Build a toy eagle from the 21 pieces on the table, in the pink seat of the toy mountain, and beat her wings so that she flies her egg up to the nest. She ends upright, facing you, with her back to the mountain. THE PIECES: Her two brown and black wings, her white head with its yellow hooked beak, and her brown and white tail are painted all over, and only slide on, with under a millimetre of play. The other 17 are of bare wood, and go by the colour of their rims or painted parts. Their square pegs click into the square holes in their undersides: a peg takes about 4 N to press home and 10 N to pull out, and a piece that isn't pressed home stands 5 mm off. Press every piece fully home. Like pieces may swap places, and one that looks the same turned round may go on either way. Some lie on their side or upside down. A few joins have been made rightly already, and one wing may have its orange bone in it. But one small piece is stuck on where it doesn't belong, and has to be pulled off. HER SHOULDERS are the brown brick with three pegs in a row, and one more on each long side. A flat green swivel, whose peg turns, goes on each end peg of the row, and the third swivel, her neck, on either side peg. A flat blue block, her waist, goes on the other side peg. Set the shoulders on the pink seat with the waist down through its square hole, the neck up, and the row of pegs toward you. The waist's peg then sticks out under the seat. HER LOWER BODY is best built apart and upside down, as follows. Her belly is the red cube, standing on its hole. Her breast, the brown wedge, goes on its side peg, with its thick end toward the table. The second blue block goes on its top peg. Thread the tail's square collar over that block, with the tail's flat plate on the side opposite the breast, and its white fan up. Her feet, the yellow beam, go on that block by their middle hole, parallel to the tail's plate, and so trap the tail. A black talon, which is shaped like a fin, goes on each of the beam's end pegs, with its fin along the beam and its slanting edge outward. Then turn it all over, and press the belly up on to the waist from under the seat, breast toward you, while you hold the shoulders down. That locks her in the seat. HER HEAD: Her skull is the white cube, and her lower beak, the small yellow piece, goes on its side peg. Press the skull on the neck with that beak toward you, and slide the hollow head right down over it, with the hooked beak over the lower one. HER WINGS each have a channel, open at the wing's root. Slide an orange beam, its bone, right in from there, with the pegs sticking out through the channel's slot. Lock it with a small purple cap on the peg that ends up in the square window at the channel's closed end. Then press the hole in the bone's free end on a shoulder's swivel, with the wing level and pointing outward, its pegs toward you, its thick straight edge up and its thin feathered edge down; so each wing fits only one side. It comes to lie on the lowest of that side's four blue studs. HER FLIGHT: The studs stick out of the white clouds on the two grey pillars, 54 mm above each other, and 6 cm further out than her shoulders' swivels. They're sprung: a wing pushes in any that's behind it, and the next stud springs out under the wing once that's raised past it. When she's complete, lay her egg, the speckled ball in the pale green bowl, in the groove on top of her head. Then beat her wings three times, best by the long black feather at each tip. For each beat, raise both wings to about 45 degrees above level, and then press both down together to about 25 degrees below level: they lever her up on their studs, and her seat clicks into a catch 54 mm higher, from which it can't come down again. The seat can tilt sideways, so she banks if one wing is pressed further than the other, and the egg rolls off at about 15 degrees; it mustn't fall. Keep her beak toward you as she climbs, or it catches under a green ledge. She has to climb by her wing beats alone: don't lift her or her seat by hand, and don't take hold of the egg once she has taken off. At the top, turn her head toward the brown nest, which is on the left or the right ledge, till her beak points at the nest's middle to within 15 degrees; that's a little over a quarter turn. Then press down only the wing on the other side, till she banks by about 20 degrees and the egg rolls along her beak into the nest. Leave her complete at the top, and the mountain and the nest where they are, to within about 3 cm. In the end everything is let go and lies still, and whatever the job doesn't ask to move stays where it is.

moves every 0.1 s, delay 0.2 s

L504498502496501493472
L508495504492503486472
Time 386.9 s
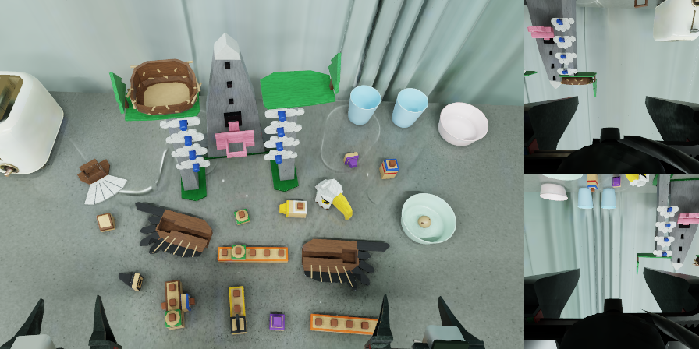C562 R562659277503514599400500503083 L429655276494506600400501494084

L510493506490503482484
L512494508489503481500
L512496509488502481500
L512496510489501481500
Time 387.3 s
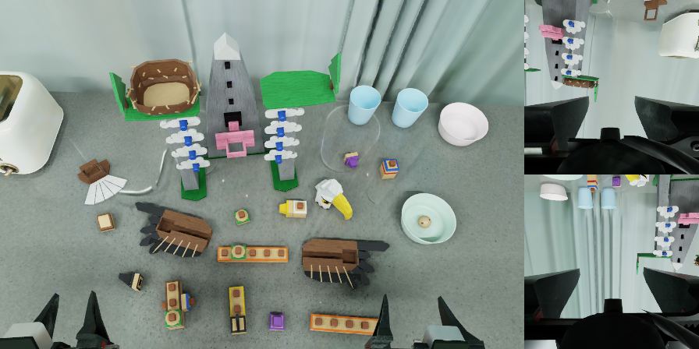C562 R562659277503514599400500503083 L432653278499519598402518496057

L513497512488500482500
L513497513488500482500
L513498514488499482500
L514500514487499482500
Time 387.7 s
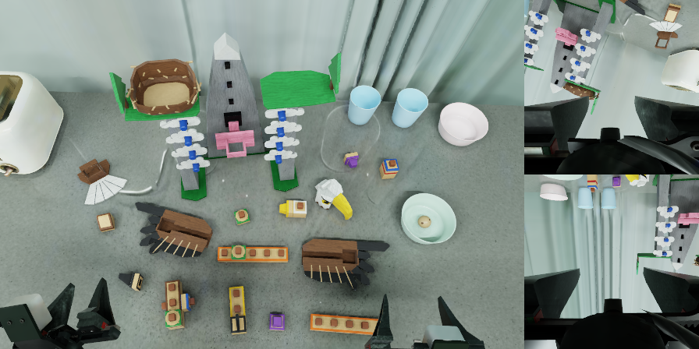C562 R562659277503514599400500503083 L437651283506534594408539492057

L514501515486498482500
L514502516486497483500
L515504518486496483500
L516506518486495484500
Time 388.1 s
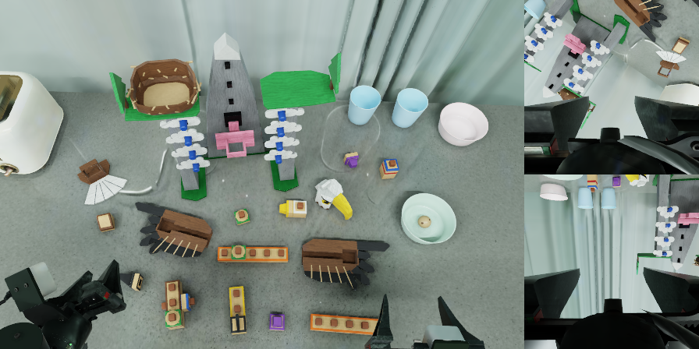C562 R562659277503514599400500503083 L442652288513548587419555481057

L516508518485495485500
L516509518485494485500
L517511519485494485500
L518513519485493486500
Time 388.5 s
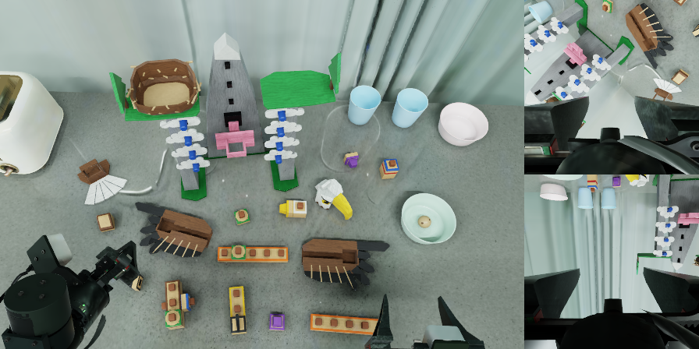C562 R562659277503514599400500503083 L448654296518561577432564465057

L518516519484492487500
L518517518484491488500
L518520517483491488500
L519522517483491489500
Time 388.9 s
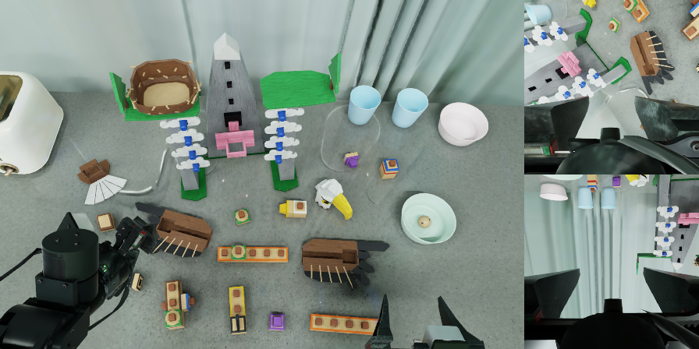C562 R562659277503514599400500503083 L454659302523571566445565449057

L520525516483490490500
L520527515483489491500
L520529513482489492500
L519531512482488492500
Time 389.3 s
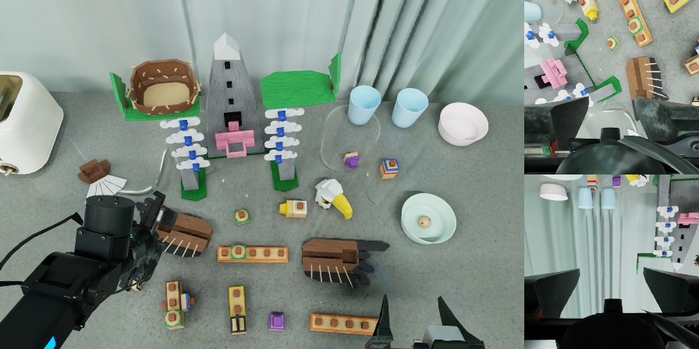C562 R562659277503514599400500503083 L462668309526581552460559430057

L512521506488492495500
L509519504490493497500
L510519506490493498500
L511523504489493498500
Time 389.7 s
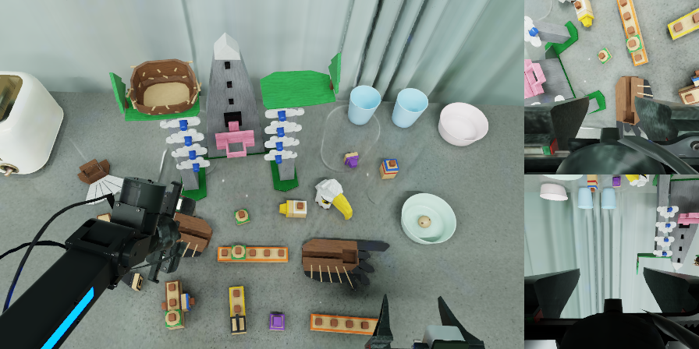C562 R562659277503514599400500503083 L469677313528587540474547416057

L507518501491494498500
L505515501493495498500
L505514501494496499500
L505514500494497500500
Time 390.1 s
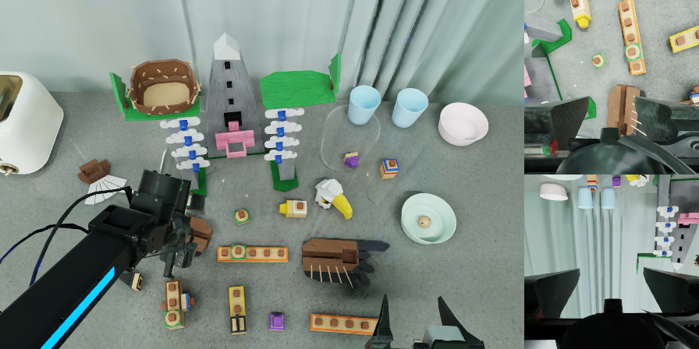C562 R562659277503514599400500503083 L472683315528590533481539410057

L504512500494497500500
L502511500495497500500
L502511499495497500500
L503511499495497500500
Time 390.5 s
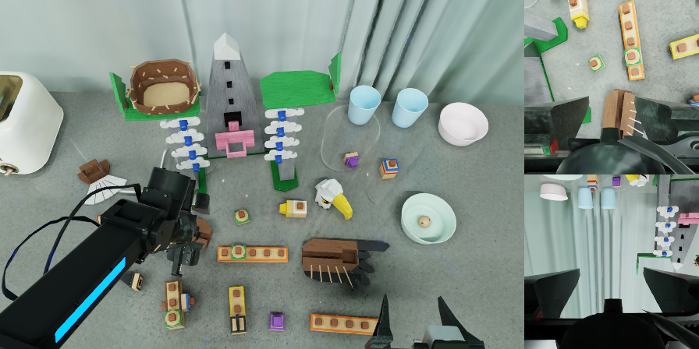C562 R562659277503514599400500503083 L474686315528592529485534407057

L503511499495498500500
L501508499496498500500
L499506498
L499505498
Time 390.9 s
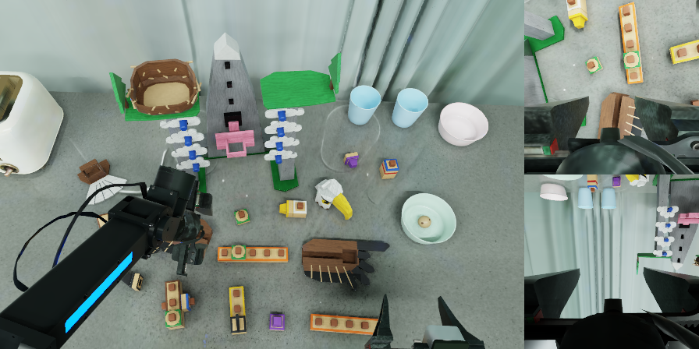C562 R562659277503514599400500503083 L475688316528592526487531406057

L499505499
L499505499
L499505498
L498504498
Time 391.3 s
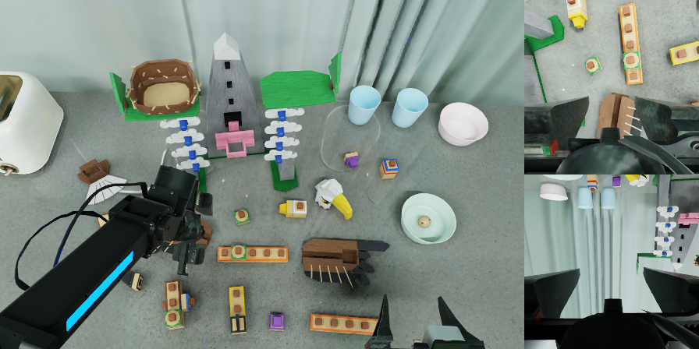C562 R562659277503514599400500503083 L476689316528592526488530406057

L499502499
L499502500
hold
hold
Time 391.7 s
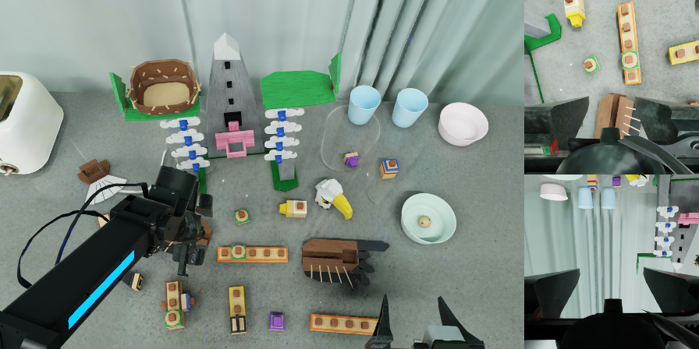C562 R562659277503514599400500503083 L475690315528593525488529405057

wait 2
L508512499494498500500
L517524498488496499500
L517525495488496499500
L517525492487495499500
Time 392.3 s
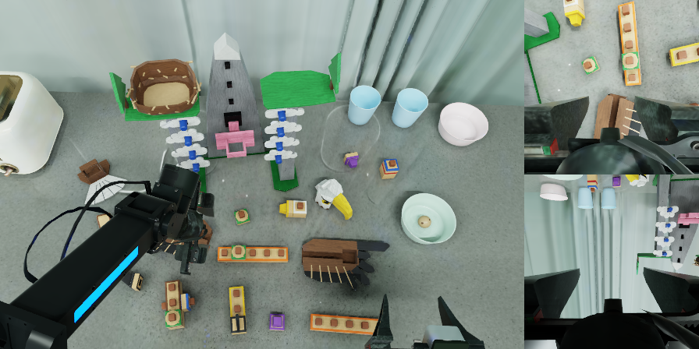C562 R562659277503514599400500503083 L478694316527594520490523403057

L518526494487494499500
L515523493489496499500
L512521491490496500500
L510518495492497500500
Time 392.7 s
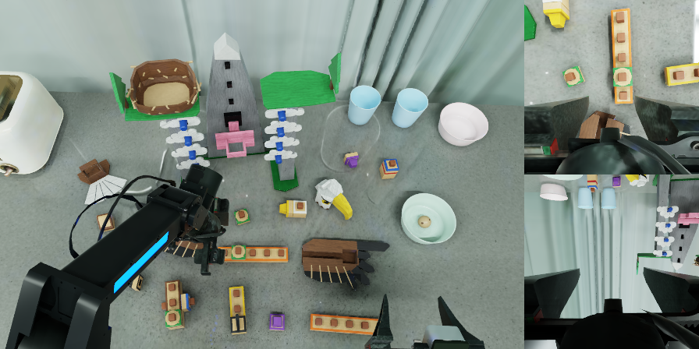C562 R562659277503514599400500503083 L484704314527596507495508400057

L508517495494497500500
L506515495496498500500
L505512497
L504512498
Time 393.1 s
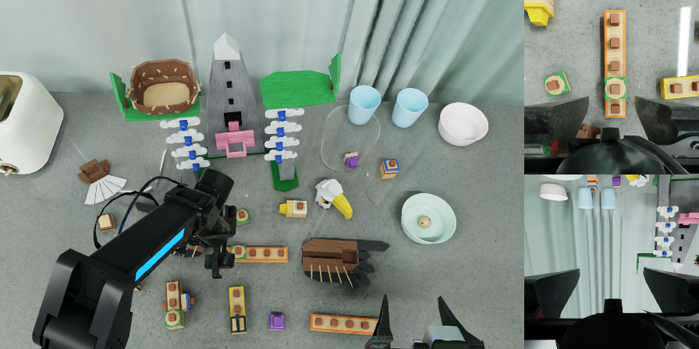C562 R562659277503514599400500503083 L487710313526597501499501400057

L503508499
L502508498
L503508498
L503509498
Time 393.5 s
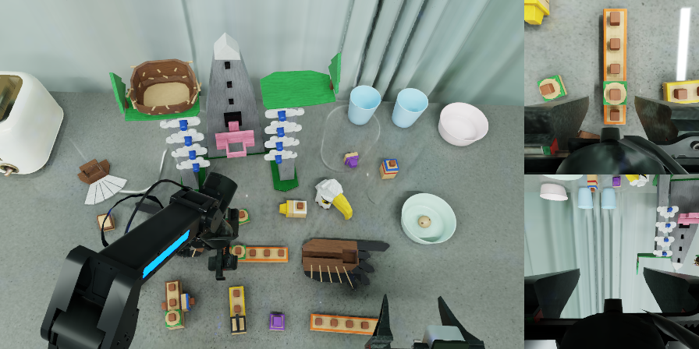C562 R562659277503514599400500503083 L488713313526596501499502400057

L503509498
L503509498
L502506497
L501503497
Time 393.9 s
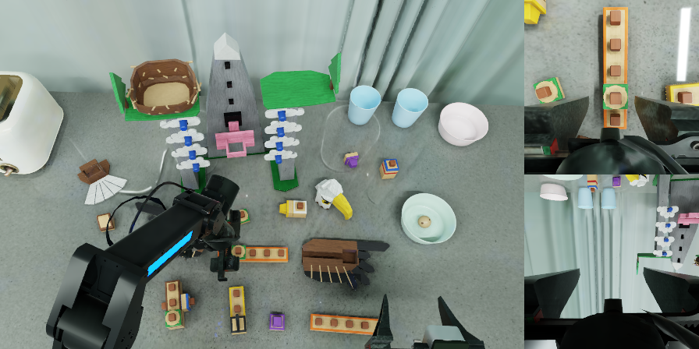C562 R562659277503514599400500503083 L489715313526596501499502400057

L501502497
L501502498
L501501498
L500501498
L500501498
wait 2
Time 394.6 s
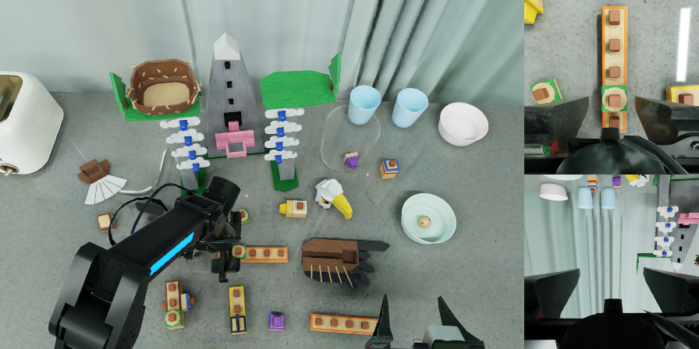C562 R562659277503514599400500503083 L489716313526596501499501400057

L500500500500500500460
L500500500500501500460
L500500500500500500460
L500500500500500500470
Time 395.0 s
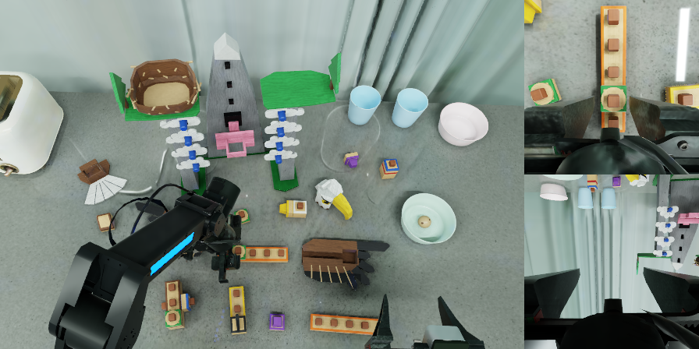C562 R562659277503514599400500503083 L489716313526596501499501400030

L500500500500500500470
L500500500500500500470
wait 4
R489492506500493497465 L500485500
R478483512499486495465 L500470500
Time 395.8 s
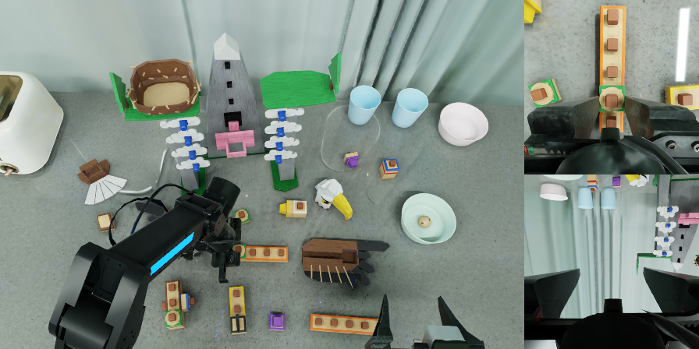C562 R562659277503514599400500503083 L489716313526596501499501400030

R470475517502480493478 L501465501502504499490
R469475519503479493495 L503470502503508497490
R469479520503480493500 L503485499503515496490
R469481521504480493500 L503492499504519495490
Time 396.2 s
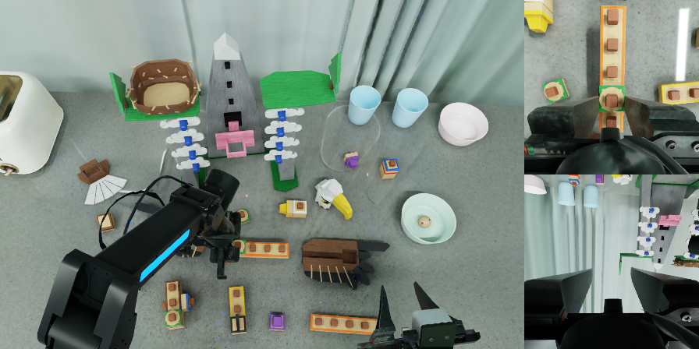C562 R553654283484517597402506483049 L489707313527596501496502400030

R469484522505480494500 L504493501507521494490
R469486522505479494500 L504493502508521494490
R469490522506479494500 L505493503508521493490
R470494522506479494500 L505493503509522493490
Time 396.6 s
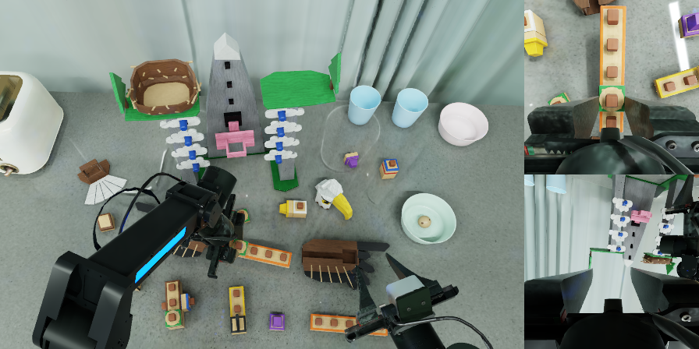C562 R542649292462517591410514459049 L490705312533594498472508404030

R470499522506479494500 L505493503509522493490
R470502521507480495500 L505493503510521493490
R471507519507480496500 L505492503510521493490
R472511518508479496500 L505492504511521493490
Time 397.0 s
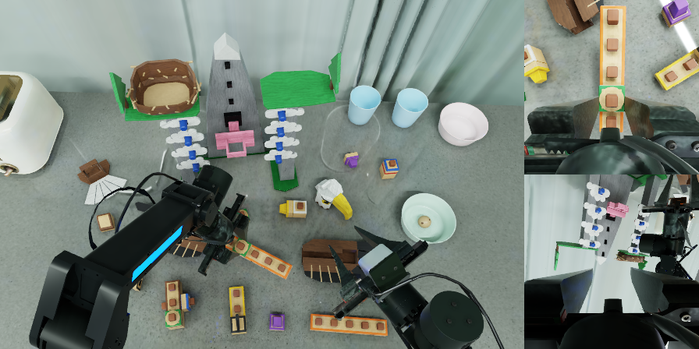C562 R533650300443516581422521441049 L492704312539592497452517414030

R473516516508479496500 L505491504511521493490
R473521513508479497500 L505491504512520492490
R475525509508480498500 L505491503512520492490
R476528507508481498500 L505491504512519493490
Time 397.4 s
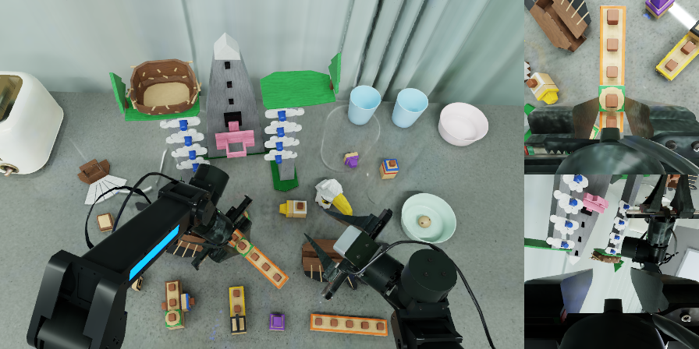C562 R522657309423514563443530424049 L493703311546589496432532434030

R484519503506487498500 L504492504509513495490
R486521499505487499500 L504492504509513494490
R485529498506485500500 L505491504510514493490
R486529496504487500500 L504491504509512494490
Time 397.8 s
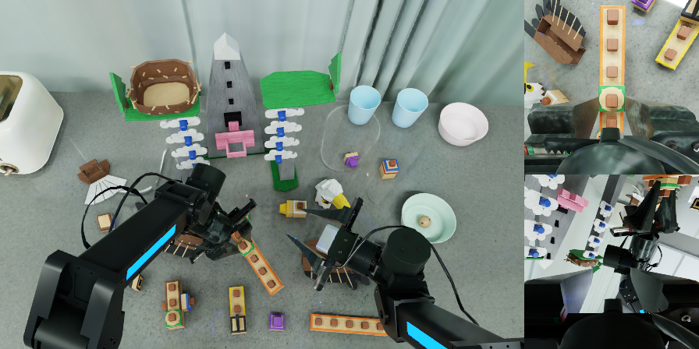C562 R515665312413511549458538417049 L494702312550587495424542451030

R488526494504488500500 L504491504511514494490
R488528494505487500500 L505490504513517493490
R492523493502491500500 L505490504514519492490
R496510494501495500500 L505489504514519491490
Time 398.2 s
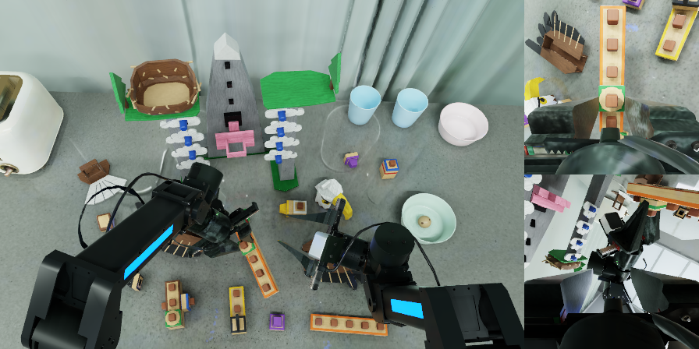C562 R511676311407508535472543414049 L495701312554584495419550469030

R498502497 L505489504515519491490
R499504497 L505489503515519491490
R499505496 L505488503516518492490
R499505496 L506487504516518491490
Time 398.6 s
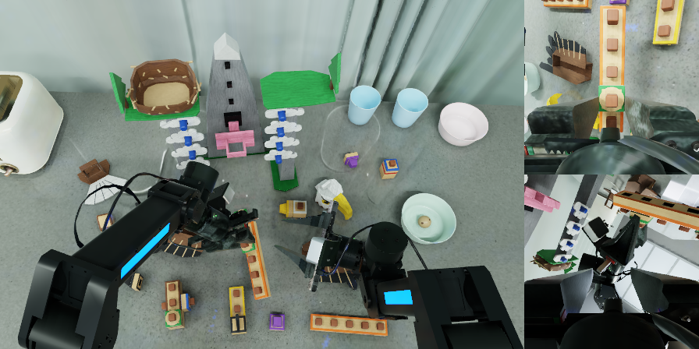C562 R510677311406508532475545414049 L496699312560580494420560496030

R499503498 L506487504517518491490
R499502499 L505487504517518491490
L505487504517518491490
L505487504517517490490
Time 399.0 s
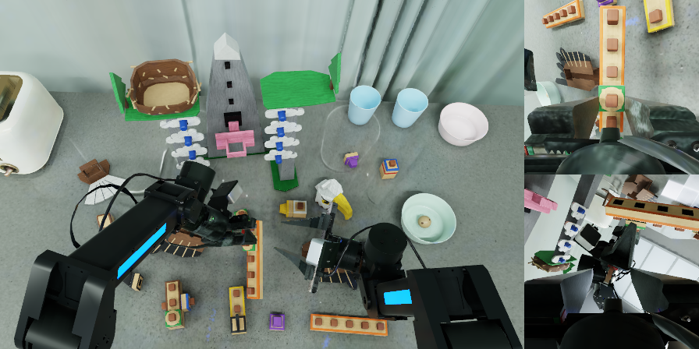C562 R510678310405508531475544414049 L497697312565576494427564523030

L505487504518517490490
L505487504518517490490
L505486503519517491490
L505486503519516490490
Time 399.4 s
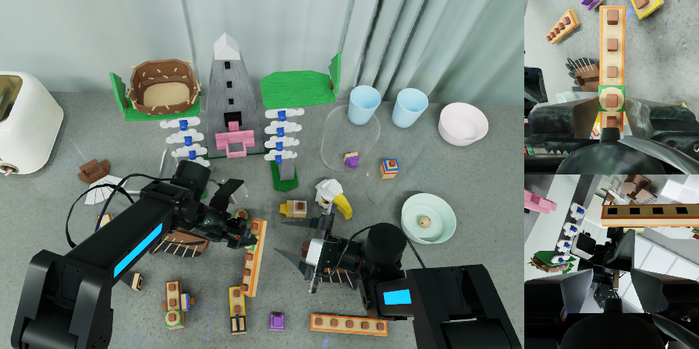C562 R510678310405508531475544413049 L497695312570571494440564548030

L505485503519516490490
L504485503519516490490
L504485503519516490490
L504485502519515490490
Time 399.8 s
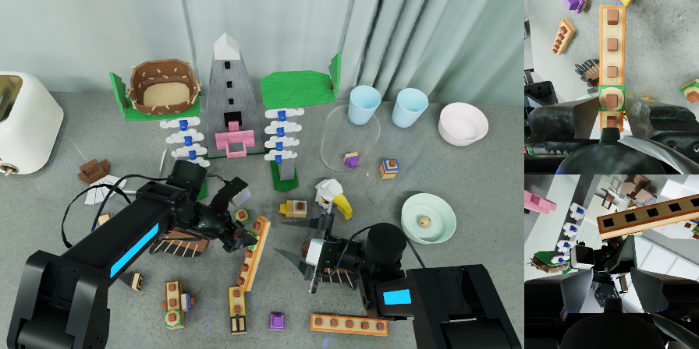C562 R510678310405508531476543413049 L498693312575566494456556570030

L504485502520515490490
L504485502520515490490
L504484503520514490490
L503484502520514490490
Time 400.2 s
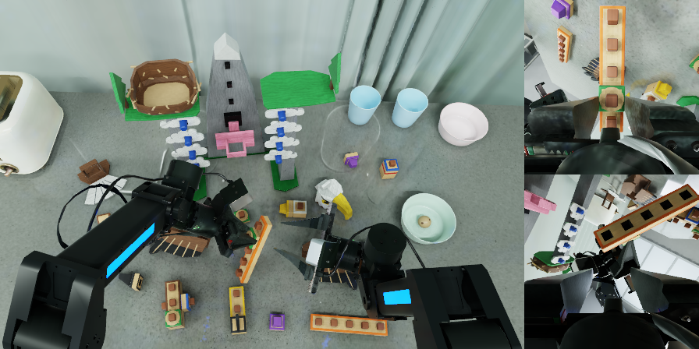C562 R510678310405508531476543413049 L498690312579561494474542587030

L503484502520514490490
L503484501520514490490
L503484501521513490490
L503484501521513489490
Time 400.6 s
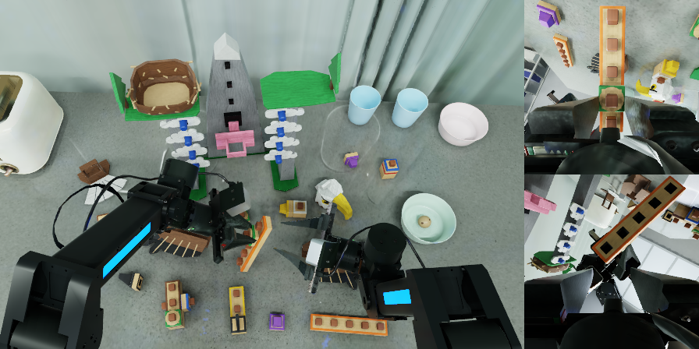C562 R510678310405508531476543413049 L498688313582557494490526596030

L502484501521513489490
L502484501521512490490
L502484500521512490490
L502483501521512490490
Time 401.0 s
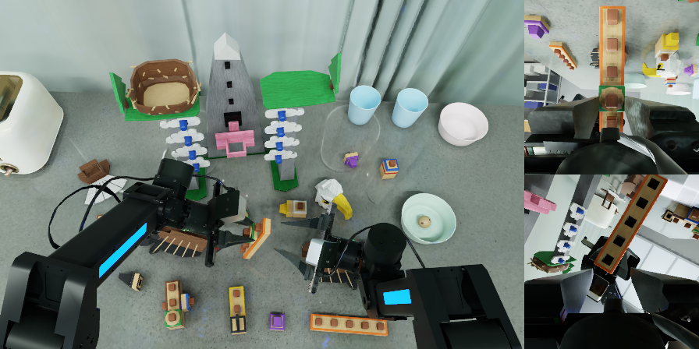C562 R510678310405508531476543413049 L498685313586550493508500600030

L502483500521511490490
L501483500521511490490
L501483500521511489490
L500483500521510489490
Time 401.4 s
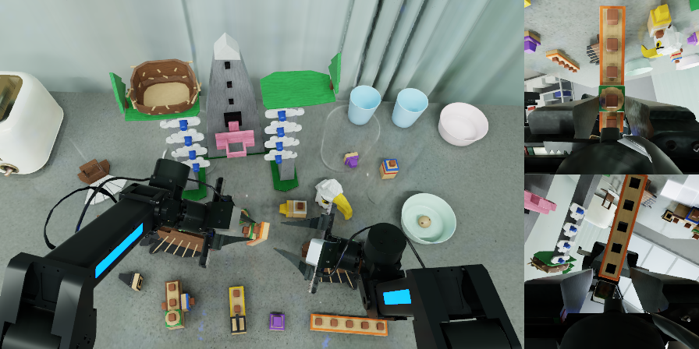C562 R510678310405508531476543413049 L498683313589544493520475595030

L501486500514507492490
L502489500507504495490
L502491500503502496490
L501492499501501496490
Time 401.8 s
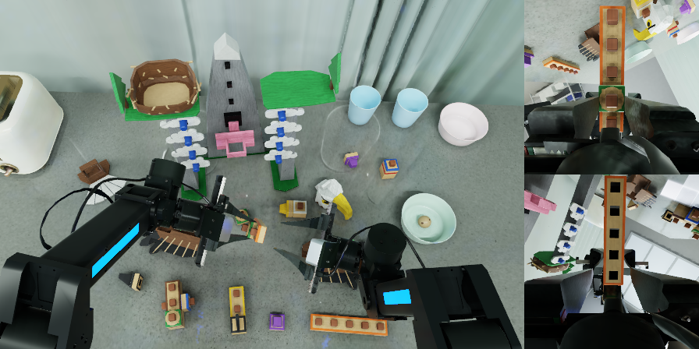C562 R510678310405508531476543413049 L498681313591540493525458587030

L501492499501501496490
L501492499500501496490
L501493500
L501496500
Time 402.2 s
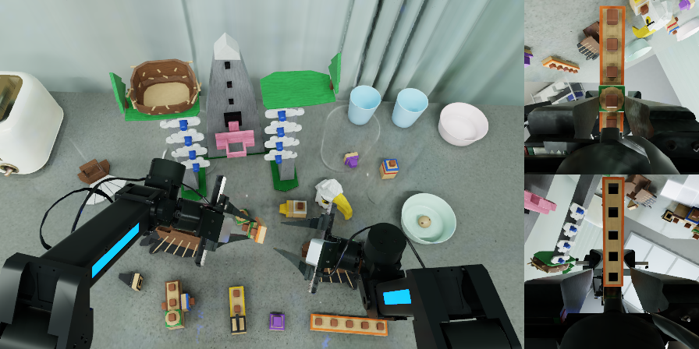C562 R510678310405508531476543413049 L498679313592538492525457587030

L500497500
hold
hold
hold
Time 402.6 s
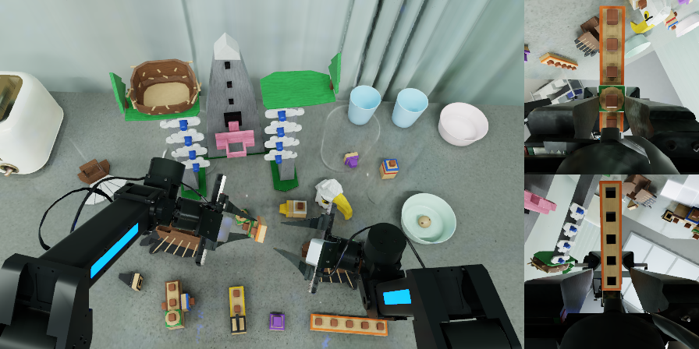C562 R510678310405508531476543413049 L498678313593537492525456586030

hold
R493501504500501499500
R488502507
R489502506501501499500
R492502505
R492501505
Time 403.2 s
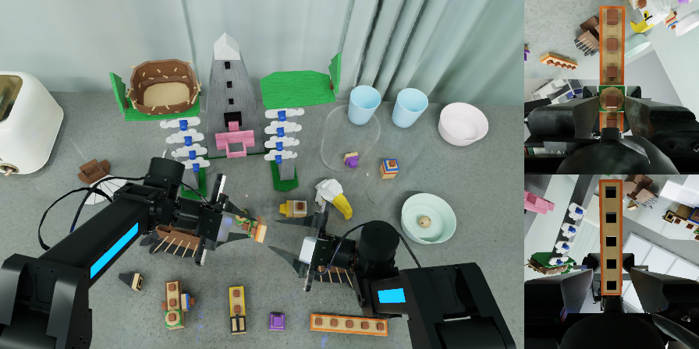C562 R506679311405509531476544413049 L498678313593537492525456586030

R492501505
R496500503
R496500503
R495500504
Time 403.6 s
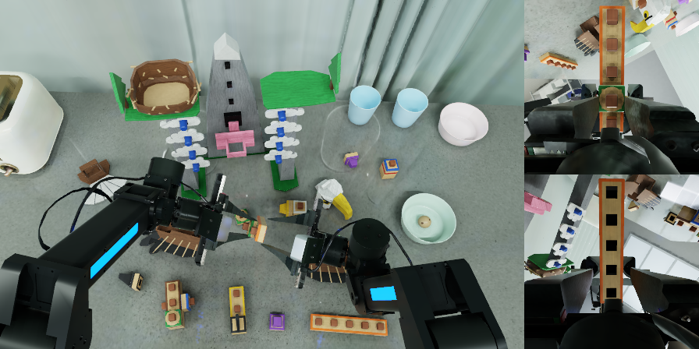C562 R504679312405509531476545414049 L498678313593537492525456586030

R493500504
R494500504
R497500503
hold
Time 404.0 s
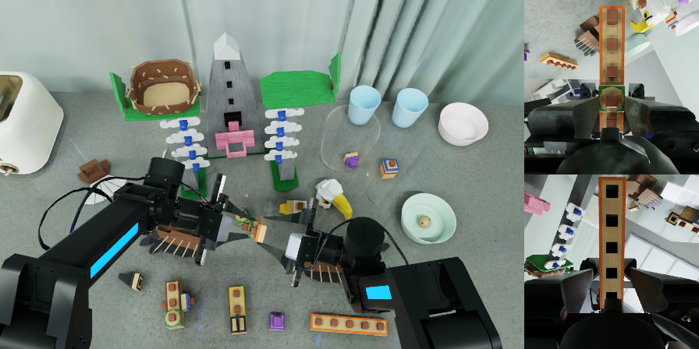C562 R501679313405509531476545414049 L498678313593537492525456586030

hold
hold
hold
R500500501500501500460
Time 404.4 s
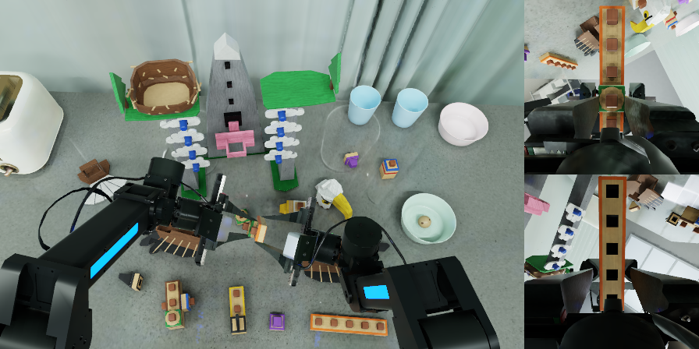C562 R501680313405509531476544414049 L498678313593537492525456586030

R500499500500501500460
R500499500500500500466
R500499501500500500470
R500500501500500500470
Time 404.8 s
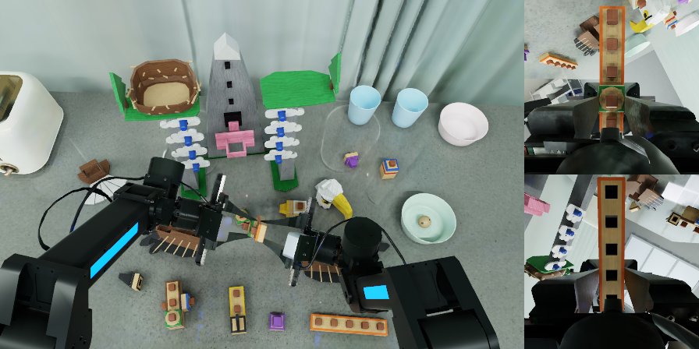C562 R501680313405509531476544414031 L498678313593536492525456586030

R500500500500500500470
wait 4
R504503503499502499490 L495502504501498502490
R508506505497504499490 L489503509501496503490
R511507505497505499490 L485504512502495504490
R514508508496506498490 L482505514502494505490
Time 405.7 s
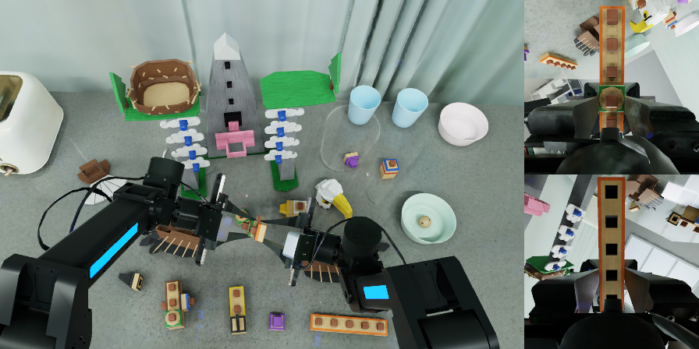C562 R501680314405509531476544413031 L498678313593536492524456586030

R517510510495507498490 L478506518503493506490
R520513511495509498490 L473508521503491507490
R522514512495510498490 L470508523504490508490
R519512511495509498490 L473508520503491507490
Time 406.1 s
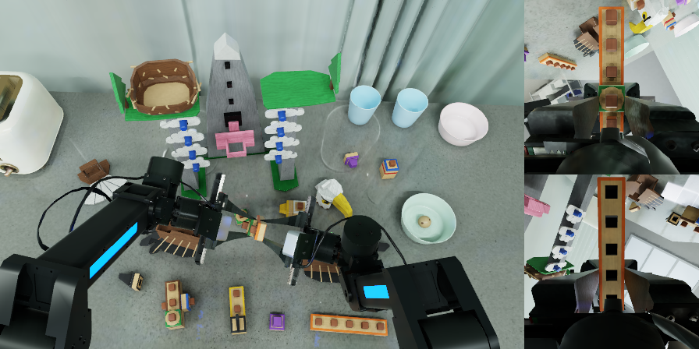C562 R502681315406510533474542413031 L496679315592538495523456587030

R502503501 L494504506502498504490
L500503502
L500503502
L499504501
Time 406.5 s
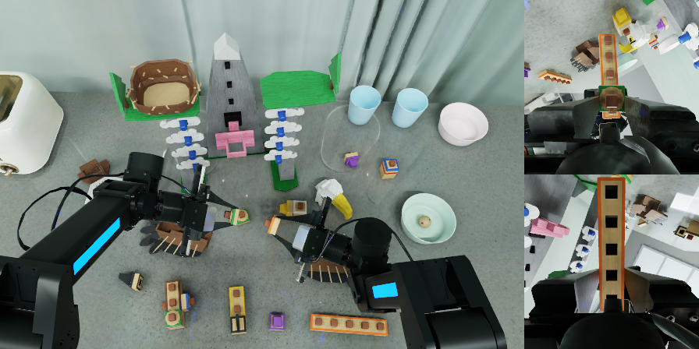C562 R508684318410514542466539414031 L489679320591542503519454587030

R496497497501497501490 L503503498500501501490
R493496495502496501490 L507502495499502500490
R492495494502496501490 L509501494499502499490
R493495494502496501490 L508500494499502498490
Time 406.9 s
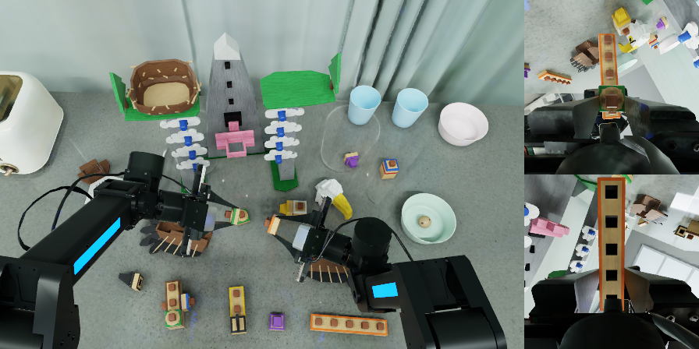C562 R507684317410514541467539414031 L490679319590543502519454587030

R494494496502496501490 L507499494499502498490
R494494496503496501490 L507498495499502498490
R493494495503497501490 L507498494499502498490
R494494495503497501490 L506498495499502498490
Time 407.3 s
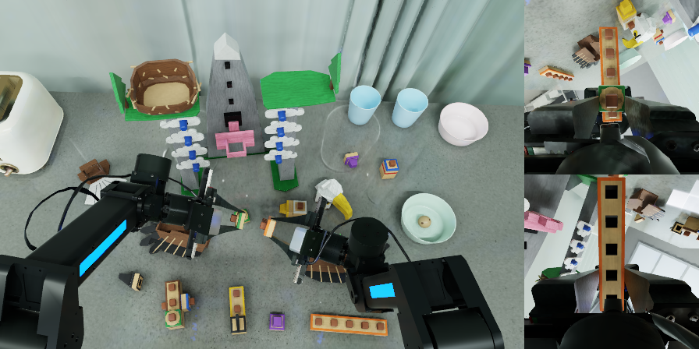C562 R505683316408513538470540413031 L493679317591541499521455587030

R496495497502497501490 L504499497
R498496499 L502499499
R499497499
R499498498
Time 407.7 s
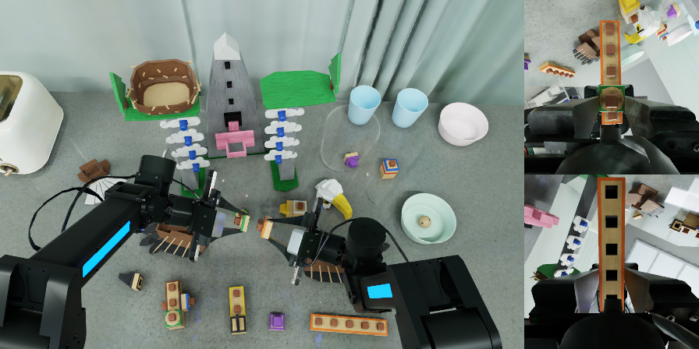C562 R504682315407511536471541413031 L494679316592540497522455587030

R499498498
R499498499
hold
hold
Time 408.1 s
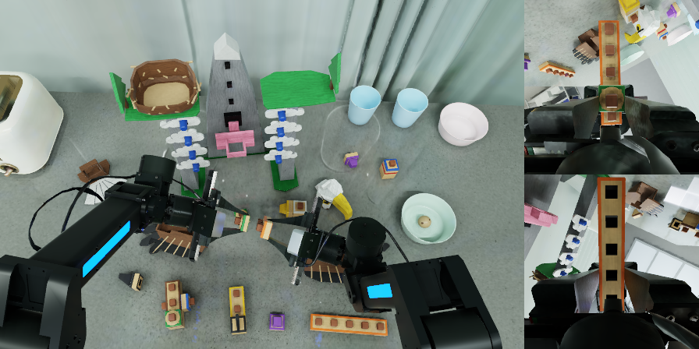C562 R504682315407511535472541413031 L494679316592540497522455587030

hold
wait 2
L490500502499500500490
L480499504498500501490
L481505501491496504490
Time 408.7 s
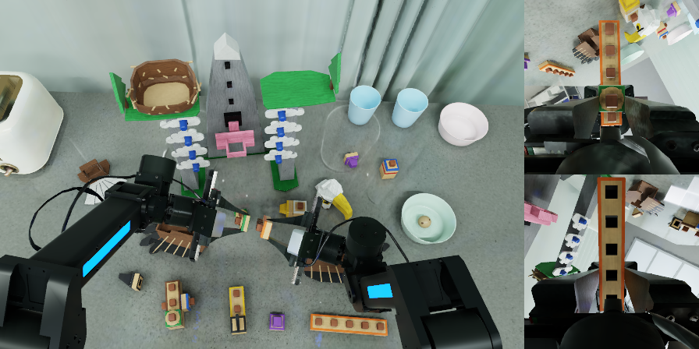C562 R504681315407511535472542413031 L494679316592540497522455586030

L489510496486494507490
L496514494483492510490
L495515495482491511490
L493514496482490511490
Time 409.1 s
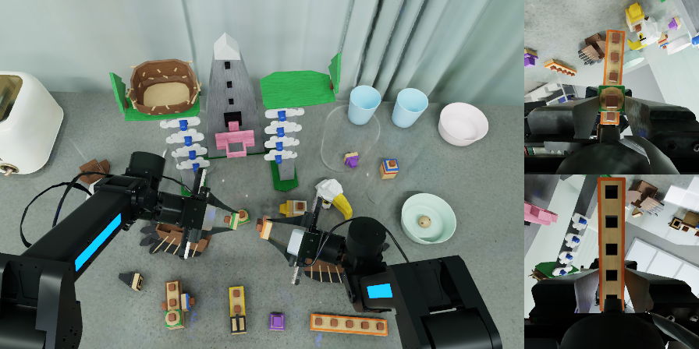C562 R504681315407511535472542413031 L489681316590544496519469593030

L493513495483490510490
L492513495483490511490
L492513495484489511490
L492512494484489511490
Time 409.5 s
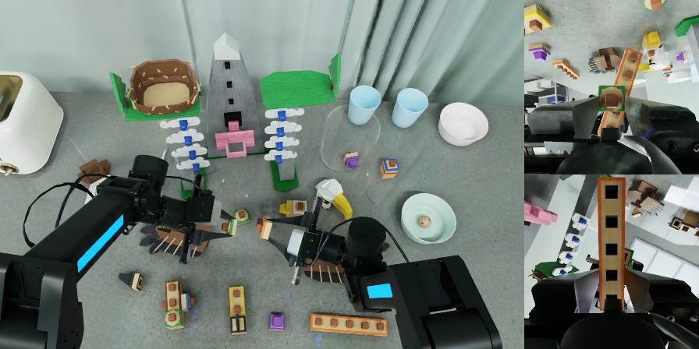C562 R504681315407511535472542413031 L488685315585553496511490599030

L492511495484489511490
L491511494484489511490
L490511494485488511490
L490511494486488511490
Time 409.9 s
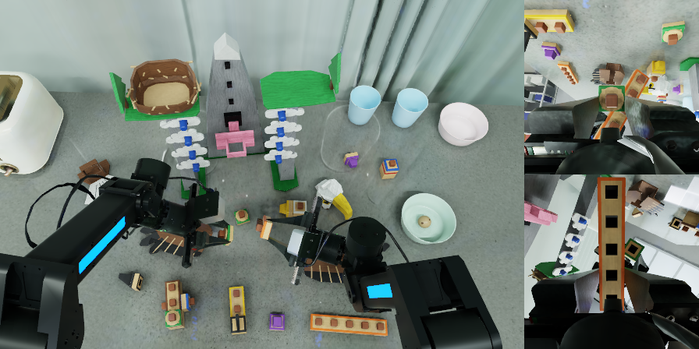C562 R504681315407511535472542413031 L485690312578563494496514599030

L490511494486488512490
L489510494486488512490
L488509493486487512490
L488509493486487512490
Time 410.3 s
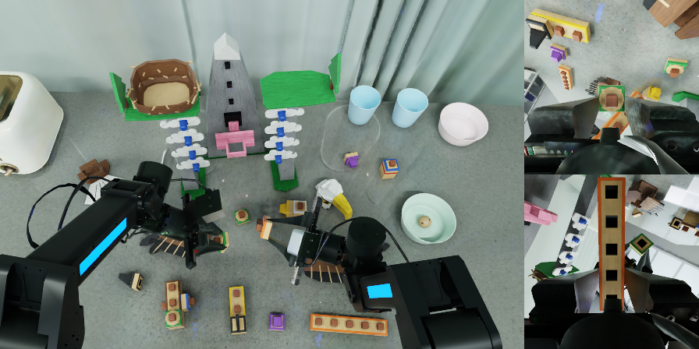C562 R504681315407511535472542413031 L482694310570571493479531593030

L488509493487487512490
L488509493487487512490
L487509493488486512490
L487508492488486513490
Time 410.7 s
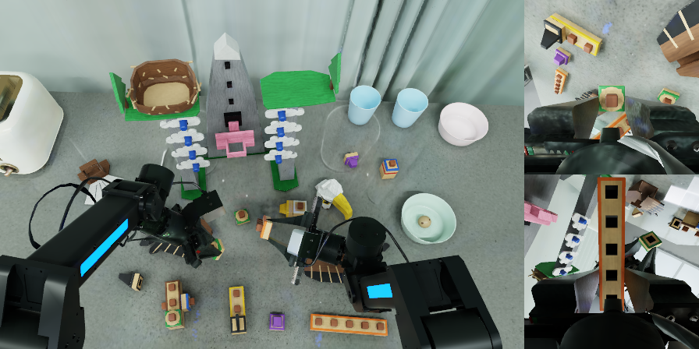C562 R504681315407511535472542413031 L479697307561578490459542581030

L486507492489486513490
L486507492489486513490
L485507493489486513490
L485506492490486514490
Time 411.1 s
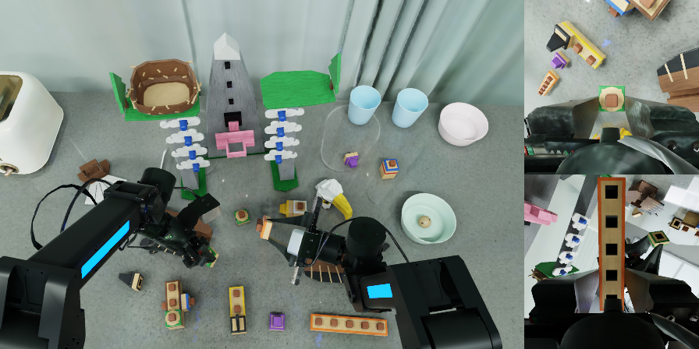C562 R504681315407511535472542413031 L475699305553584488442547567030

L485506492490486514490
L485506492491485514490
L484505492491485514490
L483504492492485515490
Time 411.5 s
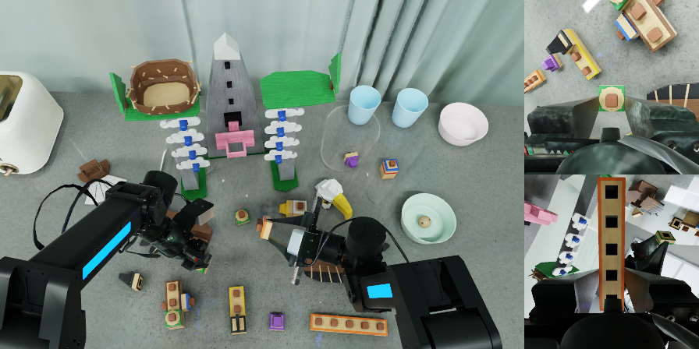C562 R504681315407511535472542413031 L470702301541590484423544545030

L483503492493485515490
L483503492493485515490
L483503492493485515490
L482502491494485515490
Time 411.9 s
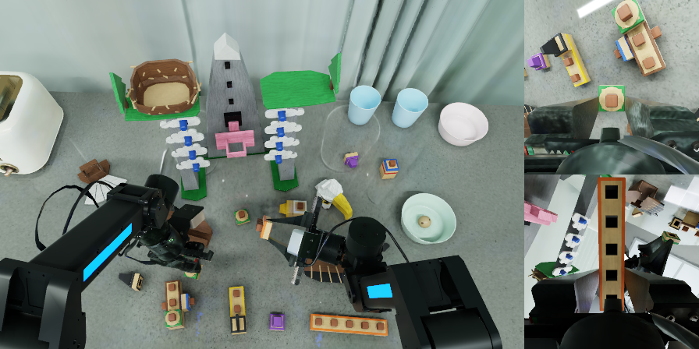C562 R504681315407511535472542413031 L466703298530593481409534525030

L481502491494485516490
L481501492495484516490
L481500492496484517490
L481499492496485517490
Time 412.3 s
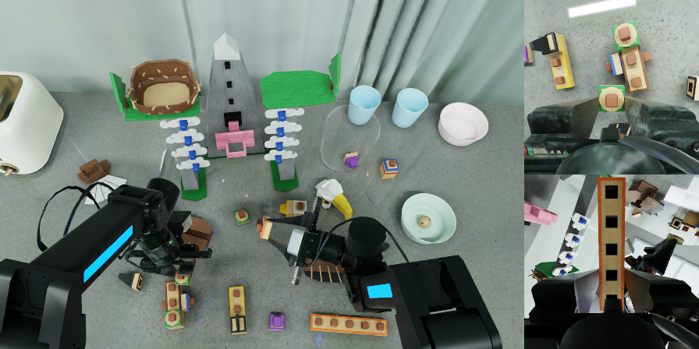C562 R504681315407511535472542413031 L461704295520595477403522506030

L482498493497486516490
L485499495498490512490
L490502497500496507490
L493505499500499504490
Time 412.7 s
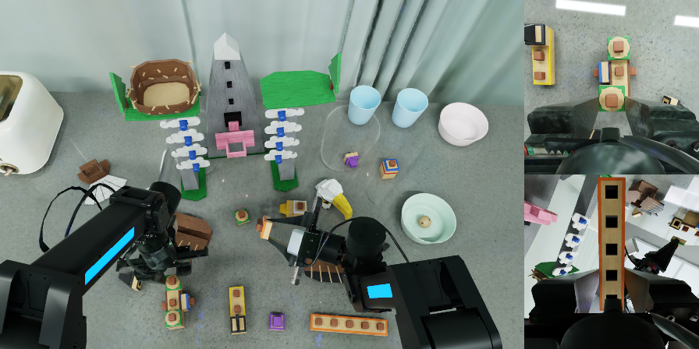C562 R504681315407511535472542413031 L456704293508596475401504485030

L494507501501501503490
L495508502501501503490
L494509501501501503490
L494507501501501503490
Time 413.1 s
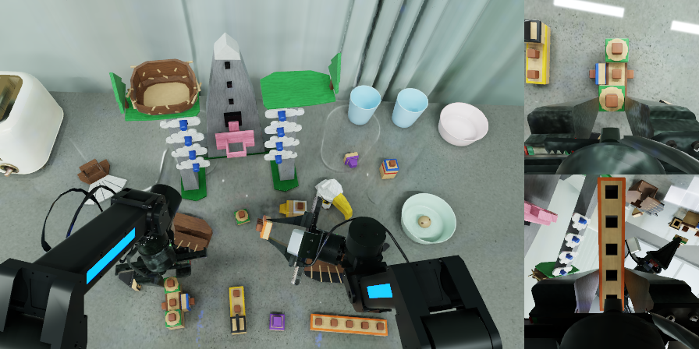C562 R504681315407511535472542413031 L456706292507596474401503484030

L494504501501501503490
L494502501501501503490
L494501501501501503490
L494501501501501503490
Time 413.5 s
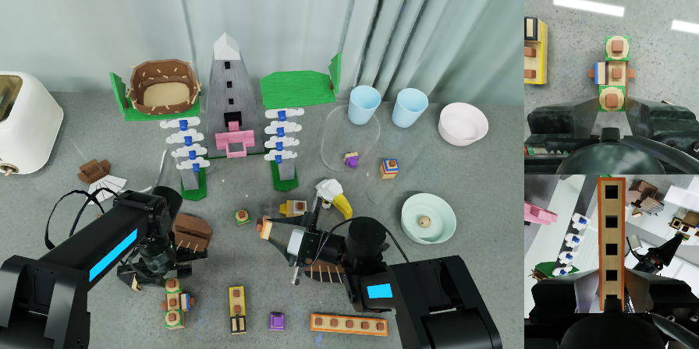C562 R504681315407511535472542413031 L456708292507596474401503484030

L496501500
L498500500
hold
hold
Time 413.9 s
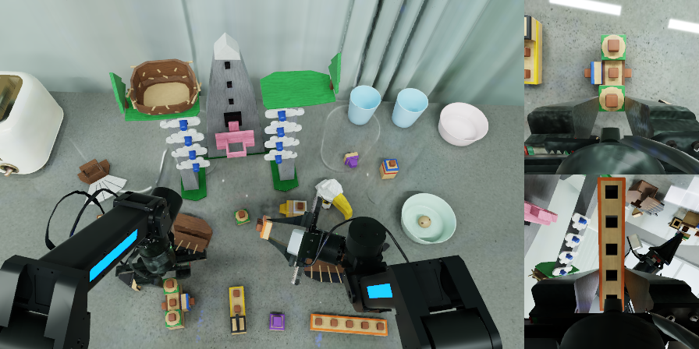C562 R504681315407511535472542413031 L455708292505597475401501484030

hold
L499500501
L498502501499500500490
L499502501
hold
L499501498
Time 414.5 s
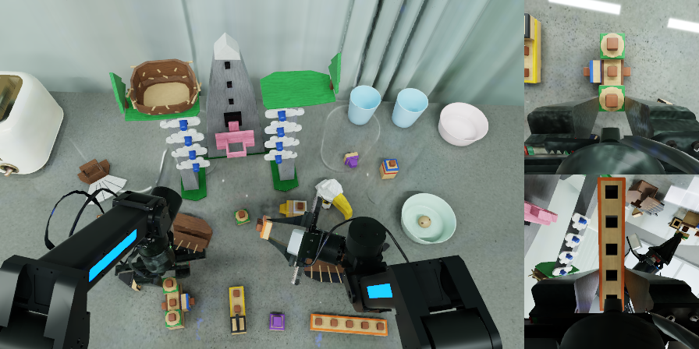C562 R504681315407511535472542413031 L454708293505597475401501484030

L499501498
L500501498
hold
hold
hold
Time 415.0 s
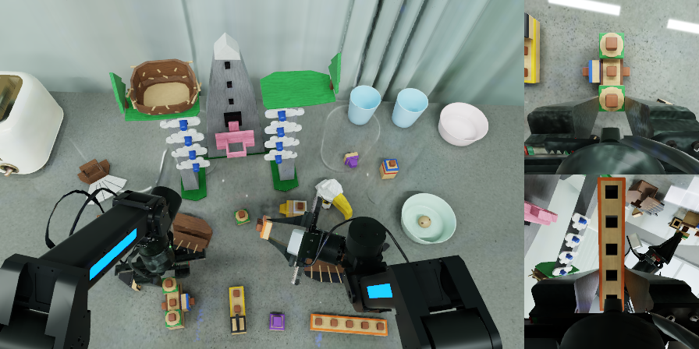C562 R504681315407511535472542413031 L454709292504597474401500484030

hold
hold
hold
hold
L500501500
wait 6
L500501500
L500502500
hold
hold
hold
hold
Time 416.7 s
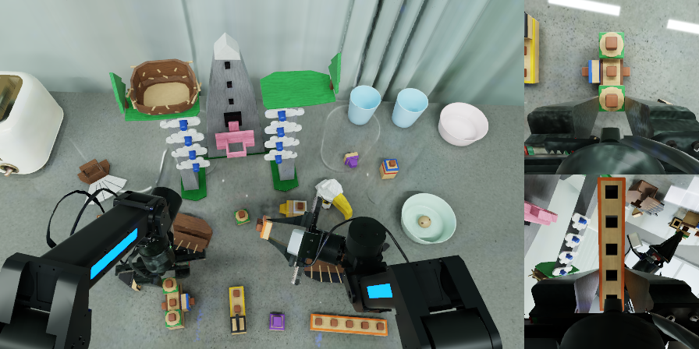C562 R504681315407511535472542413031 L454709292504596474401500484030

hold
L500502499
L500501500
L500501500
hold
L500501500
L500503500
L500504500
L500503500
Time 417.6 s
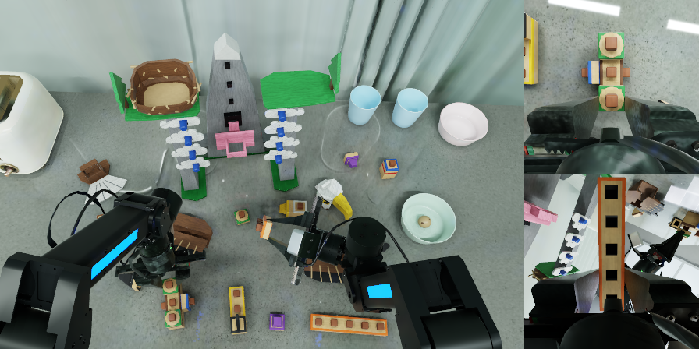C562 R504681315407511535472542413031 L454710292504596474401500484030

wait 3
L500503501
L499507501
L499510502501500501490
L499511502
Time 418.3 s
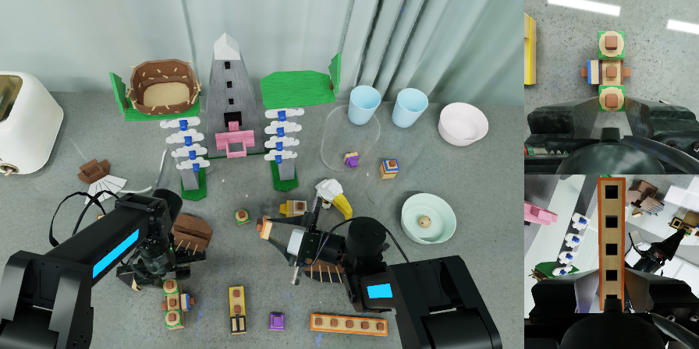C562 R504681315407511535472542413031 L454711292504596474401500484030

L499508502
L498507502
L498507502
L499507502
L499507502
L499503501
L500498500500500500490
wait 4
R497497493493503497490 L500500500500500500516
R495495487486506494490 L500500500500500500516
R495496481482508492490 L499487503500500500513
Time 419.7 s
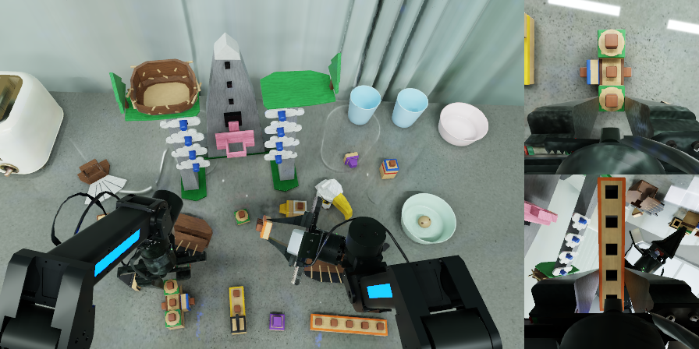C562 R503681314407513536472539412031 L454712292504596474401500484032

R498503478480508491490 L499474507
R500506486487505494490 L506466509501495498500
R501506495494503497490 L512467508501490496500
R502504500498502499490 L520471506500485493500
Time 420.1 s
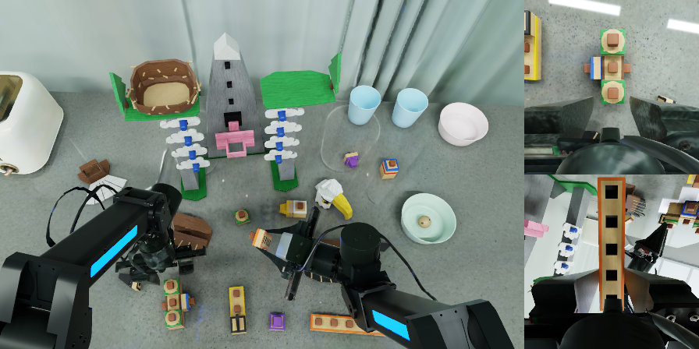C562 R501679307412528538468525408031 L455705295505597475401501484045

L525473507500482491500
L528474507500481490500
L528474508500480489500
L528474508499480489500
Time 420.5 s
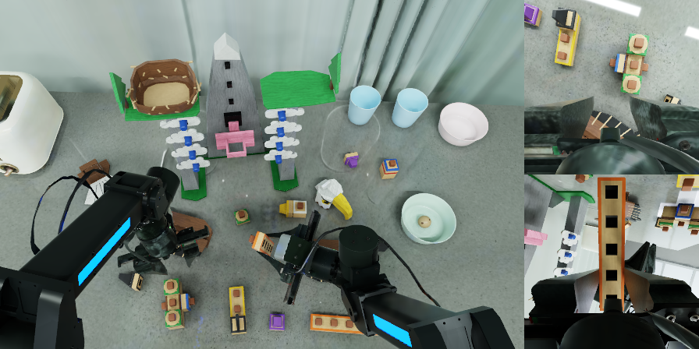C562 R502680306413529539467523408031 L463695298519596479407511464045

L529474508498480489500
L529474507496481488500
L529474506496482488500
L528475506495482487500
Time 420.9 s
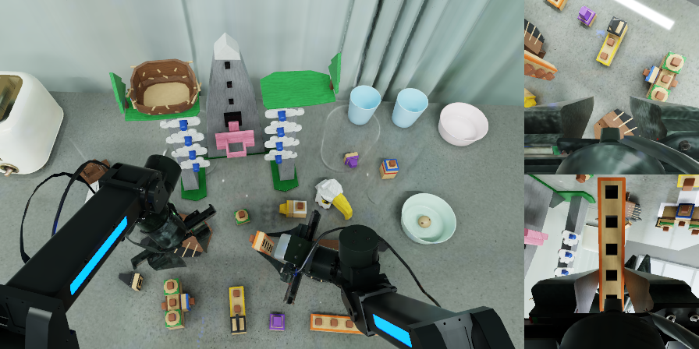C562 R502680307413529539467523409031 L472686301534592484419521446045

L528475507495483487500
L528476507494483486500
L526477506493485487500
L518484504495490491500
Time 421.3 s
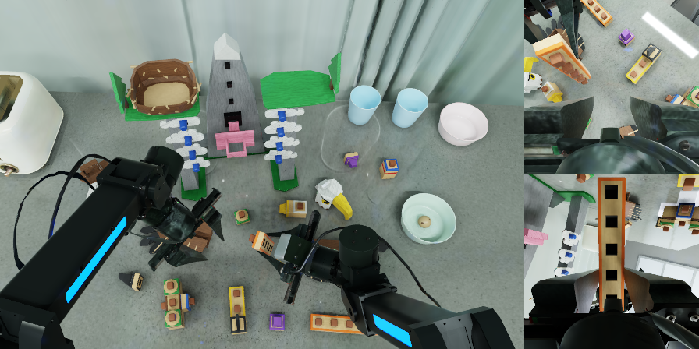C562 R502680307413529539467523409031 L481678303551585487436527428045

L515486503495491492500
L515487503495491491500
L516486502495492491500
L512490501496495493500
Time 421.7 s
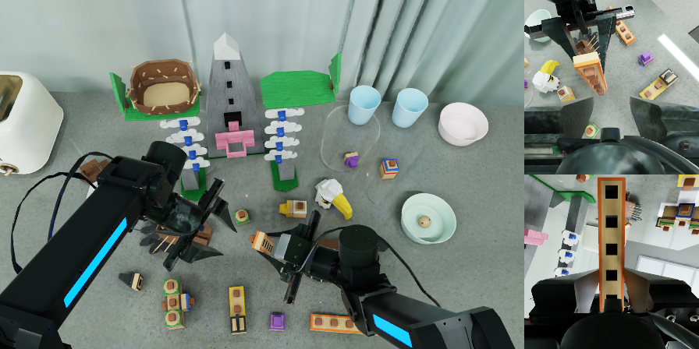C562 R502680307413529539467523409031 L488672304562577489450528418045

L510492501496496494500
L509493501497496494500
L509493501497496494500
L509493501497496495500
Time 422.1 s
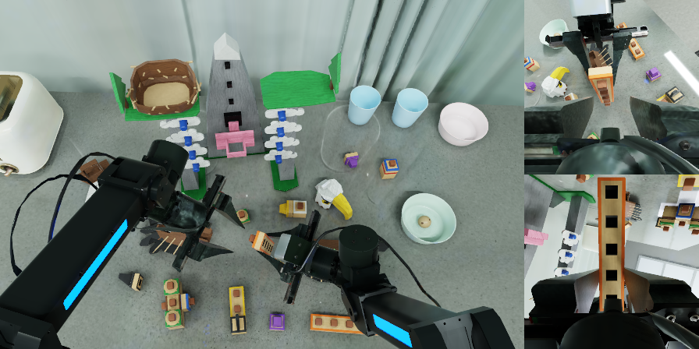C562 R502680307413529539467523409031 L492669304569571489459527413045

L509492501497496495500
L509492500497496495500
L507494500497497496500
L504496500499499497500
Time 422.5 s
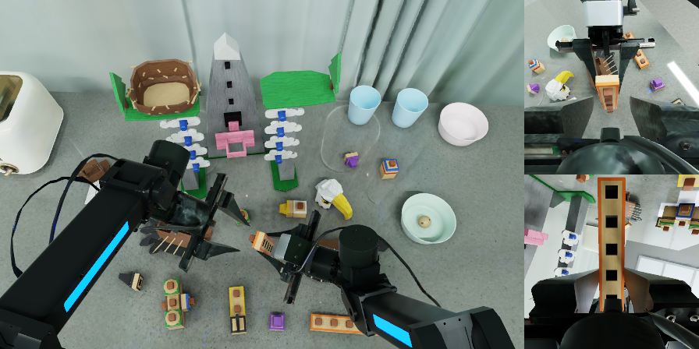C562 R502680307413529539467523409031 L495667304573567490464525410045

L502497501
L502498501
L502498501
L502498501
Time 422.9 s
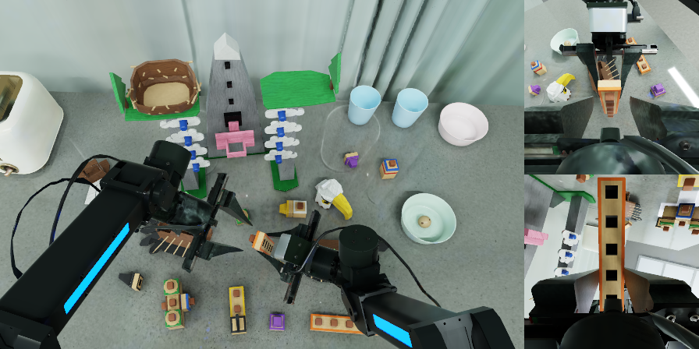C562 R502680307413529539467523409031 L496667304575566490466524409045

L501498500
hold
hold
hold
L506504500
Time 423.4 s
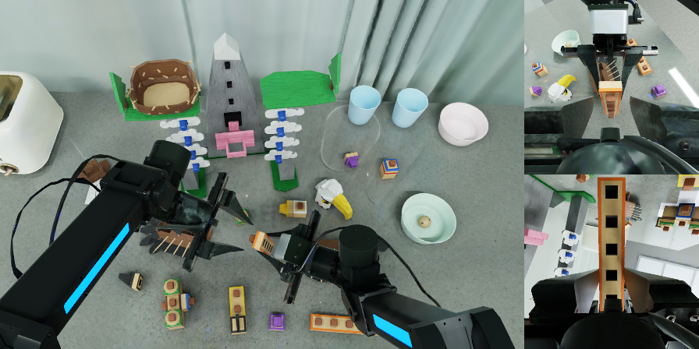C562 R502680307413529539467523409031 L496666304575565490466525409045

L511508500
L510508500
L508509500
L506509500
L506509500
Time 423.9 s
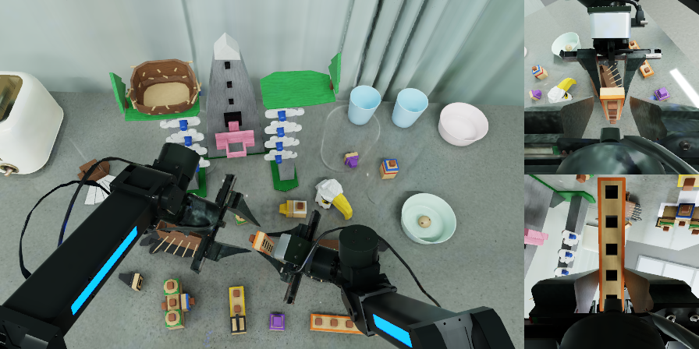C562 R502680307413529539467523409031 L499668304576565490466526410045

L503507500
L503507500
L504508500
L505509500
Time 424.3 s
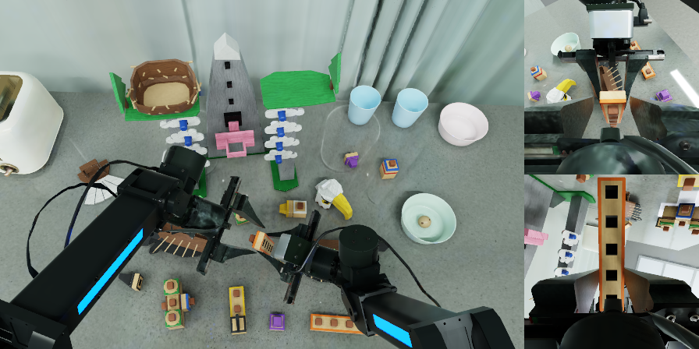C562 R502680307413529539467523409031 L501669304576564490466526410045

L504509500
L501507501
L500505501
L499504501
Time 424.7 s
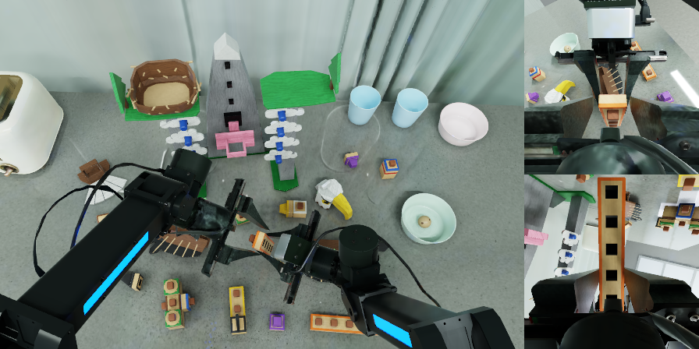C562 R502680307413529539467523409031 L503671304576564489466526410045

L499504501
L499504501
L499504500
L499503500
hold
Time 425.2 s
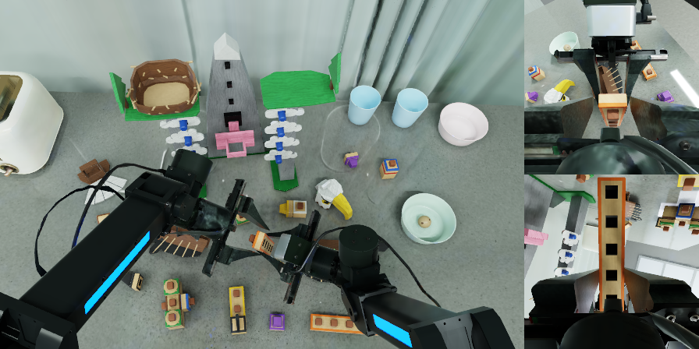C562 R502680307413529539467523409031 L503672304576565490466525409045

L500501500499500500460
L500501500499500500460
L500500500500500500469
L500499500500500500470
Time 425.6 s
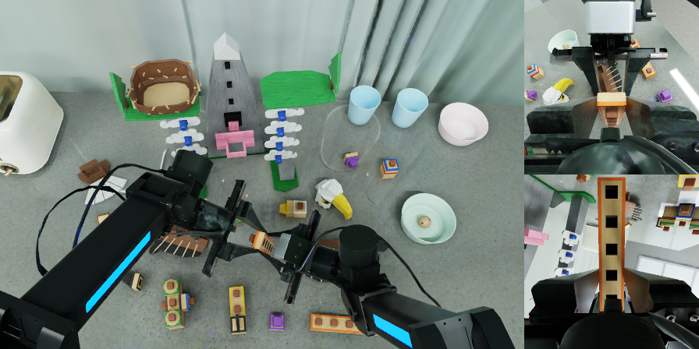C562 R502680307413530539467523409031 L503672304575565489466525409031

L500500500500500500470
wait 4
R500499500500500500516
R500499500500500500516
R500500500500500500513
hold
hold
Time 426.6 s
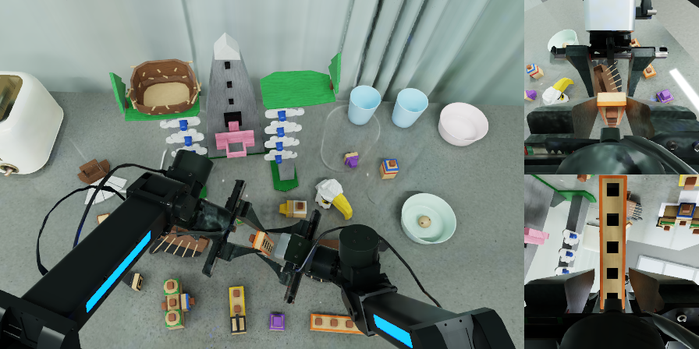C562 R502679307413529539467524409045 L503672304575565489466525409031

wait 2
R506499497
R511497495
R513496495
R508497497
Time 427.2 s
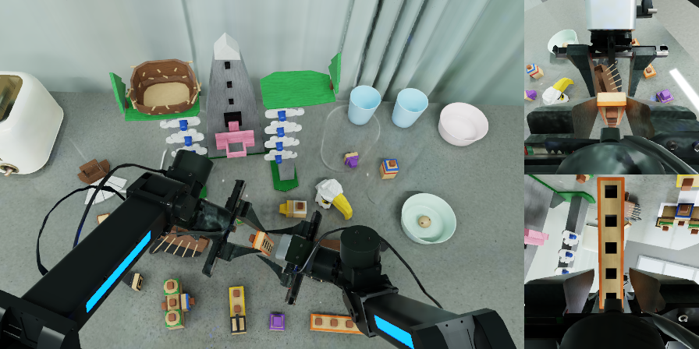C562 R504679306413530539466523409045 L503672304575565489466525409031

R506498497
R506497497
R508497497
R508497497
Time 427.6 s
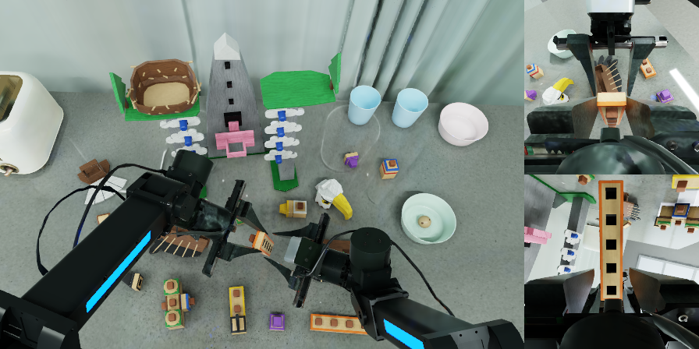C562 R506678305413529539466523409045 L503672304575565489466525409031

R508498497
R506498497
R504499498
R502499499
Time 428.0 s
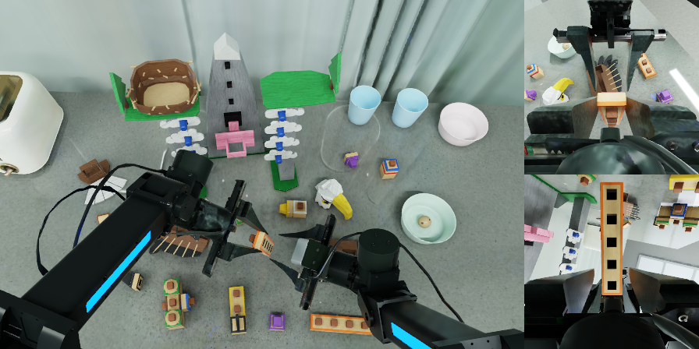C562 R509678304413529539466523409045 L503672304575565489466525409031

hold
hold
R509506511499501495500
R517514522499503491500
R520520524498505490500
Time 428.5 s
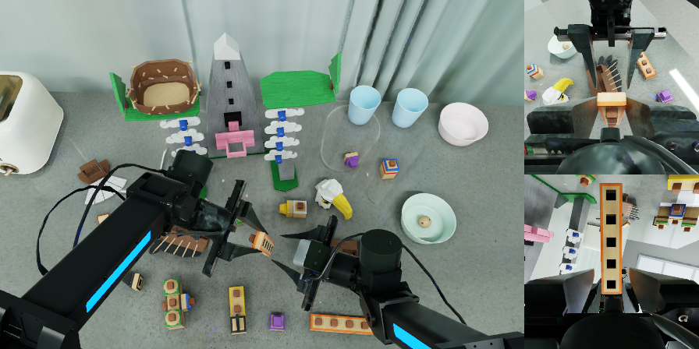C562 R509677304413530539467523409045 L503672304575565489466525409031

R522524522497505489500
R524522522497504488500
R525522521497504488500
R527523517496503488500
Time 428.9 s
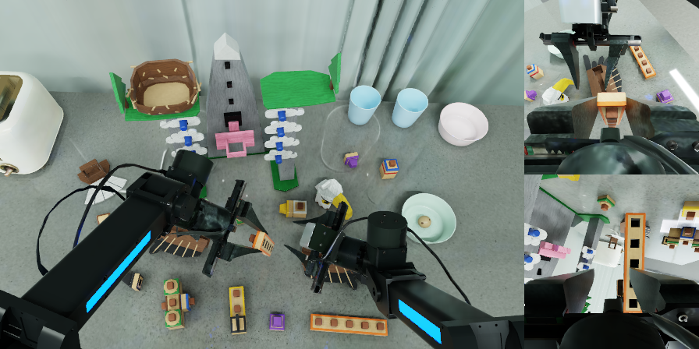C562 R517683313419540543465526410045 L503672304575565489466525409031

R529524516495502488500
R528523514495502488500
R529523510494500488500
R532523508493499488500
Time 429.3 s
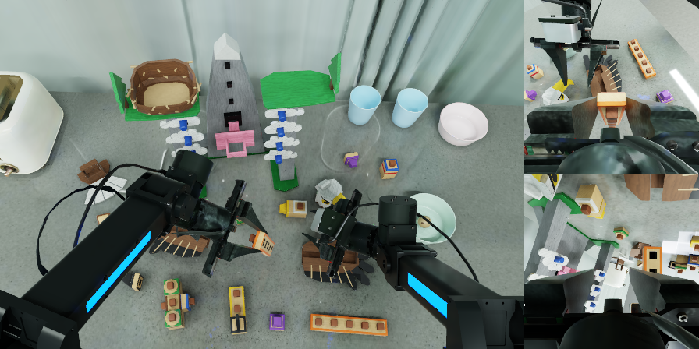C562 R528691322429555544465527410045 L503672304575565489466525409031

R532523506493499489500
R532523502492498489500
R533522499492497489500
R533520498492497489500
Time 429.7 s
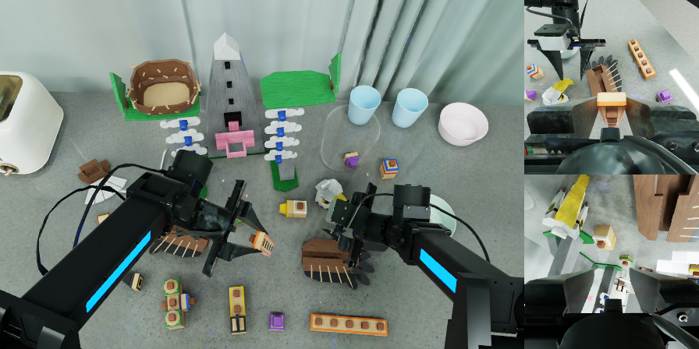C562 R539697325435565540469525408045 L503672304575565489466525409031

R534519493490495490500
R535518490489494490500
R533517488489494492500
R530515485489493493500
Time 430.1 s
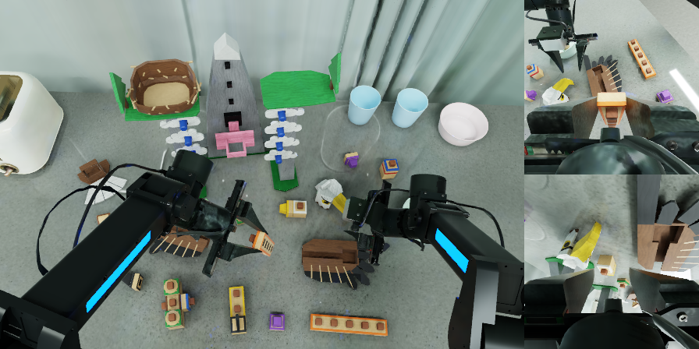C562 R551703326443576531476520405045 L503672304575565489466525409031

R525511483490493495500
R522509482490494496500
R518508485491495497500
R510506489494496499500
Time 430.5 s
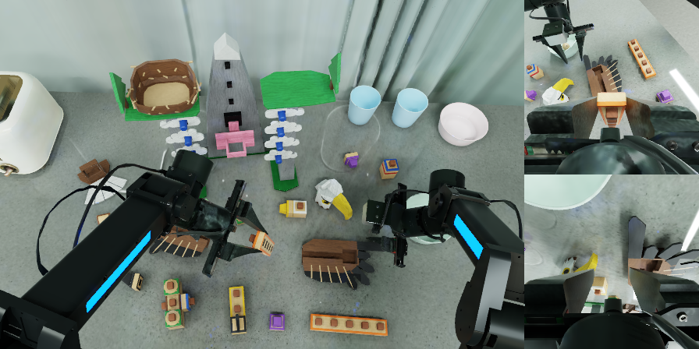C562 R564707323449584518485511402045 L503672304575565489466525409031

R507505489495496499500
R507504489495497500500
R508503489494497500500
R508503489494497500500
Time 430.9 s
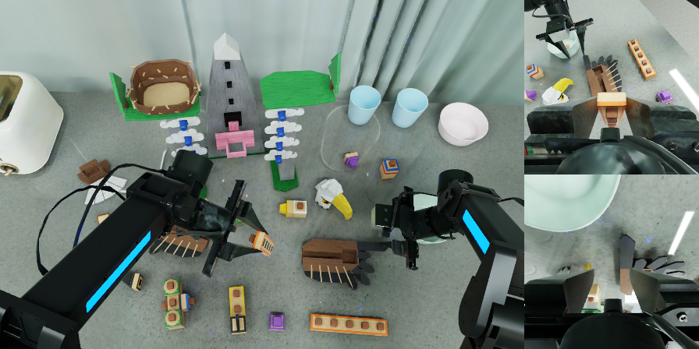C562 R568708320449586512489507401045 L503672304575565489466525409031

R506503489495497500500
R506503489495498500500
R506503490495498500500
R504503491496498500500
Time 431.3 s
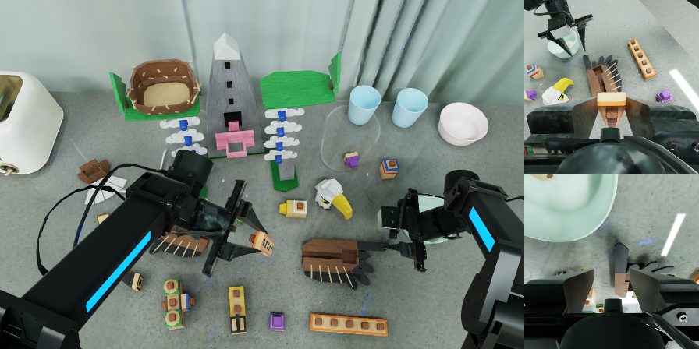C562 R571709319450586508492504400045 L503672304575565489466525409031

R501503493496498500500
R500503494497499500500
R499503494497500500500
R499502494
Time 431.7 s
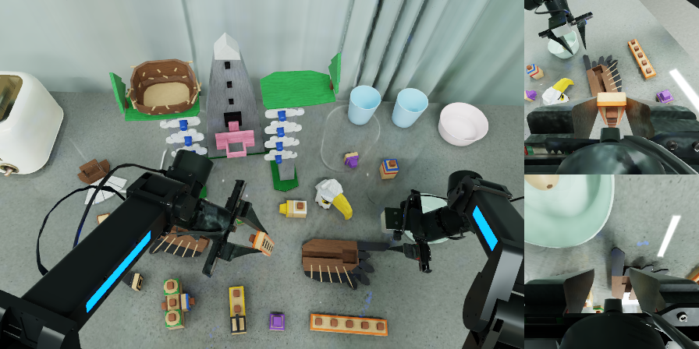C562 R572709318450586506493503400045 L503672304575565489466525409031

R499501496
R499500497
R499500498
hold
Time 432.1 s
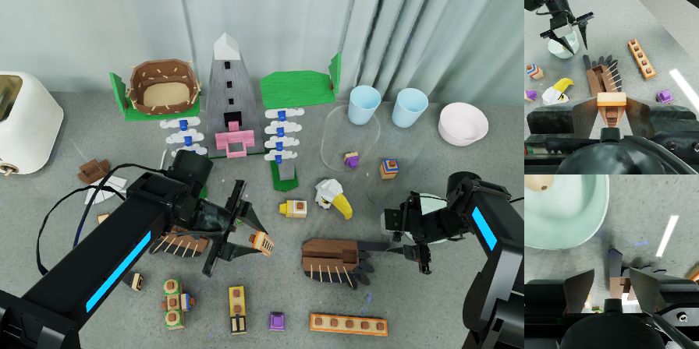C562 R572709317450587504493501400045 L503672304575565489466525409031

hold
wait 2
R497508498
R494513498
R494512500
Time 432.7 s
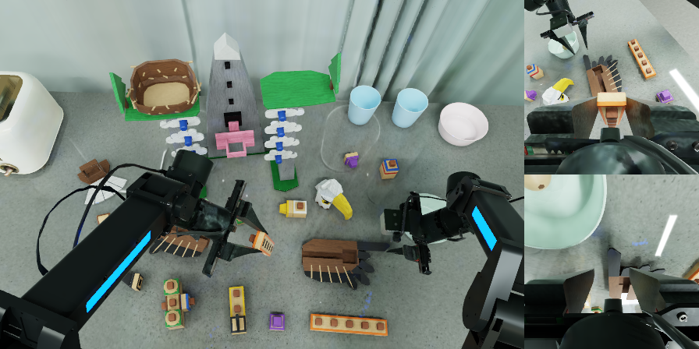C562 R572710316450587503493500400045 L503672304575565489466525409031

R496509502
R497508503
R496508503
R497504502
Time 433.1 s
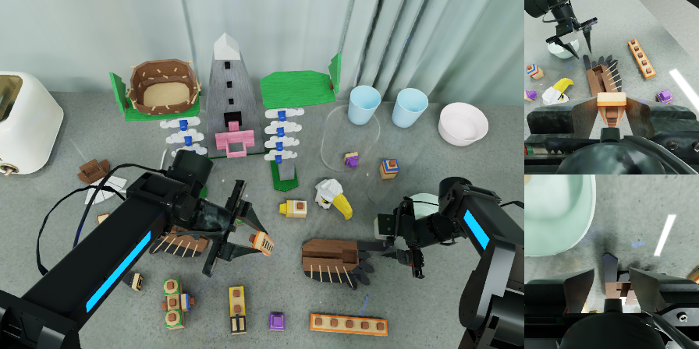C562 R570714315450587503493499400045 L503672304575565489466525409031

R498504502
R498505502
R497507503
R496507502
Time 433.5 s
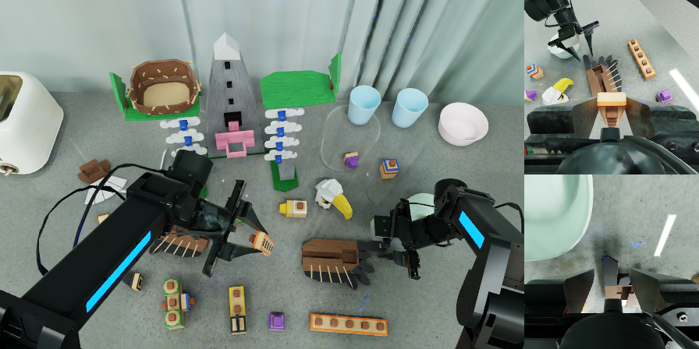C562 R568716315450587503493499400045 L503672304575565489466525409031

R498504502
R499501503
R500500503
hold
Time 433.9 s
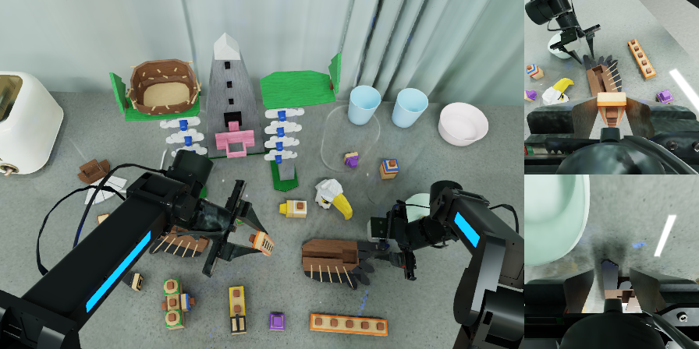C562 R567718315450587503493499400045 L503672304575565489466525409031

R500500501500500501460
R500500501500500501460
R500499500500500501469
R499499500500500501482
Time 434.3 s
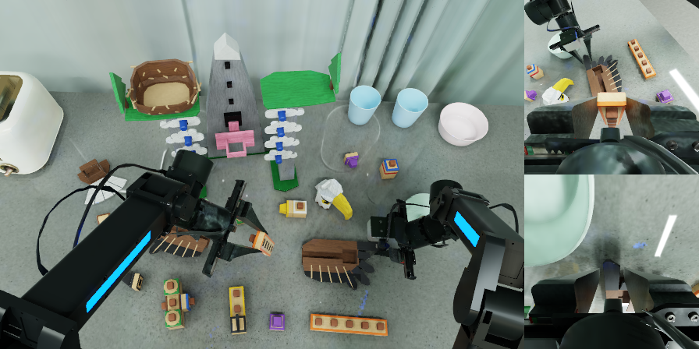C562 R567718316450587503493499400020 L503672304575565489466525409031

R500499500500500501481
R499499500500500501481
hold
hold
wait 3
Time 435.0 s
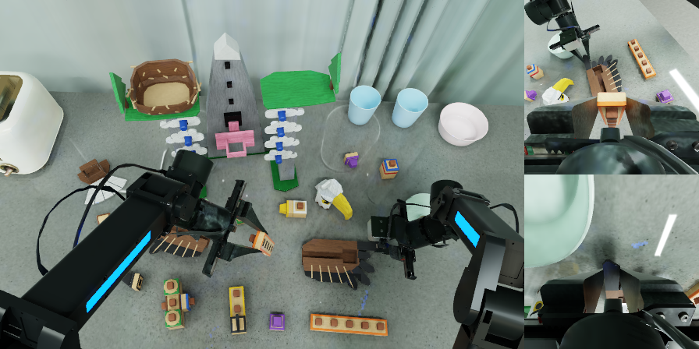C562 R567718316450586503493499400020 L503672304575565489466525409031

hold
R500486500 L493502503506505500490
R500471500 L487505505513510500490
R491463502499499500490 L482507507516514500490
R482464503498499500490 L482507506517515501490
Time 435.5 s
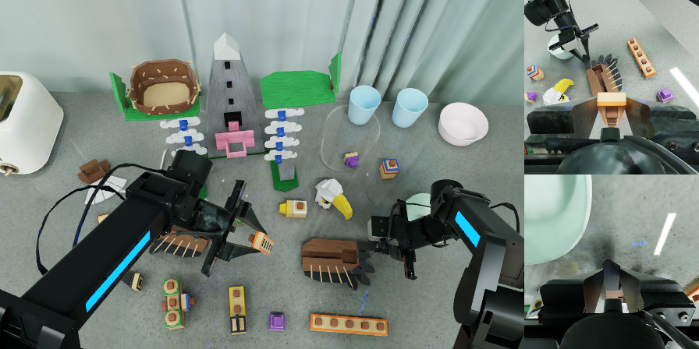C562 R567716316449586502493498400020 L502673304575565489463528411031

R483479499497500501490 L489505503512511501490
R493491498 L489505503512511501490
R501498500 L486506505514513500490
R503499501 L481508505516515501490
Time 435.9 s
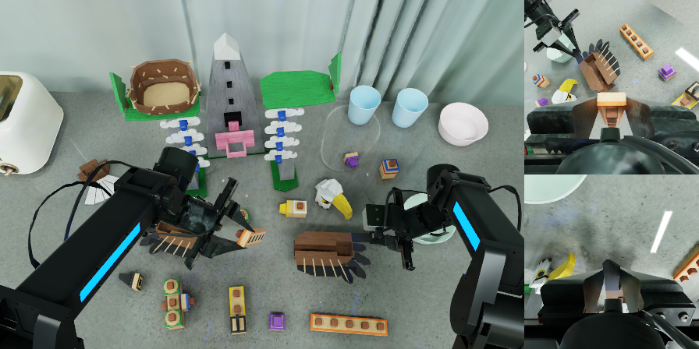C562 R562705317448586500496497400020 L497675306574567490451542424031

R502499501 L480507505518516501490
R501499500 L482507504518517501490
L482507504517518500490
L482507504517518500490
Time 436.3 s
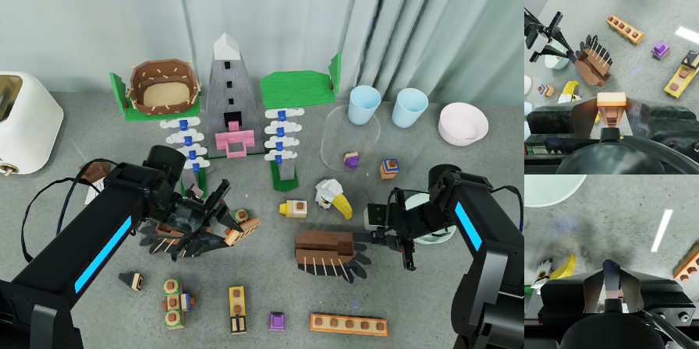C562 R562705317448586500494497400020 L490677308572569490438557446031

L481506503517517500490
L482505502517517500490
L482506502517518500490
L482506502517518500490
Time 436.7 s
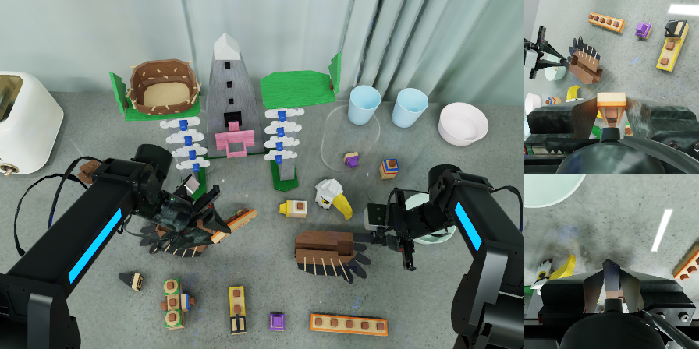C562 R562705317448586500494496400020 L483679309571570489430566471031

L481506501516518499490
L482505501516518499490
L482505500516519499490
L482504500516519499490
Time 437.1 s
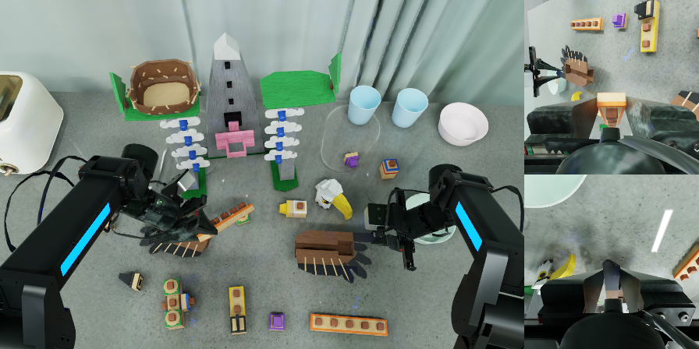C562 R563705317449586500494497400020 L476681310569571488428570500031

L482504499515519498490
L482504499515518498490
L483504498515518498490
L484503498515519497490
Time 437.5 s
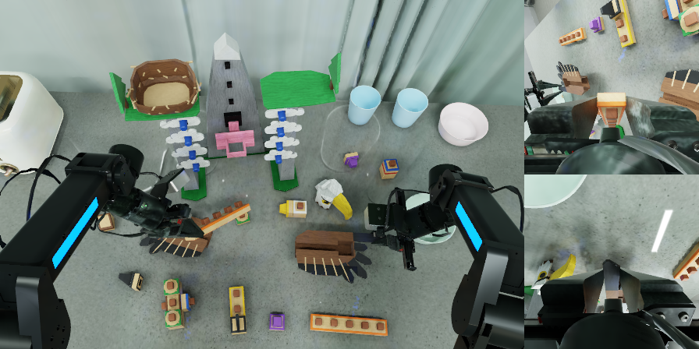C562 R563705317449586500494497400020 L470683310568572487432569525031

L483503498515519497490
L483504497515519497490
L484503497515519497490
L484502496515519496490
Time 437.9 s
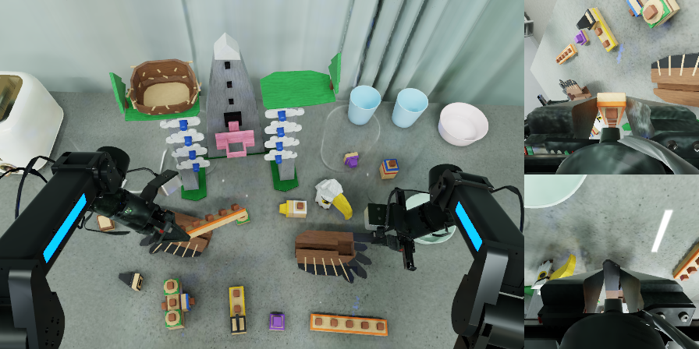C562 R563705317449586500494496400020 L464684310567573486442564551031

L484502496514518496490
R486494500498499500490 L486502496512516496490
R472488500495499501490 L489501496510514497490
R462484500494499502490 L491501495509513497490
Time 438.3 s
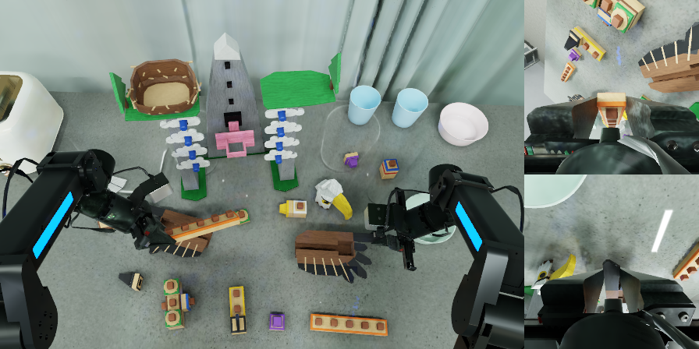C562 R562704317449586500494496400020 L457686309567573484460553574031

R474489499495500502490 L494500496506509497490
R476489497495501503490 L494500496506508497490
R471487496494500503490 L493500496507510497490
R462483495493499503490 L491500495508511497490
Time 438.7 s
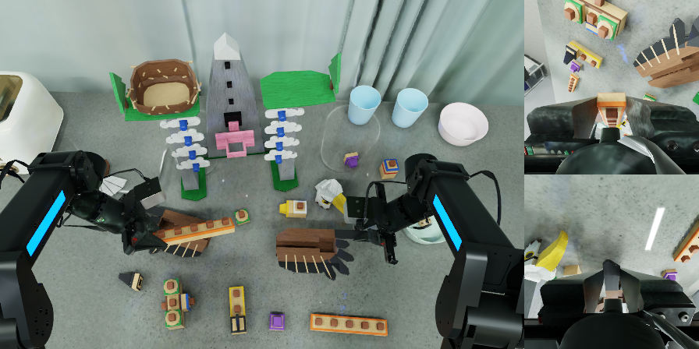C562 R551700317449586494495490401020 L454686309567572484471546584031

R471487496495500503490 L494500496505508497490
R475488494495501502490 L494500496505508497490
R475488494495501501490 L493500495505509497490
R472487494495499501490 L493499495505509497490
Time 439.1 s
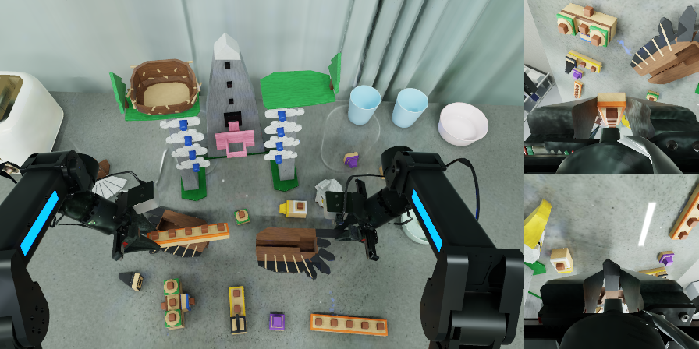C562 R541696316447584488497484401020 L451687308567572483480539590031

R475489494495499502490 L494499495505508497490
R486493496497501502490 L497499496503505498490
R489495496497501502490 L497499496502505498490
R488494496 L496500495502506498490
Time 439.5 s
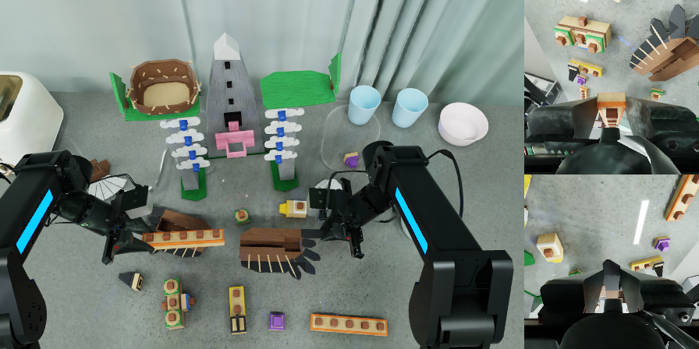C562 R532691314448583483497478402020 L448687308567572482491532594031

R486493496498499502490 L496500495502506497490
R488494497 L497499495502505498490
R490495497498500502490 L498498495502504498490
R491496497 L498498495502504498490
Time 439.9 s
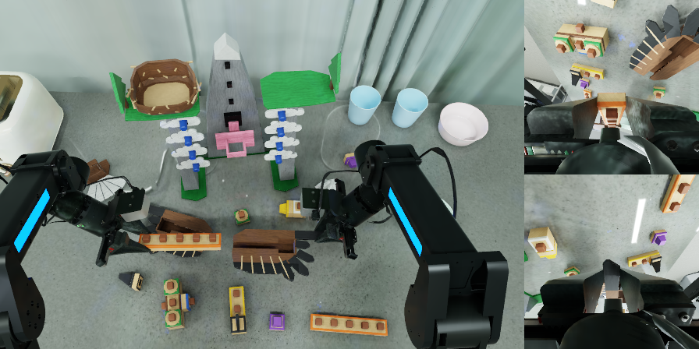C562 R529690313448583481498477403020 L447687307567571481497528596031

R490495497498500501490 L497498495502504498490
R490495498 L498498496501503498490
R493497498 L499498496
R496498499 L500498496
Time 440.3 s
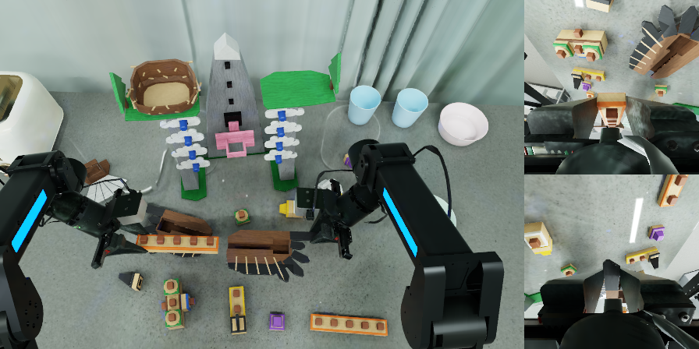C562 R527689312448583480497475403020 L446687307568571482501524597031

R497498500 L501498496
R497498500 L501498496
R497498500 L501498496
R497499500 L501499497
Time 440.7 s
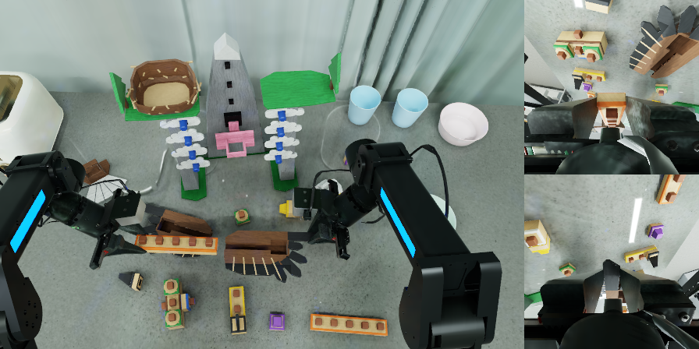C562 R526689311448583479497474403020 L445687307568571481502524597031

R498499500
hold
hold
hold
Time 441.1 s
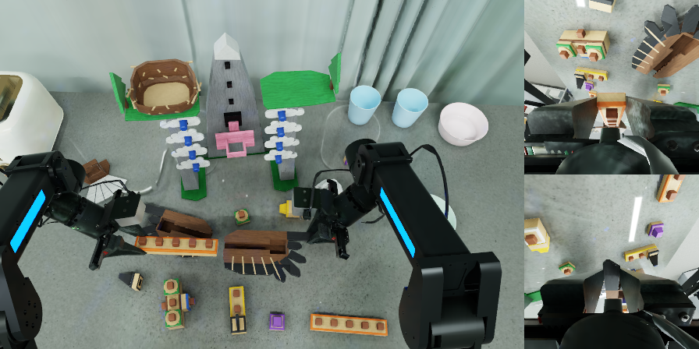C562 R526688311447582479497474403020 L446687306568571480503525597031

hold
L503499500
L506499500
L509499500500500499490
L508499501
L504498502
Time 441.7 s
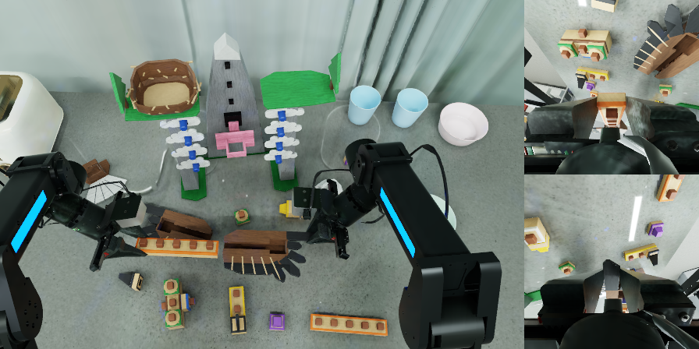C562 R525688311447582479497474403020 L447687305568570479503526597031

L501498503
L501498503
L501498502
L501498502
L501498502
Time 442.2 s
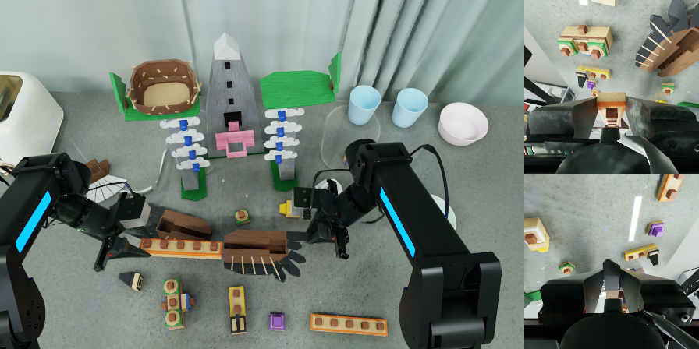C562 R525688311447582479497474403020 L448687305568570479504526597031

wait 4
L501499501
hold
hold
hold
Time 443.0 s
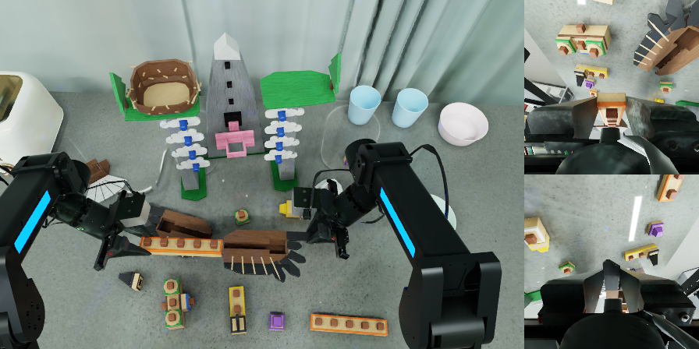C562 R525688311447582479497474403020 L448687306569570480503525597031

hold
hold
hold
L501500500
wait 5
L501500500
L502500499
hold
hold
hold
L502501500
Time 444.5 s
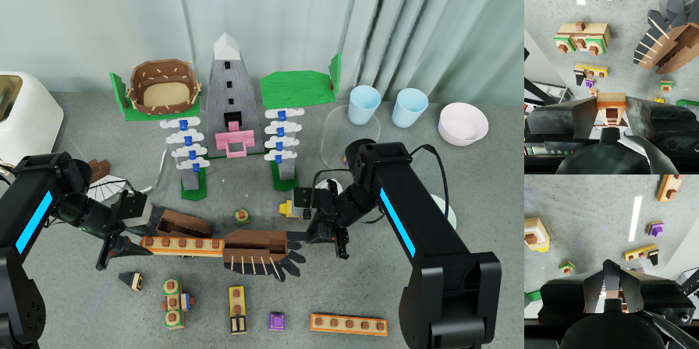C562 R525688311447582479497474403020 L449687306569570480503525597031

L505500500
L507500500
L507500499
L504500499
hold
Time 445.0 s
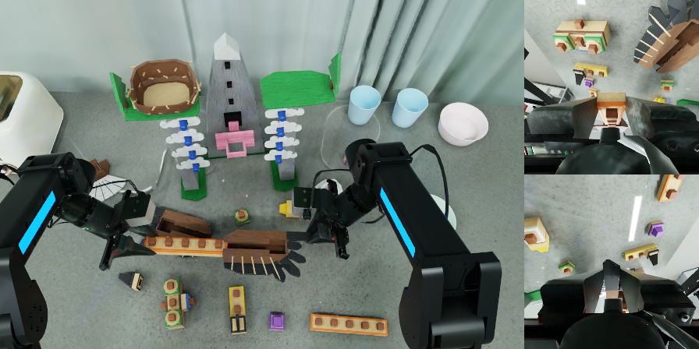C562 R525688311447582479498474403020 L451687306569570480503525597031

hold
hold
L508500500
L516501500
L522501500
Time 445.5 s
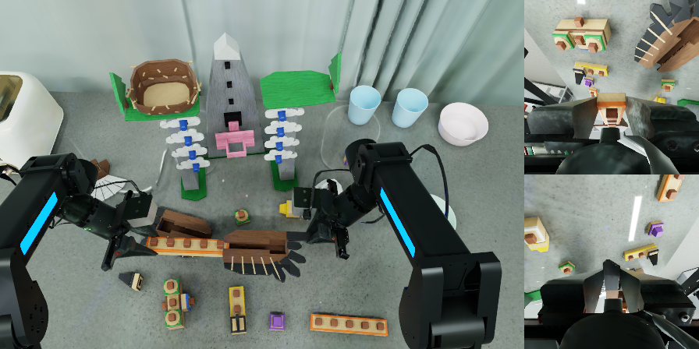C562 R525688311447582479498474403020 L452687306569570480503525597031

L522500500
L521500500
L521501500
L522501501
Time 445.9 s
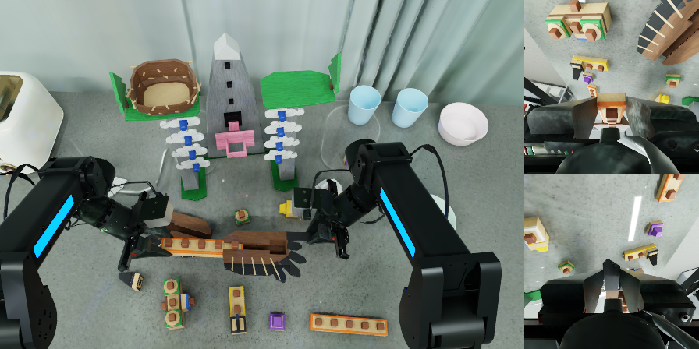C562 R525688311447582479498474403020 L460687305568570480503525597031

L522501500
L521500500
L522500500
L521500500
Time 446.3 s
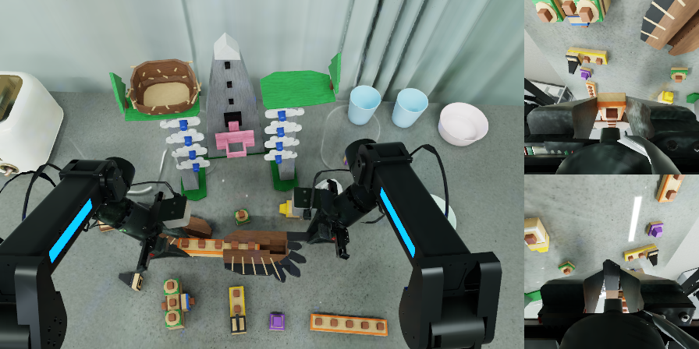C562 R526688311447582479498474403020 L468687305568570480503525597031

L519500500
L515500500
L509500500
L507499500
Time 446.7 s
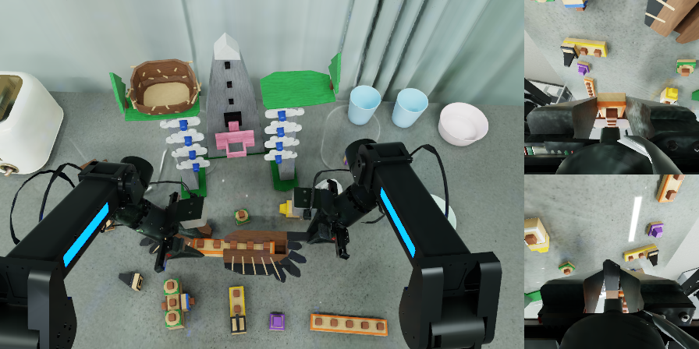C562 R526688311447582479498474403020 L475688305568570480502525597031

L507499500
L509500500
L510500500
L510500500
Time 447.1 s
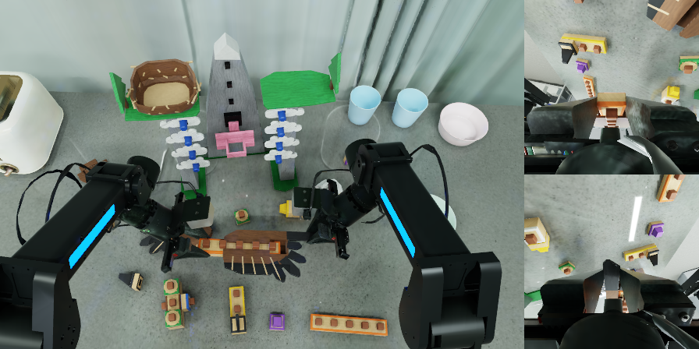C562 R526688311447582479498474403020 L477688305568570480502525597031

L508500500
L505500500
L503499500
L503499500
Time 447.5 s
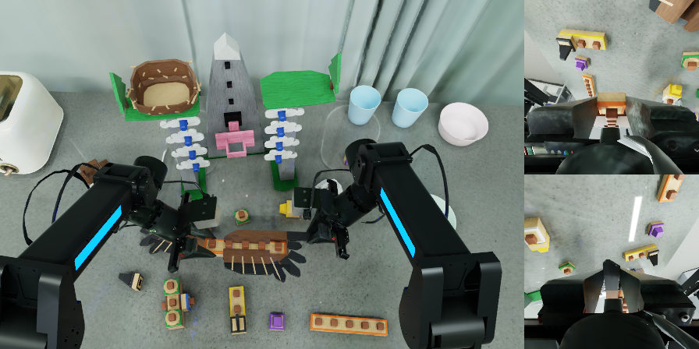C562 R526688311447582479498474403020 L479688305568570480502526597031

L503499500
L503500500
L503500500
L502499500
L502499500
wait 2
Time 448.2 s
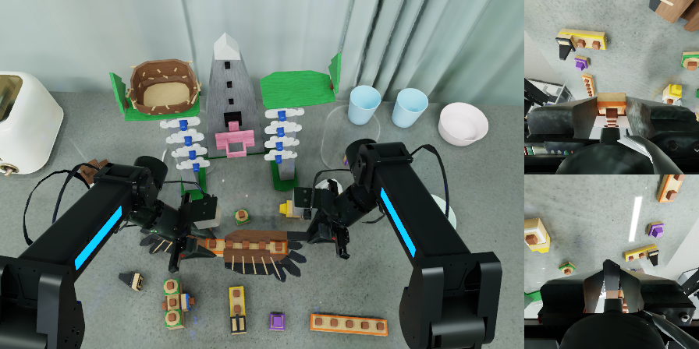C562 R526688312447582479497474403020 L479688305568570480502525597031

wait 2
R499499500499500501516
R499499500500500501516
R499500500500500500513
R505503499 L496500502
R506502500 L495501502
R505502500 L497501501
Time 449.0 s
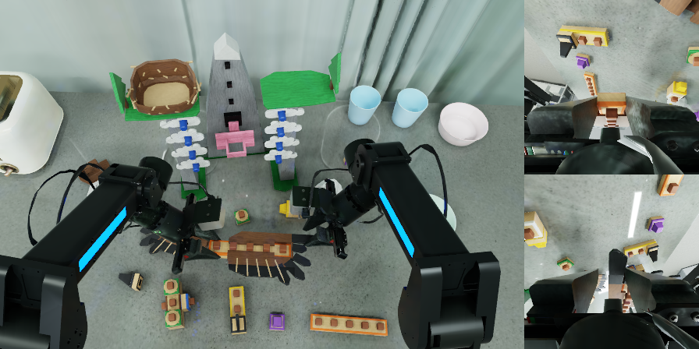C562 R524687312445581479498474403034 L481687304569570479504525597031

R503501500 L498501501
R507493501
R510486503
R513482503
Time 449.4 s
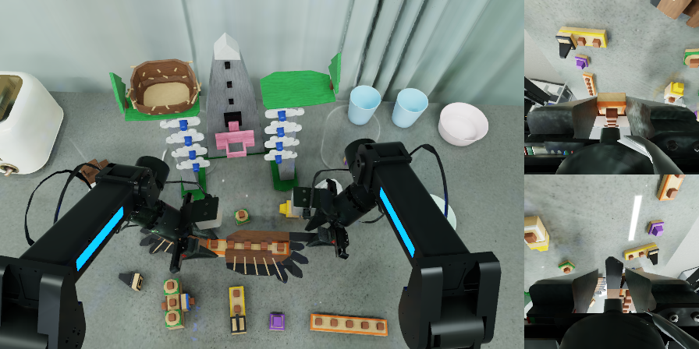C562 R526687312447582480498474403034 L480687305569570480503525597031

R513482502
R507490499
R503498497
R500502497
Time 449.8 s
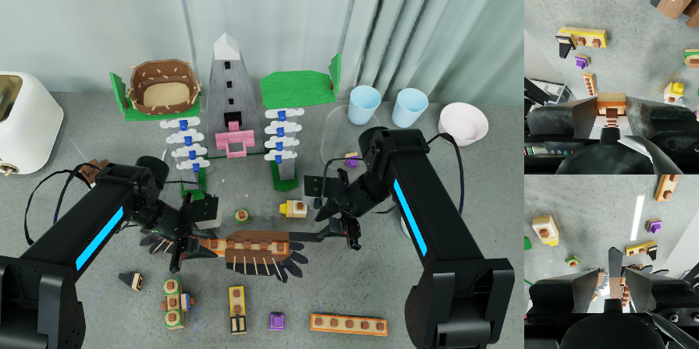C562 R530681314447582481497476403034 L480687305569570480503525597031

R500502499
R500502499
R500503498
R500502499
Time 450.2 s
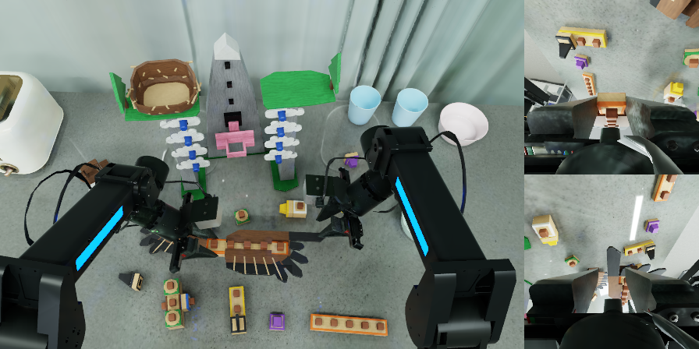C562 R530680314447582480497475403034 L480687305569570480503525597031

hold
hold
hold
hold
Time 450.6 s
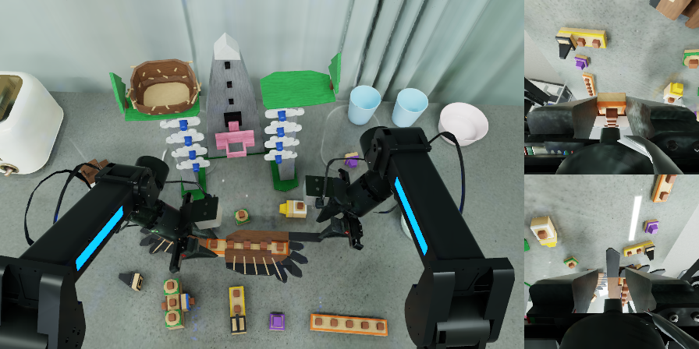C562 R530681313447582479497474403034 L480688305569570480503525597031

R511494496504503498500 L510511503502500500490
R521488492508505495500 L520522506504501501490
R524483495511506495500 L523524506505501501490
R524485495512507494500 L525524506506500501490
R524489491511508494500 L526524508507498501490
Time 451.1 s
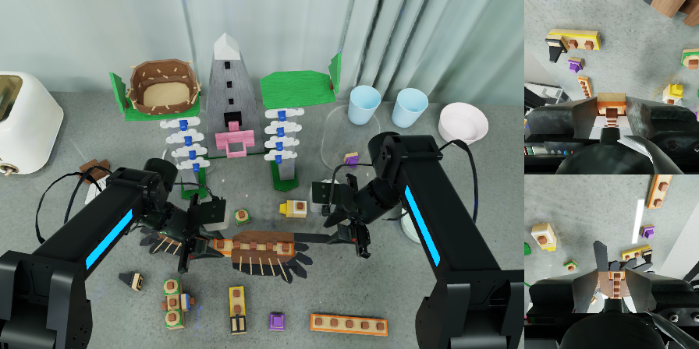C562 R536677310450585487493481402034 L486694306568571481505521598031

R522489493510508494500 L525523508506498501490
R523490492511509494500 L527521506506499499490
R523492489511509494500 L529521505507498499490
R521492490511508494500 L527520505506498499490
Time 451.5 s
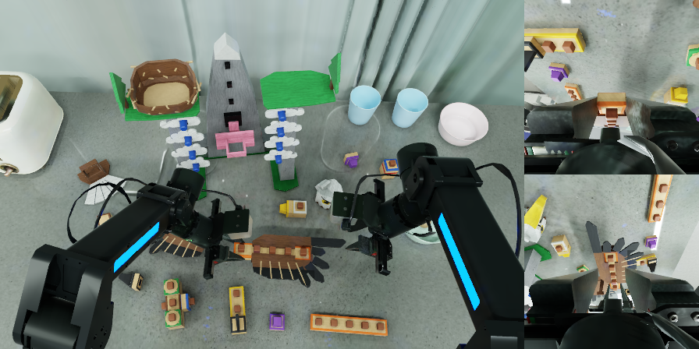C562 R543675305455589499484491402034 L494701307567573486504515599031

R521494489512509494500 L530518504507498498490
R523495485512510493500 L532518502507498497490
R519495490510508494500 L526514502506498497490
R520497488512509493500 L525511501506498497490
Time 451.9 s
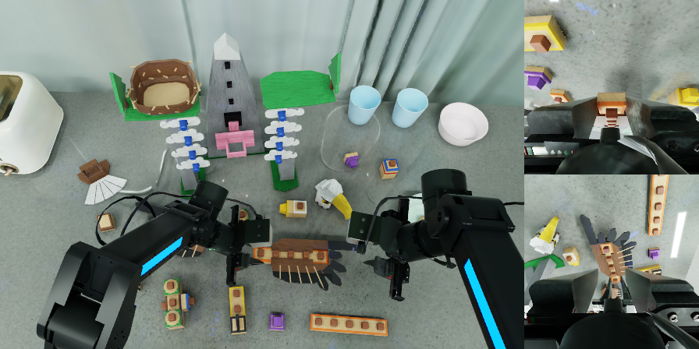C562 R552673297464592515473506404034 L505710307568573493503507600031

R523501482513511493500 L524510501506498496490
R526502479515514491500 L517507502504498497490
R524504481515513491500 L509502502
R516501491511509494500 L502498504
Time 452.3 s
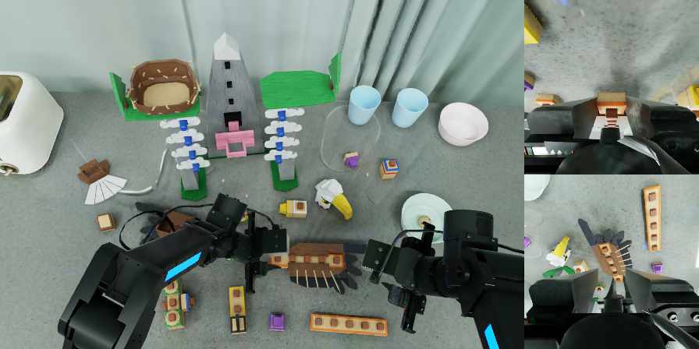C562 R559674289474592528465518408034 L513714306571571497503502600031

R513501494510508495500 L501498504
R513503492511509495500 L501499503
R514503490510509495500 L500499502
R511500496508507497500
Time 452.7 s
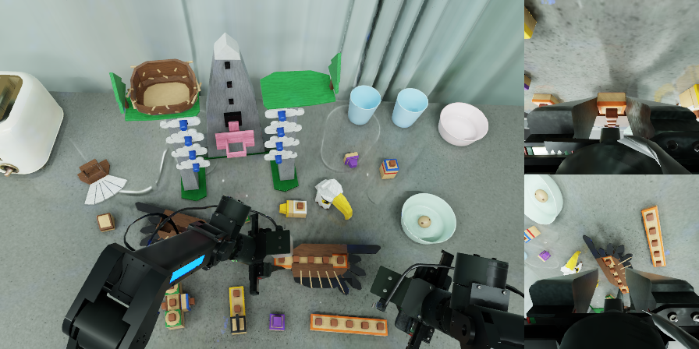C562 R565678281487590542456533416034 L514714307571570498502501600031

R509499499508505497500
R508500499507505497500
R507500499506505497500
R507499500506505498500
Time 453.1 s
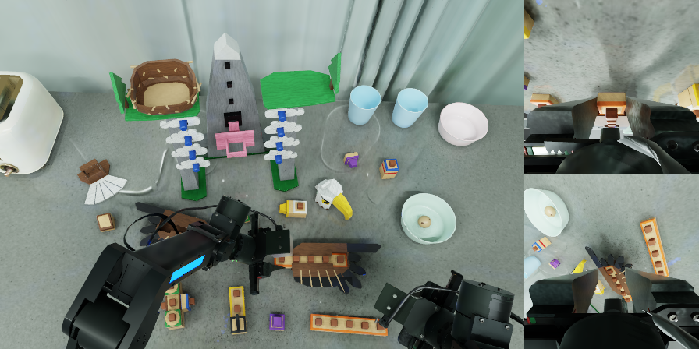C562 R567680277492588547453539421034 L514715307571570498502501600031

R507498500506504498500
R506498500506504498500
R506498500506504498500
R505497502506504498500
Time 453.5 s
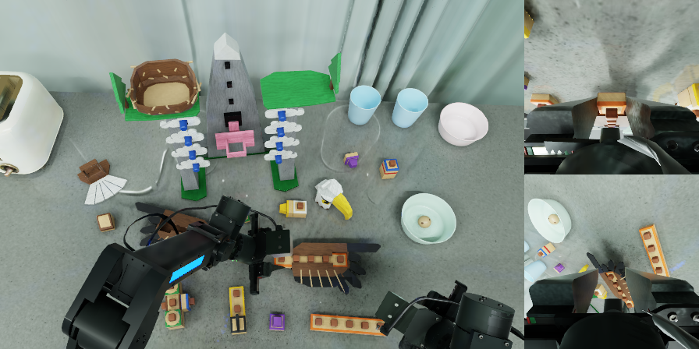C562 R569682275497586551451543424034 L514714307571570499502500600031

R504496504505503499500
R503495505504502499500
R502494505504501500500
R502494505503501500500
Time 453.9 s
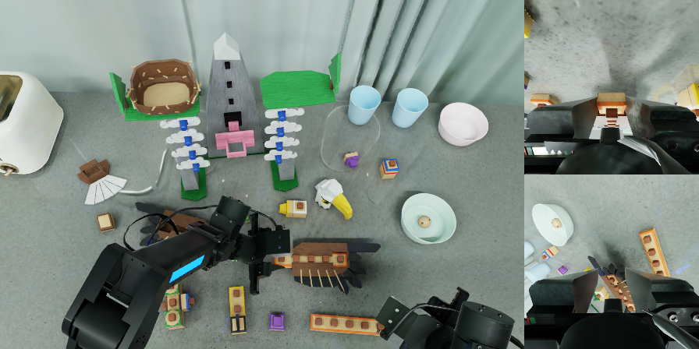C562 R570682274499585552450545426034 L514714307571570499502500600031

R502494505503501500500
R501496504
R500498502
hold
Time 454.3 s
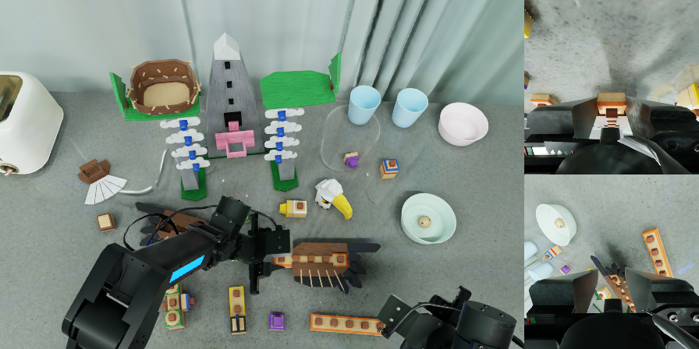C562 R571681275500584554450546427034 L514714307571570499502500600031

hold
hold
L500505500
L500509501501500500490
L499512500
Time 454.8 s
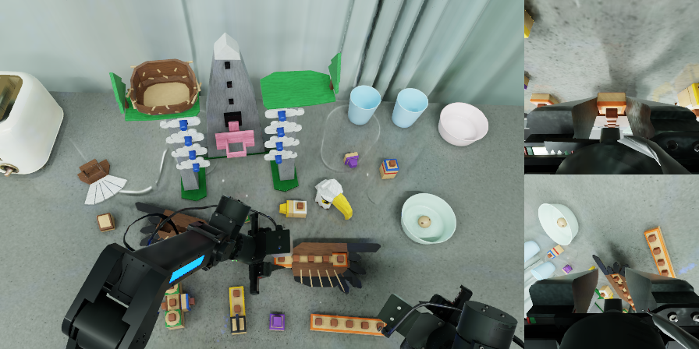C562 R571681275500584554449547428034 L514714307572570499502500600031

L499513499500499501490
L499509500
L499508500
L500510499
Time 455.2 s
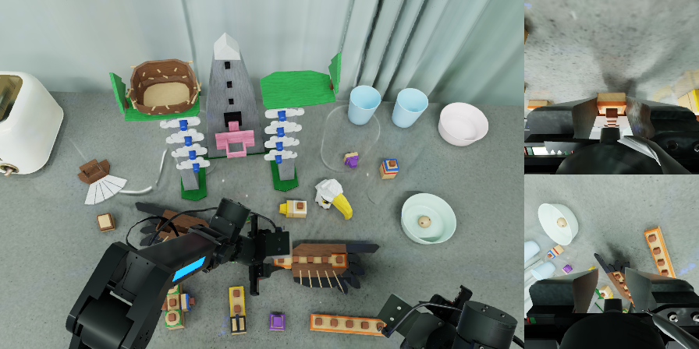C562 R571681275500584554449547428034 L514717307571570500501499600031

L500512499
L499509499
L500504500
hold
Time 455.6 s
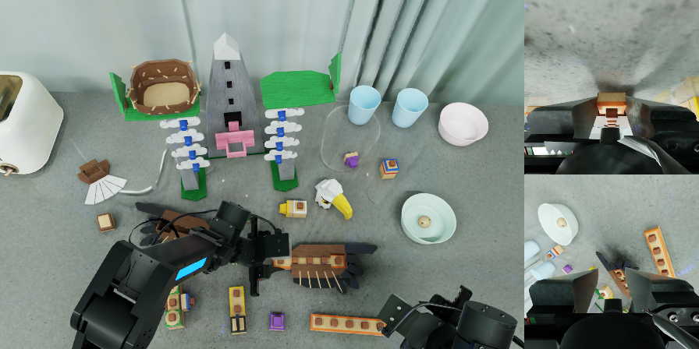C562 R571681275500584554449547428034 L514720307571570500501499600031

L500502500
L500502500
L500502500
L500502500
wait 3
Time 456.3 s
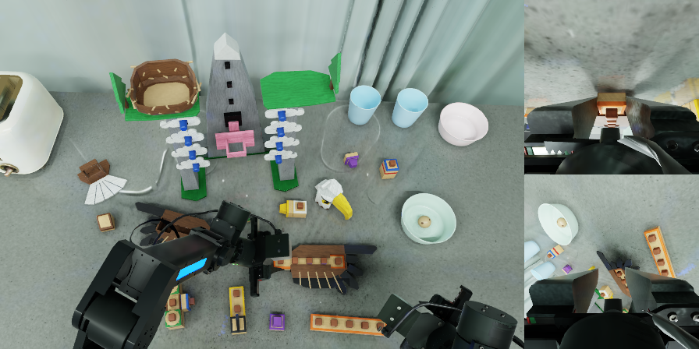C562 R571681275500584554449547428034 L514720307571570500501499600031

R488506507499495504521 L500501499500500500516
R475512514497490508521 L500501499500500500516
R476511514498490508512 L500501499500500500514
R475511513498490508500 L491494498
R471514512497489509500 L484486498
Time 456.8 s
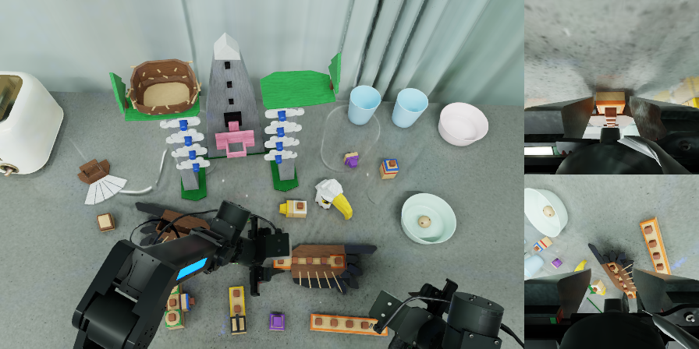C562 R564685279488585551453541422055 L514720308571570501500498600046

R473513510497490509500 L483483500
R473513508497490509500 L480481503502499501500
R470514507497489509500 L474480503503497503500
R471514505497490509500 L474479505503496503500
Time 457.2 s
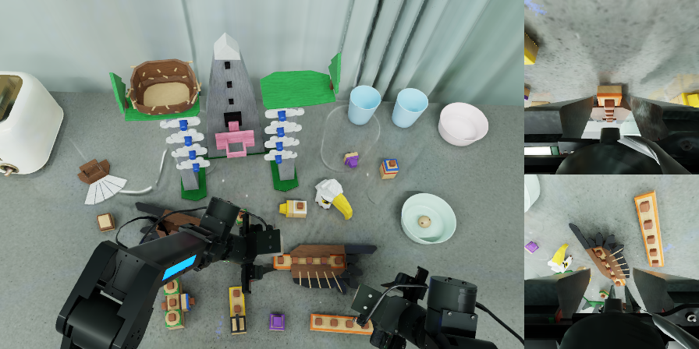C562 R554690282472585545460532414055 L508715308571570502499499600046

R473514503496490509500 L471480507504495505500
R472515502496490509500 L469482505504494506500
R470516500495490509500 L467480505505494506500
R480510500497493506500 L477487504504496504500
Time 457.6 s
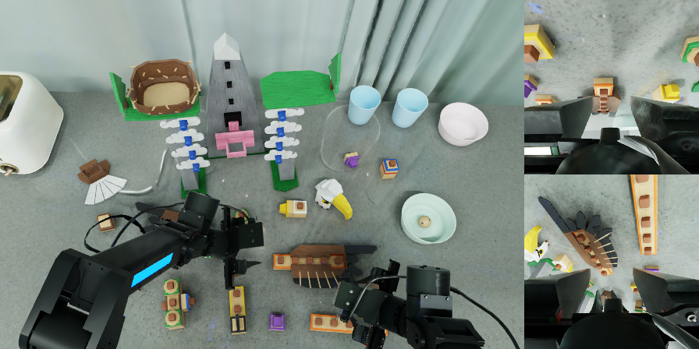C562 R543696284457583535468523408055 L498707310569572509493494600046

R481511497497494506500 L476488502503496505500
R476515495496492507500 L471486499503495506500
R471518492494490508500 L465481501505493506500
R481511495496494506500 L476488502504495504500
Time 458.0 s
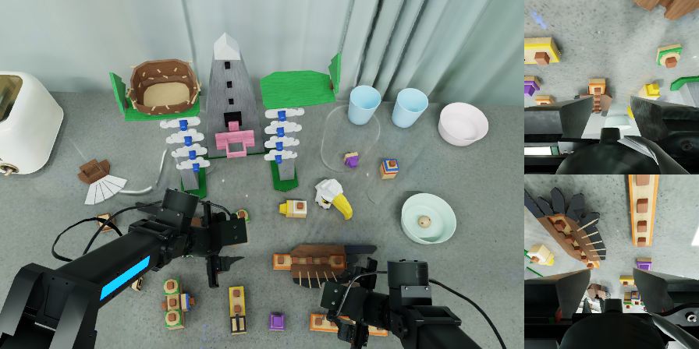C562 R536700284448581528475517405055 L490701311565574516488490599046

R482511493496494506500 L477490498503495505500
R477515490495492507500 L471487495503494506500
R472519486493490509500 L463482497505493507500
R482512491495494506500 L475489498503495505500
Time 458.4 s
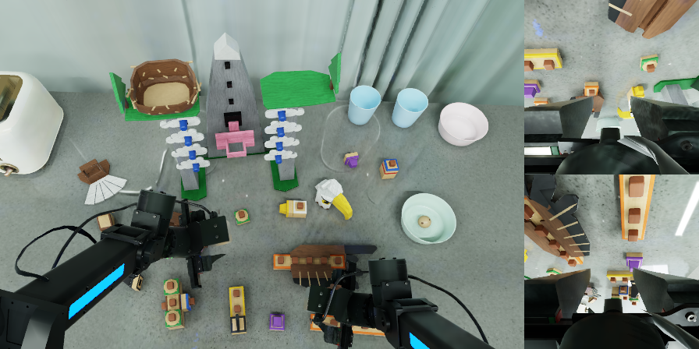C562 R526706281438577517484509402055 L478695311560576525480484597046

R485509491496495505500 L476491494502495505500
R484511489496494505500 L471489490503494506500
R482514485494493506500 L463484491504493508500
R489509489496496504500 L475490494503495506500
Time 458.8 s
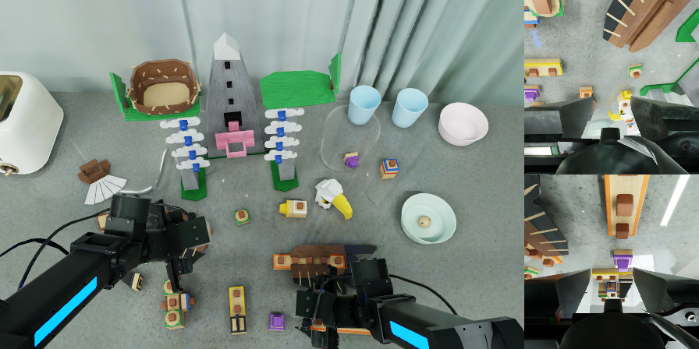C562 R519711278432573508492503400055 L468690309553578533473479594046

R495503494498498502500 L476493491502495506500
R499501497 L471492486502494507500
R500502496 L464488485503492508500
R500502495 L476492490502494506500
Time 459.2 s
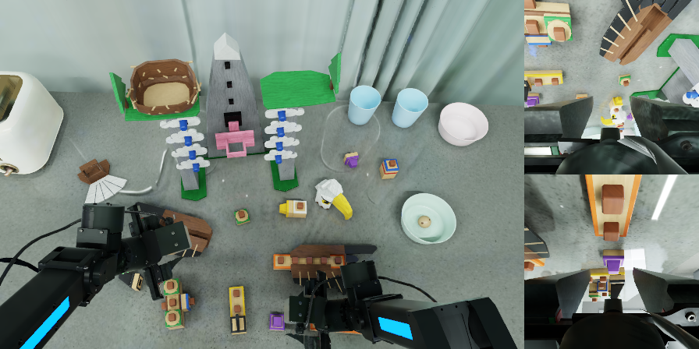C562 R516712277429570504495501400055 L457686306545580539468474591046

R500502495 L477495487502494506500
R500501497 L472494482502493507500
R500501498 L466491480503492508500
R500501498 L477494487502495506500
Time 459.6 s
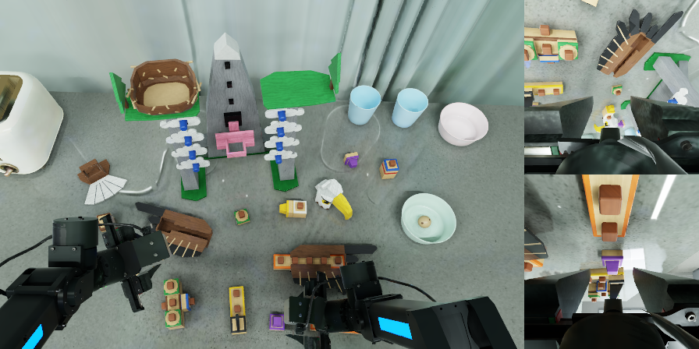C562 R516713276429570503495499400055 L448682300536581546462468587046

L478497485501494507500
L474497479501493508500
L468496475502491509500
L478497483501494506500
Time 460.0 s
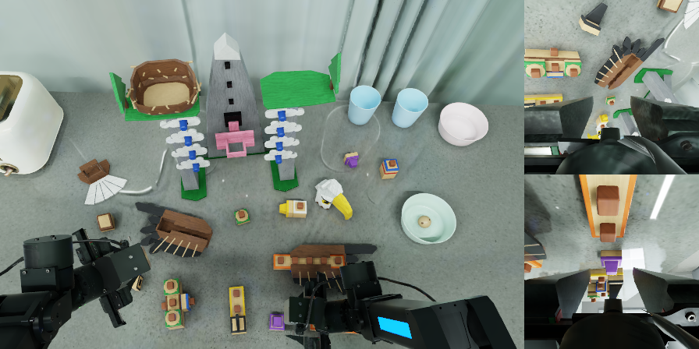C562 R516713275429570502495499400055 L440681295528582550458464583046

L480499482501494507500
L479500479501493508500
L477500478501492508500
L481500482501494506500
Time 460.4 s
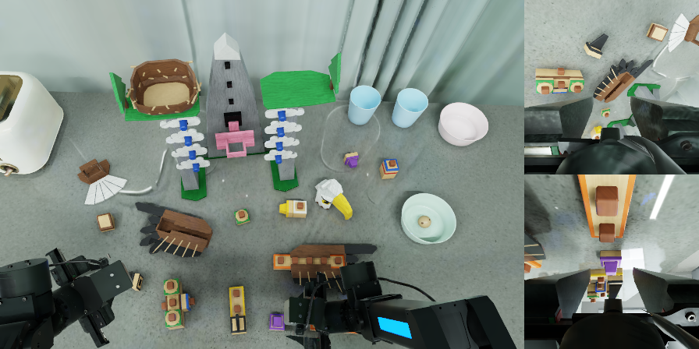C562 R516713275429570502496499400055 L430679286515582554453458577046

L488500488500496505500
L490501490500497504500
L490501490500497504500
L491501490500497504500
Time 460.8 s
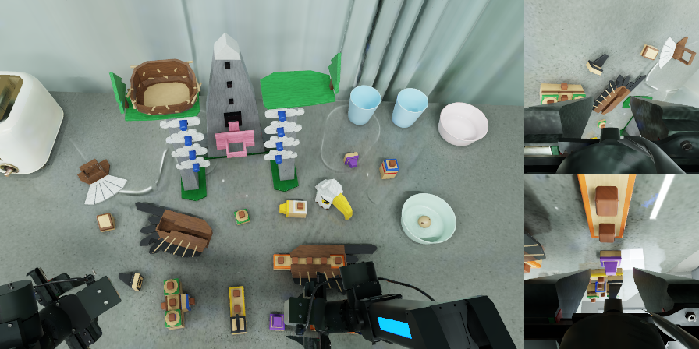C562 R516713275429570502496499400055 L425680282508582556450455574046

L492500491500497504500
L492500492500497504500
L492500492500497504500
L493500492500498503500
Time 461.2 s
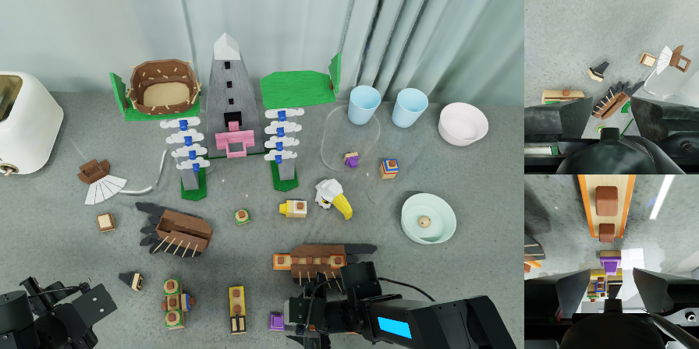C562 R516713275429570502496499400055 L423680278504583556449453572046

L493500493500498503500
L495500495
L497500497
L497499499
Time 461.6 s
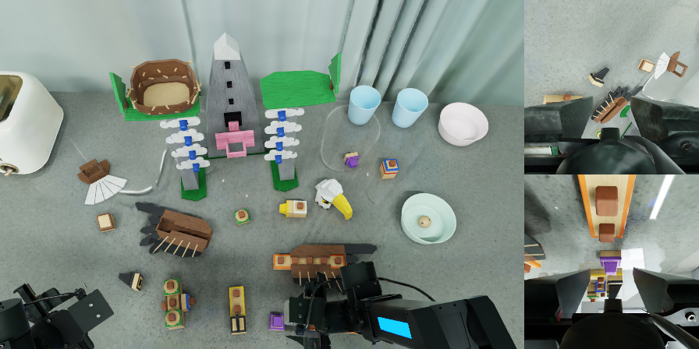C562 R516713275429570502496499400055 L421680276501583556449452571046

L497499499
L497499499
L498499499
hold
hold
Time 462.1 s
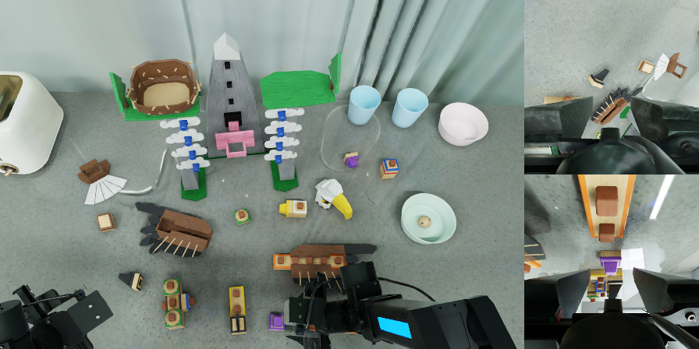C562 R516713275429570502496499400055 L421680276500582557449452571046

hold
hold
R495505501
R491510502
R492508503
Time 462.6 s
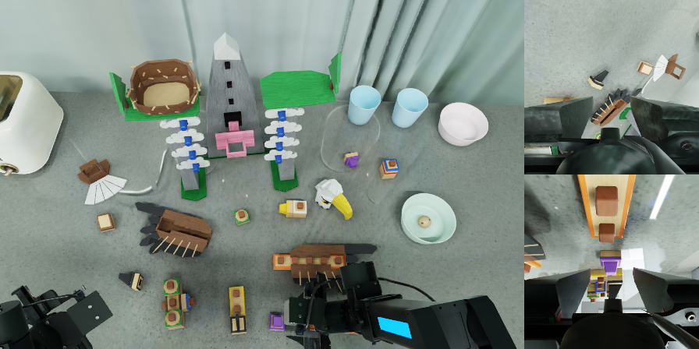C562 R515713275429570502496499400055 L420680276500583556449451571046

R493507503
R494507503
R495507502
R498505503
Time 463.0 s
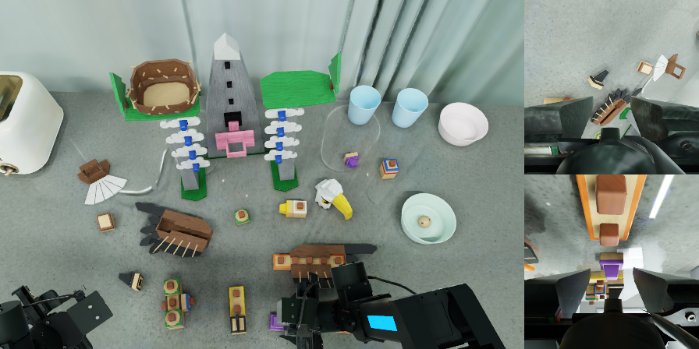C562 R511716276428569501497499400055 L421680276500583556449451571046

R498505503
R497506502
R496507502
R497507503
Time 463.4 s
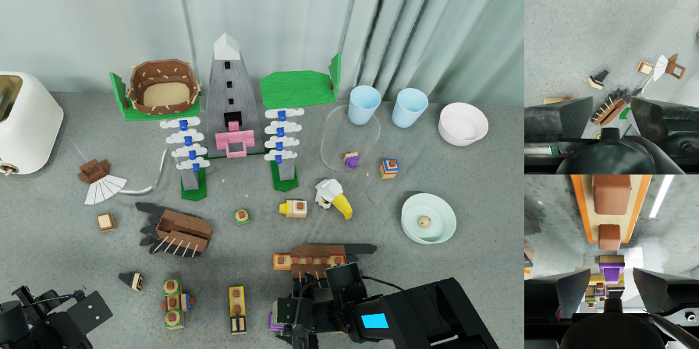C562 R510718276428569501497499400055 L421680276500583556449451571046

R499504503
R501502502
R501502502
R501501502
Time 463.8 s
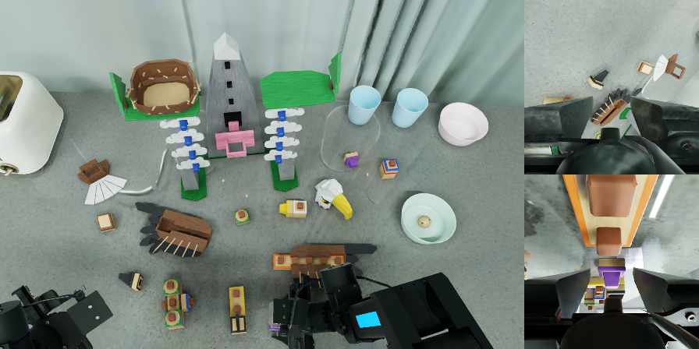C562 R508719276428569501497499400055 L421680276500583556449451571046

R502501502
R502501502
R501501502
R501500502
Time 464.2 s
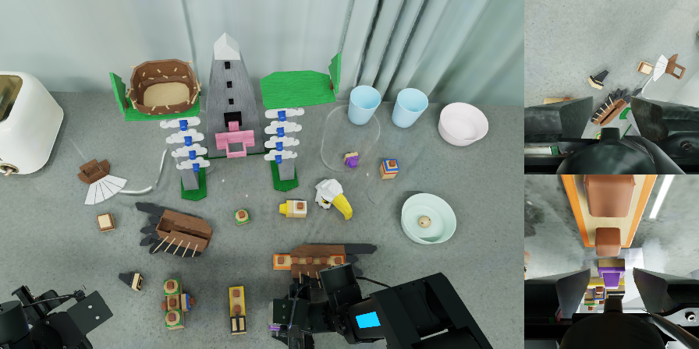C562 R509719276428570502496499400055 L421680276500583556449451571046

hold
hold
R500500500501500500460
R500500500501500500460
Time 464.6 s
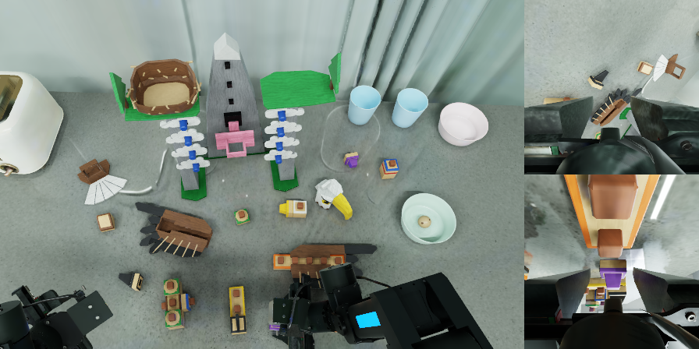C562 R509720276429570502496499400055 L421680276500583556449451571046

R500500501501500500460
R500500501500500500470
R500500500500500500470
R500500499500500500470
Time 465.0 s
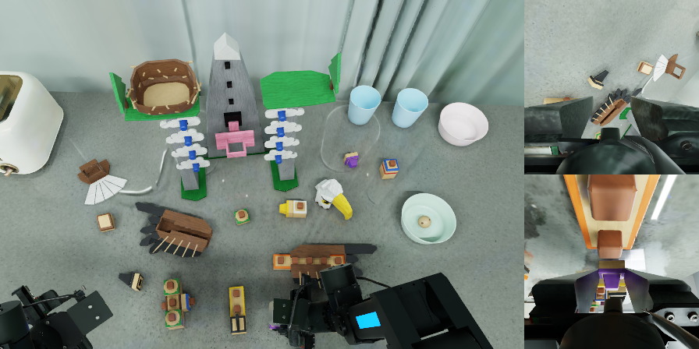C562 R509720277429570503496500400031 L421680276500583556449451571046

hold
hold
hold
hold
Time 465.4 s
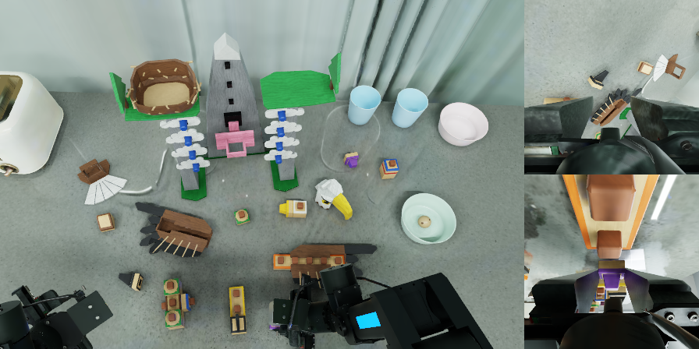C562 R509720276429570503495500400031 L421680276500583556449451571046

R500485500
R500470500
R505470509
R511479516498499498490
R518491521497498498490
R522498523498498498490
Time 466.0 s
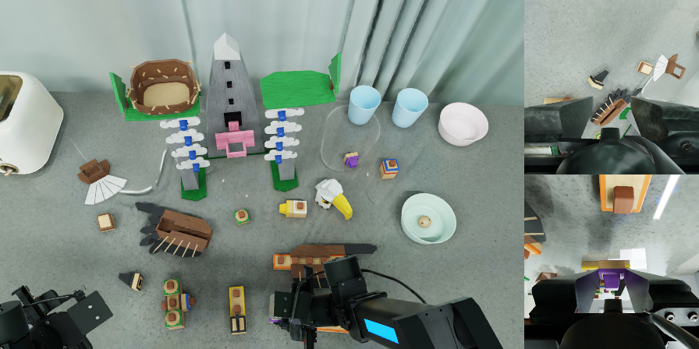C562 R511709281430571505494501400031 L421680276500583556449451571046

R524502523498497499490
R515502513498497500490
R516500512498497501490
R520499515498497501490
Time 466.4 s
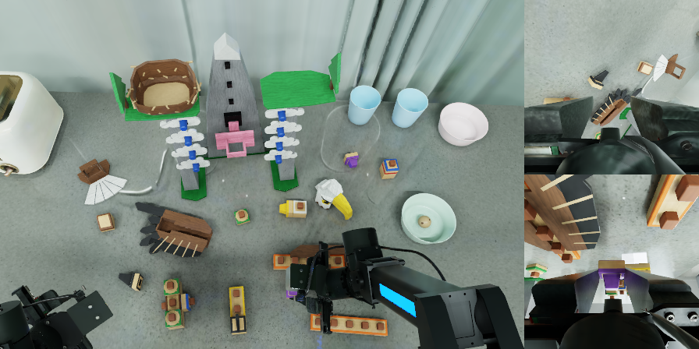C562 R518709291432573504495501400031 L421680276500583556449451571046

R527499520498498501490
R518500511498498501490
R518499508497497502490
R523498511498497503490
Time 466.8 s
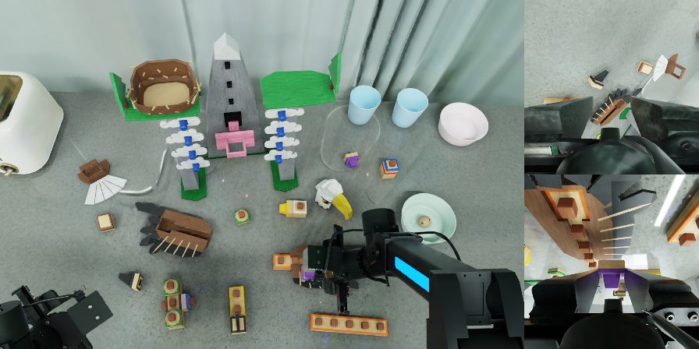C562 R527708299432573504496502400031 L421680276500583556449451571046

R528497513498498503490
R518498506498498503490
R512498502498498503490
R512498502498499503490
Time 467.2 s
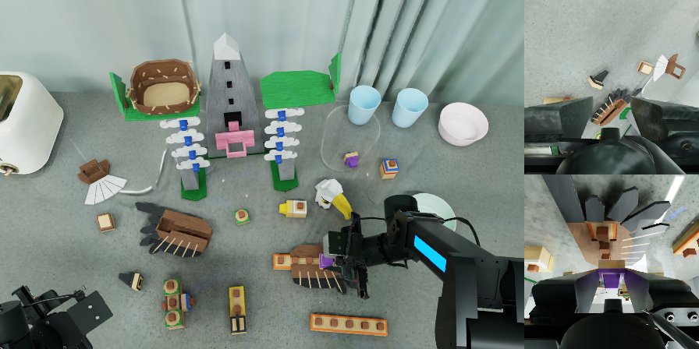C562 R537707306431573503498501400031 L421680276500583556449451571046

R514498503498499503490
R512498502498499503490
R506498499498499503490
R501503497498499503490
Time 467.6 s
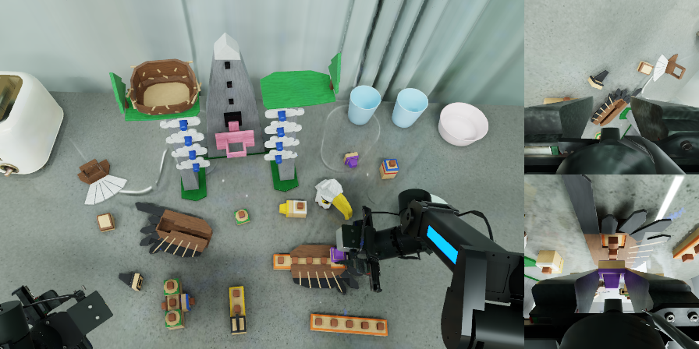C562 R543707308431572502498501400031 L421680276500583556449451571046

R498507496498499503490
R498508496498499502490
R499508498
R499508499
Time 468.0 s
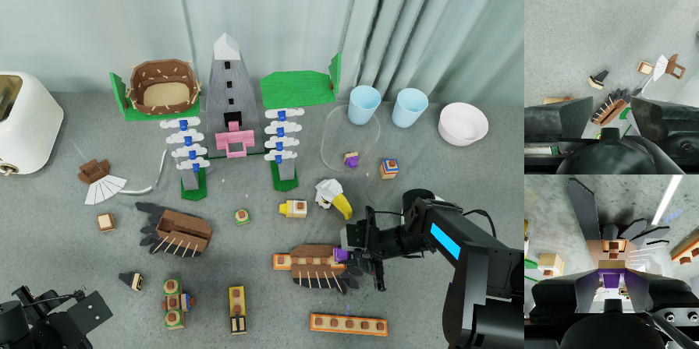C562 R544708308430571501499500400031 L421680276500583556449451571046

R499507498
R499504498
R499502498
R499502498
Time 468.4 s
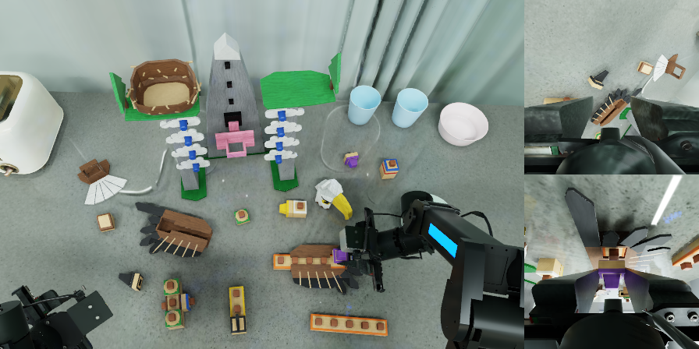C562 R544710308430571501499501400031 L421680276500583556449451571046

R498501498
R498500498
R499500498
hold
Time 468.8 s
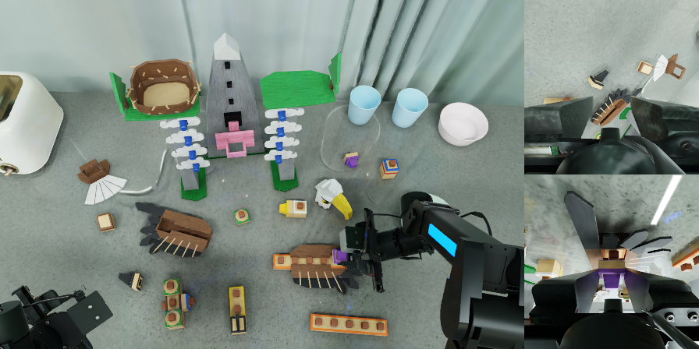C562 R544710308429571501500500400031 L421680276500583556449451571046

hold
hold
hold
R500502499
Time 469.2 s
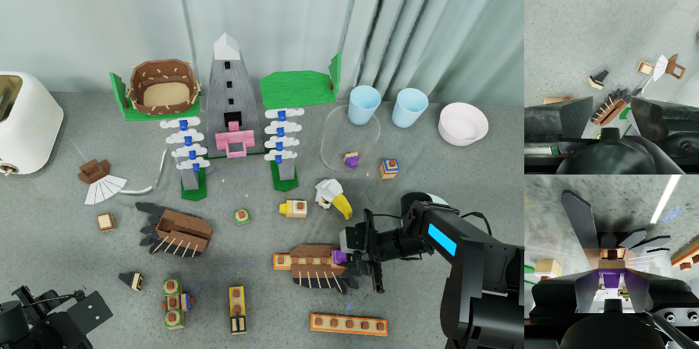C562 R544711308429570500500500400031 L421680276500583556449451571046

R500505499
R500504500
R500502501
hold
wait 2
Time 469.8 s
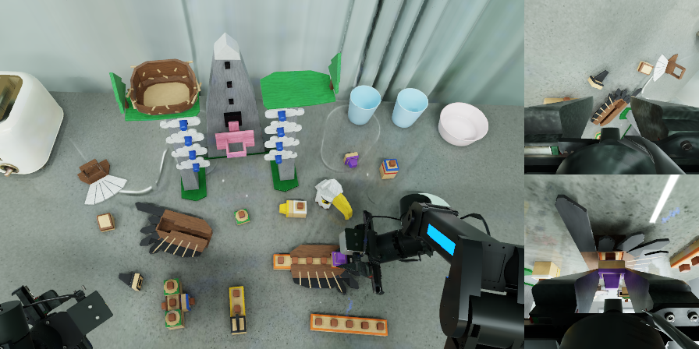C562 R544712307429570499500499400031 L421680276500583556449451571046

hold
hold
hold
hold
hold
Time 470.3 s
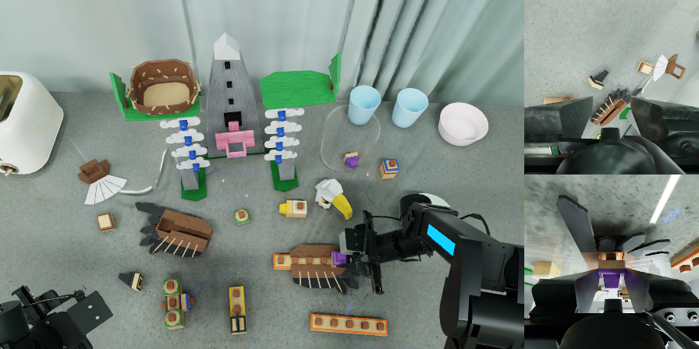C562 R544712308429570500500500400031 L421680276500583556449451571046

hold
R500501501
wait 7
R500501500
hold
hold
hold
hold
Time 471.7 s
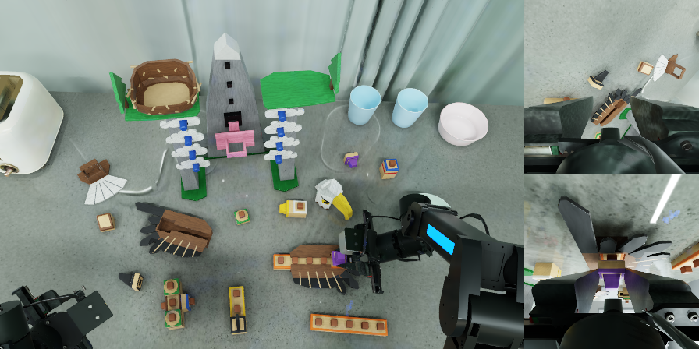C562 R544712308429570500500500400031 L421680276500583556449451571046

hold
R500501500
R500502500
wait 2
R500501500
R500502500
R500503500
R501504500
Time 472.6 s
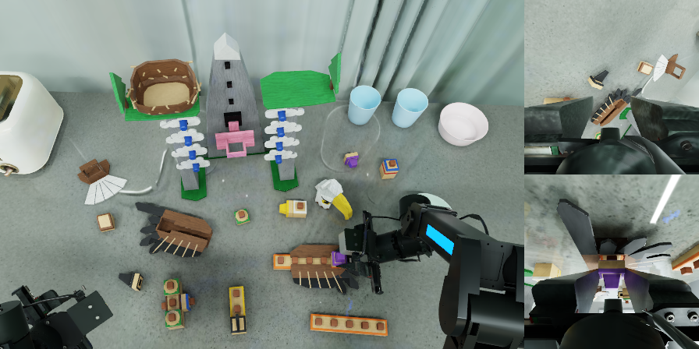C562 R544713308429570500500500400031 L421680276500583556449451571046

R500503500
hold
hold
hold
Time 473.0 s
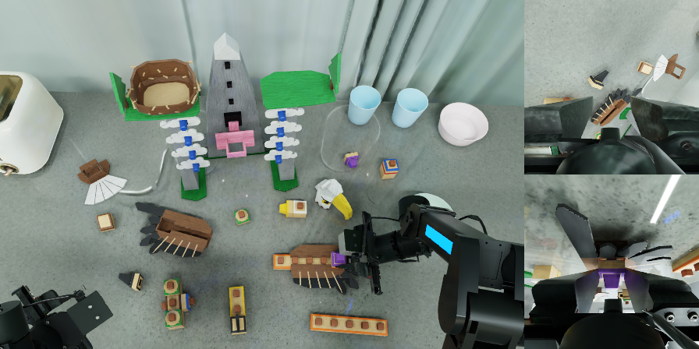C562 R543714308429570500500499400031 L421680276500583556449451571046

R502504499500500498490
R504508498499500497490
R505512497499499496490
R507515496498499494490
R509517495498498493490
R509517494498498492490
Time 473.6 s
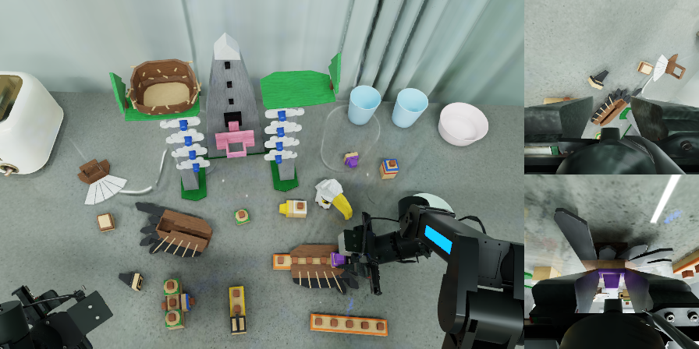C562 R543715308429570500499499400031 L421680276500583556449451571046

R509516494498498492490
R509516495499498492490
R509516495499498492490
R509516495499498492490
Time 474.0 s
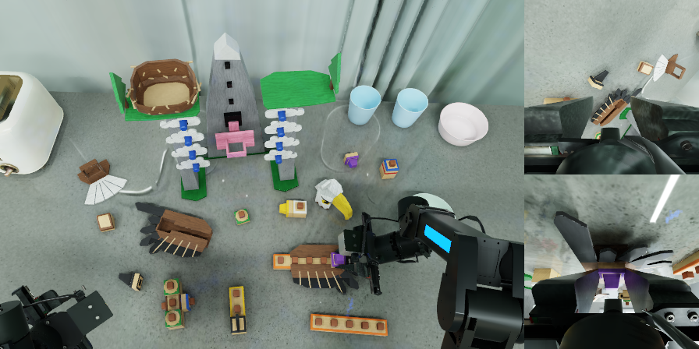C562 R543715308428570500499499400031 L421680276500583556449451571046

R505507498500499496490
R500498502501500500490
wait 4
R501500500501500499516
R501500500501500499516
R501500500500500499513
R501501497
R501501496
R501501497
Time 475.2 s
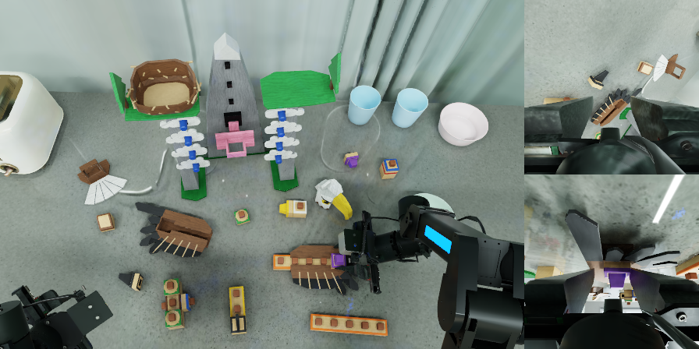C562 R543715309428570502499501400045 L421680276500583556449451571046

R501501498
R510492498
R519483500
R524468502500499498511
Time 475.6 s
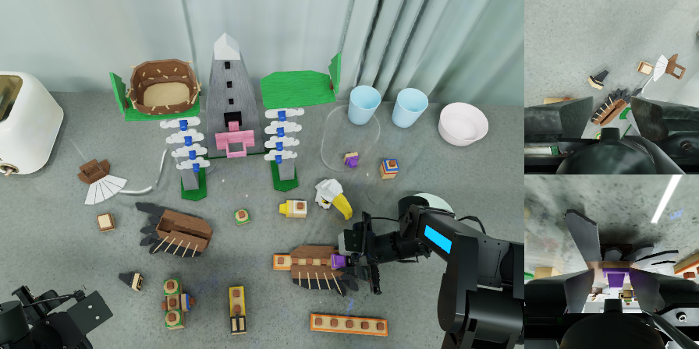C562 R544715307429571499499498400045 L421680276500583556449451571046

R524458505501498497511
R519453510499497492506
R516452514497497488500
R501463522497498485500
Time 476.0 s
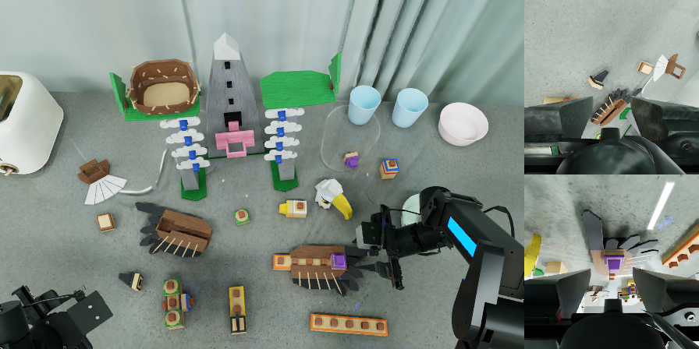C562 R554702309435576497501497400055 L421680276500583556449451571046

R488476526498500485500
R486489520498500490500
R484501519499502493500
R480509522500503493500
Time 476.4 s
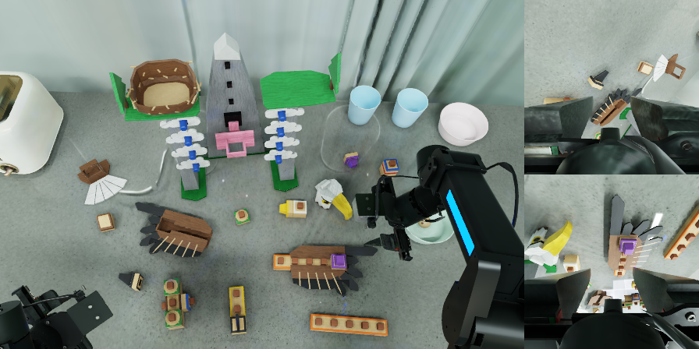C562 R554692317451587494504495400055 L421680276500583556449451571046

R474510527502502492500
R470511528503502494500
R472514526503503495500
R473516525503503496500
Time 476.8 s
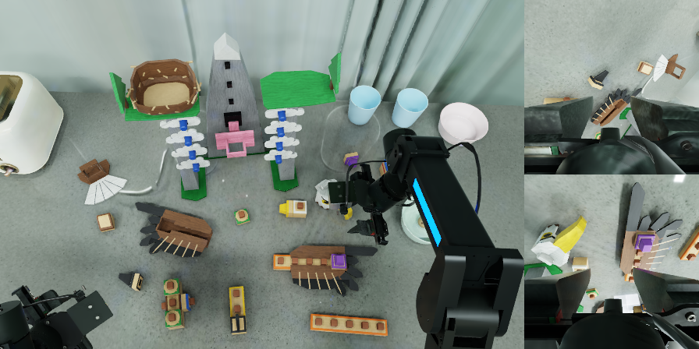C562 R545695326464593494503494400055 L421680276500583556449451571046

R473516523504503497500
R476515520503503498500
R479512518503502499500
R483510515503502500500
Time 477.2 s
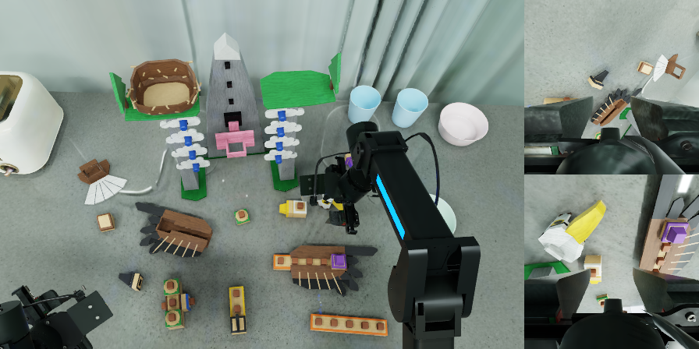C562 R536702333471596496500496400055 L421680276500583556449451571046

R488506511
R489505510
R490505510502501501500
R489506509
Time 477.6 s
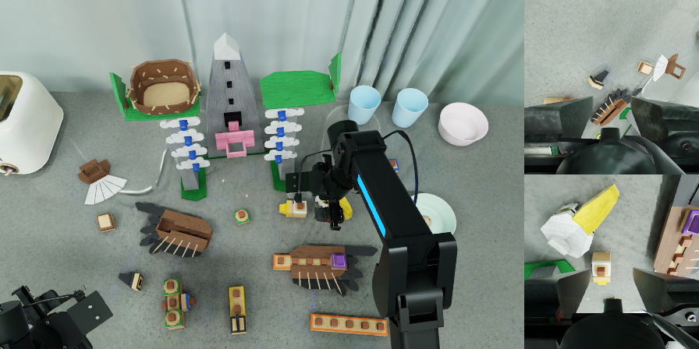C562 R532705336474596498499498400055 L421680276500583556449451571046

R489505507
R491505506
R491504506
R491504506501501502500
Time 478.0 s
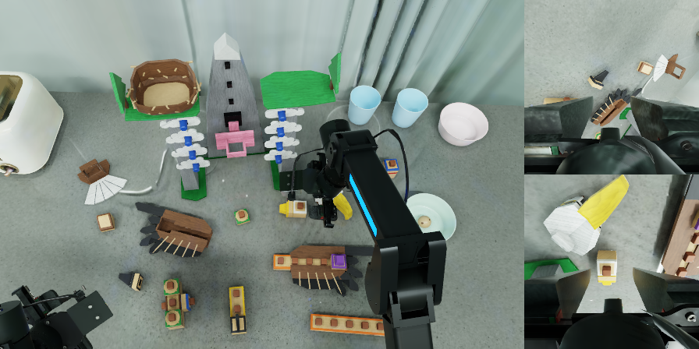C562 R530707338475597499499499400055 L421680276500583556449451571046

R492503505
R494502504
R496501504
R496500504
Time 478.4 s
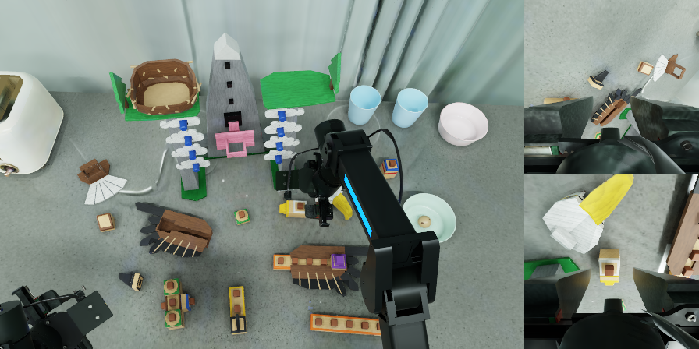C562 R528708339476597499498499400055 L421680276500583556449451571046

R496500504
R496500503
R496500502
R497500502
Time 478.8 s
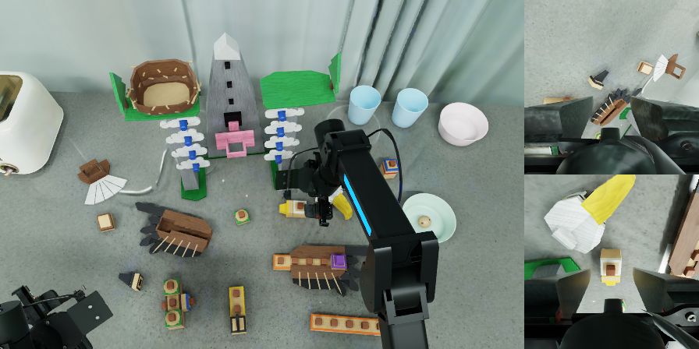C562 R528708339475597499498499400055 L421680276500583556449451571046

R498500501
hold
hold
hold
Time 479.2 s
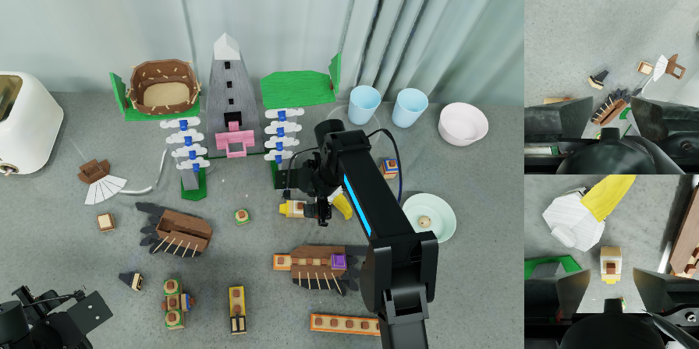C562 R527708339474596499498499400055 L421680276500583556449451571046

R498507501
R496513501
R496513500
R496511500
R496508501
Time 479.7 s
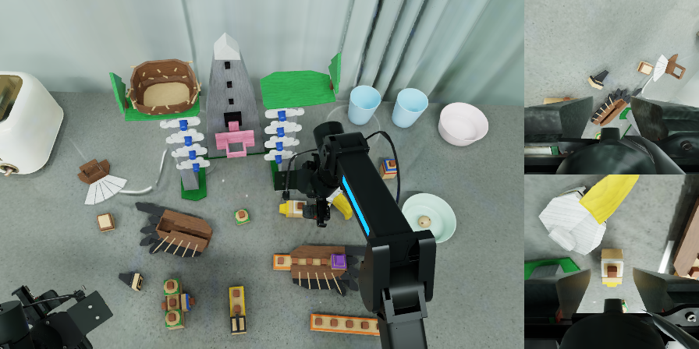C562 R527712339473596499498499400055 L421680276500583556449451571046

R496509500
R497506500
R497505500
R498506500
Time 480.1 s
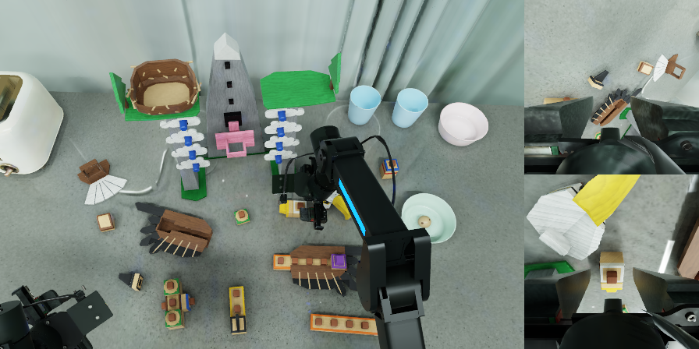C562 R526715340473596500498499400055 L421680276500583556449451571046

R497507500
R497508500
R498505500
R498502500
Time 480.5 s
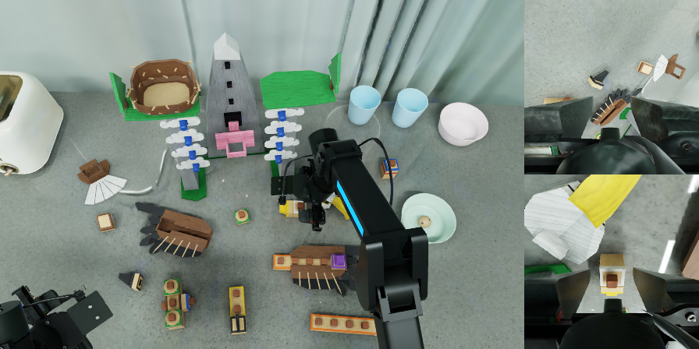C562 R525717340473596500498499400055 L421680276500583556449451571046

hold
hold
R499500500500499500460
R499500500501499500460
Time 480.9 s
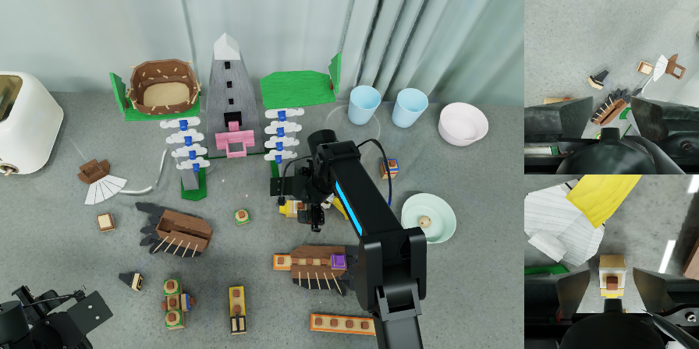C562 R525718340473596500498499400055 L421680276500583556449451571046

R500500499500499500460
R500500499500499499470
R500500499500499499470
R500500499500500499470
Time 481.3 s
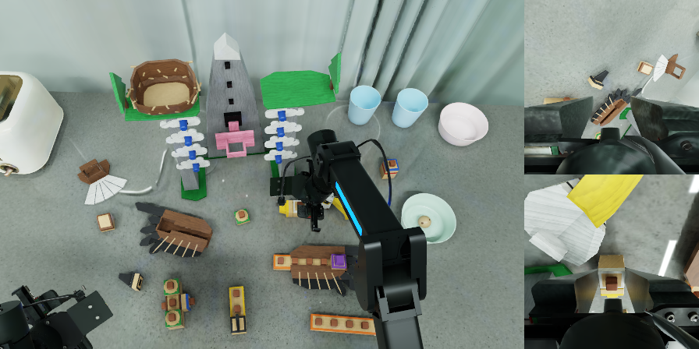C562 R525718340473596500498500400031 L421680276500583556449451571046

hold
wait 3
R502486500
R502471500
R502461493500503500490
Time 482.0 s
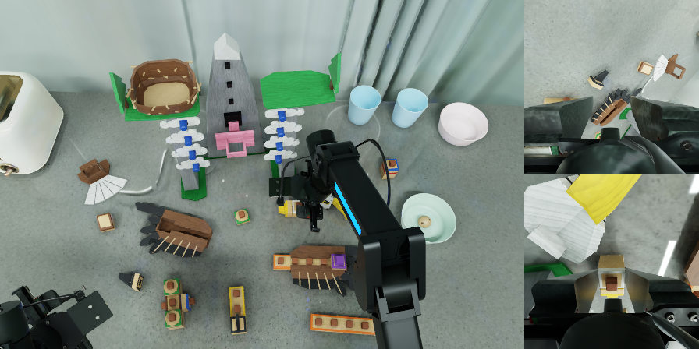C562 R525717339474597500498499400031 L421680276500583556449451571046

R502459487500507500490
R501467479500513499490
R499475476499518498490
R495479480501521498490
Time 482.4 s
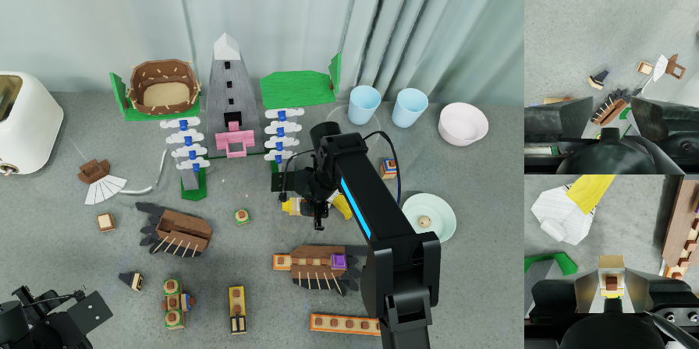C562 R527704334477597500490497400031 L421680276500583556449451571046

R493481484502522499490
R490484488502523499490
R488485492502523499490
R484489496502523500490
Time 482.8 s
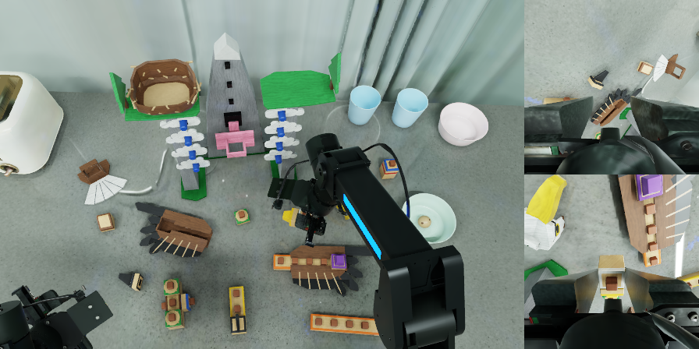C562 R525698324482598503465497406031 L421680276500583556449451571046

R482491498503523500490
R479494502503524501490
R477496506504524501490
R473499511504524502490
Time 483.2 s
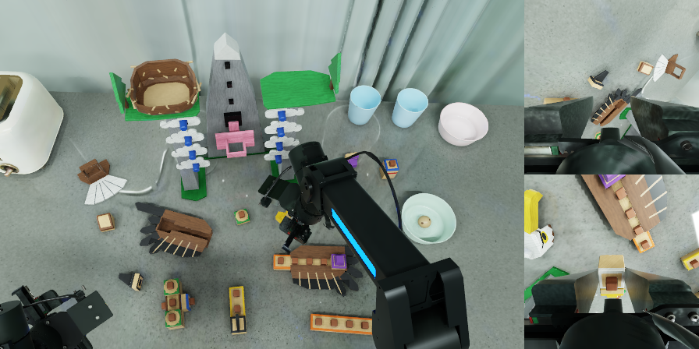C562 R519696321486599508441499419031 L421680276500583556449451571046

R471502514504523502490
R468507516504523503490
R467509518504523503490
R478505515503516502490
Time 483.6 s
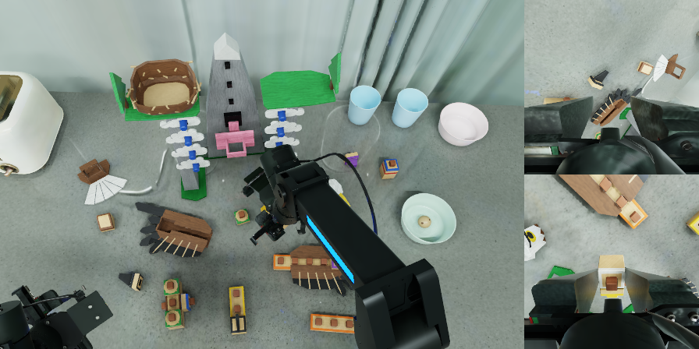C562 R508698324489598515421501438031 L421680276500583556449451571046

R479506516503514502490
R477508519504515503490
R476509517503514503490
R478508515503511503490
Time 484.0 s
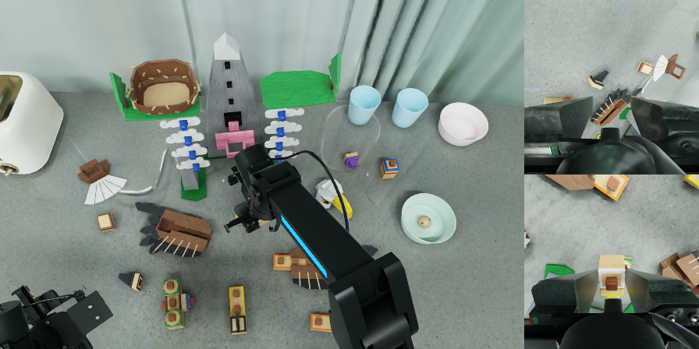C562 R499701330491598520411501455031 L421680276500583556449451571046

R483506515503509502490
R487506513502508501490
R490505510501506501490
R494503507501504501490
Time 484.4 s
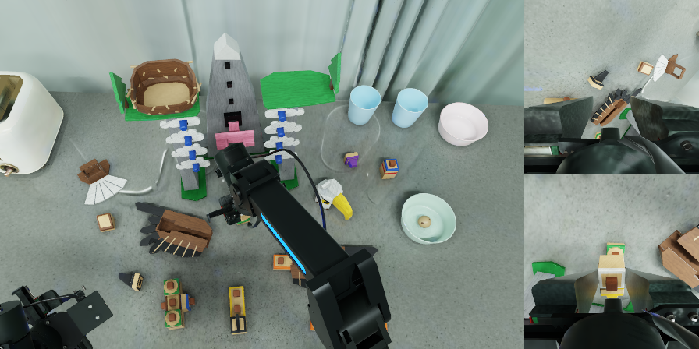C562 R492704334491597523406500465031 L421680276500583556449451571046

R497504505502503500490
R498506504
R498507505
R498507505
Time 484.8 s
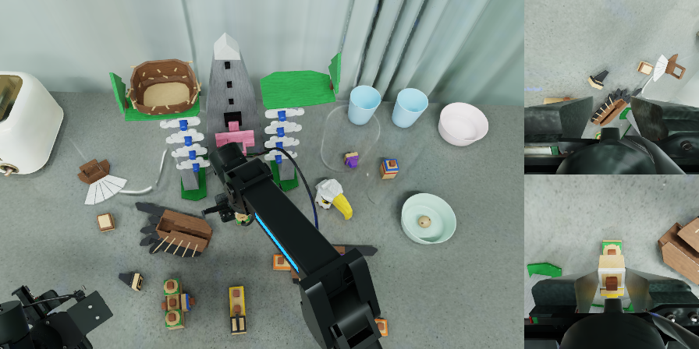C562 R491706335492597523405500468031 L421680276500583556449451571046

R499507505
R499506506
R499503506
R499500506
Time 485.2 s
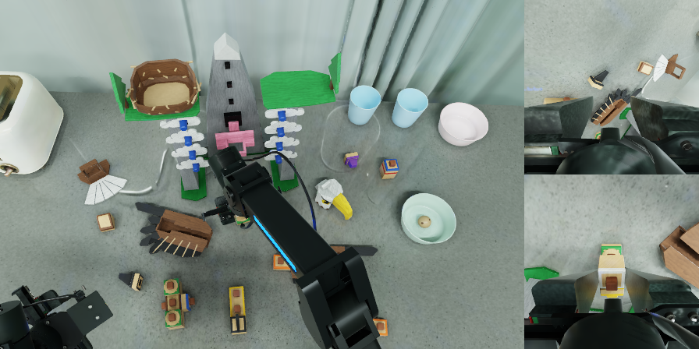C562 R491709335492597523405500468031 L421680276500583556449451571046

R499499505
R499499505
R499499505
R498498506
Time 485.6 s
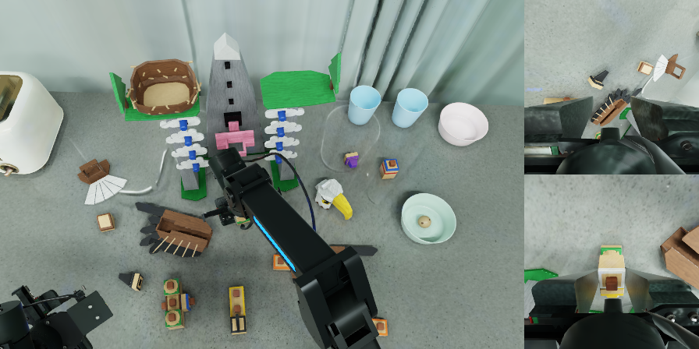C562 R491710335492597523405500468031 L421680276500583556449451571046

R499498505
R500500503
hold
hold
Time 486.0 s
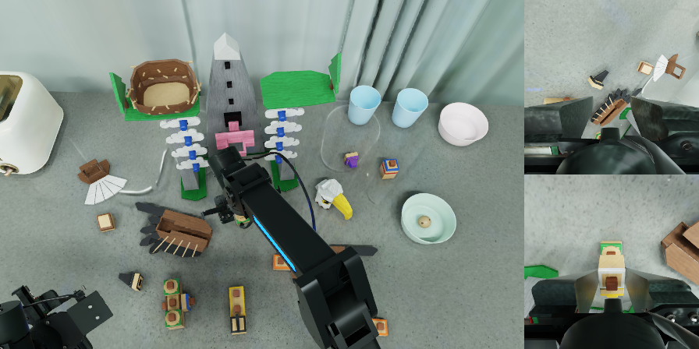C562 R490709336492596525405500469031 L421680276500583556449451571046

hold
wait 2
R500502499501500501490
R501505499503500502490
R500501500503500501490
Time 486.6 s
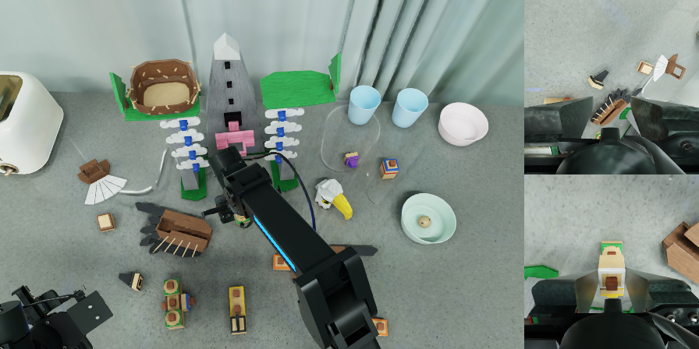C562 R490711336492596525405500469031 L421680276500583556449451571046

R498494504503500502490
R498494502
R499495500
R499495501
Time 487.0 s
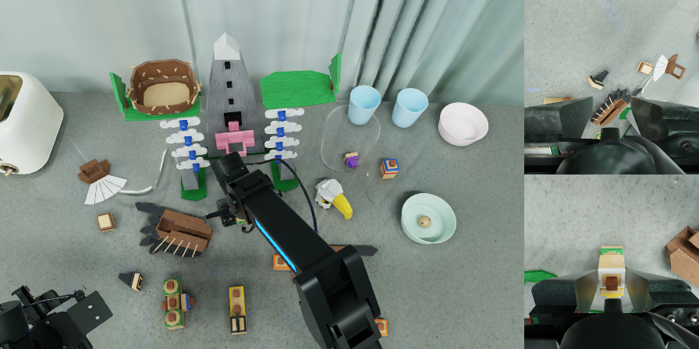C562 R491712336491596527405500469031 L421680276500583556449451571046

R498494501
R498496500
R499498500
hold
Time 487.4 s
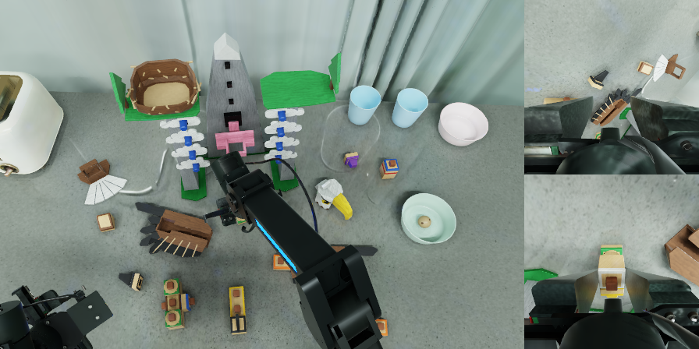C562 R491711336491596527405500469031 L421680276500583556449451571046

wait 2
R500501501
R501501502499499499490
R501502501
R502505498
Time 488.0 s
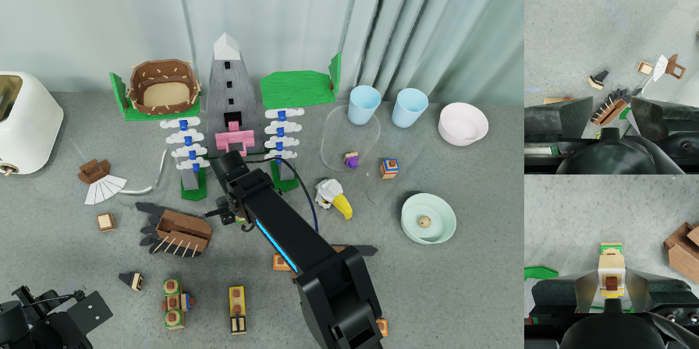C562 R490710337490595528405499469031 L421680276500583556449451571046

R502506497
R502505498
R501505498
R501504499
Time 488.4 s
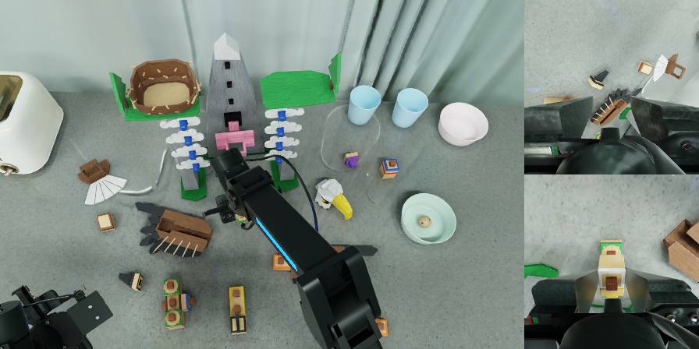C562 R490710337490596528405499468031 L421680276500583556449451571046

R501503499
hold
hold
hold
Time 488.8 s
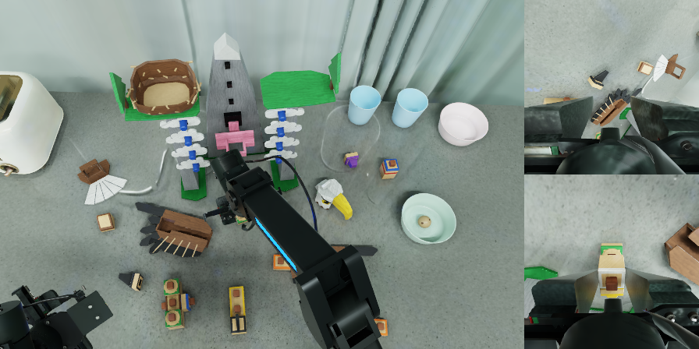C562 R491711337491596527405500468031 L421680276500583556449451571046

hold
hold
R500501500
R500502500
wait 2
R500502500
R500503500
R500505500
R500506500
R501506499
R501505498
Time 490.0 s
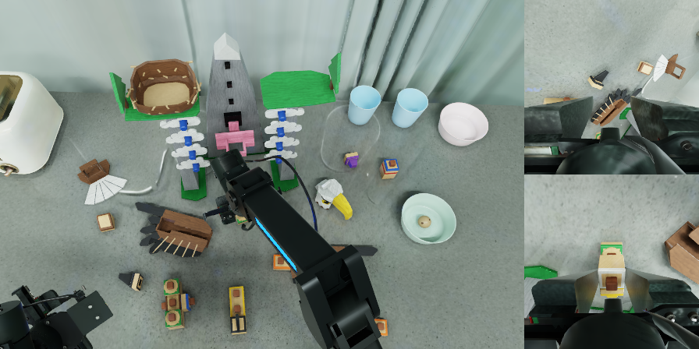C562 R490711337490596528405499468031 L421680276500583556449451571046

R501505498
R501505498
R501505498
R501505497
R501505497
R501505498
R501504498
R501505498
R501505498
R501505497
R502505497
R501504498
R501503498
R501505497
R501500497
R501494498
R502496497
R501496498
R501496499
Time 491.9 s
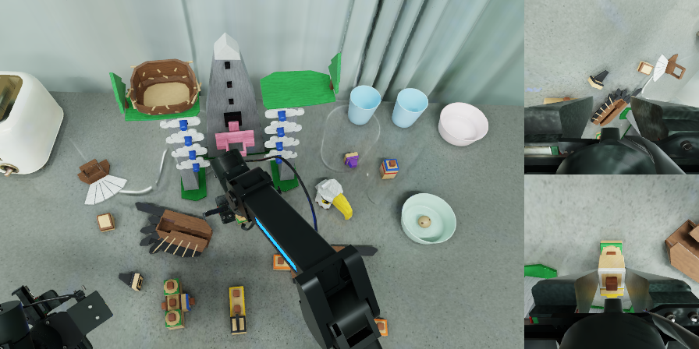C562 R490711337490596527405500468031 L421680276500583556449451571046

R501496499
R500496499
R500496499
R500497499
R500497500
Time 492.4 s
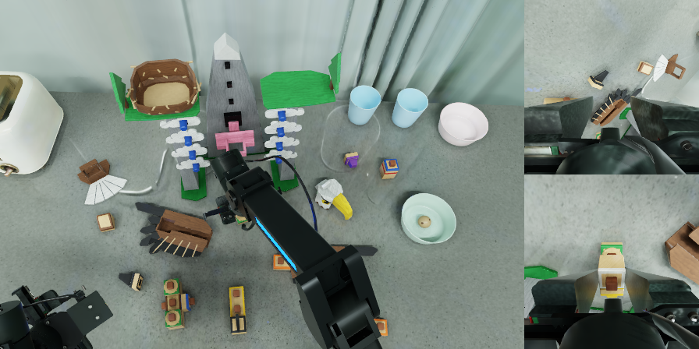C562 R491711337491596527405500468031 L421680276500583556449451571046

R500497500
R500497500
R499496503
R498495504
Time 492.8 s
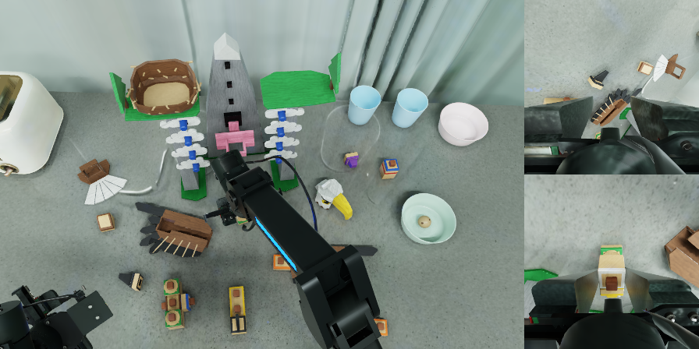C562 R491712335491596525405500468031 L421680276500583556449451571046

R498495504
R498497503
R499498502
hold
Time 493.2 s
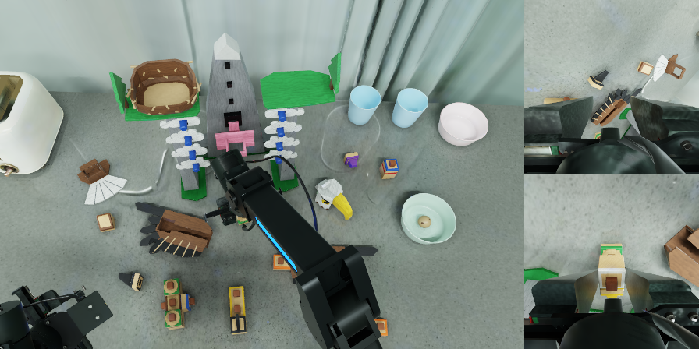C562 R491711336491596526405500468031 L421680276500583556449451571046

hold
hold
hold
R501502499
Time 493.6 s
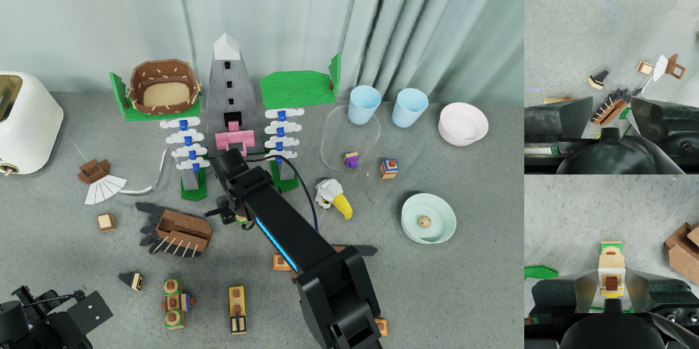C562 R491710336490596526405499468031 L421680276500583556449451571046

R502503498500499500490
R501502499
hold
hold
hold
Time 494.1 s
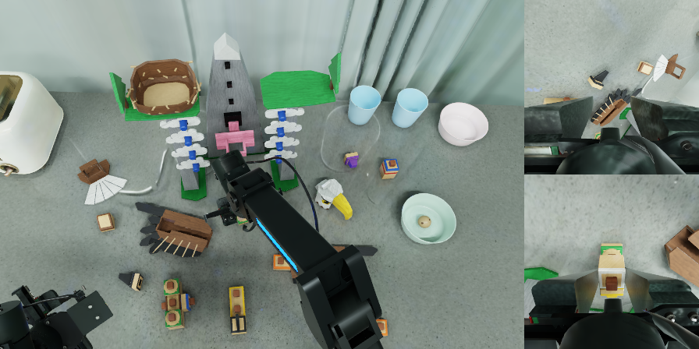C562 R491711336490596527405500467031 L421680276500583556449451571046

hold
hold
hold
R500501500
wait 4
R500502499
R500502500
R500502499
R500502499
R500503499
R500503499
R500505499
R500506499
R500506499
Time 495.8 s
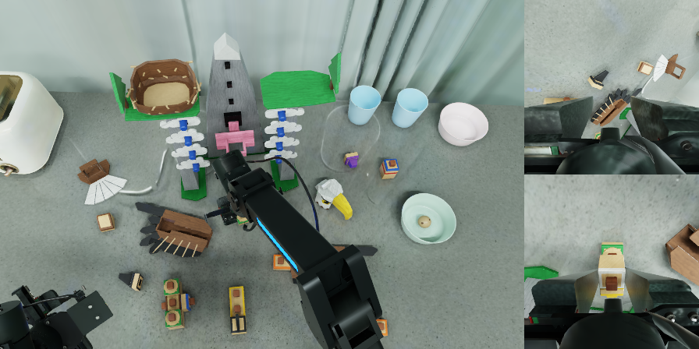C562 R491711337490596527406500467031 L421680276500583556449451571046

R501506498
R501506498
R501506498
R501506497
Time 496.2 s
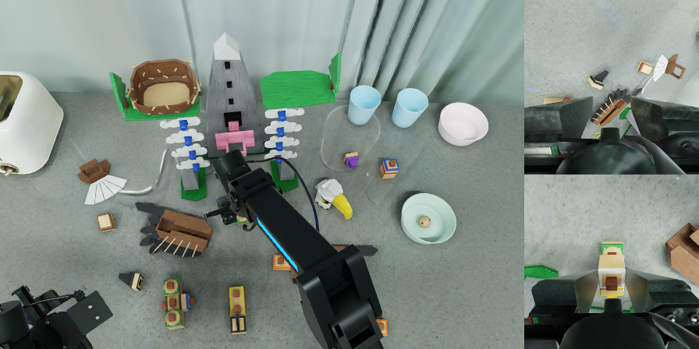C562 R491711337490596528406499467031 L421680276500583556449451571046

R501506498
R501505498
R501505498
R501505498
R501504498
R501505498
R501505497
R501505497
R501504498
R501504498
R501504498
R501504498
R501499498
R501495499
R501496498
R501496498
R501496499
R501496500
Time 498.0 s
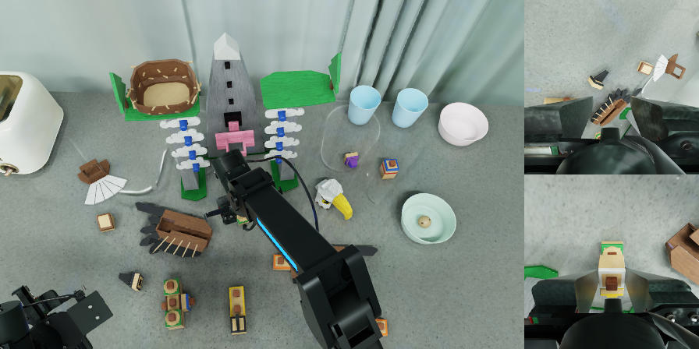C562 R491711337490596527406500467031 L421680276500583556449451571046

R501496500
R501496500
R500497500
R500497501
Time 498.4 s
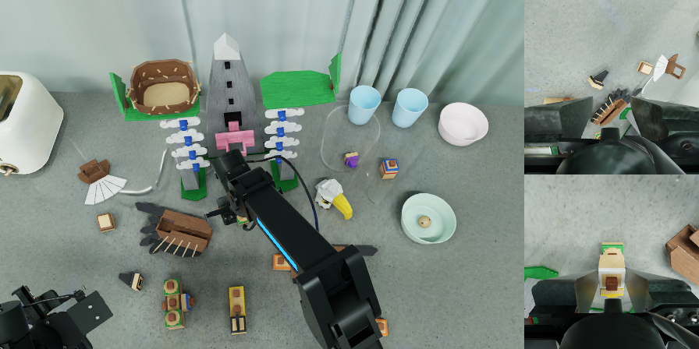C562 R491711336491596527406500467031 L421680276500583556449451571046

R500497501
R500497501
R499497501
R499497501
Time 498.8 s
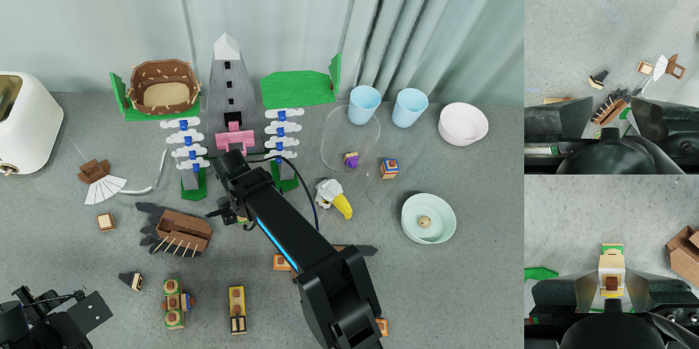C562 R491711336491596526406500467031 L421680276500583556449451571046

R499498501
R499498501
R499498501
R499498501
R499498501
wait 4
R500501500
R500503500
R500503500
hold
hold
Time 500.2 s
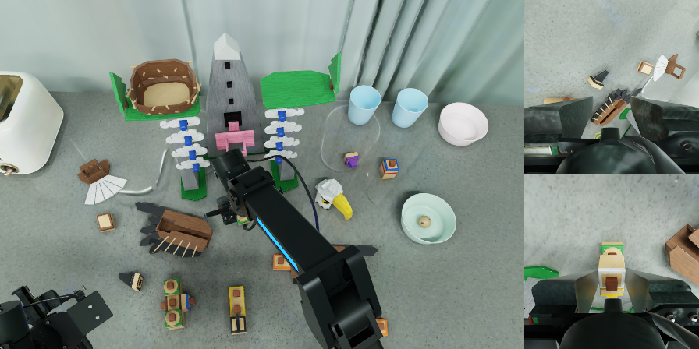C562 R491710336490596526406499467031 L421680276500583556449451571046

hold
hold
hold
hold
R500502500
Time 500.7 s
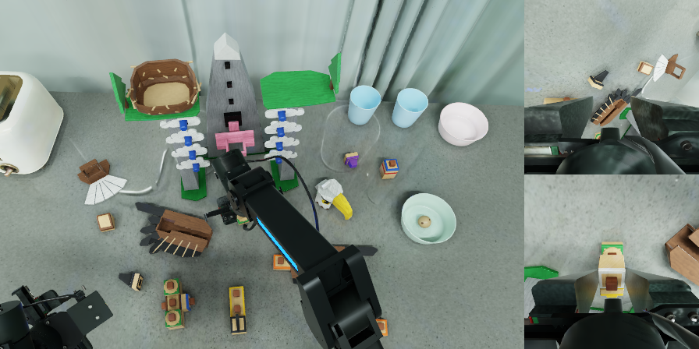C562 R491711337490596527406499467031 L421680276500583556449451571046

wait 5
R500502500
hold
hold
R500502499
R500503499
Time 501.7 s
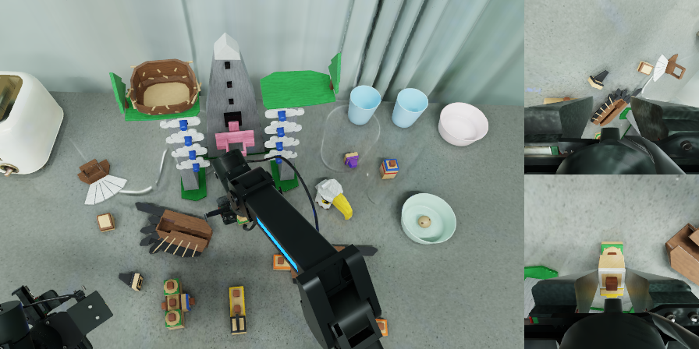C562 R491711337490596527406499467031 L421680276500583556449451571046

R500504499
R500506499
R501505499
R501505498
R501505498
R501505498
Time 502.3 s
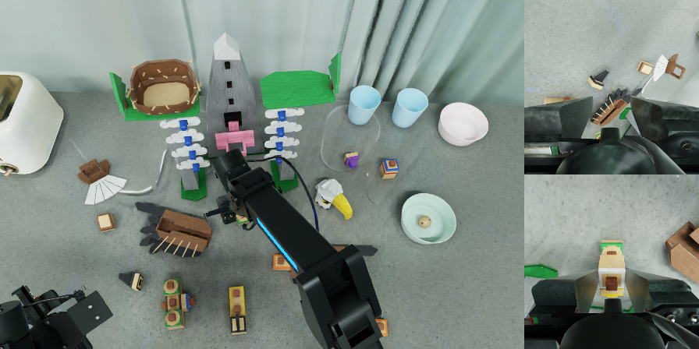C562 R490711337489595528406499467031 L421680276500583556449451571046

R501505498
R502505498
R502505498
R501505498
R501504498
R502504498
R502505497
R501504498
R501503499
R502504497
R502499496
R501494495
R502495494
R502496495
R501496497
R501496497
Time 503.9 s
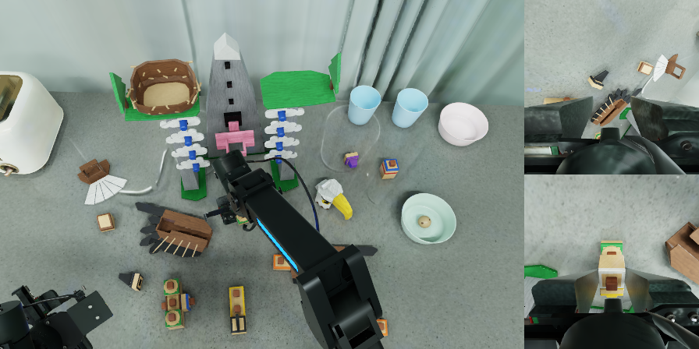C562 R491711337489595528406499467031 L421680276500583556449451571046

R501496497
R500496498
R500496498
R499496499
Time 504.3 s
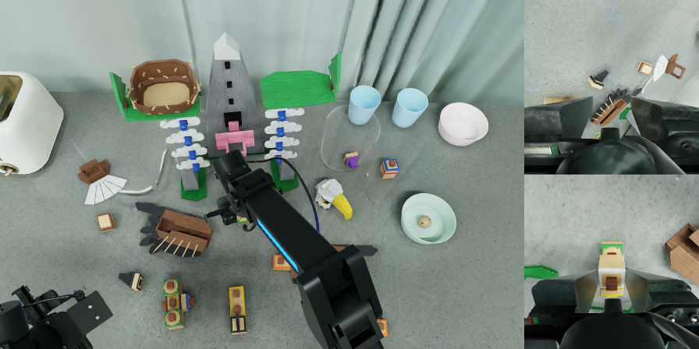C562 R491711336490596527406499467031 L421680276500583556449451571046

R498495502
R498494505
R498495505
R498495504
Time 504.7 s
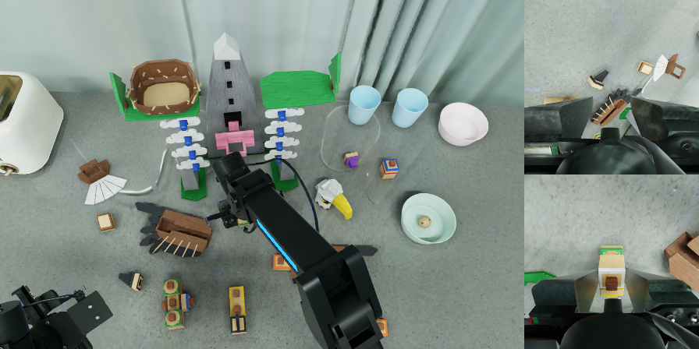C562 R492712335491596525406500467031 L421680276500583556449451571046

R499496503
R500498502
hold
hold
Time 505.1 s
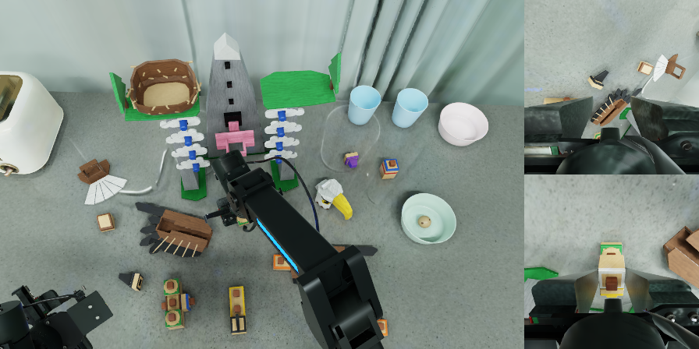C562 R491710335490596526406499467031 L421680276500583556449451571046

R501501499
R501503498
R501502498
hold
hold
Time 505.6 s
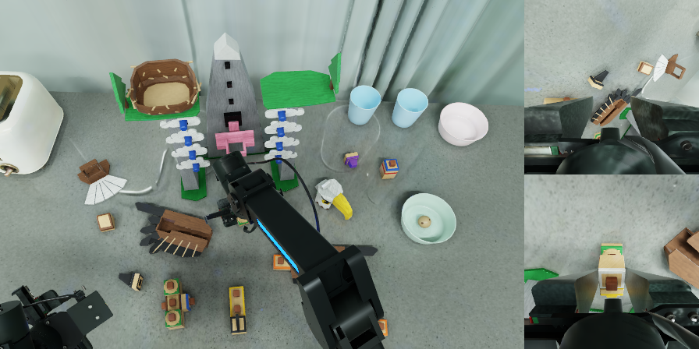C562 R491711335490596526406499467031 L421680276500583556449451571046

hold
hold
hold
R500501500
R500502500
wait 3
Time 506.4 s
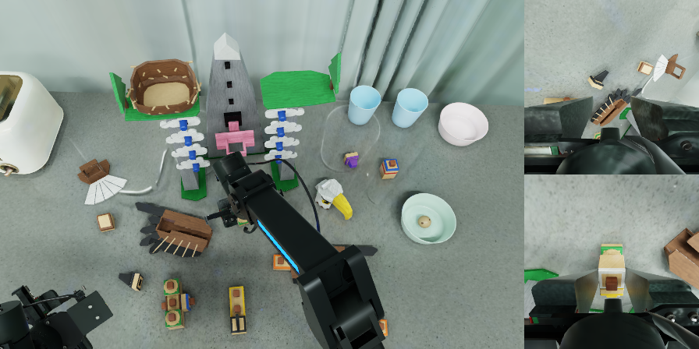C562 R491711335490596527406499467031 L421680276500583556449451571046

hold
hold
R500502500
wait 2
R500502500
R500503499
R500504500
R500505500
R500504500
R500503499
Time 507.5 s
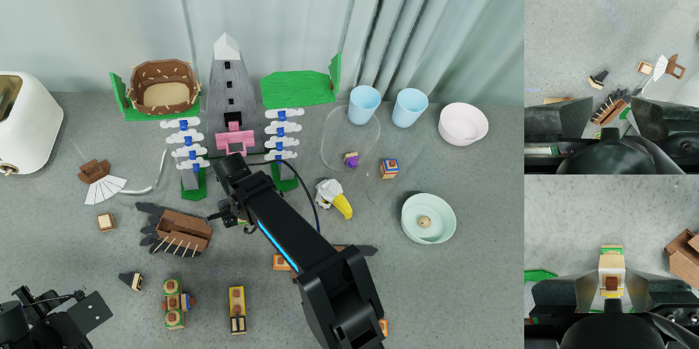C562 R491712335490596527406499467031 L421680276500583556449451571046

R500502499
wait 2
R502505497
R503508495498500499490
R503510494497500498490
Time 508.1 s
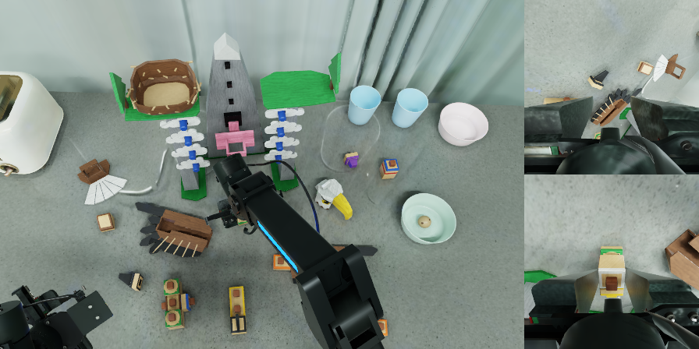C562 R491713335490596527406499467031 L421680276500583556449451571046

R504513492496500497490
R505516490495500497490
R506518488494500497490
R506515489495500497490
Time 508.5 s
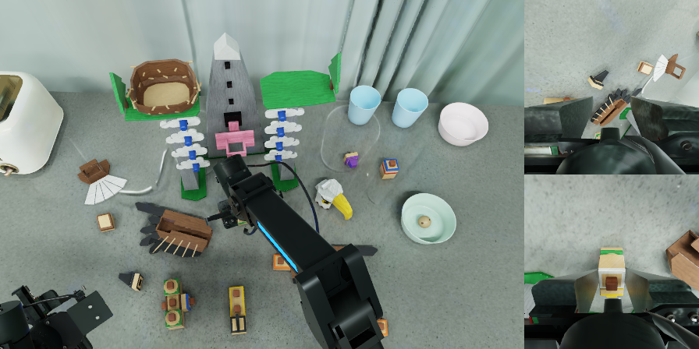C562 R491714335490596527406500467031 L421680276500583556449451571046

R506515489495500497490
R506515489495500497490
R505514489495500498490
R502506495498500499490
R499497502501500500490
hold
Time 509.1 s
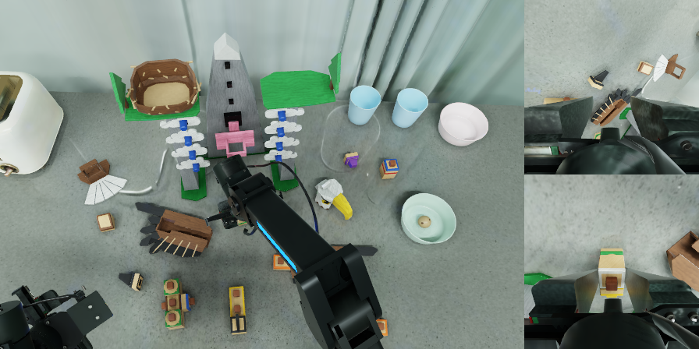C562 R491714335490596527405500467031 L421680276500583556449451571046

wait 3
R501488499 L504495505496495495509
R501476499 L508491510492490490509
R504468499 L510491512489487487505
R506465500501501501490 L510495510487485487500
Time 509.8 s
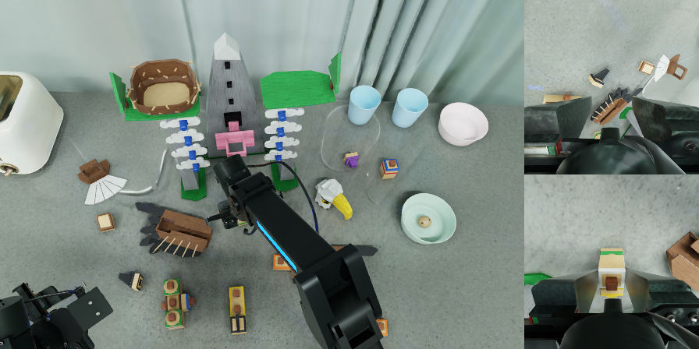C562 R492712335491596525405500467031 L422678278502585553443457570054

R521478498501505500490 L510498508487485488500
R534491497500508500490 L510500508487485490500
R529497499501507500490 L507501505491489493500
R524496501502506501490 L508503506490489494500
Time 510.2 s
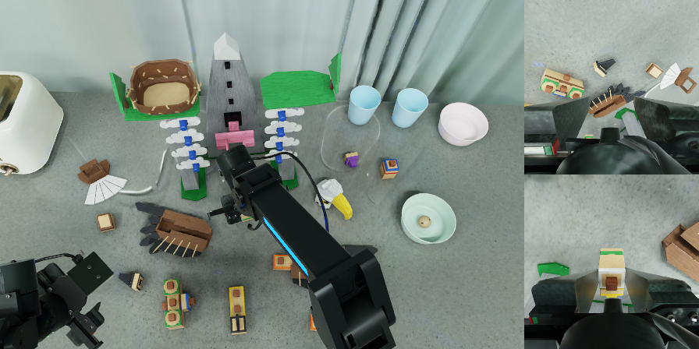C562 R498704333492596525404500471031 L426677283508591540427478565054

R522494499502505501490 L511503509488487493500
R514494500502504501490 L514506511486484493500
R506494502502502501490 L514509510485483494500
R499495502 L514512509485483496500
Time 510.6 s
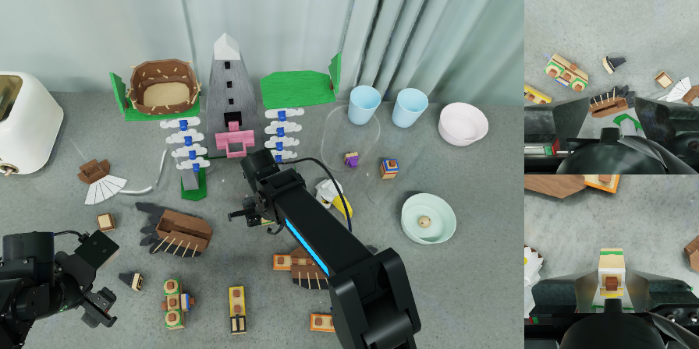C562 R507704332494596526402500479031 L431678287511595528417494555054

R498494502 L514515508485483497500
R499494502 L515518508485482498500
R499494502 L516519507484482499500
R499496502 L517522506484482500500
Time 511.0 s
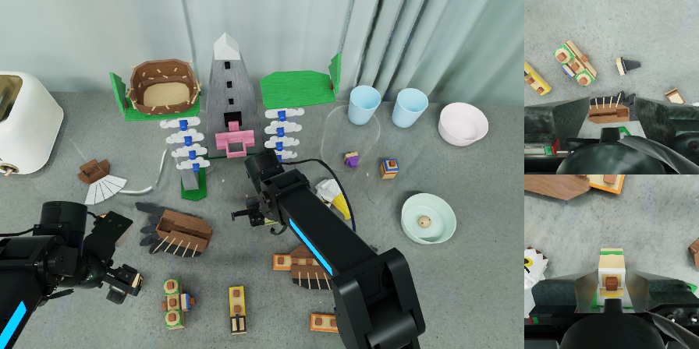C562 R507704332494596526402500479031 L436683291512598514408506540054

R499498501 L516525505485482502500
L516529503485482504500
L517530502485482505500
L515529500486484506500
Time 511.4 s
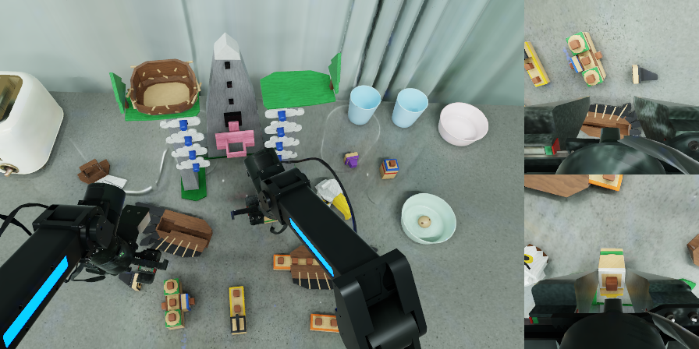C562 R507703332494596527402500479031 L445693295511599496402512515054

L511526499489487506500
L508521498491489505500
L504514498493493504500
L503512497494495504500
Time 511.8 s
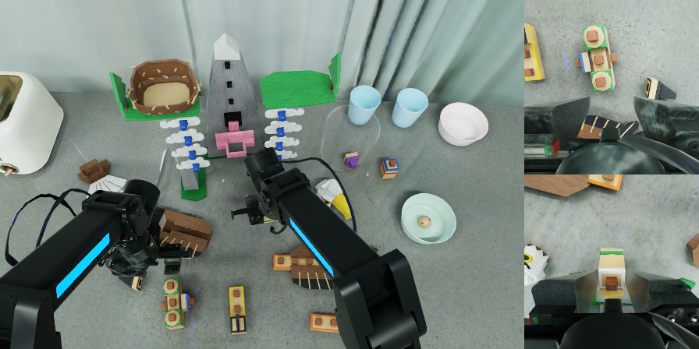C562 R507703332494596528402500479031 L451703296508598484400508497054

L502512496495495504500
L502512495495496504500
L501510497496497504500
L500509497496497504500
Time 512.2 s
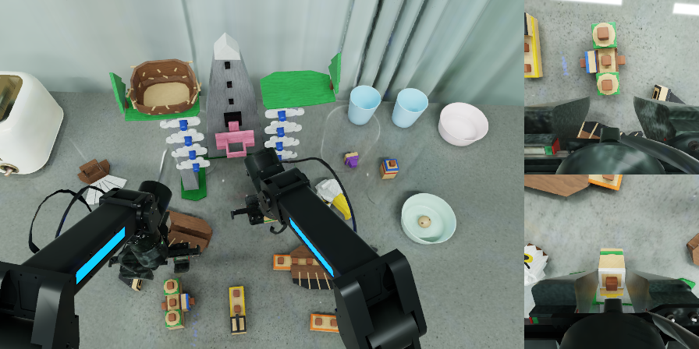C562 R507703332494596528402500479031 L453707296507598479401505490054

L500509496496497504500
L500509496496498504500
L500508496496498503500
L498505496497499503500
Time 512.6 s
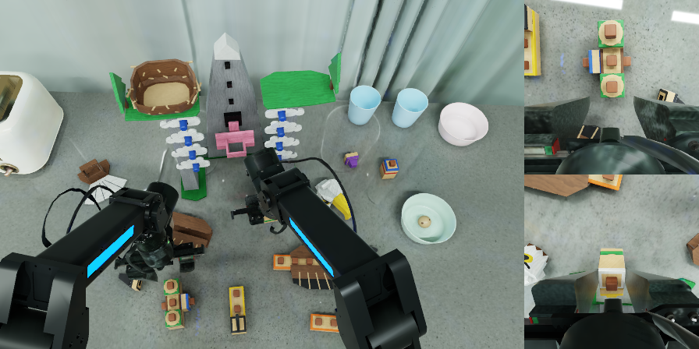C562 R507703332494596528402500479031 L454709296506597477401503487054

L497503496498499502500
L497502497
L497502496
L496502496
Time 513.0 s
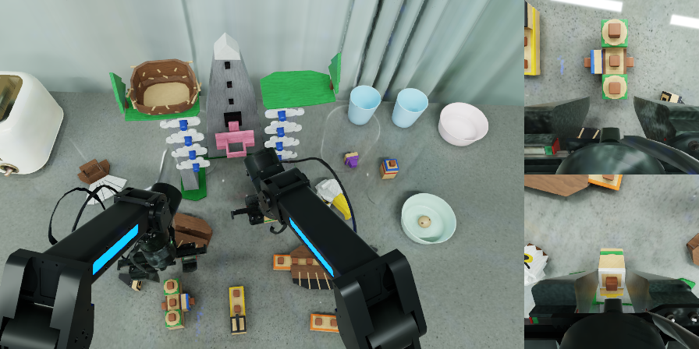C562 R507703332494596528402500479031 L455710296506597476401502485054

L496502497
L497501498
L498501498
L499501498
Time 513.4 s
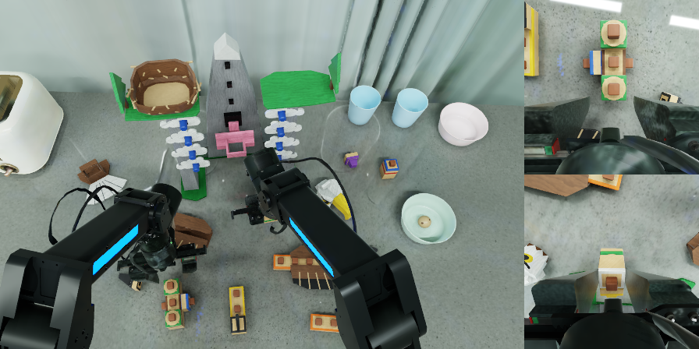C562 R507703332494596528402500479031 L454710295505597476401501485054

hold
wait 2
L500507498
L500513496
L500512498
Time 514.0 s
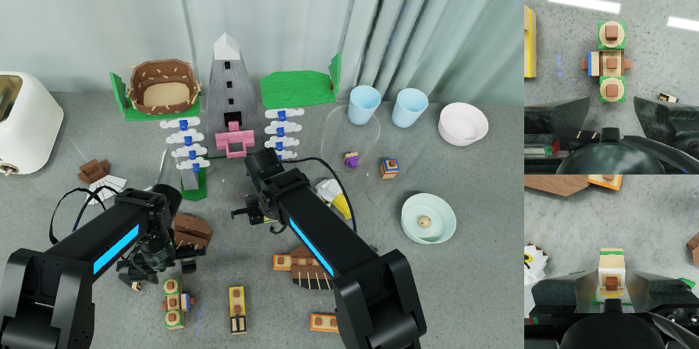C562 R507703332494596528402500479031 L454711295504597475401501485054

L501510500
L501509500
L501509499
L501506501
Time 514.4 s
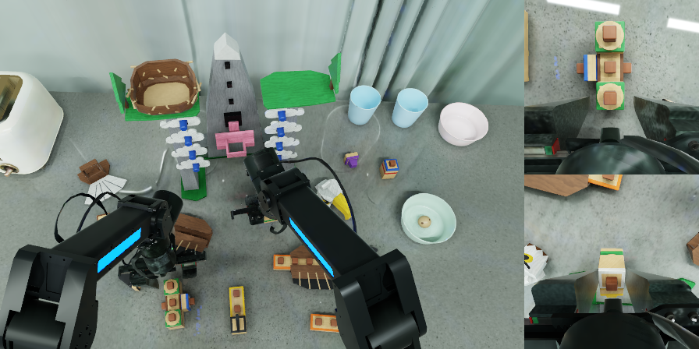C562 R507703332494596528402500479031 L454716293504597474401500485054

L502505501
L502506500
L502508499
L501507500
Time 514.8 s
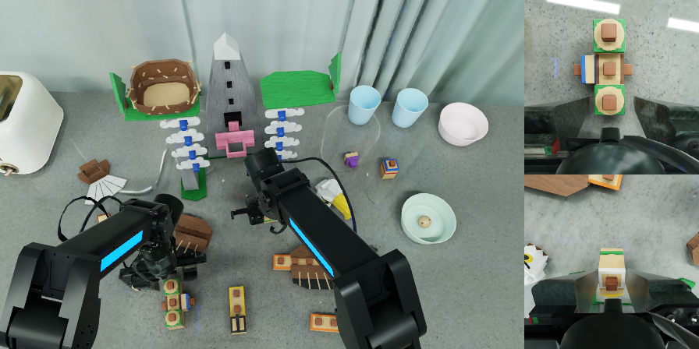C562 R507703332494596528402500479031 L454718293504597474401500485054

L501504500
L501502501
L501501501
hold
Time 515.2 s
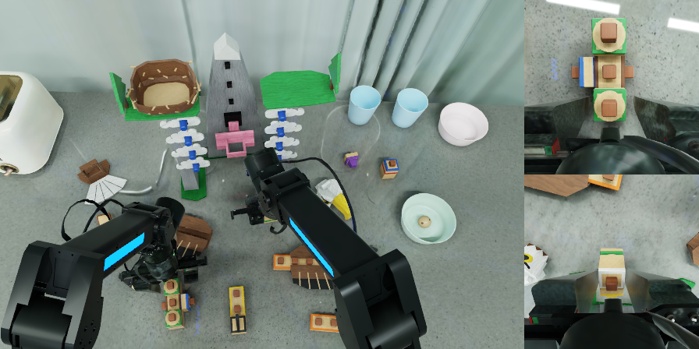C562 R507703332494596528402500479031 L454720292504597474401500485054

hold
hold
hold
L501500501500500500460
L500500501500500500460
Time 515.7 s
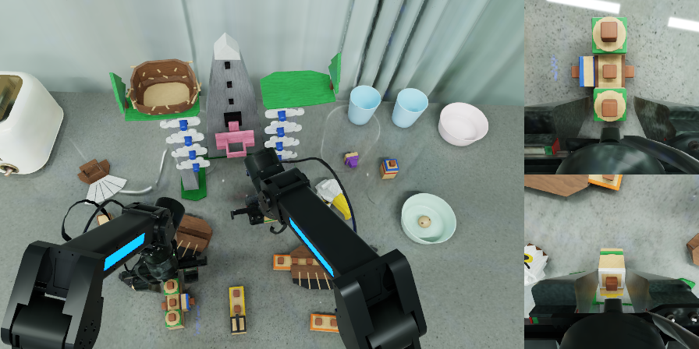C562 R507703332494596528402500479031 L454720292504597475401500485054

L500500500500500500460
L500499500500500500470
L500499500500500500470
L500500500500500501470
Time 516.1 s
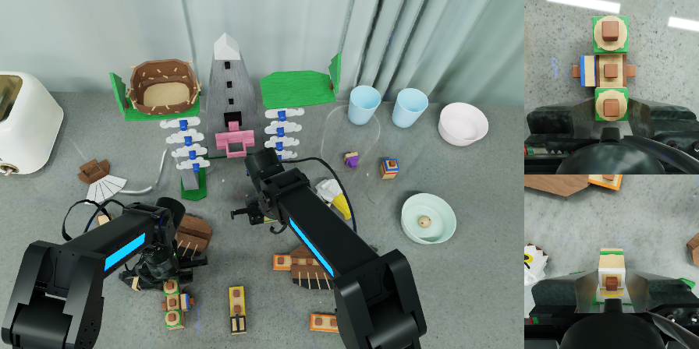C562 R507703332494596528402500479031 L454720292504597475401500485031

hold
hold
hold
hold
R499497495498492501490 L500485500
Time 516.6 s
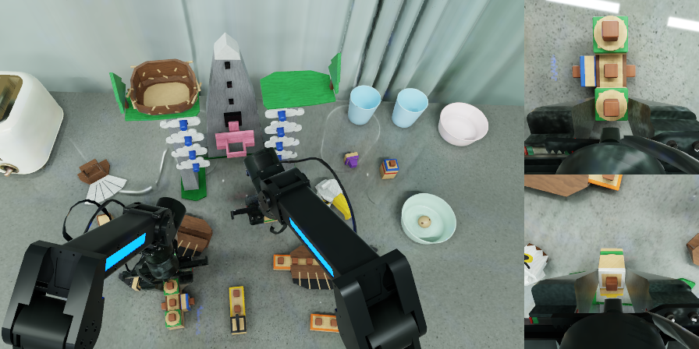C562 R507703332494596528402500479031 L454720292504597475401500485031

R499493491496485502490 L500471500
R498490488494480503490 L502463498501503497490
R499490487494478503490 L504466494502506495490
R498489486495477504490 L507475490503511492490
R498488485496477505490 L510482490505515489490
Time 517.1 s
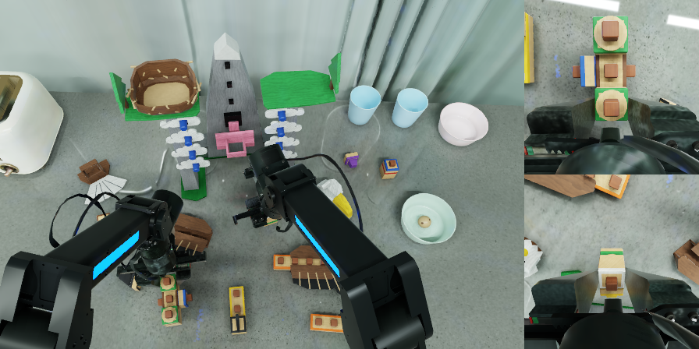C562 R506699329486597520409495460031 L454709292504597477401501487031

R497487486497477506490 L513486492507518488490
R497487485497477506490 L514487496509518488490
R497486485497478507490 L514487497509518488490
R496485484498478508490 L514488498509518488490
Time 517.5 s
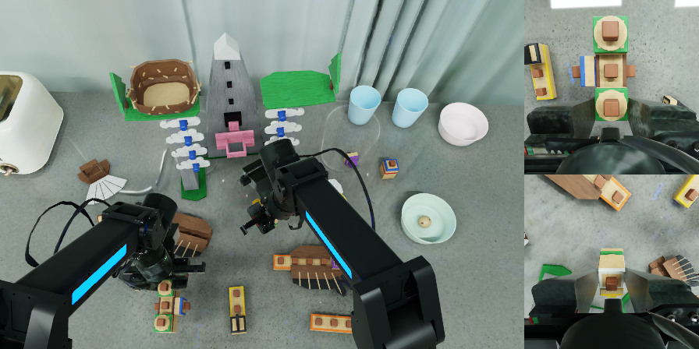C562 R505694324475596510423487437031 L457703288512598483401513507031

R496483484499478510490 L514488499510519488490
R496482484499478510490 L515488499511519488490
R496482484499478511490 L515487500511519488490
R496481484500479511490 L515488500511519489490
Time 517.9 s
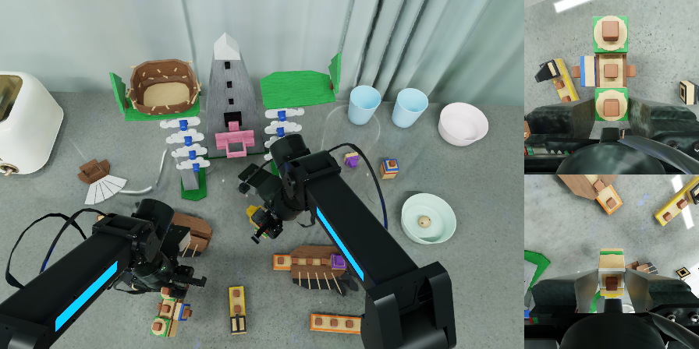C562 R504688319464593501444479420031 L461699287521597490408523530031

R495479484501479512490 L516488501512518489490
R495478484502480513490 L516488501512518489490
R495477483503480514490 L516488502513519489490
R495476484503481515490 L515488502513519490490
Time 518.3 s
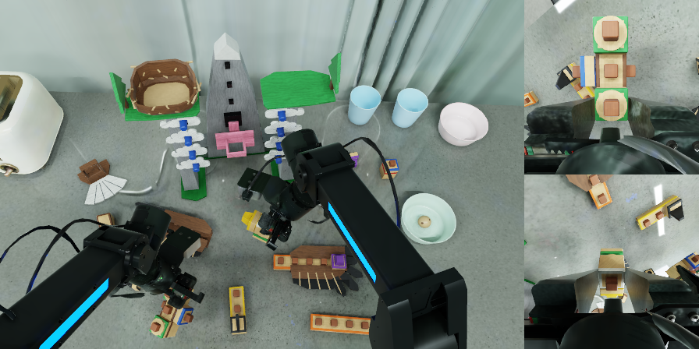C562 R503681315453588492468475408031 L465695286530595496419527552031

R495475484504481515490 L516488502513519490490
R496474484504482516490 L516487503514518490490
R496482488502488511490 L516488503514518490490
R497492493500495506490 L516488504515518491490
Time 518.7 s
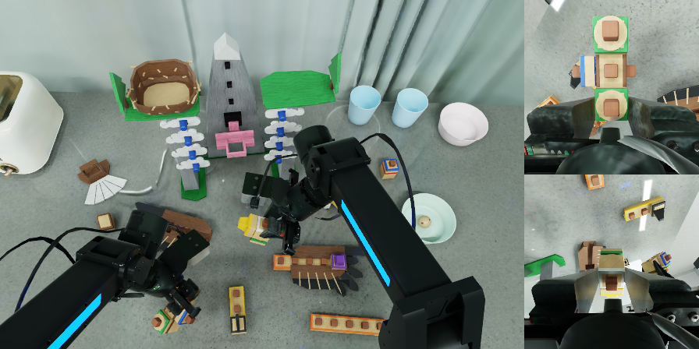C562 R503673311443581487491478403031 L469692286537593502433525570031

R497498496499498503490 L516488503515519491490
R497498497499499503490 L516488504515518491490
R497498497 L516488504515518491490
R497498497 L516488504516518491490
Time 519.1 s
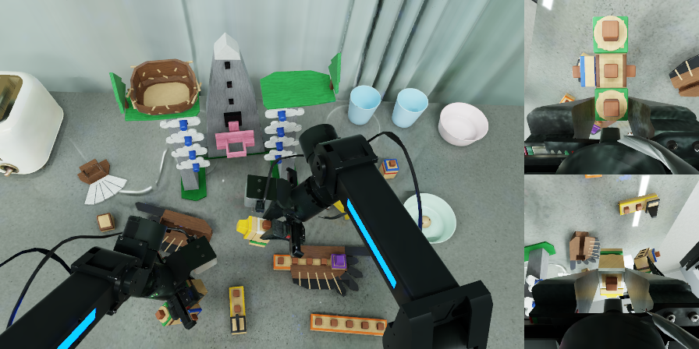C562 R502670309439578485498479402031 L473689286546588508454516587031

R498498499 L517488504516518491490
R499498499 L517489505516518492490
L516489505517518492490
L515489505517518492490
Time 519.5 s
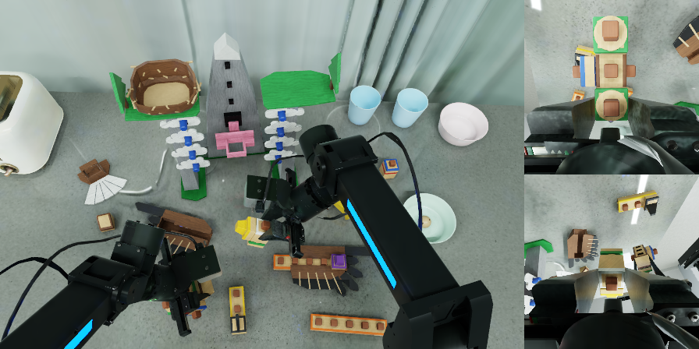C562 R502670309438577484499479402031 L476687287553584512471505596031

L516489505518517492490
L516489505518517492490
L516489505518517492490
L515489505518517493490
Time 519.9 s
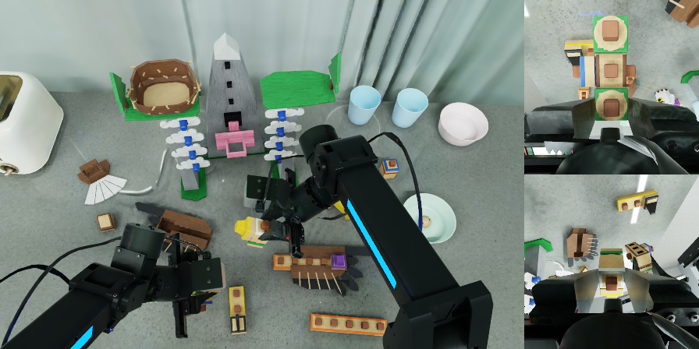C562 R502670309437576484499479402031 L481685288561577516492485599031

L515490505518517493490
L515490505518517493490
L515491504519517493490
L514491504519516493490
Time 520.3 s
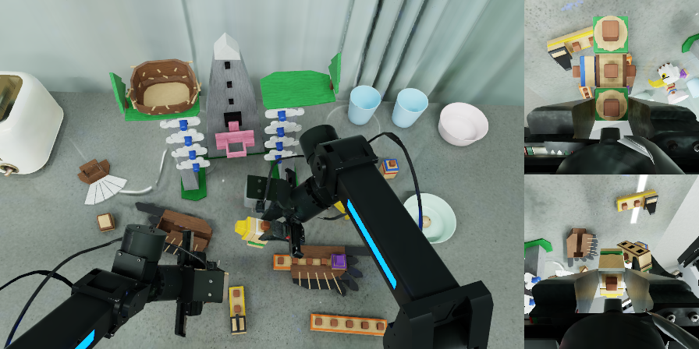C562 R502670308437576484499478402031 L484684289568570519509466593031

L514492504519516494490
L514492505519516494490
L514492504520516494490
L513493504520516494490
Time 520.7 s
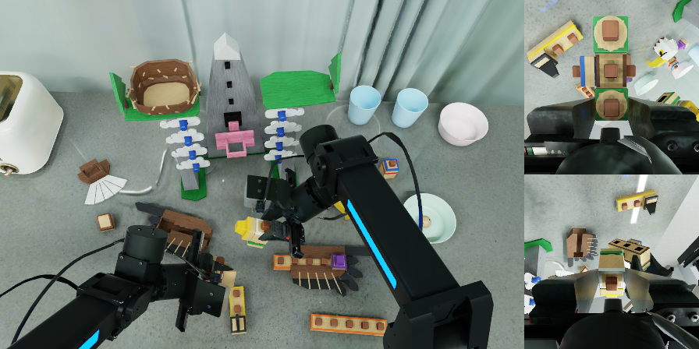C562 R502670309437576484499478402031 L488683291574563521523446581031

L513493504520515494490
L513494504520515494490
L513494504520515494490
L512494504521515494490
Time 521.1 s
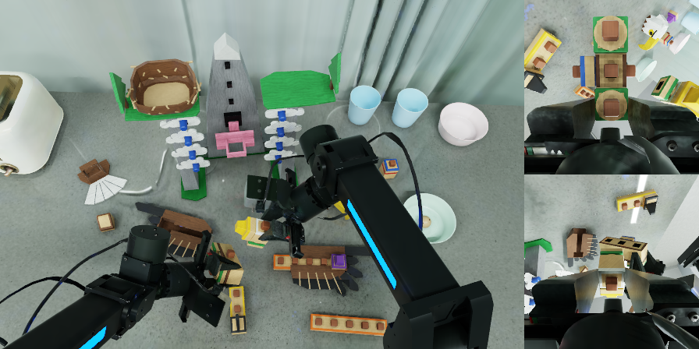C562 R502670308437576484499478402031 L491684293579557521532431565031

L511495504521514494490
L510496503520513495490
L508495502514510496490
L507495502511508496490
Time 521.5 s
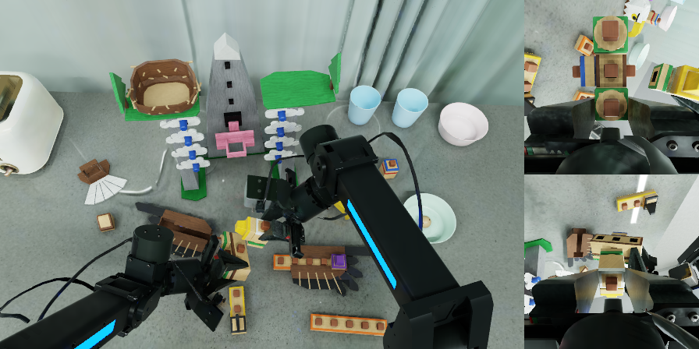C562 R502670308437576484499478402031 L494685295585548521538416539031

L507497503511508496490
L507498504512509496490
L507497503512508496490
L505494501508506496490
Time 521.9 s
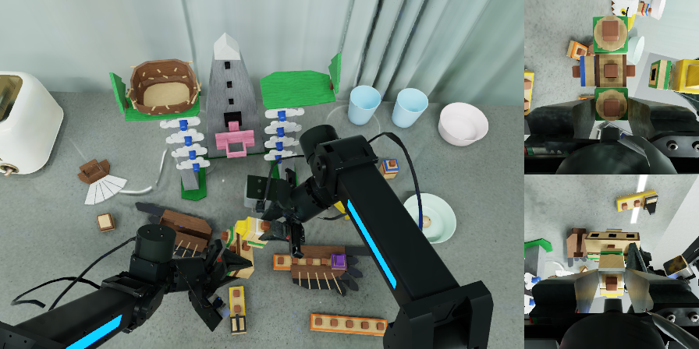C562 R502670308437576484499478402031 L496686296587545519540412526031

L503493500505504496490
L503494499502503497490
L502494499502502497490
L502494499502502497490
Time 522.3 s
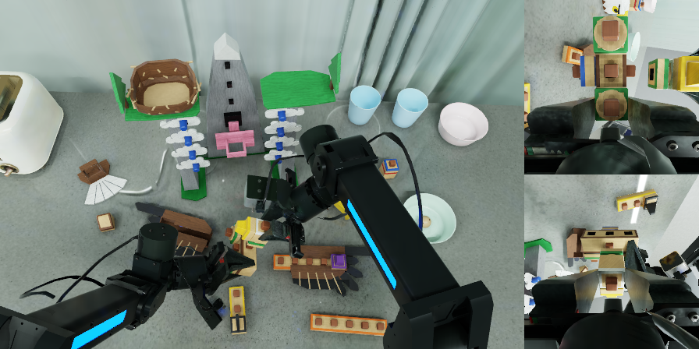C562 R502670308437576484499478402031 L497686297588543519539410520031

L502495499501502497490
L501496498
L501498499
hold
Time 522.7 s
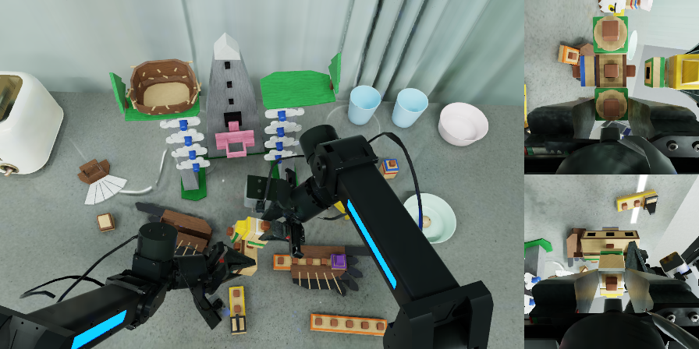C562 R502670308437576484499478402031 L497685296590541518538409519031

hold
hold
hold
R499503500
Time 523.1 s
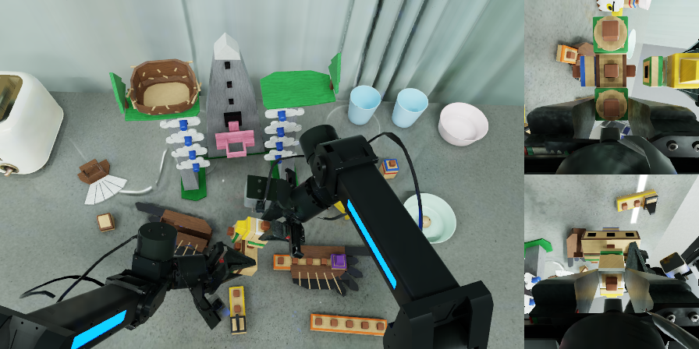C562 R502670308437576484499478402031 L497685296590540518537409518031

R498506500
R497508500499500499490
R496506501
R497505501
R499505501
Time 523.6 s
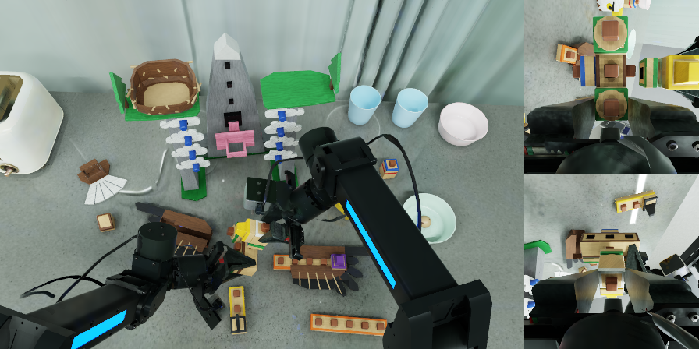C562 R501671308438576483500478402031 L497685296590540518537409518031

R500504501
R500504501
R500503501
R500502500
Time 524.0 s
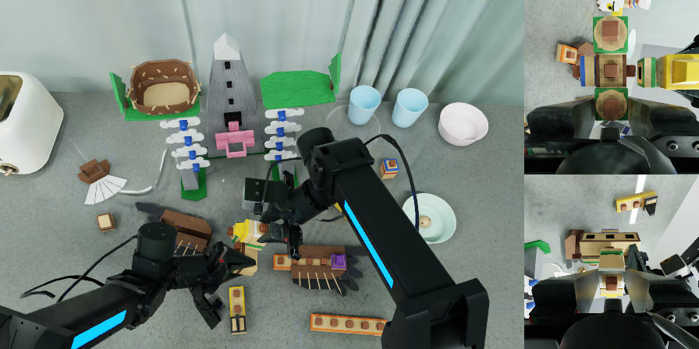C562 R501671308438576483500477403031 L497685296590540518537409518031

hold
hold
hold
hold
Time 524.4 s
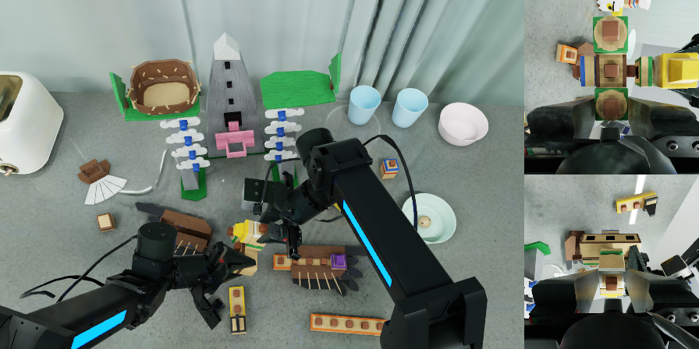C562 R501672308438576482499477403031 L497685296590540518537409518031

R500501500
R499501500
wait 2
R500501500
R500501499
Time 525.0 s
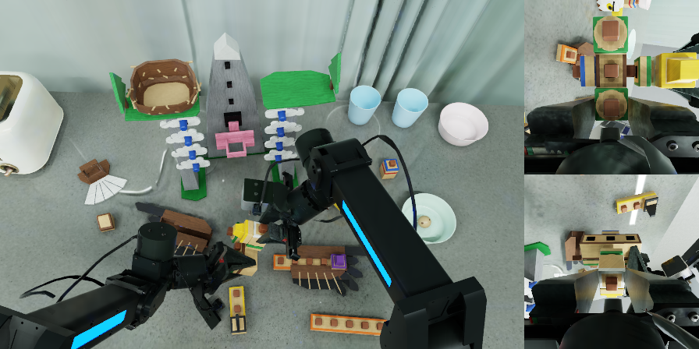C562 R501672308438577482499477403031 L497685296590540518537409518031

R500501500
hold
hold
hold
R499501499
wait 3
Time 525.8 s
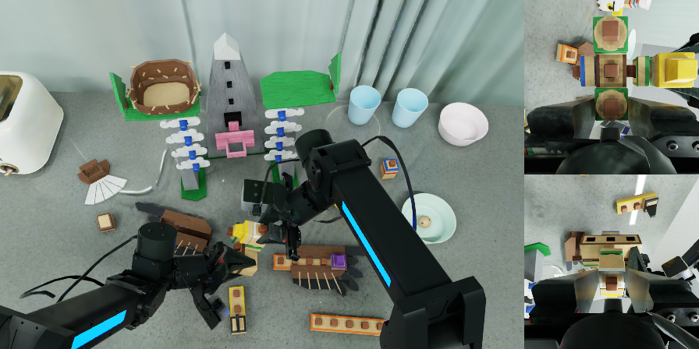C562 R500673308438577483499477403031 L497685296590540518537409519031

R500500500
R499501500
R499503499
R498505499
R499503499
hold
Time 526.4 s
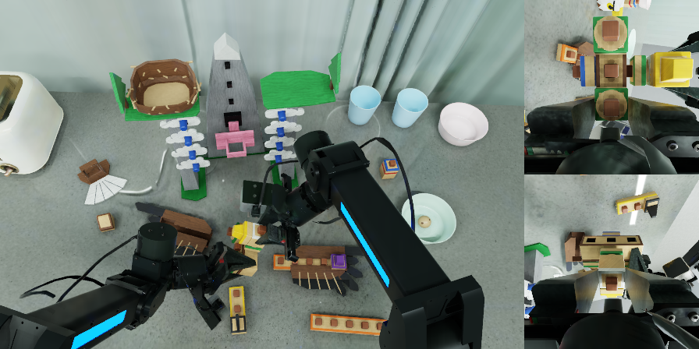C562 R500674308438577483499477403031 L497685296590540518537409519031

hold
hold
R500503498500500499490 L501496502503501500490
R500507497499500498490 L502493502504501499490
R500510496498500497490 L503490503505502498490
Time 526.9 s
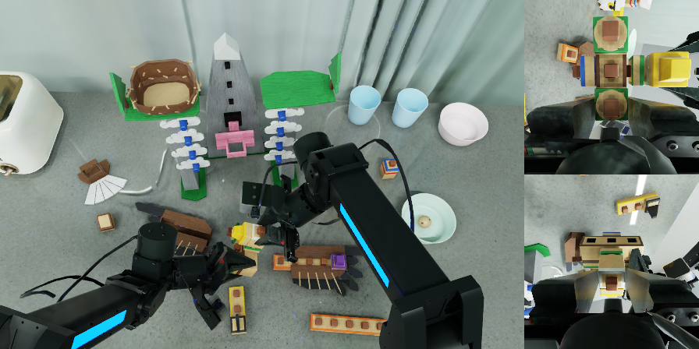C562 R500674308438577483499478403031 L497685296590540517537409519031

R500512495498500497490 L505487504507502497490
R500514494497499496490 L506483505508503496490
R501514493497499495490 L507480506509504495490
R502513494497499495490 L506481506509504495490
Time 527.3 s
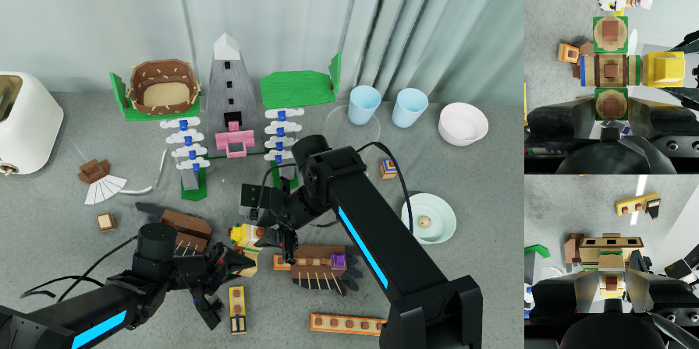C562 R499676307438577483499478403031 L497685296590541518537409519031

R502513494497499495490 L506481506509504495490
R502512493497499496490 L507481505509504495490
R502513493497499496490 L507481505509504495490
R502508496498499497490 L506485504507503496490
R502506497499499497490 L504488503505502497490
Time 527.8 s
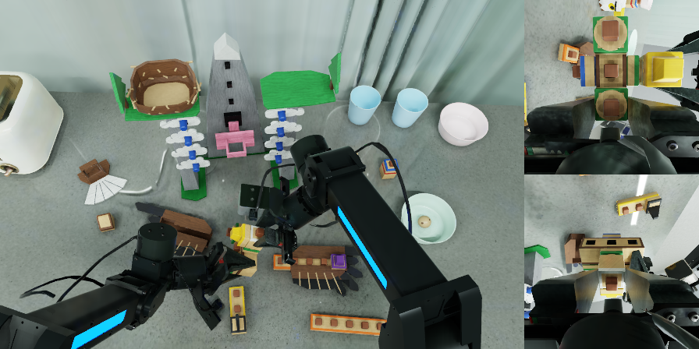C562 R499676307438577483499478403031 L497685296590541518537409519031

R501505497499499498490 L503493501503502498490
R501504498 L502496499501501499490
R501503498499499499490 L501499498500501500490
R501502498 L499502497498500501490
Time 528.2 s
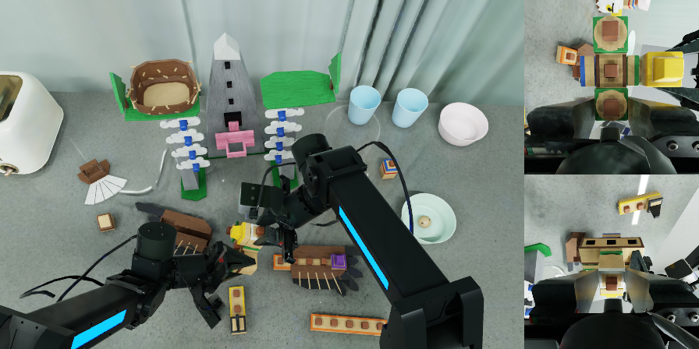C562 R499675308438577484498479402031 L497684297590540519537409517031

R500503498499500500490 L499504496
R500503498 L499504496
R500504498 L499504497
R500503498 L499504497
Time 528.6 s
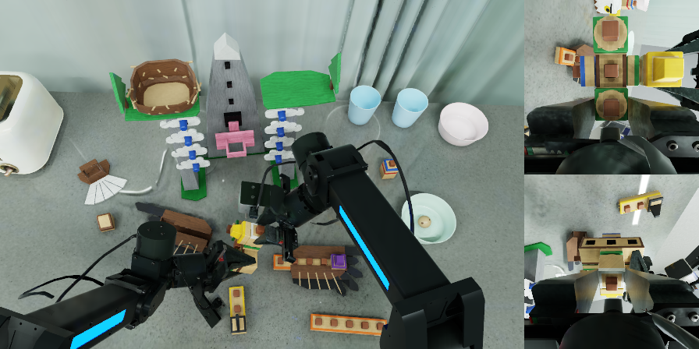C562 R499674308438577485498479402031 L497684297590540519537409517031

R500503498 L499504497
R500503498 L499504497
R500503498 L500503497
R500502499 L500503498
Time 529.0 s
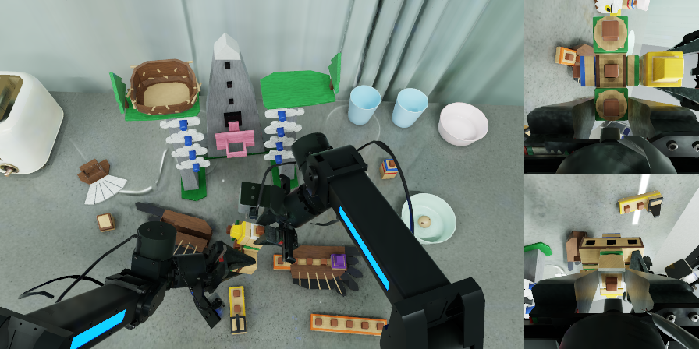C562 R499675308438577485498479402031 L497684297590540518537409517031

L500502499
L499502499
L500502499
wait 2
R500501500500500500516
R500501500500500500516
R500500500500500500513
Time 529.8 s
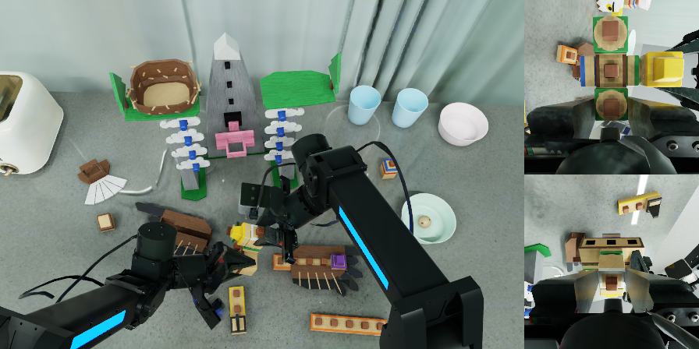C562 R499675308438577484498478402032 L497685296590540518537409518031

R501498502 L498503501
R501497502 L497503501
R501498501 L497503500
R501498501 L498502500
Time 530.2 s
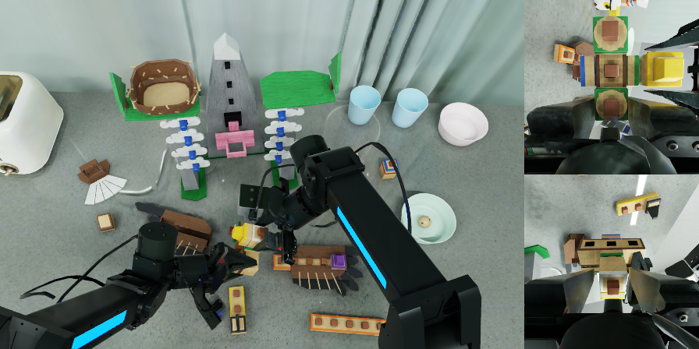C562 R499676307438577483499477403045 L498684296590540517537409517031

R506492502 L499502500
R511485503 L499502501
R514482503
R514481502
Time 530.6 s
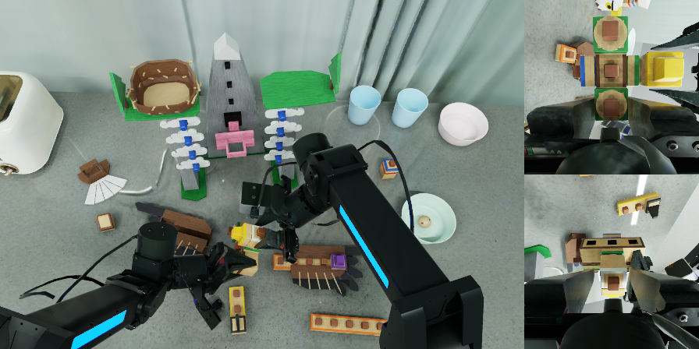C562 R501674308438577484498477403045 L498685296590540518537409517031

R509488500
R503495498
R499499498
R499499499
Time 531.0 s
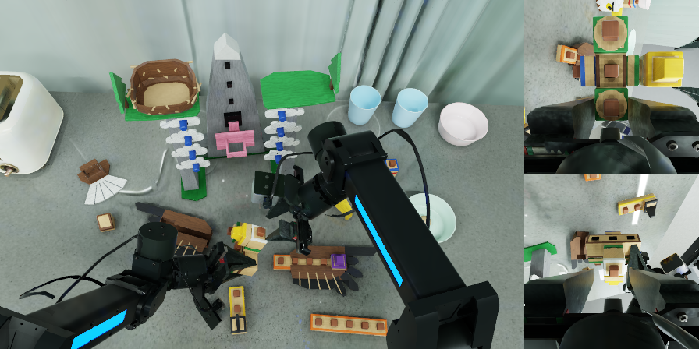C562 R505669309438577484497478403045 L497685296590540518538409518031

hold
hold
hold
hold
R514497498504502498500 L496500499495497501490
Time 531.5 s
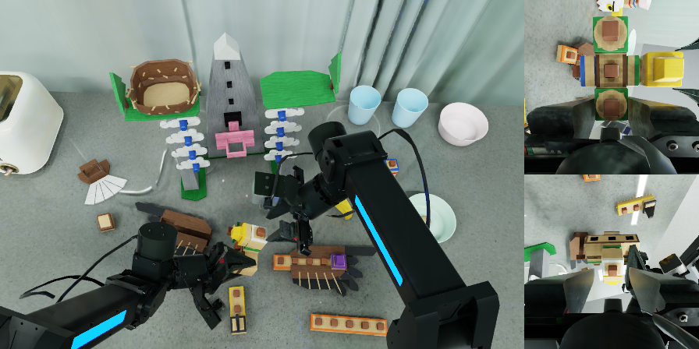C562 R505669309438577484498478403045 L497685296590541518538409518031

R529495497508505496500 L492500498490494501490
R538492501511507495500 L490499497488493502490
R539495501512508494500 L491500497487493502490
R538498497511508493500 L491502498487492502490
R536498496511508493500 L492502498488492502490
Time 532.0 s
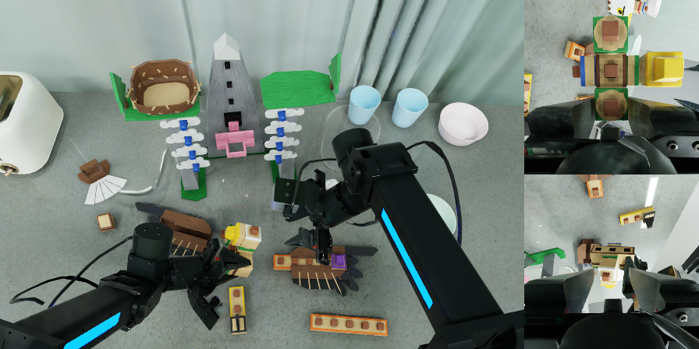C562 R517666306442581495489487401045 L494685296587545519538413533031

R537499496511508493500 L492502499488492502490
R537501493511509492500 L491503498487492501490
R535501493510508492500 L491503498488492501490
R534502491510509492500 L492501499488492502490
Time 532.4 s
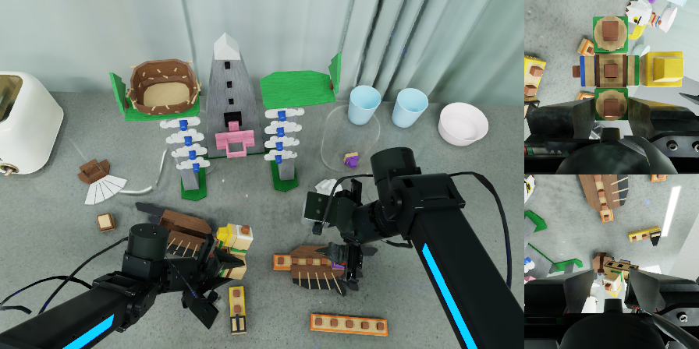C562 R529666303448585509480498402045 L491686295584550520536420548031

R535504489510509492500 L492502498487492502490
R533504490510509492500 L492502498488492502490
R532505489510509492500 L492502498488492502490
R532506486510510491500 L492502499488491502490
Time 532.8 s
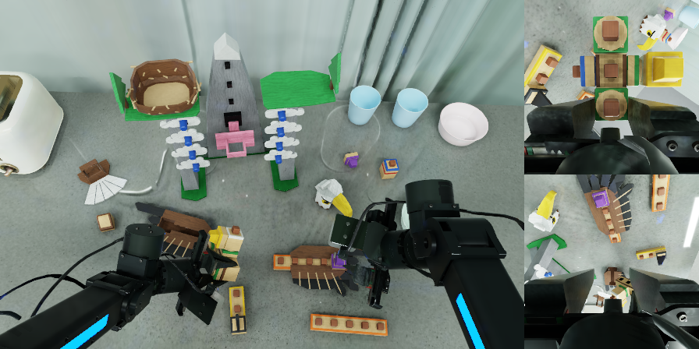C562 R543668296459588525469512406045 L488688294580556520532431566031

R529506487509509492500 L492502499489492502490
R529508487509509492500 L491502499489491502490
R530510485509510491500 L491502498488491502490
R527508486508509491500 L492502499489491502490
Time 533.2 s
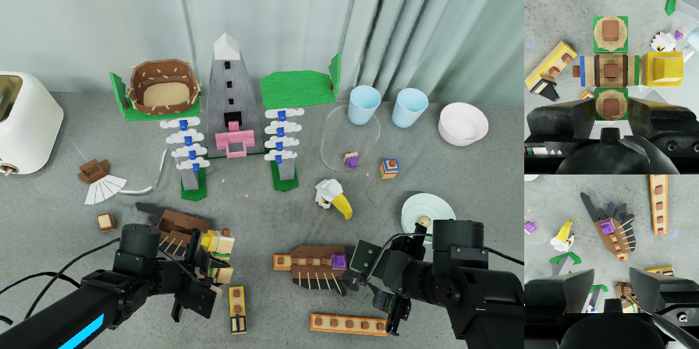C562 R552671290469588536461523411045 L485689294576561520526442577031

R527509486508510491500 L492503498489491502490
R528512484509511491500 L492503498489490502490
R525511486508510491500 L493502499490491502490
R523510487508509491500 L491502499489490502490
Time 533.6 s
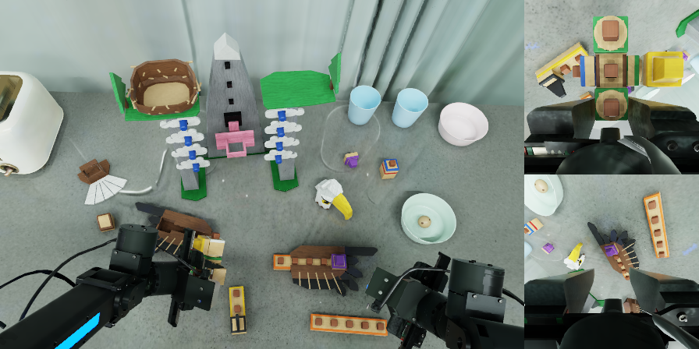C562 R563677281485587547453536419045 L481691293571567520517456588031

R524511486508510491500 L489503498486488503490
R516507492506507494500 L488505497484486504490
R509500501504503496500 L488506496484486504490
R504496505503501498500 L488506496485485504490
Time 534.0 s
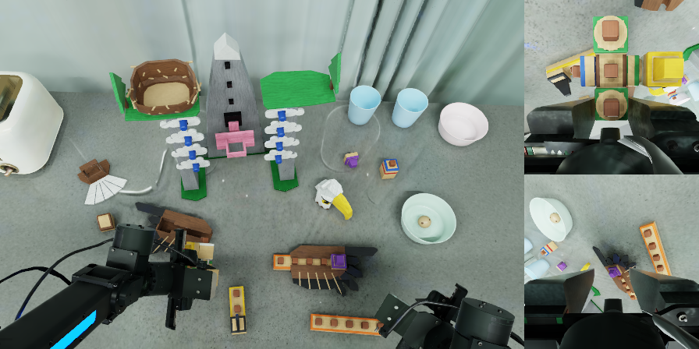C562 R569682274497585553449544426045 L478692293566573518507470595031

R504496504502501498500 L487507496485485504490
R504497503 L488507496485485505490
R503497503 L488507496485485505490
R502498502 L488507496485484505490
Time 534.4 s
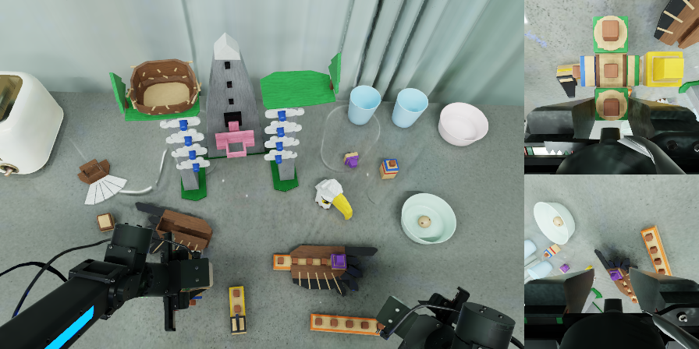C562 R570682275499584554449546427045 L472695291558580515487491599031

R501498501 L488508496486484505490
R501499501 L488508496486484506490
L488507496486484506490
L488507496486484506490
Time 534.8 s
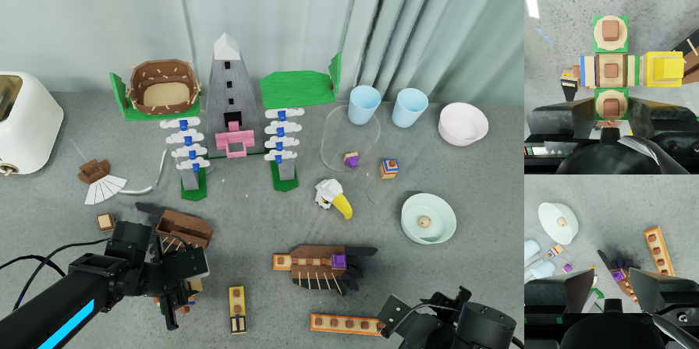C562 R570681275500584555450547428045 L468699290549587510467507594031

L488508495487484507490
L488508495487483507490
L488507495487483507490
L488507496488483508490
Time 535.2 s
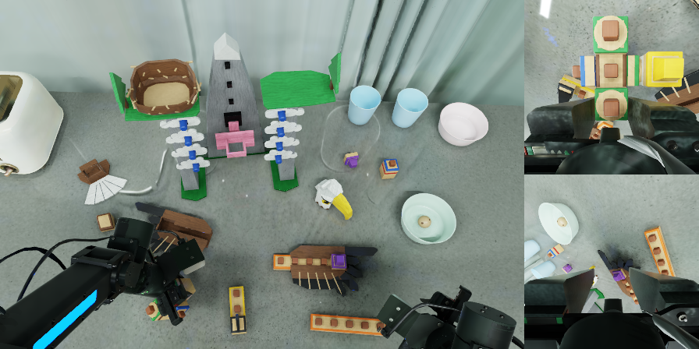C562 R570681275500584555450547428045 L463702288540592505447519583031

L488508496488483508490
L489508496488483509490
L489508495488483509490
L489507495489483509490
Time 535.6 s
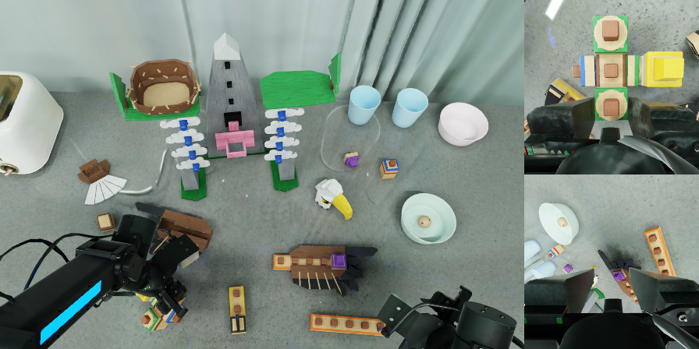C562 R570681275500584555449547428045 L459705288530595498429524566031

L489507494489483509490
L489507495489483510490
L490507495489483511490
L490507495490483511490
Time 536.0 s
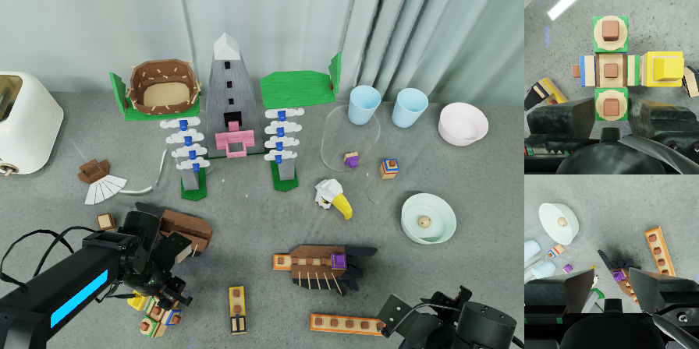C562 R571681275500584555449547428045 L456708287521597491414523545031

L490507495490483512490
L493504496494490508490
L494504496494491508490
L493504497494490508490
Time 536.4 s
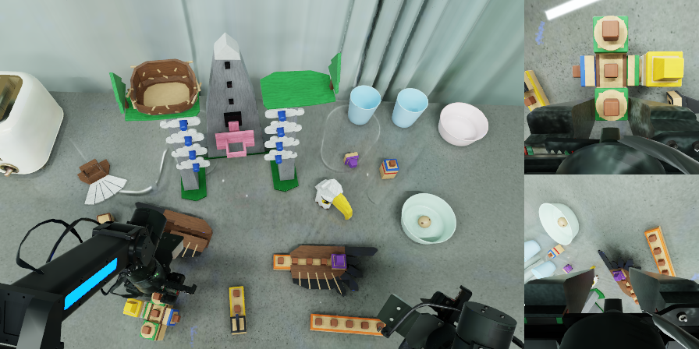C562 R571681275500584555449547428045 L453710286512598484404515525031

L493504496494490508490
L493504496494490509490
L494505498494490510490
L494506498494490510490
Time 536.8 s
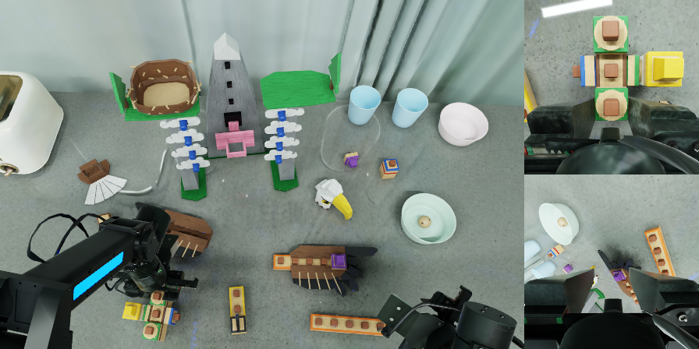C562 R571681275500584555449547428045 L451712286506598480401508511031

L495503497495494507490
L497500496497498504490
L497499496
L498499496
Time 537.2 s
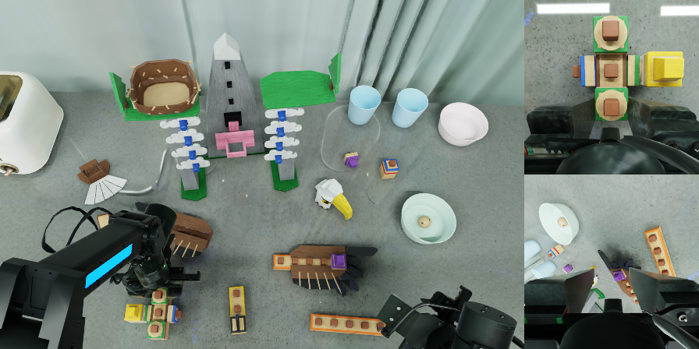C562 R571681275500584555449547428045 L450714287501597476400502501031

L497499496
L497499497
L498499497
L499499498
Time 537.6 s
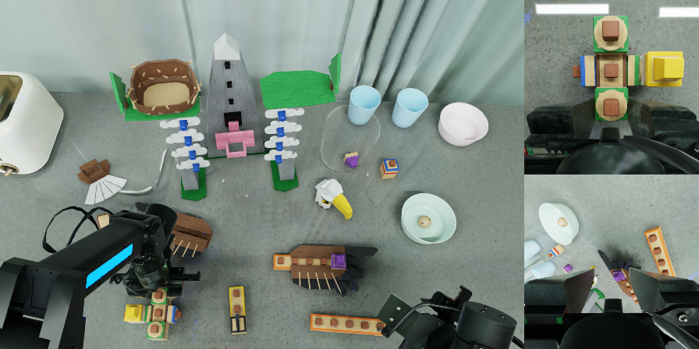C562 R571681275500584555449547428045 L450714286500597475400501502031

hold
hold
hold
hold
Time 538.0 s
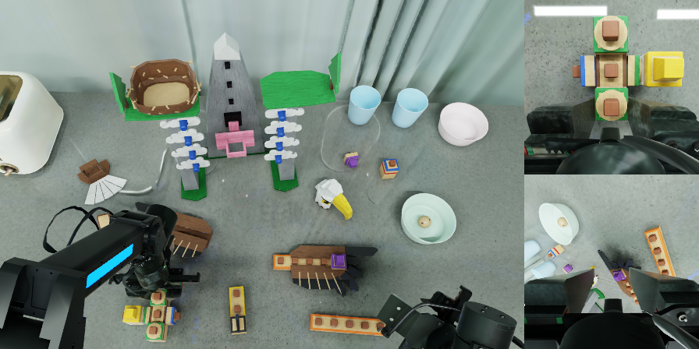C562 R571681275500584555449547428045 L450714286499597474400500502031

L500505501
L500509501
L500511502
L500510502
L500508502
L500508501
L500508501
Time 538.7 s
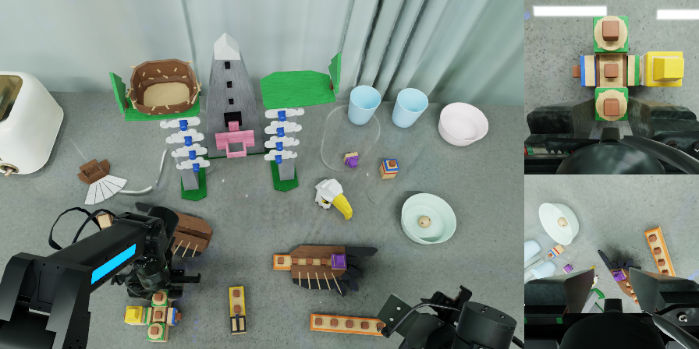C562 R571681275500584555449547428045 L450717286499597474400500502031

L500509501
L500506501
L500504500
L500502501
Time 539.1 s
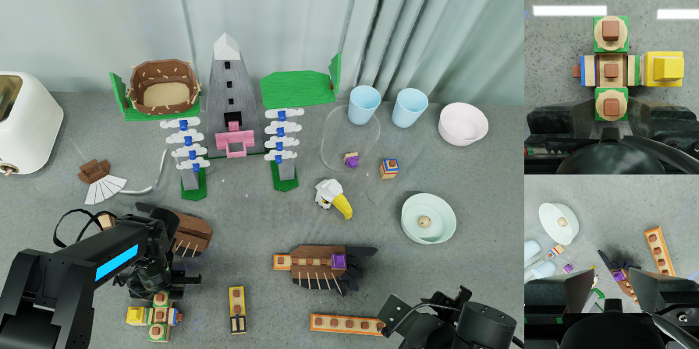C562 R571681275500584555449547428045 L450719286499597474400500502031

hold
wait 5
L500500501500500500516
L500500500500500500516
L500500500500500500514
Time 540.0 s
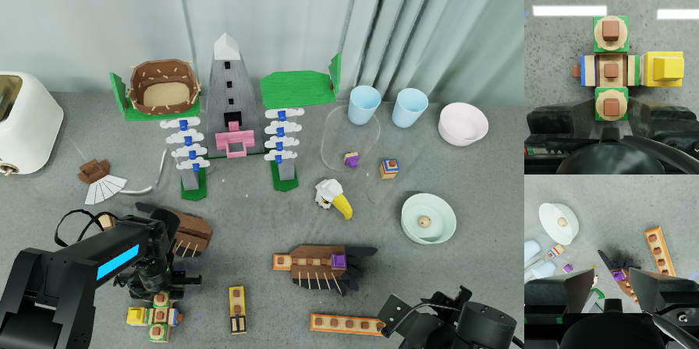C562 R571681275500584555449547428045 L450720286499597474400500502032

hold
hold
hold
hold
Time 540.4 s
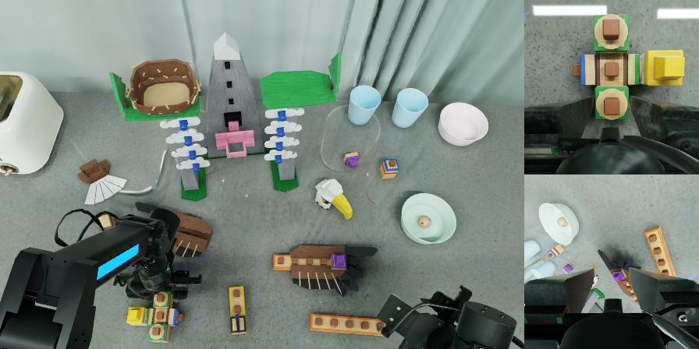C562 R571681275500584555449547428045 L450720286499597474400500502046

L500487503
L500474507
L500465509
L499464508
L497462502498494499509
L496459498499488499509
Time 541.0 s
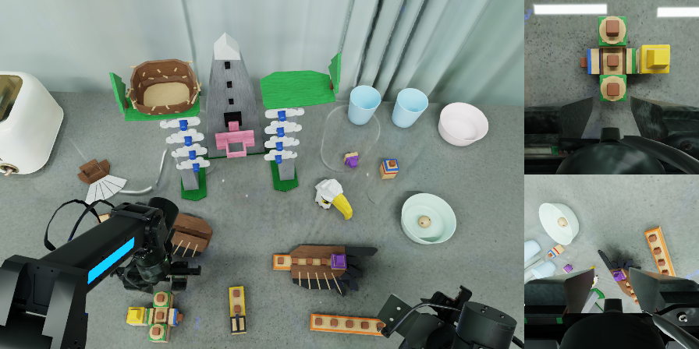C562 R571681275500584555449547428045 L450709290500597475400500502046

L495462494499482498505
L496467493499479497500
L496473493498477497500
L496475493498477497500
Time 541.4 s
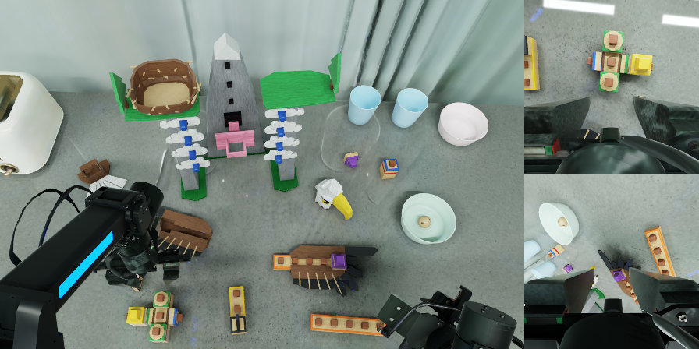C562 R571681275500584555449547428045 L448697289504597475401501488054

L497479493498477496500
L497481494499477496500
L497486493498477497500
L497488493498477497500
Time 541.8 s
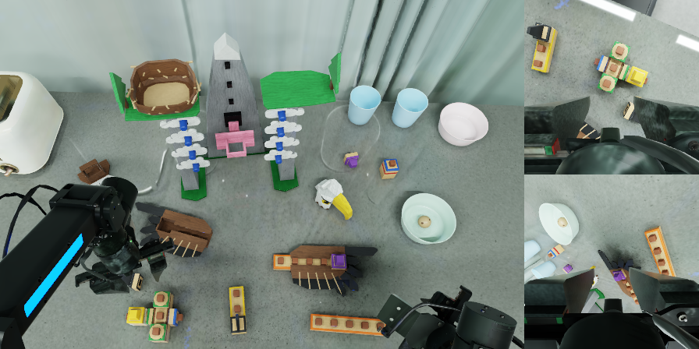C562 R571681275500584555449547428045 L445687287516596477410505458054

L497493493497477496500
L497495494498478496500
L498499495498478496500
L498502496498478496500
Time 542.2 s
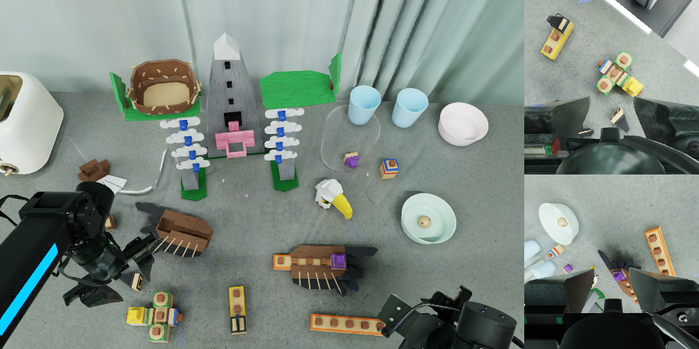C562 R571681275500584555449547428045 L444685285524595480423506437054

L497507497498477496500
L497509497498477496500
L498513497498478496500
L498516497498478495500
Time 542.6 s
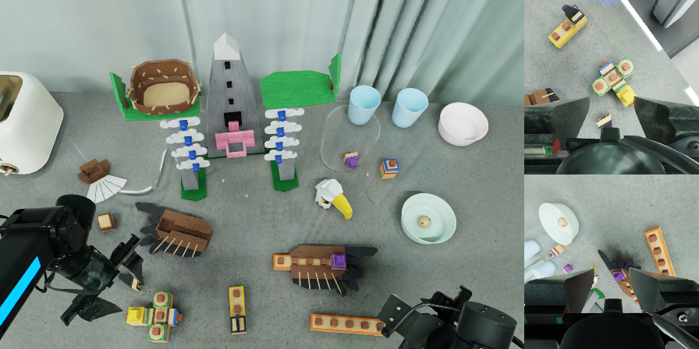C562 R571681275500584555449547428045 L442687282534593485446506416054

L498521498497478495500
L498523499497478495500
L499525499497480496500
L499523499498482496500
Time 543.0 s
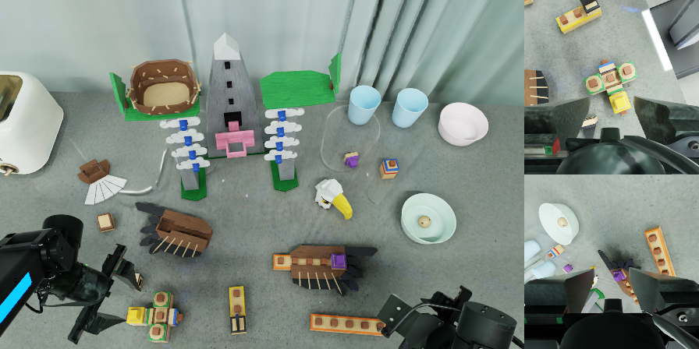C562 R571681275500584555449547428045 L441696279542590491470504405054

L499520500499485496500
L499511502500491497500
L500509502500494498500
L500509502500495499500
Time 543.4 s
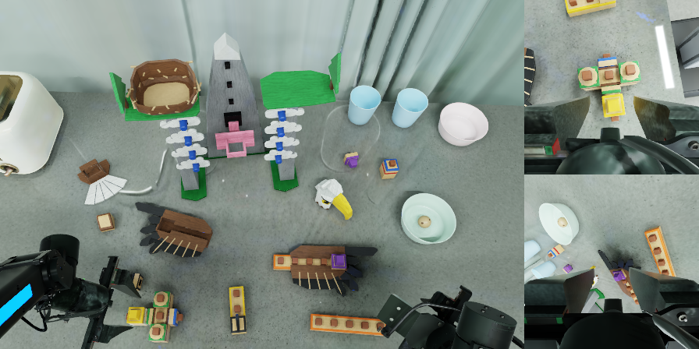C562 R571681275500584555449547428045 L440704278547588496488502401054

L500510500499495499500
L500507501499495498500
L500506500499495498500
L500507500499495498500
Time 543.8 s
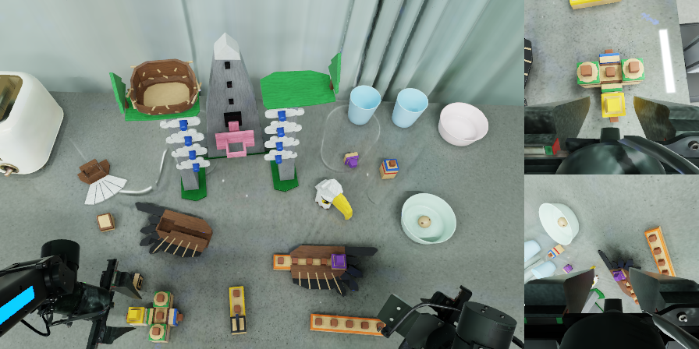C562 R571681275500584555449547428045 L440707278548588497492501400054

L501507500499496499500
L501505500500497499500
L501502500
hold
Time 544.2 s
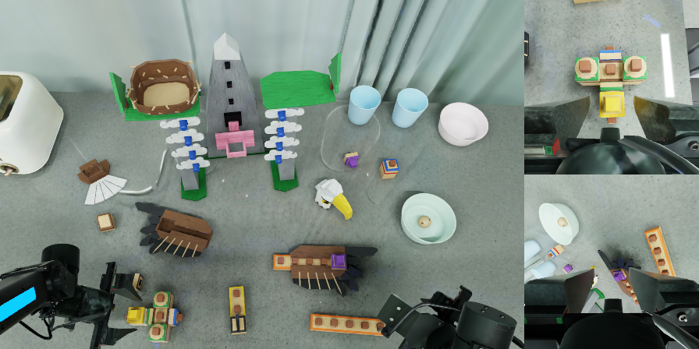C562 R571681275500584555449547428045 L440710278549587499497500400054

hold
hold
hold
L504506500
L507512500
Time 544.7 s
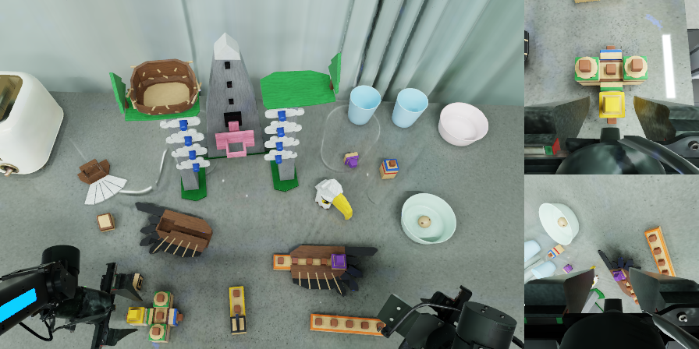C562 R571681275500584555449547428045 L440710278550587499498501400054

L507511500
L506508502
L505508502
L505508501
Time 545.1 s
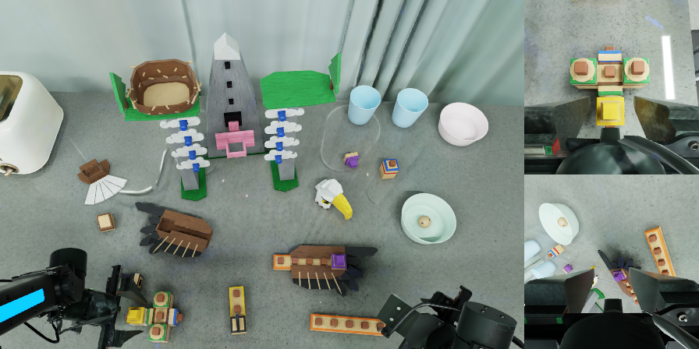C562 R571681275500584555449547428045 L442714278550587499498500400054

L503504500
L503504501
L504505500
L505507500
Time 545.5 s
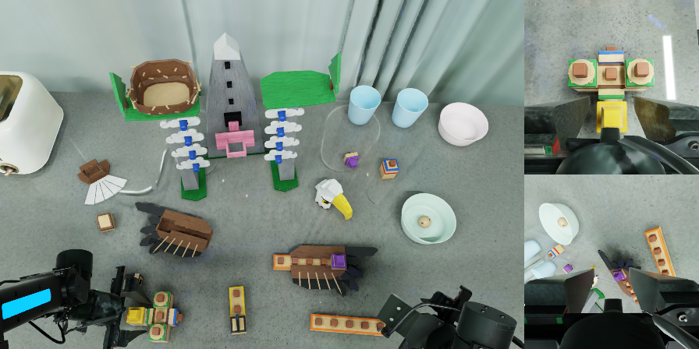C562 R571681275500584555449547428045 L443716278550587500498500400054

L504506500
L502503500
hold
hold
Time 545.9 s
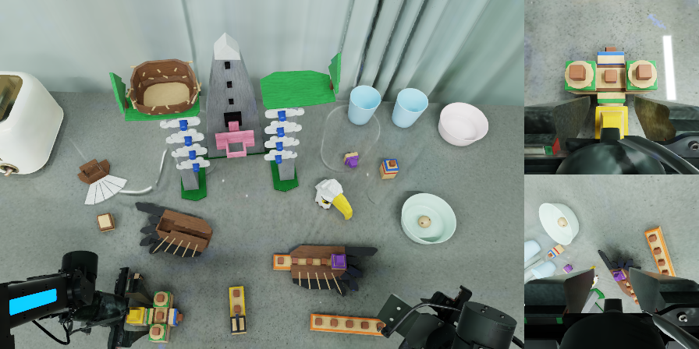C562 R571681275500584555449547428045 L444718278550587500498501400054

hold
L501500500500500499460
L501500500500500499460
L501500500500500500460
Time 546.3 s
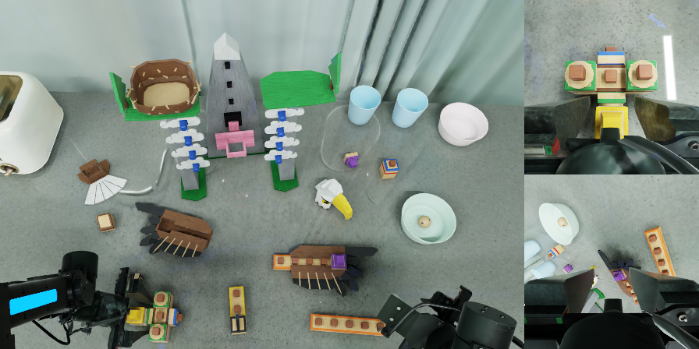C562 R571681275500584555449547428045 L444718278550587500498501400048

L500500500500500500470
L500500500500500500470
L500500500500500500470
hold
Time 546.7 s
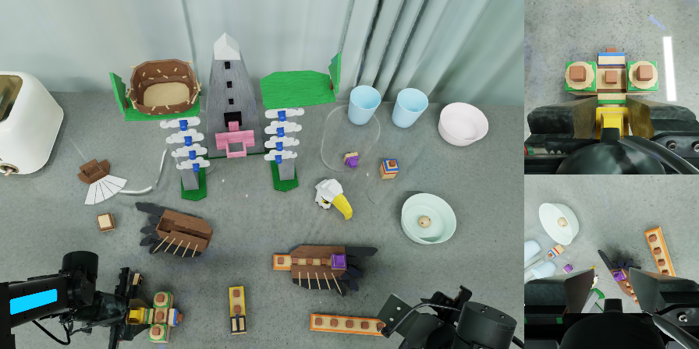C562 R571681275500584555449547428045 L445718278550586500498500400031

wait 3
L500486500
L500471500
L499464499502503502490
L498467496503505504490
L498475497506510507490
L497481501509513509490
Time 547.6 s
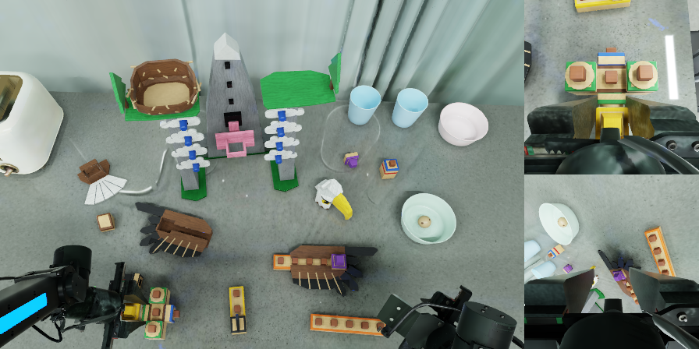C562 R571681275500584555449547428045 L444707278548588501496504400031

L497484506511515511490
L497484509512516511490
L498484512512516511490
L498484515513515512490
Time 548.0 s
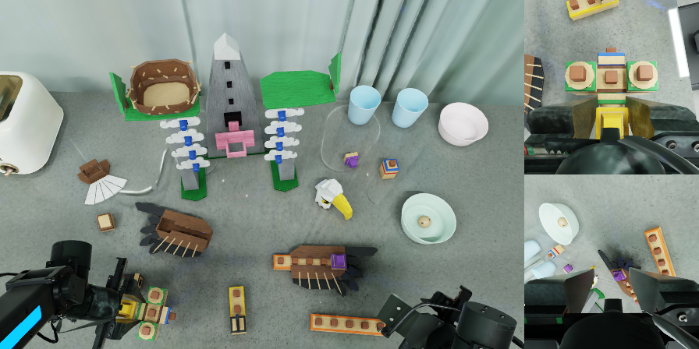C562 R571681275500584555449547428045 L444700279537593505478515404031

L500483517513515512490
L501483520513515512490
L503483523514515512490
L504482524514514512490
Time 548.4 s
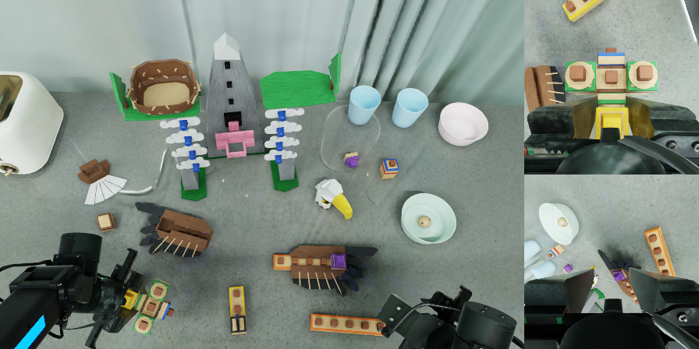C562 R571681275500584555449547428045 L444695283527595512460523411031

L505481528515514513490
L506480530515514513490
L508480532515514513490
L509479533516513513490
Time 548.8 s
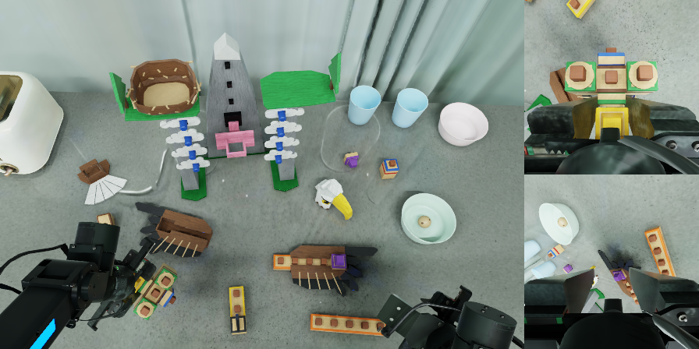C562 R571681275500584555449547428045 L447690290517596523441528424031

L512480536516513513490
L513479538516512513490
L515479539516512513490
L516479538516511513490
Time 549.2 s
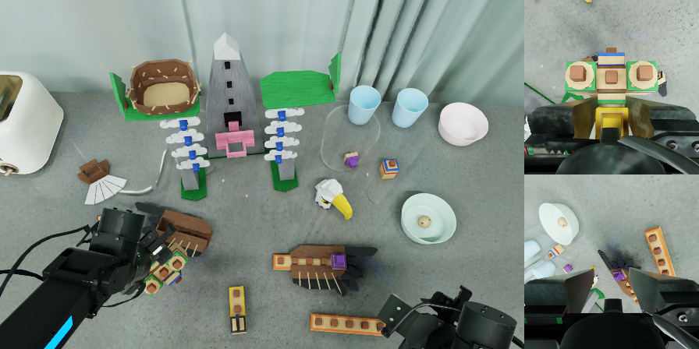C562 R571681275500584555449547428045 L452684301508593536425529441031

L510484529512507509490
L511484529512506508490
L514482533513507510490
L515482531513507509490
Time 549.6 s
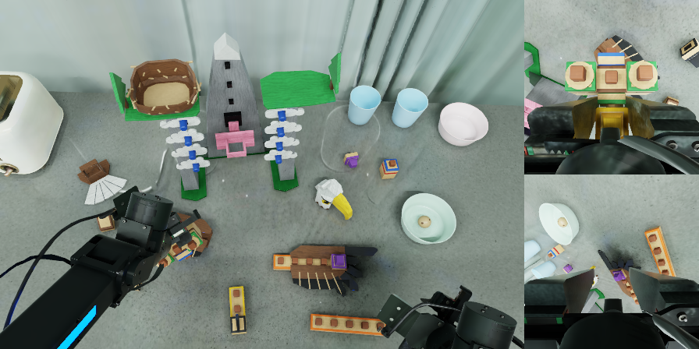C562 R571681275500584555449547428045 L458679312501587549414526456031

L515481531513506509490
L516481534514506510490
L517482533513506509490
L519481533513505508490
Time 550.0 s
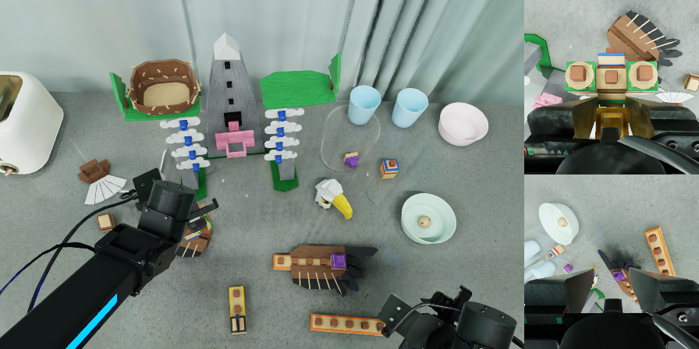C562 R571681275500584555449547428045 L465675322497580560407520468031

L520481535514505509490
L521481534514505509490
L521481534514504509490
L521481535515504509490
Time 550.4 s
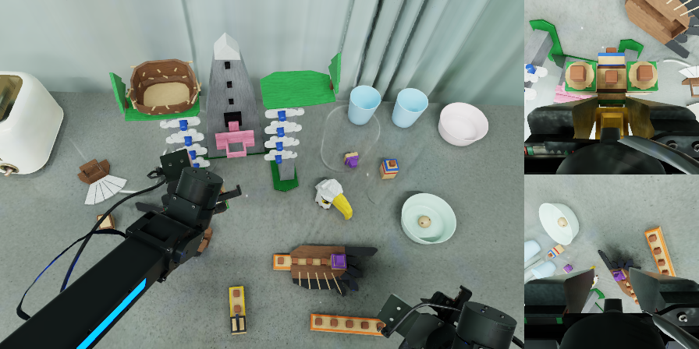C562 R571681275500584555449547428045 L472672331495573568404515477031

L523481535515504509490
L514484525511502505490
L514485525510501505490
L517486528511501506490
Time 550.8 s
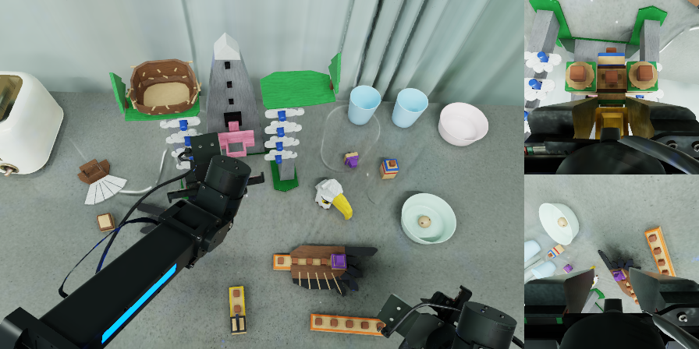C562 R571681275500584555449547428045 L482668342493562578401507486031

L519487528512502506490
L514489525509501504490
L506489525507500502490
L501491522506499501490
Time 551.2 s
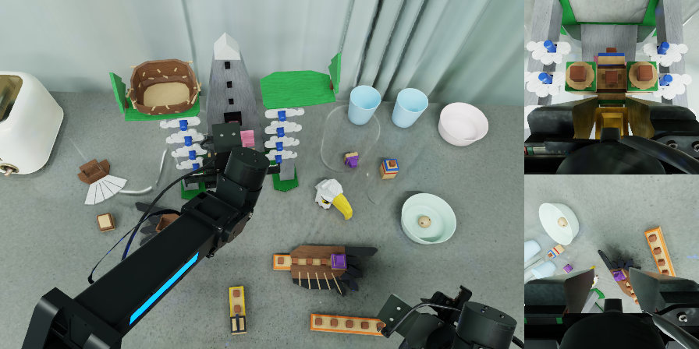C562 R571681275500584555449547428045 L488667349491555583401501489031

L499492515505499501490
L499492513504499500490
L499491513504499500490
L498492513503499500490
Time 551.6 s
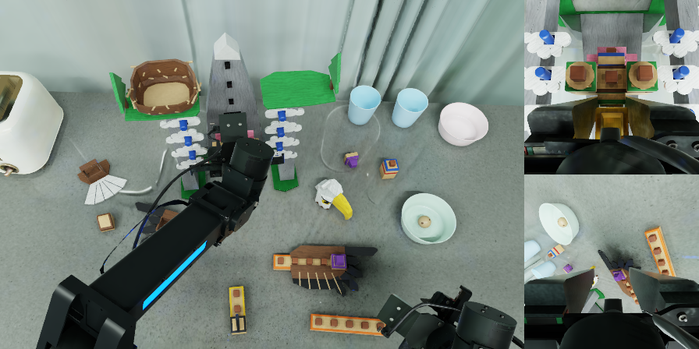C562 R571681275500584555449547428045 L489667355491552585401500490031

L497494512
L498495512
L499494512503499499490
L500495510503500499490
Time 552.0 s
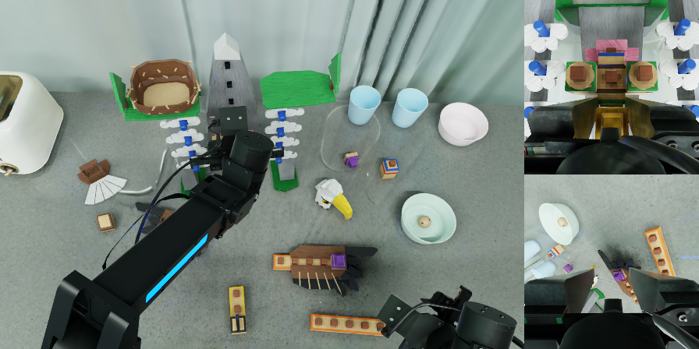C562 R571681275500584555449547428045 L488666358490551585401499489031

L500494507
L500493506
L500493505503499499490
L500493505503499499490
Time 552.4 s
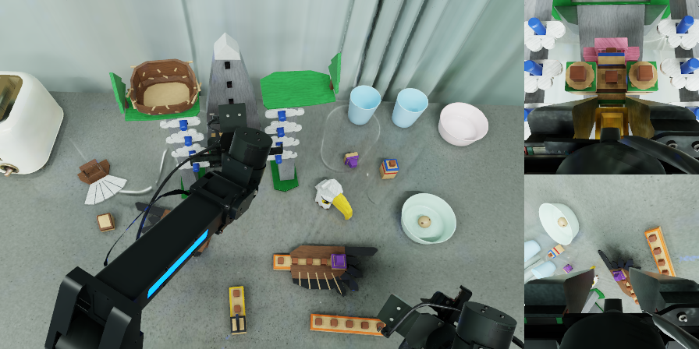C562 R571681275500584555449547428045 L488667359490552585401499489031

L500493505503499499490
L500494504
L499496503
L499498501
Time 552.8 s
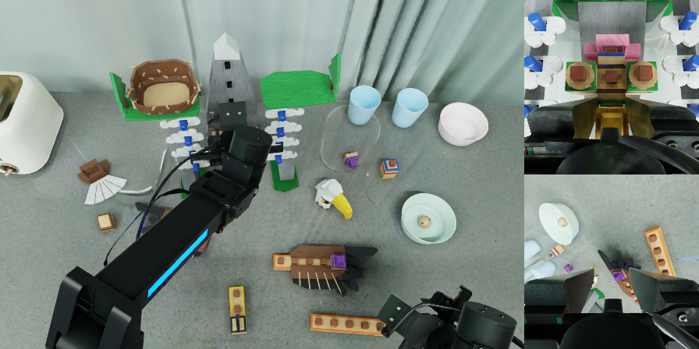C562 R571681275500584555449547428045 L489666360490550586401500489031

hold
hold
hold
hold
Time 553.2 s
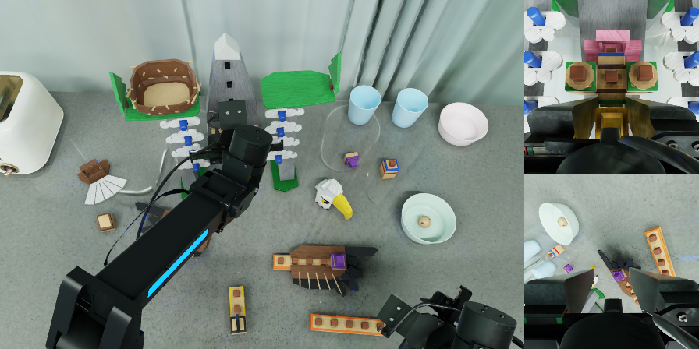C562 R571681275500584555449547428045 L488665361490550586401500488031

L499503503499501501490
L498505506
L498506505
L500507503
L502507502
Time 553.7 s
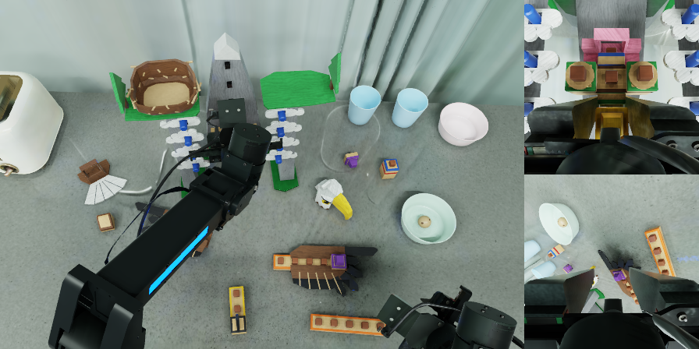C562 R571681275500584555449547428045 L487666362489549586401500488031

L503507502
L502505503
L502504504
L502502503
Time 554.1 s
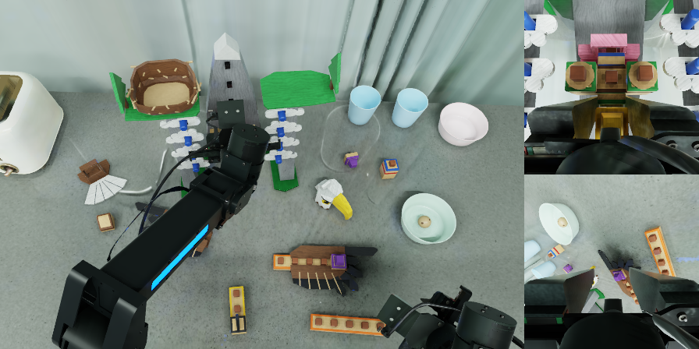C562 R571681275500584555449547428045 L487668363489550586401499488031

L502501502
L503500500
L503501500
L503501500
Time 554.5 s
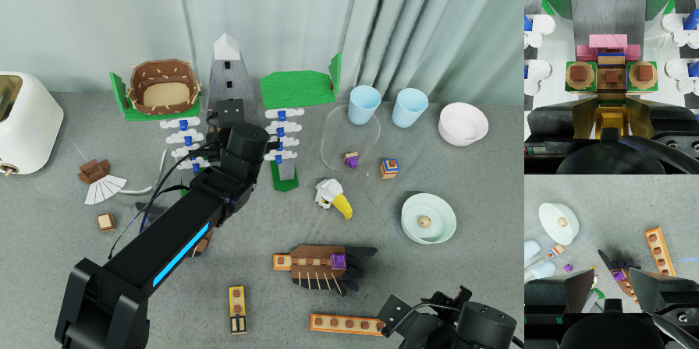C562 R571681275500584555449547428045 L487669364489550586401499488031

L503500500
L502500500
hold
hold
hold
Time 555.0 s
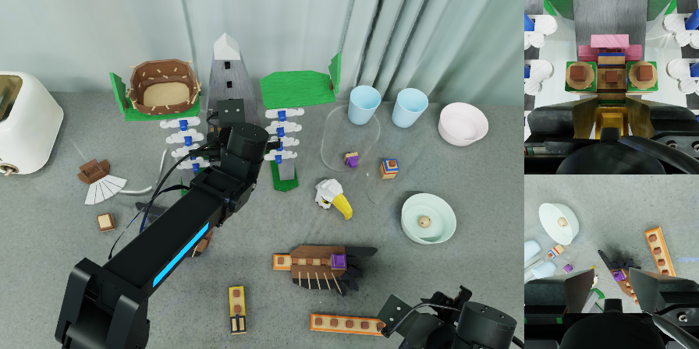C562 R571681275500584555449547428045 L487669364490550586401499489031

hold
hold
hold
L500501500
L500502501
L500503501
L500503500
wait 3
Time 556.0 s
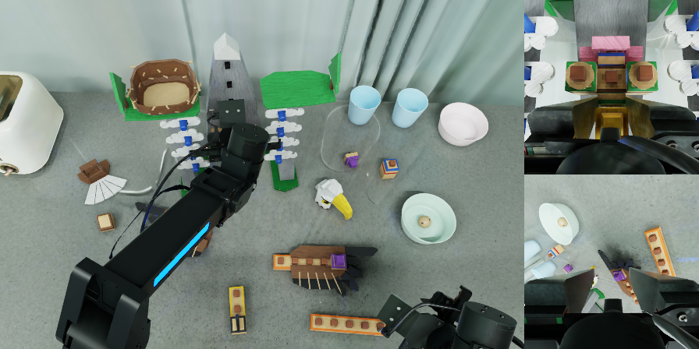C562 R571681275500584555449547428045 L488670364490550586401499489031

hold
hold
hold
L500502501
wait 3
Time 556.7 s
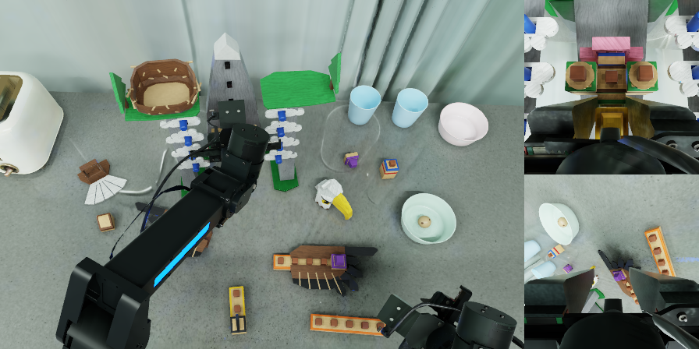C562 R571681275500584555449547428045 L488670364490550586401499489031

hold
hold
L500501500
L500502500
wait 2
L500502500
L500503500
L500504500
L500505500
L500508500
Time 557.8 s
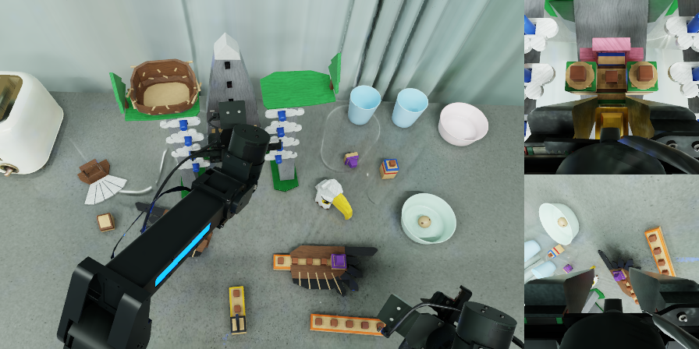C562 R571681275500584555449547428045 L488670364490550586401499489031

L500510500
L500512500
L500515501
L500515501
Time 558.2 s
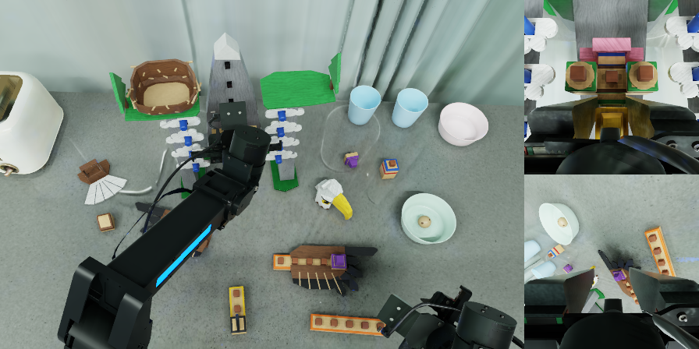C562 R571681275500584555449547428045 L488670364489548587401499488031

L500515500498501498490
L500515499497502498490
L500515499496502499490
L500515499496502499490
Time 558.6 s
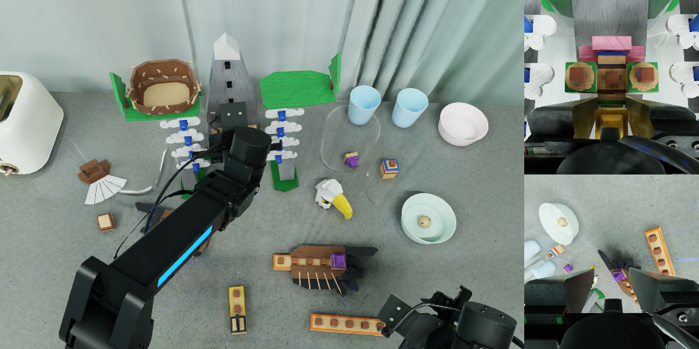C562 R571681275500584555449547428045 L488670365488546588401499487031

L500516498495502499490
L500516498495502499490
L500516498495502499490
L500516498495502499490
L500516498495502499490
L500516498495502499490
L500516498495502499490
L500516498495502499490
L500516498495502499490
L500512497497502499490
L500508497499502500490
L500504497501502500490
L499500496502502501490
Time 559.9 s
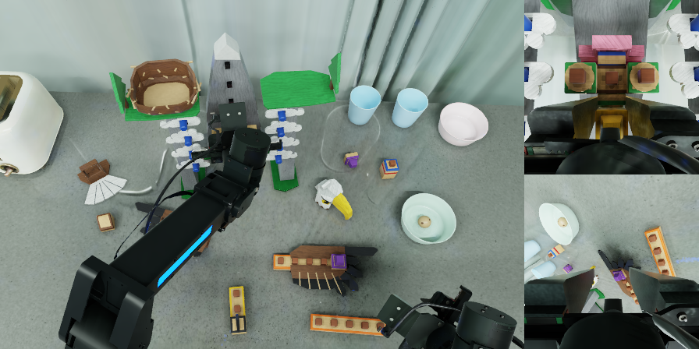C562 R571681275500584555449547428045 L488670365488545589401500487031

L499498497502501501490
L499496497502500501490
L499495498
L499496500
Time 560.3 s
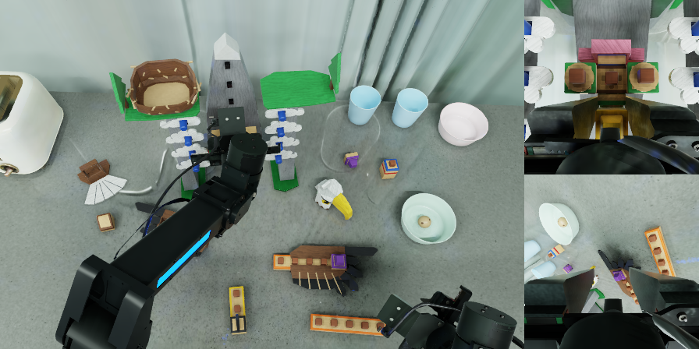C562 R571681275500584555449547428045 L487671364490542590401501489031

L499497500
L499497499
L499497499
L499497500
L499497500
L499496499
L499497499
L499497500
L498498500
L498499500
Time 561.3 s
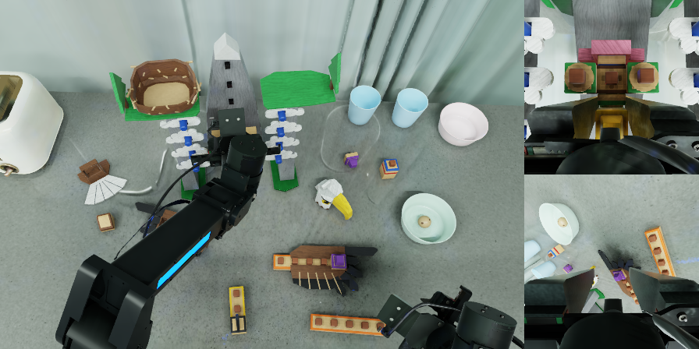C562 R571681275500584555449547428045 L487671364490542590401500489031

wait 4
L499500500
hold
hold
hold
L500501500
L500502500
L500504500
L500505500
L500508500
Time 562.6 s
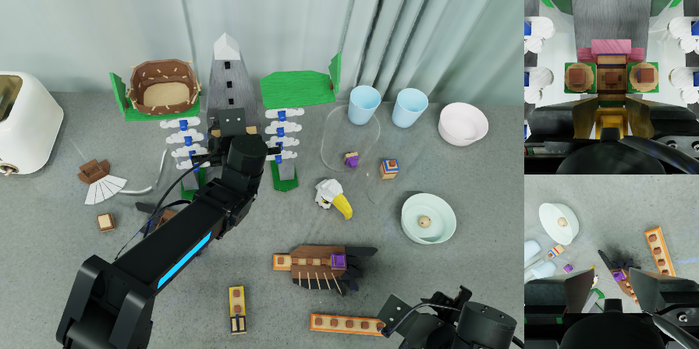C562 R571681275500584555449547428045 L487671364489541590401500488031

L500510500
L500512500
L500514500
L500511500
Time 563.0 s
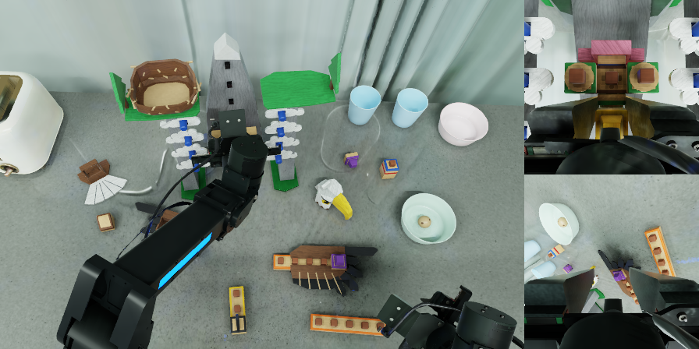C562 R571681275500584555449547428045 L487672364489540591401500488031

L500509500
L500507500
L500507500
L500507500
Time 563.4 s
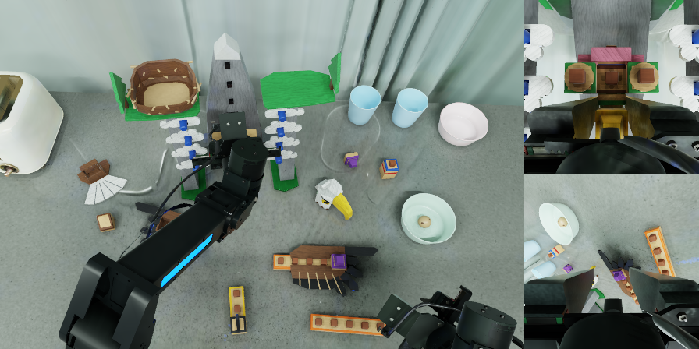C562 R571681275500584555449547428045 L487673364489540591401500488031

L500507500
L500506500
L500504500
L500504500
L500503500
L500503500
L500503500
L500503500
L500503499
L499502499
L499502499
L499502499
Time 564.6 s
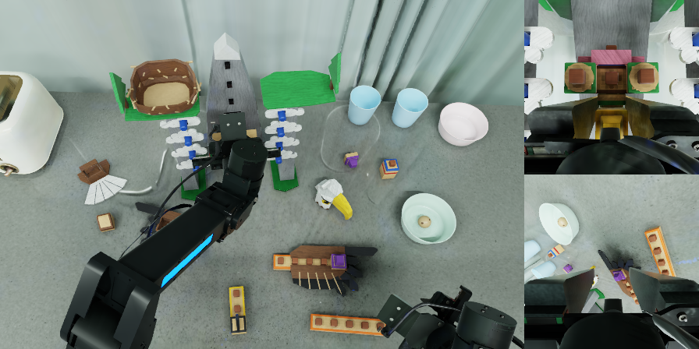C562 R571681275500584555449547428045 L487674364489540591401500488031

L500502499
L499502499
L499502499
R503493513500504503510 L500502499499500501516
R505487526500507505510 L500502499499500501516
R507482533500509507506 L500502499499500501513
R505488522500507505500 L502500499
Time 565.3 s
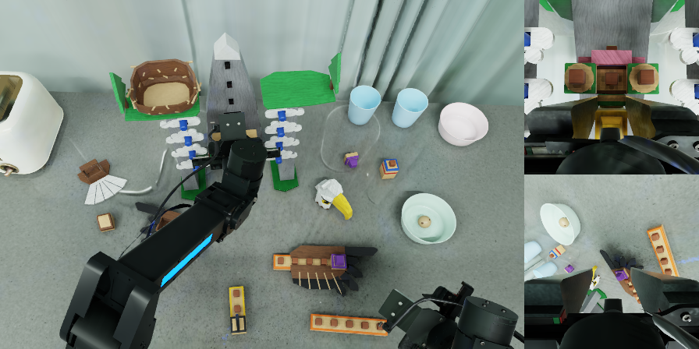C562 R572679280500584555445546430054 L487674364489541590401500488043

R504492522499507505500 L503496491
R505493528499508507500 L504493483
R507490535499510507500 L505490479
R504493524500507505500 L506489486
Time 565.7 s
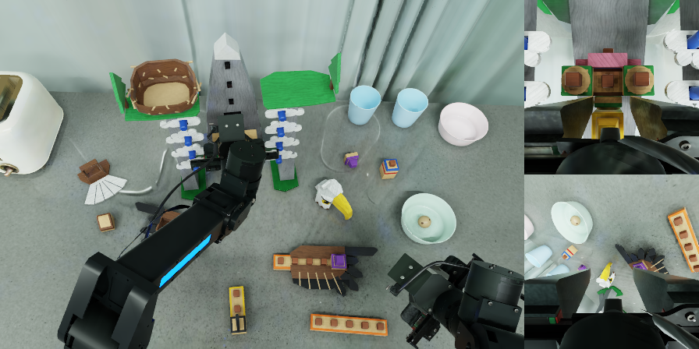C562 R574675289499584554438542434055 L486674363489542590401499488045

R504497524499507505500 L506486487
R506499530498509506500 L505483485503500498500
R507498537499510507500 L506480482503500498500
R504499524499507505500 L505480489504500497500
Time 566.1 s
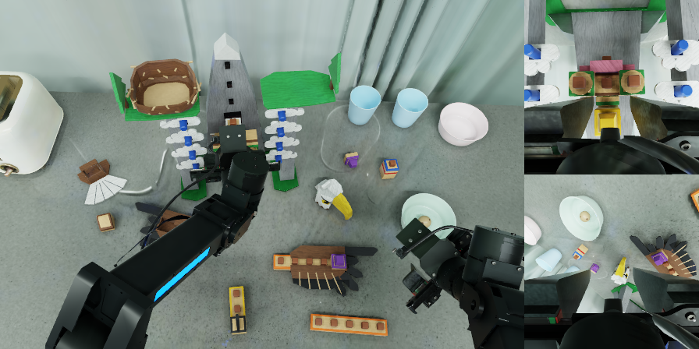C562 R576672300498584554429537440055 L487674356489544589401497489045

R504503524499507505500 L505482488504500499511
R504505530499508506500 L506485482503501501511
R505506536499510507500 L509483478502502502506
R504504525499507504500 L508483487503502501500
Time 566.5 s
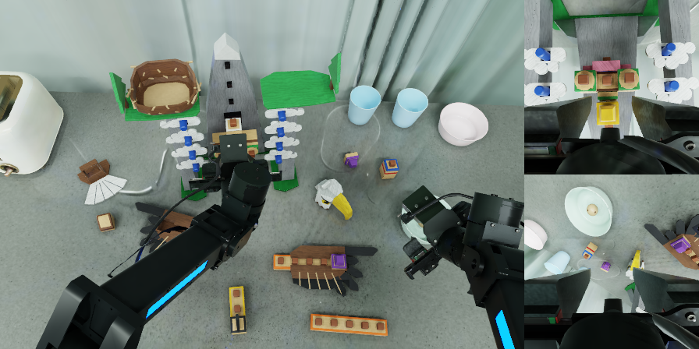C562 R578672313498585553420530448055 L488672348489545588401495490055

R504507525499507504500 L497493489499501502500
R504511530499508505500 L489503486494501504500
R505515534498510506500 L486507483492502505500
R504510523499507504500 L493501490496502502500
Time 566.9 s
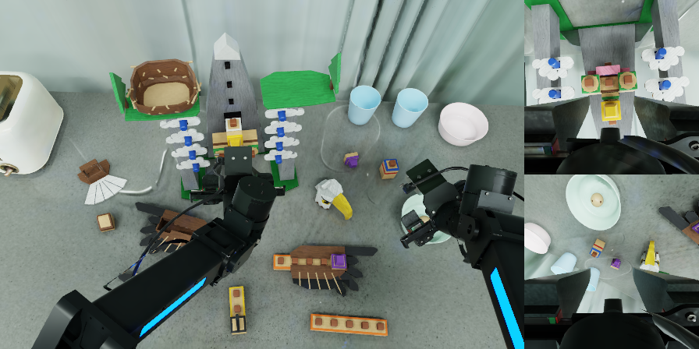C562 R580674325497585553414525455055 L487673341488550586401489492055

R503512523499507504500 L489504494495501501500
R503516529499509505500 L482507495493501500500
R503522533498510506500 L475511495490500501500
R503516521498507504500 L484504498494500500500
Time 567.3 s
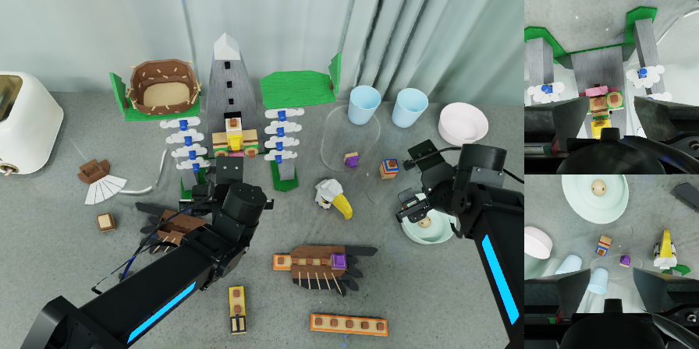C562 R581678336496585553409519463055 L480679336486559579401484495055

R503517520498507504500 L484504498494500499500
R503522525498508505500 L480507499493500498500
R502529528498510506500 L472511499491499499500
R501522518498507504500 L482505500494500499500
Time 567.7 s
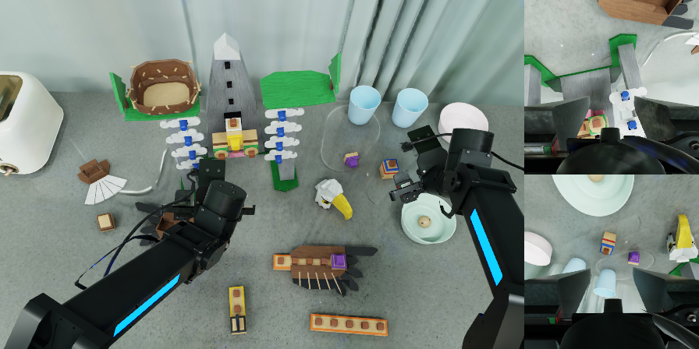C562 R582684346496585552405513472055 L471686334484569570402482496055

R501521517499507504500 L484505500494500498500
R501525522499508504500 L479508501493499498500
R500533524498509505500 L470511502491498498500
R500525515498507504500 L481505503495499498500
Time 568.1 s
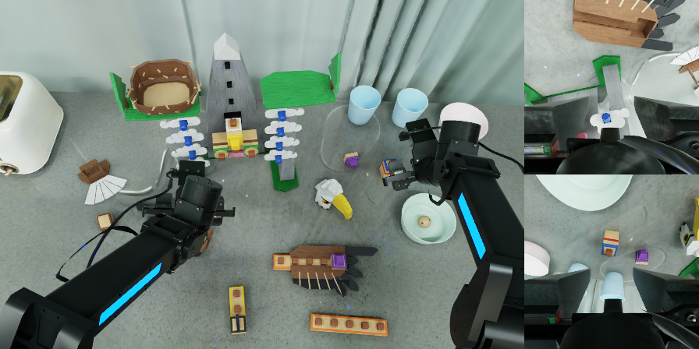C562 R583690353495585552403507479055 L462691333483577562402481496055

R501519510498506503500 L484504503495499497500
R502519512499506503500 L480505504493499497500
R500525512498506503500 L469509503491498497500
R499522506497504502500 L479505503495499497500
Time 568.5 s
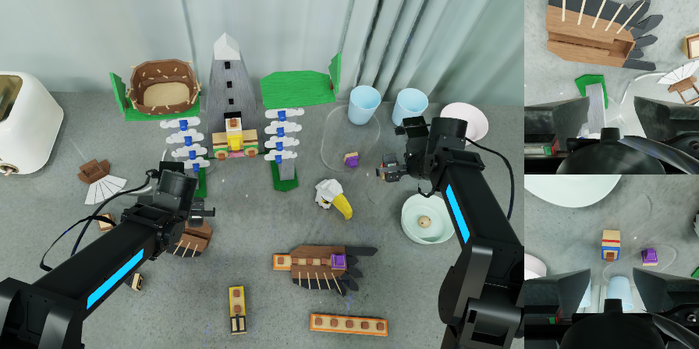C562 R583698360495585552401502488055 L451697332482585549402482495055

R500512502498502501500 L482504503495499496500
R501506500 L479504505493498496500
R502506499 L469508504491496495500
R501507499 L480504503495498497500
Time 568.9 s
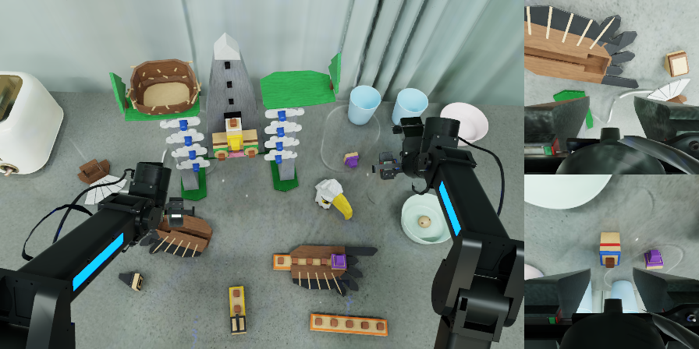C562 R582702362494586551400499490055 L441701331483591539401485494055

R501507499 L483503502494498496500
R501507498 L479503504493498495500
R501506498 L471505503492496494500
R501503500 L469505502491495494500
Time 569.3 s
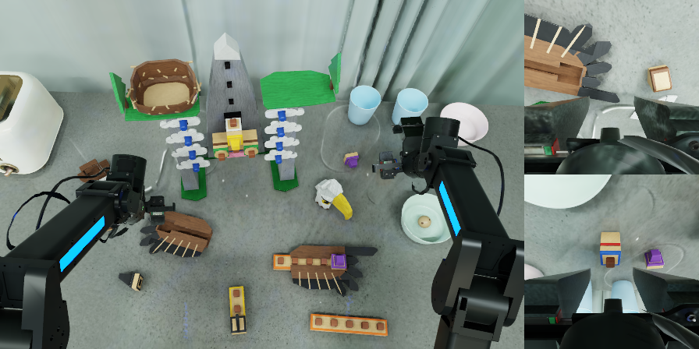C562 R582703362494586550400499491055 L431705330486595526401488490055

R502502500 L476503503492496494500
L481502503493497494500
L486501503495498495500
L489499505496498496500
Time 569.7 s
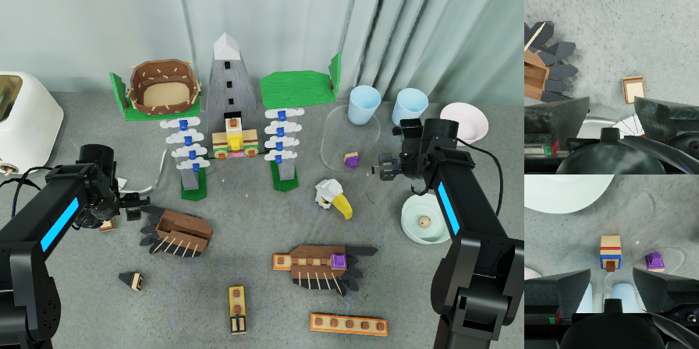C562 R582704362495587550400499491055 L418709330491599510402493483055

L491498506497499497500
L493498506498499497500
L494498506499499497500
L495497507500499497500
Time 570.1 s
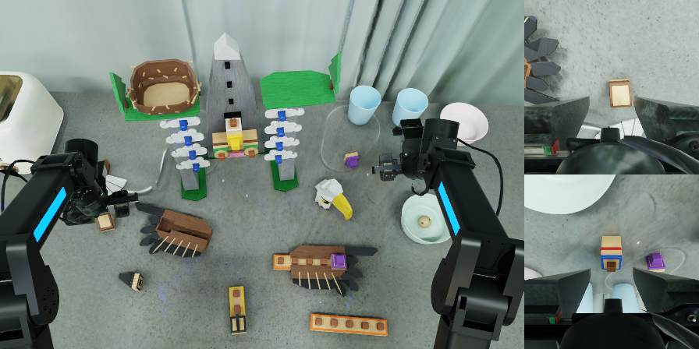C562 R582704362495587550400499491055 L413710330495600503402496480055

L495497507500499498500
L495497506500499498500
L495497506500499498500
L498496506
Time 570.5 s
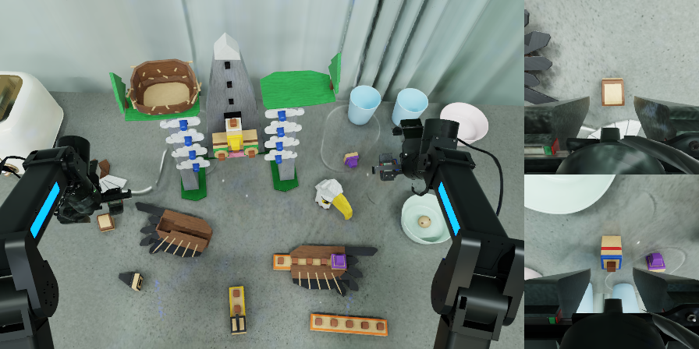C562 R582704362495587550400499491055 L411711330498600500403498478055

L501496506
L502496506
L502496507
L503496507
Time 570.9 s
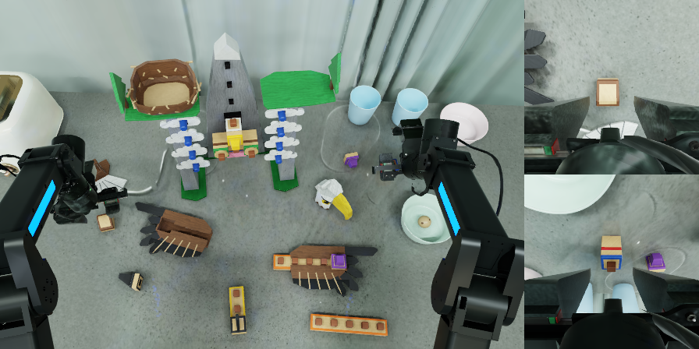C562 R582704362495587550400499491055 L409711330499600498403498476055

L503496506
L502497505
L501497504
L500497503
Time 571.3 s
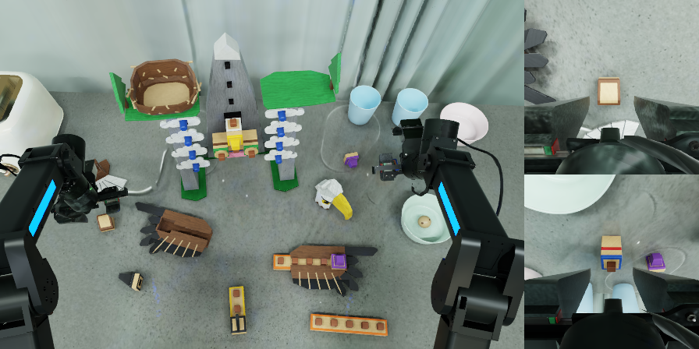C562 R582704362495587550400499491055 L410711331499600499403499477055

L500497502
L500498501
hold
hold
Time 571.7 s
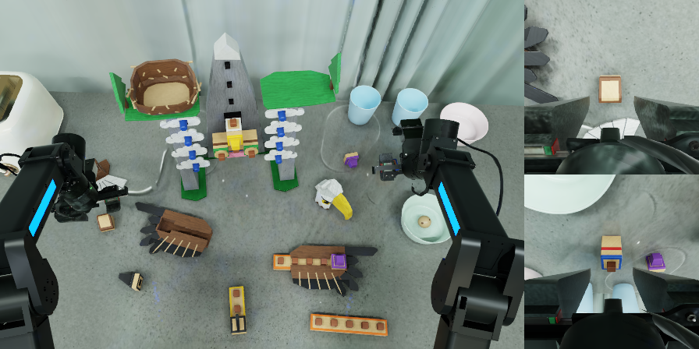C562 R583704362495587550400499491055 L410710332499600500403499477055

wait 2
R499506504 L501508500
R499511507 L501514501
R498511506 L501514500
R497510505 L500514499
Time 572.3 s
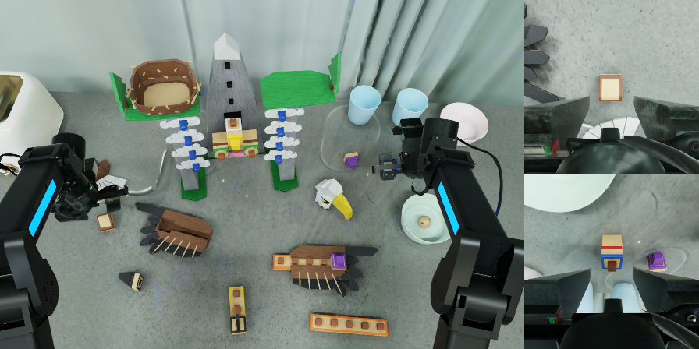C562 R583706363495586550400499491055 L410712332499600501403499477055

R498508505 L500513499
R498508504 L500513499
R498506502 L500509499
R498505503 L500508499
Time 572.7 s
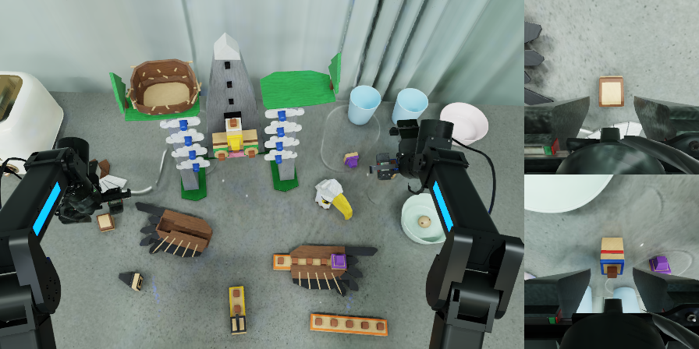C562 R583709365495587550400499491055 L410715332499600501403499477055

R498505504 L500509499
R498507504 L500512499
R498507503 L500512498
R498505502 L500508498
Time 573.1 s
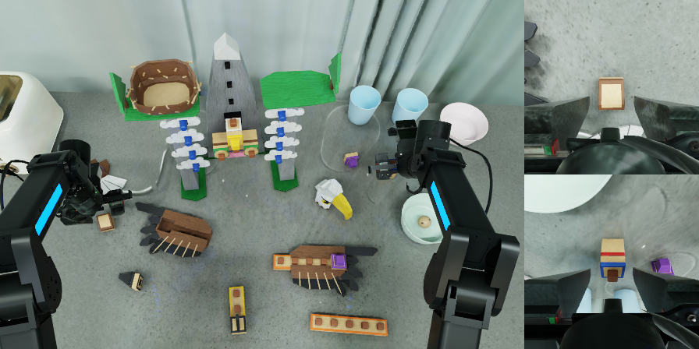C562 R583711366495586550400500491055 L410718332499600501403499477055

R498502501 L500505499
R498501500 L500504499
R498502499 L500504499
R498502499 L500503499
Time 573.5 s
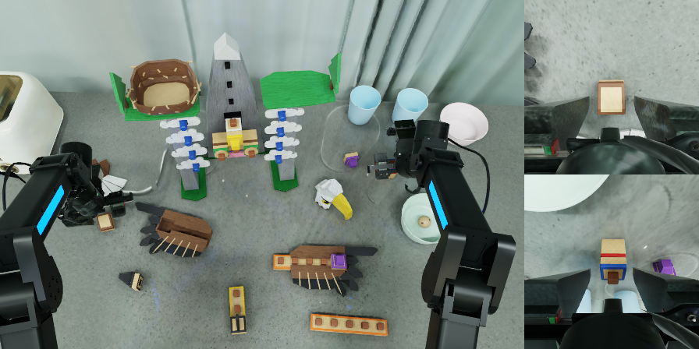C562 R583712367495586550400500491055 L410719332499600501403499477055

R499502499 L500503499
R499501499 L500502499
hold
hold
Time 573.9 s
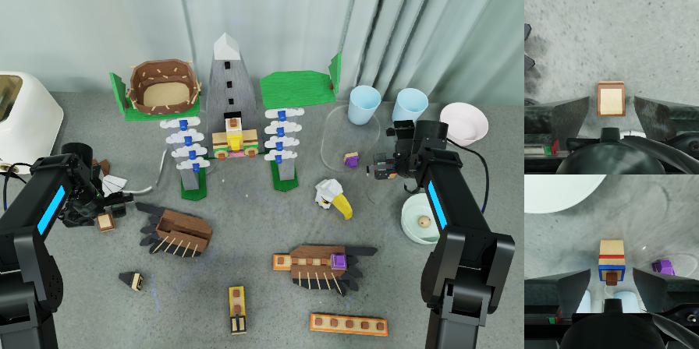C562 R582712367495587550400499491055 L410720332499600501403499477055

R500500500500501500460 L500501500499500500460
R500500500500501500460 L500501500499501500460
R500500500500500500460 L500500499499501500460
R500499500500500500471 L500499499500500500470
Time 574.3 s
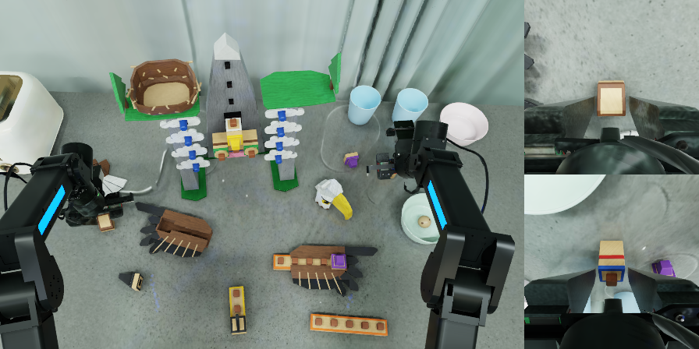C562 R582712367495587550400499492031 L410720332499600500403499477031

R500499500500500500471 L500499499500500500470
R500499500500500500471 L500500500500500500470
hold
hold
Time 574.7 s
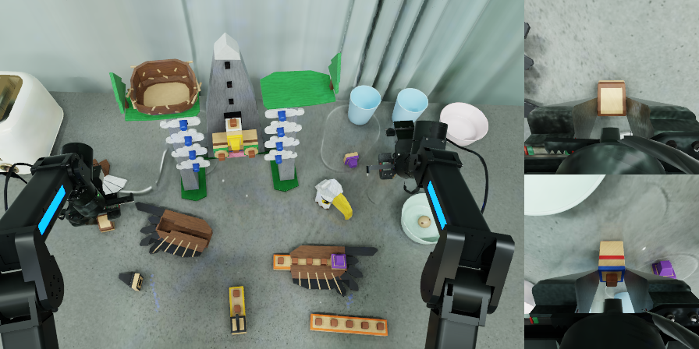C562 R582712367495587549400499492031 L410720332499600500403499477031

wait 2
R500485500 L500486500
R500471500 L500473500
R495464500502496499490 L505465499500499499490
R489465501503493498490 L511465498
R481479499503488498490 L523474491499497496490
R477490497503485498490 L531481487499496495490
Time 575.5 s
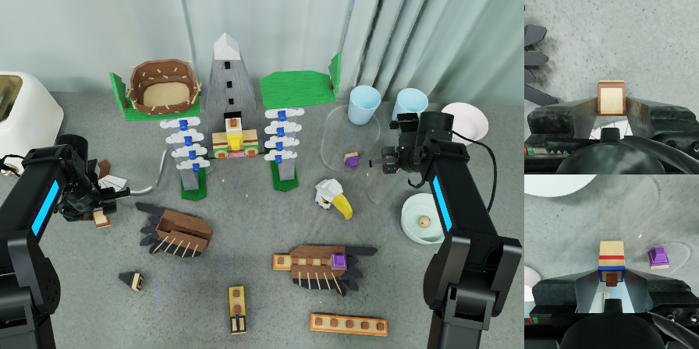C562 R581703366495587550400500490031 L411711332499600500403499477031

R478493498504485498490 L533486486499495494490
R479490499505485498490 L531486486499494495490
R478488500506485498490 L531486485499494495490
R478488500506485498490 L529486485499494495490
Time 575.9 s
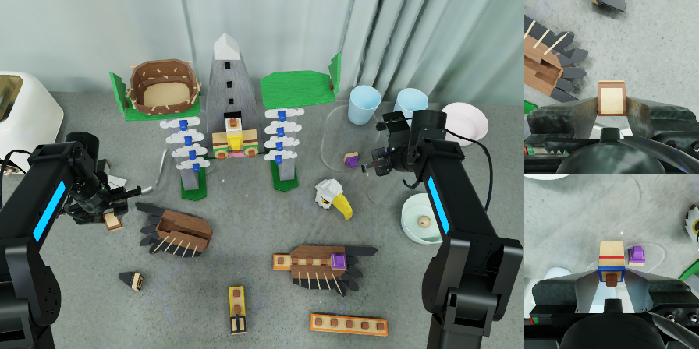C562 R574700364489586550403502474031 L422704326505600498404505474031

R477488499506485498490 L529486483499494495490
R476488497507484498490 L529486481499494495490
R479488498507486498490 L525488484499495496490
R476488496508484498490 L523489485499495496490
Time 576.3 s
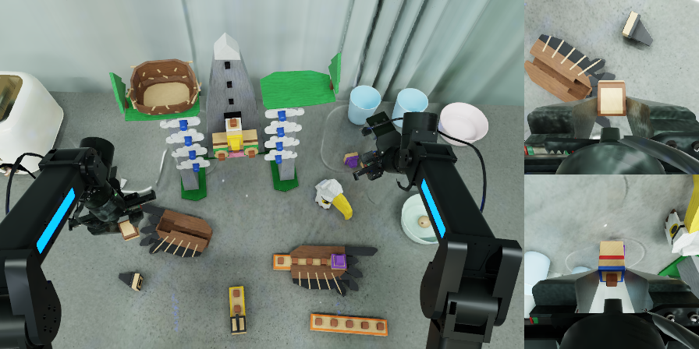C562 R565698363482584551410506457031 L433699319512599495406509468031

R472487493508481497490 L522490483499495496490
R468486491509479497490 L514493489500496498490
R468485491510478497490 L506496498
R480489496507486498490 L500499502
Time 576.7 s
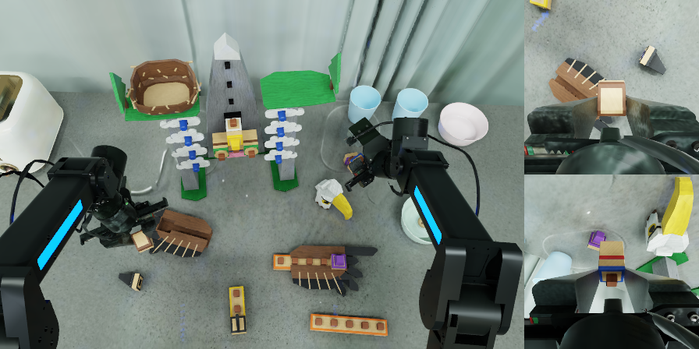C562 R556695359474581552420512441031 L442695312517598494408513463031

R483489496507487499490 L499499501
R483490493507487499490 L499499501
R481490492507487499490 L498499501
R486491497506491500490 L499499502
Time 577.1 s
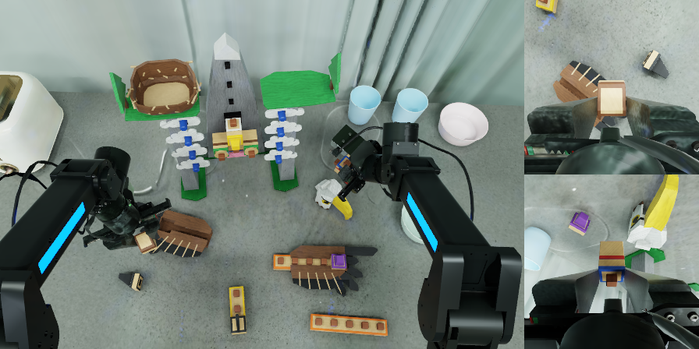C562 R549693356467579552433519428031 L443695312517598494408513462031

R489492498505492500490
R491492497505493500490
R489492496505493500490
R489492497504493500490
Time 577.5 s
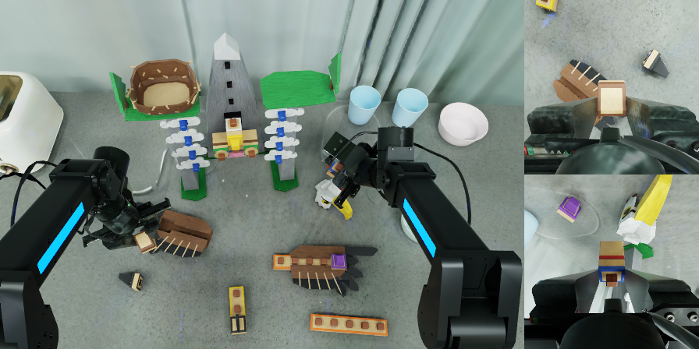C562 R544692353462577551442524422031 L443695312517598494409514462031

R490492497504494500490
R491493497504494500490
R491493497504494500490
R493493499503495501490
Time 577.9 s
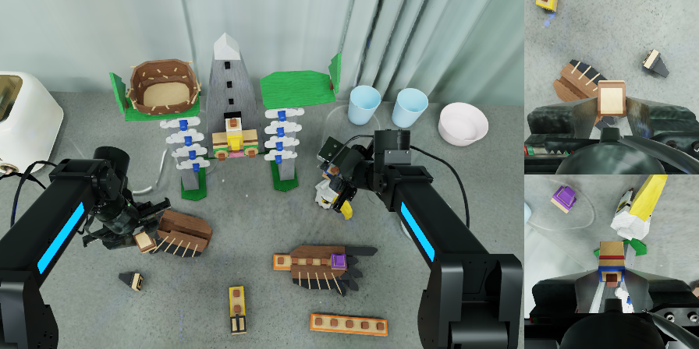C562 R541691351460576551448527419031 L443694312517598495409514462031

R495493500503497501490
R497494501502498501490
R498495501
R498495501
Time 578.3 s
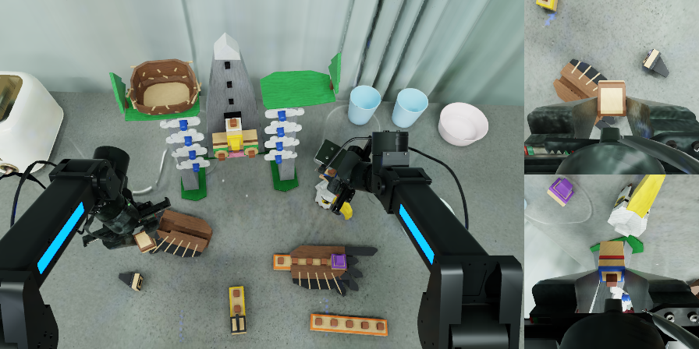C562 R540690351458575551450528418031 L443694312517598495409514462031

R498496500
R498497500
R499498500
hold
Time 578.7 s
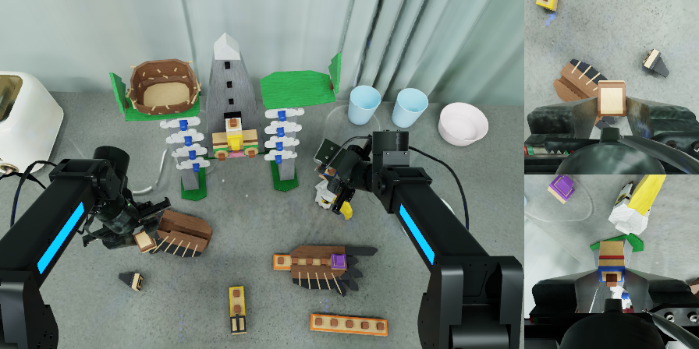C562 R539689351457574551451529418031 L443694312517598495409514462031

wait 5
R488506494496500501490
R476514488493500502490
R469519483490501502490
R470522480488502501490
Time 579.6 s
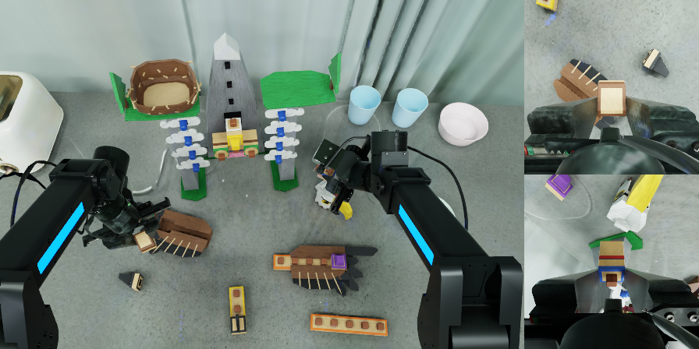C562 R535690350455575549452526416031 L443694312517598495409514462031

R474523480488503500490
R475524479488502499490
R477523478488502499490
R480521479489502499490
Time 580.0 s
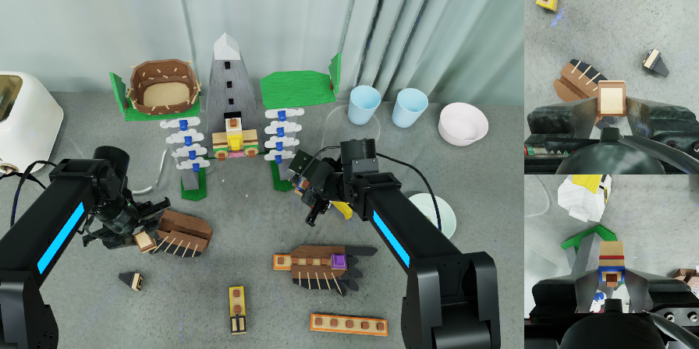C562 R523696343454579540452515414031 L443694312517598495409514462031

R484519482490503498490
R488516486492503498490
R494512490494502498490
R496510492495502498490
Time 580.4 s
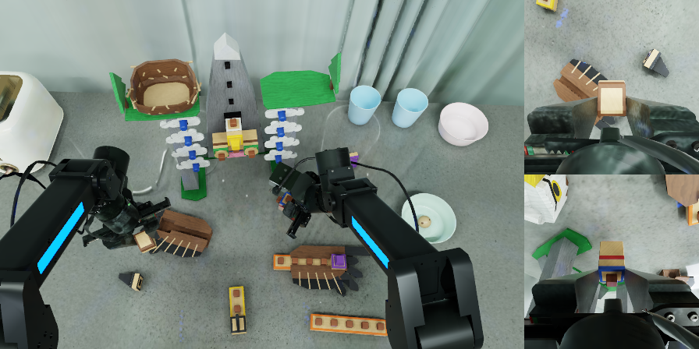C562 R515701336455583532451506413031 L443694312517598495409514462031

R496510492496502498490
R495510491496501499490
R496510492496501499490
R497509494496501499490
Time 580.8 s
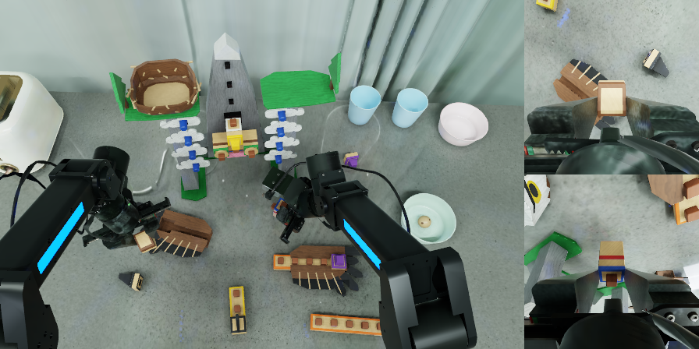C562 R513703334455585529451503413031 L443694312517598495409514462031

R496509493496501498490
R496509492496501498490
R497508493497502498490
R500507496497502498490
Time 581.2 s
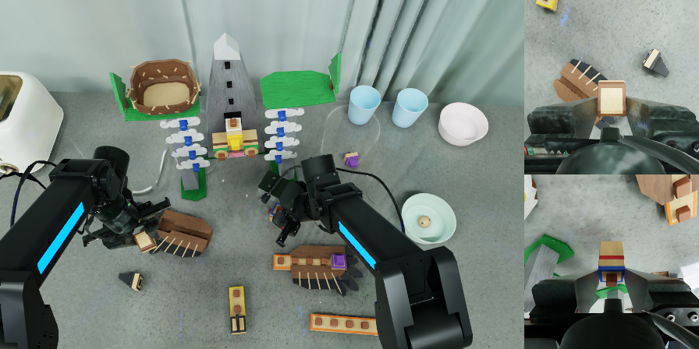C562 R511704332455585527451501413031 L443694312517598495409514462031

R501505498
R502505499
R502506498
R502506498
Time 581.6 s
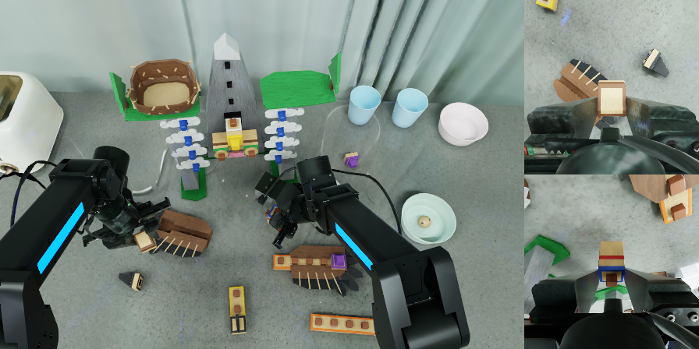C562 R510704331456586526450501413031 L443694312517598495409514462031

R502505498
R502504498
R501502499
hold
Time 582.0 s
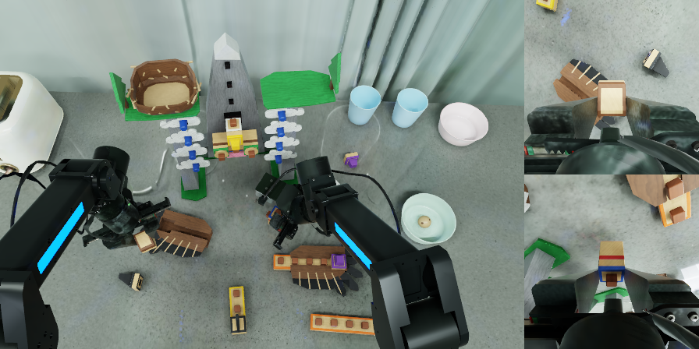C562 R511705331457587525450500414031 L443694312517598495409514462031

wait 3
R500505500
R500509500
R500511500
R499508502
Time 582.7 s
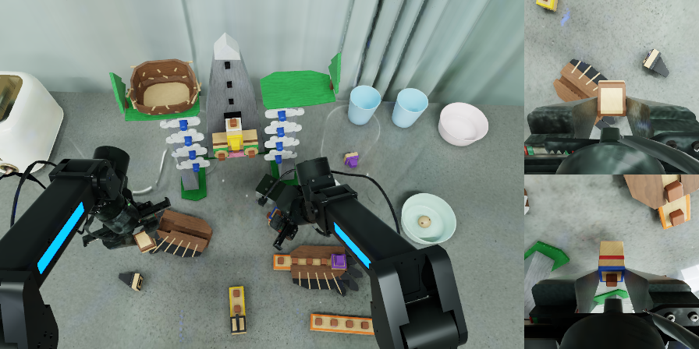C562 R511707331457587525449499414031 L443694312517598495409514462031

R499505503
R499504502
R499505502
R499507502
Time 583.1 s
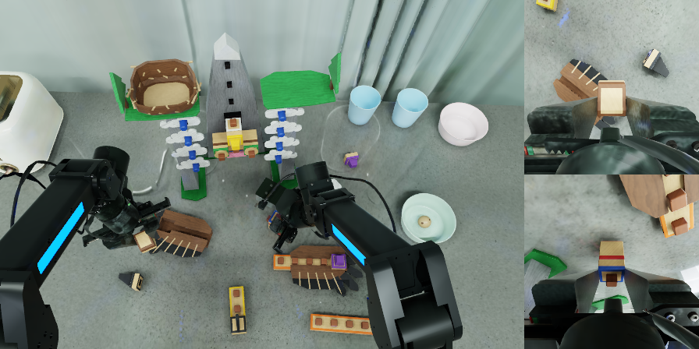C562 R511710330457587524449499414031 L443694312517598495409514462031

R500505501
hold
hold
hold
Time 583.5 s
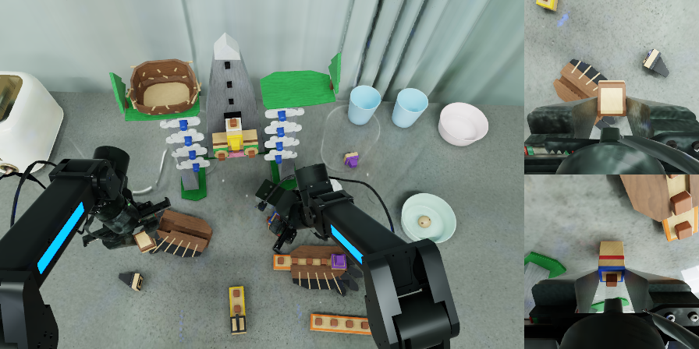C562 R511712330457587525449499414031 L443694312517598495409514462031

hold
R500501501501500500516
R500500501501500500516
R500500501500500500513
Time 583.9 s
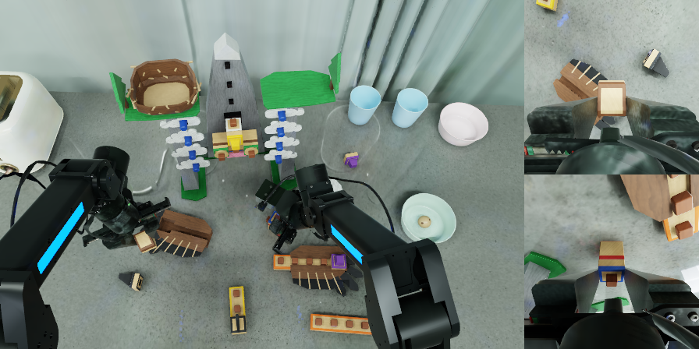C562 R511712331457587525449500414032 L443694312517598495409514462031

hold
hold
hold
hold
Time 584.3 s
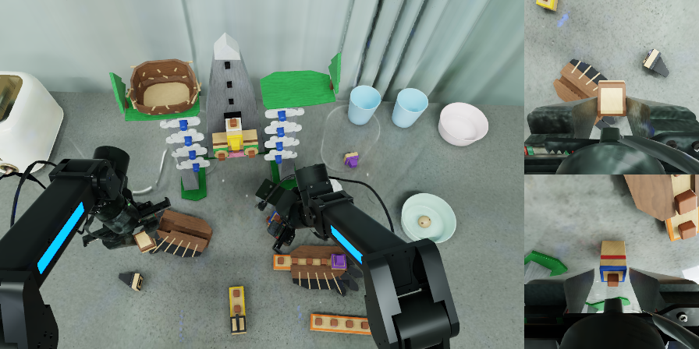C562 R511712331457587526449500414045 L443694312517598495409514462031

R500505499503500506500
R499509500506500510500
R498507502507500512500
R497500506506500508500
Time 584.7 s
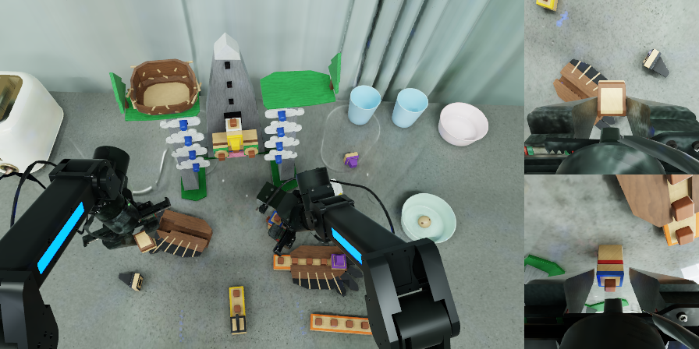C562 R511715329453584526449499414045 L443694312517598495409514462031

R497501504505499507500
R497503503505500508500
R498505502505500509500
R498504503505500509500
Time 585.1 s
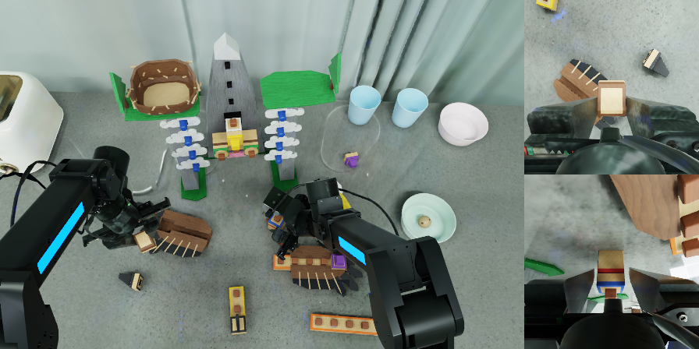C562 R511717330445577532449500414045 L443694312517598495409514462031

R498502503505500507500
R498499503503500504500
R498498502502500502500
R499498502
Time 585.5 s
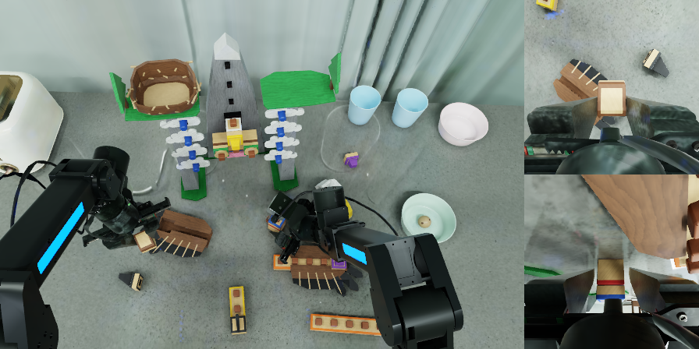C562 R511719330440572535449499414045 L443694312517598495409514462031

R499498501
R499498501
R499498501
hold
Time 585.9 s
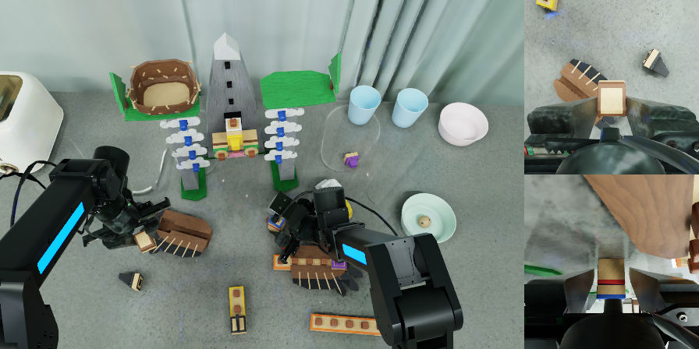C562 R510719331440571536449500414045 L443694312517598495409514462031

R500499501500500501460
R500499500500500501460
R500500500500500500470
R499500500500499500470
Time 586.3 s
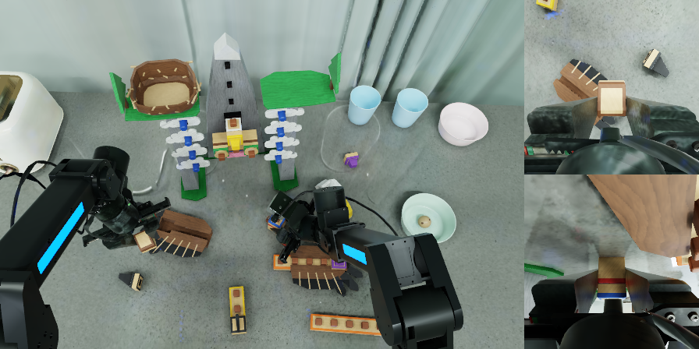C562 R510719331439571536449500414031 L443694312517598495409514462031

R499500500500499500470
hold
R500501498
hold
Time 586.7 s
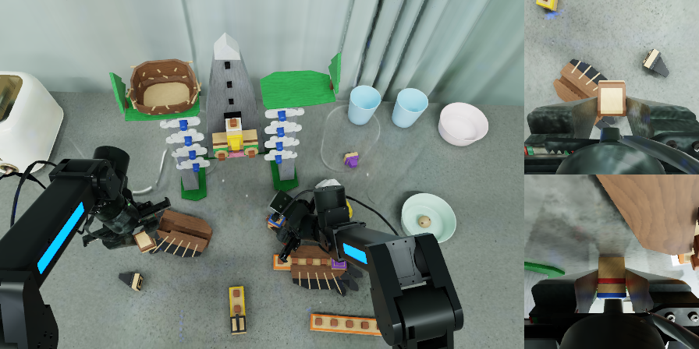C562 R510718331439570536449500414031 L443694312517598495409514462031

hold
hold
hold
R500486500 L508499498499494495490
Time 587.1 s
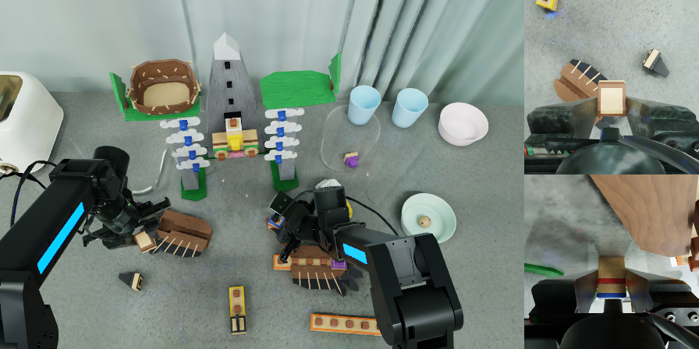C562 R510718331439571535450499414031 L443694312517598495409514462031

R500473500 L516498497499487490490
R496465500502499502490 L522497496499483486490
R491466499504498504490 L523495498499482485490
R481474491506494508490 L523494498498482485490
R473477486508491511490 L522493497497482485490
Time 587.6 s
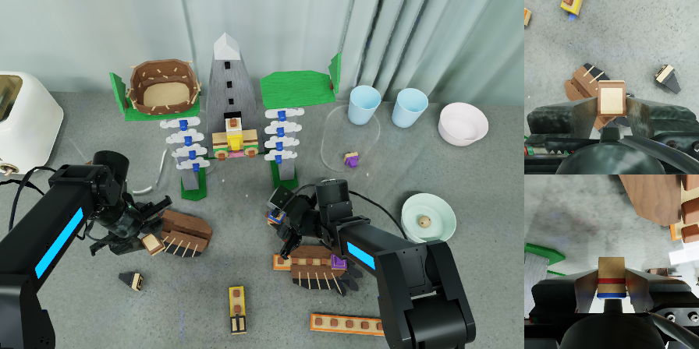C562 R509708330437569536451500413031 L449694311531595497420524446031

R470476484511489513490 L522492496497483485490
R471474484512488513490 L522491496496484485490
R473472483512488513490 L522490496495484484490
R474472480512488513490 L522489495494484484490
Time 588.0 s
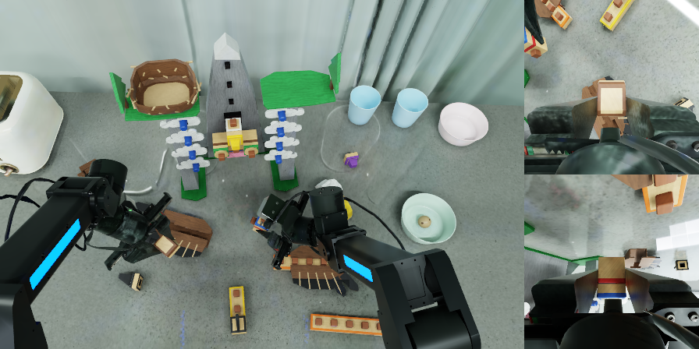C562 R499702323423556532463503407031 L457692309547588501438534429031

R484480488508493509490 L514492497496490489490
R486480487508492508490 L513491497496491489490
R485478481509491509490 L516489494494490487490
R487481484507492508490 L513491495495492489490
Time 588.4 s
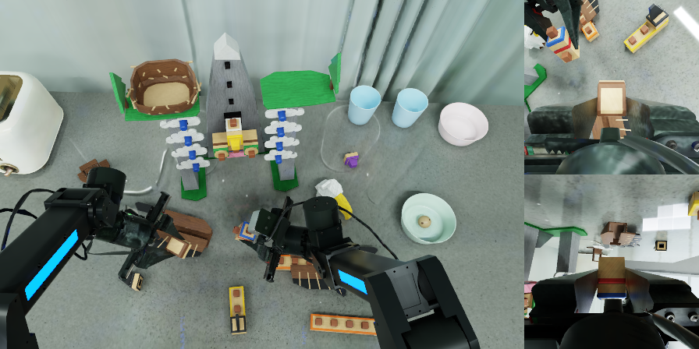C562 R492696316414543527474508404031 L462689307560580504455537419031

R487481482508492508490 L513490495495492489490
R489480480508492508490 L513489494494491488490
R489482482507492507490 L512489495494493489490
R492483485506493506490 L511489495494494489490
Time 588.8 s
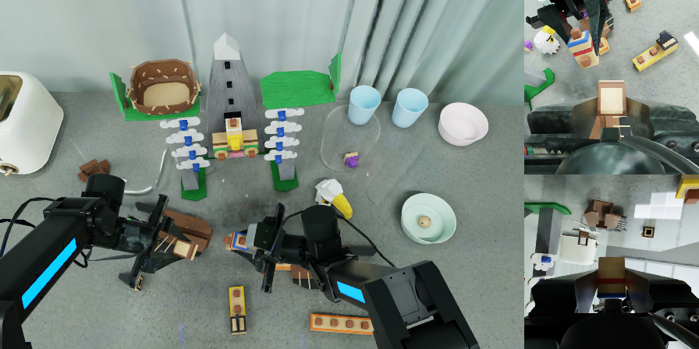C562 R487690308407532519484515402031 L467686305569572506470535411031

R495486487506494505490 L510490493494494490490
R494487486506494505490 L510490494494494490490
R495488489505496504490 L508491496496495492490
R497491495503498503490 L505494497498497495490
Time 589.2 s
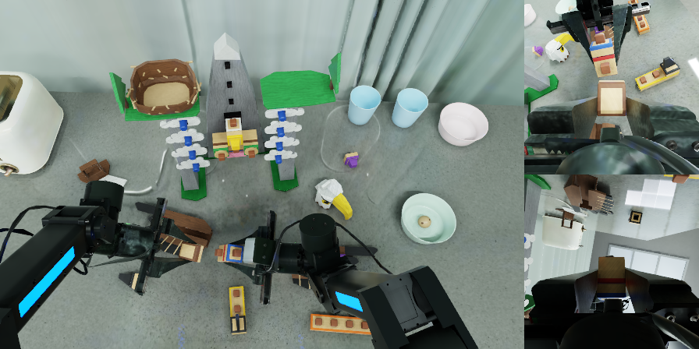C562 R484686302404524513492520402031 L470683303577564506481531407031

R499494500 L505494497497498494490
R500496501 L506493496496498493490
R500497501 L507492494496498493490
R500498501 L507492494496497493490
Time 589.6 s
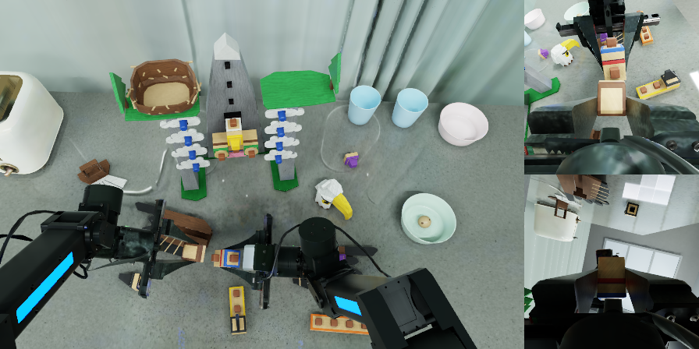C562 R483684300403522511494522403031 L472681302580560507486529405031

R500498502 L506492495496497493490
R500498501 L506492496496498493490
R500498501 L504494497498499495490
L503496498
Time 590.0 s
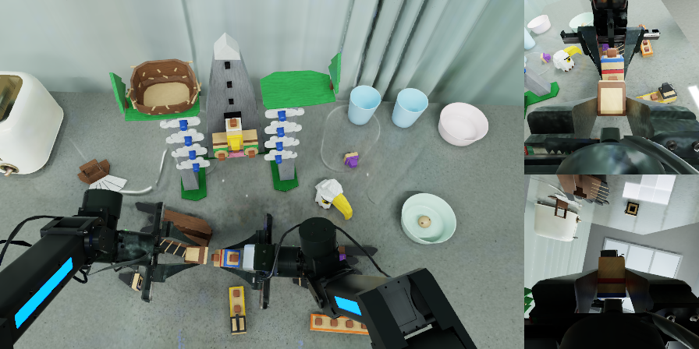C562 R483684300403521511494522403031 L473679300584554506492524403031

L502497499
L502497499
L502497499
L502497499
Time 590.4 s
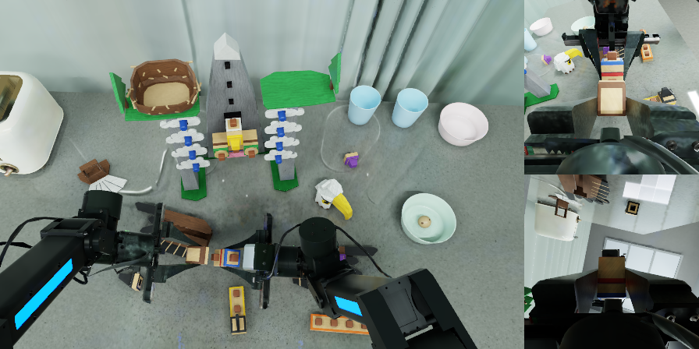C562 R483684300403521511494522403031 L474679300584553507493524403031

L501498499
hold
hold
hold
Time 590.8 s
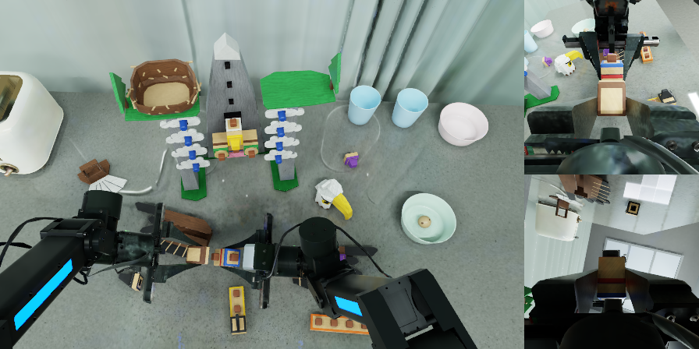C562 R483684301403521511493522403031 L474678300585552507493524403031

L503502500
L505503500
L507504501499500500490
L505504501
L502504501
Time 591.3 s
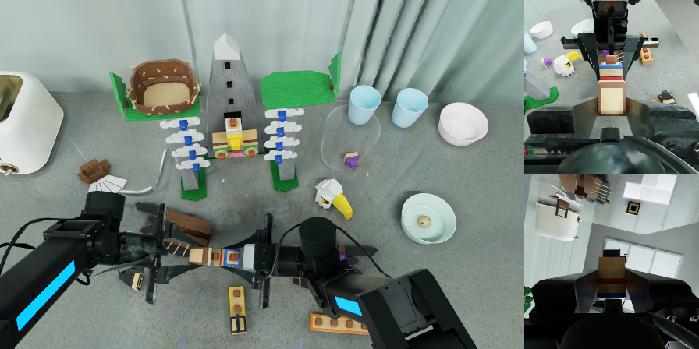C562 R483684301403521511493522403031 L476679299585552506493524403031

L500503501
L500502501
L500502501
L500502501
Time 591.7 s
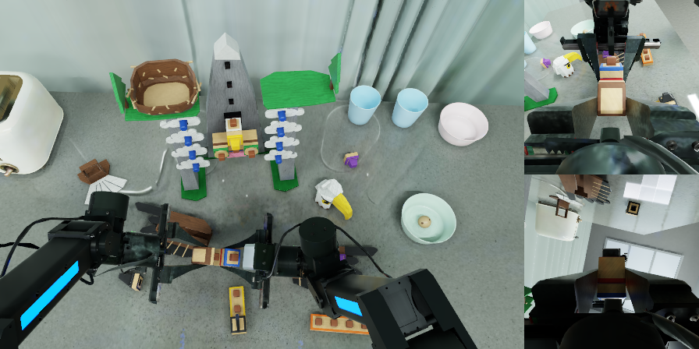C562 R483684301403521511493522403031 L476679300585552506493523403031

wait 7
L500501500
L501502500
hold
hold
hold
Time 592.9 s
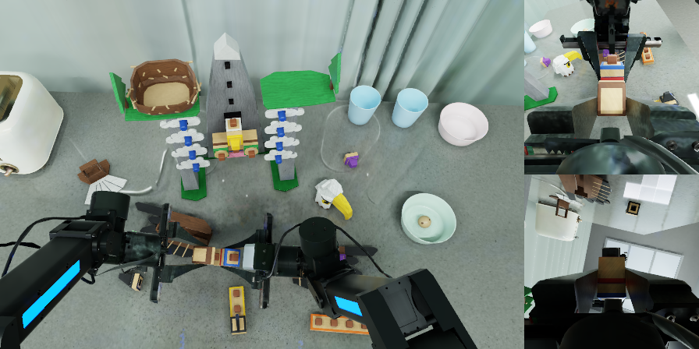C562 R483684301403521511493522403031 L477680300585552506493523403031

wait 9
L501501500
hold
hold
hold
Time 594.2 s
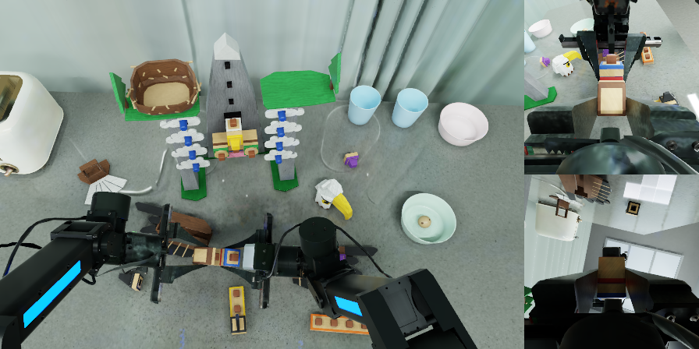C562 R483684301403521511493522403031 L477680300585552506493523403031

L502500500
L502501500
L503502500
L505502500
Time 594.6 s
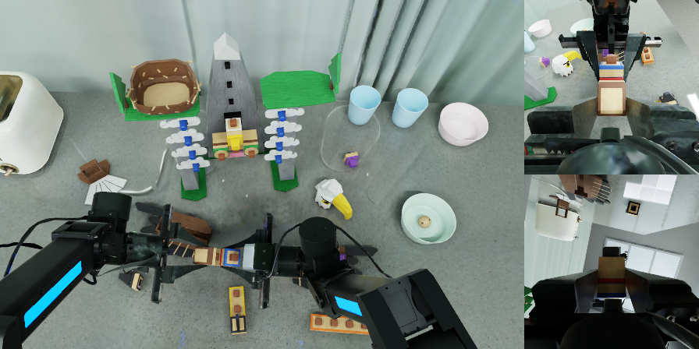C562 R483684301403521511493522403031 L477681300585552506493523403031

L504502500
hold
hold
hold
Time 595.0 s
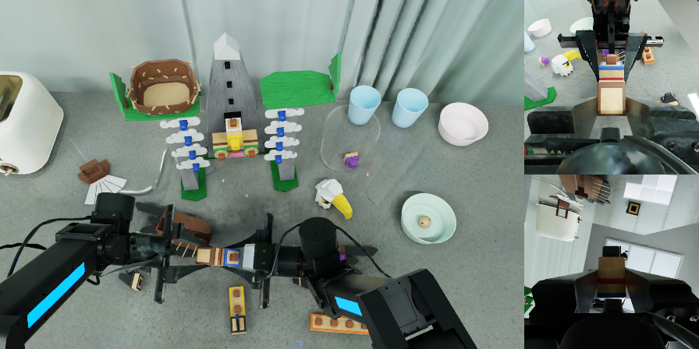C562 R483684301403522512493522403031 L478681300585552506493523403031

R498496498502498501490 L504502498
R495492496503496502490 L506503497499501500490
R492487495505495504490 L508504496
R490483493506493505490 L509505495498502500490
R491484493506494504490 L507504496
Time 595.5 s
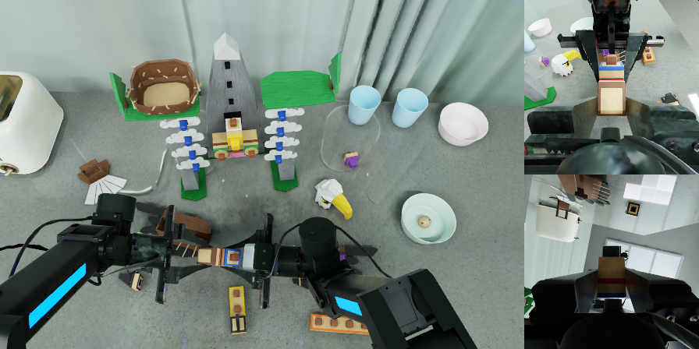C562 R483684301403521511493522403031 L479682300585552507493523403031

R491485493506494504490 L506504496
R491485493506494505490 L506503495
R491484493506493505490 L506503495
R493488495505495504490 L505502496
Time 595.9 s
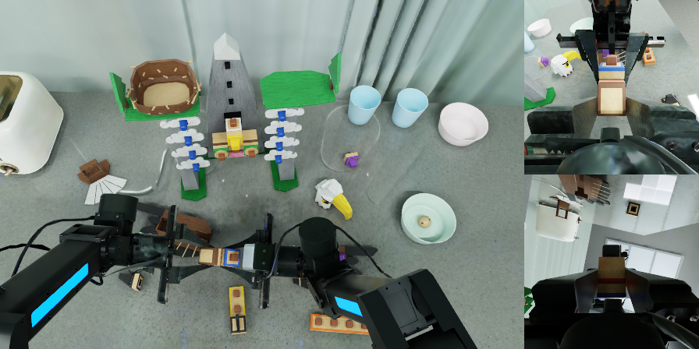C562 R483684301403522512493522403031 L479682300585552506493523403031

R495490496504496503490 L503501497
R496492497503496502490 L503501498500501501490
R497495497502497502490 L502500498
R498497498501498501490 L501500499
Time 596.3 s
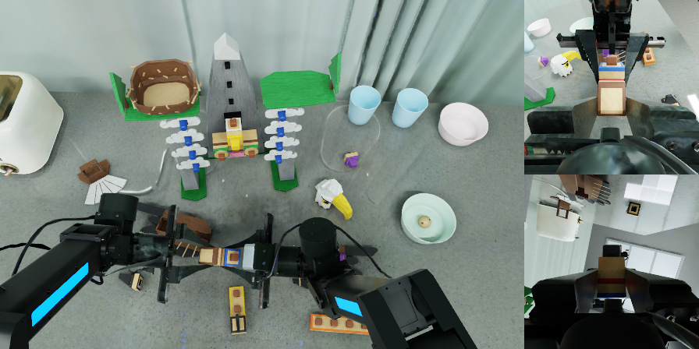C562 R483684301403522512493522403031 L479682300585552506493522403031

R500499499501499500490 L500499499
R500500499
hold
hold
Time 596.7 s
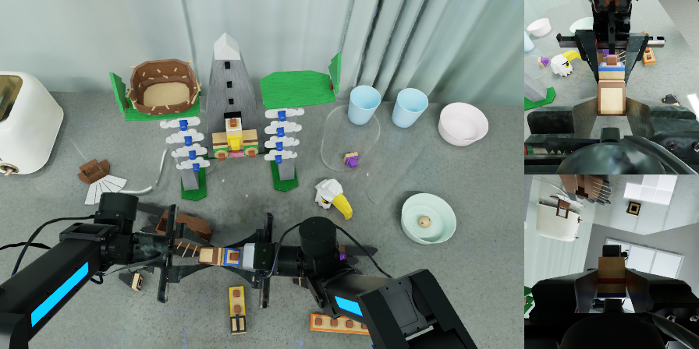C562 R483684301403522512493522403031 L479682300585552506493522403031

hold
hold
L500500500501500500516
L500500500501500500516
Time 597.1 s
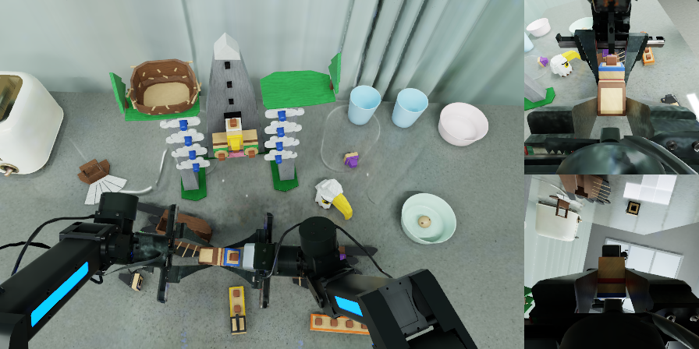C562 R483684301403521511494522403031 L479682300585553506493522403031

L500500500500500500513
L498499502
L498500502
L499500501
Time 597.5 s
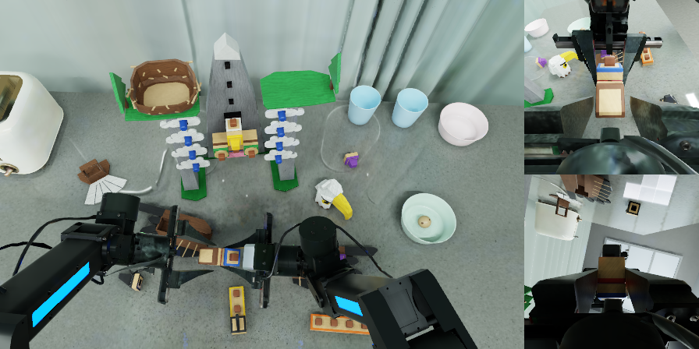C562 R483683301403521511494523403031 L480682299585553505492522403045

hold
L492495500
L485491499
L481487498
L482487496
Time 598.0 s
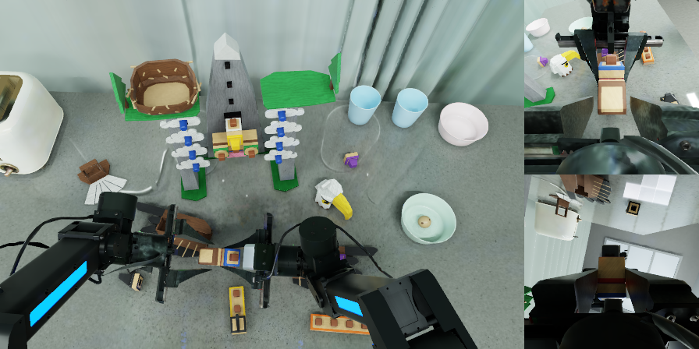C562 R483684301403521511494523403031 L477681300584553506493523403045

L490491496
L497495497
L502496498
L502497499
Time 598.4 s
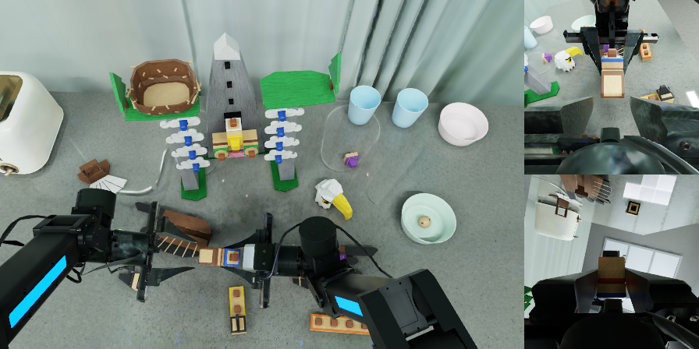C562 R483684301403521511494523403031 L471678300584554506493522403045

L502497499
L502497499
L502498500
L501498500
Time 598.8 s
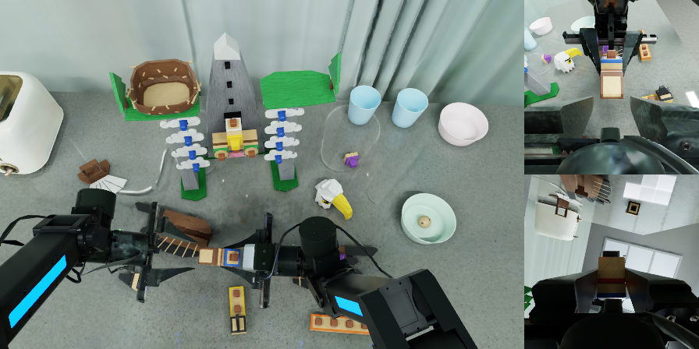C562 R483684301403521511494523403031 L472678299585553506493522403045

hold
hold
hold
hold
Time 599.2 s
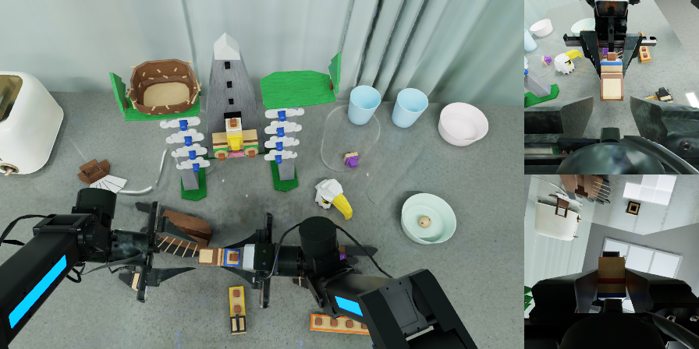C562 R483684301403521511494523403031 L472677299585553506493522403045

R498512510498501495490 L493500498504499504500
R495524519497501490490 L485500495509499508500
R496531522497501487490 L481501496511499510500
R497535519497499484490 L477503495512499513500
R499537517496497482490 L474504493513499515500
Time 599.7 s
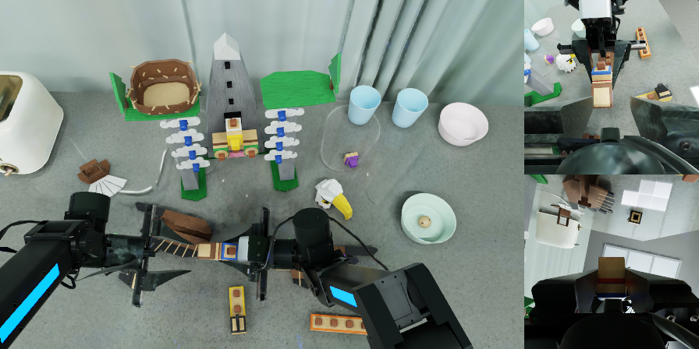C562 R481690306405530510496520402031 L468676298581557511492530405045

R500527509497498486490 L481504496510499512500
R503526504496496486490 L479505496510500513500
R503528504496493484490 L474505493512500516500
R507530501495491482490 L468504491514499519500
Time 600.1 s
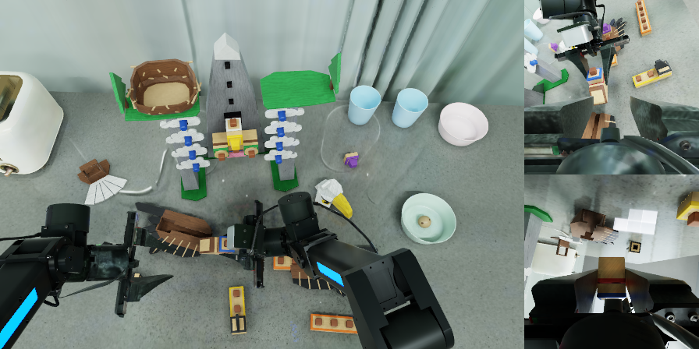C562 R481700311412547505502515401031 L461676295573566520487541410045

R509529494494489481490 L468504491514499519500
R511523489494487483490 L467505490513499520500
R512519485493486484490 L467506490512499521500
R510512488495491489490 L466505489512499521500
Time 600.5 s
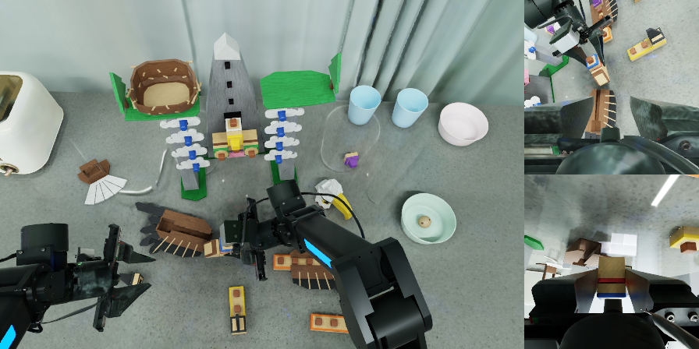C562 R482709312424565491517507402031 L450677290557576532478552417045

R506507492497496495490 L465505489511498522500
R502503497 L465505488510498522500
R501501499 L465505488510498523500
L467504488508498521500
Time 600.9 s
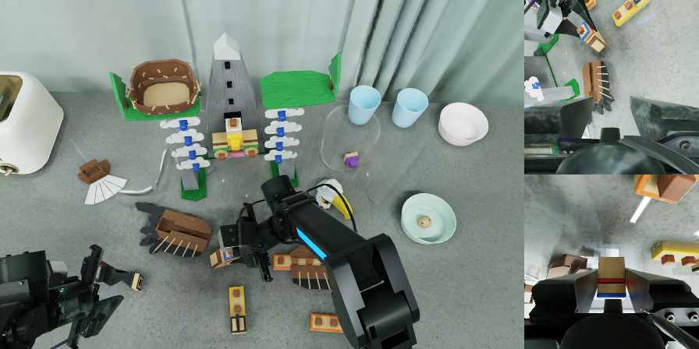C562 R485712309431570483524500403031 L440678285539582543468555423045

L471503490507498519500
L476502492505498516500
L483501496504499511500
L485500498503499509500
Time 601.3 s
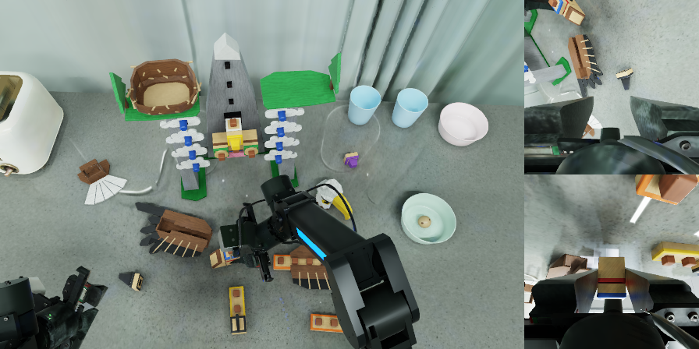C562 R485712309431570483525501403031 L429680279517584551456553428045

L486500497503498509500
L486500497503498509500
L487500498502498508500
L488500499502498507500
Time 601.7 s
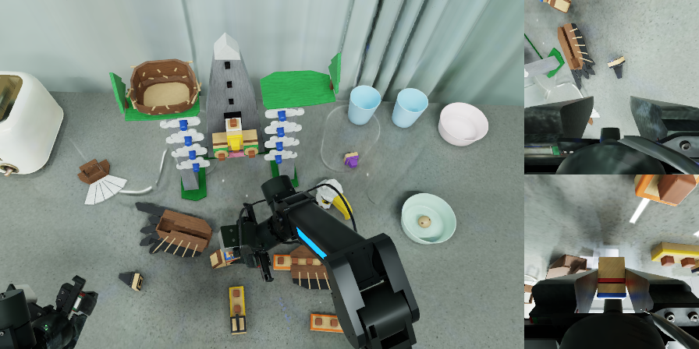C562 R485712309431570483525501403031 L426680277510584554452551429045

L489500498502498507500
L489500498503499507500
L489499499503499506500
L492499501502499505500
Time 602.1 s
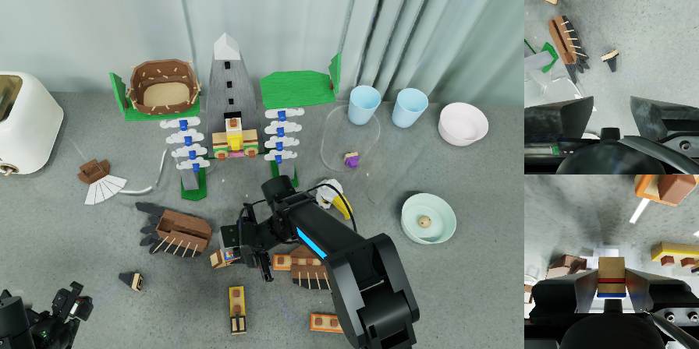C562 R485712309431570483525501403031 L423681276505584555450549429045

L494498502501499504500
L495498502501499503500
L496498502
L496498502
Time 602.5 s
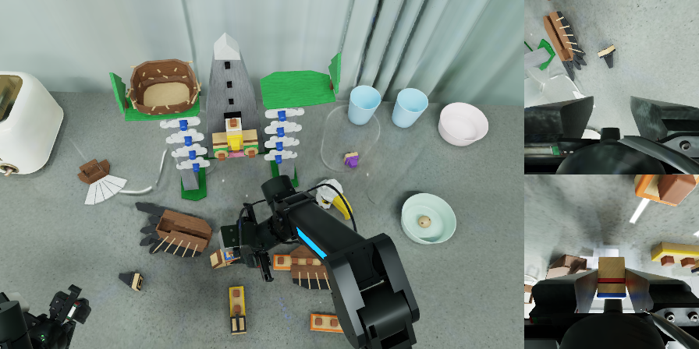C562 R485712309431570483525501403031 L422681275502583555449548429045

L496498502
L497498502
L498498502
hold
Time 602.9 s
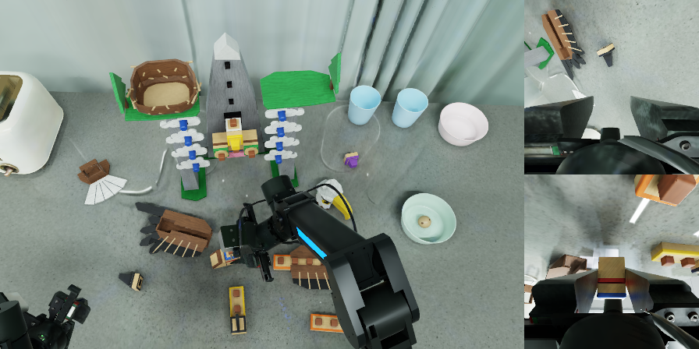C562 R485712309431570483525501403031 L421681276501583555449548429045

hold
hold
R500505500
R500510500
R500511500
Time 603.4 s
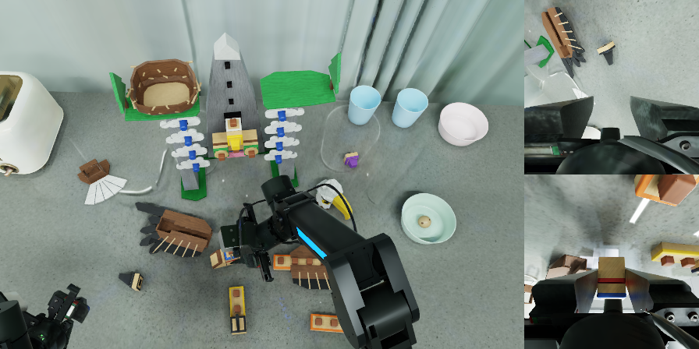C562 R485713309431570482525500403031 L421681276500583556449548429045

R500508501
R499505501
R499506501
R499507501
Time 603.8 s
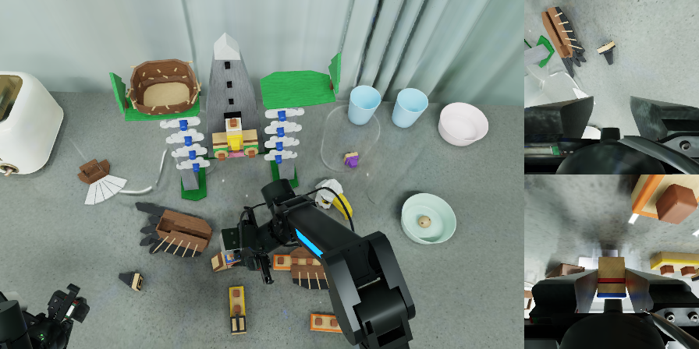C562 R485716309431570482525499403031 L421681276500583556449548429045

R500507501
R500504501
R499501501
hold
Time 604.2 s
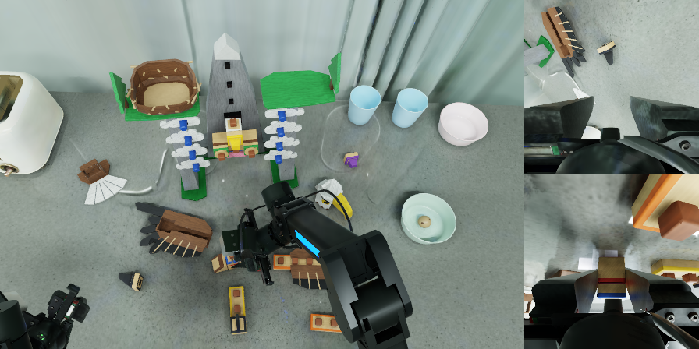C562 R485718309431570482525499403031 L421680276500583556449548429045

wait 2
R499501501500500499516 L501501502498506504510
R500501501500500499516 L501502505497513507510
R510491502500500499514 L501504505496517509506
R519482504 L502505505495519510500
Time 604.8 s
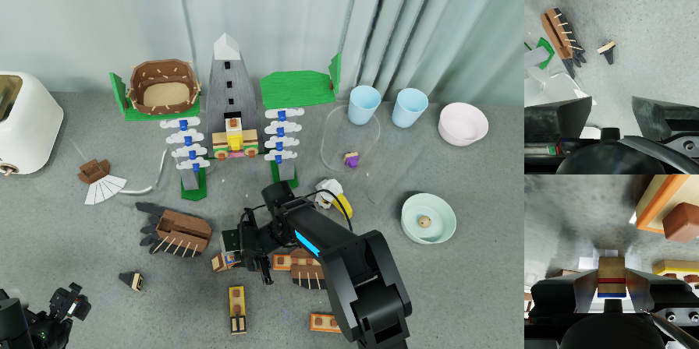C562 R485718309431570482525500403044 L421681277501584555442545432054

R526473507 L503504505495519510500
R529469509502501499500 L503505504495519510500
R518480504 L502504501496512506500
R518482502502503498500 L501503500497510505500
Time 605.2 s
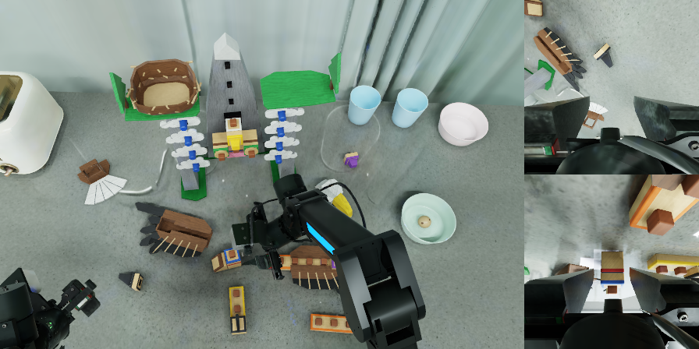C562 R493711312431571484524500403046 L422682280502587550422533446055

R524480501504505496500 L501503501497511505500
R531474506506508495500 L502504502497512505500
R522481507505506496500 L502504500497508503500
R522484504504506495500 L502503500497509503500
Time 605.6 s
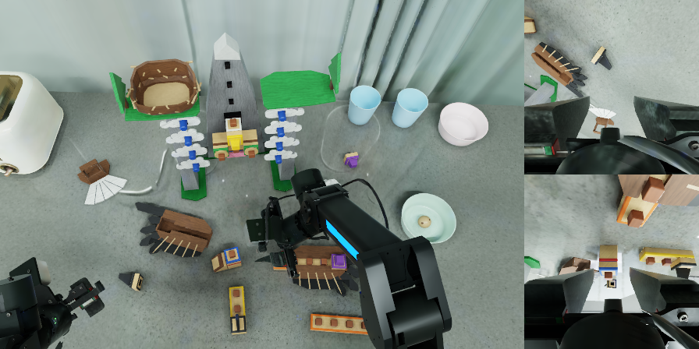C562 R500705311433573488520502402046 L422682281502588548415527455055

R526482500504508495500 L502504501497510504500
R533476502505510495500 L503505502497512505500
R524482504504507496500 L502503501497509503500
R523484500504507495500 L502503501497509503500
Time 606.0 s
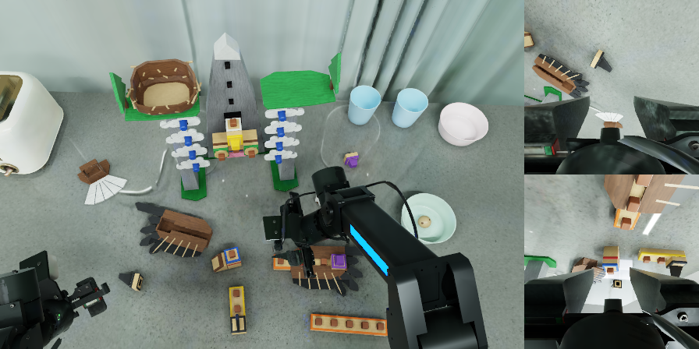C562 R511697312437577500510507401046 L422684282503590544408520467055

R527483494504508495500 L503504501497510504500
R534478496505510494500 L503505502497512505500
R524485500504507496500 L502504501497509503500
R523487496504508495500 L502504501497509503500
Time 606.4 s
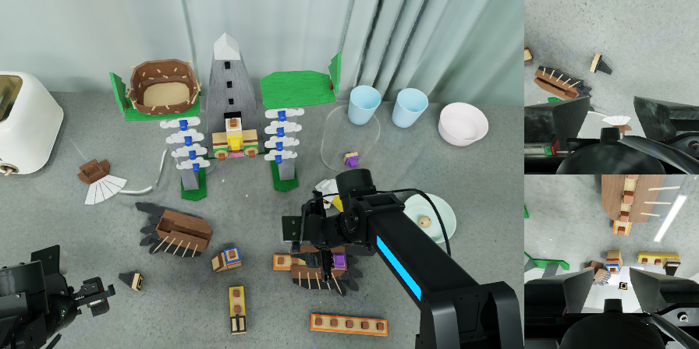C562 R521691310441581509501512401046 L423685283503591541403513478055

R528486491504509494500 L503505501497510503500
R535481491506511493500 L504505501497512504500
R524486496505508495500 L503504500497509502500
R523489493504509495500 L503504500497509502500
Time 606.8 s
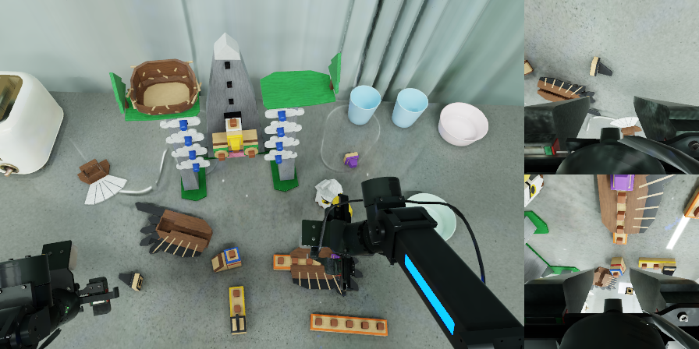C562 R531686306448583519492517402046 L423686285503592539401507490055

R528488488505511495500 L503505501497511503500
R534485486506512494500 L503505501497513504500
R523489493505508495500 L503504500497509502500
R521492490504509495500 L503505500497509502500
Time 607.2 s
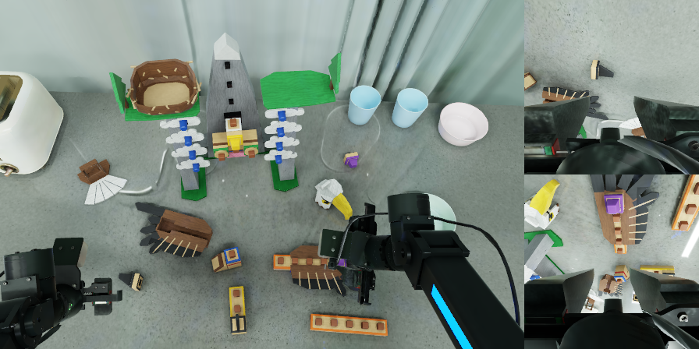C562 R541682301456585529482523404046 L424687286503593536400502503055

R527492484505511494500 L504506500496511503500
R532490482506513493500 L504506501496513503500
R531492482506513493500 L504506501496514503500
R530494480506514493500 L504507501496514504500
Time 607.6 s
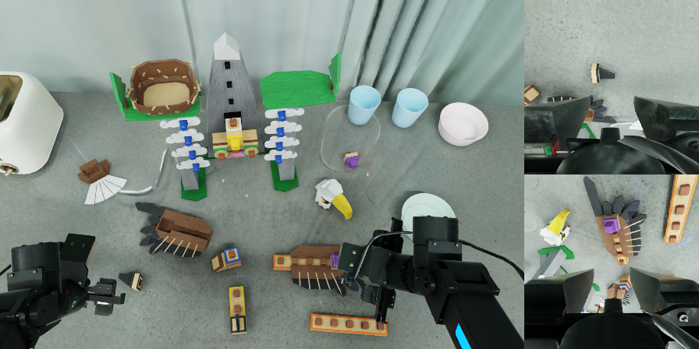C562 R550680295466586538472529408046 L424688287503594533401498516055

R528495481505513493500 L504507500496513503500
R527497480506514493500 L504507501496514503500
R528499478506515492500 L505508501496515503500
R525499481505513493500 L505508500496513502500
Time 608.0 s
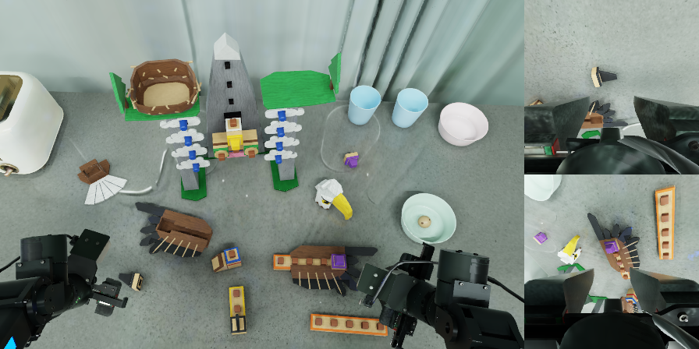C562 R560680285480586547461536415046 L425690289503596529406493533055

R525500481506513493500 L505508500496515503500
R526502478506515492500 L505509501495518504500
R518501487505510495500 L506511502494520504500
R509497498503505497500 L506512501494521504500
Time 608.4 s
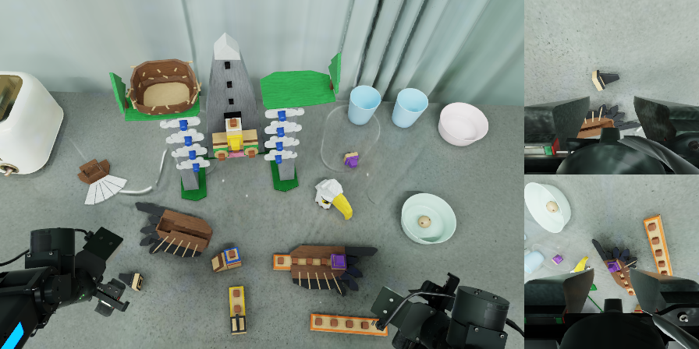C562 R567681277493585552452543423046 L426692290503596526413489548055

R503495503503502499500 L506512500494521503500
R503495503502502499500 L506511500494521503500
R503495503 L506512500494521503500
R503495503 L507512500494521503500
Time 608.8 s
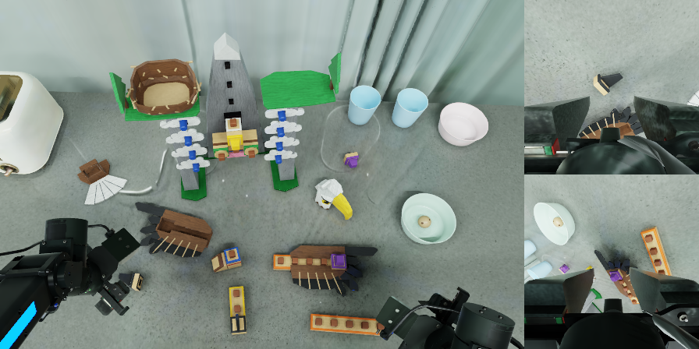C562 R570682274499584554450546427046 L427696293502598520432487572055

R502496502 L507513499494521502500
R501497502 L507513499494521502500
R501498501 L507513498494521502500
L507513497493521502500
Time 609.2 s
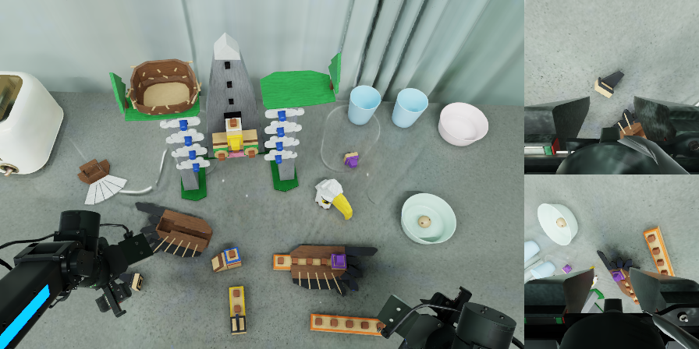C562 R570681275500584555449547428046 L429700295501599515451487586055

L507514497493521501500
L507515497493521501500
L507514496493520501500
L506512495494517500500
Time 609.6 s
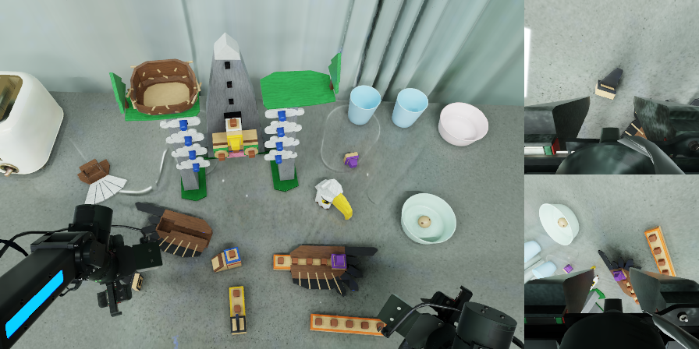C562 R571681275500583555449547428046 L431704297500600509479491597055

L505510494494514500500
L505510494494513500500
L506510494494513499500
L505510493494512499500
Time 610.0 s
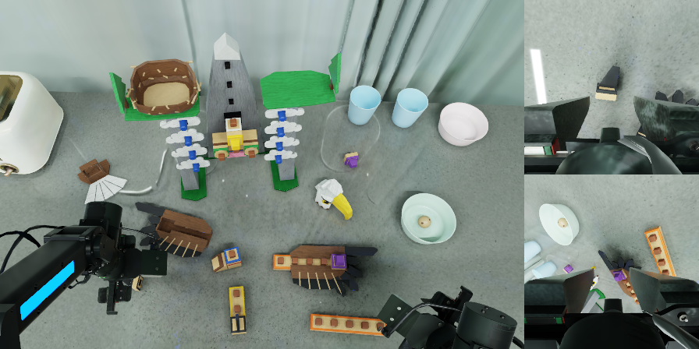C562 R571681275500583555449547428046 L432707297499600506497494600055

L505509493494510499500
L504506492495505499500
L503504491496502499500
L502503491496500498500
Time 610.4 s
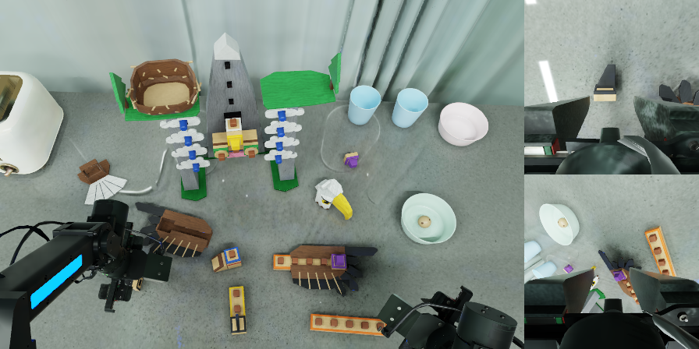C562 R571681275500583555449547428046 L433710298498600504512497599055

L503503491496500498500
L503503491496500498500
L503503491496499498500
L503503493497499498500
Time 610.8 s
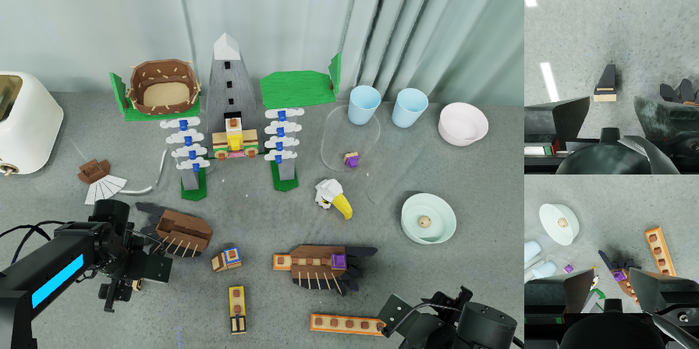C562 R571681275500583555449547428046 L433710298498600503512497599055

L502502496
L501502498
L501501499
hold
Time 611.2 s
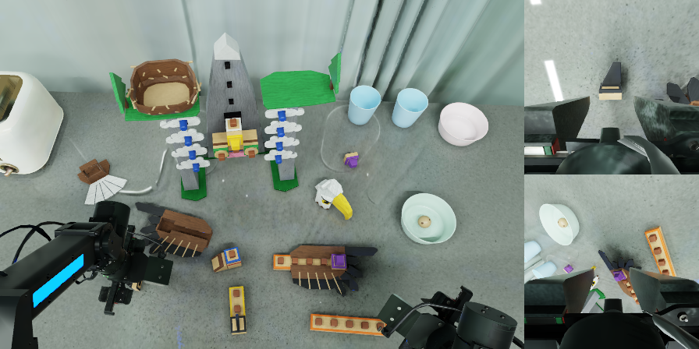C562 R571681275500583555449547428046 L433710296500600500512500599055

hold
L500507500
L500514500
L500513500
L500510502
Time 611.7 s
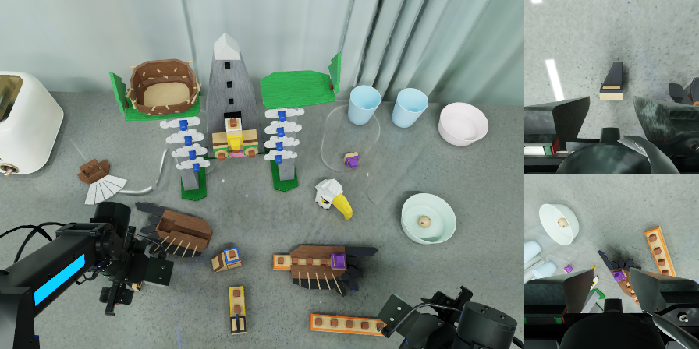C562 R571681275500583555449547428046 L433713296500600499512501599055

L500509503
L500509502
L500505501
L500505502
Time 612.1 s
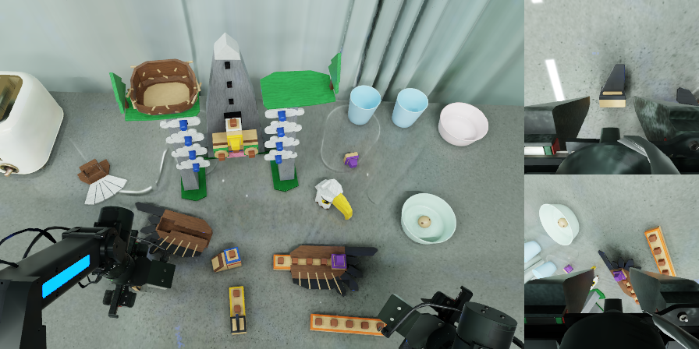C562 R571681275500583555449547428046 L433717296500600499512501599055

L500507502
L500508501
L500507501
L500504501
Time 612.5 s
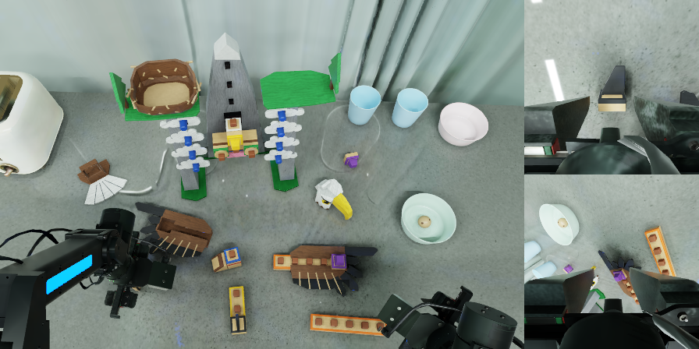C562 R571681275500583555449547428046 L433719296500600500512500599055

L500502501
hold
hold
L500500501501500500460
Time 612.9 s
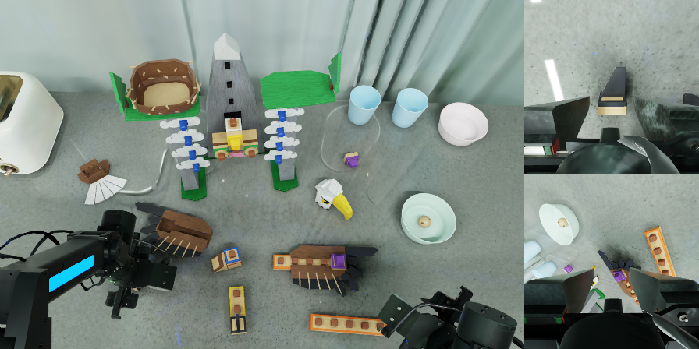C562 R571681275500583555449547428046 L433720296500600500512500599055

L500500501501500500460
L500500501501500500460
L500500501500500500470
L500500501500500500470
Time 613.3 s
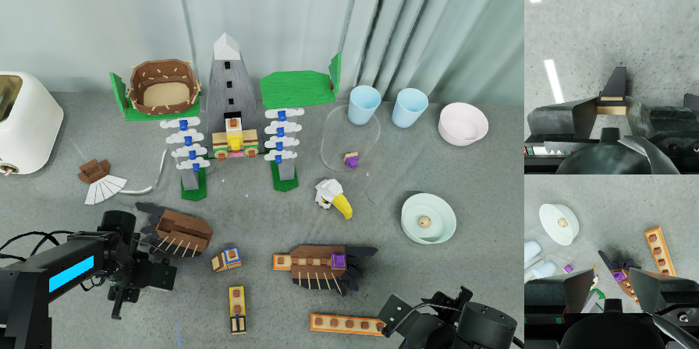C562 R571681275500583555449547428046 L433720296500600500512500599031

L500499501500500500470
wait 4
R493499508502503507500 L500486499
R486497515503507513500 L500472500
R480494521504509518500 L503468502500497499490
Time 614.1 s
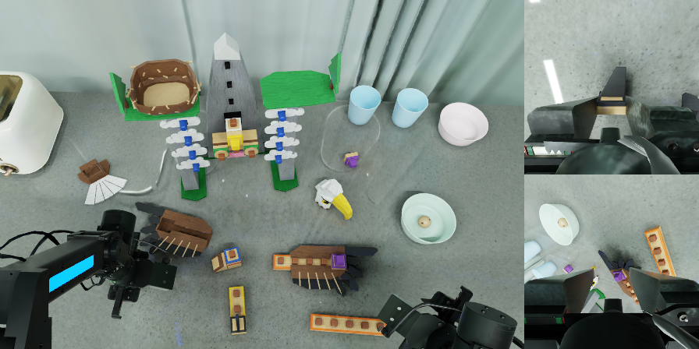C562 R570681276499583555447547429046 L433719296500600500512500599031

R479493522504510520500 L505473502500493499490
R479494521503510521500 L510484502499487498490
R478494520502510521500 L514490506499482497490
R477494519501510521500 L517494507500479496490
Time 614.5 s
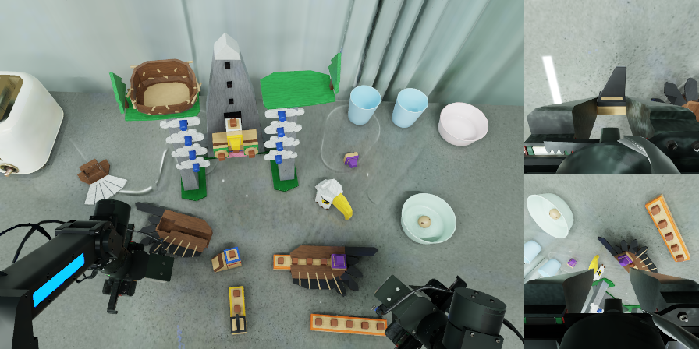C562 R564680282489581558433537436046 L435709297501600501506499600031

R477494519500509521500 L517495507499478496490
R477494518499509521500 L517495507499478496490
R476494517498509521500 L516495507499478496490
R475495516497508521500 L516495506498478496490
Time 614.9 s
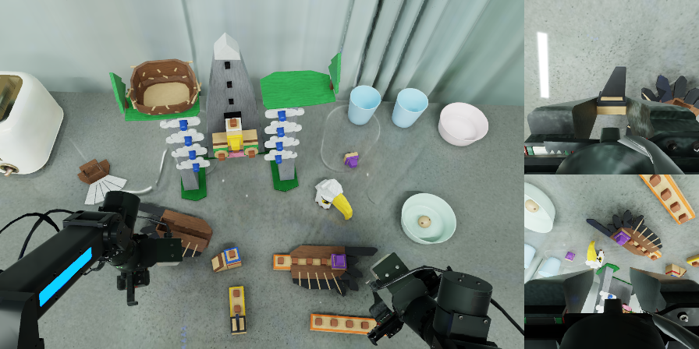C562 R556679288477577560419518445046 L441706300505600501481500598031

R475495515497508521500 L517494507498478495490
R475495514496507521500 L518494507498478495490
R475494514495507520500 L518494506498478496490
R474495513494507520500 L518494506497478496490
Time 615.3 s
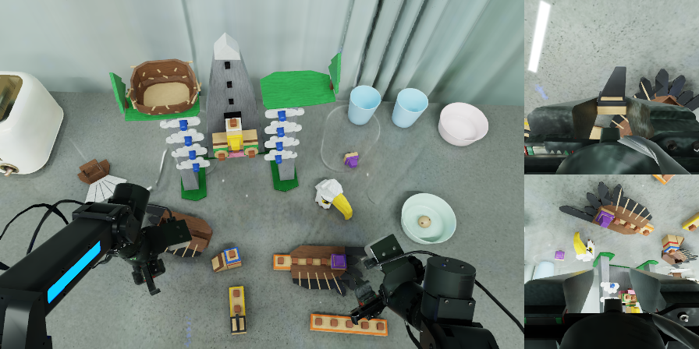C562 R548678294464572559412495453046 L447704302510599501456504589031

R474495512494506520500 L517494506497478496490
R474496510493506520500 L517494506496478496490
R474496510492506519500 L517493505496479496490
R474496509491505519500 L518493505496479496490
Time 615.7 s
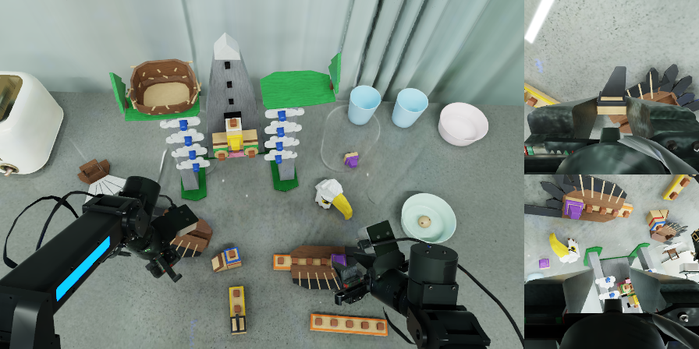C562 R537677298450566556413467463046 L454701304516599500431511572031

R474496508490505519500 L518493505496479497490
R473497507489504519500 L518494505495479497490
R473497506489504518500 L518493505495478497490
R474498505488504517500 L517493504495478497490
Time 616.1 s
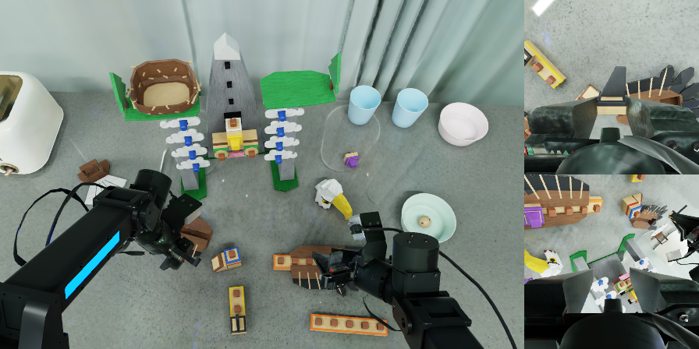C562 R528676301439560551422443474046 L461698306521598499416518551031

R474498504488503517500 L517493504495479497490
R474498503487503516500 L517494504494479497490
R474498502486502516500 L517494503494479497490
R474498501485502516500 L518493503494479497490
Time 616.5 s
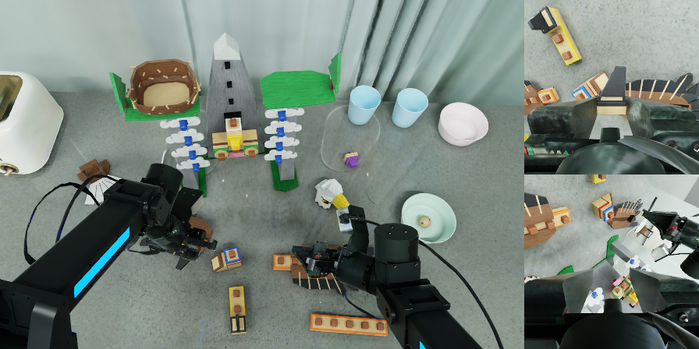C562 R518676302429554545435425488046 L468696307525597497407525525031

R474499500485502515500 L518492503494479497490
R474500499485501514500 L517493503493479498490
R475500499484501514500 L517493502493480498490
R484500499490501509500 L517493501492480499490
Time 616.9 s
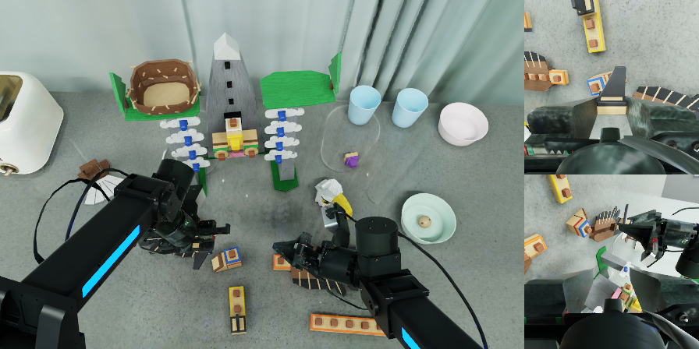C562 R508676302420548536450413505046 L475693307531595496405530498031

R493499500496501504500 L517493502492480499490
R499499501 L516493501492480499490
L516493501492480499490
L516493500491480499490
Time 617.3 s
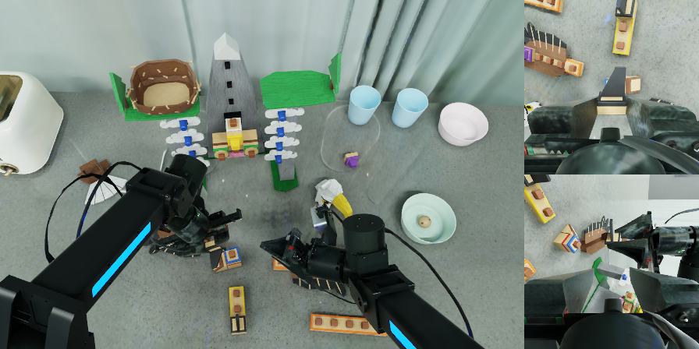C562 R504676301417545532457411514046 L482690307535594493409531471031

L516493500491480499490
L516493499491480499490
L516493500491480500490
L515493500491482500490
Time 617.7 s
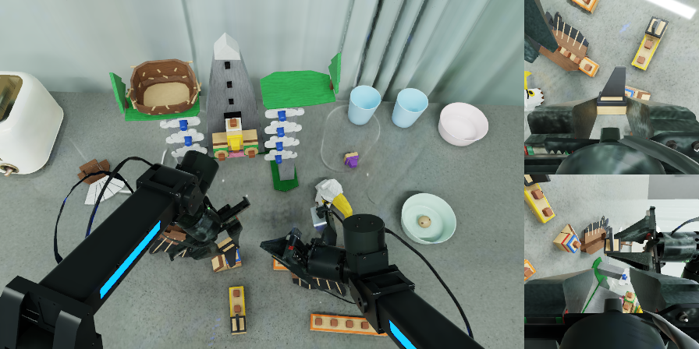C562 R504676302417545533457411513046 L489686306539592491421529446031

L512495499492484501490
L509497499494487501490
L505499501497492501490
L503499502497494501490
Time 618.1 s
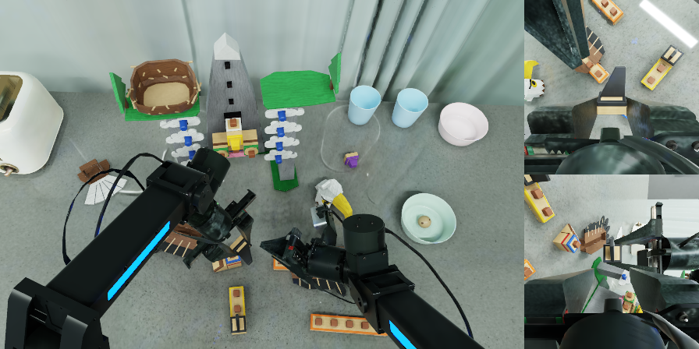C562 R504676302417545533457411513046 L494684304542590489433522429031

L504498502497494501490
L505498500497493501490
L506498500497492501490
L506498501497492501490
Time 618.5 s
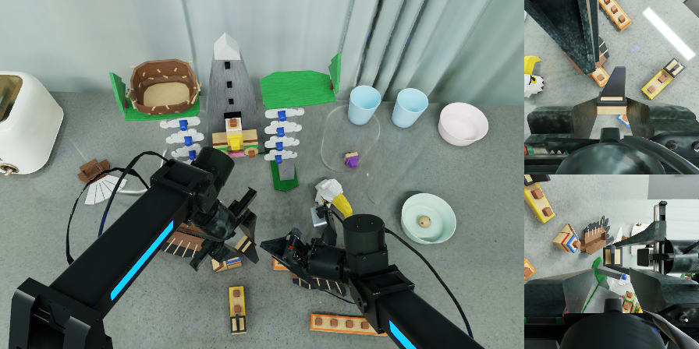C562 R504676302417545533457411513046 L496682304544589487439519423031

L503498502498495501490
L500500502
L498502502
L498503503
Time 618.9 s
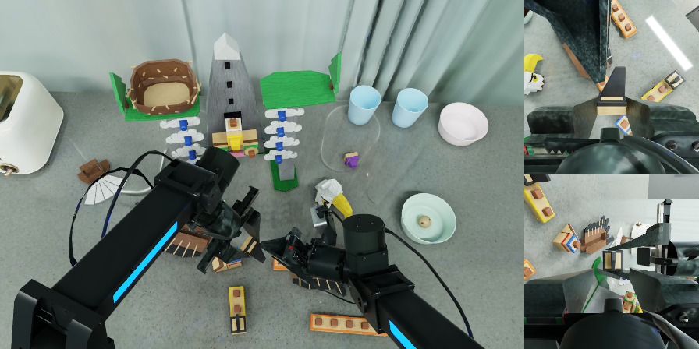C562 R504676302417545533457411513046 L498681303545588487445516418031

L498502503
L498502503
L498502503
L498502502
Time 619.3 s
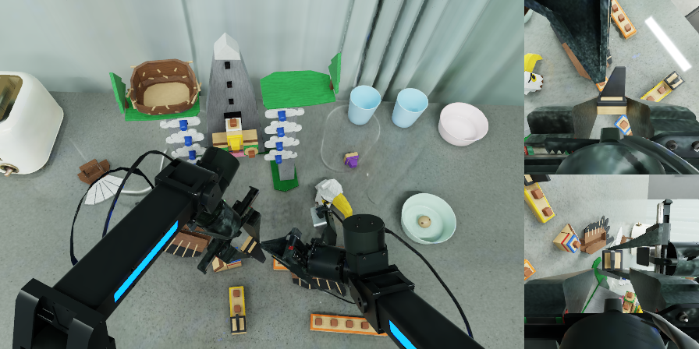C562 R504676302417545533457411513046 L498681304545588486445515418031

L499501502
hold
hold
hold
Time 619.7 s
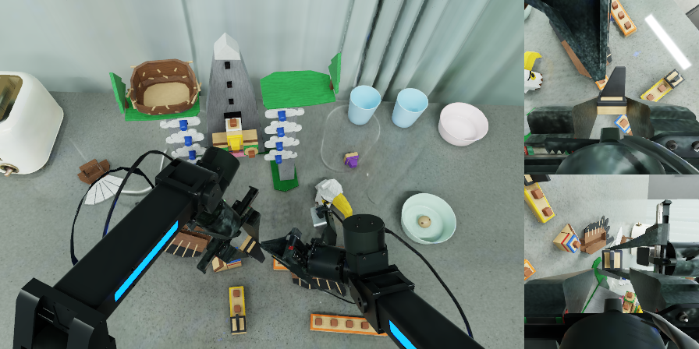C562 R504676302417545533457411513046 L498682304544589487445515418031

R493503503
R488506505501499501500
R490505505
R493503506
R493503506
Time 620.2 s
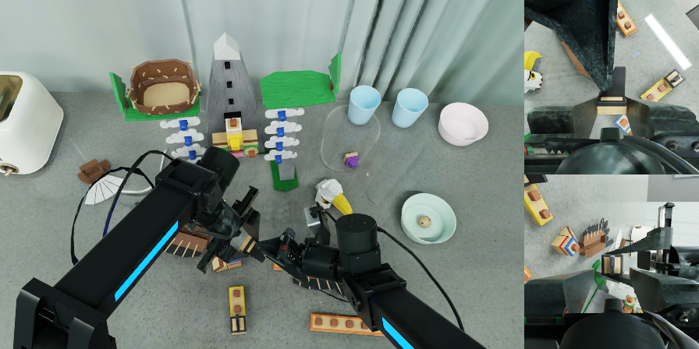C562 R501677302416544531458410513046 L498682304544589487445515418031

R493504505
R496503503
R497502504
R496503504
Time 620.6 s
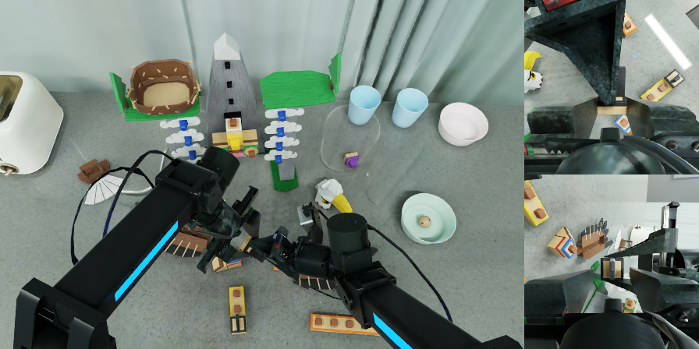C562 R499679303416544531458410512046 L498682304544589487445515418031

R494503504
R494503504
R497501504
R500501503
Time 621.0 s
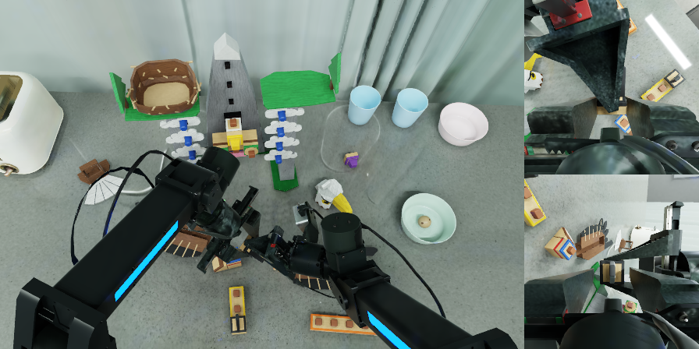C562 R496680304416543531458410512046 L498682304544589487445515418031

R501500502
R501501502
R501501502
R501501502
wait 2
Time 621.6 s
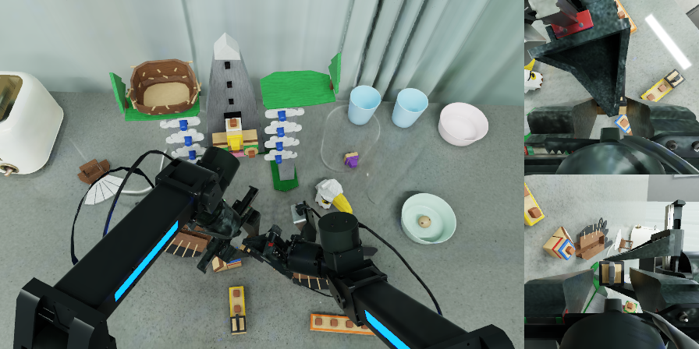C562 R496680304416544532458410512046 L498682304544589487445515418031

R500500501500500500460
R500500500500500500460
R500500500500500500469
R501500500500500500471
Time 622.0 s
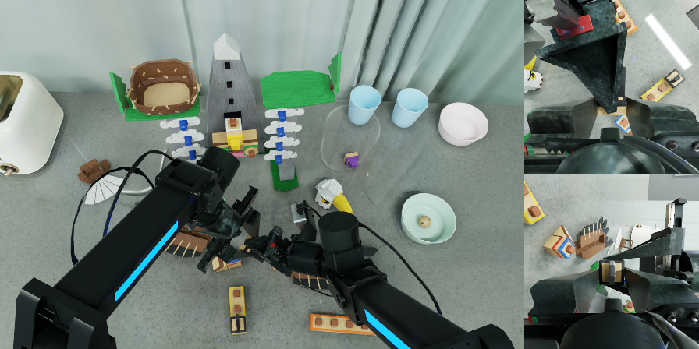C562 R496680305416544532458410512031 L498682304544589487445515418031

R501500500500500500471
R500500500500500500471
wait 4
L500500500500500500516
L500500499500500500516
L500500500500500500513
hold
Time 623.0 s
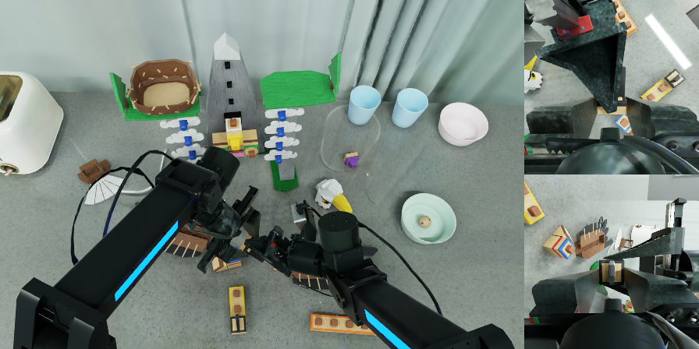C562 R496680305416544532458410512031 L498682304544589487445515418044

hold
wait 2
L496492501
L492484502
L489479502
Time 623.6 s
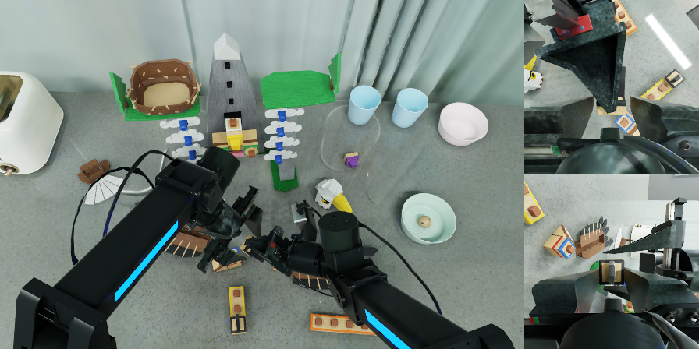C562 R496680305416544532458410512031 L498681304544589487445515418045

L489478501
L494486499
L498494498
L500498498
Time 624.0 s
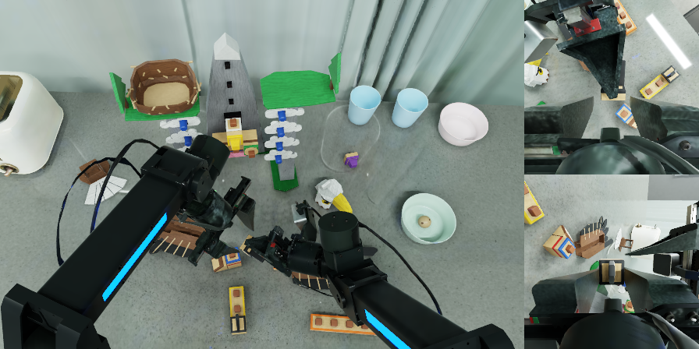C562 R496680305416544532458410512031 L494675306544589488446516417045

L500498499
L500498499
L500498499
L500499499
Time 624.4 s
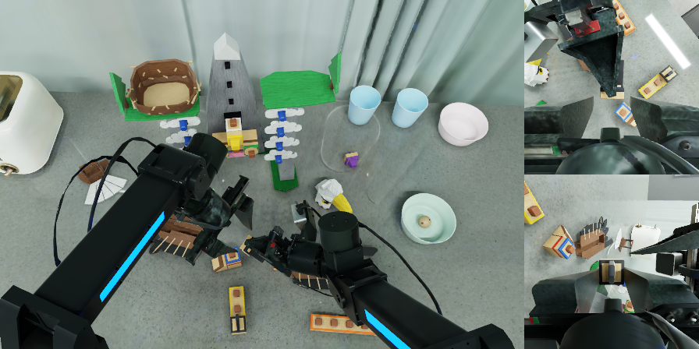C562 R496680305416544532458410512031 L494674306544589487445515418045

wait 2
R496503503497500495490 L486496501504499501500
R491507506494499491490 L471493502508498501500
R489510507492498488490 L462491506511497501500
R491515503491498487490 L461493506512497502500
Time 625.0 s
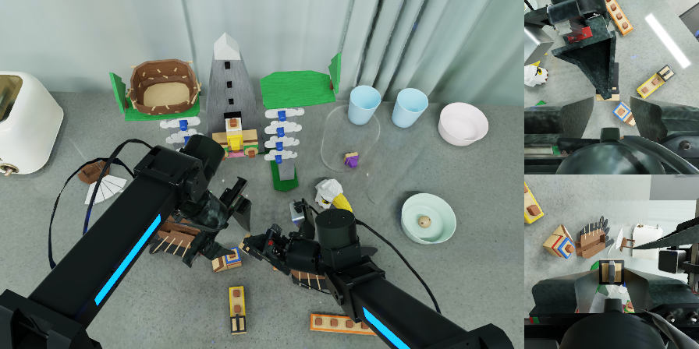C562 R494680307418548531454412514031 L489673304544589490446518418045

R492516500492498486490 L462495502511498502500
R492517499492497486490 L463495501511498502500
R494517497492496486490 L462496499512498503500
R496517495492496486490 L462497497512498504500
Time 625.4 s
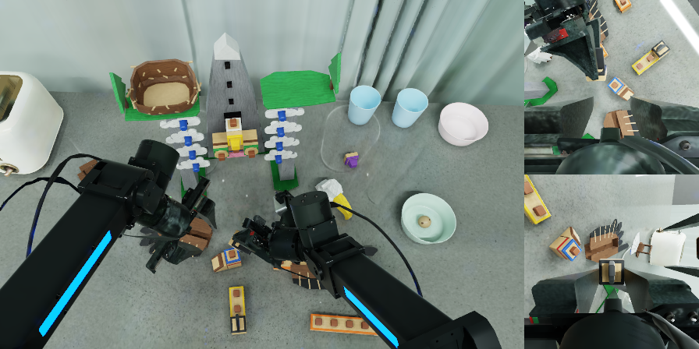C562 R490684309426563523440423520031 L474670305542591504449527419045

R496517494492496486490 L463497496512498504500
R496516493493495486490 L463499494512497505500
R498516491493495486490 L464501492512497505500
R499516490493495486490 L464501491512497506500
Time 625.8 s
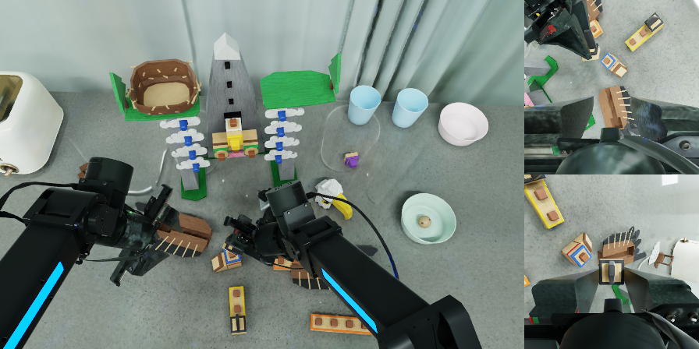C562 R487688308435575514428434522031 L461669302538591516450535421045

R500516489493494486490 L465502489511497506500
R501516488494494487490 L466504487511497507500
R502515487494494487490 L466505486511497507500
R502515487494493486490 L467506485511497508500
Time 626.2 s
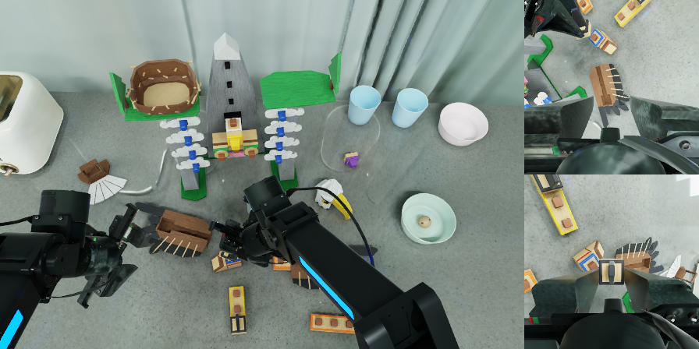C562 R485694305449586503416449520031 L446670295530590531452542423045

R503514487494493486490 L468507484511496509500
R504514485493493486490 L469508483511496509500
R505509489495496491490 L480504492508498506500
R506509489495495491490 L482505491507498507500
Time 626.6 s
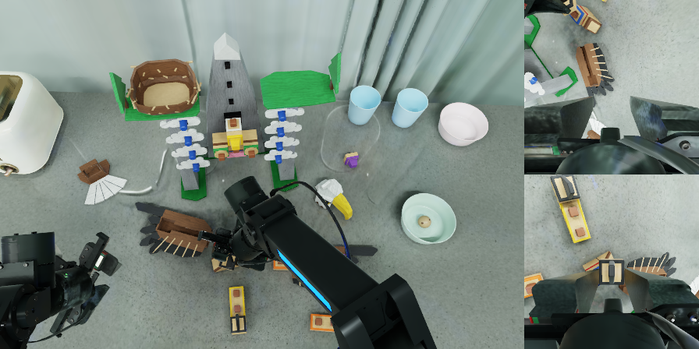C562 R485698301463593494408464515031 L434674287520588543452546426045

R506510488495494489490 L478509486508497509500
R506513485494492487490 L474511481508496510500
R507513482493491485490 L476510484509496510500
R509512482493491485490 L479510486508497509500
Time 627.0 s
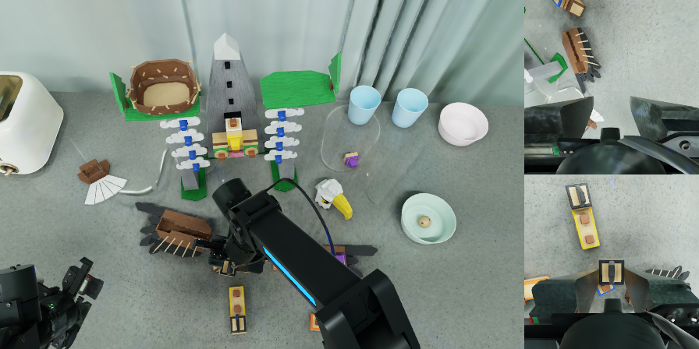C562 R485701299472595489404473510031 L428677281511587549451547427045

R510510484494492487490 L484507491506498507500
R511510484493492487490 L491501498504499505500
R511510485493491487490 L496497503503500503500
R511509484494491488490 L497497504503500502500
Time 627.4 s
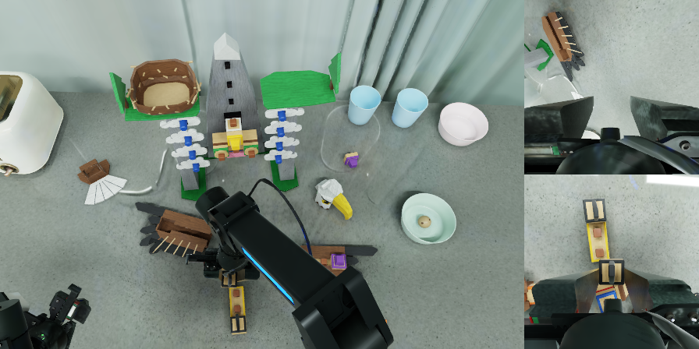C562 R486705294489597480401489499031 L421681275502584554449548428045

R509505488495495492490 L498498504
R507505494497498495490 L498497503
R506508497498500497490 L498497503
R505509496498500497490 L499498502
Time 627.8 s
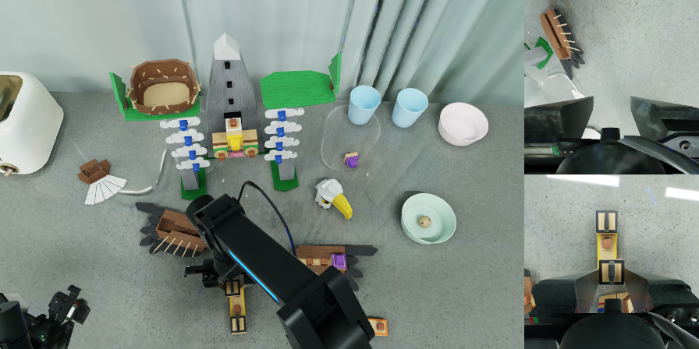C562 R487707291500597475400497491031 L421681275501583555449548429045

R504509497
R504509498
R504509497
R504506497
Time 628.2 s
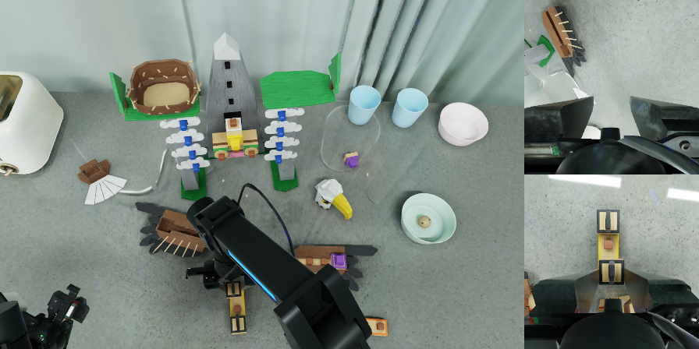C562 R487710290500597474400498491031 L421680276500583556449548429045

R504503498
R504502498
R504502497
R505502497
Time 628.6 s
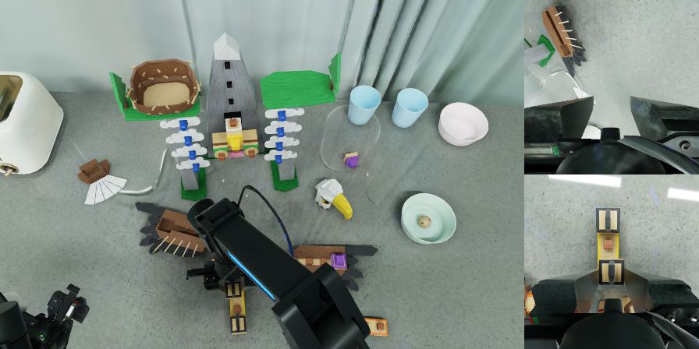C562 R487711290500597475400498491031 L421680276500583556448548429045

R505501497
R504501498
R503500498
hold
hold
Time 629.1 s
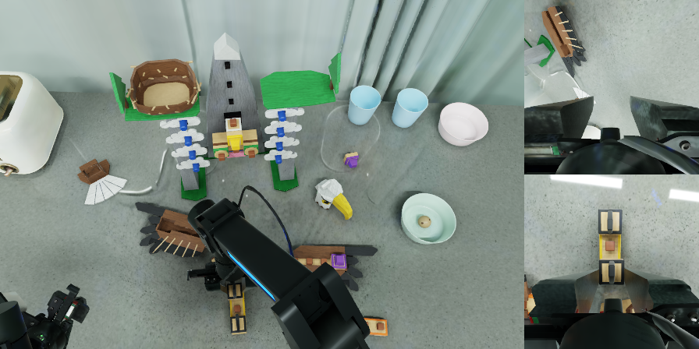C562 R488711290502596474400499491031 L421680276500583556448548429045

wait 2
R500502500500500499490
R501503500500501498490
R500503500
hold
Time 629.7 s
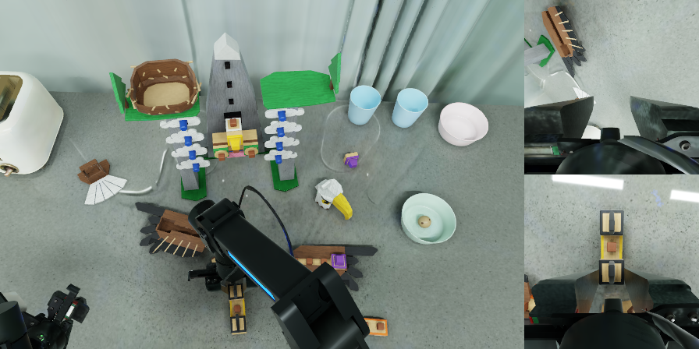C562 R489712290503596473400500491031 L421680276500583556448548429045

hold
hold
hold
hold
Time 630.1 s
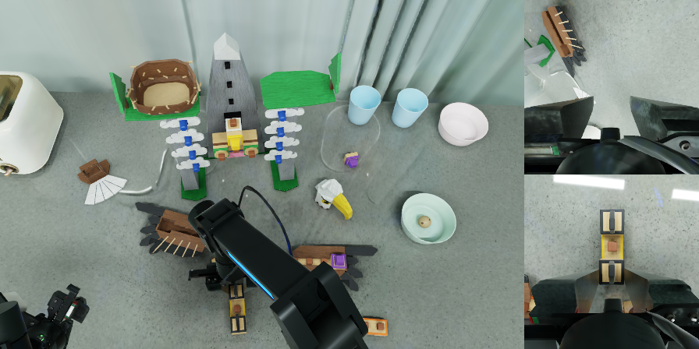C562 R489712289504596473400501491031 L421680276500583556448548429045

R500502499
hold
hold
hold
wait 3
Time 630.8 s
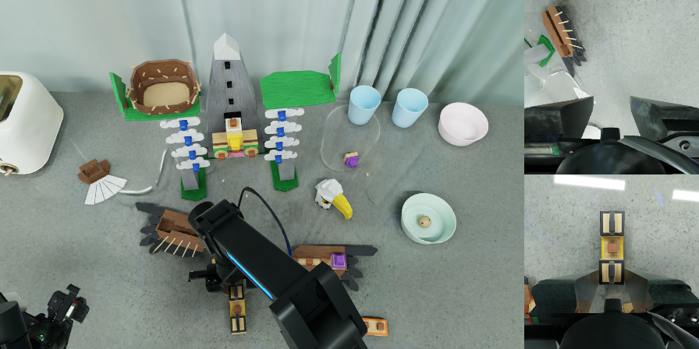C562 R489713289504596473400501491031 L421680276500583556448548429045

hold
R500501500
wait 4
R500501500
hold
hold
hold
R500501501
R500502500
R500503500
R500504500
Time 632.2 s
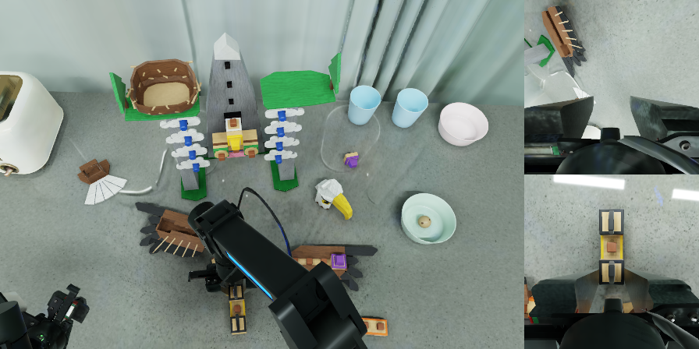C562 R489713290503596473400501491031 L421680276500583556448548429045

R500503500
hold
hold
hold
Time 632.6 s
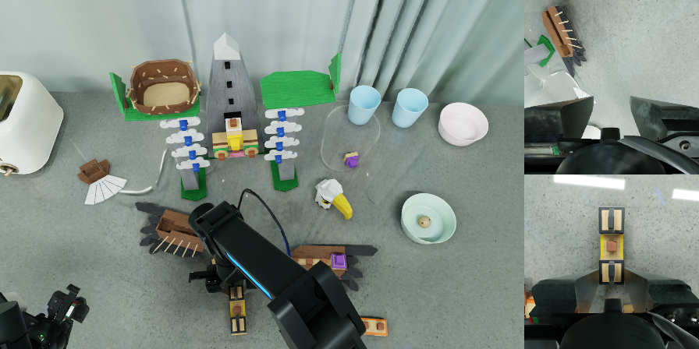C562 R489714289504596473400501491031 L421680276500583556449548429045

R500504501
R501508501501499499490
R501512502
R502514502
R503512501
R502510502
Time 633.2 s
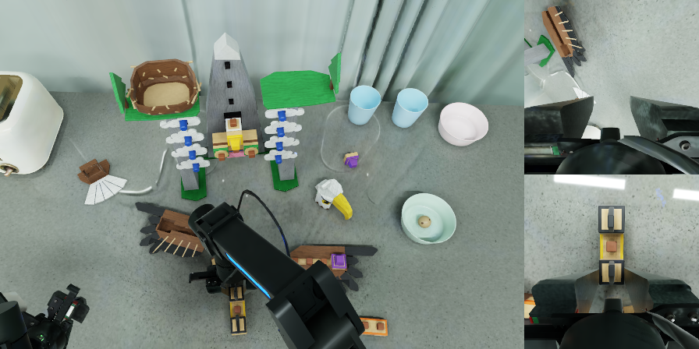C562 R489716289504596473400502491031 L421680276500583556449548429045

R501510503
R502510502
R502510502
R500503502
R499497501501500501490
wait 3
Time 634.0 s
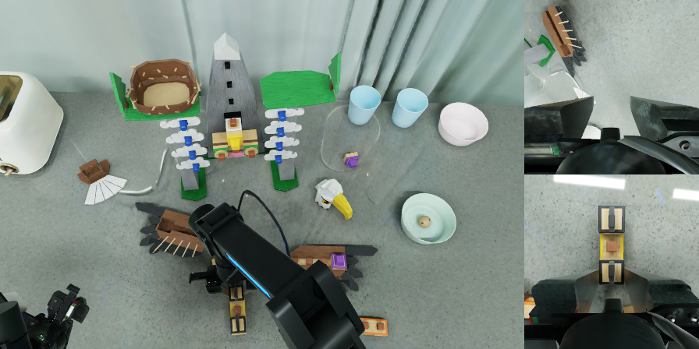C562 R489716289504596473400501491031 L421680276500583556449548429045

hold
R500499500500500500516 L494497514501501504521
R500500500500500500516 L488494527502502508521
R500499500500500500514 L484490535503503510512
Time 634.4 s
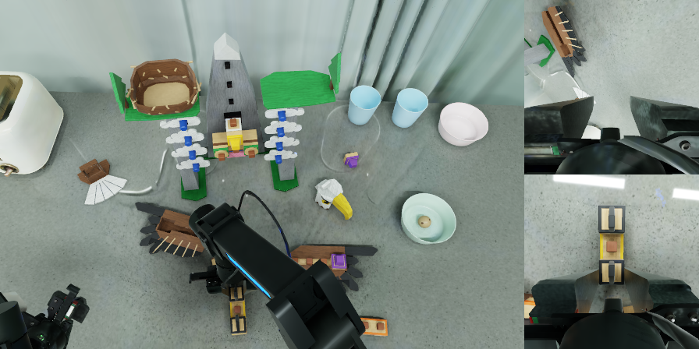C562 R489716289503596474400501491032 L421681276500583556448548429049

R499490503 L484490536504504511500
R499481505 L484492536503504511500
R500476505 L485493536503504511500
R503475505 L486495537503503512500
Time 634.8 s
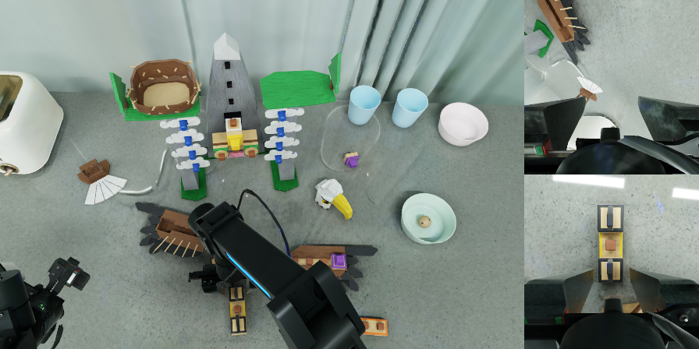C562 R488713291503597474400501491046 L415678290492581559440543432065

R505474506 L487497537503503512500
R506475506500500500500 L487498536503503511500
R516476509502503502500 L488499536503503510500
R525477513504505503500 L489501536503503510500
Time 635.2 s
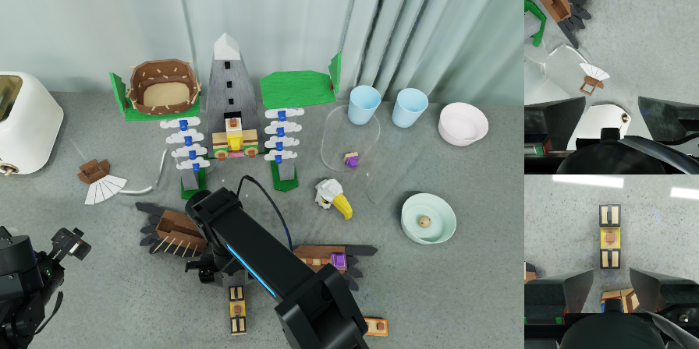C562 R488704293503597474400501492046 L410678304483577561433536436065

R529477518506506505500 L490502536503503510500
R519485514505504504500 L493501524502502508500
R518486510505504504500 L494502524502502508500
R523484508505504504500 L493506529502502509500
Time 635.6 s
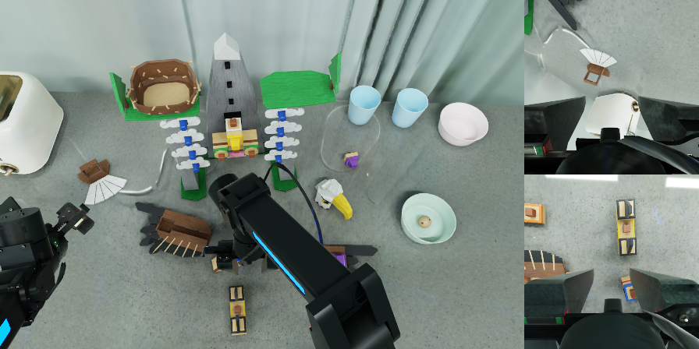C562 R497697297498598479400497499046 L407679315477573564428531438065

R529478512507506505500 L493508535502502510500
R520484511506504504500 L495505524502501507500
R520487507506504504500 L495506523502501507500
R525486504506505504500 L495510528502501508500
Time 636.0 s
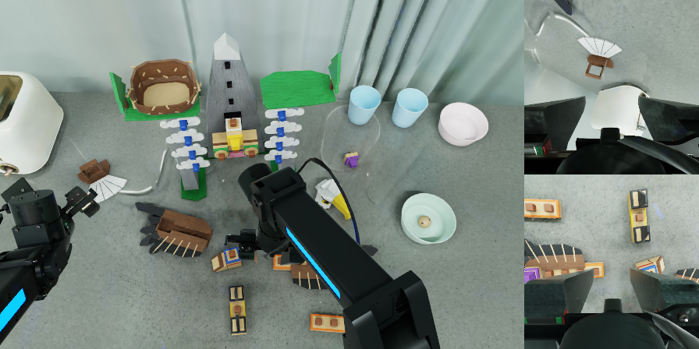C562 R507691300492599485400493507046 L405681325471569566424525440065

R533481507508506505500 L495514533502502510500
R522486507507504504500 L497509522501501507500
R520488503507504503500 L497510521501501507500
R526487500507505503500 L497514526502501509500
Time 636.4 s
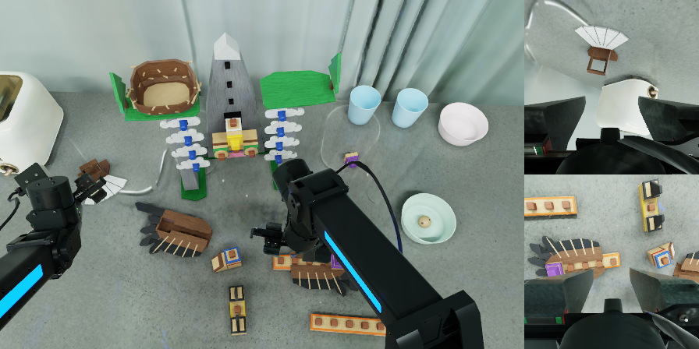C562 R517686301488599493402489514046 L403685335466565568421519442065

R534483501509506504500 L498520530502501510500
R523488503508504503500 L498514520501501507500
R521490499508504502500 L498514518501500507500
R526490496509505502500 L499518521502500508500
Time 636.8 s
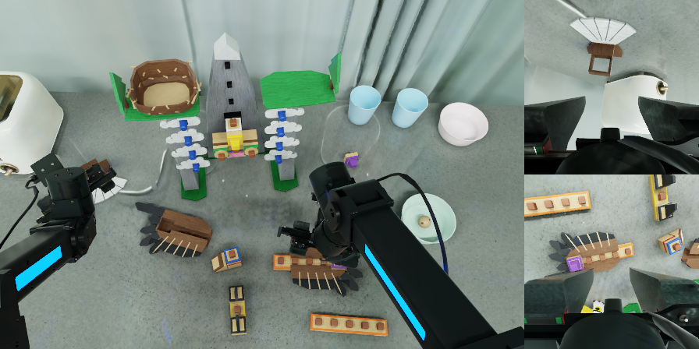C562 R529682301484599503404484521046 L403691345460559570419512443065

R534486495510507502500 L501525523501500509500
R523489499508504502500 L501518516500501507500
R521492496509504501500 L500514512501500506500
R526493491510506501500 L500515512501500506500
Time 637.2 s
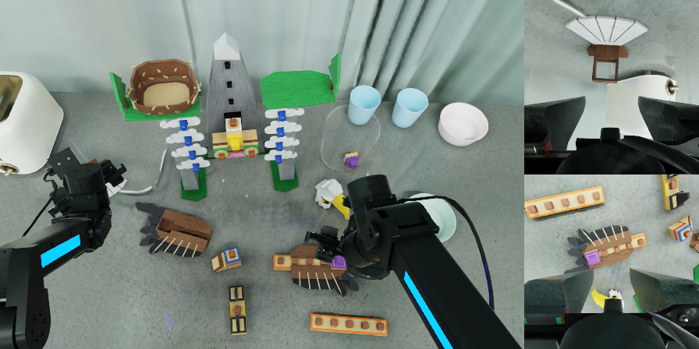C562 R539678297483598513406480527046 L403698353454554571418505443065

R533491489512507501500 L501520512501500506500
R522493495509504501500 L502515508500500504500
R519495493510504500500 L500507503
R523497487512506500500 L500502501
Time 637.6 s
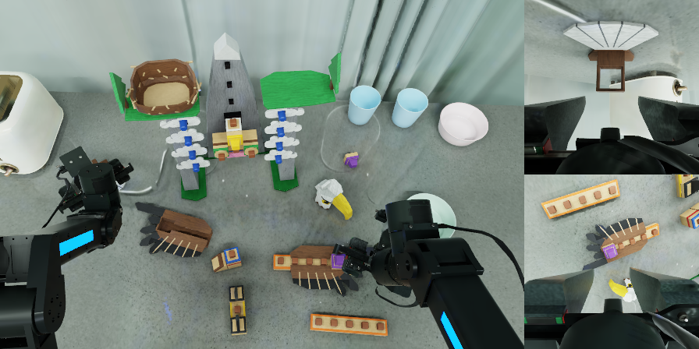C562 R549677293485596523408477533046 L402702356451550571418501443065

R530496484513508499500 L500504500
R528498485513508498500 L500504500
R524500485513506498500 L500504500
R520501488512505498500 L500504500
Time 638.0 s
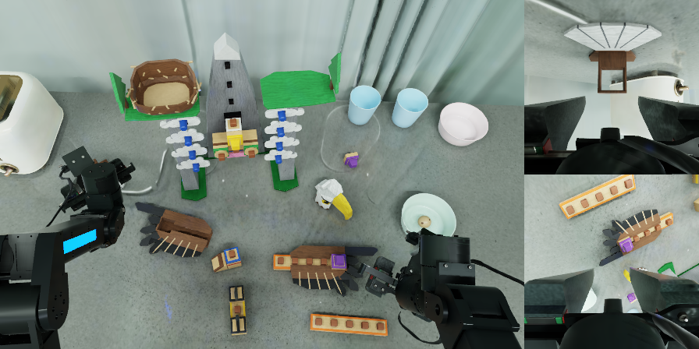C562 R560678284489592537412473541046 L403702357450549572418501443065

R516499492510504498500 L501503500
R512499495509503498500
R509499496508502498500
R507499497507502498500
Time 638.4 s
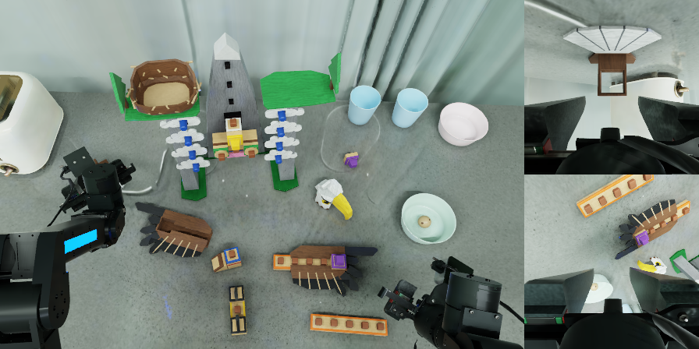C562 R566680279494589546415472544046 L403703357450549571418500443065

R506498499506501498500
R506498500505501498500
R505497500505501498500
R505497500505501499500
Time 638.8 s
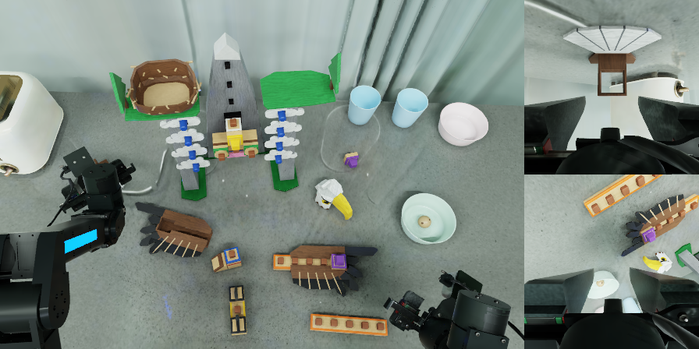C562 R569681276498586550416471546046 L403703357450549571418500443065

R506498499505501498500
R504497501505500499500
R502496503504499499500
R500495505503499499500
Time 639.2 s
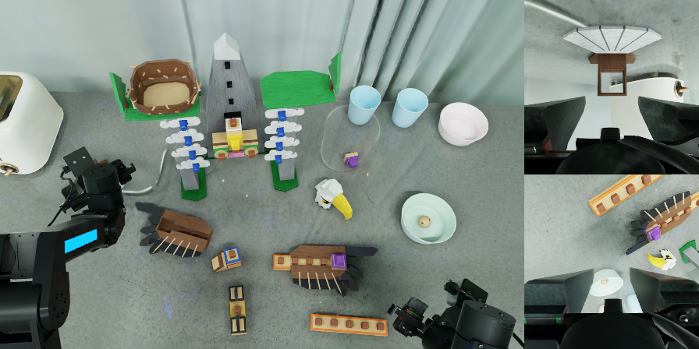C562 R571683274500585553417471548046 L402703357450549571418500443065

R500495505503499499500
R500495505503499499500
R501495504503499499500
R501496503
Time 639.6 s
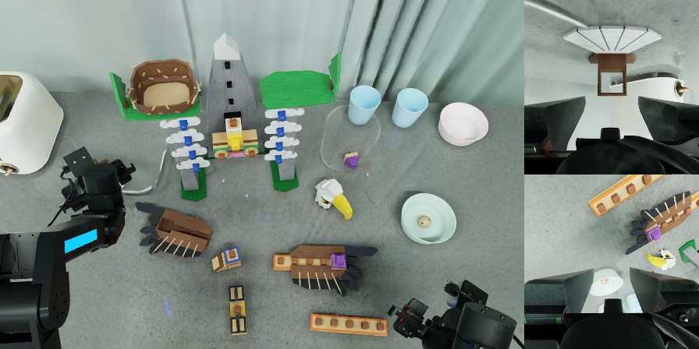C562 R570682274500584554417470547046 L402703357450549571418500443065

R500497502
R500498502
hold
hold
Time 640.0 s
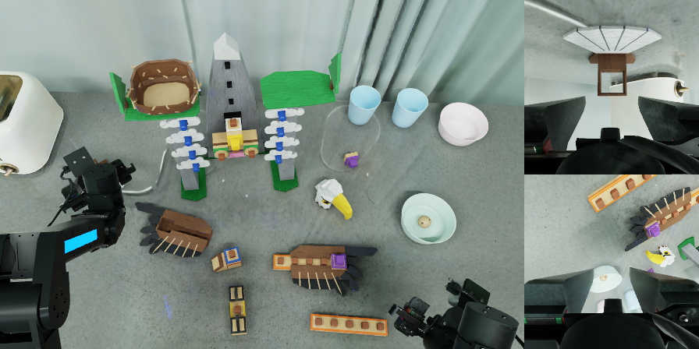C562 R571681275501583555417470546046 L402703357450549571418500443065

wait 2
L496504505
L493507509
L494507507
L494506506
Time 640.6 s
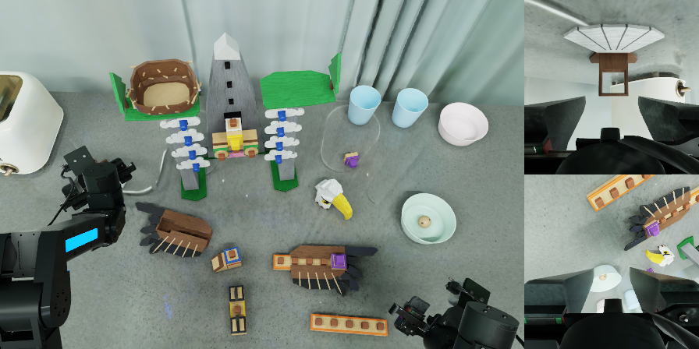C562 R571681275500583555416470546046 L402704359450549572418500443065

L496505507
L496506506
L498505503
L498504503
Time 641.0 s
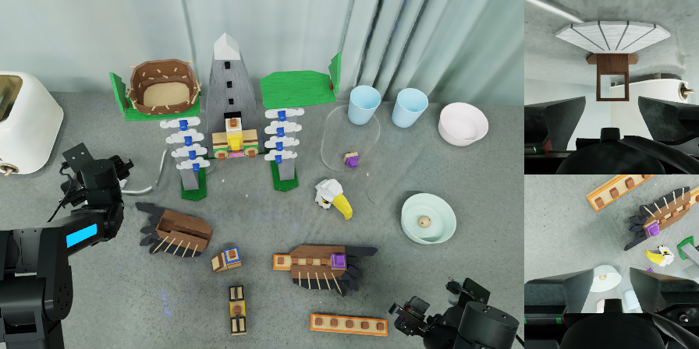C562 R571681275500583555416470546046 L399706362450548571418500442065

L498504505
L497505505
L497506504
L498504502
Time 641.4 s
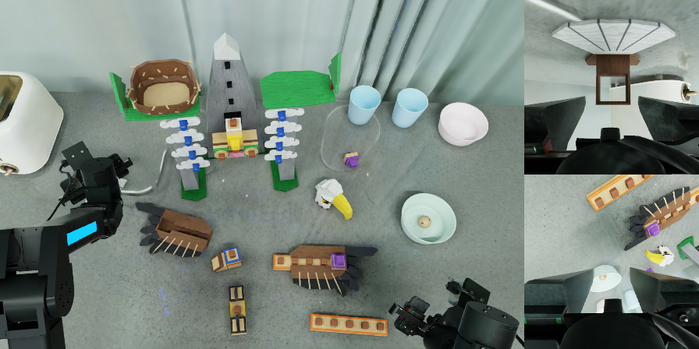C562 R571681275500583555416470546046 L398707363450548571418500442065

L500502501
hold
hold
hold
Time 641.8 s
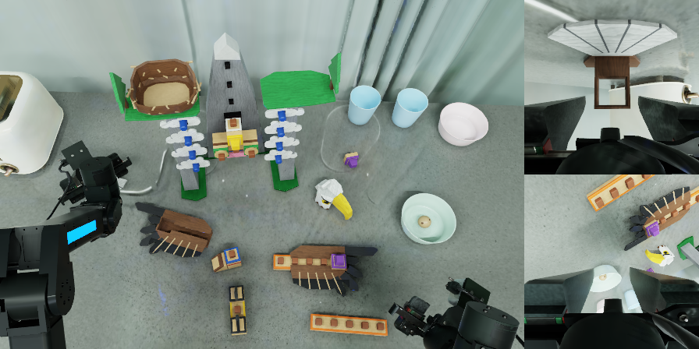C562 R571681275500583555416470546046 L398708364450549571418500442065

hold
L500501500500501500460
L500501500500501500460
L499501500500500500460
L500501500500500500460
L500501500500500500460
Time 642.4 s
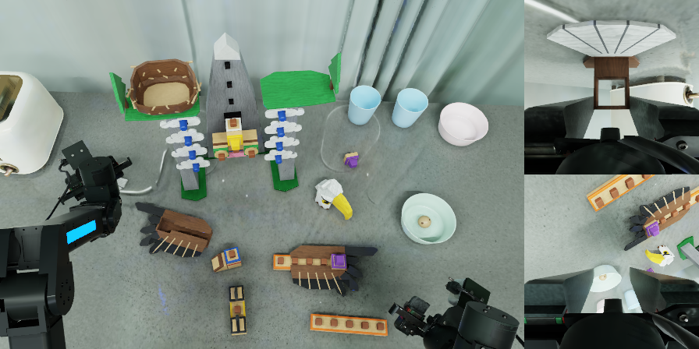C562 R571681275500583555416470546046 L398708364450549572418500443041

L500500500500500500460
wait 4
L500486500
L500471500
L504464500501503497490
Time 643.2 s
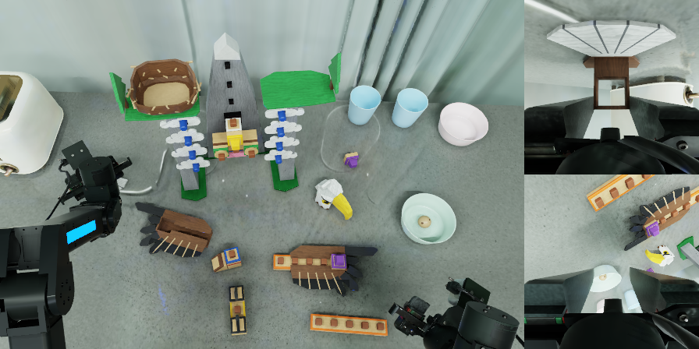C562 R571681275500583555416470546046 L398708364451550571418499443042

L509464502502506495490
L517472495501510490490
L523475488501512486490
L526471482501510482490
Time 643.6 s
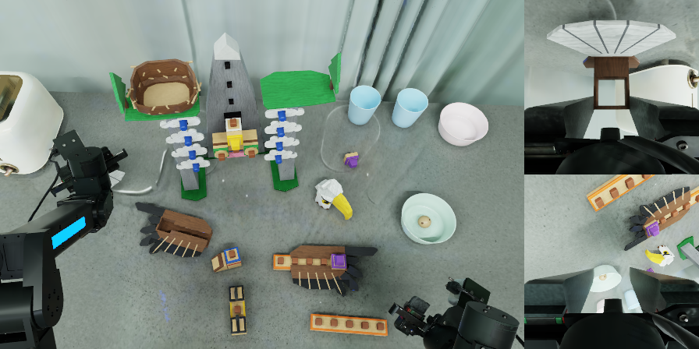C562 R571681275500583555416470546046 L401696363459552575414505449042

L526467478501507480490
L526467473500505478490
L526469471499503478490
L526472469497501478490
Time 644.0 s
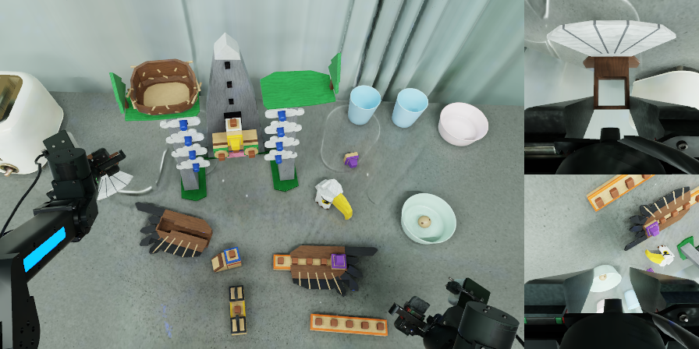C562 R571681275500583555416470546046 L409686356478558578412523458042

L527473469495500478490
L527477469494499479490
L526481470494498480490
L518488479495498485490
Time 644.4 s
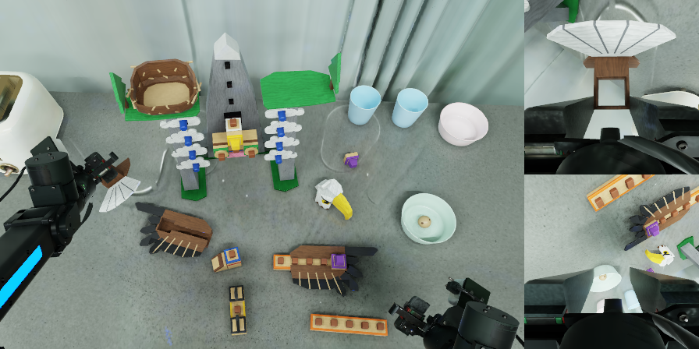C562 R571681275500583555416470546046 L420675343498566575422546457042

L519488480495497485490
L523487475493496484490
L518488482495498488490
L519491482494497487490
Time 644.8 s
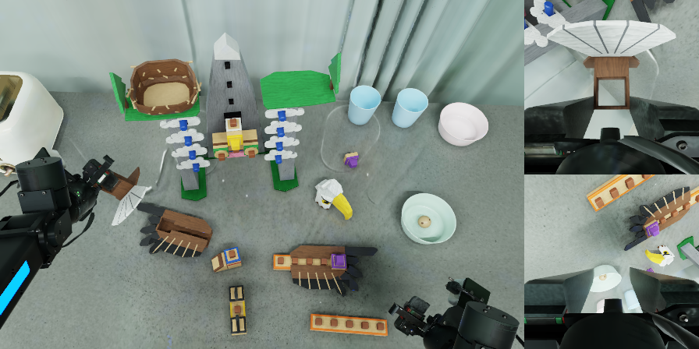C562 R571681275500583555416470546046 L426671335508571570433556451042

L522493477492495485490
L529492474490494483490
L530494475489493482490
L530499475487492483490
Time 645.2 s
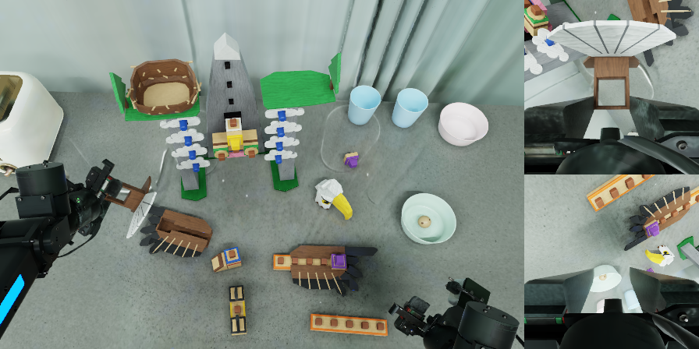C562 R571681275500583555416470546046 L435668327519575563448563441042

L529502476487491483490
L530505478487491484490
L529507480486491485490
L530509482485490486490
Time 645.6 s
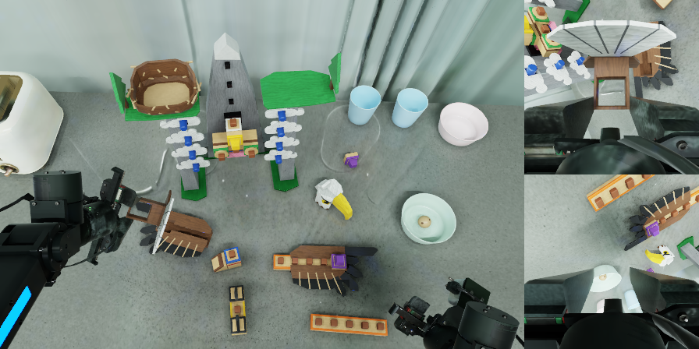C562 R571681275500583555416470546046 L446670318530580552468560427042

L530513483485490487490
L531517485484489488490
L530518486484489488490
L530520488484488489490
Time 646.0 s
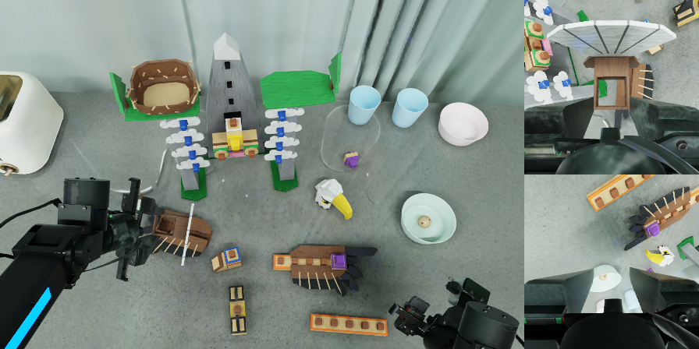C562 R571681275500583555416470546046 L458676312538583541486548414042

L529521490484488490490
L519513494490492494490
L518514496490492495490
L522518498489491494490
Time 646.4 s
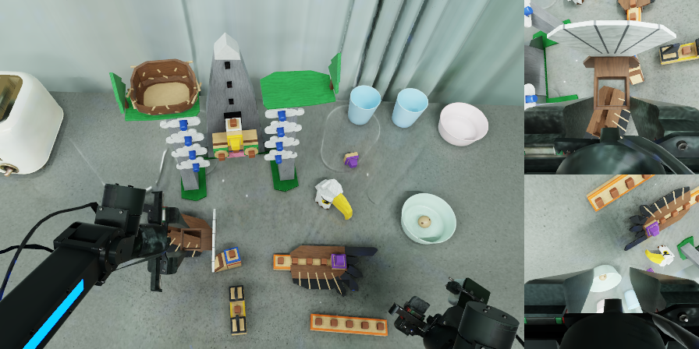C562 R571681275500583555416470546046 L468684308543586529502531405042

L520516496490493495490
L520516498490492495490
L521519501489491495490
L522520500489492496490
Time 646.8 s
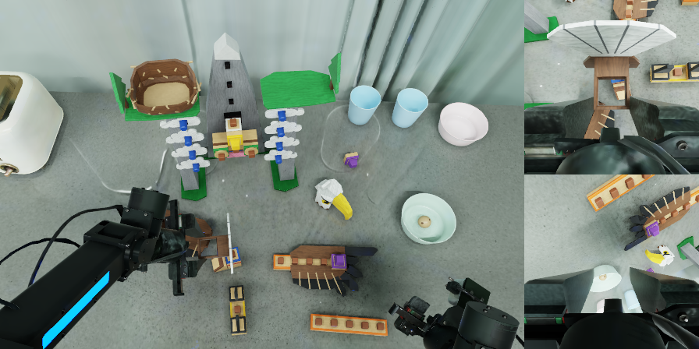C562 R571681275500583555416470546046 L475692308546586522512518402042

L518517501491493497490
L514513503494494497490
L511512502495496498490
L509508502495497498490
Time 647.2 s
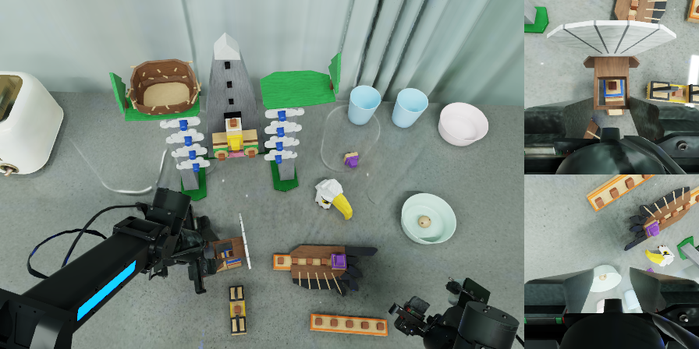C562 R571681275500583555416470546046 L482701308547587515521506402042

L507504501497498499490
L504504499
L502505499
L501506499
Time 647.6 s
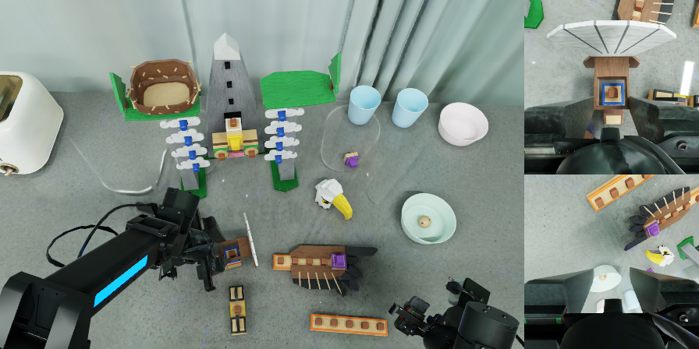C562 R571681275500583555416470546046 L484704309548587513524502403042

L500506498
L500506498
L500506498
L500503498
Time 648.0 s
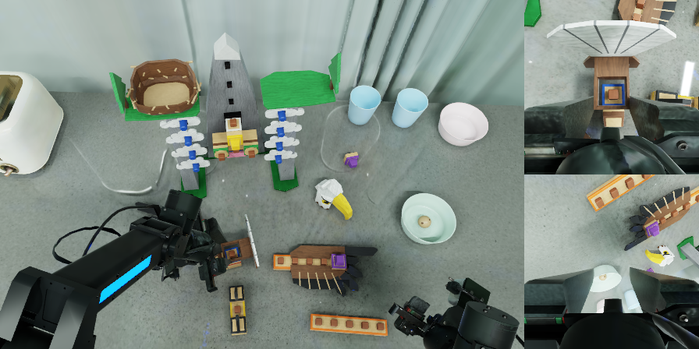C562 R571681275500583555416470546046 L484707309548586513524502403042

L500500498
L500498498
L500498498
L500499498
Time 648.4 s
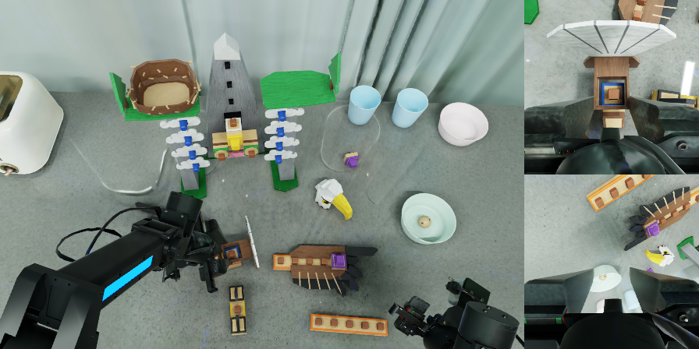C562 R571681275500583555416470546046 L485708309548586513524502403042

L500498498
L500499498
L500499498
hold
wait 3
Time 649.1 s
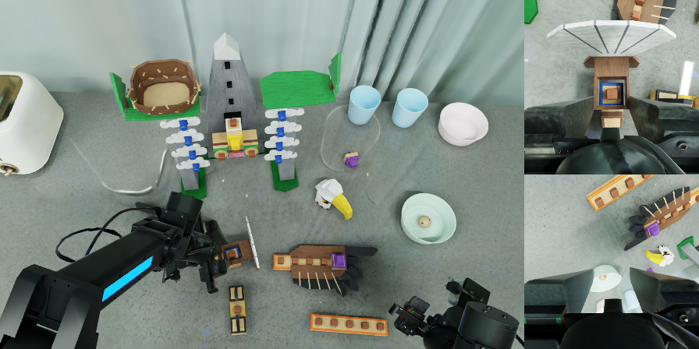C562 R571681275500583555416470546046 L485708309548587513524501403042

L499501500499500500490
L498503500
L498503501
L499502501
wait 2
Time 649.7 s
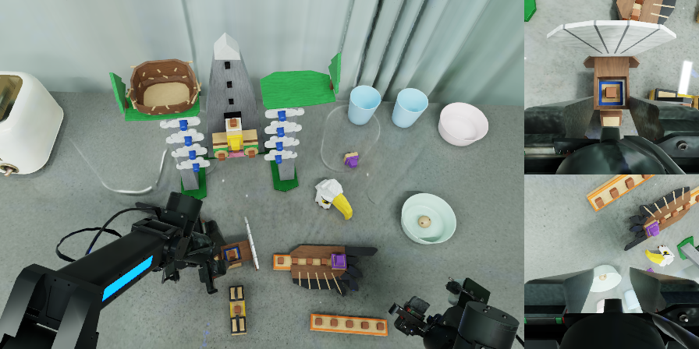C562 R571681275500583555416470546046 L484708308548587512524500403042

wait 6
L500501500
hold
hold
hold
L500502500
L500502500
hold
hold
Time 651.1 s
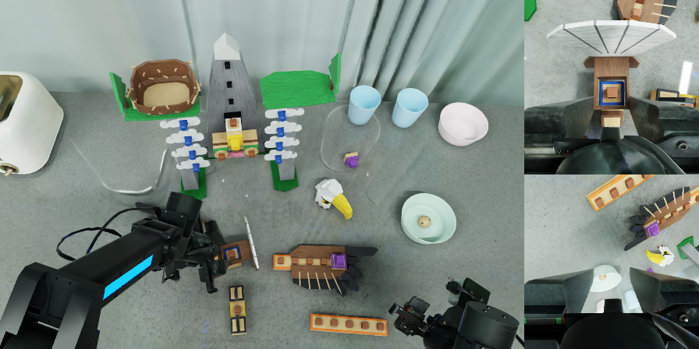C562 R571681275500583555416470546046 L484709309548587512524500403042

hold
hold
L500501500
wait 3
L500502499
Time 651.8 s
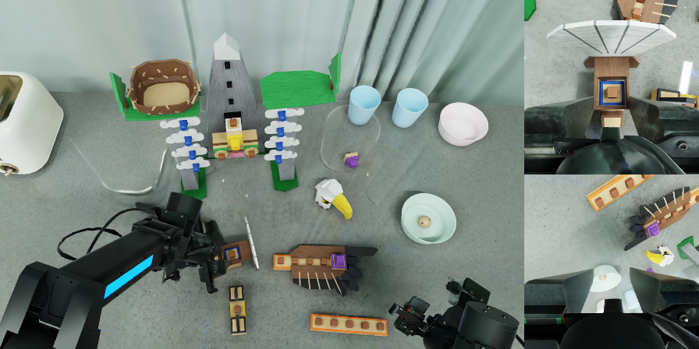C562 R571681275500583555416470546046 L484709309548587512524500403042

L500503499
L500504500
L500504500
L500502500
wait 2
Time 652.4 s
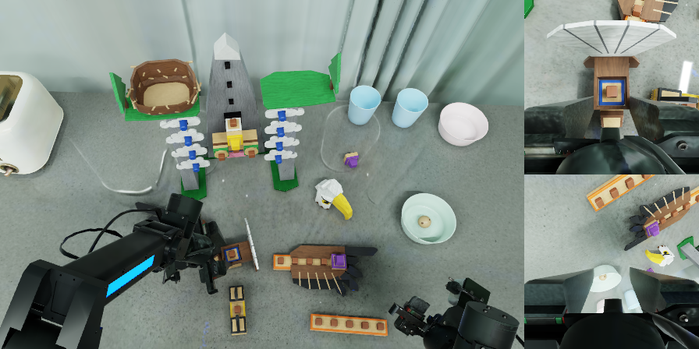C562 R571681275500583555416470546046 L484710309548587512524500403042

hold
L500503500
L500506500
L500508500
L500507500
L500504500
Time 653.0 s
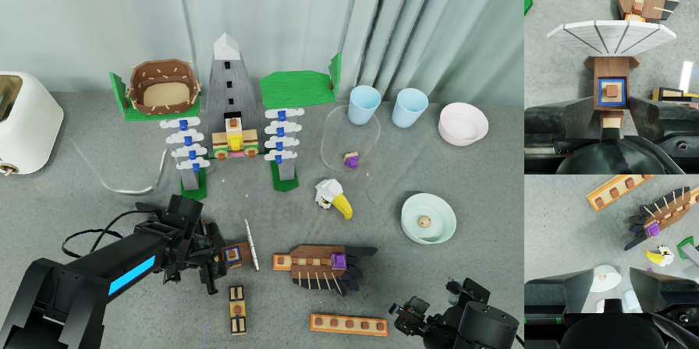C562 R571681275500583555416470546046 L484712309548587512524500403042

L500502500
L499502501
L499502500
L499502500
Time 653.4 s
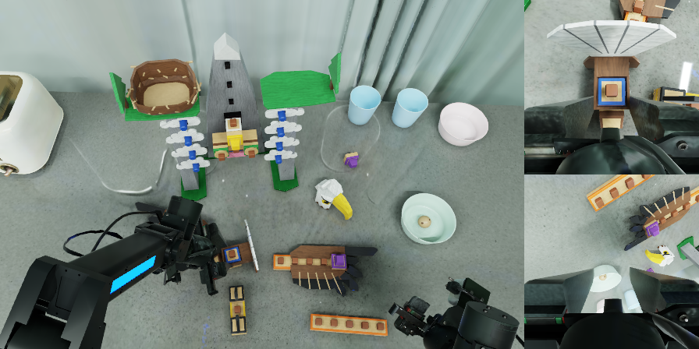C562 R571681275500583555416470546046 L484713309549586512524500403042

L499502501
L499502500
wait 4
L500501500499499501516
L500501500499500501516
L499501500500500501514
L500498500
L500497501
L500497501
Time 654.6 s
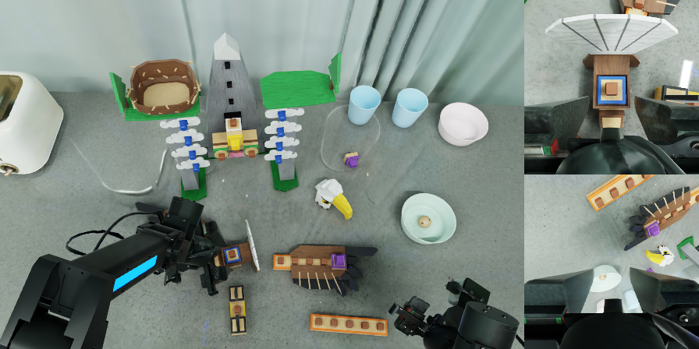C562 R571681275500583555416470546046 L484714308548587512524500403056

hold
L494487498
L487476497
L490472494501505502471
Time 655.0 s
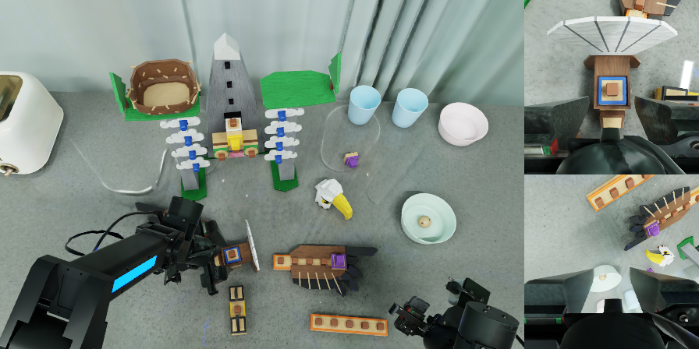C562 R571681275500583555416470546046 L484712308548587512524500403056

L496475490501511504471
L503480487501517506482
L505483488502519507500
L505487487502520507500
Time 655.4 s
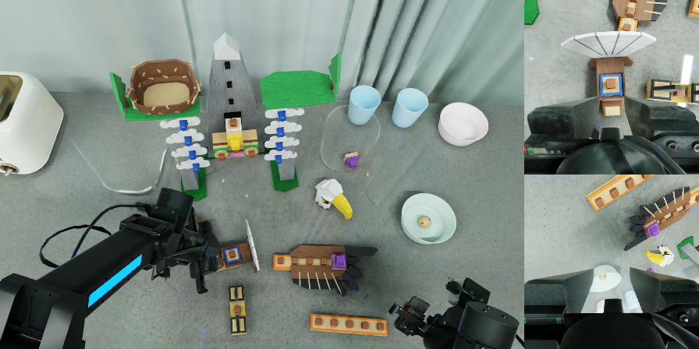C562 R571681275500583555416470546046 L481702307547588511517503401029

L504489487503521507500
L504490487503522506500
L504491488503522506500
L504493488502521506500
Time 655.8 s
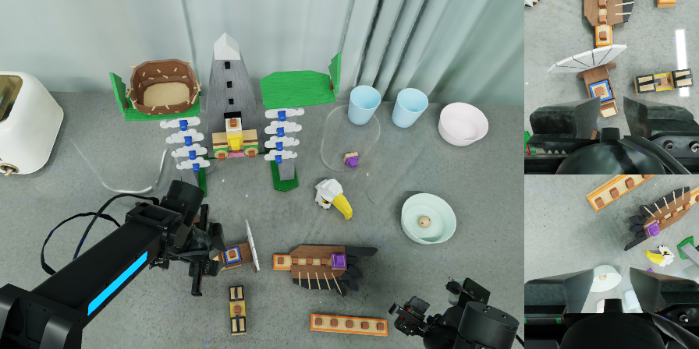C562 R571681275500583555416470546046 L484697303541591502488507401028

L503494488502521506500
L503497488502522505500
L502499488502522505500
L502501488501522505500
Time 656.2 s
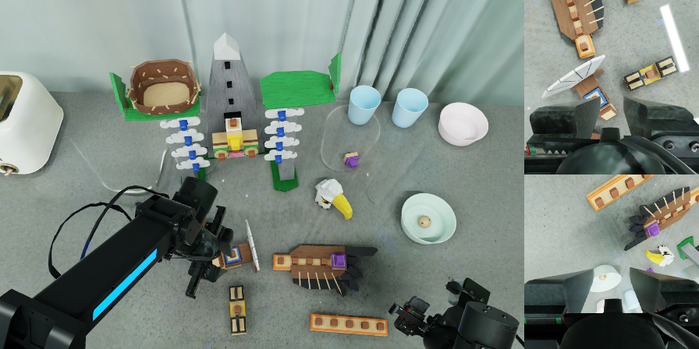C562 R571681275500583555416470546046 L486693299535594495462509408028

L502502488501522505500
L502504488501522505500
L502505489501522505500
L502506489501522504500
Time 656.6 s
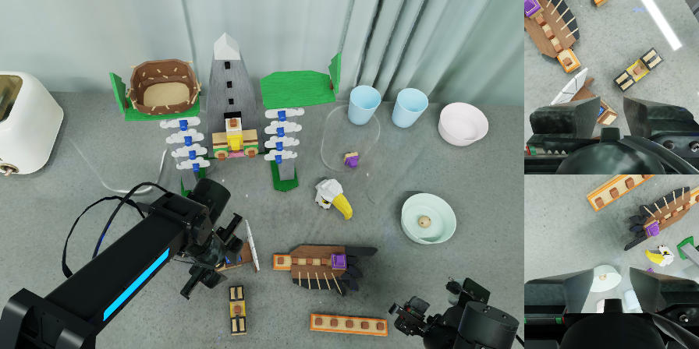C562 R571681275500583555416470546046 L487693295527596489438508422028

L501508489500522504500
L501509489500523503500
L501510489500523503500
L501512489499523503500
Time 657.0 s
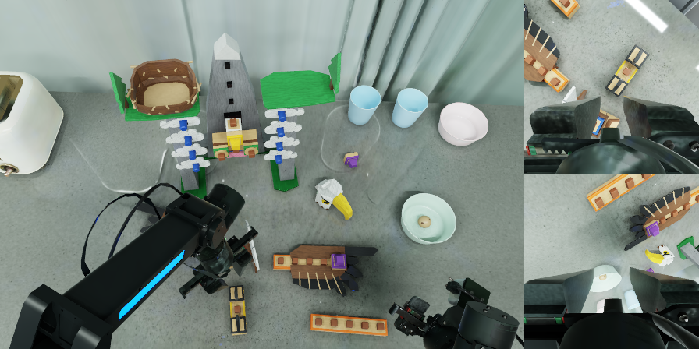C562 R571681275500583555416470546046 L488696291519597483419506441028

L501513490499522503500
L500514490499521503500
L500513491499520502500
L500510494499515501500
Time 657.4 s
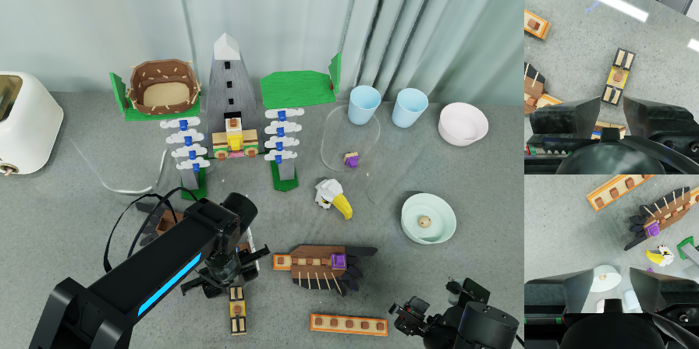C562 R571681275500583555416470546046 L489700287512597478407503462028

L500509495499511501500
L500508496499509501500
L500508496499508501500
L500508497499508501500
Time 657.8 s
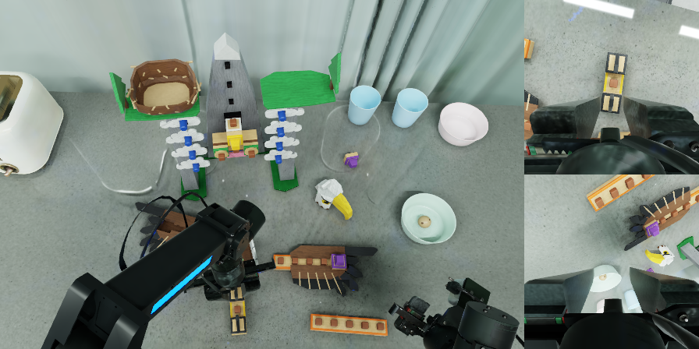C562 R571681275500583555416470546046 L489704285506597476402501480028

L500508497499508501500
L500508496499508501500
L499505497500505501500
L499503499
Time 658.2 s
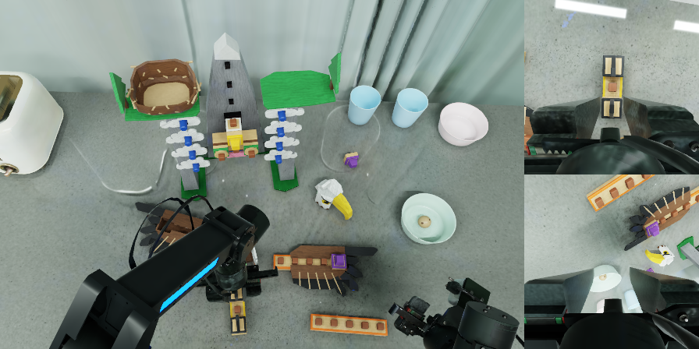C562 R571681275500583555416470546046 L489706283503597474401501490028

L499502500
hold
hold
L501509498
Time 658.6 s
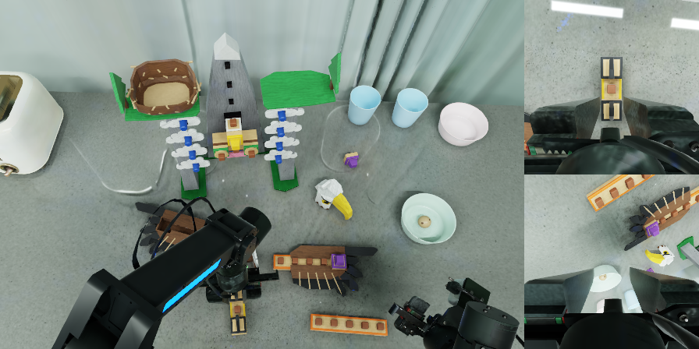C562 R571681275500583555416470546046 L489707283502597475400500491028

L501514496
L501513496
L501511498
L501510498
L500510497
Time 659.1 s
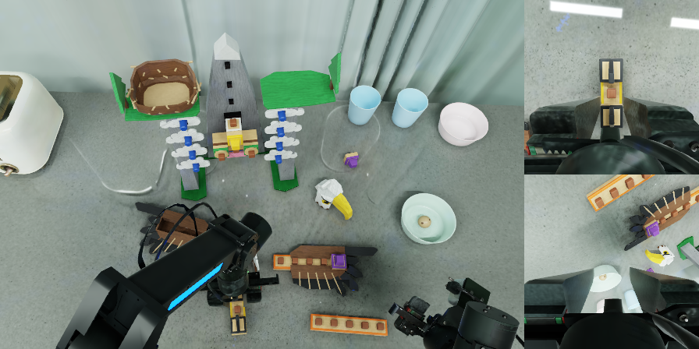C562 R571681275500583555416470546046 L489711282502597475400500492028

L500506498
L501506499
L501508498
L500509497
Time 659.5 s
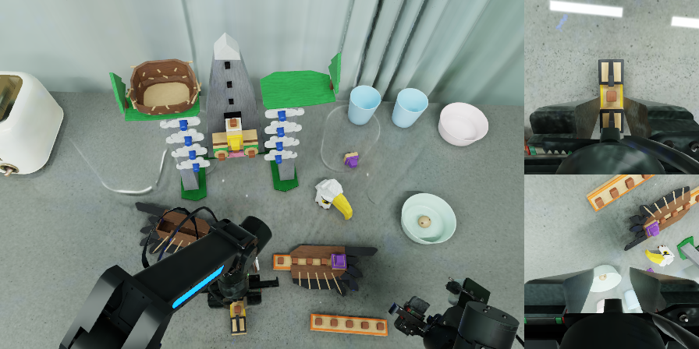C562 R571681275500583555416470546046 L489713282502597475400500492028

L500508497
L501505498
L501503499
hold
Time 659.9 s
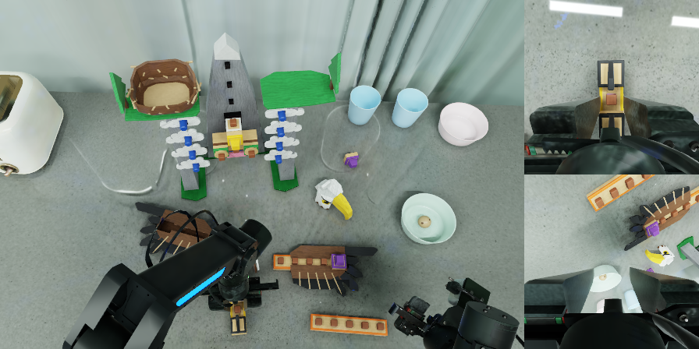C562 R571681275500583555416470546046 L489716281502597475400500493028

hold
L500501499499499500472
L500501499499499500472
L500500499499499500486
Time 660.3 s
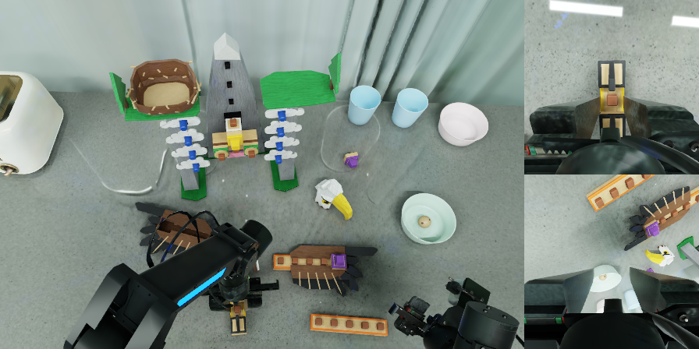C562 R571681275500583555416470546046 L490716281502597475400500492014

L500500500499499500488
L500500500500500500488
L500500500500500500488
hold
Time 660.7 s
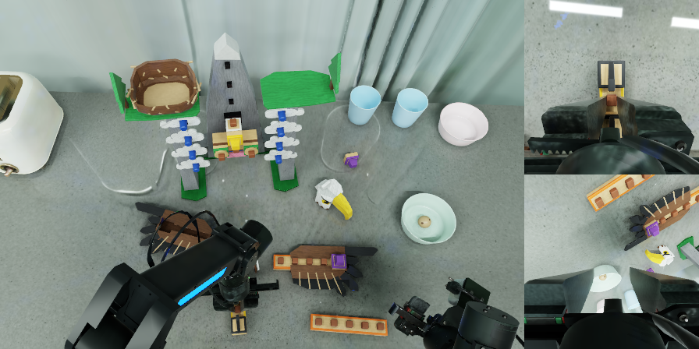C562 R571681275500583555416470546046 L490716281502597474400500492013

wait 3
L500486500
L500472500
L500460506
L501456512500498500490
L500458525499496500490
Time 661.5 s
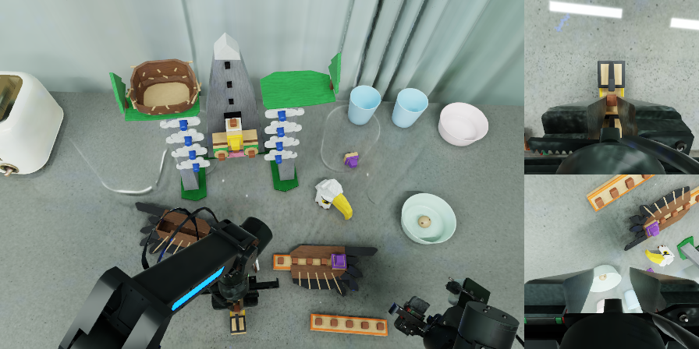C562 R571681275500583555416470546046 L490708282502597475400500492013

L499460535499494500490
L495474537498493500490
L491486531497494501490
L492492526497495501490
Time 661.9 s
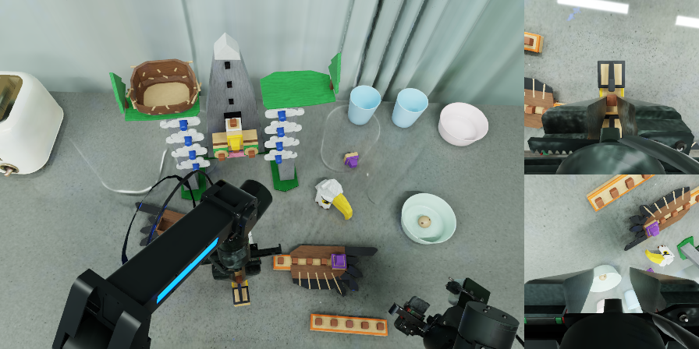C562 R571681275500583555416470546046 L491695294505597477401502486013

L495494515498497501490
L496501510498498500490
L495506510499498500490
L494508512
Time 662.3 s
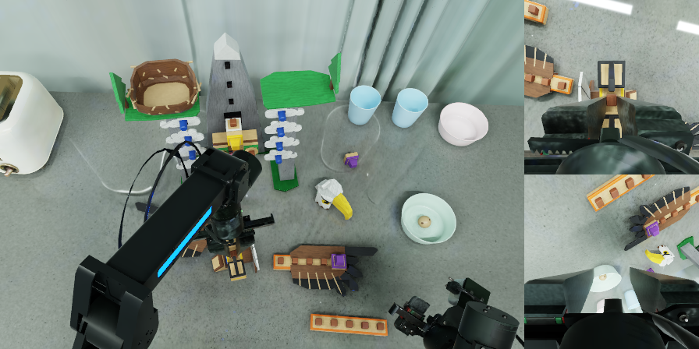C562 R571681275500583555416470546046 L488693304506597476402501479013

L495506511500498500490
L497503506
L499504501
L500505500
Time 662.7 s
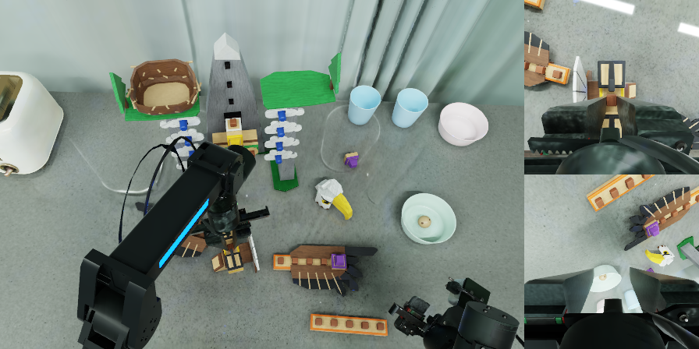C562 R571681275500583555416470546046 L486696309507597476403500475013

L501507500
L500508500
L500508500
L501507501
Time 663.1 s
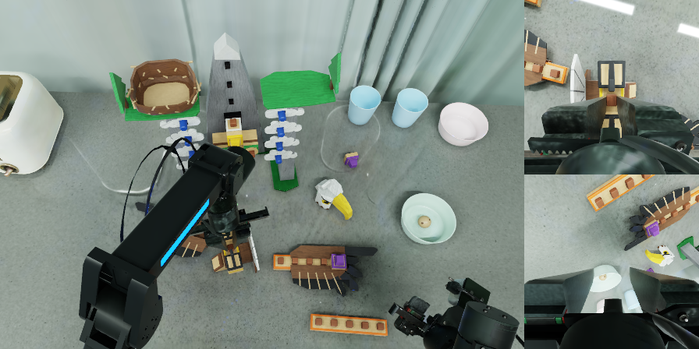C562 R571681275500583555416470546046 L486698308506597475403500475013

L501504501
hold
hold
hold
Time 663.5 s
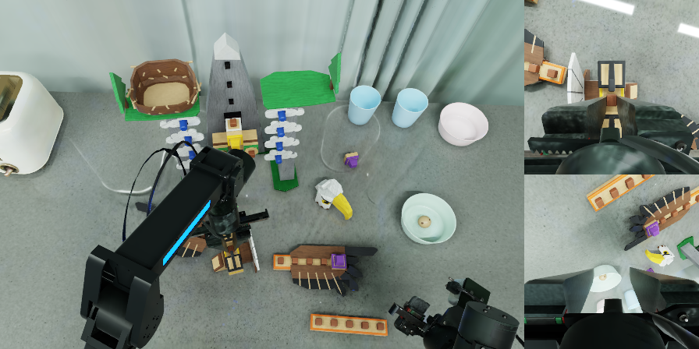C562 R571681275500583555416470546046 L486700309506597475403500475013

L500501499500502500490
L500503498500504501490
L501503498500503501490
L501502499
hold
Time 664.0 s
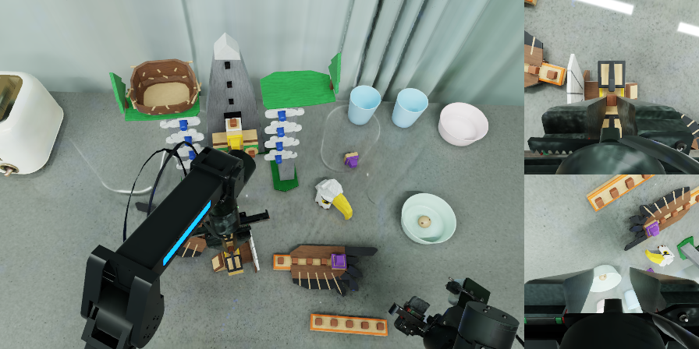C562 R571681275500583555416470546046 L486701308506597475403500478013

hold
hold
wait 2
L499501501500499500490
hold
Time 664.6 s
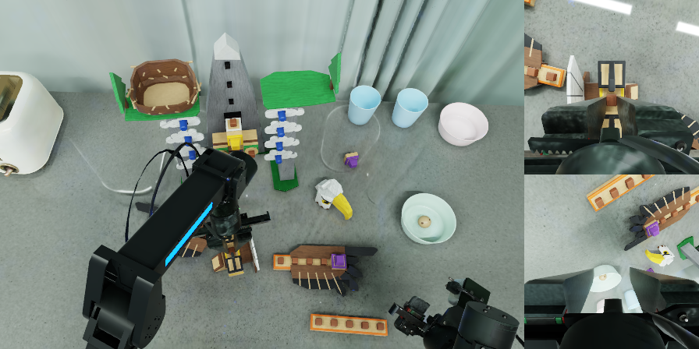C562 R571681275500583555416470546046 L486701308505597475402500478013

hold
hold
hold
hold
hold
L501501500
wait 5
L500501500
L500502500
hold
hold
L499502499
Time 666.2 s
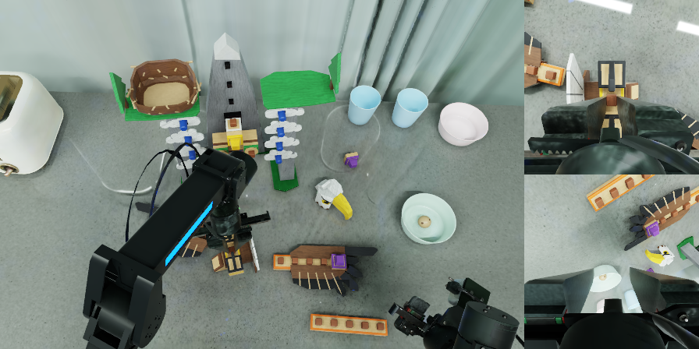C562 R571681275500583555416470546046 L486702308506597475403500478013

L499503499
L500503500
L500503500
L500503500
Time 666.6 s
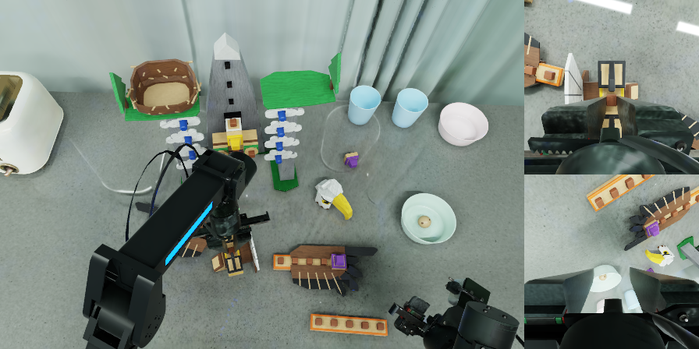C562 R571681275500583555416470546046 L486702308505597475403500477013

hold
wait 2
L499505500
L499510500500501501490
L498513500
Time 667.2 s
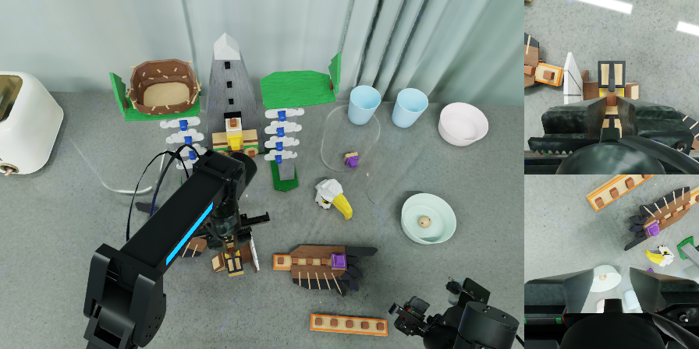C562 R571681275500583555416470546046 L486703308505597475403500477013

L497515500
L497513500500500502490
L498512500
L498512500
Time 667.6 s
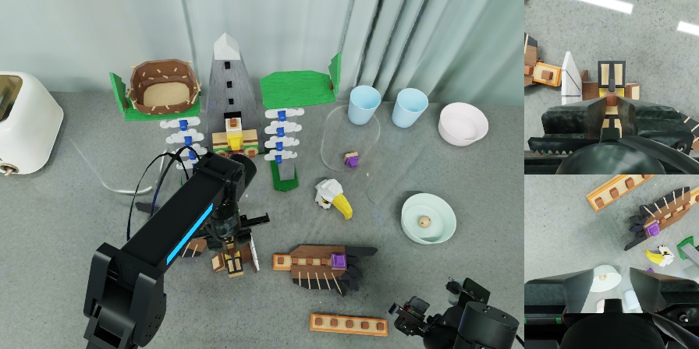C562 R571681275500583555416470546046 L486704308506597475403500477013

L498512500
L497512500
L499505500500501501490
L501498500500501500490
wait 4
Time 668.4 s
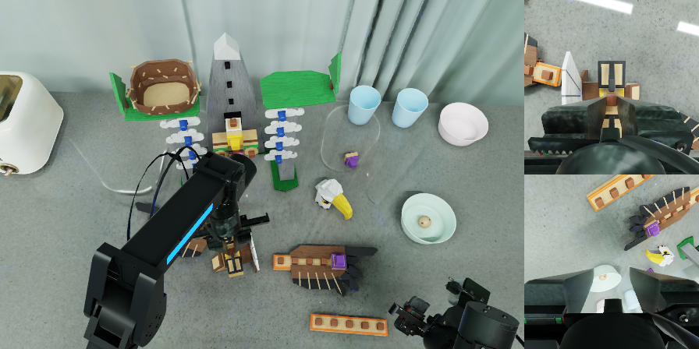C562 R571681275500583555416470546046 L486704308506597475403500477013

L500485499
L500470499
L501462501501503497490
L502461503502506495490
L504470506504510491490
L507478507505514488490
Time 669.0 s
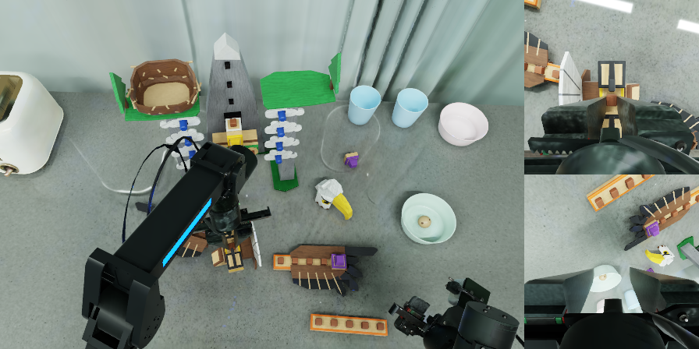C562 R571681275500583555416470546046 L487694310507597477402502481013

L508481511508516486490
L509482513510516486490
L509482514510517486490
L509484513510517486490
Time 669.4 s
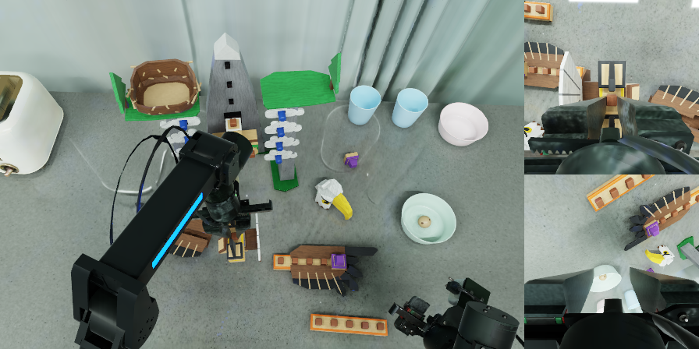C562 R571681275500583555416470546046 L489687313517597483401517499013

L509485512511517487490
L509483513513517487490
L509483513513517487490
L510484512513517487490
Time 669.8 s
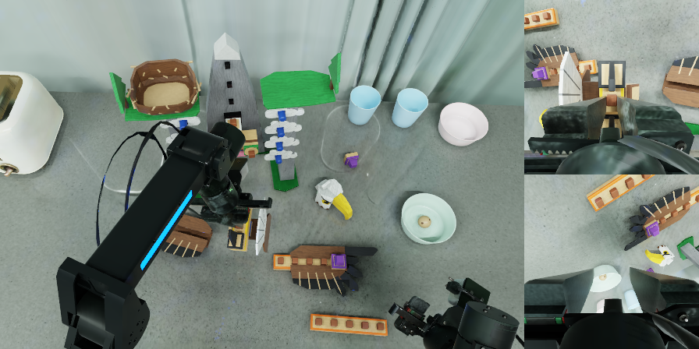C562 R571681275500583555416470546046 L491684317526596489406528519013

L509485511514517487490
L509484512515517488490
L509483513516517488490
L509483512516517488490
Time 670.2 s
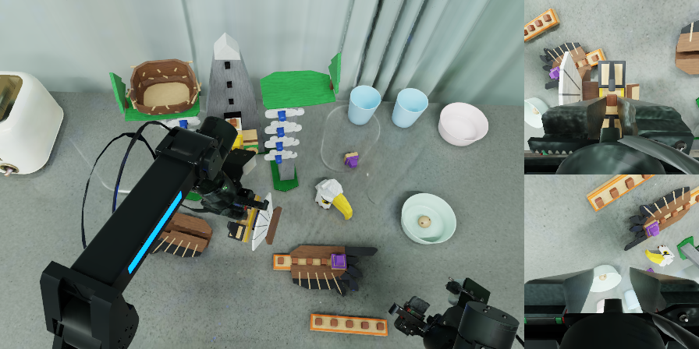C562 R571681275500583555416470546046 L493680321538593497418535545013

L508484510516517489490
L508483510517517489490
L508483510517517490490
L508483510518516490490
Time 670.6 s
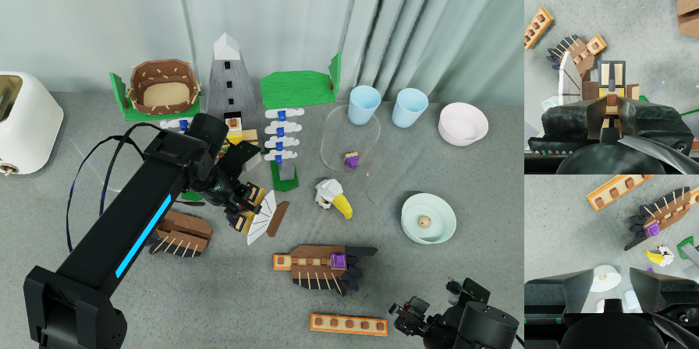C562 R571681275500583555416470546046 L495677324547588504432533566013

L507484509518516490490
L507484509518516490490
L507484508519516491490
L507484507519516491490
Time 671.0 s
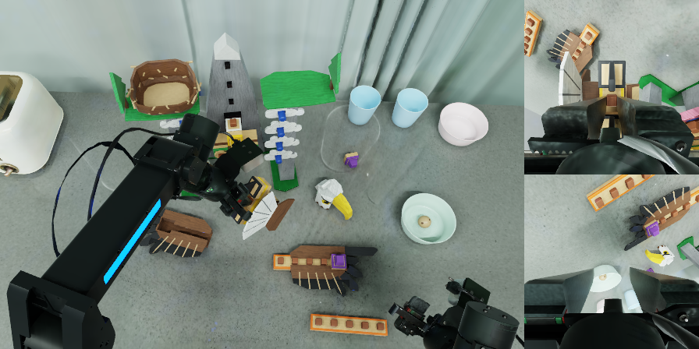C562 R571681275500583555416470546046 L496674326555583511448524582013

L507483507520516491490
L507483506520516491490
L505484505521516492490
L505485504521516493490
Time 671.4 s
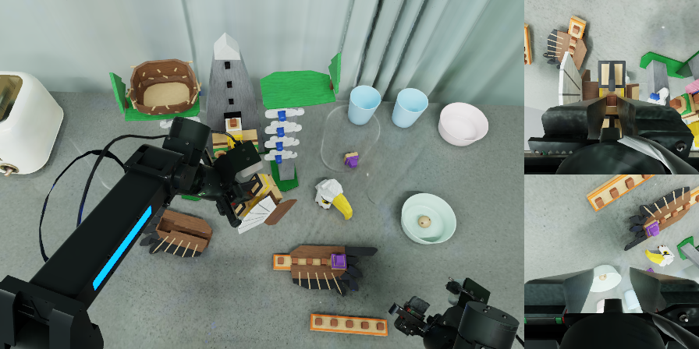C562 R571681275500583555416470546046 L496673328562577516463510592013

L505485504521515493490
L505485503521515493490
L504485502522515493490
L504485502522514493490
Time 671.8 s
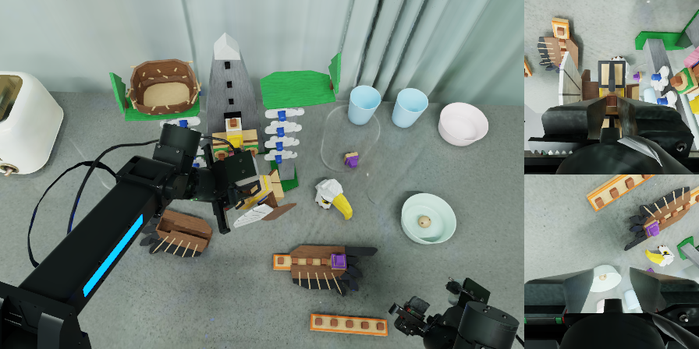C562 R571681275500583555416470546046 L496672328569569522482487598013

R495489508498502504506 L504486501520513494490
R491477516496505508506 L504486501518512495490
R489472520495507511500 L503487500516510495490
R487476518493508512500 L503488499516510495490
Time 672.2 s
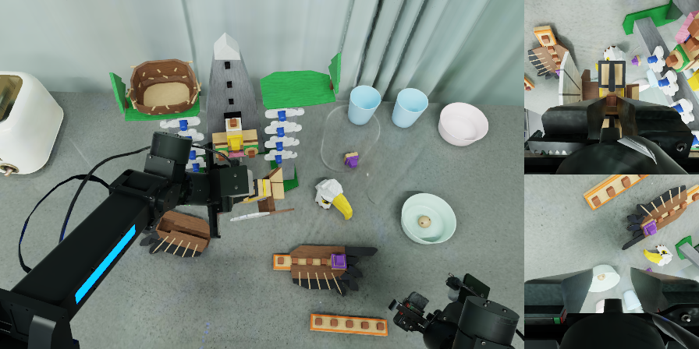C562 R569676279498584554418467547051 L496671329575562526495467594013

R484479519492508512500 L503488498517510495490
R485481517492508511500 L503488498516510495490
R483483518491508511500 L502487498516510495490
R481484519490509511500 L502488497517510496490
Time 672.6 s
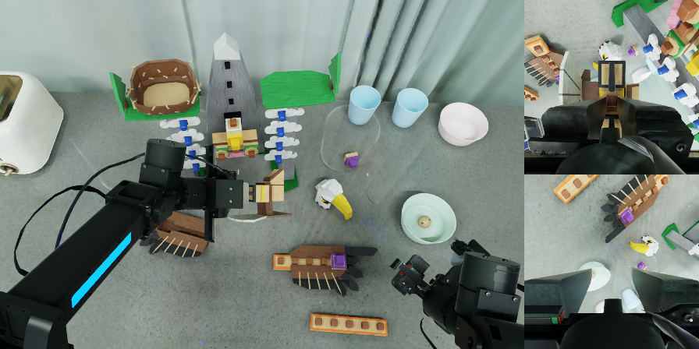C562 R564666288491587549428461557051 L496671328578556528503452587013

R482486517491508510500 L502488497516509496490
R481489517490509510500 L502489497517510496490
R478490519489510510500 L502490496518510496490
R480492516490509508500 L501490496516509496490
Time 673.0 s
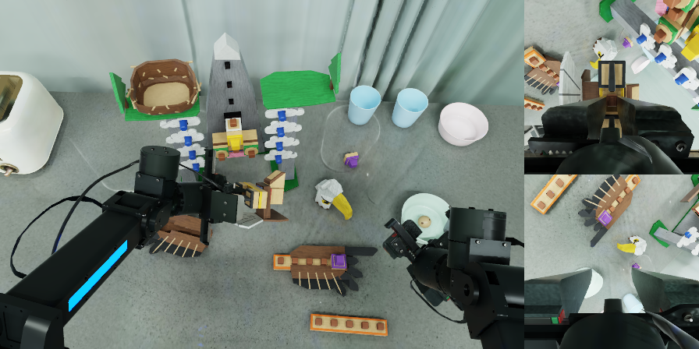C562 R558660297485590541438459567051 L495671327581550530510437577013

R478495515489510507500 L501489496516509497490
R475497517488511508500 L501489495518509497490
R479499514489510506500 L501490495516508497490
R477502512488510506500 L501491494516509497490
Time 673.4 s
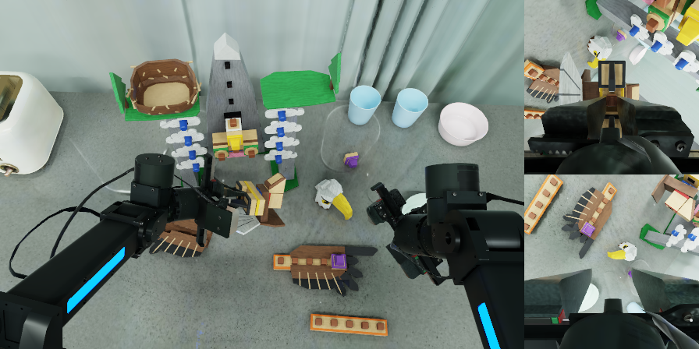C562 R548656305479592533450461577051 L494672326584544531516425564013

R473504514487511506500 L500492493518509497490
R475506511488509505500 L500492494516508497490
R475508509487510504500 L500492494516508497490
R471510509486511503500 L500493493517509498490
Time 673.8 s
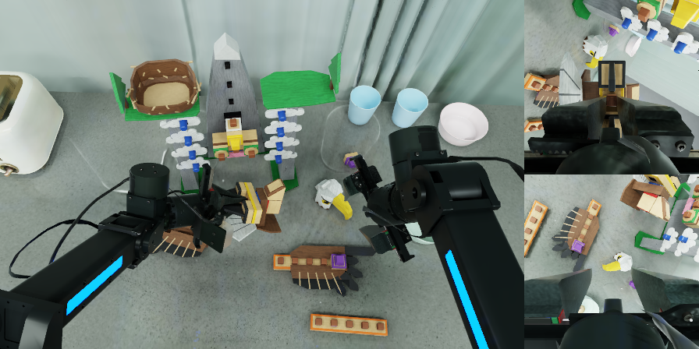C562 R539655312475594524461467586051 L494673324586539532520415549013

R473512507487510503500 L500495492516508498490
R473515504487510502500 L500496492516508498490
R472516504487511501500 L500497491517508498490
R471518502487510501500 L500497492516507498490
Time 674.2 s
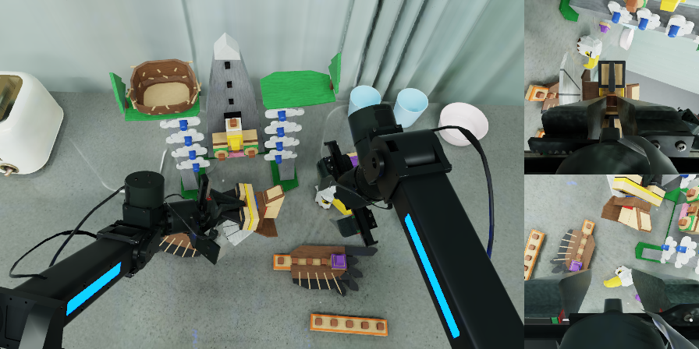C562 R528658317473595516473477593051 L493674322589533532523408531013

R473519499487510500500 L500498492516507498490
R477519498488510500500 L499499492515507499490
R479519497489509499500 L499500492513506499490
R484517497490508499500 L499499493511506498490
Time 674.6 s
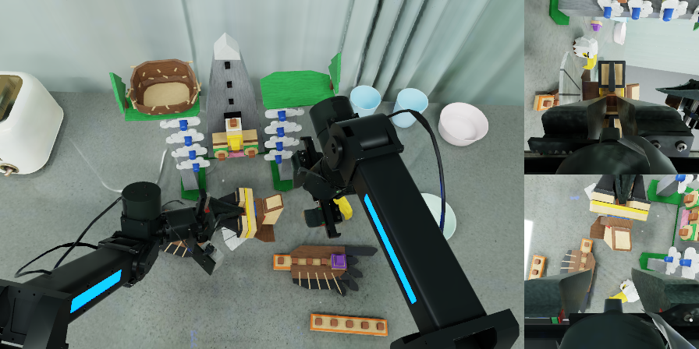C562 R516663320472596507483488598051 L492676320591529531525404514013

R491512496492505499500 L500496495508505498490
R494511495493504499500 L501494496505503498490
R495511495494504498500 L501493497503502498490
R493512494494503498500 L501493497502502498490
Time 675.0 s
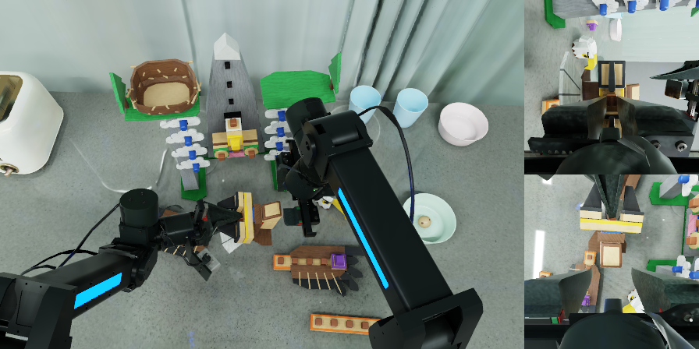C562 R511666320472596503489494599051 L492678319591526531526404505013

R495512494494503498500 L501494498501502498490
R496511495494503498500 L501494497
R497511495494503498500 L501494498
R496511494494503498500 L501496499
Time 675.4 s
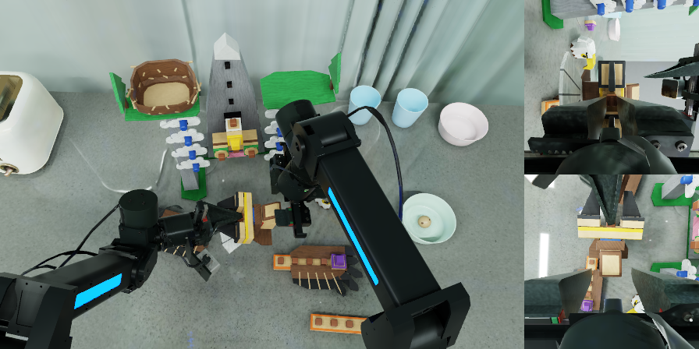C562 R508668320473596501492497600051 L492677318592525530525403504013

R497510494495502498500 L500498499
R499508495496502499500
R501507496496501499500
R502506496497501499500
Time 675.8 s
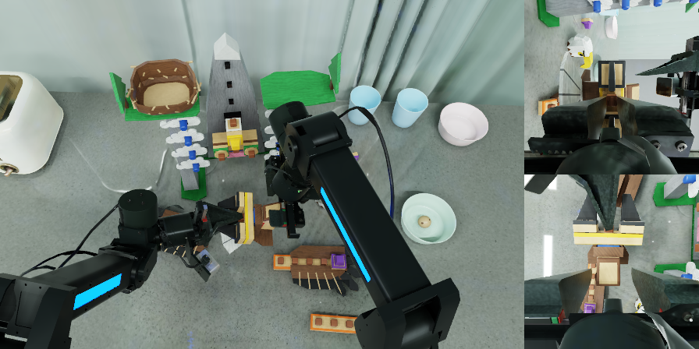C562 R506670319473596499494500600051 L492676318592524530524403503013

R503506496497501498500
R503505496497501498500
R503504497497501499500
R503505496497501499500
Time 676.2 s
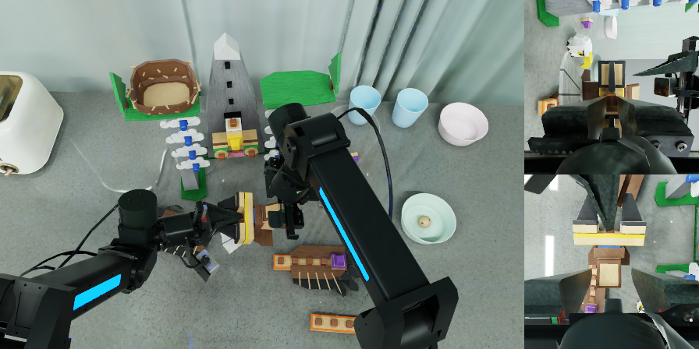C562 R506670319473596498494500600051 L492676318592524530524403503013

R502504498
hold
hold
hold
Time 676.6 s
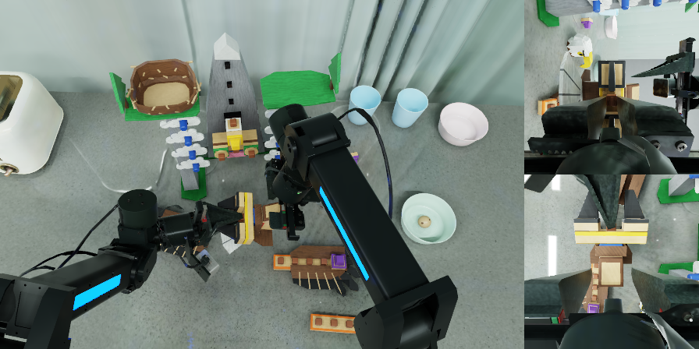C562 R507671319474596497495502600051 L492676318592524530524403503013

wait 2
R498508499500500499500
R497514499
R496510501
R496506503
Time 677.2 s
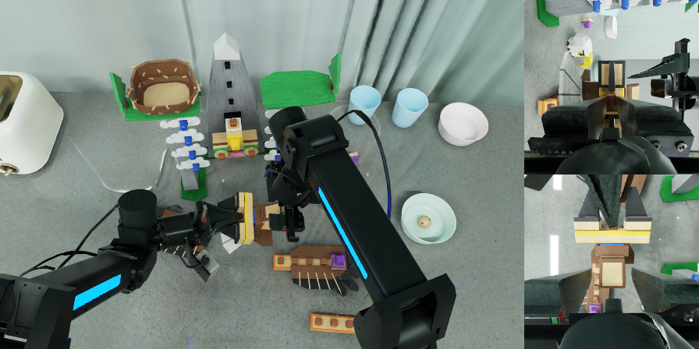C562 R507675318475597494495505600051 L492676318592524530524403503013

R497506502
R497506502
R497501502
R497501502
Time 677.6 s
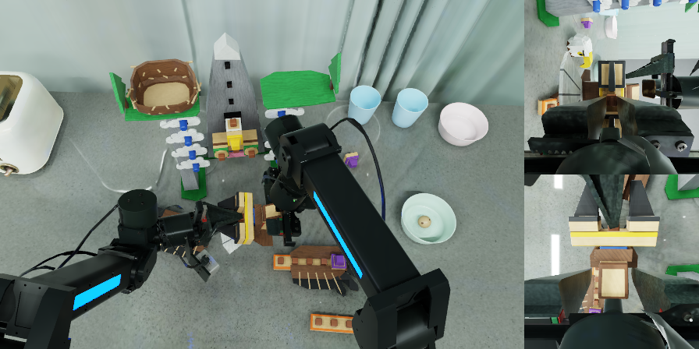C562 R506679318475597494495505600051 L492676318592524530524403503013

R497503502
R497503502
R497503502
R498501502
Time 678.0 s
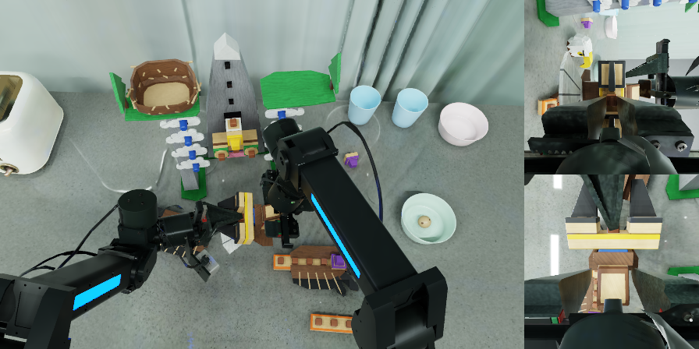C562 R505681318475597495495504600051 L492676318592524530524403503013

R498499502
R499498502
R499498501
R499498501
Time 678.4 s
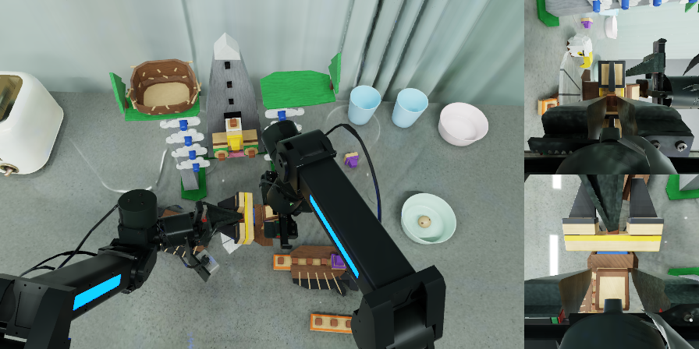C562 R505682318475597495495504600051 L492676318592524530524403503013

R499497501
R499497501
R499498501
hold
hold
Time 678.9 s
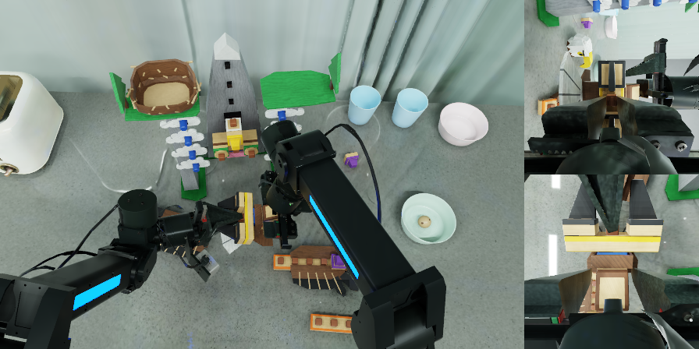C562 R504681318475597496495503600051 L492676318592524530524403503013

R500499500501500499460
R500499500501500499460
R500500500500500500463
R500500500500500500470
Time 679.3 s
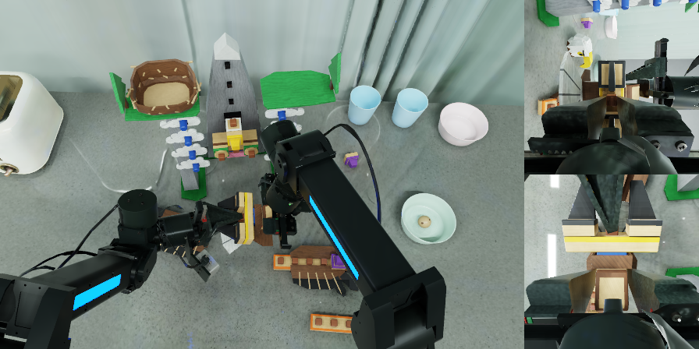C562 R504681318476597497495502600031 L492676318593524530524403503013

R500500500500500500470
R500500500500500500470
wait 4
L500500501500500500516
L500500501500500500516
L500500500500500500513
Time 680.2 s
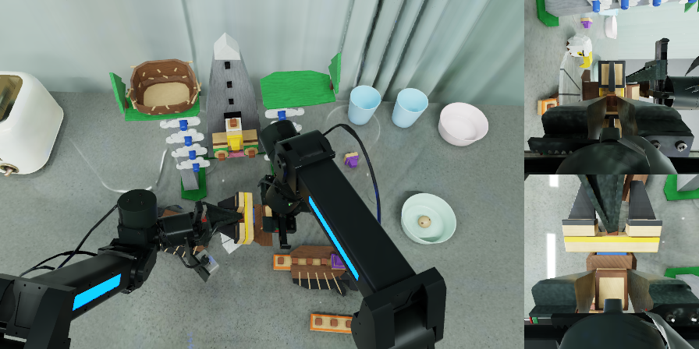C562 R504681318476597497495502600031 L492676318593524530524403503015

hold
hold
hold
hold
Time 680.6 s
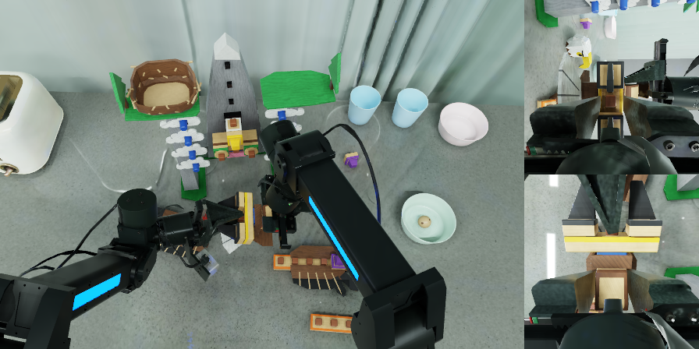C562 R504681318476597497495502600031 L492676318593524530524403503028

L491499497
L481496494
L485497495
L487497495
L487498493
L485497494
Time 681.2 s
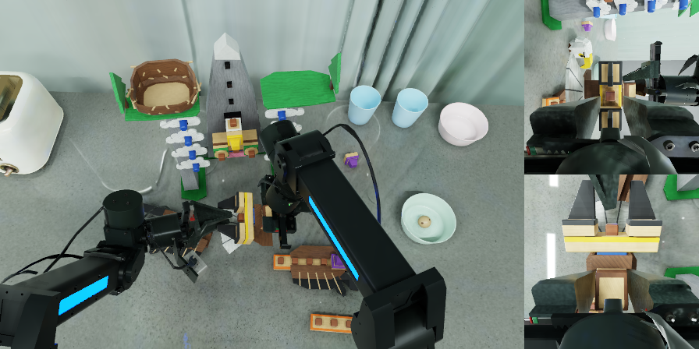C562 R504681318476597497495502600031 L487674316592524530524403503028

L491499496
L494499496
L493499496
L492499496
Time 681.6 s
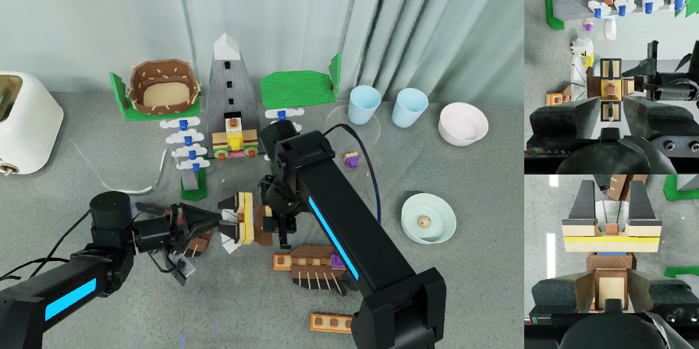C562 R504681318476597497495502600031 L482673315592524530524403503028

L492499497
L493499496
L493499496
L495499497
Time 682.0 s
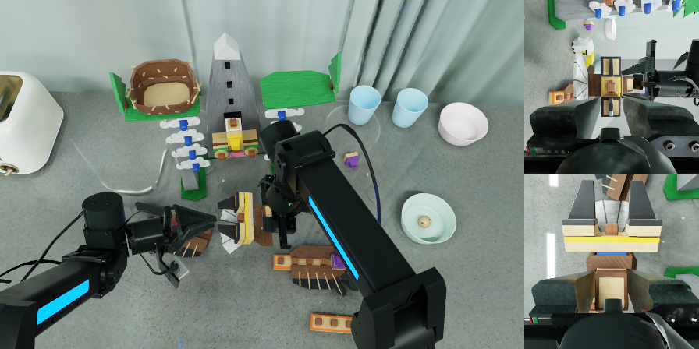C562 R504681318476597497495502600031 L479672314592524530524403503028

L498500498
hold
hold
hold
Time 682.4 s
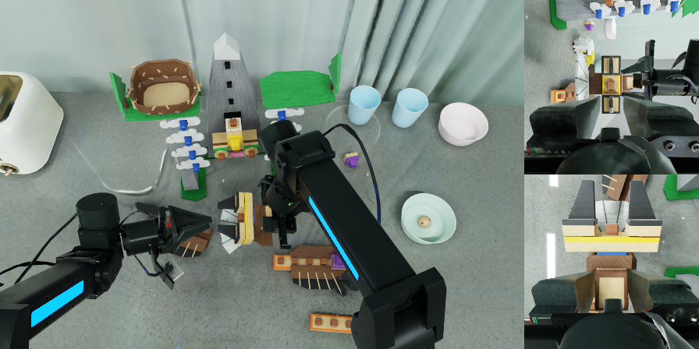C562 R504681318476597497495502600031 L478672314592524530524403503028

R499503505504494501490 L495495503493496501472
R498506510509488503490 L490490506486492501472
R499506514513483503490 L488489511482488501485
R499503517515482503490 L489494512480486501500
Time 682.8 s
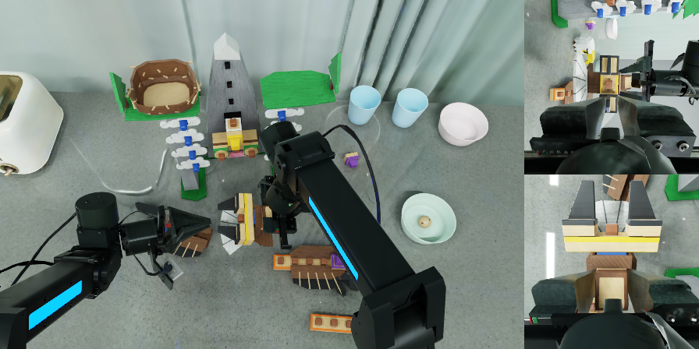C562 R504683319475597498489499599031 L477670314591526531524403510000

R498502516516482503490 L490495512480485501500
R498503515516482503490 L490494513481485500500
R498502516516482502490 L491494513481485499500
R498500516516482501490 L491495512481484499500
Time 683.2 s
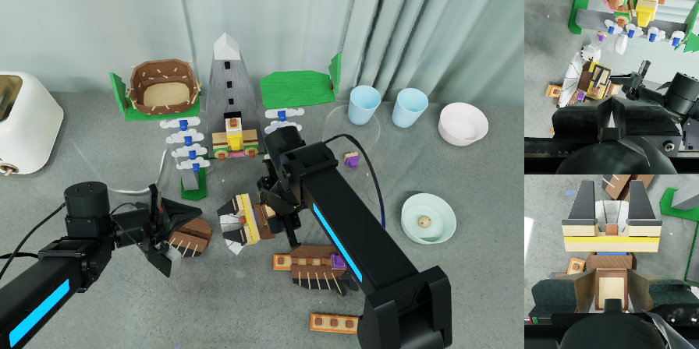C562 R504686323471595508469483593031 L473666318585535539521409535000

R498499515517482501490 L491495512482483499500
R499499515517482501490 L491494512483483499500
R499499516518482500490 L492494512483483498500
R498498515518482500490 L493494512483483497500
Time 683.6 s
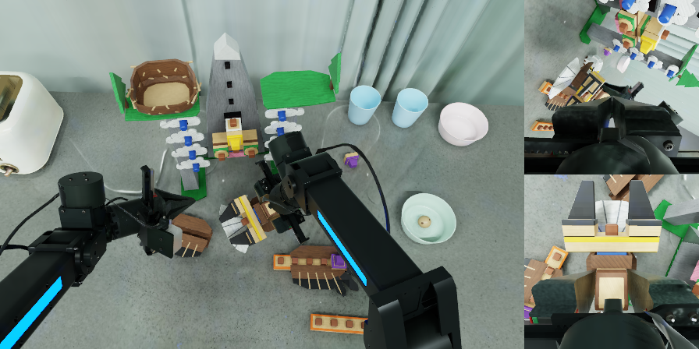C562 R505688327468593518450467580031 L470664323578543546511419557000

R498497514518482499490 L493495512484482497500
R499495514518483499490 L493494512485482497500
R499495514518483498490 L494494512486481497500
R499495513519483498490 L494494511486481497500
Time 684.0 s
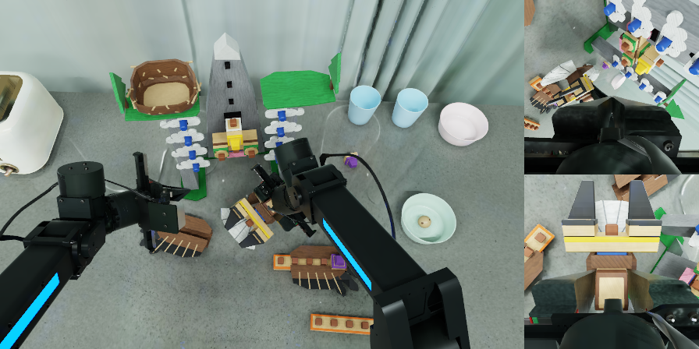C562 R505689329465590526436457564031 L468662326570549552497430571000

R499494512519483497490 L495494511487481496500
R500493513519484497490 L494494512488480496500
R500492513520484497490 L495493512489480495500
R501492512520484496490 L495493512489480495500
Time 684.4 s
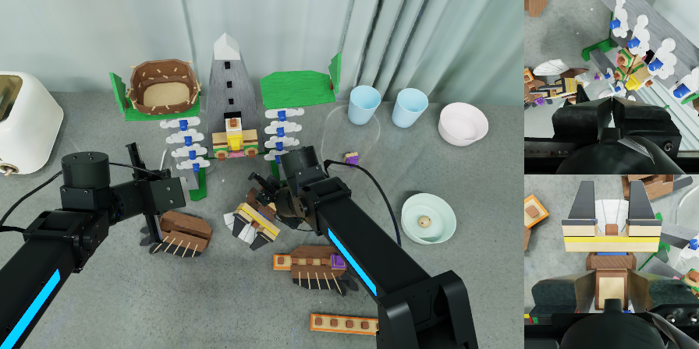C562 R506690331463586535424450541031 L467660330560556557477444579000

R500490511520484496490 L496494511490479495500
R500489511521485496490 L496495511490479495500
R500488510521485495490 L497495511491478495500
R500488510521485495490 L497495512492478494500
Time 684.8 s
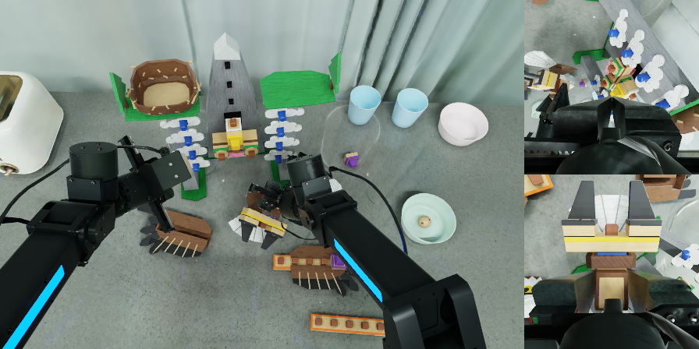C562 R507690333460580545415450513031 L466657333548562562452458577000

R501487509521486494490 L498495512494478494500
R501487508521486494490 L497495512494478494500
R501486507521486493490 L498494512495478494500
R501485507521487493490 L499494511496477494500
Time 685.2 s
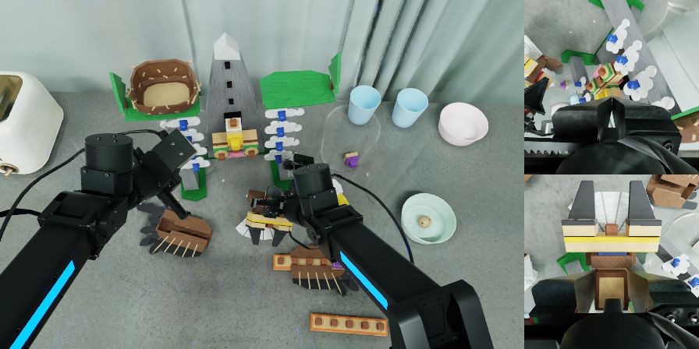C562 R508690333458573553411457488031 L465656337535566567431470566000

R502484506522487493490 L500495510497477493500
R502484506522487492490 L500495511497477493500
R502483505522488492490 L500494511498477493500
R502482504522488492490 L500494511499477493500
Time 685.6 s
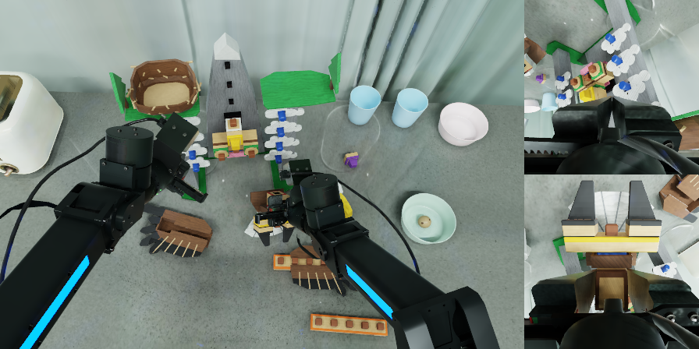C562 R510689333456567560410469469031 L466655339524567570416478549000

R500484505516492495490 L501494510501477493500
R499486507510496499490 L501494510502477493500
R497488506506498501490 L503494510502477493500
R497490505505499501490 L503494509503479493500
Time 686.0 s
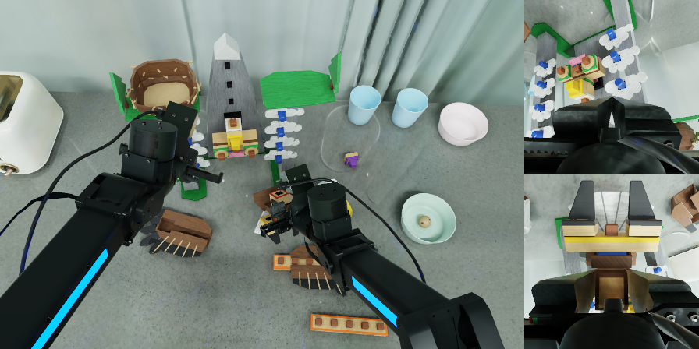C562 R511687333455560566412484455031 L468654342511568573404487526000

R497490504504499501490 L501496507503484495500
R498490504504499501490 L500496507503487496500
R498493503504499501490 L501496507503487497500
R498495502 L504497507504487497500
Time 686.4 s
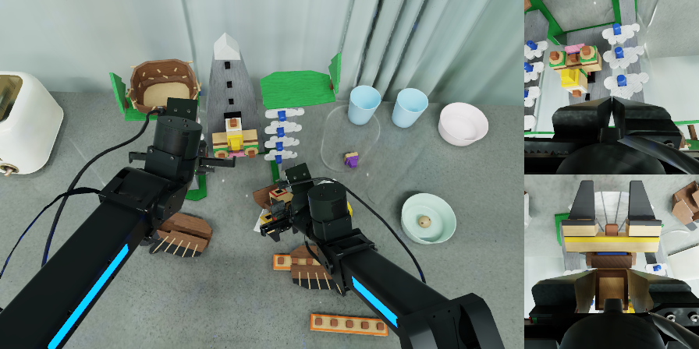C562 R511685334455559567412485454031 L470653344499567575400496503000

R499498501 L504497506503488497500
L500497505503492498500
L497496504502496500500
L497497504502497501500
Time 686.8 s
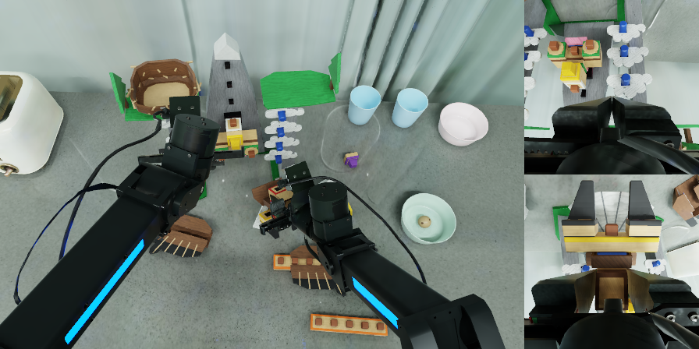C562 R510684334454557568413485453031 L472653346494566575400500492000

L497497504502498501500
L497497503502498501500
L497497503
L498498503
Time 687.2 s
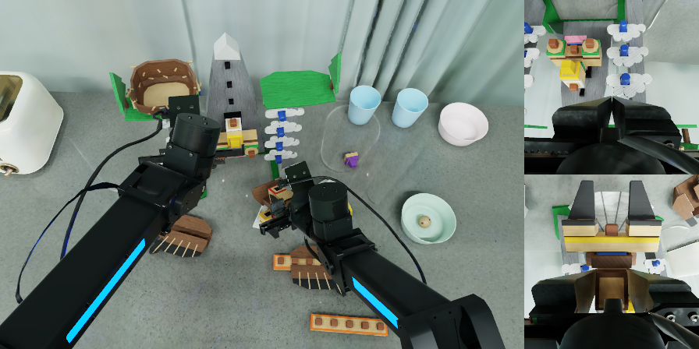C562 R510684334454557568413485453031 L472653346493566575400500491000

L499498503
L499499502
L500499501
hold
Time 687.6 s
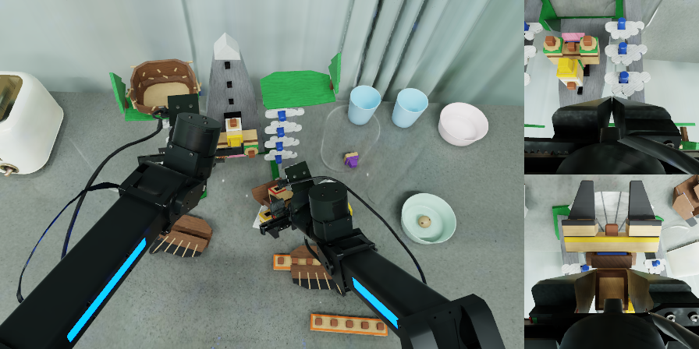C562 R510684334454557568413485453031 L471652346492565576401500489000

hold
R492505503505505500490 L511502508
R483509505511510500490 L522505516
R478512507514513501490 L529508518
R480510509516515501490 L530509517
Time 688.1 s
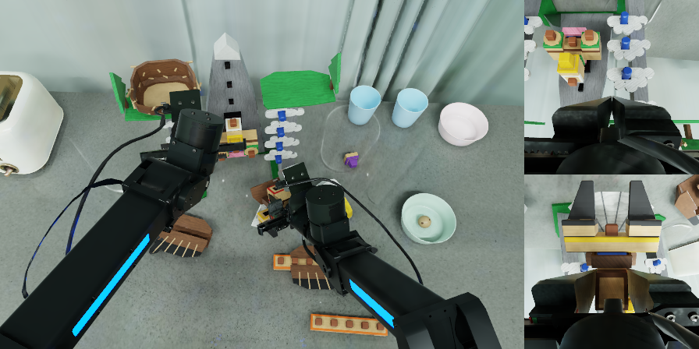C562 R508685335456554572412488455031 L473652349491563577401500489000

R483508512517516502490 L527509518
R483508511517517502490 L526509517
R483508510516516502490 L515509514
R483507509516516502490 L505509511
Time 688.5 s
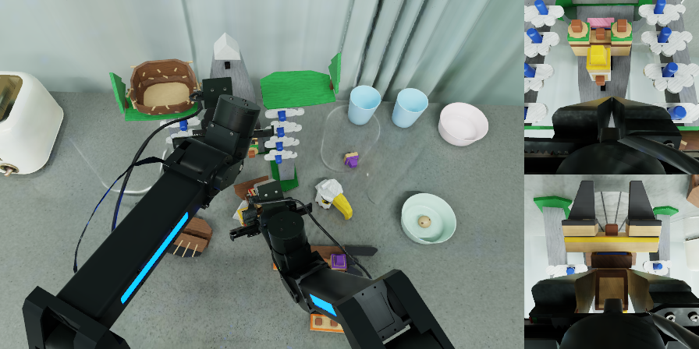C562 R498691337470536588405497469031 L487654359492563577401500489000

R487507514513514501490 L499507511
R491508519511512501490 L498507512
R496507523507509500490 L499507506
R498506522504506499490 L500507500
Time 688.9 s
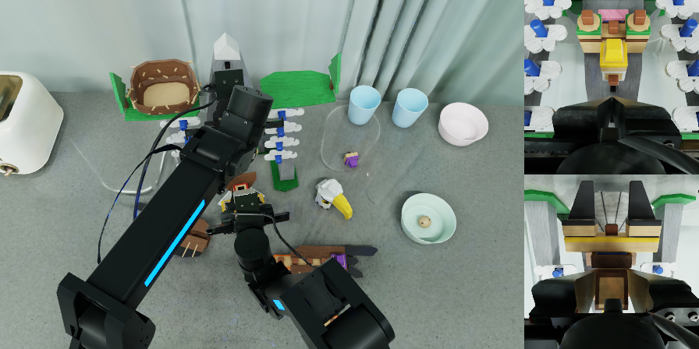C562 R490694343483519597402499483031 L488656364491563577401500488000

R499505522502504499490 L501504498
R501506523 L502503499
R503508522498502498490 L502503499
R502508521 L502504498
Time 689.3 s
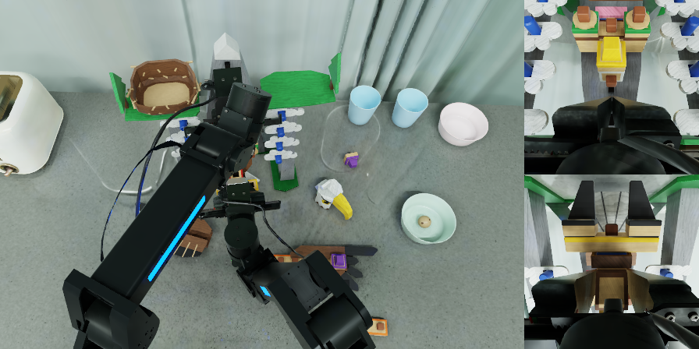C562 R488694352487513598401499487031 L487656364491563577401500488000

R501509512 L501504498
R500509509501500499490 L501503499
R500508510504500499490
R501506512506501500490
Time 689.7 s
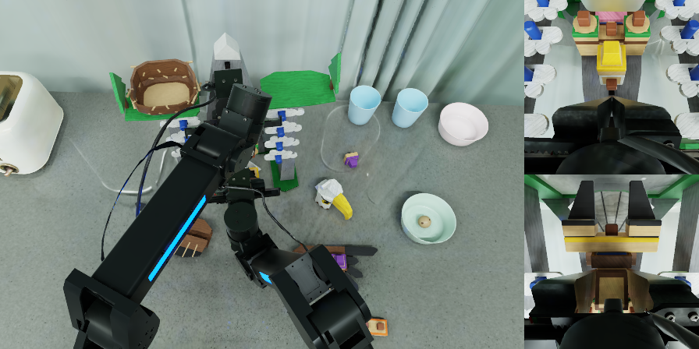C562 R488694358488513598401499488031 L488658364491564576401500489000

R502503511505501500490
R501503508504501500490
R501503508504501500490
R501504507504501500490
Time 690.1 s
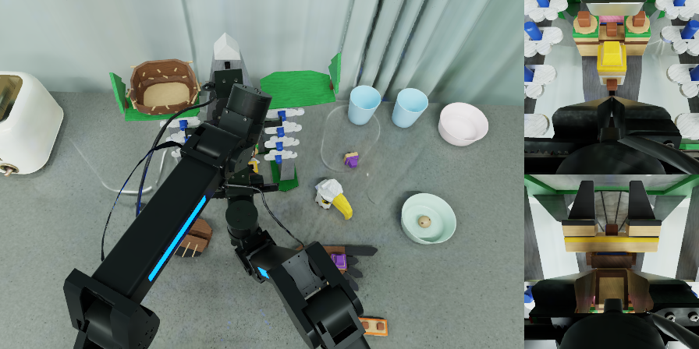C562 R487694362488505599401500488031 L488658364491564576401500489000

R501504507503501500490
R502505507503501500490
R502505504
R502505501
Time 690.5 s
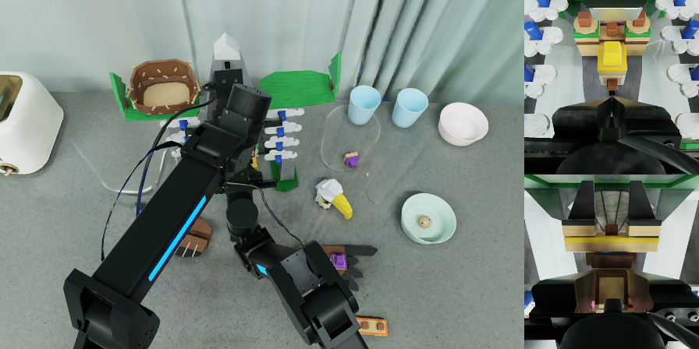C562 R487694365488500599401500488031 L488658364491564576401500489000

R502504500
R501505500
R501505500
R501505499
R501503499
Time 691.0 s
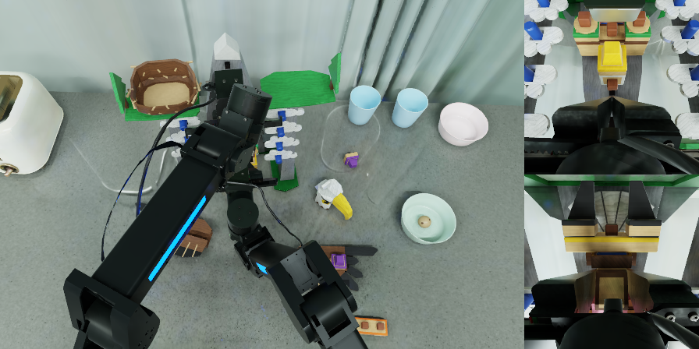C562 R487694366488499599401500488031 L488658364491564576401500489000

R501502500
hold
hold
R501498500
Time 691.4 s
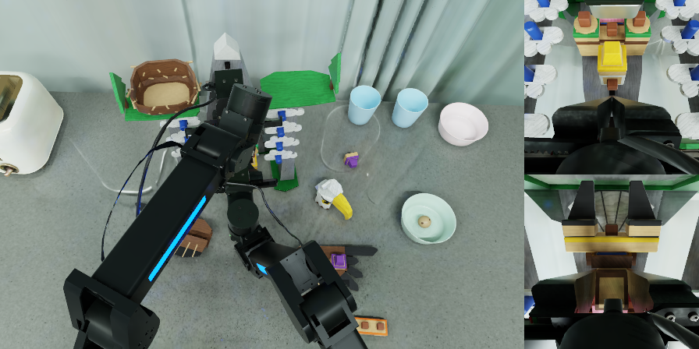C562 R487695365488500599401500488031 L488658364491564576401500489000

R501495500
R500493500
R500488501
R500490501
R500493501
R500496501
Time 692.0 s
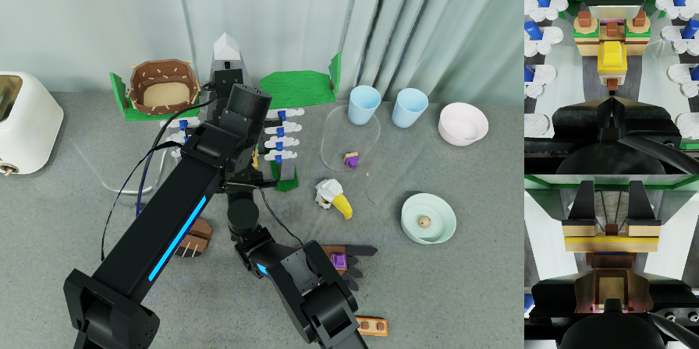C562 R487694365488500599401501488031 L488658364491564576401500489000

R500496501
R500496501
R500496501
R500496501
R500497501
R500498500
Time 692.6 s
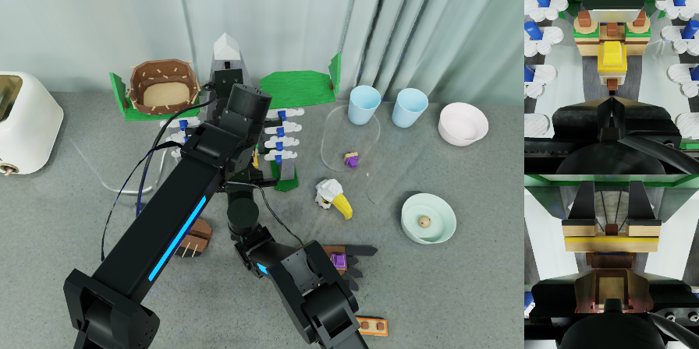C562 R488694365489500599401501489031 L488658364491564576401500489000

R500498500
R499498500
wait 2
L500503500
L500507500
L500507500
L500504501
L500503500
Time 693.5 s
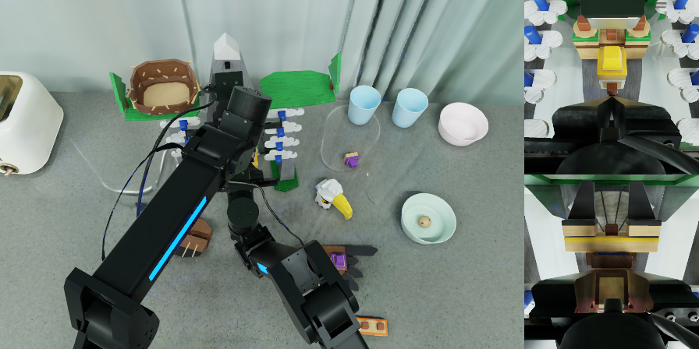C562 R488693365489500599401501489031 L488659364491565576401499489000

L500505500
L500504500
R500498500 L500504500
L500505499
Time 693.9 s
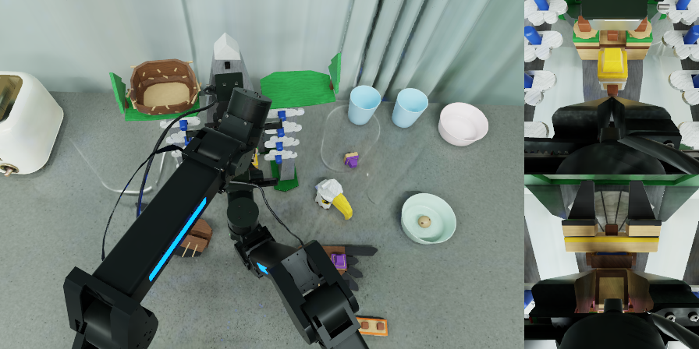C562 R488693365489500599401501489031 L488659364491564577401500489000

L500505499
L500505499
L499505499
R500499500 L499505499
L499505499
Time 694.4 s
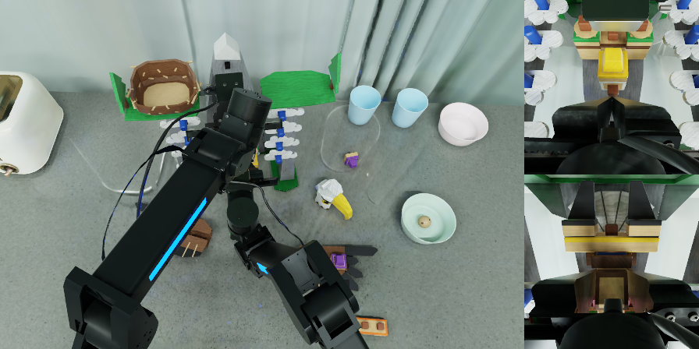C562 R488693365489500599401501489031 L488660364492563577401500489000

L500506499
L499505499
R500499500 L499505499
L499506499
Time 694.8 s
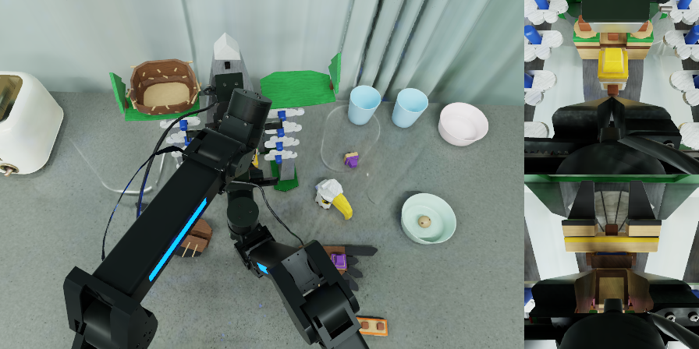C562 R488693365489500599401501489031 L488660364491563577401500489000

L499506499
L500506499
L500506499
R499499500 L500506499
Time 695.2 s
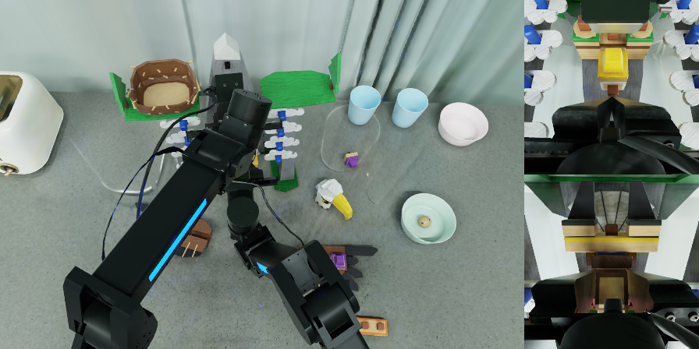C562 R488693365489500599401501489031 L488660364491563577401500488000

R500498500 L500506499
L500506499
L500506499
L500505499
R500498500 L500505499
R500498500 L500506499
R500498500 L500505499
R500498500 L500505499
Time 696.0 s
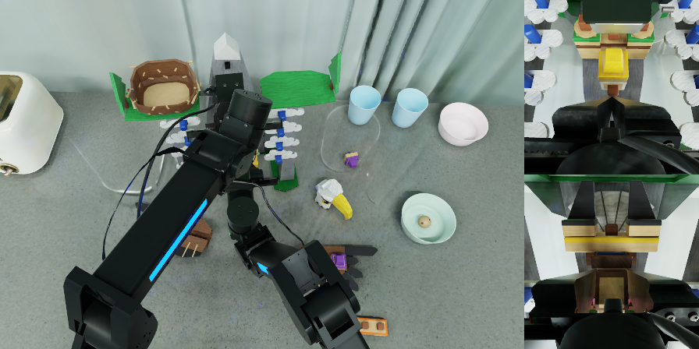C562 R488693365489500599401501489031 L488660365491562578401500488000

R500498500 L500506499
R500498500 L499506499
R500497500 L499505499
R500497500 L499506499
R500497500 L499506499
R500497500 L499506499
R501497500 L499506498
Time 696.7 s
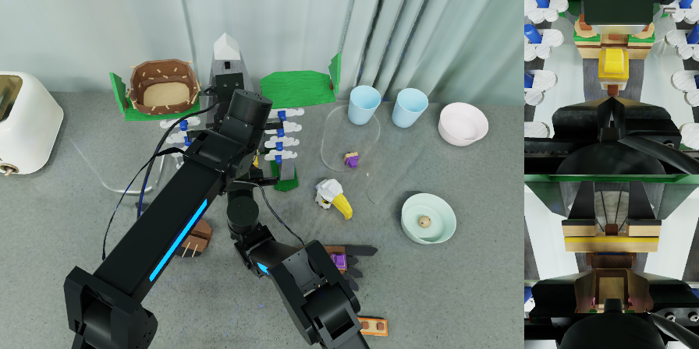C562 R488692365489501599401501489031 L488660365491562578401501488000

R501497500 L499506498
R500497500 L499506498
R500497500 L499506498
R500498500 L499506498
R500498500 L499506498
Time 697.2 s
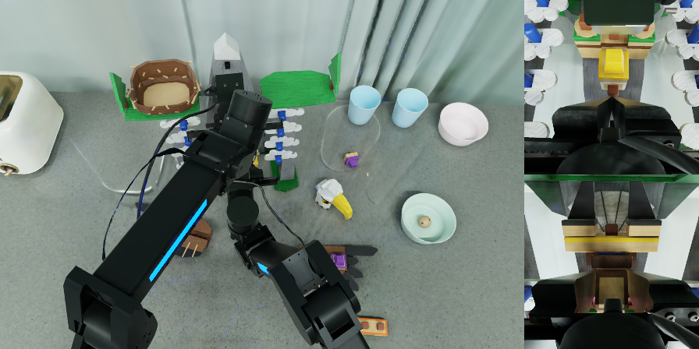C562 R488692365489501599401501489031 L488660365491562578401501488000

R500497500 L500506498
R500497500 L500506498
R500498500 L499507498
L499506498
R500499500 L500506498
L500506498
R500498500 L500506498
L499506498
L499507498
L500507498
L500506498
L500506498
L500507498
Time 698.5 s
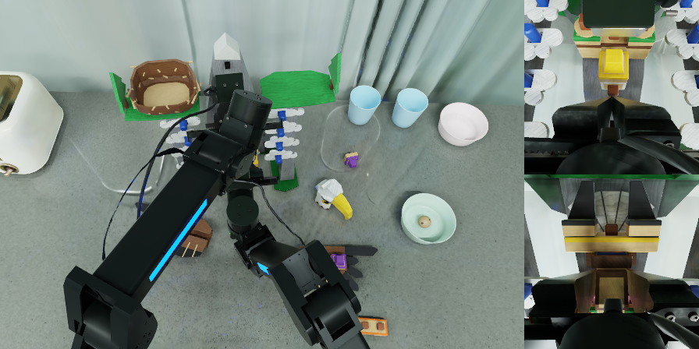C562 R488691365489500599401501489031 L488660365491562578401501488000

L501506498
L501507498
L501507498
L501506498
L501506498
L501507498
L501507498
L501506498
L501506498
L501507498
R500501500 L501503498
R500502500 L501499498
R499502500 L501499498
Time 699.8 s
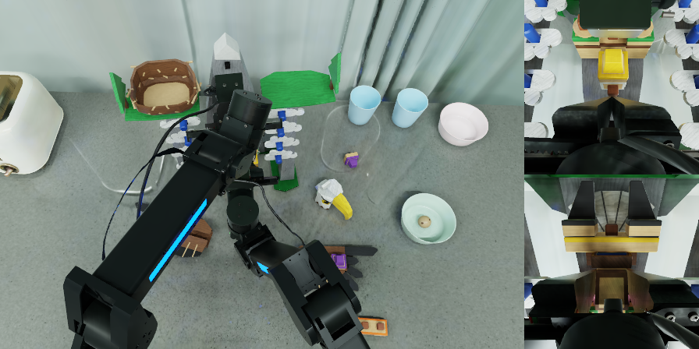C562 R488691365489500599401500489031 L488660365491562578401500488000

R499502500
R500503500
R500503500
R500503500 L501499500
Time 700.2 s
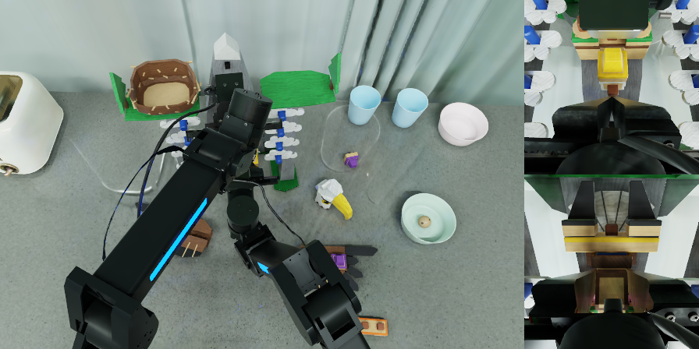C562 R488691365489500599401501489031 L488660364491563577401500488000

R499503500 L501498500
R499506500
R500509500
R500510500
R500512500
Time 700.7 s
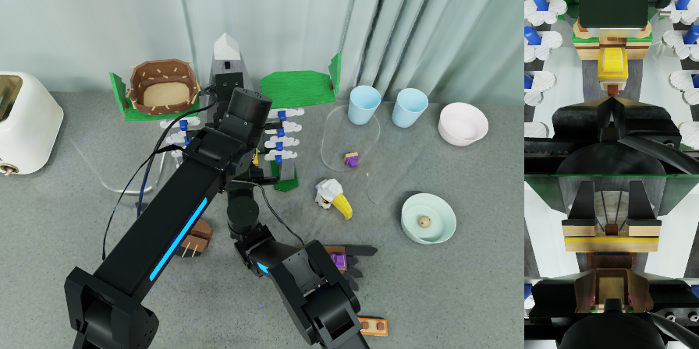C562 R488691365489499599401500489031 L488660364491564576401500489000

R500515500497500498490
R500515500497500498490
R500515500496500498490
R500515500495499498490 L499498500
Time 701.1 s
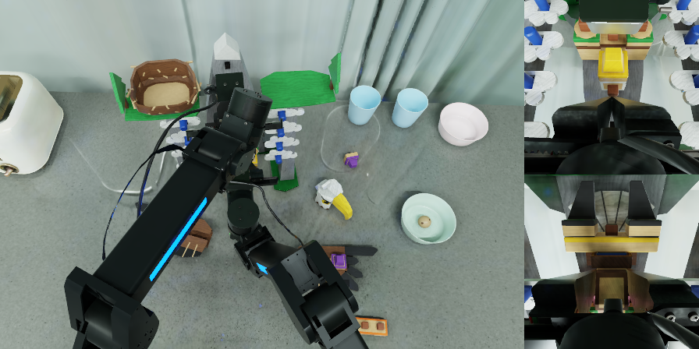C562 R488691365489496599401499489031 L488660364492564576401500489000

R500515500495499497490 L499498500
R500515500495499497490
R500515500495499497490
R500514500495499497490
R500514500496499497490
R500514499496499497490
R500514500496499497490
R500514500496499498490
R500514500495499498490
R500514500495499497490
R500514500495499497490
R500514500495499497490
R500514500495499497490
R500511500495499497490 L500498500
R500508500495499497490 L500498500
R500507499495499497490 L500497500
R500506500496499498490 L500496500
R500504500497499498490 L500495501
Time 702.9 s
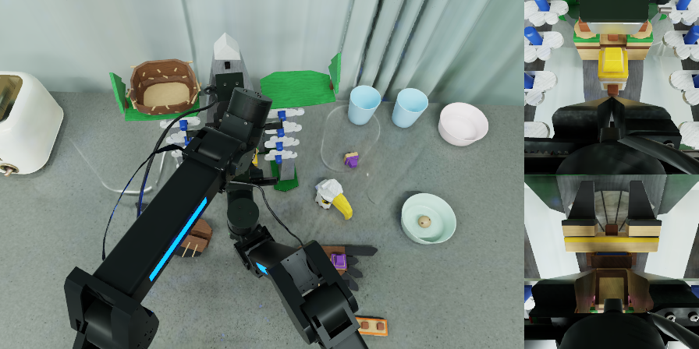C562 R488691365490497599401499490031 L488660364492564576401500489000

R500504500497500498490 L500493501
R500504500497500498490 L501490502
R500504500 L501490503
R500504500 L501490504504500499500
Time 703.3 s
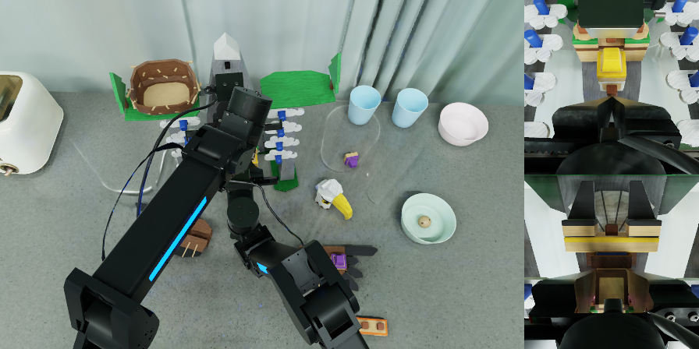C562 R488691365489498599401500489031 L488659363491566574401498489000

R500504500 L501490505504500498500
R500504500 L501490505504500498500
R500504500 L502490504504500498500
R500504500 L502490504504500498500
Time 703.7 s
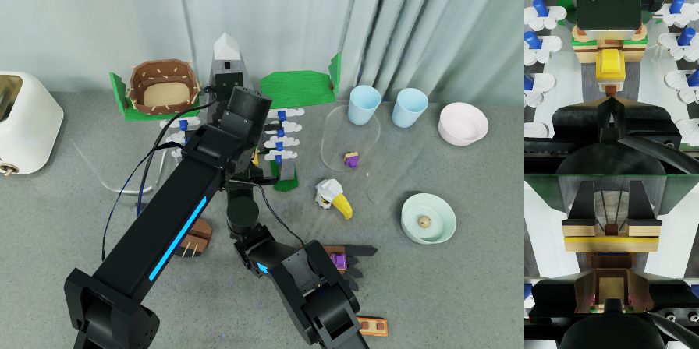C562 R488691365490498599401500490031 L487659363491566574401498489000

R500504500 L502491504503500499500
R500504500 L501492503
R500504500 L500496502
R500504500
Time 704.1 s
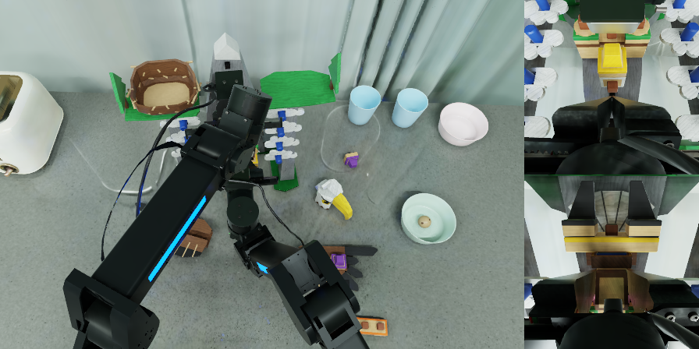C562 R488691365490498599401500490031 L488657364492564576401500489000

R500504500
R500504500
R500504500
R500504500
R500504500
R500504500
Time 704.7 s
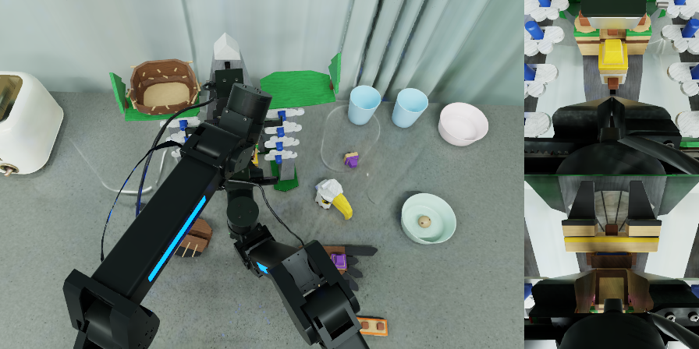C562 R488691365490499599401500490031 L488657364492564576401500489000

R500504500
R500504500
R500504500
R500504500498499499516 L500497485
R500504500498499499516 L500493471
R501504488498499499513 L496477472
R506508476 L491465481502499497500
R505505479 L488473489501498498500
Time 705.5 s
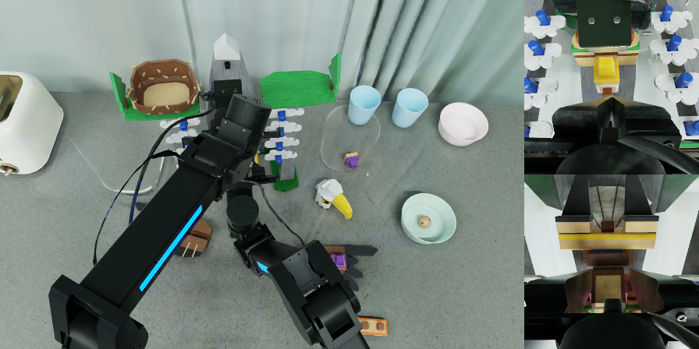C562 R487690365487499599401500487045 L487657357491566575401497490000

R504505481 L483479490498498499500
R507505481 L479479490496499499500
R507506478499503500500 L476472490496499498500
R505505485 L483477493
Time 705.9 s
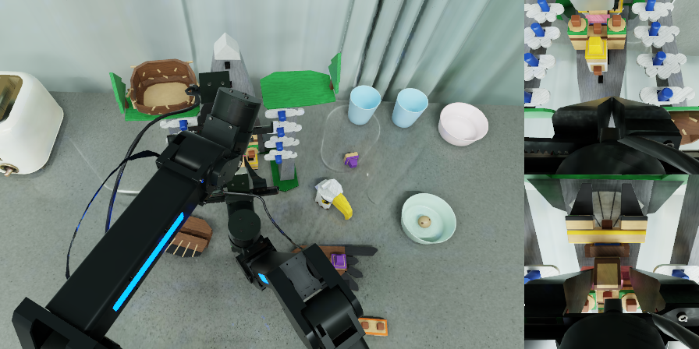C562 R488691356486499599401500486045 L481646353490566575401499488000

R506508490497502498500 L483481490
R510513492495502496500 L481482487496501499500
R511517491493503495500 L475475487496500498500
R510516493494503496500 L482481490497500498500
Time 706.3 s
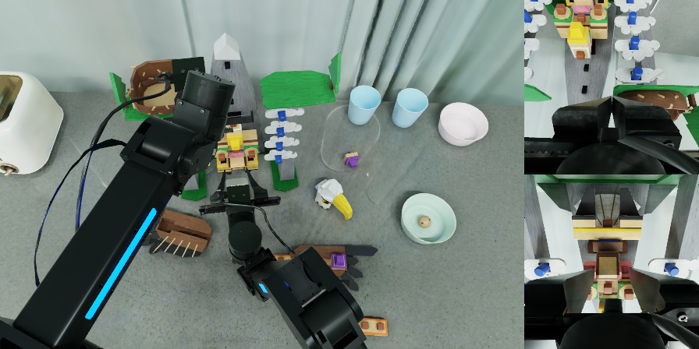C562 R488691352487500599401501487045 L474638351490567573401500486000

R514516498492503494500 L483484487497500499500
R520518502490502493500 L480484483496500499500
R524521504488502491500 L473478481497500498500
R518519502490502493500 L481482487
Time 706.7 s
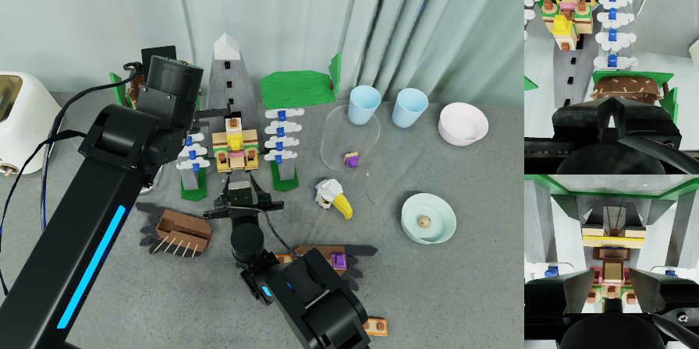C562 R492694351488509599401506488045 L464630347489570570401500484000

R523514503490502494500 L483487485497500498500
R531510504490501495500 L481490480496500497500
R540507508489502494500 L473485476496499497500
R530508505492502495500 L481486483
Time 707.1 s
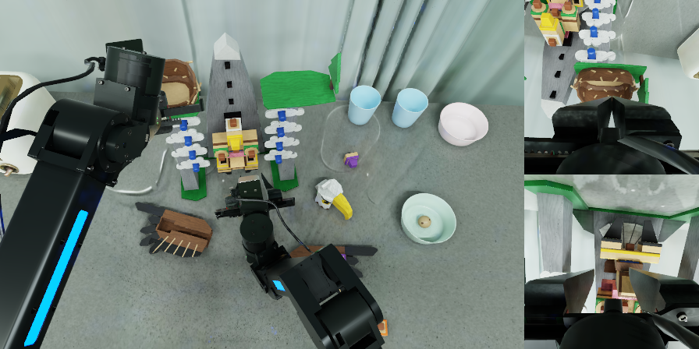C562 R498697352489519598401510487045 L457625342489572569401502483000

R526507502492500496500 L484494480497501498500
R528507501491499497500 L481497475496501497500
R538503505490500497500 L475494472496499497500
R530504503492501497500 L484494480498500497500
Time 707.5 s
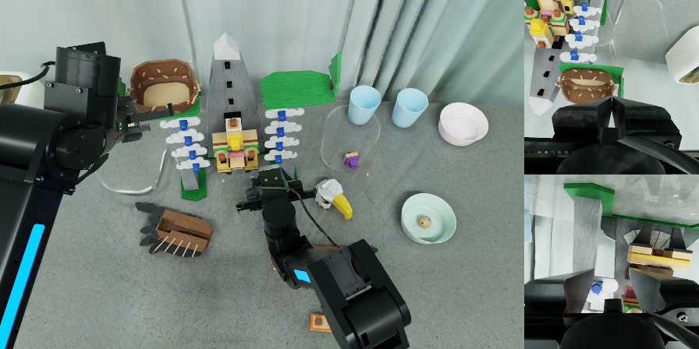C562 R510696355489529595402513485045 L446621334490575565402503481000

R527506500492499498500 L487502478498500497500
R527506499491498498500 L485507473497500496500
R538503502491499498500 L479504470498499496500
R529503500493500498500 L487500480
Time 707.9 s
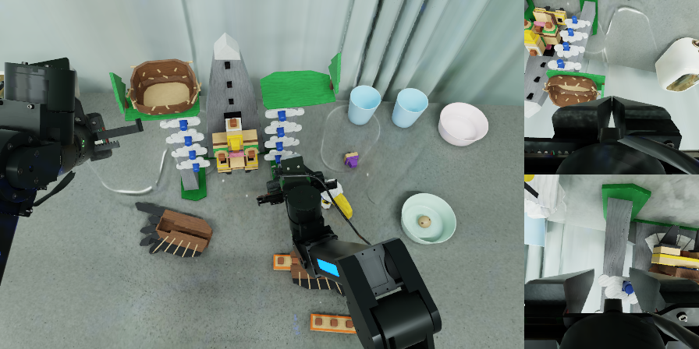C562 R521695357488537592402513482045 L438622325490578562403505478000

R526506497492498499500 L490506480500501497500
R527506495491496500500 L490513476499501496500
R538504497490496500500 L485514471499499496500
R529505497493498500500 L492508481
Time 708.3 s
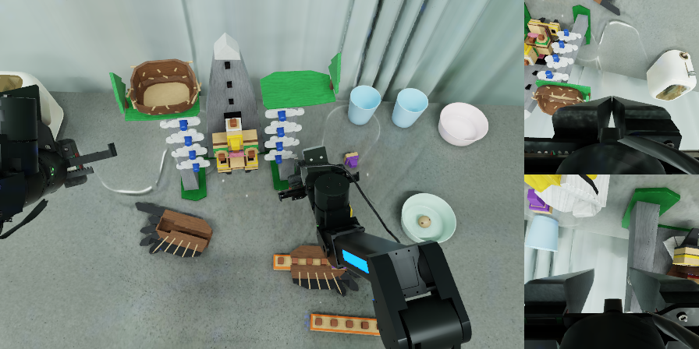C562 R531693358487542590403512480045 L432624317491579560403507476000

R524509492492495501500 L495511482500500497500
R524510488491492501500 L494518478500500496500
R534509487490492502500 L491522473499500496500
R526509490493495501500 L496512482501501497500
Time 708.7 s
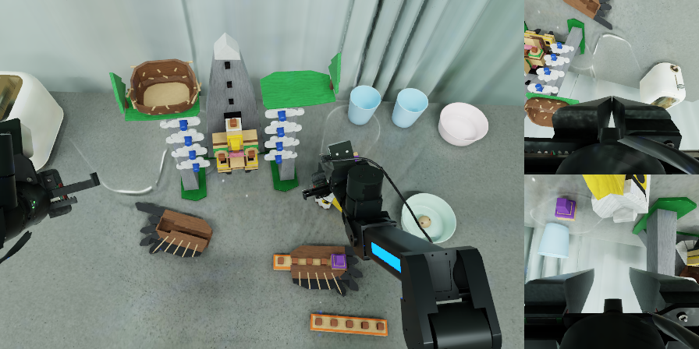C562 R542693358481549585404509473045 L427630309492581558404509474000

R514513485494493501500 L498514484501501497500
R509516479495489502500 L497520481501500496500
R515518476494488503500 L496526477500499496500
R513514483496493502500 L499516485501500497500
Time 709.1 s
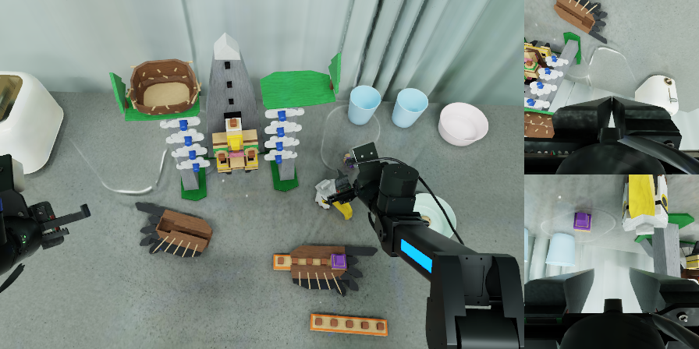C562 R551695353469554579408503462045 L423640299494582556405512472000

R504515481498492501500 L500516486502501497500
R497518476500489502500 L499522484502500497500
R499520473500488503500 L499528480501500496500
R501515482500492502500 L500517487502500497500
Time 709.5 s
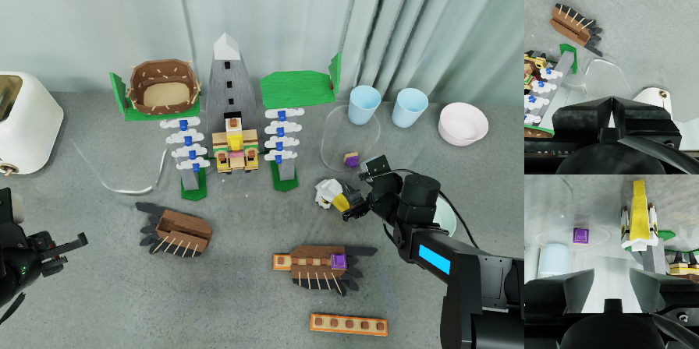C562 R554698347460554574412500453045 L422647293495583556406514470000

R497516484501493501500 L501518488502501497500
R492518483502493500500 L501524487502501497500
R492522480501493501500 L502530483501500497500
R496516486500495501500 L502518489502500498500
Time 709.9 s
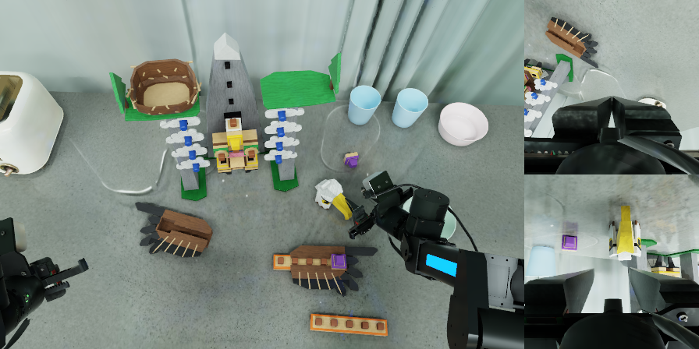C562 R553702340450551570419500442045 L420659286497584555407517468000

R499509492 L502518491503500498500
R500506496 L502522490503501497500
R500507496 L503523489501501497500
R500507496 L503517493502501498500
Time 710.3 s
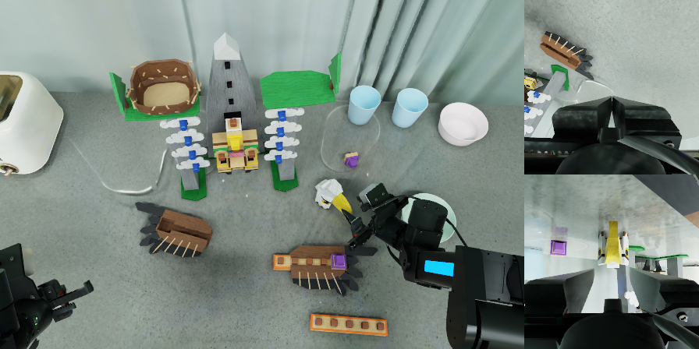C562 R552705337446549569421500438045 L420669280497584555408519467000

R500508496 L503509497503501498500
R500506496 L503507498502501498500
R500504498 L503507498
L503508497
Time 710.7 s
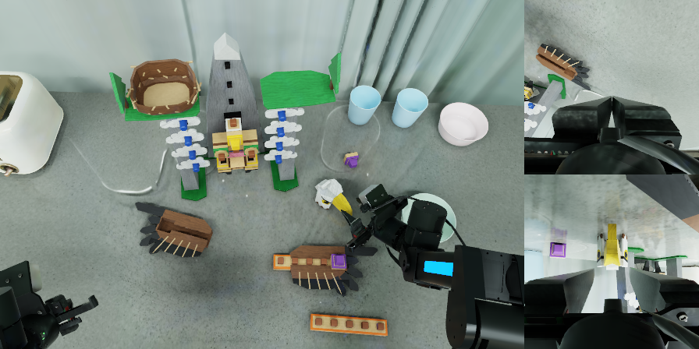C562 R552706336446550568421499438045 L420675278499584555408520467000

L503507498
L503505499
L503505499
L503504498502500499500
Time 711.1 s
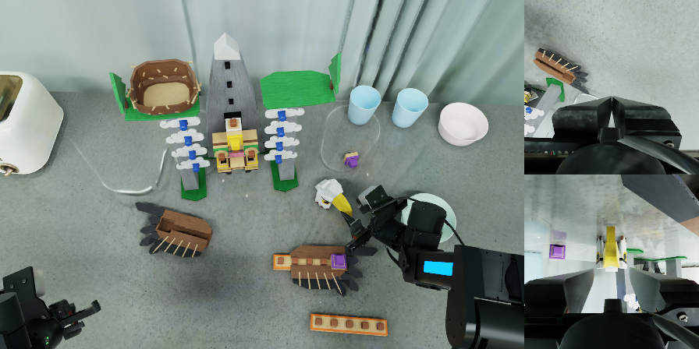C562 R552706336446550568421499438045 L420679277499584554408520467000

L503504498
L503502500
L502499501
L502498501
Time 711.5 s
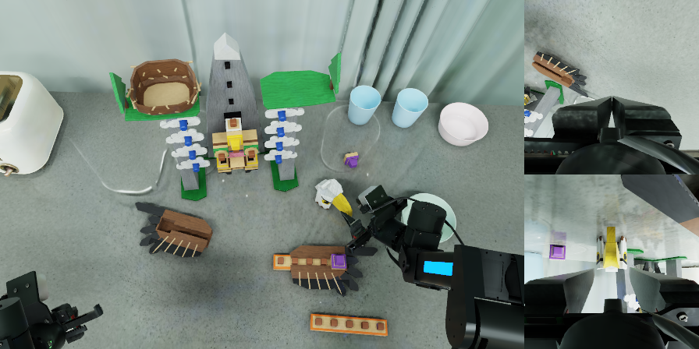C562 R552706336446550568421499438045 L420681276499584555408520467000

L502498500
L502498500
L502498500
L502499500
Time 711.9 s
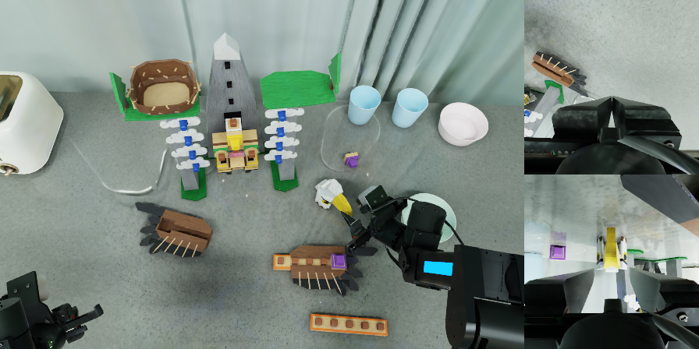C562 R552706336446550568421499438045 L420681276498583555408520467000

L502500500
hold
hold
hold
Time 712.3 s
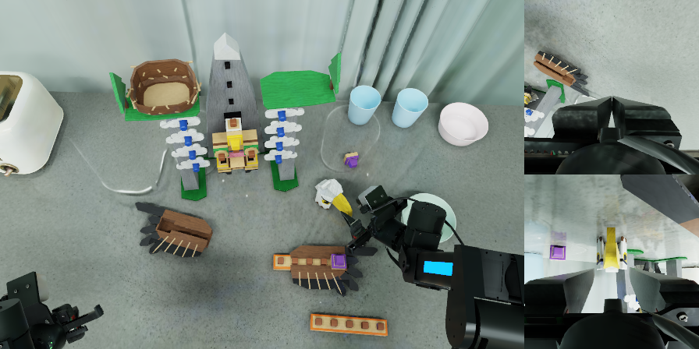C562 R552706336446550568421499438045 L420681276499583555408521467000

R496504505
R493507509
R493505508
R495503508
R496502508
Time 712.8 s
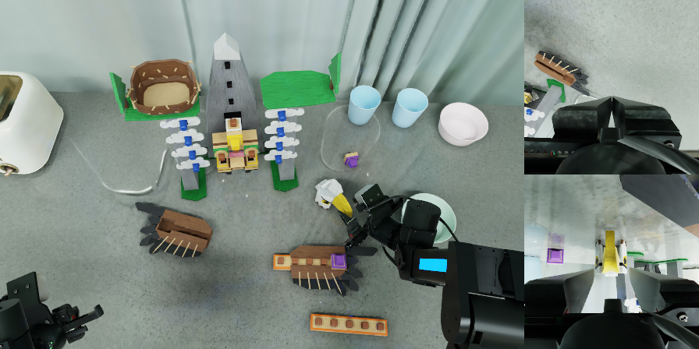C562 R550709338446551567421498438045 L421681276499583556408521467000

R496503507
R497501505
R498501505
R497501506
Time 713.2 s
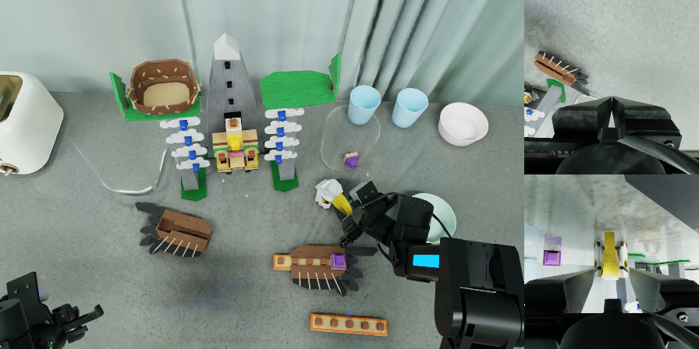C562 R549710340446551567421498438045 L421681276499583556408521467000

R496502507
R496502506
R498501504
R500499502
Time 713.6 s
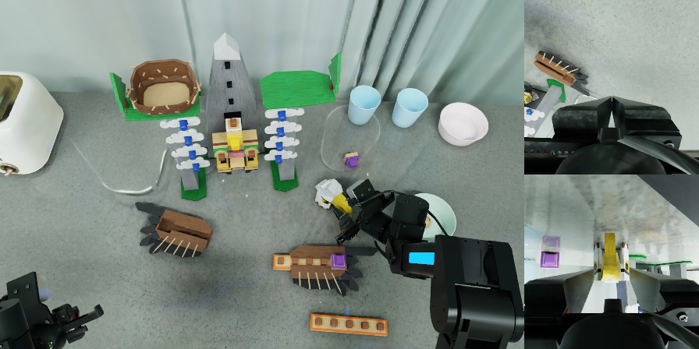C562 R547711342446551567421499438045 L421681276499583556408521467000

R501498502
R500498502
R500498501
hold
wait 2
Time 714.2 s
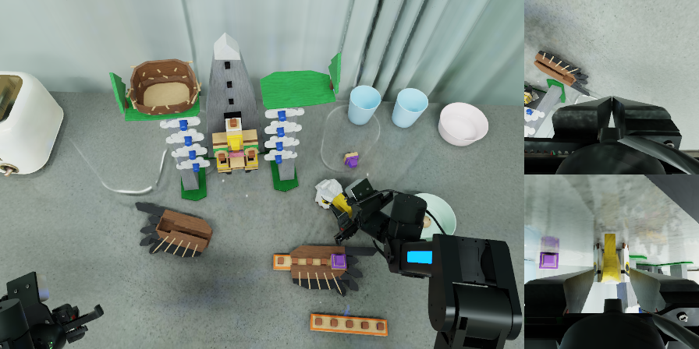C562 R547712342446551568421499438045 L421681276499583556408521467000

hold
R500499501501500500460
R500499501501500500460
R500500500500500500469
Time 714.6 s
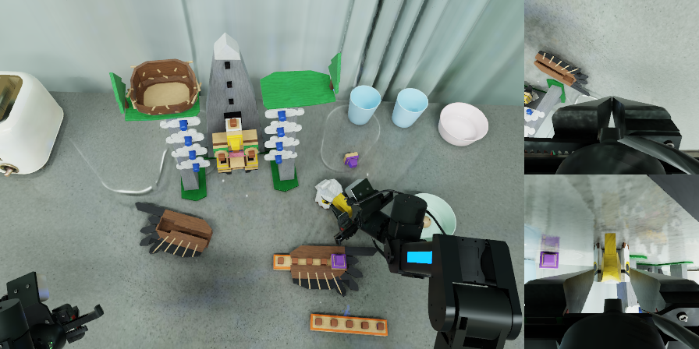C562 R547711343446550568421499438031 L421681276499583556408521467000

R500500500500500500476
R500500500500500500476
R500501500500500500476
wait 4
R500486500
R500472499
R494462502498501500490
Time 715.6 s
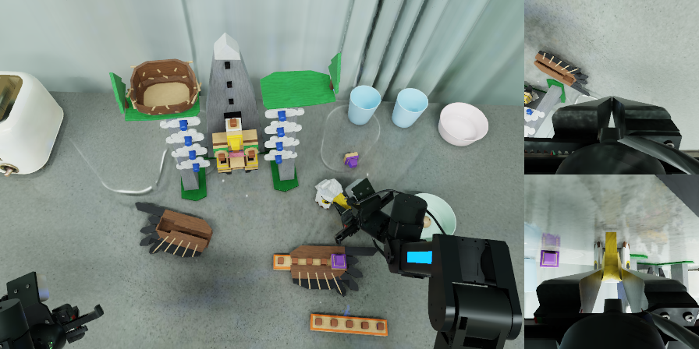C562 R547711343447550568421499439025 L421681276499583556408521467000

R489461505496502500490
R476466503489506501490
R468468501485510501490
R463465495484513500490
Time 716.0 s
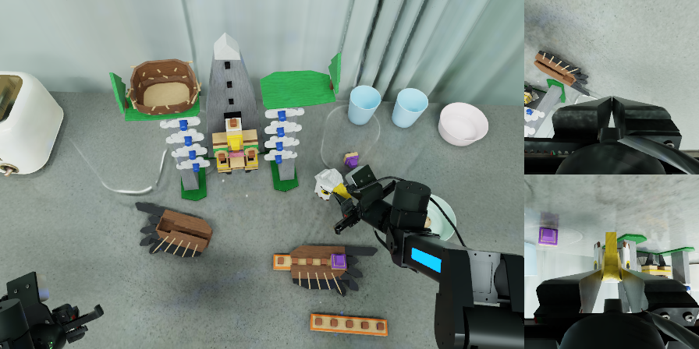C562 R544699344449553567420497441025 L421681276499583556408521467000

R464463491483514500490
R469460484485515499490
R472459479486516498490
R477460474488515496490
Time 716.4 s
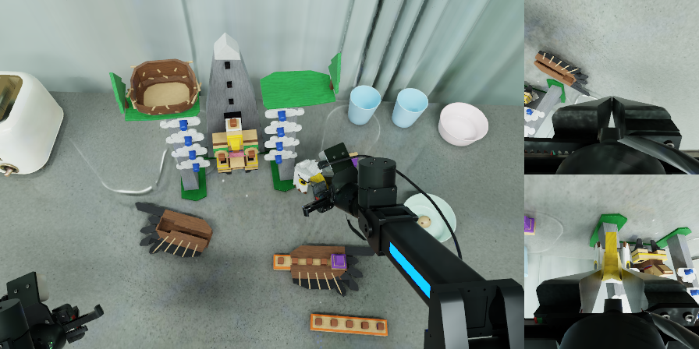C562 R528683342460567562411487456025 L421681276499583556408521467000

R481460472490515496490
R488466473493513496490
R493471476495511497490
R499483487497507498490
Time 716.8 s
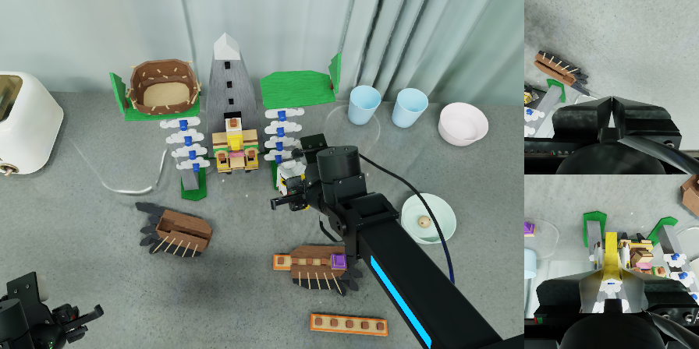C562 R519670333472575559405487471025 L421681276499583556408521467000

R502491496499504499490
R504496500
R502496501
R502495501
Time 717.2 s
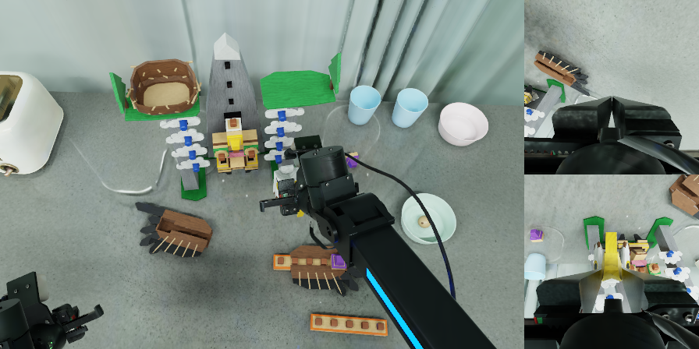C562 R518665328477579557403488478025 L421681276499583556408521467000

R502495501
R501495501
R501496501
R501498501
hold
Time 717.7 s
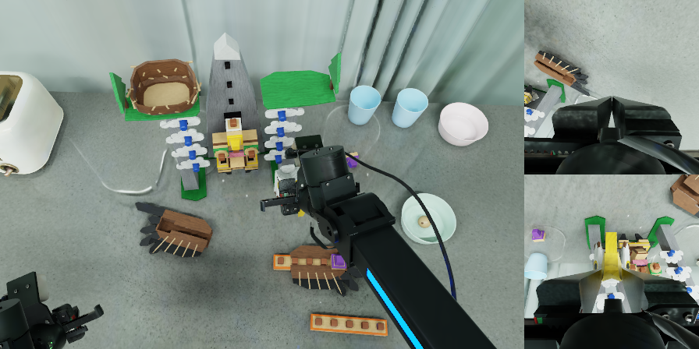C562 R518664328478578558403488479025 L421681276499583556408521467000

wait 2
R489483509505501498490
R478467518510502497490
R467462523514504497490
R465469522514505496490
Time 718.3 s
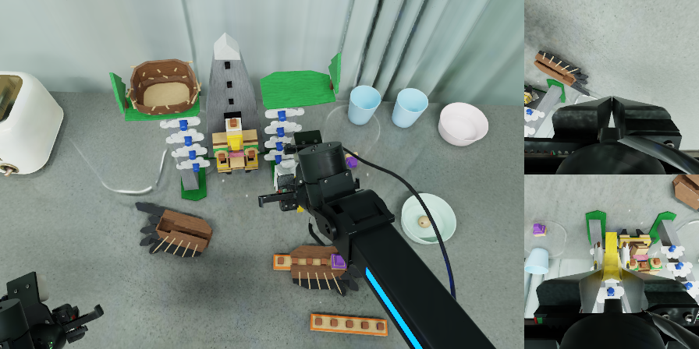C562 R516659331479576562403491479025 L421681276499583556408521467000

R466482518513506497490
R467488516513507499490
R473493513511506500490
R473499511511506501490
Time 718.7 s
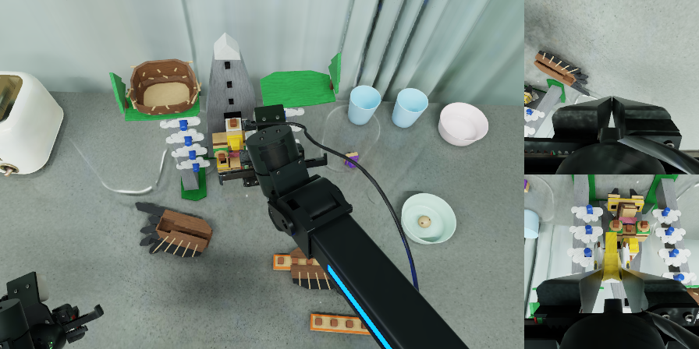C562 R502648338485564575402498483025 L421681276499583556408521467000

R472503509512506501490
R479504517509504501490
R489503525504502501490
R498501530
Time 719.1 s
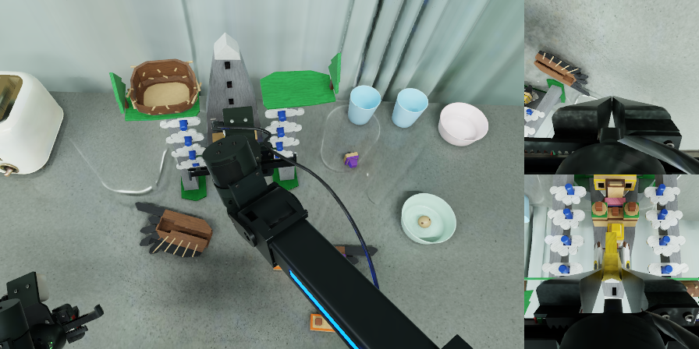C562 R489648342489552585401500488025 L421681276499583556408521467000

R499502526
R497506517
R496510512
R498510511
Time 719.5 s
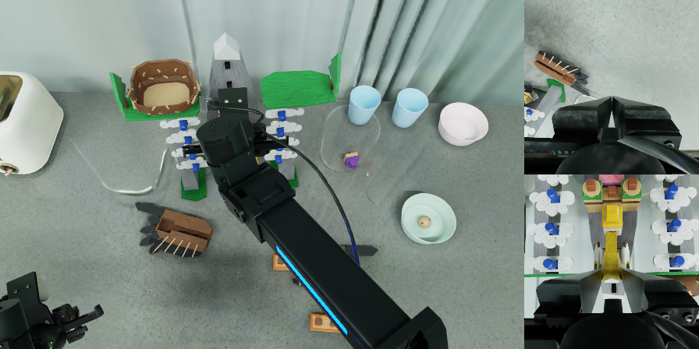C562 R489646353491550586400498491025 L421681276499583556408521467000

R498511510
R498510508
R498511505
R499513503
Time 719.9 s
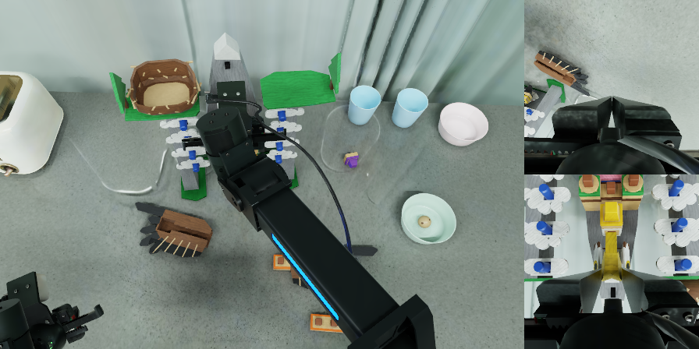C562 R489648357491550586400498491025 L421681276499583556408521467000

R499514502
R498513502
R498509502
R498506502
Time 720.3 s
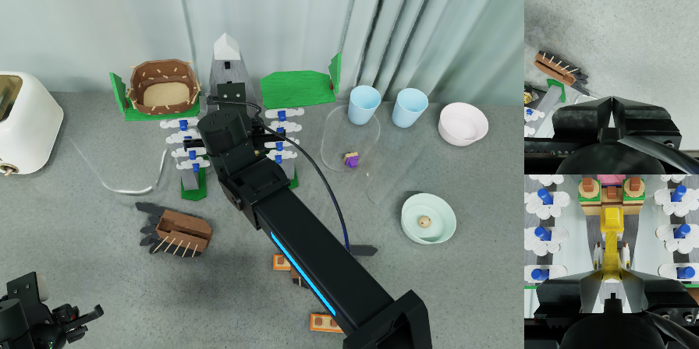C562 R489651357491551586400499491025 L421681276499583556408521467000

R499505501
R499505501
R499505501
R499504501
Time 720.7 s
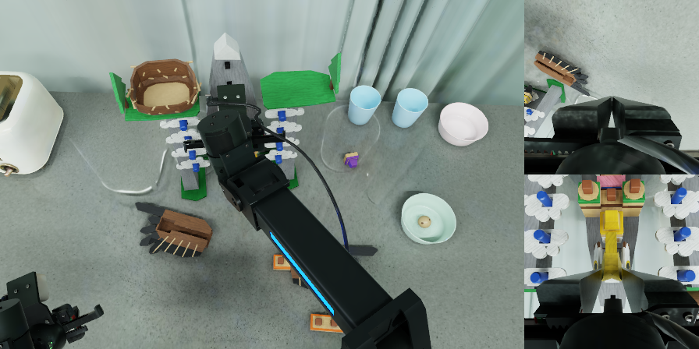C562 R489651357491551586400499490025 L421681276499583556408521467000

R499504501
R499503501
hold
hold
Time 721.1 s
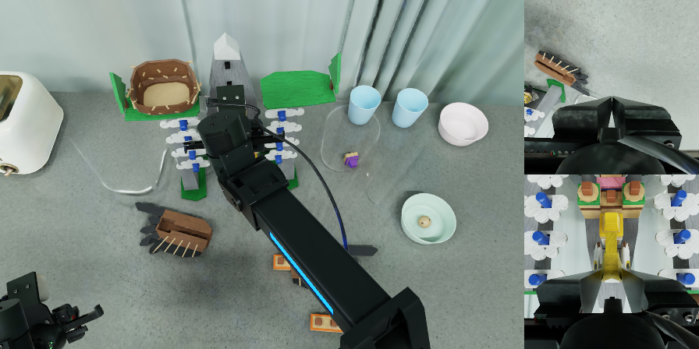C562 R489652357491551586401499490025 L421681276499583556408521467000

hold
hold
hold
hold
hold
hold
hold
R500501500
R500502500
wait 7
R500501500
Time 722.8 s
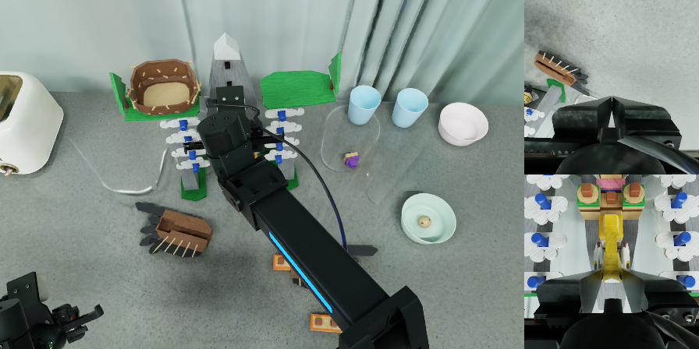C562 R489653357491551586401499490025 L421681276499583556408521467000

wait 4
R500501500
hold
hold
hold
R500501500
R500502500
R500505500
R500507500
R500509500
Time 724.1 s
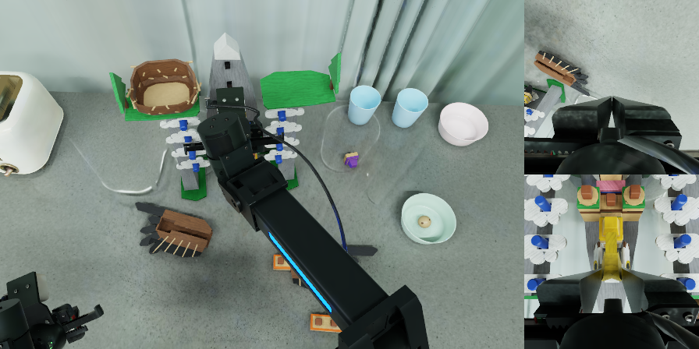C562 R489654357491551586401499490025 L421681276499583556408521467000

R500506500
hold
hold
hold
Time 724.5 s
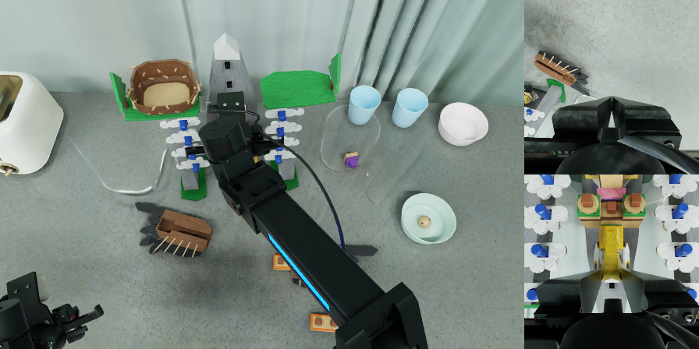C562 R489656357491551585401500490025 L421681276499583556408521467000

hold
R500502498
R500504497
R500504497
R500500499
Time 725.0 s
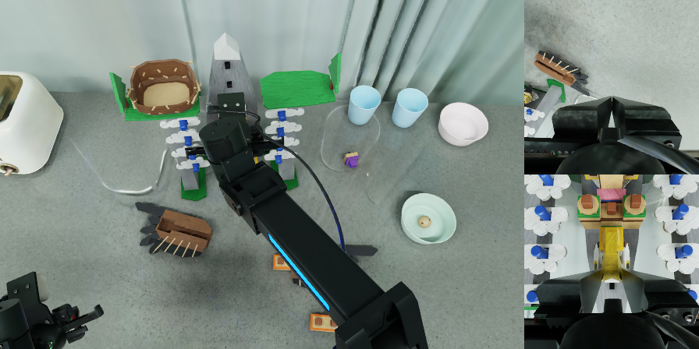C562 R489658357491551585401500490025 L421681276499583556408521467000

R500501499
R499502499
R499504500
R499505500
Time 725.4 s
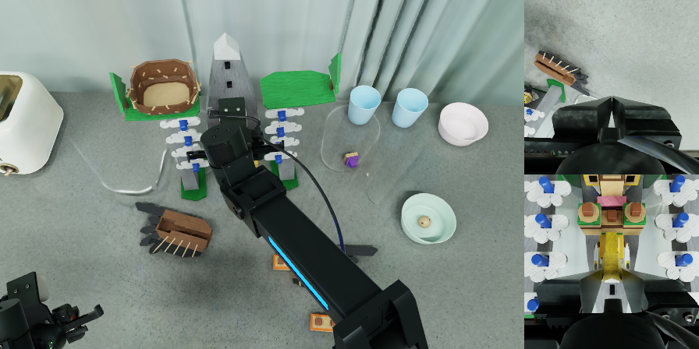C562 R489660357491551585401499490025 L421681276499583556408521467000

R499507500
R500506500
R500503500
R500502500
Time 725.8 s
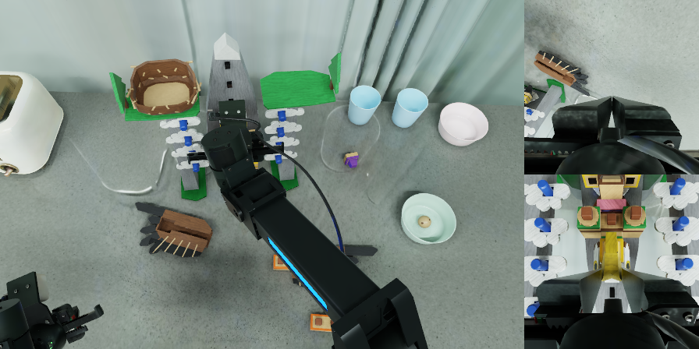C562 R489661357491550586401499490025 L421681276499583556408521467000

R500502500
R500503500
R500502500
R500502500
R500502499
R500502499
R500502499
R500502499
R500502499
R500502499
R500502499500500499516
R500502499500500499516
R500501500500500500513
hold
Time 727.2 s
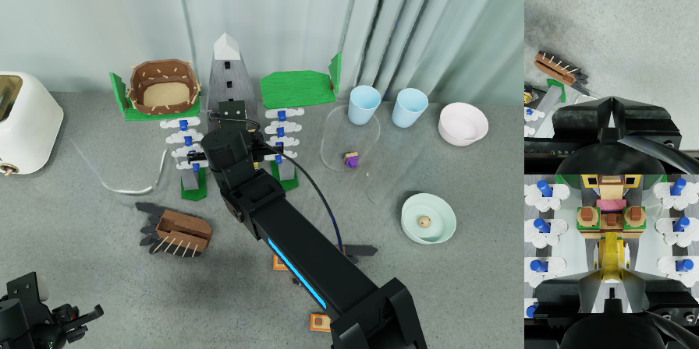C562 R489662357491551586401500490038 L421681276499583556408521467000

R499498501
R500498501
hold
R501492488
R502485476
R503476474500499498517
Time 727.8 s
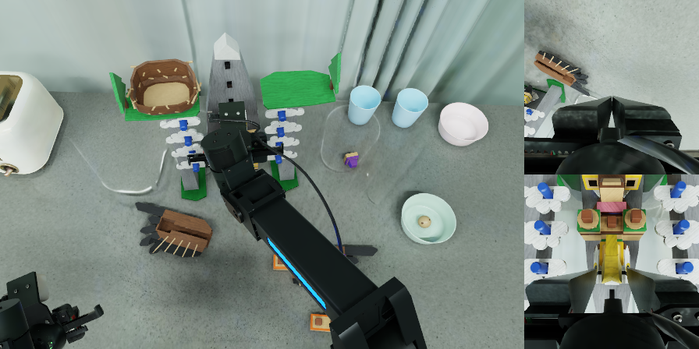C562 R489663356491552585401500490039 L421681276499583556408521467000

R504474478499498496517
R510485485495494490509
R512494489492490486500
R512499491490487484500
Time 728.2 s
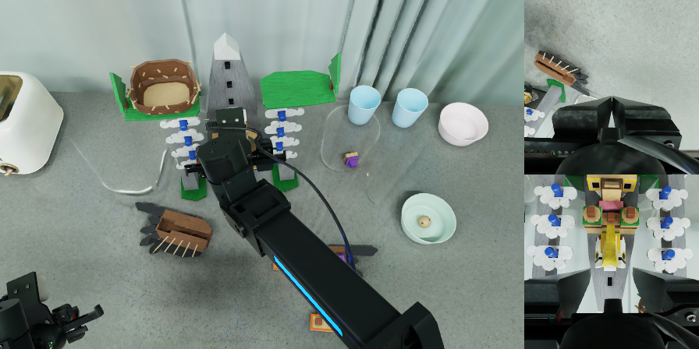C562 R490654347491553584401504486055 L421681276499583556408521467000

R512501491490486484500
R511503489490486485500
R511506487490485485500
R511508486490484486500
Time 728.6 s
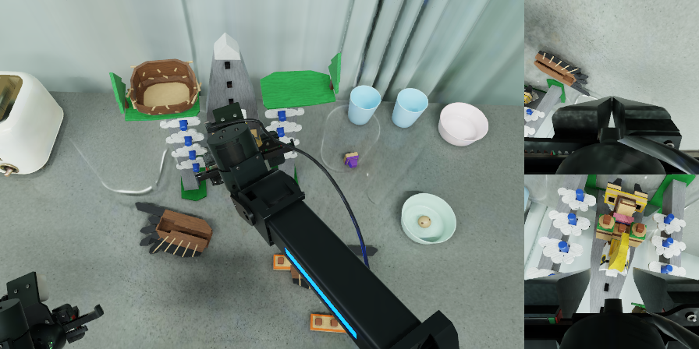C562 R494655345489565575407520469055 L421681276499583556408521467000

R512509486490484487500
R512511485490484488500
R512513483490483489500
R512516481489482490500
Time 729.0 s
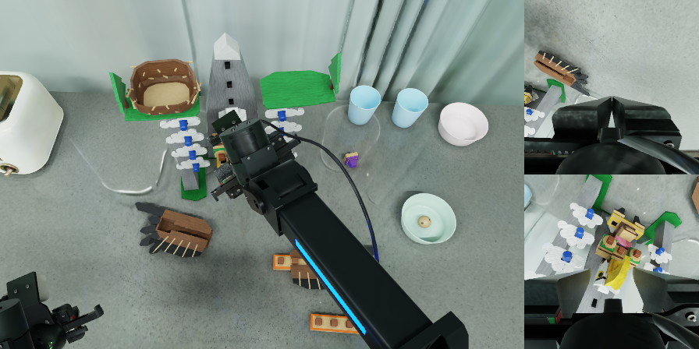C562 R499660340488576563419530449055 L421681276499583556408521467000

R512518481489482490500
R512522479489481491500
R512525478489481493500
R511527477489481494500
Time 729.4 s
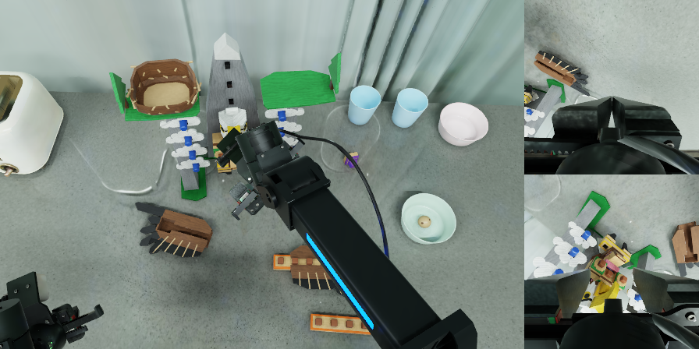C562 R503667334486586549436530429055 L421681276499583556408521467000

R510527478490481495500
R506517484493486498500
R506518484493487499500
R506524482492486499500
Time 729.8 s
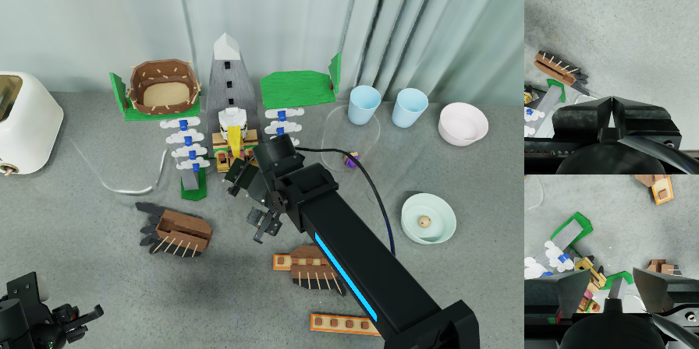C562 R508678326484593534455524414055 L421681276499583556408521467000

R506523482492487499500
R505524483493487500500
R505528481492486501500
R505530481492487501500
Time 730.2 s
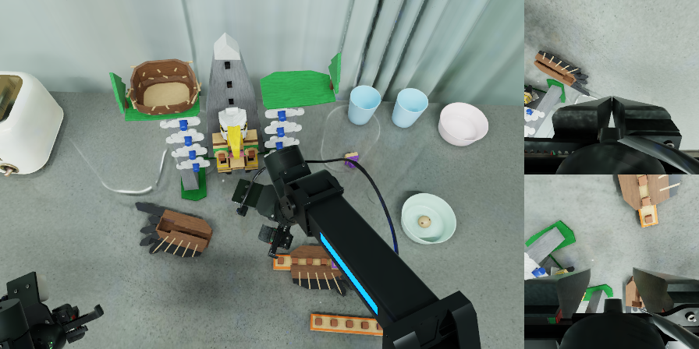C562 R510686320482596523469517406055 L421681276499583556408521467000

R504530481493487502500
R503528483494488503500
R503525485494489503500
R502519487495491503500
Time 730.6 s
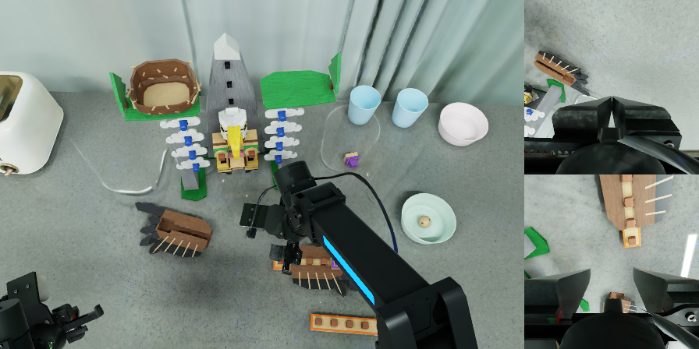C562 R513697314479597513482509402055 L421681276499583556408521467000

R499510491496494503500
R499509493497496503500
R499509493497496502500
R500510492497497502500
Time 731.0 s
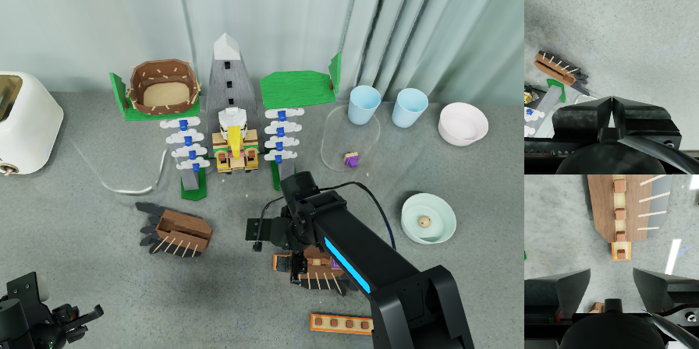C562 R514704311477597506491504401055 L421681276499583556408521467000

R499508492497497502500
R499507493497497503500
R499507494497497503500
R499507493497498502500
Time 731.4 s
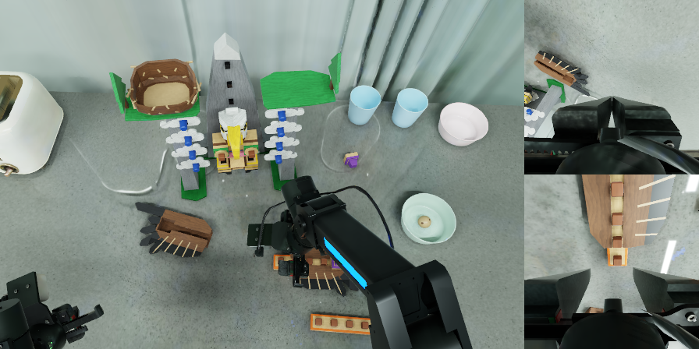C562 R515708310476597503495502400055 L421681276499583556408521467000

R499506493497498502500
R499503494498498502500
R498501495
R498500496
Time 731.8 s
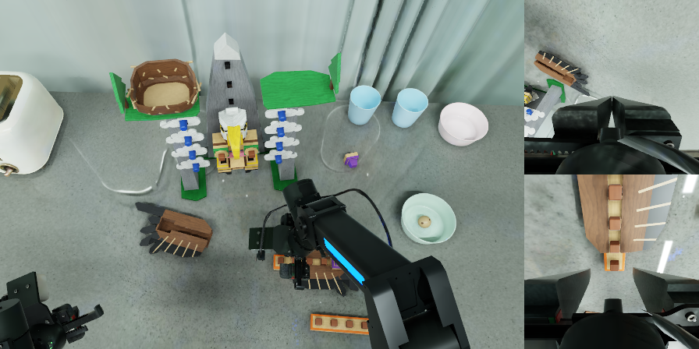C562 R515711308476597501497501400055 L421681276499583556408521467000

R498499496
R498499496
R498499496
R499499497
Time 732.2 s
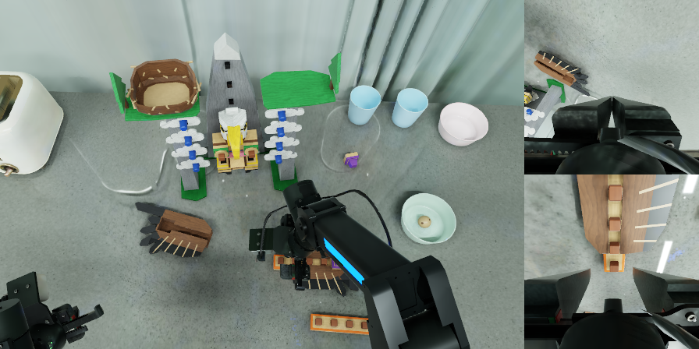C562 R515711308475597501497501400055 L421681276499583556408521467000

R500499498
hold
hold
hold
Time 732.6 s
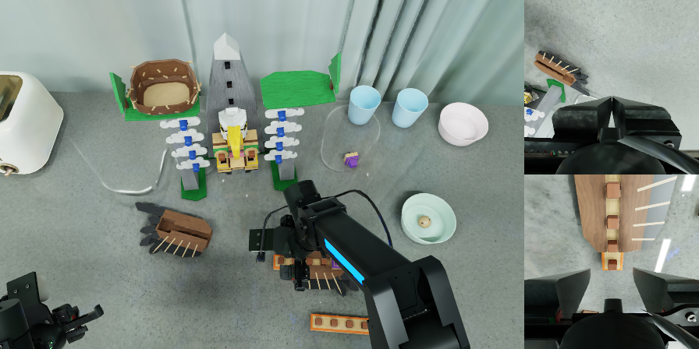C562 R514711308474597500497500400055 L421681276499583556408521467000

hold
R498507500
R497513500
R496513500
R496512500
R496510501
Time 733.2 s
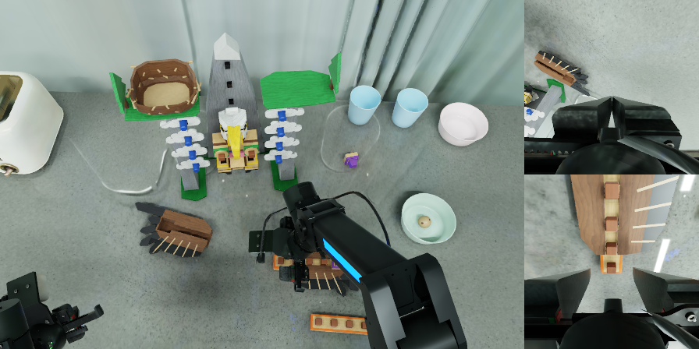C562 R514713308474597500498499400055 L421681276499583556408521467000

R496511500
R497507500
R498506500
R498508501
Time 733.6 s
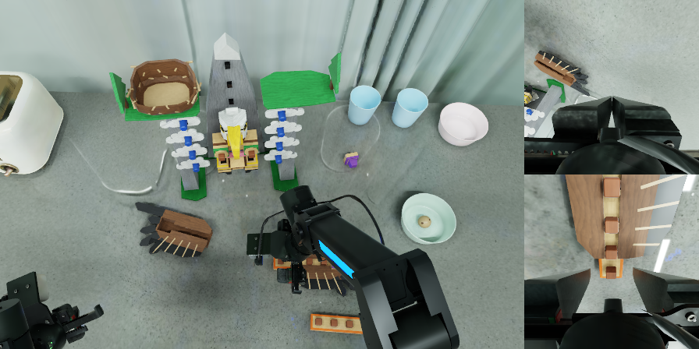C562 R513717307474597500498499400055 L421681276499583556408521467000

R497510500
R497509500
R498505500
R499503500
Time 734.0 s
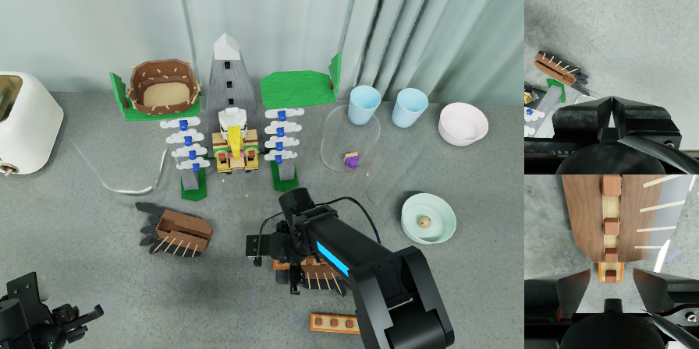C562 R512719308474597500498499400055 L421681276499583556408521467000

R499502500
hold
hold
hold
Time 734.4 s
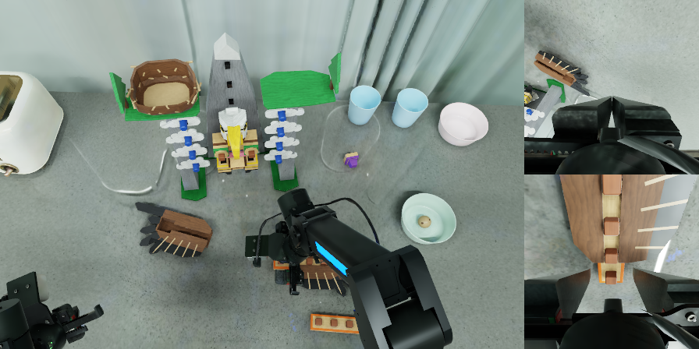C562 R512719308474596500498499400055 L421681276499583556408521467000

hold
hold
R501501500500501500460
R501500500500500500460
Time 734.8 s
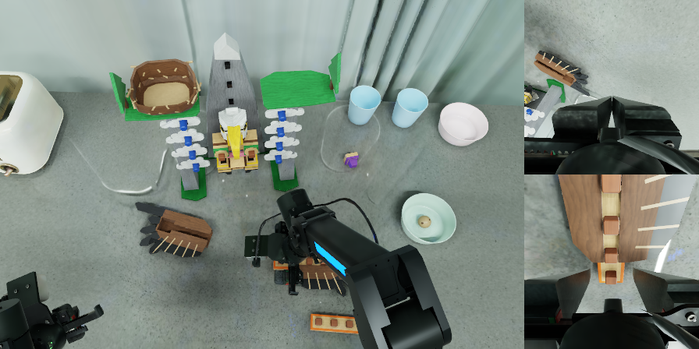C562 R512720308474596500497499400055 L421681276499583556408521467000

R501500501500500500460
R500500501500500500470
R501500500500500500470
R501500500500500500470
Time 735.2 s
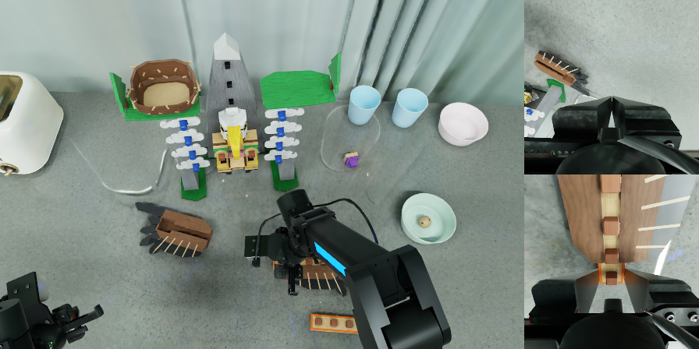C562 R512720308474596500497499400031 L421681276499583556408521467000

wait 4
R500485500
R500470500
R499465505504499501490
R497469510507498502490
R497482517513497504490
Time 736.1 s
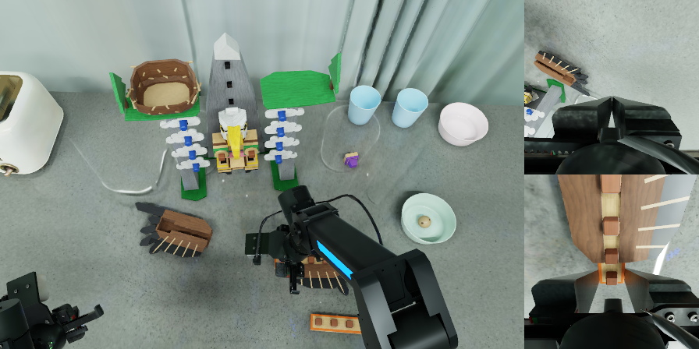C562 R512712308473596501497500400031 L421681276499583556408521467000

R496489524518496505490
R495489529522495506490
R494486531523494506490
R495484530524495506490
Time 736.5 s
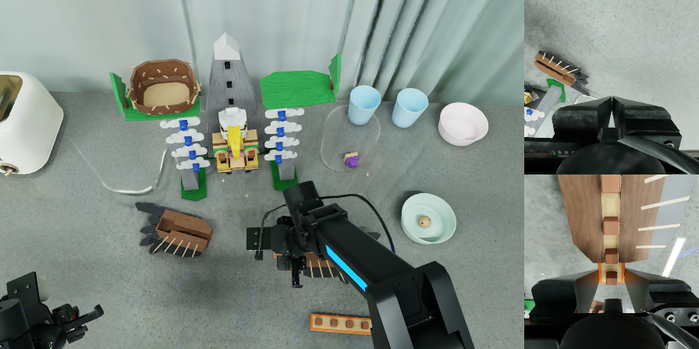C562 R512709314468593516501517402031 L421681276499583556408521467000

R495483529524495506490
R496480527525495505490
R496478526525495505490
R497476523525495504490
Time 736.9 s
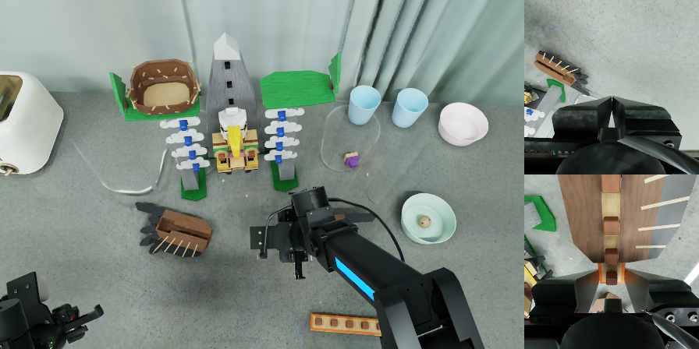C562 R512706322462584538505543410031 L421681276499583556408521467000

R498475522526496504490
R499472519526496503490
R500470518526496503490
R501469515527496503490
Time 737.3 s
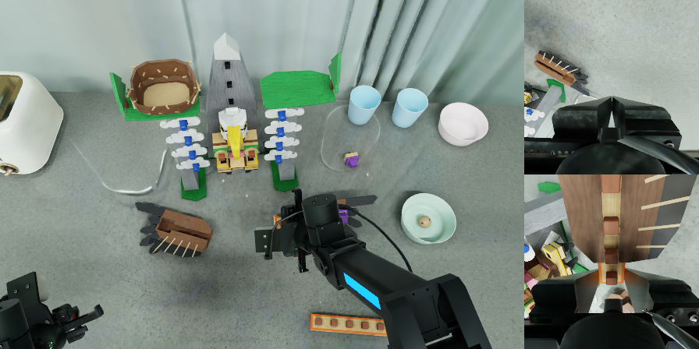C562 R512701327457570557508565425031 L421681276499583556408521467000

R501469513527497502490
R502467510527498502490
R503465508527498502490
R506465504527499501490
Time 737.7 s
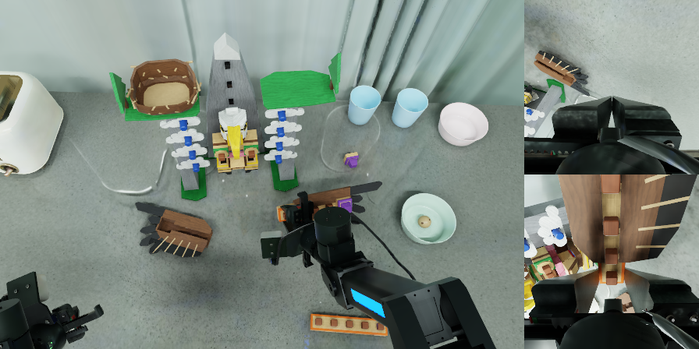C562 R514694329453552572509584446031 L421681276499583556408521467000

R506465501527499500490
R506467497527499500490
R508468495527499500490
R504475498519500500490
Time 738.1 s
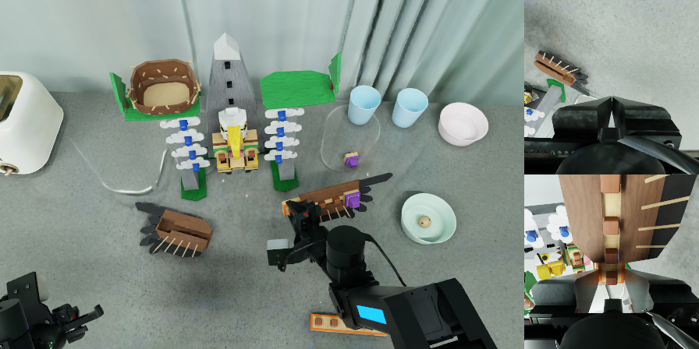C562 R517686328452530583510595472031 L421681276499583556408521467000

R500481501511500501490
R499488502506500501490
R499492501504500501490
R499492501503500501490
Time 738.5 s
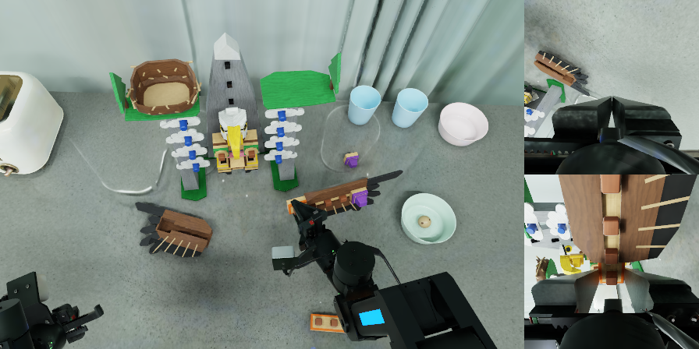C562 R518682327452519586511598485031 L421681276499583556408521467000

R499492502503500501490
R499493501
R499494501
R499497500
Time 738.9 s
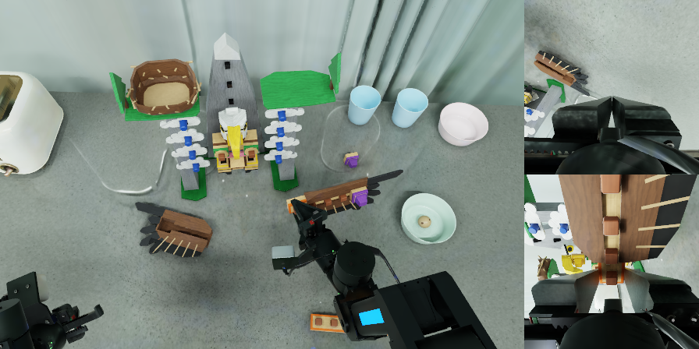C562 R518681328452517586511598486031 L421681276499583556408521467000

hold
hold
hold
hold
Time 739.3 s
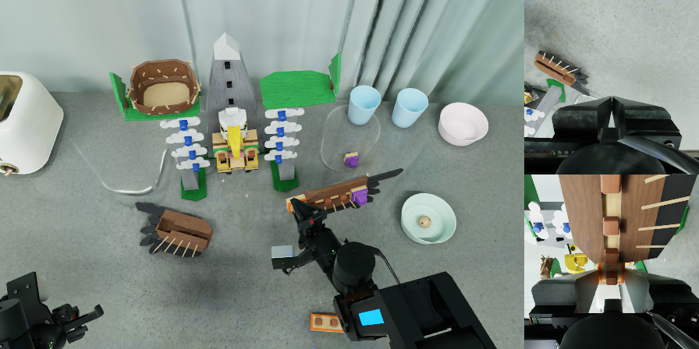C562 R518680328452516586510599488031 L421681276499583556408521467000

R491499512502503501490
R482498524504505502490
R479500526504505502490
R479502524503506503490
R477502524504506504490
R478503521503506504490
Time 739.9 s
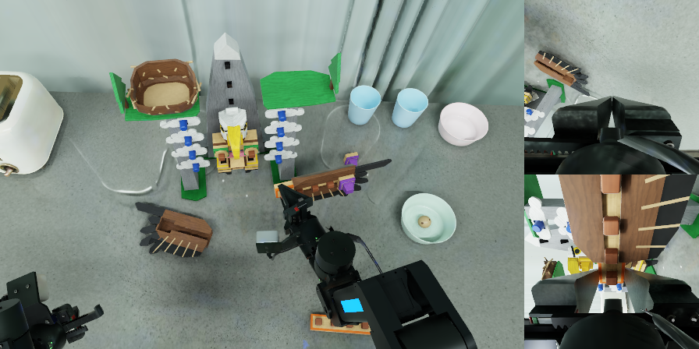C562 R511679336455510589508599493031 L421681276499583556408521467000

R481504517503505504490
R483504515502505503490
R485504512502504503490
R491504507501503502490
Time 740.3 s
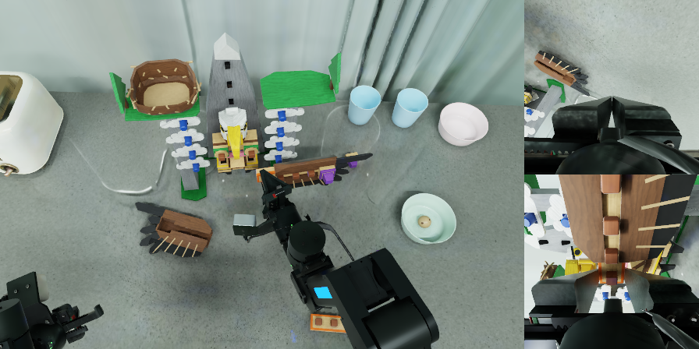C562 R502678344460502592503600499031 L421681276499583556408521467000

R496506507
R498504510
R497505510499501501490
R497507508
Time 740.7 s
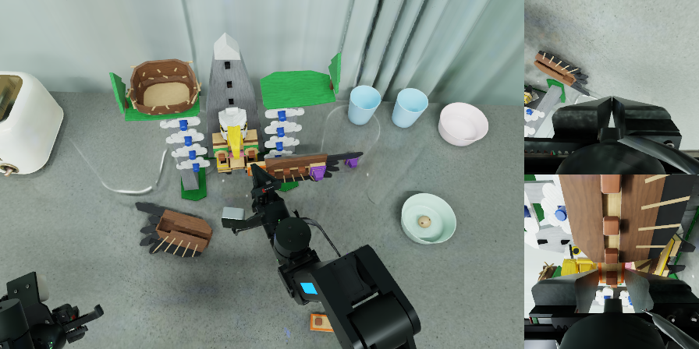C562 R497677348463498593500600502031 L421681276499583556408521467000

R499509505
R499507505
R500507506
R500507508
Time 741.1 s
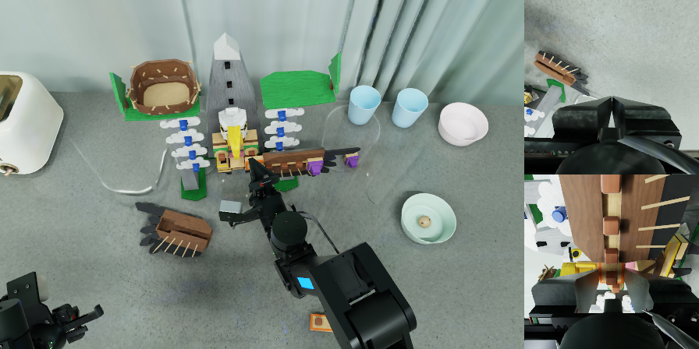C562 R497678350463498593499600502031 L421681276499583556408521467000

R501508507
R501508504
R501508502
R501507501
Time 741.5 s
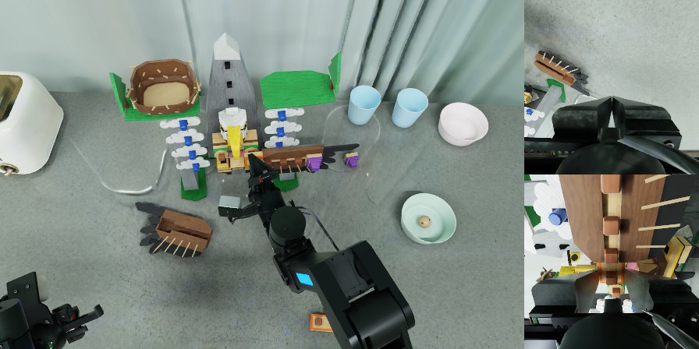C562 R496678352464498593499600502031 L421681276499583556408521467000

R501507501
R501507501
R501507501
R501506500
R501503500
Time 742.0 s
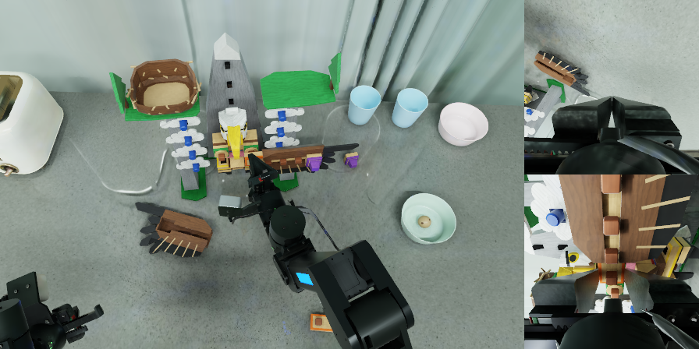C562 R497679353464499593500600501031 L421681276499583556408521467000

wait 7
R499500500
R499501501
hold
hold
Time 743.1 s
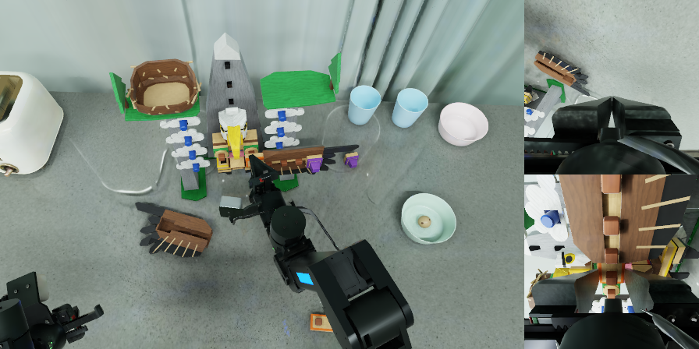C562 R497679353464500593500600500031 L421681276499583556408521467000

hold
hold
R500500501
R500500502
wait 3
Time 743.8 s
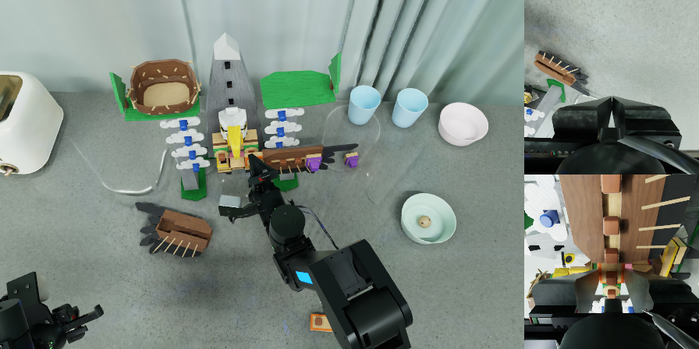C562 R496679353464499593500600500031 L421681276499583556408521467000

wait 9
R500501501
hold
hold
hold
hold
R500500502
R500500504
R500500503
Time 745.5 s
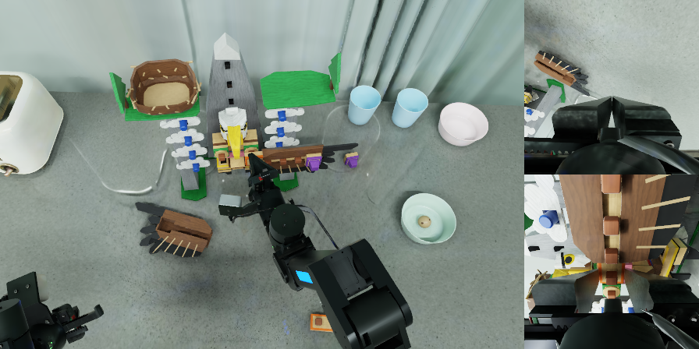C562 R496679354464500593500600500031 L421681276499583556408521467000

hold
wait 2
R500501503
R501501504
R501502505
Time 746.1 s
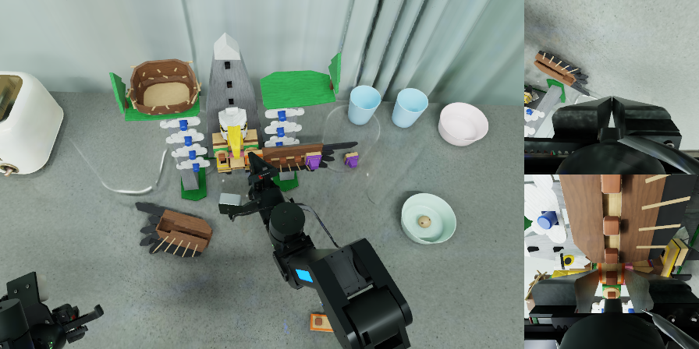C562 R496679354464499593500600500031 L421681276499583556408521467000

R501502505
R501502504
R501502504
R500501504
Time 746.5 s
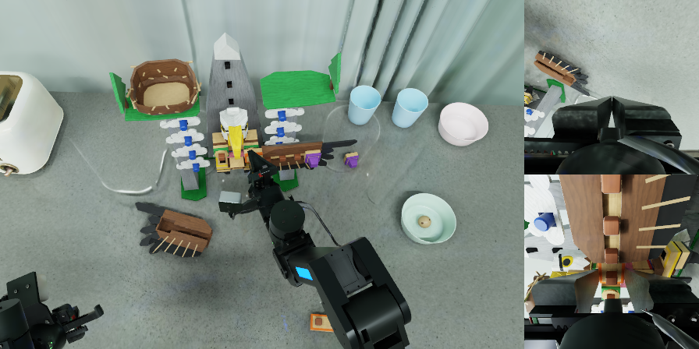C562 R496680355463499593499600500031 L421681276499583556408521467000

R501500505
R501499506
R501498506
R502497506
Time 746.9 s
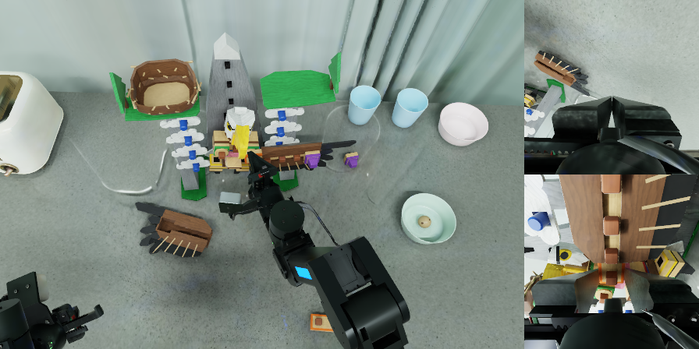C562 R496681356463500593500600500031 L421681276499583556408521467000

R502496506
R502496505
R502496505
R502496504
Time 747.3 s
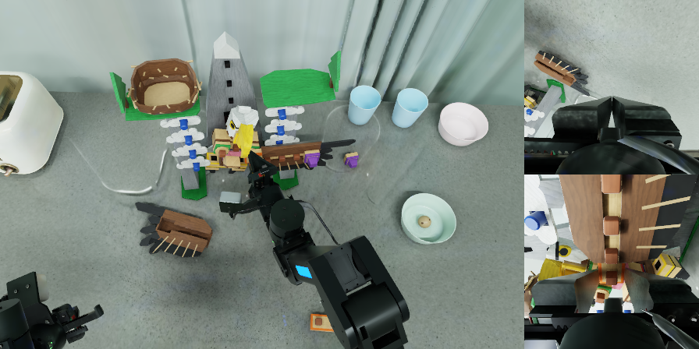C562 R496681356462501593500600499031 L421681276499583556408521467000

R502495504
R502495504
R502495504
R502495504
R502495504
R502495504
R502495504
R502495504
R502495504
R502495504
R501494502
R499493499
R500493500
R501493499501502502490
R499493497501502504490
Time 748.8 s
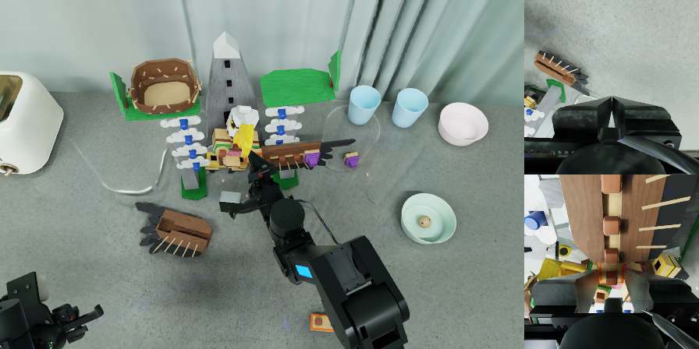C562 R496681356462501593500600499031 L421681276499583556408521467000

R500493498500502509490
R499494498499501513490
R499495499500500510490
R499497499501500505490
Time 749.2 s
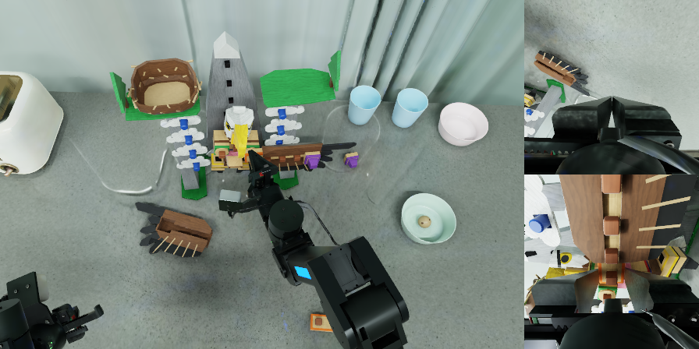C562 R496680356464499593492600498031 L421681276499583556408521467000

R499498499
R498499499
R498499499
R499499499
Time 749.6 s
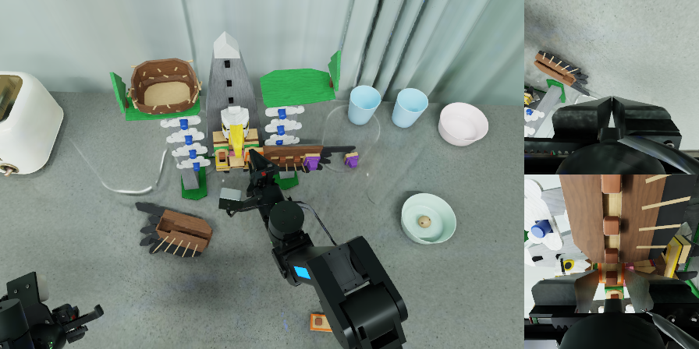C562 R496680356464497593488599499031 L421681276499583556408521467000

R499499499
R499499499
R499499499
hold
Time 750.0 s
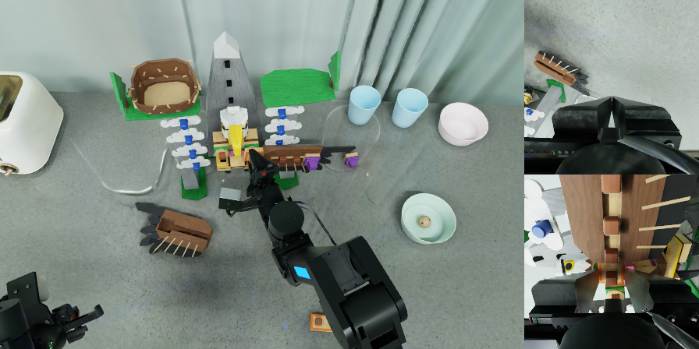C562 R496679356465496593487599499031 L421681276499583556408521467000

hold
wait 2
R499500499500500500516 L493489507498497497540
R499500499500500500516 L486478514496494494540
R499500499500500500513 L484472517495493493533
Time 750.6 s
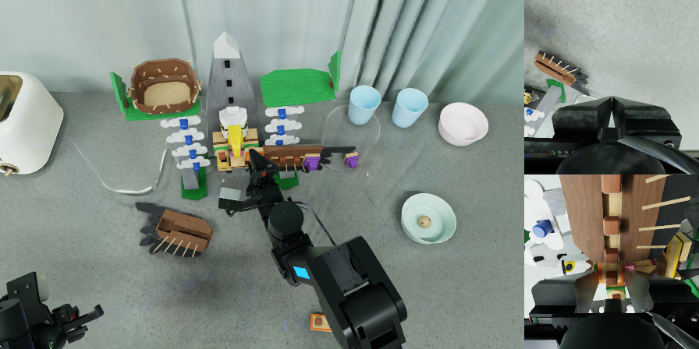C562 R496679356465496594487599499032 L420680277499584555409522466010

R505499492 L487477519492492492514
R509500483 L489480522491491491500
R509497481 L491484521492491492500
R511494485500500500511 L493489524491489492500
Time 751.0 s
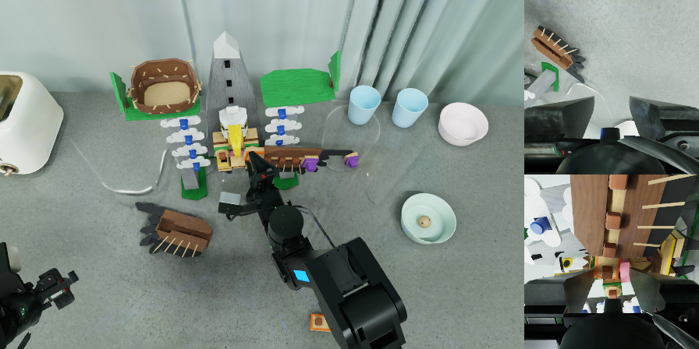C562 R497681353465498593488599498045 L414670285501587549414526456043

R513492487498501498511 L493492529490488492500
R513492491498501498506 L494495524491490494500
R519496499495502494500 L498500524491489495500
R526500506490502491500 L500505529490488495500
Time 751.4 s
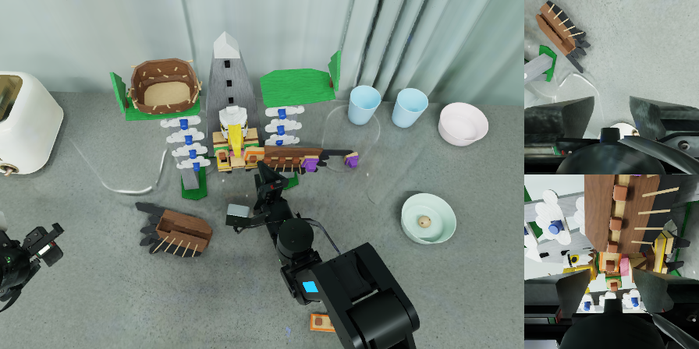C562 R501679346465500594489599496055 L410665298504592540424529442043

R525500508490502491500 L500507527491489496500
R525504505489501491500 L502512525491489497500
R524508501488500491500 L505516527491488497500
R526507501488501491500 L507519527491489497500
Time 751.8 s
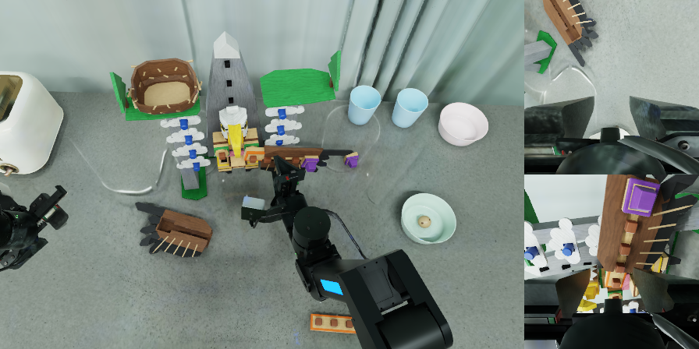C562 R511678348469514594498599485055 L410666309504595531434526430043

R527507499488501492500 L508521524491489498500
R527509496487500492500 L510524523491489498500
R528509496487500493500 L511527522491489499500
R527510493486500493500 L512529520491489499500
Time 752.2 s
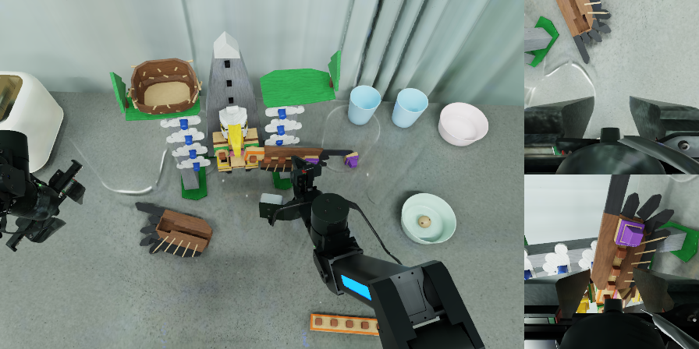C562 R522680348473531591507595470055 L414674321505597523444521420043

R527511490486500494500 L512530518492490500500
R527510489486500494500 L513531516492490500500
R528511486486499495500 L513532515492491501500
R527511483486499496500 L514533513492491501500
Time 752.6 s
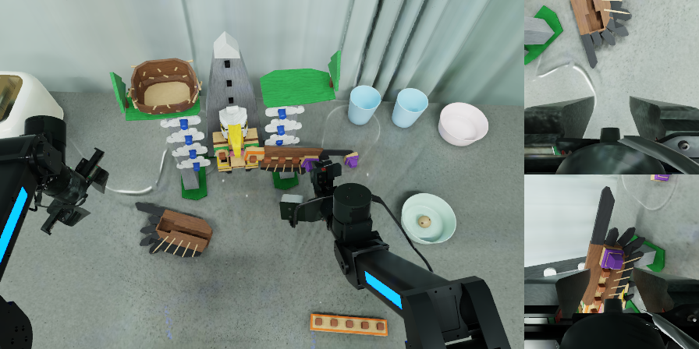C562 R532683346478546586512589456055 L419683329504599516453516413043

R526512482485499497500 L514533511492491501500
R525513479485499498500 L515534509492491502500
R526513476484499498500 L515535508493492502500
R524512477485499499500 L514533505493493502500
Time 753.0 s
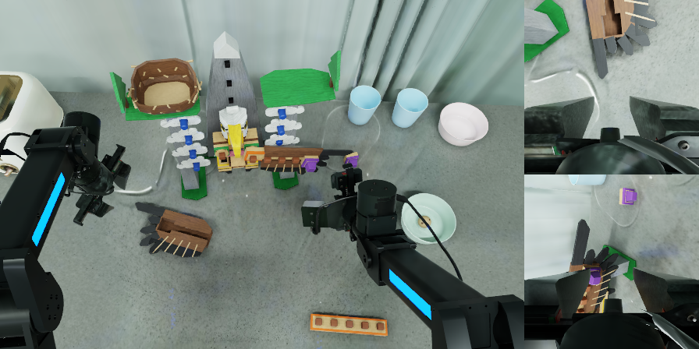C562 R544687339482563576515578439055 L426696337503600509463509408043

R522512474485499500500 L511528503494494502500
R521512471485499501500 L509524502494494502500
R519512471486499501500 L508522501495495502500
R517512469486499502500 L503516496495497502500
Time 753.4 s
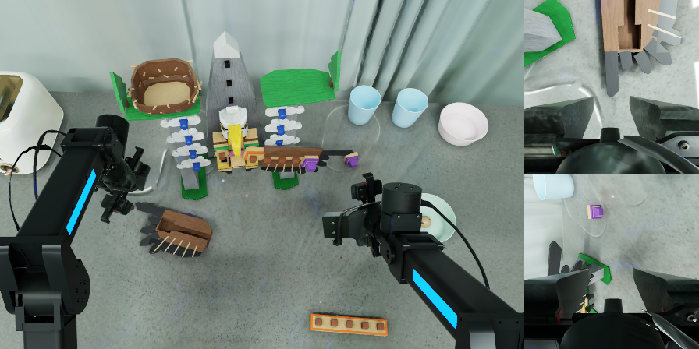C562 R553691331483574565515567427055 L432704340502600505468505405043

R516512467485499504500 L500509494496498502500
R516512467485499504500 L497504495497499502500
R513512465486499505500 L496505495497499502500
R511511463486499506500 L497505495497500502500
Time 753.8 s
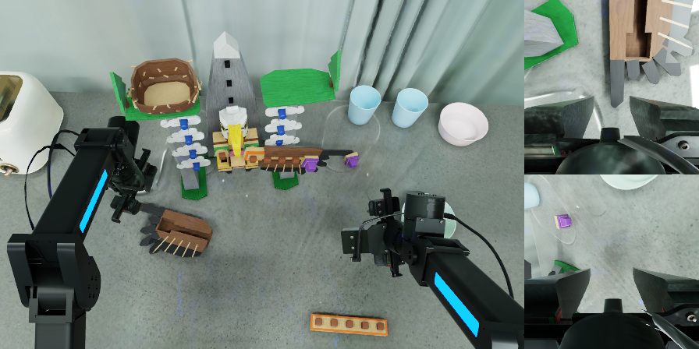C562 R561696320482584551512553416055 L434708341502600503471503404043

R509510464486500506500 L497506494497500502500
R507510463486500507500 L498504496
R505511461486500509500 L499502498
R504509463487500509500 L499502498
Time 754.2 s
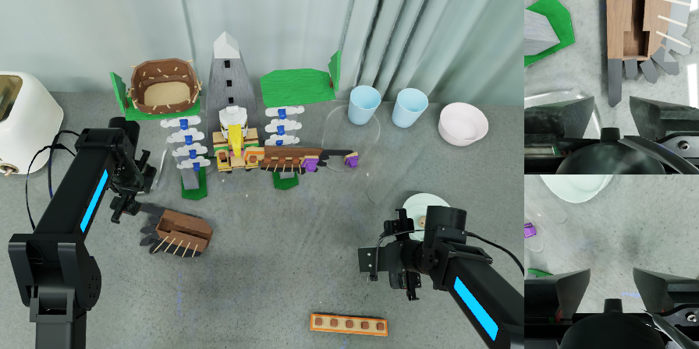C562 R567701306478591534507536407055 L433709340500600501472501404043

R502509463488501510500
R500510461487501511500
R498510463488501510500
R496508465489501511500
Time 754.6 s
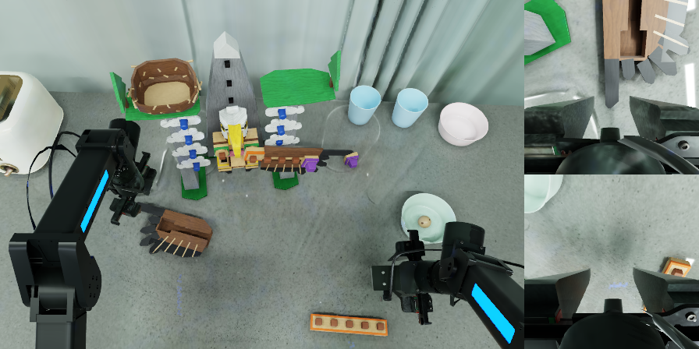C562 R570705293470593521501523403055 L433709339500600500472500404043

R495507468490502511500
R494506471491502510500
R493504477493501509500
R493503482494501508500
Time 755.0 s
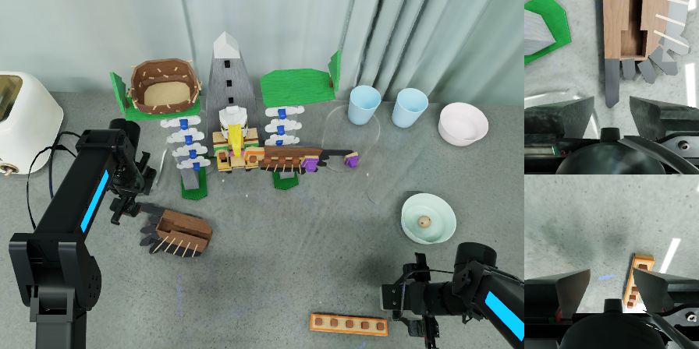C562 R570709283462592512496512401055 L433710340500600500472500404043

R493503484495501508500
R493502486496501507500
R494501488497500506500
R494501490497500506500
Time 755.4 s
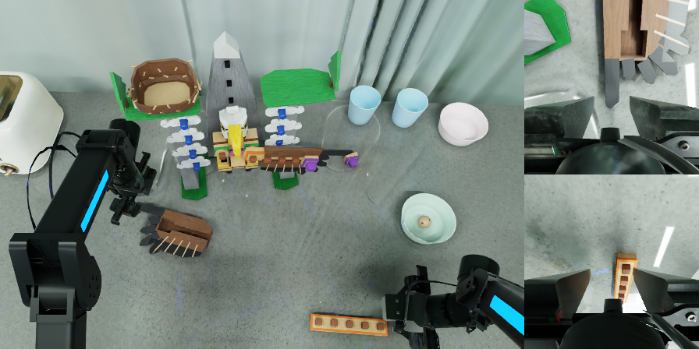C562 R570711277456590507493505400055 L433710340500600500472500404043

R494501490497501506500
R493501489497501506500
R494500490497501506500
R494499493498500505500
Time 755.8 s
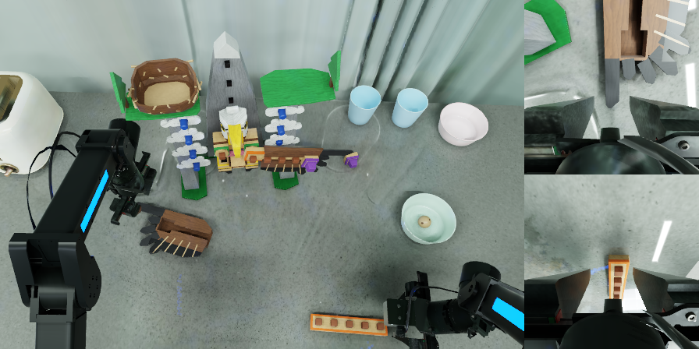C562 R569713274453588506492502400055 L433710340500600501472500404043

R495497495498500504500
R494497496499499503500
R494497496499499503500
R495497496499500503500
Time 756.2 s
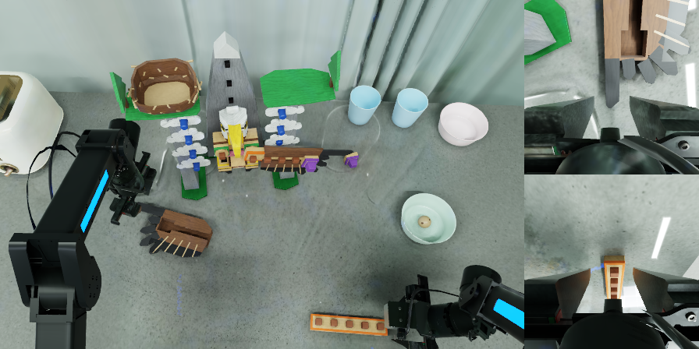C562 R569713274452588505491501400055 L433709340500600501472501404043

R496497497499500503500
R496497497
R497498498
hold
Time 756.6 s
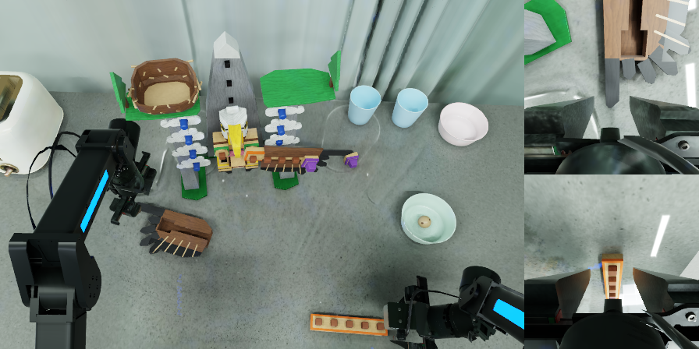C562 R568713273450587504491500400055 L433709340500600501472501404043

hold
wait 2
R496506501 L500507500
R493512501 L500513500
R494512501 L500513500
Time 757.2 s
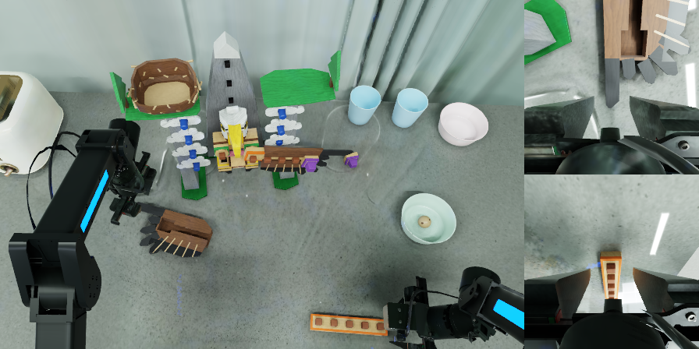C562 R567713272449586504492499400055 L433710340500600501472501404043

R496510502 L500513500
R497509503 L500513500
R496509502 L500513500
R498506501 L500510499
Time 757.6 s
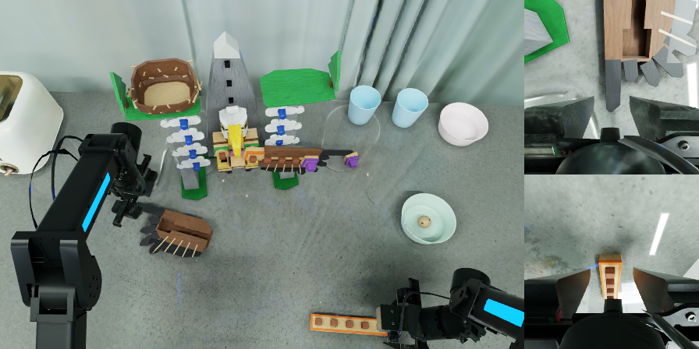C562 R565717273449586504492500400055 L433713340500600501472501404043

R498506501 L500509499
R497507501 L500510499
R496508502 L500511499
R497508502 L500511499
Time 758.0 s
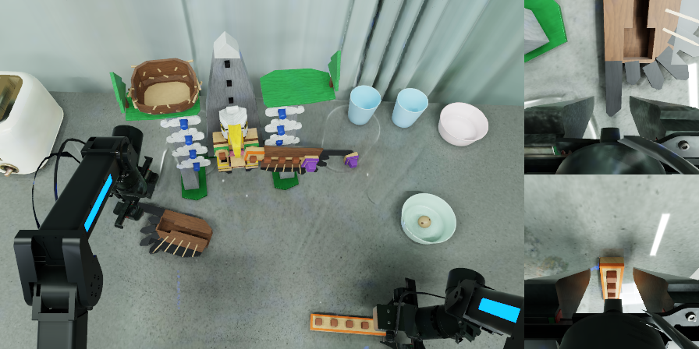C562 R564718273450586504492500400055 L433716340500600501472501404043

R499505502 L500508498
R500503501 L500506498
L500504499
L500503500
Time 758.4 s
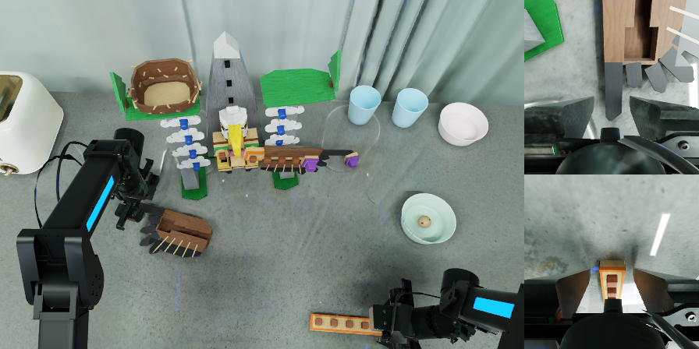C562 R563720273450586504492500400055 L433718340500600501472501404043

L500503499
L500503499
L500503499
L500502499
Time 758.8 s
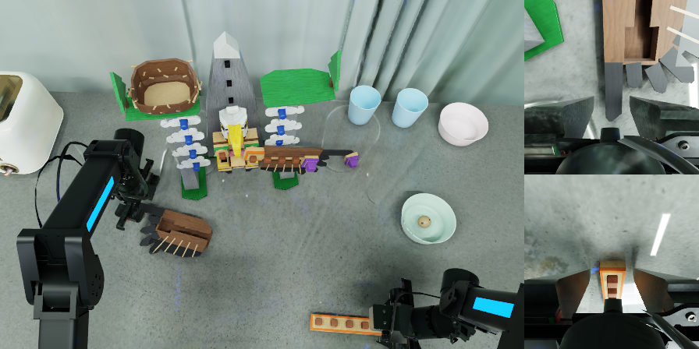C562 R563720273450586504492500400055 L433718340500600501472501404043

hold
R500500500500500500460 L500500500500500500460
R500500500500500500460 L500500500500500500460
R500500500500500500460 L500500500500500500471
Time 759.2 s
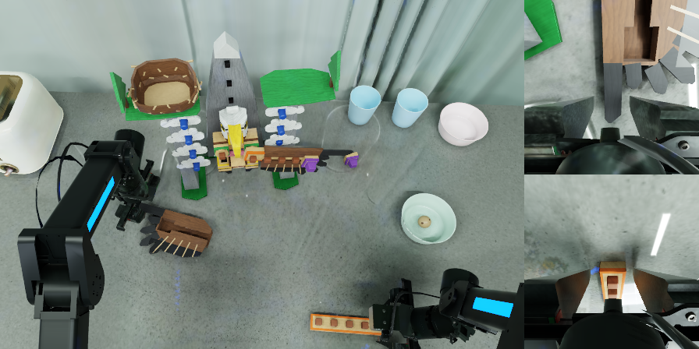C562 R563721273450586504492500400042 L433719340500600501472501404030

R500500500500500500470 L500500500500500500481
R500500500500500500470 L500500500500500500481
R500500500500500500470 L500500500500500500481
hold
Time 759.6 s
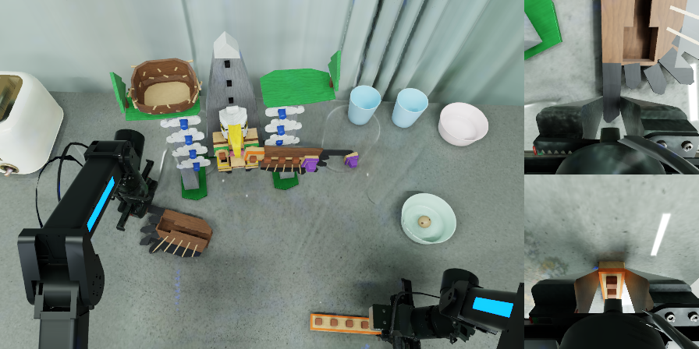C562 R563721273450586504492500400031 L433719340500600501472501404020

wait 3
R500486500 L500486500
R500473500 L500472499
R498466505498499500490 L495462496499499499490
R496467509497499500490 L491457494
R491474517495498500490 L485463486499498498490
R488480522493498499490 L483468481498498498490
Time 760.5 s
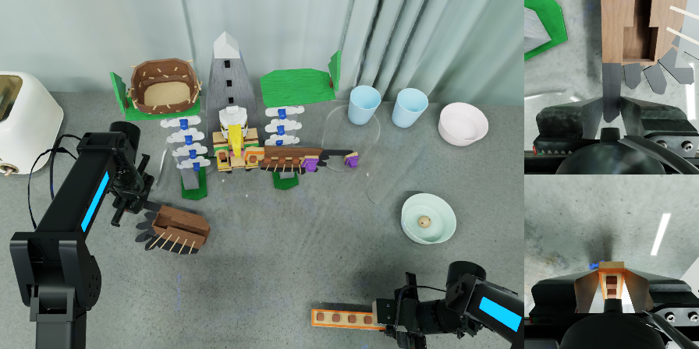C562 R563710276450586504493500400031 L431708339500600500473500404020

R487484525492498499490 L484471480498498497490
R486484522492499499490 L486471479497497497490
R484483521492499498490 L489470478497497497490
R482483520493499498490 L490470477497497497490
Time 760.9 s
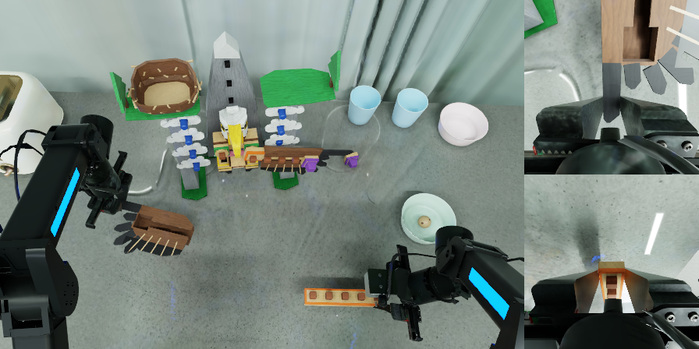C562 R558703287450587497496494400031 L423697332501600497477497403020

R475479522492499497490 L494466469495495496490
R469475524491498496490 L498462461494492496490
R468476519492498497490 L514473463493492496490
R473480511492499497490 L528487471494492496490
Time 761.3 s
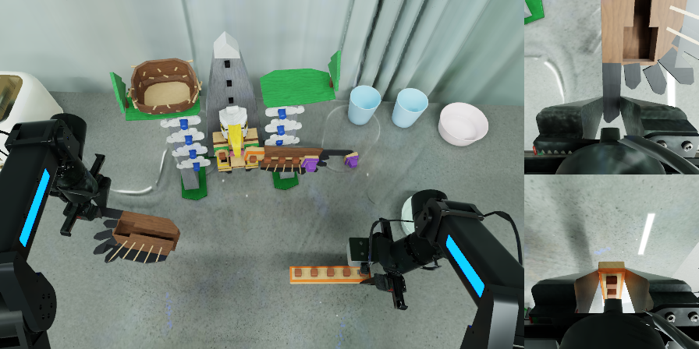C562 R548694298453588489499487401031 L419685321503600491483492402020

R479484507493500497490 L534497477494492497490
R482486506495499497490 L537501484495493497490
R484488504496499497490 L536505490496493498490
R485489503496499497490 L537509492497493498490
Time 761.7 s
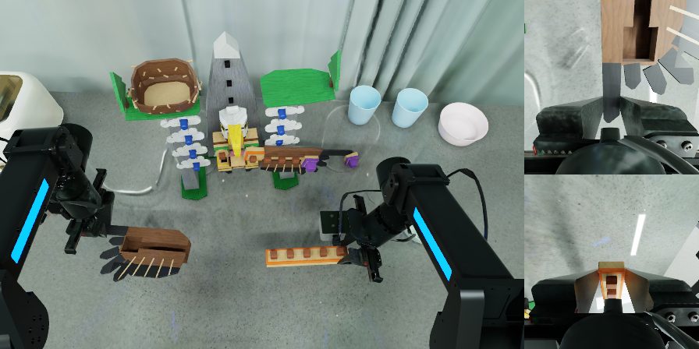C562 R538687303456588482501481402031 L429683311506598484491484402020

R492494501497500497490 L537510494498494498490
R499498499 L533510497498495498490
R503501499 L528508499499496498490
R502501500 L522508498498496499490
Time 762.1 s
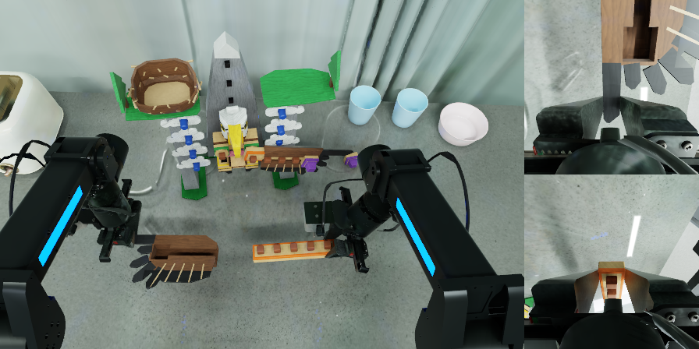C562 R534684304458588479501477403031 L442687309508598480496480402020

R502501500 L515504498499497499490
R502501500 L513503498499498498490
L513503499
L512504499
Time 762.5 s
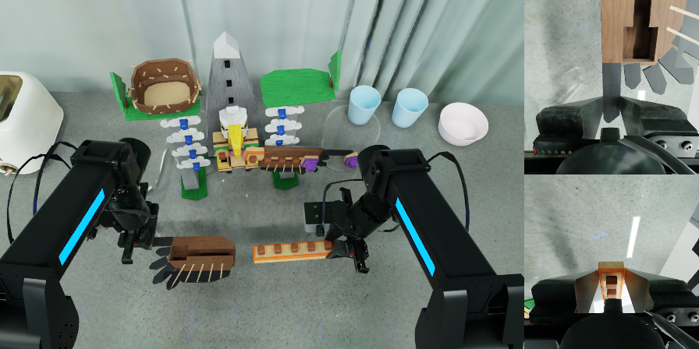C562 R534685304458588479501477403031 L447690308507598479499479402020

L512503499499498498490
L511502499
L511502499
L511502499
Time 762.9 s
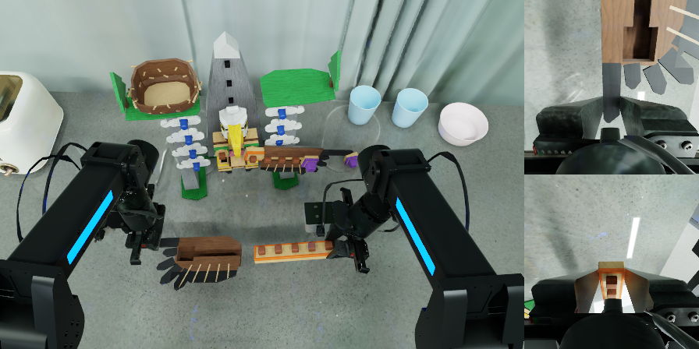C562 R534685304459589479501477403031 L450692308508597479499479402020

L509501499
L506500499
L504499498
L504499498
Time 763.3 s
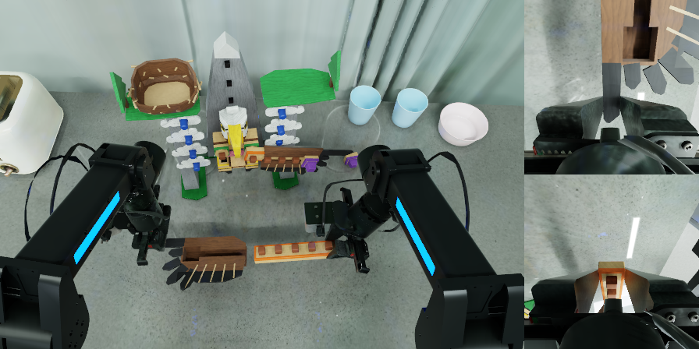C562 R534685304459589479501477403031 L452693309508597479500479402020

L504498498
L504498498
L503498499
L502498499
L501498499
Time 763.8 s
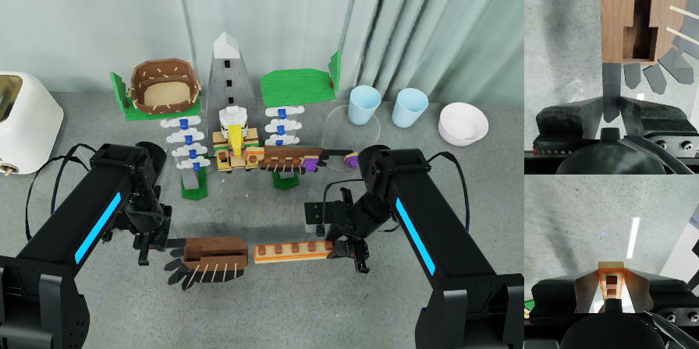C562 R534685304459589479501477403031 L453693308509597479500478402020

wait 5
R498500499
R495500498499501500490
R492500497499502501490
R491499497
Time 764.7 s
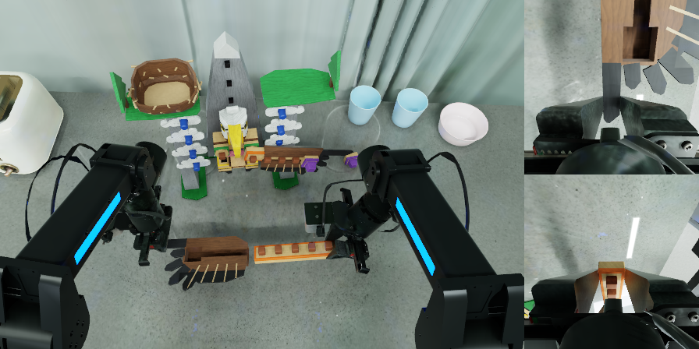C562 R534685304459588478501476403031 L453693308510597478500478402020

R494498500
R496496502
R497496502
R497496502
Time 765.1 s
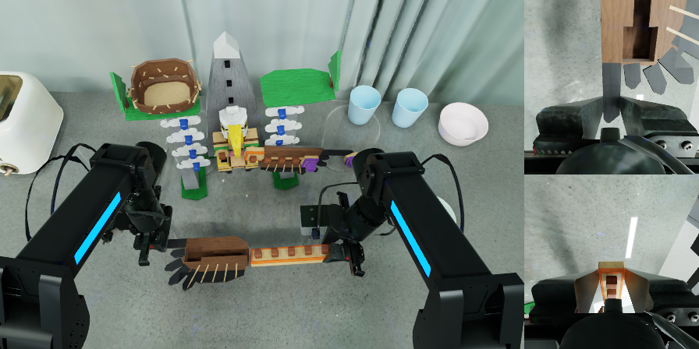C562 R532686303459588477500475403031 L453693308510597478500478402020

R497497502
R497497502
R498497501
R498498500
R499500500
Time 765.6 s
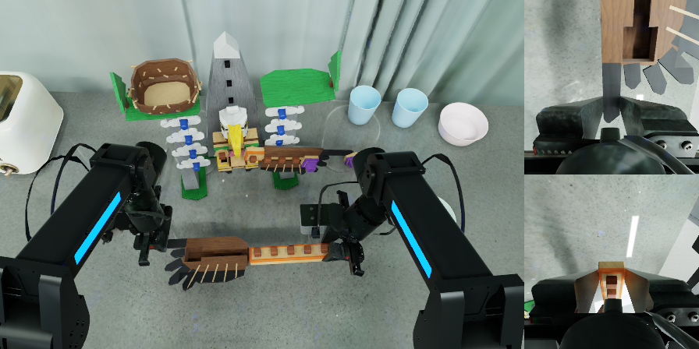C562 R532685303458588478499476403031 L453693308510597478500478402020

hold
hold
hold
hold
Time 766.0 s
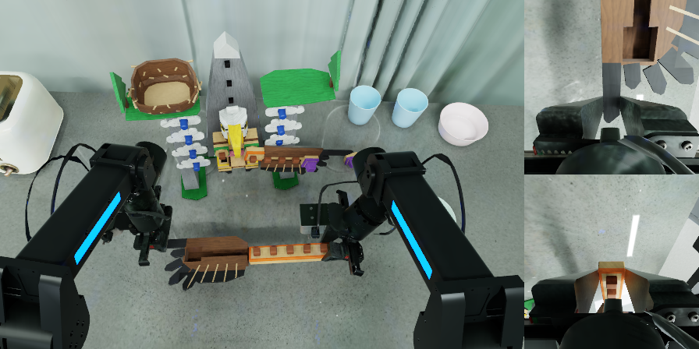C562 R531685303458588479500476403031 L453693308510597478500478402020

hold
hold
R499499500
R499498500
R499498500
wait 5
R499500500
hold
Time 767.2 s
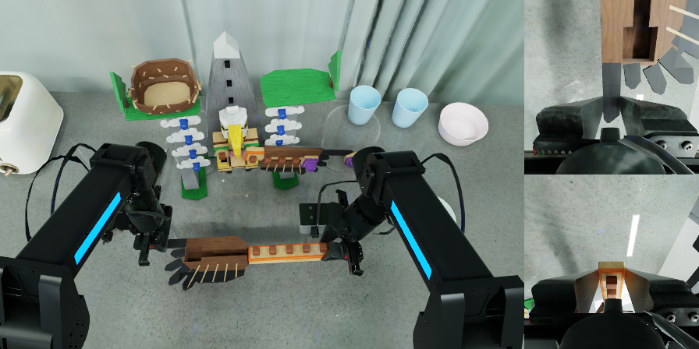C562 R531684303458588478499476403031 L453693308510597478500478402020

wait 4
R499500500
R498501500
hold
hold
hold
R498501500
R495501500
R492500500
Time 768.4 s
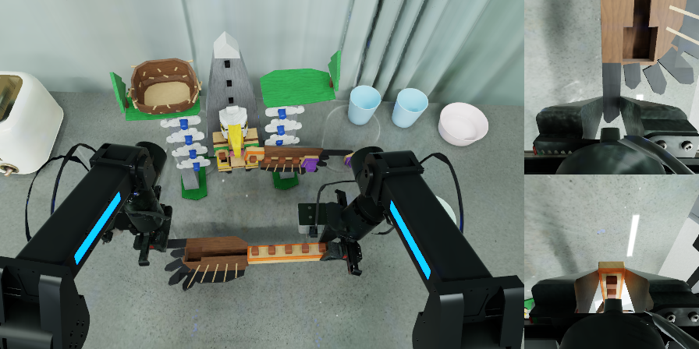C562 R531684303458588478499476403031 L453693308510597478500478402020

R492500500
R494500500 L502500500
R495499500 L503500500
R498500500 L501501501
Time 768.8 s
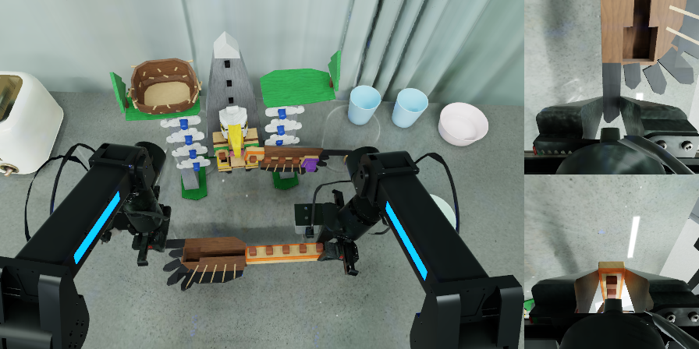C562 R529685303458588479499476403031 L453692308510597478500478403020

L498501501
L498501501
L498501500
hold
R492501499
R484501499
R477502499
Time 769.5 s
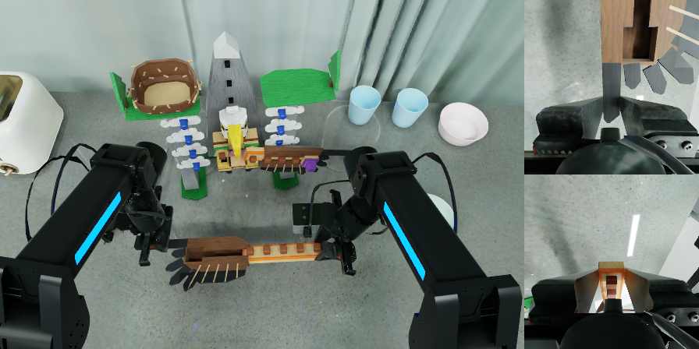C562 R528685303458588479499476403031 L454692308510597478500478402020

R477502499
R477502499
R478501499
R477501499
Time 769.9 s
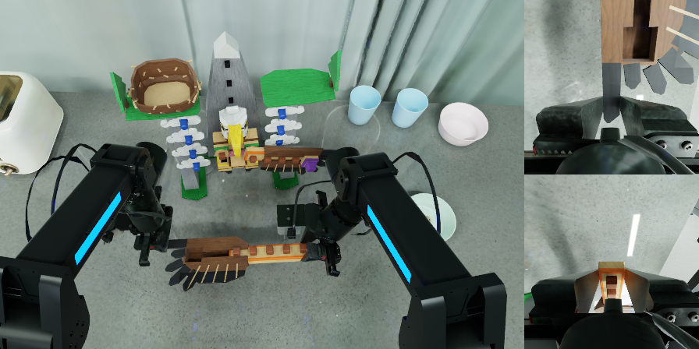C562 R520685303458588479500476403031 L453693308510597478500478402020

R477501499
R474502498 L504500500
R472502497 L509499500
R470501497 L511499500499499496490
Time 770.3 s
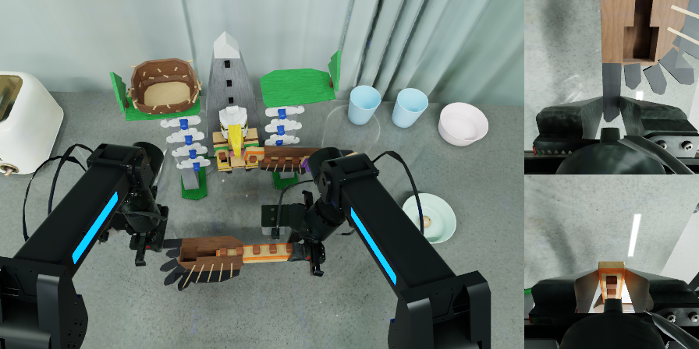C562 R515686303459589479499477403031 L450693308507597478501478402020

R479501499
R484501500 L496501501
R490501499 L496501500
R491500499 L497501500
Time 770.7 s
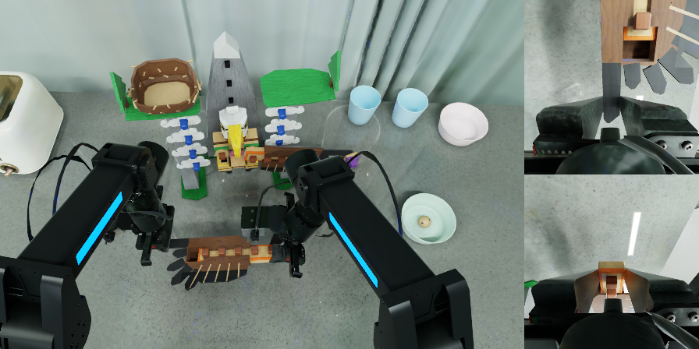C562 R506687303459589479499476403031 L454692308511597478500478403020

R491500499 L497501500
R489500499 L498500500
R489501499
R489501499
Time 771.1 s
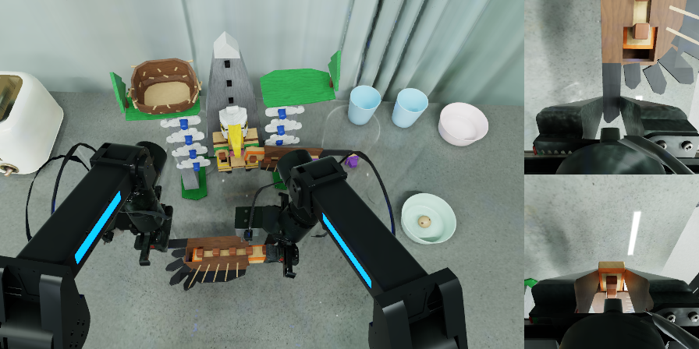C562 R503687303459589479499476403031 L454692308511597477500477403020

R491501499
R493500499
R496499499
R497499499
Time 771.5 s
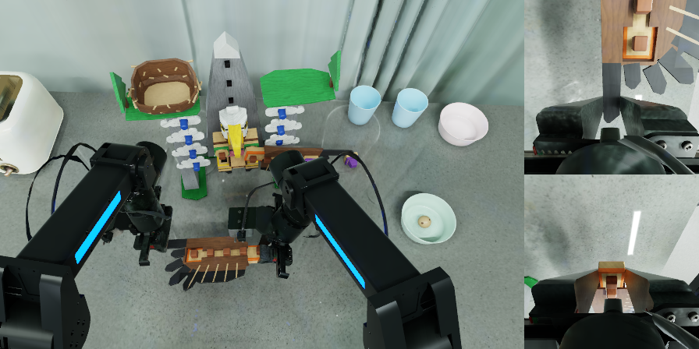C562 R501687303459588479500476403031 L453692308510597477501477403020

R497499499
R496499499
R497499499
R497499500
R498500500
R498500500
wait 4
L501500500500500500516
L501500500500500500516
L500500499500501500513
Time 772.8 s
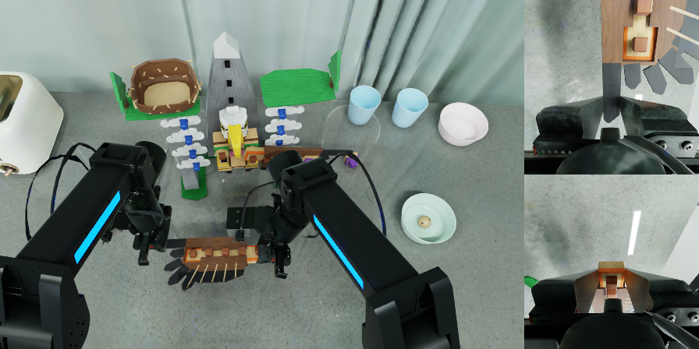C562 R501687303458588479499476403031 L453692308510597478501478403021

R505501503 L496500498
R505501503 L496501497
R504501502 L497500497
R503501502 L497500498
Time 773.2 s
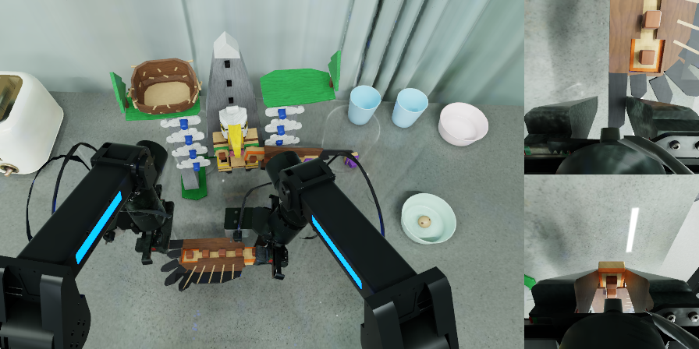C562 R499687302457587477499474403031 L454692309511597479502478402034

R503501501 L497491501
R502500501 L497483503
L497478505
L496478504
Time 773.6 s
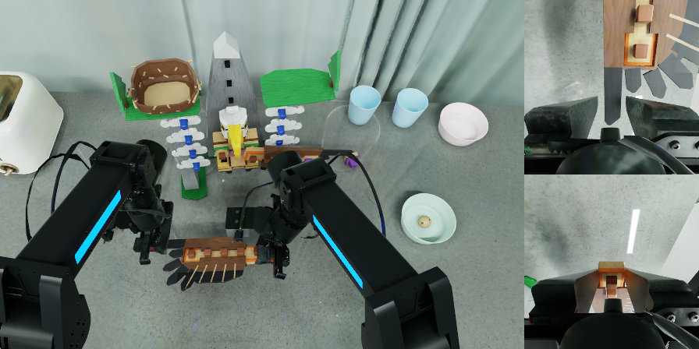C562 R500687302458588478499475403031 L454689309510597478501478402034

L497488501
L498497498
hold
hold
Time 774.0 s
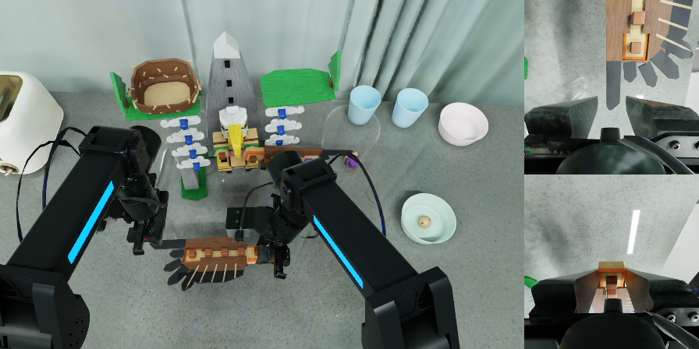C562 R500687302458588478499475403031 L453684310510597478501478402034

hold
R505514502503501501490 L493496498503502499500
R510528505506501502490 L485491496508504498500
R512535508508501504490 L481485497512506497500
R507522509507500503490 L487488502510505497500
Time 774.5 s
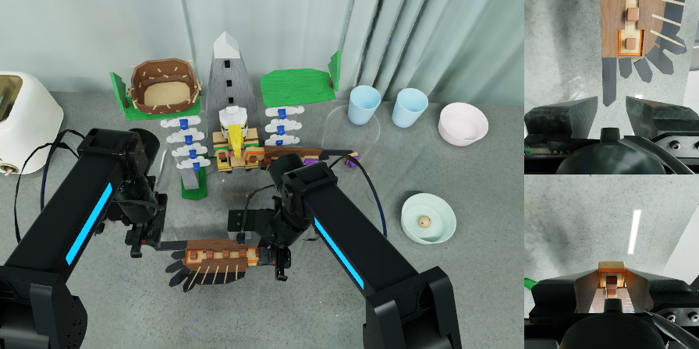C562 R502691302458588479499477403031 L451683308511597479499479402034

R507520506508500504490 L489492500510505498500
R510526502509500505490 L487492495511506498500
R515533500509500505490 L483487495514506497500
R507518503507500504490 L489491500510504498500
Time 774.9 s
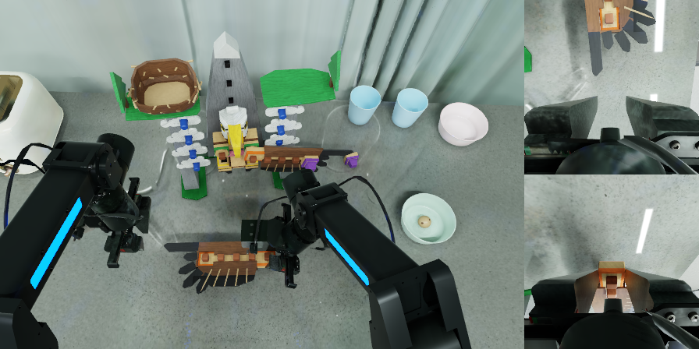C562 R507704303455588488498486401031 L444679305512599490492491401034

R506514502508500505490 L488492496512506499500
R509520497509500505490 L483491488516509499500
R508516496506500504490 L477488484520510500500
R501504502504500503490 L478490485521511501500
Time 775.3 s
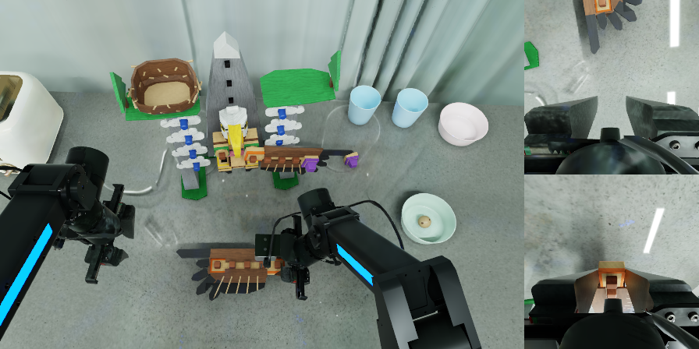C562 R512713301452587496498494400031 L438676300513599503485505401034

R496497504503500502490 L482495483520511503500
R497497501 L483496483521511505500
R497498500 L484499482521511506500
R498498499 L485501483521511507500
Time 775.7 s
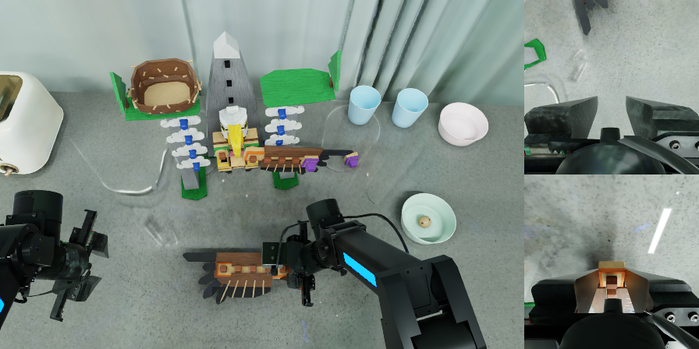C562 R513715302451587499499498400031 L429675290511597523473525407034

R498498499 L491499494514508505500
R498499500 L493499497513507505500
L493502494514507506500
L493502491513506507500
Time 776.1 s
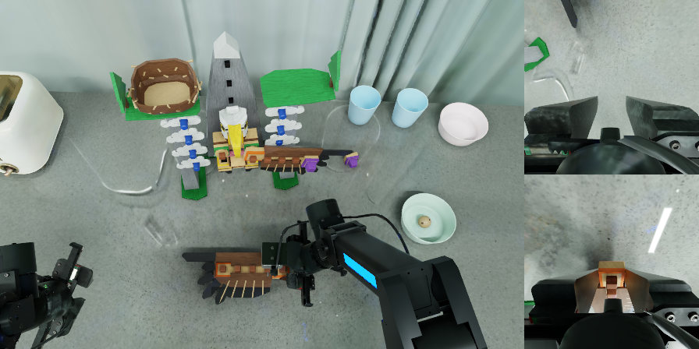C562 R513714301450587499499499400031 L425677283508592538463538415034

L496498499510505505500
L496497501509504504500
L496499500509503504500
L497499500508503504500
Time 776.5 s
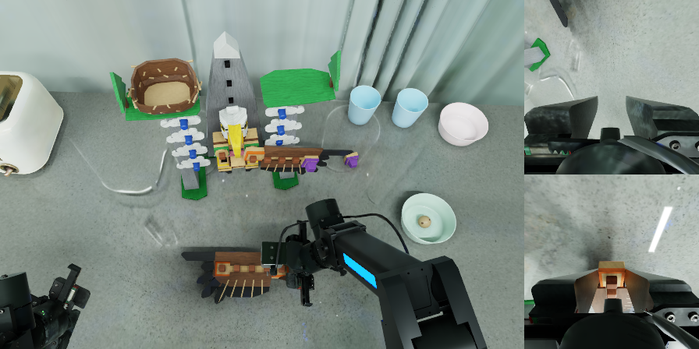C562 R513714302450587500499499400031 L423679278504589546456543421034

L497498502508504504500
L497497502508503503500
L498497502508503503500
L498497502508503503500
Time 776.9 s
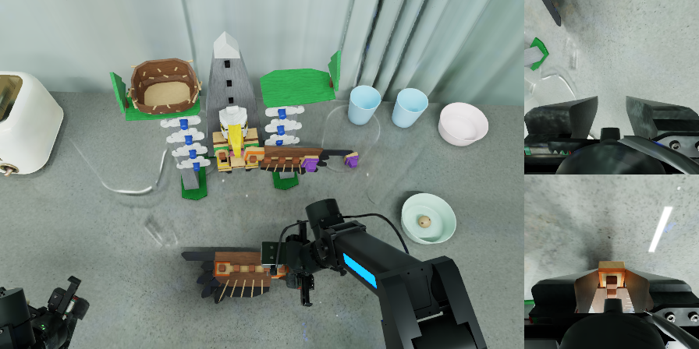C562 R512714302450587500499499400031 L422681276502587550453544424034

L498496503507503503500
L499495506506502502500
L500494507505502501500
L500493507504501500500
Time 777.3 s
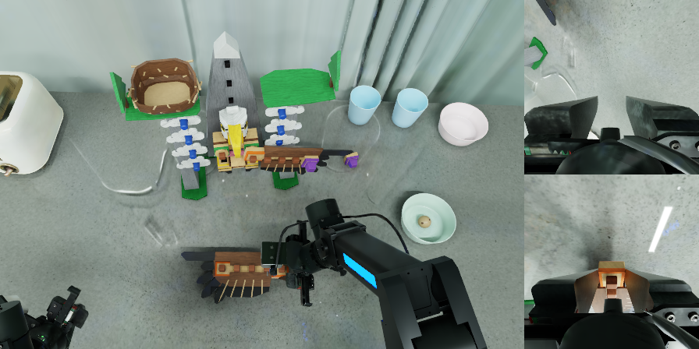C562 R512714302450587500499499400031 L421682274500585553450546427034

L500493507504501500500
L501493507504501500500
L501493507504501500500
L500494506504501500500
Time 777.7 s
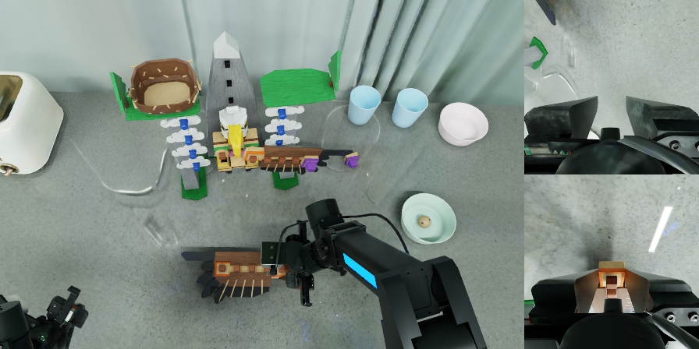C562 R512714302450587500499499400031 L421682275500585553450546427034

L500496504
L500498502
hold
hold
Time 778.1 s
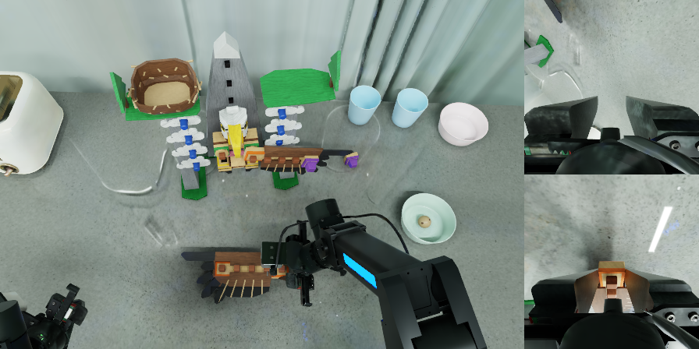C562 R512714302450587500499499400031 L421681276500583556449548429034

R500505500
R500509500501500501490
R501510500
R501508501
R501505502502500500490
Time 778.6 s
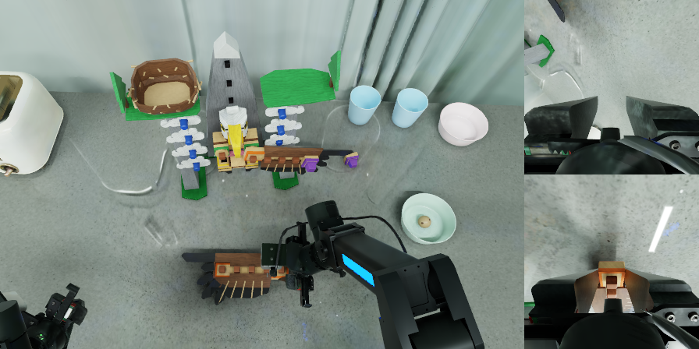C562 R512716301450586500499499400031 L421680276500583556449549429034

R501505501
R501507501
R501508501
R501505500
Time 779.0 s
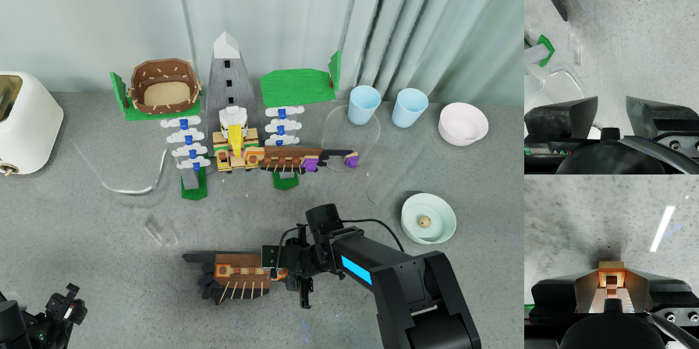C562 R512719302449586501498500400031 L421680276501583556449549429034

R501502501
R502501500
hold
R502501500
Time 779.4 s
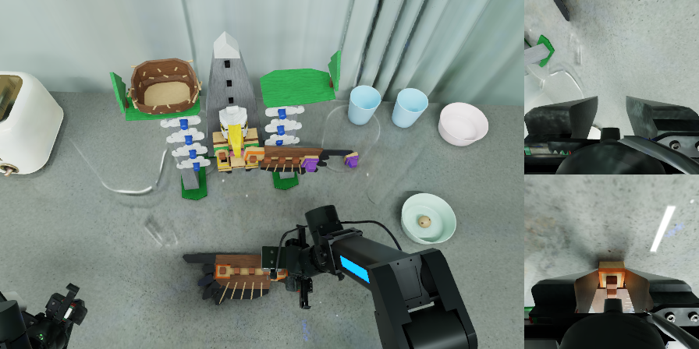C562 R512720302449586501498500400031 L421680276501583556449549429034

R502501500
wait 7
R501501500500500500516
R501501500500500500516
R501501500500500499514
hold
hold
hold
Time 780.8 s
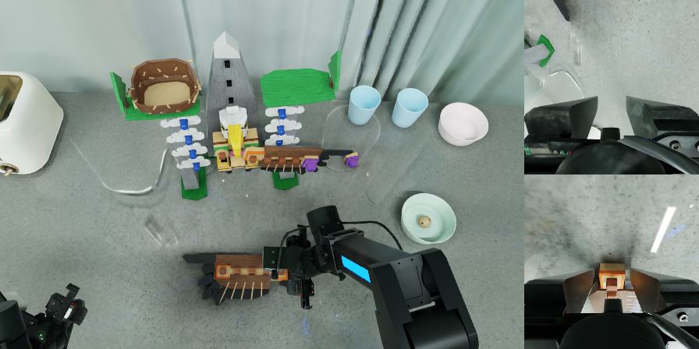C562 R513720302449586501499501400046 L421680276501583556449549429034

hold
R506488499
R514476499
R516469513502506502507
R515471525504511503507
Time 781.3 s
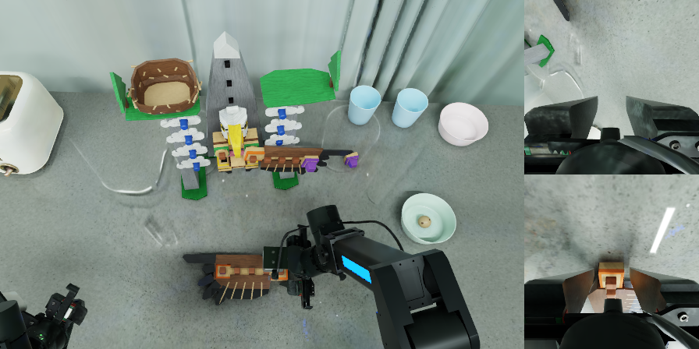C562 R514718301450587501499500400046 L421680276501583556449549429034

R512477532505515504500
R511481534505517505500
R508487528504514505500
R509487530505514505500
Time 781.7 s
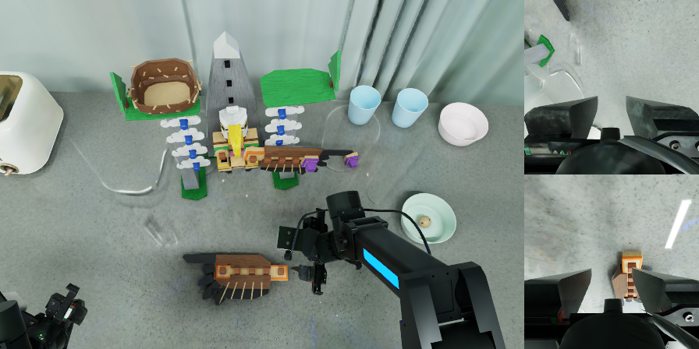C562 R521709312449585514482505402052 L421680276501583556449549429034

R511486534506516506500
R510488529506514505500
R512490529506514506500
R515490532506516507500
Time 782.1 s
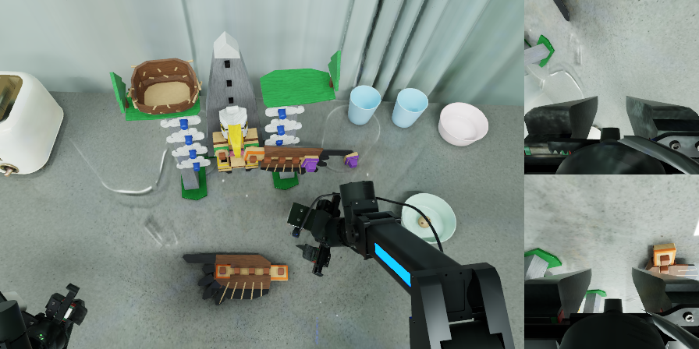C562 R525705322448581528465510407052 L421680276501583556449549429034

R513491527505513506500
R515492528505513506500
R517493530506515507500
R515494525506512506500
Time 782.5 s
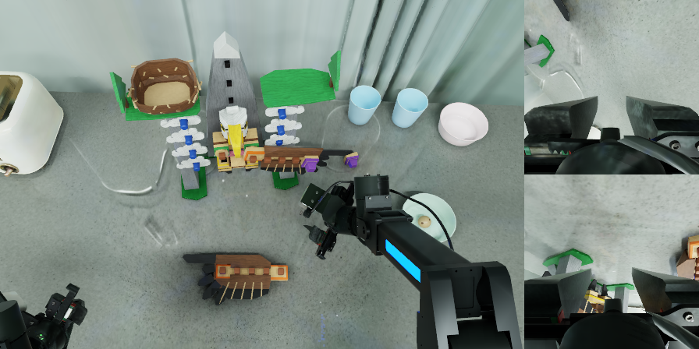C562 R530703331449576541449512415052 L421680276501583556449549429034

R517494526507513507500
R520495529507515508500
R517495523506512507500
R519495524507513507500
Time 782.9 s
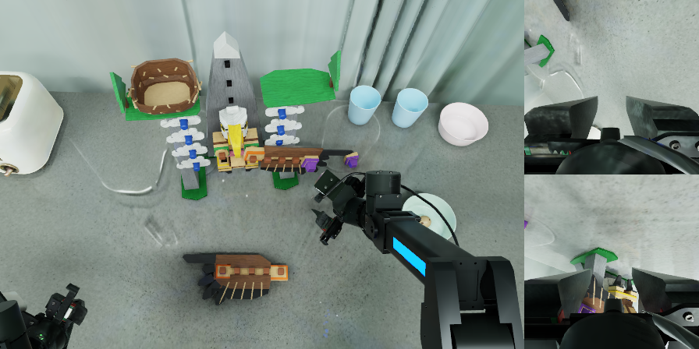C562 R537702340452569554434513426052 L421680276501583556449549429034

R523497527508515509500
R519498521506511507500
R522499521507512508500
R526499524510514509500
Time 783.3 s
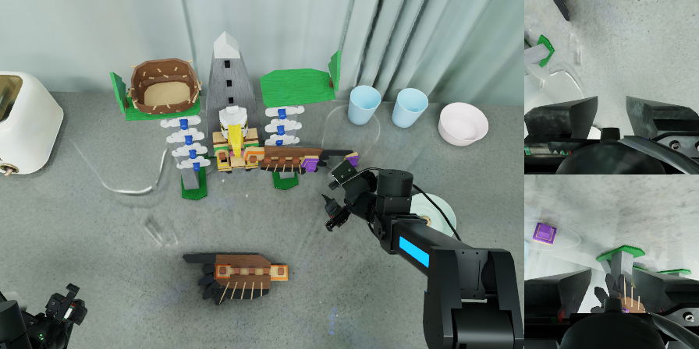C562 R545703348456561566422511438052 L421680276501583556449549429034

R520499518508511507500
R523499518508511508500
R527502521510513510500
R522502515508510508500
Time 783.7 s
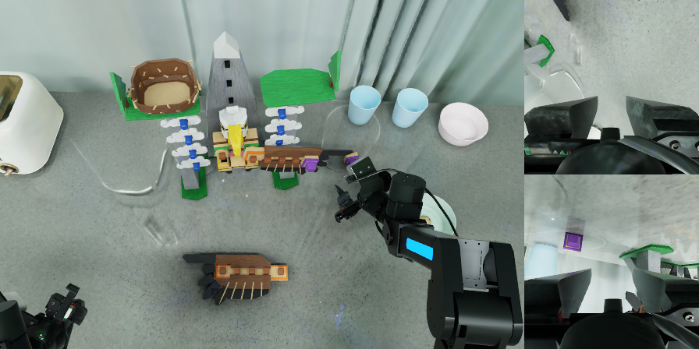C562 R552704353460553575415508449052 L421680276501583556449549429034

R523503512508510508500
R522503514510510508500
R521506511508509508500
R512505512505506505500
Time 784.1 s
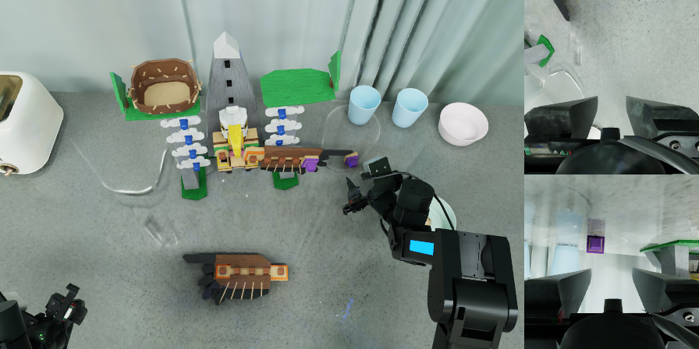C562 R560707358465542584408503460052 L421680276501583556449549429034

R504503515504503502500
R500505513503502501500
R501504507
R501502507
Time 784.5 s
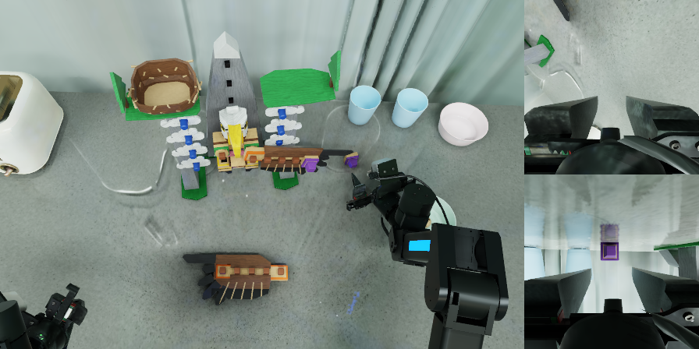C562 R563711362468536587406499466052 L421680276501583556449549429034

R501501508
R500502508
R500504507
R500504507
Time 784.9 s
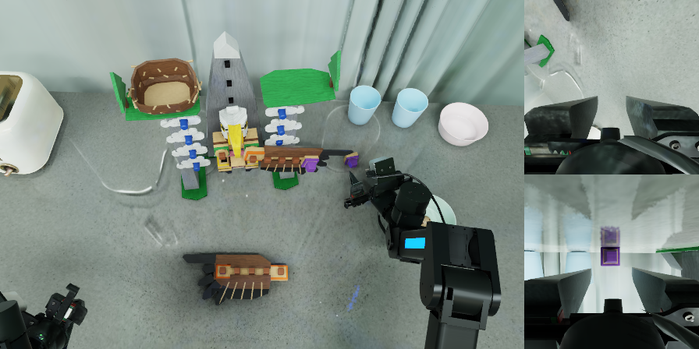C562 R563713365468535588406499466052 L421680276501583556449549429034

R500505506
R500503505
R501501503
R502500502
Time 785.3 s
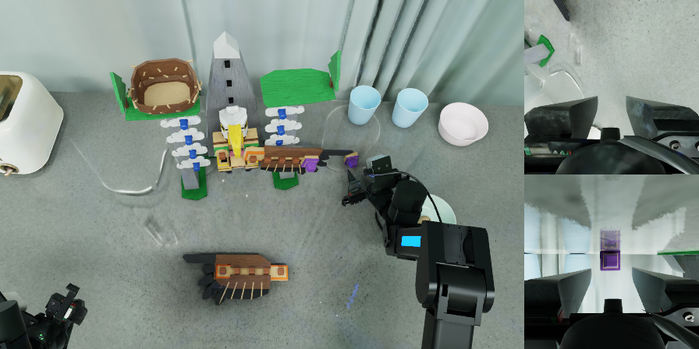C562 R562715366468535588406499466052 L421680276501583556449549429034

R503500501
R503500501
R502499501
R502498501
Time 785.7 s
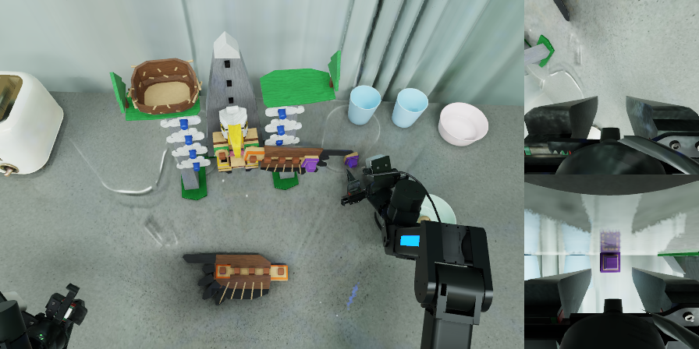C562 R562715367468535588406499466052 L421680276501583556449549429034

hold
hold
hold
hold
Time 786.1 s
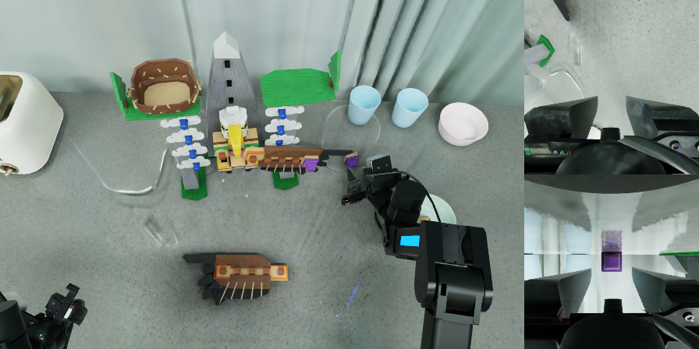C562 R562715367469535588406499467052 L421680276501583556449549429034

hold
R498502506
R496505511
R494506511
R494506508
R496505507
R496505506
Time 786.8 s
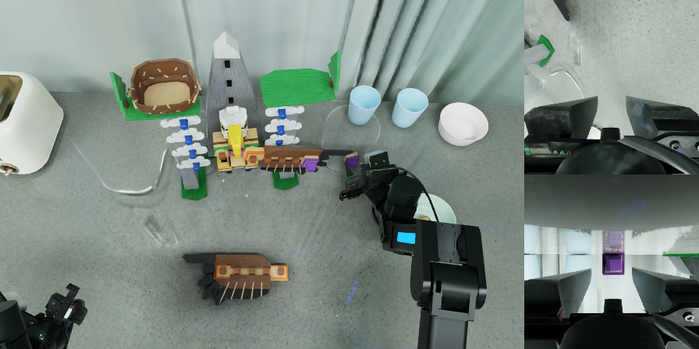C562 R561716371469534589406500467052 L421680276501583556449549429034

R496506506
R495505506
R496505506
R496504504
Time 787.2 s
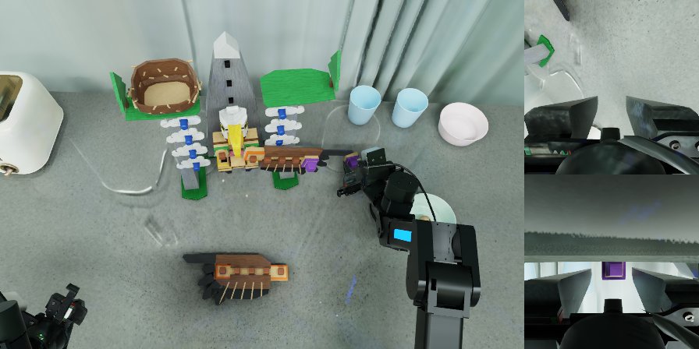C562 R561717374469534589405500467052 L421680276501583556449549429034

R497503501
R498502500
R499502500
R499502499
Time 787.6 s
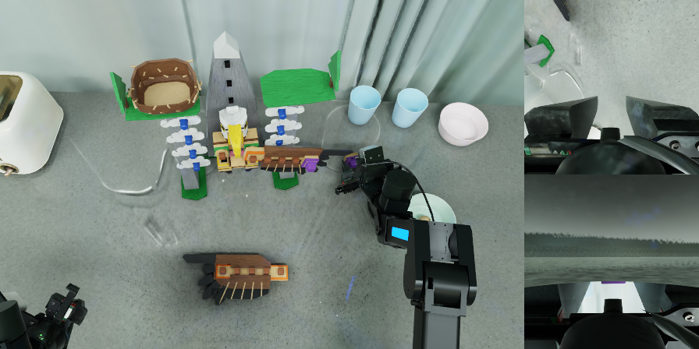C562 R560718375469534589405500467052 L421680276501583556449549429034

R498502499
R499501499
R499501500
R500500500500500500460
R500500500500500500460
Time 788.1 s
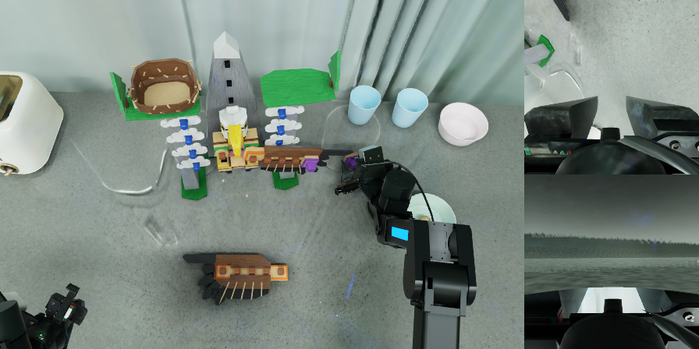C562 R560718375469535588406499467052 L421680276501583556449549429034

R500500500500500500462
R500500500500500500470
R500500500500500500470
R500500500500500500470
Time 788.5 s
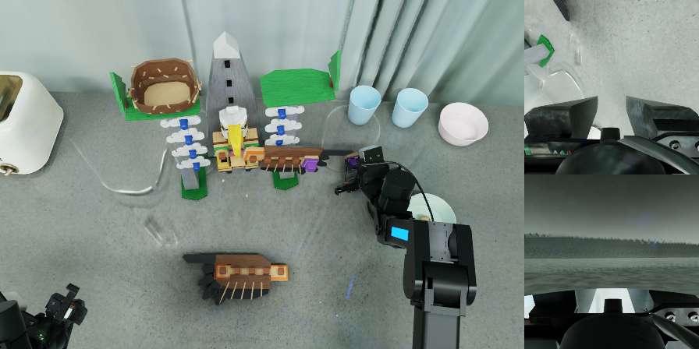C562 R560718375469535588406499467031 L421680276501583556449549429034

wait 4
R502494493
R504489487
R508483479
R511476476
R511463476503499499490
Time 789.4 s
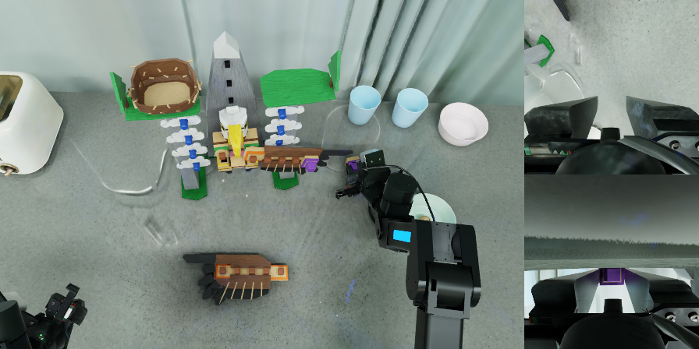C562 R561718370469537588405498468031 L421680276501583556449549429034

R510455476504499499490
R508452480503499500490
R507454483
R499474488496500506490
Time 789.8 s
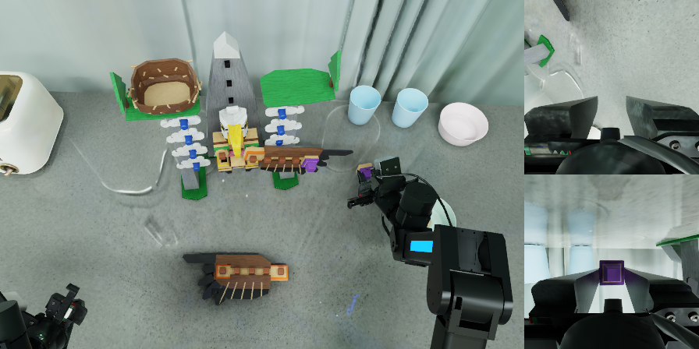C562 R565704359470536588405498468031 L421680276501583556449549429034

R492492492490500512490
R486505493486501516490
R483504494486502517490
R482501494487503517490
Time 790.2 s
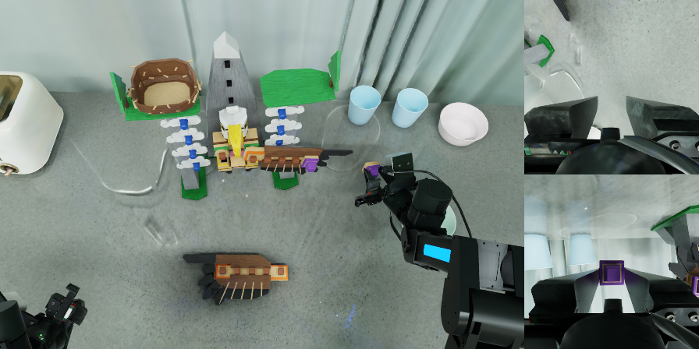C562 R564699356467541585406484471031 L421680276501583556449549429034

R482500494486503516490
R482500493486503516490
R480500492486504515490
R479500491485504515490
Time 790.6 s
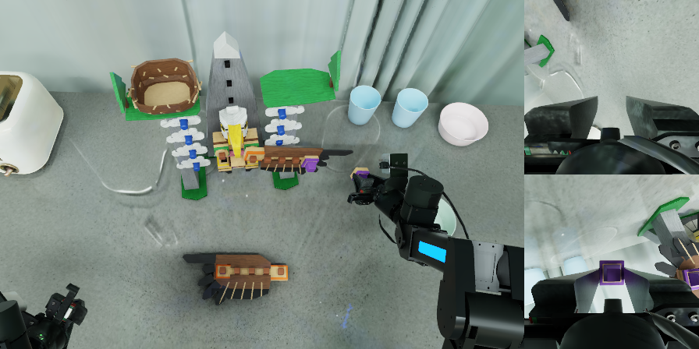C562 R557701353461549578410460480031 L421680276501583556449549429034

R479500491485505514490
R479500490484505514490
R479500490484506513490
R478500489484507512490
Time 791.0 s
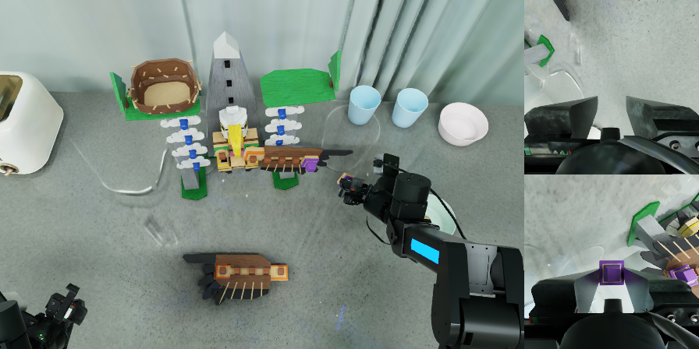C562 R549703349456556570418442496031 L421680276501583556449549429034

R478500488484507512490
R478500488484508511490
R478500487483508510490
R476500486483508509490
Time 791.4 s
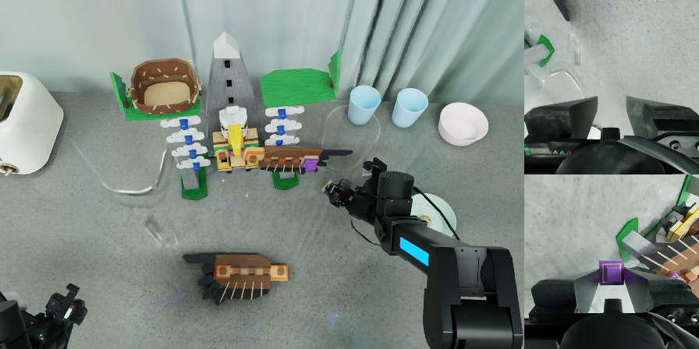C562 R540704344453564561429432516031 L421680276501583556449549429034

R476500485483509509490
R476500485483510508490
R475499484483510508490
R474499483483510507490
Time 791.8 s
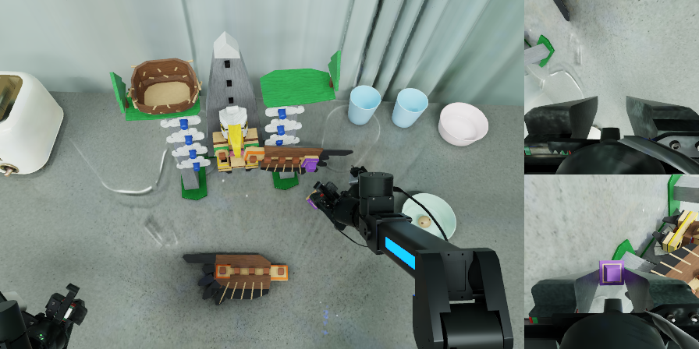C562 R531706339451570552438430536031 L421680276501583556449549429034

R474499483482510506490
R474499482482511505490
R474499481482512504490
R474499480482512503490
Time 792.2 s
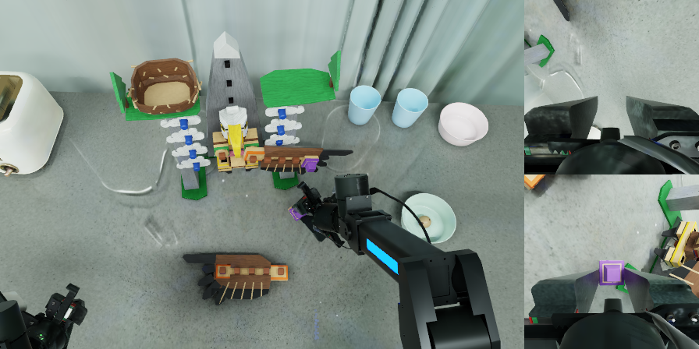C562 R519707331450577539451437561031 L421680276501583556449549429034

R473499479482512503490
R474498478482513502490
R473498478482514501490
R473498478482514499490
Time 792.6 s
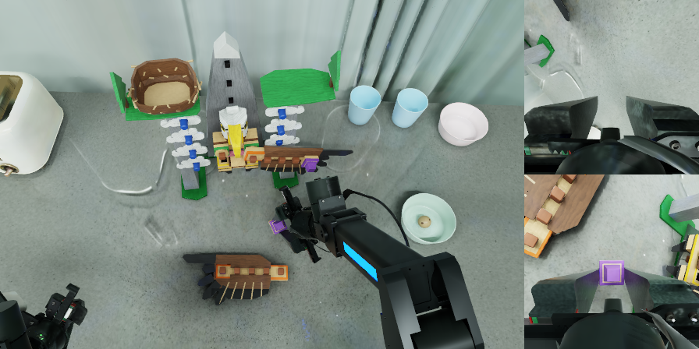C562 R508707323451583527464452580031 L421680276501583556449549429034

R473498477482514499490
R474499475482514498490
R474501474482515496490
R486502483488510496490
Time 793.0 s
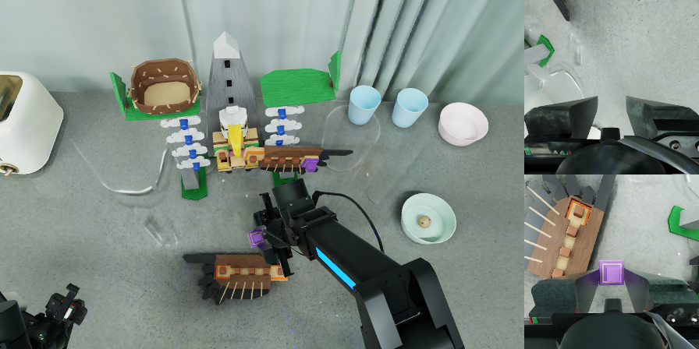C562 R496706315454587516477471593031 L421680276501583556449549429034

R486501483488510496490
R484501482487512496490
R485500483489509496490
R487501484491508496490
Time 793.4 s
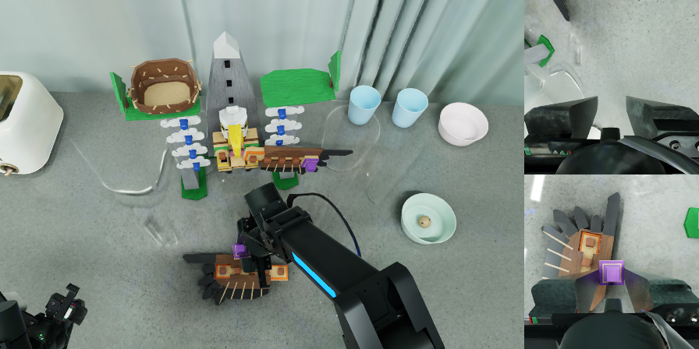C562 R488706309459591509489486598031 L421680276501583556449549429034

R490501487492508496490
R490501488492507496490
R491500489493506496490
R496500492495505496490
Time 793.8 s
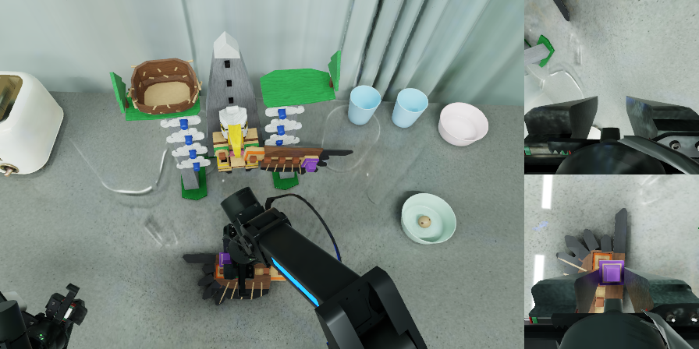C562 R482706305461592504496495600031 L421680276501583556449549429034

R500504495497503497490
R503508497498502498490
R504509498
R503508499
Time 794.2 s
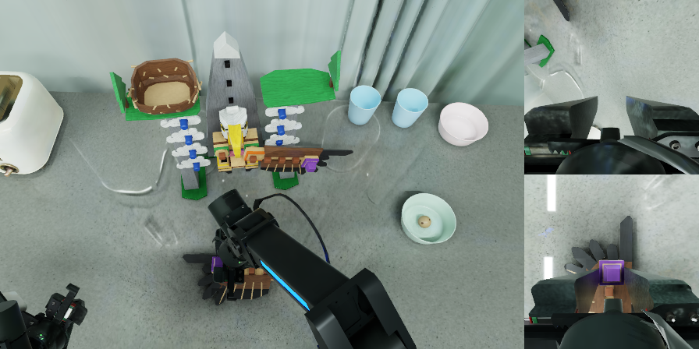C562 R479707302464593500501500600031 L421680276501583556449549429034

R502508500
R502506499
R502503499
R502501499
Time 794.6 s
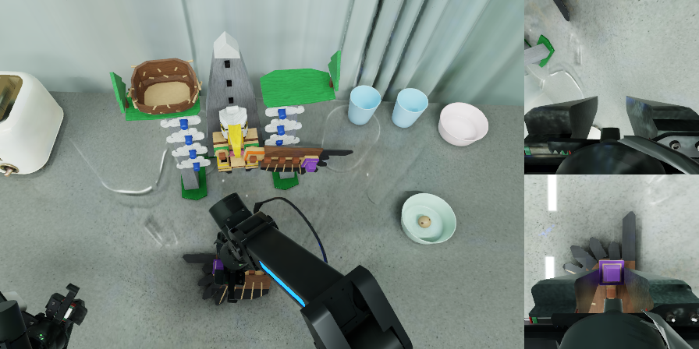C562 R479710302464593500502500600031 L421680276501583556449549429034

R502501499
R502501499
R503501499
R502500499
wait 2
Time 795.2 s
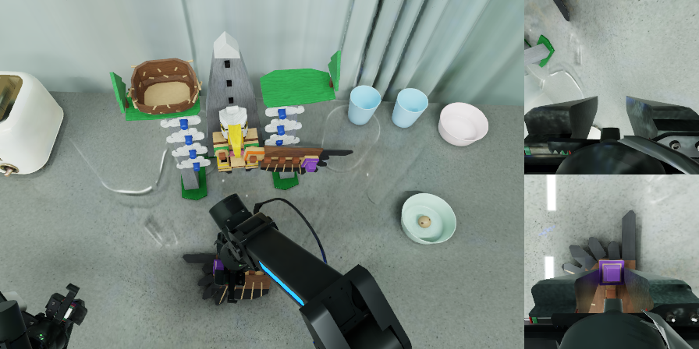C562 R480710302464593501502500600031 L421680276501583556449549429034

hold
hold
R504498500500500507490
R507497500500500514490
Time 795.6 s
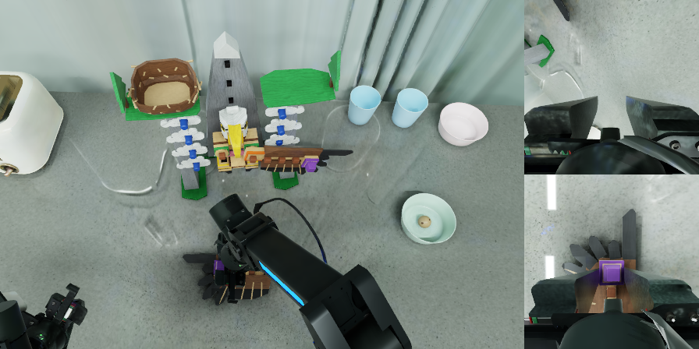C562 R480710302465594500502500600031 L421680276501583556449549429034

R506493503500499519490
R503490506502499518490
R501490504503498515490
R501491502503498515490
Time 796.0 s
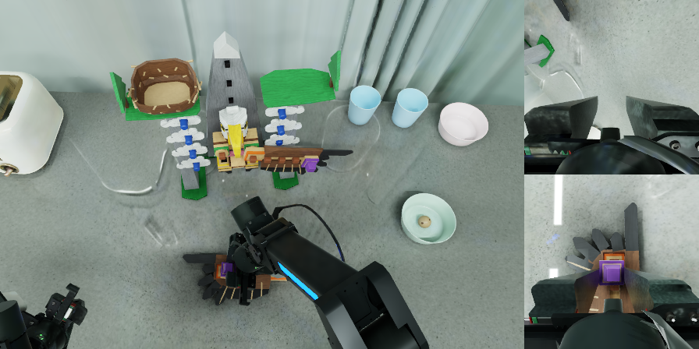C562 R484711301450587499503503600031 L421680276501583556449549429034

R502491503502499515490
R502491504502499515490
R500491504502499511490
R498492503503498506490
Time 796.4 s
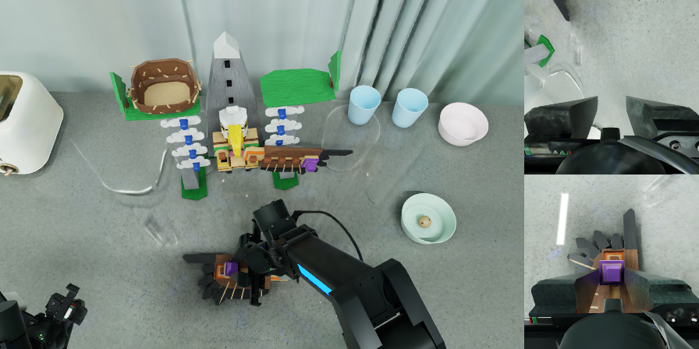C562 R486710301437577499503503600031 L421680276501583556449549429034

R497493502503498503490
R497494502502499502490
R497495501
R497495501
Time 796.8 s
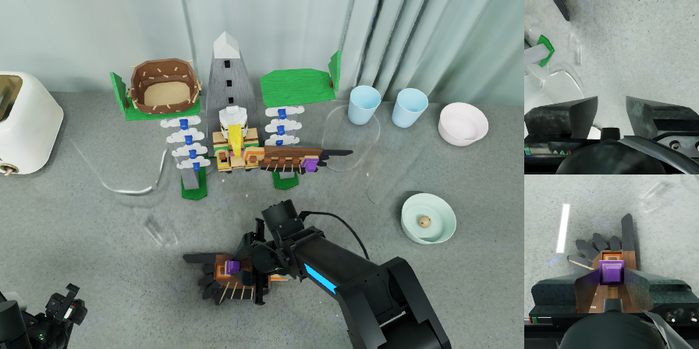C562 R486709302434575500503502600031 L421680276501583556449549429034

R498496501
R499498501
hold
hold
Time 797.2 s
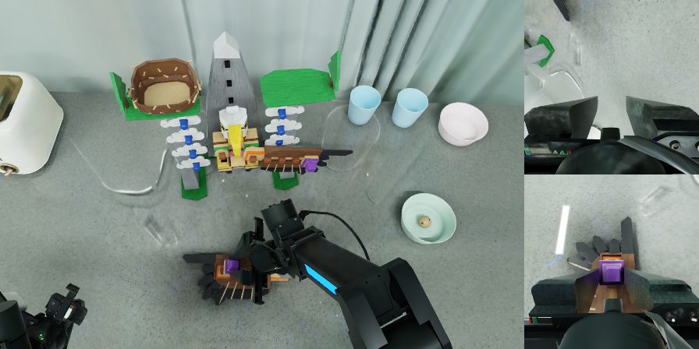C562 R485708302433574500502502600031 L421680276501583556449549429034

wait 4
R497502500500500494490
R493503500500500487490
R492506498500501482490
R495511496498502481490
R501512496497502486490
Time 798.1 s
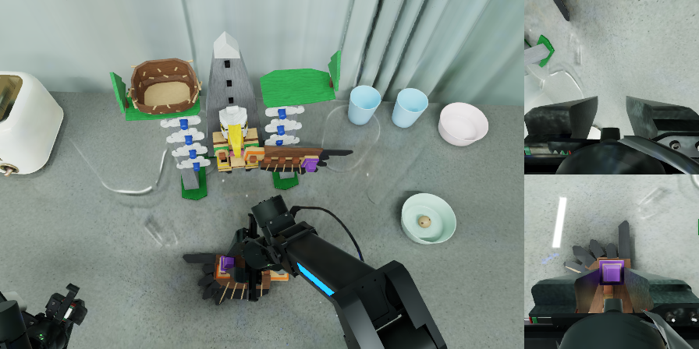C562 R482706303441581502501498600031 L421680276501583556449549429034

R502510497498502488490
R501509498498502487490
R499508497499502487490
R501511496498502489490
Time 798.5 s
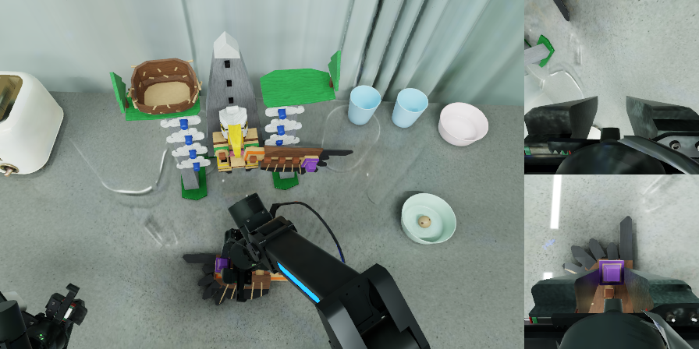C562 R480708303454589502501498600031 L421680276501583556449549429034

R503513497498502491490
R504512497498502493490
R504508497499501496490
R504506498499501497490
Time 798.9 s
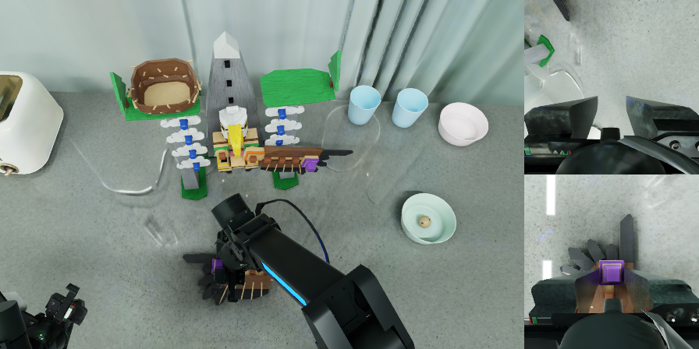C562 R479710303462592502502499600031 L421680276501583556449549429034

R504505499499501497490
R503505499
R504506498
R503505498
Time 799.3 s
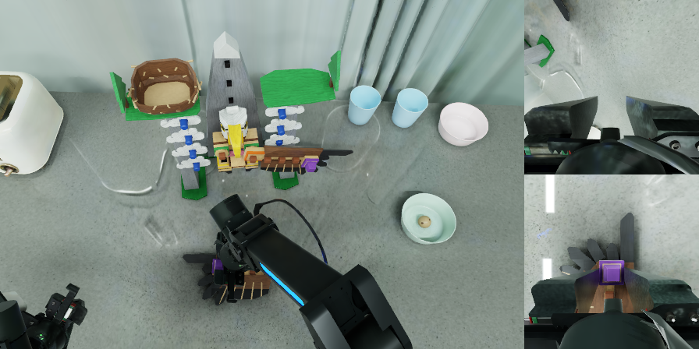C562 R479710303463593502502499600031 L421680276501583556449549429034

R501502499
hold
hold
hold
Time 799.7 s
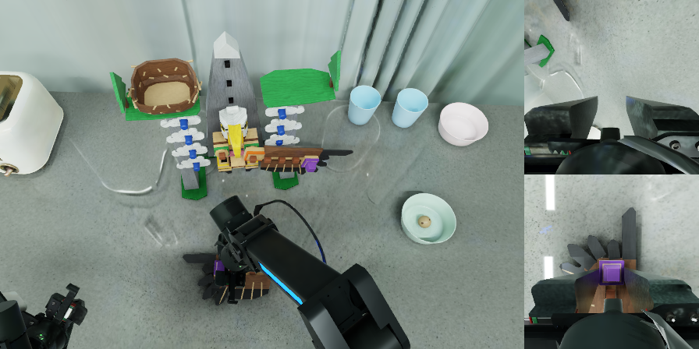C562 R480712302464593501502500600031 L421680276501583556449549429034

hold
R501500500
R502501500
hold
R501501500
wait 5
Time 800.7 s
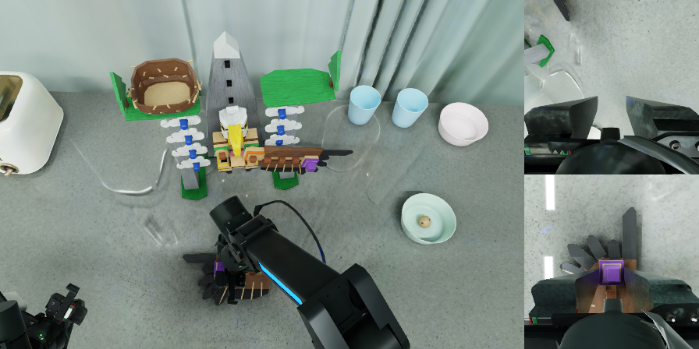C562 R480712302464593501502500600031 L421680276501583556449549429034

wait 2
R501502500
R501502500
hold
R501502500
hold
R501502500
R501503500
R501503500
R501502500
R501503499
R501504499
R501505500
R501505500
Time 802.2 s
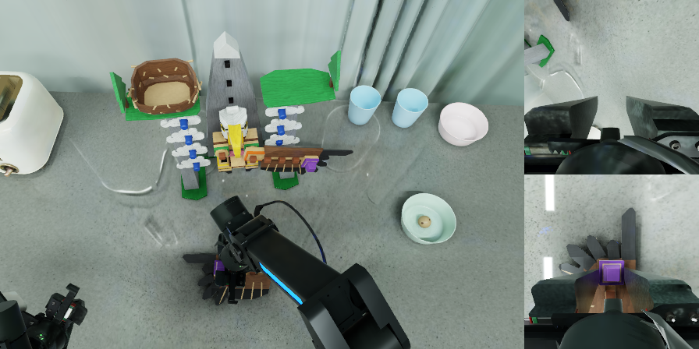C562 R480712303464593502502499600031 L421680276501583556449549429034

R501505499
R501505498
R501505498
R502505497
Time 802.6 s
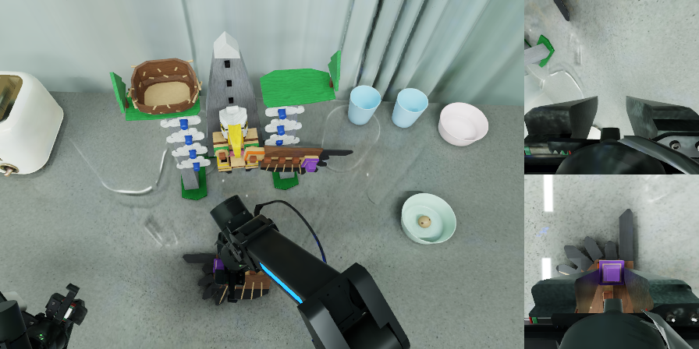C562 R479712303463593503503498600031 L421680276501583556449549429034

R502505497
R502505497
R502505497
R502505497
R502505497
R502505497
R502505497
R502505497
R502505497
R502501497
R502498497
R502497496
R502497495
R502497495
R502497496
R501498496
R501498495
R500498496
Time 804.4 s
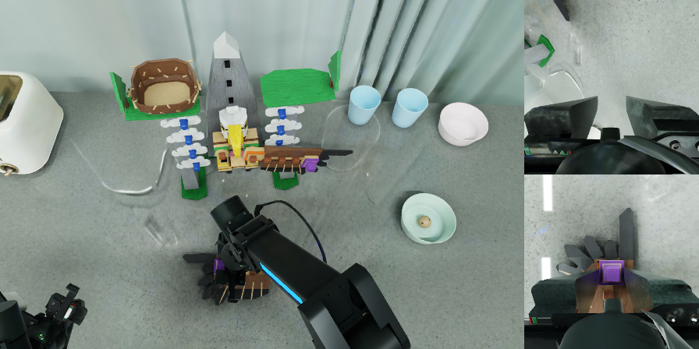C562 R480712303464593503503498600031 L421680276501583556449549429034

R498497499
R495495503501500503490
R495495503501500503490
R496495503
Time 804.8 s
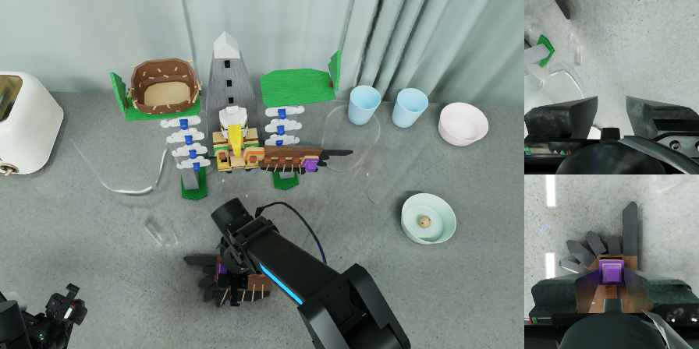C562 R481713301467594500503501600031 L421680276501583556449549429034

R496496502
R497497502
R498497502
R499498501
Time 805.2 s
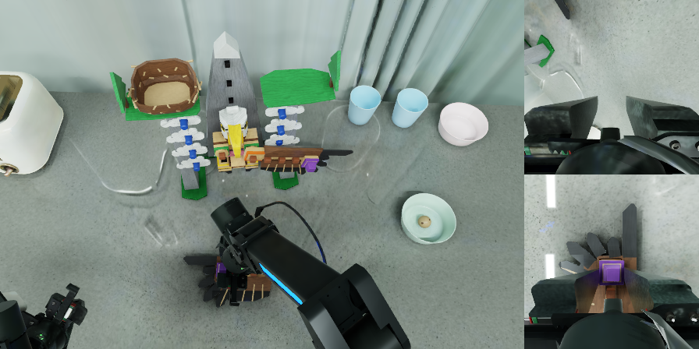C562 R481712301466594500502500600031 L421680276501583556449549429034

hold
hold
hold
hold
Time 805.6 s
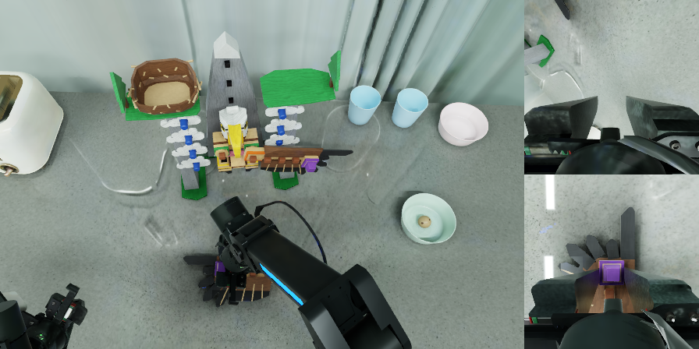C562 R480712302465594501503500600031 L421680276501583556449549429034

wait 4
R500500499
R500500498
R500500498
R499501499
hold
hold
hold
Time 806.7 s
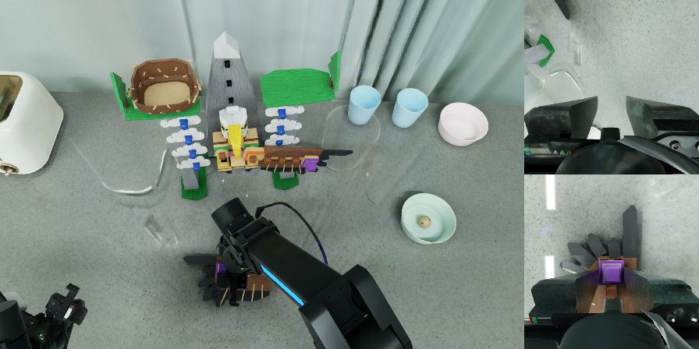C562 R480712301465594501503500600031 L421680276501583556449549429034

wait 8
R501501499
hold
hold
hold
hold
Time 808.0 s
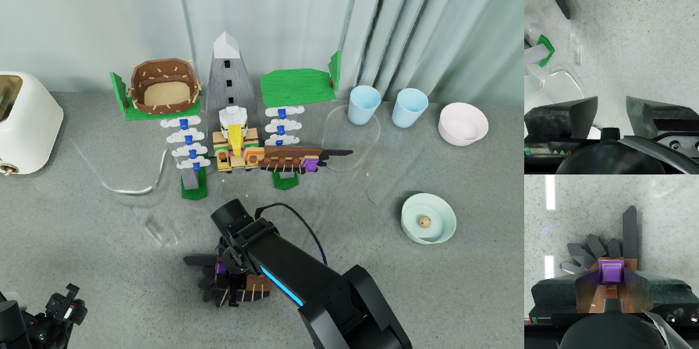C562 R480712301465594501503500600031 L421680276501583556449549429034

hold
R501501499
hold
hold
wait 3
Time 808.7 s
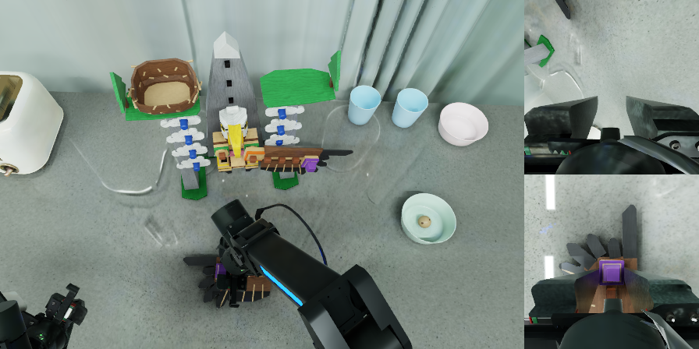C562 R481713301465594501503500600031 L421680276501583556449549429034

R500501500
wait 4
R500501500
R501502500
R500503500
R500503500
R500503500
R501503500
R500503500
R500503500
R501503500
R501502500
hold
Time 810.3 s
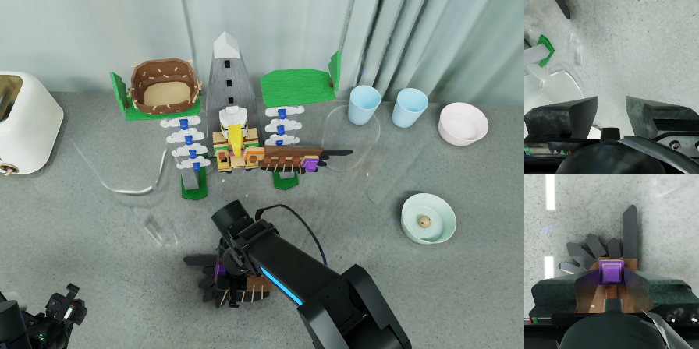C562 R480713301464593501503500600031 L421680276501583556449549429034

hold
R503505498499500499490
R505508497499500498490
R506511496498501496490
R508514495498501495490
R510517494498501495490
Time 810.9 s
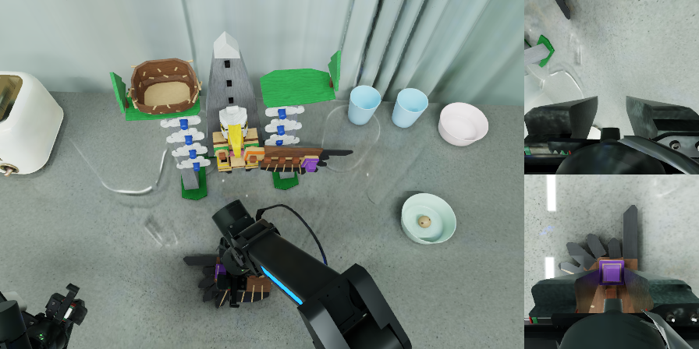C562 R480713301464593500503500600031 L421680276501583556449549429034

R511519493498501494490
R511519493498501494490
R511519494498501494490
R510518494498501494490
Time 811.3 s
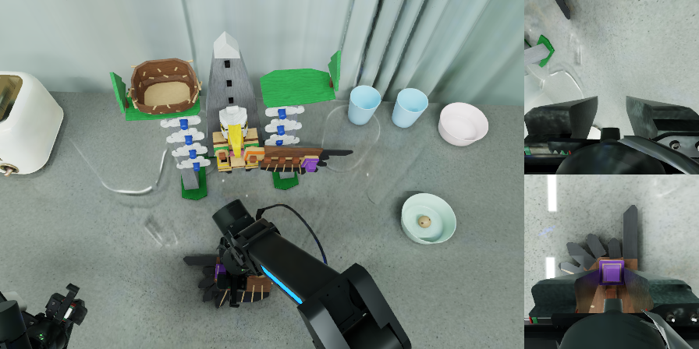C562 R480713301463593500503501600031 L421680276501583556449549429034

R510518494498501494490
R505510498500501496490
R499503502502500500490
R499504502
R500505501
R500505501
R500505501
R500505500
R501505500
R500505501
R500505501
R501506500
R501506500
R501505500
R501505500
R501505500
R502508499500500497490
R504511497499500496490
R507514496499501496490
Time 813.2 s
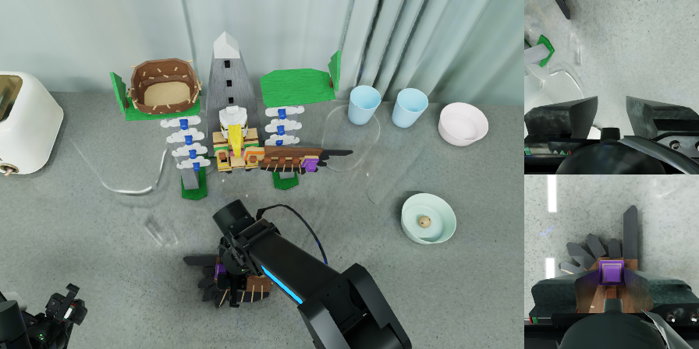C562 R480713301463593500503501600031 L421680276501583556449549429034

R508516495499501495490
R510519494499501494490
R512521493498501493490
R511521493498501493490
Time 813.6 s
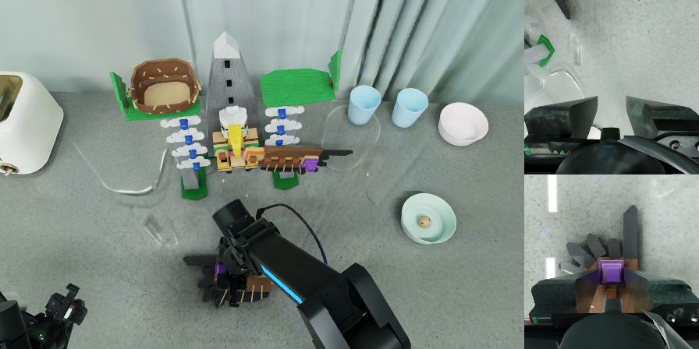C562 R480713301463593500503501600031 L421680276501583556449549429034

R511520493498501493490
R511520494498501493490
R511520494498501493490
R506511498500501496490
R500502502502500500490
R500503502
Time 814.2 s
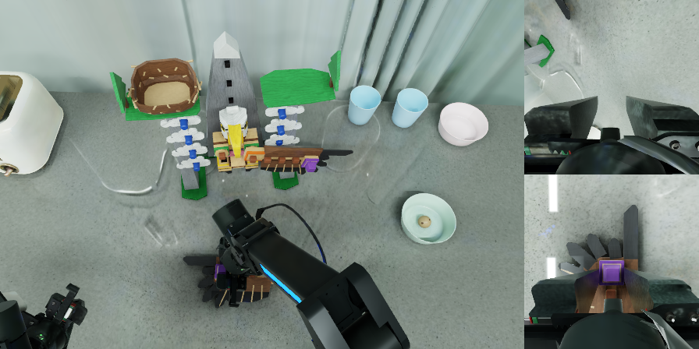C562 R480714301463593500503501600031 L421680276501583556449549429034

R500504501
R501505500
R501505500
R501505500
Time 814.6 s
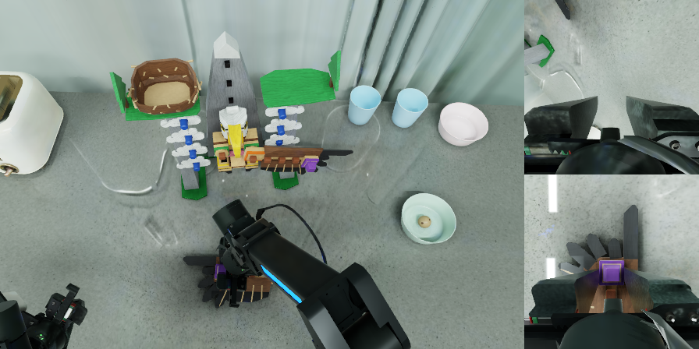C562 R480714301463593500503501600031 L421680276501583556449549429034

R501505500
R501505500
R501505500
R501505500
R501505500
R501504501
R501504501
R501505500
R501503500
R501501500
R501501500501500498516
R502501500501500498516
R502501500501500498514
hold
R499498500
R498498500
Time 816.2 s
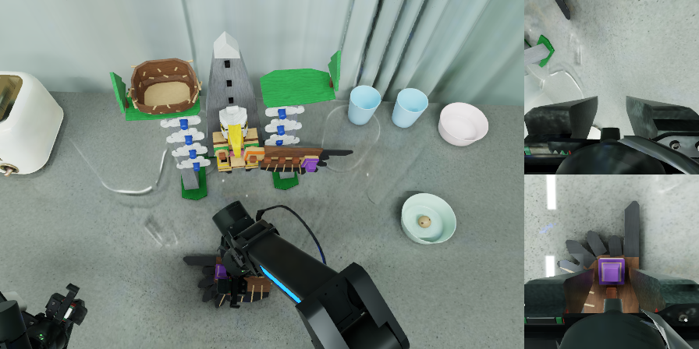C562 R481714301465594500503501600046 L421680276501583556449549429034

R498498501
R502488501
R506479500
R507473500
R505473500500498500500
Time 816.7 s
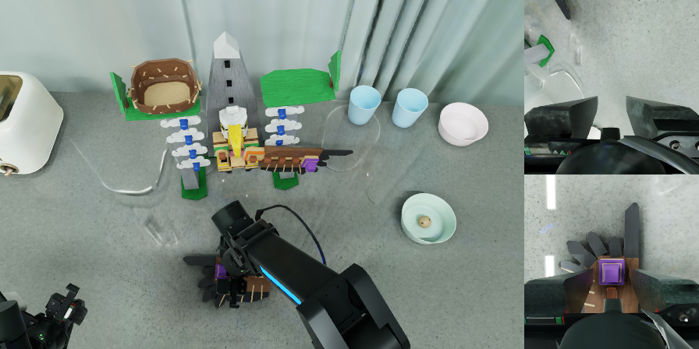C562 R481711301465594501503500600046 L421680276501583556449549429034

R503484499501490498500
R501493498503483497500
R501499498503480496500
R501502497503479495500
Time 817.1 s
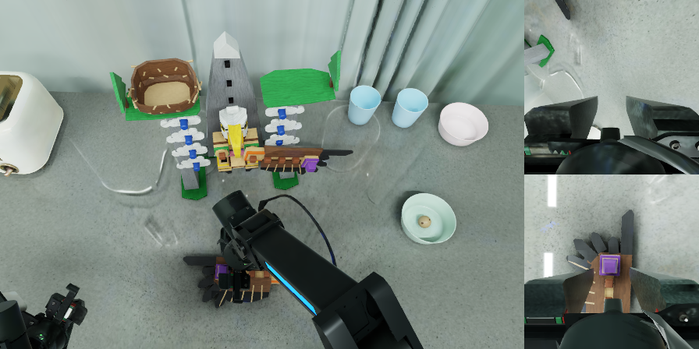C562 R482704301465594500496498600046 L421680276501583556449549429034

R501502497503478495460
R501502497503478495460
R501502497504478495469
R501502497504479494488
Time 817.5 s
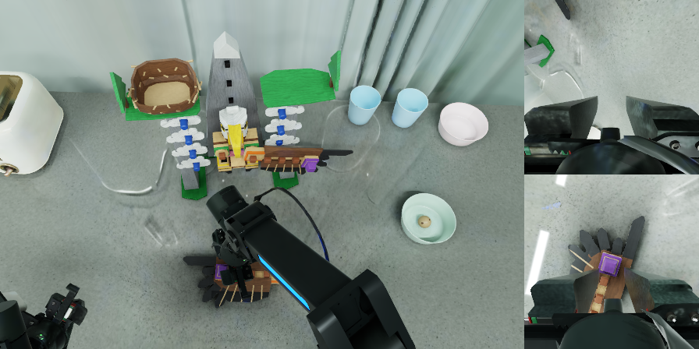C562 R482704301471596496467494594013 L421680276501583556449549429034

R500501498504479495500
R501501498503478495500
R502501499503478495500
R502502498504478494500
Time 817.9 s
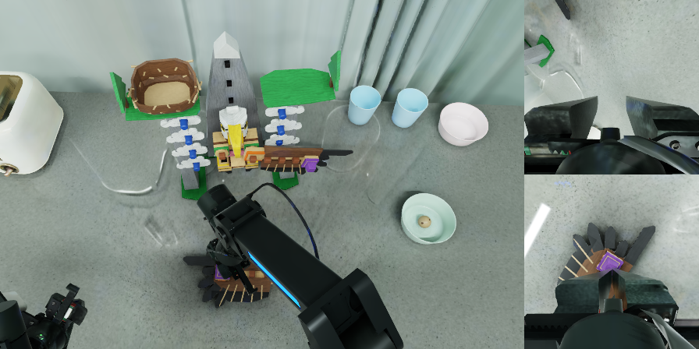C562 R481704301478597494444492582000 L421680276501583556449549429034

R501502498504478494500
R501501499504478495500
R501501499504479495500
R502501500504479495500
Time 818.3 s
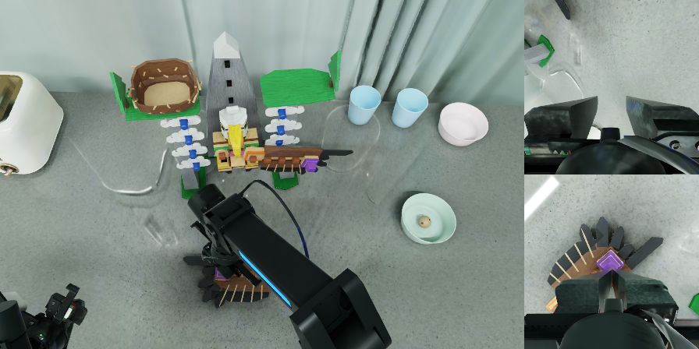C562 R481704301484599494425492566000 L421680276501583556449549429034

R501502500504479495500
R501502500503478495500
R501501500504478494500
R501501499504478494500
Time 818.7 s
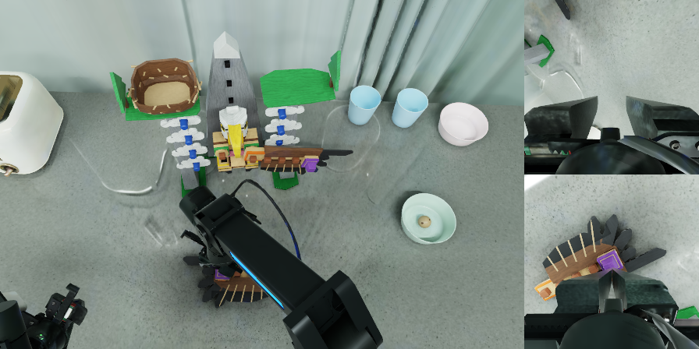C562 R481704301491599495411494544000 L421680276501583556449549429034

R500501500504479495500
R500501501504479495500
R501501501502486497500
R501501501501494498500
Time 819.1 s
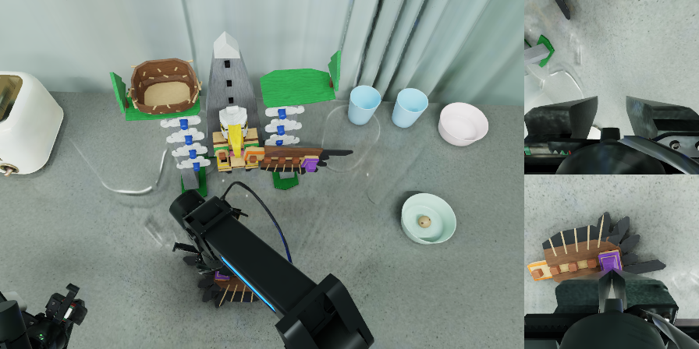C562 R481704300498600498402498519000 L421680276501583556449549429034

R501501501
hold
hold
hold
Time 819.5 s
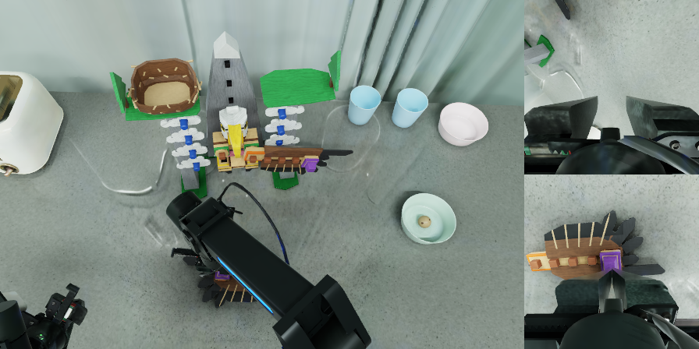C562 R481704301500600499401500511000 L421680276501583556449549429034

R500504500
R500506500
R500507500
R499506501
R499505501
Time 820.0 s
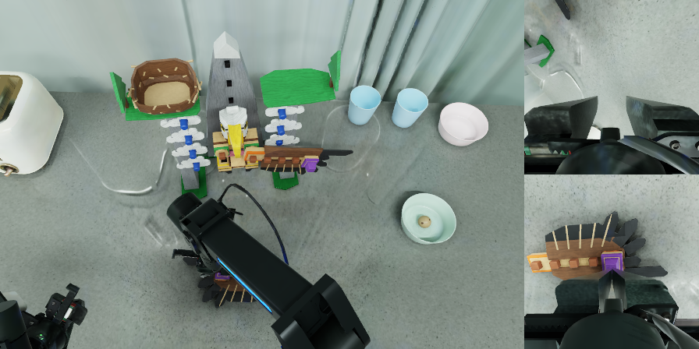C562 R481706300501600499401501510000 L421680276501583556449549429034

R499503501
hold
hold
hold
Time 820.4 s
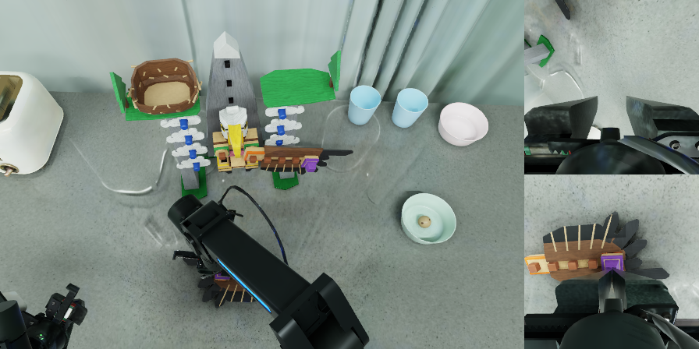C562 R481707300500600499401501510000 L421680276501583556449549429034

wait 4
R500501500
R500502501
hold
R500502500
R500502500
R501504500
R501505499
R501505499
R502505499499500499500
R502504499
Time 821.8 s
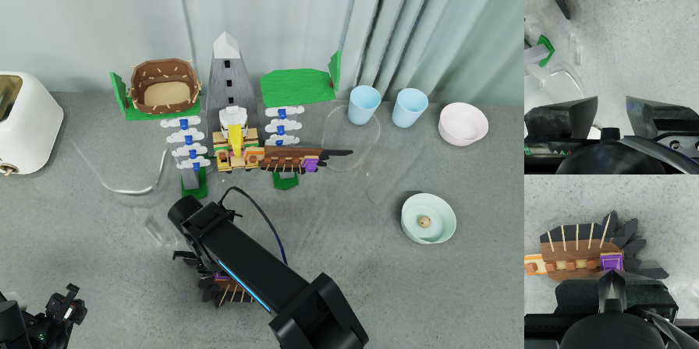C562 R481708300500600500401500510000 L421680276501583556449549429034

R503505498
R503505498
R503506497498500499500
R503508497
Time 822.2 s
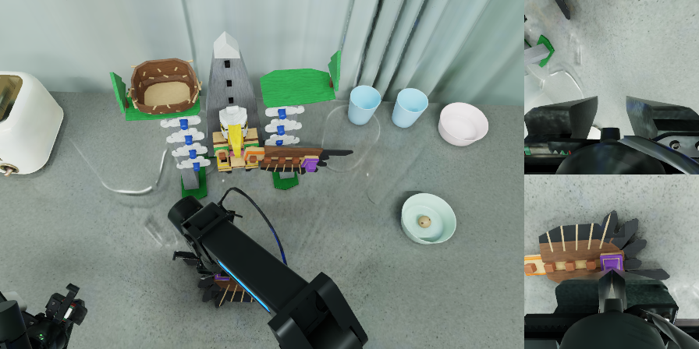C562 R481709300500600500401500510000 L421680276501583556449549429034

R504508497
R504510496
R504510496498500498500
R504511497
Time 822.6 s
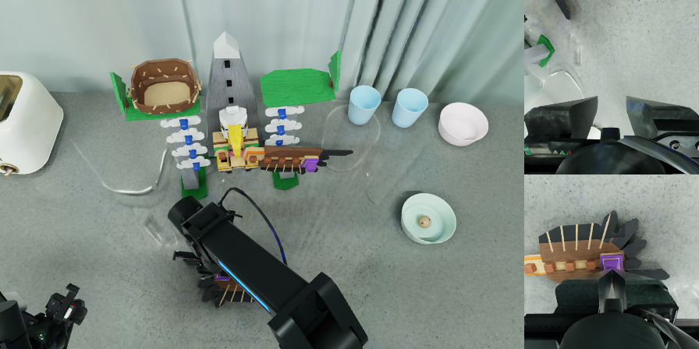C562 R481709300500600500401500510000 L421680276501583556449549429034

R504512496498500498500
R504513496498500498500
R505514496497500498500
R505514496497500498500
R505513496498500498500
R505514496498500498500
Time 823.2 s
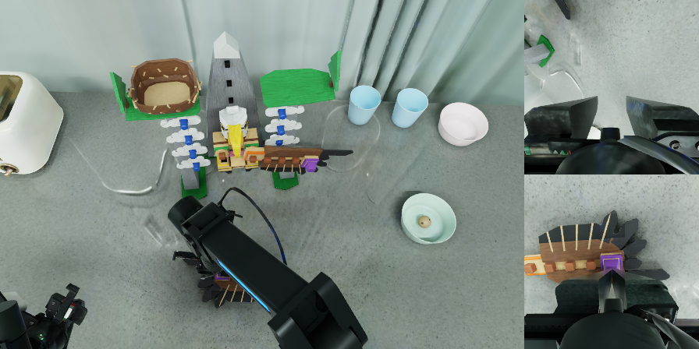C562 R481709300500600500401500510000 L421680276501583556449549429034

R505514496498500498500
R502506499499500499500
R499498502501500501500
R500497501
R501496500
R501493500
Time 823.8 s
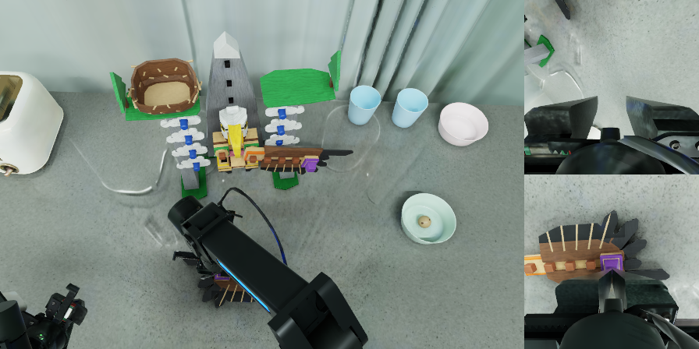C562 R481709300500600500401500510000 L421680276501583556449549429034

R501489500
R500490500
R501492500
R501494500
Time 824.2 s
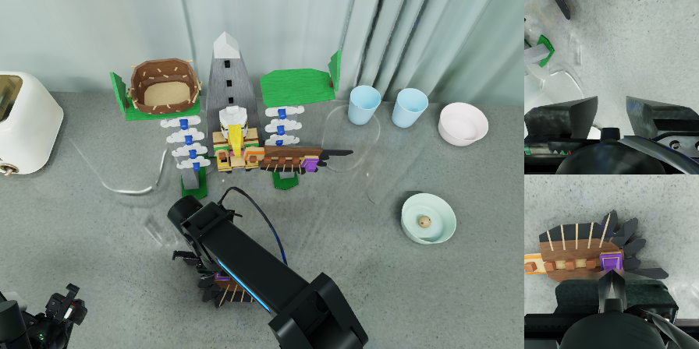C562 R481707301500600500400500510000 L421680276501583556449549429034

R500494500
R500494500
R500494500
R500495500
R500497500
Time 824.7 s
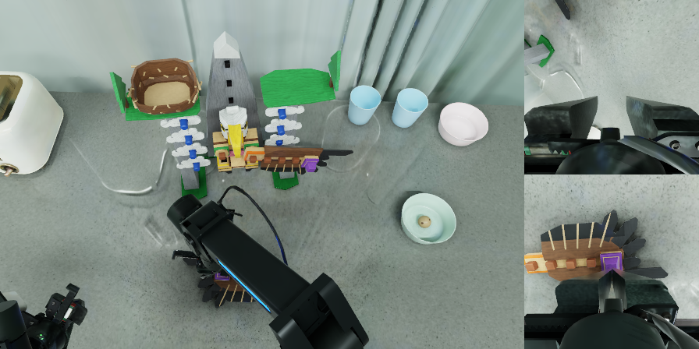C562 R481707301500600500400500510000 L421680276501583556449549429034

hold
hold
hold
R500485500 L506499506499508503521
R500471500 L512498513499516505521
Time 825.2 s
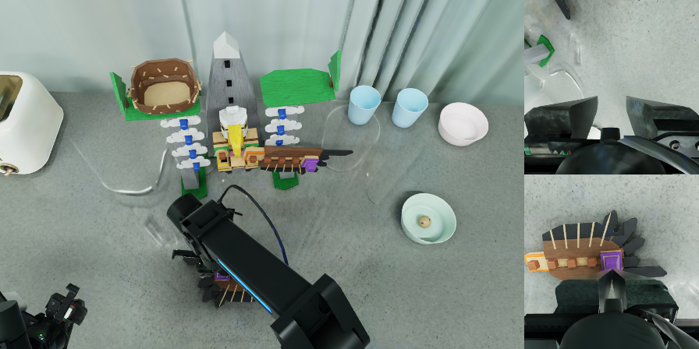C562 R481706301500600500400500510000 L421680276501583556449549429034

R512468505501503502500 L514497515499518505512
R524476509501505502500 L513497515500517505500
R528484511501506503500 L511497513500515504500
R529485511501506503500 L511498512500514504500
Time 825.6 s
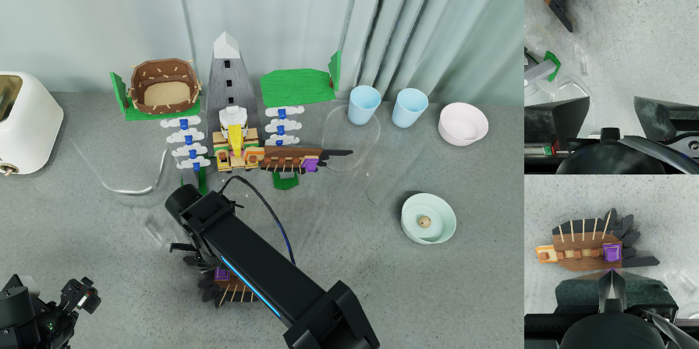C562 R484695302498600502401498513000 L425680281506584554434544439055

R527484509502505505500 L512498511500514504500
R529484510503506505500 L513499511500515503500
R518490508503504504500 L508499508501510502500
R518491505503503504500 L509499508501510502500
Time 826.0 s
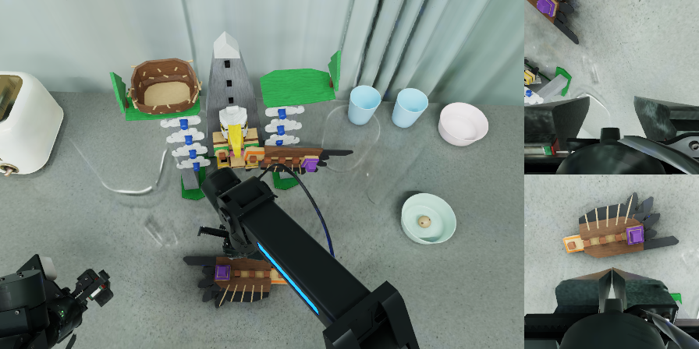C562 R498689306495600504403494522000 L429680285512585552422540452055

R523490503503504504500 L511499510501512503500
R531485506504506505500 L514499512501514503500
R521490507504504504500 L510499508501510502500
R519492503504504503500 L510500507501510502500
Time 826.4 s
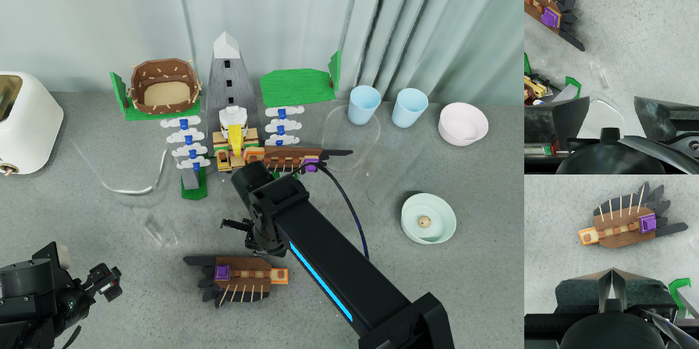C562 R508685307492599508405490528000 L433680288516585550415537463055

R524491499504504504500 L512500509501512502500
R533487501505506504500 L515500511501515503500
R521491503504504503500 L510499508501510502500
R519493499504504503500 L510500508501510502500
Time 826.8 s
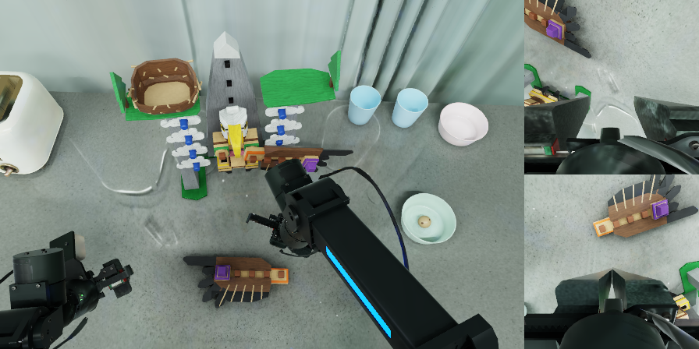C562 R519681307489599513407485535000 L437681291520586547409534475055

R524493495505505504500 L513502509501512502500
R533489496506507504500 L516502510501514502500
R521492501505504503500 L511500507501510501500
R518494497505503503500 L512501506501510501500
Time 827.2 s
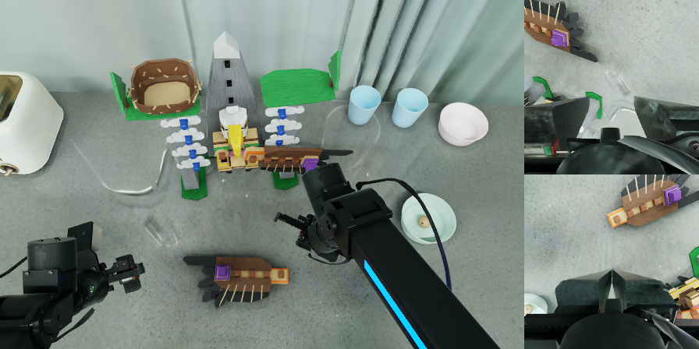C562 R529678305488597519411481541000 L441681294523586545406531488055

R524495492506504503500 L515502507501512502500
R532492490507507503500 L518503509501515502500
R520494496505504503500 L511501507501510501500
R518497493506504503500 L512502506501510501500
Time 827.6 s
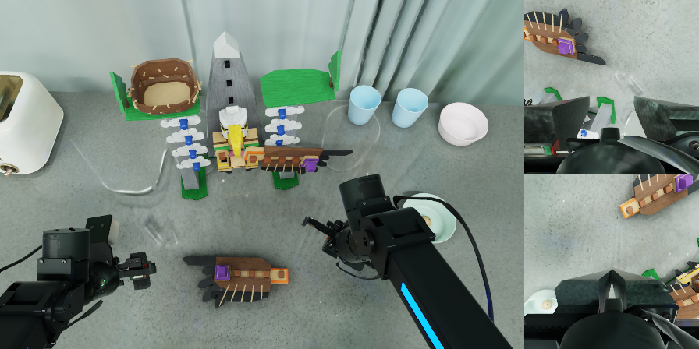C562 R540676301488596525415477547000 L446682296527587542404529502055

R523498488507505503500 L515503507501512501500
R530496485508507502500 L519504508501515502500
R518496494506504501500 L513502505501510501500
R516499491506504501500 L513503504501510501500
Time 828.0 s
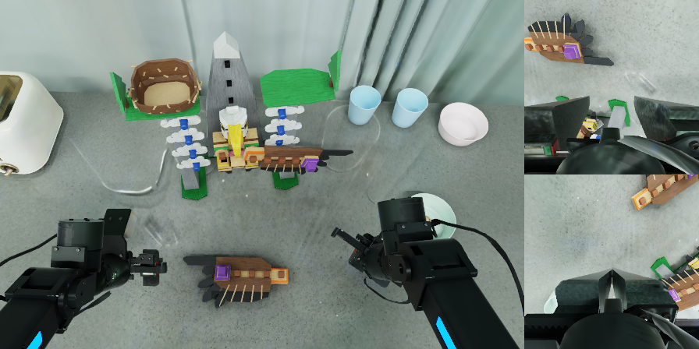C562 R550675295488594532420472552000 L450683299530587539405526515055

R522501485508505501500 L516505505501512501500
R528501480509507501500 L520506506502515501500
R516500491507504501500 L514503504502510500500
R514502490508504501500 L514503505502510500500
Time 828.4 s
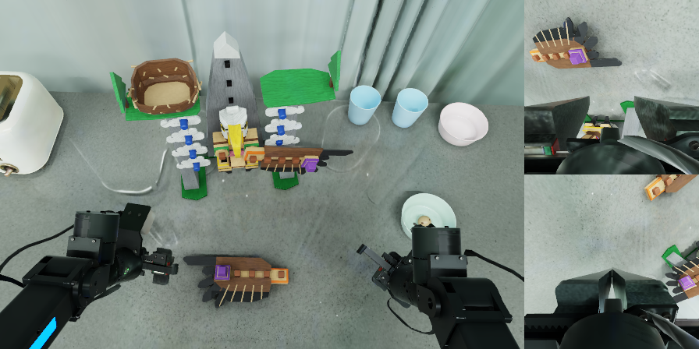C562 R557676289491592538424469556000 L455685300532587536407524527055

R518505484509506500500 L517504506501513501500
R523506479510508499500 L521506506501515501500
R521508480510507499500 L525508505502518501500
R519510480511507498500 L529511504502521501500
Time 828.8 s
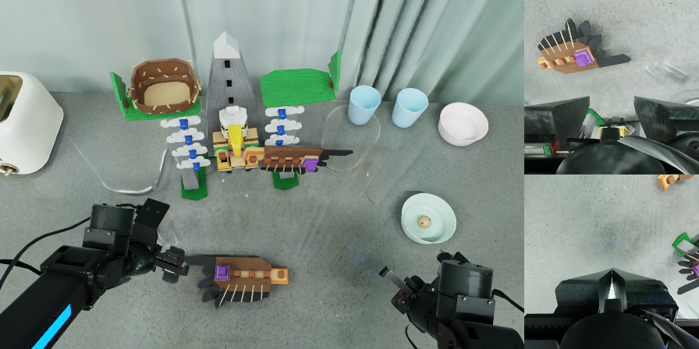C562 R566679280496588547430464562000 L461686303536587533412520542055

R510505490508503499500 L532512504503522501500
R503499501505500499500 L532512504503522501500
R500495506504499500500 L532513503503523501500
R499497505 L532514502503523501500
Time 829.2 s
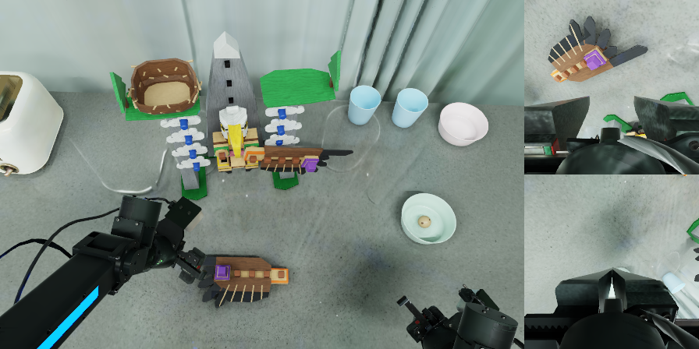C562 R571682274501585553434460564000 L472691305541588526425516564055

R499497504 L533515499503523500500
R499497504 L533516497503522500500
R499498503 L534516496504522500500
R499499502 L534516495504523500500
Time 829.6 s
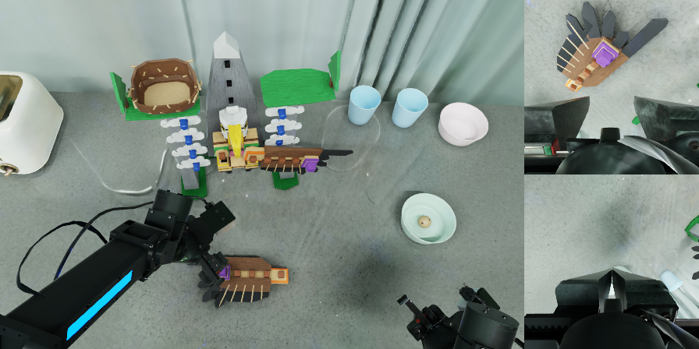C562 R571681275501584555434460563000 L483696306545588518446511583055

L534517494503523499500
L533519492503523499500
L521513493501515499500
L519511492501513498500
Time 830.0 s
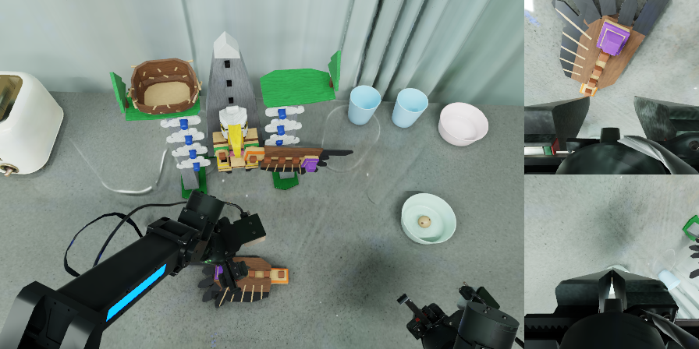C562 R571681275500583555433459562000 L494702305547588511467505594055

L519511493501513498500
L521513491500513498500
L515509492499509498500
L511508493500507499500
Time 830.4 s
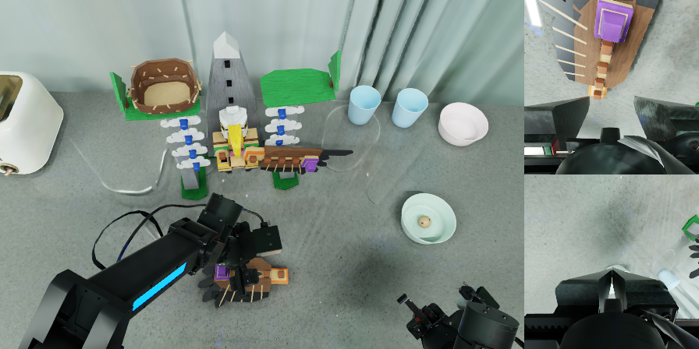C562 R571681275500583555433459562000 L502706303549587505486502599055

L511508493500507499500
L511508493499507499500
L509507494499506499500
L508507493499506498500
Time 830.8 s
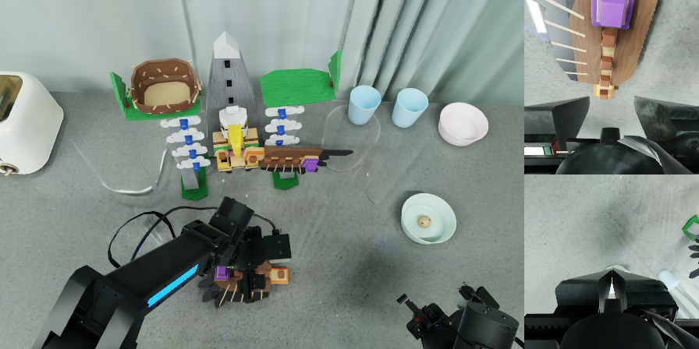C562 R571681275500583555433459562000 L505709302549587503494500600055

L508507492498506498500
L509507493498506498500
L508506493498505499500
L505505493498503499500
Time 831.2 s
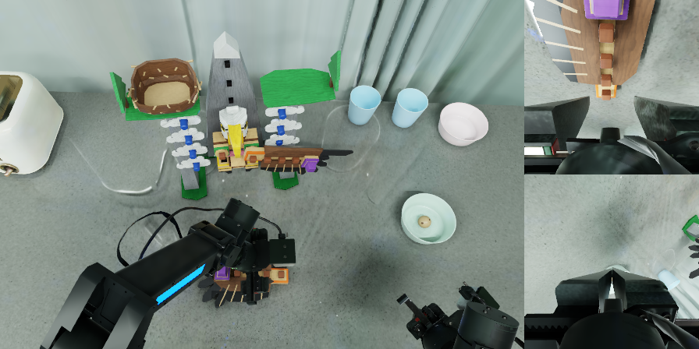C562 R571681275500583555433459562000 L508710302550587502500498600055

L502503493497502499500
L501503495
L501503495
L501503495
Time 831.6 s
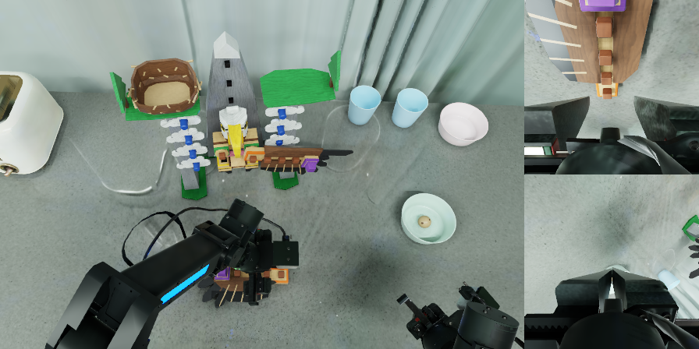C562 R571681275500583555433459562000 L509711301550587501502498600055

L500502496
L500501498
hold
hold
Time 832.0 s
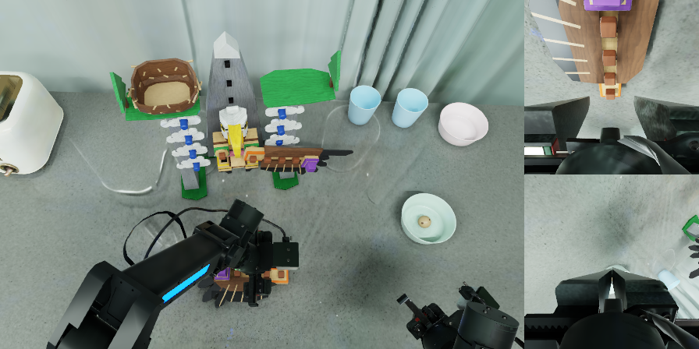C562 R571681275500583555433459562000 L509711300550586498503500600055

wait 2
L504507499
L507512499
L507511500
L507507501
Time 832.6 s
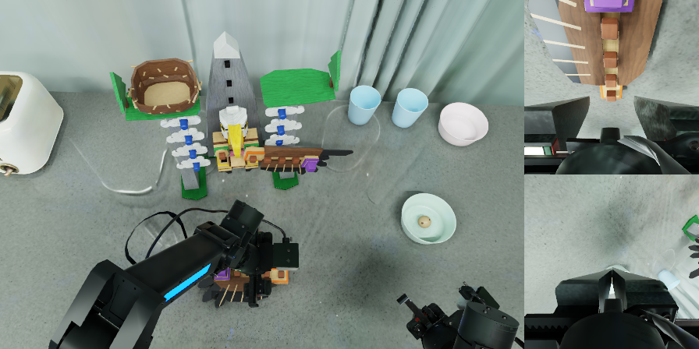C562 R571681275500583555433459562000 L510714299550586497504501600055

L506506502
L506507501
L504505501
L503505502
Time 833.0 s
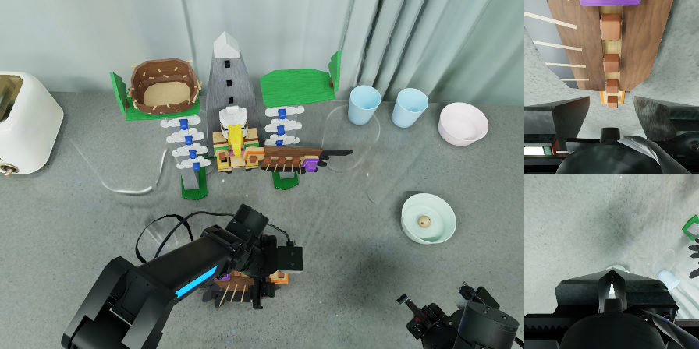C562 R571681275500583555433459562000 L512717299551586497504501600055

L504505502
L505507501
L504506501
L502504502
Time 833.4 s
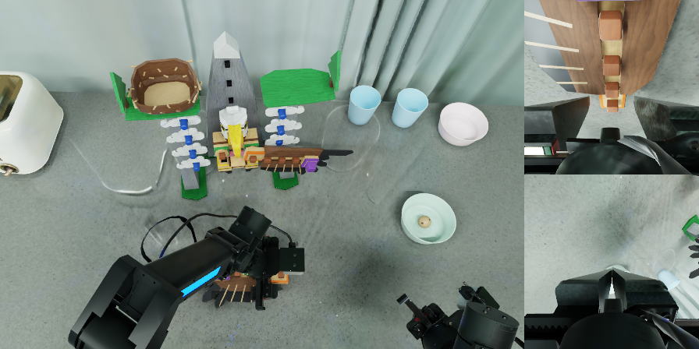C562 R571681275500583555433459562000 L513719299551586497504501600055

L501501503
L501500503
hold
hold
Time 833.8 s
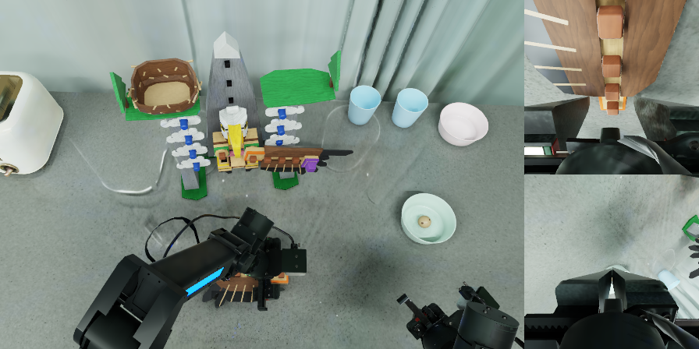C562 R571681275500583555433459562000 L514719299551586497504501600055

L499501501501499501460
L499501501501499501460
L500501500501499501460
L500500500500499500470
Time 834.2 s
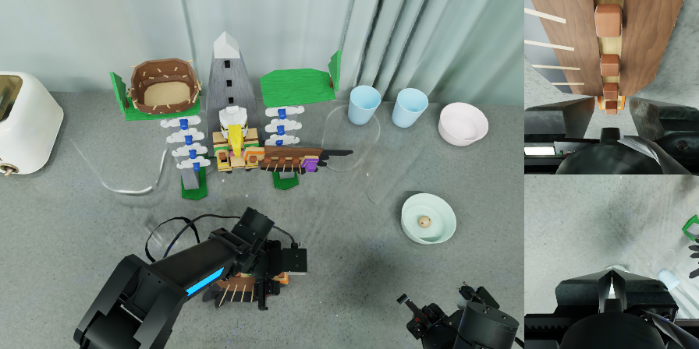C562 R571681275500583555433459562000 L514719299551586498504500600031

L500500500500500500470
L499500500500500500470
hold
hold
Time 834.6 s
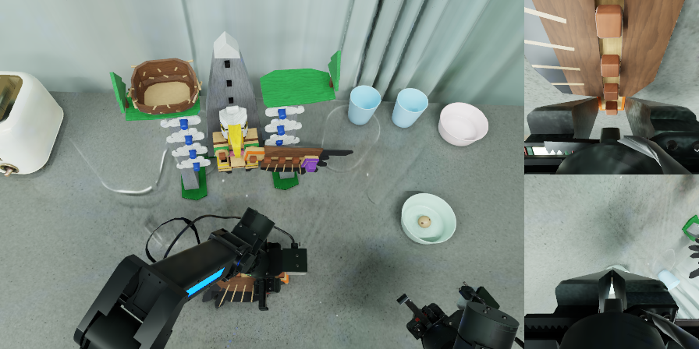C562 R571681275500583555433459562000 L514719299551586498503500600031

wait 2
L500485500
L500471500
L499464507504501498490
L498467514507501496490
L494477523513502493490
L491484530517503491490
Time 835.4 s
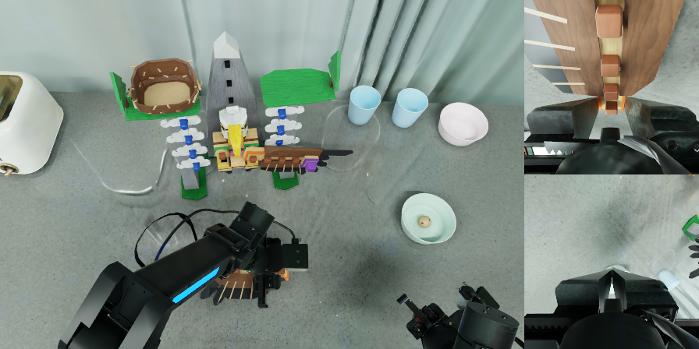C562 R571681275500583555433459562000 L513709301552585501503497600031

L491485534520503490490
L491481534521504489490
L490479532523504490490
L489479530523504491490
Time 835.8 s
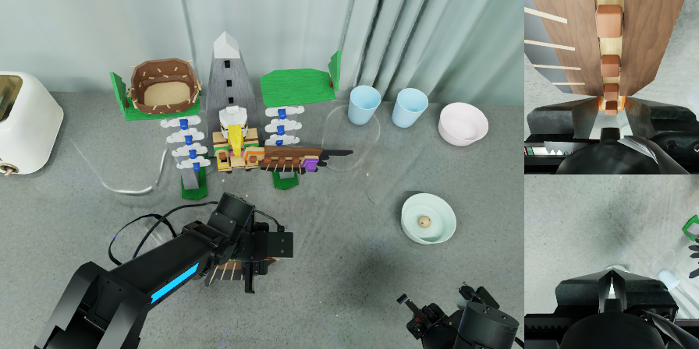C562 R571681275500583555433459562000 L508706311558580515503479598031

L487478529524504493490
L486477527524504493490
L485477525524504494490
L484477523525503495490
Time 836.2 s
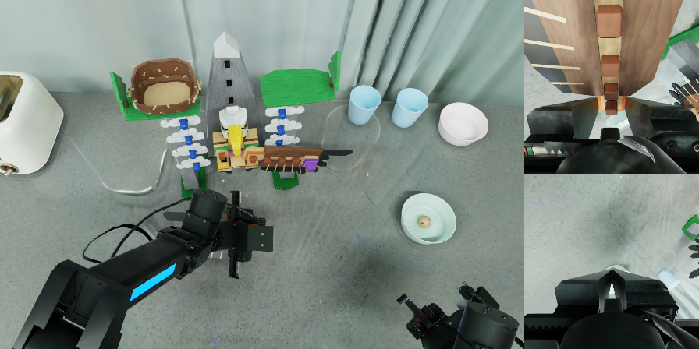C562 R571681275500583555433459562000 L501701322566566535503451587031

L482476521525503496490
L481475520526503497490
L480475517526503498490
L480476514526502499490
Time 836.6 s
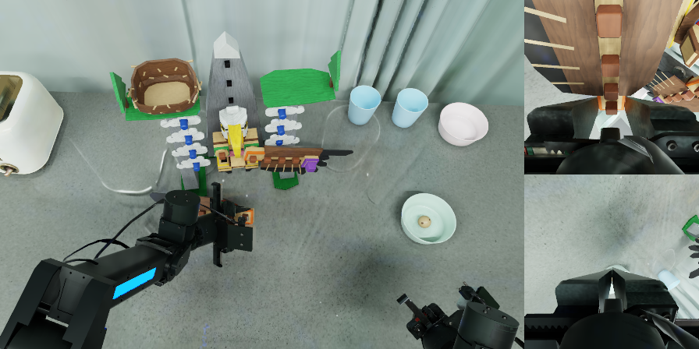C562 R571681275500583555433459562000 L493696329569552550503429570031

L479476511526502500490
L479476510526501501490
L478477507525501502490
L478479505525500503490
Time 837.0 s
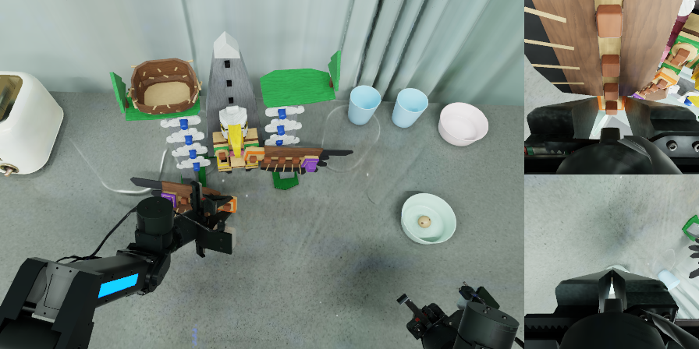C562 R571681275500583555433459562000 L485691332569538561504414550031

L487484503517501502490
L489485501515501502490
L489486499515501502490
L487487499516500503490
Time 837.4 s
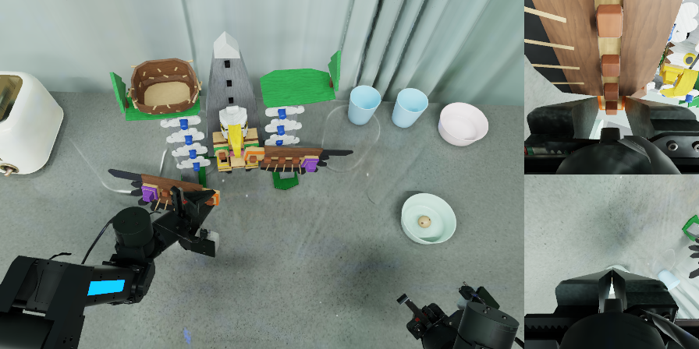C562 R571681275500583555433459562000 L477686333568524569506404527031

L492489501512500502490
L494489500510500501490
L494491498509500501490
L493492498509500502490
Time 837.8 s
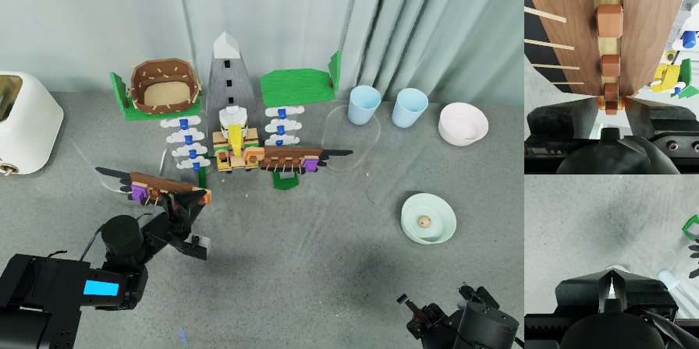C562 R571681275500583555433459562000 L473684333567517573509401515031

L493492499509500502490
L494492499509500502490
L494492499509500502490
L496492499508500501490
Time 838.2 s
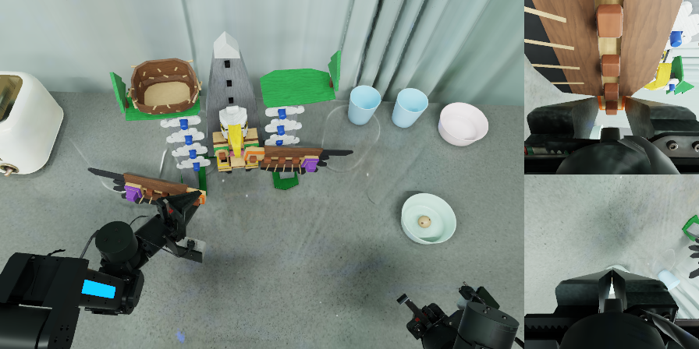C562 R571681275500583555433459562000 L470683332566512574511401507031

L498493500505500501490
L500495500503501500490
L500495500
L500495500
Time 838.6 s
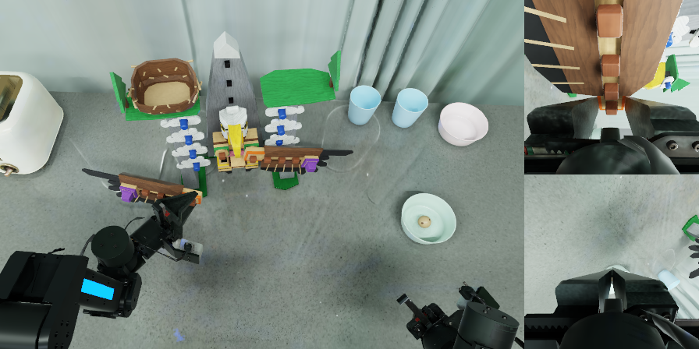C562 R571681275500583555433459562000 L468682332565510575512401502031

L500495501
L500496501
L500497501
hold
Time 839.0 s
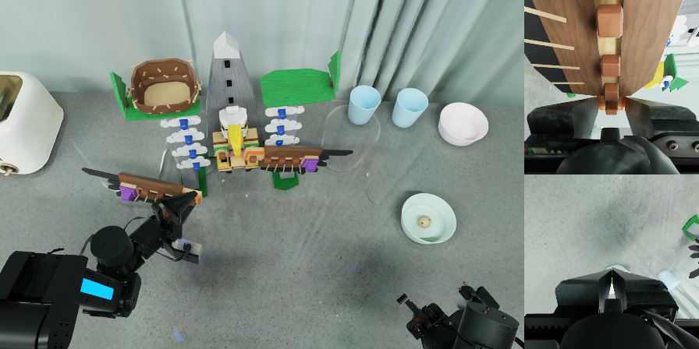C562 R571681275500583555433459562000 L468681332566509575512401501031

hold
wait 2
L510499511501493498490
L519498523501487496490
L519499523500486495490
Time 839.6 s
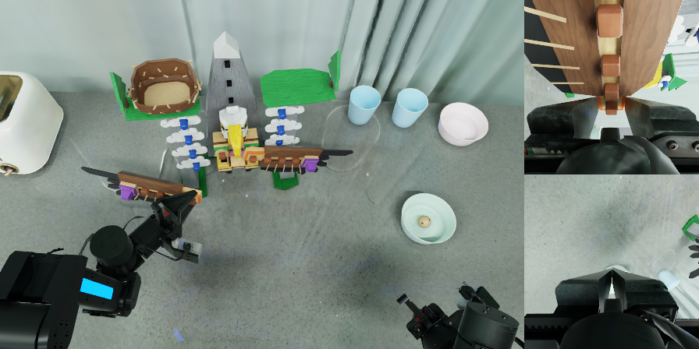C562 R571681275500583555433459562000 L469680333565507576511401500031

L516499520499485494490
L514499519499484493490
L515499517500486493490
L507500509500492496490
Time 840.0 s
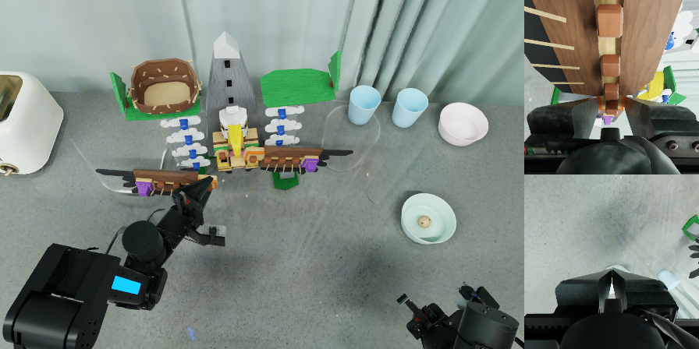C562 R571681275500583555433459562000 L477680340553503585506400500031

L503500509500493497490
L503500511500492496490
L506501511500493496490
L505502508499495497490
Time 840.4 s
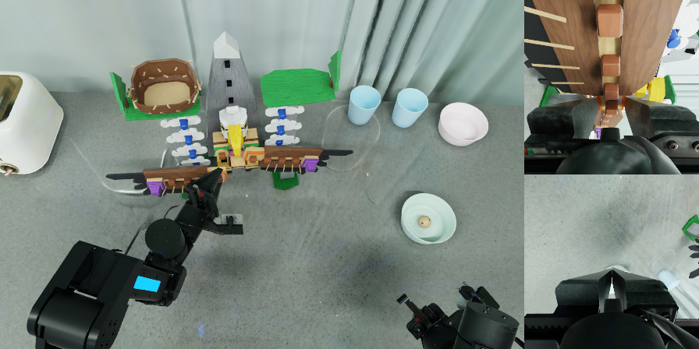C562 R571681275500583555433459562000 L481678345542499591500400499031

L500502508499496499490
L498503508
L497504508
L497504508
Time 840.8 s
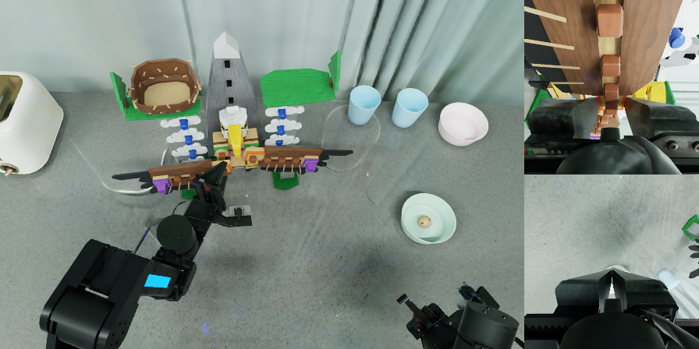C562 R571681275500583555433459562000 L483678348540498592497400499031

L497504507
L498504504
L499504501
L500503501
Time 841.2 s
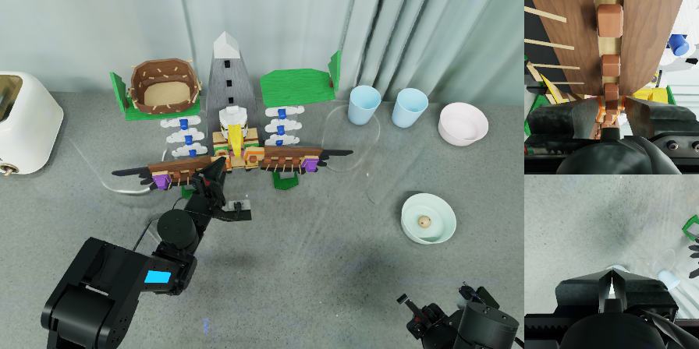C562 R571681275500583555433459562000 L482678350539498592497400499031

L500503501
L499503501
L499502500
hold
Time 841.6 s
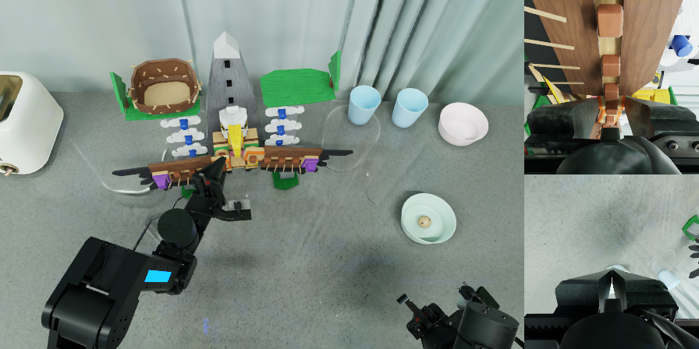C562 R571681275500583555433459562000 L482679351539499592498400500031

hold
hold
L500500501
L500501501
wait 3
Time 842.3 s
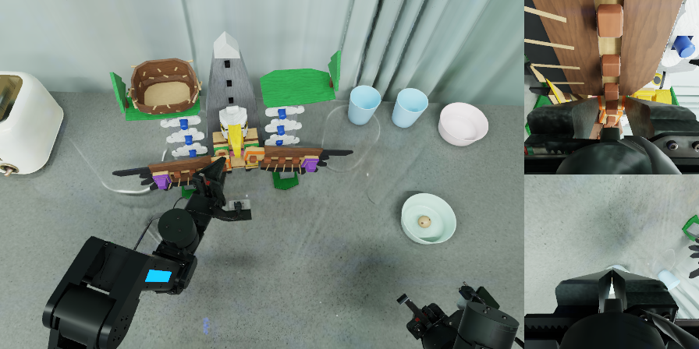C562 R571681275500583555433459562000 L482679351539499592498400500031

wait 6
L500500501
L499500502
hold
hold
hold
hold
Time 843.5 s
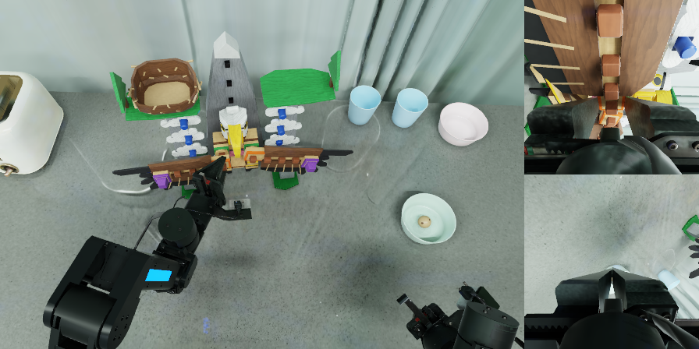C562 R571681275500583555433459562000 L482679351538499592498400500031

hold
hold
hold
hold
L500500501
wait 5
L499500502
L499500504
L499500503
hold
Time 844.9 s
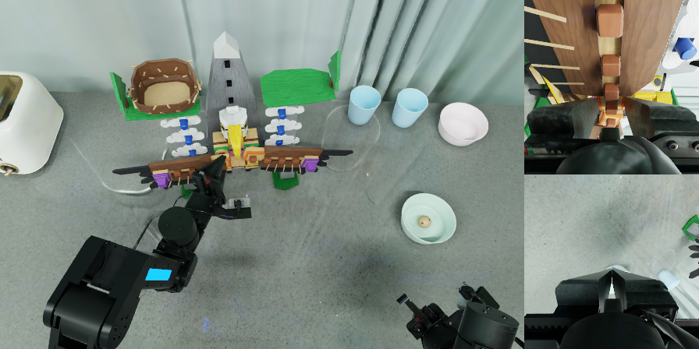C562 R571681275500583555433459562000 L482679352538499592498400500031

hold
hold
L499500502
L498501504
L497502504
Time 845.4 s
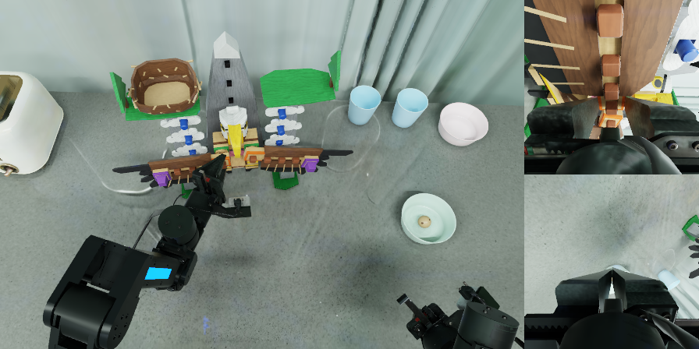C562 R571681275500583555433459562000 L482679353539499592498400500031

L497502505
L497502505
L496502504
L496502503
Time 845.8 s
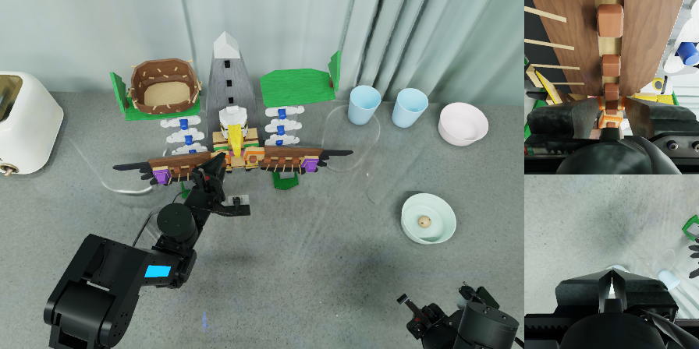C562 R571681275500583555433459562000 L482679354540498592497400499031

L496503503
L496503504
L495503504
L495503505
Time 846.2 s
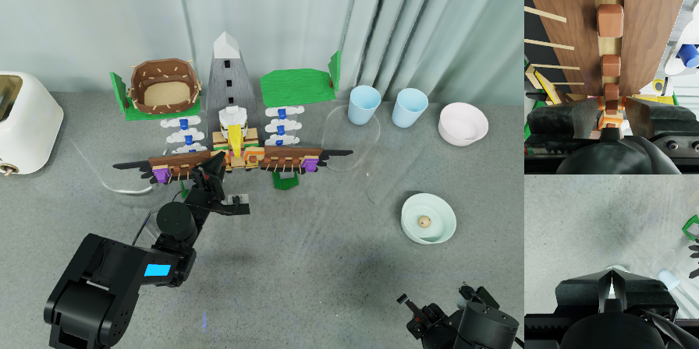C562 R571681275500583555433459562000 L482679354540498592497400499031

L495503506
L495503505
L495503505
L495502505
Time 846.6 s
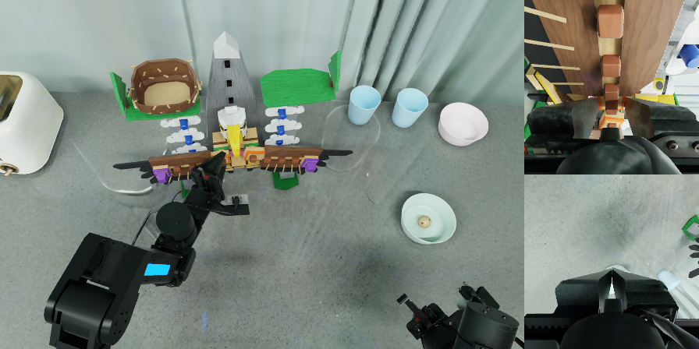C562 R571681275500583555433459562000 L482679354541498591497400499031

L495502505
L495502505
L495502505
L495502505
L495502505
L495502505
L495502505
L495502505
L495502505
L495502505
L497501503
L499500501
L499500500
L500499500499498495490
L501498499500499490490
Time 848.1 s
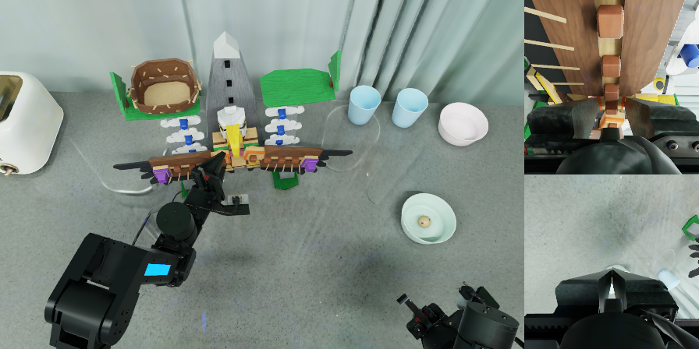C562 R571681275500583555433459562000 L482679354540498592497400500031

L500498499501499492490
L500498499501499496490
hold
hold
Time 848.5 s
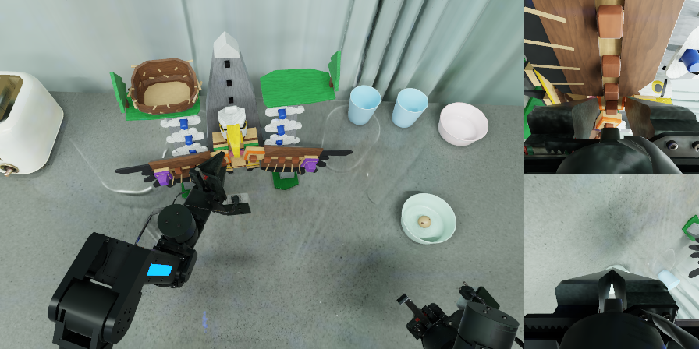C562 R571681275500583555433459562000 L482679354539496592490401500031

hold
hold
hold
hold
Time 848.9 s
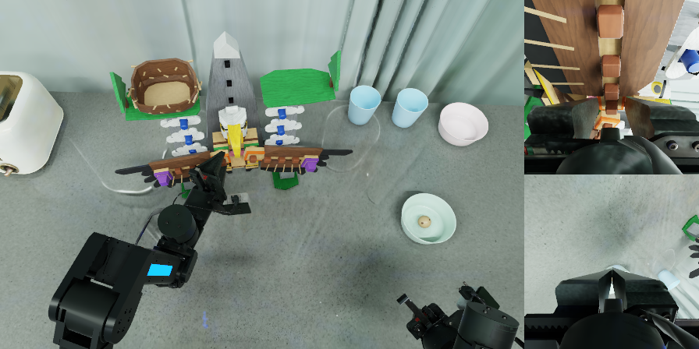C562 R571681275500583555433459562000 L482679354539495592489401499031

hold
R506495513497501500540 L500500500500500500516
R513490525493503500540 L500500500500500500516
R516487531492505500540 L500500500500500500513
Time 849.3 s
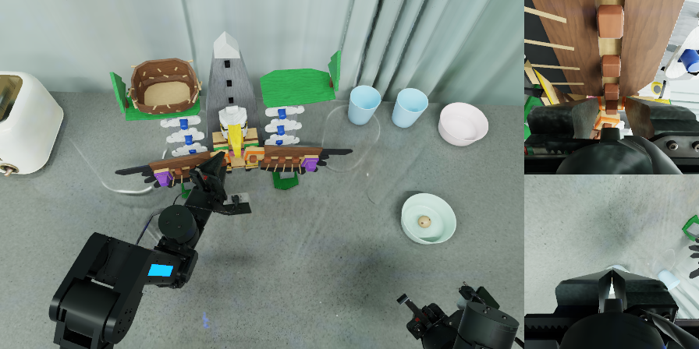C562 R571681277500584554434460563011 L482679354538495592489401499032

R511493518494504499524 L501502500
R510499518494504499511 L498503492
R513501524492504500500 L494504484
R517500532492505500500 L492501480
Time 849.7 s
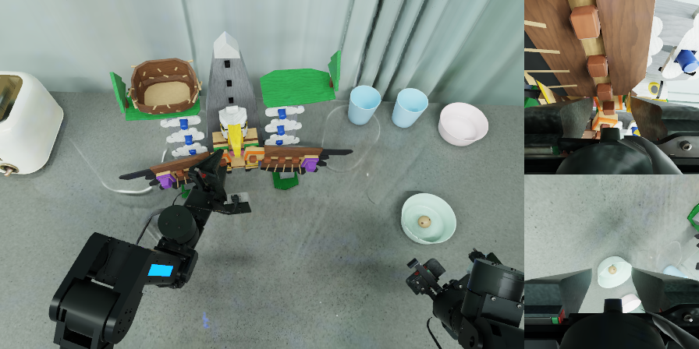C562 R576677287502588547436465568054 L481679353538495592489401499045

R512501520494504500500 L495496487
R511506518493504499500 L495496487
R513510523492505499500 L494498483
R516512530491505499500 L492499480
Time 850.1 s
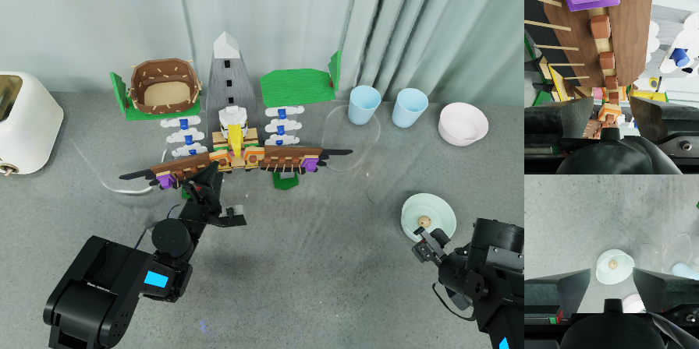C562 R581677298504591541439470573054 L479680347538496593489401500045

R511509518493504499500 L495497487
R510513516493504499500 L491494494499500500500
R511518520492504499500 L485494496495499500500
R513523526492504499500 L481496497493498500500
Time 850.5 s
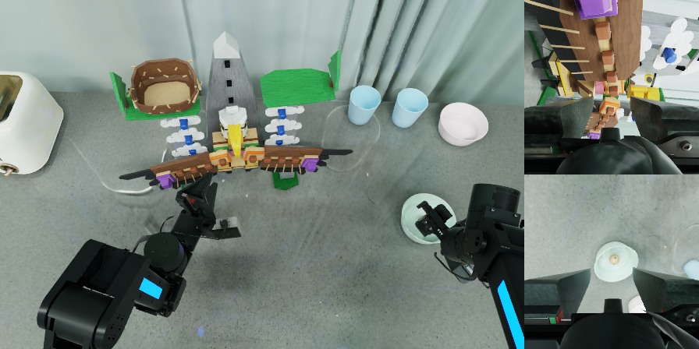C562 R585679307507594534441476577054 L476680341537496593489401500045

R509516515494503499500 L488500498494499500500
R509519513493504499500 L485500498492498501500
R510524517492504498500 L478498499489497501500
R511531520491504498500 L472495500488495500500
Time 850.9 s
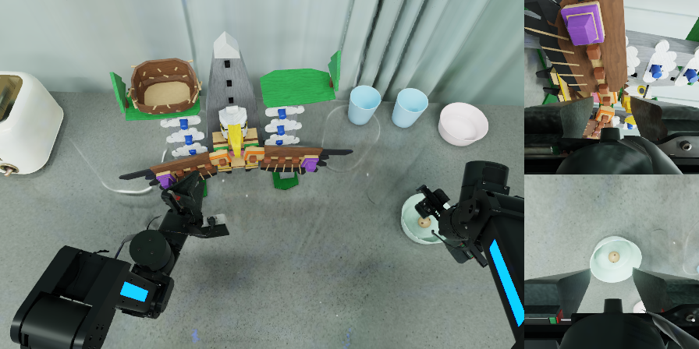C562 R590685317509596527444483581054 L469678340534503594490401507045

R508522511493503499500 L482500499490497500500
R508523509494503499500 L482503495489497500500
R509528512493504498500 L476502491487496500500
R510536513491504498500 L470498490487495499500
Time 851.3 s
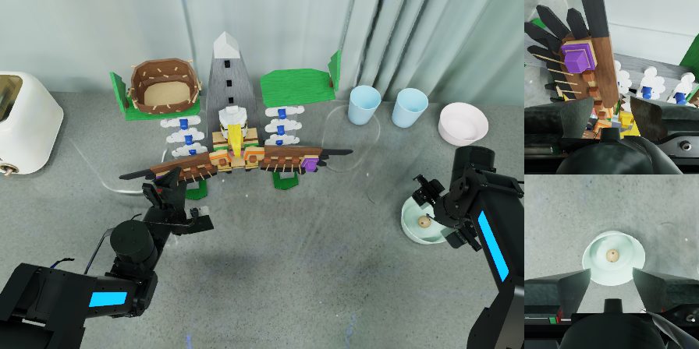C562 R593694325511597520446489584054 L460676340528515595490402519045

R508534508491504498500 L471500485486495499500
R507530505492503498500 L471503480484495499500
R506525503494503499500 L475503481486495498500
R503516499495502499500 L477504478486495498500
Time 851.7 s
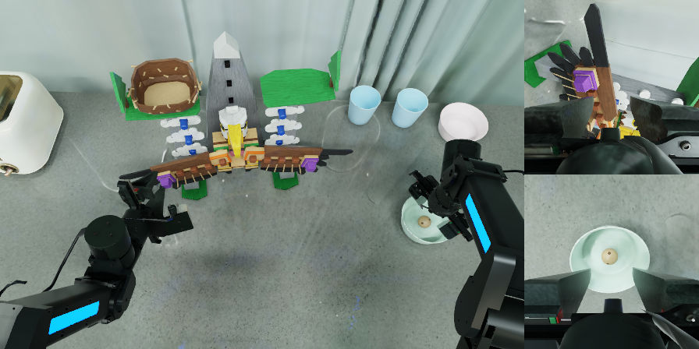C562 R596705331514598512449496586054 L447674335519530594487406533045

R501509496496502499500 L477504473486495497500
R501505495497501499500 L478503473486495497500
R501506495 L480504471487495497500
R501506494 L482506467486495496500
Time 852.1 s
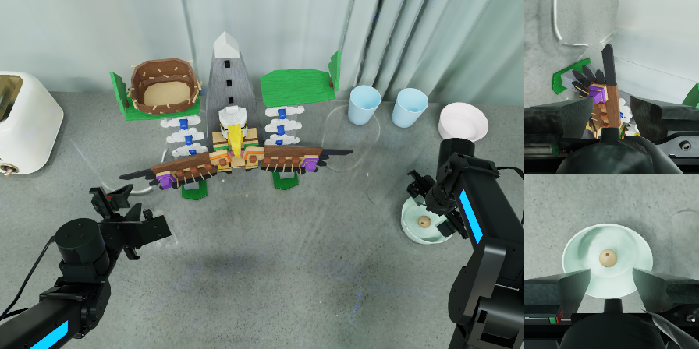C562 R597708332515598510450498587054 L437674327511544589482413545045

R501506495 L482506465486495496500
R501505496 L485506464487495495500
R501503497 L487506463487495495500
L488506462487495495500
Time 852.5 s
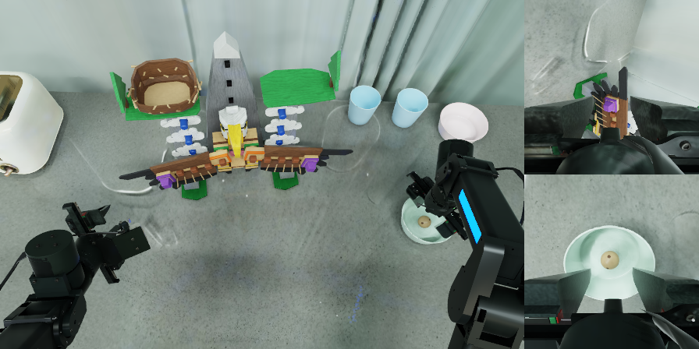C562 R597709331515599509450500587054 L430675316506556583476420555045

L494505475491497496500
L497506474492497496500
L496505468491496495500
L493505462489495495500
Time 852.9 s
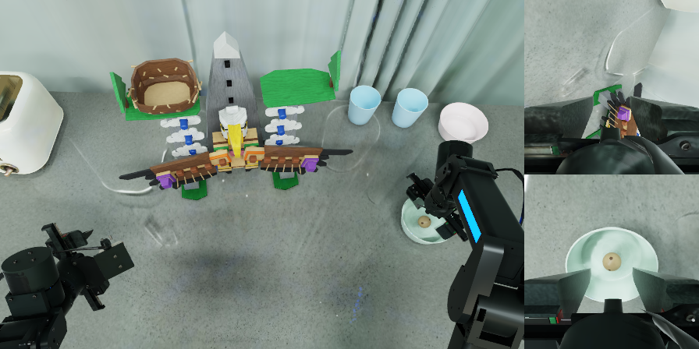C562 R597709330515599508451501587054 L424677303502567575469430564045

L497505473492497496500
L500506473492497495500
L501505471492497495500
L501505470492496495500
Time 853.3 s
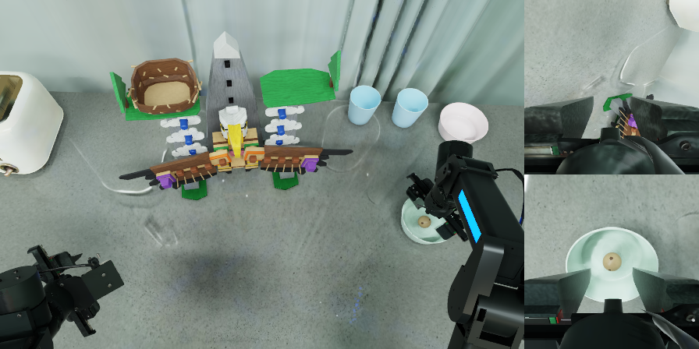C562 R597709330515599508451501587054 L421678292499574567462438568045

L502505475493497495500
L502503484496499496500
L503502487497499496500
L504501488497500497500
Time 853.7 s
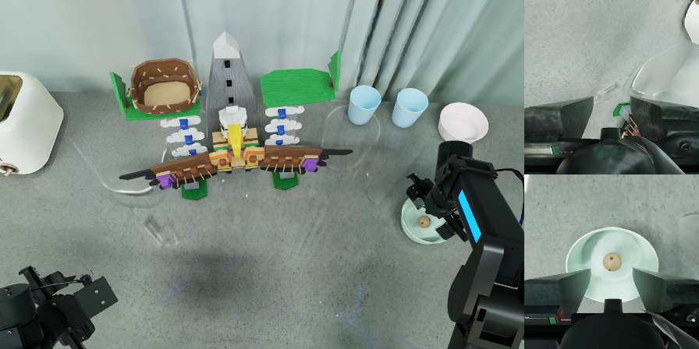C562 R597709330515599508451501587054 L420680283498579561456444570045

L504501488497499497500
L504501489498499497500
L503501490498499497500
L502500491498500497500
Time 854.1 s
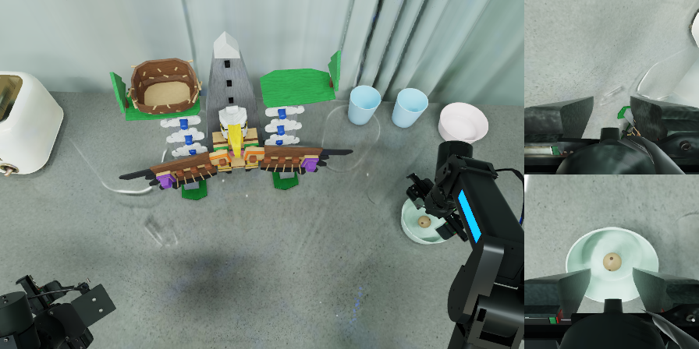C562 R597709330515599508451501587054 L420680280498581559454447571045

L503500491498500497500
L504500492498501497500
L505500495
L504499498
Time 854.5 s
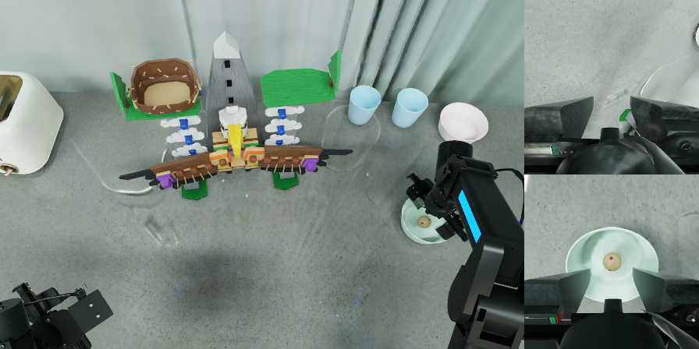C562 R597709330515599508451501587054 L420681276498583556451450572045

L504498500
L504498500
L504498500
L505498500
L503498500
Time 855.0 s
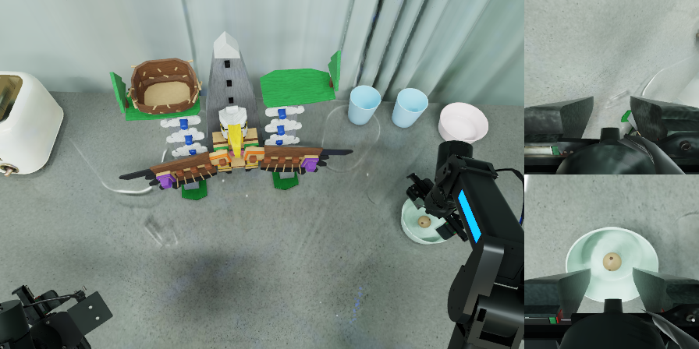C562 R597709330515599508451501587054 L420681276499583555451451572045

L502498500
hold
hold
hold
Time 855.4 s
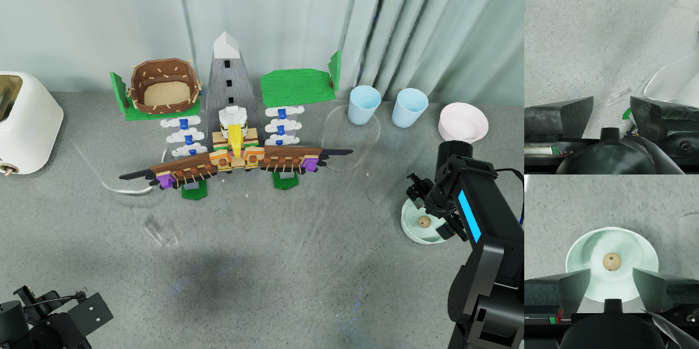C562 R597709330515599508451501587054 L421681276500583556451451573045

hold
R501507501
R502513502
R502513501
R502512500
R501510501
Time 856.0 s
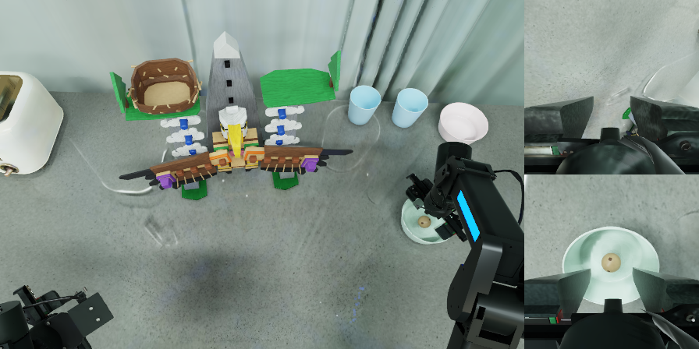C562 R597712331515599508451500587054 L421681276500583556451451573045

R501511501
R500508500
R501507500
R501508500
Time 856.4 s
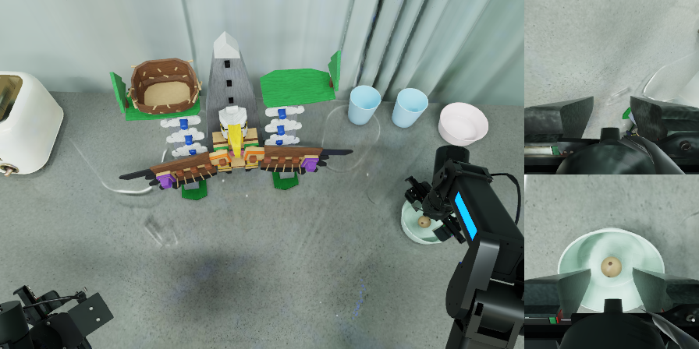C562 R598715331515599508451500587054 L421681276500583556451451573045

R501510500
R501509500
R501506500
R500503500
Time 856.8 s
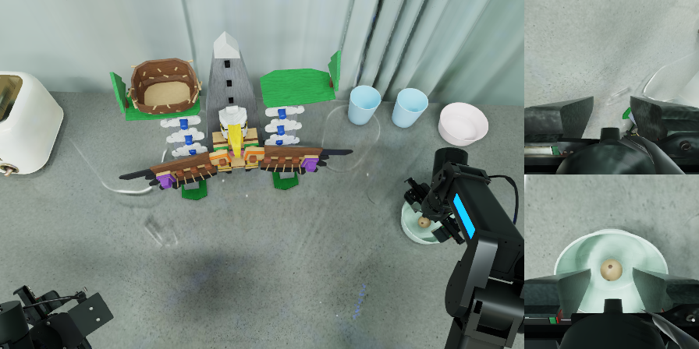C562 R598718331515599508451500587054 L421681276500583556451451573045

R500502500
R500502500
R499502500
hold
hold
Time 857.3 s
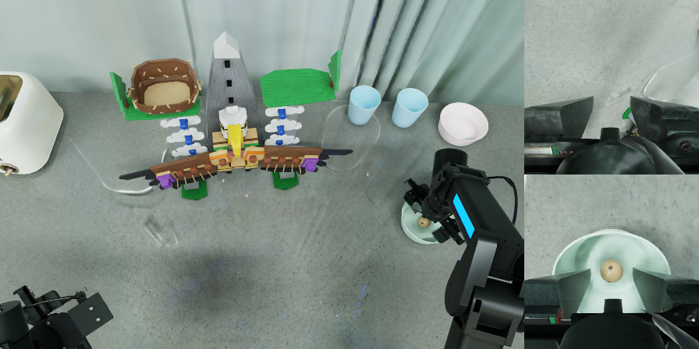C562 R598718331515599508451500587054 L421681276500583556451451573045

R500501500500500500460
R500501500500500500460
R499500500500500500460
R499500500500500500472
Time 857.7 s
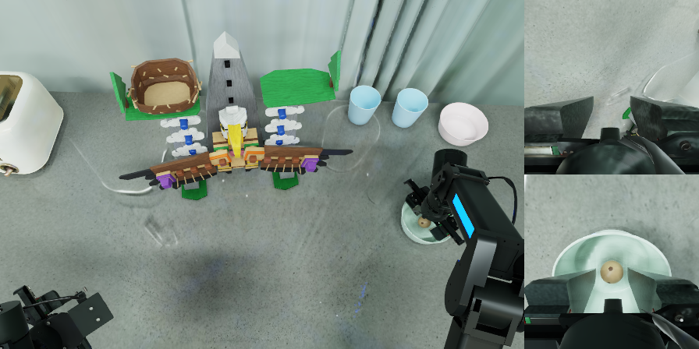C562 R598718331515599508451501587029 L421681276500583556451451573045

R500500500500500500472
R500500500500500500472
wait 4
R500486499
R499471499
R500459500
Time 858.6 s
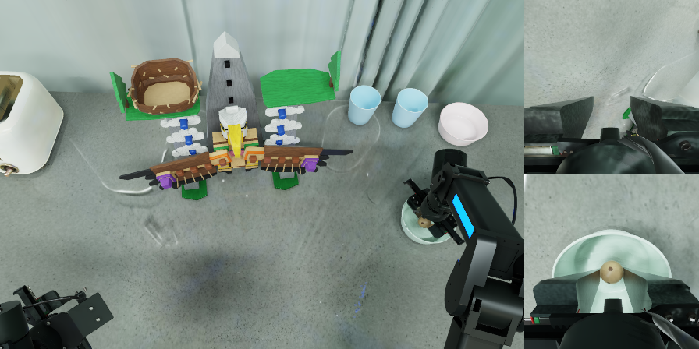C562 R598718331515599508451501587029 L421681276500583556451451573045

R500455502
R489464502503493498490
R479472503505487496490
R471476510508483495490
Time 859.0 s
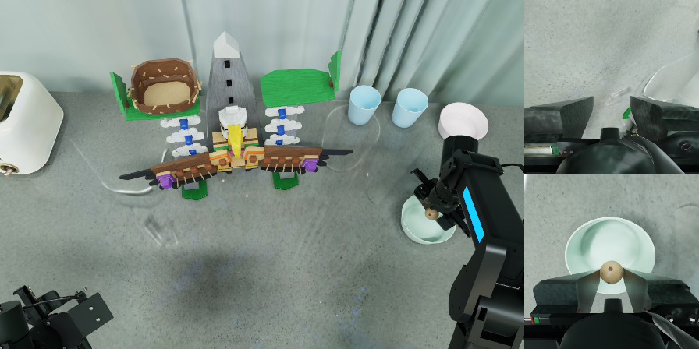C562 R598704331516598509449500586029 L421681276500583556451451573045

R470476515509483494490
R480480513508488495490
R480481512507489495490
R476480512508488495490
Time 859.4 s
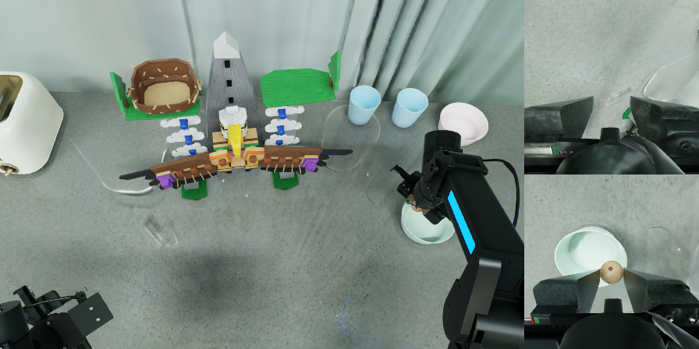C562 R586697335518596521432496573029 L421681276500583556451451573045

R475479512508488496490
R472478514508488496490
R472478513508489496490
R469477512508488496490
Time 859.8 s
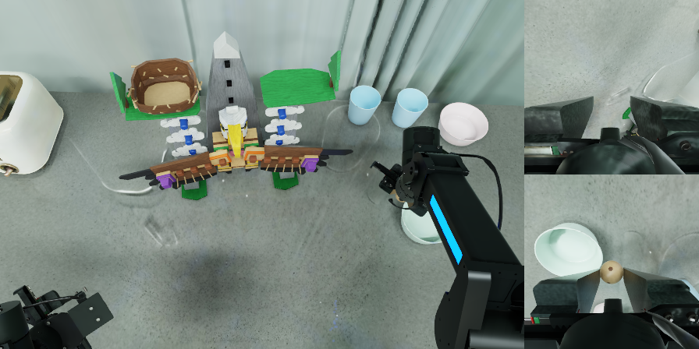C562 R577692337518594529423495564029 L421681276500583556451451573045

R467476512508488496490
R468477512508489496490
R468477511508489496490
R479483509506493498490
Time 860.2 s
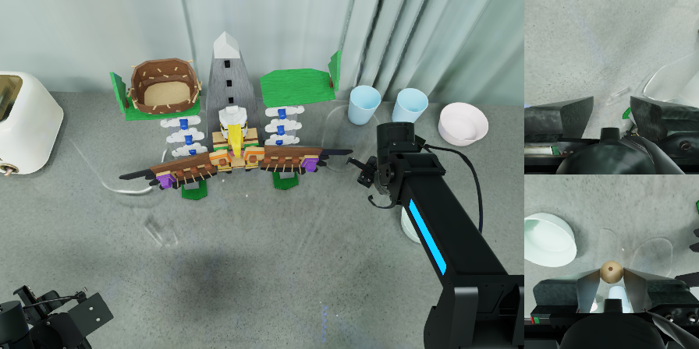C562 R563685342517590541413494549029 L421681276500583556451451573045

R479482509507494498490
R475480509507493498490
R467476510508490497490
R476481509507493498490
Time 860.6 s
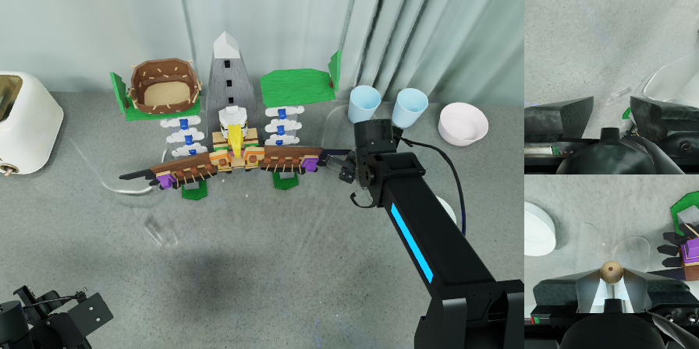C562 R554680344515587547409494540029 L421681276500583556451451573045

R478482508507494498490
R474480509507493498490
R467475510508491498490
R475480508507493499490
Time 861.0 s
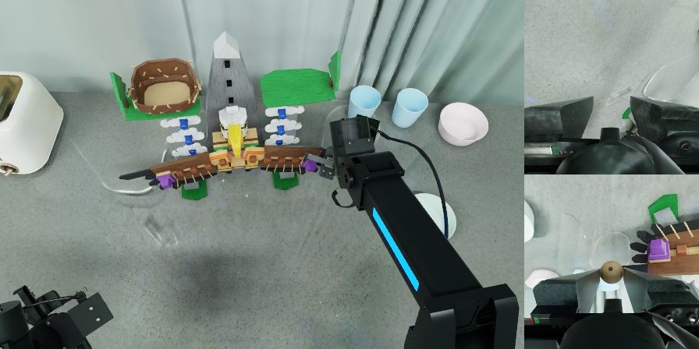C562 R545676346513584553405495531029 L421681276500583556451451573045

R478482507506494499490
R474480507507494499490
R466477508508492498490
R474484506506494499490
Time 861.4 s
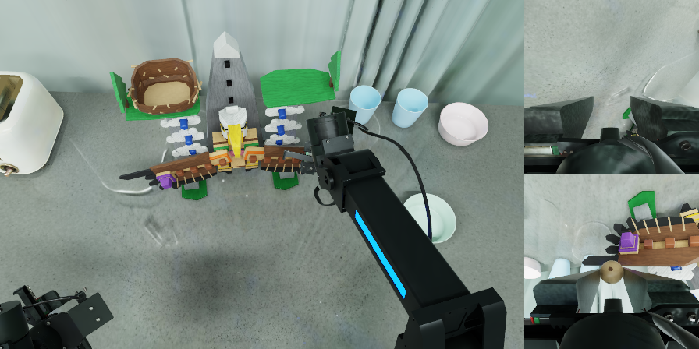C562 R533670349509579560402495521029 L421681276500583556451451573045

R477484507506495499490
R474484507506494499490
R466481507507492499490
R474485505505494499490
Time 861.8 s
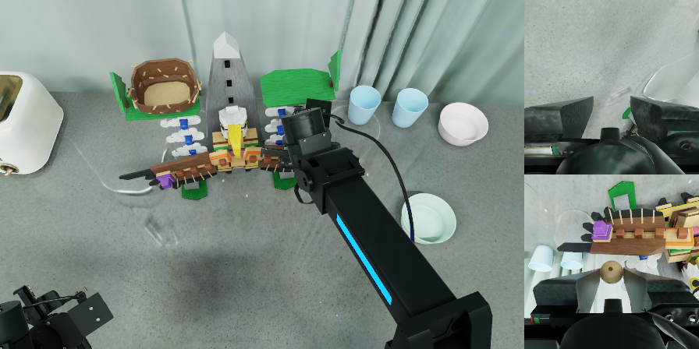C562 R523665350505576565401496513029 L421681276500583556451451573045

R476485505505495499490
R474484505506495499490
R466481505507493499490
R475486504505494500490
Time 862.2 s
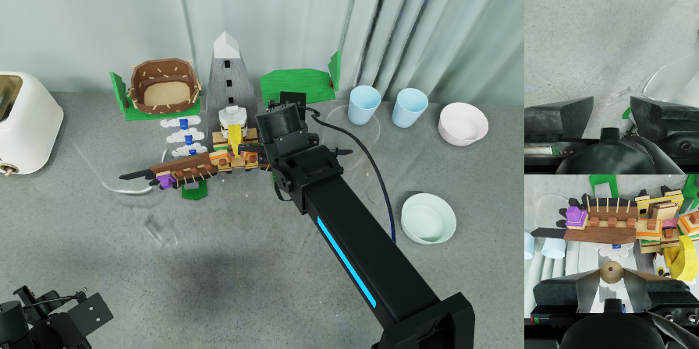C562 R511660352500571571400497504029 L421681276500583556451451573045

R477486504505495500490
R472483506506494499490
R465481505507493499490
R466484505506493499490
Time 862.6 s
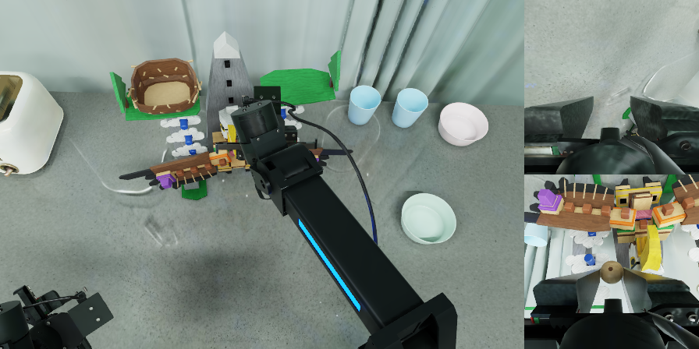C562 R501654354496566575400498496029 L421681276500583556451451573045

R471486507505494500490
R485492506503497500490
R494499511
R498503518
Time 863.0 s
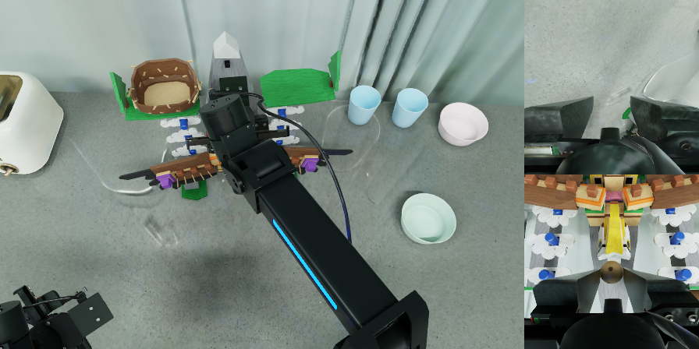C562 R489650355490562578401499487029 L421681276500583556451451573045

R500504515
R500505512
R498501512
R498502512
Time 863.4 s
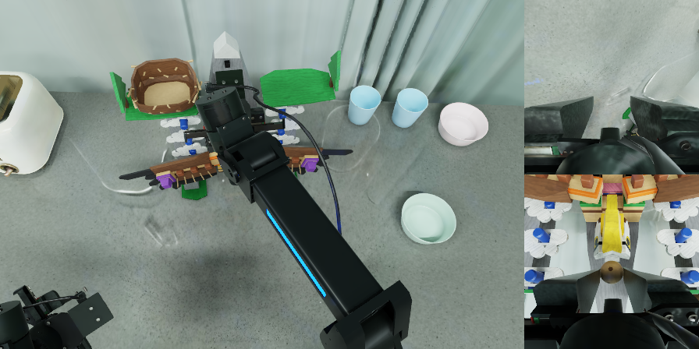C562 R489652361491562578401500488029 L421681276500583556451451573045

R499503509
R499502507
R499503505
R499504505
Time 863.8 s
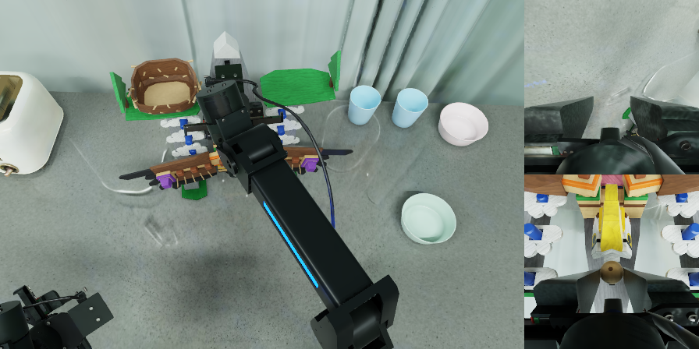C562 R488653364490561578401500488029 L421681276500583556451451573045

R499505506
R499504505
R499501503
R499498502
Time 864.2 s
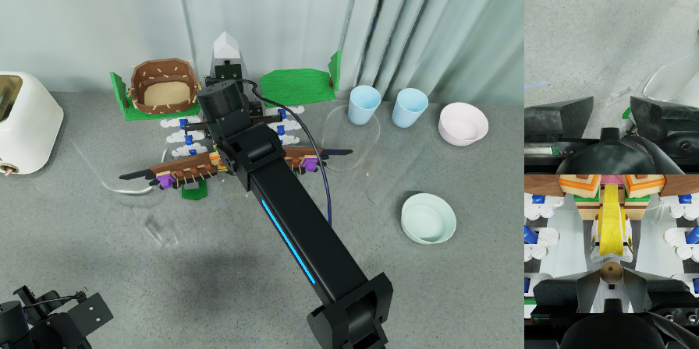C562 R488655366491562578401500488029 L421681276500583556451451573045

R499498501
hold
R499497501
R499494502
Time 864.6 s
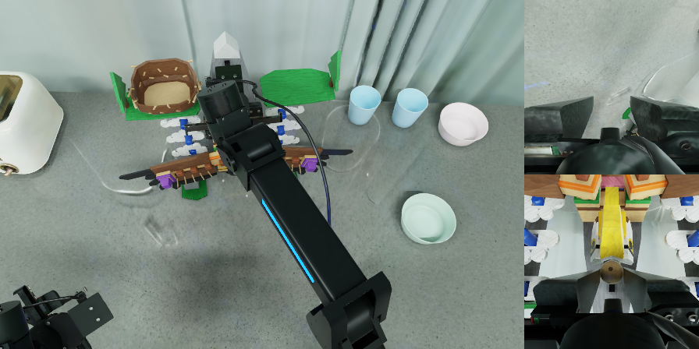C562 R488656366491563577401500488029 L421681276500583556451451573045

R500496502
hold
hold
hold
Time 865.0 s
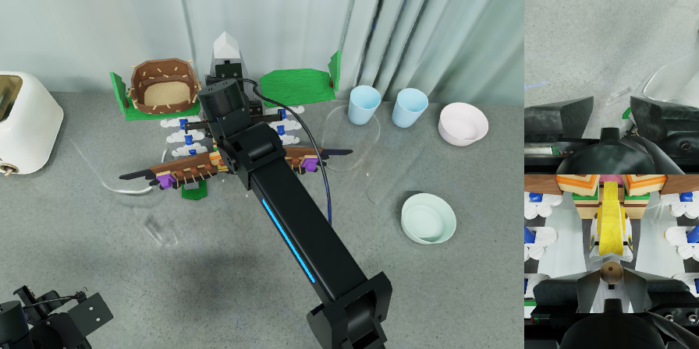C562 R488655366490561578401499487029 L421681276500583556451451573045

hold
R500501500
R499503500
R499503500
R499504500
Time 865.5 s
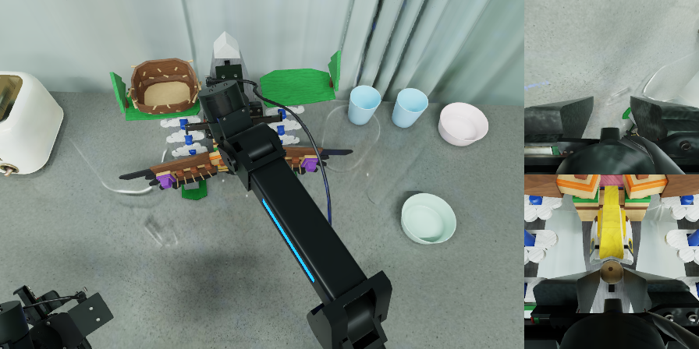C562 R488656366490561578401499487029 L421681276500583556451451573045

R500504499
R500503499
R500503499
R500503499
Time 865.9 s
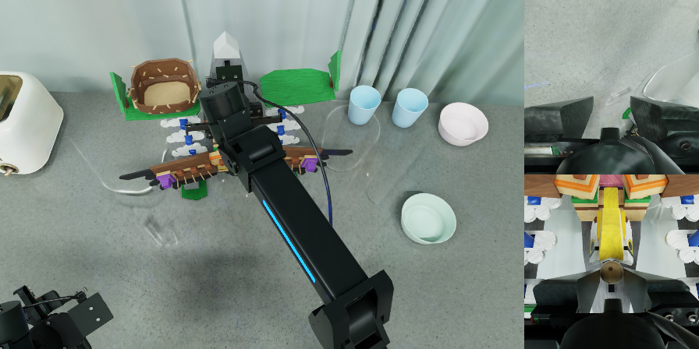C562 R488656366489561579401499487029 L421681276500583556451451573045

R500503499
R500503499
R500502500
hold
hold
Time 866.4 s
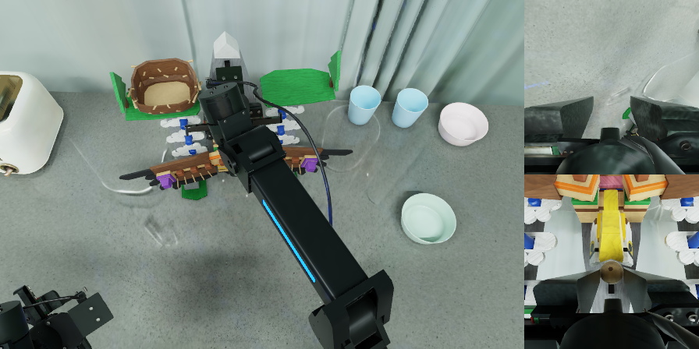C562 R488656366489561578401499487029 L421681276500583556451451573045

R500501500500500500514
R500501500500500500505
hold
hold
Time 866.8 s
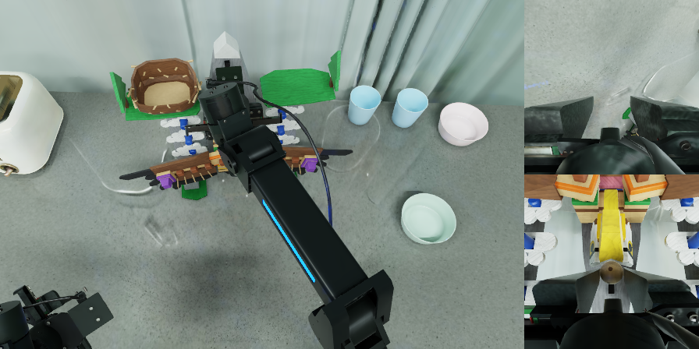C562 R488657366490562578401499487036 L421681276500583556451451573045

hold
hold
hold
R500499500500500500510
R500499500500500500510
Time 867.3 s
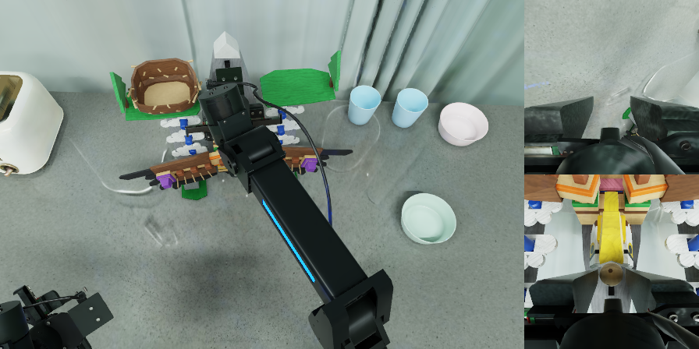C562 R488657366490562578401499487034 L421681276500583556451451573045

R500500500500500500506
R500502499
hold
hold
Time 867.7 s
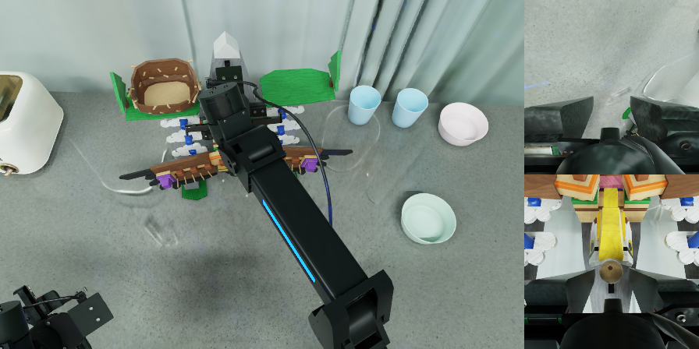C562 R488657366490561578401499487043 L421681276500583556451451573045

R501495497
R501490493
R502486486
R502482480
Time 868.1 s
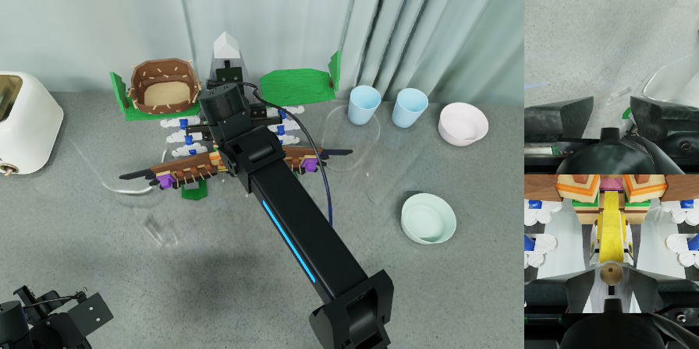C562 R488657366490562578401500487043 L421681276500583556451451573045

R502481474
R503481469
R506480475504501502460
R508478484507501503460
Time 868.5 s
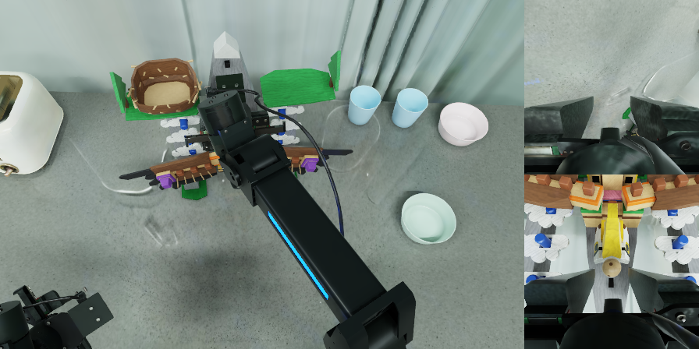C562 R489652355490563577401501486043 L421681276500583556451451573045

R516475503514501505472
R522471517520501506491
R526466521523500506500
R528463518524500506500
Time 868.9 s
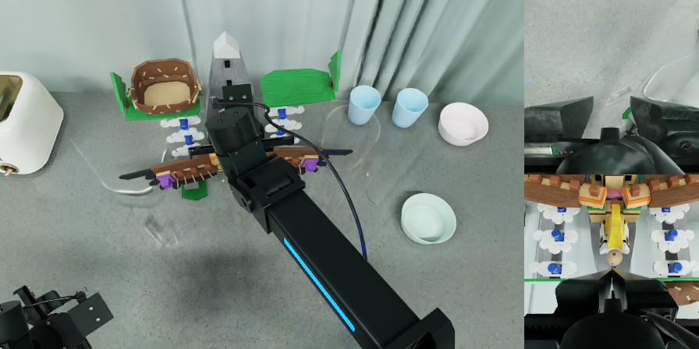C562 R493646351487555583401498486000 L421681276500583556451451573045

R527461511525499505500
R528461506525500503500
R530461500524501502500
R531461495524501501500
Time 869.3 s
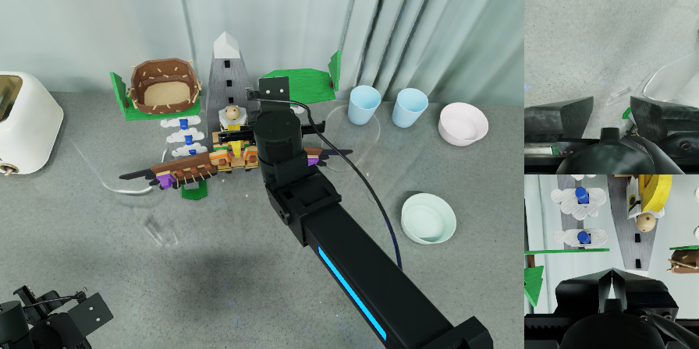C562 R507635358486526596401497487000 L421681276500583556451451573045

R524467499519500501500
R516474505515500500500
R504485515508500500500
R498494522503499500500
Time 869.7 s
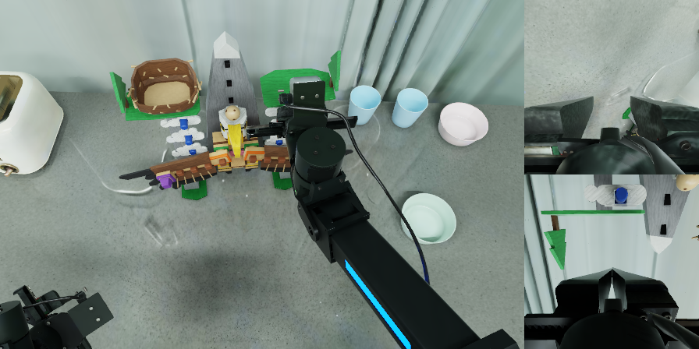C562 R516624358488502599401499488000 L421681276500583556451451573045

R496501517
R497502514
R497501513
R498502513
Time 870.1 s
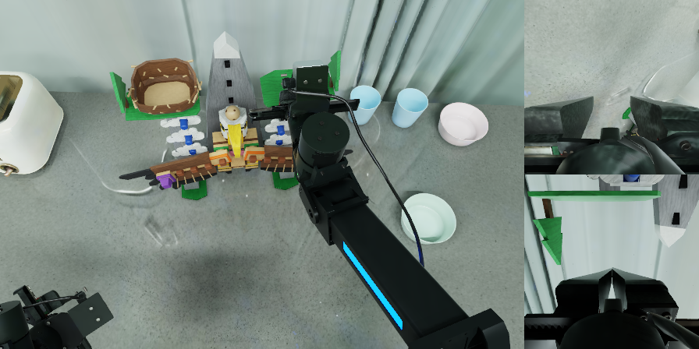C562 R516623364488499599401500488000 L421681276500583556451451573045

R499503511
R499503508
R499505505
R499507503
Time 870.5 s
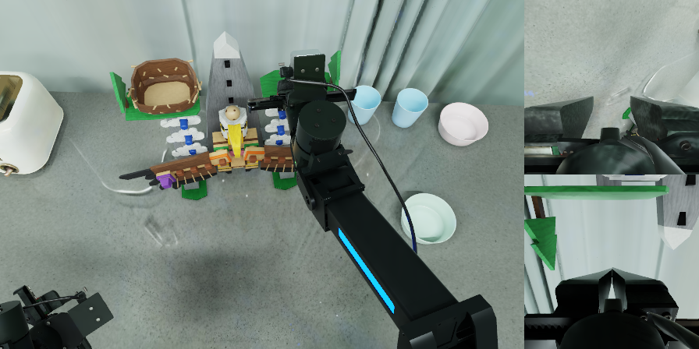C562 R515623369487499599401500487000 L421681276500583556451451573045

R499509503
R499508503
R499505502
hold
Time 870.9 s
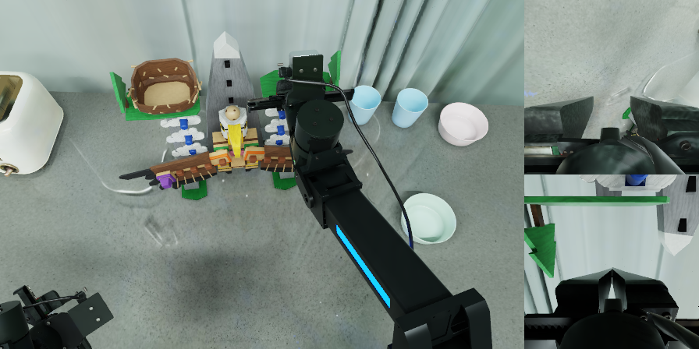C562 R515626370487500599401500487000 L421681276500583556451451573045

hold
hold
R500504500
R500508500
R500511500
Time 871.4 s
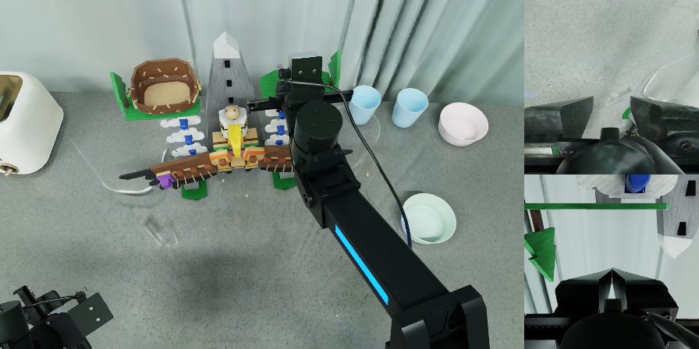C562 R515626370487500599401500487000 L421681276500583556451451573045

R500511501
R500510501
R500509500
R500506500
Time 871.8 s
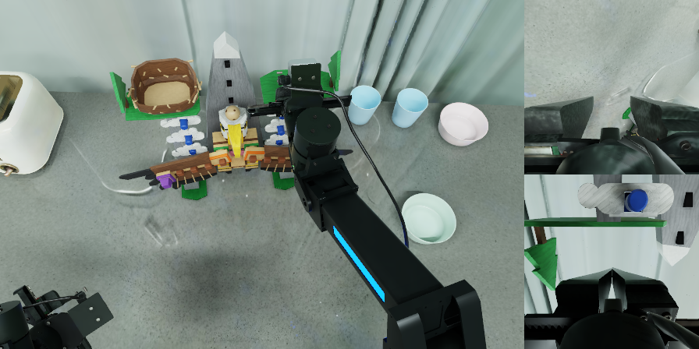C562 R515630370487500599401500487000 L421681276500583556451451573045

R499505500
R500506500
R500507500
R500507500
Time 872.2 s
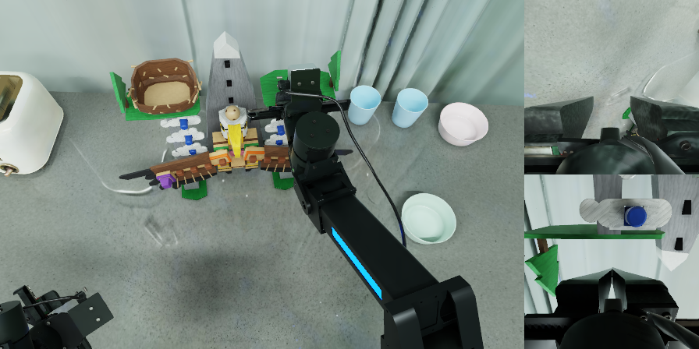C562 R515632370487500599401500487000 L421681276500583556451451573045

R500507500
R500507500
R500504500
hold
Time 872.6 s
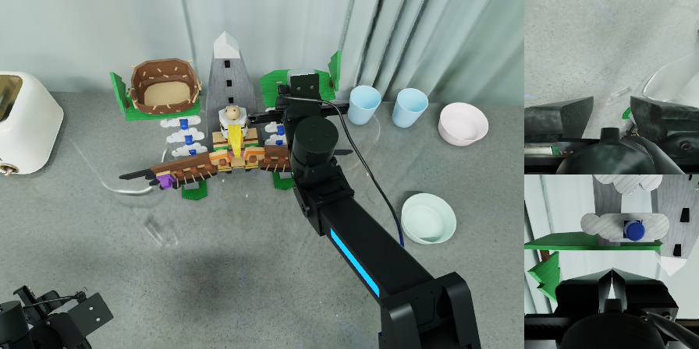C562 R515636370487500599401500487000 L421681276500583556451451573045

hold
hold
R500503500
R500505500
R499507500
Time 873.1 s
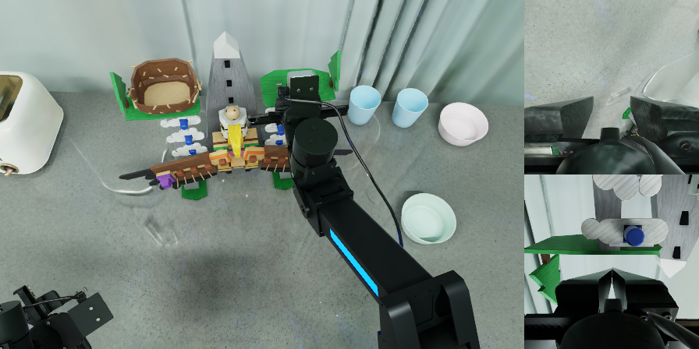C562 R515636370487500599401500487000 L421681276500583556451451573045

R500507501
R500505500
R500502500
hold
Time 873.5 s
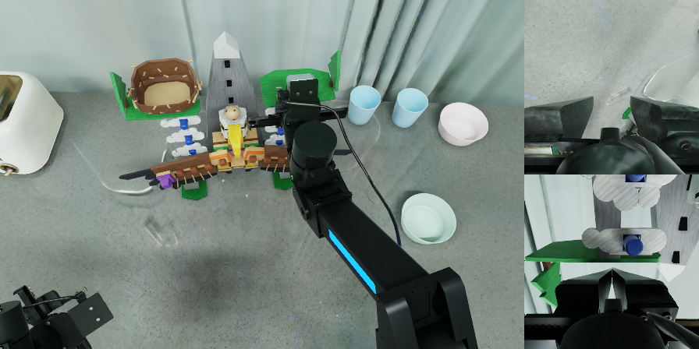C562 R515638370487500599401500487000 L421681276500583556451451573045

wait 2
R502499485 L497500509503494497491
R503498471 L495499518505488495491
R503492472 L495498519505488495494
R503487471503501501500 L495497520505487494500
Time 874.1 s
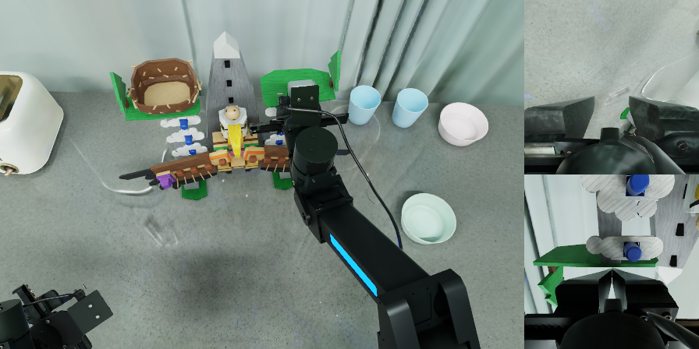C562 R516641365486502599401500486000 L420681278500582558445452568038

R505491466 L494496522506485493500
R504493471 L495496519506487494500
R505496481501500505536 L494496521507486493500
R508503486499501510536 L494496525508484491500
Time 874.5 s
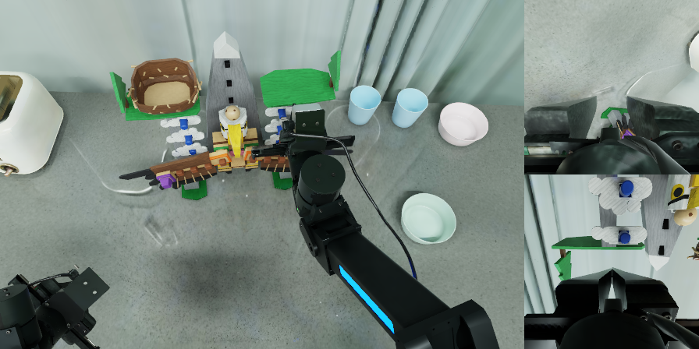C562 R516638354486500599401500486000 L419680285497578562432453556037

R510511494498501516526 L494496528509483489500
R511513502498501521507 L495495528510482489500
R513516507498500523500 L496495528510482488500
R511520507497499523500 L496495528511483488500
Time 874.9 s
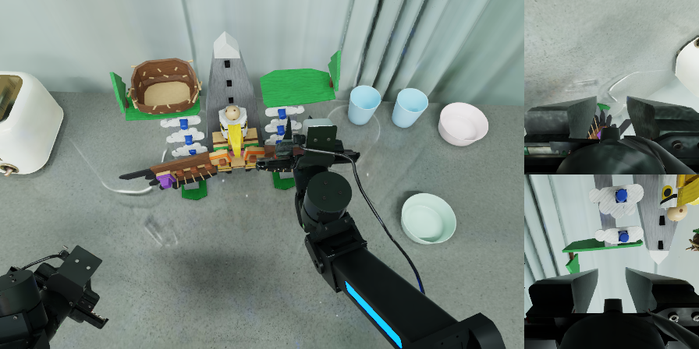C562 R520642351488500599402483488035 L418680294495573568417459538037

R510519506498499523500 L496495527511483487500
R510518505498499523500 L496495526511483487500
R511518504498499524500 L497495525511484486500
R511517503498500524500 L498496524511484486500
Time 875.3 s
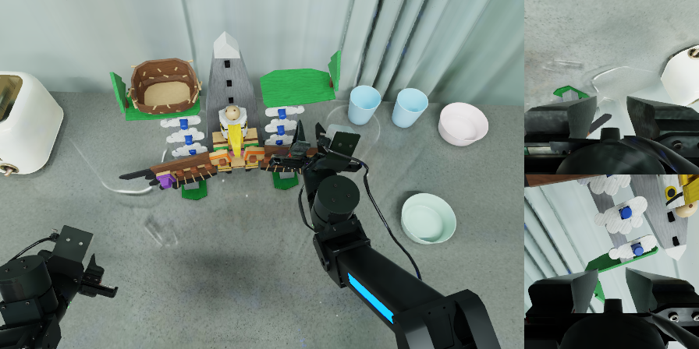C562 R524649354488500599409460489035 L418680302493568573407470519037

R511518503497500523500 L498495524511485486500
R511518503497499523500 L498495524511485486500
R512518502497499523500 L499496523511486485500
R512519501497499523500 L499497521511486484500
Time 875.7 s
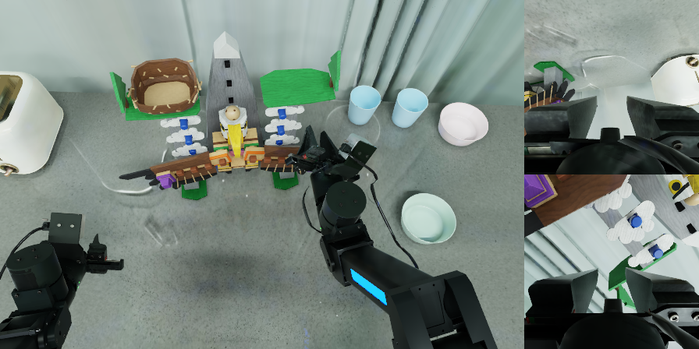C562 R529658355488500599427432491035 L418680312491560580401489497037

R512518500498499523500 L500497520511486484500
R512518499498499523500 L500496520511487484500
R512518499498500523500 L500496519511487484500
R512517499498500523500 L500497518511488484500
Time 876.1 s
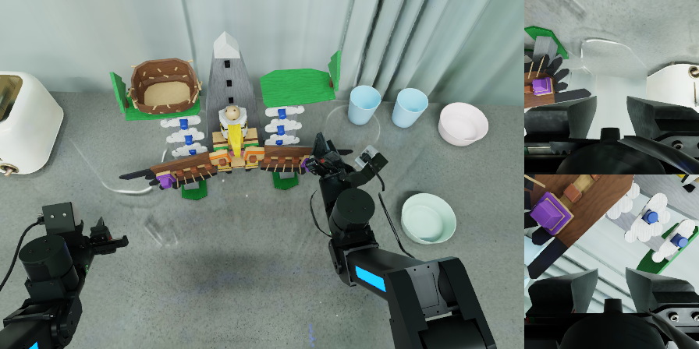C562 R534666356488500599449414494035 L420680319491552585402511482037

R512518498497499523500 L501498517511488484500
R513517497497499523500 L501498516512489483500
R513517496497499523500 L502498515512489483500
R512517496497499523500 L502497514511489482500
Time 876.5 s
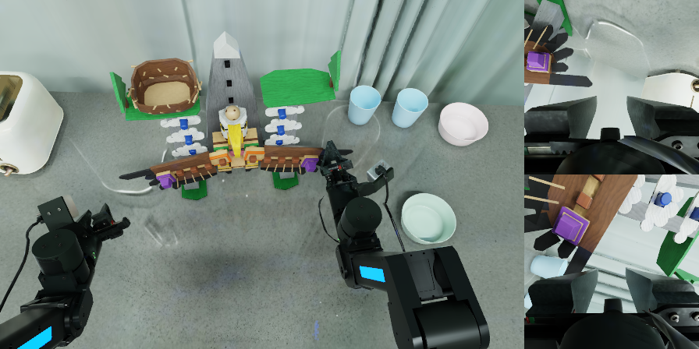C562 R539672355488500599472404497035 L421680325490545589409532474037

R512517495498499523500 L502497513511490482500
R512517495498500523500 L502499511511490482500
R512516494497500523500 L503500510511491482500
R512516493497499522500 L503499510511491482500
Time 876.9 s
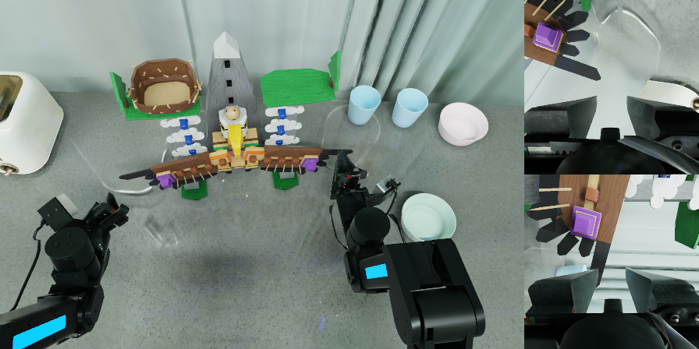C562 R544681353488500599504400501035 L424680330489535593425558469037

R507509495499499514500 L502499509511492481500
R502503498500500506500 L502500508510492481500
R499498499 L503500506510493481500
L503501506510493481500
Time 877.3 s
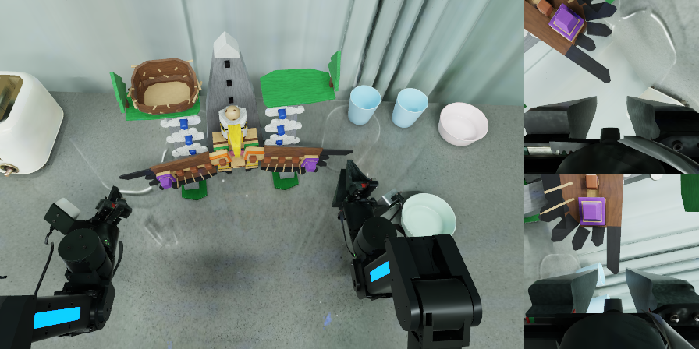C562 R548685352488500599522403503035 L426681334489527596441576472037

L503501505510494481500
L503501504510494481500
L503501502510494481500
L503502501510495481500
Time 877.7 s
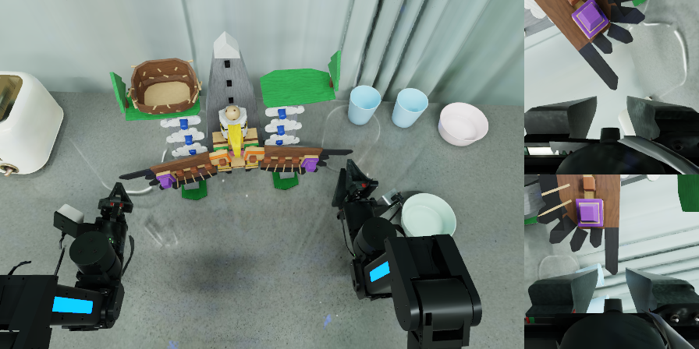C562 R547685352488500599523403503035 L429681336489518598467592479037

L503502500510495480500
L503502500510496480500
L504502499510496480500
L504503498509497480500
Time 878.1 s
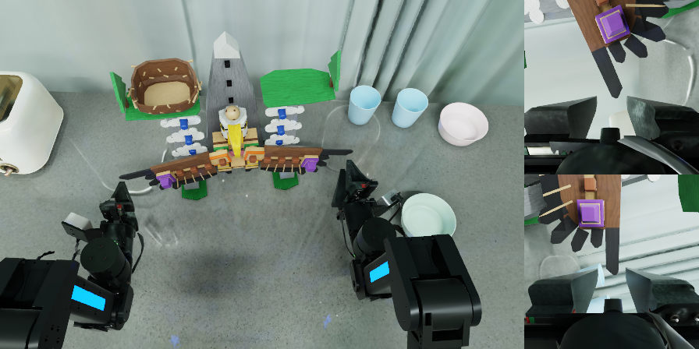C562 R547685352488500599523403503035 L431682337489509599492599490037

L504503497509497480500
L503503496509498480500
L500502496506498487500
L498501497503498495500
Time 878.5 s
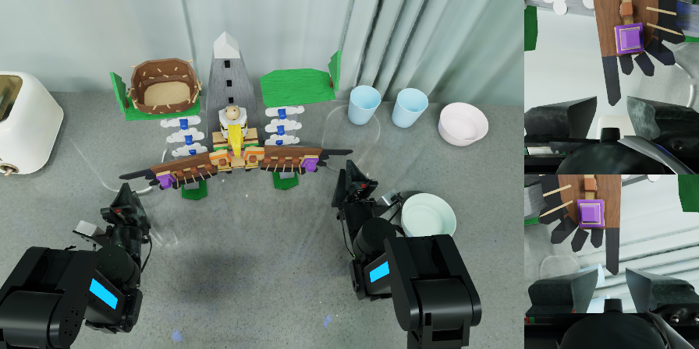C562 R547685352488500599523403503035 L434683337489502599515599500037

L497502498
L497504497
L497504497
L497504497
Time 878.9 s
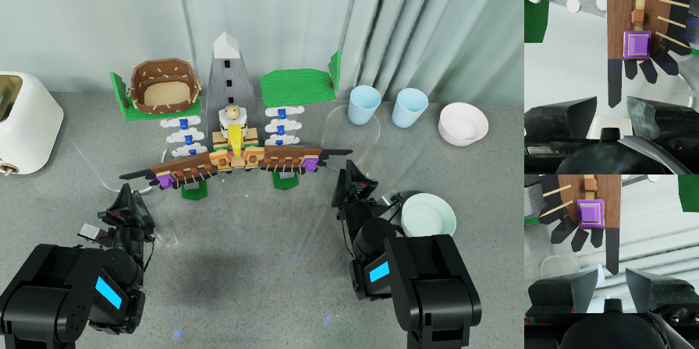C562 R547685352488500599523403503035 L434683337489499599523597504037

L498503498
L499502499
hold
hold
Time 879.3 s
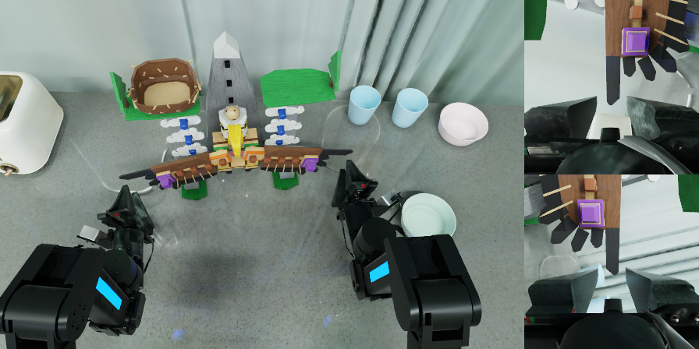C562 R547685352488500599523403503035 L434683337488499599523597504037

hold
hold
R499499508 L499500507
R498499515 L498500514
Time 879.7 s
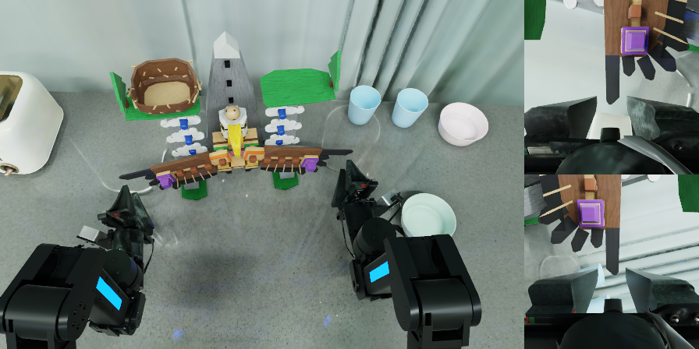C562 R547685352488500599523403503035 L434683337487499599522597503037

R497503518 L497501518
R497509518497500500500 L496503519
R498509518497500500500 L497504519
R498508518497500500500 L498503519
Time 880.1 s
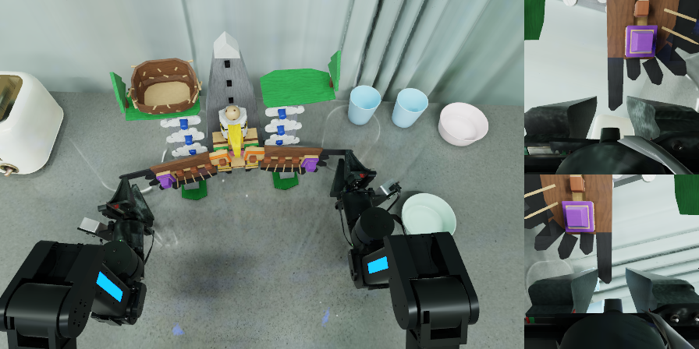C562 R546682358487498599523403501035 L432683343486498599522597506037

R499502511498500497490 L499497512498501503488
R500496504498500493490 L500491505497501507488
R500489500500500490494 L500485501498501510494
R501481501502500488500 L500481501498501511500
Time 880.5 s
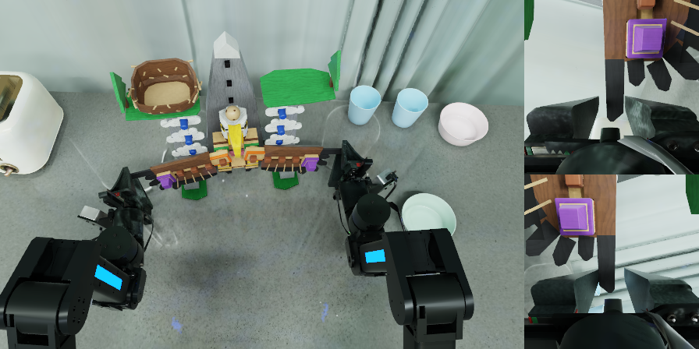C562 R546683363487500599520402503027 L432682347486499599519598503026

R500479501502500487500 L501478501498501512500
R499479500501500486500 L502477501498500513500
R498478500502501485500 L503477501498500514500
R497477500502501485500 L504476501498500515500
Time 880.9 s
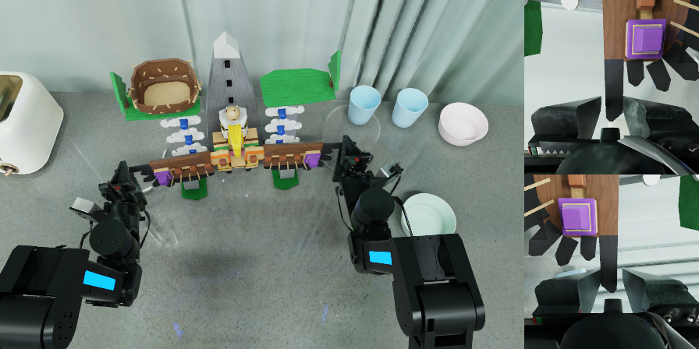C562 R546676363487500599508400501027 L432675347487500599506600501026

R495477500502500484500 L506474501498500516500
R494475499502500483500 L507474502498500516500
R492475499502501482500 L509474502497500517500
R490475499502501482500 L510474502497500517500
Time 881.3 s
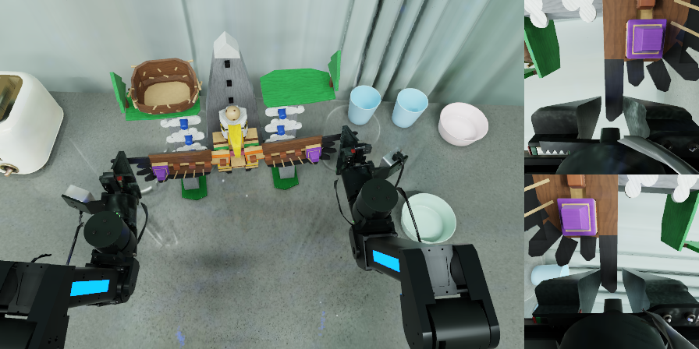C562 R544665362487499599487401498027 L434665348487499599485599499026

R489477499502501482500 L512473502498500517500
R488477499502500482500 L512474503498500517500
R487477499501500483500 L514475503498500517500
R486477499501500483500 L515476503497500517500
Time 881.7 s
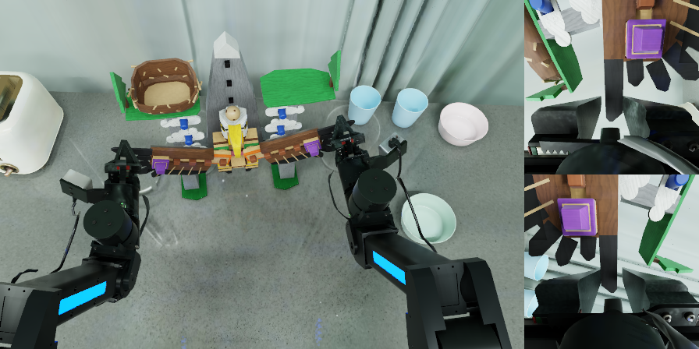C562 R540656362488499599466406495027 L438655348487499599465593496026

R485479499502501483500 L516477503497500516500
R485480499502501483500 L516478503498500515500
R485482498502500484500 L516480503498501515500
R484483498502500485500 L517481503498501514500
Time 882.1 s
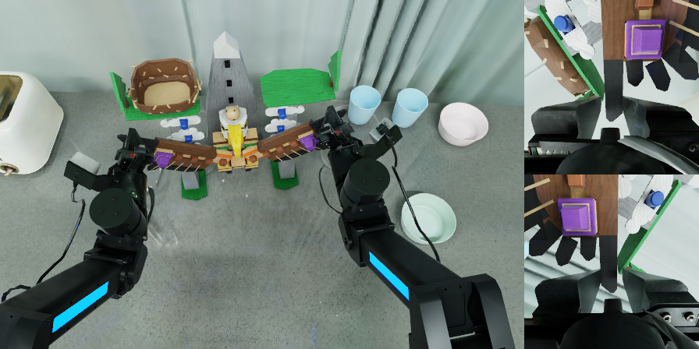C562 R534648361488500599448415494027 L443647349486500599447584493026

R485485498502500487500 L517482503498501513500
R485486499502500487500 L516484502499500512500
R487488499501500488500 L514487502499500511500
R487489499501500489500 L513487502499500510500
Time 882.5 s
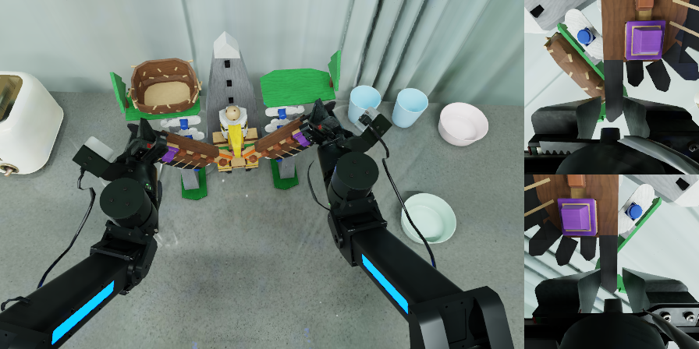C562 R528642360487500599435425491027 L449641350487499599433574491026

R493494499501500493500 L508491502499501506500
R497497500501500497500 L504494501
R505502502500500502500 L497500500501500497500
R510506502499500506500 L492503500501500493500
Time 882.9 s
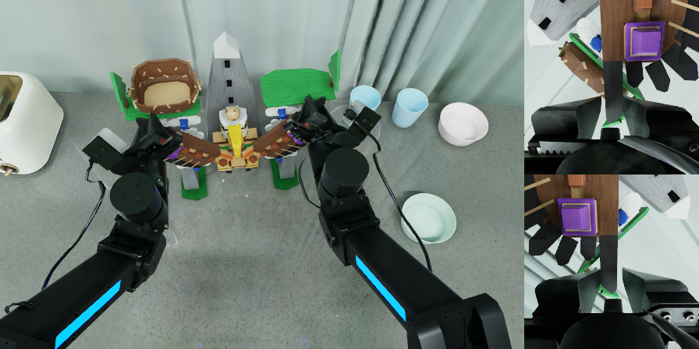C562 R525639360487500599428431491027 L453639350487500599427568490026

R513510503499500509500 L488506499502501490500
R513512503499500511500 L487508499503501488500
R513513503498499512500 L487508499503501487500
R513513503498498513500 L487507499503502486500
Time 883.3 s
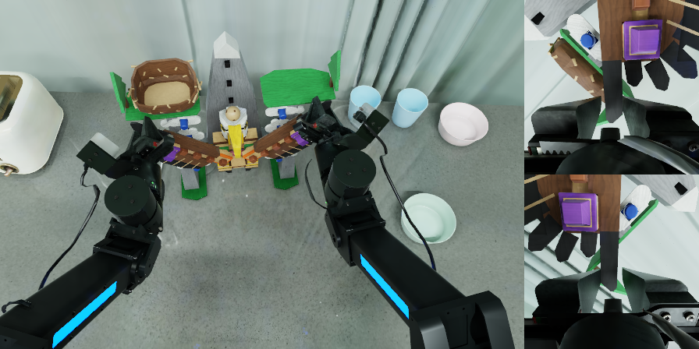C562 R530642360489500599434425492027 L448643349486500599433574490026

R513512503498499514500 L487507499503502485500
R514513503498499515500 L487508499503501484500
R515515504497500515500 L484511499503500484500
R517519504496500516500 L482513499502499483500
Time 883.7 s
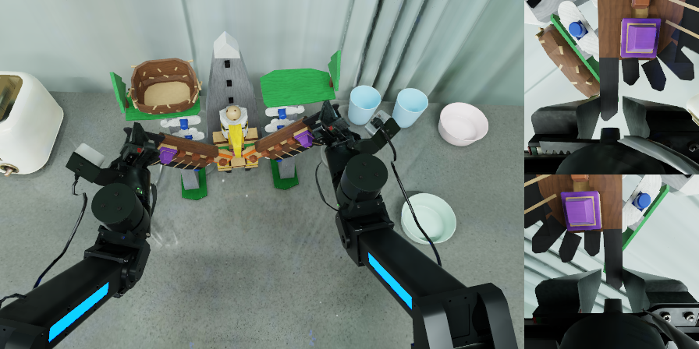C562 R534645361486498599448415491027 L444645349488499599447584495026

R516522503496500516500 L483516499501500483500
R515522503496500516500 L484517499502500483500
R513523503496500517500 L486518499502500482500
R511524503496499517500 L488518499502500482500
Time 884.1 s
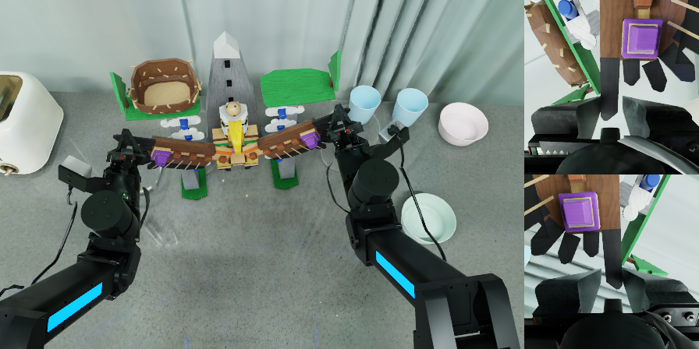C562 R540650362488498599466406494027 L438651348488498599464593497026

R509524502496499517500 L490519499502500482500
R508524502496498517500 L490520499502501482500
R505525501496498517500 L493520499501501482500
R504525501496498517500 L494520500501501482500
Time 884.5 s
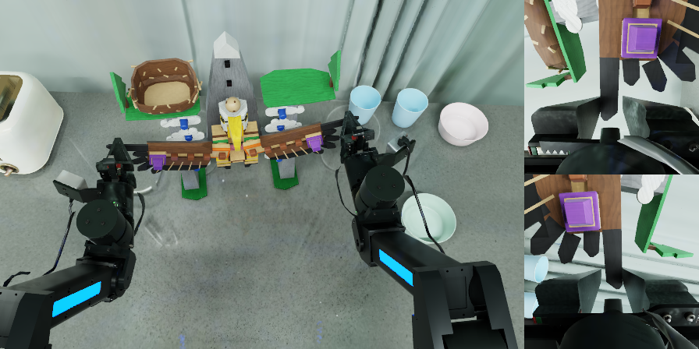C562 R545657363489498599487401497027 L434657348487498599485599500026

R502524501496499517500 L496520500501501482500
R500524501496498517500 L497521500501501483500
R499523500497498516500 L499520500501501483500
R498523500497498515500 L501519500501501484500
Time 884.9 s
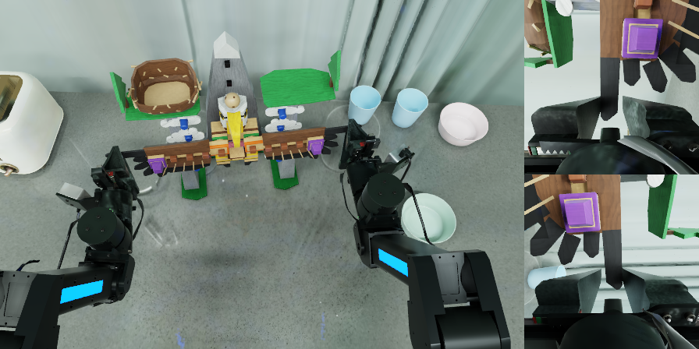C562 R547664363489499599508400499027 L432664348487498599505600502026

R496521500497498514500 L502518500501501485500
R495519500496498513500 L502517501501501486500
R496514500497498509500 L502512501500501490500
R495513499497498507500 L503511501499501492500
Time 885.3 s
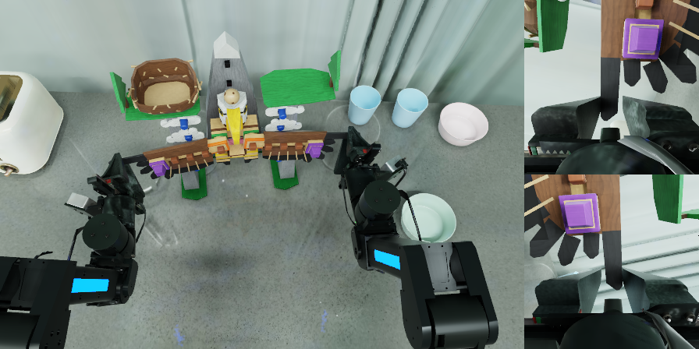C562 R547670363489498599525403501027 L432670348487498599523597505026

R494514499497499507500 L503511501499501492500
R494516499497499507500 L503513500499501492500
R493516499497498508500 L504513500499501491500
R493515499497498508500 L505513501499501491500
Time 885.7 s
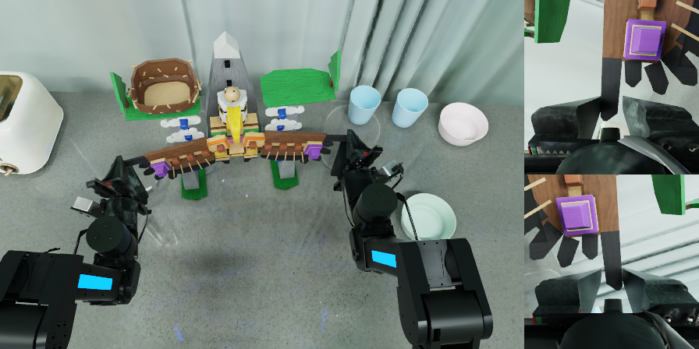C562 R546672363489498599532405502027 L432671348487497599530595507026

R494513500497498506500 L505511501499501493500
R494510500497498503500 L504509500498501496500
R495508499498498501500 L503507500498501498500
R495509499 L503507500498501499500
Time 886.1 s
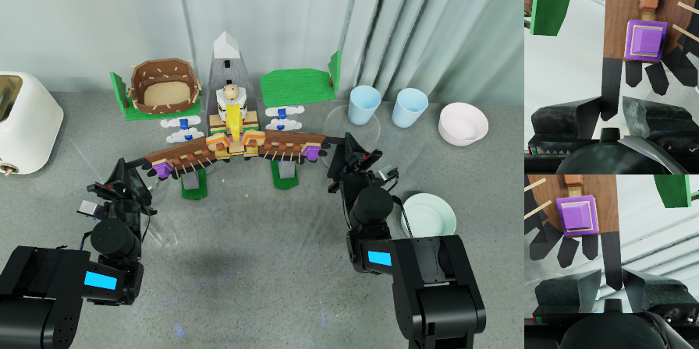C562 R545674363489498599540409503027 L433674348486497599538592508026

R495508499 L503507500498501499500
R495508499498498500500 L503507501497501499500
R496507500 L503506501497501499500
R497505500 L503505500
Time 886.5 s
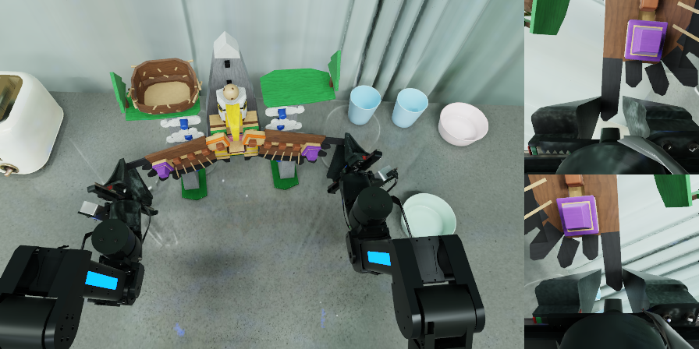C562 R545675363489498599541409503027 L433674348486497599539592508026

R497503500 L502502500
R498502500
R499501500
R499501500
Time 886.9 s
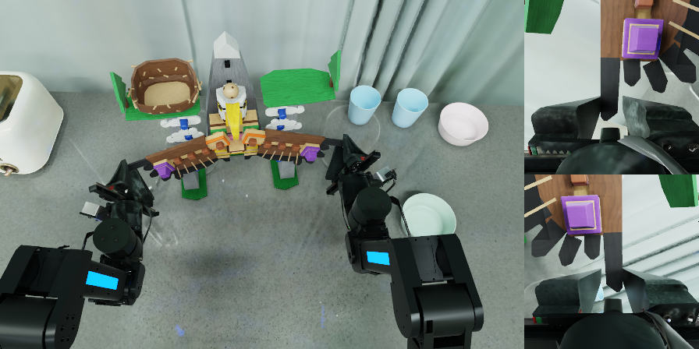C562 R545676363488500599540409504027 L433675348486499599540592506026

hold
hold
hold
hold
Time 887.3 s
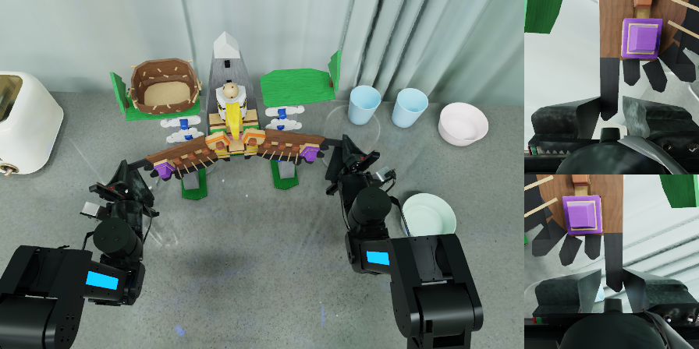C562 R544676363488500599540409505027 L433676348486500599540592506026

R501496500500500496500 L499495500500501504500
R503492500501500492500 L497491500500501508500
R504487500501500488500 L496486500500500512500
R505484500502500487500 L495483500500499514500
R504480500502501485500 L495479500499499515500
R504476501503501484500 L494476499499499516500
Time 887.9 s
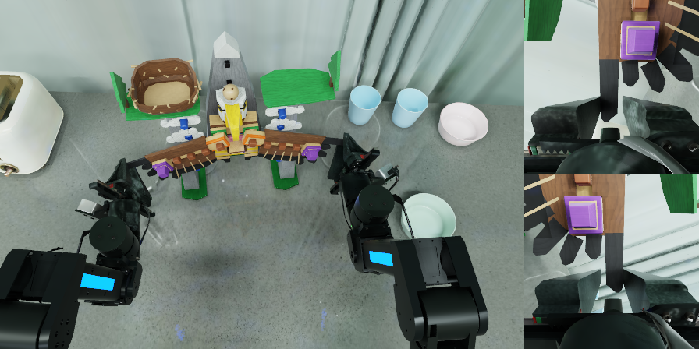C562 R545673363487500599530405504027 L433672348488500599529596504026

R504471501503502482500 L494471500499498518500
R507465501504503481500 L494468500500497519500
R506461501505503481500 L495464501500497520500
R504459501506503480500 L497462501500497520500
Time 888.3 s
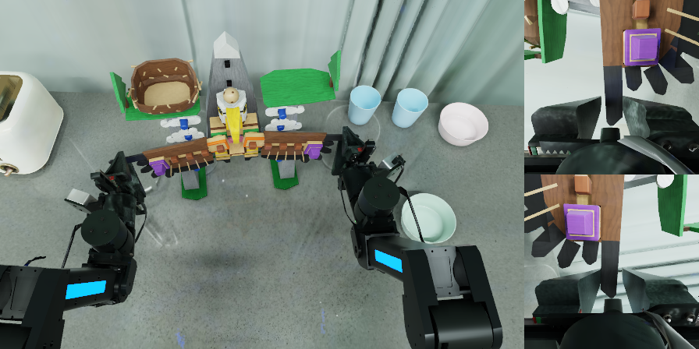C562 R544666362485503599510401505027 L434664347490502599509600499026

R501459500506504480500 L499461502500497520500
R499459500506504480500 L501461502500497521500
R497459499506504479500 L504462502500497521500
R496460499506504479500 L506462502500496521500
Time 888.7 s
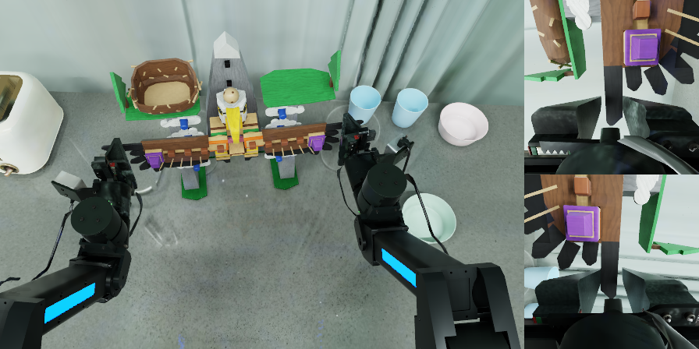C562 R542654362485503599487401500027 L436653348490502599485599496026

R494461499506504479500 L508464502500496521500
R493463499506503480500 L508465502500497520500
R492465498505503481500 L509467502500497520500
R491466498505504481500 L510468503501497519500
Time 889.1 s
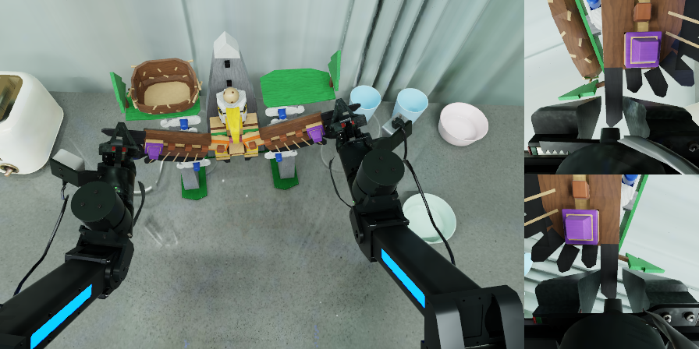C562 R537643362484502599463407496027 L441642348490502599461592494026

R490468498505504482500 L511470503501497518500
R489469497506504483500 L511470502501497517500
R490472497505503484500 L511472502501497516500
R491473497505503485500 L510474502501497515500
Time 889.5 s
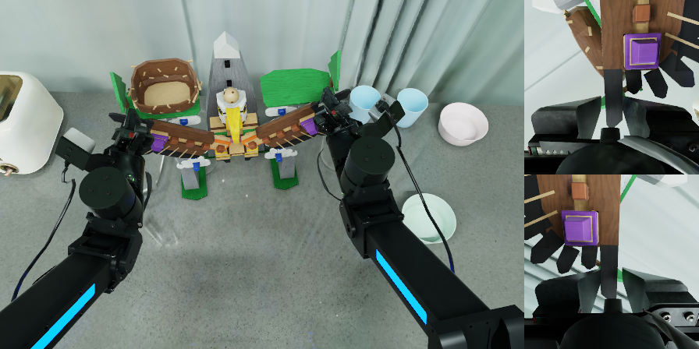C562 R530634361485502599443418493027 L447633349490502599442581492026

R493476498505504487500 L508478502501497513500
R494478498505504488500 L508479502501497512500
R500483499504504492500 L502484501502496508500
R505486500503504496500 L497488501503496503500
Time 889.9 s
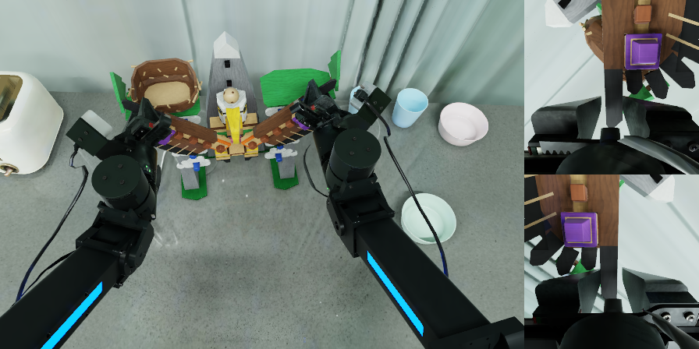C562 R525629360484502599432428491027 L453628350490502599430571492026

R513492501502504502500 L488494500503496497500
R518496501502504507500 L483497499504497493500
R522499502502504510500 L480501499504497490500
R522498503502503512500 L480500499505497489500
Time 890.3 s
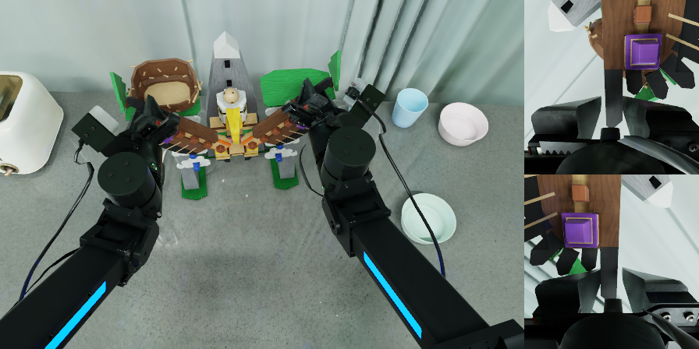C562 R525630360485503599430429491027 L453629350489503599429570490026

R522499503502503513500 L481499499506498487500
R523501503501503513500 L480499498507498486500
R523500503501504514500 L479499498506497486500
R524501504501504515500 L478500499506497485500
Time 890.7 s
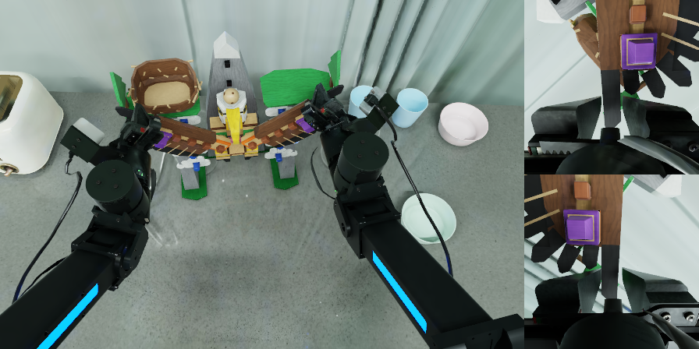C562 R530633361484503599441420493027 L448633349490503599440579492026

R527504504500505516500 L475504499505496484500
R527508504499505516500 L474506498505495484500
R525510504499504516500 L475508498504495484500
R525510504499504517500 L477509499504496483500
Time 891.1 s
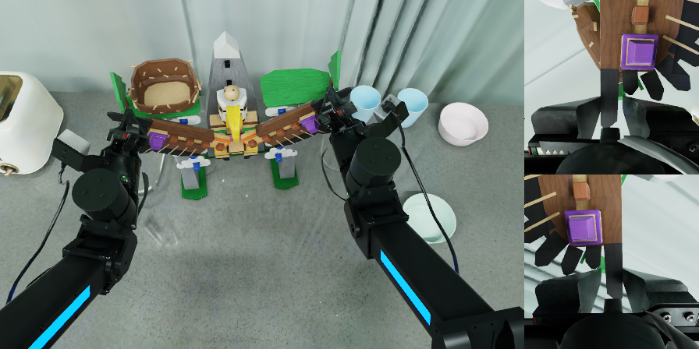C562 R534636361483501599455411493027 L444635349492501600453588495026

R522511503499504517500 L478511499504496483500
R521511503499504517500 L480511499505496483500
R519512503499504518500 L481512499505496483500
R519513503499504518500 L482513499504496482500
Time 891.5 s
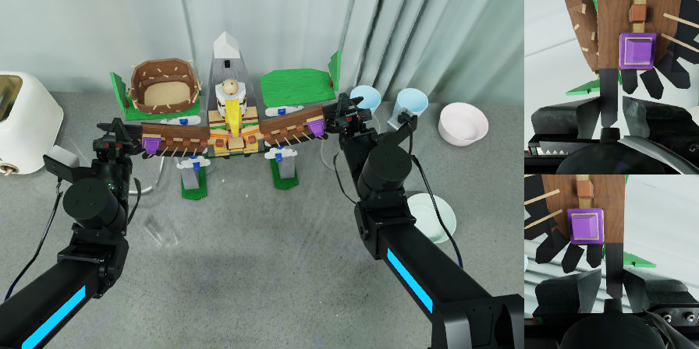C562 R540643362484502599476403498027 L438642348491501600475597497026

R517513503499504517500 L484513499504496482500
R515514502499504517500 L486513500504496483500
R514513502499504516500 L487513500504497484500
R513513502499504516500 L488513499504497484500
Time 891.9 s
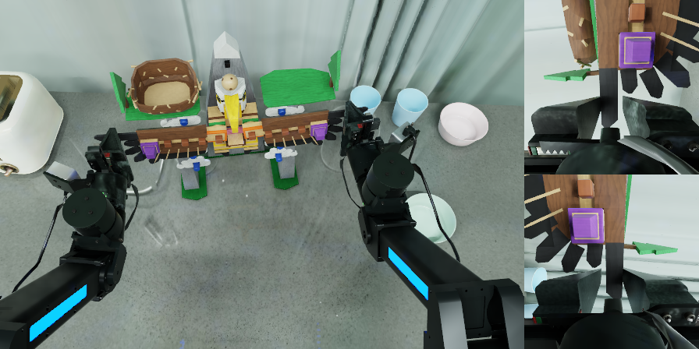C562 R543650363484501599498400501027 L435649348490501600496600499026

R511513502499504515500 L490512500504496484500
R510513501499504515500 L491512500504496485500
R509513501499504514500 L492512500504496486500
R509511501499505513500 L493510500503496487500
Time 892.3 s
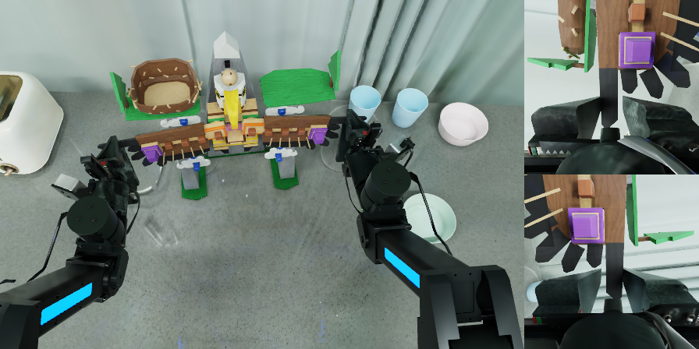C562 R543656363483501599517401503027 L434655348491500600516599501026

R509507501499505509500 L492506500502496491500
R508506501499504507500 L492505499502496493500
R508507501499504507500 L493506499502496493500
R507508501499504507500 L493507500501496493500
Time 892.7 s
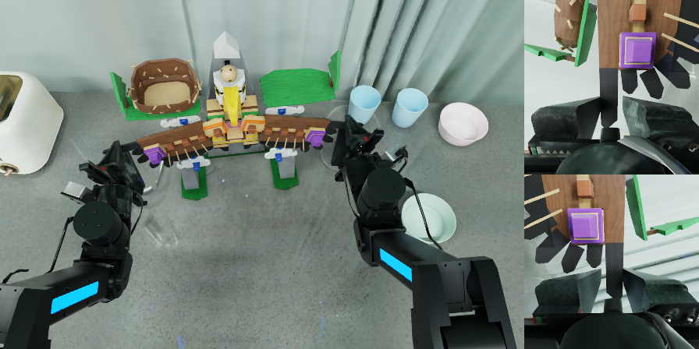C562 R543659363483500599529404504027 L435658348491499600528596503026

R507508501498504508500 L493507500501495492500
R507508501498504508500 L493507500501495492500
R507507501498504506500 L493506500501496494500
R508504501499505503500 L492503500501496497500
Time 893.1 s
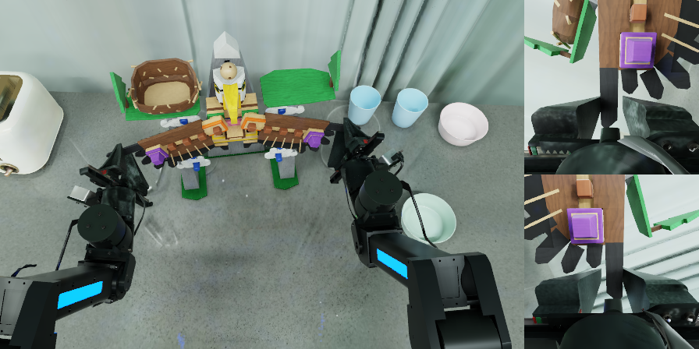C562 R542661363483499599538408506027 L436661348491499600537593504026

R509503501499505501500 L492502500500496499500
R509503501499504501500 L492501500500496499500
R509502501499504501500 L491502500500496500500
R509502501499504500500 L491502500500496500500
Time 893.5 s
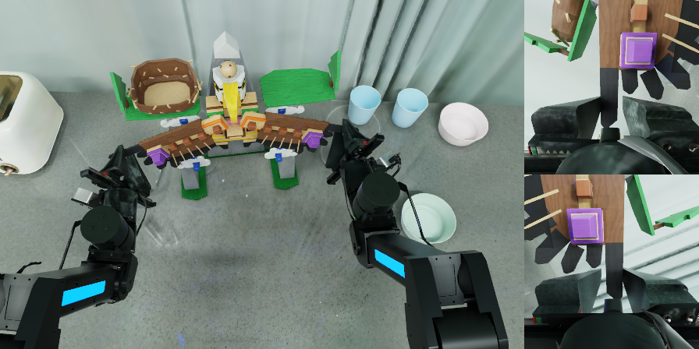C562 R542662363484499599540409506027 L436661348491499600540592505026

R509502501500504500500 L492501500500496500500
R507502501500503500500 L493501500499496500500
R504501500 L494501500
L496501500
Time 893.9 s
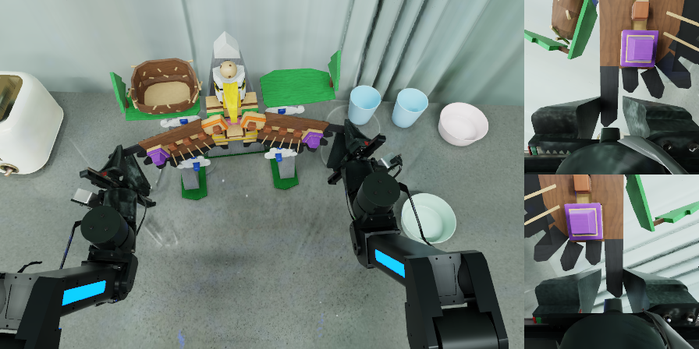C562 R543662363486500599541409505027 L435662348489499599540592505026

L498500500
hold
hold
hold
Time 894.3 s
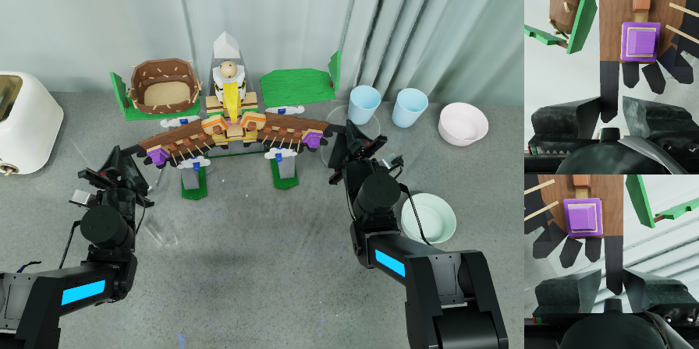C562 R544663363487500599541409505027 L434662348487500599540592505026

R502496500500500496500 L499495499500500504500
R504491501501500492500 L497491499500500508500
R504488501501500488500 L496487499499500512500
R503485500502500486500 L497484500499501514500
R501481500502499485500 L499480500499501515500
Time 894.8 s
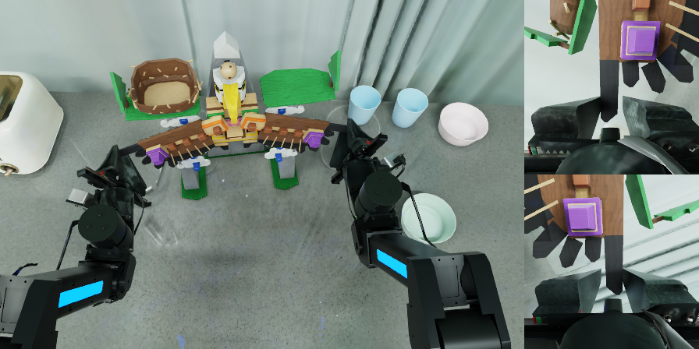C562 R545661363487500599534406504027 L433660348486500599533594504026

R501476500503499484500 L500476500499501516500
R498469500504499482500 L502469501499501517500
R496462500505499481500 L502465501500501518500
R494458499506499481500 L504461501500502519500
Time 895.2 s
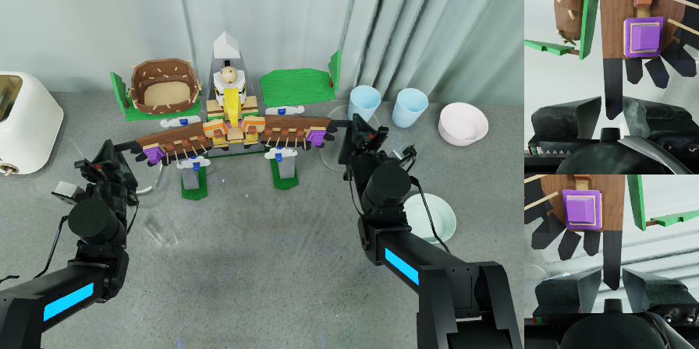C562 R547657363489503599519402505027 L432655347486502599517599501026

R491456499506498480500 L506461501500502520500
R488456498506498480500 L509461502500501521500
R486456498506498480500 L511461502500501521500
R484457497507498479500 L514461502500501521500
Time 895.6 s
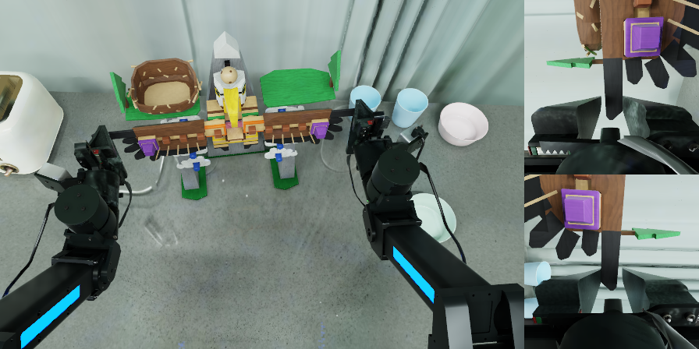C562 R546644363489503599493400503027 L432642347486502599491600497026

R483458497507498479500 L515461502500502521500
R481459496506498479500 L517463502500502520500
R480460496506498480500 L518465502500501520500
R478461496506498480500 L520466502500501519500
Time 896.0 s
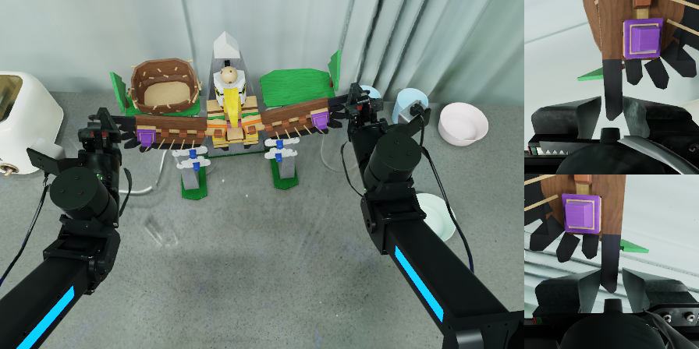C562 R542633362490503599468405499027 L437631348486502599467594494026

R478464496506498481500 L521467502500501519500
R477466495505498482500 L521469502500502518500
R478467495505498483500 L521472502500502517500
R478470494505498484500 L520475502500502516500
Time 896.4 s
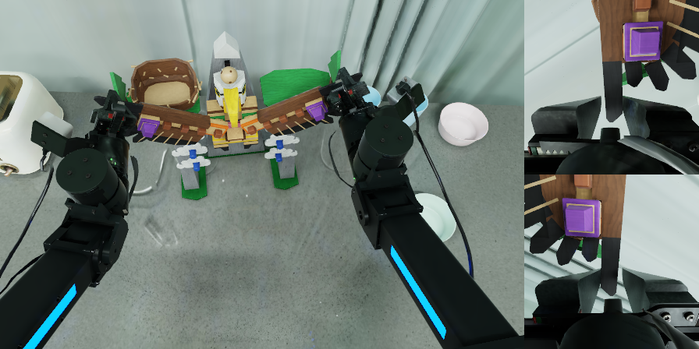C562 R536624362489503599449414497027 L442622349485501599449585491026

R479472494506498485500 L520476501500501515500
R480474495505498487500 L519478502500501513500
R480475495505498488500 L518481502501501512500
R486480496504498492500 L511486501502501507500
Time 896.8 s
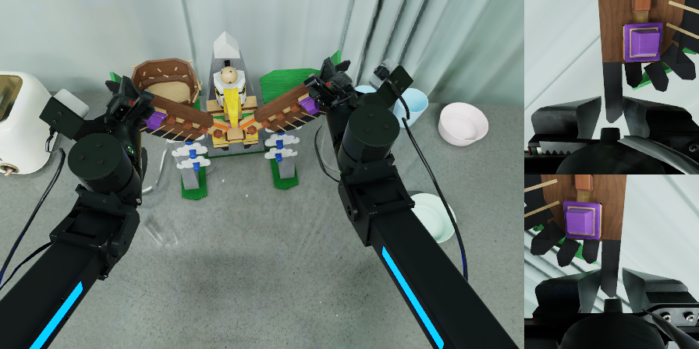C562 R530617361489503599434425495027 L449615350486502599433574489026

R493485497504498497500 L506490500502502503500
R501491498503498503500 L499495500503502498500
R505495499503498507500 L494498499504502494500
R508496499503498510500 L491500498504502490500
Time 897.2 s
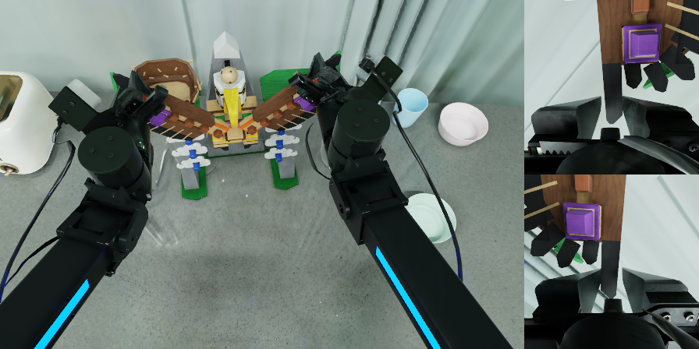C562 R527616361489503599428431495027 L452614350485502599428568488026

R508495499504497511500 L491499498505502488500
R508495500504497513500 L491499498506502487500
R510495500503498514500 L490499498507502486500
R513497501502499514500 L488500498506502486500
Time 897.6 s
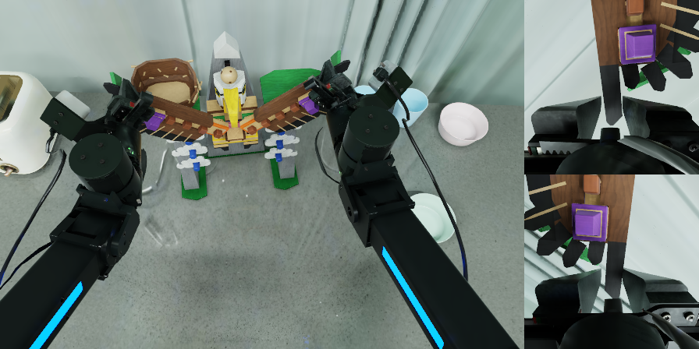C562 R531620361488503599437423495027 L447618349485503599436576488026

R515499501501499514500 L486501498505501485500
R515501501501500515500 L485503498505500485500
R515503502501500516500 L485505498505500484500
R513505502501500516500 L486506498505501484500
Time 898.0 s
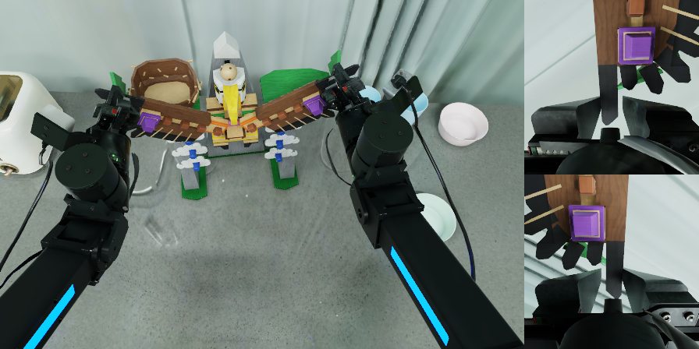C562 R536623361487502599452412496027 L442622349487502599451587492026

R513506502501499517500 L486507498505501483500
R511507502501499517500 L488508499506501483500
R511508502501499517500 L490509499506500483500
R509508501501500517500 L492510499505501483500
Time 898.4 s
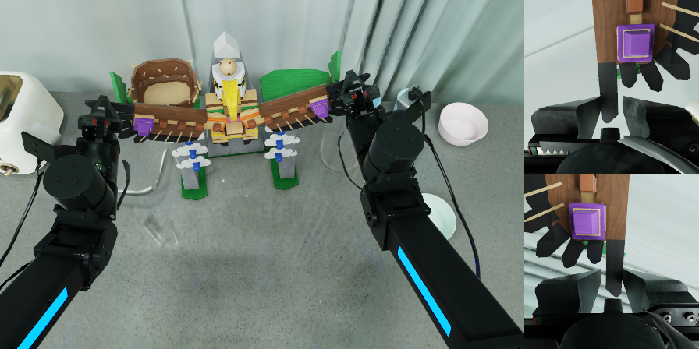C562 R540627362487502599468405498027 L437627348487502599467594494026

R508509501501500517500 L493510499505501482500
R506509501500499517500 L494510500506501483500
R505510501500499517500 L495510500506501483500
R503510501500499516500 L497510500505501483500
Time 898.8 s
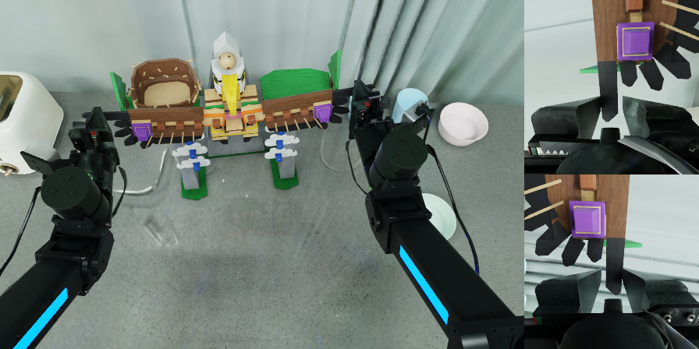C562 R544635363487502599491400501027 L433634348487502599490599497026

R502510501501499516500 L498511500505501484500
R500510500501499515500 L499510500505501485500
R500511500500499515500 L499510500504500485500
R499509500500500514500 L501510500504500486500
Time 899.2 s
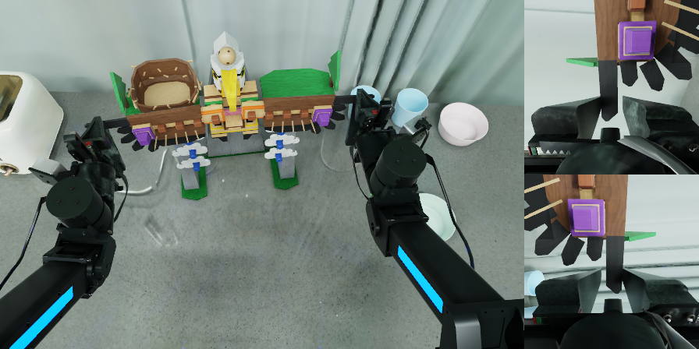C562 R545640363487501599509400503027 L432639347487501599507600500026

R498508500500500513500 L501509501504500487500
R499505500500500508500 L501505501503500491500
R499503501500500507500 L502503500502500493500
R498503500500500507500 L502503500502500493500
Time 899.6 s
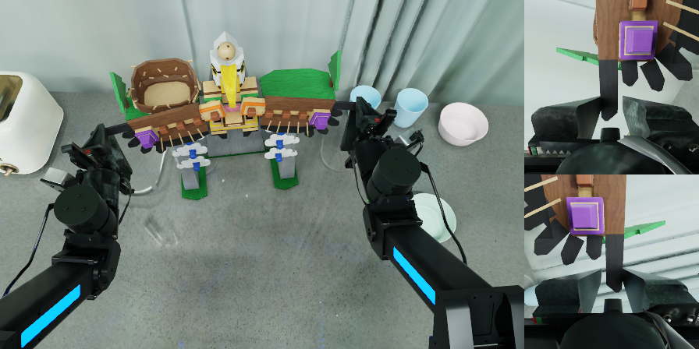C562 R546645363487501599525403504027 L432644348487500599524597503026

R497505500500500507500 L502505500502500493500
R496505500500499507500 L503505500503501492500
R496505500500499508500 L503505501503501492500
R496504500500499507500 L503504501502501494500
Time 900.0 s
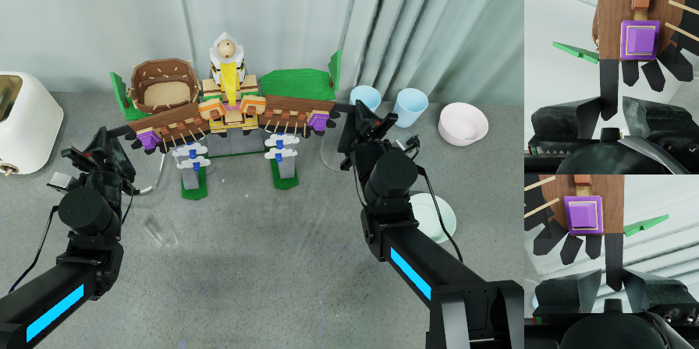C562 R545647363488501599533406505027 L433646348487500599532595504026

R497502500500499504500 L503502500501500497500
R497500500 L502500500
R498499500
R498500500
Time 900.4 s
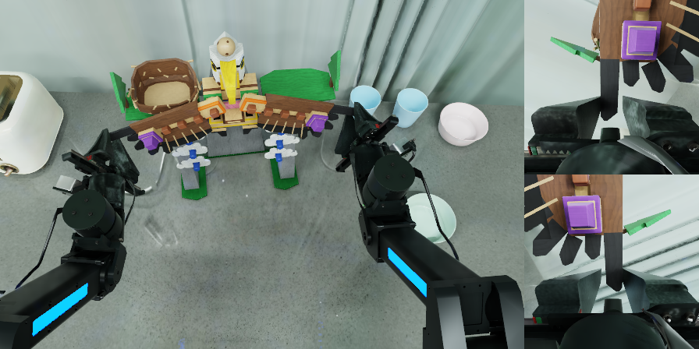C562 R545649363487500599539408505027 L433648348487499599538593505026

R497500500
R497500500
R498500500
R498500500
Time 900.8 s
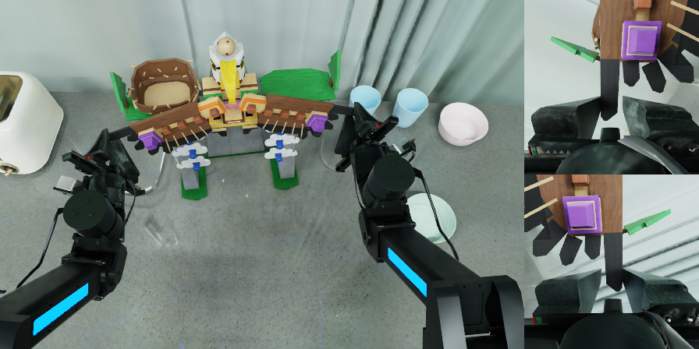C562 R545649363487500599539408505027 L433648348487499599538592506026

R498499500
hold
R500494500501500495500 L499492499499501506500
R502489500502500490500 L497485499498500513500
R503484500502500486500 L497483498499500514510
R503482500502499485500 L498486497500501512510
R501488500502499490500 L501492487500501507506
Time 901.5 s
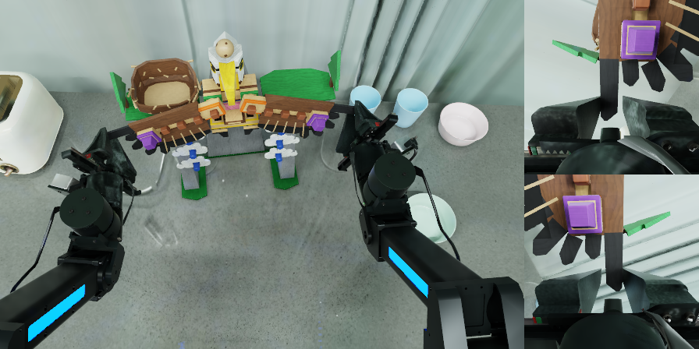C562 R546646363488500599531405504027 L433645347486500599528596504029

R500493500502499495500 L503494477500501503500
R500492499 L506492474501500503465
R500492499 L509490476502500505465
R500493500 L515487487502500512479
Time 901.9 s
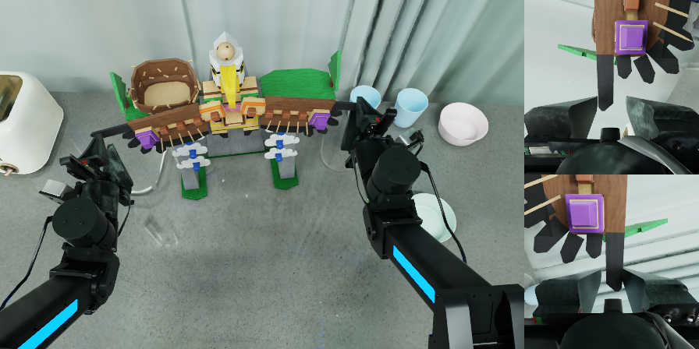C562 R546645363488501599524403504027 L434645340488502599523597501021

R500492500 L520483497501499518500
R500493499 L524482502500499522500
R500494499 L523483503499499523500
R500495500 L522484502499499523500
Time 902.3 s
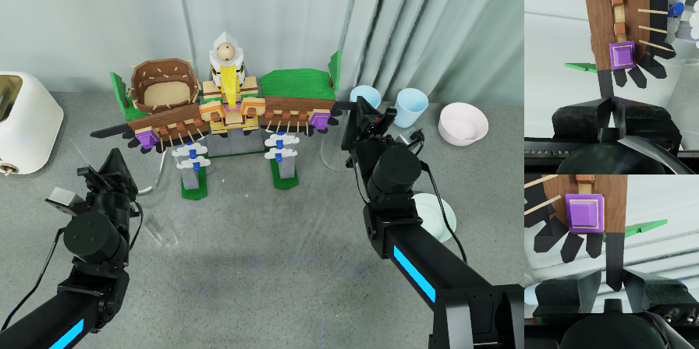C562 R546645363487501599523403504027 L440643337488501599508600500000

R501496500 L522485502498499523500
R501497500 L522485503498499523500
R501498500 L522485503498499523500
L522486503499499523500
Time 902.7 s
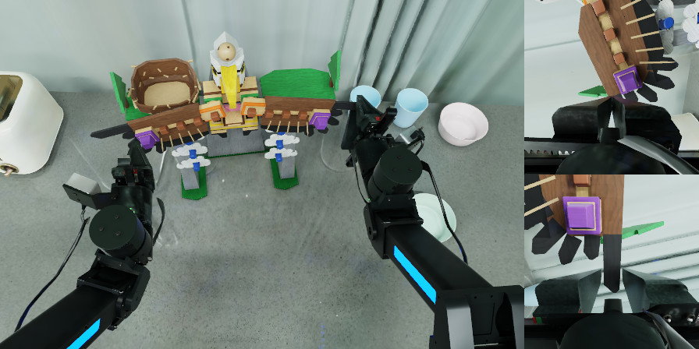C562 R546644363487500599523403503027 L451639338488501599477597496000

L522486502499499522500
L522486502498499522500
L523486503498499522500
L523486503498499523500
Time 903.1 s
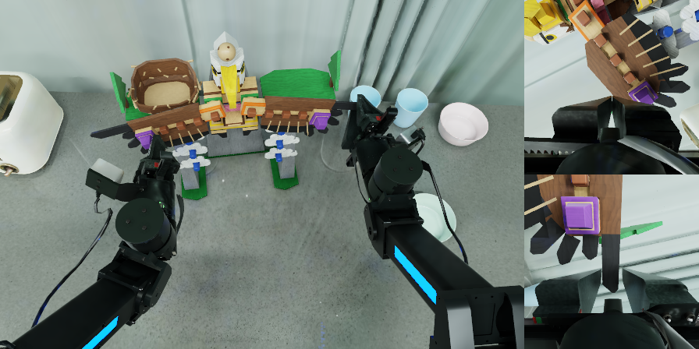C562 R546644363487500599523403503027 L460635339488500599452587494000

L523487503498499523500
L522486502498499522500
L522486502498499522500
L522487503498499522500
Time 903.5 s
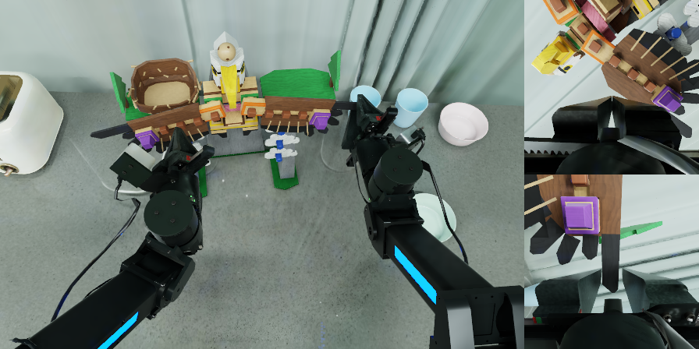C562 R546644363487500599523403503027 L470632340488500599430571491000

L523487503498499523500
L523487503498499523500
L523486502498499522500
L522486502498499522500
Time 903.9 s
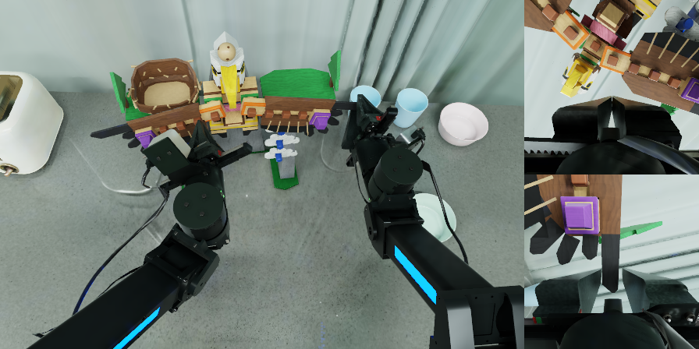C562 R546644363487500599523403503027 L480629341488500599413548489000

L522486503498499522500
L522487503498499522500
L523487502498500522500
L520487505498500519500
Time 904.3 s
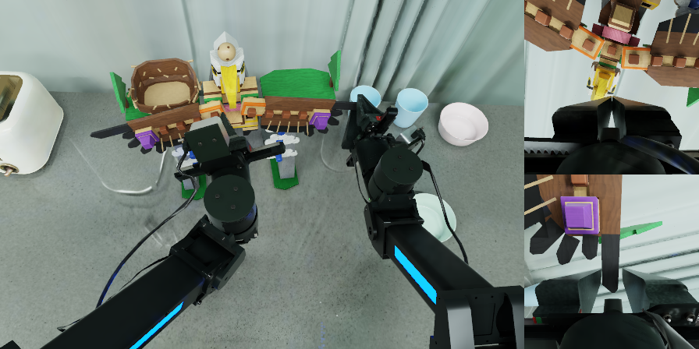C562 R546643363487500599523403503027 L489625342487500599403522488000

L518488508498499518500
L507492513499499511500
L500495515500499505500
L496495516
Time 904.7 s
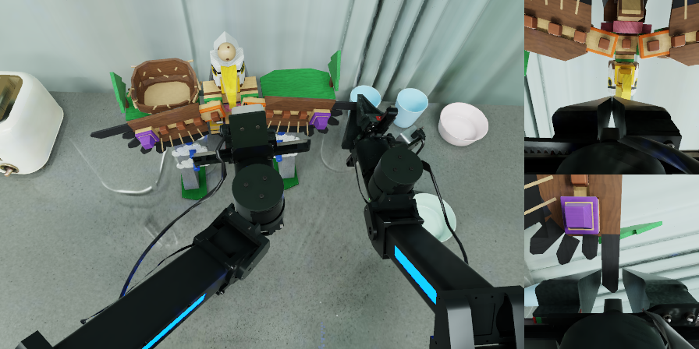C562 R546643363487500599523403503027 L497623345487500599401500487000

L498494514
L500494507
L500494506
L499494507
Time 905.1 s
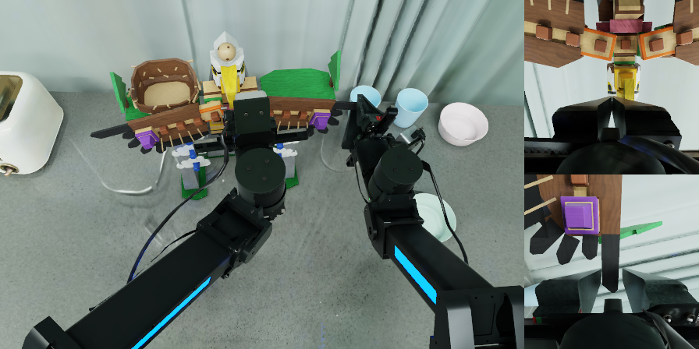C562 R546643363487500599523403503027 L495623349486501599401499486000

L498494509
L498494509
L499494508
L499494506
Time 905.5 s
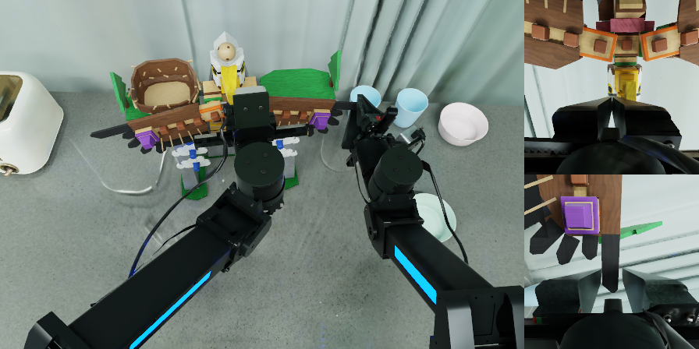C562 R546643363487500599523403503027 L494623352486501599401499486000

L500494503
L500494502
L500494501
L500494501
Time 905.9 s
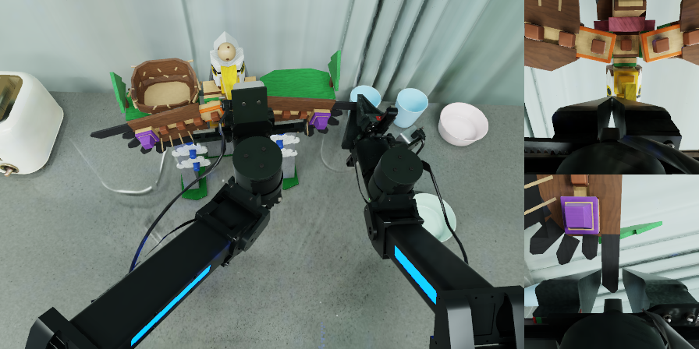C562 R546643363487500599523403503027 L494623353486501599401498486000

L500494501
L500495501
L500496501
L500497500
hold
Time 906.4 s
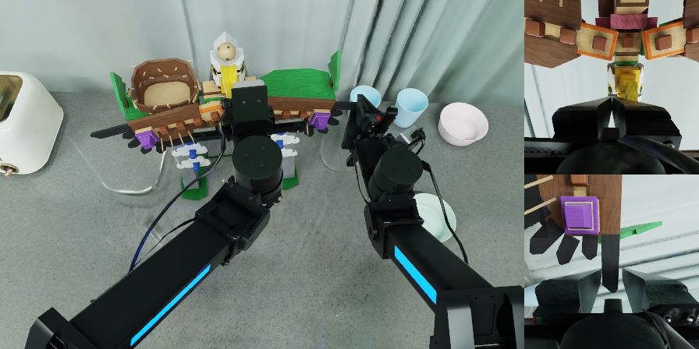C562 R546643363487500599523403503027 L494622353486500599401499486000

hold
L495500498
L491500496
L488499495
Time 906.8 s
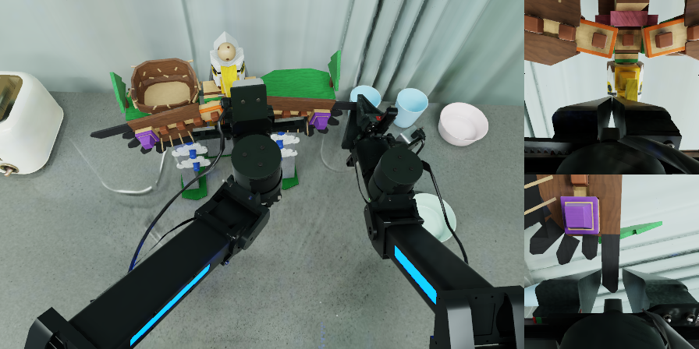C562 R546643363487500599523403503027 L494622353487500599401499487000

L487498496
L487498497
L487498498
L487498499
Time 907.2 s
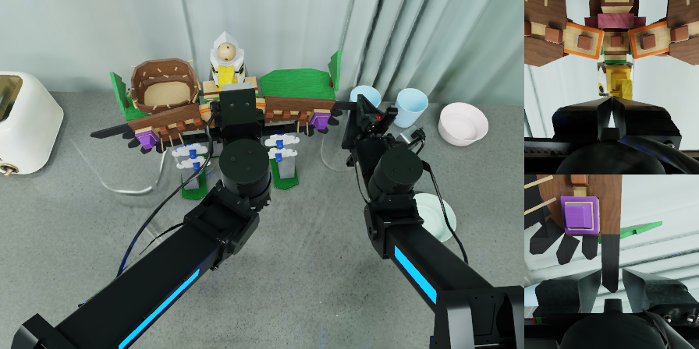C562 R546643363487500599523403503027 L490622352487500599401499487000

L487498500
L486499501
L487499502
L487499504
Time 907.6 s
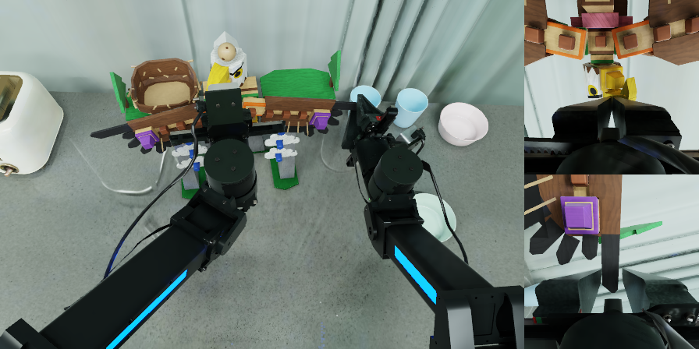C562 R546643363487500599523403503026 L486622352487500599401499487000

L488498504
L489499505
L489499506
L490499507
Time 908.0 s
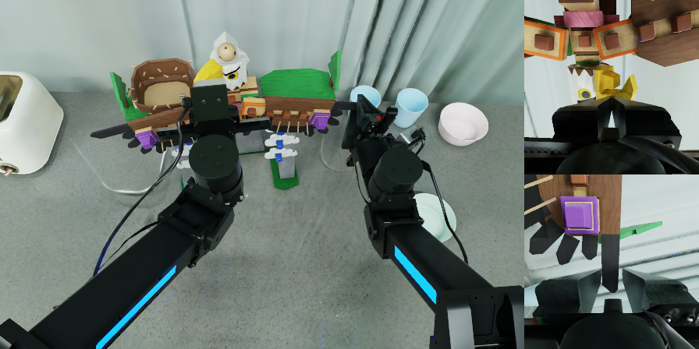C562 R546643363487500599523403503026 L480622354487499599401499487000

L491499509
L492500510
L493503510
L496502506
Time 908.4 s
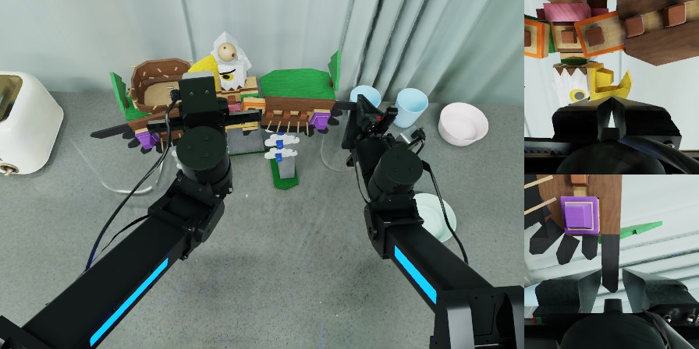C562 R546643363487500599523403503026 L477621357486499599401499486000

L498502506
L498501507
L498502508
L498502508
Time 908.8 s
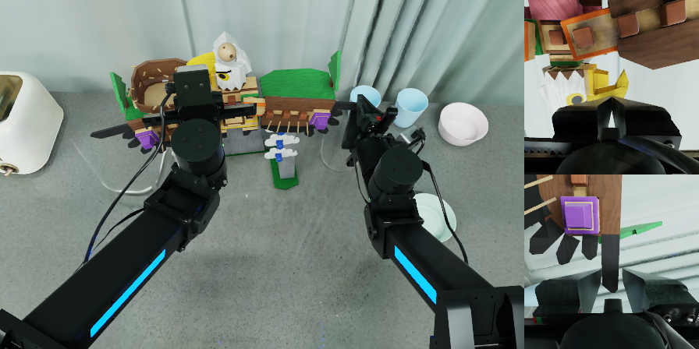C562 R546643363487500599523403503026 L475621360486499599401499486000

L499502507
L499502507
L499502505
L499502503
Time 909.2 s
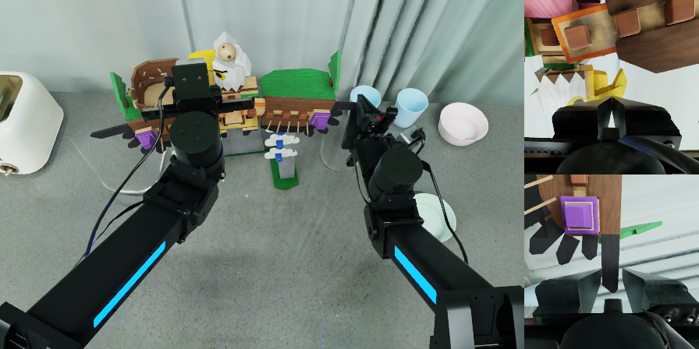C562 R546643363487500599523403503026 L475621363486499599401499486000

L500502501
L501502501
L501502501
L501502500
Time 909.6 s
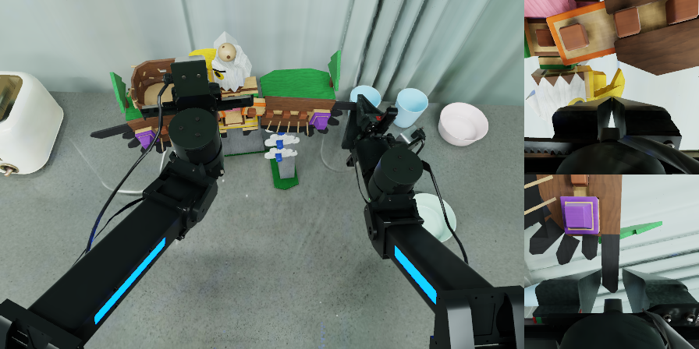C562 R546643363487500599523403503026 L474621364486499599401499486000

hold
hold
hold
L501501492
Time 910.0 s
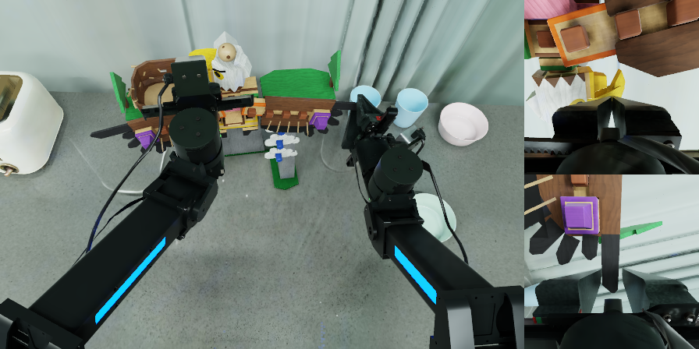C562 R546643363487500599523403503026 L474621364486499599401499486000

L502501485
L504498475
L504494469
L503494464
L503495464
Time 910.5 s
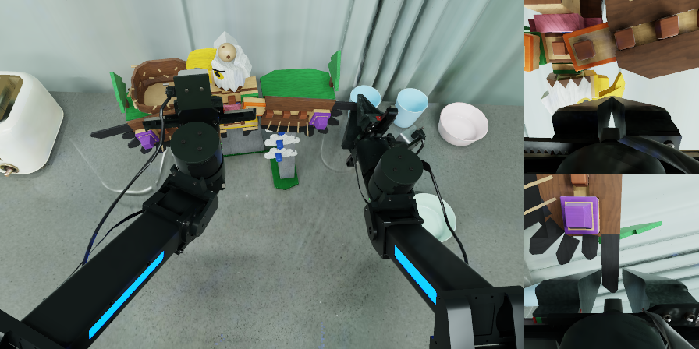C562 R546643363487500599523403503026 L476623356488501599401499488000

L502495468
L500495481
L499496485
L500498484
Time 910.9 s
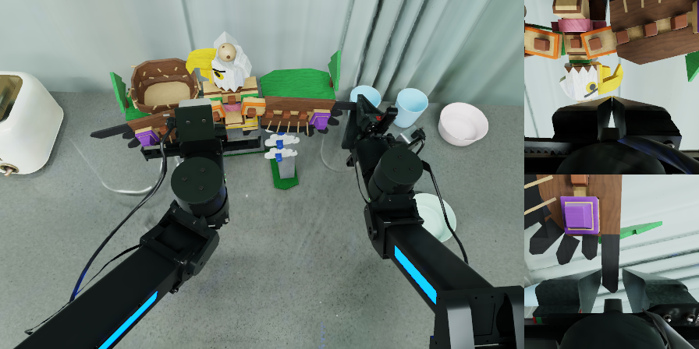C562 R546643363487500599523403503026 L478622344488500599401500488000

L501497483
L501496485
L499496488
L499496490
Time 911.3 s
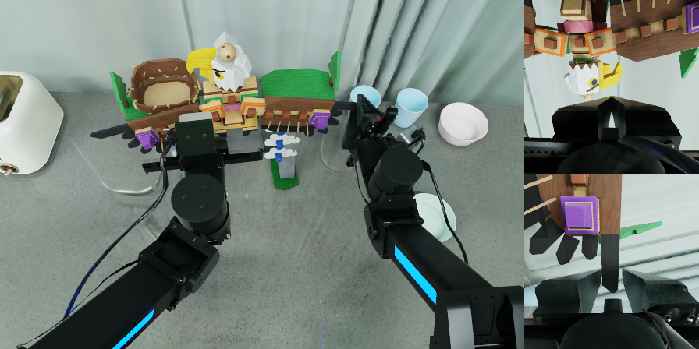C562 R546643363487500599523403503026 L478622339488500599401500488000

L499497491
L500497491
L500497490
L499496492
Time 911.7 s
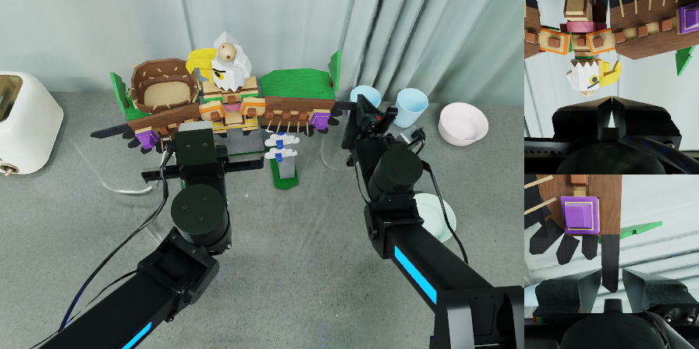C562 R546643363487500599523403503026 L479622336488500599401500488000

L498496496
L498497498
L498497498
L498497498
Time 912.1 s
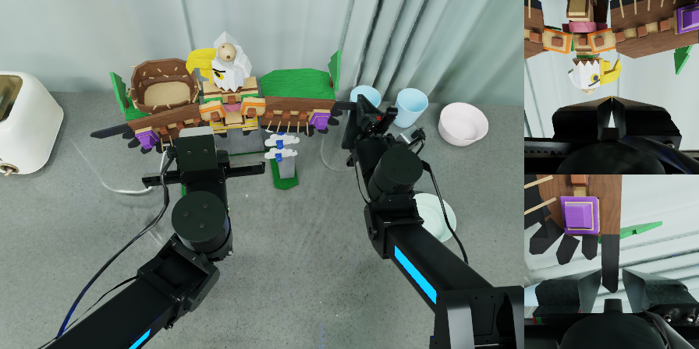C562 R546643363487500599523403503026 L479622334488500599401500488000

L498497498
L499498499
hold
hold
R499504500499500503500
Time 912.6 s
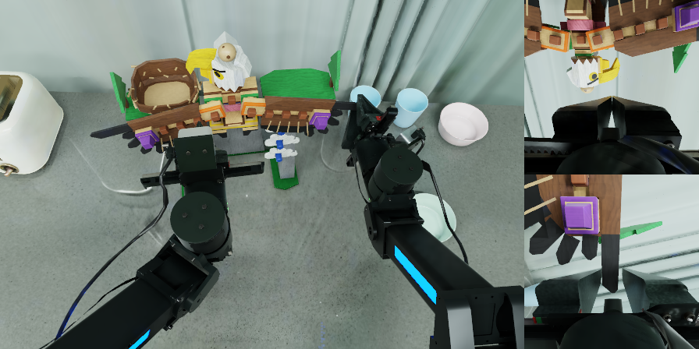C562 R546643363487500599523403503026 L478622334487499599401500487000

R498508500499500506500
R497511500499500508500
R497513500498500508500
R497512500498500507500
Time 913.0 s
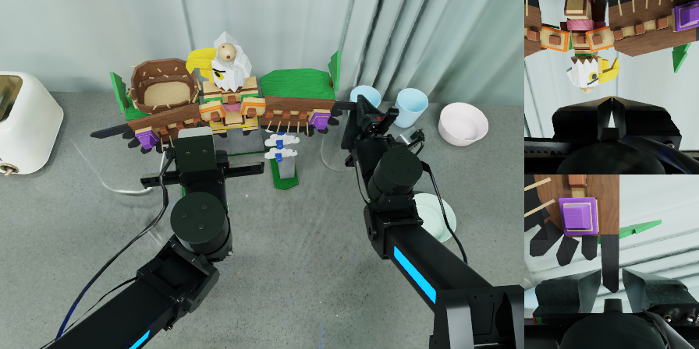C562 R546645363487499599528404503026 L478622334487499599401500487000

R497513500498499506500
R496513500497499505500
R496514500497499504500
R496515500496500503500
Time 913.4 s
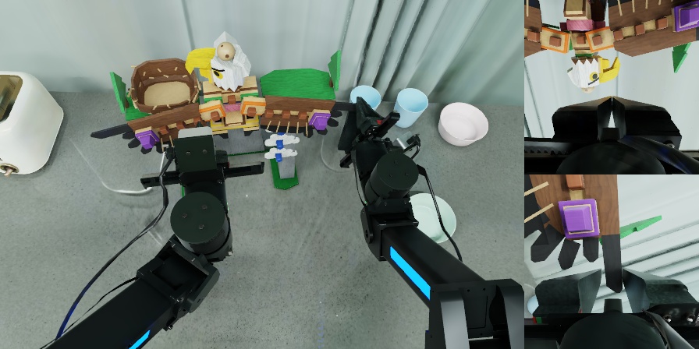C562 R545645363488497599535406502026 L478622334487499599401500487000

R496515500496499503500
R496515500496499503500
R495516500496499503500
R495516500496499503500
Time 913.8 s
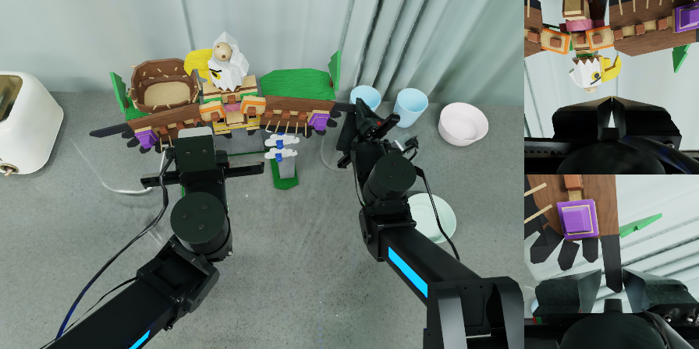C562 R545646363488496599538407501026 L478622334487499599401500487000

R495517499496499503500
R495517499496499503500
R495517500495498503500
R495517500495498503500
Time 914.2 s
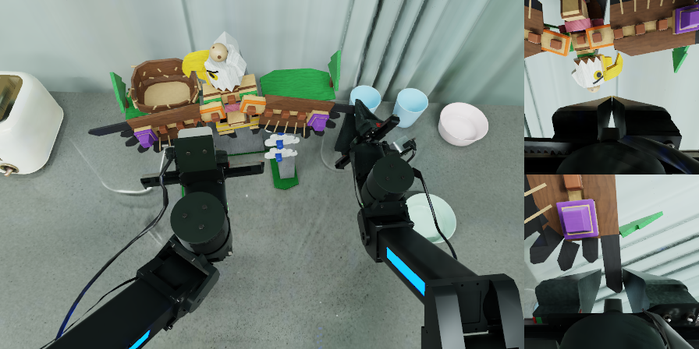C562 R545647363489496599541409501026 L478622334487499599401500487000

R494518500495498503500
R494517500495498502500
R495516499495499501500
R495516499495499500500
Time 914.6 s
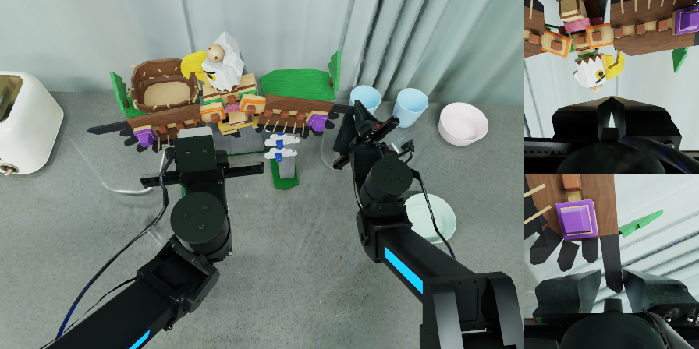C562 R544647363488496599543410501026 L478622334487499599401500487000

R495516499495499500500
R496515500495498500500
R496514500496498500500
R497511500497499500500
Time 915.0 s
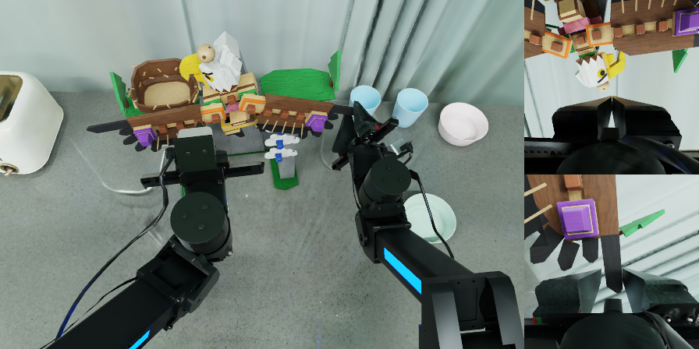C562 R544648363489496599544410502026 L478622334487499599401500487000

R498508499
R500505500
R500503500
R500503500
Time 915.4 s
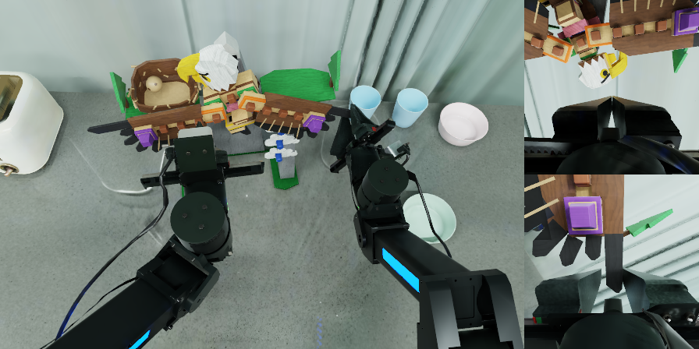C562 R543650363487498599544410504026 L478622334487499599401500487000

R500502500
R501502500
hold
hold
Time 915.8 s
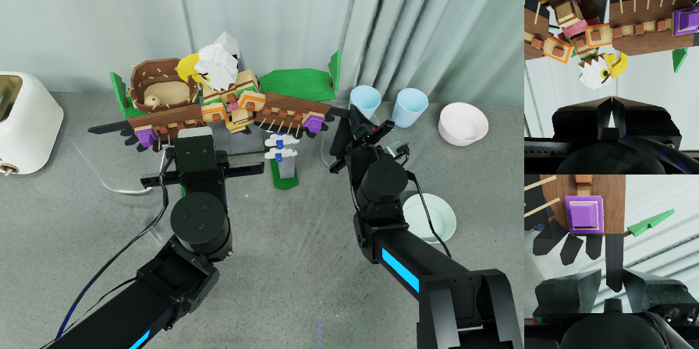C562 R543650363487498599544410504026 L478622334487499599401500487000

hold
hold
hold
hold
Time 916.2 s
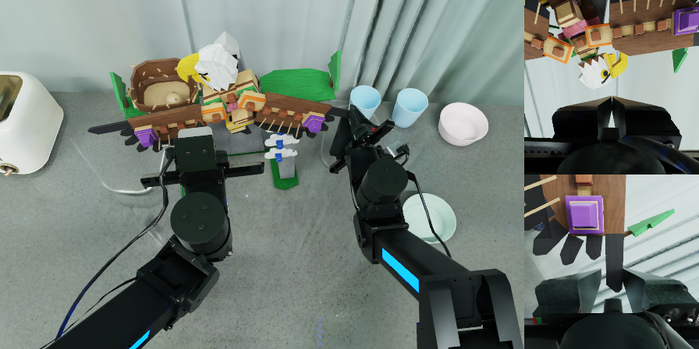C562 R543650363487498599544410504026 L478622334487499599401500487000

hold
hold
hold
R502497500500500498500
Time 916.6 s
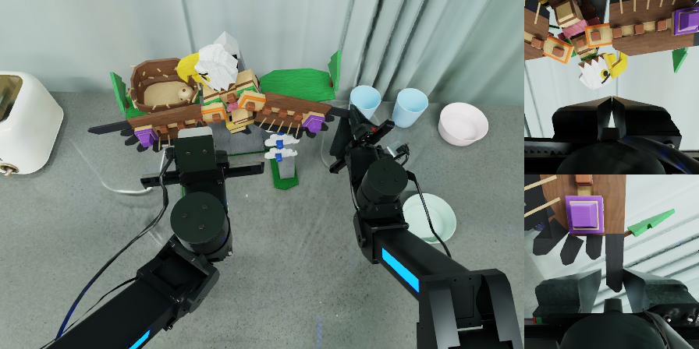C562 R543650363487498599544410504026 L478622334487499599401500487000

R503494500500500495500
R503492500500500493500
R504490500501500492500
R504488500502501492500
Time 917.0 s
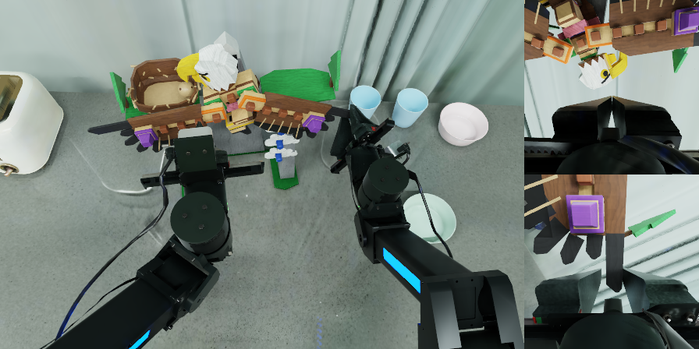C562 R543650363487500599542409505026 L478622334487499599401500487000

R504486500503501492500
R504484500503500492500
R504483500504500492500
R504481501504500493500
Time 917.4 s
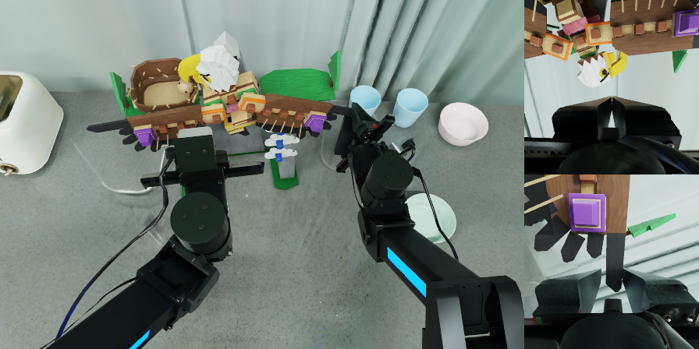C562 R544649363487502599534406506026 L478622334487499599401500487000

R504479501505501493500
R504479499505501494510
R503480497506501496510
R504480486506500498506
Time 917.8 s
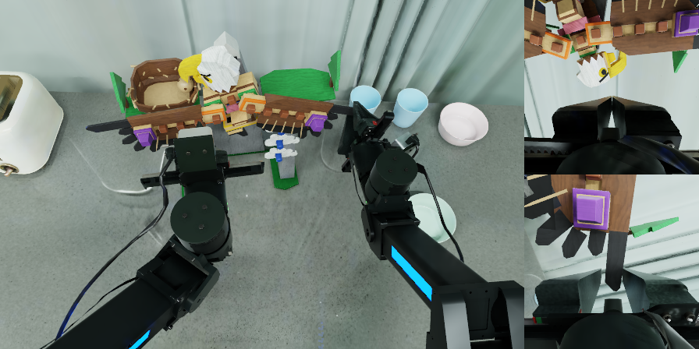C562 R545649363486505599525404509030 L478622334487499599401500487000

R506479476507500499500
R506478469507500499500
R505478466508500500500
R504474464509500500500
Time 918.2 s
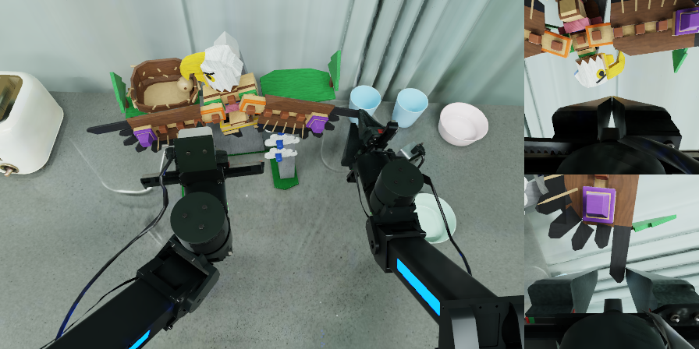C562 R547650356487507599524403510036 L478622334487499599401500487000

R505470467511500500500
R504470473511500500500
R503471485510500500500
R502471488510500500500
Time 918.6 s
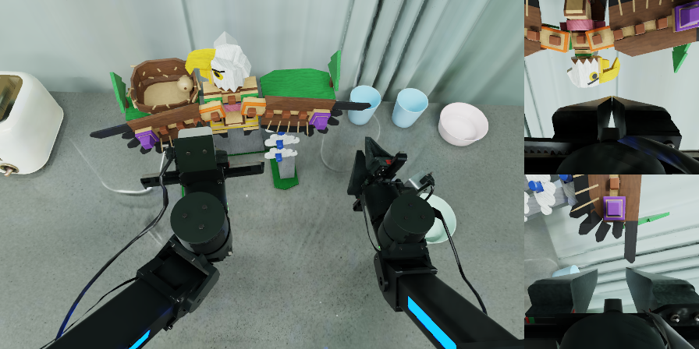C562 R549651341488508599524404511036 L478622334487499599401500487000

R502472486509500500500
R502473486509500500500
R501473489510499500500
R501475491509499500500
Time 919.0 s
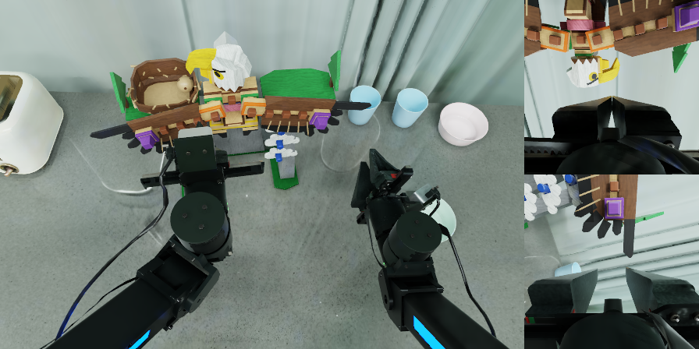C562 R549650336488508599524404511036 L478622334487499599401500487000

R501473493510500500500
R501472493510500500500
R501473493509500500500
R501473493509500500500
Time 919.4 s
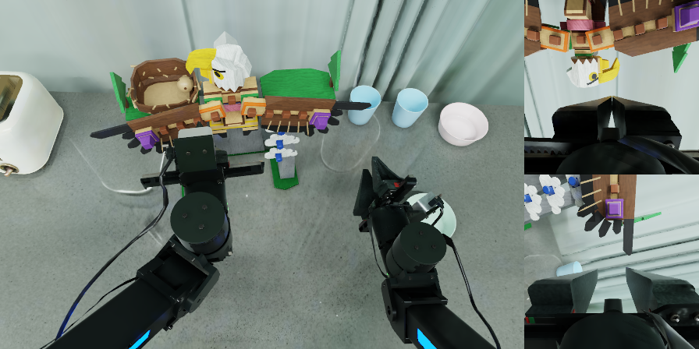C562 R550651333487508599524404511036 L478622334487499599401500487000

R501475496509500500500
R501476499509500500500
R500474500509500500500
R500474500509500500500
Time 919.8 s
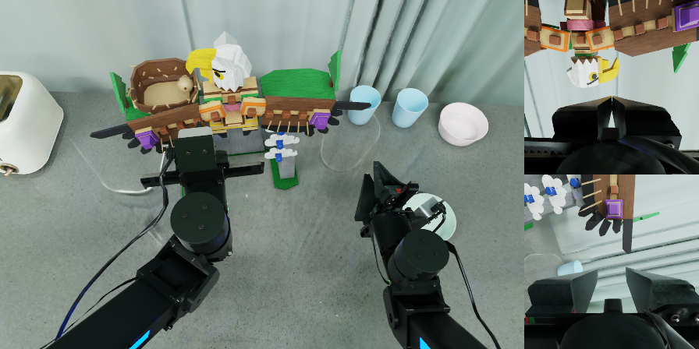C562 R550650331488508599524404511036 L478622334487499599401500487000

R500474500509500500500
R500475500509500500500
R500480501507500500500
R500488500504500499500
R500494500
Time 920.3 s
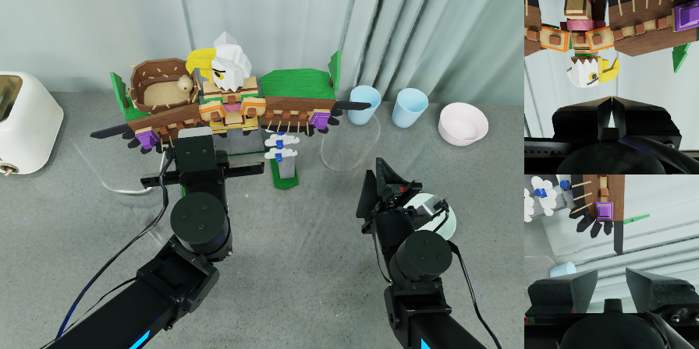C562 R550646331488503599524403506036 L478622334487499599401500487000

R500497500
hold
hold
L501500490500500500540
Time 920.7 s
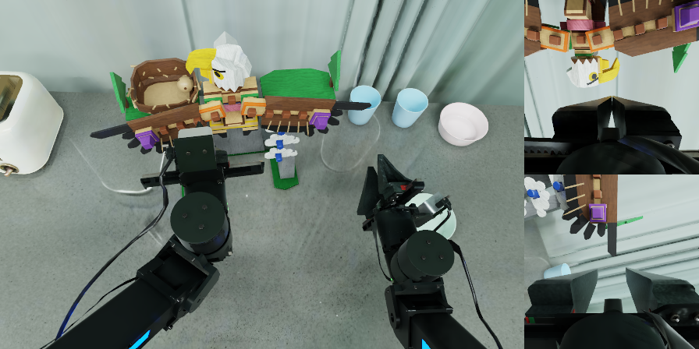C562 R550644331488501599524403504036 L478622334487499599401500487000

L503500480500500500540
L504498477500500500539
L502499480500500500520
L501500484500500500507
L500500491
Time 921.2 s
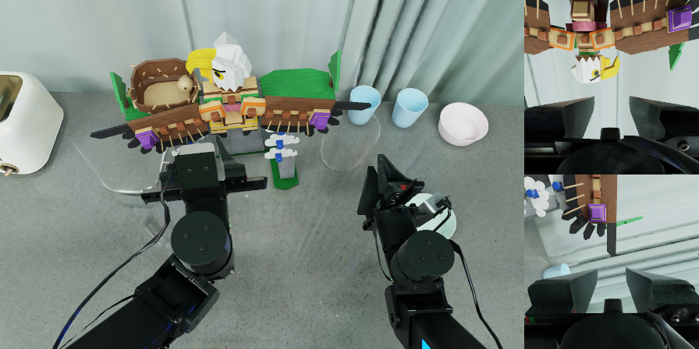C562 R550644331488500599523403503036 L480621326487500599401500487048

L501499493
L501500493
L501500492
L500500492
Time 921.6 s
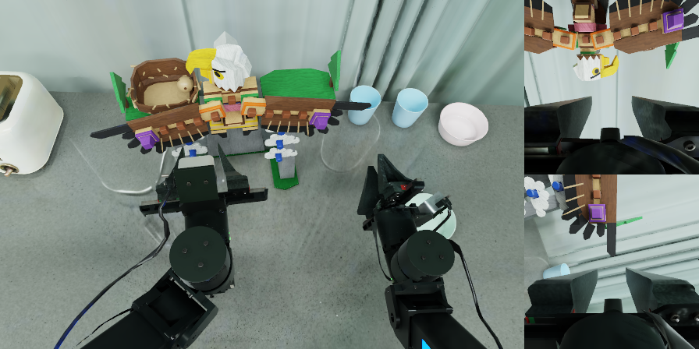C562 R550644331488500599523403503036 L480622323487500599401500487049

L501499492
L501500492
L501500495
L500500498
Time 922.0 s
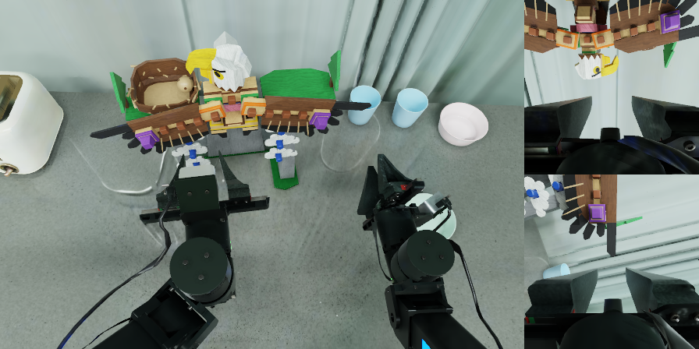C562 R550644331488500599523403503036 L480622320487500599401500487049

hold
hold
hold
hold
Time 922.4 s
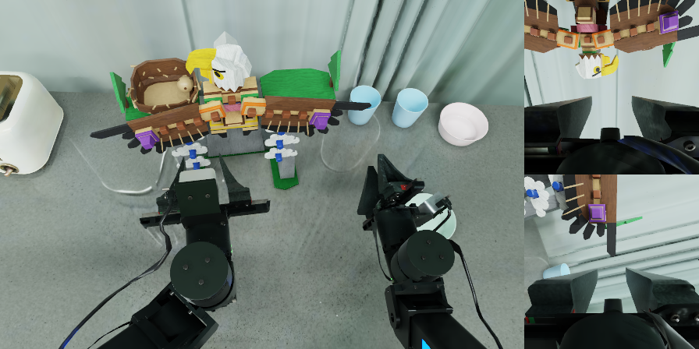C562 R550644331488500599523403503036 L480622319487500599401500487049

hold
hold
hold
hold
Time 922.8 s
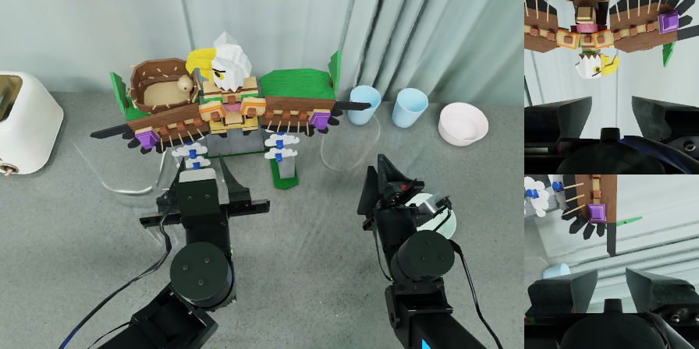C562 R550644331488500599523403503036 L480622319487500599401500487049

hold
hold
hold
hold
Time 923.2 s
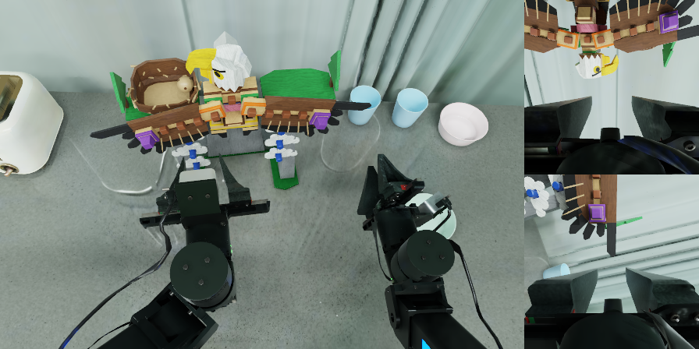C562 R550644331488500599523403503036 L480622319487500599401500487049

hold
hold
hold
hold
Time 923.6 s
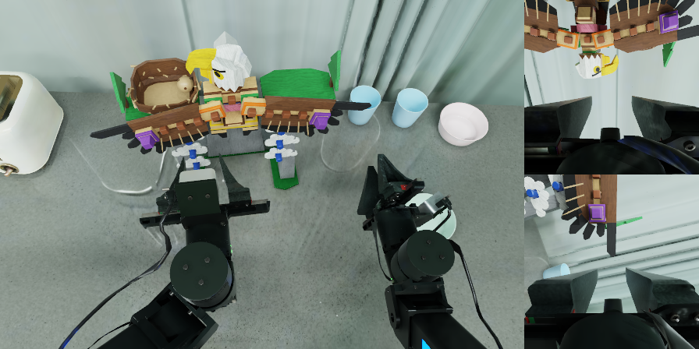C562 R550644331488500599523403503036 L480622319487500599401500487049

done
